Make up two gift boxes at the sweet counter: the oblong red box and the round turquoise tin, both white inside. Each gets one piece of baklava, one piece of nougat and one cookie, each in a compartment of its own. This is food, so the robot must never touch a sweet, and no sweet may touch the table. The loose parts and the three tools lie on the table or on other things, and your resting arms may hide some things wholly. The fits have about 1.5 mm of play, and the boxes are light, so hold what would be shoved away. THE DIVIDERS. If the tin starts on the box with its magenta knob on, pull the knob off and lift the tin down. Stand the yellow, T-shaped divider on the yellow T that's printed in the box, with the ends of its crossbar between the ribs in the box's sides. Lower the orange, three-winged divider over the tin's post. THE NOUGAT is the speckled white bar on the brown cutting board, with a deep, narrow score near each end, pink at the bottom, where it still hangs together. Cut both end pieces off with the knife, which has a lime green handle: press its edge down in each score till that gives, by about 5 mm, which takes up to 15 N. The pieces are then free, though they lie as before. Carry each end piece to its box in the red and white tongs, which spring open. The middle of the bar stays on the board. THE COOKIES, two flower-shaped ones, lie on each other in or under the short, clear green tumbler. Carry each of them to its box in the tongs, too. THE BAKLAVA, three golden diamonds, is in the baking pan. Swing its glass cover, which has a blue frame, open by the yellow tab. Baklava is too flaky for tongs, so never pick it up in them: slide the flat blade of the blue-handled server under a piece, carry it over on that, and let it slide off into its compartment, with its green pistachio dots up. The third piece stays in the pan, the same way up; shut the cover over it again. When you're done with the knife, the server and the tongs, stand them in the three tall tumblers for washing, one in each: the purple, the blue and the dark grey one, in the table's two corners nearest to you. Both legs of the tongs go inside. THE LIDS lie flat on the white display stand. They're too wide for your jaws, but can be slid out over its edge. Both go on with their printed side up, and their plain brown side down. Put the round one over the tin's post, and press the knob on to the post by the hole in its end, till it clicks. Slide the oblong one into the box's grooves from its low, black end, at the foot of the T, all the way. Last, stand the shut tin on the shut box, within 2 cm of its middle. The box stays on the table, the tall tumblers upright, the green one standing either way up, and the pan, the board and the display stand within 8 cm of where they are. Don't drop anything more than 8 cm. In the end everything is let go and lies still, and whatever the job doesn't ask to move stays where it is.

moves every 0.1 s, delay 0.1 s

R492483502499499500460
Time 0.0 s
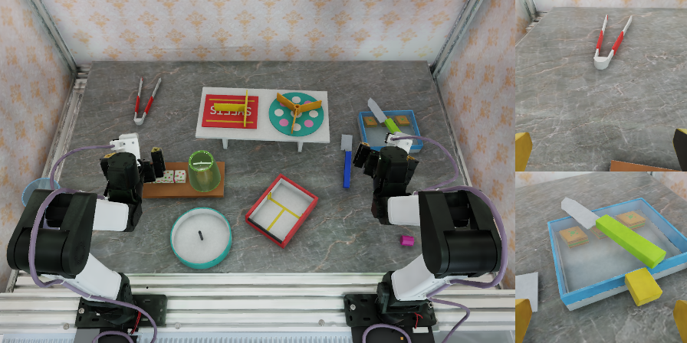C560 R582716392525545586594509468096 L418717392484540590599502517096

R484467504499498501460
R472440509499497502460
R465419515500498502470
R453428515496498502479
R445448511490498501493
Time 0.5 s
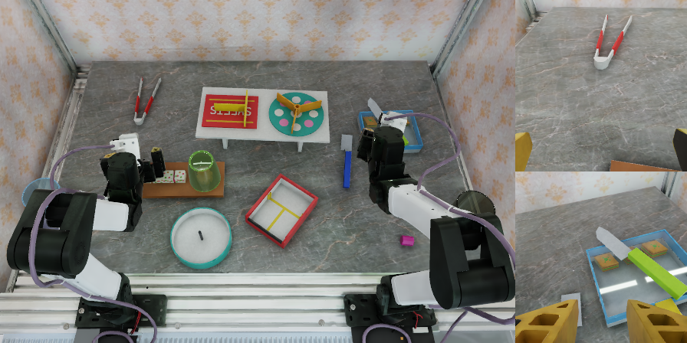C560 R571697397518543589596511475031 L418717392484540590599502517096

R436480509485498500500
R433500511484498499500
R431513514484499498500
R430513515487499498500
R429504518490499498500
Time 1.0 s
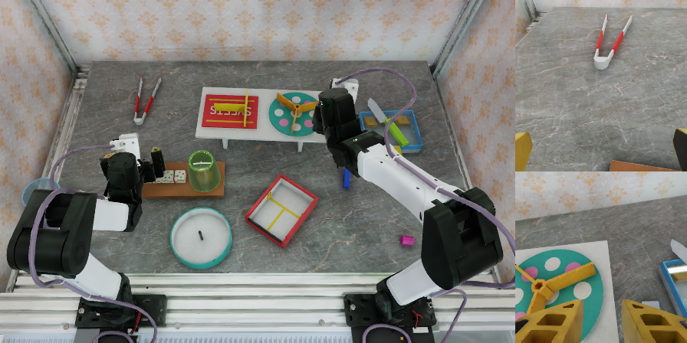C560 R539687404506554584599510486027 L418717392484540590599502517096

R428498520493499498500
R428497521494498497500
R428500520493498496500
R431505519493498495500
R434509519492498494500
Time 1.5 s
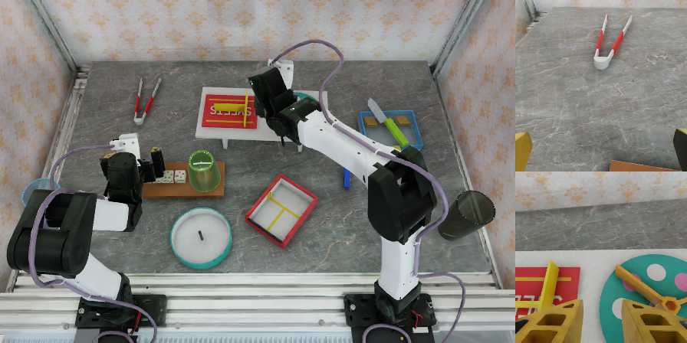C560 R505687415498560580599509496027 L418717392484540590599502517096

R461518514493501493500
R487525509493503492500
R508523501494505492500
R510512501497505495500
R507502502500504497500
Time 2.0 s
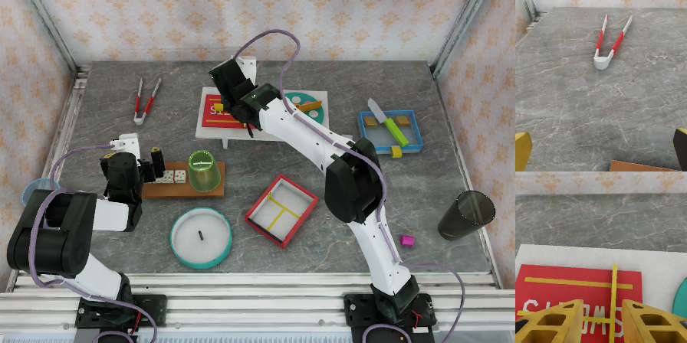C560 R489693419497566575600505500027 L418717392484540590599502517096

R506498503501504498500
R506498503501504498500
R506498503501504498500
R505500503501504498500
R504503502500503498500
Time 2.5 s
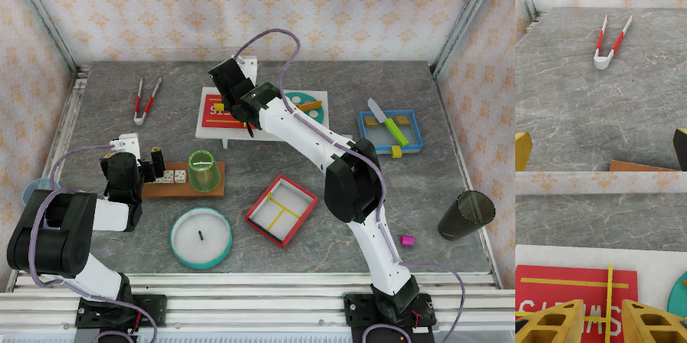C560 R490692420499566575600504498027 L418717392484540590599502517096

R503505501
R501504500
hold
R500498501
R499498501
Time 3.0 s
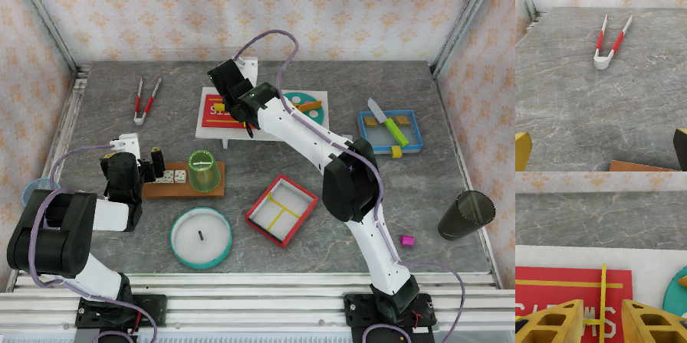C560 R491693420502566575600502495027 L418717392484540590599502517096

hold
hold
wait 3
R501508505
R503515510499502499500
R503523515498502499500
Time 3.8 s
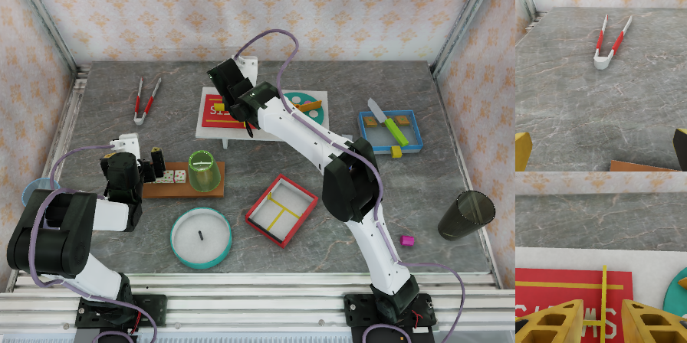C560 R491693420502566575600502495027 L418717392484540590599502517096

R503526518498503499500
R504521515498502499500
R502513511
R501504505
R501503502
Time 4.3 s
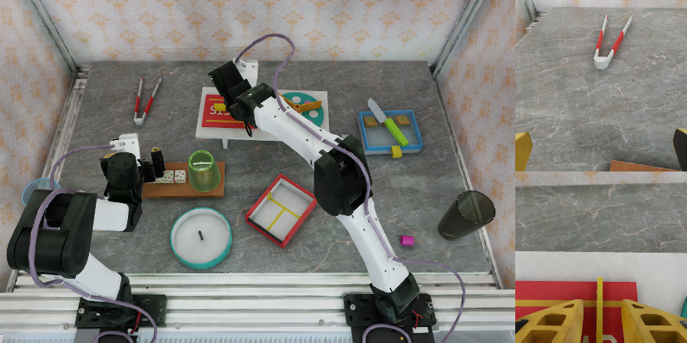C560 R492701426506568573600500492027 L418717392484540590599502517096

R500503501
R500503501
R500503501
R500503501
R500503501
R500503501
R500503501
R499503501
R498502500
R498502500
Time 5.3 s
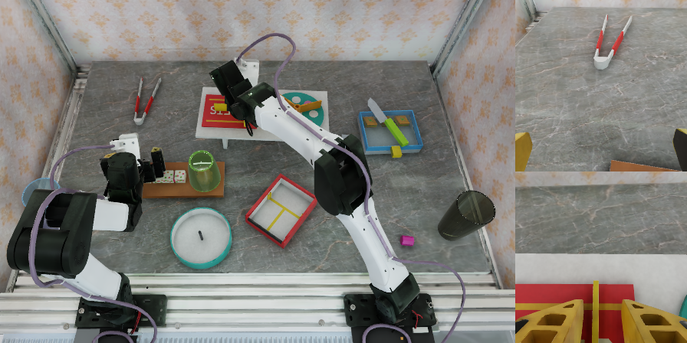C560 R492702426506568573600500492027 L418717392484540590599502517096

R498502499
R498502499
R498502499
R499502499
R499502499
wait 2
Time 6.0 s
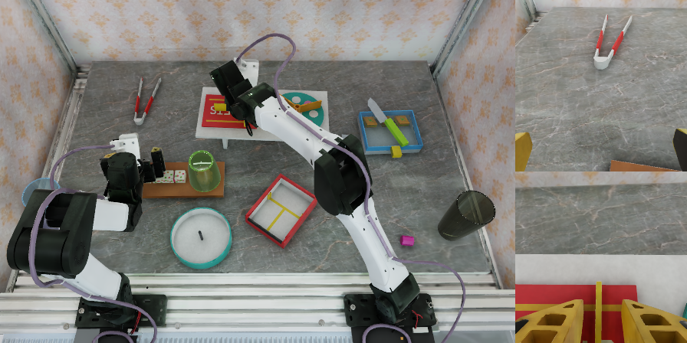C560 R492702426505568573600501492027 L418717392484540590599502517096

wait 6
R500501499499500500474
R500501499499500500474
R501501499499500499491
hold
hold
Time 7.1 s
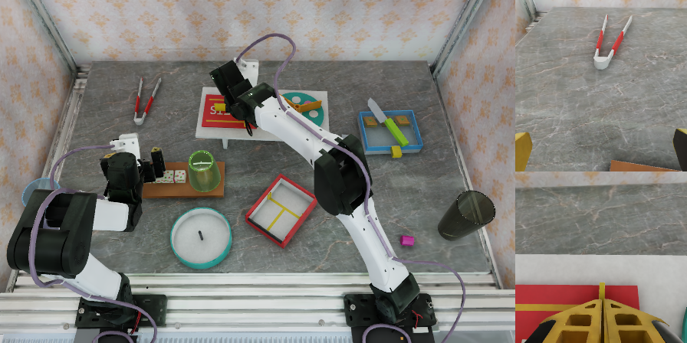C560 R492702426505568573600501492003 L418717392484540590599502517096

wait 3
R501494499501501500499
R501487498502501501499
R502482499
R503477499502501502499
R503477500503501502499
R500477501504501503499
R502477493504497504499
R504476483503493504499
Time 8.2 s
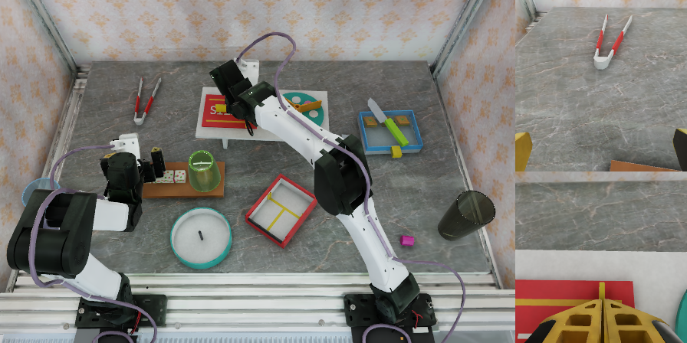C560 R492702426506569572600499492003 L418717392484540590599502517096

R510476463501484504499
R512474448500476504499
R513472436501469505499
R510471433503464506498
R508469432506462508498
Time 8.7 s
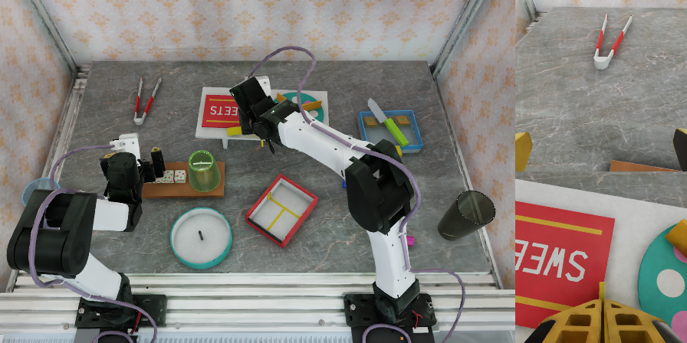C560 R500702406492574567599498514003 L418717392484540590599502517096

R506464435509461510498
R506466435512460512498
R505469436515460513498
R502486445517463514498
R498503454518467514498
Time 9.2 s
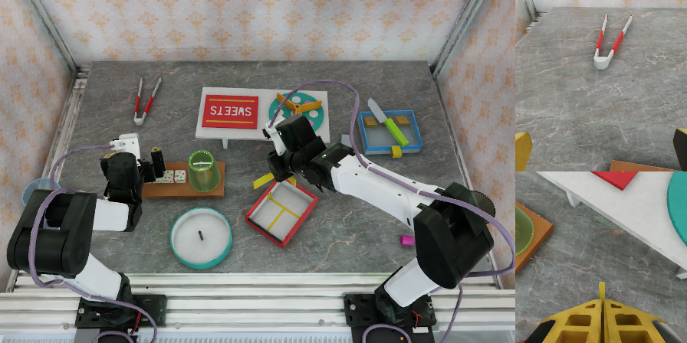C560 R509704375462576553583502556003 L418717392484540590599502517096

R493515470517475513498
R490515482517481513498
R486496499517488514498
R484483510517492514498
R488482510513495511498
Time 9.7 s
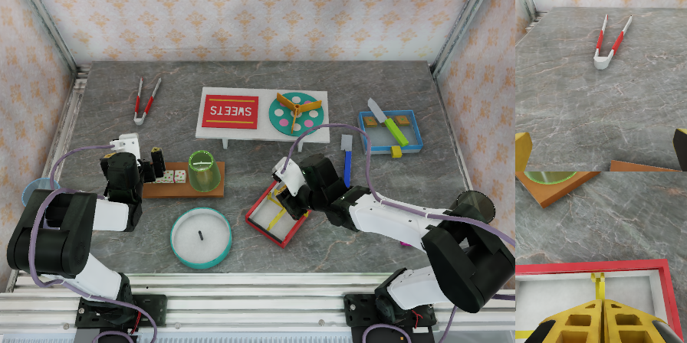C560 R511718361446571545566502575003 L418717392484540590599502517096

R491484507510497509498
R494486505508498507498
R496487504506499507498
R496487503506499506498
R496488503506499506498
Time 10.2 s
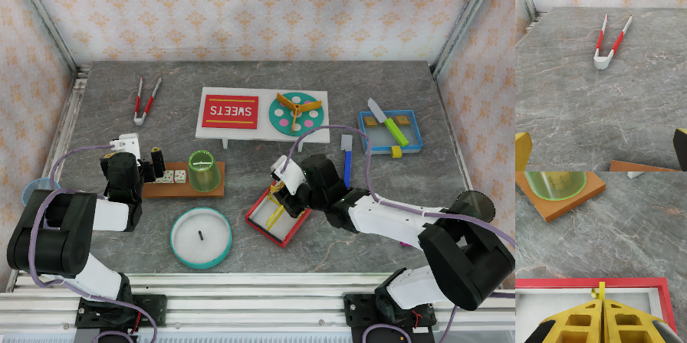C560 R509717363442566547564501577003 L418717392484540590599502517096

R497488503505499505498
R497488503504499504498
R497487504504500504498
R497488504504500503498
R498489503503500503498
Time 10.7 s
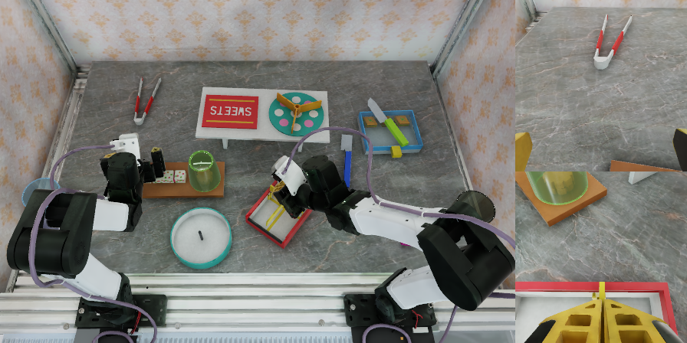C560 R509716363440563548563501578003 L418717392484540590599502517096

R498492502
R499495501
hold
hold
hold
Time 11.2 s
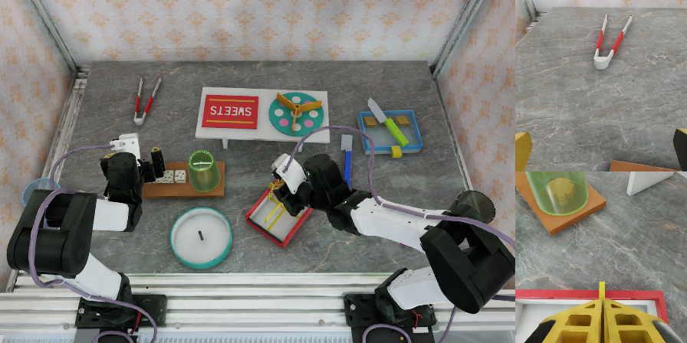C560 R509714363438561550563501578003 L418717392484540590599502517096

R500502500
R499504499499500499498
R499507499498500498499
R499510499497500498499
R499510498497499498498
R501511497497500498498
R503511495497500498499
R504511495497500498499
R505511494497500498499
R505508495
R504506496
R503505497
R502505497
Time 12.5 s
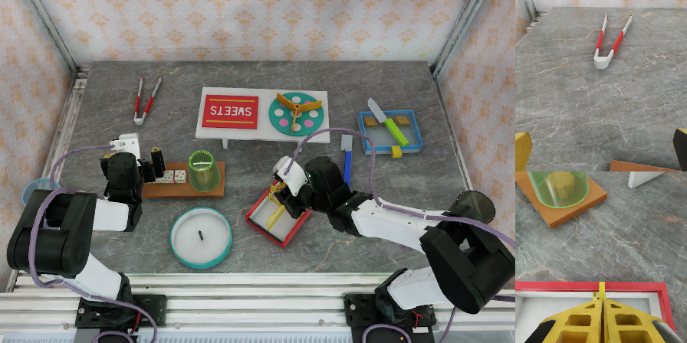C560 R510716362439562549563501578003 L418717392484540590599502517096

R502505497
R502505497
R502504498
R502504498
R501503499
R501502499
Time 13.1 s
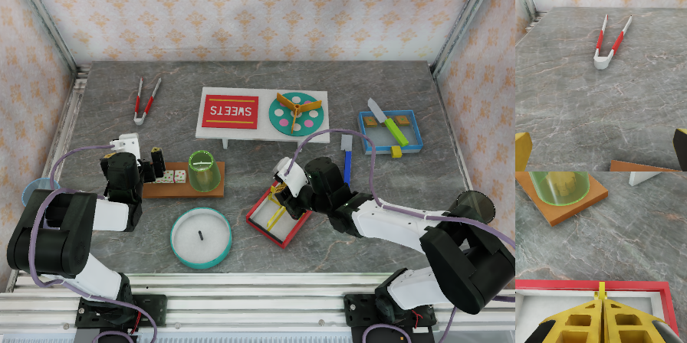C560 R510716362439562548563501578003 L418717392484540590599502517096

R501502499
R501502499
R501502499
R501502499
R501502499
R501502499
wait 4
R500503500
R500504500499501499499
R500506500
R500509500498500498499
R500511501497500497499
R499513501497500497499
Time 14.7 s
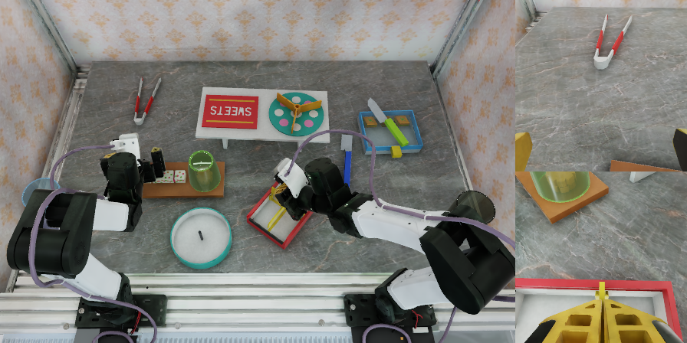C560 R510717361439563548563502578003 L418717392484540590599502517096

R499512502497501497499
R498511503497501497499
R498510503498500498499
R497509504
R497509504499500498499
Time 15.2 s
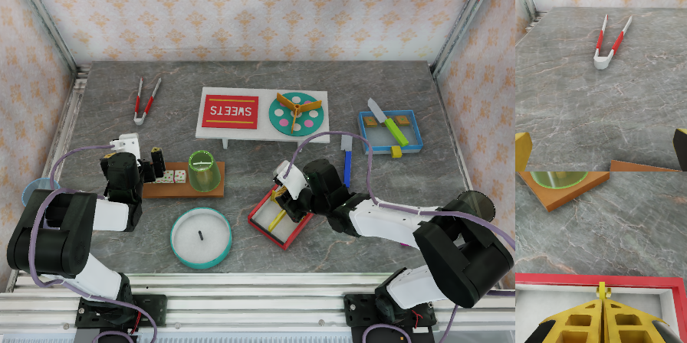C560 R511721361441566546563503578003 L418717392484540590599502517096

R496510504
R496510505501500498499
R495509506
R495508506503500499499
R495507507504500499499
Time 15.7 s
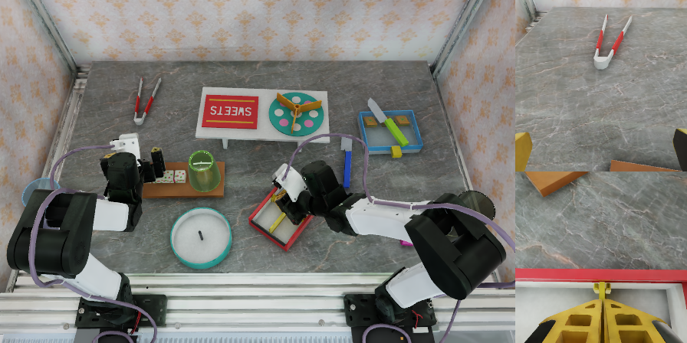C560 R511725361443570543563504577003 L418717392484540590599502517096

R495504507505500499499
R495501507505501500499
R496500507504501500499
R495500507504500500499
R495500507504500500499
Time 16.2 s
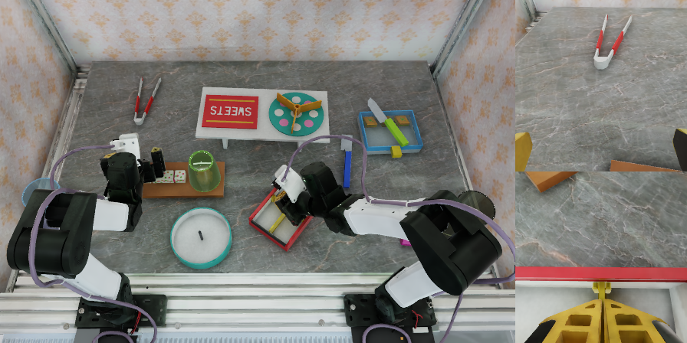C560 R511726361443570543563504578003 L418717392484540590599502517096

R495500507504500500499
R496500506503501500499
R498500504
R499499502
hold
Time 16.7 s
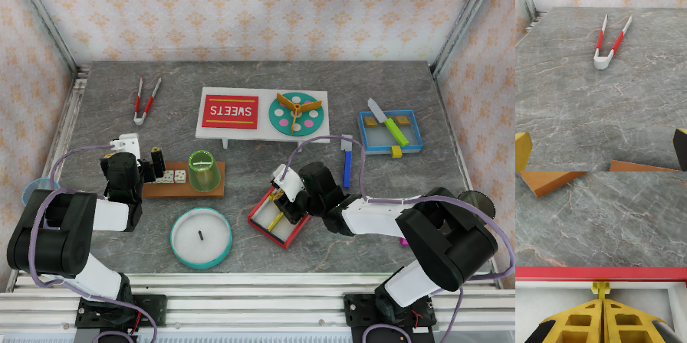C560 R510726362442568545563502578003 L418717392484540590599502517096

hold
hold
hold
R500500501500500500521
R500500501500500500521
R500500501500500500515
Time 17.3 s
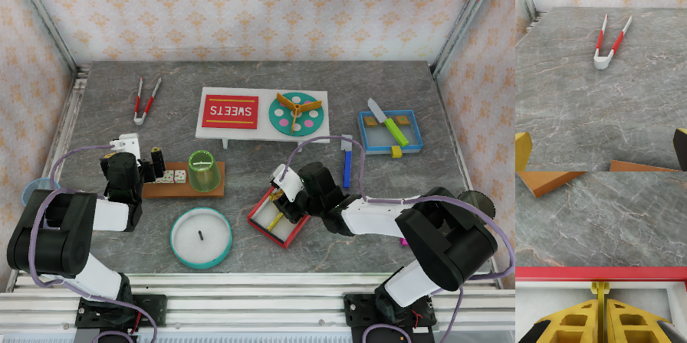C560 R510726362443568546563501577015 L418717392484540590599502517096

hold
R499492499502499501500
R499485499503499503500
R499472499504499504500
R499459499506499504500
R500457499505499504500
R499461500503500502500
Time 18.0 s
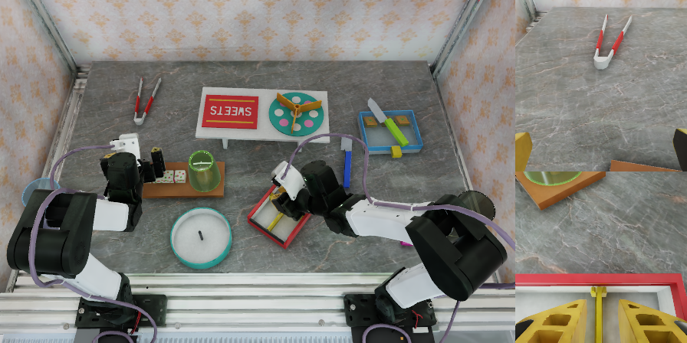C560 R510720362442565548564500577023 L418717392484540590599502517096

R500476499
R501488497
R505481506495507499500
R507467518492514499500
R509445534489525500500
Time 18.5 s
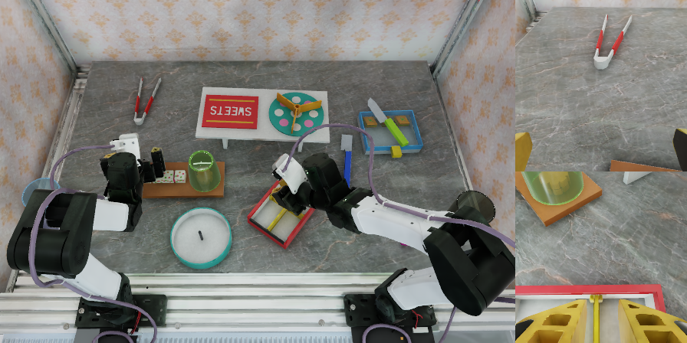C560 R510713364443566549565500576023 L418717392484540590599502517096

R515436542486533500500
R523446545482540499500
R532463545477546497500
R538489547476551496500
R540503548477554496500
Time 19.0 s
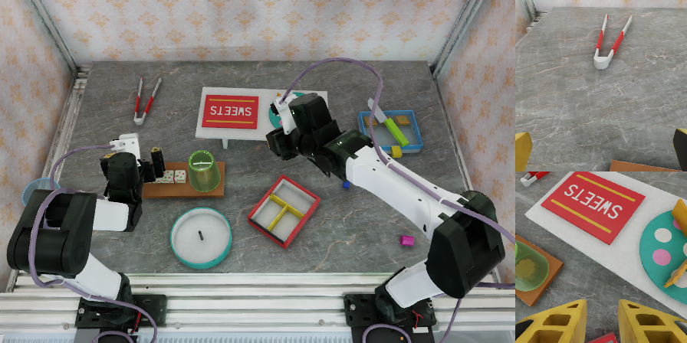C560 R509685386462569562589509545023 L418717392484540590599502517096

R542518549481555495500
R542523549485555495500
R537525532489541494500
R531524515491527494500
R526515499493516495500
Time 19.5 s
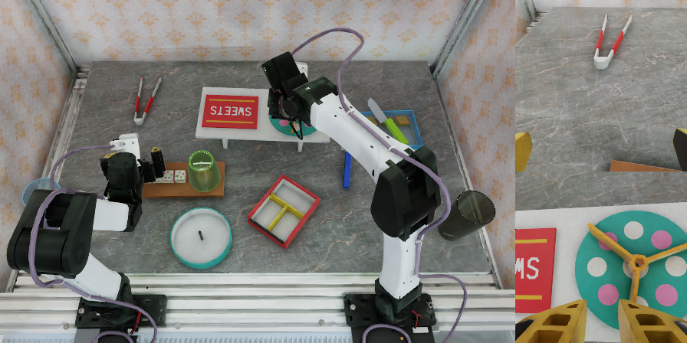C560 R517690407499580559599509489023 L418717392484540590599502517096

R519505497496510497500
R514500499498507498500
R513499500499505498500
R512499500499505498500
R512499500499504498500
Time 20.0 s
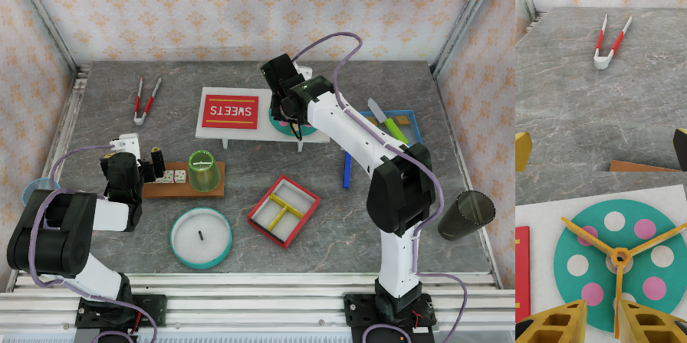C560 R519693407505582556598507481023 L418717392484540590599502517096

R510500500499504498500
R507500499
R503501499
hold
hold
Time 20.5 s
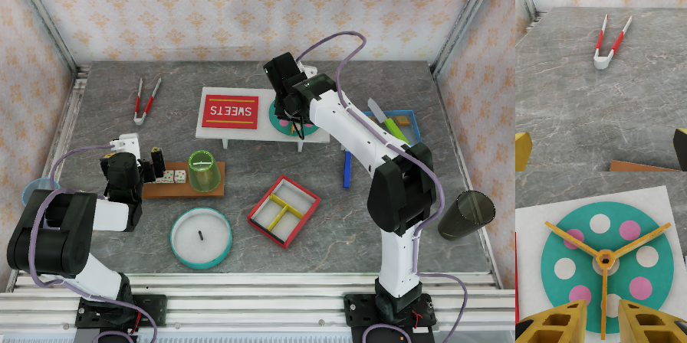C560 R522693407509583556597505477023 L418717392484540590599502517096

hold
hold
R500509503498500500500
R501517507497501499500
R502523509495501498500
R503526509495502498500
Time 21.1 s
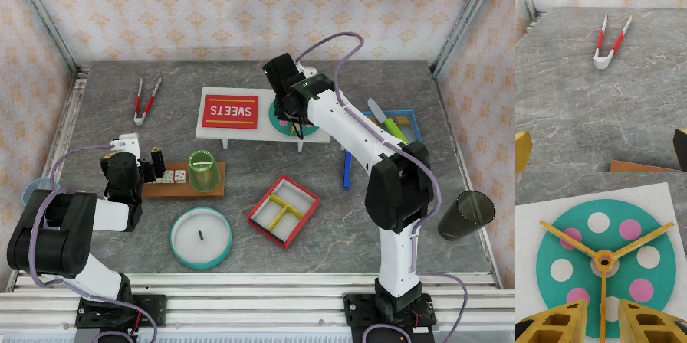C560 R523696408510584554597503477023 L418717392484540590599502517096

R502521507496501499500
R501514504497501499500
R499506503
R499501502
hold
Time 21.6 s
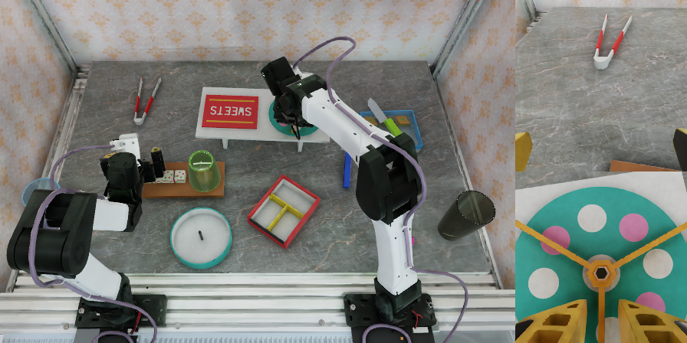C560 R523703411514586550597499475023 L418717392484540590599502517096

hold
hold
R500501499499500501478
R500501499499500501478
R500501499500500501493
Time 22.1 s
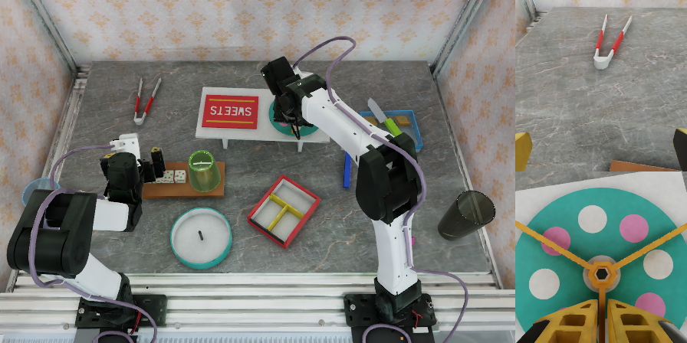C560 R523703411514586550597499475006 L418717392484540590599502517096

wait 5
R500494499501499501498
R500487499502499502499
R500482498503499502499
R500477498504499503499
R500477498504499503498
R500477498503499503499
R488475483501489502498
R476472468499478501498
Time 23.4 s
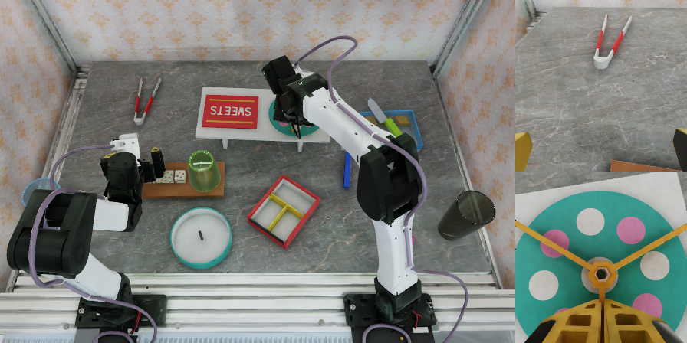C560 R524702411513586550597500474003 L418717392484540590599502517096

R460467447497463500498
R446465432496451500498
R437466423496444499498
R437470420496441499498
R441474420497440499498
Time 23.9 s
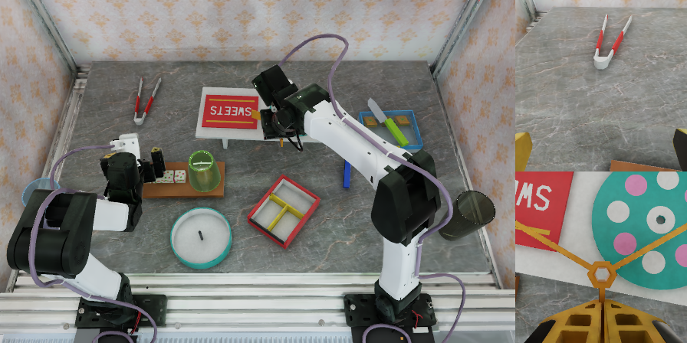C560 R509693392492588547598500518003 L418717392484540590599502517096

R444476419497439499499
R445477417499439500498
R444476416500438502498
R445487417502439504498
R447497419503441507498
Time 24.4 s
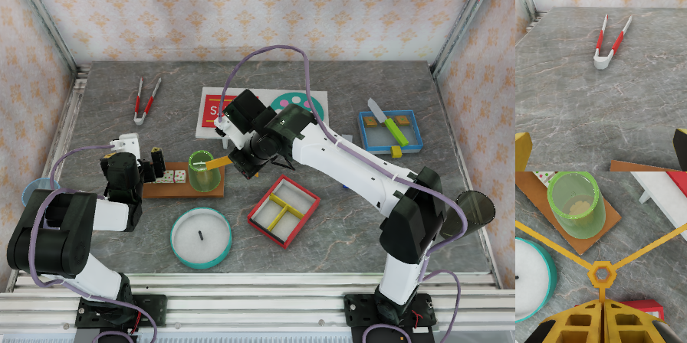C560 R487689364467590527564500577003 L418717392484540590599502517096

R454521431504448508498
R459541442504455510498
R464547459504465511498
R465542470505472514498
R467525483505481514498
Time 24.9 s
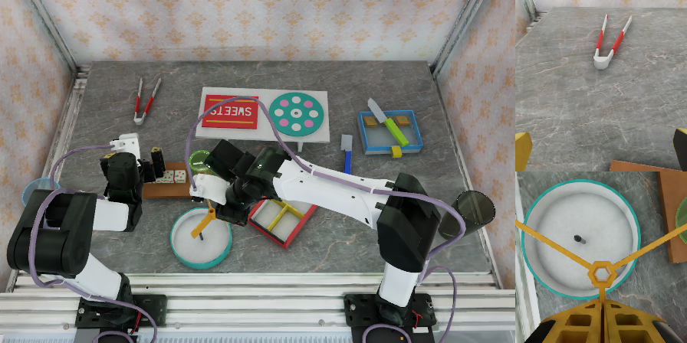C560 R477706340459591504516503599003 L418717392484540590599502517096

R472517490504487512498
R476504494503491510498
R480498494502492509498
R484497492501493507498
R487498491500493505498
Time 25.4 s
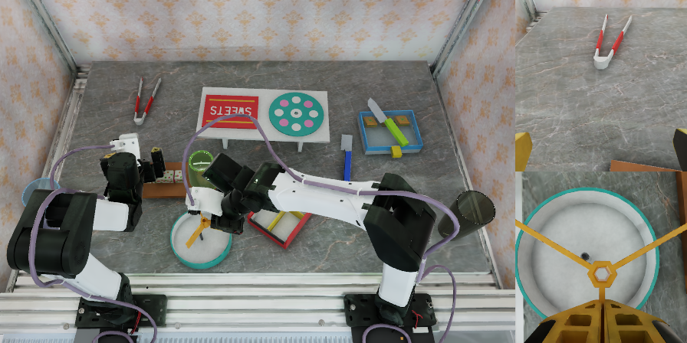C560 R472712339452588504508499600003 L418717392484540590599502517096

R489499490499493504498
R490500490499493504498
R491500491499494504498
R493500494500496503498
R497500496
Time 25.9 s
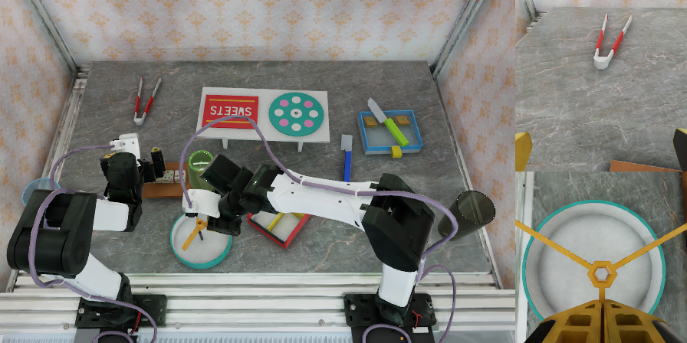C560 R470712337449586502503500600003 L418717392484540590599502517096

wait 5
R500501500
R500502499500500499498
R500503499
R500505498499500498498
R500507499
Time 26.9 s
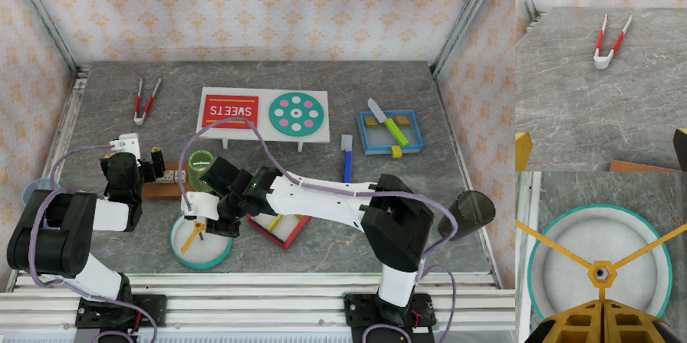C560 R469713336448585501501500600003 L418717392484540590599502517096

R500508499499500497498
R500509500
R500509500
R499509500
R500510500
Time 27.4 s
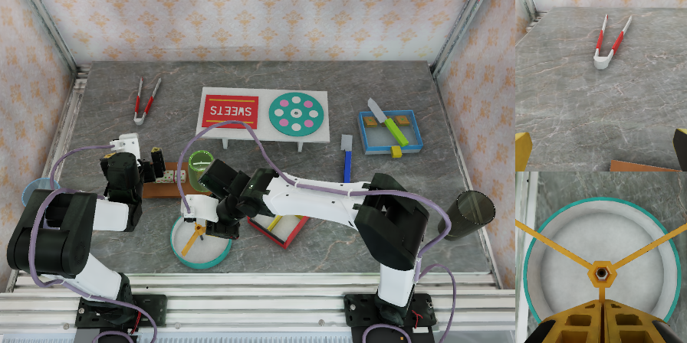C560 R469716336449586499501501600003 L418717392484540590599502517096

R500510501500501499498
R500511501
R500511501499501498498
R500511501
R499511501
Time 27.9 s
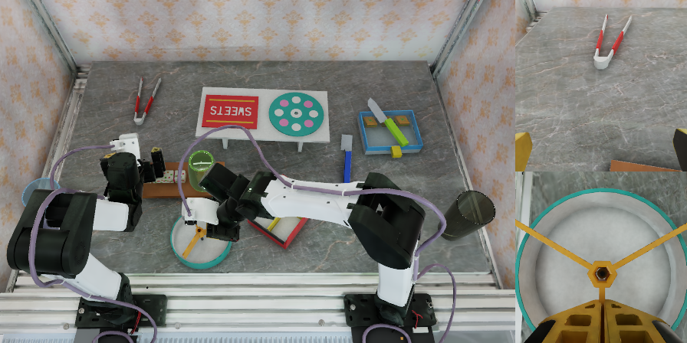C560 R469719336450587499501502600003 L418717392484540590599502517096

R499510501
R500510501
R500508501
R500508501
R499508501501501500498
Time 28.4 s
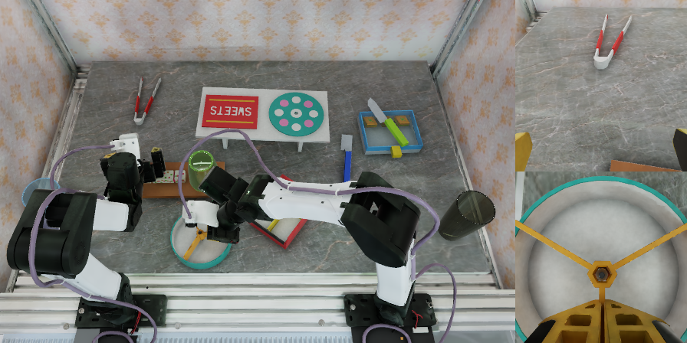C560 R469723336451587499501502600003 L418717392484540590599502517096

R500510501501501501498
R500511501502501501498
R500511501502501502498
R499508501
R499504502
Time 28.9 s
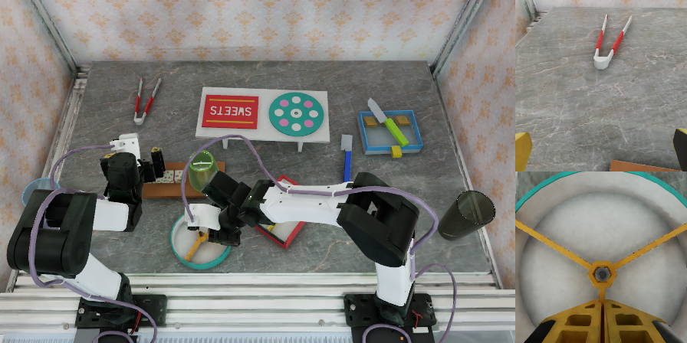C560 R470726336449586500501501600003 L418717392484540590599502517096

R499502502
R499501502
R500501502
R500501502
R500501502
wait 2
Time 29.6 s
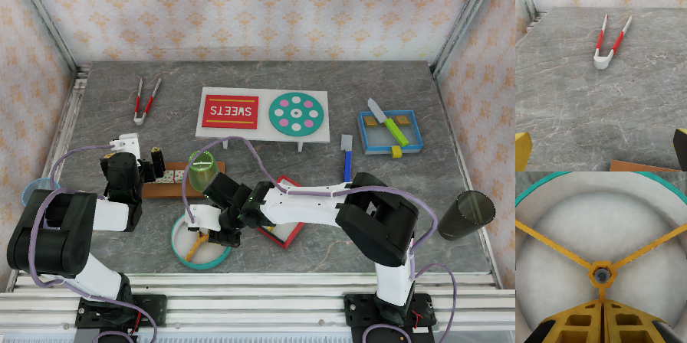C560 R469727336449586500501500600003 L418717392484540590599502517096

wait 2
R500500501501501500518 L503488499499501500492
R500500501501501500518 L506476498497502500492
R500500501500501500514 L510455498495504500500
L515439499494506500500
R501493500500501501500 L525443494488510501500
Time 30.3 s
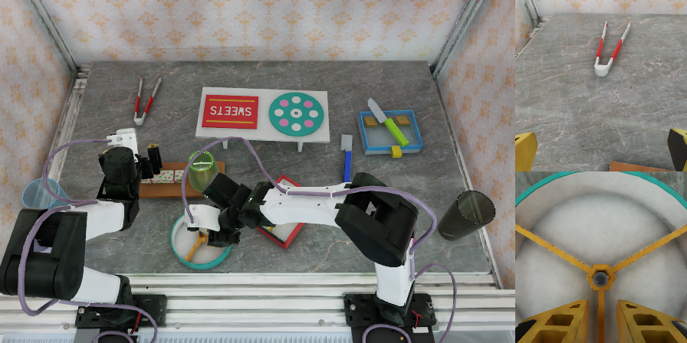C560 R469727336448586501501500600020 L418707392485540590599502516088

R501486501502500502500 L532459486479514502500
R502471500502500503500 L548487477467521504500
R502456500502500504500 L559505470460526505500
R501449500502500504500 L570521463455530506500
R500447501502500504500 L574534459451532508500
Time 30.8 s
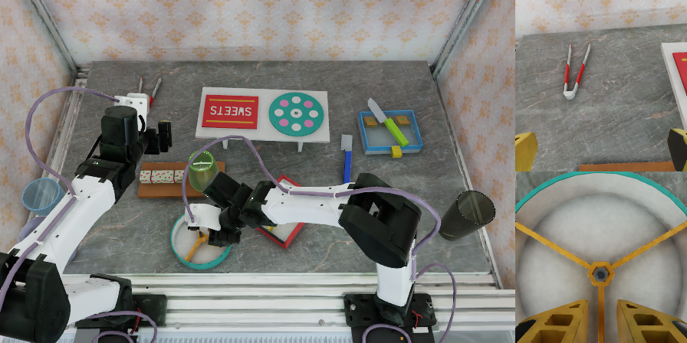C560 R469724336448585501501499600020 L435685392502554584600504495088

R499459501502500503500 L571544457450531509500
R503473499 L566543456451529510500
R521482505500504501526 L540538463462520508500
R535482513499508503526 L518532471473511507500
R557481524499514505514 L501522477482505505500
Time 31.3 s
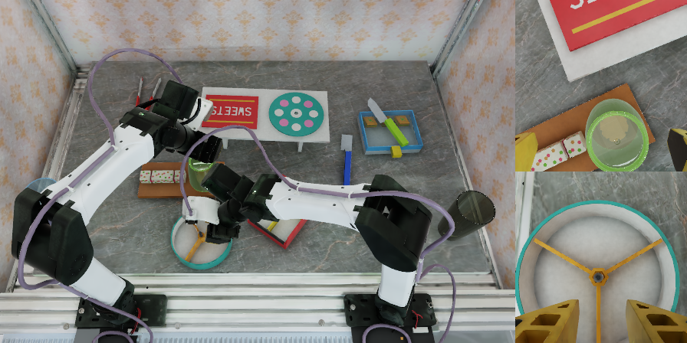C560 R470717336446584502502498600039 L463697384518588544591502459088

R570481535500519508500 L498511484489503503500
R573482538500521510500 L499504490493502501500
R570482536501520512500 L500500493495502501500
R566482534501518512500 L500500493496502501500
R566483532502517513500 L501500494496502501500
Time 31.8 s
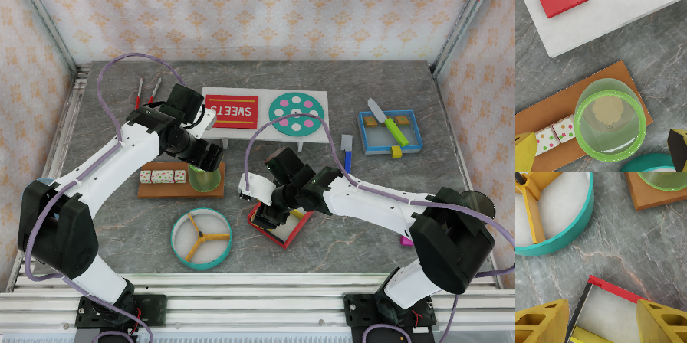C560 R501716350447583518531500595046 L462702380516592535590501457088

R565483531504515512500 L500501495496502500500
R566484529505514512500 L500502496497501500500
R565484529506512511500 L500502497
R565485529507512510500
R564485528508511510500
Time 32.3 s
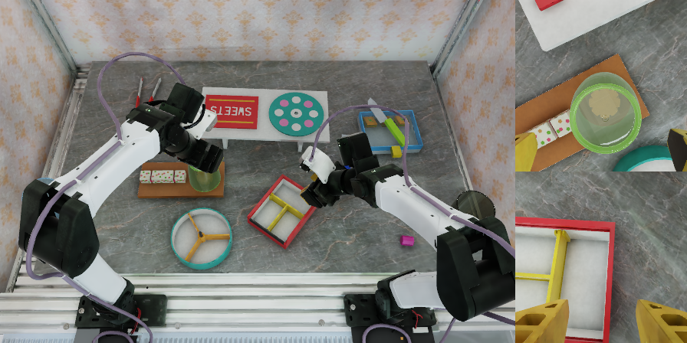C560 R532714365449578536560503580046 L462702379516593532590499456088

R563486527509511509500
R563486528510511509500
R563488530509511508500
R564489533510511507500
R565483538512512506500
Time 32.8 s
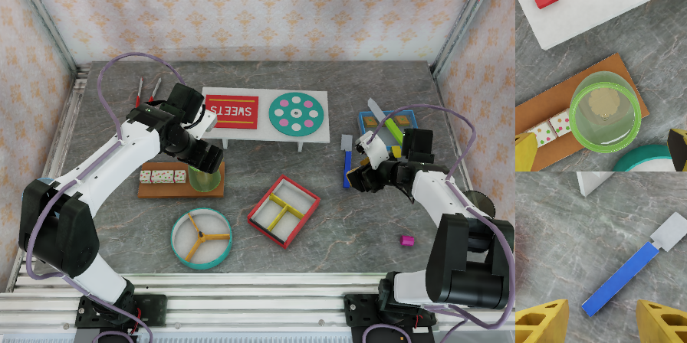C560 R563715377456573553579505560046 L462702379516593532590499456088

R567477541515512505500
R569476542515513504500
R568480543515513503500
R566483543515513502500
R541490535512508502500
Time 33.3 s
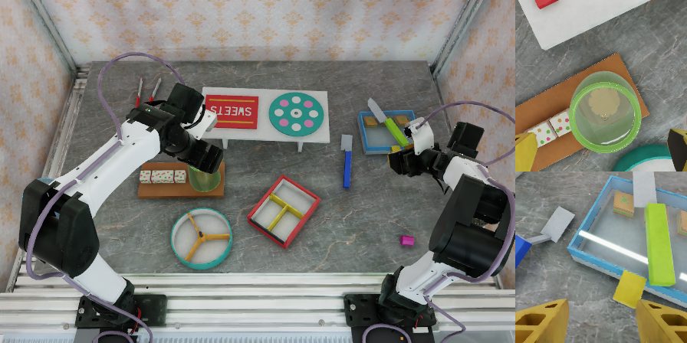C560 R592715390468566568592503540046 L462702379516593532590499456088

R519493528510503502500
R503490519508499501500
R501486514507498501500
R499484511507498501500
R499484509506498501500
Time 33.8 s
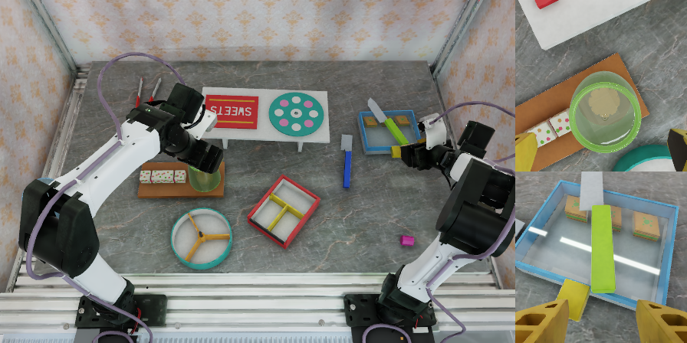C560 R600717396474563573595502533046 L462702379516593532590499456088

R499485508506498501500
R498486507505497501500
R498487506505497501500
R498490505504498501500
R498494502
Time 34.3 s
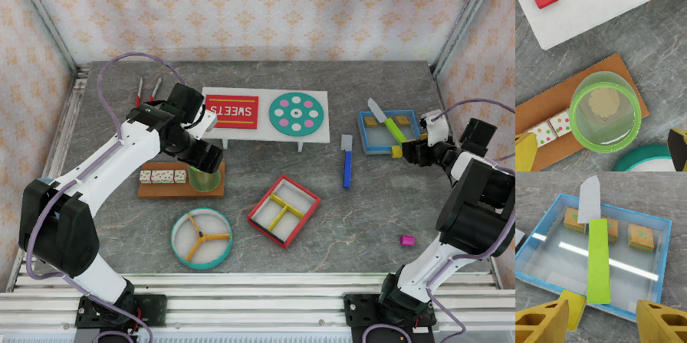C560 R600715398473560575594501534046 L462702379516593532590499456088

R499497500
hold
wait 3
L500509501498500501500
L500519501495500502500
L501526502493500504500
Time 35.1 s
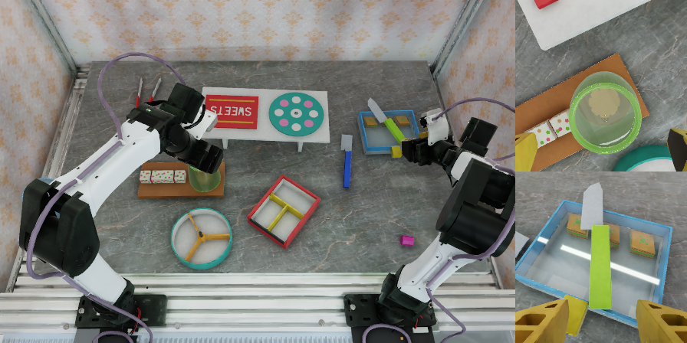C560 R600714399471559576594501535046 L462703379516594531590499456088

L501529502492501504500
L501523502494500503500
L501515503496500502500
L501506502
hold
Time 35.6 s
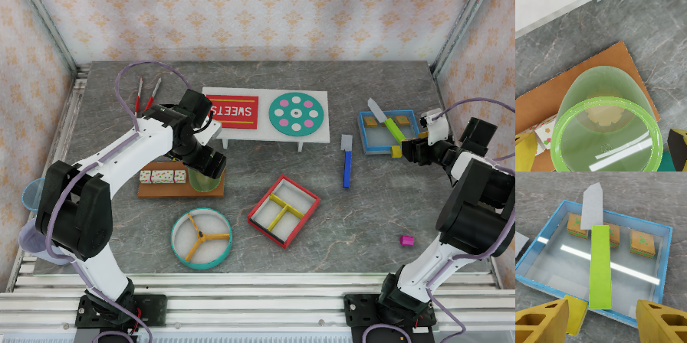C560 R600714399471559576594501535046 L463713379512597522590499456088

L501497502
L501497501
L501497501
L500497501
L500497501
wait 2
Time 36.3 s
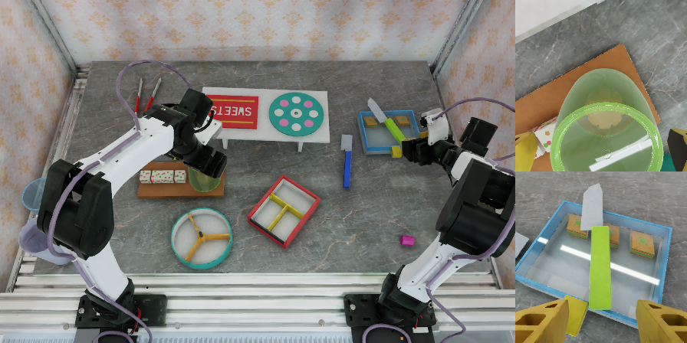C560 R600714399471559576594501535046 L463713380512597523590499456088

hold
hold
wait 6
L500501499499500500472
L500501499500500500472
L500501500500500500485
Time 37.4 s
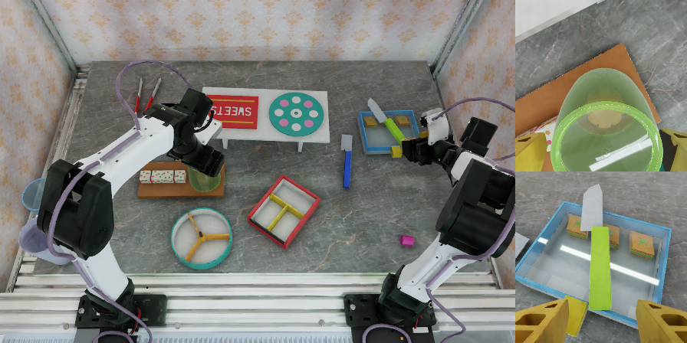C560 R600713399471559576594501535046 L463713380512597522590499456071

L500501500500500500494
L499501500500500500494
L500501500500500500494
L500501500500500500504
hold
L499494498502500499500
L499487497504500498500
L499475497504500498500
L498463496505500498500
L498459497505500498500
L499458499505500498500
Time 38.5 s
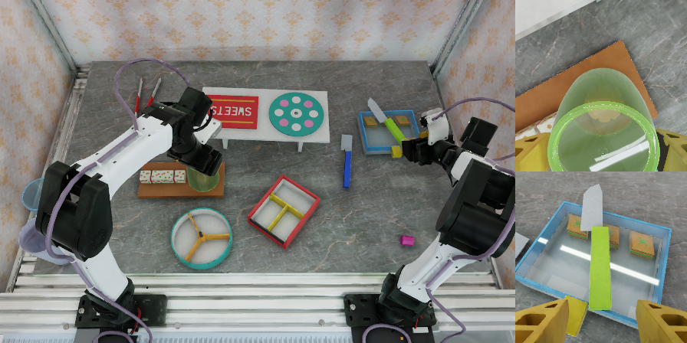C560 R600713399471559576594501535046 L463710379512597522590499456067

L499468499504500498500
L498479497503500499500
L480484499502495499500
L462482504503490499500
L437479510503482499500
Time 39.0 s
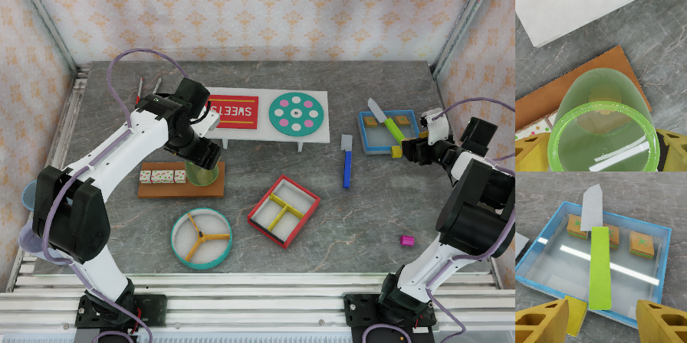C560 R600713399472559576594501535046 L461704380512596524590499457067

L421479512502477499500
L415484511501476499500
L416487511500476499500
L419490512501477499500
L422494515502478499500
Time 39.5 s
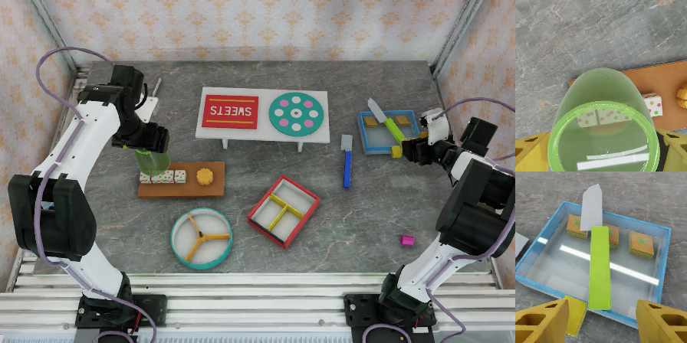C560 R600713399472559576594501534046 L427700385503597526599500490067

L423506516501478499500
L423516516499478499500
L424521518500479499500
L424520522502479500500
L448520520504485501500
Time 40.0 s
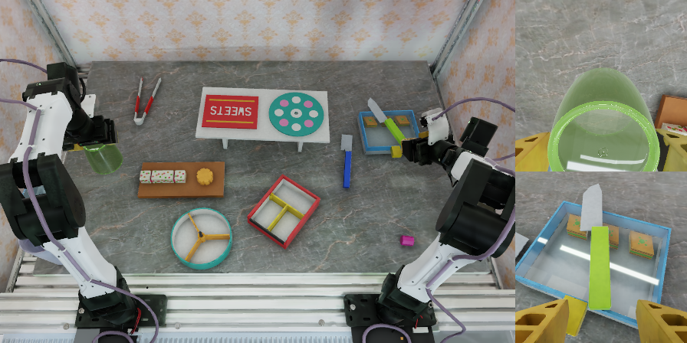C560 R600713399472559576594501534046 L395706389496598521597500522067

L471520517505492502500
L490516512505497502500
L496515509504498502500
L498515505503498501500
L498513504502498501500
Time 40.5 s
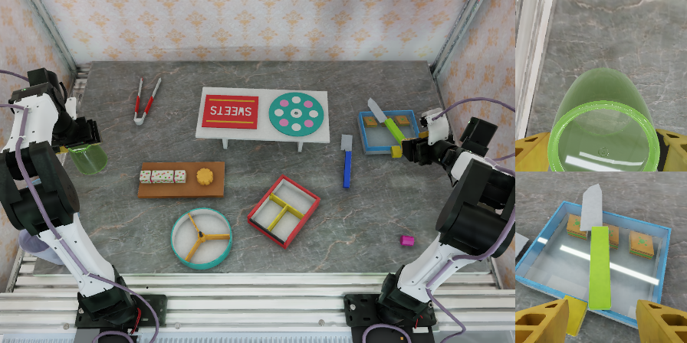C560 R600713399472559576594501534046 L384713392493597522595500531067

L498509504
L498506504
L499505503
L499506503
L499506502
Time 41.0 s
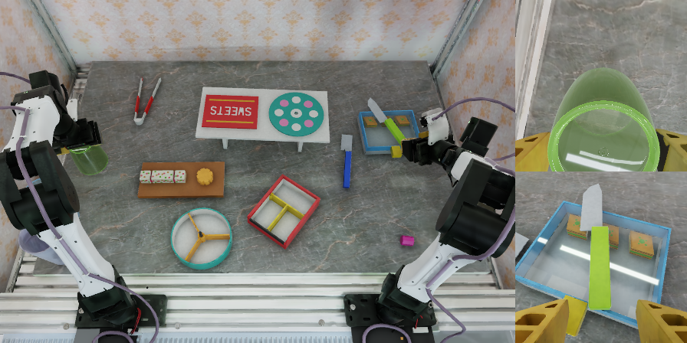C560 R600713399472559576594501534046 L384714393493597523595500531067

L499505502
L499503501
hold
hold
hold
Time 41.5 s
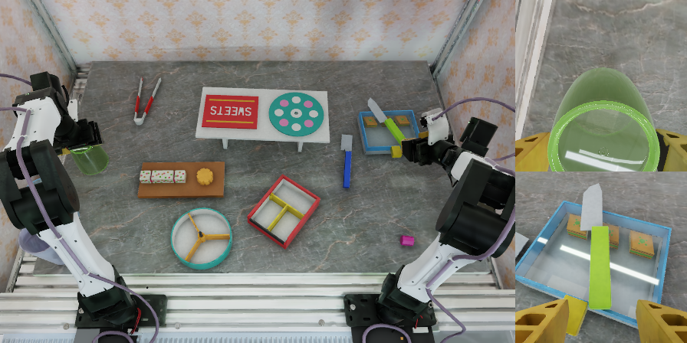C560 R600714399472559576594501534046 L384715394492597524595499532067

hold
hold
R497507505499499500500 L501500499500500500522
R495513511 L501500499500500500522
R493519515 L501500499500500500514
R492525519499499499500
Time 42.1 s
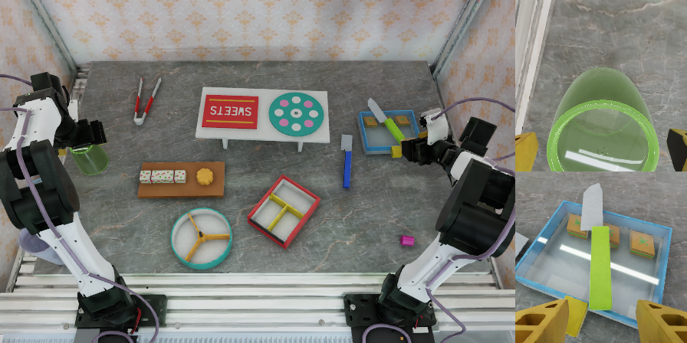C560 R599714399472559576594501535046 L384716394493597524595499532088

R495524518
R498519516
R501511513
R502507511
R501505509
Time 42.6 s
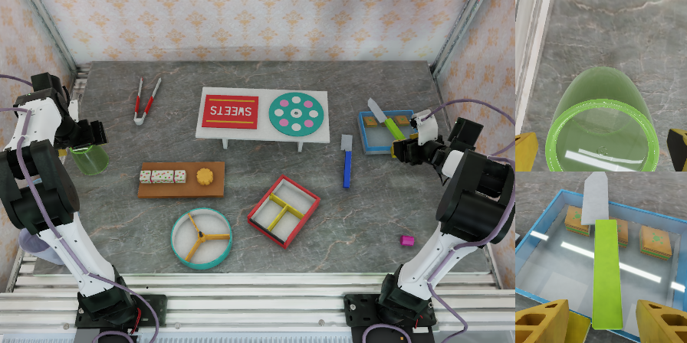C560 R597720402471560574594501535046 L384716393493597524595499532088

R500506508
R500506507
R500507507
R500505506
R500501506
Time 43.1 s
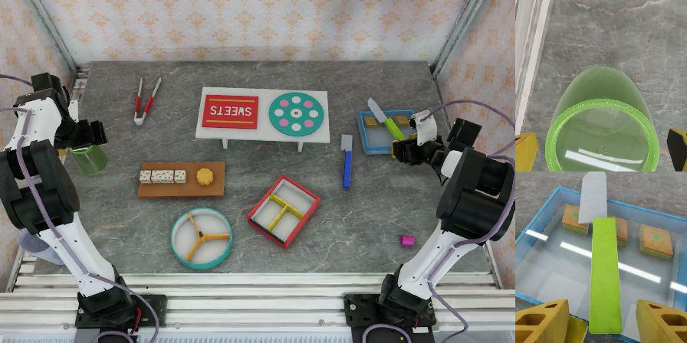C560 R597722403471560574594501535046 L384716393493597524595499532088

R501497505
R501497504
R501498502
hold
hold
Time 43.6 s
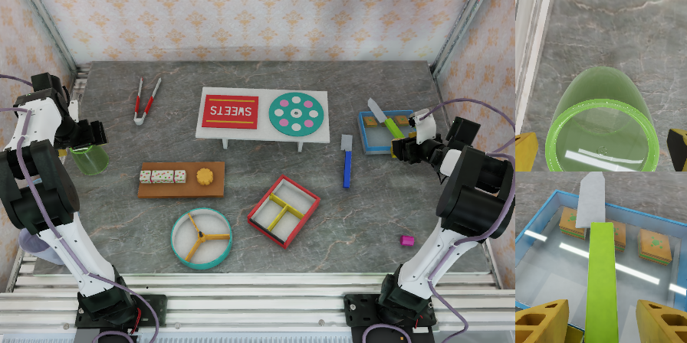C560 R597722405472560575594500535046 L384716393493597524595499532088

hold
R500500500500500500460 L500493500502500501500
R500500500500500500460 L500487501503500501500
R500500500500500500475 L500477501505500502500
R500500500500500500482 L500467501506500502500
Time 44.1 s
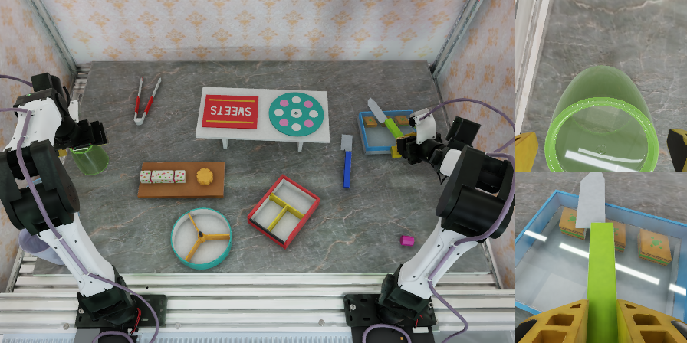C560 R597722405472560575594500535020 L384715393492597524595499532088

R500493499502500500482 L500465501505500502500
R500487499503500499482 L500467501503500501500
R500482499504500499490 L500475501
R500477499504500498490 L500482499
R500478499504500498490 L518486494499497497460
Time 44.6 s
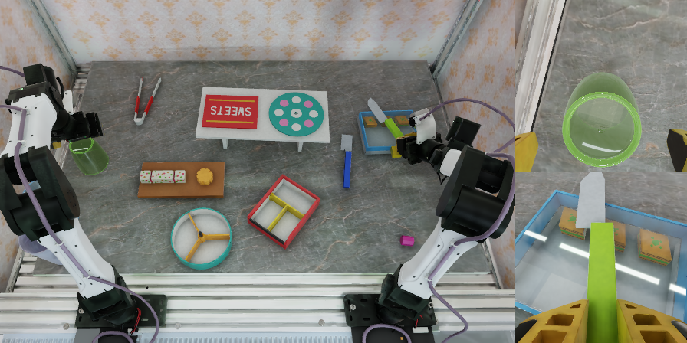C560 R597722405472560575594500535020 L384708394491595529595499532088

R500478499504500498490 L536484490499493494460
R494464496504497496490 L560480486499488491467
R487449493505495493490 L575481479498483488487
R478425490507492488490 L581485473495478487494
R472410488508489484490 L580489471493475487500
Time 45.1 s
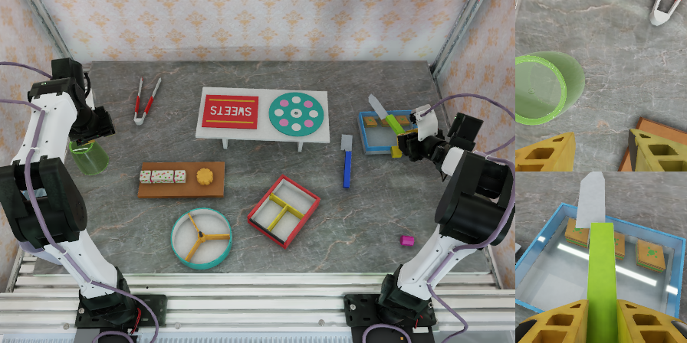C560 R596714404472559576593496536020 L404702392496595530592491539036

R464409482508487480490 L577490471491473488500
R459419476507485477490 L575491470490472489500
R447440467507482472490 L574489470490471491500
R440454463508480467490 L573484473491470492500
R432472459512479462490 L572480477492470494500
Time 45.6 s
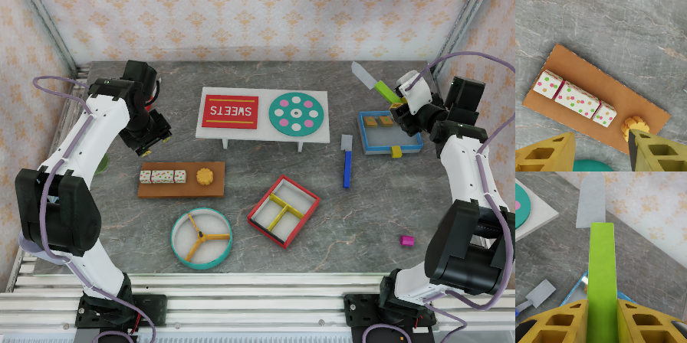C560 R578680401472553580579465550020 L440699383505597522579483559036

R430483459517478459490 L571484478491469495500
R431496459521480459490 L570492478488469498500
R435503463524482460490 L569497476487469500500
R439499470530485463490 L553499479488473502500
R440491474535486466490 L536500482490476503500
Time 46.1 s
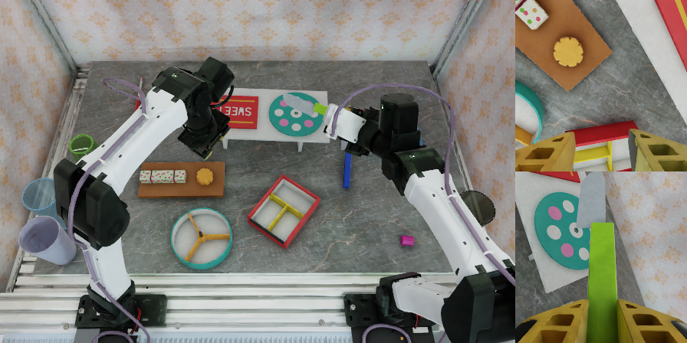C560 R542677384465550579532427561020 L476691376510598519558479579036

R441486477538489471490 L511503488491482505500
R440482479539491476490 L496505493493487506500
R444493482538494481490 L489507495494492506500
R446506485537496485490 L489507496495495506500
R455529489532499488490 L490507498495497506500
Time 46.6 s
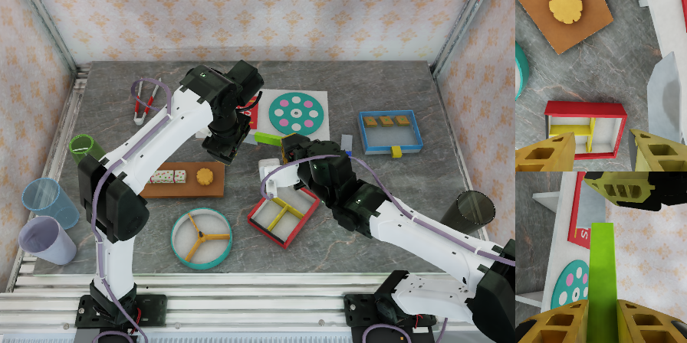C560 R510681371455533583489406531020 L484689372509598515544482588036

R462537491529501492490 L490507498496498506500
R475523496525503498490 L492505498496499505500
R484505499522503504490 L494503499498500503500
R496481503518504508490 L496501500
R503473504514504509490 L497500501
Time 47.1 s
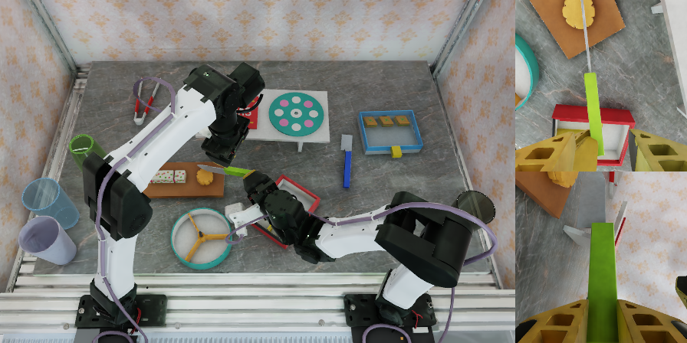C560 R493704365453523585470405509020 L483691371504599512544488589036

R508476502510504507490 L498500501
R508485501506503505490
R509492499504503502490
R508496499503503501490
R507497499502502500490
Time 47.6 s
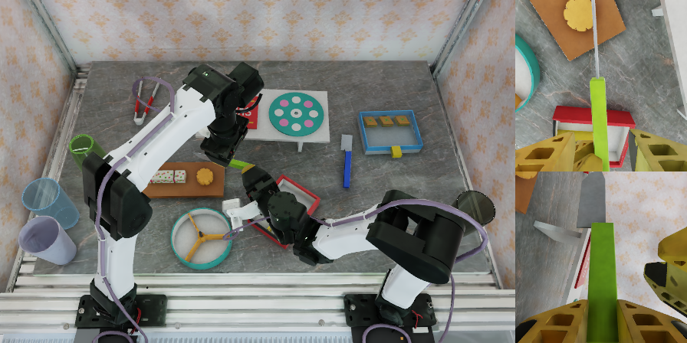C560 R493698367454512588476403501020 L482691371504599512543488589036

R504496500
R502496500
R501496500
R501496500
R501497500
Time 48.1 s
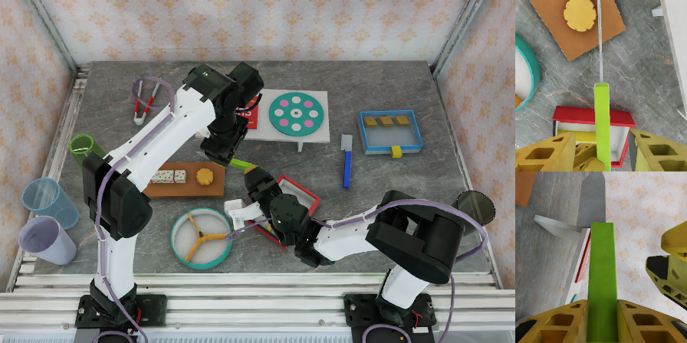C560 R494698366455511589476403500020 L482691371504599512543488589036

R501497499
R500497500
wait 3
L501498501
L501498501
L501498501
L501498501
hold
L501499501
L501498501
hold
L500505502500499499500
L500512503501499498500
L500521503501499497500
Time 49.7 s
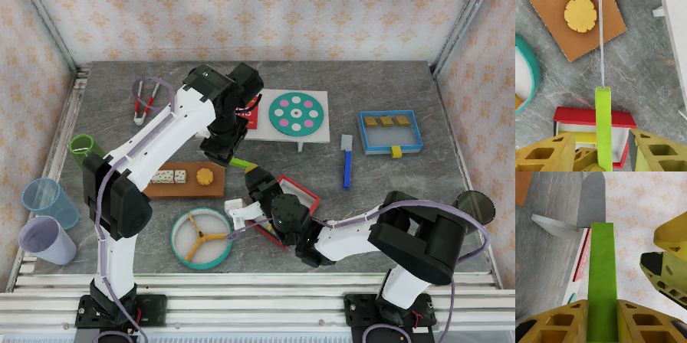C560 R494698366455510589476403499020 L482692372503599511543488589036

L501524503501499497500
L504520505502499496500
L506516506503500495500
L506512505503500496500
L506508503502500496500
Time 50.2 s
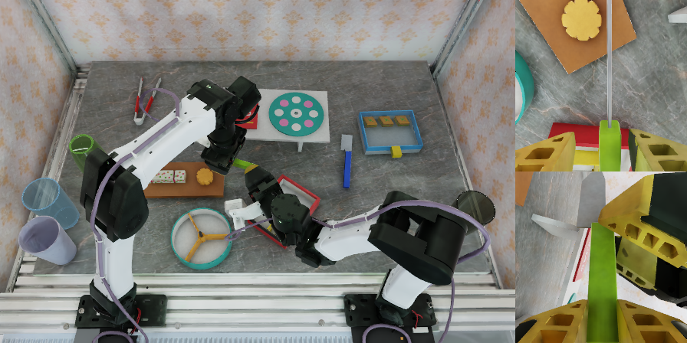C560 R494698366455510589476403500020 L481703372502599510542490590036

L506502502502500496500
L504499500501500497500
L503498499
L502498498
L502498498
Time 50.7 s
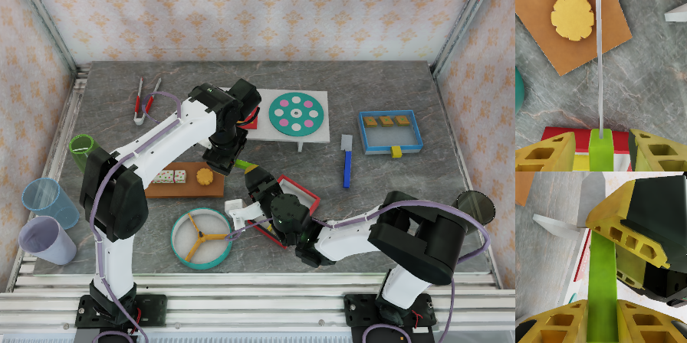C560 R494698366455511589476403500020 L481705374504599512542487590036

L502498498
L502498497
L501498497
L501499498
hold
hold
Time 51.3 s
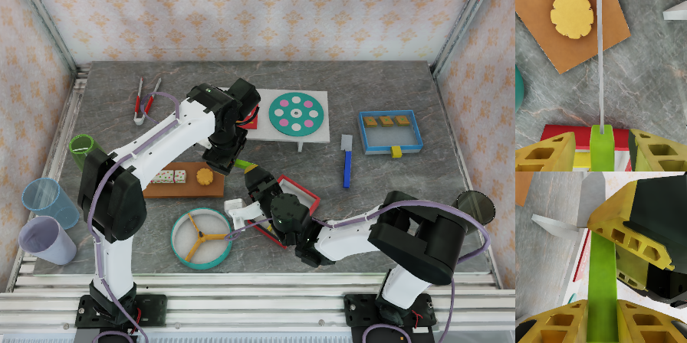C560 R494698366455511589476403500020 L482704373505599512542487590036

hold
L500501500500500500464
L500501500500500500464
L500501500500500500485
L500500500500500500488
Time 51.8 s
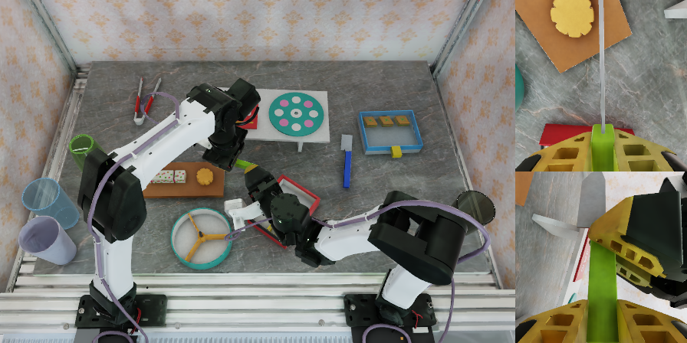C560 R494698366455511589476403500020 L482704373506599512542487590012

L500500500500500500488
L500500500500500500488
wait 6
R500500500500500501519
R500500500500500501519
R501500500500500501516
R501500500
R504499493
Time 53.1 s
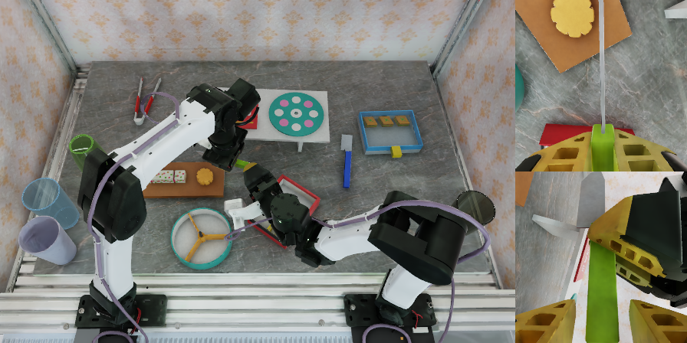C560 R494698366455511589477403500037 L482704373506599512542487590012

R507498487
R512498479
R517502471
R518505473499501497500
R517507480499503496500
R526516494492507503510 L487504499502510502490
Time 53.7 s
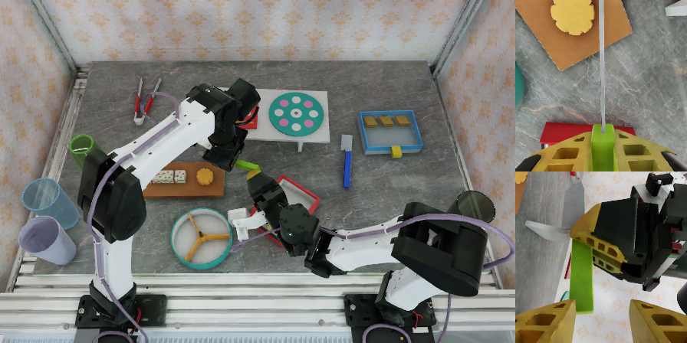C560 R496692358452506587482402497037 L482704373506599512542487590012

R535525502485509509510 L475508497504520503490
R548530509478513519505 L457511495507535506490
R557530514473516528500 L450510497511545507490
R559532515470517534500 L448509500513553508490
R557535513469516537500 L448510503514556510490
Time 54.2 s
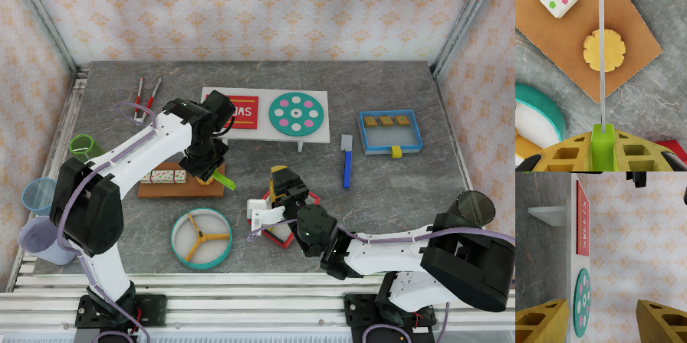C560 R509692361462509592510401513047 L467709368505599511566488574012

R552538510469515539500 L449511505514557513490
R550541508469514539500 L450512506514558514490
R548542507470514540500 L460515507512550513490
R547542506470515541500 L469517509510542512490
R545541505471515543500 L485515511508529509490
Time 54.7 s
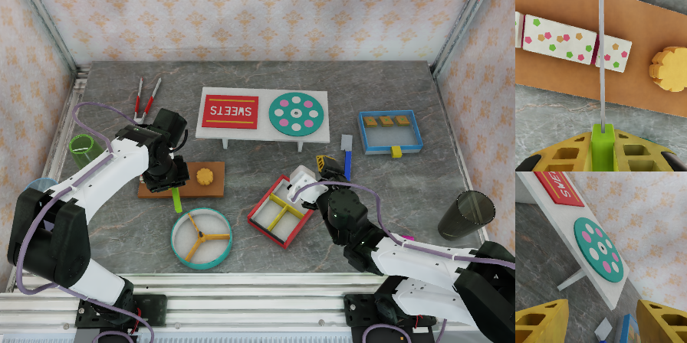C560 R531695369477517596565429528047 L445716365503598519597492522012

R543541504472516544500 L494512512507518506490
R542541503473516544500 L500505513506510503490
R540541503474516545500 L500501512505506502490
R539540502476517546500 L499499510504503502490
R537537502478518547500 L499500508503502502490
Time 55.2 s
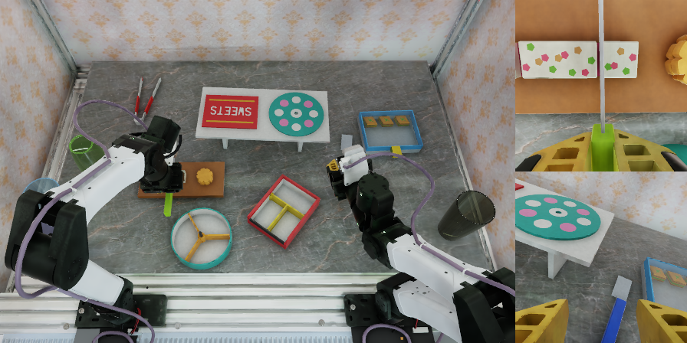C560 R552700375490529595598484515047 L443720366503597522600496503012

R535535503480518548500 L498500507502501502490
R535534504481519548500 L498500506502501502490
R534531506483520549500 L498500505
R532525508485521549500 L499501505
R532521510488522550500 L499501503
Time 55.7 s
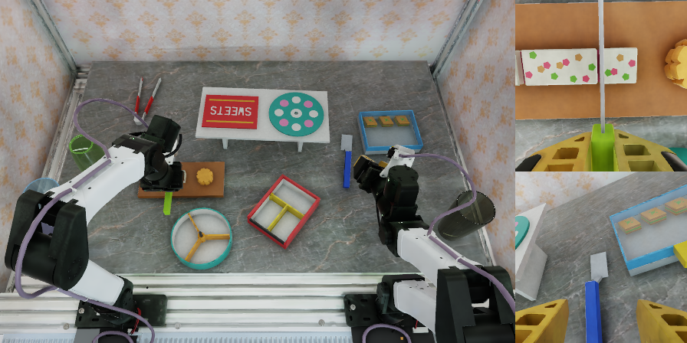C560 R571707379498540592589542483047 L443720368502597524600497501012

R533520510489522550500 L500501502
R533521509490523550500
R532520509492524550500
R530522511493523549500
R530524513493523548500
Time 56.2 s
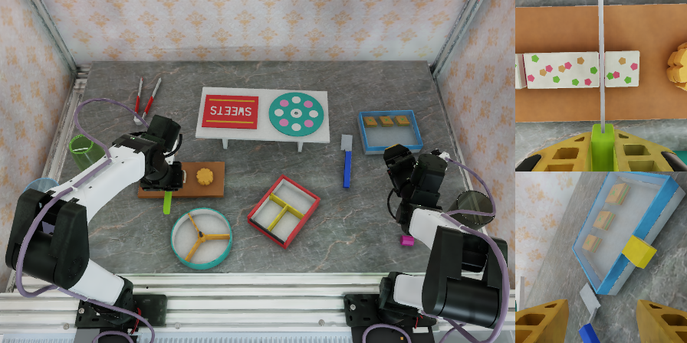C560 R588711384503547588540580456047 L443720368502597524600498501012

R519523516493515535500
R506519517494507522500
R497515511495501512500
R495513503496499507500
R496513498496499504500
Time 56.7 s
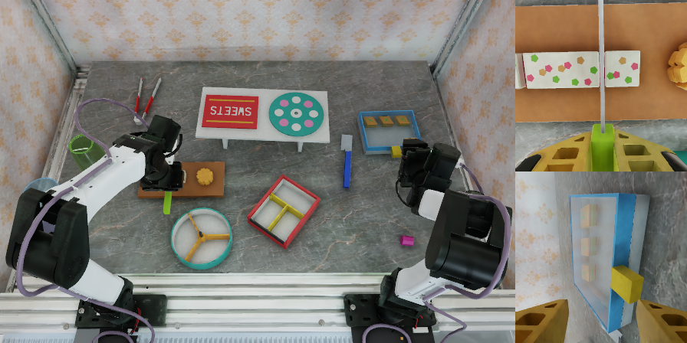C560 R596715391502551586502586449047 L443720368502597524600498501012

R496513497496498502500
R496513497496498501500
R496514496496498501500
R497512497496498501500
R498509497497499501500
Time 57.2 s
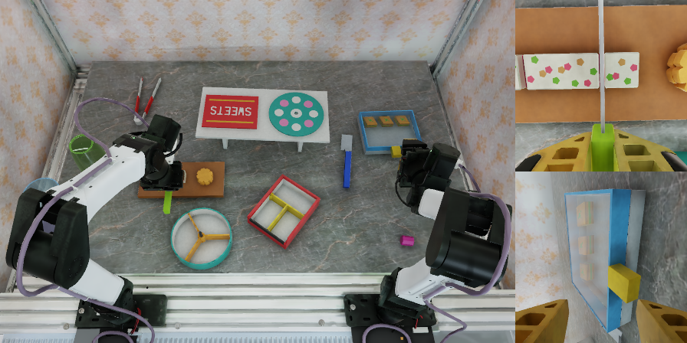C560 R596717391500552585500585448047 L443720368502597524600498501013

R498506497
R498504498
R499504497
R500504497
R500504497
R499504498
R499503498
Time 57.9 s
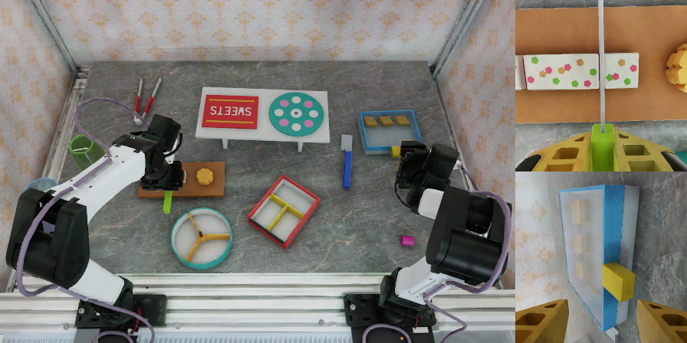C560 R595718391500553585499585447047 L443720368502597524600498501013

R500503498
R500502498
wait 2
L500501501
L500502502
L499504502499500500490
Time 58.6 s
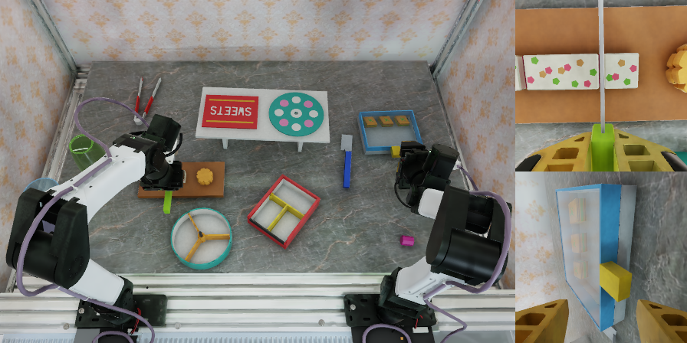C560 R595718390499554584500584446047 L443720368502597524600498501013

L499506503498499500490
L499507500497499501490
L498508497496499501490
L498508493495500501490
L498507492495500501490
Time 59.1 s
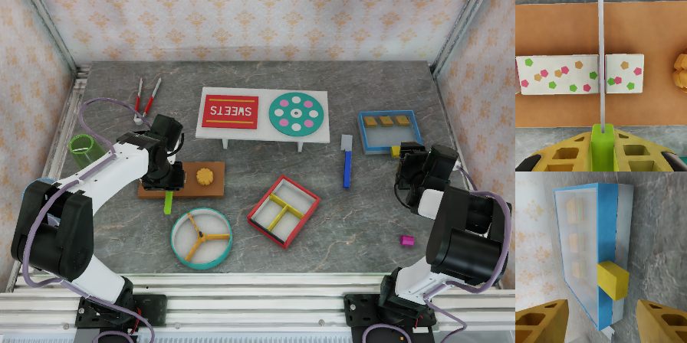C560 R595719390499554584499584446047 L443722369501598521600499502013

L497508489494500501490
L497508487493500501490
L496509485492500501490
L496511482491500501490
L495513479489500502490
L494515477488500502490
L494517474486500502490
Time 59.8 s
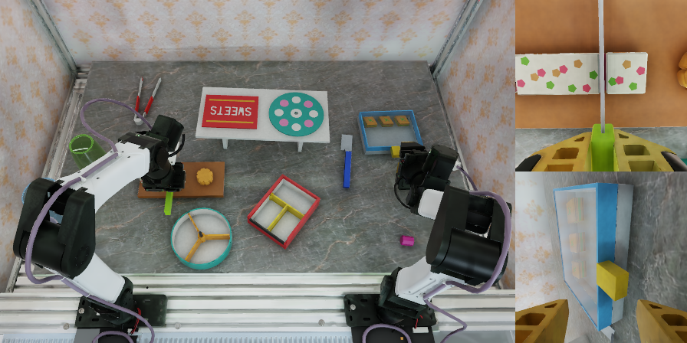C560 R595719390499554584499584446047 L443723369500598520600500502013

L493519470485500503490
L492521467483500503490
L491522464482500503490
L490522461481500504490
L490522459481500504490
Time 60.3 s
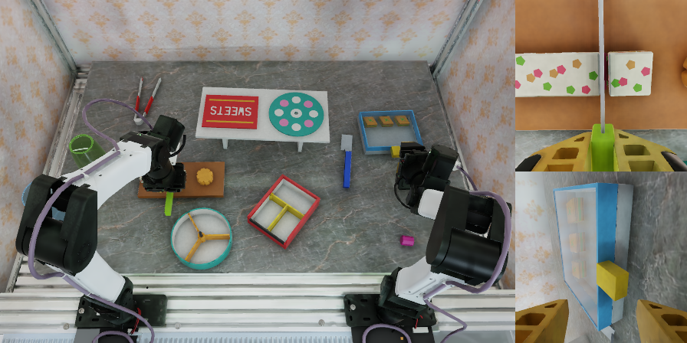C560 R595719390499554584499584446047 L443725368499598518600500502013

L489524457480500504490
L489526454478500504490
L488527452477500504490
L488528451477500504490
L488528451477500504490
L488527451477500504490
L488528451477500504490
L488528451477500504490
L488528451477500504490
L488528451477500504490
L488527451477500504490
L488527451477500504490
L488529449475500505490
L487531446474500505490
L487533444473500505490
L486533443473500505490
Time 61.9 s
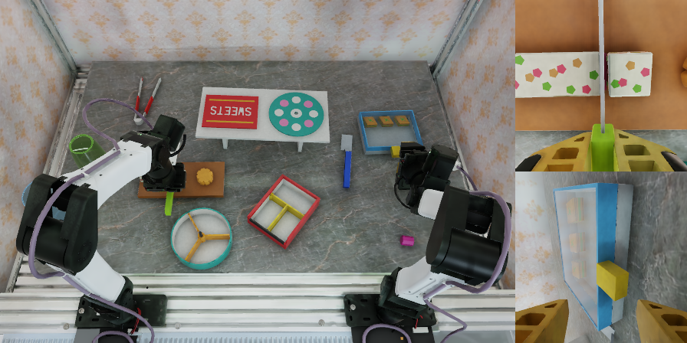C560 R595719390499554584499584446047 L443725369499598518600500502013

L486535441472500505490
L486536438471500505490
L486536439471500505490
L486536439471500505490
L486536439471500505490
L485535439471500505490
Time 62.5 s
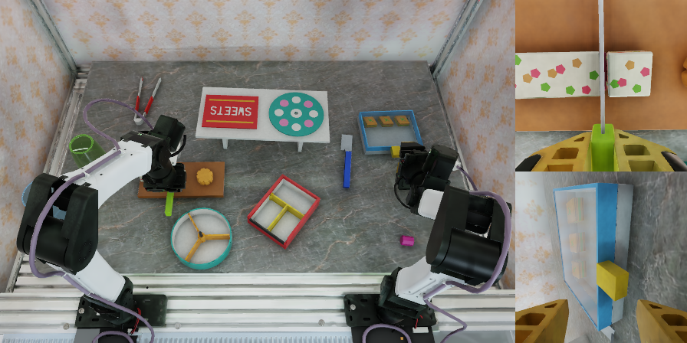C560 R595719390499554584499584446047 L443725368500599517600500501013

L485533440472500505490
L485533440472500505490
L485533440472500505490
L485533440472500505490
L485533440473500505490
L485533440473500505490
L485533440473500505490
L485533440473500505490
L486528447476500505490
L488523454480500504490
L490516465485499503490
L492509475491499502490
L494501486496499501490
L497494496502500500490
L498488501507500500490
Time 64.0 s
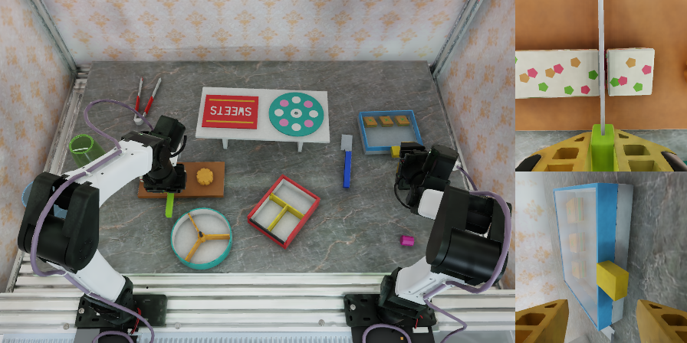C560 R595719390499554584499584445047 L443726368500599516600500501013

L500482506512500499490
L499474503513500500490
L499470500513500501490
L497474496509500502490
L498479494506500501490
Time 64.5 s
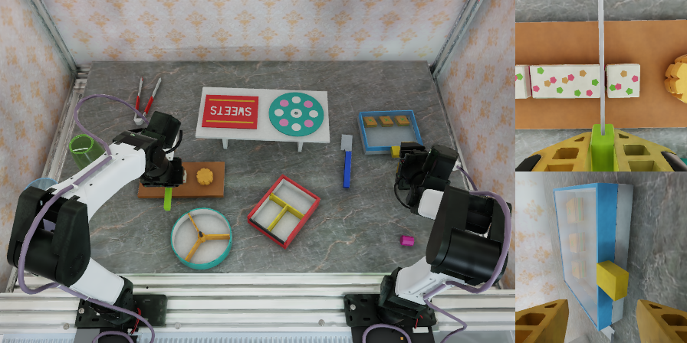C560 R595719390499554584499584445047 L443718371501596528600499502013

L498487493
L498492493
L499493494
L499493494
L499493495
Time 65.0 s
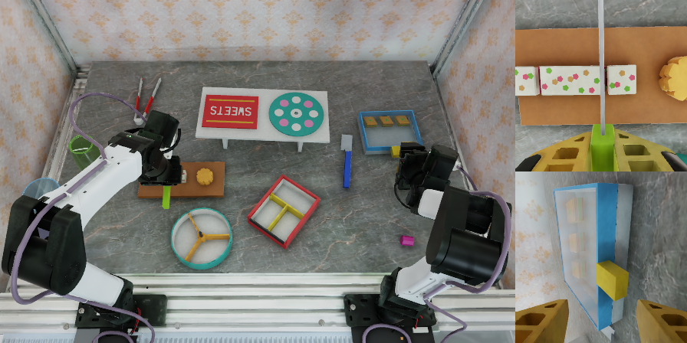C560 R595719390499554584499584445047 L442715370501595530600499501013

L499493495
L499494496
L500497497
L500500497
L500502498
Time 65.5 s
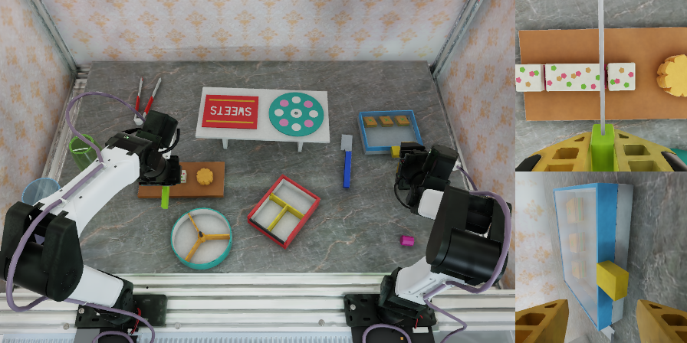C560 R595719390499554584499584445047 L442713370500595532600499501013

L500502499
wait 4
L482504499494501502490
L464506499489501503490
L456513499486502503490
L459520500485503501490
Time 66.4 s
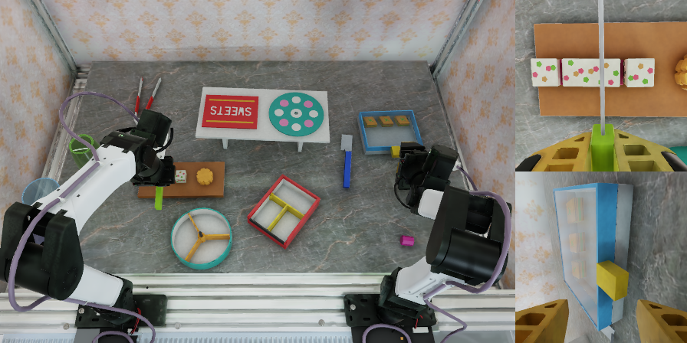C560 R595719390499554584499584445047 L436713369497596528600502504013

L479522498488506499490
L494519498492507497490
L503512499495506496490
L504509499496504496490
L503510498496503497490
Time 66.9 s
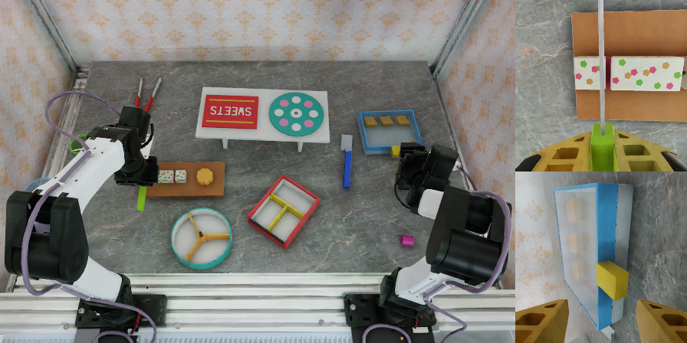C560 R595719390499554584499584446047 L427718369494598520600505502013

L502509498496502497490
L502509498496502497490
L502509498496502497490
L502508499496501497490
L501505499498501498490
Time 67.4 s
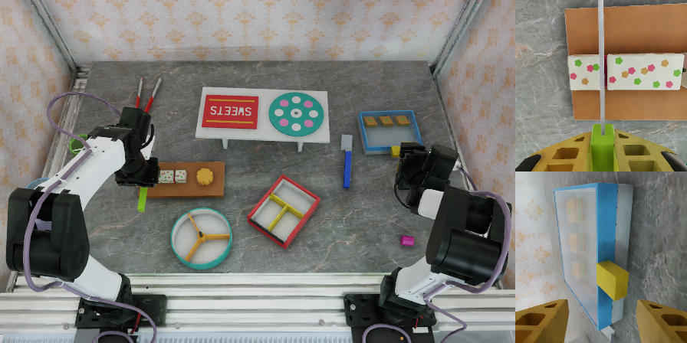C560 R595719390499554584499584446047 L427719369496598517600504501013

hold
hold
hold
hold
hold
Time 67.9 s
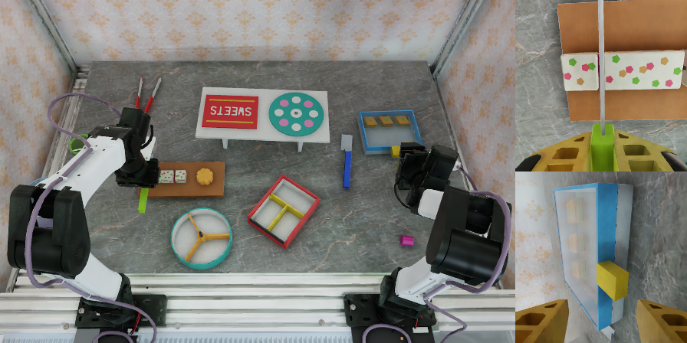C560 R595719390499554584499584446047 L428720369498599516600502500013

L499501500
L499502501499499500490
L498505501498499501490
L499507501497499501490
L499510499495499501490
L499510498495499501490
L499507499496499501490
L499506497496500500490
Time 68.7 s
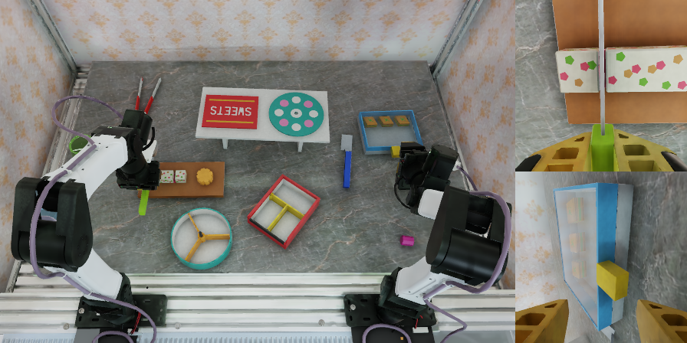C560 R595719390499554584499584446047 L427724368497599511600503500013

L499507494495500500490
L499509491493500501490
L499512487491500501490
L499514484489500501490
L499514482489500501490
L498514479487500501490
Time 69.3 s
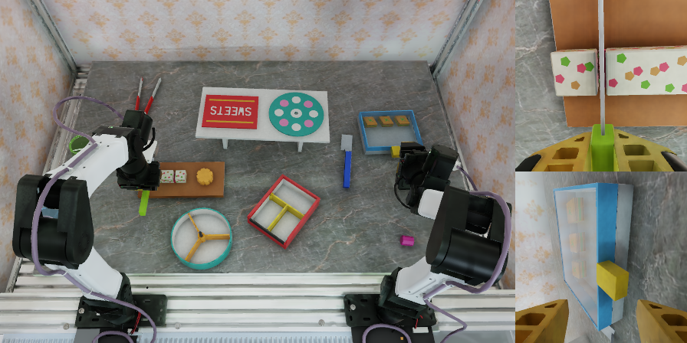C560 R595719390499554584499584446047 L427725368497599510600503500013

L499516475486500501490
L499518472484500501490
L499520469483500501490
L498522466481500501490
L498523463480500501490
L498523463480500501490
L498525461479500501490
L498527458477500501490
L498528456476500501490
L498529455476500501490
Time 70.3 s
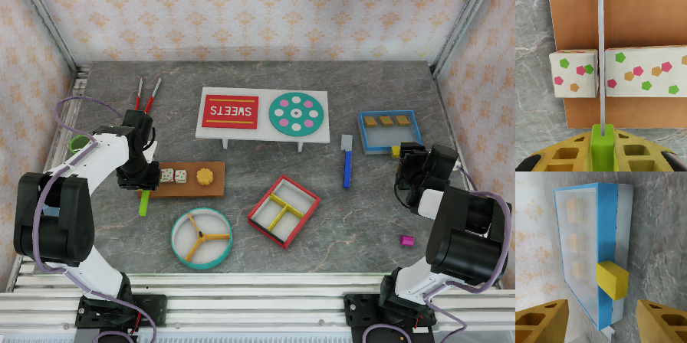C560 R595719390499554584499584446047 L427725368497600509600503500013

L498528455476500501490
L498527456477500501490
L498526456477500501490
L498526456477500501490
L498526457478500501490
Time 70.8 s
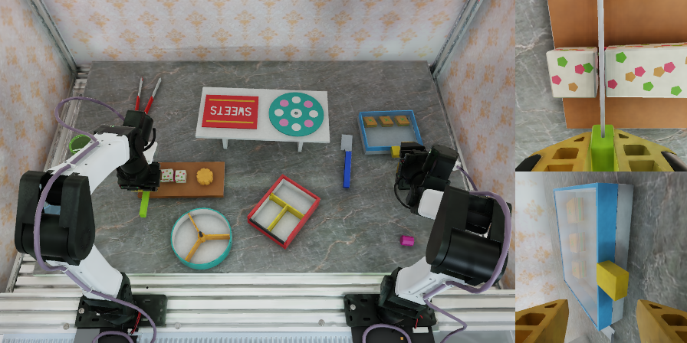C560 R595719390499554584499584446047 L427726368497600508600503500013

L498526457478500501490
L498526457478500501490
L498526457478500501490
L498521464482500501490
L499515472486500501490
L499507483492500501490
L500499494498500500490
L500493501503500500490
L501486507507500499490
L501476506509499499490
L501468505510499499490
L501466504508499499490
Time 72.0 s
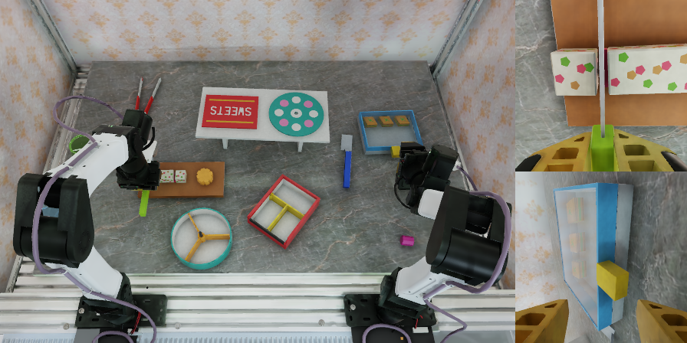C560 R595719390499554584499584446047 L427723368497599511600503500013

L500468503506500499490
L500476501503500499490
L500482500
L501486499
L501487501
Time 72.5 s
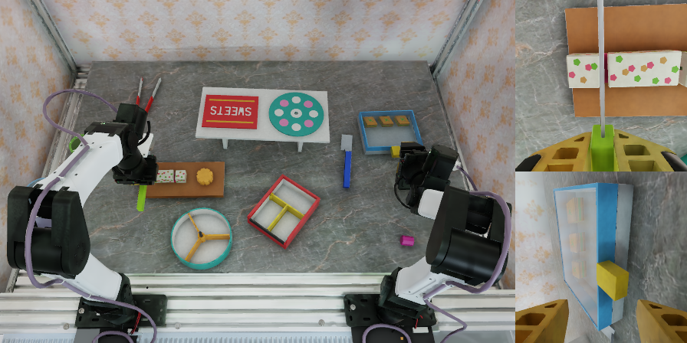C560 R595719390499554584499584446047 L427718369498599515600502500013

L501486502503500500490
L501486502503500500490
L501488502503500500490
L501493501
L501498500
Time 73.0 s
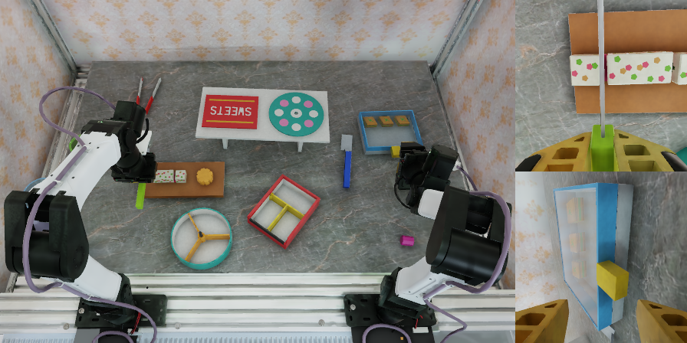C560 R595719390499554584499584446047 L427715369499598517600501500013

hold
hold
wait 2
L489489498500507508490
L477477495499513516490
L462461490496523526490
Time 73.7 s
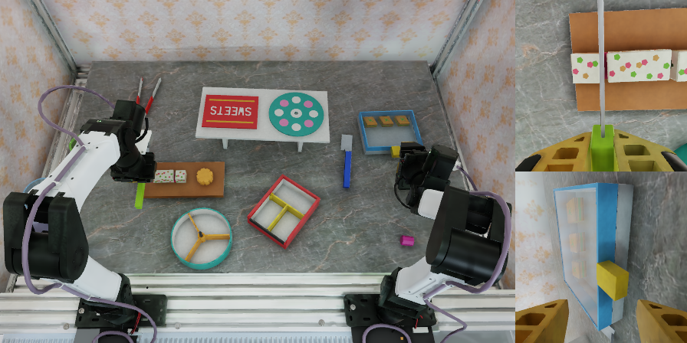C560 R595719390499554584499584446047 L427713369497599517600503498013

L450451485493530535490
L442447480487534540490
L437447475481535543490
L435447473474534544490
L435447473470533544490
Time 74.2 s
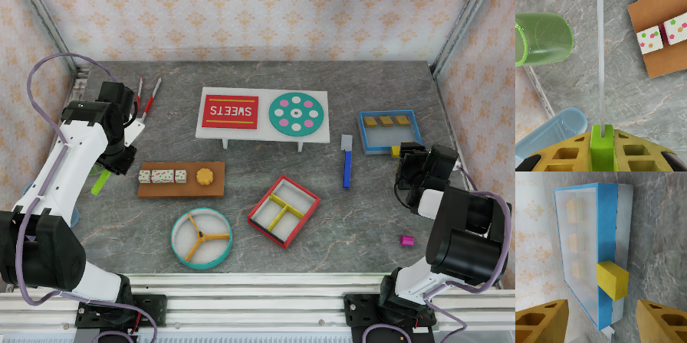C560 R595719390499554584499584446047 L412693368468593518585537463012

L435445473466532542490
L436445473462530541490
L437446474457528540490
L439446476454527539490
L440468477449524537490
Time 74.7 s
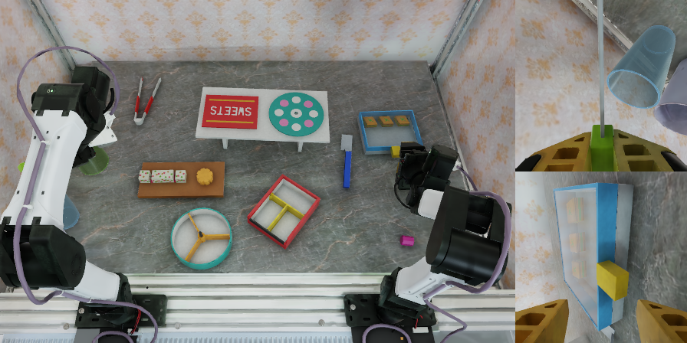C560 R595719390499554584499584446047 L391672361434574510544549424012

L442488480446521536490
L452506484452516530490
L462512490461512525490
L475503497477508518490
L484495499488505513490
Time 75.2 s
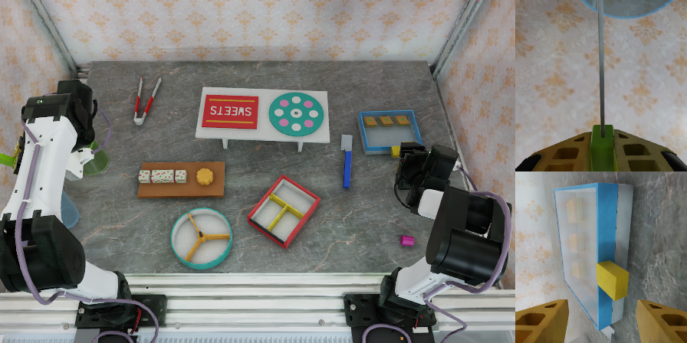C560 R595719390499554584499584446047 L375672354414551493513509401012

L489492500494502510490
L492494498496500508490
L493497496496499507490
L493498496497499507490
L494499496497499506490
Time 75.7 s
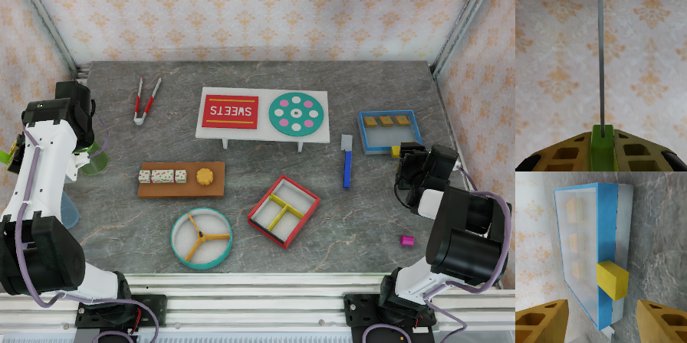C560 R595719390499554584499584446047 L372670355411546494509505400013

L496499497498499504490
L498497499
hold
hold
hold
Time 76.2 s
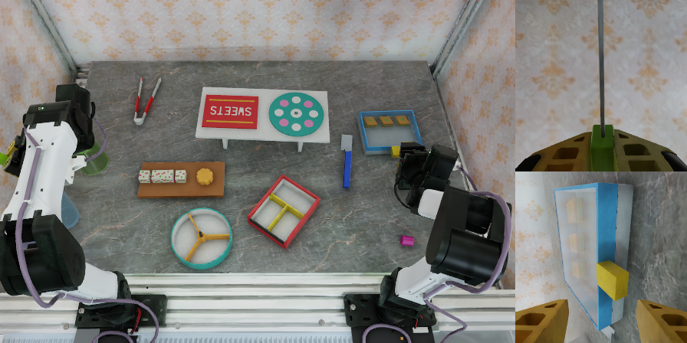C560 R595719390499554584499584446047 L371670354409541493509503400013

hold
L500507500
L500513499
L501522499
L501527500
L500530502
L500531503503500500490
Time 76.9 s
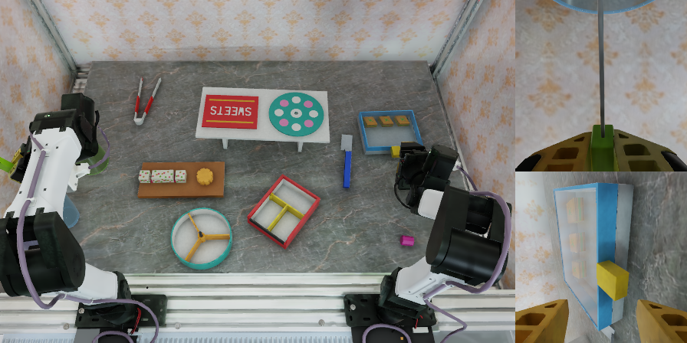C560 R595719390499554584499584446047 L371677353409541491509500400013

L500531504504500500490
L500531504504500500490
L500532505504500500490
L500533506504500500490
L500528506503500500490
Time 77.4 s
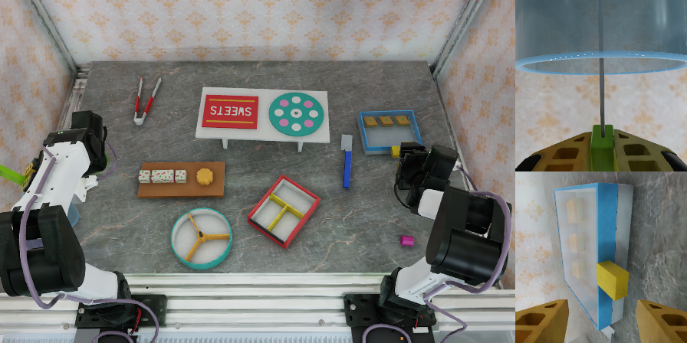C560 R595719390499554584499584446047 L371689352409541492509501400013

L500524507
L500517506
L500512505
L500509504
L501508503
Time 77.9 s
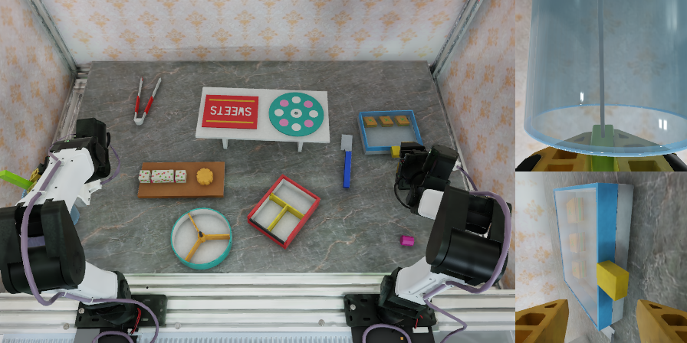C560 R595719390499554584499584446047 L371694353409541493509504401013

L501508502
L501508502
L501507501
L501505501
L501502500
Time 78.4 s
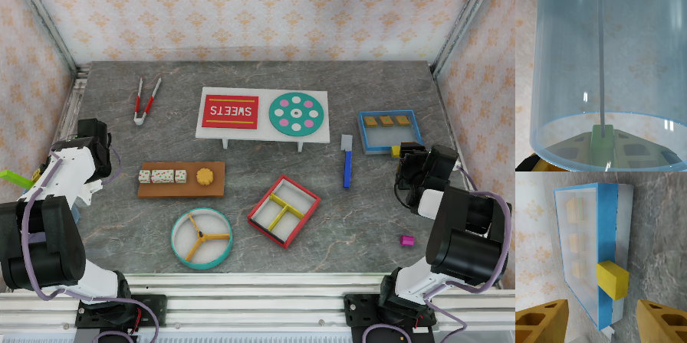C560 R595719390499554584499584446047 L371696354409541492510503400013

hold
hold
hold
L501500501500500500514
L500500500500500500511
L500500500500500500510
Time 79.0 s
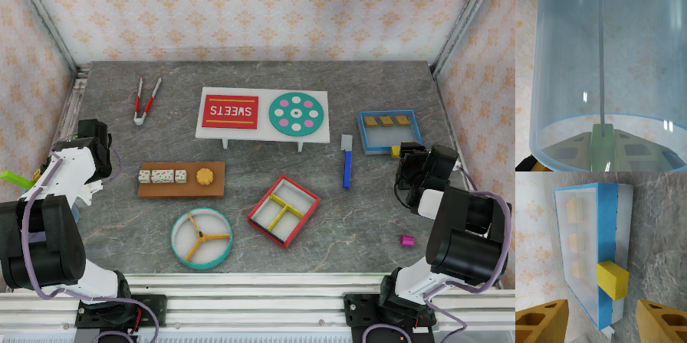C560 R595719390499554584499584446047 L371696354409541492510503401018

hold
hold
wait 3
L505496501502503500500
L510493501504505500500
L519485501505506500500
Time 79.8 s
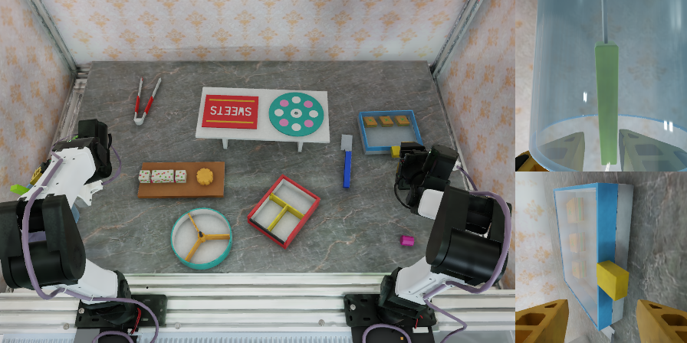C560 R595719390499554584499584446047 L371697354409541493509503401024

L525476502507507500500
L524475501505504500500
L520475499503501500500
L512480497
L506487495
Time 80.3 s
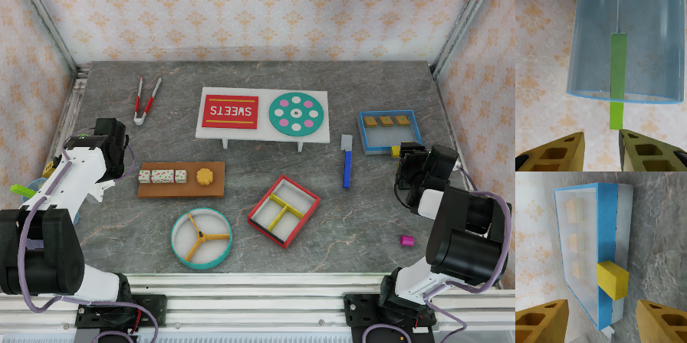C560 R595719390499554584499584446047 L380691356409542502502510400024

L504477502505497496538
L507462513511496493538
L512442529522492486520
L517436536527490479500
L522450542531488472500
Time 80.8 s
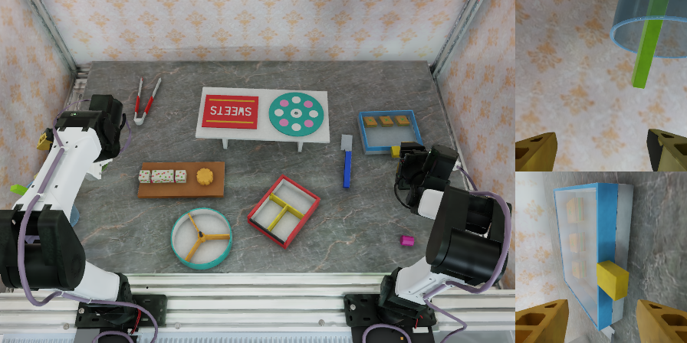C560 R595719390499554584499584446047 L381676363411545506508528404061

L525468543534486467500
L528492545534485463500
L530505549536485460500
L531510553538485458500
L530509558540484456500
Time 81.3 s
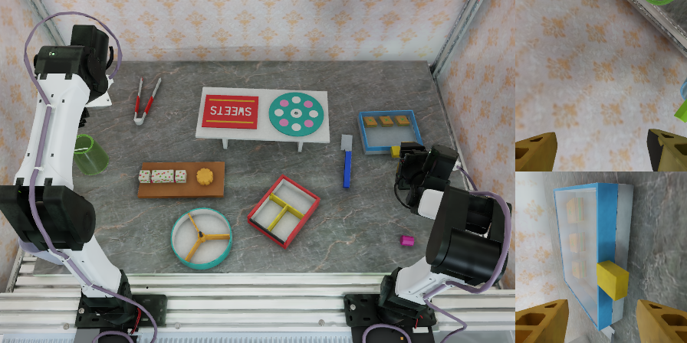C560 R595719390499554584499584446047 L390662384430568521537560429061

L532506566542485454500
L534504575544486452500
L536510581544488450500
L537514586545489449500
L536528586543492451500
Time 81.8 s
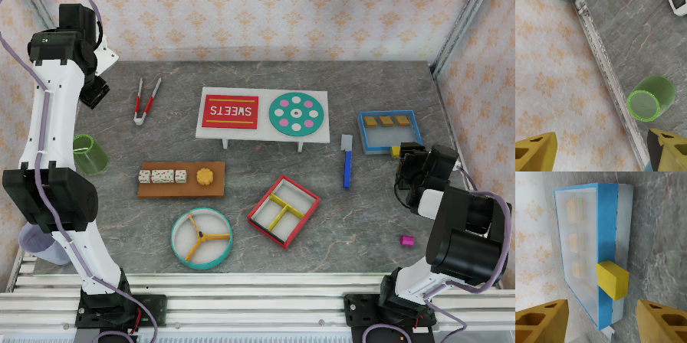C560 R595719390499554584499584446047 L398668405461581543577555468061

L534542584540494453500
L530550574536497459500
L526547568535499466500
L521548561531501472500
L518550556529502477500
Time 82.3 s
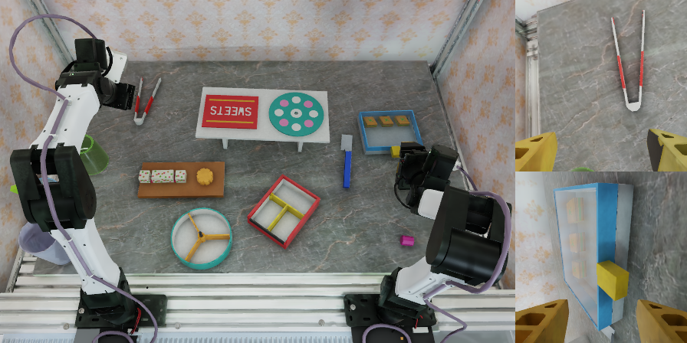C560 R595719390499554584499584446047 L407698423489578562597521491061

L515549552526503480500
L513548549524504482500
L511526545521504486500
L509507540518504490500
L507486532516504493500
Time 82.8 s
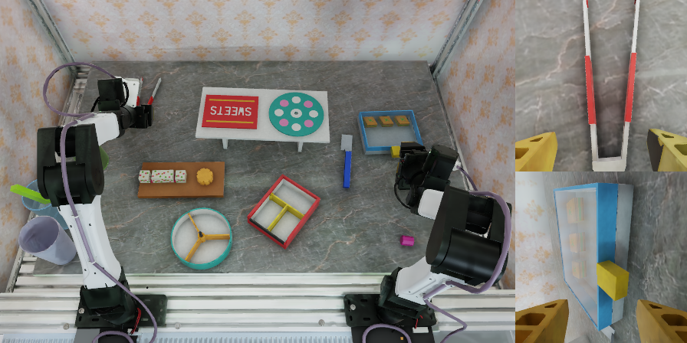C560 R595719390499554584499584446047 L410728434500571571600504495061

L506476527515505495500
L506474523513505496500
L506476521512505496500
L506477519511505496500
L506478519510505496500
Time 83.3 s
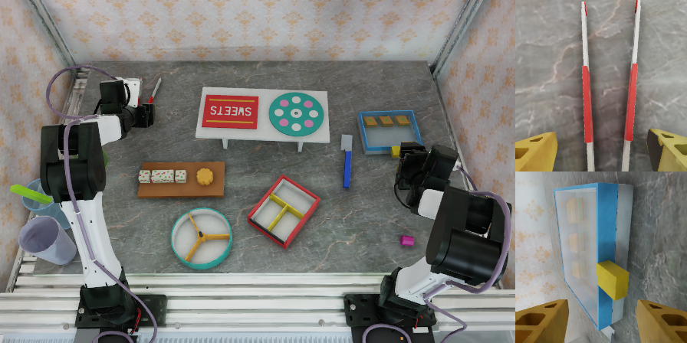C560 R595719390499554584499584446047 L411729437502567574600503495061

L504481516509504496500
L503488511506503497500
L502496505503502498500
hold
L501502500
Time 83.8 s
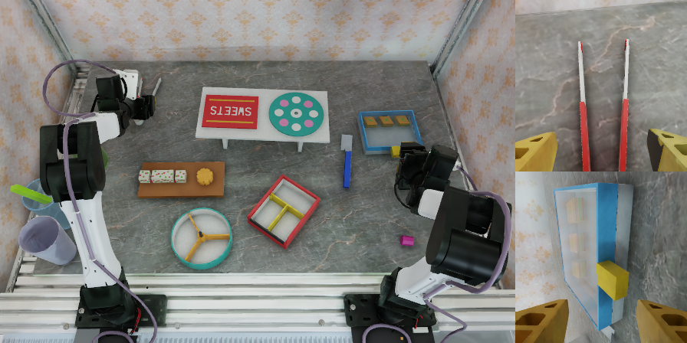C560 R595719390499554584499584446047 L412723442507560579600500491061

hold
hold
hold
L499506504499499500500
L499512508498500500500
L499519511
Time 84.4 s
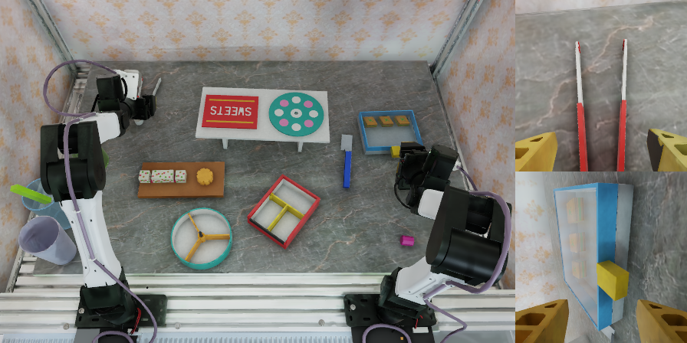C560 R595719390499554584499584446047 L412724443508560580600499491061

L500523510496500500500
L501520507496500500500
L501515505
L502509501
L502507498
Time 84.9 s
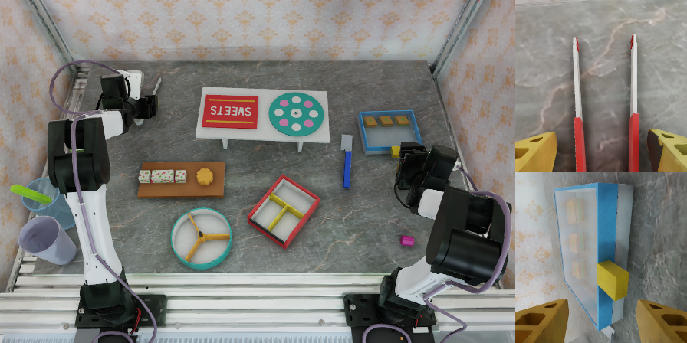C560 R595719390499554584499584446047 L412730447508561579600499491061

L502506497
L502506497
L502506497
L502506497
L502505497
L502505497
L502504497
L501503498
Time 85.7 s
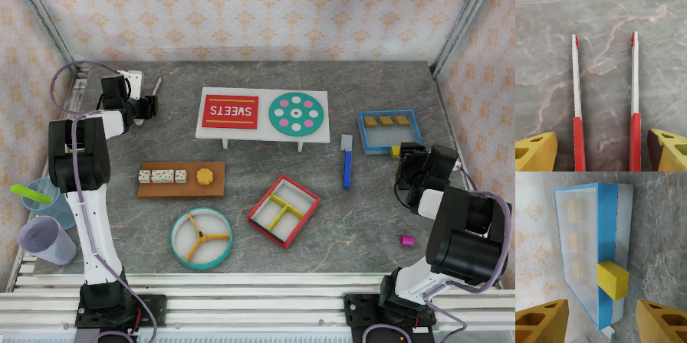C560 R595719390499554584499584446047 L412731447508562578600499491061

L500502499
hold
hold
hold
hold
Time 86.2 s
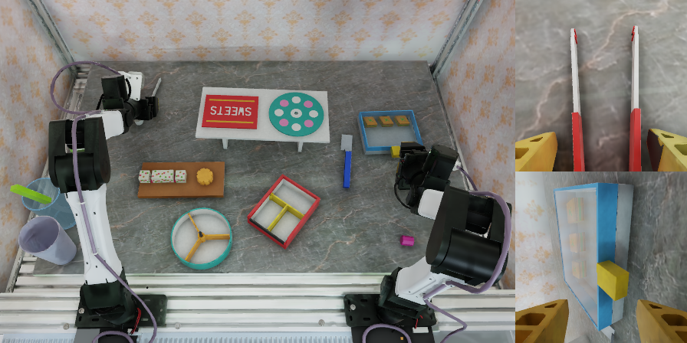C560 R595719390499554584499584446047 L412731447508563577600498491061

L499500500500500500476
L499500500500500500476
L499500500500500500487
hold
hold
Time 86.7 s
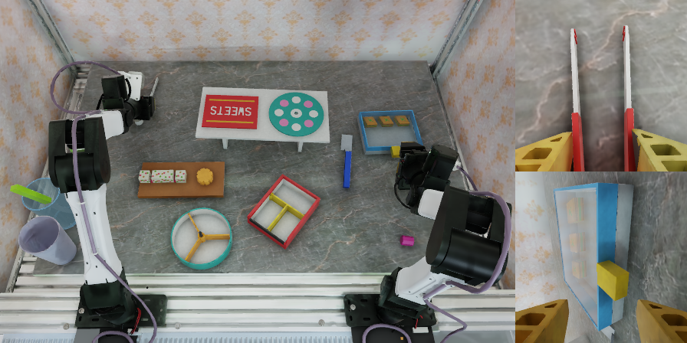C560 R595719390499554584499584446047 L412731447508563577600498491039

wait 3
L501493500502500500500
L501486500503500501500
L500481500503500501500
L499476500504500501500
L499476500504500501500
L500477500504500501500
L499469491499505509500
L497461483495509517500
L496449467488517527500
L495437456484524534500
L495430443481530536500
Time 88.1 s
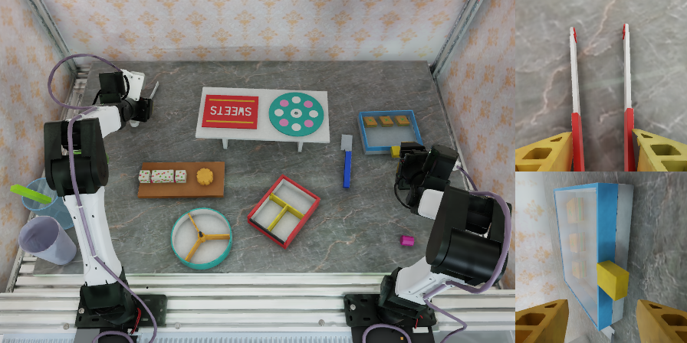C560 R595719390499554584499584446047 L411727441506571570598510481039

L496431433479534537500
L498441421476536534500
L499450414473537532500
L501456409472538529500
L501456407472538526500
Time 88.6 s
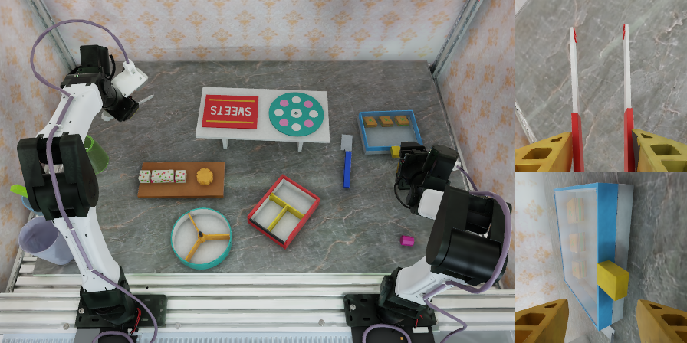C560 R595719390499554584499584446047 L409704421498586551573536442039

L502455405473538522500
L502453404474537520500
L505474409473540518500
L508495414470542517500
L510522433472537513500
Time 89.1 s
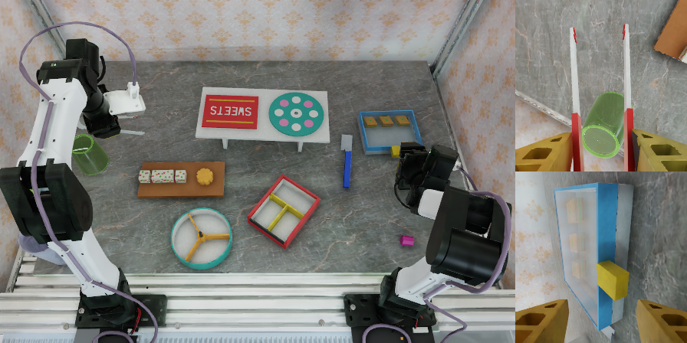C560 R595719390499554584499584446047 L410690394491596528532529410039

L508542449474530510500
L504537465481520507500
L501525478489512504500
L500512487494507503500
L500509489495505502500
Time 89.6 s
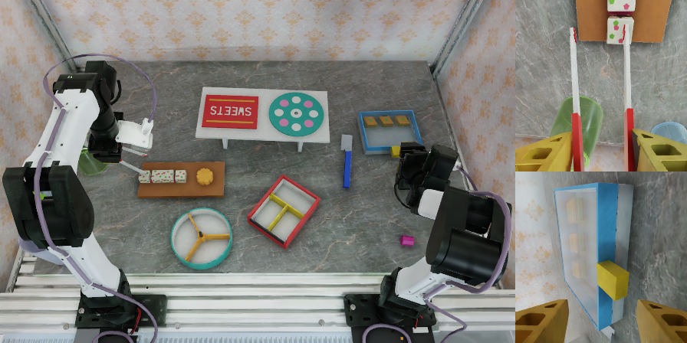C560 R595719390499554584499584446047 L413701382488599509503510401039

L500506489496503502500
L500506489495503501500
L501507488495503501500
L501507488495503501500
L501506489496502501500
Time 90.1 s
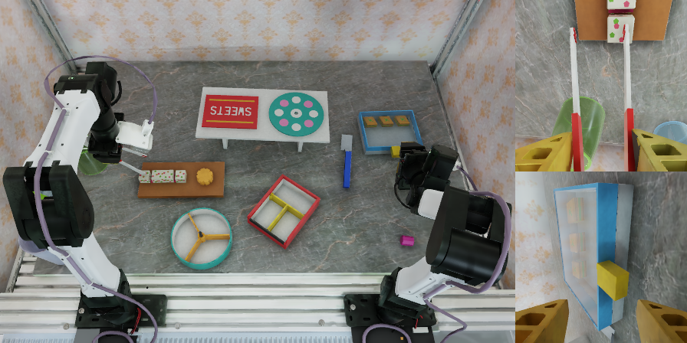C560 R595719390499554584499584446047 L413702381487599509501509400039

L501502492497501501500
L500499495
L500498496
L500498496
L500498496
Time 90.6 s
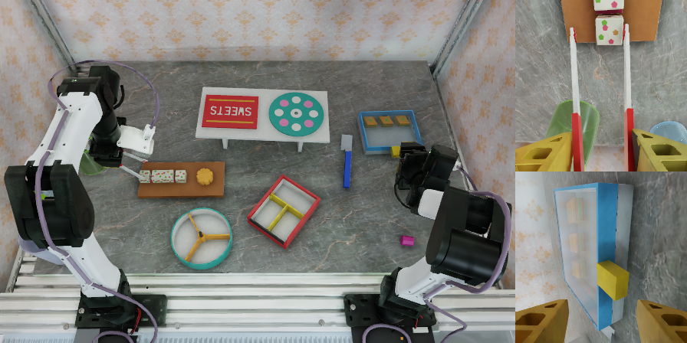C560 R595719390499554584499584446047 L413703380486599507500507400039

L500498496
L500498497
L500498498
L500498499
L500498500
L500498500
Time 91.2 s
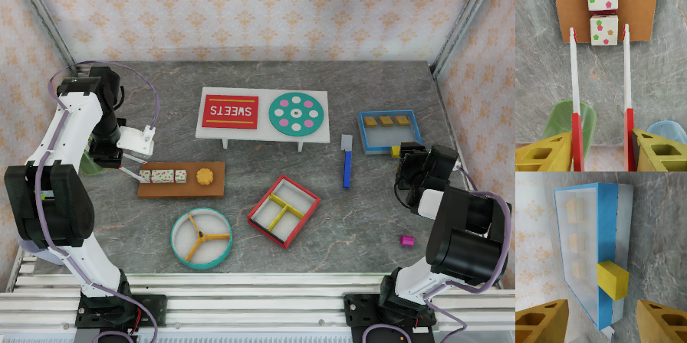C560 R595719390499554584499584446047 L413703379486599505500505400039

L500498500
L500498500
L500498500
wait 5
L499503500
L498505499499500500500
L497508499497499499500
L497510501497499499500
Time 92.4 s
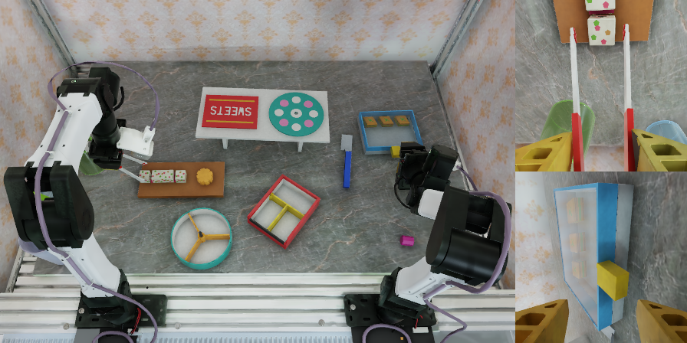C560 R595719390499554584499584446047 L413703378486599505500505400039

L497513503496499499500
L498517504495500499500
L498518504494500499500
L498519504494500499500
L498515504495500499500
L498511504497500499500
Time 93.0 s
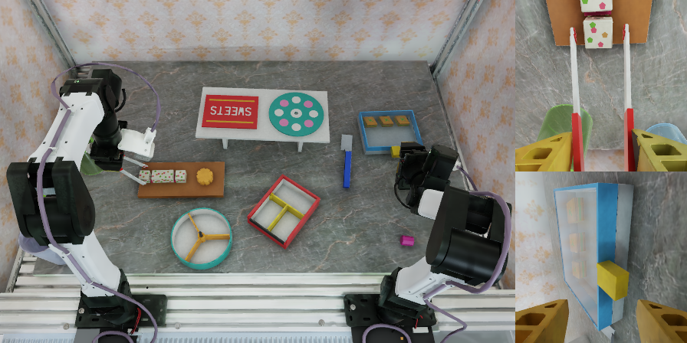C560 R595719390499554584499584446047 L413706378486599502500502400039

L498510504
L498510504
L498510504
L498508504
L498505504
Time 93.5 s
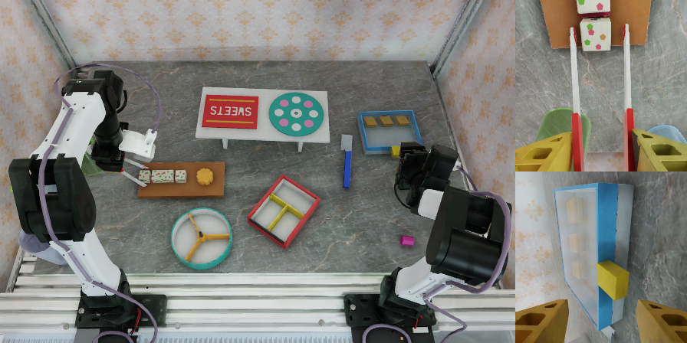C560 R595719390499554584499584446047 L413708378486599499499499400039

L498500504
L499498504
L500498504
L500498504
L500498504
L500499503
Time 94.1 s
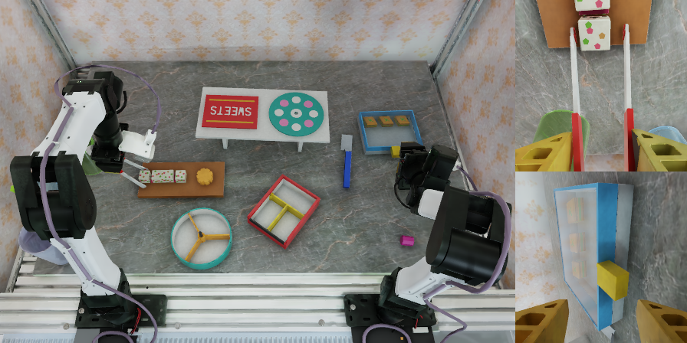C560 R595719390499554584499584446047 L412709378486599498499498400039

L500500502
hold
hold
hold
hold
L500500500499500500495
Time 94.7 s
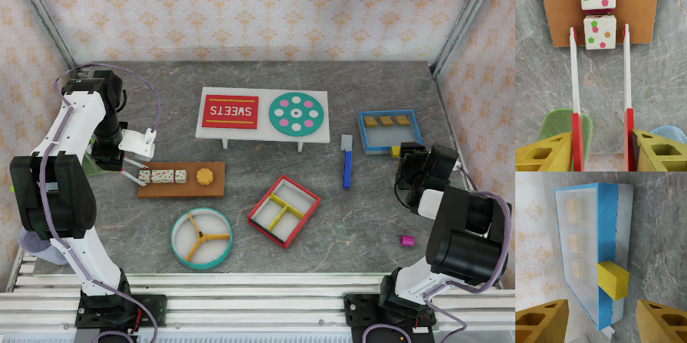C560 R595719390499554584499584446047 L412708379486599500499500400039

L500500500499500500495
L500500499499500500494
L501500498499500500494
L500499498499500500495
L500499498
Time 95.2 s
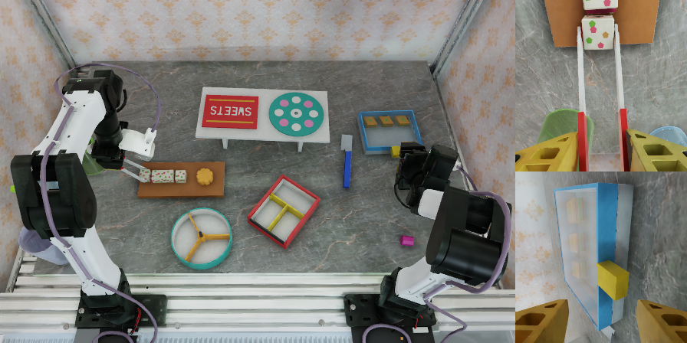C560 R595719390499554584499584446047 L412709380486599500499499400031

L500499498
L500500498
L501500498
L501500498
L500500498
L500500498
L500500498
hold
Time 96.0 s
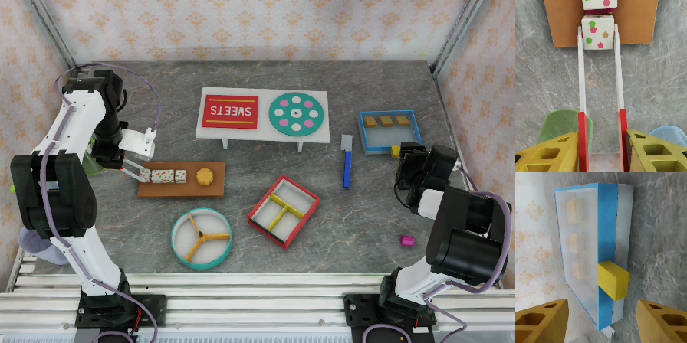C560 R595719390499554584499584446047 L412709379486599499499499400031

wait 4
L500496499502499500500
L500491498504499500500
L500484496506499500500
L500478495508500501500
L500474494509500501500
L500474494508500500500
L500482494505499500500
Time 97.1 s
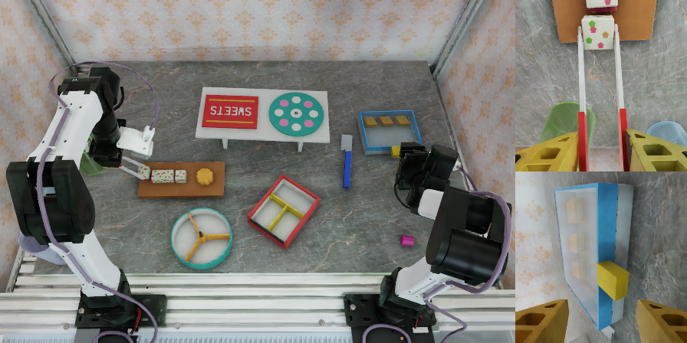C560 R595719390499554584499584446047 L412704379486599504499504400031

L500489495
L517485492503506500500
L533480488505513500500
L555473478506523499500
L570470467506531499500
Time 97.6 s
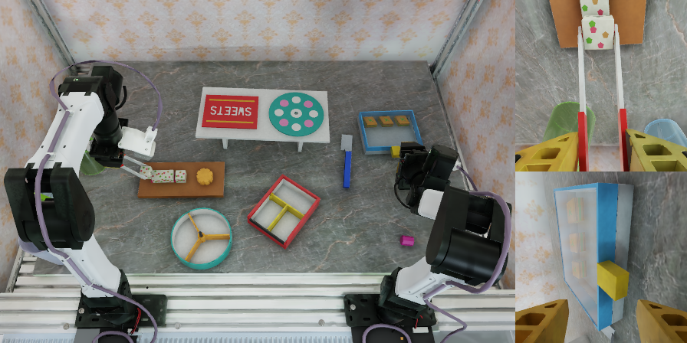C560 R595719390499554584499584446047 L417701377486599506493506400031

L572473453504535499500
L568477446503537498500
L560481438503538498500
L554483433503539498500
L546485426502541497500
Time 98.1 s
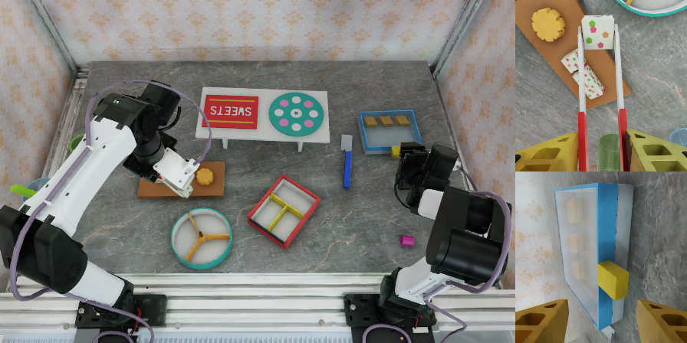C560 R595719390499554584499584446047 L446690360494598519447513416031

L539486423502542497500
L526491421502543497500
L518494420501543496500
L508514457499523498500
L505532494498504500500
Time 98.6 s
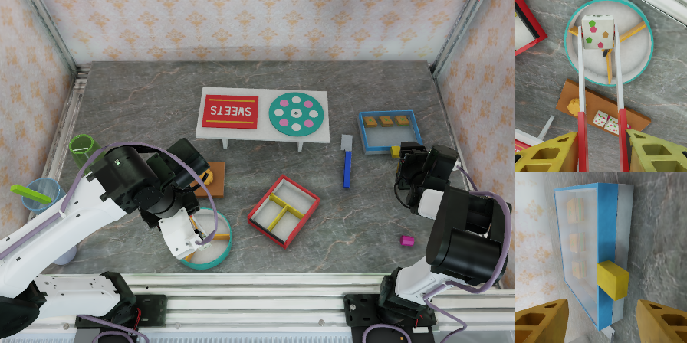C560 R595719390499554584499584446047 L461684330509597522411518459031

L500546524497488501500
L503548536499483499500
L507535530503488495500
L511523519505494493500
L512512510505498493500
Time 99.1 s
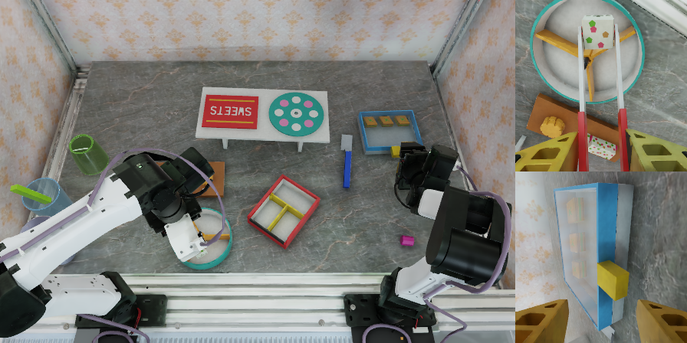C560 R595719390499554584499584446047 L458699335501599516414509450031

L510506507504498494500
L508503506504498495500
L506503504503498496500
L505503503503499496500
L505503503503499496500
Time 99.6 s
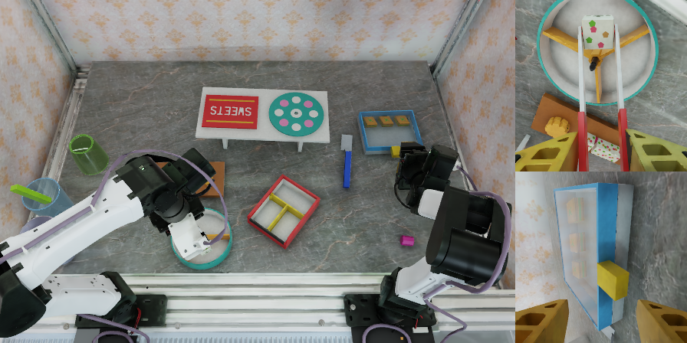C560 R595719390499554584499584446047 L460701336503598518415512449031

L504502502502499497500
L504499502502499497500
L503498501502500497500
hold
hold
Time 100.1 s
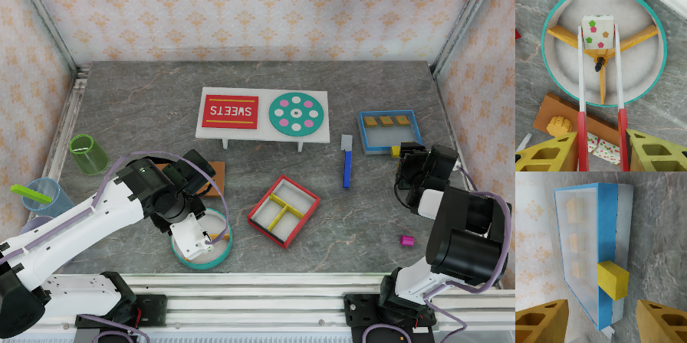C560 R595719390499554584499584446047 L461701337505598520416515449031

hold
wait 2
L502503500498501501500
L503505500497501502500
L504507501496501504500
L504509502496501505500
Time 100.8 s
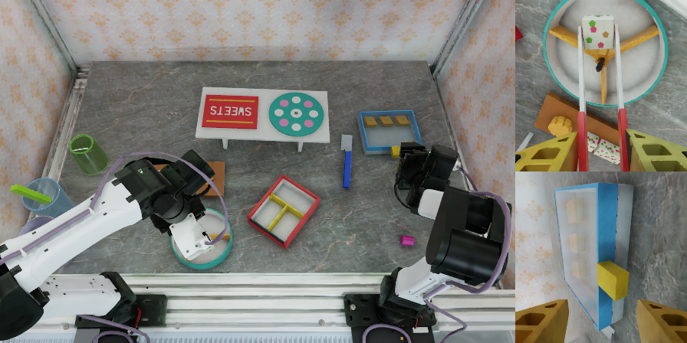C560 R595719390499554584499584446047 L461702337505598520416515449031

L505509503496501505500
L506507504497501504500
L506506505497501503500
L507506505497501503500
L507505505497501503500
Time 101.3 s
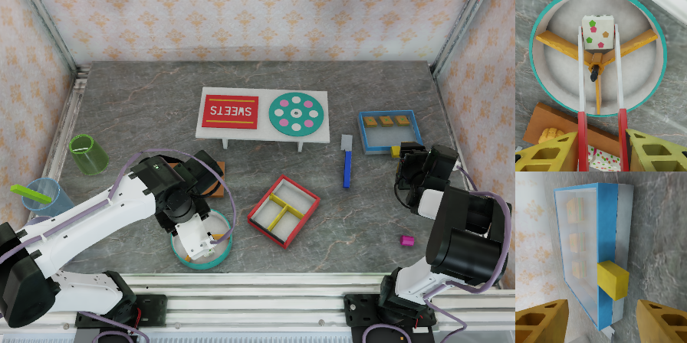C560 R595719390499554584499584446047 L461706337499599514415507448031

L507502505498501502500
L507501506498501502500
L507501506498501502500
L508503506497501503500
L507505505497501503500
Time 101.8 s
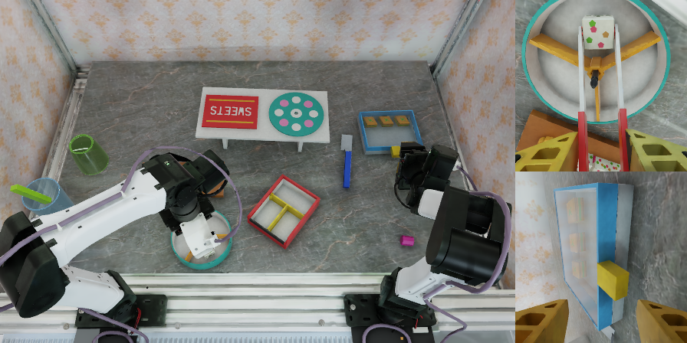C560 R595719390499554584499584446047 L462709338496599511415502448031

L506502505498501502500
L505499504
L505497503
L505496503
L504497503
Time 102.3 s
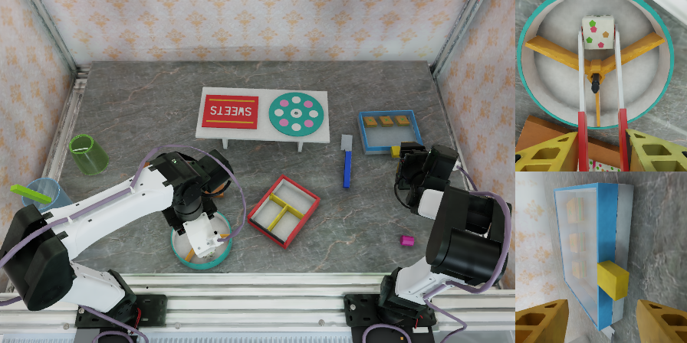C560 R595719390499554584499584446047 L463711339494599509415499448031

L503497502
hold
hold
L498500498
L498500497
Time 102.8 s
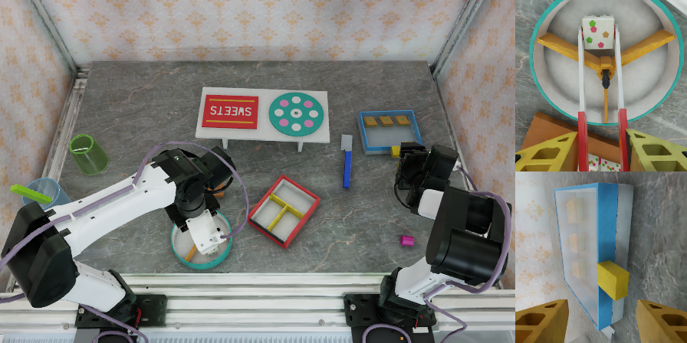C560 R595719390499554584499584446047 L464710340494599510415500448031

L498500497
L498500497
L498500498
hold
hold
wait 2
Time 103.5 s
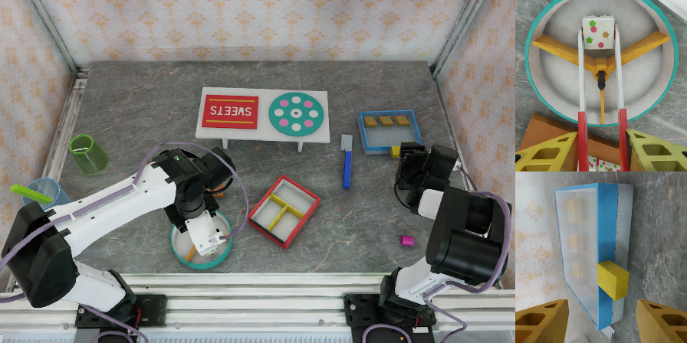C560 R595719390499554584499584446047 L464710339493599509415499448031

hold
L500500500500500500504
hold
hold
hold
hold
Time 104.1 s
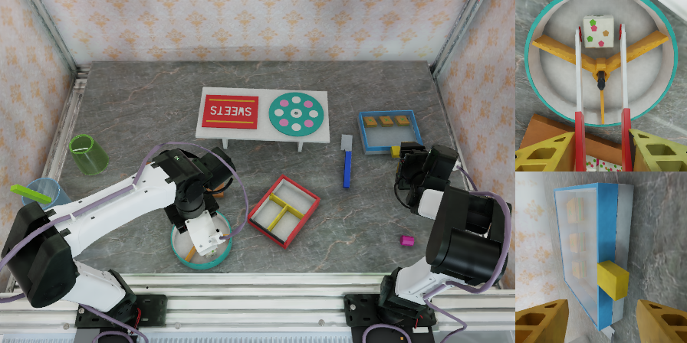C560 R595719390499554584499584446047 L464710339493599509414499448035

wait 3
L499496499502500498500
L498491498504500496500
L496483496506500493500
L494477494509500491500
L493472493508500492500
L492472493506499494500
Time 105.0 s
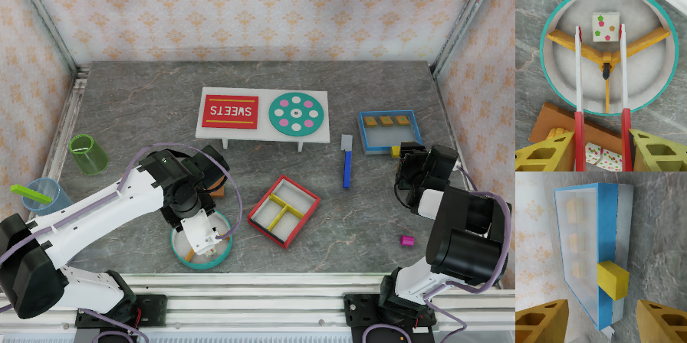C560 R595719390499554584499584446047 L464704339501599515415508449035

L493476495503499498500
L497476498
L498483499
L497490499
L496496502499489497500
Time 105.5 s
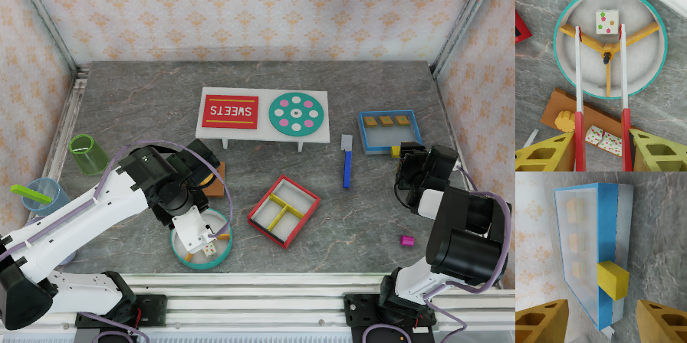C560 R595719390499554584499584446047 L462696338503598518415512449035

L497496507498479494500
L497496513497464490500
L496498518495452487500
L496500519493446487500
L498500520493443486500
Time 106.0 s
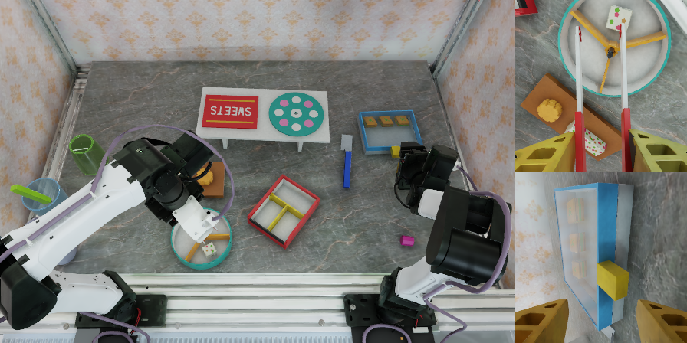C560 R595719390499554584499584446047 L460695340505599514436514425035

L500499520493442485500
L501498520492441485500
L501498522492440485500
L502498523492440486500
L502498523491440486500
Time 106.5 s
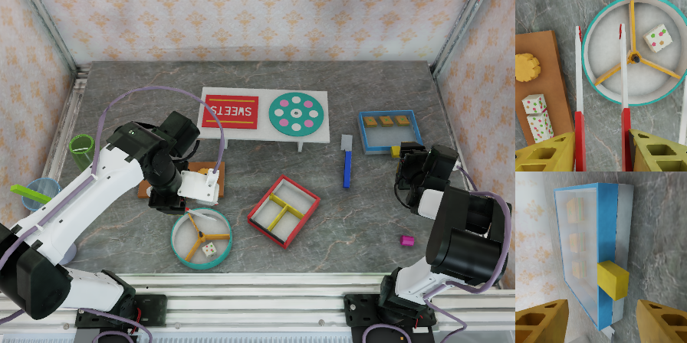C560 R595719390499554584499584446047 L457696347510599507500507400035

L502498524491440486500
L502497525491440486500
L502497525491440486500
L502497526490440487500
L502497527490440487500
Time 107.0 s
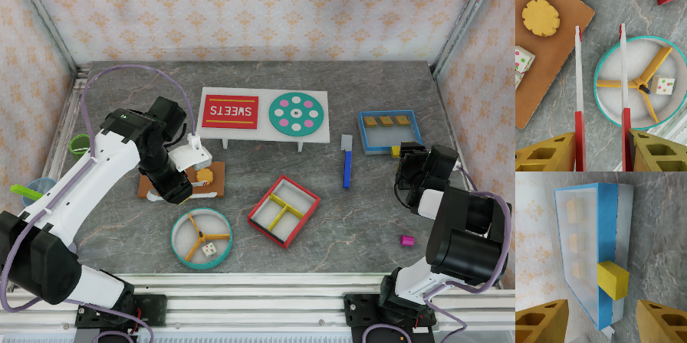C560 R595719390499554584499584446047 L455696352518598502565490424035

L502498527489440487500
L501498527488441487500
L501497529488441487500
L501497530488441487500
L501497530487441487500
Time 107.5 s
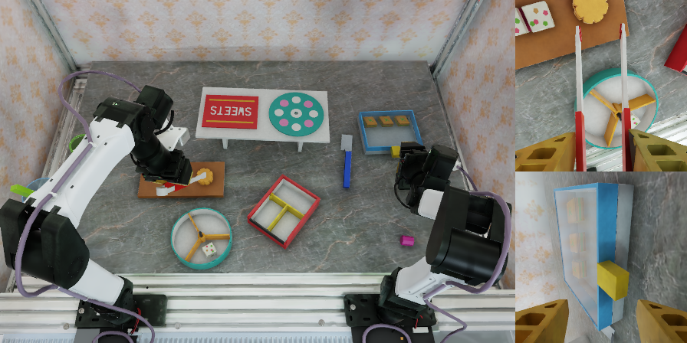C560 R595719390499554584499584446047 L453697358527596500595473487035

L501496530487441487500
L500496531486441487500
L500496531485442488500
L500497532484442487500
L499497532483442487500
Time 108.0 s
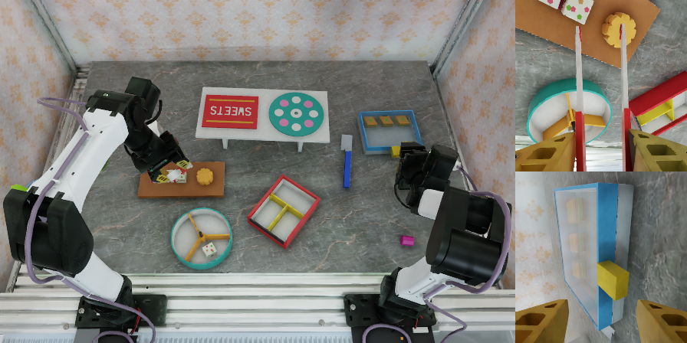C560 R595719390499554584499584446047 L453696363536593501577469555035

L498497531483442487500
L498497532482443487500
L498503531483447487500
L498509530483451488500
L499513524488465491500
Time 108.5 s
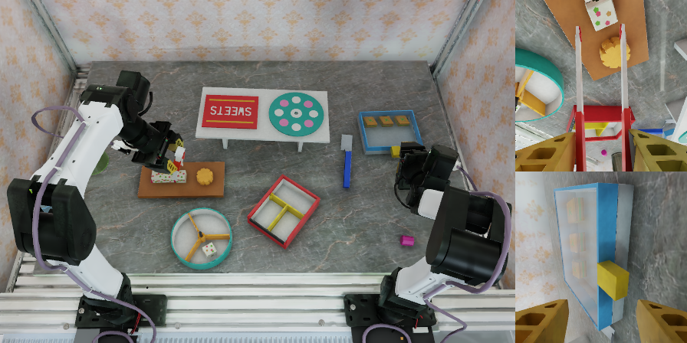C560 R595719390499554584499584446047 L453697370545589505523483596035

L499516519493478494500
L499514513497488496500
L498511509499492498500
L497508508500494498500
L497508507500495499500
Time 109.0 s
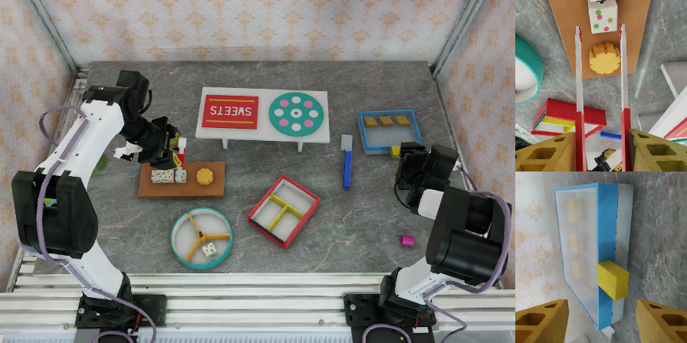C560 R595719390499554584499584446047 L453699374547588507502491600035

L497508506500496499500
L497508506501496499500
L497506505501497499500
L498504504
L500500503
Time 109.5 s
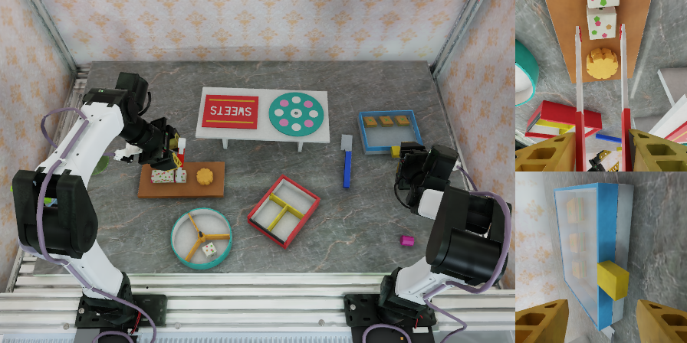C560 R595719390499554584499584446047 L453701375548587509498491600035

hold
hold
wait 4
L501503499498501500500
L501506499497501500500
L501511501496501500500
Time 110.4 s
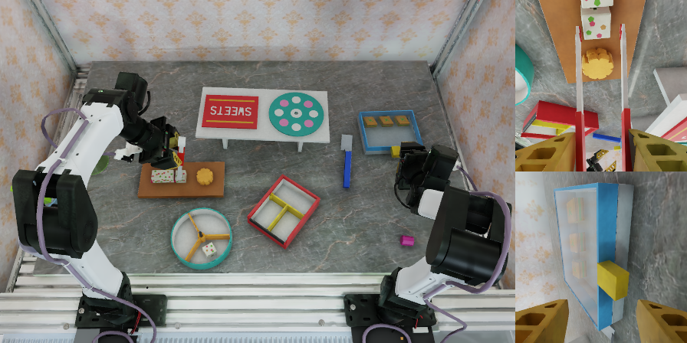C560 R595719390499554584499584446047 L453701376548587509498490600035

L502513503496501501500
L501511504497501501500
L501508504498501501500
L501502504
L501499504
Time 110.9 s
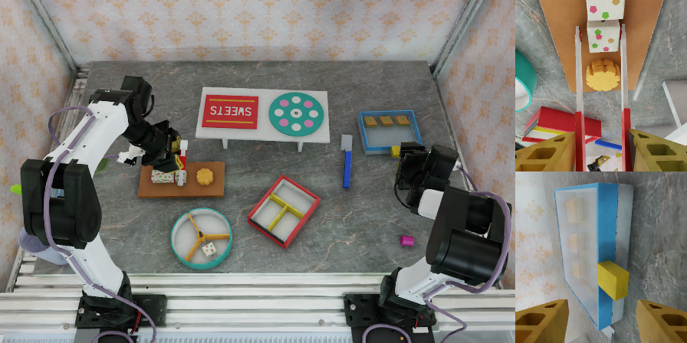C560 R595719390499554584499584446047 L453706376548588504498497600035

L501497504
L501497504
L501497504
L501497504
L501497504
L501496503
L501497503
L500498502
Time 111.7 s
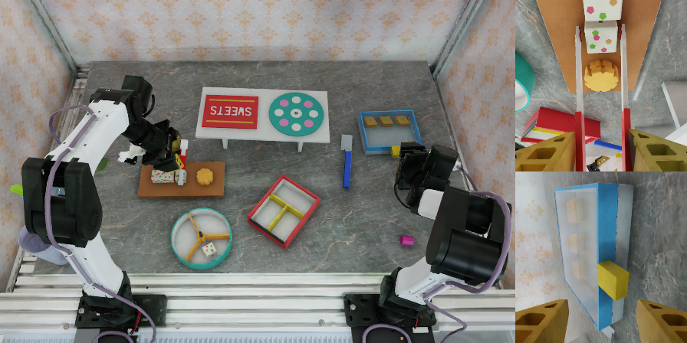C560 R595719390499554584499584446047 L453706377548588504498497600035

hold
hold
hold
hold
L499500499500500500495
L499501499500500500495
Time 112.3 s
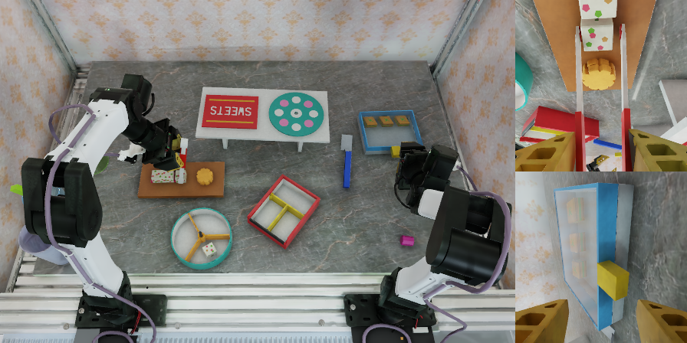C560 R595719390499554584499584446047 L453706377548588505498496600034

L500500499500500500495
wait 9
L500496498501500500500
L500491496503500500500
L500484494505500500500
L500478492507500499500
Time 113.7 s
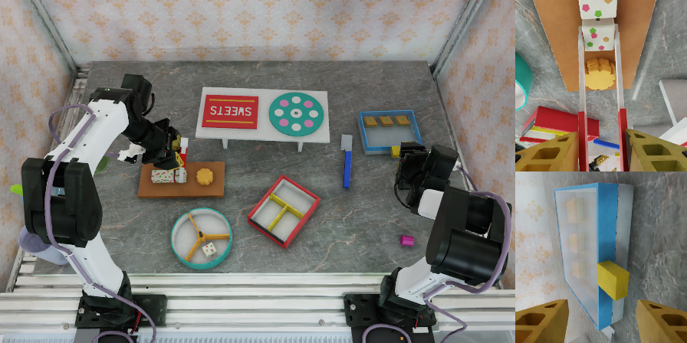C560 R595719390499554584499584446047 L453706377548588505498495600031

L500475492507500499500
L500477492506500500500
L500486493
L500491494
L515487487500505500500
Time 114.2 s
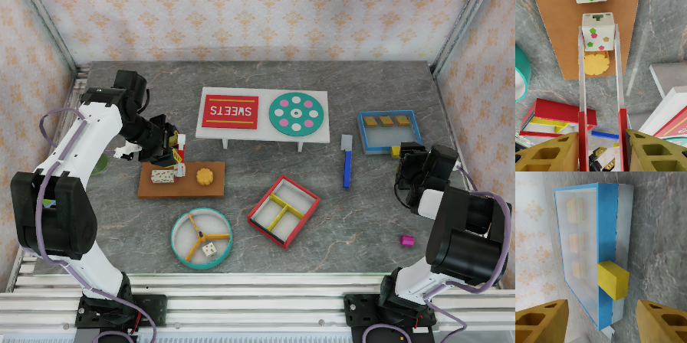C560 R595719390499554584499584446047 L453699377549587512498488599031

L530481479500511500500
L550471469501518500500
L561462464502522499500
L566458461502523499500
L565459459500523499500
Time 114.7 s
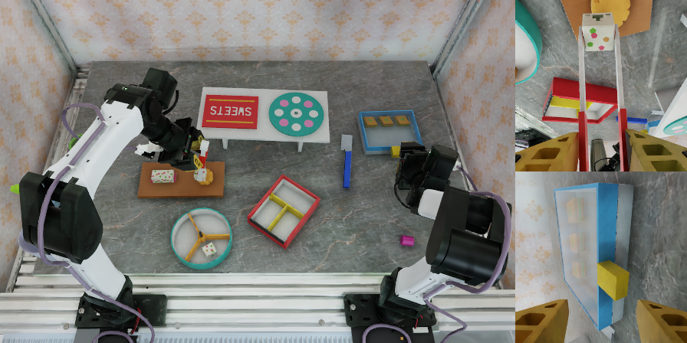C560 R595719390499554584499584446047 L470693369550586502519486597031

L564463459498522500500
L563471459496522501500
L559500461494520502500
L554523462494519503500
L539543471494513503500
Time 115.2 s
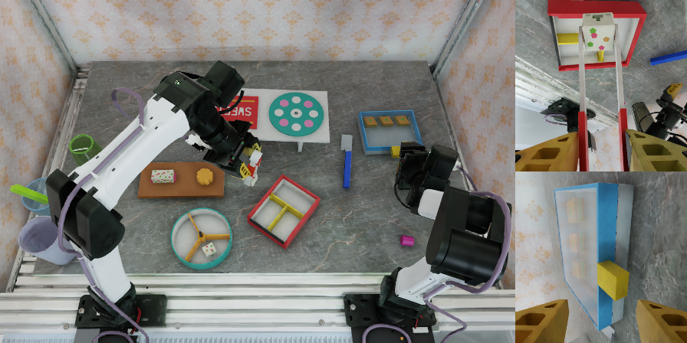C560 R595719390499554584499584446047 L498681354551585489551481584031

L529551482496509502500
L516543494498504500500
L511529502
L509514506501500497500
L507506504
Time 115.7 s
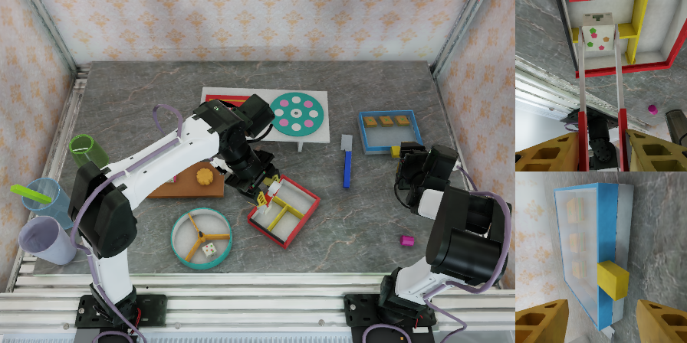C560 R595719390499554584499584446047 L505696346545587479560488579031

L505504502
L504505501
L503505500
L502505500
L502505499
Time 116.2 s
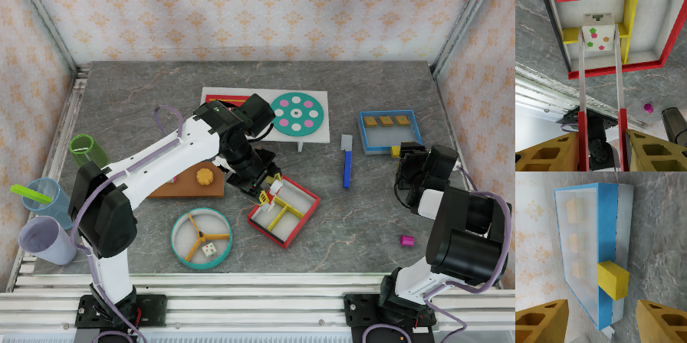C560 R595719390499554584499584446047 L506696347547586480560486579031

L501505499
L501503499
hold
hold
hold
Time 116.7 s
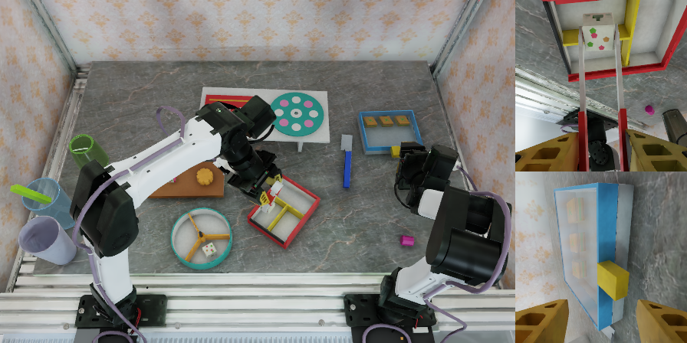C560 R595719390499554584499584446047 L506697347546586479560486579031

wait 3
L501501500
L502503499
L502506500499500501500
L502509500498500502500
L503510500498500503500
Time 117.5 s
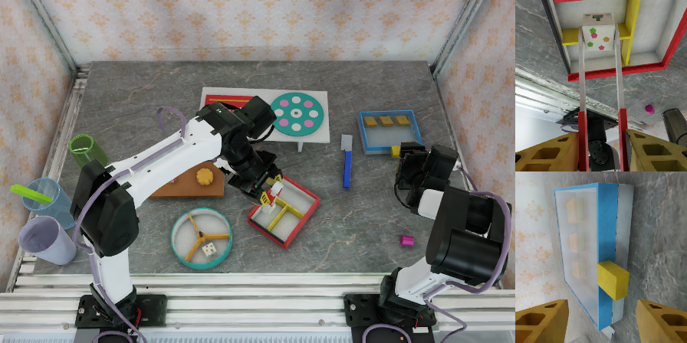C560 R595719390499554584499584446047 L507698347546586479560487579031

L503509501498500502500
L502505501
L503503501499500501500
L503504501
L503506501499500502500
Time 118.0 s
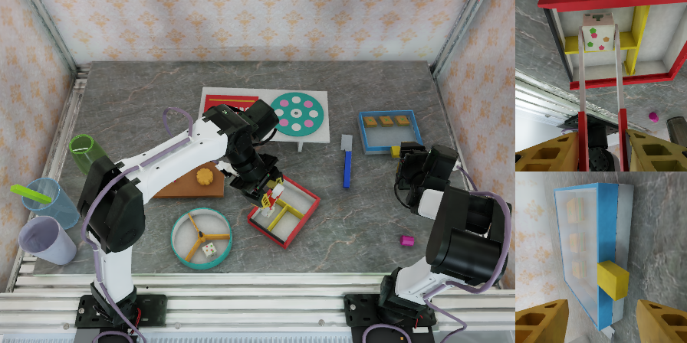C560 R595719390499554584499584446047 L507702347544587476560491579031

L504506502
L504506502499500502500
L504504502
L504503502499500501500
L505503503
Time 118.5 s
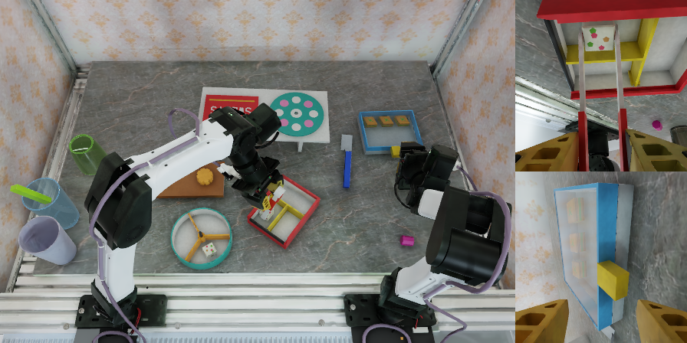C560 R595719390499554584499584446047 L507706348542587474560495580031

L505503503500500501500
L505500503
L504497502
L504497502
L504497502
L504497502
L504497502
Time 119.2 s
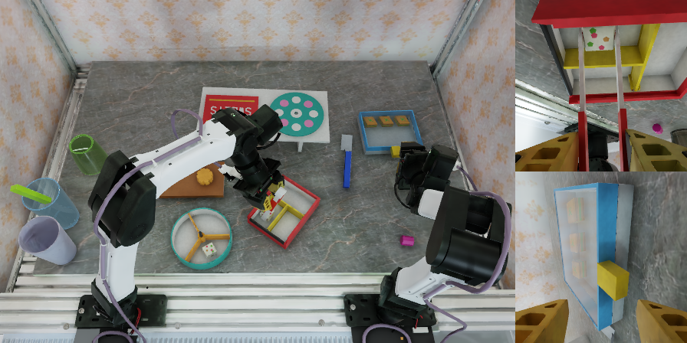C560 R595719390499554584499584446047 L508708348541587473560496580031

L502497501
L501497501
L499498501
L499498501
L498500500
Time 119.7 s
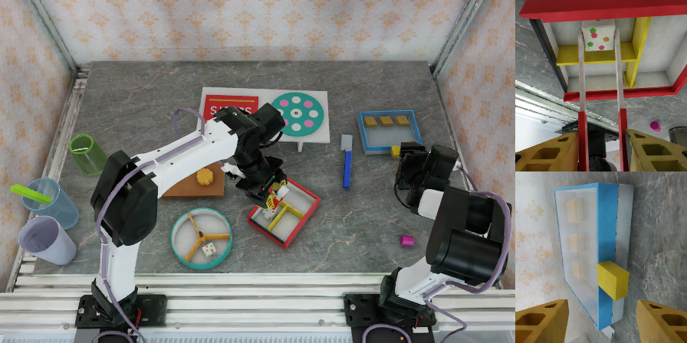C560 R595719390499554584499584446047 L509707349542587474561495579031

L497500499
L497500499
L497501499
L498500499
L498500499
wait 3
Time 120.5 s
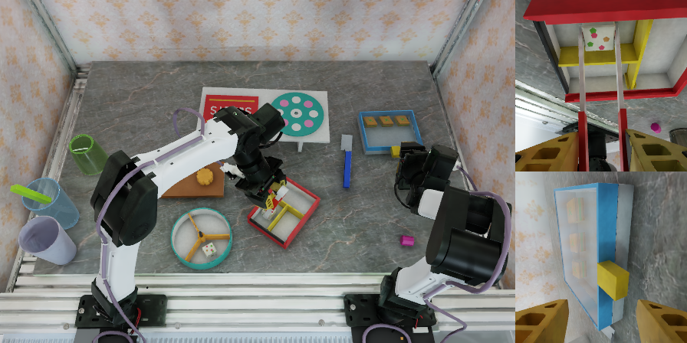C560 R595719390499554584499584446047 L509707349541587474560496580031

hold
hold
L500500500500500500504
hold
hold
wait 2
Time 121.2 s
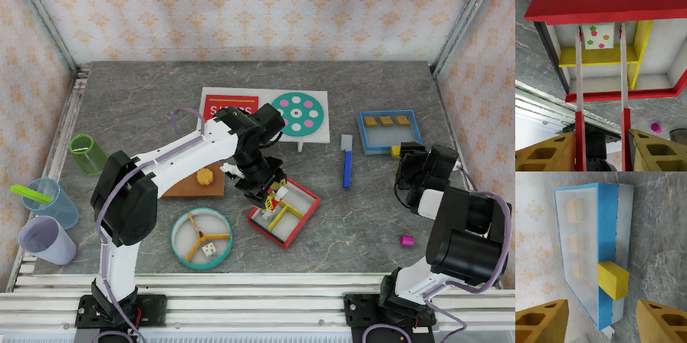C560 R595719390499554584499584446047 L509707349541587474560496580034

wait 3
L499495499501500499500
L498490498502500498500
L497483497503500496500
L496476496505500495500
L496466496505500495500
L495461496504500495500
L496465496502500497500
L498467498502500498500
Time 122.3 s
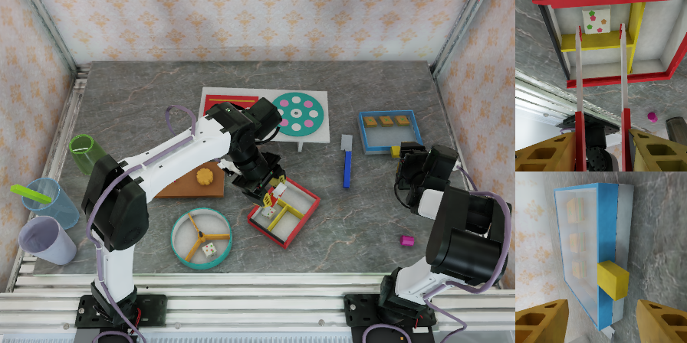C560 R595719390499554584499584446047 L508700348544587476560491579034

L498475498
L497483498
L482491506500495497506
L468492516499490495506
L449494528498483492500
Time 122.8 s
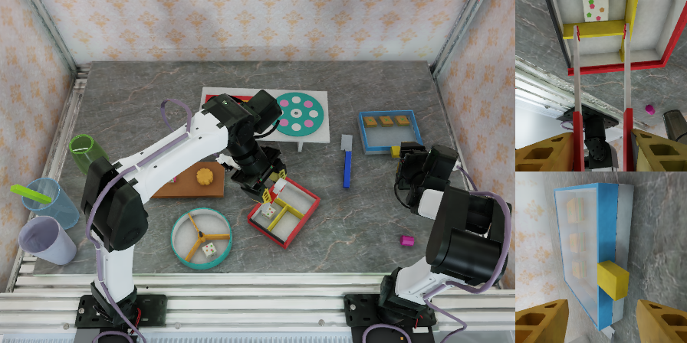C560 R595719390499554584499584446047 L506695348544587477559492580039

L438493541498478488500
L436494544499477485500
L440494544500478484500
L443494542502479483500
L443493542503480482500
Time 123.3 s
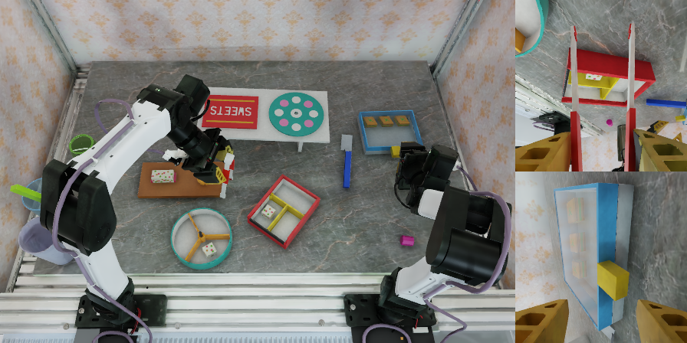C560 R595719390499554584499584446047 L479697364555583488528496596041

L455499534504484484500
L467504528504489486500
L487508516504496489500
L499508510503500491500
L504507506503501493500
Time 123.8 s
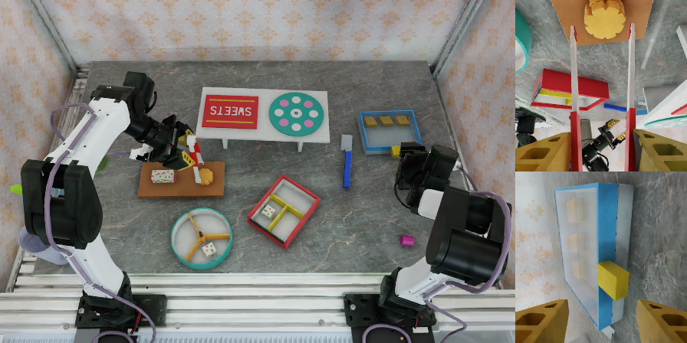C560 R595719390499554584499584446047 L462699375564576501506494600041

L503506505502501494500
L502505504502501495500
L502504504501501495500
L502504504501501495500
L502504503501501495500
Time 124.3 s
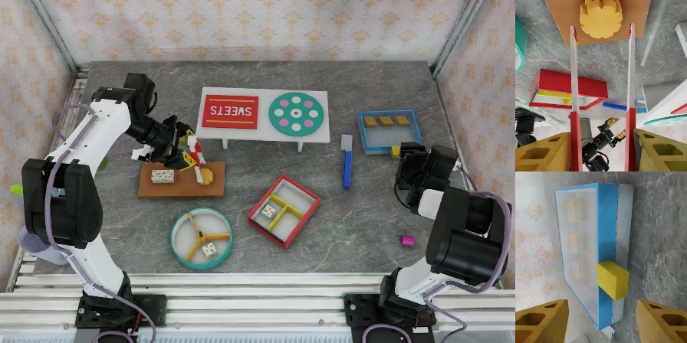C560 R595719390499554584499584446047 L463699375566575501506493600041

L501504503501501496500
L500502502
L500500502
hold
hold
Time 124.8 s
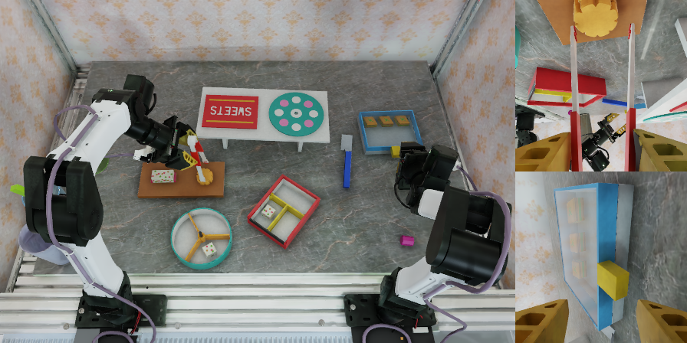C560 R595719390499554584499584446047 L463700376569573501507492599041

hold
hold
L499503498
L500505496498500501500
L500504496
L500501499
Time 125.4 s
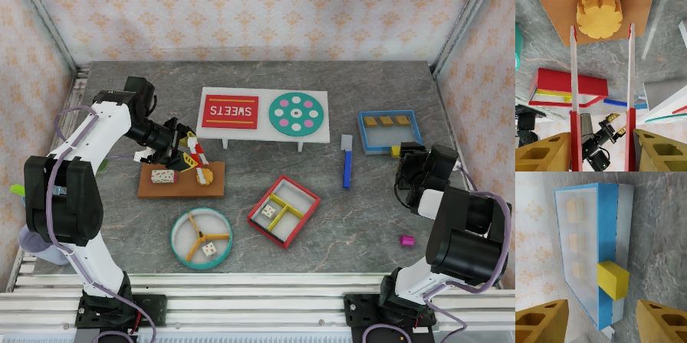C560 R595719390499554584499584446047 L463701376569573500507493599041

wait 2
L501502499
L501504499498500501500
L501507500
L502509501497500501500
L502508501497500501500
L502506501
L501503501
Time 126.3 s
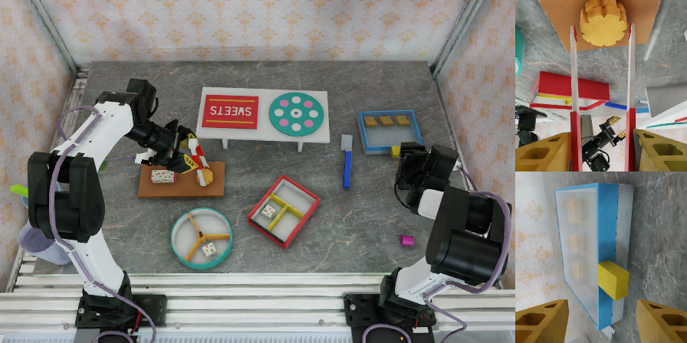C560 R595719390499554584499584446047 L463704376569573498507496600041

hold
hold
hold
hold
hold
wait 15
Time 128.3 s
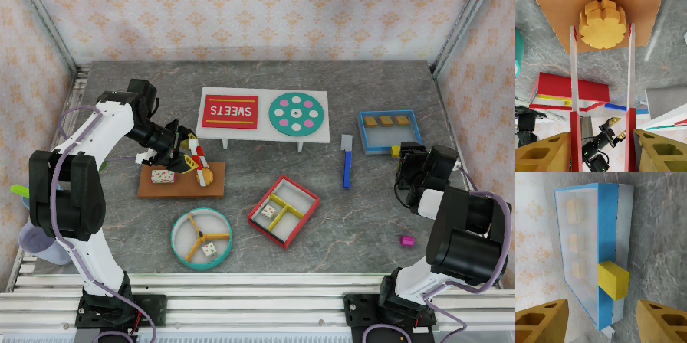C560 R595719390499554584499584446047 L463704376568573498507496600041

hold
L500500500500500500495
L500500500500500500495
L500500500500500500495
hold
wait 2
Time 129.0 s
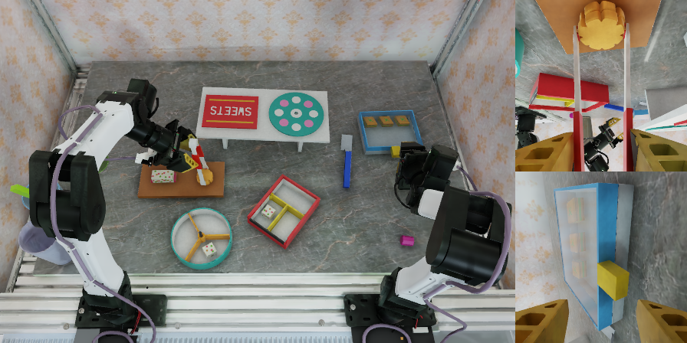C560 R595719390499554584499584446047 L463704376568573498507496600037

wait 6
L501495499501500500500
L501490497503500499500
L501483496505500499500
L501476494508501499500
L501471494508501499500
L501468493508501499500
L501475494505501499500
L501482493503501500500
L497487473503500500500
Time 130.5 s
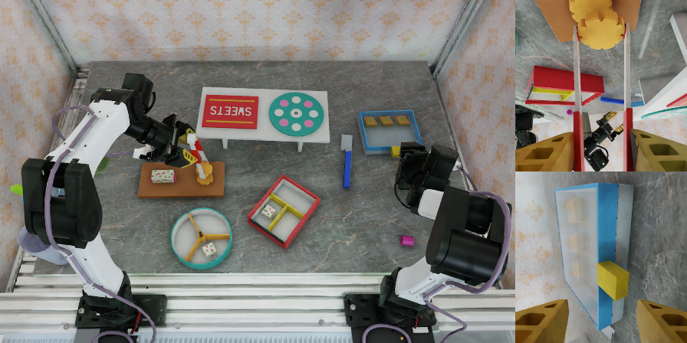C560 R595719390499554584499584446047 L463699377569573503507490599037

L493489455504498499500
L488490430506497499500
L484491420508495499500
L483494418509495499500
L481497419509494499500
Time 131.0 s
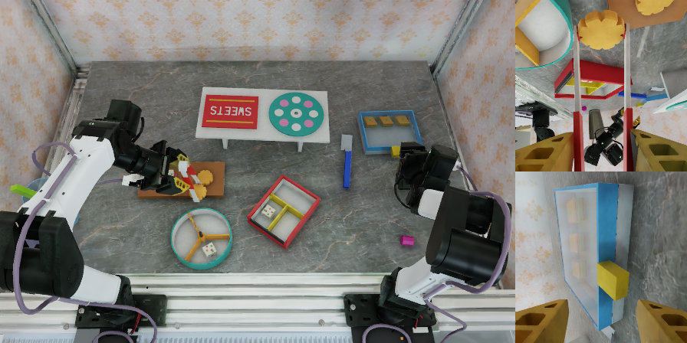C560 R595719390499554584499584446047 L460696355569572508504485599037

L483506430506494499500
L485515436503495500500
L491522458499497500500
L495524475497499500500
L498517489
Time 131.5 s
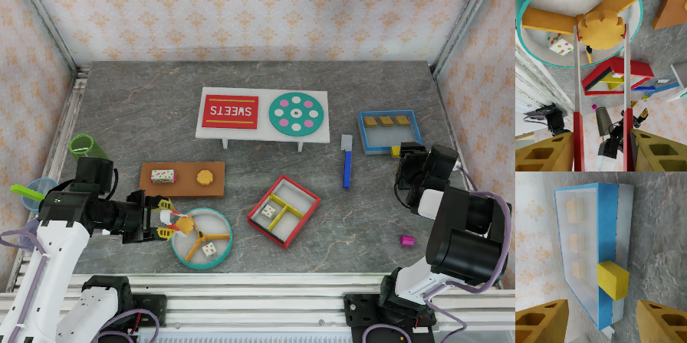C560 R595719390499554584499584446047 L454697331569570520497475597037

L498512494
L499507496
L499506496
L499506496
L499506496
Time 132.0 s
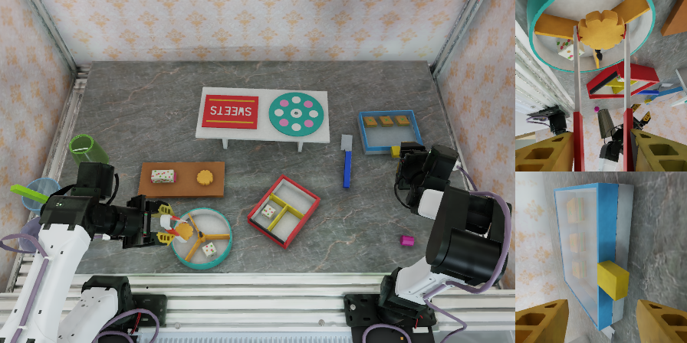C560 R595719390499554584499584446047 L454699330569570519497477597037

L500505497
L500502498
hold
hold
hold
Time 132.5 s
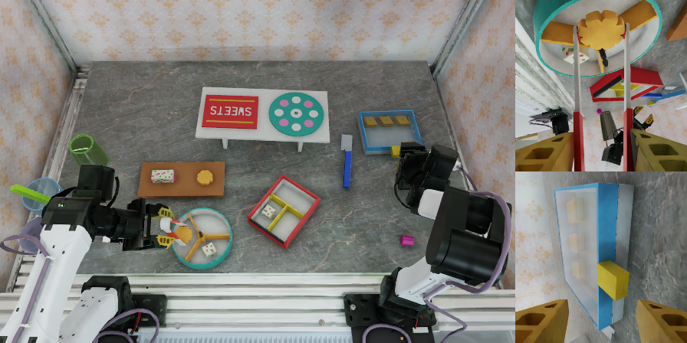C560 R595719390499554584499584446047 L454701329568571518498478597037

hold
L501501501499500499500
L501503503497499499500
L501506504495499499500
L501507506495499499500
L501508507494499499500
L501508507494499499500
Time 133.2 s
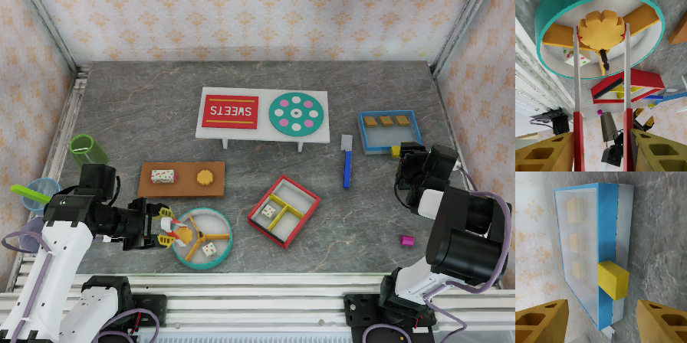C560 R595719390499554584499584446047 L454702330568571516498480598037

L501508507494499499500
L501508506494499499500
L501506505495500499500
L501506505495500499500
L501507505495500500500
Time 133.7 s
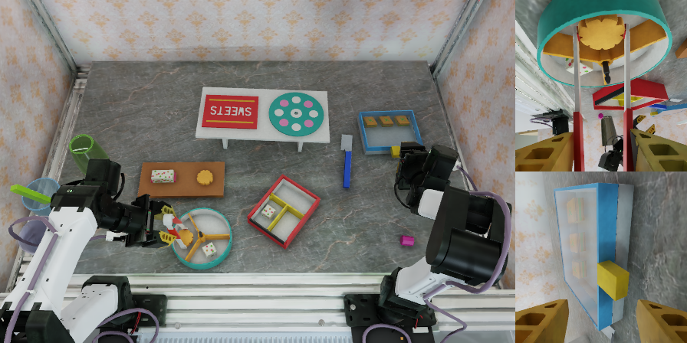C560 R595719390499554584499584446047 L454706332568573510498489599037

L501507506495500500500
L501506506496500499500
L501504504497500499500
L501501503
L501499502
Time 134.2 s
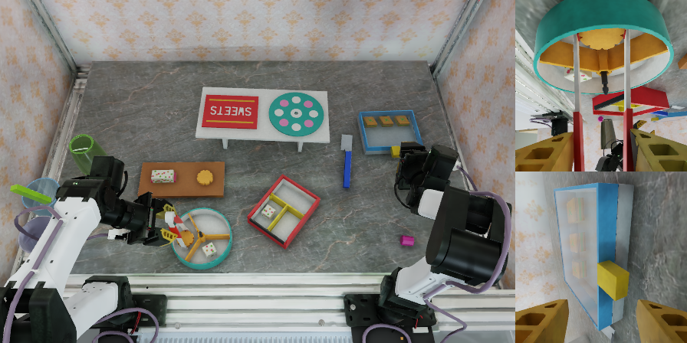C560 R595719390499554584499584446047 L454708333568573507498493600037

L501499502
L501499502
L501499502
L501498501
L501498501
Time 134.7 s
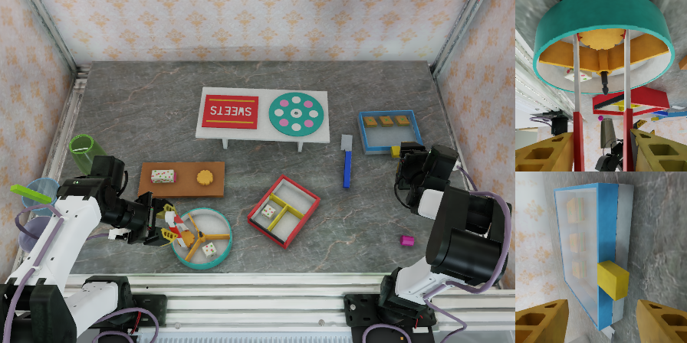C560 R595719390499554584499584446047 L454709333569573506498494600037

L500498501
L500498501
L500498501
L500498501
L500498501
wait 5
L500500499499499500504
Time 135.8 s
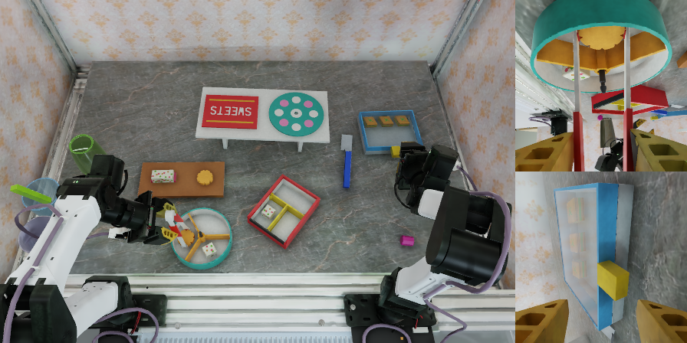C560 R595719390499554584499584446047 L454708334569572506498493600037

hold
hold
hold
hold
hold
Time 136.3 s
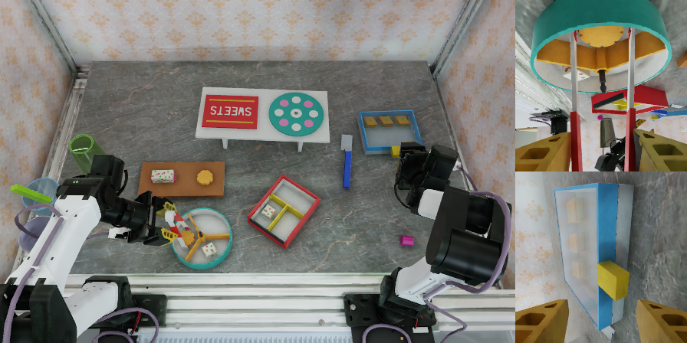C560 R595719390499554584499584446047 L454708334569572506498494600041

hold
hold
L500496497503500500500
L500492495506500500500
L500485492510500500500
L500483488512500500500
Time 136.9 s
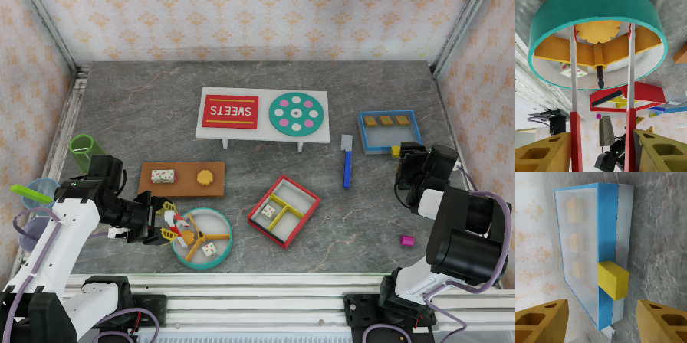C560 R595719390499554584499584446047 L454706334569572510497489599041

L500478487509500500500
L500475489505501501500
L500477493
L500479496
L500490495
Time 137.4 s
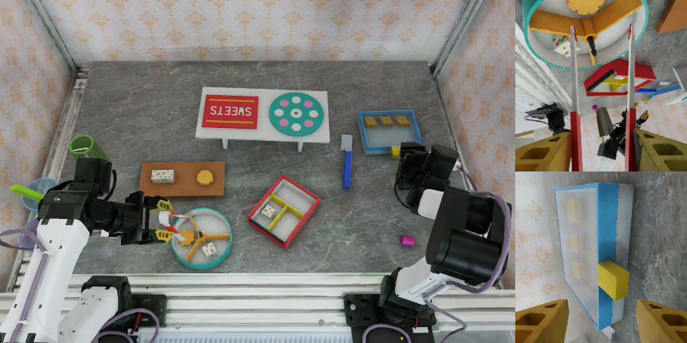C560 R595719390499554584499584446047 L454696332569570519497476597041

L500497495
L504502515497502500500
L507504535496503500500
L512505562495504499500
L516505581497506499500
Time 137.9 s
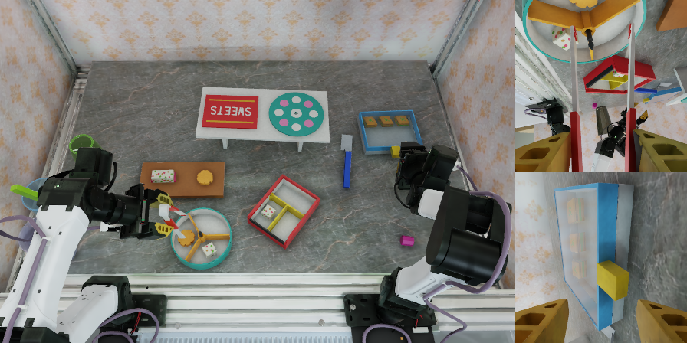C560 R595719390499554584499584446047 L454695335569571513497484599041

L519503592500506498500
L520501594501506498500
L518506578501506498500
L516514562499506498500
L511519532498505499500
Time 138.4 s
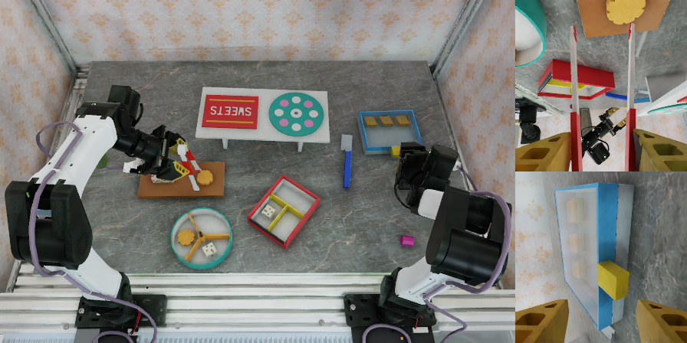C560 R595719390499554584499584446047 L460697370570571504502492600041

L508519514498504499500
L506513502499503499500
L506508500501503499500
L506508500501503500500
L505508500501503500500
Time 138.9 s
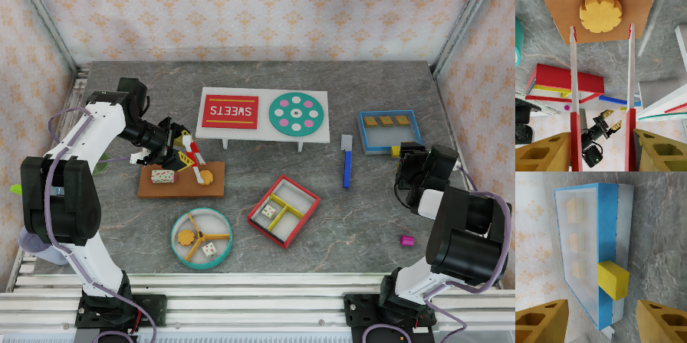C560 R595719390499554584499584446047 L461701376571570502502495600041

L505509500500503500500
L505509500500503500500
L504508500
L502506499
L501503499
L500502499
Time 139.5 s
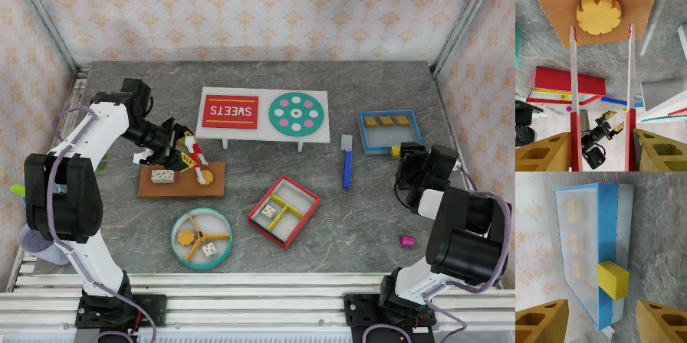C560 R595719390499554584499584446047 L462702376571570500505495600041

L500502498
L500502498
L500502498
hold
hold
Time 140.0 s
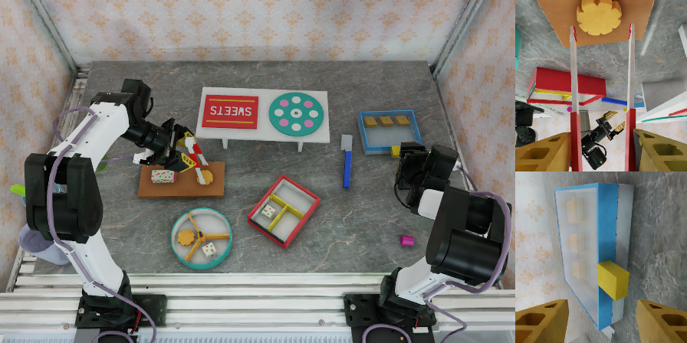C560 R595719390499554584499584446047 L462703376571570500505495600041

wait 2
L501503500
L503504499498501500500
L503508501
L503510502497501500500
L501508503497500501500
L500506504
L500501504
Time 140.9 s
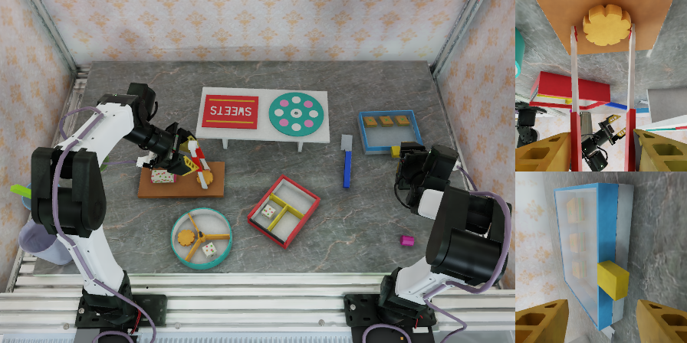C560 R595719390499554584499584446047 L463707376571570496506500600041

L499500504
L499499504
L499499504
L499499504
L499499504
L499499504
L499500504
L499499503
L498499502
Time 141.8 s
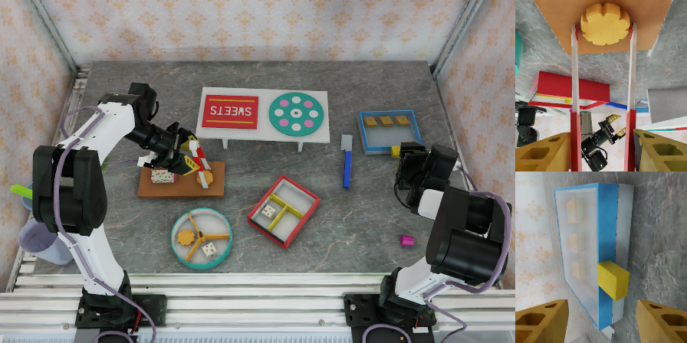C560 R595719390499554584499584446047 L464707376571570496507500600041

L498500501
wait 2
L499499500500500501495
L499500500500500501495
L499500500500500500495
hold
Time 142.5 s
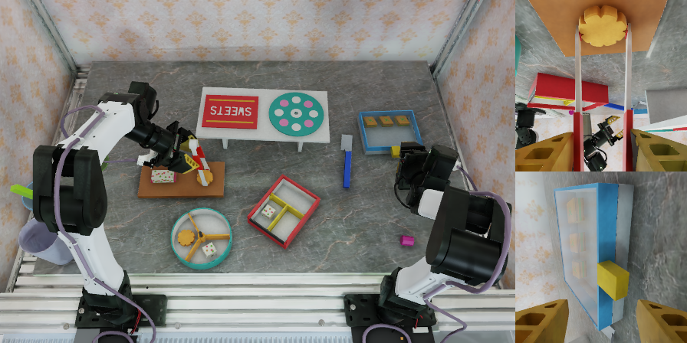C560 R595719390499554584499584446047 L463707377571571496506499600037

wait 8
L500495497501500500500
L500490496503500499500
L499483494505500499500
L498476492507500499500
L499472492508500499500
L499471492506500499500
L499480492503500499500
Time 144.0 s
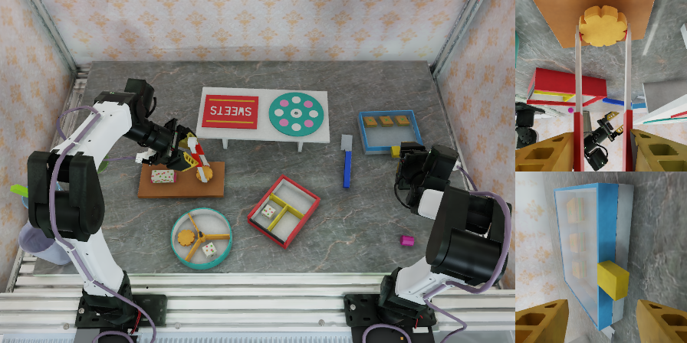C560 R595719390499554584499584446047 L463702377571570500506494600036

L499487493
L515482486503505499500
L530476477503510499500
L551468464504517498500
L565461455504521498500
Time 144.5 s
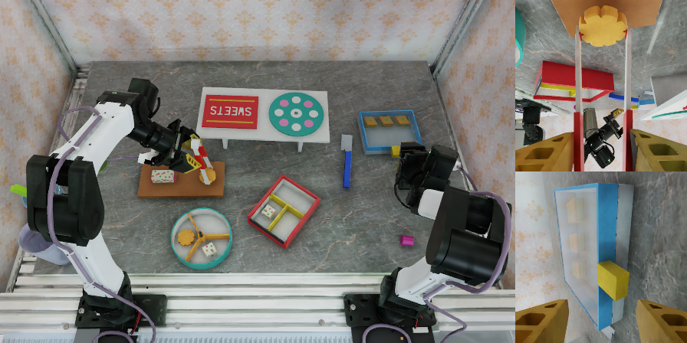C560 R595719390499554584499584446047 L468700372571570495513494599036

L571463452504522497500
L571469451503522497500
L570481451501522497500
L570491453500521497500
L561507462499518498500
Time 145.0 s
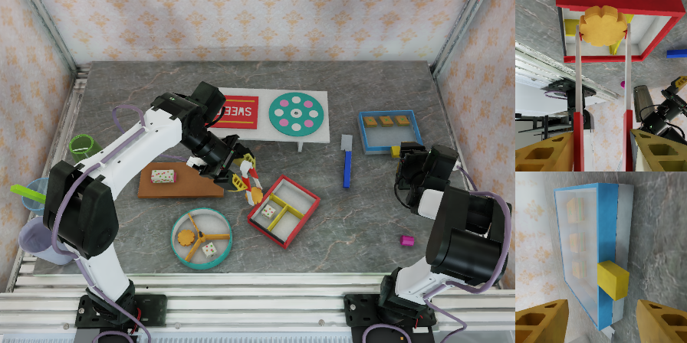C560 R595719390499554584499584446047 L497692352567569473546489588036

L553519470498515498500
L533518487500508497500
L520511499502503495500
L511501505503499494500
L507499504502499495500
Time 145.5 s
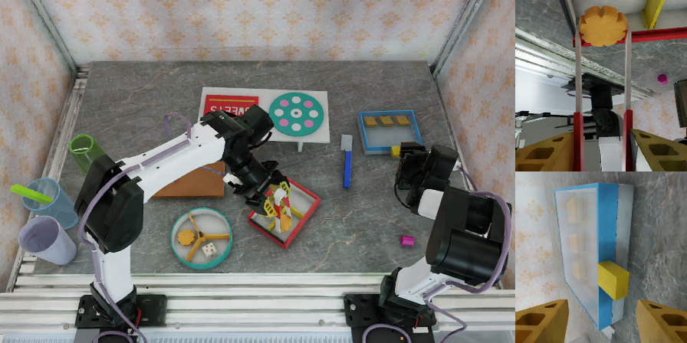C560 R595719390499554584499584446047 L512699341559570460561493579036

L504499502500499497500
L503498501
L503497501
L503497501
L503498500
L502498500
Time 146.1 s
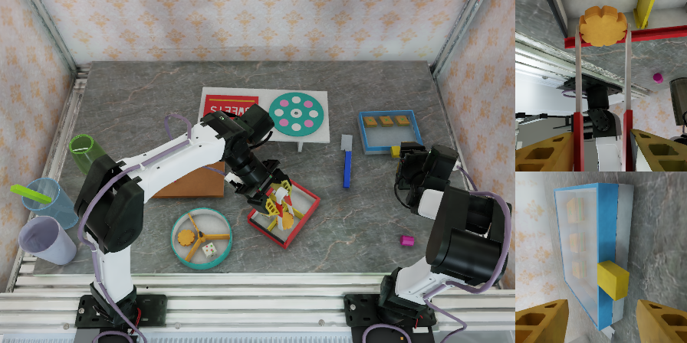C560 R595719390499554584499584446047 L513699342561569461561491579036

L501499499
hold
hold
hold
hold
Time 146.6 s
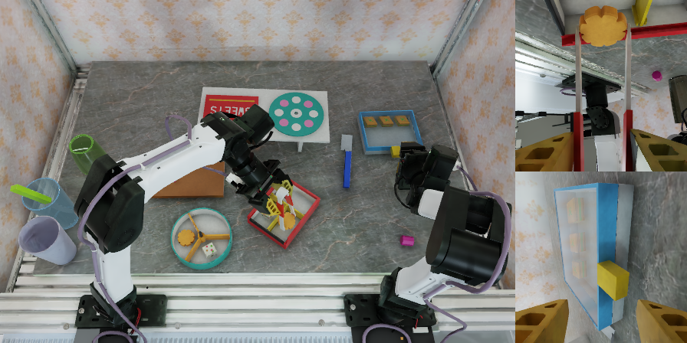C560 R595719390499554584499584446047 L513699341562568461560491579036

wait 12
L501501501
L502504502500500501500
L502507503499500501500
L503509503
L503512503498500502500
L503515504497500503500
L504518504497500503500
L504520505496500504500
L504520505496500504500
L504517505497500503500
L505516505497500503500
L505516506498500503500
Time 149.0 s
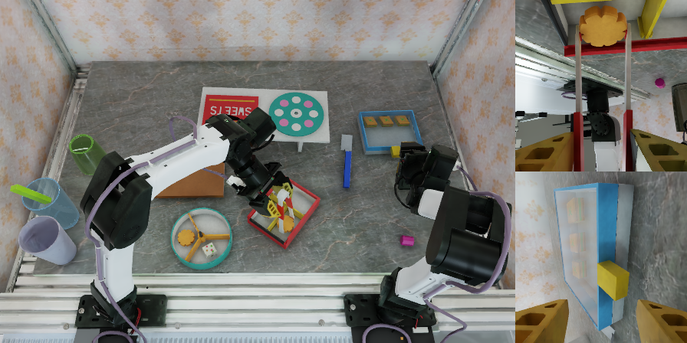C560 R595719390499554584499584446047 L514703342560568459560495580036

L505517506497500503500
L506517507497500503500
L506514506
L506510507
L506507506
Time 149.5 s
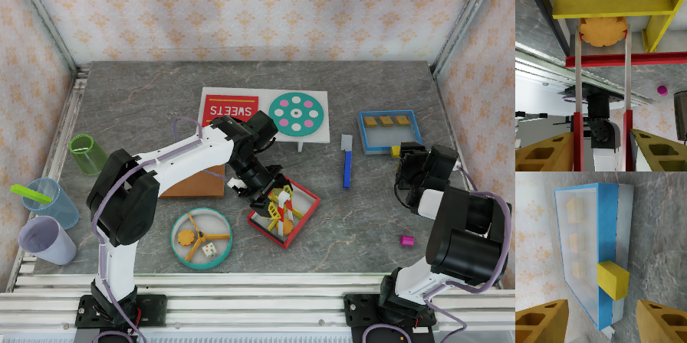C560 R595719390499554584499584446047 L514706342558569457560498580036

L506507506
L506507506
L506507506
L504506505
L502503503
L501501501
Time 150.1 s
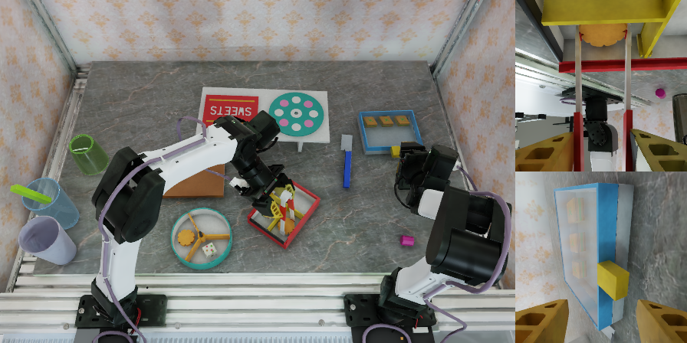C560 R595719390499554584499584446047 L515708343558569457561499580036

hold
hold
hold
L500500500500500500504
hold
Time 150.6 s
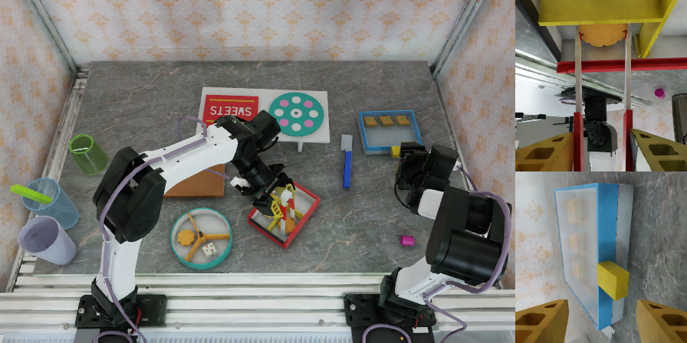C560 R595719390499554584499584446047 L515708343558569457561499580037

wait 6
L499496499501500499500
L498491498502500498500
L497484497503500497500
L496477496505500496500
L495466495505500495500
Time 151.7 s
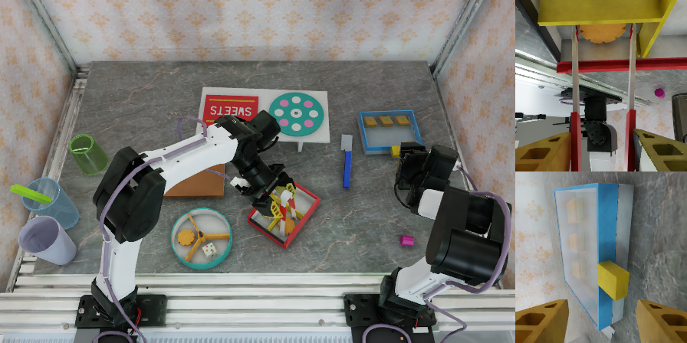C560 R595719390499554584499584446047 L515708343558569457561499580040

L495457495505500495500
L495458495504500496500
L495461495502500498500
L493472493
L492480492
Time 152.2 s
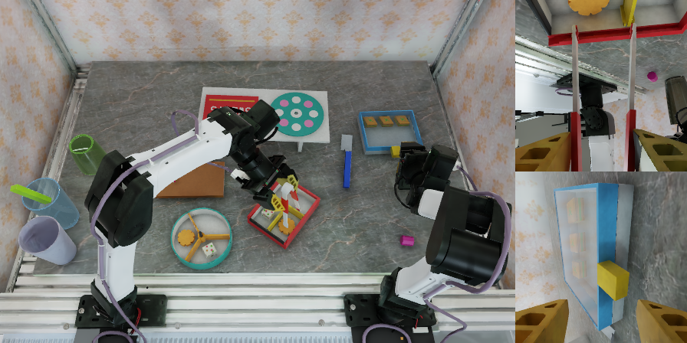C560 R595719390499554584499584446047 L516698344561568460560492579040

L492485492
L493485493
L485482502507502498495
L478480511514503497495
L467481524523506496494
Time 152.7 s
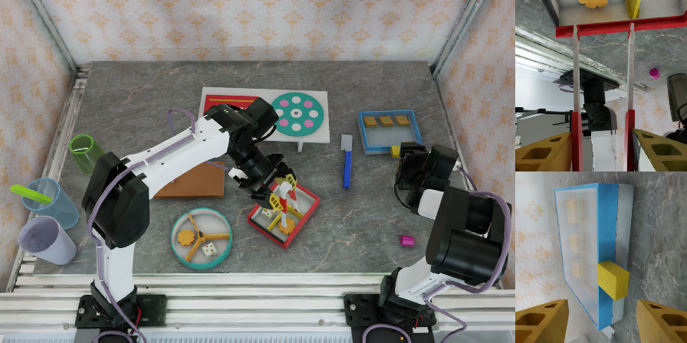C560 R595719390499554584499584446047 L514695343561568460561491579038

L460485533530507497500
L454489535534510500500
L451491534535511502500
L448493530535513505500
L446494528535514508500
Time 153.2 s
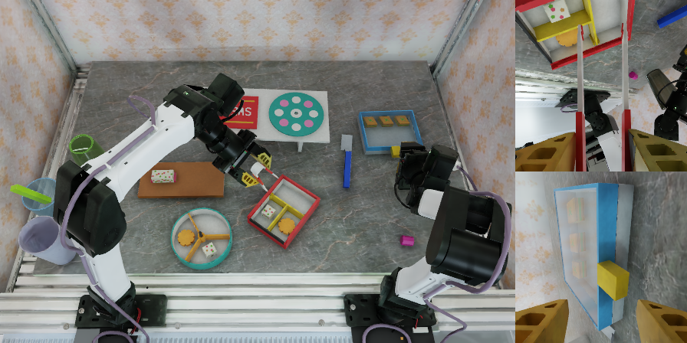C560 R595719390499554584499584446047 L500687356564574481564462567034

L444495525534514511500
L443496522533515512500
L442496520532515515500
L440497518531515517500
L439497514530515519500
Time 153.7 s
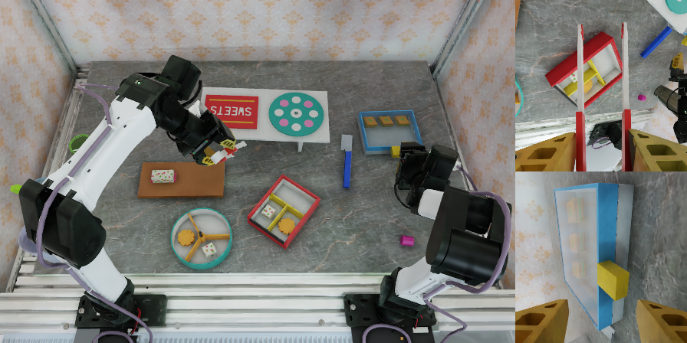C560 R595719390499554584499584446047 L480680366558582504574446539034

L438498512528516521500
L438497509527516523500
L438497507525516525500
L437497503523516527500
L436497501521516528500
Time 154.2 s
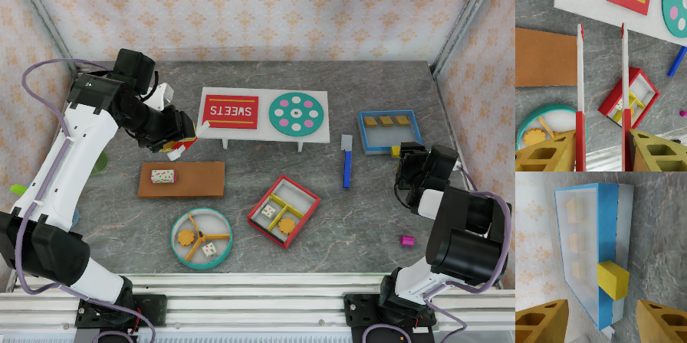C560 R595719390499554584499584446047 L458674371544586525588453510034

L436497498519516530500
L436497495517516531500
L437496491515516533500
L437495488513515534500
L438495485510515535500
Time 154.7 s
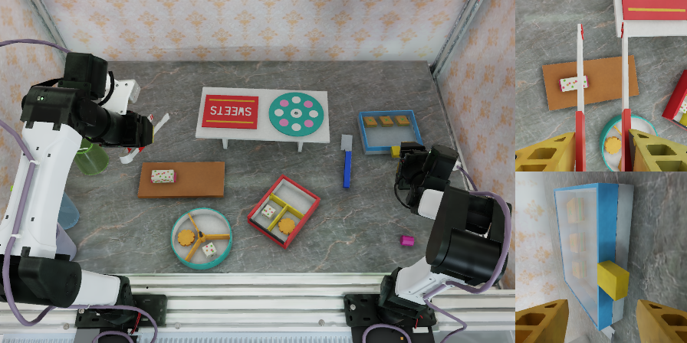C560 R595719390499554584499584446047 L436669369523588541597481486034

L439495482507515536500
L440495479504514537500
L441495476502514538500
L443494472499513538500
L444494469496513538500
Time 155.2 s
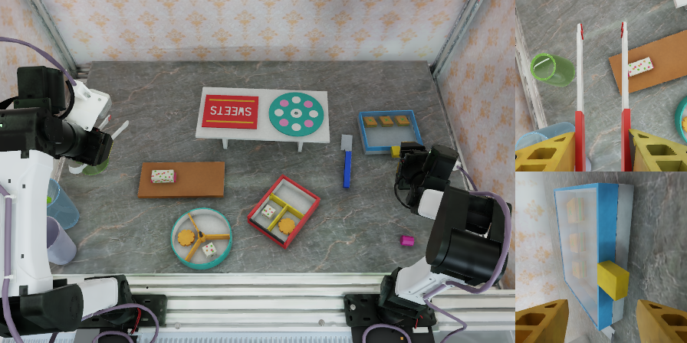C560 R595719390499554584499584446047 L415663360498587549594518471034

L447493466493512538500
L448494463490511538500
L452494460486511537500
L454494457483510537500
L456495454479509536500
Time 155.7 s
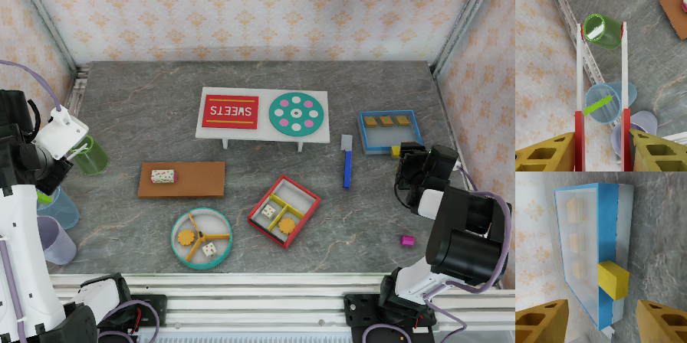C560 R595719390499554584499584446047 L399657346470583548575551458034

L458496452476507535500
L459498450472505533500
L460499449469503532500
L462500450466503529500
L465501452463502527500
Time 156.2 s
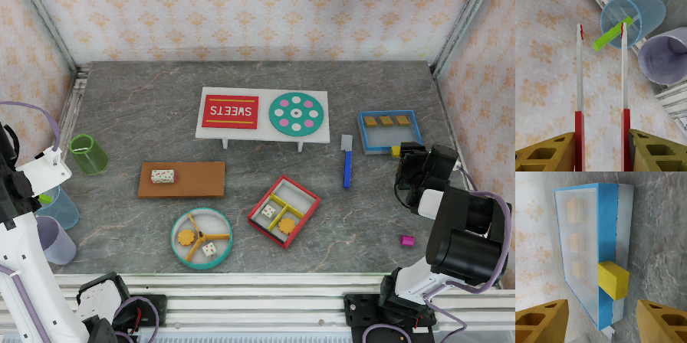C560 R595719390499554584499584446047 L387655327444577532550562439034

L470506464461505522500
L474511474460508518500
L479521495461513511500
L483527511463516507500
L490533526465519504500
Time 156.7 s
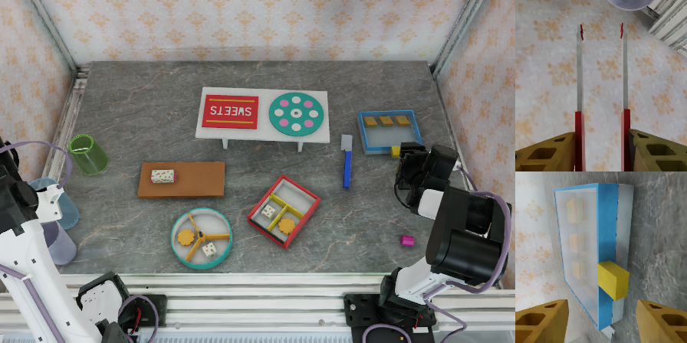C560 R595719390499554584499584446047 L380659317432573510531540414034

L495538534467521502500
L495526524477514504500
L492511512487507506500
L489500505495502508500
L490497502497500508500
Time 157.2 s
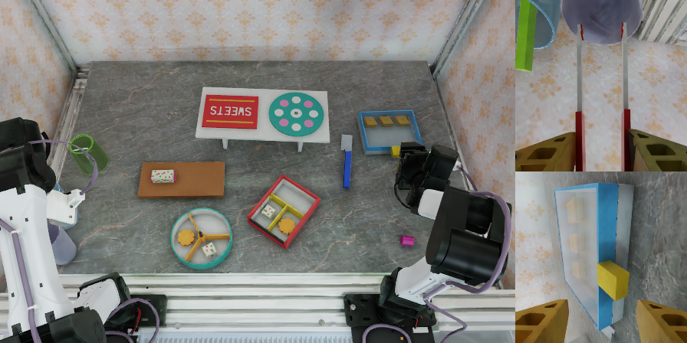C560 R595719390499554584499584446047 L382671326437578501512511401034

L490498502497500508500
L490498501497500508500
L492499501497500507500
L494498501498500505500
L496498500499500503500
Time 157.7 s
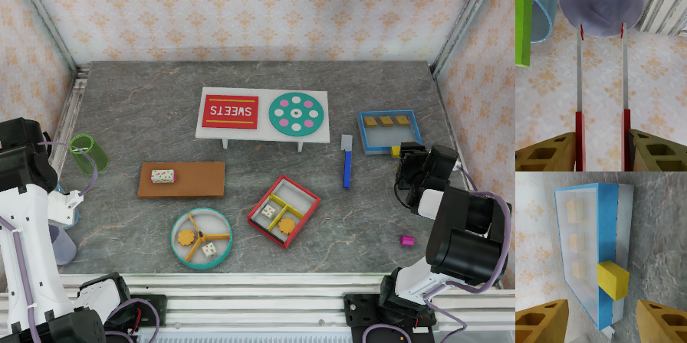C560 R595719390499554584499584446047 L380671326434575500511510401034

L498499500
hold
hold
hold
hold
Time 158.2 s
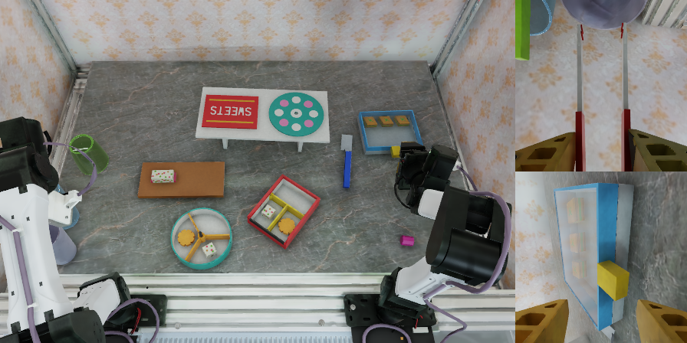C560 R595719390499554584499584446047 L379670327432573500511510401034

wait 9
L503508504496503499500
L505514509493506498500
L505512509494506498500
L503505506497503499500
L501500503
L501498501
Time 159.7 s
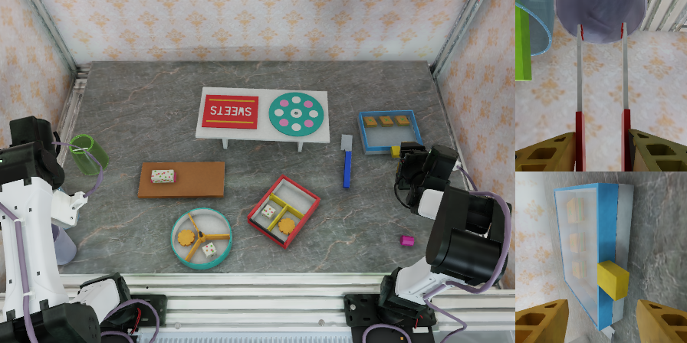C560 R595719390499554584499584446047 L380674328433574497507503400034

L501498502
L501498502
L501498502
L500498501
L500498501
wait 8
L500504500
L501511500
L502521499
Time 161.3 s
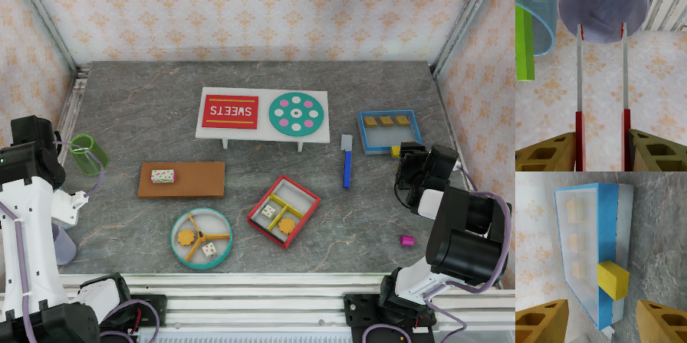C560 R595719390499554584499584446047 L380674329433574498506503400034

L502530499
L501535499
L500535500
L499535501
L499535502
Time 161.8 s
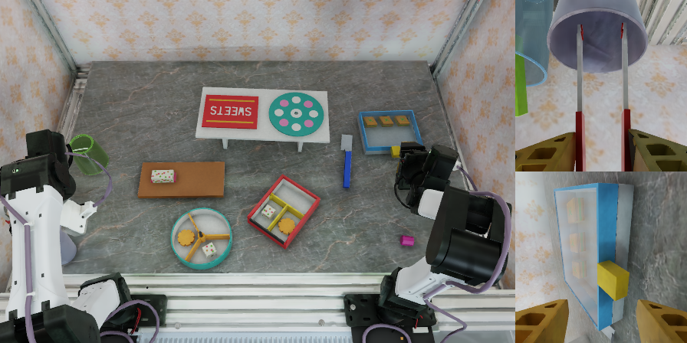C560 R595719390499554584499584446047 L381685328434575497505501400034

L498535502502499502500
L498535502502499502500
L498529502503499502500
L498522502503499502500
L498513502503499502500
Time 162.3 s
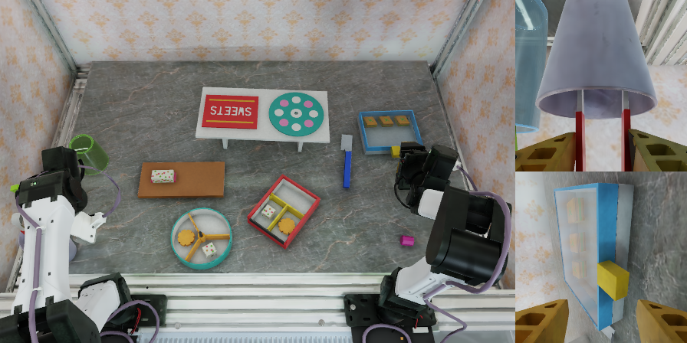C560 R595719390499554584499584446047 L381698329434575497505500400034

L498508500502499502500
L498505498
L499505497
L499506496
L499506495
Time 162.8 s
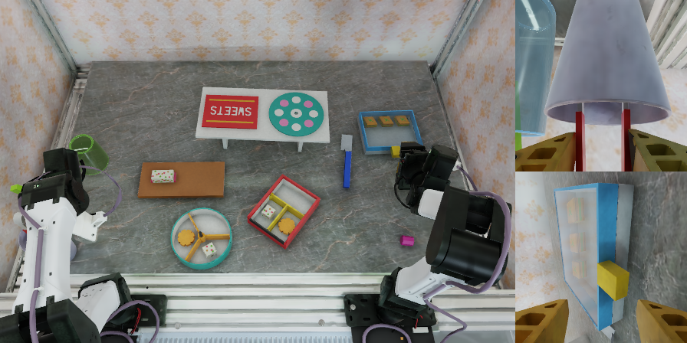C560 R595719390499554584499584446047 L381699330434575499505503400034

L499504496
L499501497
hold
hold
hold
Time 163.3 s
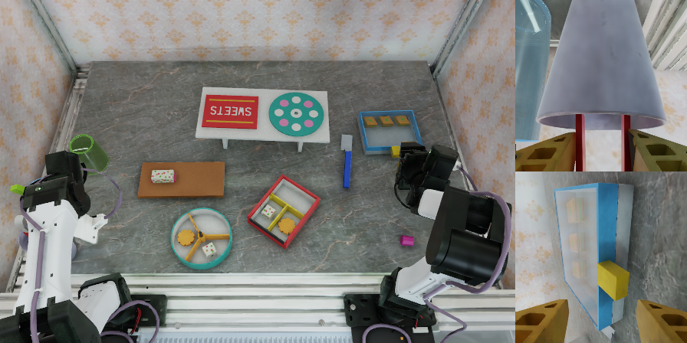C560 R595719390499554584499584446047 L381700329433574499505503400034

L500500500500500500516
L500500500500500500516
L500501500500500500508
hold
hold
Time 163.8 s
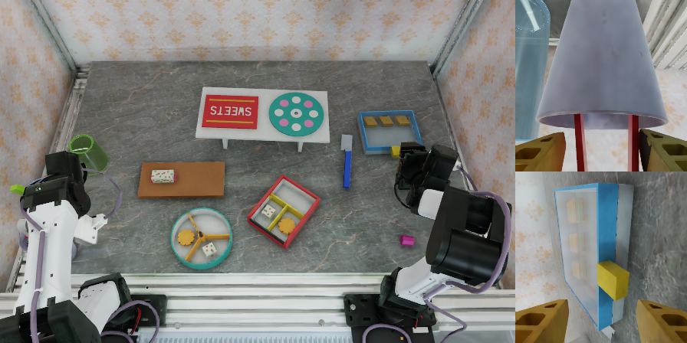C560 R595719390499554584499584446047 L381700329433574498506503400049

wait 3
L504495500503502500500
L507489500507503501500
L513480500509504502500
L518474500508504501500
L517475498504502500500
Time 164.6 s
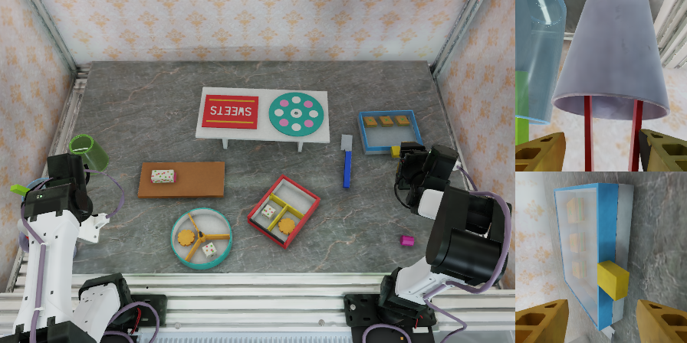C560 R595719390499554584499584446047 L383697330431572508501512401049

L513474496
L506482493
L503489492497497500500
L500494493497498500500
L500494495
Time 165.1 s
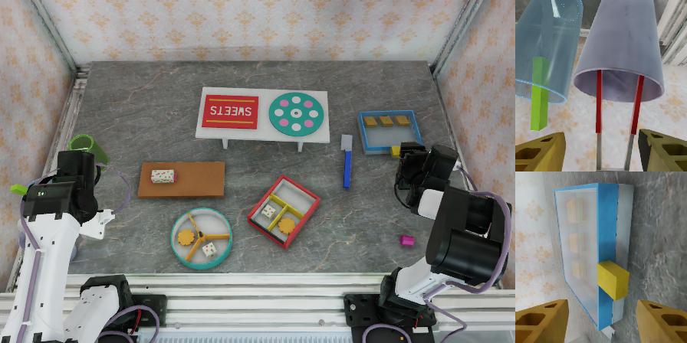C560 R595719390499554584499584446047 L388691330431572512500517401049

L500494497
L500494498
L500495498
L500497499
hold
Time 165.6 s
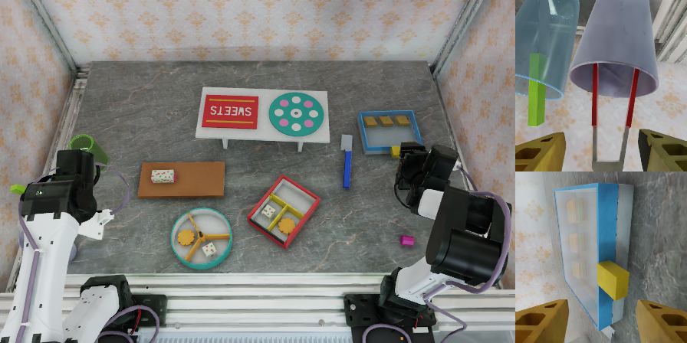C560 R595719390499554584499584446047 L388689329431572511500516401049

hold
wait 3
R499505508499499500500
R498510515497498501500
R499514521497498501500
R498513525497497501500
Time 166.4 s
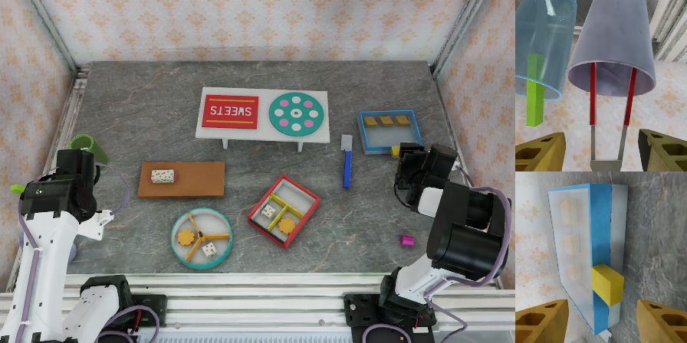C560 R595721392499556583499583444047 L388689329431572510500515401049

R497509521498497500500
R498505519
R497502512
R497502508
R498501505
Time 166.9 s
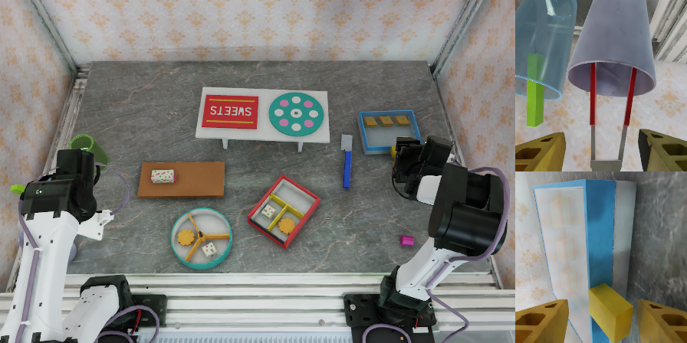C560 R595725397496559581499581441047 L388689329431572510500515401049

R498501505
R498501505
R498500505
R499499505
R500498504
R500498503
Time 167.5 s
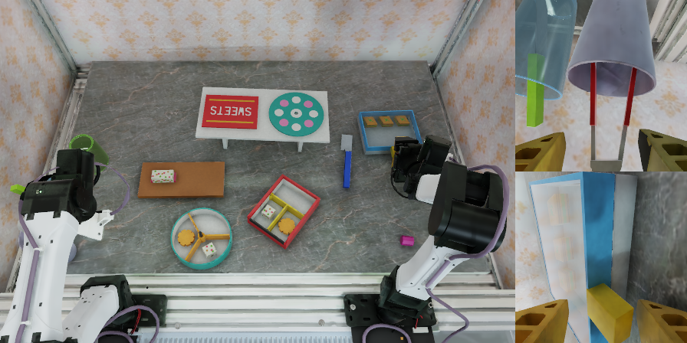C560 R594725398496559581500581441047 L388689329431572510500515401049

hold
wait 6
R500496501
R500491501
R500486502501500501500
R500480502
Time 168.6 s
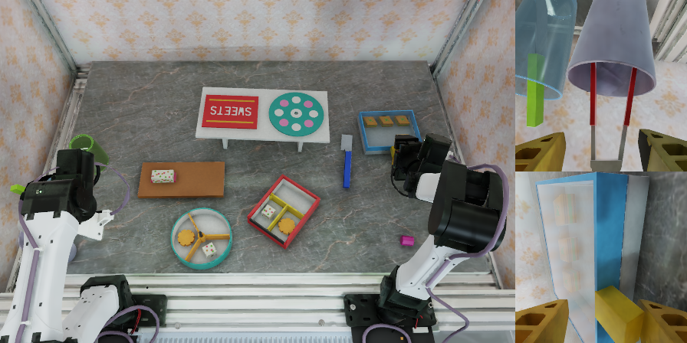C560 R594724399496558581500581442047 L388689329431572510500515401049

R500474503
R500467504503500500500
R500460507505500500500
R499456509506500500500
R499451514507500500500
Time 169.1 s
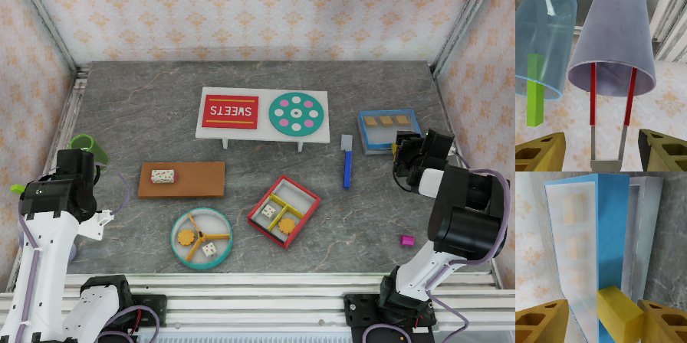C560 R595720400495560580500580440047 L388689329431572510500515401049

R499447517507500500500
R498446520507501500500
R498448520507501501500
R498454520506502501500
R499459520504502502500
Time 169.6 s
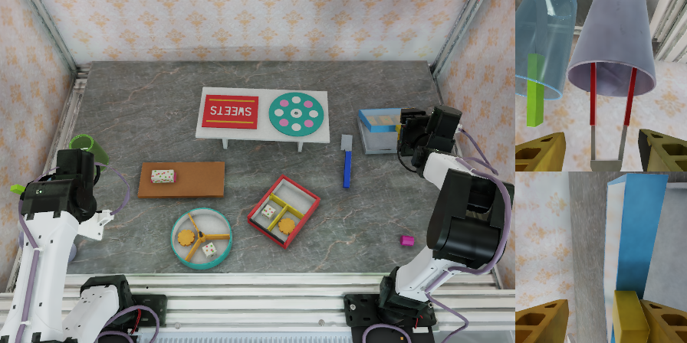C560 R594705408494554584502584446047 L388689329431572510500515401049

R499463524504502502500
R500468527503502502500
R500478530502503503500
R500485530501503503500
R500490531501503503500
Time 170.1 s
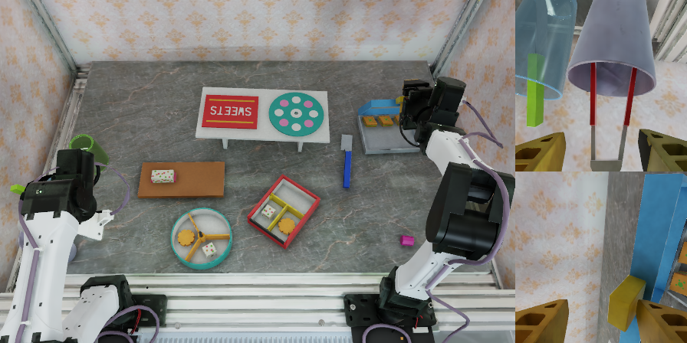C560 R593692420494548588503588452047 L388689329431572510500515401049

R500492532501503503500
R501496532501503503500
R501499532501503502500
R501503527500503502500
R501504522500503502500
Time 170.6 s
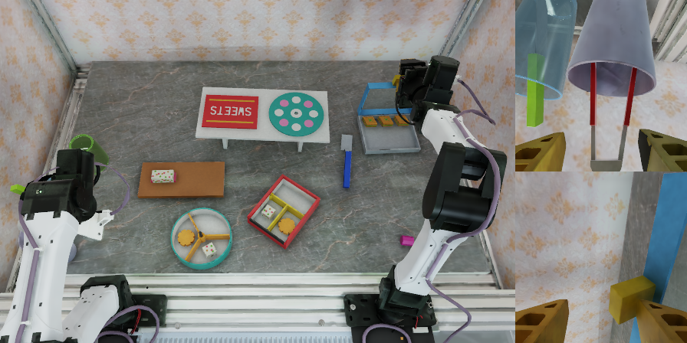C560 R593689434494544589503590456047 L388689329431572510500515401049

R502506519500503502500
R502507518500503502500
R502507516500503502500
R502505512500503502500
R502502507501503502500
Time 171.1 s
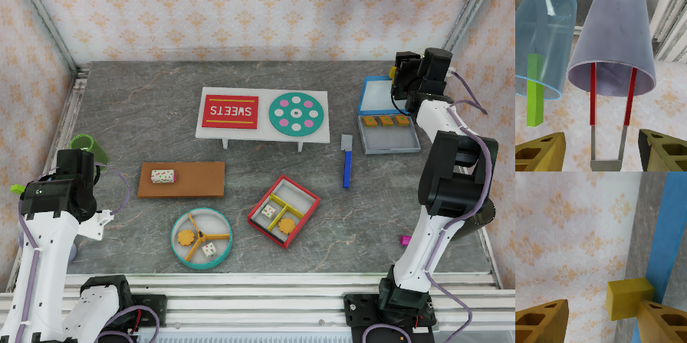C560 R592691442493544590502590456047 L388689329431572510500515401049

R503500504501503502500
R503500503501503502500
R503500503501503502500
R503500502500503502500
R503500502500503502500
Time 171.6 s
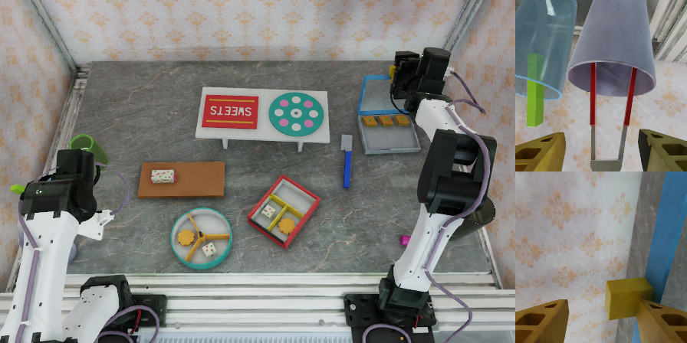C560 R592691443494544590502590456047 L388689329431572510500515401049

R503500502
R502500501
hold
hold
hold
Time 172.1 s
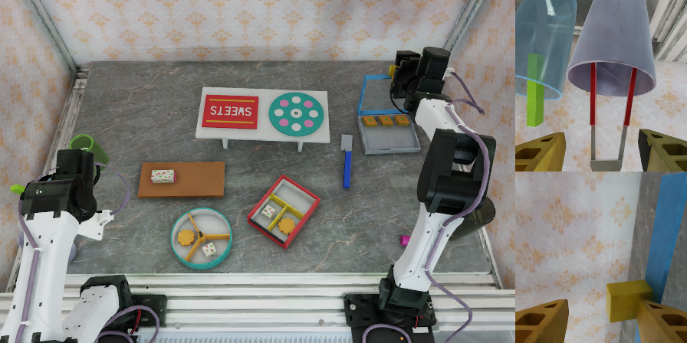C560 R593691443495543590499590457047 L388689329431572510500515401049

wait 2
R500494495
R500489490
R500486487
R501482484
R500483484
R500484484
R492491469498496490492
R484499455497492481492
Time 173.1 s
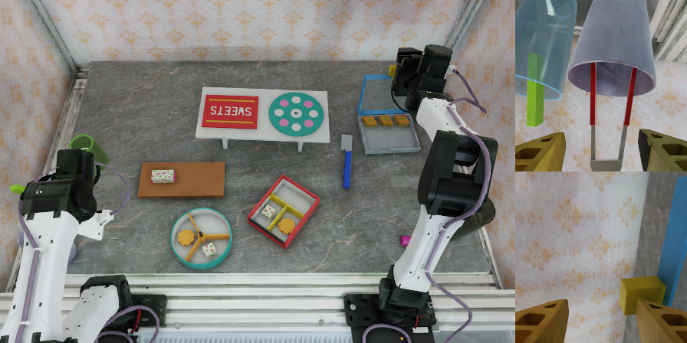C560 R593688442496542591500591458045 L388689329431572510500515401049

R472502435496486467495
R464497428498482457500
R461494424500479450500
R463494424501477447500
R467498425501477445500
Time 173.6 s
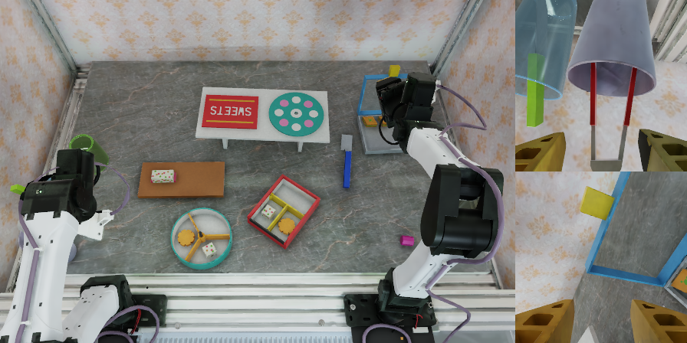C560 R579691418496549587542580457039 L388689329431572510500515401049

R469503424500478445500
R470509423499478444500
R472515422497479444500
R482539433496483451500
R491561445495488458500
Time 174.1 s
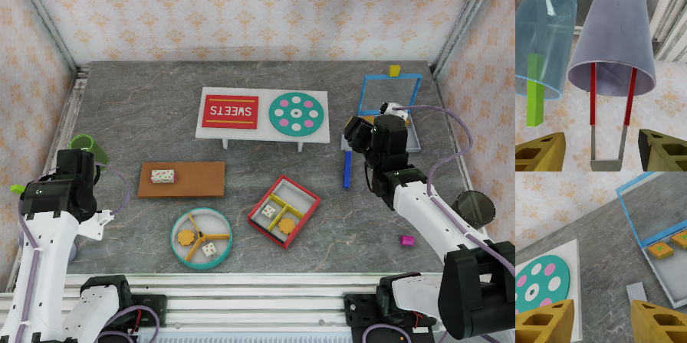C560 R559690391497546589590539483039 L388689329431572510500515401049

R504581467493495470500
R508581485496499481500
R510554503498502489500
R508528510500502494500
R505498511505501498500
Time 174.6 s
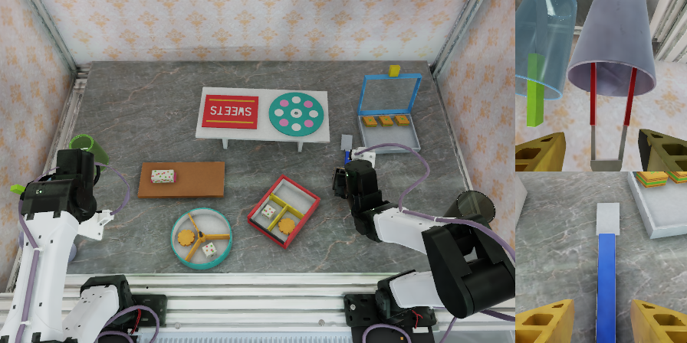C560 R558722379506559581599506488039 L388689329431572510500515401049

R504490508506501499500
R504490504505501499500
R505494502503501498500
R505496501
R505498500
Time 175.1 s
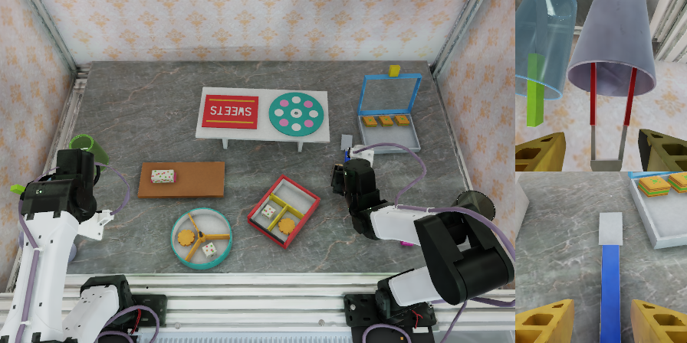C560 R557721382506555583599507488039 L388689329431572510500515401049

R504499499
R504499499
R503499499
R503499499
R502500499
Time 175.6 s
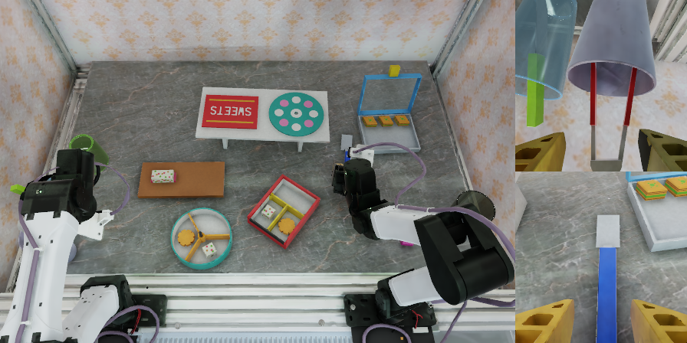C560 R558721382507555583599505488039 L388689329431572510500515401049

hold
hold
hold
hold
hold
hold
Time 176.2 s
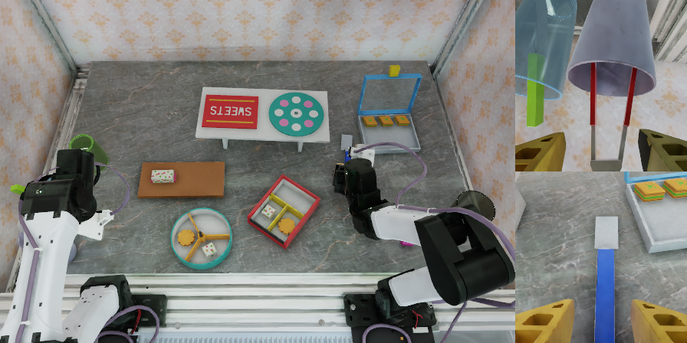C560 R558720382508554584599505488039 L388689329431572510500515401049

R500501498
R500501498
R500502498
R500503498
R500503498
R500503498
R500502499
R500502499
hold
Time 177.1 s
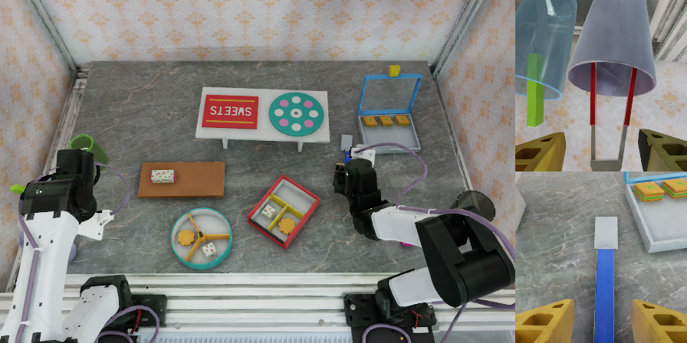C560 R558720382508554584599505488039 L388689329431572510500515401049

hold
R501509504496500499500
R502516509494501498500
R503523514492501498500
R501522519492501498500
R499513519495501499500
R496508517497500500500
R496504512
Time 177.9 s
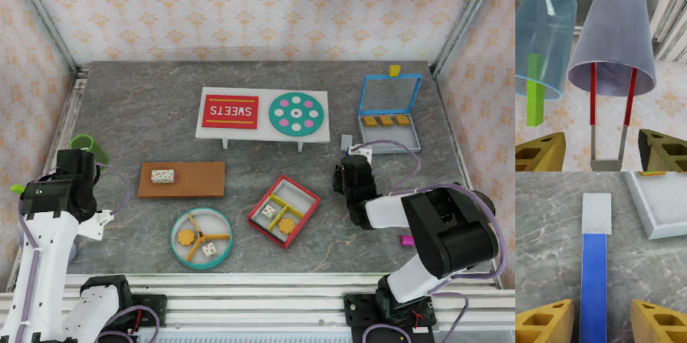C560 R560728385512562578599501485039 L388689329431572510500515401049

R497503509
R498501507
R498501507
R498501507
R497501507
R497501505
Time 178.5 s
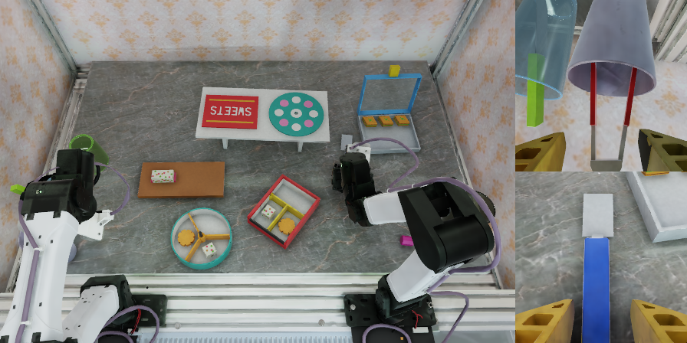C560 R560729386512562577599500484039 L388689329431572510500515401049

R498501502
R499502500
R499502499
R498502499
R498502499
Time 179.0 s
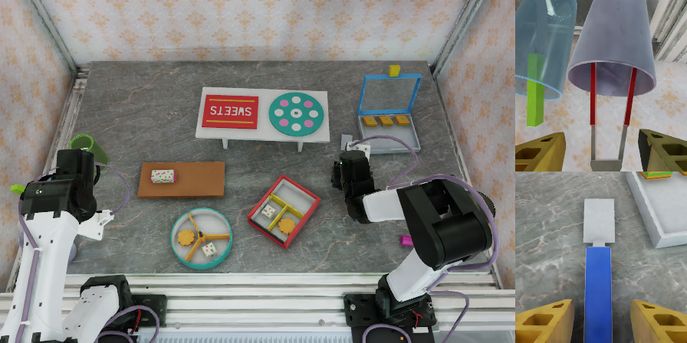C560 R560729388512562578599501484039 L388689329431572510500515401049

R498502499
hold
hold
hold
hold
R499500500500500500462
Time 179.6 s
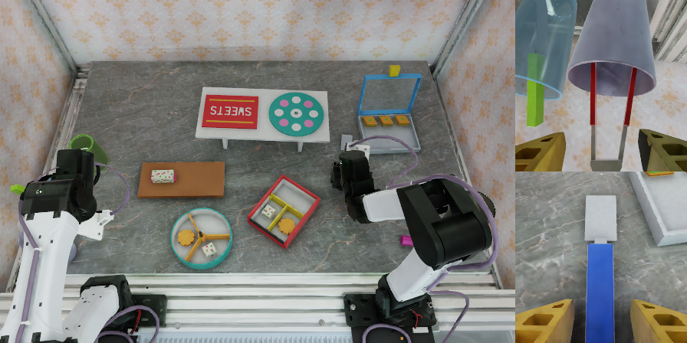C560 R559729387511563577599501485039 L388689329431572510500515401049

R500500500500500500462
R500500500500500500484
R500500500500500500486
R500500500500500500486
R500500500500500500486
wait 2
R500493500502500500490
R500486499504500501490
R501481499505500501490
R501476499506500501490
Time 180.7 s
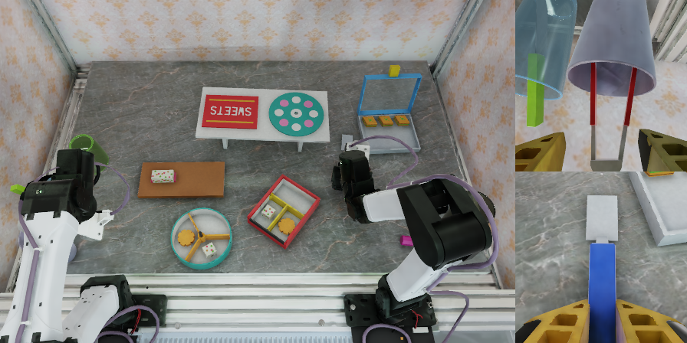C560 R559729387511563577599501485016 L388689329431572510500515401049

R501479500506500501490
R501485499504500501490
R501491499
R501492499
R506488501500499499490
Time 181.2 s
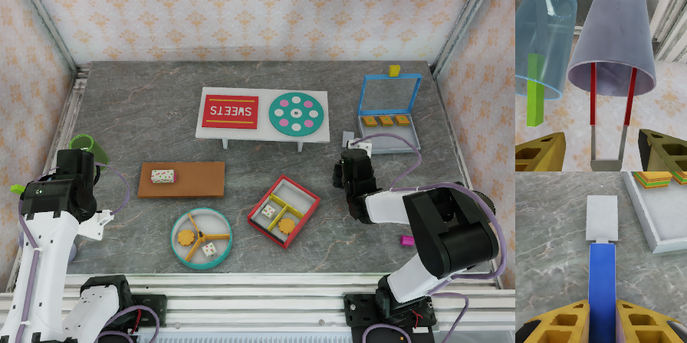C560 R560726387511561578599502485016 L388689329431572510500515401049

R512485502497497498490
R521481505492496497490
R526479508488494496490
R528481506484492497490
R528486501481489498490
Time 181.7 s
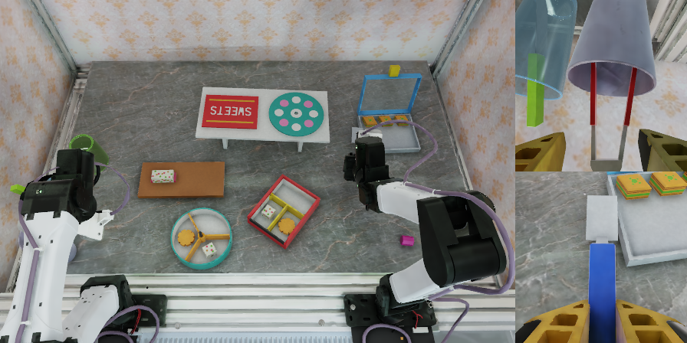C560 R567721390512567573599498486016 L388689329431572510500515401049

R529489497479488500490
R529490495478486502490
R522494494480487503490
R515502492482488504490
R503511488485490504490
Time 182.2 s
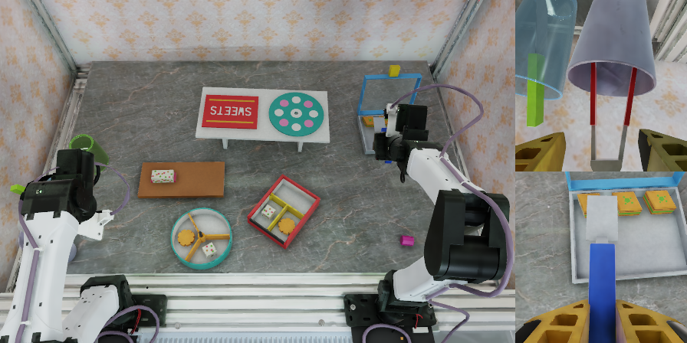C560 R582711394507579561600496494016 L388689329431572510500515401049

R497512488489492504490
R495514492494495503490
R496516496497497502490
R498518499498498502490
R499520499
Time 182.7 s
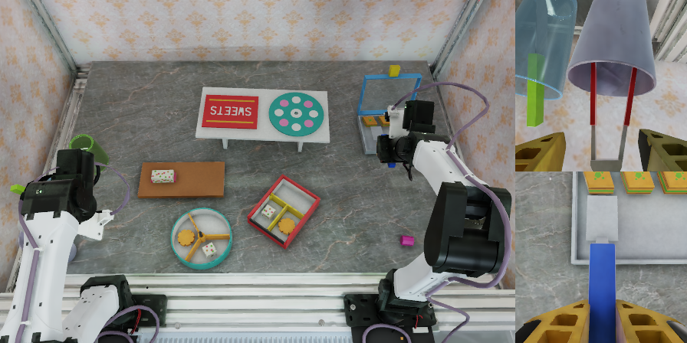C560 R582715391501585553600499500016 L388689329431572510500515401049

R499517499
R499512500
R500508501
R500507501
R500508500
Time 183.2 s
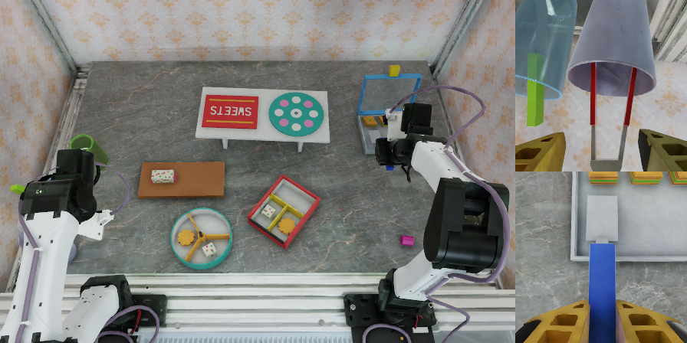C560 R582717391500586551600499501016 L388689329431572510500515401049

R500508500
R500507500
R500504500
hold
hold
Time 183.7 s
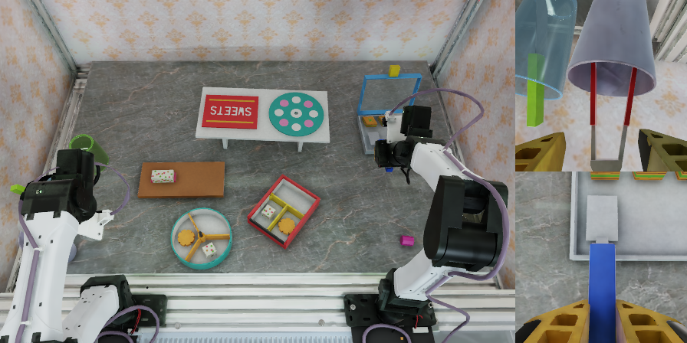C560 R582719391499586551600500502016 L388689329431572510500515401049

hold
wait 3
R500503501
R500507502498500500490
R500509503
R500509504497500500490
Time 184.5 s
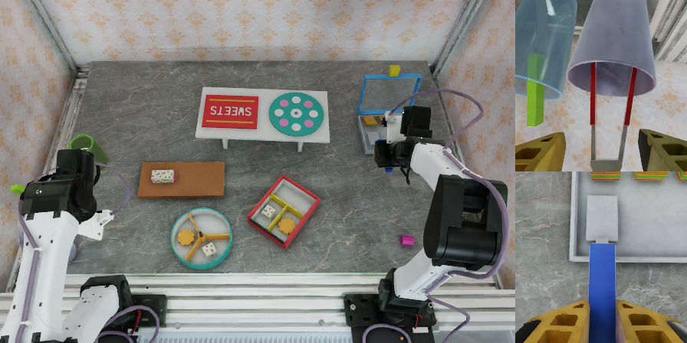C560 R582721391499586551600500502016 L388689329431572510500515401049

R500503505
R500501503
hold
hold
R499502505
R499503509
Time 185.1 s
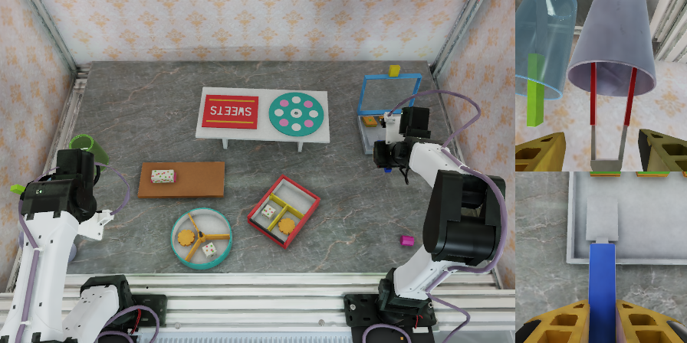C560 R582722392499586551600500502016 L388689329431572510500515401049

R499503514
R499503516498499500490
R498503517
R498502517
R497502516498499500490
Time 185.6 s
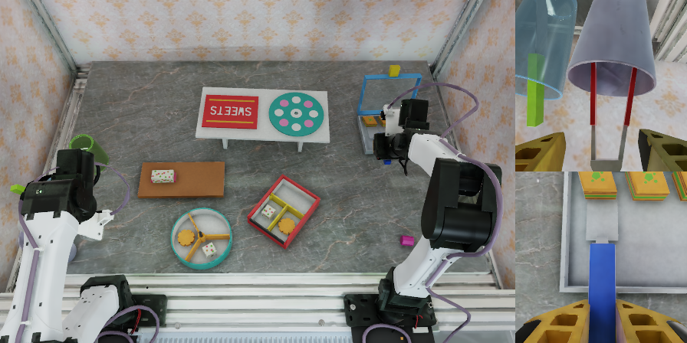C560 R583722399499585552600500502016 L388689329431572510500515401049

R497501516
R496501512
R495501510498499500490
R494501504
R494501502
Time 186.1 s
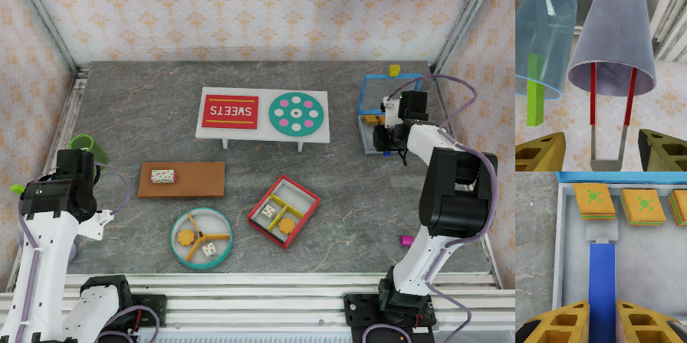C560 R584723405499585552600500502016 L388689329431572510500515401049

R494498500
R494494499500499500490
R494495499
R494495499
R494495499
R494495499
R494495499
R494495499
R494495499
R494495499
R497495499
R501495500
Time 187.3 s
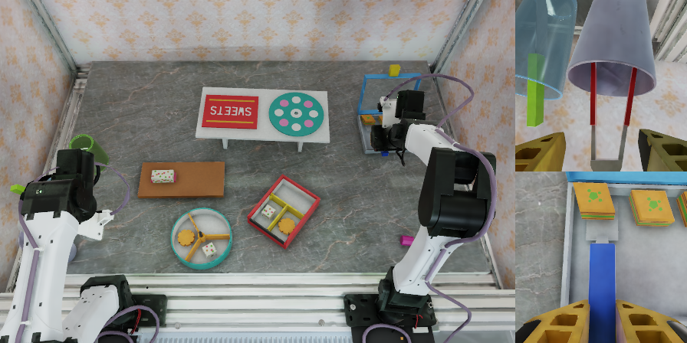C560 R582722405498585552600500504016 L388689329431572510500515401049

R503496500
R504496500
R504496501
R504496501
R503497502
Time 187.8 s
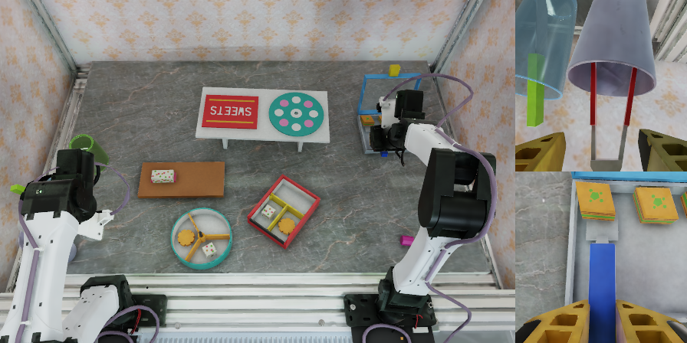C560 R581722404498586551600500504016 L388689329431572510500515401049

R502497503
R501497503
R501497503
R501497503
R501497503
R501497503
R501497503
R501498502
R501499502
R501499502
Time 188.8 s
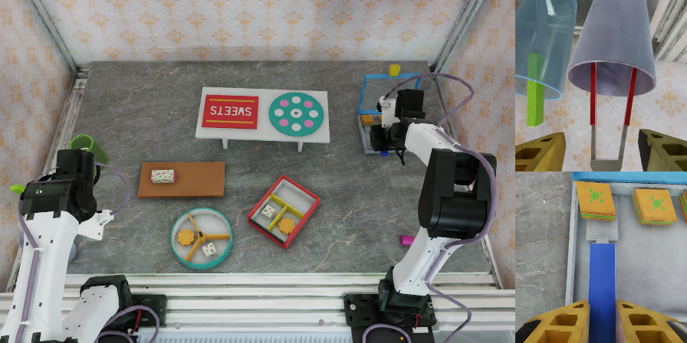C560 R581722404498586551600500504016 L388689329431572510500515401049

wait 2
R501497499
R501495497
R501490492506501499490
R500488487509502500490
R499493484509503500490
R500499487507503501490
R501505493504502500490
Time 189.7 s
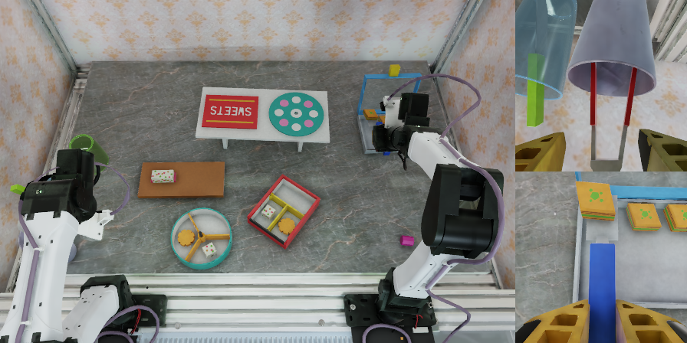C560 R581715402499580560600500502016 L388689329431572510500515401049

R501509495
R493500491500499500490
R485491486499497500490
R473478479498495500490
R464472472495493500490
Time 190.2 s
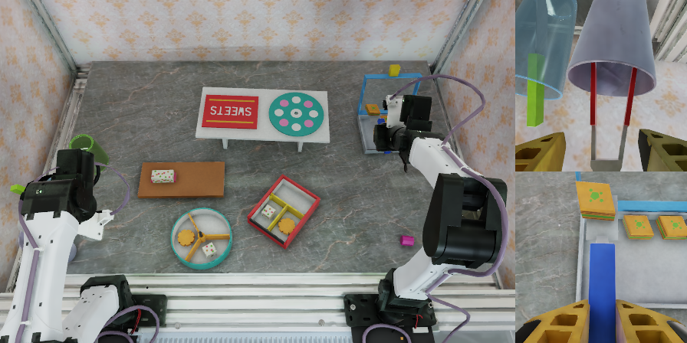C560 R580709401499576565600500502016 L388689329431572510500515401049

R458471468493491499490
R460469468492491499490
R462471467492492498490
R463474465491492498490
R460482461490491497490
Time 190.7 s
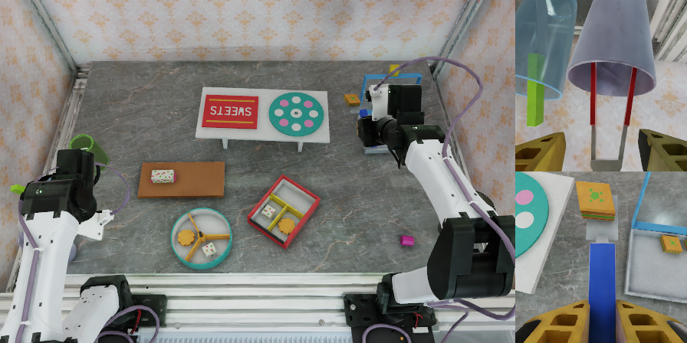C560 R563691393489574566599501516016 L388689329431572510500515401049

R459487460490491496490
R457496457490490496490
R457502456491490495490
R458512456492489495490
R459517457493489495490
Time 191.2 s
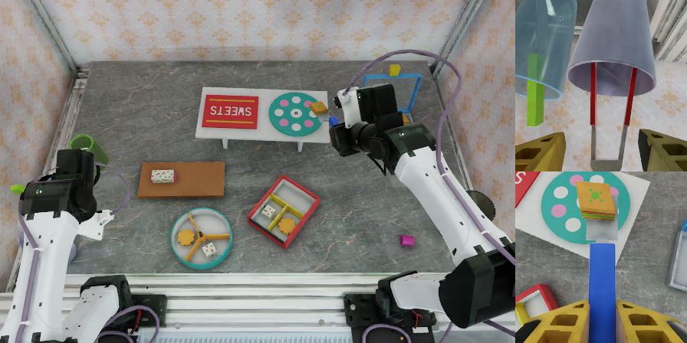C560 R542682379477576560594501534016 L388689329431572510500515401049

R461526458494490495490
R463536458493490494490
R463542459493490493490
R463540463495491493490
R461536466497491495490
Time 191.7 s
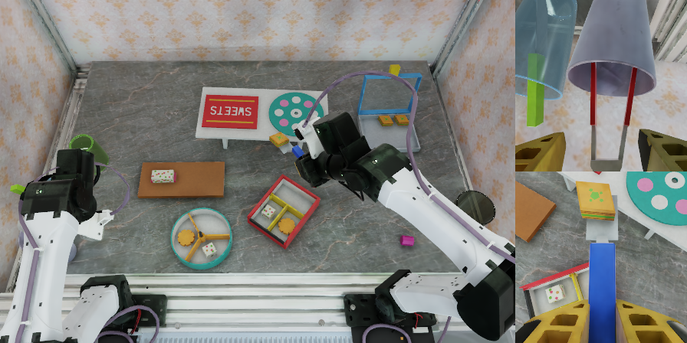C560 R522687362467579551585502552016 L388689329431572510500515401049

R460535468499491496490
R459535470499491496490
R458538470499491495490
R458540470499491494490
R458541470499490494490
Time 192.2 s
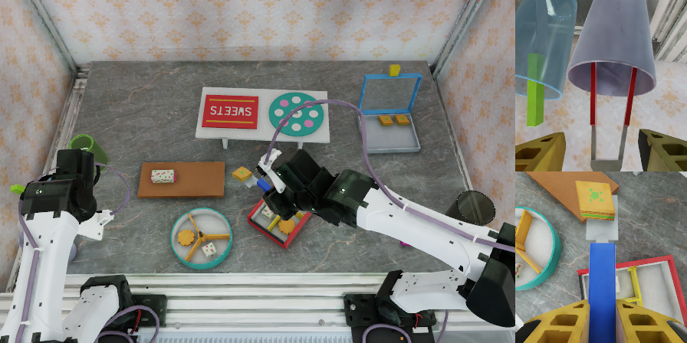C560 R504694347458580542574503568016 L388689329431572510500515401049

R459541470500490494490
R458541470500490495490
R470543479500493495490
R482544488499497496490
R494539498499500496490
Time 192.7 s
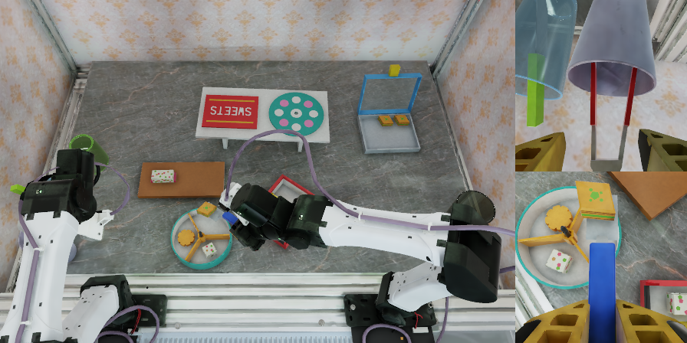C560 R487704334453582533561504579016 L388689329431572510500515401049

R500536500499501496490
R502529500499501495490
R503525499499500495490
R504524499499500495490
R505524498499500494490
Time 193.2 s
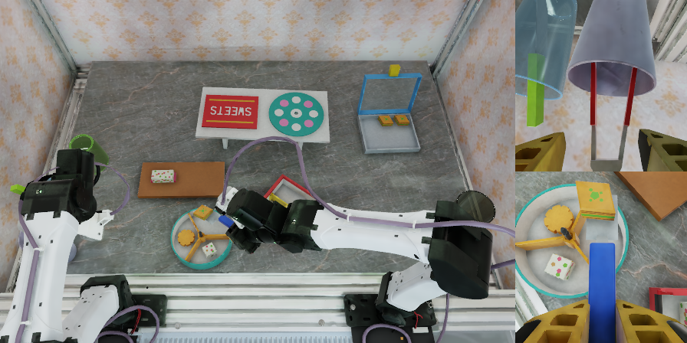C560 R485708334452581533562505578016 L388689329431572510500515401049

R506525498499500494490
R507525497499500493490
R507522498499500494490
R504512499500500496490
R501504500
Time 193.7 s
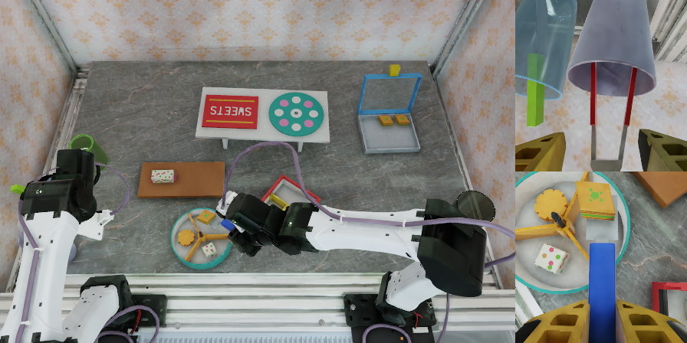C560 R486713334455584532562503578016 L388689329431572510500515401049

hold
hold
hold
hold
hold
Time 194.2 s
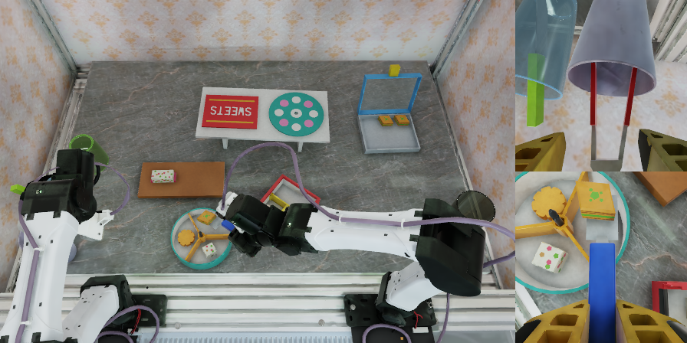C560 R486714334456584532562502578016 L388689329431572510500515401049

hold
hold
R500502499
R500504499499500499490
R500507499499500498490
R500509500499500497490
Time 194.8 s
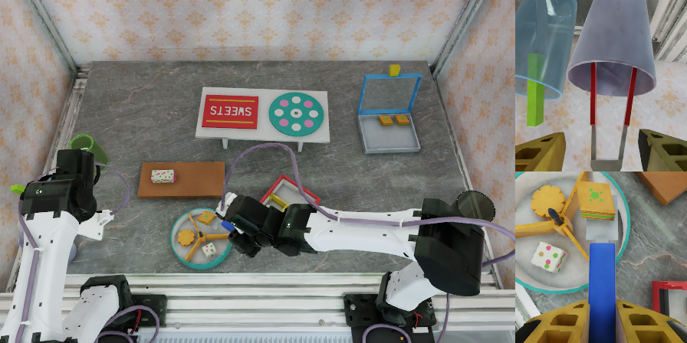C560 R486714334456584533562502578016 L388689329431572510500515401049

R499509500499500497490
R498508500499500497490
R498507501
R497503501499500499490
R496502502
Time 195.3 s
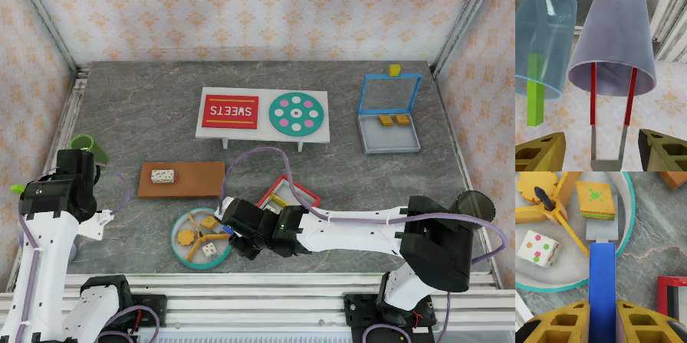C560 R486719333461587531562500578016 L388689329431572510500515401049

R496503502499500499490
R496503502
R496500502
R497499501
R499498501
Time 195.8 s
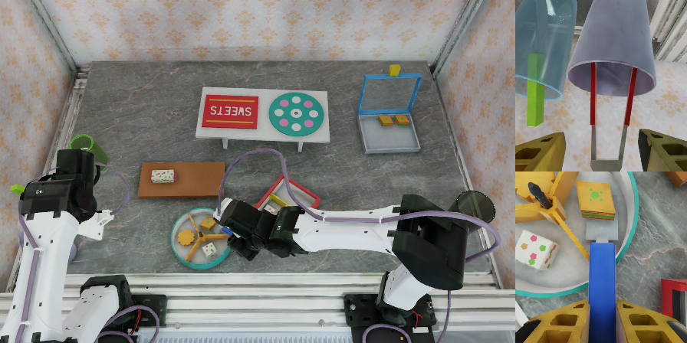C560 R486721333461587531562500578016 L388689329431572511500515401049

R499498501
R499498501
R499498501
R499498500
hold
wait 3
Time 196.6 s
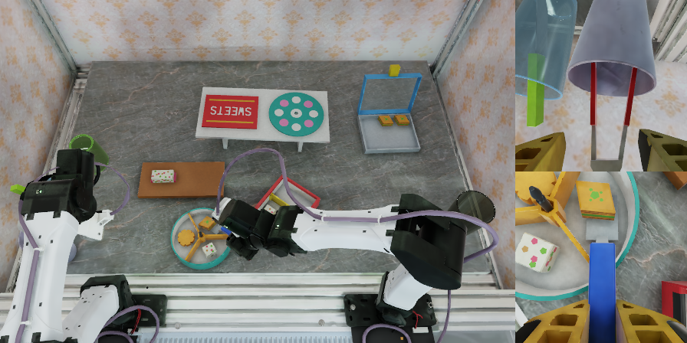C560 R485721334462587531562500578016 L388689329431572511500515401049

R499496501497500496490
R498493502495500493490
R496490502491500489490
R499491500488499486490
R504494499486500483490
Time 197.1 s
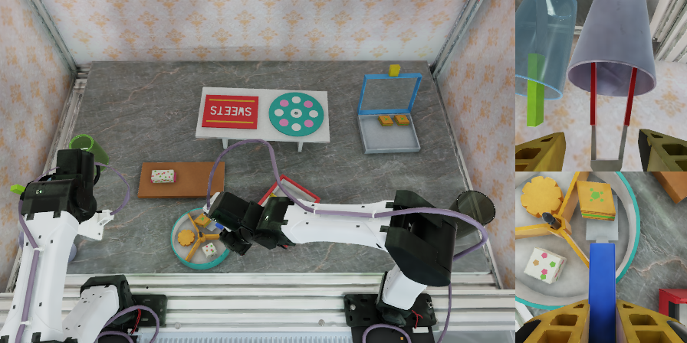C560 R481717335466590528562499579016 L388689329431572511500515401049

R508496497485500480490
R511497495484499479490
R513497495483499478490
R516497494483499478490
R517497493483499478490
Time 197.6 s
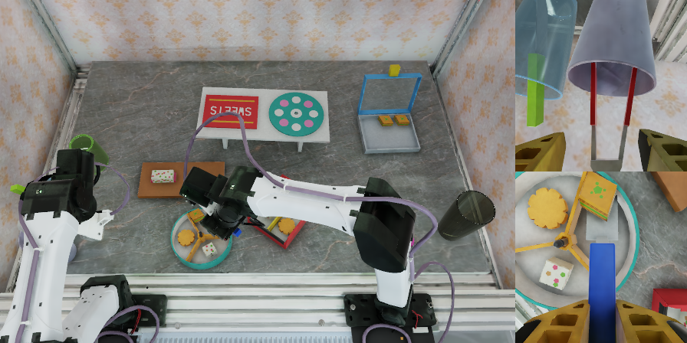C560 R477711338483597515562499578016 L388689329431572511500515401049

R519499492485499480490
R520501491486499482490
R521504490489500486490
R520505490491500489490
R518505490493500492490
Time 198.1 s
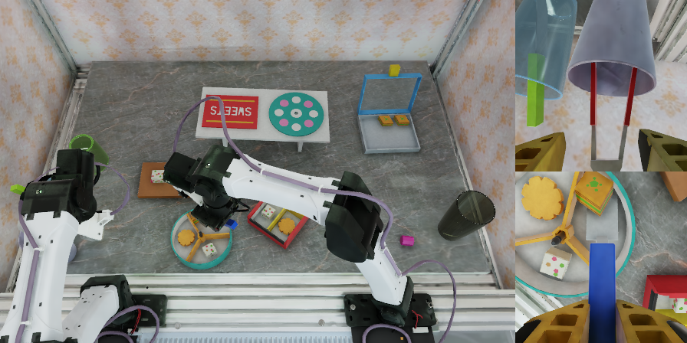C560 R477709339497600505562497579016 L388689329431572511500515401049

R513504492494500494490
R511504493495500495490
R509504494495500496490
R508505495496500496490
R506504497497500497490
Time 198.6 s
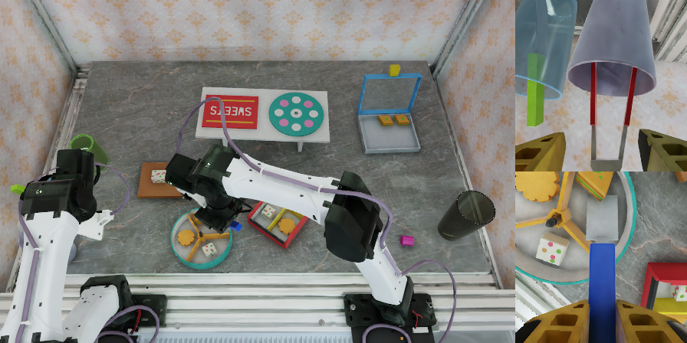C560 R479709337501600502562498579016 L388689329431572511500515401049

R504503498
R502501498
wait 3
R501495499501500501490
R502490499501500503490
R503479499
R503468499501500502490
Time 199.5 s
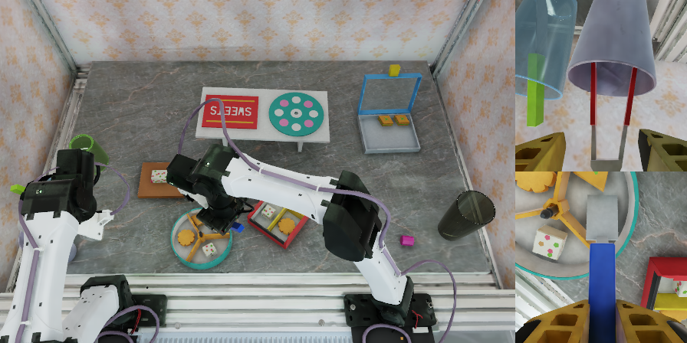C560 R480710337504600499562498579016 L388689329431572511500515401049

R502462499501500501490
R500462500501500501490
R503478498
R506493497499500496490
R521499504499503498490
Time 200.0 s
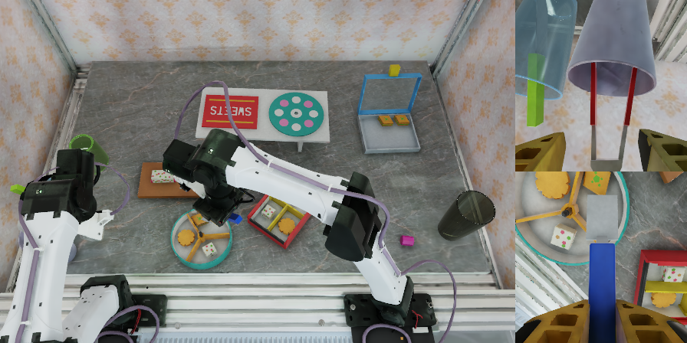C560 R480698337500600501562499579016 L388689329431572511500515401049

R533495513500507502490
R552487525502512507490
R559471535506516514490
R562464539510517517490
R559466539512516518490
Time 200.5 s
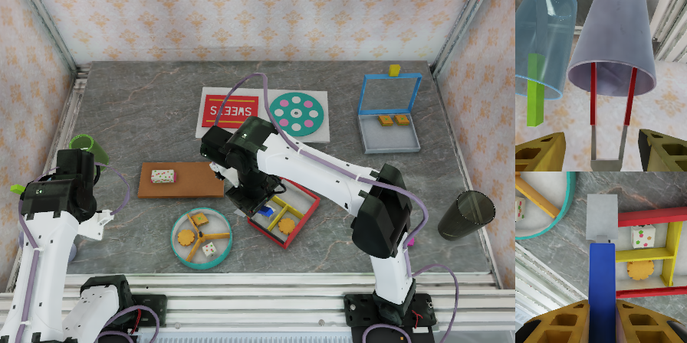C560 R500698344503600497573500569016 L388689329431572511500515401049

R557472537512515516490
R557476537513514514490
R558476538514513513490
R559475539516513512490
R559474539517512511490
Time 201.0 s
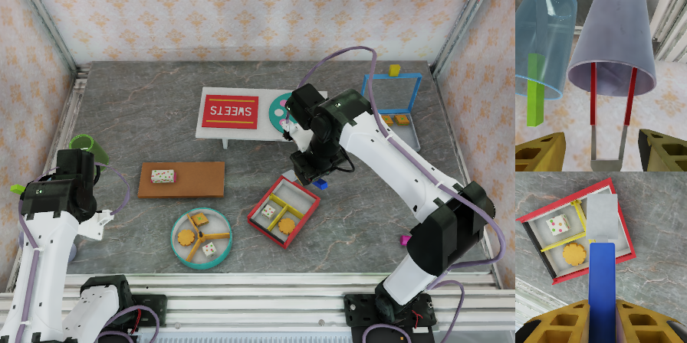C560 R529689358491599507588505547016 L388689329431572511500515401049

R560474539518512509490
R560475539519511507490
R560475540519511505490
R561480542521511503490
R561483544522511502490
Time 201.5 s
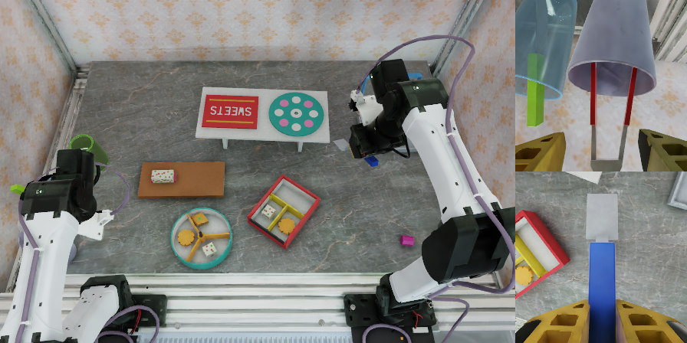C560 R558684371488597521597506525016 L388689329431572511500515401049

R558499546523511500490
R555515546523510499490
R545538541520508498490
R539546541520506497490
R533551543521505496490
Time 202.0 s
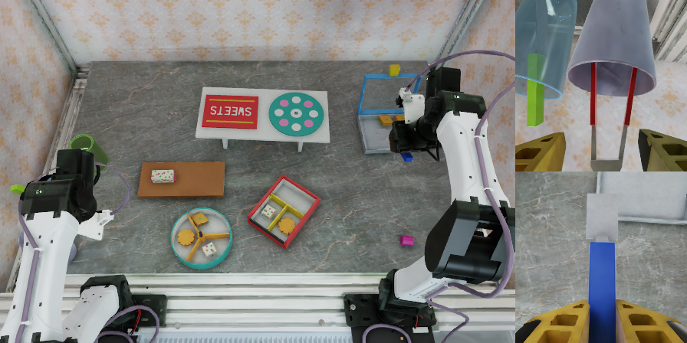C560 R582694379494594533600504507016 L388689329431572511500515401049

R533553545521505496490
R527544543520504496490
R521533539519502496490
R513513535519500496490
R508505528516500496490
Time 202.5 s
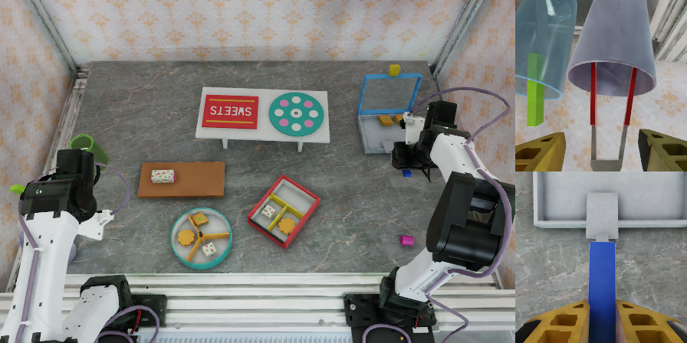C560 R591718386498591541600502500016 L388689329431572511500515401049

R505500519511500498490
R503498515509500498490
R502497512507500499490
R502496511507500499490
R502495511507500499490
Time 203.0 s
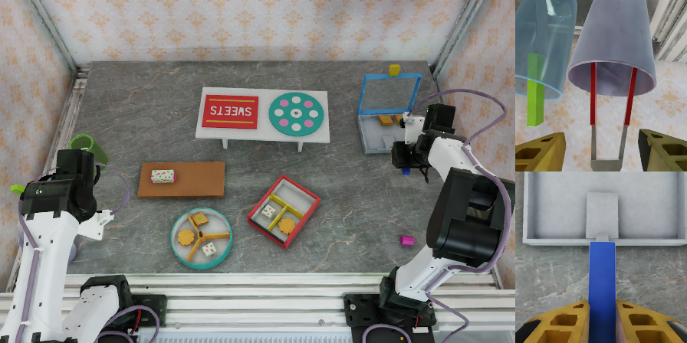C560 R592720389499589546600501501016 L388689329431572511500515401049

R502495511507500499490
R502495511507500499490
R502495510506500499490
R502495508505500499490
R501496505504500499490
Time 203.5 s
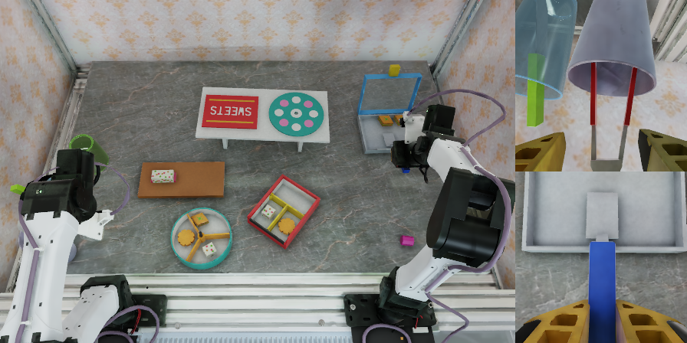C560 R593720391499587549600500501016 L388689329431572511500515401049

R500497503
R500498501
R500497500
R500497500
R500498500
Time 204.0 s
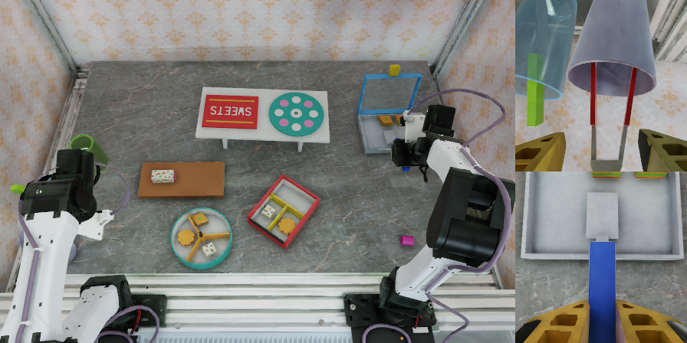C560 R593720392500586551600500501016 L388689329431572511500515401049

R500498500
R500498500
R500498500
R500498500
R500498500
R500498500
R500498500
R500498500
R500498500
hold
R500501501499500500490
R500505502498500501490
R501507503
R501510504497500501490
R501510504497500501490
R501509504497500501490
R501508505
R501507505
R501508509
R501508513
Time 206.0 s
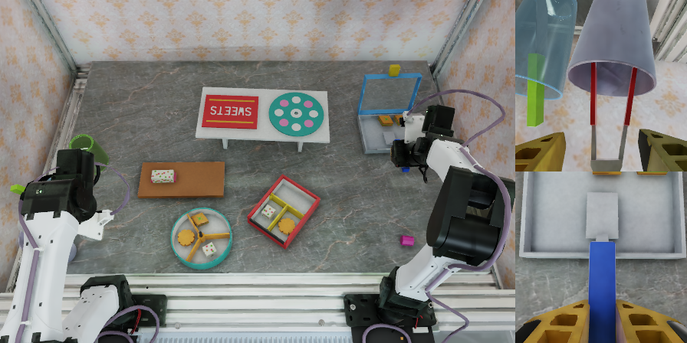C560 R593721392500586550600500501016 L388689329431572511500515401049

R500508517498499500490
R500506520
R500504522500499500490
R499504522
R497504522500498500490
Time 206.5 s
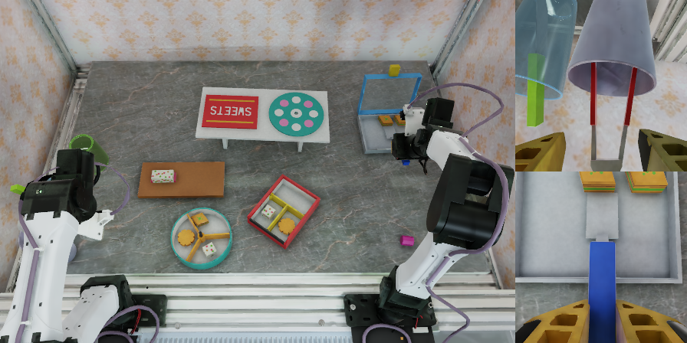C560 R595722398500586550600500501016 L388689329431572511500515401049

R496504524
R496503521
R495504516500498500490
R495504510
R495505506
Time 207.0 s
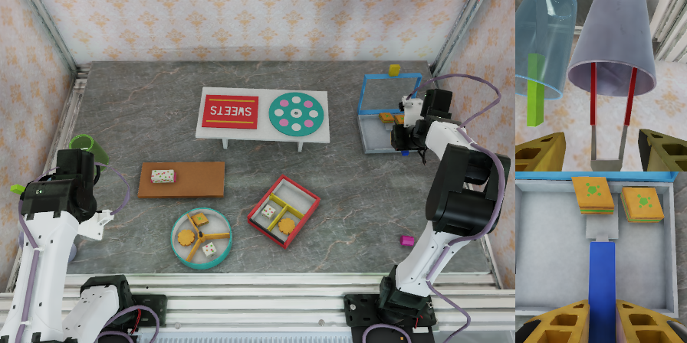C560 R595722405499586552600500502016 L388689329431572511500515401049

R495502504
R495498502500499500490
R495499502
R495499502
R495499502
R495499502
R495499502
R495499502
R497499502
hold
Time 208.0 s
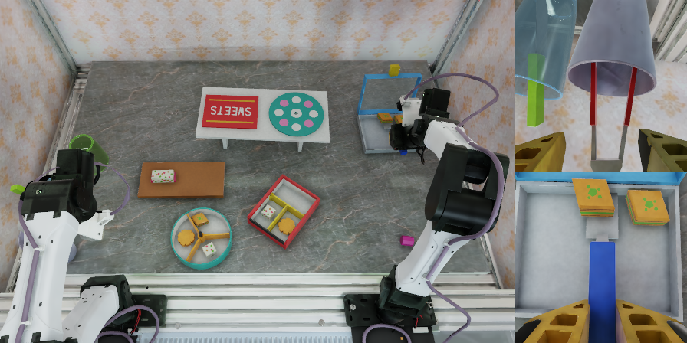C560 R594722405499586552600500503016 L388689329431572511500515401049

hold
hold
hold
hold
hold
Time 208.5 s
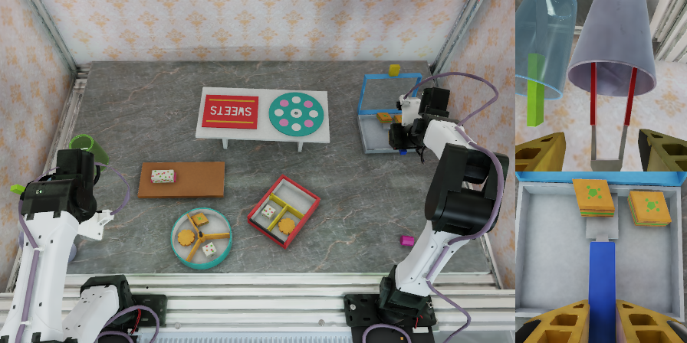C560 R594721405499586551600500503016 L388689329431572511500515401049

R500498498
R499497495
R498492491504501500490
R497487486507502500490
R497485484509502501490
R498483487511502501490
R500487495509501501490
R500493497507501501490
R497494485504498500490
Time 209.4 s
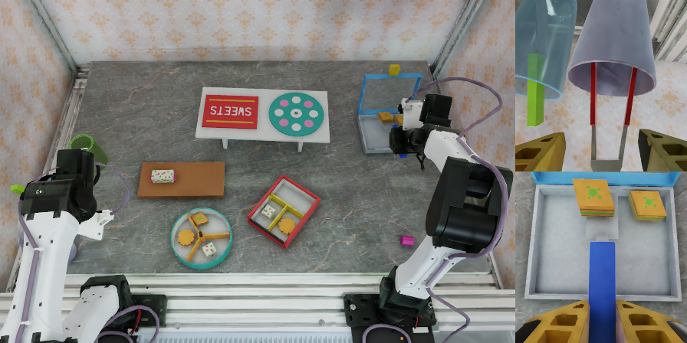C560 R592717401499582557600500502016 L388689329431572511500515401049

R494493471503496500490
R489488453502493500490
R487484444502490499490
R486486435500489499490
R484492431497488500490
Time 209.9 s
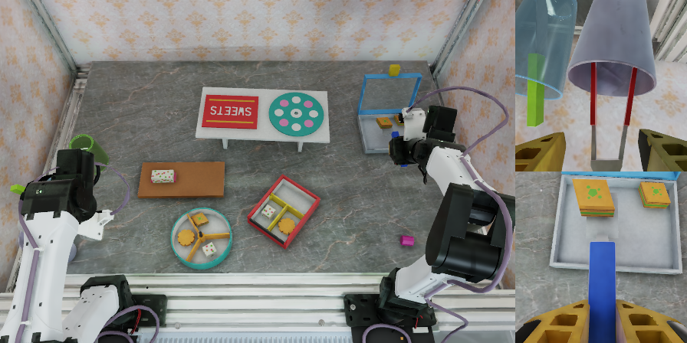C560 R589712390496579561600499507016 L388689329431572511500515401049

R480498429495486500490
R477501428494486501490
R469504430493484501490
R463506431492484501490
R453510438492483501490
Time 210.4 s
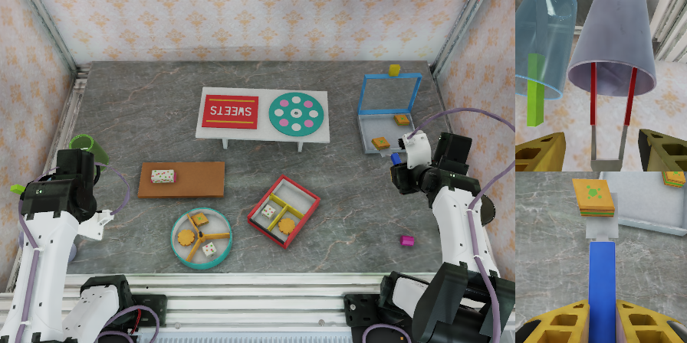C560 R582704367490578562598496520016 L388689329431572511500515401049

R445514443491482502490
R438518453490482502490
R440520461490486501490
R444522470490490500490
R449522477491494498490
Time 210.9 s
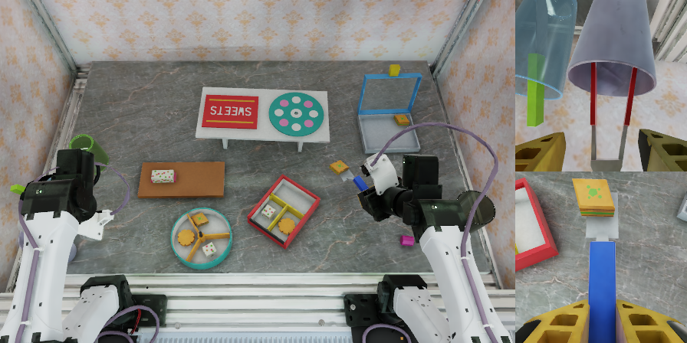C560 R557702352472579554588498548016 L388689329431572511500515401049

R453520483492497497490
R454519489494499497490
R470522498500503499490
R484524505505506501490
R499521509508508502490
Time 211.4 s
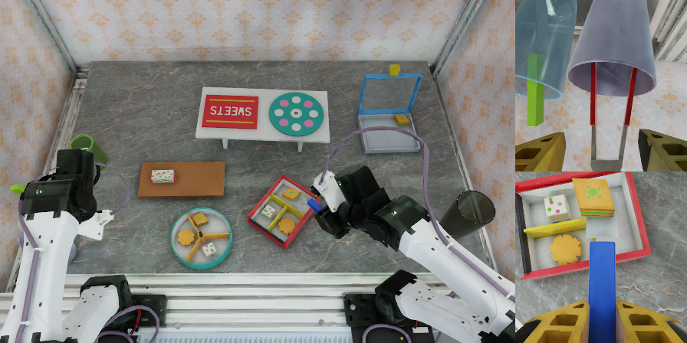C560 R534708342464584540578503563016 L388689329431572511500515401049

R504518509508507502490
R503509509508505502490
R503504508507504502490
R503503507506503500490
R504504505505503500490
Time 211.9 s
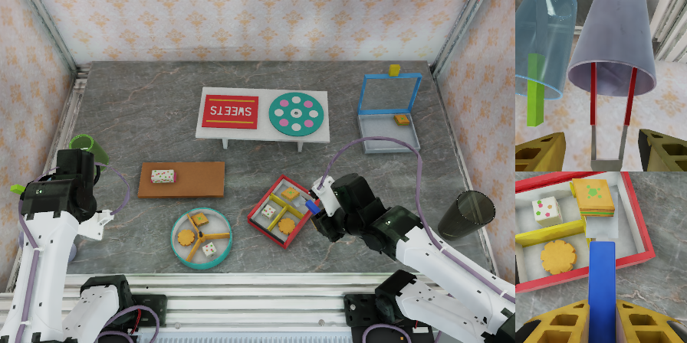C560 R534713344464582545580503559016 L388689329431572511500515401049

R505506503503502499490
R506507503503502499490
R505505502502502498490
R504502503502502499490
R502500503
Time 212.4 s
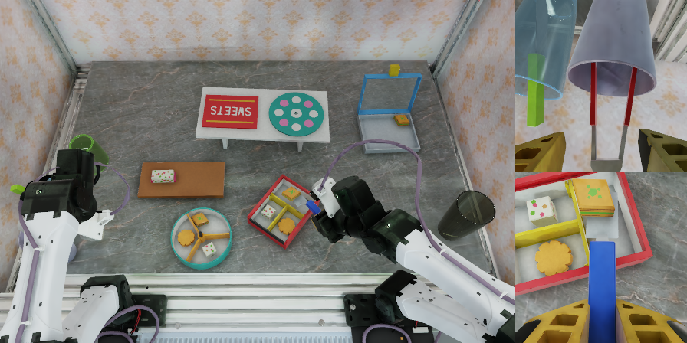C560 R535714344465581547581501558016 L388689329431572511500515401049

hold
hold
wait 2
R500503500498500499490
R500506500496500498490
R499509501495500497490
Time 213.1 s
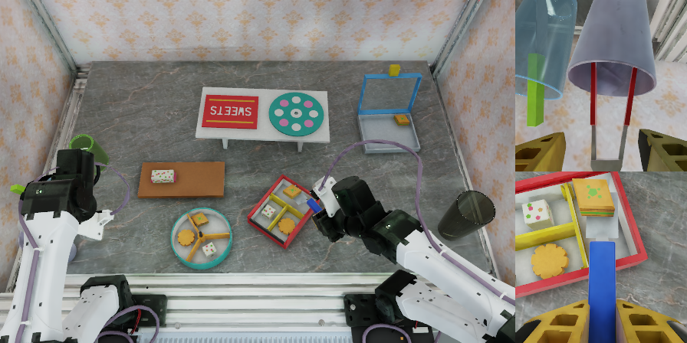C560 R535714345466580549582500558016 L388689329431572511500515401049

R498511501494499496490
R497509502495499496490
R496506503495499497490
R496503505496500497490
R495501506496500498490
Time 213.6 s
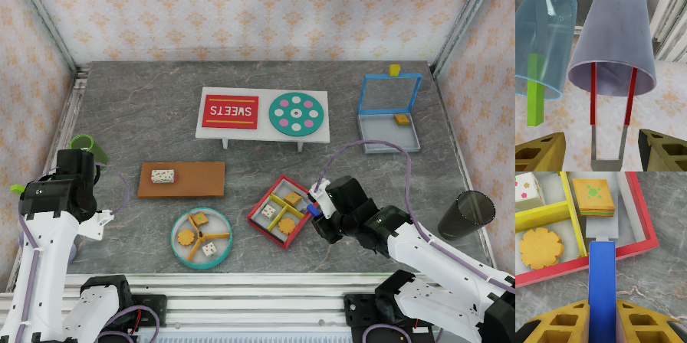C560 R535720344471586542582500558016 L388689329431572511500515401049

R495500506496500498490
R496500506497500498490
R496499504
R500500500500500500490
R500500500
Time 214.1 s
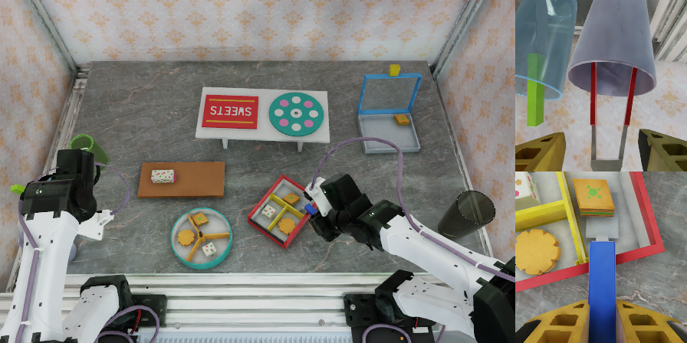C560 R534721345472588540582500558016 L388689329431572511500515401049

hold
hold
hold
R500498500496500497490
R499495501493500495490
R497490503488500491490
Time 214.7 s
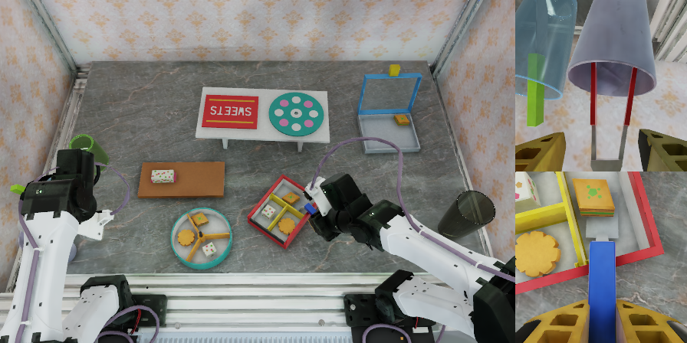C560 R534721346472588540582500558016 L388689329431572511500515401049

R496486504484500488490
R498485502481500486490
R501488497479500485490
R505491492478500483490
R506491490477500483490
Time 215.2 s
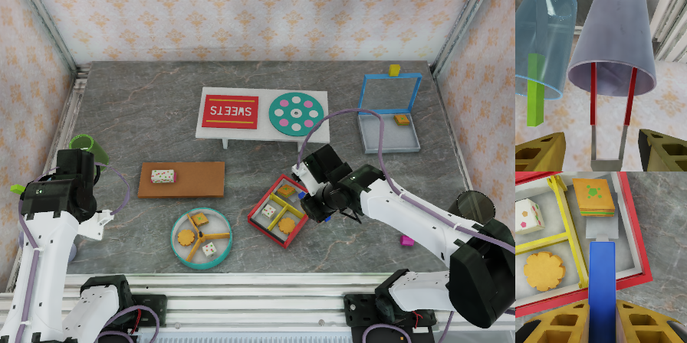C560 R530715352482595526582499557016 L388689329431572511500515401049

R507491488477499483490
R508491487476499482490
R509494485478499484490
R510495484481499485490
R512498482485500488490
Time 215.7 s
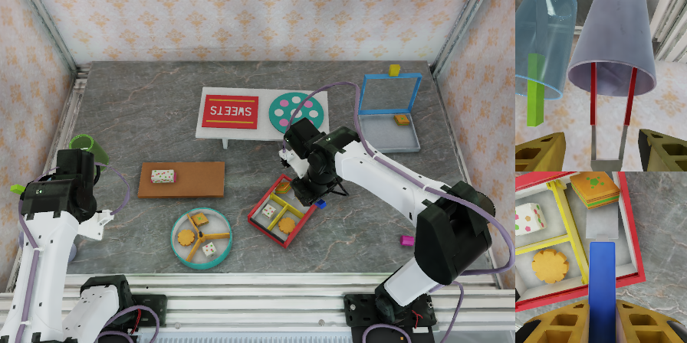C560 R528711355495600508582499558016 L388689329431572511500515401049

R512499482488500491490
R510500482490499492490
R509500484491499493490
R508500486492499494490
R507500487492499494490
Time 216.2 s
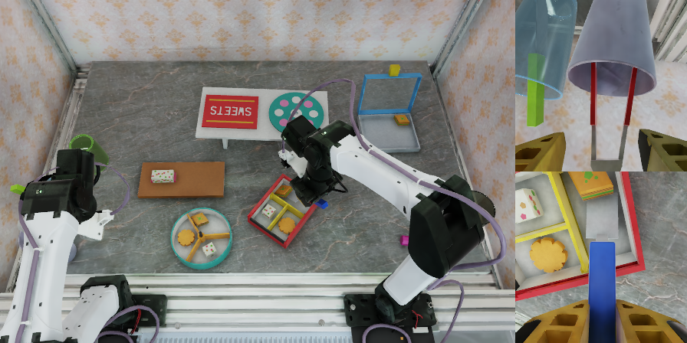C560 R529710353500600503582498557016 L388689329431572511500515401049

R506500488493499495490
R506500489494499496490
R506500491496500497490
R504500494497500498490
R502500496
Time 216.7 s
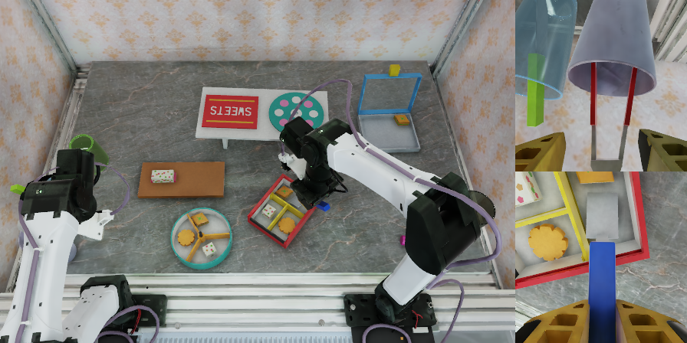C560 R530710351503600498581498558016 L388689329431572511500515401049

R501500498
hold
hold
hold
hold
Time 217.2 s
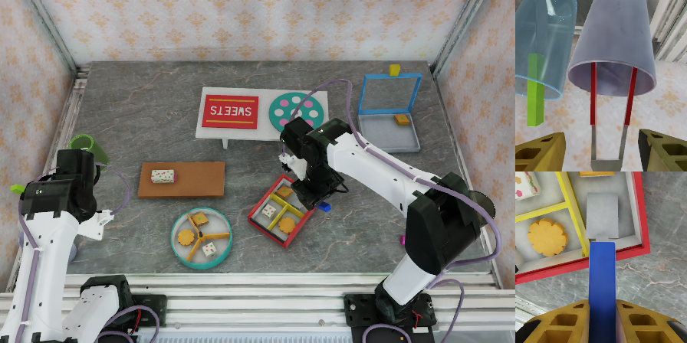C560 R531710350504600497581498558016 L388689329431572511500515401049

R501496499502500501490
R502491497503500503490
R502480497503500502490
R502468497
R501464499501500501490
R500465500501500501490
R503478497
R504489495
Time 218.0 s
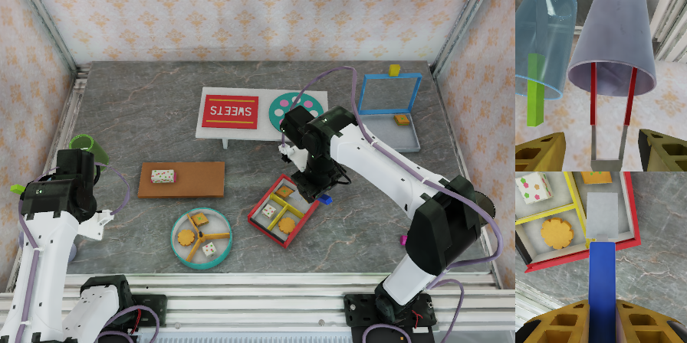C560 R530701351503600498581498558016 L388689329431572511500515401049

R518488503503496497490
R529481514509491496490
R548468523516485492490
R564457529521480488490
R574447525523477483490
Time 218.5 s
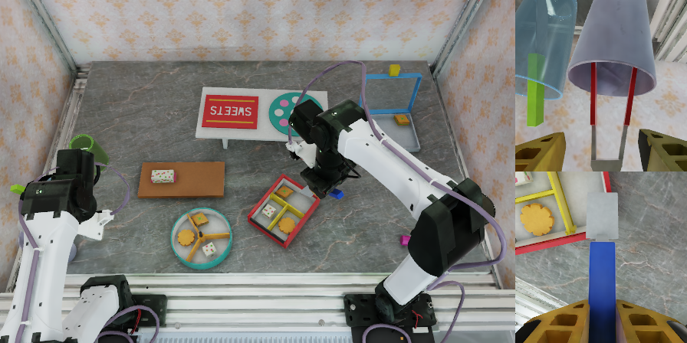C560 R538697354510599502577491563016 L388689329431572511500515401049

R578445520521476479490
R579447511517476474490
R579448504514478471490
R578447495510480468490
R578444489508482467490
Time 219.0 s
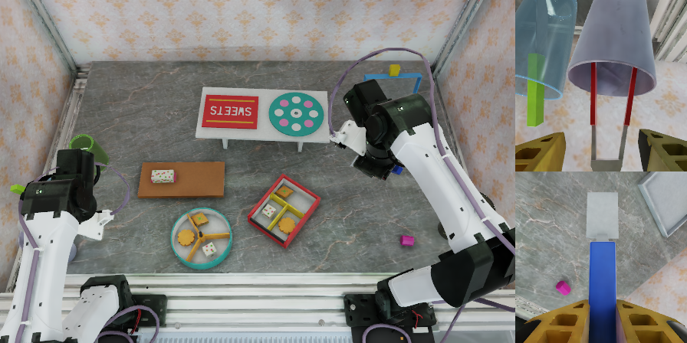C560 R566680358530592527554461574016 L388689329431572511500515401049

R576443481505485465490
R574443474502487463490
R570444465497490462490
R567444458494493462490
R561444450491497463490
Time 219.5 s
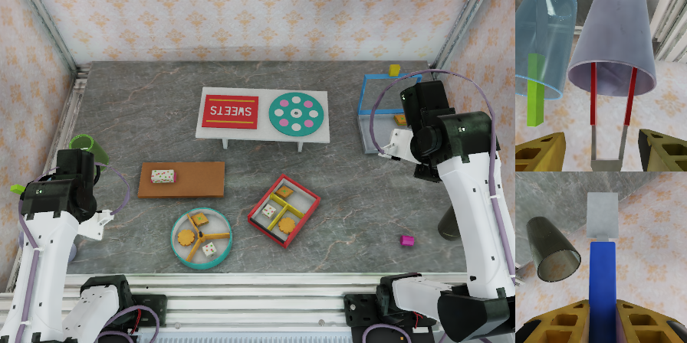C560 R593662349558574534524445580016 L388689329431572511500515401049

R556445443488499463490
R551451440480501465490
R549457439472504466490
R539487473468502479490
R528515508466499492490
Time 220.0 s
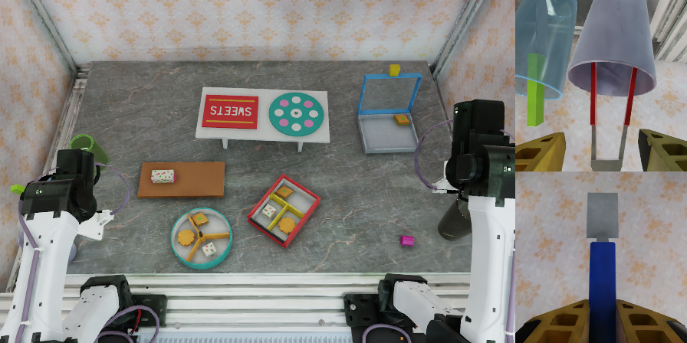C560 R613647328582554519506459591016 L388689329431572511500515401049

R517541535471497505490
R511559551475497513490
R505556544485499514490
R501545532493500513490
R500523515501500508490
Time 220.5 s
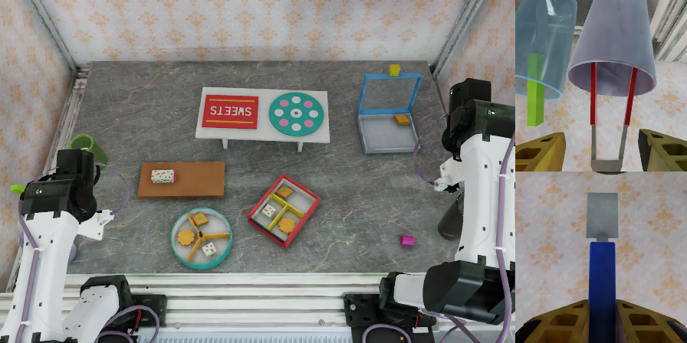C560 R618663340577564497505499600016 L388689329431572511500515401049

R501512506503501504490
R503507503504501502490
R503506502504501501490
R503505502503501501490
R503505502503501500490
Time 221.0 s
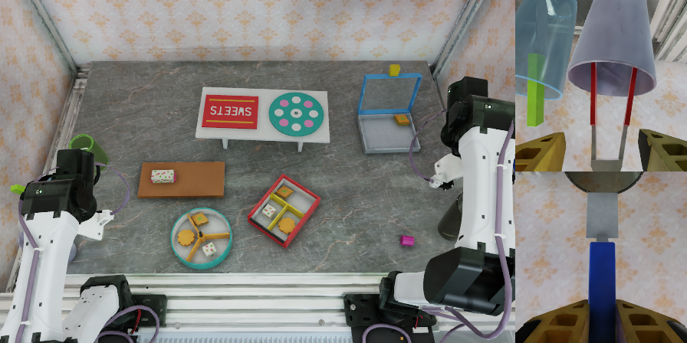C560 R617667342573568496505500600016 L388689329431572511500515401049

R503502502503501500490
R502501501
hold
hold
R499498498
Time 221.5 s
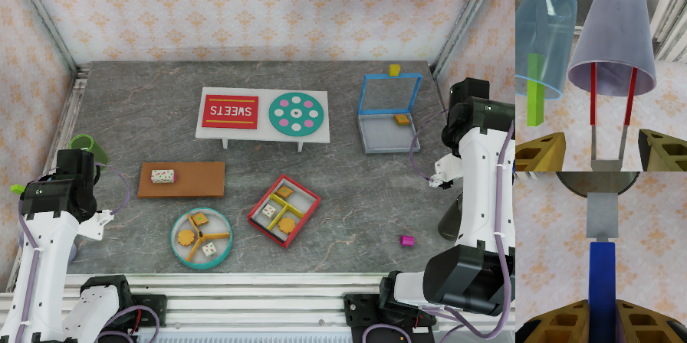C560 R618668343573568496507498600016 L388689329431572511500515401049

R499498498
R500499499
R500500499
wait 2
R500506499
R500513499
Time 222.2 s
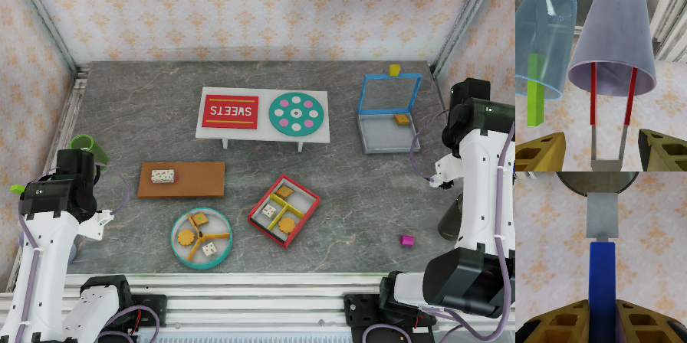C560 R618668343573568497506497600016 L388689329431572511500515401049

R501524499
R501529501
R502533503
R502533506504499499490
R502533508505500499490
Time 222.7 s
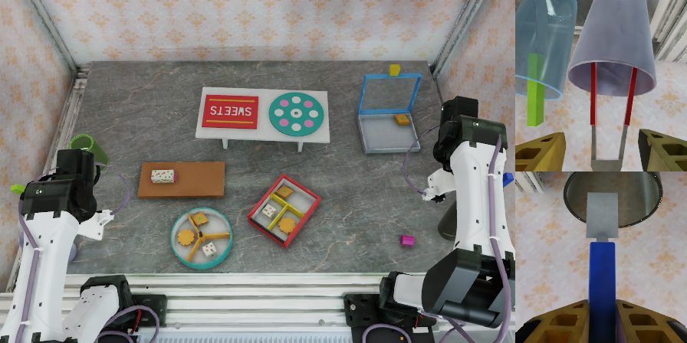C560 R618679340573568494506502600016 L388689329431572511500515401049

R502533508505500499490
R503533509505500499490
R503534508505500499490
R503526508505500499490
R502519509505500499490
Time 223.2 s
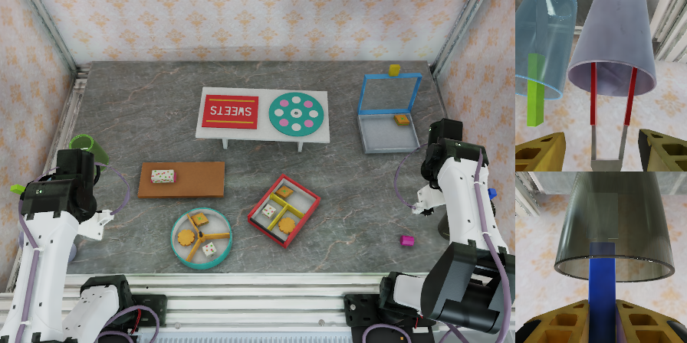C560 R618695340573569494506502600016 L388689329431572511500515401049

R502508509505500499490
R502504507504500499490
R501501505
R501501504
R501501503
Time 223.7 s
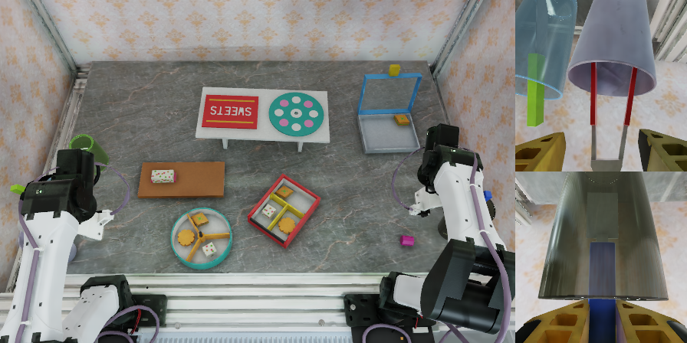C560 R618698341573568497506498600016 L388689329431572511500515401049

R500501502
hold
hold
hold
R500501500500500500514
R500501500500500500511
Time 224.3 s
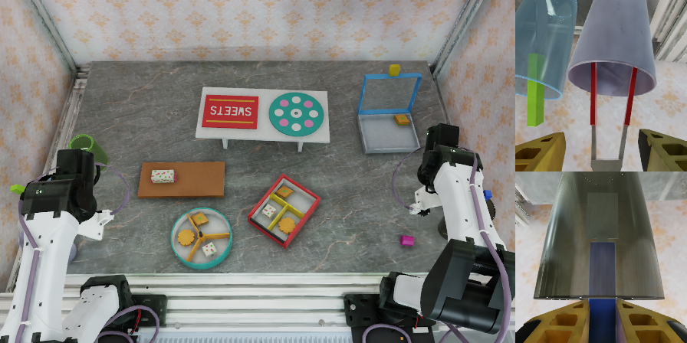C560 R618698342573568498506497600016 L388689329431572511500515401049

R500500500500500500509
hold
hold
hold
hold
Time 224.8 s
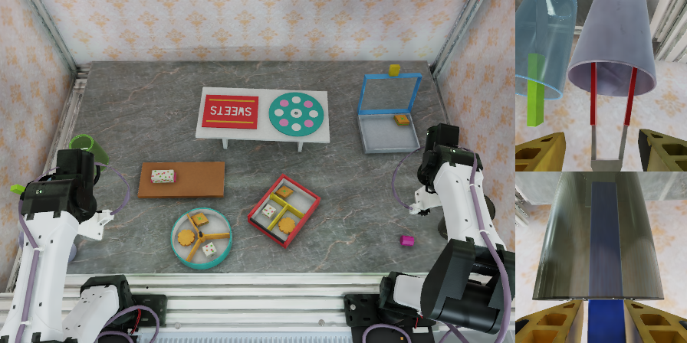C560 R618698342573568498506497600027 L388689329431572511500515401049

hold
R496495500502498499500
R492490500505496499500
R486481500507495498500
R480473501508495498500
R480474501505497499500
R484475499
R492480497
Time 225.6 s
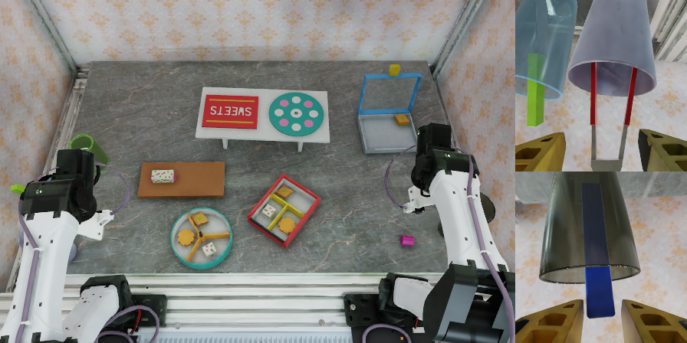C560 R613692343574567508499489599027 L388689329431572511500515401049

R496487495
R497479506502501501540
R495467520504500504540
R490456542509498510537
R485457555511497515516
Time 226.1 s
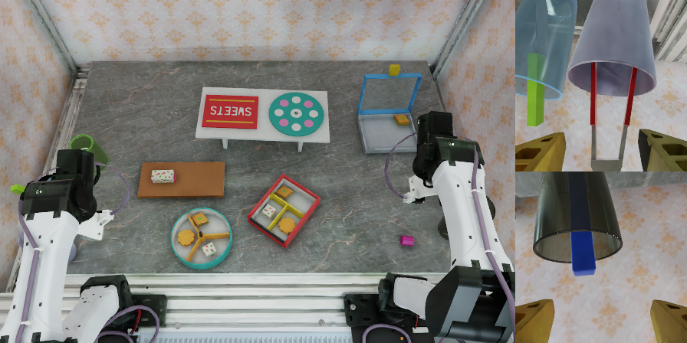C560 R612684347573568511500484599069 L388689329431572511500515401049

R480477565512495520508
R476496570513493522500
R474512574514491524500
R473516580517491525500
R474512588521490524500
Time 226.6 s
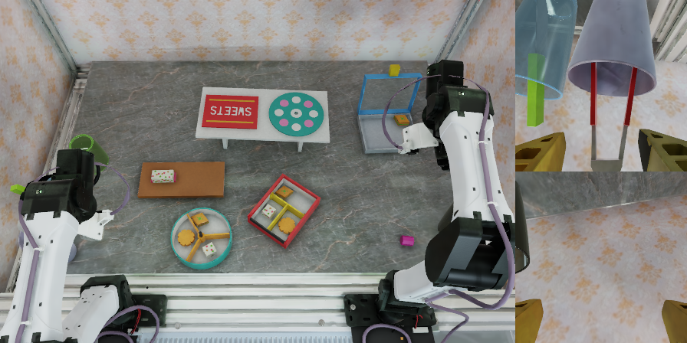C560 R606678372555580524499471596081 L388689329431572511500515401049

R474508593524489524500
R475506596525488523500
R477505597526488523500
R477503598526487522500
R476501598526485522500
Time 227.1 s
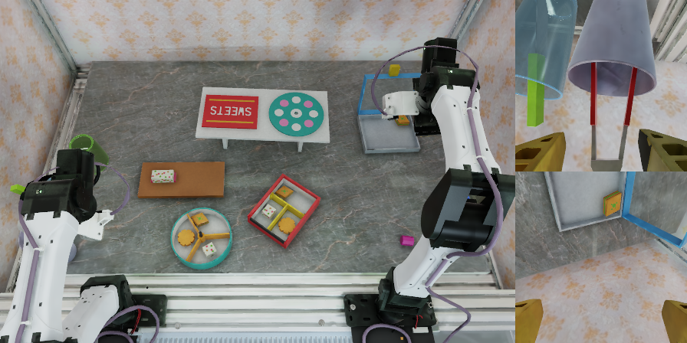C560 R599687402530584546498453588081 L388689329431572511500515401049

R477501596525485520500
R477502593524484519500
R483503570518488514500
R487504549513492510500
R492496529509495506500
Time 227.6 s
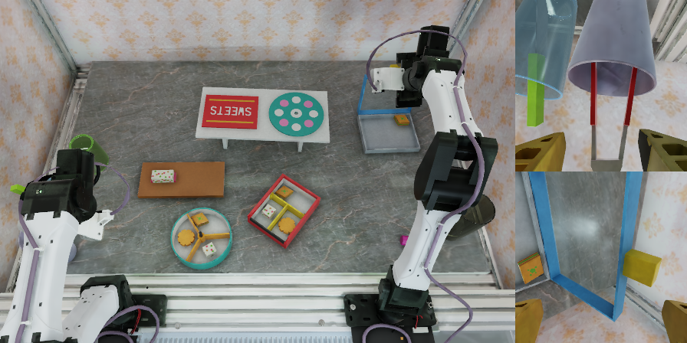C560 R592695430506578563498437578081 L388689329431572511500515401049

R495489521509497504500
R496487518508497504500
R497489516507498503500
R497490515506498503500
R498491515506498503500
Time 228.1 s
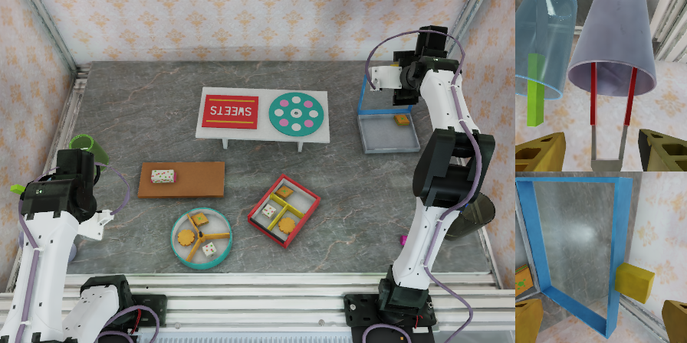C560 R591696433502576565498435576081 L388689329431572511500515401049

R498493512505499502500
R499498508503499502500
R500501504
R500501502
hold
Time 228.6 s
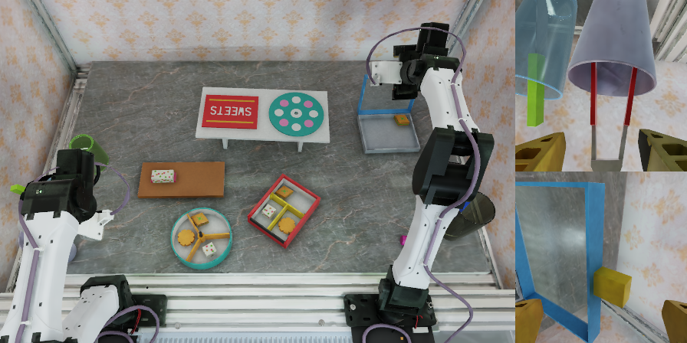C560 R591694436499573569498431573081 L388689329431572511500515401049

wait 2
R501507503
R502515506498501500500
R502523510497501501500
R502528511496501501500
R501523508496500500500
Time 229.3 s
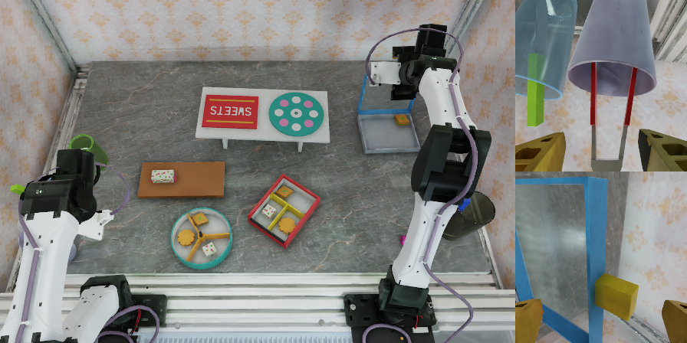C560 R591698439499574568499432574081 L388689329431572511500515401049

R500515506
R500505503
hold
hold
hold
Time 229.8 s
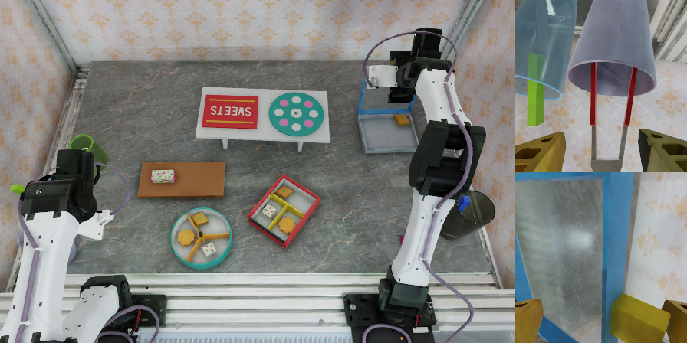C560 R591703441499575566499434575081 L388689329431572511500515401049

R499499496499500500494
R500498491498500500494
R500496485497500499500
R500493478495500499500
R500492472494500499500
R500488466493500499500
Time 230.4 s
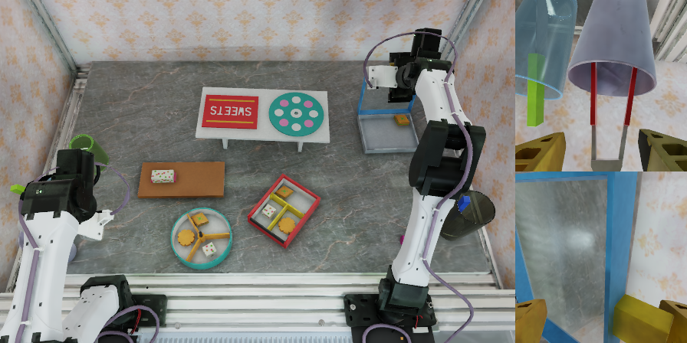C560 R591703440499576565499435576076 L388689329431572511500515401049

R501486457492500499492
R501487450490500499492
R502492443488500499489
R502497439486499499493
R502503437485499499500
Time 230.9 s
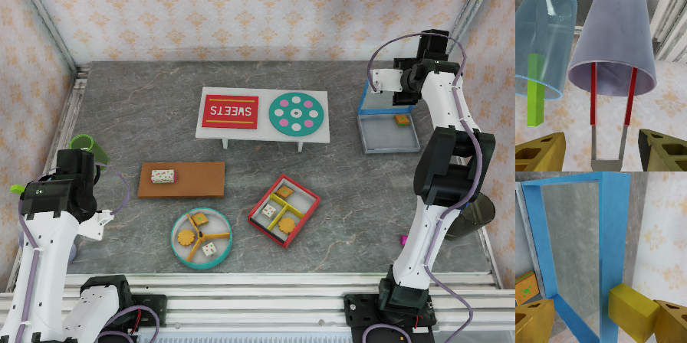C560 R592699431499578563500437578064 L388689329431572511500515401049

R501509436484499499500
R501515436484499499493
R501520436483499499493
R501525437482499499489
R500532438481499499492
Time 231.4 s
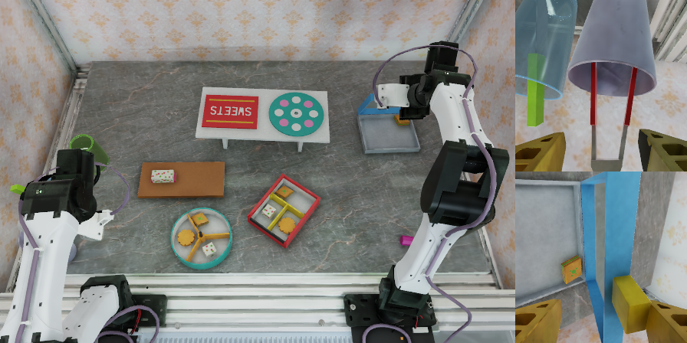C560 R593699416499582557500443582054 L388689329431572511500515401049

R500536441481499499489
R500535444482499498493
R500534451483499497500
R501535455484499497500
R501531462486499497493
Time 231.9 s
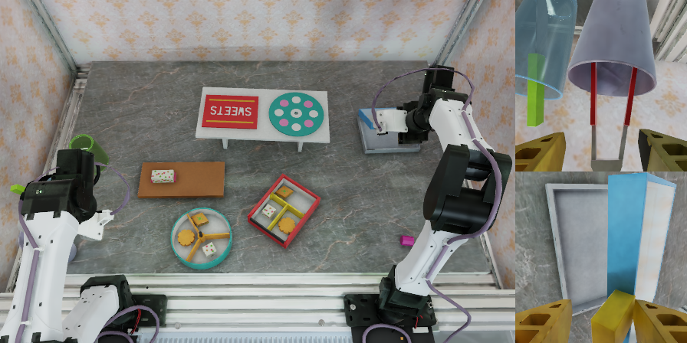C560 R592712402498591542501458591042 L388689329431572511500515401049

R502529467487499497493
R503527474488499496500
R503529477488499496500
R503530479488499497500
R502530479489499497500
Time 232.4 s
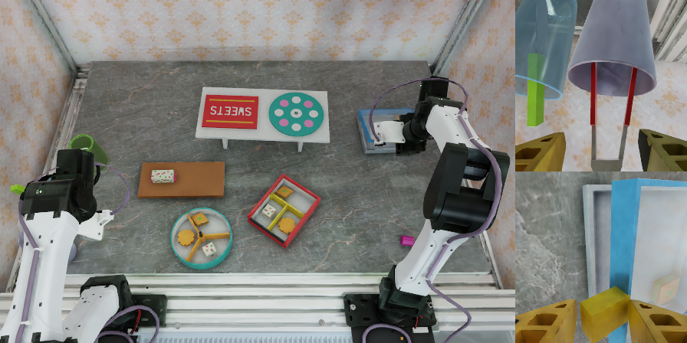C560 R592719398498593536501464593035 L388689329431572511500515401049

R502523479490498497500
R502517480492498497500
R502513481492498497500
R501513481492499497500
R501513481492499497500
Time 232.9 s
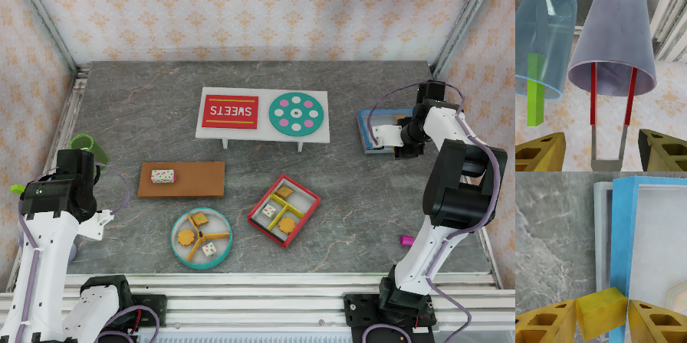C560 R592722397498594533500467594035 L388689329431572511500515401049

R501513481492499497500
R501504483493499498500
R500494487495499498500
R499491490496499499500
R499491492
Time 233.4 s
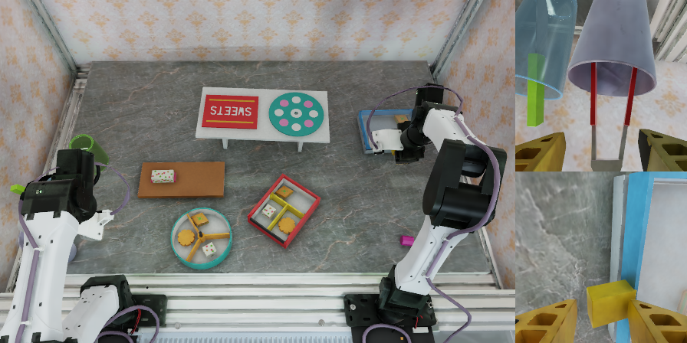C560 R593724394500596529499471596035 L388689329431572511500515401049

R499490495
R498489497
R498489498
R499489499
R499489500
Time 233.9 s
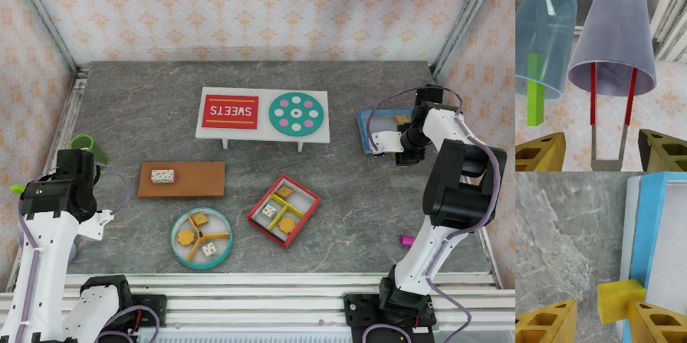C560 R593725392500596526499474596035 L388689329431572511500515401049

R500490502
R500491502
R500493501
R500494502
R500495502
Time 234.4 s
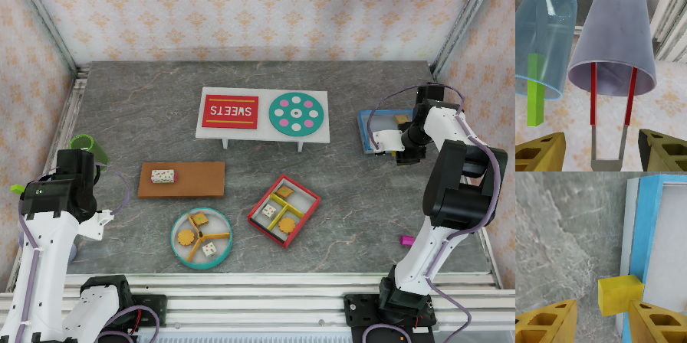C560 R593723392500597526499474597035 L388689329431572511500515401049

hold
hold
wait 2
R500492498 L503499501506497498505
R500483496 L506498502512494496505
R500484496 L511497506520489492500
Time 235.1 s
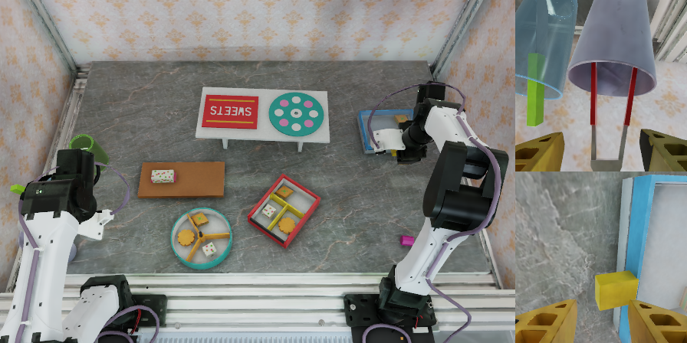C560 R593721392500596527498473596035 L388689329431572511501516401053

R500489497 L516495509526486488500
R482496488499505503490 L519491523529485486500
R465499480498510507490 L520486536530485486500
R442497468497518511494 L521484547528487487500
R425497460496523514500 L521486554526488488500
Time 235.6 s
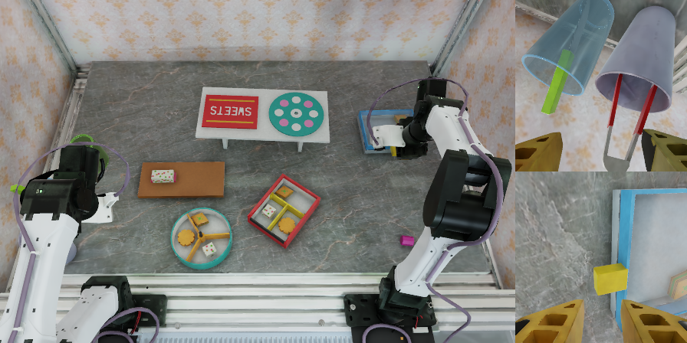C560 R589715390500595530503470595026 L393686335437575522517540410054

R418499456494528516500 L522487557525489488500
R419501454493532517500 L523486558526490488500
R422502455491535517500 L526485558526491488500
R424503454490537517500 L528485557526491487500
R426505455488537516500 L531487557525491486500
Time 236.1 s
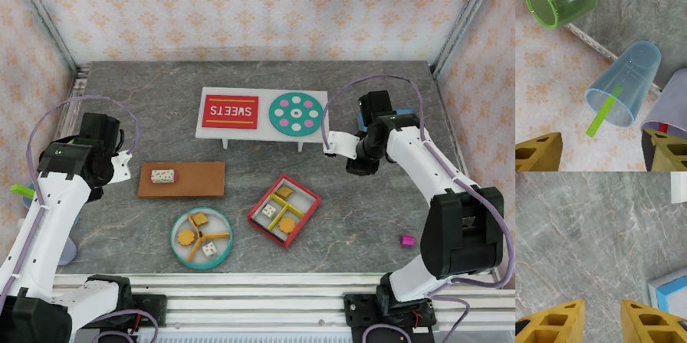C560 R554709376490595530530475592025 L400683355442575532530556423054

R429507456486537514500 L533489557525491486500
R455518469486530507500 L535490556524491485500
R481527483486523501500 L537490555524491484500
R499526495489517498500 L538491553523491484500
R504523499492512497500 L541492552523492483500
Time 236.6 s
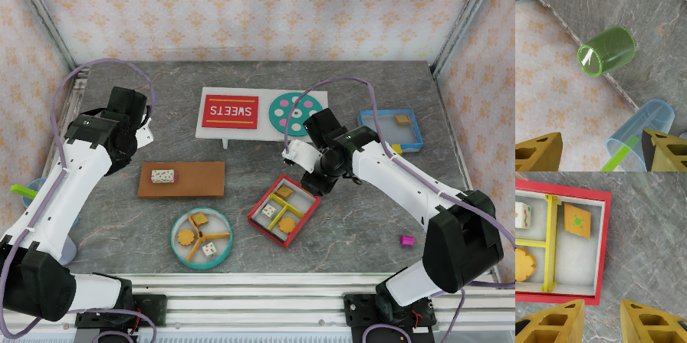C560 R531709363484596522556491582025 L412681373448573544543567439054

R503515500495507498500 L543494551522492483500
R502512500497505499500 L544495550521492482500
R502512500497504499500 L546496549521492481500
R502512500497504498500 L547497547520492481500
R503512499497503498500 L550498545520493480500
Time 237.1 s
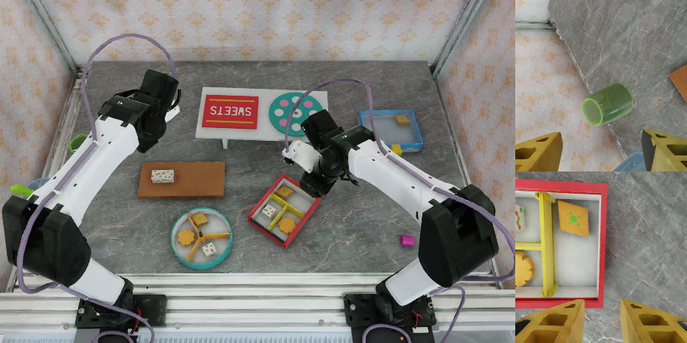C560 R531711363486597520561493579025 L427682389455571554557569456054

R503510499497502498500 L551499544519493479500
R502506499 L553501541518493479500
R502504499 L554501540518493479500
R501503499 L555503538517494478500
R501502499 L556504536517494478500
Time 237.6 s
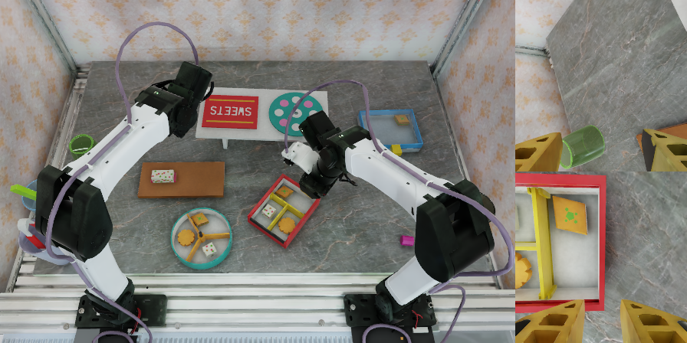C560 R532714363488598517563494578025 L445685402464569562571564470054

L556505535516494478500
L558505534516494478500
L559506531515494478500
L559507529514495478500
L559508526514495477500
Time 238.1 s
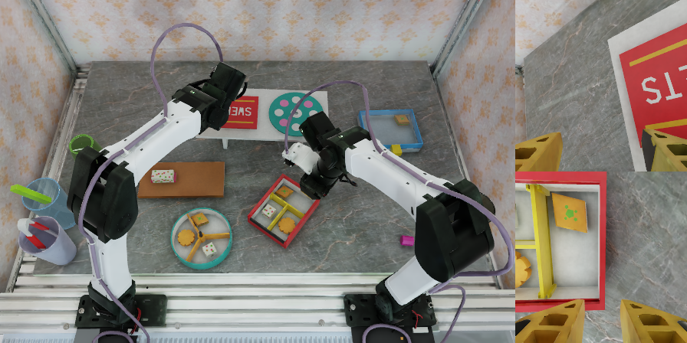C560 R532714363489598517563494578025 L464691411473567569583552482054

L559510524513495477500
L559511522513495477500
L561512521512495477500
L552509517511495479500
L543505515509496482500
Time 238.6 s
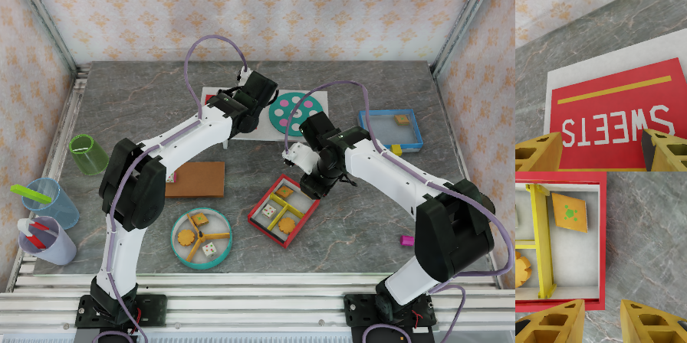C560 R532714363489598517563494578025 L484698416483564575593536490054

L527500512507497486500
L517495511506497489500
L511500510506498492500
L511507509505499493500
L510507508504499494500
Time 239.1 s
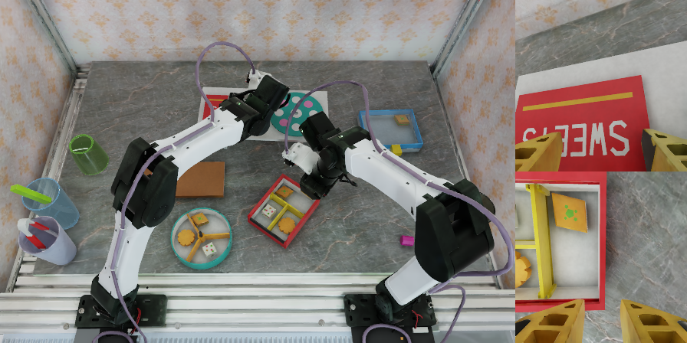C560 R532714363489598517563494578025 L491700418487562577596528494054

L508509506503499495500
L507510505502499496500
L506511504501500497500
L506511504
L506511504
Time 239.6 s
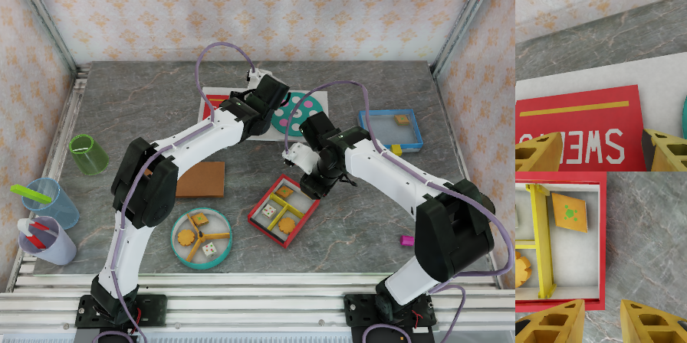C560 R532714363489598517563494578025 L492699419488561579597525495054

L505510503
L504507502
L503503501
L503499500
L502498500
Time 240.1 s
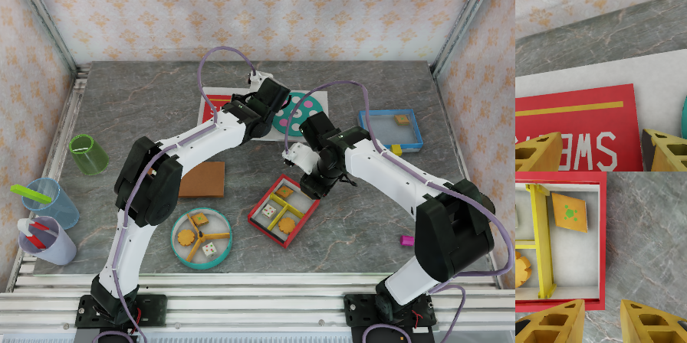C560 R532714363489598517563494578025 L493702420489561579597524495054

hold
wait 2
R500509501498500499500 L501503499
R501518502495500498500 L501507499499500501500
R500525502493500496500 L502513499498500502500
R499526503492500496500 L503519499497500503500
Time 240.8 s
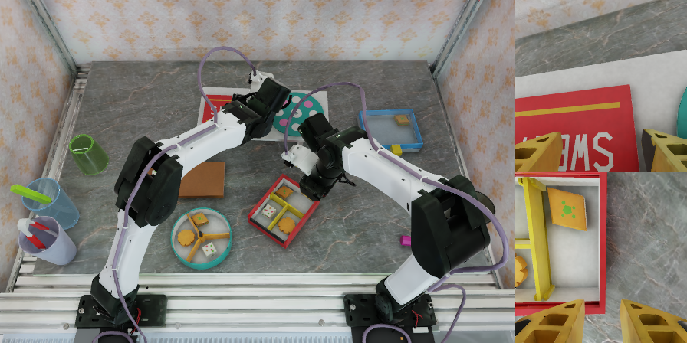C560 R532718363491599513563496577025 L493703420490561579597523495054

R497519503495499497500 L502519500497500503500
R496511505497499499500 L502515500498500503500
R495501507 L500515499497500503500
R494496507 L500514499497501504500
R495494507 L499514498496501504500
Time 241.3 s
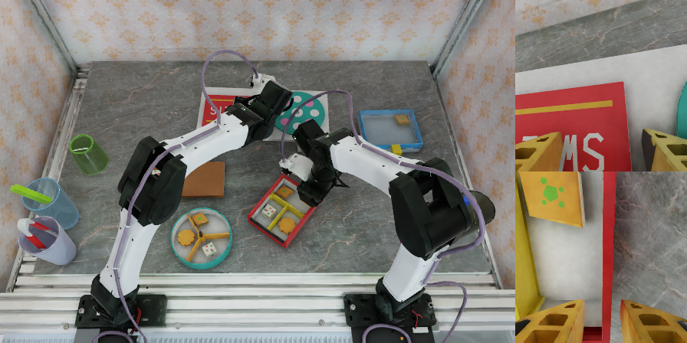C560 R533726362496600504563499578025 L494705420490561579597523495054

R495494507 L499514498496501504500
R495494507 L495514498496500504500
R495494507 L490513498496499504500
R495494506 L484513498496498505500
R497496504 L478513498495497505500
R498498501 L473513497495497505500
L468513496495496505500
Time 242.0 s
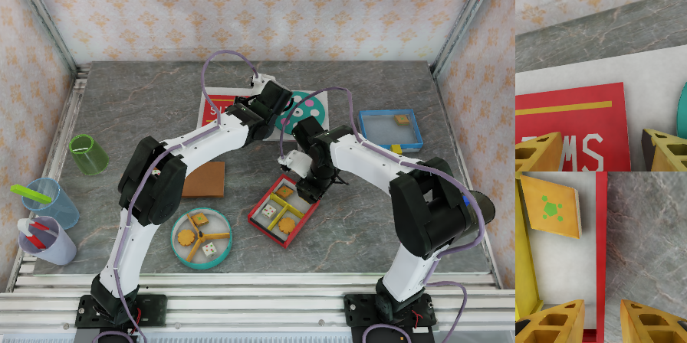C560 R532725364495600506563499578025 L494705420490561579597522495054

L463512496494495506500
L457511496493494507500
L455509497492494507500
L453509495492494508500
L456508494492495508500
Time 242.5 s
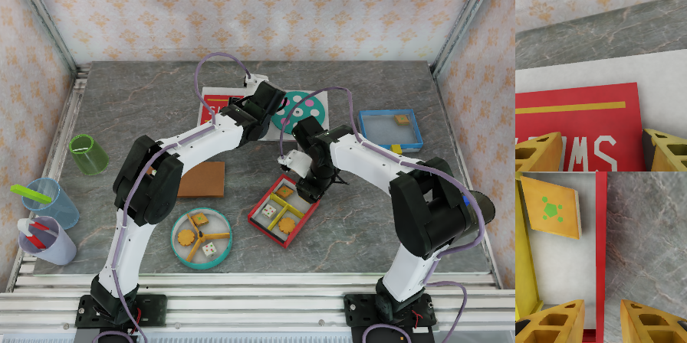C560 R532725364495600506563498578025 L490706421489560579598520499054

L460507493492496508500
L466507492492497508500
L470508491492498508500
L472508491492498508500
L473508491492498508500
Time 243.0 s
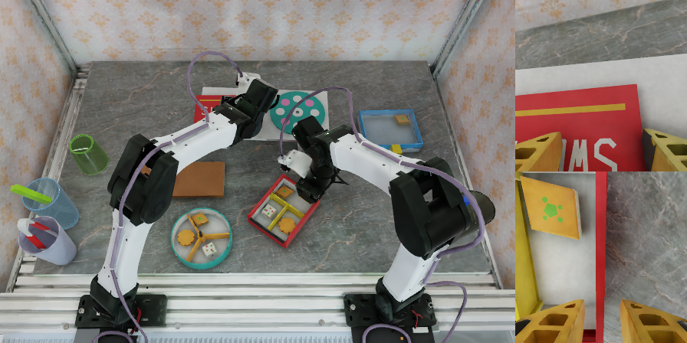C560 R532725364495600506563498578025 L486706422486560579598520501054

L477506491493499507500
L481504491493499507500
L489501491494500506500
L497498491495501505500
L498488491497502504500
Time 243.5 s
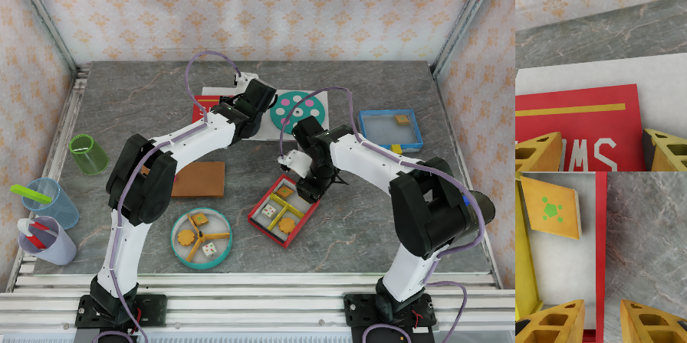C560 R532725364495600506563498578025 L485706422486561578598521501054

L499478491499502502500
L499474492501502501500
L498470493
L499471494
L500472496
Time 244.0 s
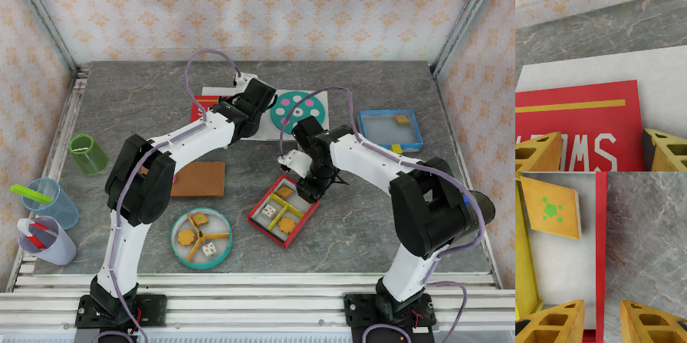C560 R532725364495600506563498578025 L483705420485562577597523500054

L501472497503501499500
L501472497503501499500
L501472497503501499500
L501472497503501499500
L502473499504501498500
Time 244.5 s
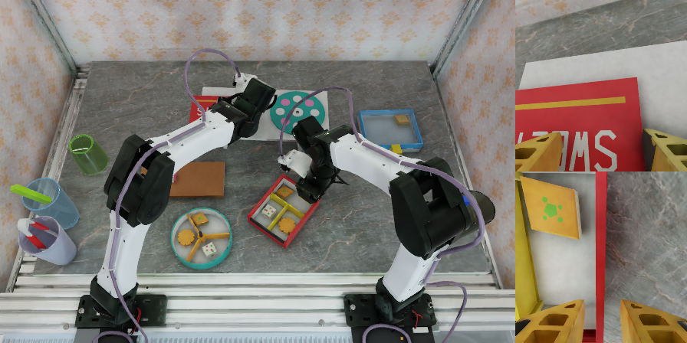C560 R532725364495600506563498578025 L483705419484563576597525500054

L504475501505500497500
L504482502504500497500
L504492502503500498500
hold
L500503501
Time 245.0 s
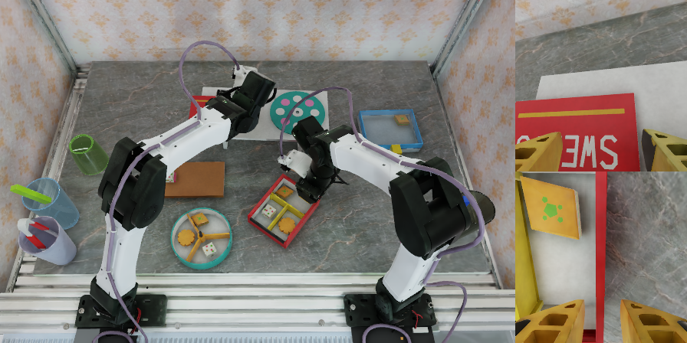C560 R532725364495600506563498578025 L484698419486561578597523500054

L500503501
L500503501
L500503501
L500503501
L500503501
L499504501
L499504500
L498505500
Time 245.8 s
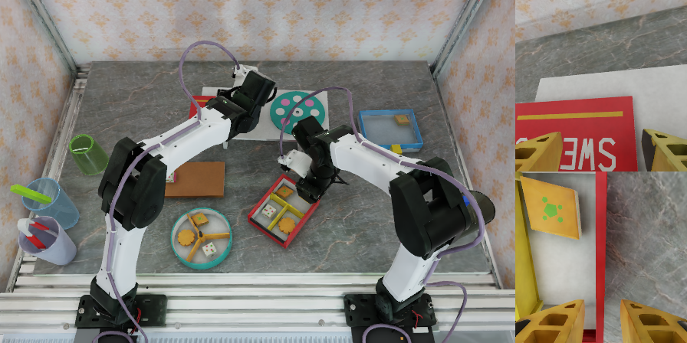C560 R532725364495600506563498578025 L484697420487560579598522500054

L498504499
L499503500
L499502500
hold
hold
R500500500500500500476 L483497498498509501472
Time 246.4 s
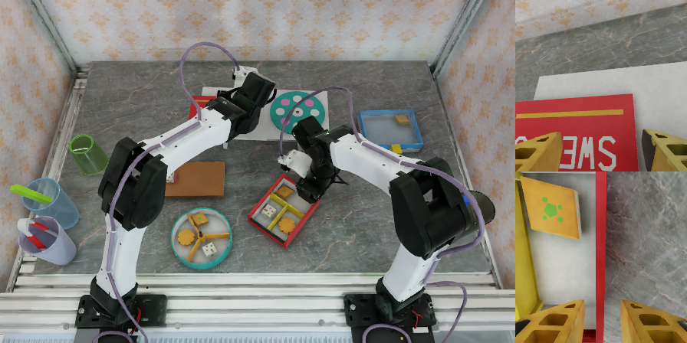C560 R532725364495600506563498578025 L484698419486560579598522500054

R500500500500500500476 L467493495497519501472
R500500500500500500491 L452485488500533503485
L444467490507543501500
R501498500 L452460496517551503500
R501495500 L467460503524557505500
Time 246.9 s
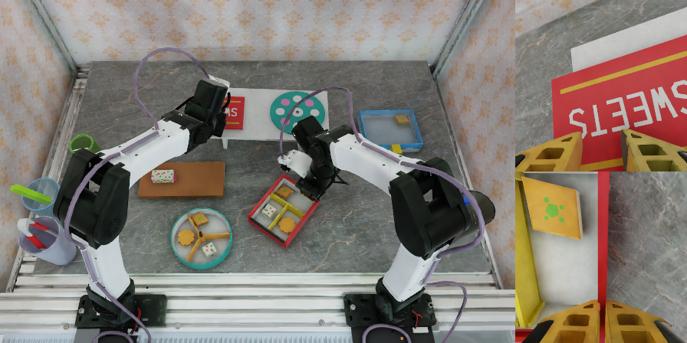C560 R532725364494600506563499578005 L463700413501565576593528476027

R511495500500503500497 L479464506530558509500
R522495501500506500497 L483466504534558513500
R532495500500509500497 L485465496539554516500
R538495497500510499497 L487461490545551518500
R539495493500510499497 L493468487548548520500
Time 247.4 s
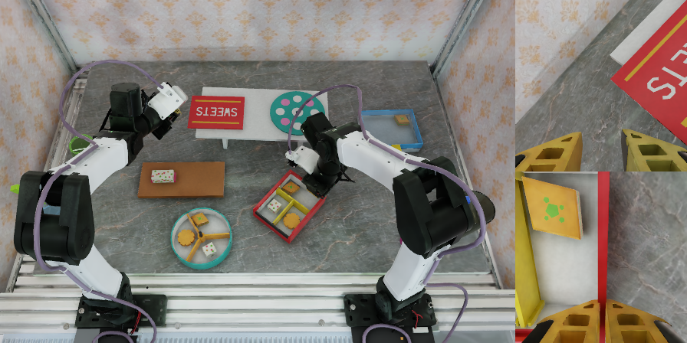C560 R537725366495600506568499573005 L443695415536546581565550442027

R540495493500510499497 L497476487551545522500
R540495493500510500497 L506499490551542523500
R539495492500509500497 L512525493549539524500
R538495491500509500497 L521545488547535524500
R537495491500508499497 L525547483547532523500
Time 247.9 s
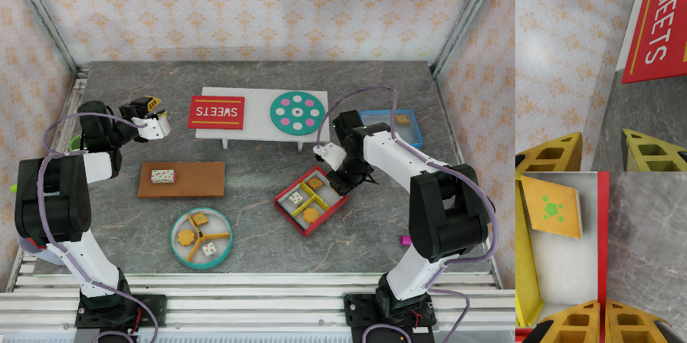C560 R552725367496600506579499562005 L440698414563519575523588459027

R537495492500508499497 L527523486539525516500
R537495491500508499497 L526501494530520510500
R532497490500507500497 L519486496521514505500
R527498489500506500497 L515487498513511503500
R516499489 L510496497507509501500
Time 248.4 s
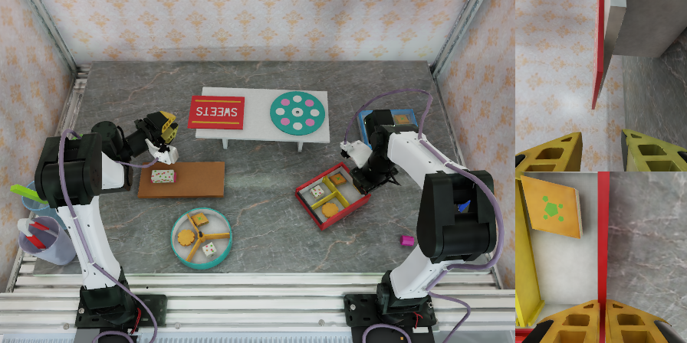C560 R567725368497600507586499550005 L446707411576505565502599490027

R508500490 L507502497502507500500
R503500491 L506503497501507500500
R502500491 L506504498500507500500
R502500491 L505504498499506500500
R502500491 L503504498499504500500
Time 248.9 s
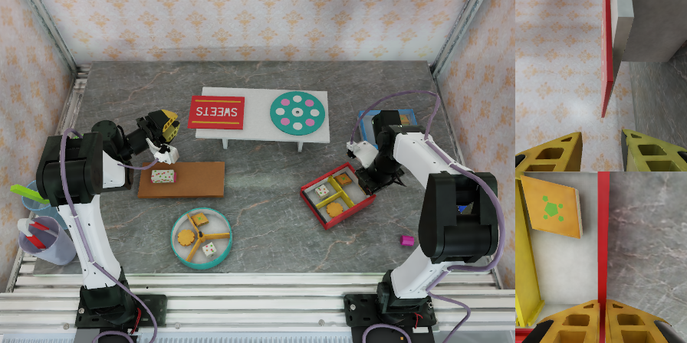C560 R569725367497600507587499549005 L448706411578503562501600494027

R502500491 L502503498
R502500491 L501503499
R502500492
R501500494
R501500496
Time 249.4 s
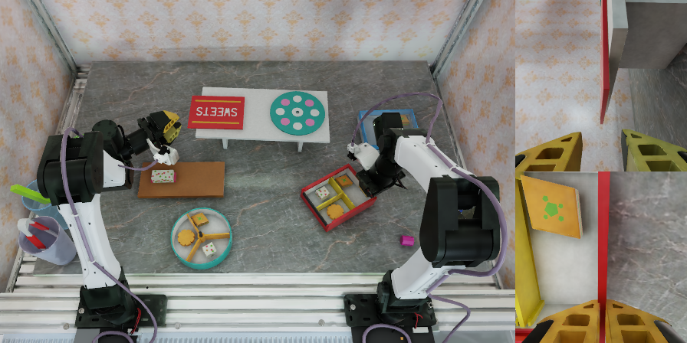C560 R569725366497600508587499549005 L449706410580503559500600495027

R501500498
hold
hold
hold
hold
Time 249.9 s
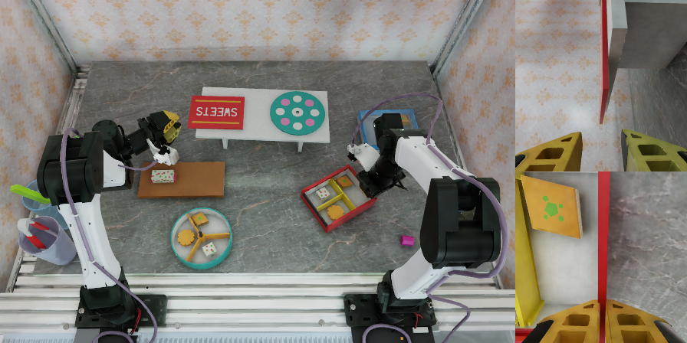C560 R569725365497600508587499549005 L449706410580503559501600494027

hold
hold
hold
R500500499499500500521 L507500506501501501500
R500500499499500500521 L514500510503504501500
R500500499499500500516 L520500514504505501500
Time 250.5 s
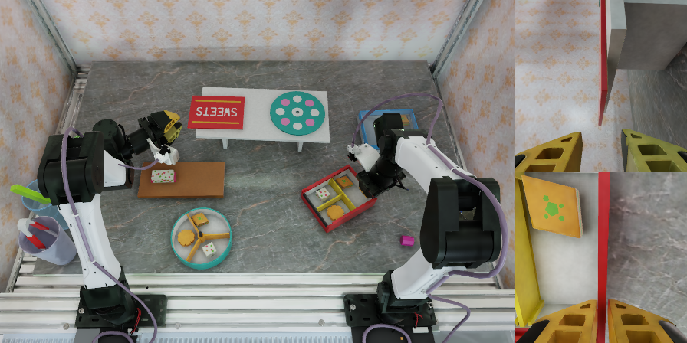C560 R569725365497600507587499549016 L450706411581503559500600494027

L521502514503506501500
R499495500502500500500 L517502510502504501500
R499490501504500500500 L512502508502503500500
R499483501507500500500 L505502503
R499478500509500500500 L501503502
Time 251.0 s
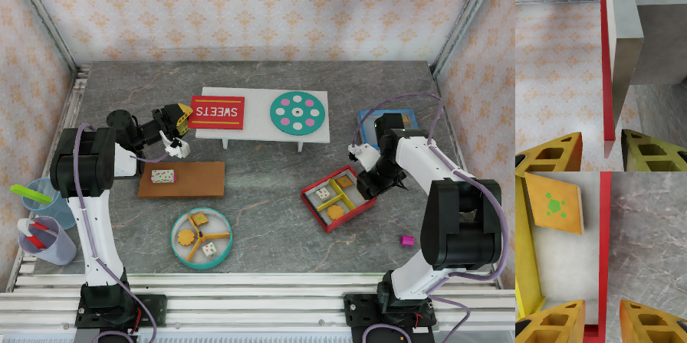C560 R569723365497600509587498549024 L457706416585502553499600499027

R499479499506500500500
R499483498
R499491499
R499493502
R486482516505500499530
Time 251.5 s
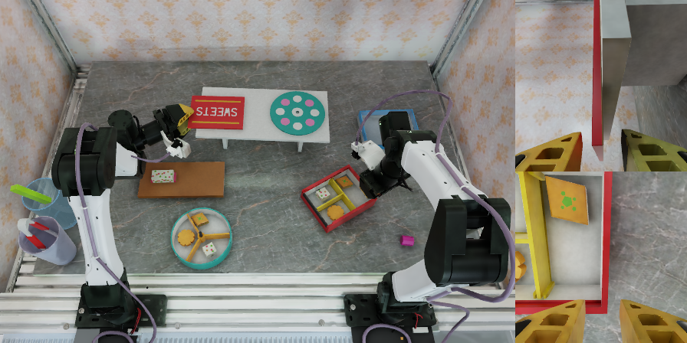C560 R570718363497599513587496549025 L458707416585502553499600498027

R474472528509500497530 L499498500
R458458542513500496516 L499497500
R447454548515501496500 L499497500
R444457551515504497500 L499498500
R443463551515506498500
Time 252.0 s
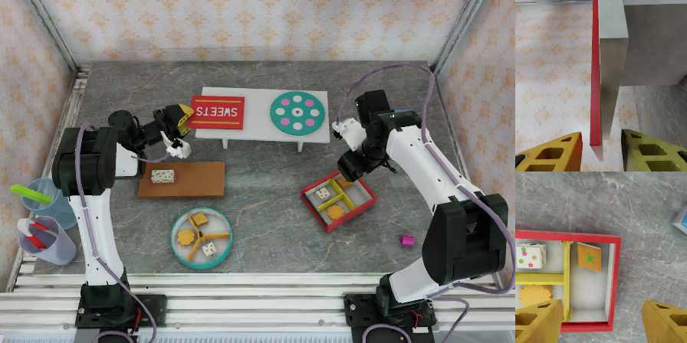C560 R556704375498597526584487553054 L458707416585501553499600499027

R441473553516507500500
R439481556517507502500
R435493561520507504500
R431499568523506507500
R429505570524506509500
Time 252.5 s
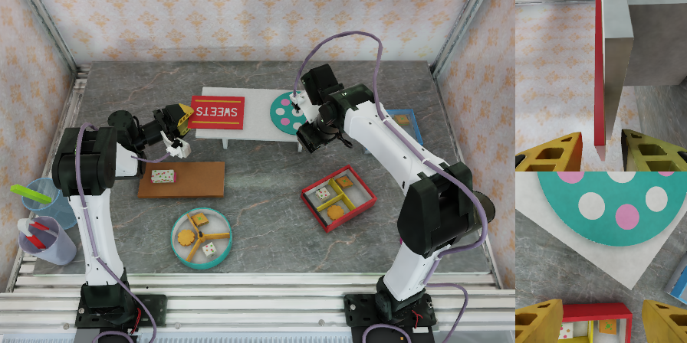C560 R532697391499592540583479551054 L458707416585501553499600499027

R429505572525506511500
R448502557522506510500
R467499540518505509500
R482493527514505507500
R487492521511504506500
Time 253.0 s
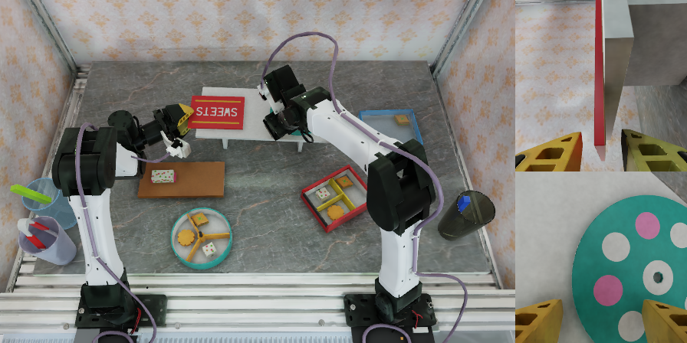C560 R515703406494584554585476546054 L458707416585501553499600499027

R489496516508504504500
R490498513507503504500
R490498513506503503500
R490499513506503503500
R491499511505502503500
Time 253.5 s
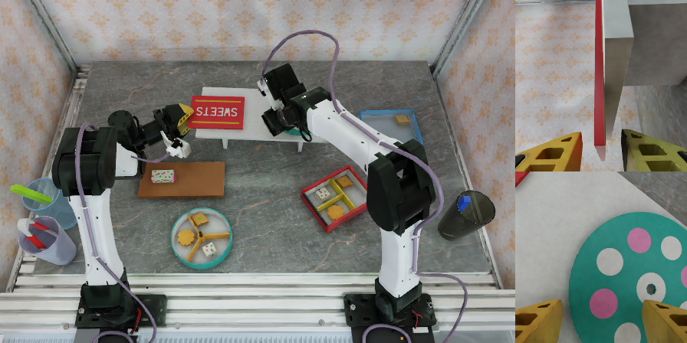C560 R514702408494582557587476544054 L458707416585501553499600499027

R491500509504502502500
R493499506503501502500
R496498504
R498497503
R500497502
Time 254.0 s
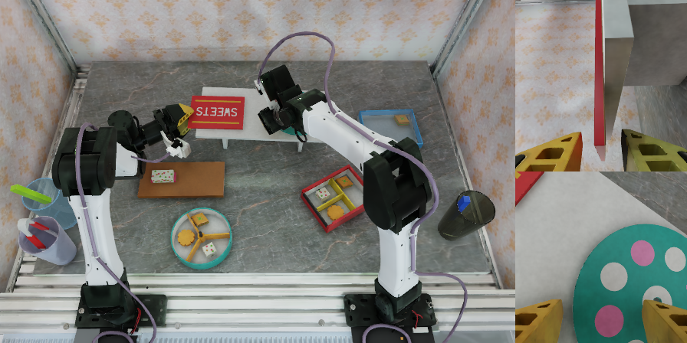C560 R512702411493580560588476541054 L458707416585501553499600499027

R500498501
R501498501
R500498501
R500498501
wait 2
R501501499
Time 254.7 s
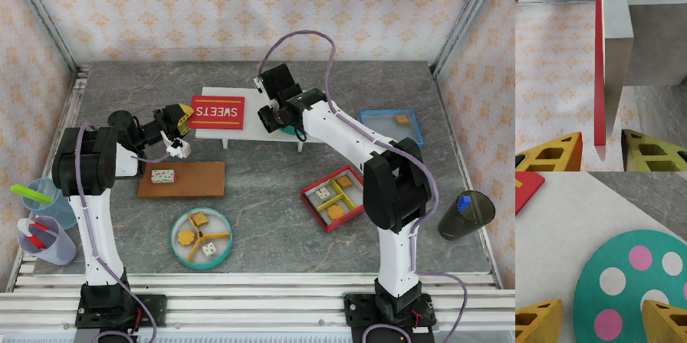C560 R512701411493579561588476541054 L458707416585501553499600499027

R501501499
R501501499
R501501499
R502501499
R501501498
R501501498
R500506499 L500500500500500500473
R500510500498500499500 L500500500500500500473
R500516501497500498500 L500500500500500500491
R499521502496500497500
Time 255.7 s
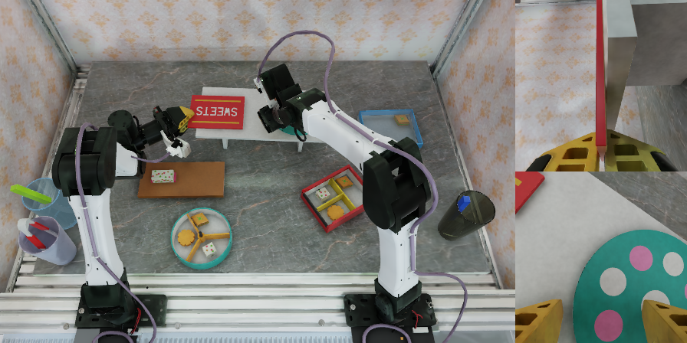C560 R512702411493579561588476541054 L458706416585501553499600500003

R499517503497500498500
R499512502
R500510500
R500510499
R501510499
R501510499
R505510501
R509509503498501499500
R514509504498502499500
R518509506498504499500
R524509508498505499500
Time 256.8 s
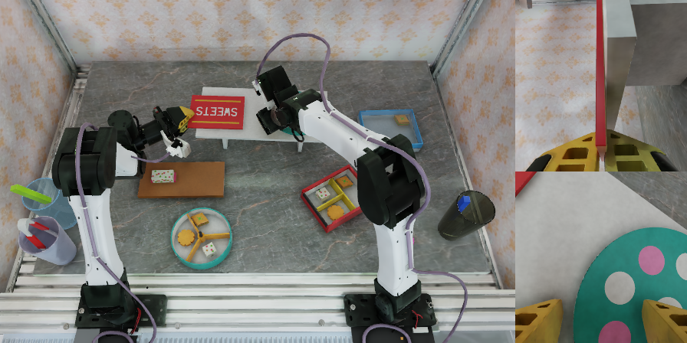C560 R512706413494580559588476541054 L458706416585501553499600500003

R526508508498505498500
R526508507498505498500
R526508506498505498500
R526508506498505498500
R527507505498505498500
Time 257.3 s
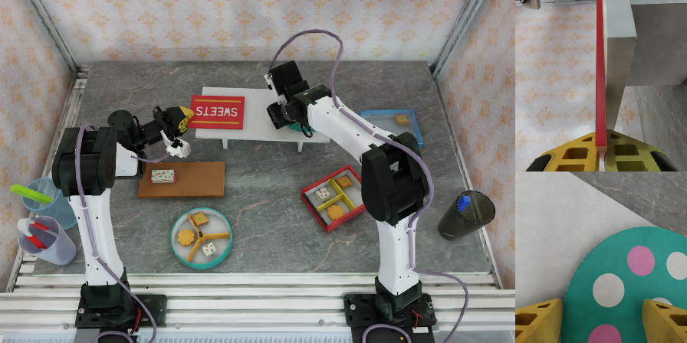C560 R519706417498580560591476535054 L458706416585501553499600500003

R524507503498504498500
R520507502498504498500
R513507499498502498500
R509507497498501498500
R507507496498501498500
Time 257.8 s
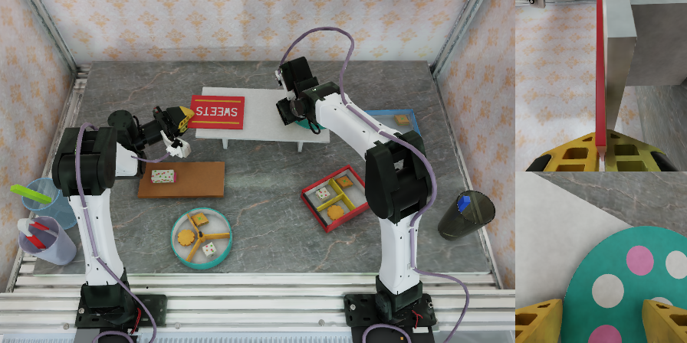C560 R525706419500580560592477531054 L458706416585501553499600500003

R507507496498501498500
R504505495498500498500
R500503494498499498500
R495501491499498498500 L498493498
R489498489500496499500 L495486496
R491488490502497500500 L494481495
R491477489504497501500 L494477494
R492473490504497502500 L494478495
R495469490505497502500 L494479496
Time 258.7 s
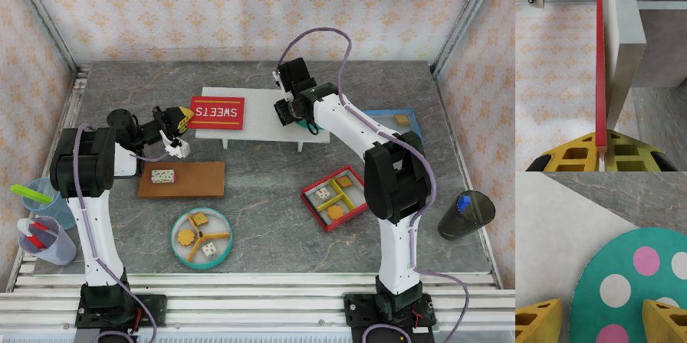C560 R523706418500580560592476532054 L457706415585503552500600496003

R515471486499505506510 L504473485502497501497
R534474482493513509510 L514467472502494501497
R557478470484525514506 L526457456500490501497
R575481461478534519500 L536450450501487502497
R578477449475541522500 L539450447501485502497
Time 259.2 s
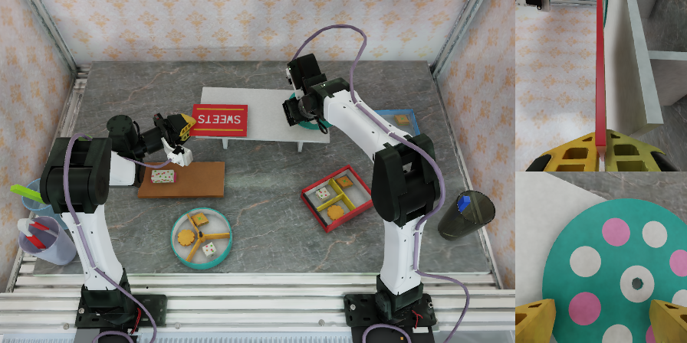C560 R534704414504585552596483520064 L462701404584507554499599489004

R571473438474544524500 L535454449501482503497
R556469429474546525500 L531467451500478503497
R547470422473547525500 L529479451498476504497
R536482422472549524500 L528494451497475504497
R529495425471550523500 L524503454497473504497
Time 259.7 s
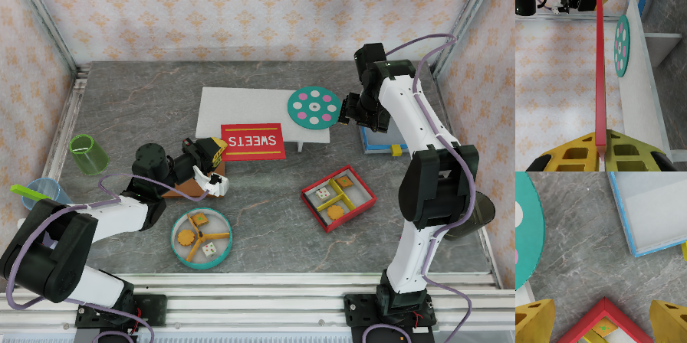C560 R565699398505598521593503463064 L484688376578512562494599488004

R516525437472547521500 L519514458499472504497
R506552447473545520500 L515518461501471503497
R496555457478536516500 L512520464505470501497
R491545473485528513500 L513521467508470499497
R490525490494518509500 L513516468512470494497
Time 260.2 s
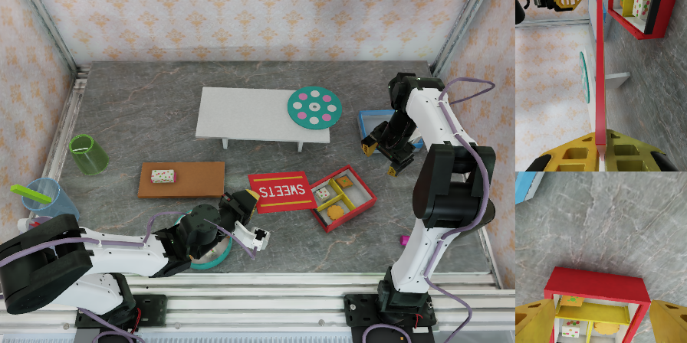C560 R575713378490599490560498420064 L501704350565528571479596482004

R491512496497511507500 L515507468515471489497
R492503497499506505500 L511499479513475485497
R493501495498504505500 L508502486509481485497
R494501493497503505500 L500496498506486486497
R493501491497503505500 L498496502504490488497
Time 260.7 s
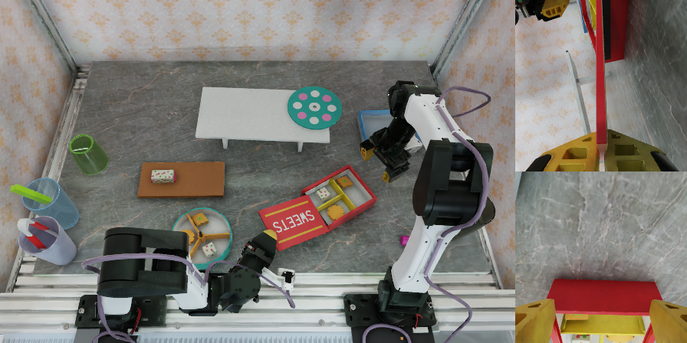C560 R574718378486599491551499414064 L509717336549518585480597491003

R495501491497502504500 L496492505502492491497
R496500492497501503500 L496490505502494493497
R498498495 L497489505502494494497
R499498496 L498490504502495494497
R500498496 L498489504502495494497
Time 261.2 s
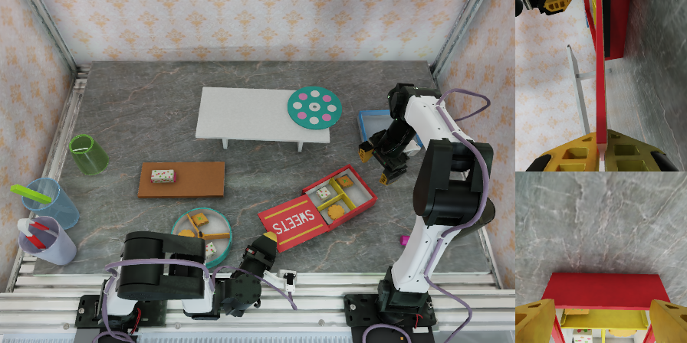C560 R573719377482598489549500413064 L509718336547515587484598492003

R500498496 L498489504501495494497
R500498496 L499489503501496494497
R500498497 L501489502501497494497
R500498498 L502491501501499495497
L502493500500500497497
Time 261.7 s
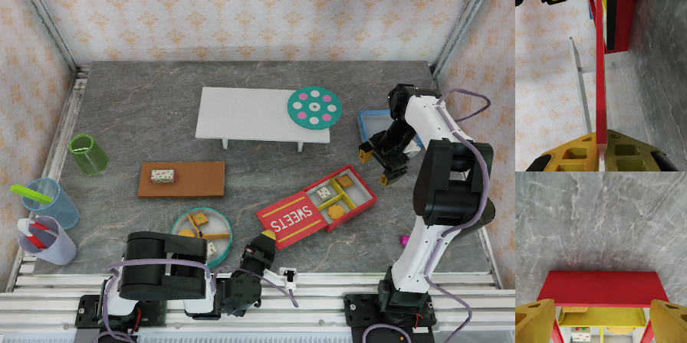C560 R573718376482598488549499413064 L508717337543513589487599493003

L501496499
L501498499
hold
hold
hold
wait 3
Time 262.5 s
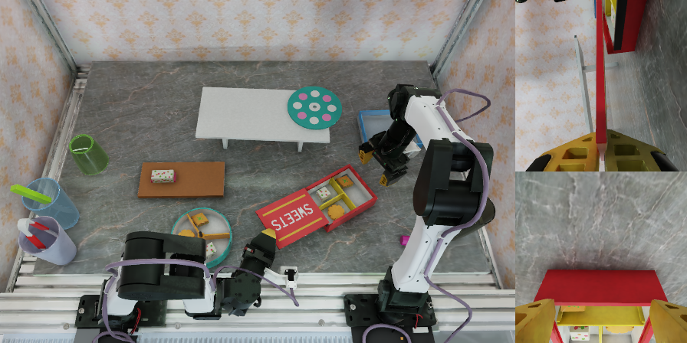C560 R573718376481597487549498413064 L508715337543511589489599493003

hold
L500502500
hold
hold
hold
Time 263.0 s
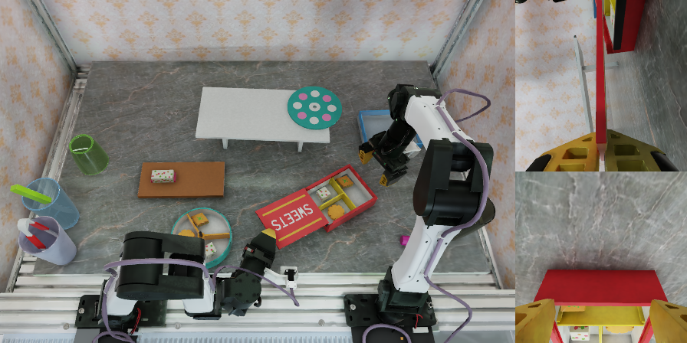C560 R573718376481597487549498413064 L508715337543512589488599493003

hold
R500506501 L501502499
R499513501 L502503499
R498523500 L502508500
R497531501 L503512500
R496525504 L506513502
R495517506503501500500 L508513504
R496511508503501500500 L511509506
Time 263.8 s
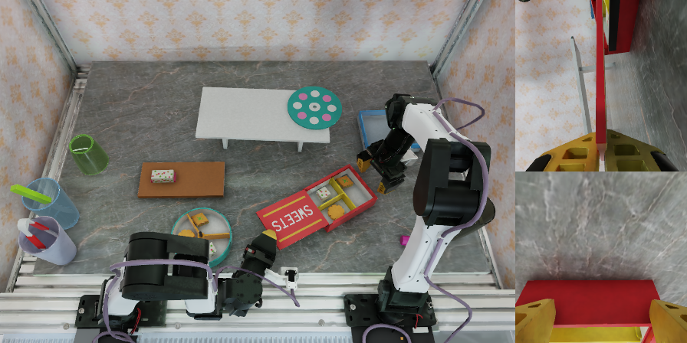C560 R572724373481597486549496413064 L509717337543512589487599493003

R496509507 L512507509
R496508506 L513507510
R496508505 L513507511
R496508504 L511508509
R496508504 L509509508
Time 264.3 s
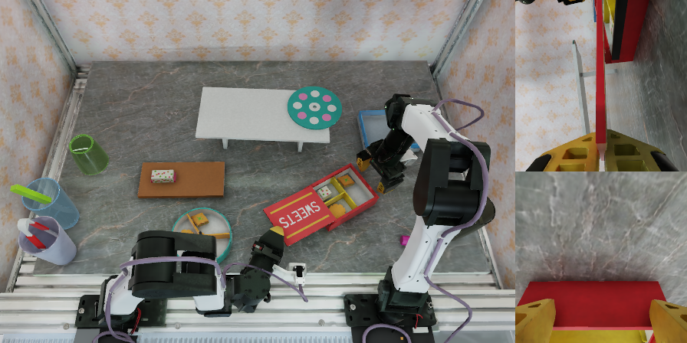C560 R572725374482597487548498412064 L513717339543511590491599492003

R497508503 L505511505500501503497
R498506502 L502512504500501504497
R500505501 L500513503500501505497
R500504500 L500513503500501505497
R500504499 L499513503500500505497
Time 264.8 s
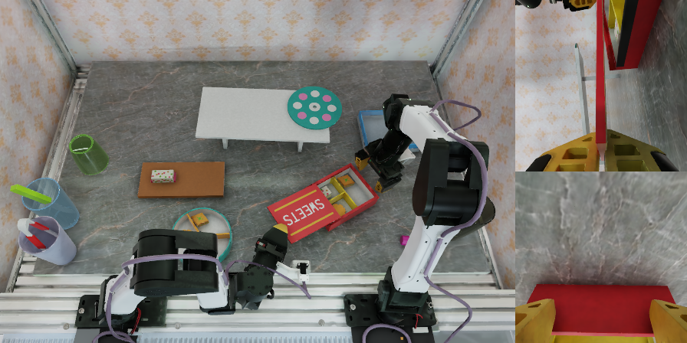C560 R572726375482598489548500412064 L515716340544510589493599492003

R500504498 L499513503500500505497
R500503498 L499511503500500504497
L500507502500500503497
L499507501500500503497
L499507500500500503497
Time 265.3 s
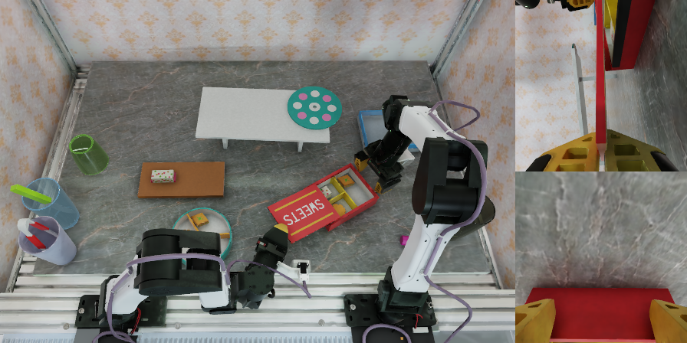C560 R572727375482598488548498412064 L515718341544511589492599492003

L498506500500500503497
L498506500500500504497
L498506500500500504497
L498506500500500504497
L498506500500500503497
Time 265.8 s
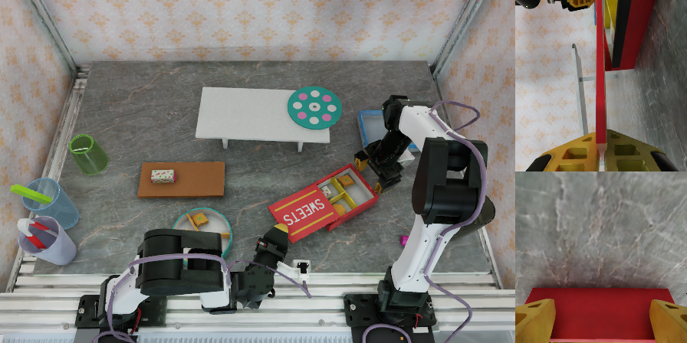C560 R572727375482598488548498412064 L516718341544511589492599492003

L498505500500500503497
L498505500500500503497
L498505500500500503497
L498504500
L499504500
L499499499500500503497
L499494499500499504498
L495492496500499504497
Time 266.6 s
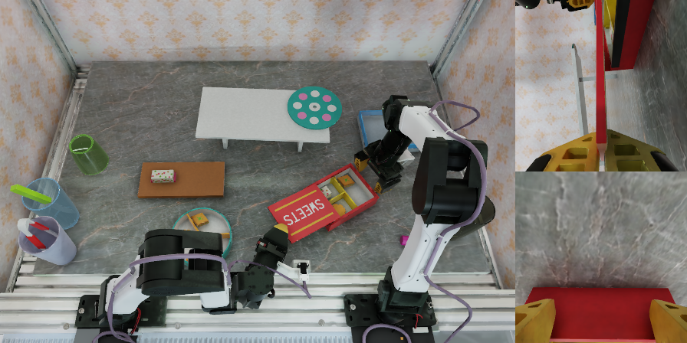C560 R572727375482598488548499412064 L516718341544510589492599492003

L490489493500499505497
L485491490500499504497
L481493488
L483495489
L486496489
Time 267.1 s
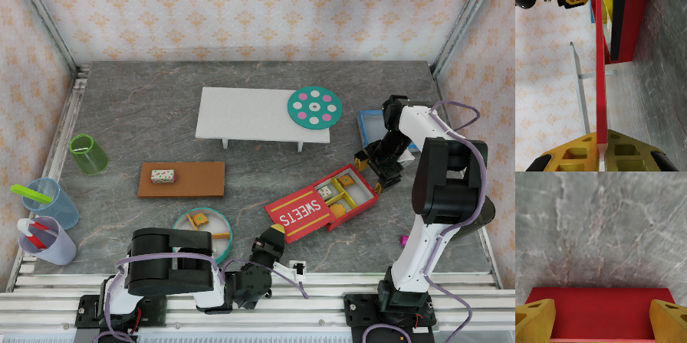C560 R572727375482598488548499412064 L513717340543513589487599492003

L489496491
L491496493
L492495494
L493495494
L493495494
L493495494
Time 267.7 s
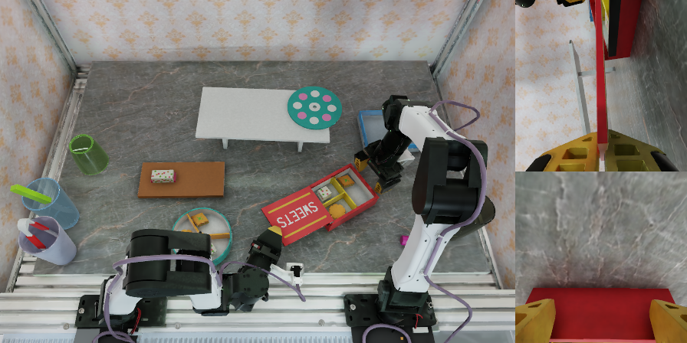C560 R572727375482598488548499412064 L511717339543513589486599492003

L494495495
L497494498501499497497
L500492501501499497497
L500493501501499497497
L500493501501499497497
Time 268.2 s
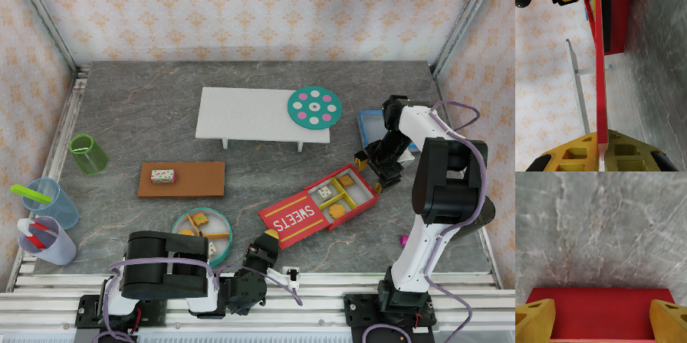C560 R572727375482598488548499412064 L509718337543514589484598492003

L501493501501499497497
L501493501501499497497
L501494501501499497497
L501494501500499497497
L502495501500500496497
L502495501500500496497
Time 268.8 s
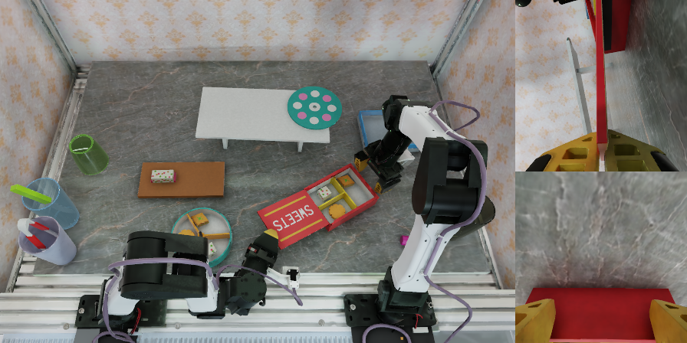C560 R572727375482598488548499412064 L509718337542514590483598492003

L502495501500500496497
L502496500500500496497
L502496500500500496497
L502496500500500496497
L501497500
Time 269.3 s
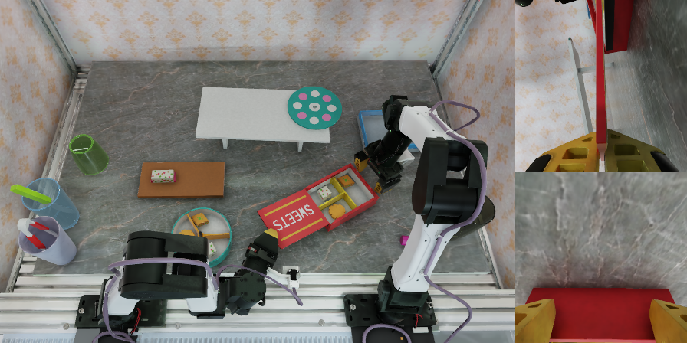C560 R572727375482598488548499412064 L509717337542513590484598493003

hold
hold
hold
L501502500
L501502500
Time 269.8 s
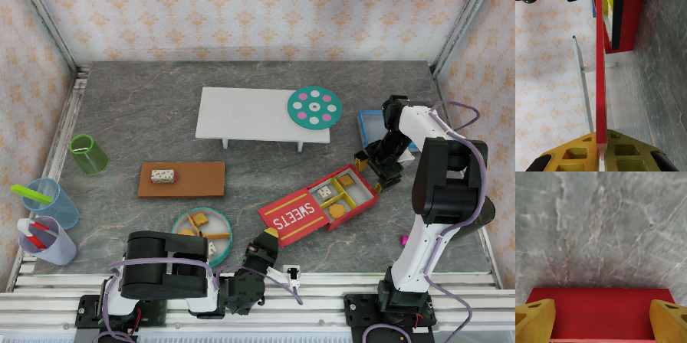C560 R572727375482598488548499412064 L509716338542512590487599493003

L501502500
L502503498
L502503497
L502503498
L502503498
L502505498499501502497
L503508498
L503509499499501503497
L503511499499501503497
L504510498499501503497
L504509498
L504507499
L504507499
L504507498
L503507498
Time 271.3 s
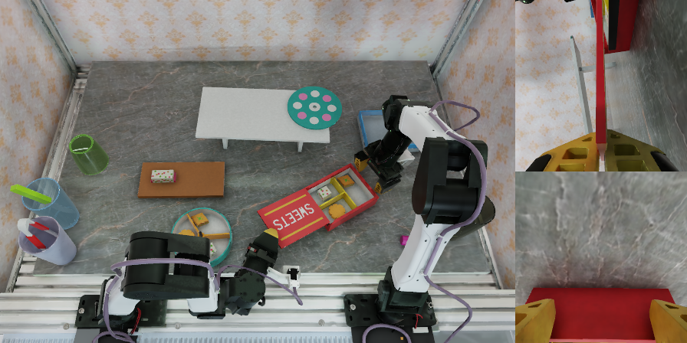C560 R572727375482598488548499412064 L509717338542512590487599493003

L502507498500501503497
L501506498500501503497
L501506499500501504497
L500505499500501504497
L500505499500501504497
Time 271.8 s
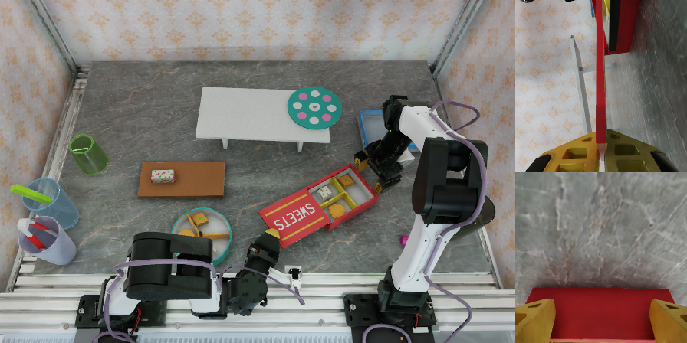C560 R572727375482598488548498412064 L510717338541512590488599493003

L500505499500501504497
L500505499500501503497
L499505499500501503497
L500505499500501503497
L500505499500501503497
L500504499
L500503499
L499501499
L499498499500501501497
L498496499
L498494498500501500497
L498494498
L498494498
L498495498
L498494498
L498494498
L498495499
L498492501
L499493501500500497497
L499493501500499497497
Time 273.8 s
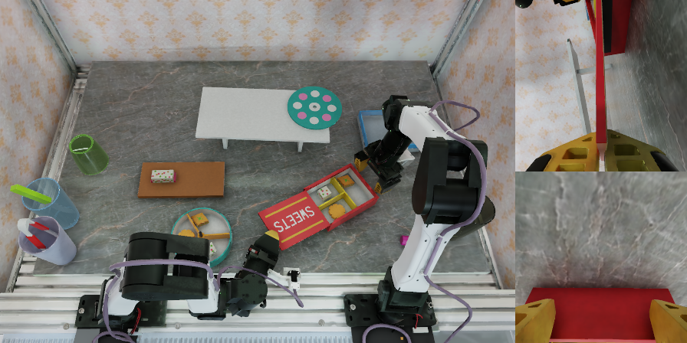C560 R572727375481598488548498412064 L510718337543514589484598492003

L500494502500499497498
L500494502500499496498
L501494502500499496497
L501494502500499496497
L501495502501499496498
L501494502501499496498
L501495501500499496497
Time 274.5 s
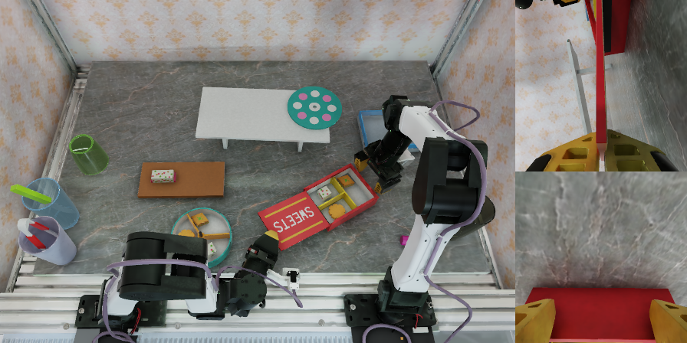C560 R572727375481598488548498412064 L509718337543514589483598493003

L501496501500499496498
L501496500500499496497
L501496501500500496497
L501497500500500497498
hold
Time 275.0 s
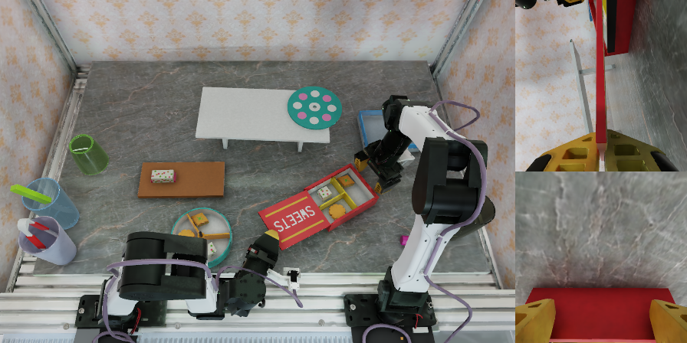C560 R572727375481598488548498412064 L510717337543513589485599493003

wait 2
L500502501
L500502501
L500503501
L500504500
L501505501500499502498
L501507501
L501508501
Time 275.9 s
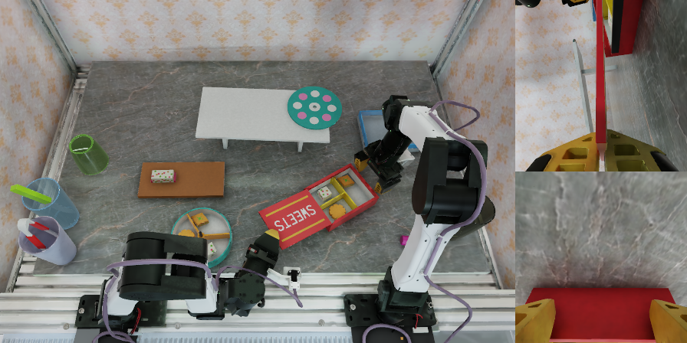C560 R572727375481598488548498412064 L510716337543512589487599493003

L502508501
L502506501
L503503501
L503501501
L503500501
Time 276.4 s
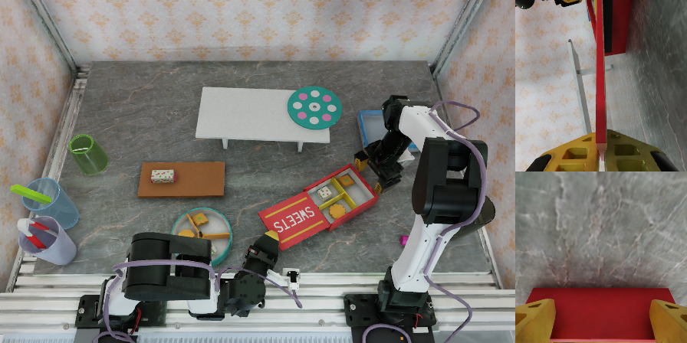C560 R572727375481598488548498412064 L510718337543513589485599493003

L503501501
L502501501
hold
hold
hold
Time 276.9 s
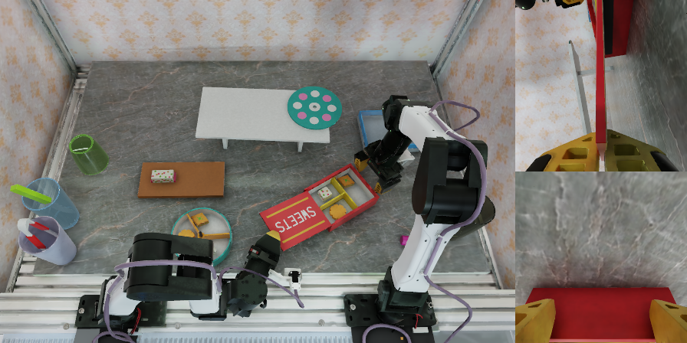C560 R572727375481598488548498412064 L511718337543513589485599493003

hold
L501501501
L502501502
L504502503
L506502504
L508503506499499500498
L509503507
L509503507499500500498
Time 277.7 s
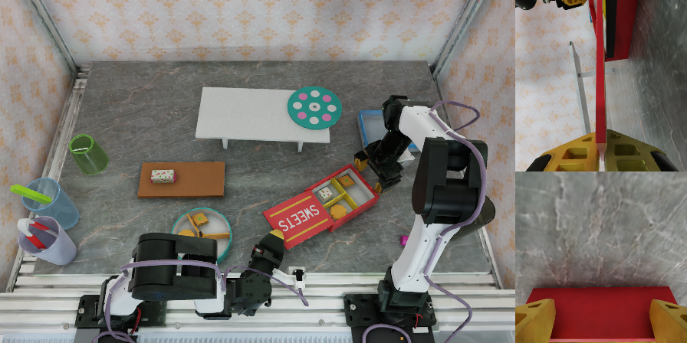C560 R572727375481598488548498412064 L513718338542512590487599493003

L509504507
L508504506499501500497
L507503505
L505502503
L503502502
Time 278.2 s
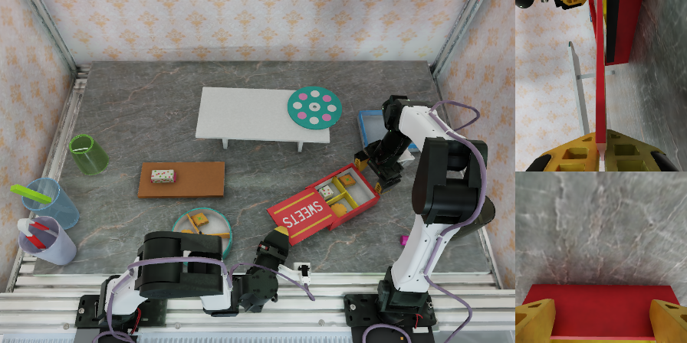C560 R572727375481598488548498412064 L515719340541512591488599493003

L503502501
L503502501
L502502501
L502502501
L502502501
hold
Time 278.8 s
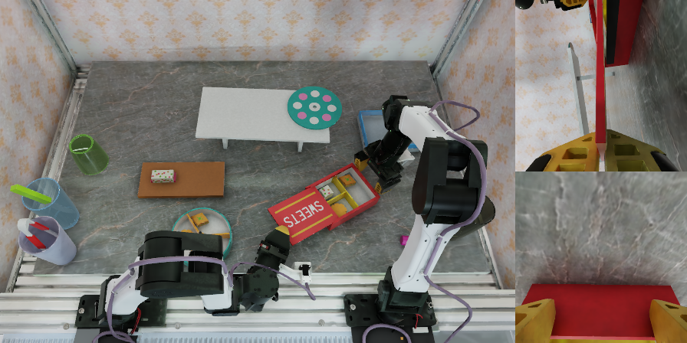C560 R572727375481598488548498412064 L516719340541512590488599492004

hold
hold
hold
L500500501500502500497
L500499503
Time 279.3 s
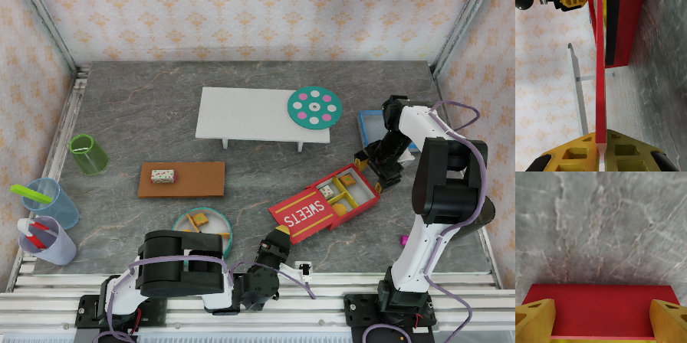C560 R572727375481598488548498412064 L516719340541512590488599492004

L501496504500503500497
L501494505501504500497
L501494504501503500497
L500500500500500500497
L500500500
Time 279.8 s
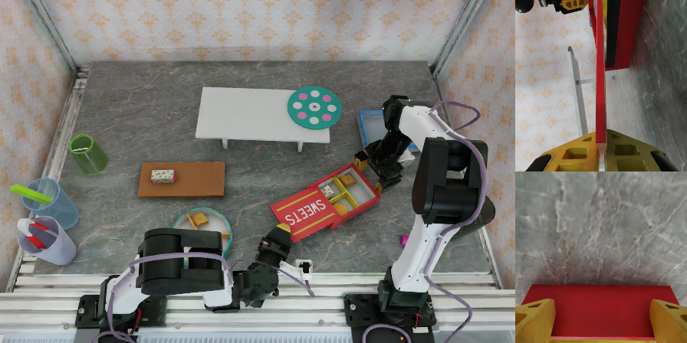C560 R572727375482598488548498412064 L517719342543512589488599492004

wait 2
L499497501500501500497
L498495501
L499491501
L499487502501502500497
L500485502
L500484502
L500485501
L500486501
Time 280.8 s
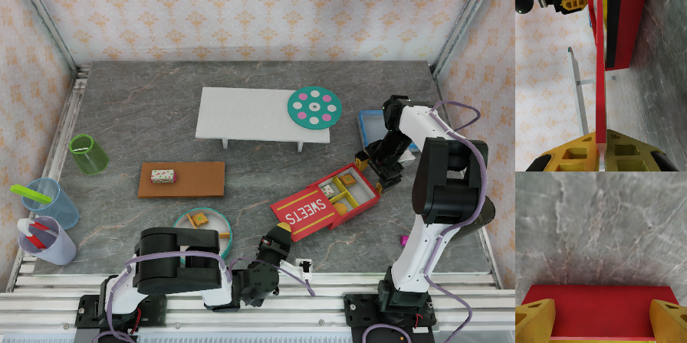C560 R572727375482598488548499412064 L517718342543513589487599492004

L500487501
L500487501
L500487501
L500488500
L500489500
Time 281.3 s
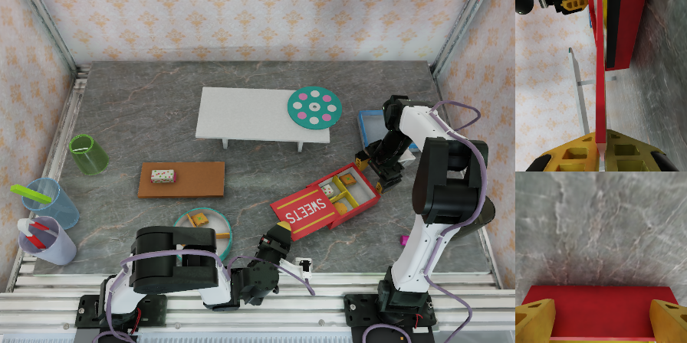C560 R572727375482598488548499412064 L517717342544514589486599492004

L500492499501500497497
L500494500500500497497
L499496500500499496497
L499496500500499496497
L499496500500499497497
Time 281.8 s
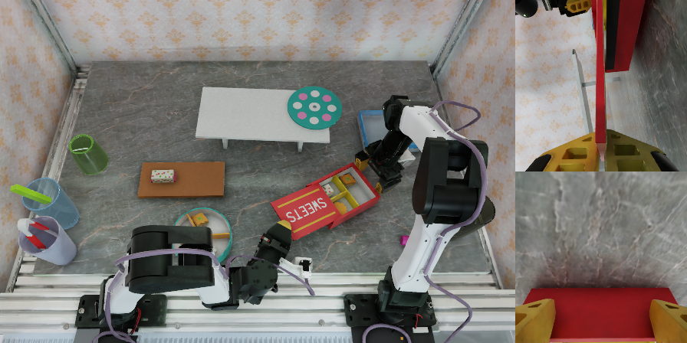C560 R572727375481598488548498412064 L517716342545513588485599493004

L499497500500499497497
L499497500
L499498500
hold
hold
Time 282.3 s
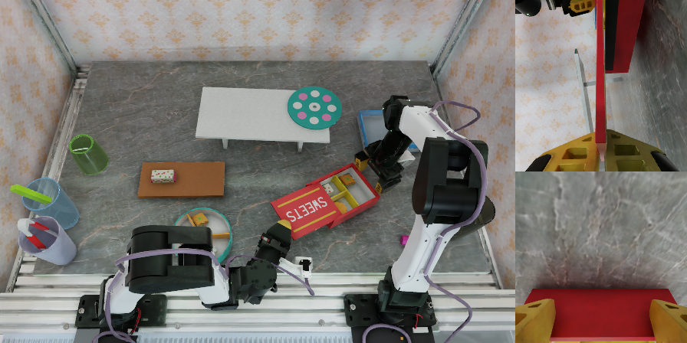C560 R572727375481597488548498412064 L517715342545512588487599493004

hold
hold
hold
L502501500
L503501501
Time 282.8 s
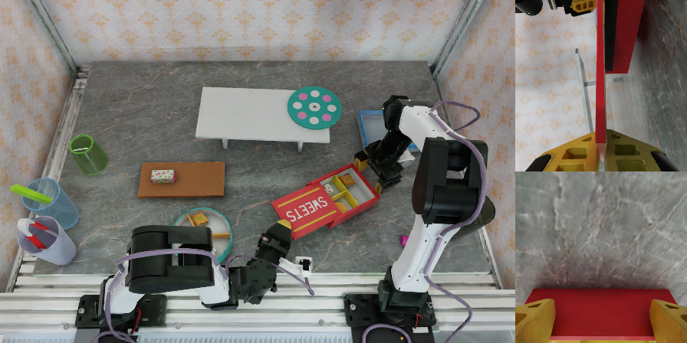C560 R572727375481597488548498412064 L517715342545512588488599493004

L505501503
L508501504
L510502505
L513502507
L513503506
L514504507
L515505508
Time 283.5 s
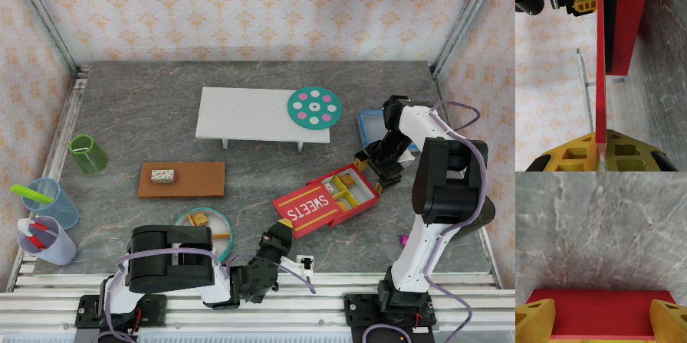C560 R572727375481598488548498412064 L518714343545512589489599493004

L516505509
L518506509
R499499499 L518506509
R498499498 L518506509
R498499498 L518506509
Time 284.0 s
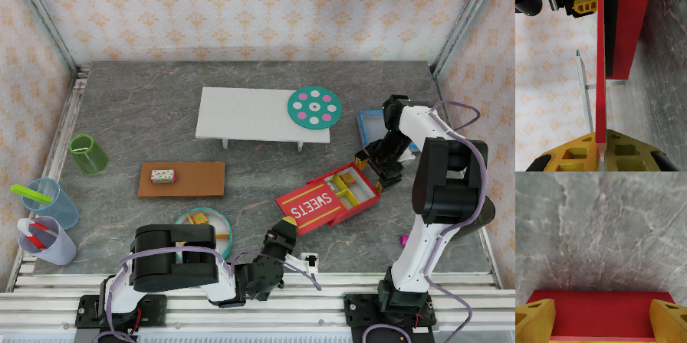C560 R572727376483598489548499412064 L520715344544512589489599493003

R498499498 L518506509
R498499498 L518506509
R498499498 L517505508
R498499498 L516505507
R498499498 L514505506
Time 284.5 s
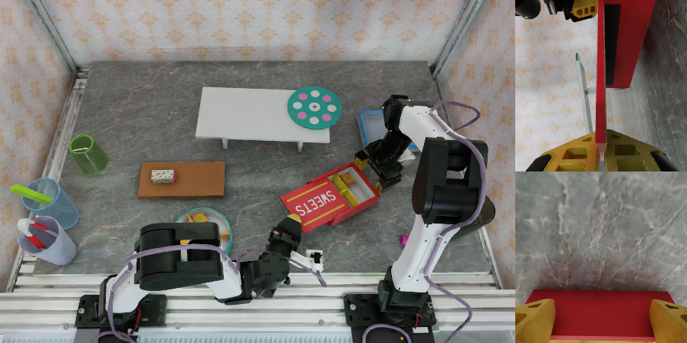C560 R572727376482598489548499412064 L523715346544512589488599493003

R499500499 L513505505
L512505505
L511505505
L511505505
L511505505
L508504503
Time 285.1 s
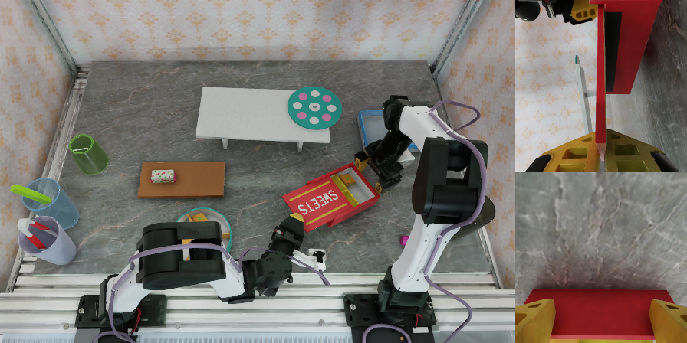C560 R572727375481597488548498412064 L525715347544512589488599493003

L504503501
R501500502 L501502500
R501500503
R501500503
R502500503
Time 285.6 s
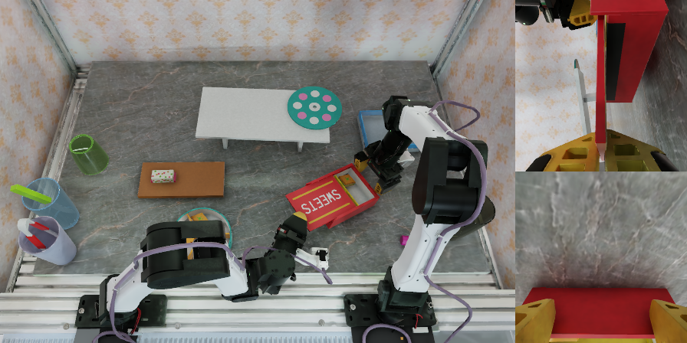C560 R571727374481597487548498412064 L526716348545512589488599493003

R501500503
R501500503
R502500503
R502500503
R502500503
R502500503
R502500503
R502500503
R502500503
R501500503
R501500502
R501500502
R501500502
R501500502 L500501500500500501514
R501500502 L500501499500500501509
L501506500494500504518
L501512501487500508510
L501520503478501514519
L500520504471500517513
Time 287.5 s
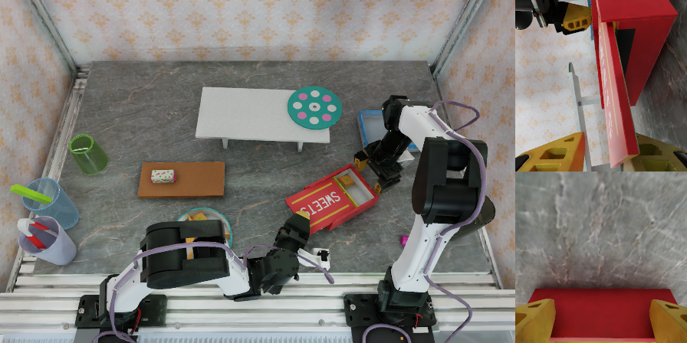C560 R571727375481597488548499412064 L528718348545518587486598488026

L497519504472500516507
L492523501475499516500
L485525496482499514500
L484519496488499512500
L485509497493498508500
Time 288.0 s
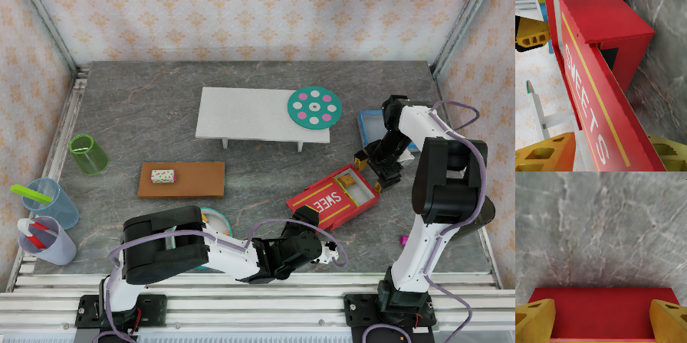C560 R571727375481598488548499413064 L531723349543545578474589464036

L488501499496498505500
L484498497498498504500
L479497494498498504500
L471499490498498504484
L463507486496498506484
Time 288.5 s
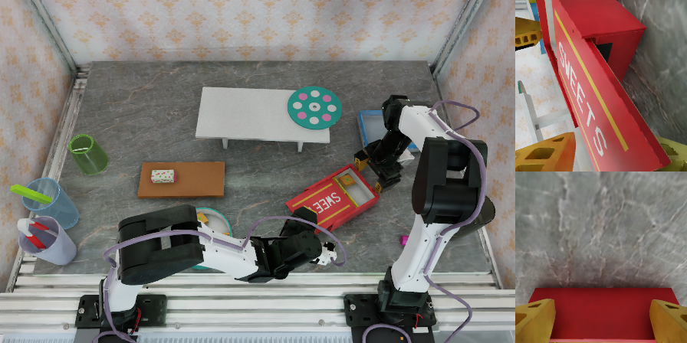C560 R571727375481598488548499413064 L530723348543547577474588460033

L460511487484498511471
L461509491473497513479
L469510493470498514492
L472522495470498517494
L473531491477499517494
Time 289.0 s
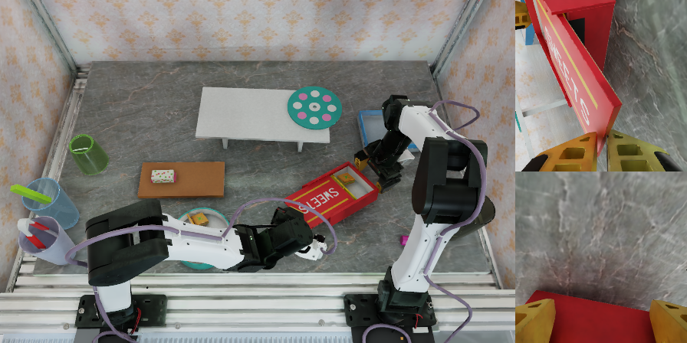C560 R572727376482598489549499413064 L523719348541561568473580446007

R499499498 L474532490482499515494
R499499498 L475531489487499513494
R499500498 L476529489490500513494
R499500498 L476528489490500513494
R499499498 L476528490491500513494
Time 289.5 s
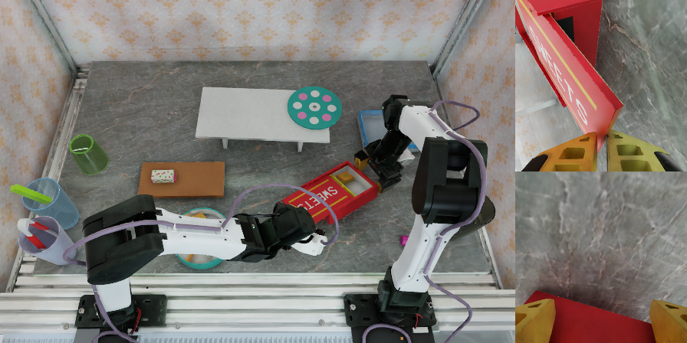C560 R572727376482598489549499413064 L523720349539568562471573439006

R499499498 L478526490491500512494
R499500498 L478525490492500512494
R499500498 L478526490492500513494
R499500498 L478525490493500513494
R499500498 L478525490493500513494
R499500498 L478525490493500512494
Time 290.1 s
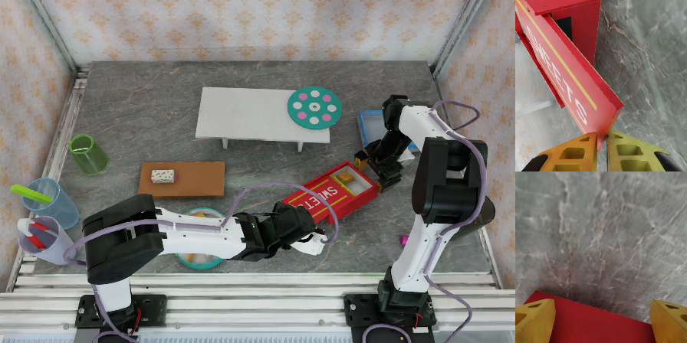C560 R572727376482598489549499413064 L523720349539569561471572437006

R499500498 L478525490493500512494
R499500498 L478525490493500512494
R499500498 L479525490493500512494
L479525490493500512494
L478525490493500512494
L479525490493500512494
L479524490493500512494
L479524490494500512494
L479524490494500512494
L479525490494500512494
L479524490494500512494
L479524490494500512494
L479524490494500512494
L479524490494500512494
L479525490494500512494
L479524490494500512494
L479524490494500512494
L479524491494500512494
L482523491498500512494
L485521490501500512494
L489519491507500512494
L493516492513499512494
L496515494517499513494
R500498502 L498513495520499514494
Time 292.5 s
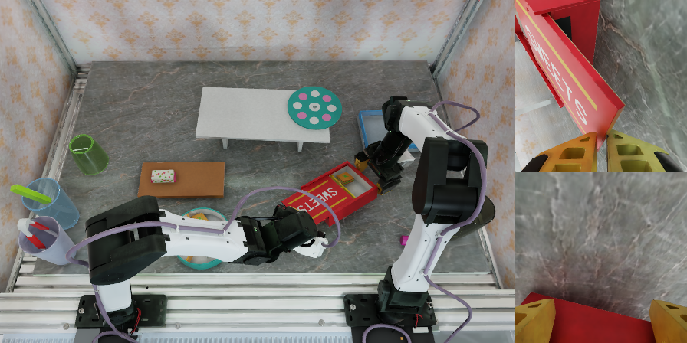C560 R572727375481597487548498412064 L523721347536567565470574440006

R500499503 L500511496521499515494
R500499503 L501508497521500516494
R500499504 L501505499518500515494
R501499505 L500503500516500513494
R502499505503499498500 L500501501512500509494
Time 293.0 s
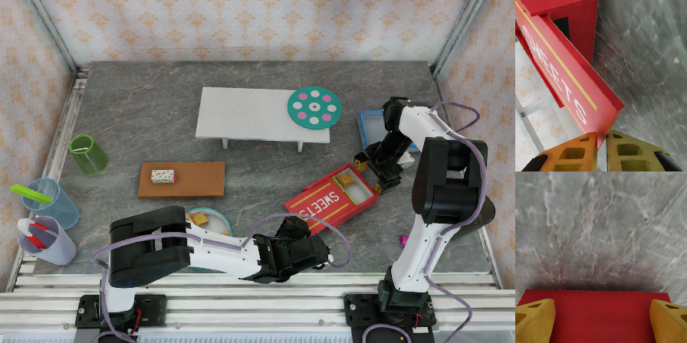C560 R571727374480597486548497412064 L524724346528558577461580455006

R502499506503499498500 L500499501509500506494
R502499506503499498500 L500499501507500505514
R503499506503499498500 L500499500506500504514
R503500506503499498500 L500498500506500504512
R502499506503499498500 L500494501506500503500
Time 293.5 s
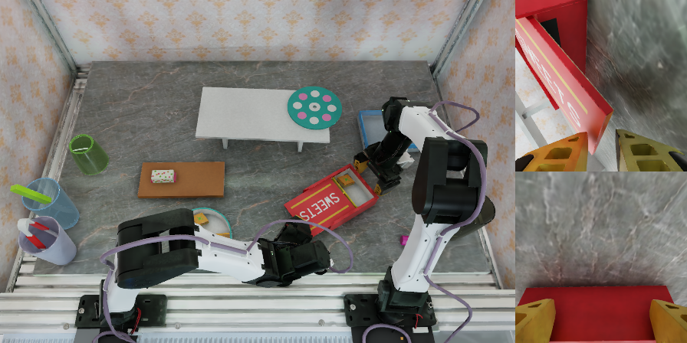C560 R571727374480597486548497412064 L524726345526556579457580458019

R502499506503499499500 L500494501505499502500
R502499506503499499500 L500494501504499501500
R502499505 L501494501503499500500
R502499504 L501495501
R502499503 L497495498
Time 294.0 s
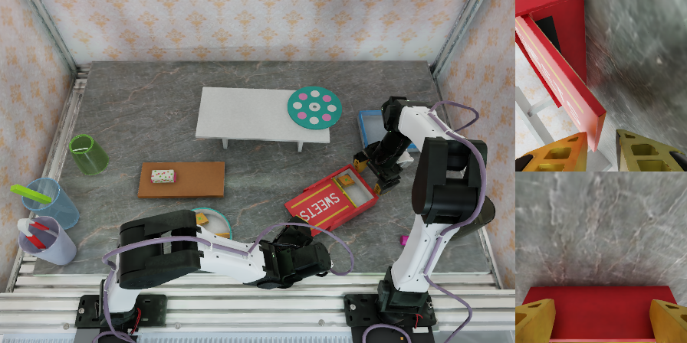C560 R571727374480597487548498412064 L524725345525554581454580461020

R502500502 L493496495
R502500501 L487496491
L480497489
L478495490
L481493491499499496500
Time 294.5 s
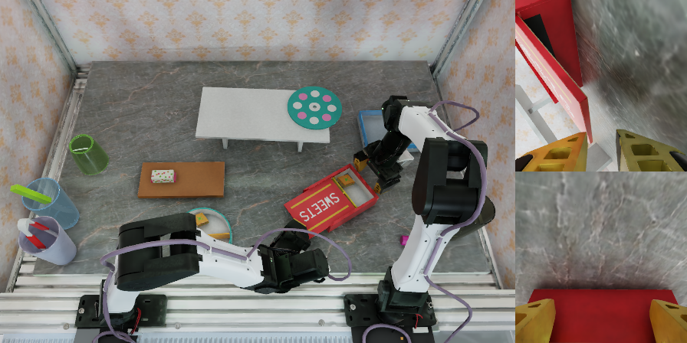C560 R571727375481597488548499413064 L521726343524553582452579463020

L488490495499498495500
L492490498499498495500
L494491501492498493500
L493494503485498492500
L493497505475499490500
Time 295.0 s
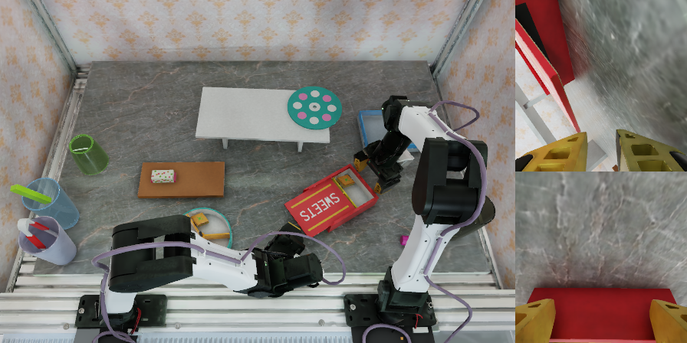C560 R571727375481598488549499413064 L519726341524554581452579461020

L494500508467499489500
L495501506467500490500
L500500500470501490500
L503498492479502492500
L503496490485502493500
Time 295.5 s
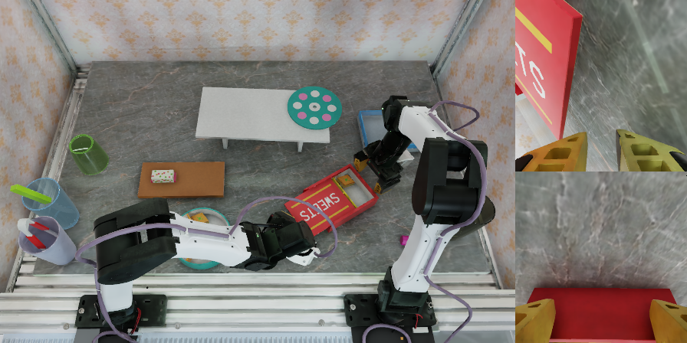C560 R571727375481598488549499413064 L516728346526573563459568439020

L502493492490501494500
L502490495493500494500
L502488497494500494500
L502488498495499494500
L502489499496499495500
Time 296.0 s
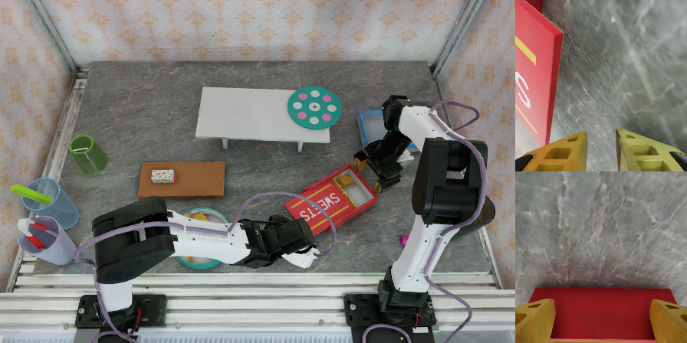C560 R571727375481598489549499413064 L516729344529577557459563434020

L501493500498499497500
hold
hold
hold
hold
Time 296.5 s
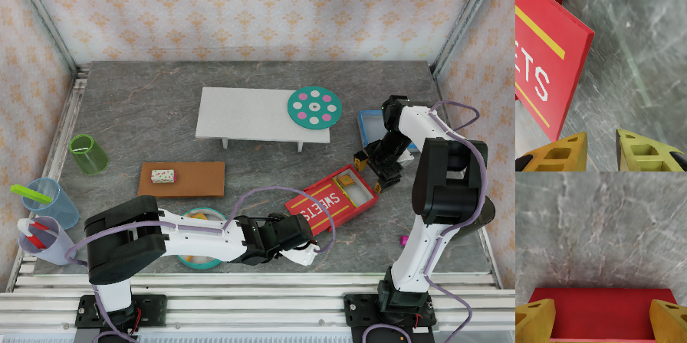C560 R571727375481598489549499413064 L517727344531578555462563432020

hold
L502499502500500500480
L503499504501500500480
L505499505501500500494
L506501506
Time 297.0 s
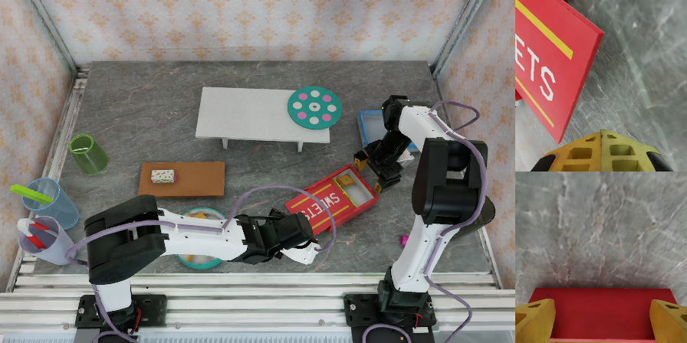C560 R571727375481598489549499413064 L517726344531577555462563432000

L504504504
L504506504
L504510503500500503500
L506511504500500503500
L507513505500501504500
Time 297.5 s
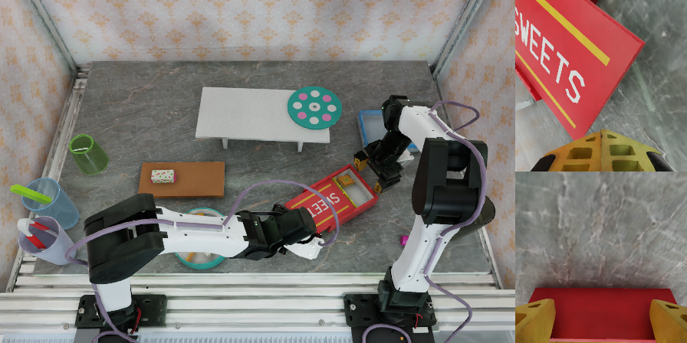C560 R571727375481598489549499413064 L520723346533576556465565433000

L505516505500501505500
L504517504500501505500
L505517504500501505500
L504517503500501506500
L504517504499501506500
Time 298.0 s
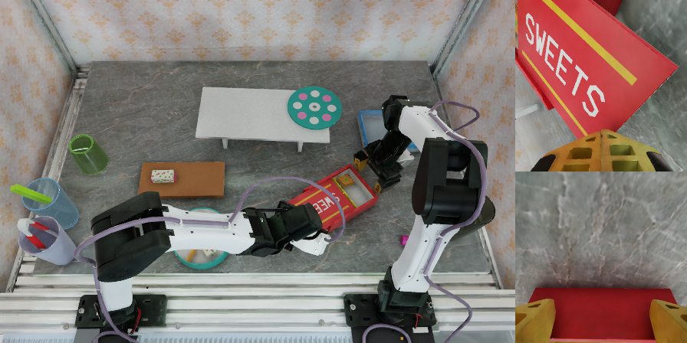C560 R571727375481598489549499413064 L523722348534575557467566433000

L504517504499501506500
L504517504499502506500
L505518504499502506500
L505519503499502506500
L505519503500502506500
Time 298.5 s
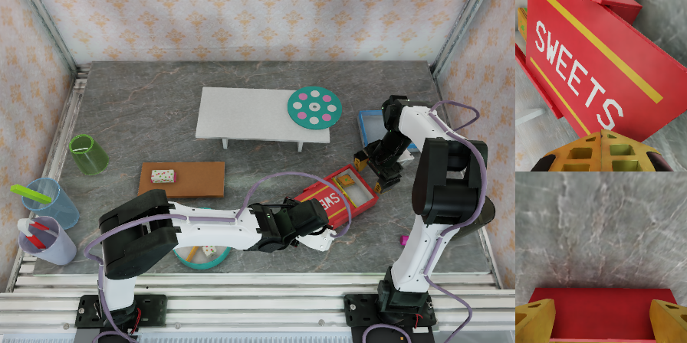C560 R571727375481598489549499413064 L526722350534575557467566432000

L505519503500502506500
L505519503499502506500
L505518504499502506500
L505518504499502506500
L505519503499502506500
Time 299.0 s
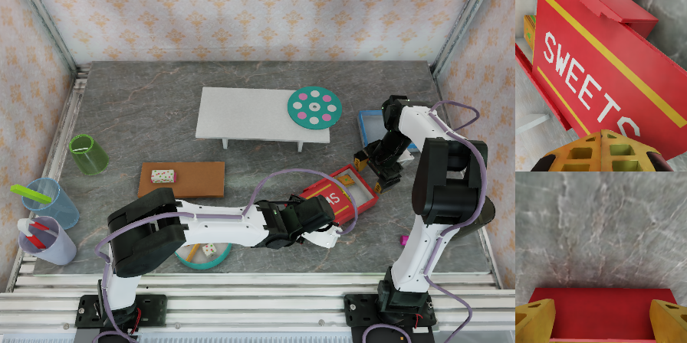C560 R571727375481598489549499413064 L530721352534575557467566432000

L505520503499502506500
L505521503499502506500
L505521503499502506500
L505520503499502506500
L505520503499502506500
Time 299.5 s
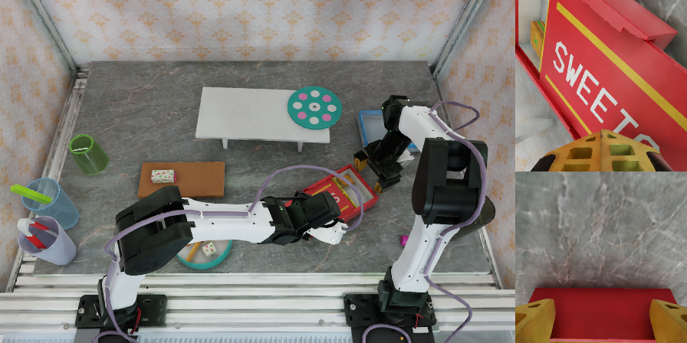C560 R571727375481598489549499413064 L533721354534575557467566432000

L505520503499502506500
L505521503499502506500
L505521503499502506500
L505521503499502506500
L505521504499502506500
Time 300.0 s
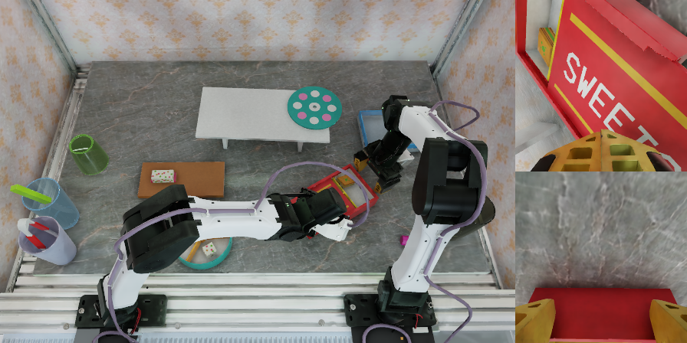C560 R571727375481598489549499413064 L536721356533575557467566433000

L505521504499502506500
L502522502499502506500
L500523500499502506500
L498523498499502506500
L498523498499502506500
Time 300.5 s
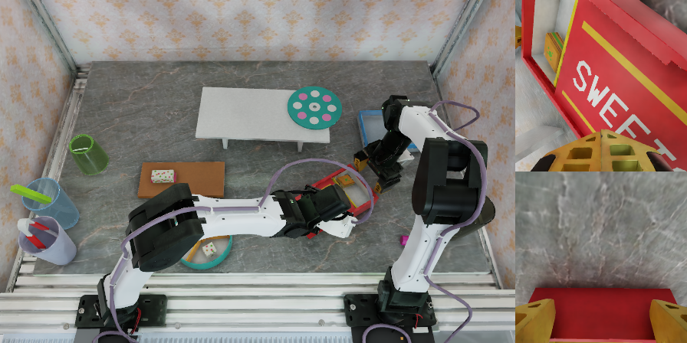C560 R571727375481598489549499413064 L538720357534575557467566433000

L498523499499502506500
L498523498499502506500
L498519499499502505500
L499511499500502503500
L499510499
L499510499
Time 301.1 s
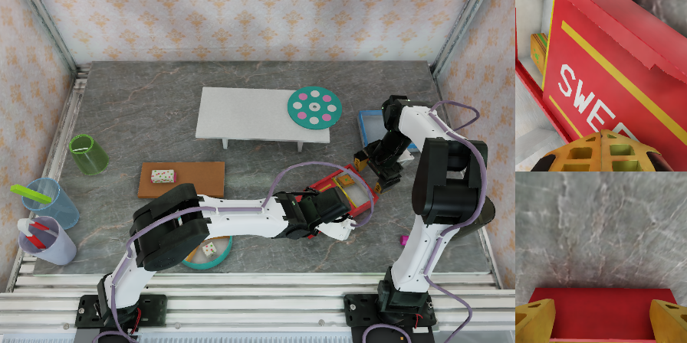C560 R571727375481598489549499413064 L538724357532576557464565433000

L498498498
L497485497
L495478496
L496470496
L498471498
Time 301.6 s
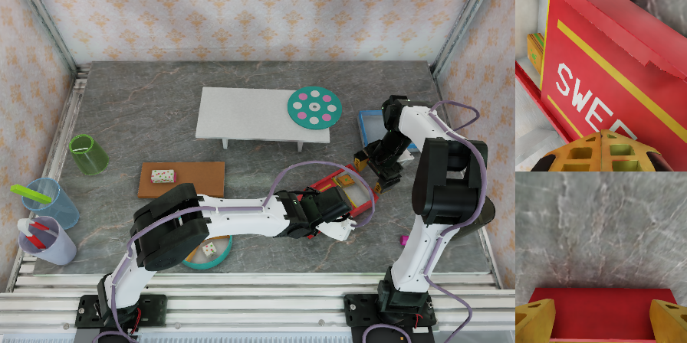C560 R571727375481598489549499413064 L537723357530578556461563433000

L499472499
L490475493501500497500
L481476488501500496500
L468476480501500496500
L462474474502500494500
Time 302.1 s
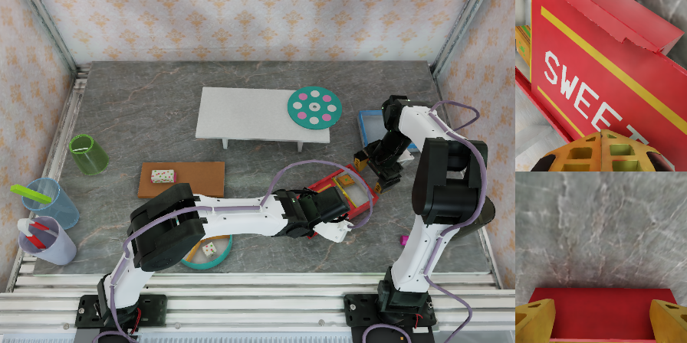C560 R571727375481598489549499413064 L532724355526580554458560432000

L461473472502499492500
L464474471503499491500
L474474476503499490500
L482476483504498490500
L493477491504498490500
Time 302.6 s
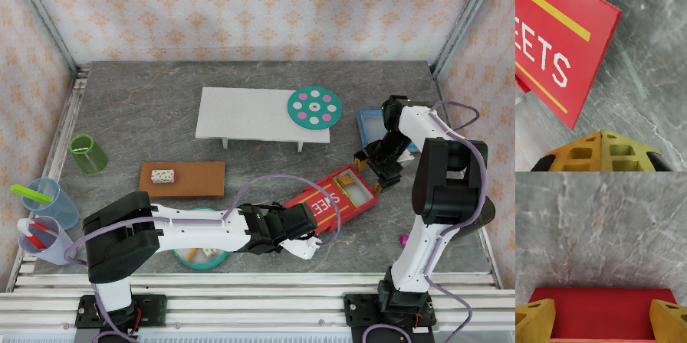C560 R571727375481598489549499413064 L515722345525581552456558431000

L498479496504498491500
L503485499504498492500
L505491500504498492500
L505501501504498492500
L506510501504498493500
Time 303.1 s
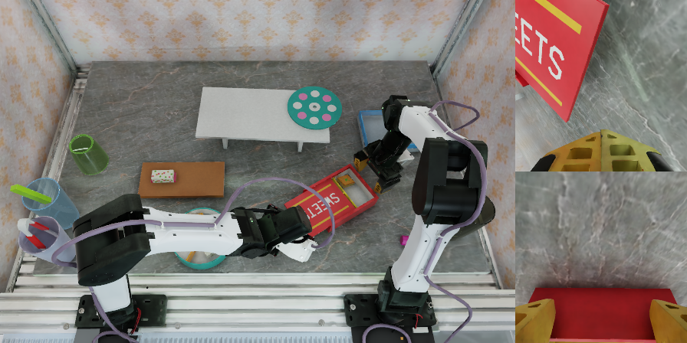C560 R571727375481598489549499413064 L514722344528580553458559431000

L506513501503498495500
L506511502503498495500
L505501501503498495500
L504494501503498494500
L502492500503498495500
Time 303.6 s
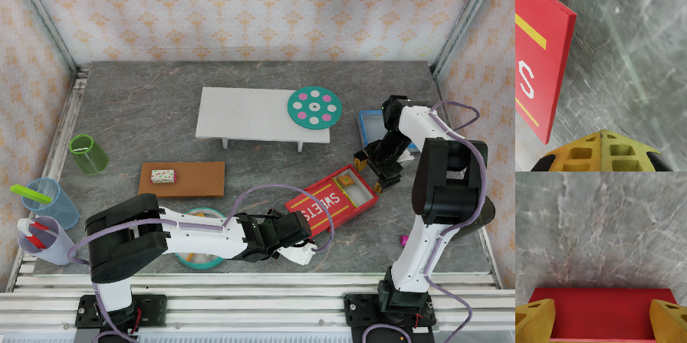C560 R571727375481598489549499413064 L515729344529580553459560431000

L501493500503498495500
L500493500503498496500
L500494500503498496500
L500493500503498497500
L501491500502498497500
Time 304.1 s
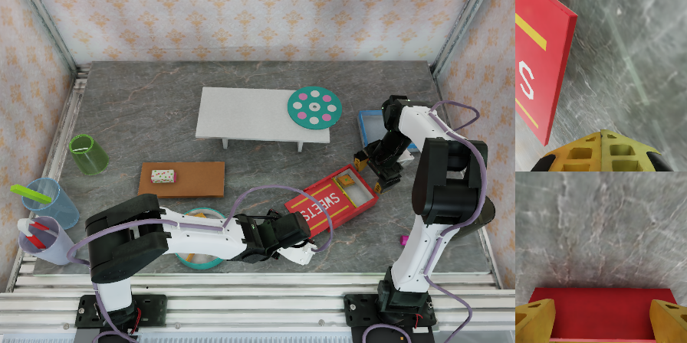C560 R571727375481598488549499413064 L515729344529579554460561432000

L502491500502499497500
L501491501
L501492501
L501493500
L501496500
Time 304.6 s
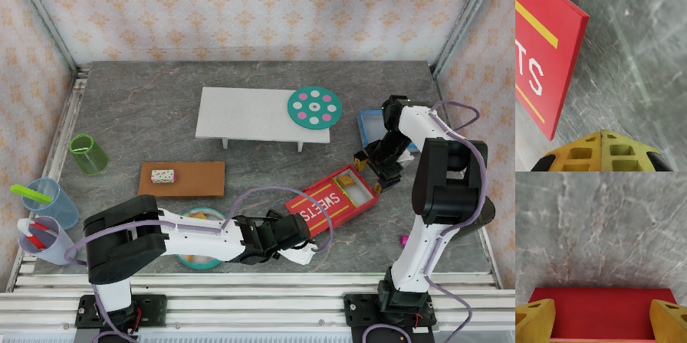C560 R571727375481598488549499413064 L516728344530578555462563432000

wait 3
L503503501
L506505501
L510506504
L515506506500499501500
L517506507
L516507508
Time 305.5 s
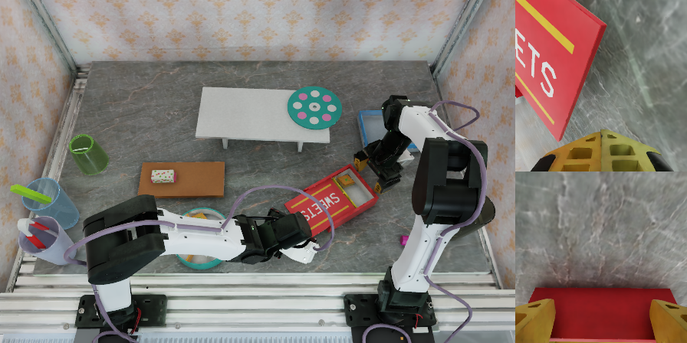C560 R571727375481598488549499413065 L518726345532577556463564433000

L509508505
L504509504
L503510503
L502509503
L502509503
L502509503
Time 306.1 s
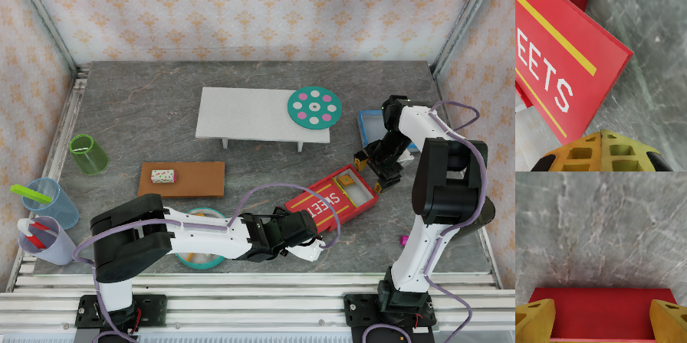C560 R571727375481598488549499413065 L520726346532576556464565433000

L501508503
L499506502
L498503501
L499502500
hold
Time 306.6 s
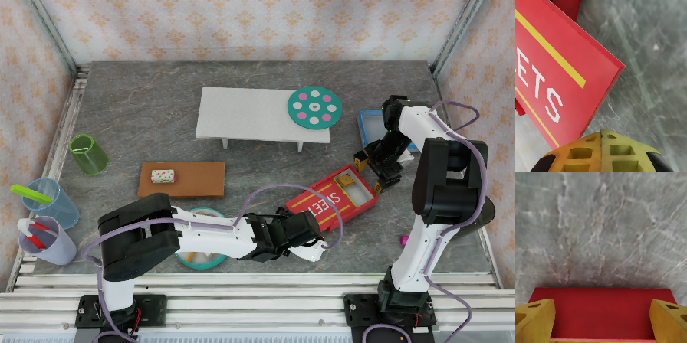C560 R571727375481598488549499413065 L521728346531577556463564433000

hold
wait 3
L501500501
L503500502
L505500504
L507500505
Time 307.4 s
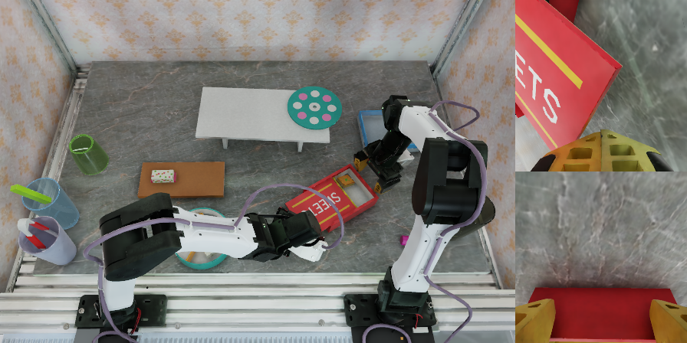C560 R571727375481598488549499413065 L522729346530577556462563432000

L507500506
L507500507
L504500506
L504500507
L504501507
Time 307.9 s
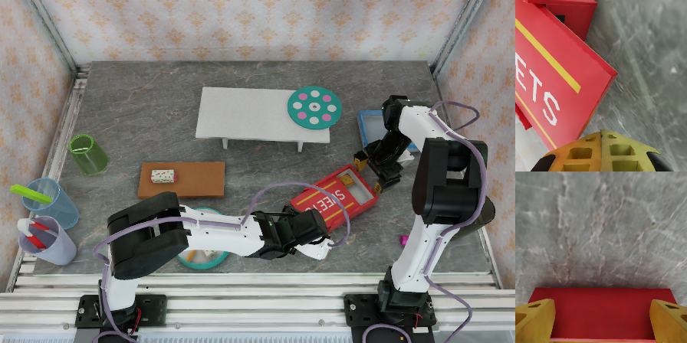C560 R571727375481598488549499413065 L525728348531577556463564432000

L505501507
L506501507
L506500508
L505500508
L505500508
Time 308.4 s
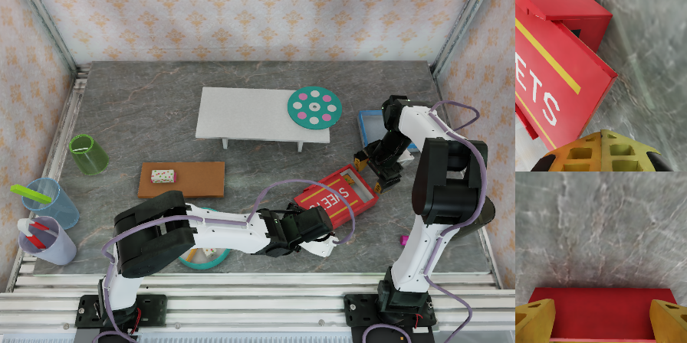C560 R571727375481598488549499413065 L528728349531577556464564432000

L505501507
L505501507
L505502507
L505502507
L506501507
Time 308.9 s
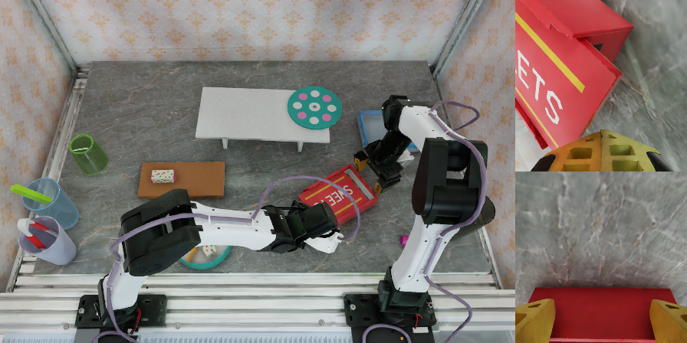C560 R571727375481598488549499413065 L530728351530577557464564432000

L506501507
L506501507
L505502506
L505503506
L506503506
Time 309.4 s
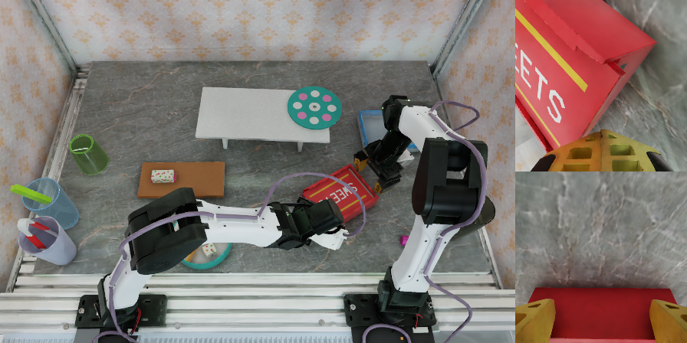C560 R571727375481598488549499413065 L534728353530576557464564432000

L506502507
L506502507
L506502507
L507502507
L507502507
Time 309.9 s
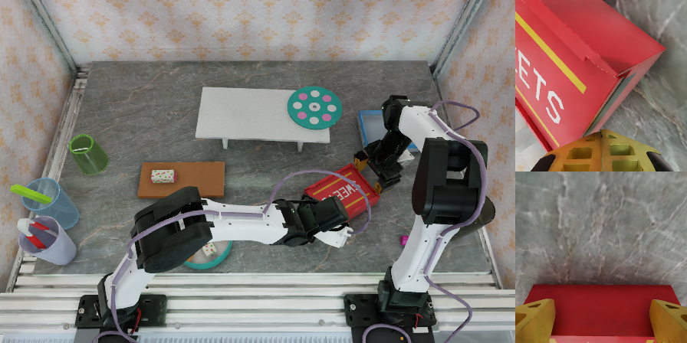C560 R571727375481598488549499413065 L536728354529577557463564432000

L509502507
L508502506499502498500
L508502506499502497500
L507501506500502497500
L507501506500502497500
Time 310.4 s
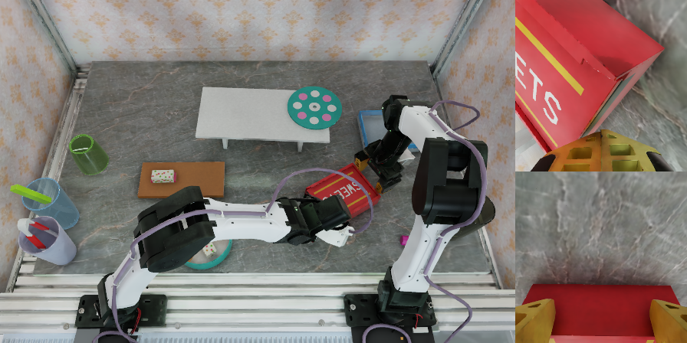C560 R572727375483598488549499413065 L536728355527578556462563432000

L507501506500502497500
L508501506500502496500
L507501505499502496500
L508501505499502496500
L507501505499502496500
L500500500500500500500
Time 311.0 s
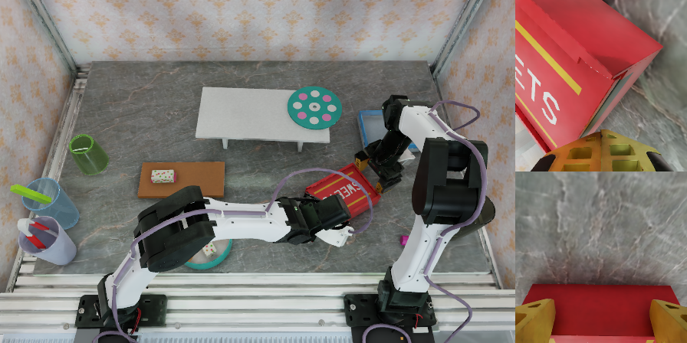C560 R572727375483598489549499413065 L536728355527578556461562432000

R498500499 L500500500
R498500499
hold
R501500501 L495498498500501498500
R505500503 L489497496500501496500
R507488505 L484481493500501496500
R509477506 L482460491500501496500
R511474506 L489443492501501494500
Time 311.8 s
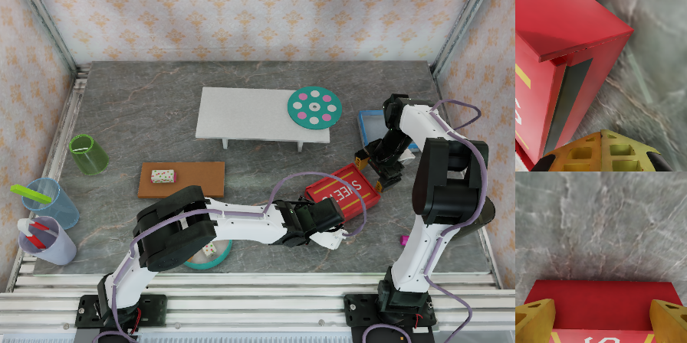C560 R572725376481597489549500413065 L532731354526579555460561432000

R511478502 L490443492501501495500
R509488497498499498500 L489465492
R507494496498499497500 L489483492
R505486504507504502462 L473485495495494499520
R503476512516508506462 L458480498493486495520
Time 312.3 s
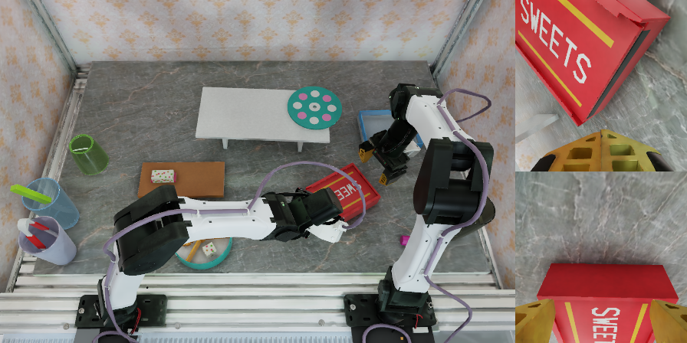C560 R572718377479597488548500412056 L531719354530577557464564433002

R501460521529514512480 L434473501489475489514
R498447529539518517500 L417470504486467486500
R495442537546517521500 L409472503484462484500
R493441544549514523500 L407476501484460483500
R492454547548509523500 L407481498483460483500
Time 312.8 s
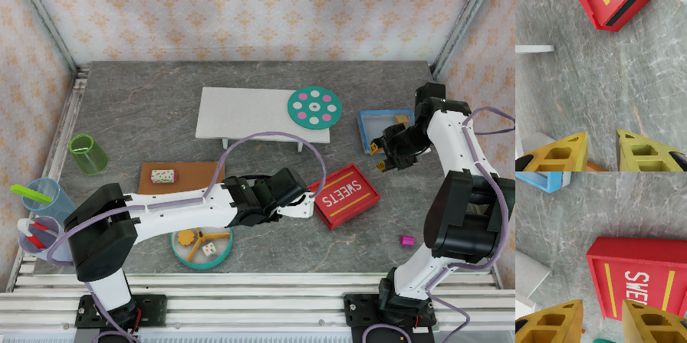C560 R571704379462589523529535411027 L507709360523579557499559419019

R492462548549505522500 L407484495483460483500
R494473547546502519500 L409485494484460482500
R496476545546500516500 L410486493485460482500
R499477544544498513500 L411488491486460481500
R500478540543497510500 L413489490486461481500
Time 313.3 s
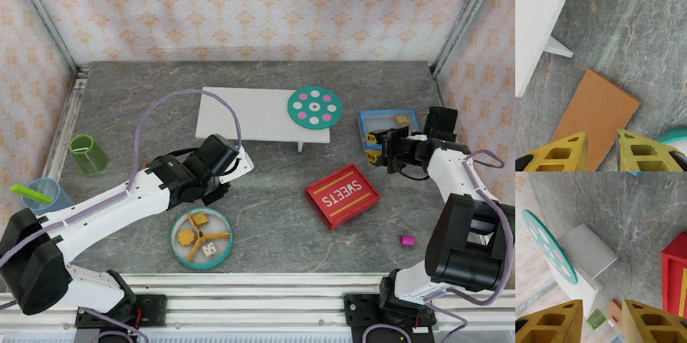C560 R566702388443559557506573432027 L471699366512582556555542428019

R501484538541495508500 L415490488487462480500
R501490533539494507500 L418490488488463479500
R501492530538493505500 L422490487489464478500
R501490528538492503500 L427487488491465477500
R497489527540489502500 L447485489494472480500
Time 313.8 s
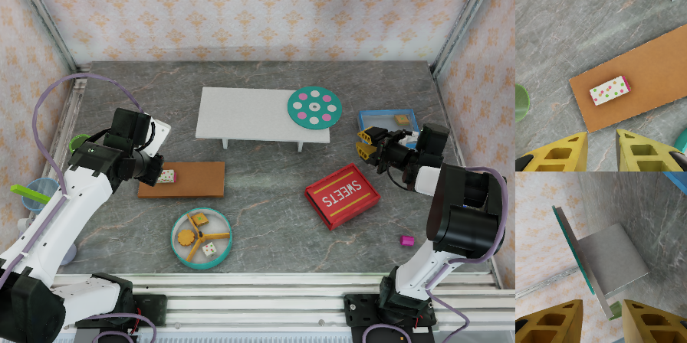C560 R564709397432530567496589455027 L433694370501586552594518470019

R494491526540487501500 L465483490498480482500
R490483523535488499500 L489490489498491487500
R487472522531491497500 L503496488498498491500
R490472513522495497500 L508498489498501494500
R492475508518497496500 L508498490498501495500
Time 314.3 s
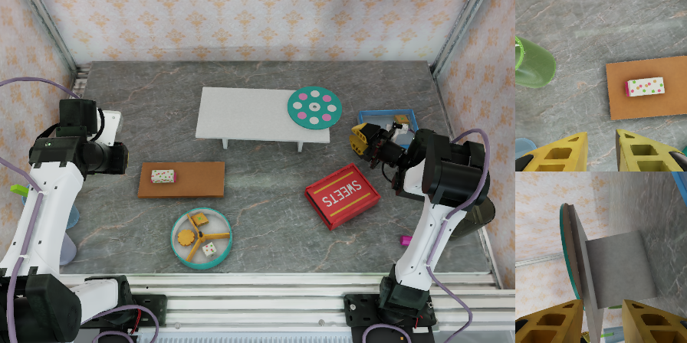C560 R561713405422509562495598479027 L418690370500586550600503493019

R498481506514500497500 L507498490498501496500
R501486506512501497500 L506497491499501497500
R501487506511501497500 L505497492
R501487506511501497500 L504497494
R501489505510501497500 L502496496
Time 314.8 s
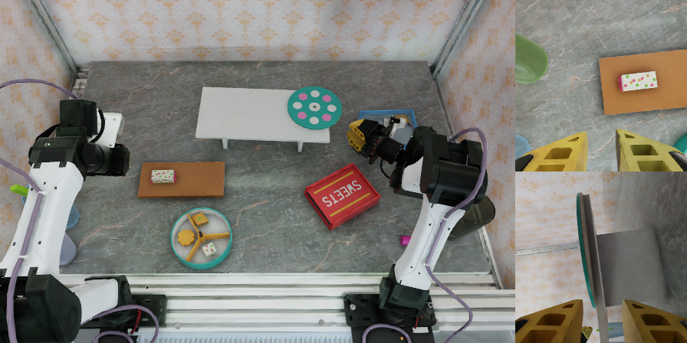C560 R560710406421506561496599484027 L420690368503587548600500493019

R501491504509501498500 L502497498
R500493503507501498500
R500494502505501499500
R501495502503501499500
R501497502
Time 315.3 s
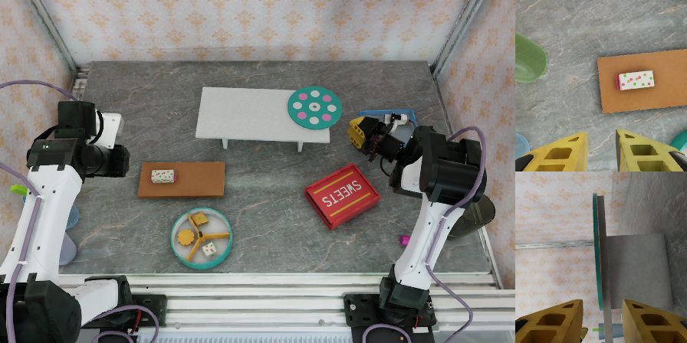C560 R560708406421503561498600492027 L420689367504587549600499493019

hold
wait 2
R494500506501498499500
R487500511502495499500
R481501515503494499500
R478507513501493499500
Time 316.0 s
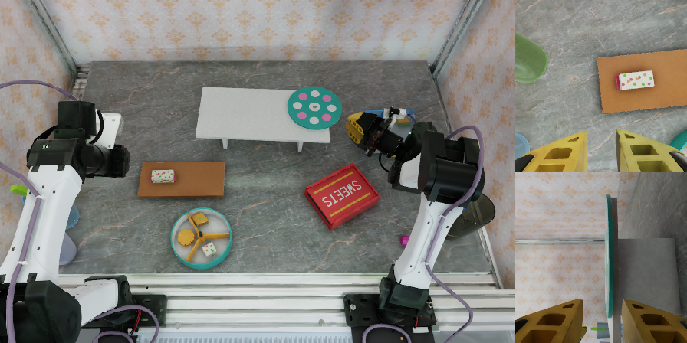C560 R557705409419501559499600497027 L420689367504587549600499493019

R482509509500494499500
R487508507500496499500
R494507503
R498508500
R500509499497499500500
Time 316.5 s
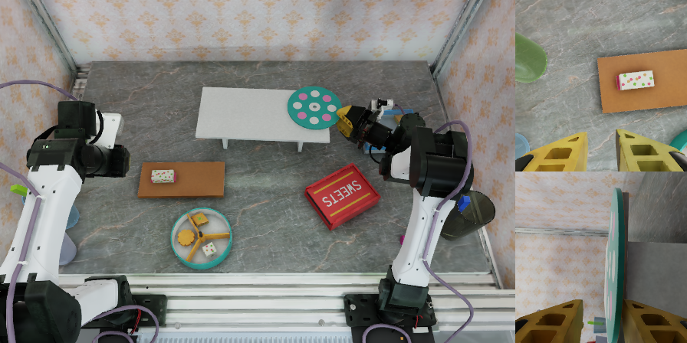C560 R551705413416500554500600500027 L420689367504587549600499493019

R500509499497499500500
R500509499497499500500
R500507499
R500505500
R500503500
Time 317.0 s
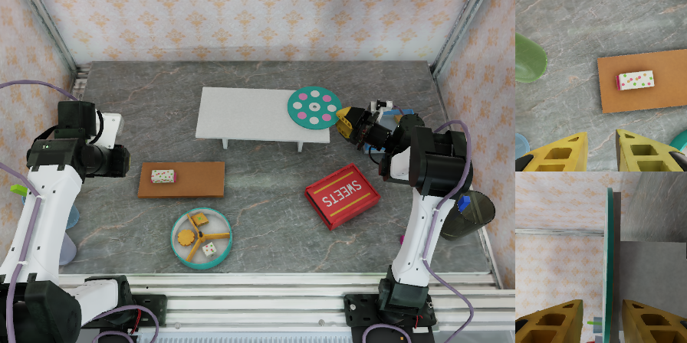C560 R551706413416501554500600499027 L420689367504587549600499493019

R500502500
hold
hold
hold
hold
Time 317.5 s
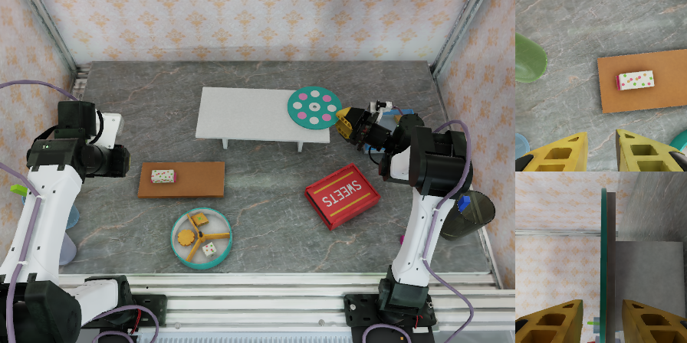C560 R551707413416501554500600498027 L420689367504587549600499493019

R500500499500500500474
R500500499500500500474
R500500499500500500490
hold
R503493498
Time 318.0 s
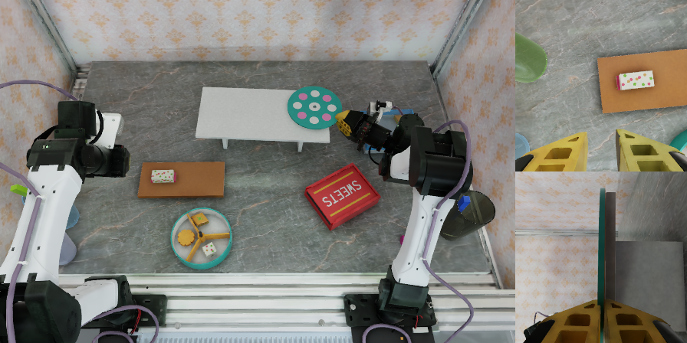C560 R551707413416501554500600498004 L420689367504587549600499493019

R505486496
R506481495
R505476493
R506477494
R506479495
R494471487502499500498
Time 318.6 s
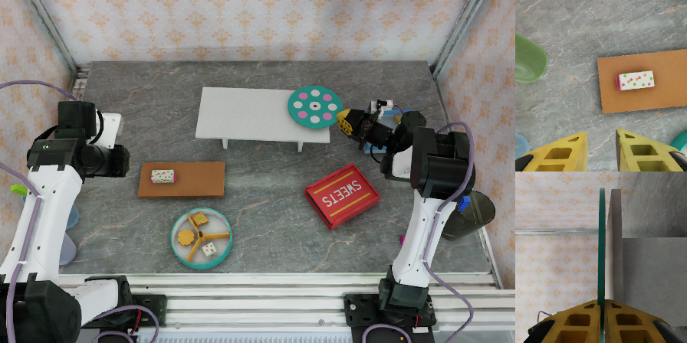C560 R552705413415502553500600495004 L420689367504587549600499493019

R482461478502498499498
R468445462502497499498
R457437451502496498498
R454444440501495498498
R458457437499497498498
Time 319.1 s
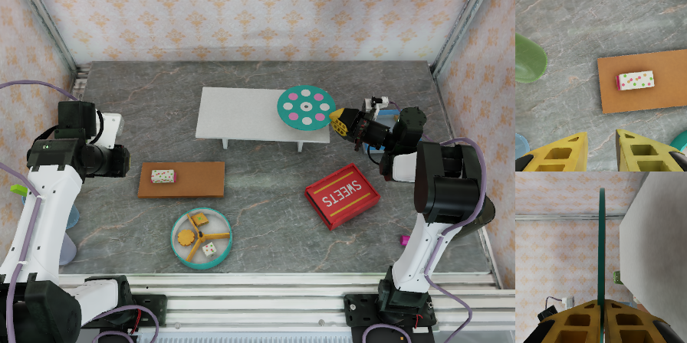C560 R542690400411503546501600496004 L420689367504587549600499493019

R460478435496497497498
R459491435495495497498
R452505439495491496498
R448515444496488496498
R442527454498485495498
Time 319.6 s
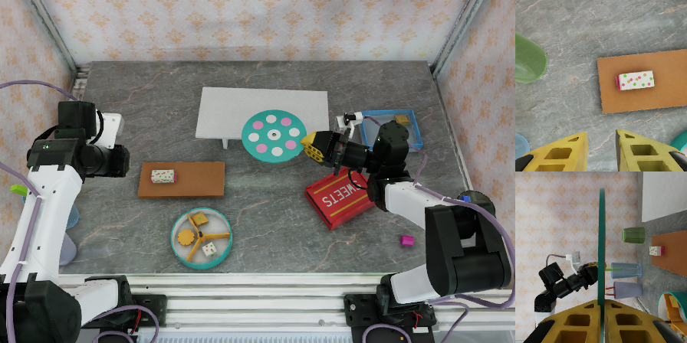C560 R521681373405506531505600495004 L420689367504587549600499493019

R440533460499484495498
R440537465502483496498
R441539467504483497498
R445534464508483500498
R447526462511483502498
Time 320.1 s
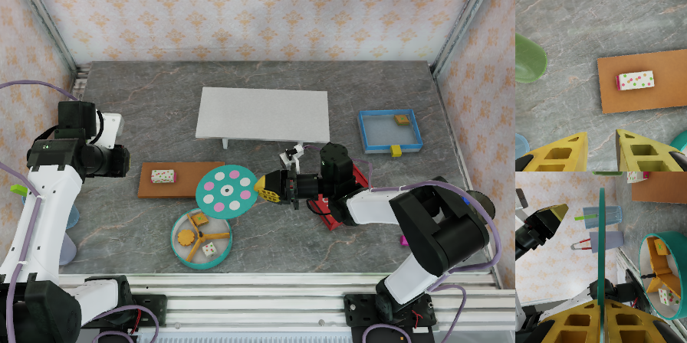C560 R495700353401516498517598487004 L420689367504587549600499493019

R456519468513486505498
R464517474513489507498
R479510489512496507498
R489503500511500508498
R495497505508502506498
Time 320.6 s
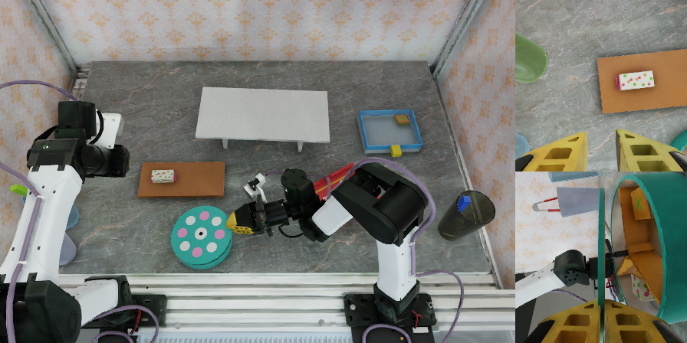C560 R480715339404518479519598494004 L420689367504587549600499493019

R497495505506503504498
R498494504504503503498
R498494504504503502498
R498495504504503502498
R498494504504503502498
R498495504503502502498
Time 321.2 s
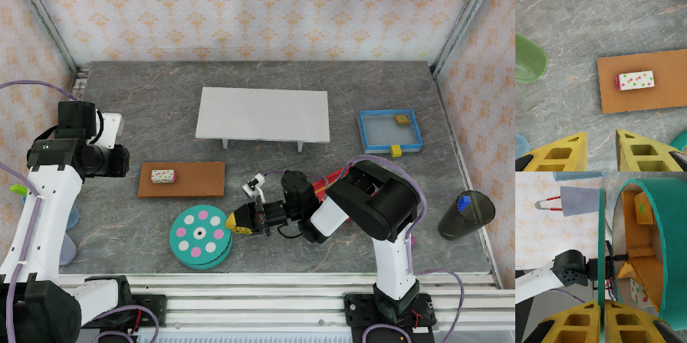C560 R480715339403516480517599498004 L420689367504587549600499493019

R499495502503502502498
R499495501502501502498
R500496500
R500497499
R501499499
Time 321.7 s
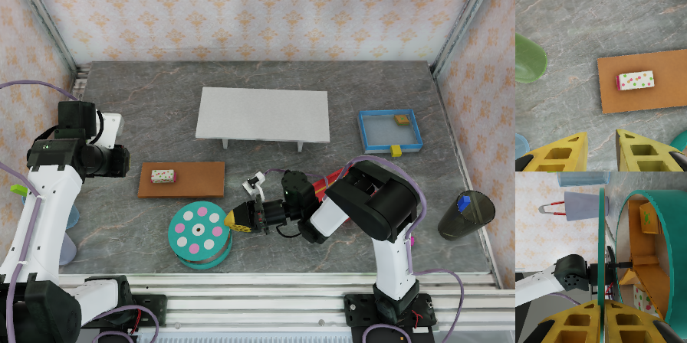C560 R479714340403515482515599500004 L420689367504587549600499493019

hold
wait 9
R501500500
R502500500
R502500500
hold
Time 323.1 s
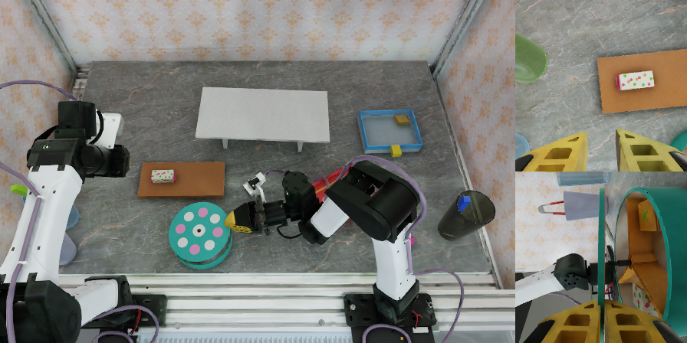C560 R479715340403515482516599499004 L420689367504587549600499493019

R501498502
R501500502
R501501502500500500498
R500504501
R500506501499500499498
R500509501
R501512501500500500498
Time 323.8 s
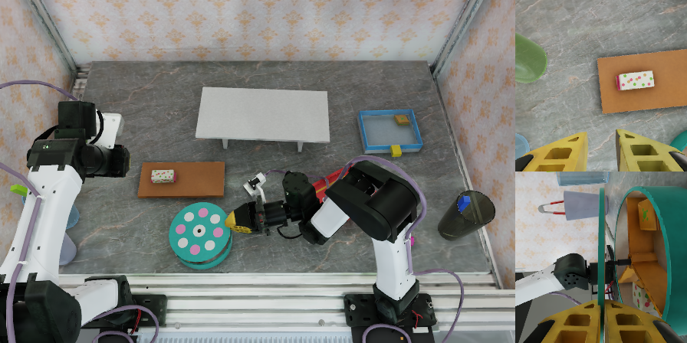C560 R479714340403515482515599500004 L420689367504587549600499493019

R501515502
R501516502
R501515501500499500498
R501510500
R501509500
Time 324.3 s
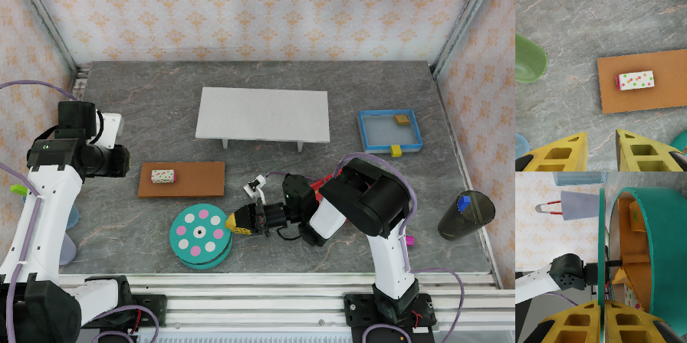C560 R479717340403515482515599500004 L420689367504587549600499493019

R501506500
R501507500
R501508500
R501508500
R501507500
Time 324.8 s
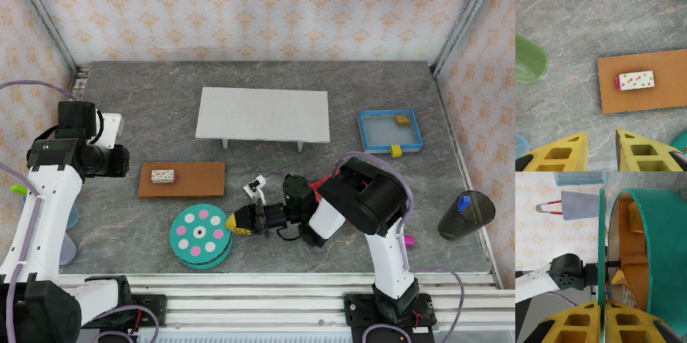C560 R479718340403514483514599501004 L420689367504587549600499493019

R501503500
hold
hold
hold
hold
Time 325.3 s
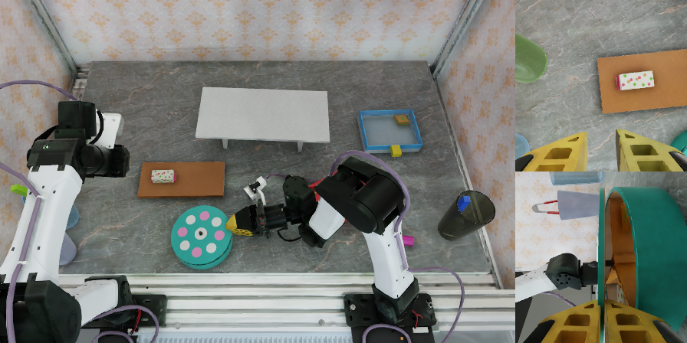C560 R480719340403515482515599500004 L420689367504587549600499493019

R499500500501500501514
R499500500501500501511
R499499500501500500508
R499498501
R502499502
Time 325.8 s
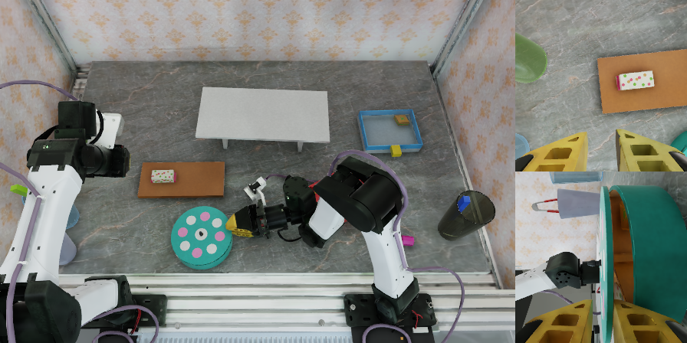C560 R480720340403514481514599500015 L420689367504587549600499493019

R505499502
R509500503
R513501503
R516502502
R517503499
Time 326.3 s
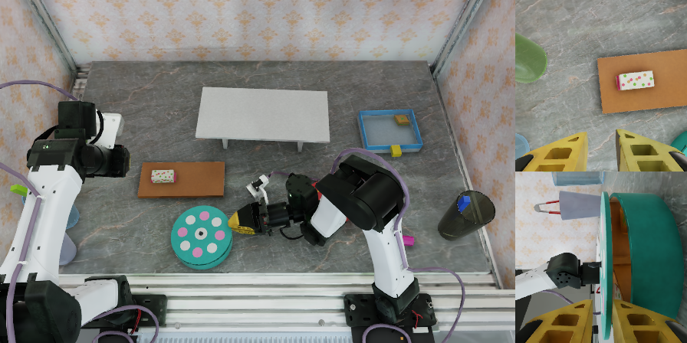C560 R482719342403514482514599502015 L420689367504587549600499493019

R516503497
R513502495
R509501495
R506500495
R505491495
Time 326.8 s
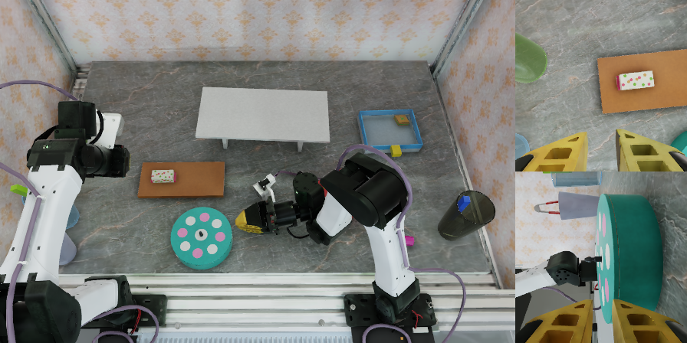C560 R486720342403514482514599501015 L420689367504587549600499493019

R504482495
R504477496
R504476496
R505489495496501497500
R505500495495501496500
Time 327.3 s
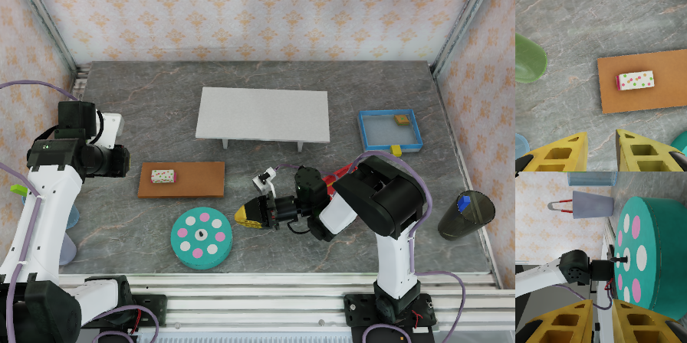C560 R485712343402512482511599505015 L420689367504587549600499493019

R519505494502507493530
R533504494511514490530
R550501496522521484517
R558501502531525479500
R559509504532524473500
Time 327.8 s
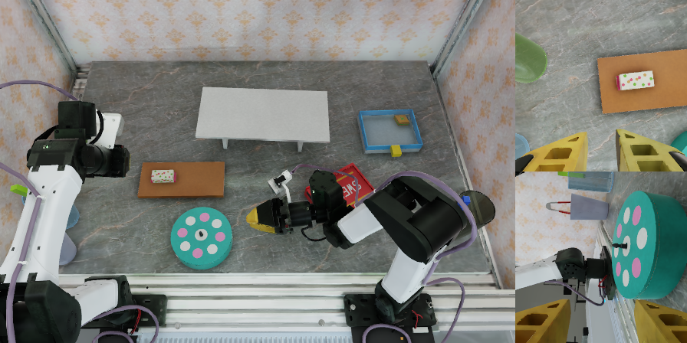C560 R495708339402519494517597518044 L420689367504587549600499493019

R558522503528522468500
R559533501522519462500
R562540498517518458500
R568541495516515453500
R572537494516512448500
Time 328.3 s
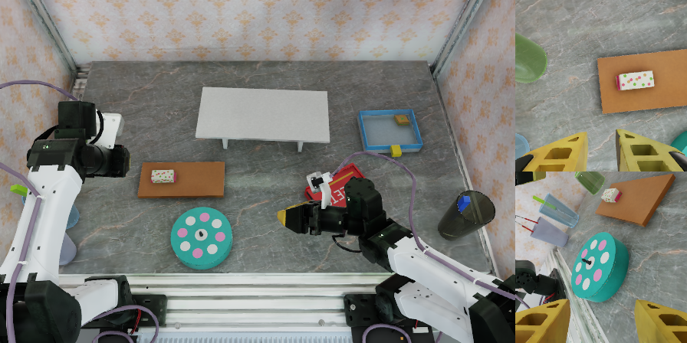C560 R514702340412538530548572550044 L420689367504587549600499493019

R576530494516507444500
R579525492515503440500
R581525489511498437500
R583524486508494436500
R583520486504490436500
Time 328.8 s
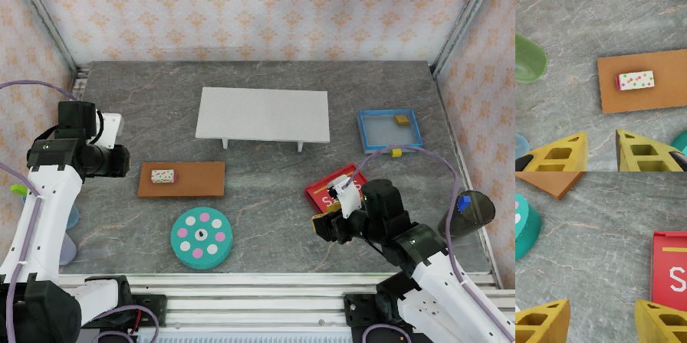C560 R536705341447569549579518559044 L420689367504587549600499493019

R583515485501487436500
R581512484495482437500
R580511483491480438500
R580515482485478440500
R578518481482475442500
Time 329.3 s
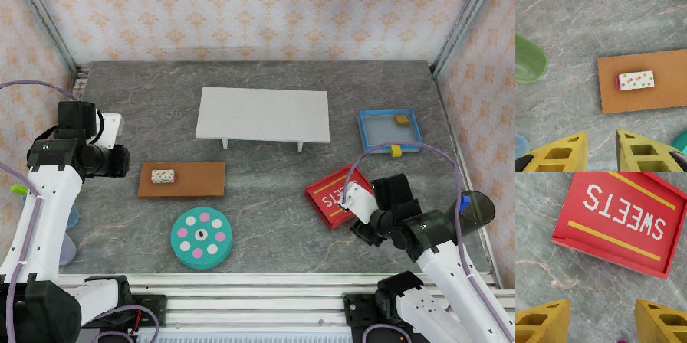C560 R561709340494588547561466572044 L420689367504587549600499493019

R574523482476474447500
R571528482471474450500
R554531481470481463500
R537529484474488475500
R522515489485494485500
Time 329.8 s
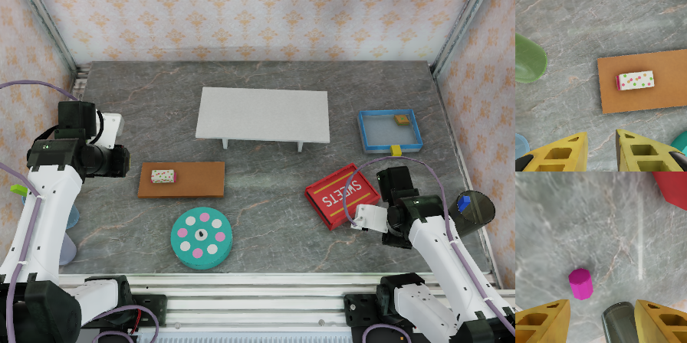C560 R582719337532592524519469593044 L420689367504587549600499493019

R516507491493497490500
R513502489496499492500
R512502486496501492500
R511503485495501493500
R511503484495502493500
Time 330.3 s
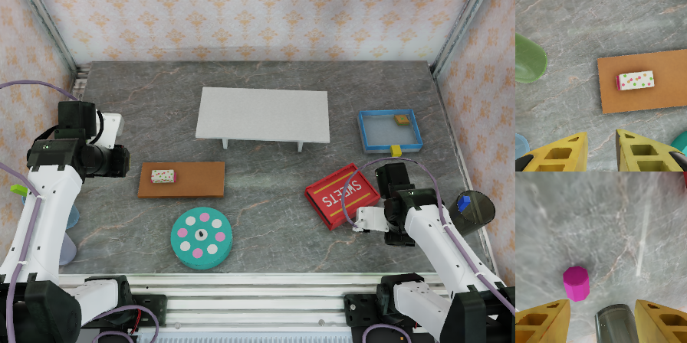C560 R584721338536591520513474596044 L420689367504587549600499493019

R509502486496501494500
R507500490497501496500
R504500492497501497500
R502500493497501499500
R501501495
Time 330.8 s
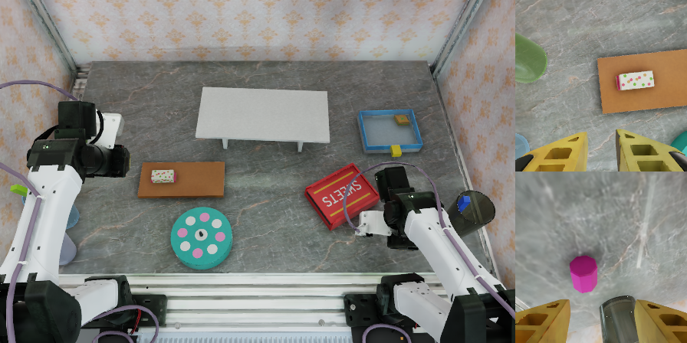C560 R587722335541589518512475596044 L420689367504587549600499493019

R500501497
hold
hold
hold
hold
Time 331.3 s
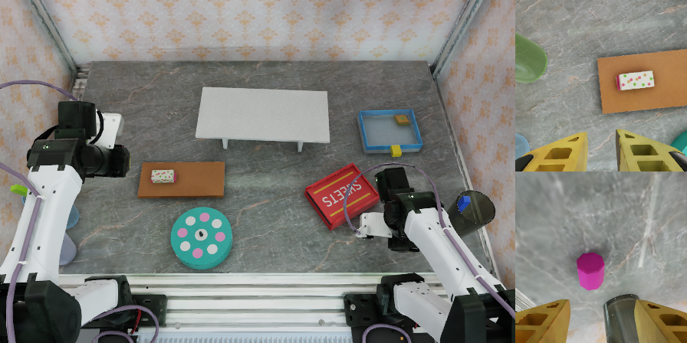C560 R587722334542589517512477596044 L420689367504587549600499493019

R502507500497501500500
R504513499493501500500
R506519499489501500500
R506521502489500500500
R504520505491499500500
R503518507493499501500
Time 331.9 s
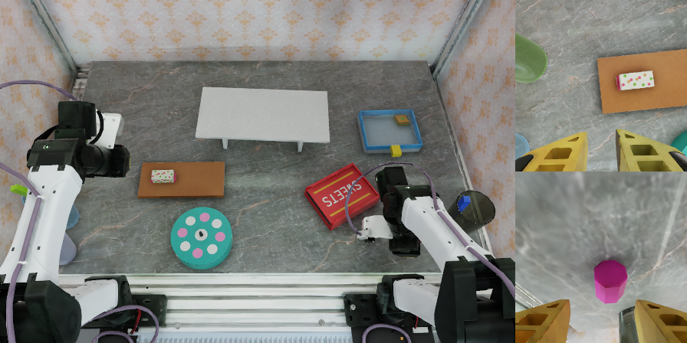C560 R590727332543590501516491598044 L420689367504587549600499493019

R502514508495498501500
R502511508497498501500
R500506510
R499503510
R499501509
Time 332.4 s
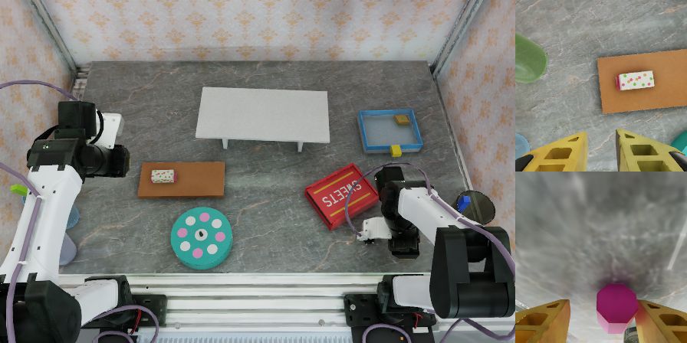C560 R591732331543590493517499599044 L420689367504587549600499493019

R499501508
R499501508
R499501507
R499500506
R499500505
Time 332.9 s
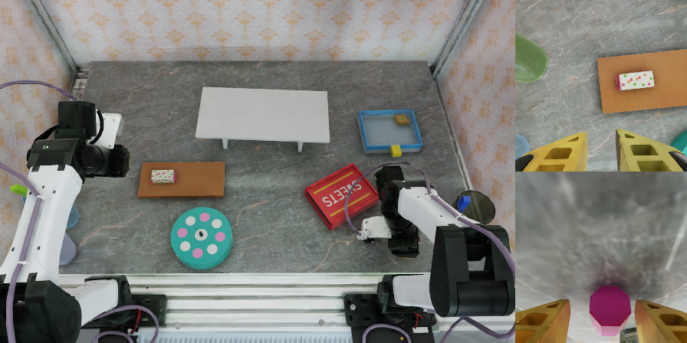C560 R591732332543590495516498599044 L420689367504587549600499493019

R499500504
R499500503
R499499502
R499499502
R499499502
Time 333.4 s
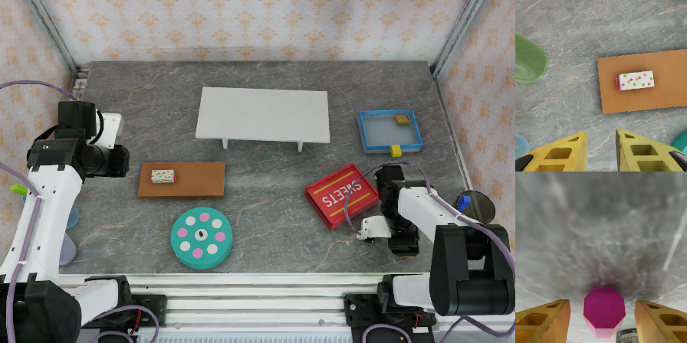C560 R591732333543590495515498599044 L420689367504587549600499493019

R499499501
hold
hold
hold
R499500500500501500460
R500499500500501500460
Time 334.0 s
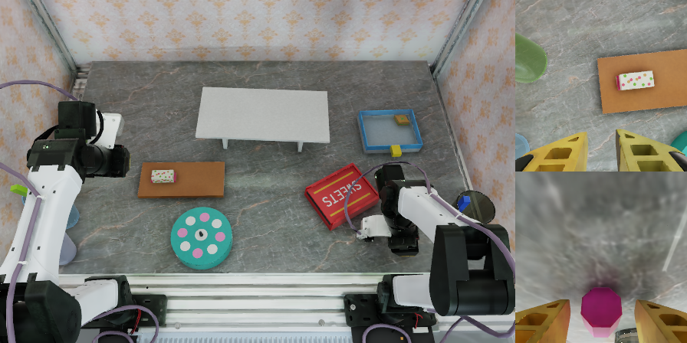C560 R591732333543590496515498599034 L420689367504587549600499493019

R500500500499500500477
R500500499499500500480
R500492498504500500480
R500484498509500500480
R500478498510500500490
R500477494506500500490
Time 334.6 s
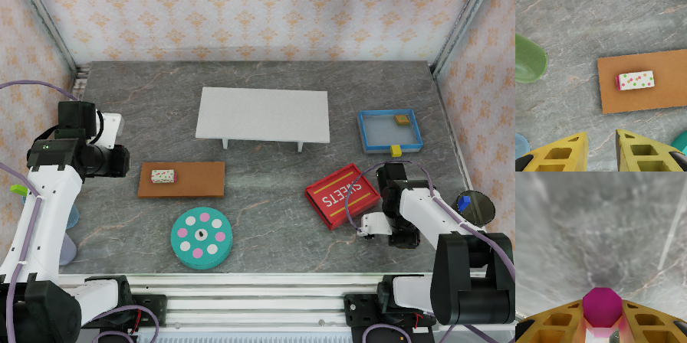C560 R591729335542591503515490598022 L420689367504587549600499493019

R500487490
R500493491
R483493494505500501490
R467489496512500502490
R445484498520500506490
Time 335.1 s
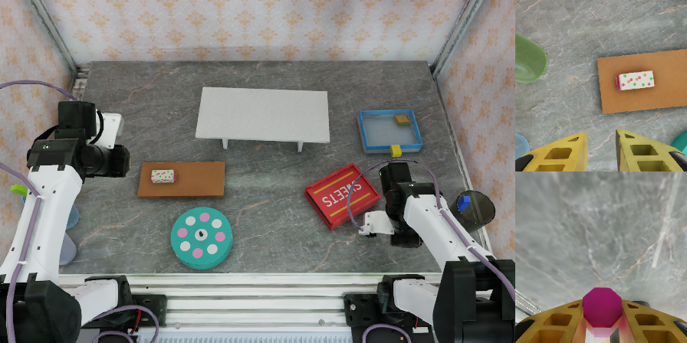C560 R588724335542590509514484598022 L420689367504587549600499493019

R435483495524504509490
R430482493525508514490
R430479495526511518490
R431475500527514522490
R430473504527514525490
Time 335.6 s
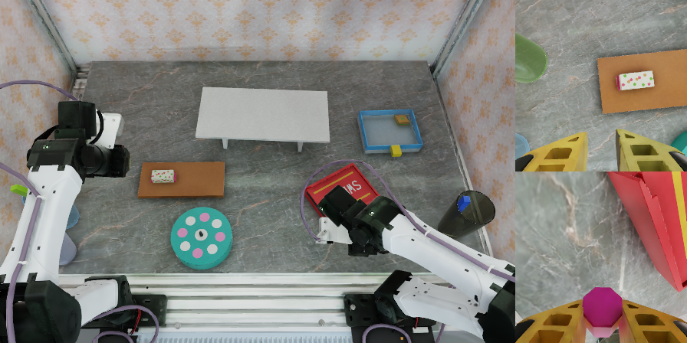C560 R558718334524590537508460591022 L420689367504587549600499493019

R429473506525513529490
R424473510524511533490
R419471513521509538490
R412468515518506541490
R408465515514504544490
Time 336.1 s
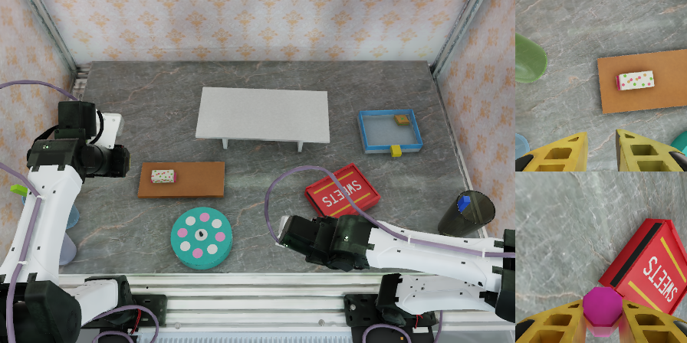C560 R530711333498584555527448581022 L420689367504587549600499493019

R404463514511501546490
R401461512506499549490
R398460508501496550490
R394468504495492552490
R392475502492490552490
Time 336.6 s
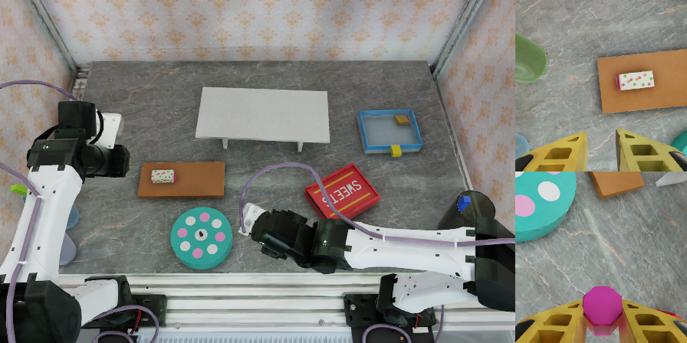C560 R500705336463572559547460579022 L420689367504587549600499493019

R396491501490488550490
R402502501489488549490
R427504501493490542490
R450502499497493536490
R470489499501496529490
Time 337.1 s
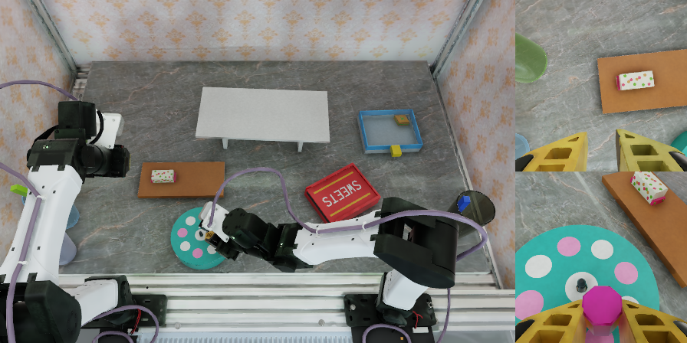C560 R470717336432559543548492587022 L420689367504587549600499493019

R478481501503498525490
R485477501503499519490
R490479501503499516490
R493481501502499513490
R494484501502500511490
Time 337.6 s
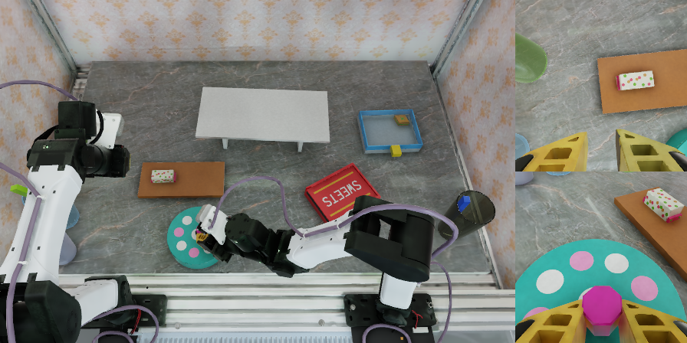C560 R464717336422548541546498589022 L420689367504587549600499493019

R495487501501500509490
R496487501501500509490
R496489500501500508490
R497491501501500506490
R497492501501500505490
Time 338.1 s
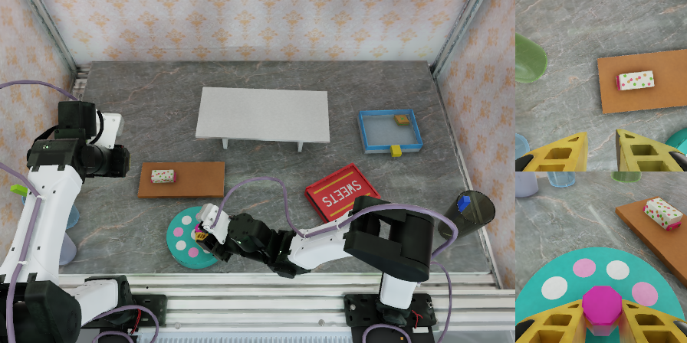C560 R464715336420544541546501589022 L420689367504587549600499493019

R498493501501500504490
R499496501
hold
hold
hold
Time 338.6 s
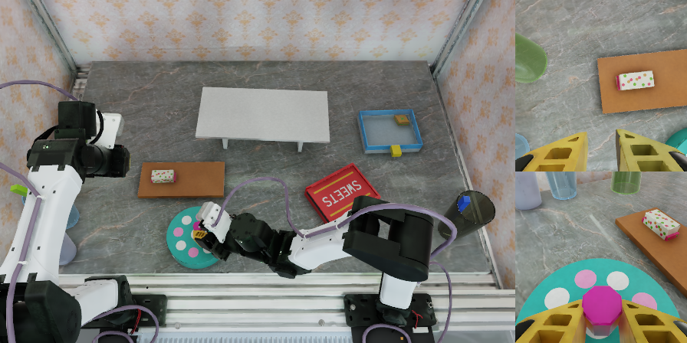C560 R463713336418539542546502589022 L420689367504587549600499493019

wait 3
R498502500
R495502501
R493501502
R491498502
R491494502
R492494502
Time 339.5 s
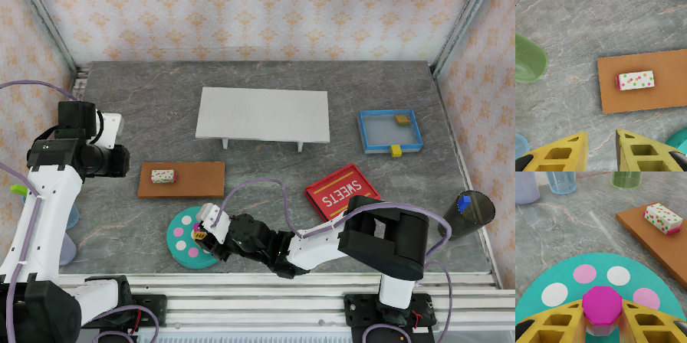C560 R463715336419541541546502589022 L420689367504587549600499493019

R493494502
R493494501
R494494501
R497496500
hold
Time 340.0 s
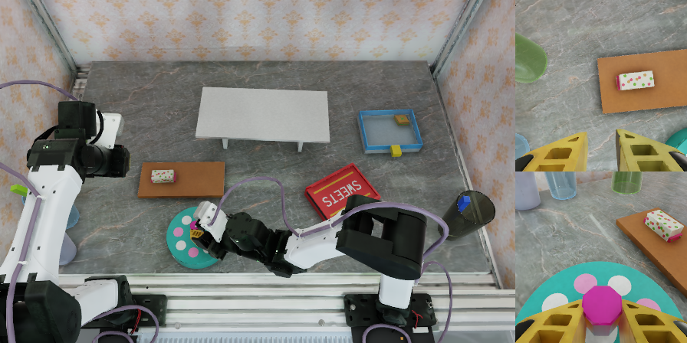C560 R461714337418539542546502589022 L420689367504587549600499493019

hold
hold
hold
hold
hold
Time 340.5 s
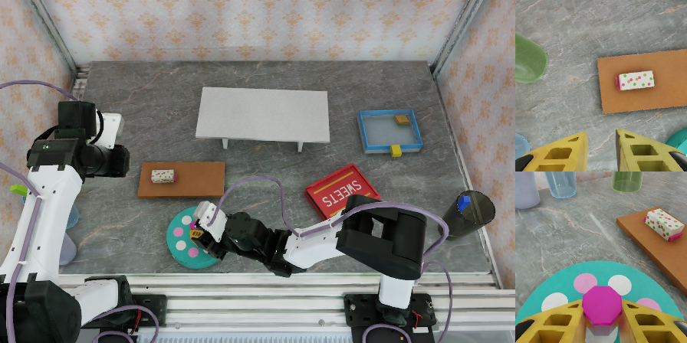C560 R461714337418540542546502589022 L420689367504587549600499493019

R500498501
R500498501
R499499500
R499501499
R499504500500500499490
R499507500
R499510501500500498490
R500513500499500497490
R500512501
R500511500499500497490
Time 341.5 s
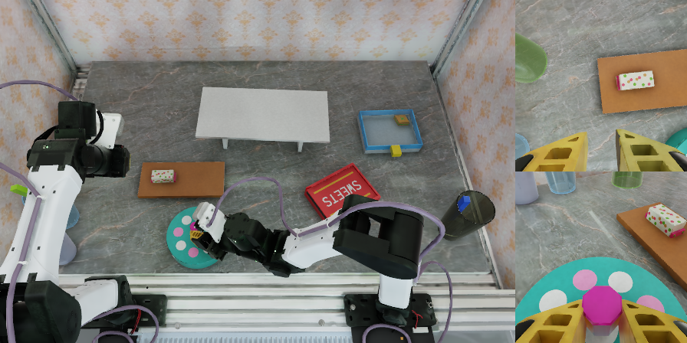C560 R461716337419542541546502589022 L420689367504587549600499493019

R500514500499500497490
R501516500499500496490
R501517500499500496490
R501515500499500496490
R501511500
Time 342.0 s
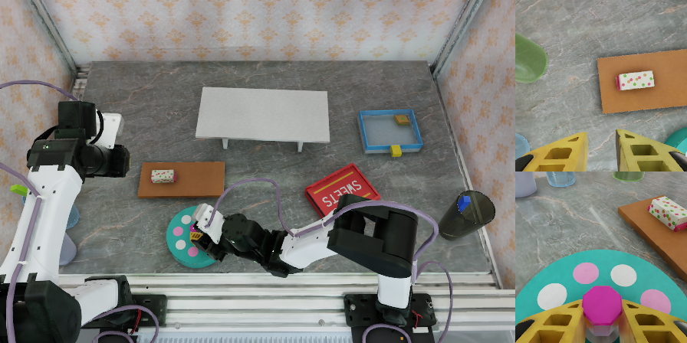C560 R460718337420543541546501589022 L420689367504587549600499493019

R502510500
R503510500
R503510500
R502510499
R502510499
R502508499
R503506500
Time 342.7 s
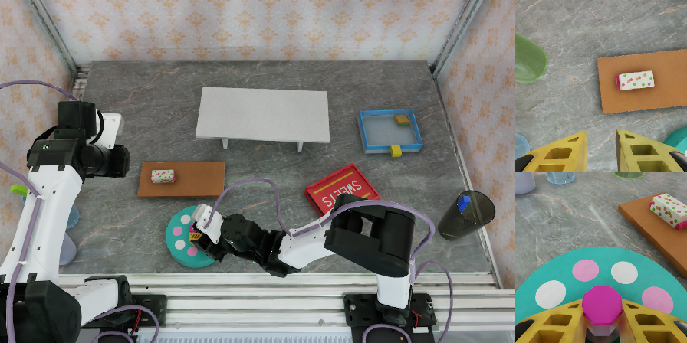C560 R460720337420544541546501589022 L420689367504587549600499493019

R503503500
R503503499
R502503499
R502503499
R503503499
R502503499
R502503499
R502503500
R502501500
R502501500
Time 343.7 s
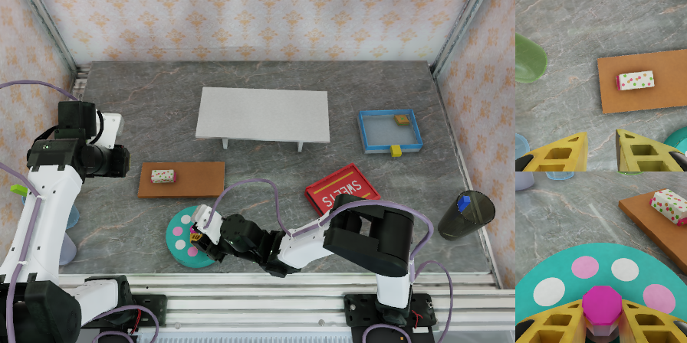C560 R460720337421545541546501589022 L420689367504587549600499493019

R502501499
R501501499
R501501499
R502501500
R502501500
R502501500
hold
R504507498499500498490
R507514497499500495490
R512523495497500491490
R517532494496500488490
R521541493495500484490
R525549492494500481490
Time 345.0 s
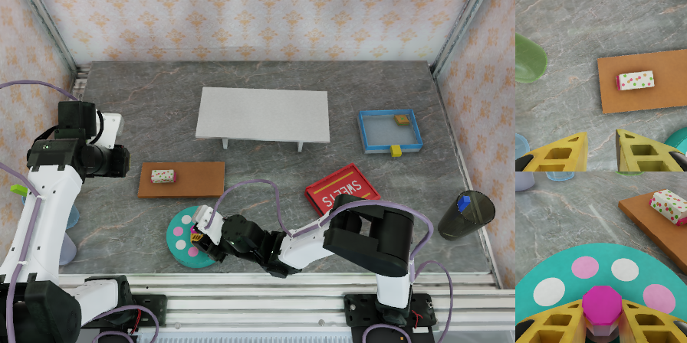C560 R461720337420545541546501589022 L420689367504587549600499493019

R527553491493500479490
R529557490493500478490
R529556490493500478490
R529556490493500478490
R525548492494500481490
R521541493495500484490
R515530495496500488490
R509519497498500492490
R504508499499500496490
R499498501500501500490
R499492501
R499487501
R499481501
R498475501500500501490
R496472502
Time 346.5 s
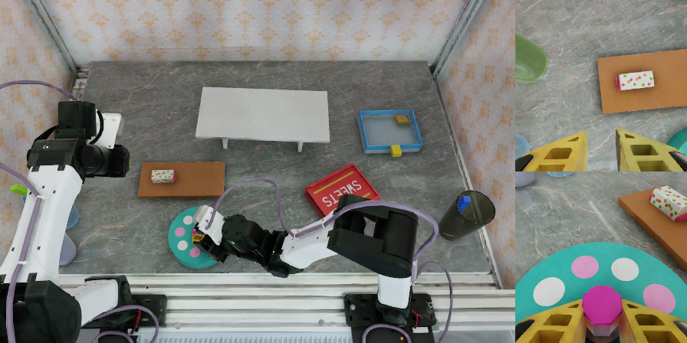C560 R462720337422547540546501589022 L420689367504587549600500493019

R493470503502500504490
R491470504502500506490
R489470504502500507490
R488470505503500508490
R488470504503500508490
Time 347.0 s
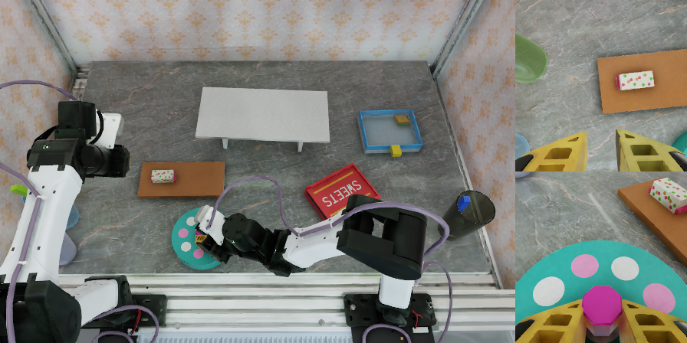C560 R464720336423551539546500589022 L420689367504587549600500493019

R487470504503500508490
R488470504503500508490
R488471505503500508490
R489472505503500508490
R488473504503500509490
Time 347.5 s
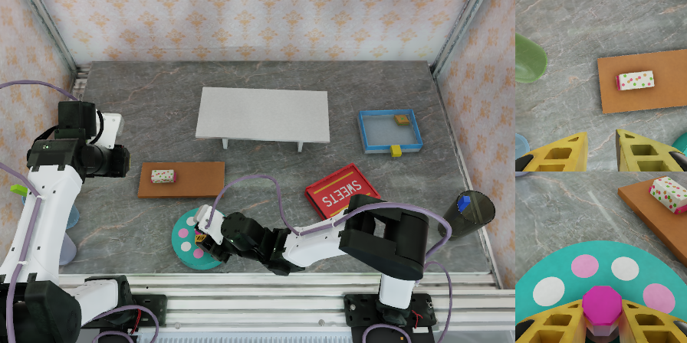C560 R463720336424552539546500589022 L420689367504587549600500493019

R489475503503500509490
R492481503502500507490
R494485503502500506490
R494487502502500506490
R495489501502500505490
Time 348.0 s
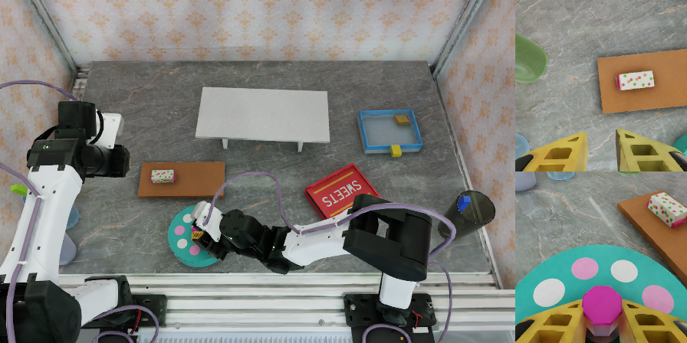C560 R462716337422549540546501589022 L420689367504587549600500493019

R496491501501500504490
R498495501
R499498501
hold
hold
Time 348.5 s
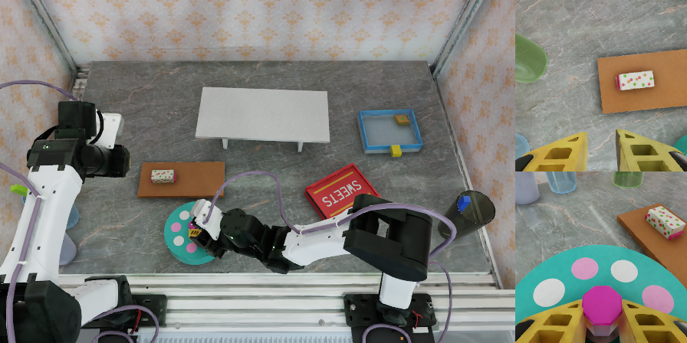C560 R461713337420545541546501589022 L420689367504587549600500493019

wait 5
R500494499
R500487499
R501482500
R502483500
R503494499499500496490
R505507498498500494490
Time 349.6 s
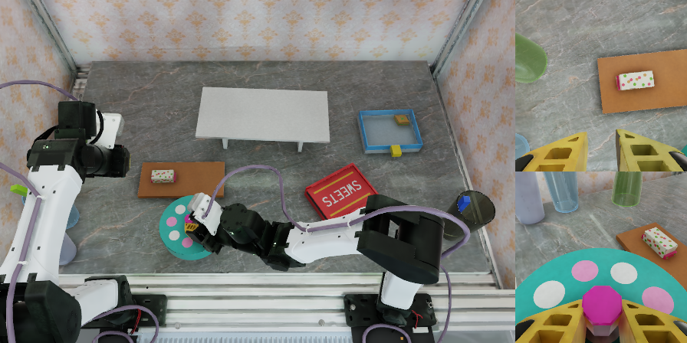C560 R459704338418540541546502589022 L420689367504587549600500493019

R518513501498501493490
R530513504498501493490
R547509507498501494490
R560511512498502493490
R566517512498502492490
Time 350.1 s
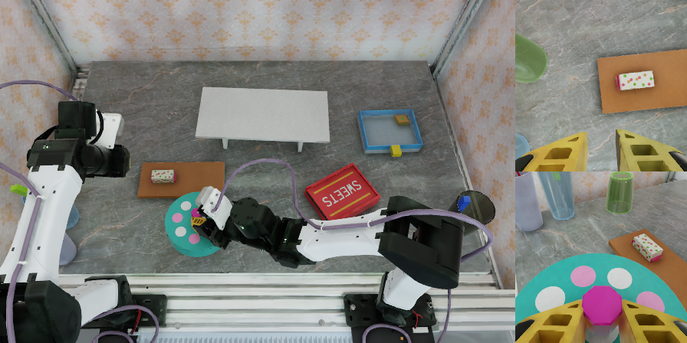C560 R466698340418536544548502588022 L420689367504587549600500493019

R566530508496501488490
R566542504494499485490
R565545502493498483490
R566547501491498483490
R565549498490497482490
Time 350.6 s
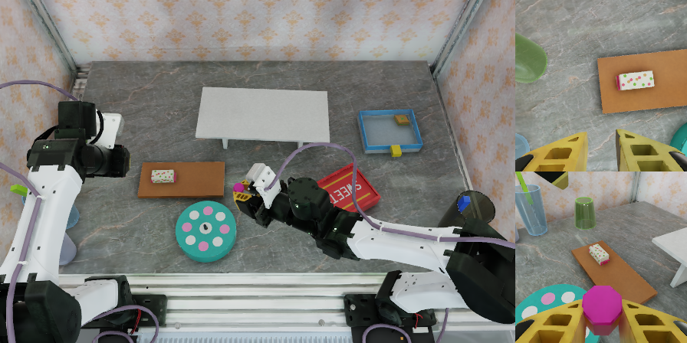C560 R489688350419527552554500584022 L420689367504587549600500493019

R564552497488496482490
R562555495486495483490
R559558493484495483490
R557560491483494485490
R555560490482493486490
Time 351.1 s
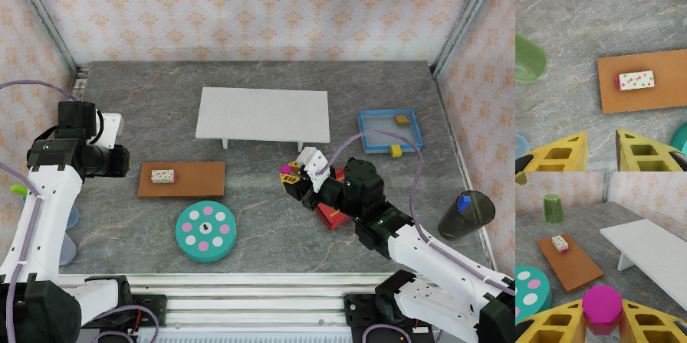C560 R515685358424527559560492580022 L420689367504587549600500493019

R553560490481493489490
R550559489480492491490
R547554489480492494490
R544549491480491497490
R542542493482491500490
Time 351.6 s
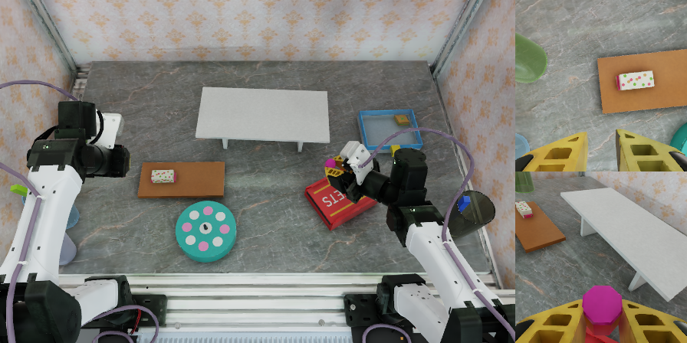C560 R541692366431535564564487576022 L420689367504587549600500493019

R528543488483491502490
R514546482483491505490
R498545476483491506490
R492542476483492507490
R491536476483494507490
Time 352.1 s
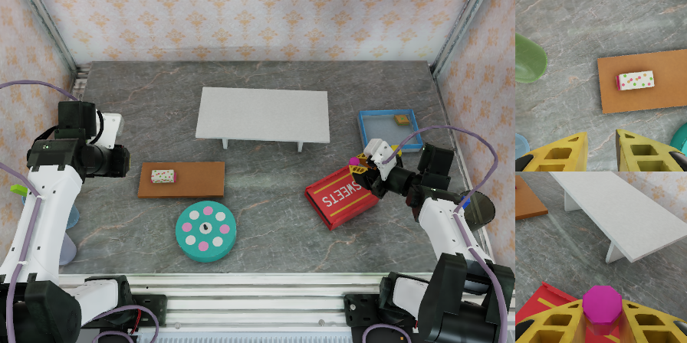C560 R554698370432539562561484578022 L420689367504587549600500493019

R491534476482496508490
R492533476481497508490
R492533476481497508490
R492533477481497508490
R492533477481497508490
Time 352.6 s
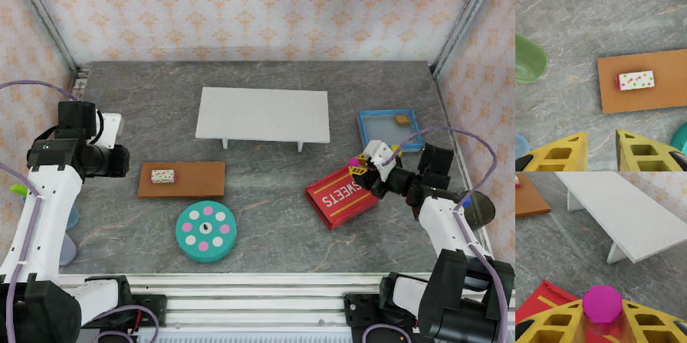C560 R554698370430539560559483579022 L420689367504587549600500493019

R492530478482498507490
R494522481485499506490
R495513486489499504490
R497509490491500503490
R498507493493500502490
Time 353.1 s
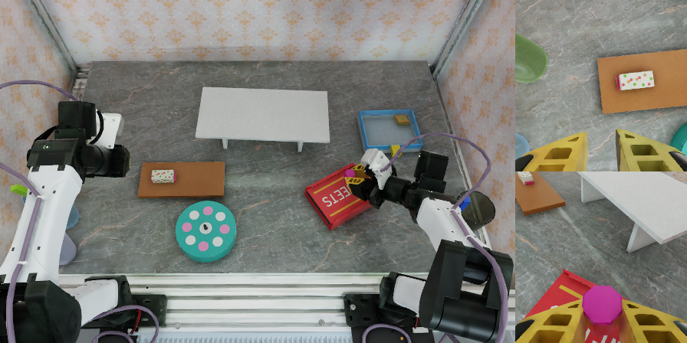C560 R552705365427542554558495581022 L420689367504587549600500493019

R499504495495500501490
R499503497
hold
hold
hold
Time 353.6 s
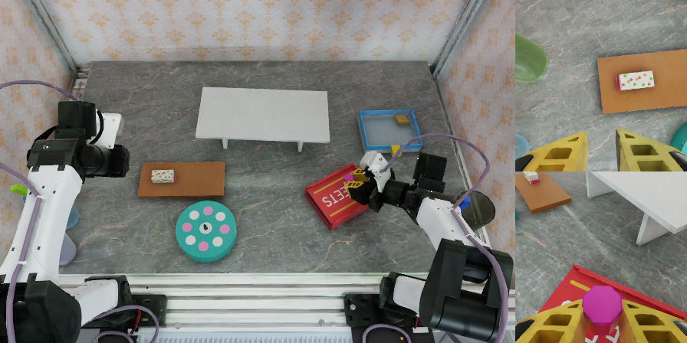C560 R552706364426544552558501582022 L420689367504587549600500493019

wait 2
R501499502
R501499502
hold
R501499501
R501498501
R501498501
R500498501
R485498497
R470498493501499501490
R450498487502499501490
R441497487502500501490
R438495491503503501490
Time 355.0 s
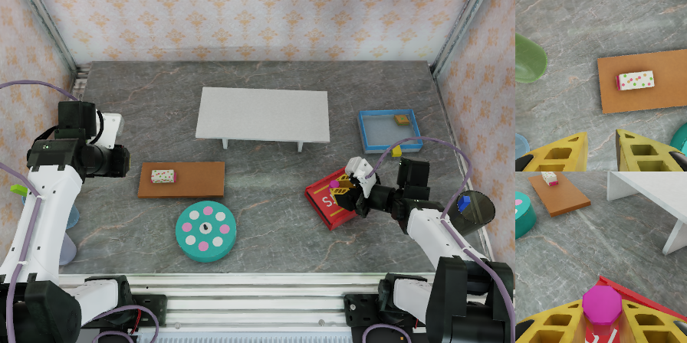C560 R540707358422544545551502586022 L420689367504587549600500493019

R440492497503506502490
R441490500504509503490
R441488502505511504490
R440489503505512504490
R439489504505512505490
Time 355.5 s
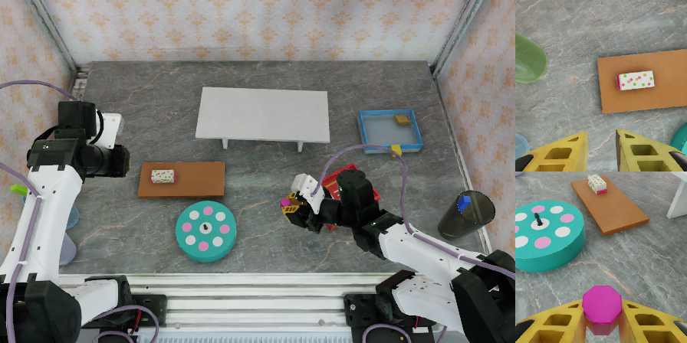C560 R511709347419546535541503591022 L420689367504587549600500493019

R437481507506512507490
R432471510508512510490
R428466510509511512490
R427467506508510513490
R433474505507510512490
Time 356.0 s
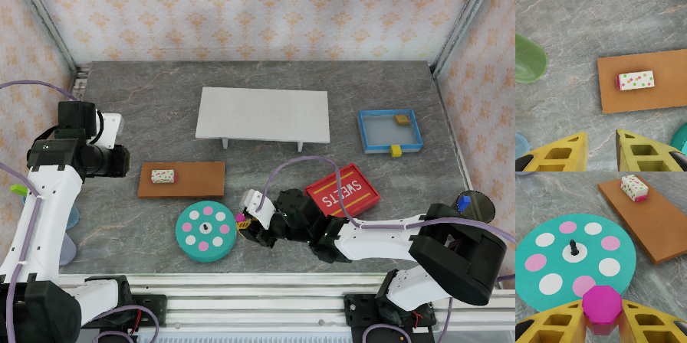C560 R485713340420550533539502592022 L420689367504587549600500493019

R438478504506509512490
R459486508505509511490
R477492511505509511490
R490492512504509510490
R492490511504508510490
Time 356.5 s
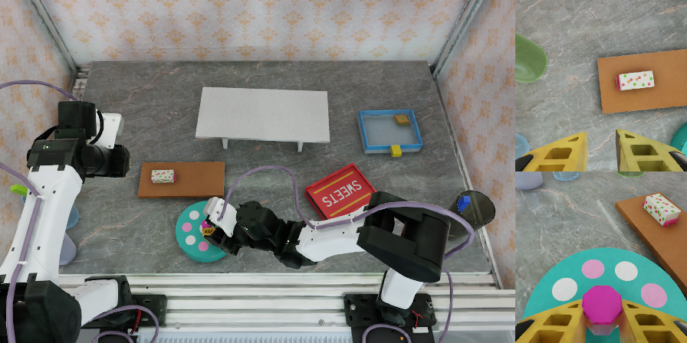C560 R468715338419547536541501591022 L420689367504587549600500493019

R494489508504506509490
R496489507504506508490
R497489506503505507490
R498489505503505507490
R498490505503505506490
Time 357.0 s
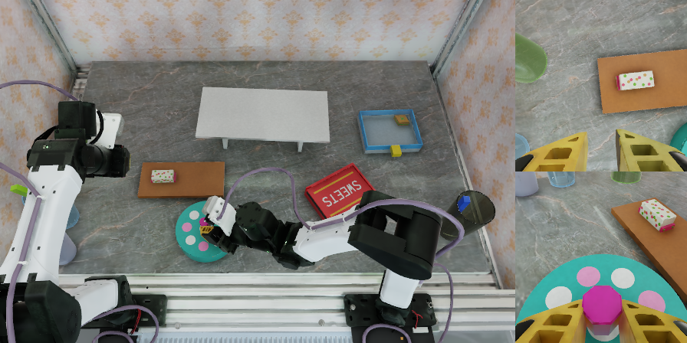C560 R466715340418544537542501591022 L420689367504587549600500493019

R498490505503505506490
R498492504502505505490
R499493502501503504490
R499494502501502503490
R500496501
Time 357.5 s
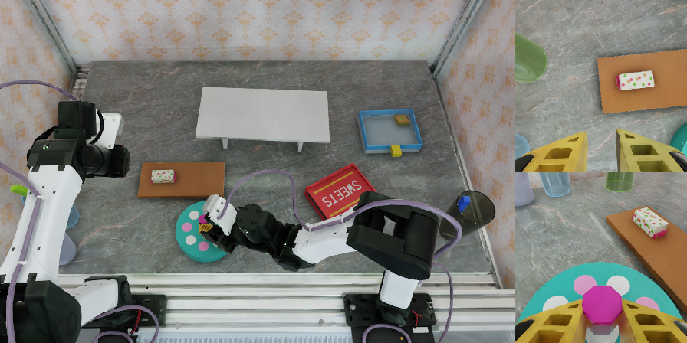C560 R466713341418540541546501589022 L420689367504587549600500493019

R499498500
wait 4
R500502499
R500504499
R501506499499499498490
R501508498
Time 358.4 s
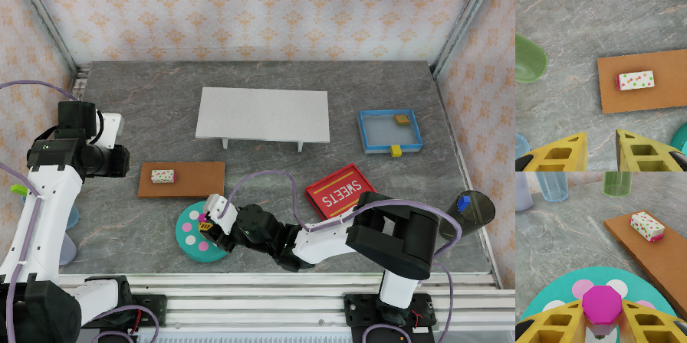C560 R466713341418539543547501588022 L420689367504587549600500493019

R501508499
R500510499499499497490
R500510499
R500509499499499498490
R499509499499499498490
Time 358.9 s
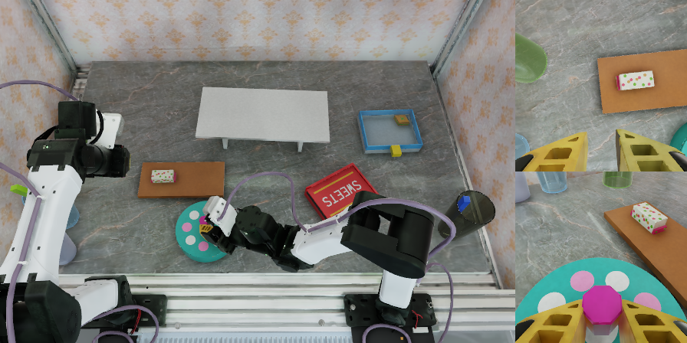C560 R466716341419541542547501588022 L420689367504587549600500493019

R499509499499499498490
R500509500499500497490
R500511500499500497490
R500511500499500497490
R499510500499500497490
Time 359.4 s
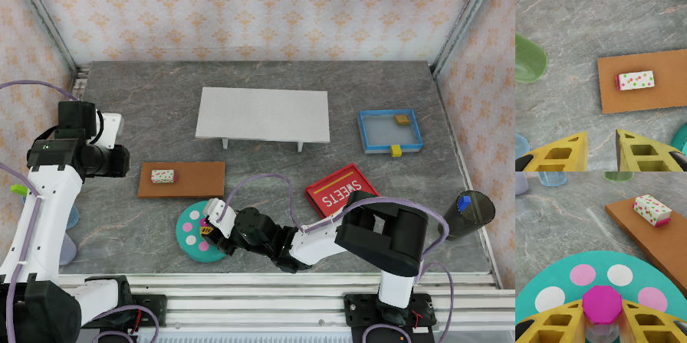C560 R466718340420542542546501589022 L420689367504587549600500493019

R499509500499500497490
R500510500498500496490
R500509500498500497490
R500508500498500497490
R500508500499500497490
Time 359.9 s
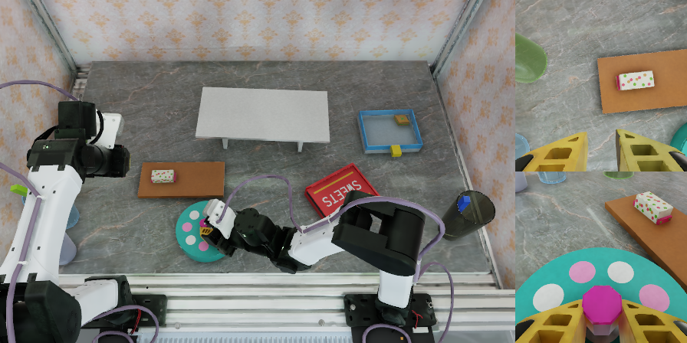C560 R466719341420543542546501589022 L420689367504587549600500493019

R500508500499500497490
R500507500499500497490
R500506500499499497490
R500504500
R500503500
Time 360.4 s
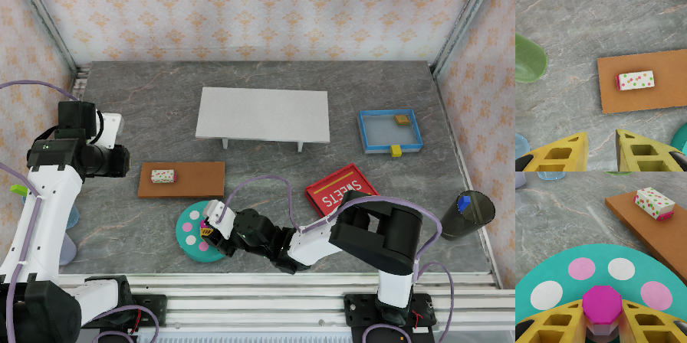C560 R466720341420544542547501589022 L420689367504587549600500493019

R500503500
R500503500
R501503500
R501503500
R501503500
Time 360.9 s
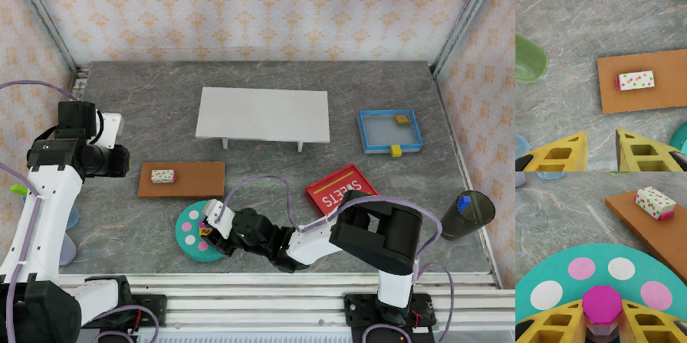C560 R466720341421544541547501589022 L420689367504587549600500493019

R501503499
R501503499
R501503499
R501503499
R501503499
R501503499
R501503499
R501503499
R501503499
R501503499
R501503499
R504509497498500496490
R508516496497500494490
R513527494495500490490
R518536493494500486490
R520540491493500485490
R522544490493500483490
R522544490493500483490
R522544491493500483490
R518535493494500487490
R513527495495500490490
R507514497498500495490
R500501499500500500490
R500497499
R501494500
R501491501
R501487500
R502484500
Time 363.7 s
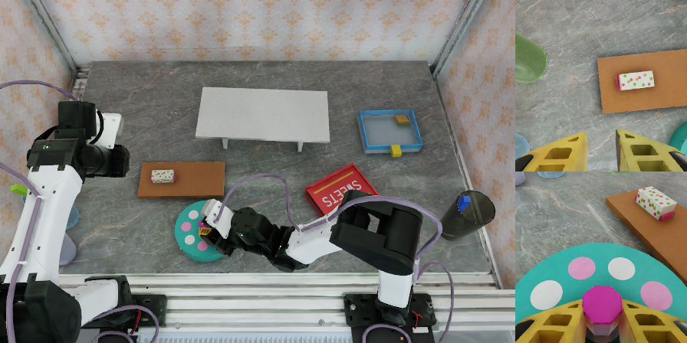C560 R465720341421545541546500589022 L420689367504587549600500493019

R502480500500500502490
R502477501
R500473501501500504490
R498471501501500505490
R497470502502500506490
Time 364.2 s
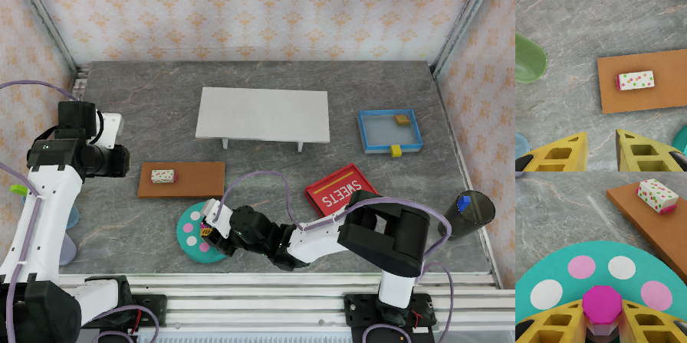C560 R466720340423550540546500589022 L420689367504587549600500493019

R496470502502500507490
R495470503503501508490
R495470503503501508490
R495470503503501508490
R495470504503501508490
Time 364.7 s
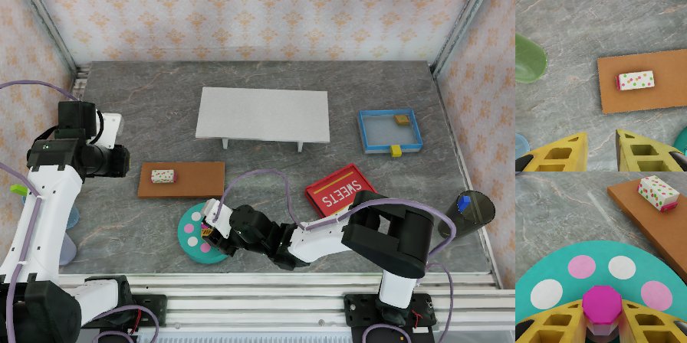C560 R467720340423551539546500589022 L420689367504587549600500493019

R495470504503501508490
R494471504503501508490
R492472504503501509490
R491474505504501510490
R491477505504501509490
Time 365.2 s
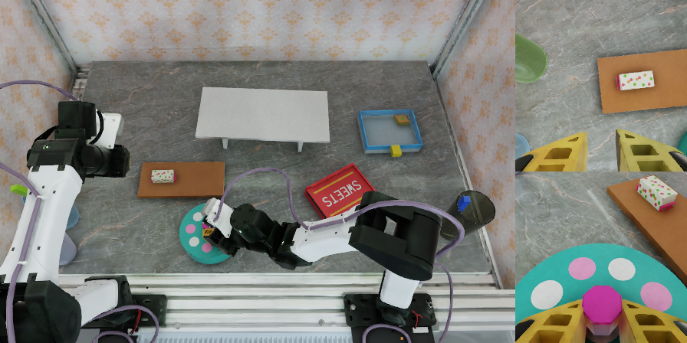C560 R468718339424552539546500589022 L420689367504587549600500493019

R492480505503500508490
R492480504503500508490
R492481504503500508490
R493485504502501506490
R495490503502500504490
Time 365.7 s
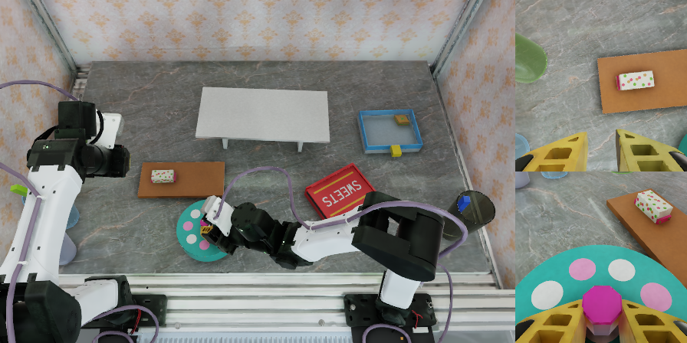C560 R467715340422548540546500589022 L420689367504587549600500493019

R498496502
R500500500
R501502500
R502503500
R502503500
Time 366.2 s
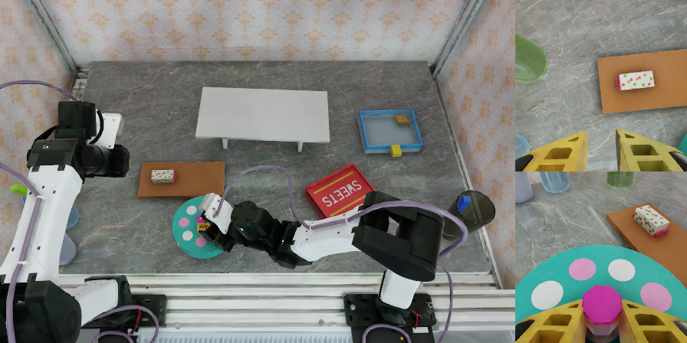C560 R465712341420544541546501589022 L420689367504587549600500493019

R502503500
R501503500
R501503500
R501503500
R501503500
R502503500
R502502500
R504501500
R506500500
R510499501499501499490
R513499501
R519502500
R524507500498500496490
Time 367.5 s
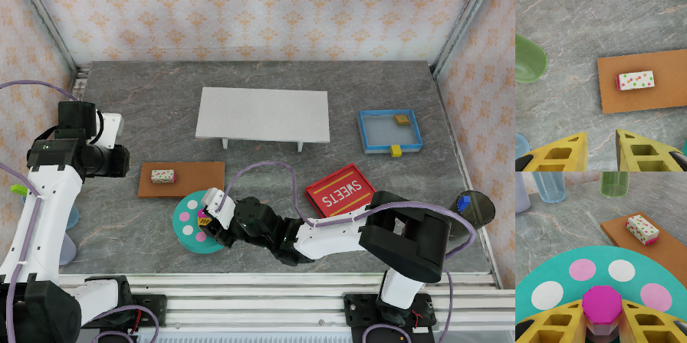C560 R466708343419541543547501588022 L420689367504587549600500493019

R529510500498500495490
R531511500498500494490
R533510500498499494490
R535509500498499495490
R537510500497499495490
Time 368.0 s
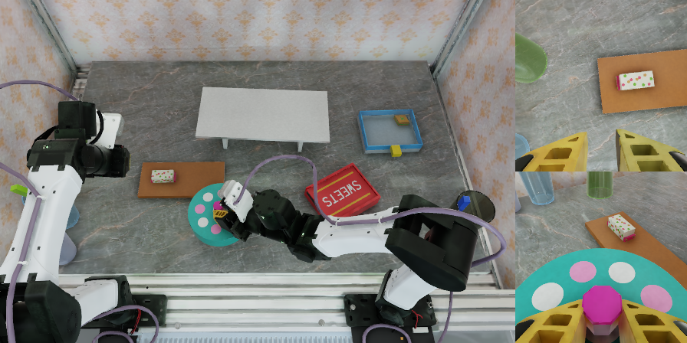C560 R476705346421540546550501586022 L420689367504587549600500493019

R538511500497499495490
R538512499497499494490
R539513499497498494490
R539515498496498494490
R539517498496498494490
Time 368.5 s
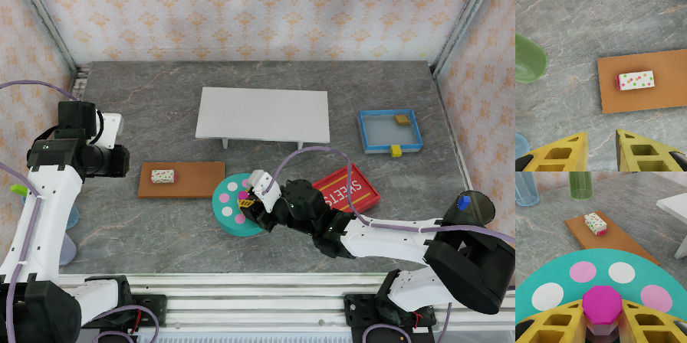C560 R491701351422539550554500584022 L420689367504587549600500493019

R537518497495497494490
R536519496495497494490
R536520496495497494490
R536521495494496494490
R535523494494496494490
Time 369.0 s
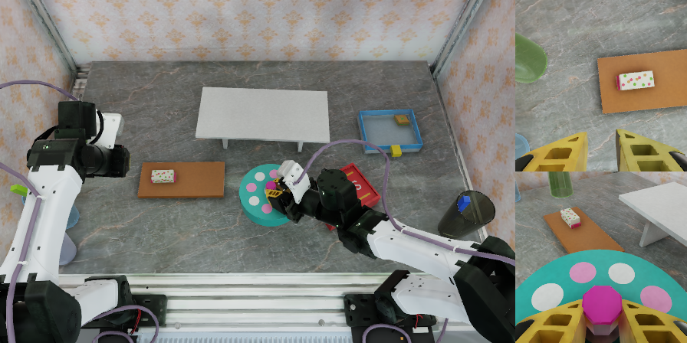C560 R507699356425538554558499581022 L420689367504587549600500493019

R534523493493495495490
R532524492493495495490
R532524492493494496490
R531524491493494496490
R530524490492494497490
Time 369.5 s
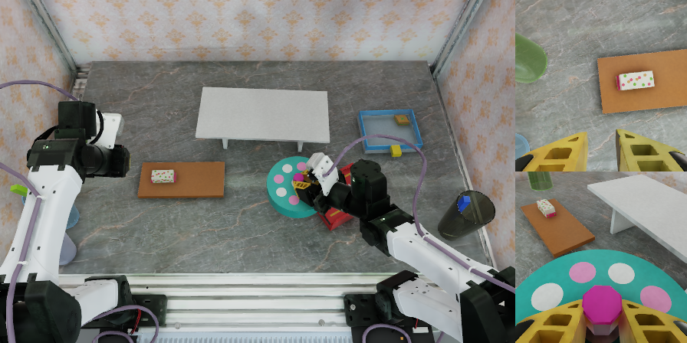C560 R523699361429539558562497578022 L420689367504587549600500493019

R528523489492493497490
R527522489491493498490
R526520489491493499490
R524516491492492500490
R520513492493492501490
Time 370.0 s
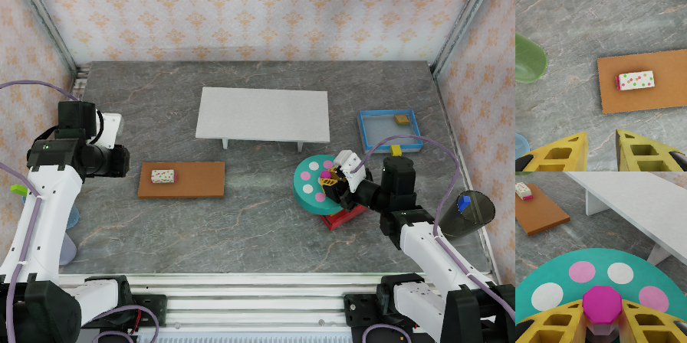C560 R539701364432541561565494576022 L420689367504587549600500493019

R517519490490492501490
R507527484486492502490
R504529483484493503490
R503527484484494504490
R505525486484495504490
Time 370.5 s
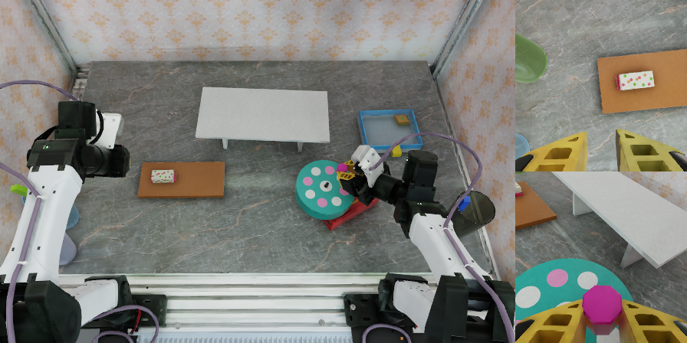C560 R547699367432539562563488576022 L420689367504587549600500493019

R503525485484495504490
R500525484484495504490
R499526484484495505490
R498525484484496505490
R498525484484496506490
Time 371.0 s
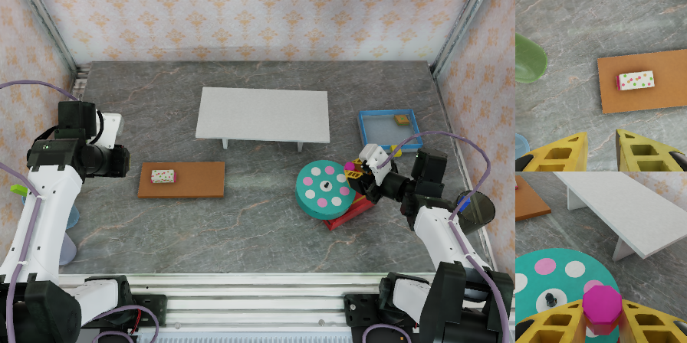C560 R552700368433540562563487576022 L420689367504587549600500493019

R497524484484496506490
R496524484484496506490
R494523483484496506490
R492522482484496507490
R492522483484497507490
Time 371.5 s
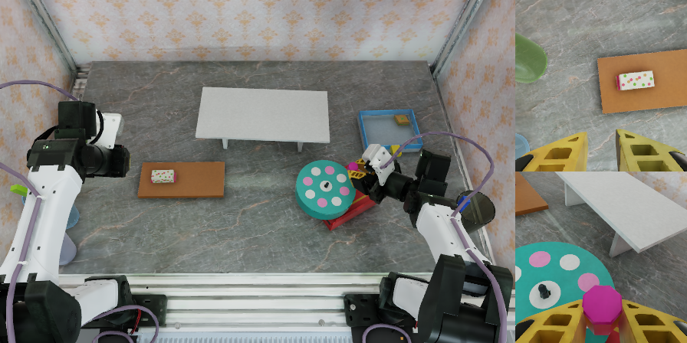C560 R554701368433540562563486577022 L420689367504587549600500493019

R492522483484497507490
R492522483484497507490
R493521484484497506490
R494516485487498505490
R496512488490499503490
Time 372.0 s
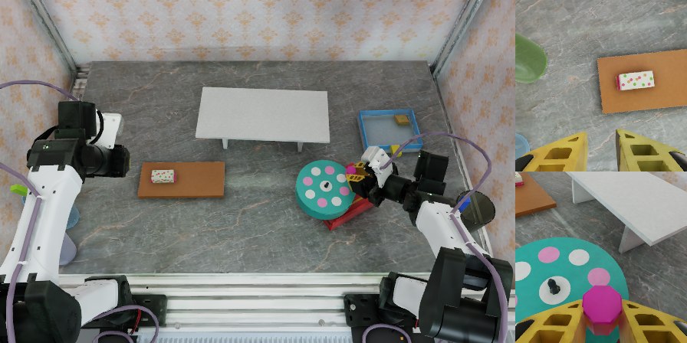C560 R553704367430542558561494579022 L420689367504587549600500493019

R497507492494500502490
R498505494496500501490
R499503496
R499503497
R500502499
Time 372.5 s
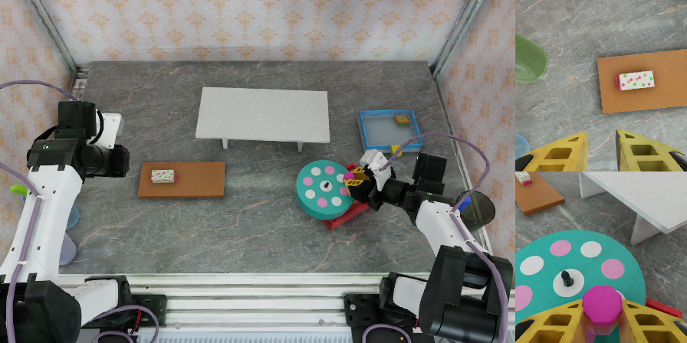C560 R552706364429544554561500579022 L420689367504587549600500493019

R500501499
hold
R498496499
R496491499501500500490
R491486498504500501490
R487481499505500501490
R480486499507500501490
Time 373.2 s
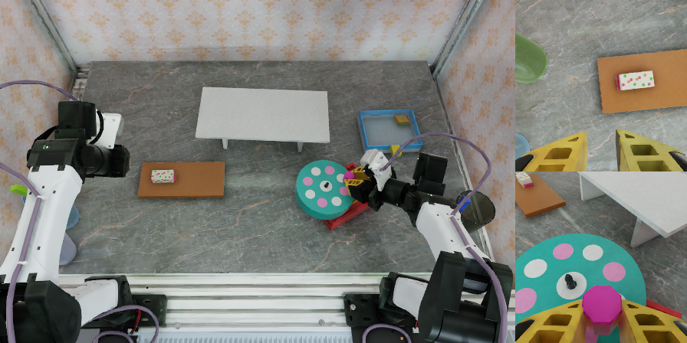C560 R551704364429543555561500579022 L420689367504587549600500493019

R478492501509501501490
R478498503511503501490
R481497507513505500490
R489493512512506500490
R497490516511507499490
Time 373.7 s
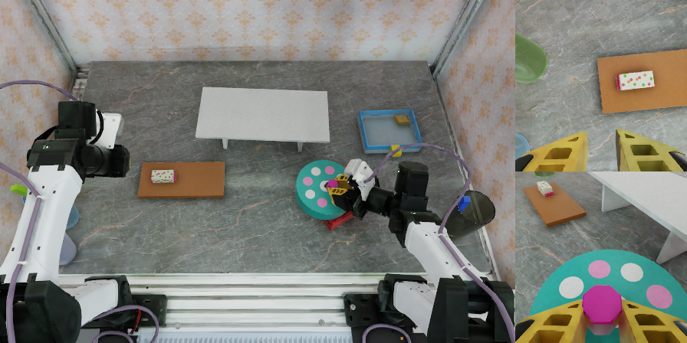C560 R540705359424538553557498582022 L420689367504587549600500493019

R503488517510507499490
R503491514508506499490
R503493511506505499490
R502495509505504499490
R502495509504504498490
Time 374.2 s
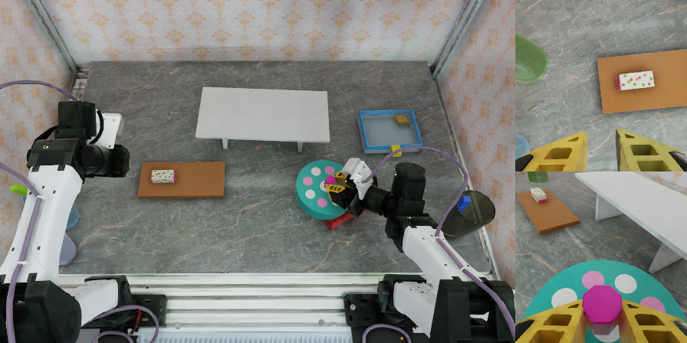C560 R540703361425534557559494581022 L420689367504587549600500493019

R502496508504504498490
R502497507503504499490
R502497506503503499490
R501498503
hold
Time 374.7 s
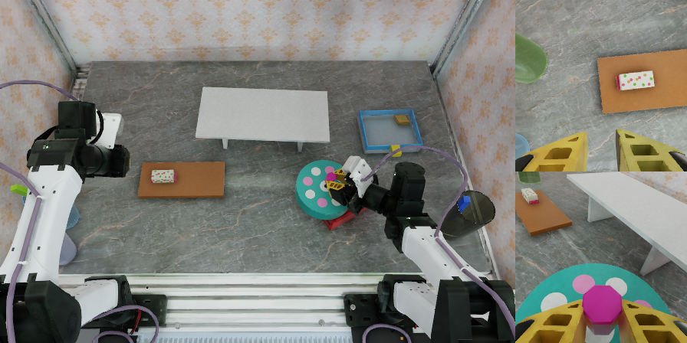C560 R541702363428534561561490578022 L420689367504587549600500493019

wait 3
R499501499
R498502499499498500490
R498503499498498500490
R498505499497499500490
R498507500496499500490
R498508500496499500490
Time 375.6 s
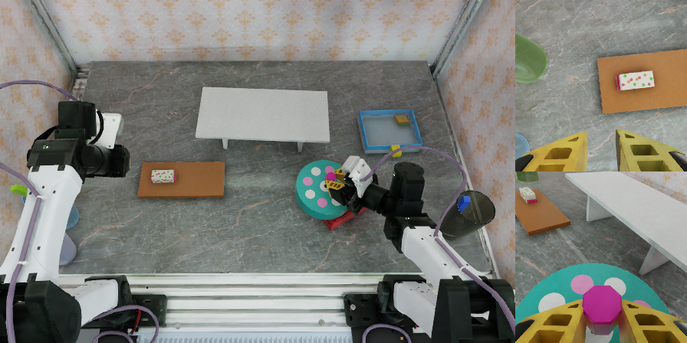C560 R540703363428534561562490578022 L420689367504587549600500493019

R499510501495499500490
R499509501495499500490
R499510501495499500490
R499509502495499500490
R499508502495499500490
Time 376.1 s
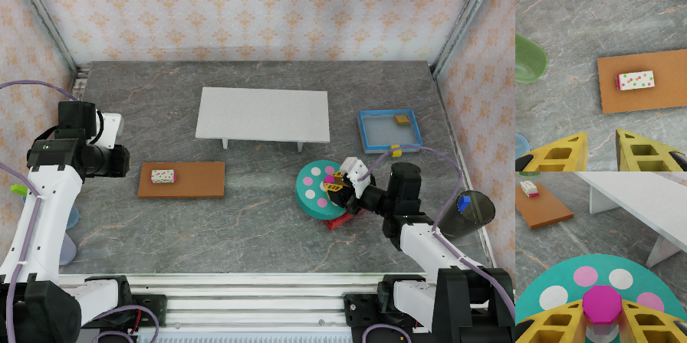C560 R540707363428537559561494579022 L420689367504587549600500493019

R499508502495499500490
R499508502495499500490
R499508502495499501490
R499508502495499501490
R499507502495499501490
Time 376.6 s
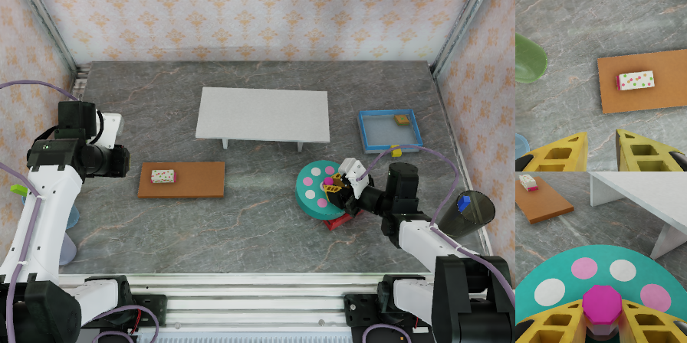C560 R540710363428540557561498579022 L420689367504587549600500493019

R499503501496499501490
R499503501496499500490
R500503501496499500490
R500503501496499500490
R500503501496499500490
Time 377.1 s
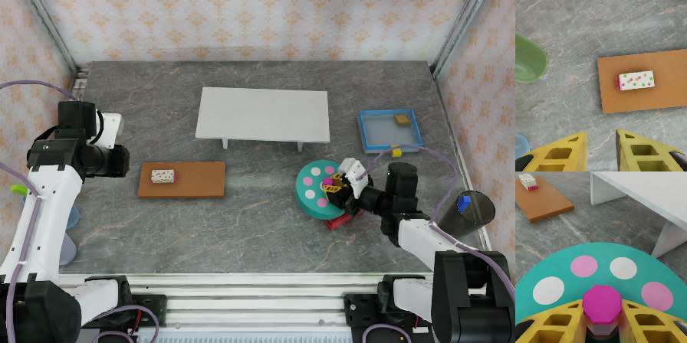C560 R540710364428540556561499579022 L420689367504587549600500493019

R500503500496499500490
R500503499497500500490
R500503498
R500503498
R500503498
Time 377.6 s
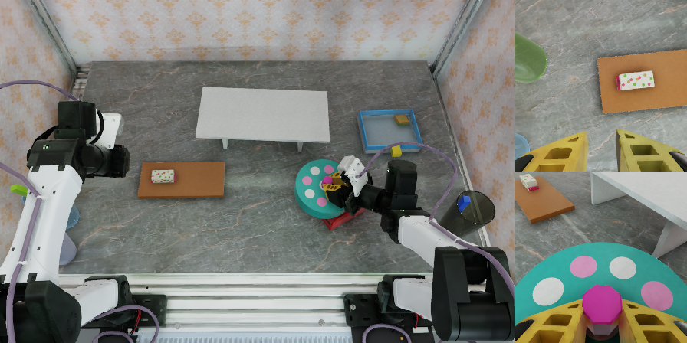C560 R540710364427541555561501580022 L420689367504587549600500493019

R501502498
R501500498
R501498498498500498490
R501496498
R501494498
R501492499500501498490
R501491499
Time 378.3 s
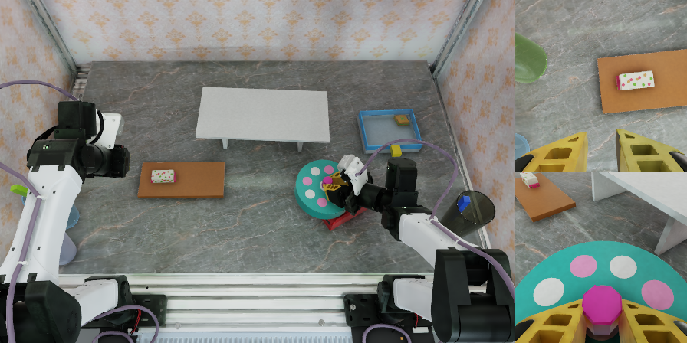C560 R540710364428543554561503580022 L420689367504587549600500493019

R500490500502500498490
R500490501503500498490
R500490502504500498490
R499490502504500499490
R499490502505500499490
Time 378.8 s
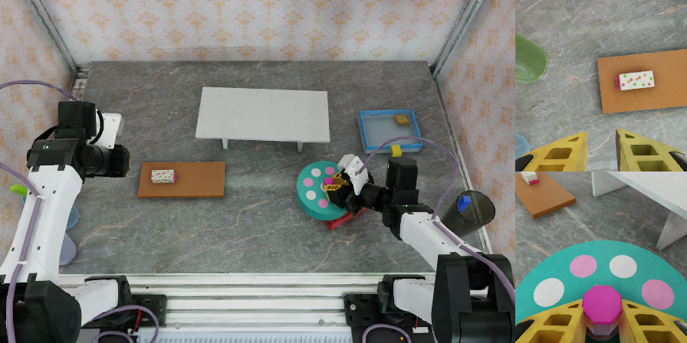C560 R540710363428546553561504579022 L420689367504587549600500493019

R499490502505500500490
R499490502505500500490
R499491503505499500490
R499491503505499500490
R499491504505499500490
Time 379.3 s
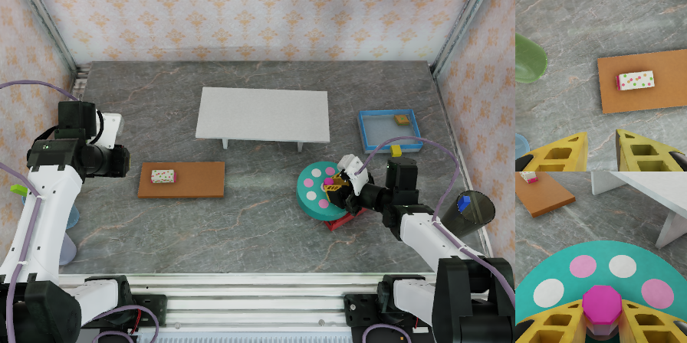C560 R540710363429547553562504579022 L420689367504587549600500493019

R499491504505499501490
R499492503504499501490
R499493503504499501490
R499494503503499501490
R499494503503499501490
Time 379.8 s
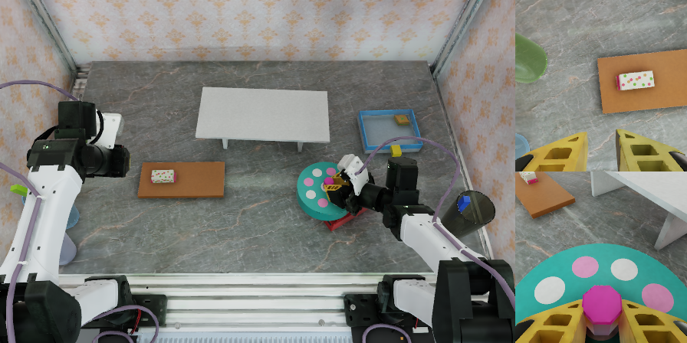C560 R540709363429547553562503579022 L420689367504587549600500493019

R499494503503499501490
R499494503503499501490
R499495503503499501490
R499496502
R499497501
hold
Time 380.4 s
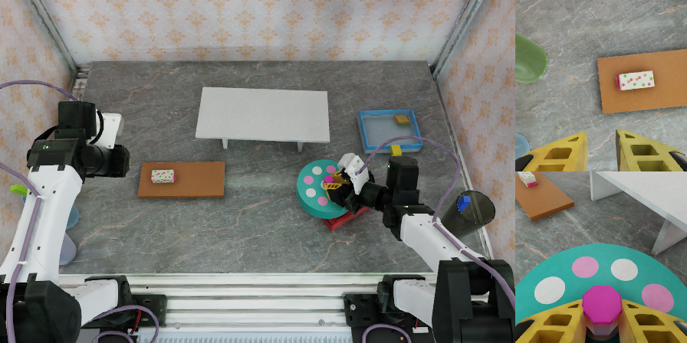C560 R540708364429545554561501579022 L420689367504587549600500493019

hold
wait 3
R503500500499501500490
R506501500499503499490
R509501500499504499490
R513502500499506500490
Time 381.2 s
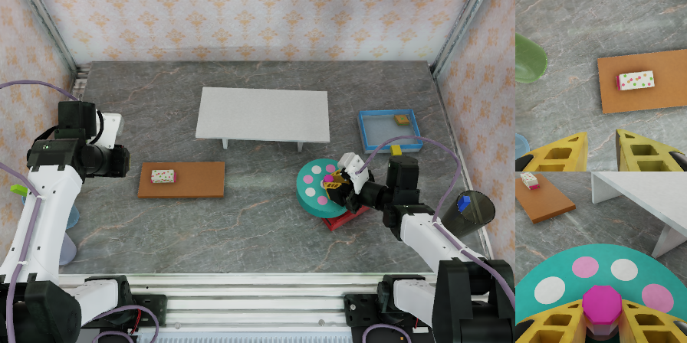C560 R540707364428544554561501579022 L420689367504587549600500493019

R517502499499507500490
R517504497498507500490
R515507495497507500490
R514510493496506500490
R514513492495506500490
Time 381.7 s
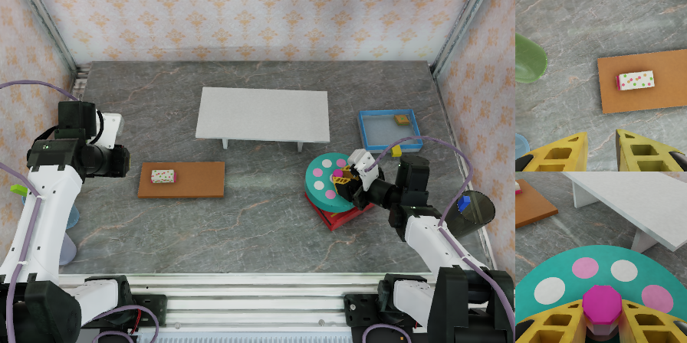C560 R546704366433541562567497574022 L420689367504587549600500493019

R514515490494506500490
R510517489493505500490
R508519488493504501490
R507521487492504501490
R507522487492504501490
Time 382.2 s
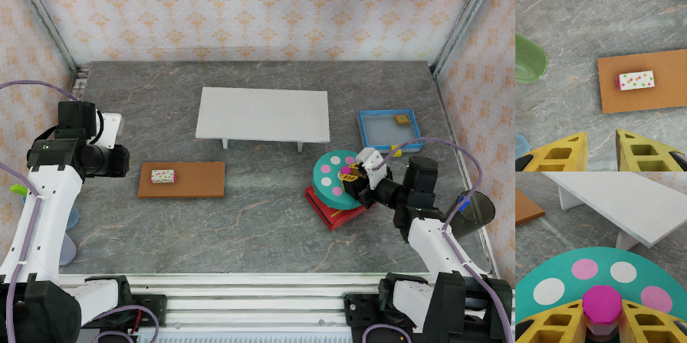C560 R550703367437540566571495570022 L420689367504587549600500493019

R505522488493503501490
R503523489493502501490
R502523489493502501490
R501521491494501500490
R501519492495501500490
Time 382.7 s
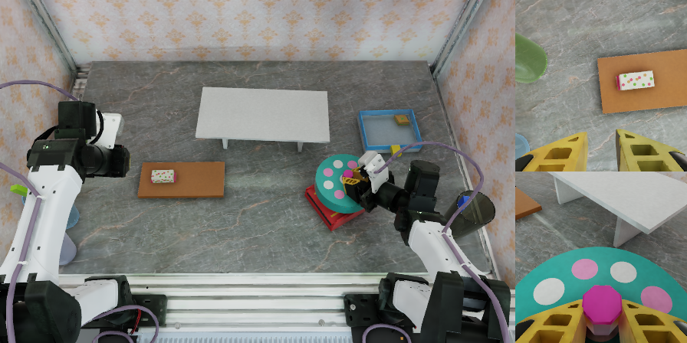C560 R551706366438542567573497569022 L420689367504587549600500493019

R501518492495501500490
R501517492495501501490
R501518492495501501490
R501518492495501501490
R501515493495501500490
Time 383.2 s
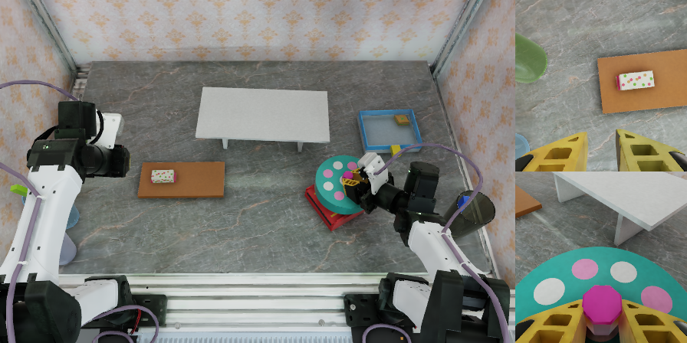C560 R552708365438542566573498569022 L420689367504587549600500493019

R501508496497501500490
R501503499
R501503499
R501503499
R501502499
R500502499
R500502499
R500502499
R500502499
R500502499
R500502499
R500502499
R500502499
R501502499
R501502499
R501502499
R500502499
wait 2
R502511495495502500490
R502520491490503499490
R502525488487503499490
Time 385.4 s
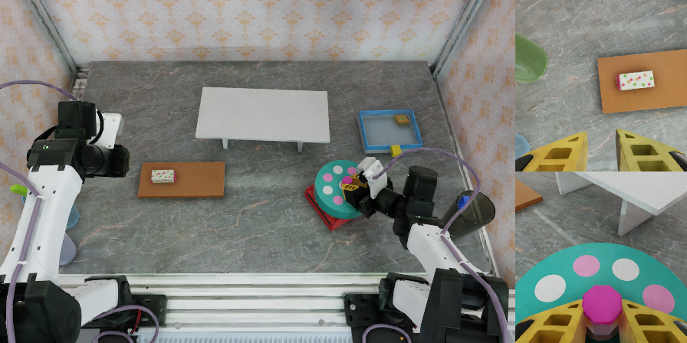C560 R552710364439544566573500568022 L420689367504587549600500493019

R502531486484503499490
R503530486485504500490
R503529486485504500490
R502520491490502500490
R500511496495501500490
R499505498497500500490
R499499501500499500490
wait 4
R500500501500500500535
R500500501500500500535
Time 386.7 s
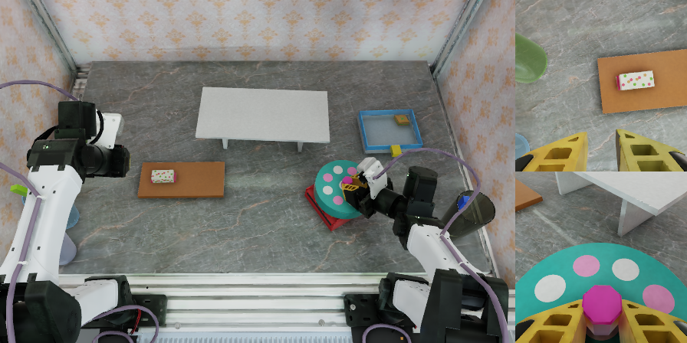C560 R552710364439543566573500568025 L420689367504587549600500493019

R500500501500500500528
hold
hold
hold
R501493501503500499500
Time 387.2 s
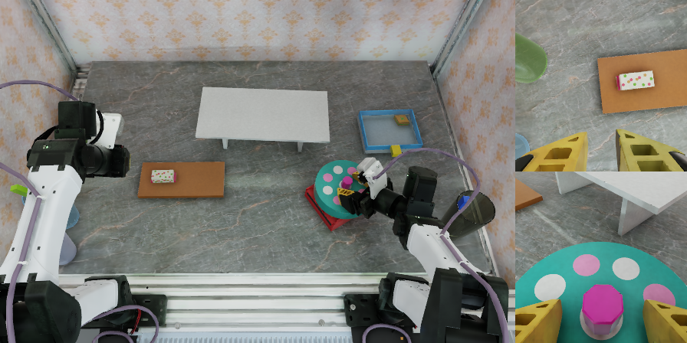C560 R552710364439544566573500568055 L420689367504587549600500493019

R501487500506501499500
R503477499509501498500
R503468497510501498500
R505464494507500499500
R507461493
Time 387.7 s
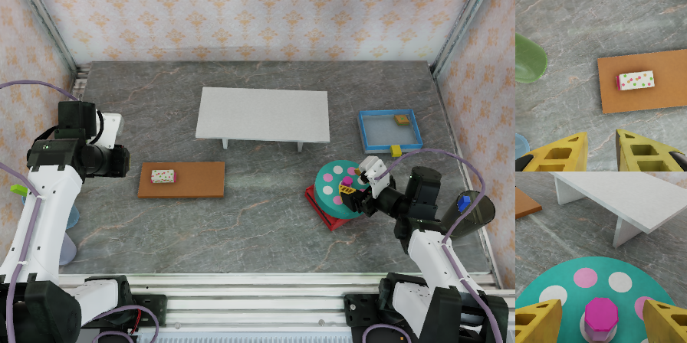C560 R552704364440539570574493567055 L420689367504587549600500493019

R506466493
R501474490498497501500
R497488489496496502500
R495495490497497502500
R495496492498497502500
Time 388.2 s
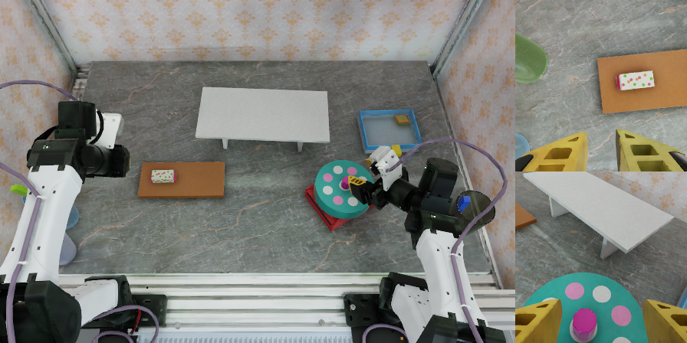C560 R555694363442539572575490565055 L420689367504587549600500493019

R495495494500497502500
R496495495500497502500
R496494495501497502500
R496493496501497501500
R498493498
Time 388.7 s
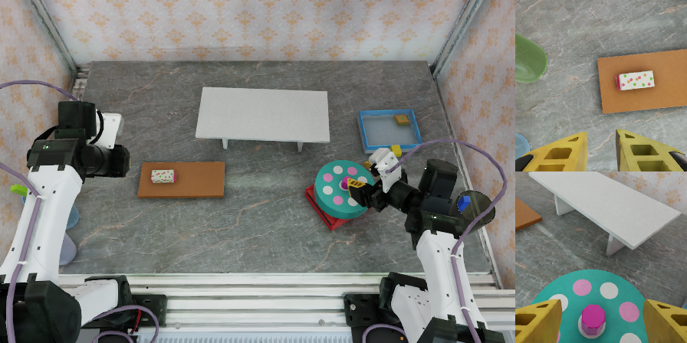C560 R554694362441540570574492567055 L420689367504587549600500493019

R499495500
hold
hold
hold
hold
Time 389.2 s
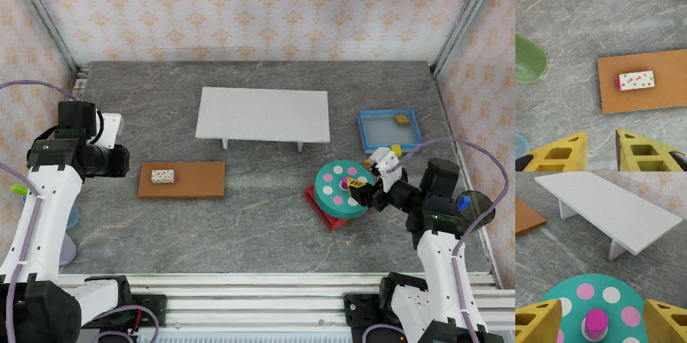C560 R554693362440538570573492568055 L420689367504587549600500493019

hold
hold
hold
hold
hold
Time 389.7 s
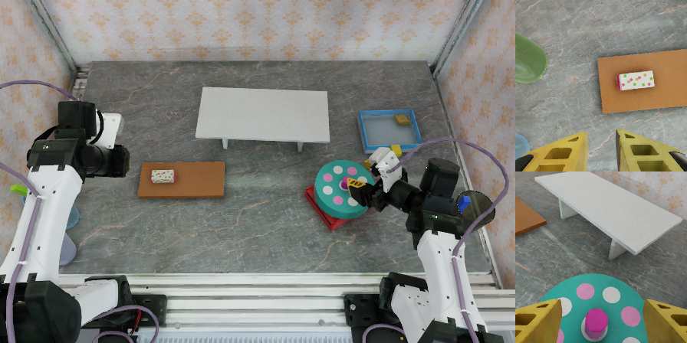C560 R554693362440538570573492568055 L420689367504587549600500493019

hold
hold
hold
hold
hold
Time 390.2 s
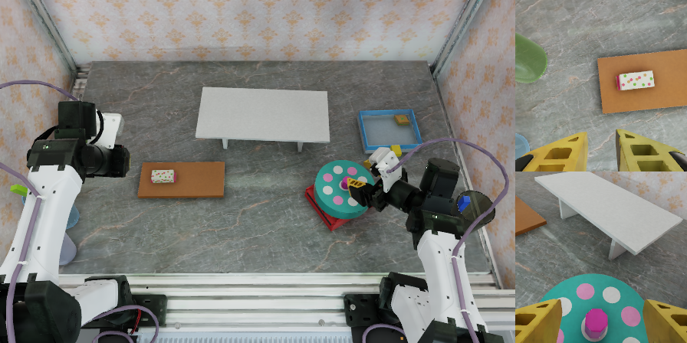C560 R554693362440538570573492568055 L420689367504587549600500493019

done
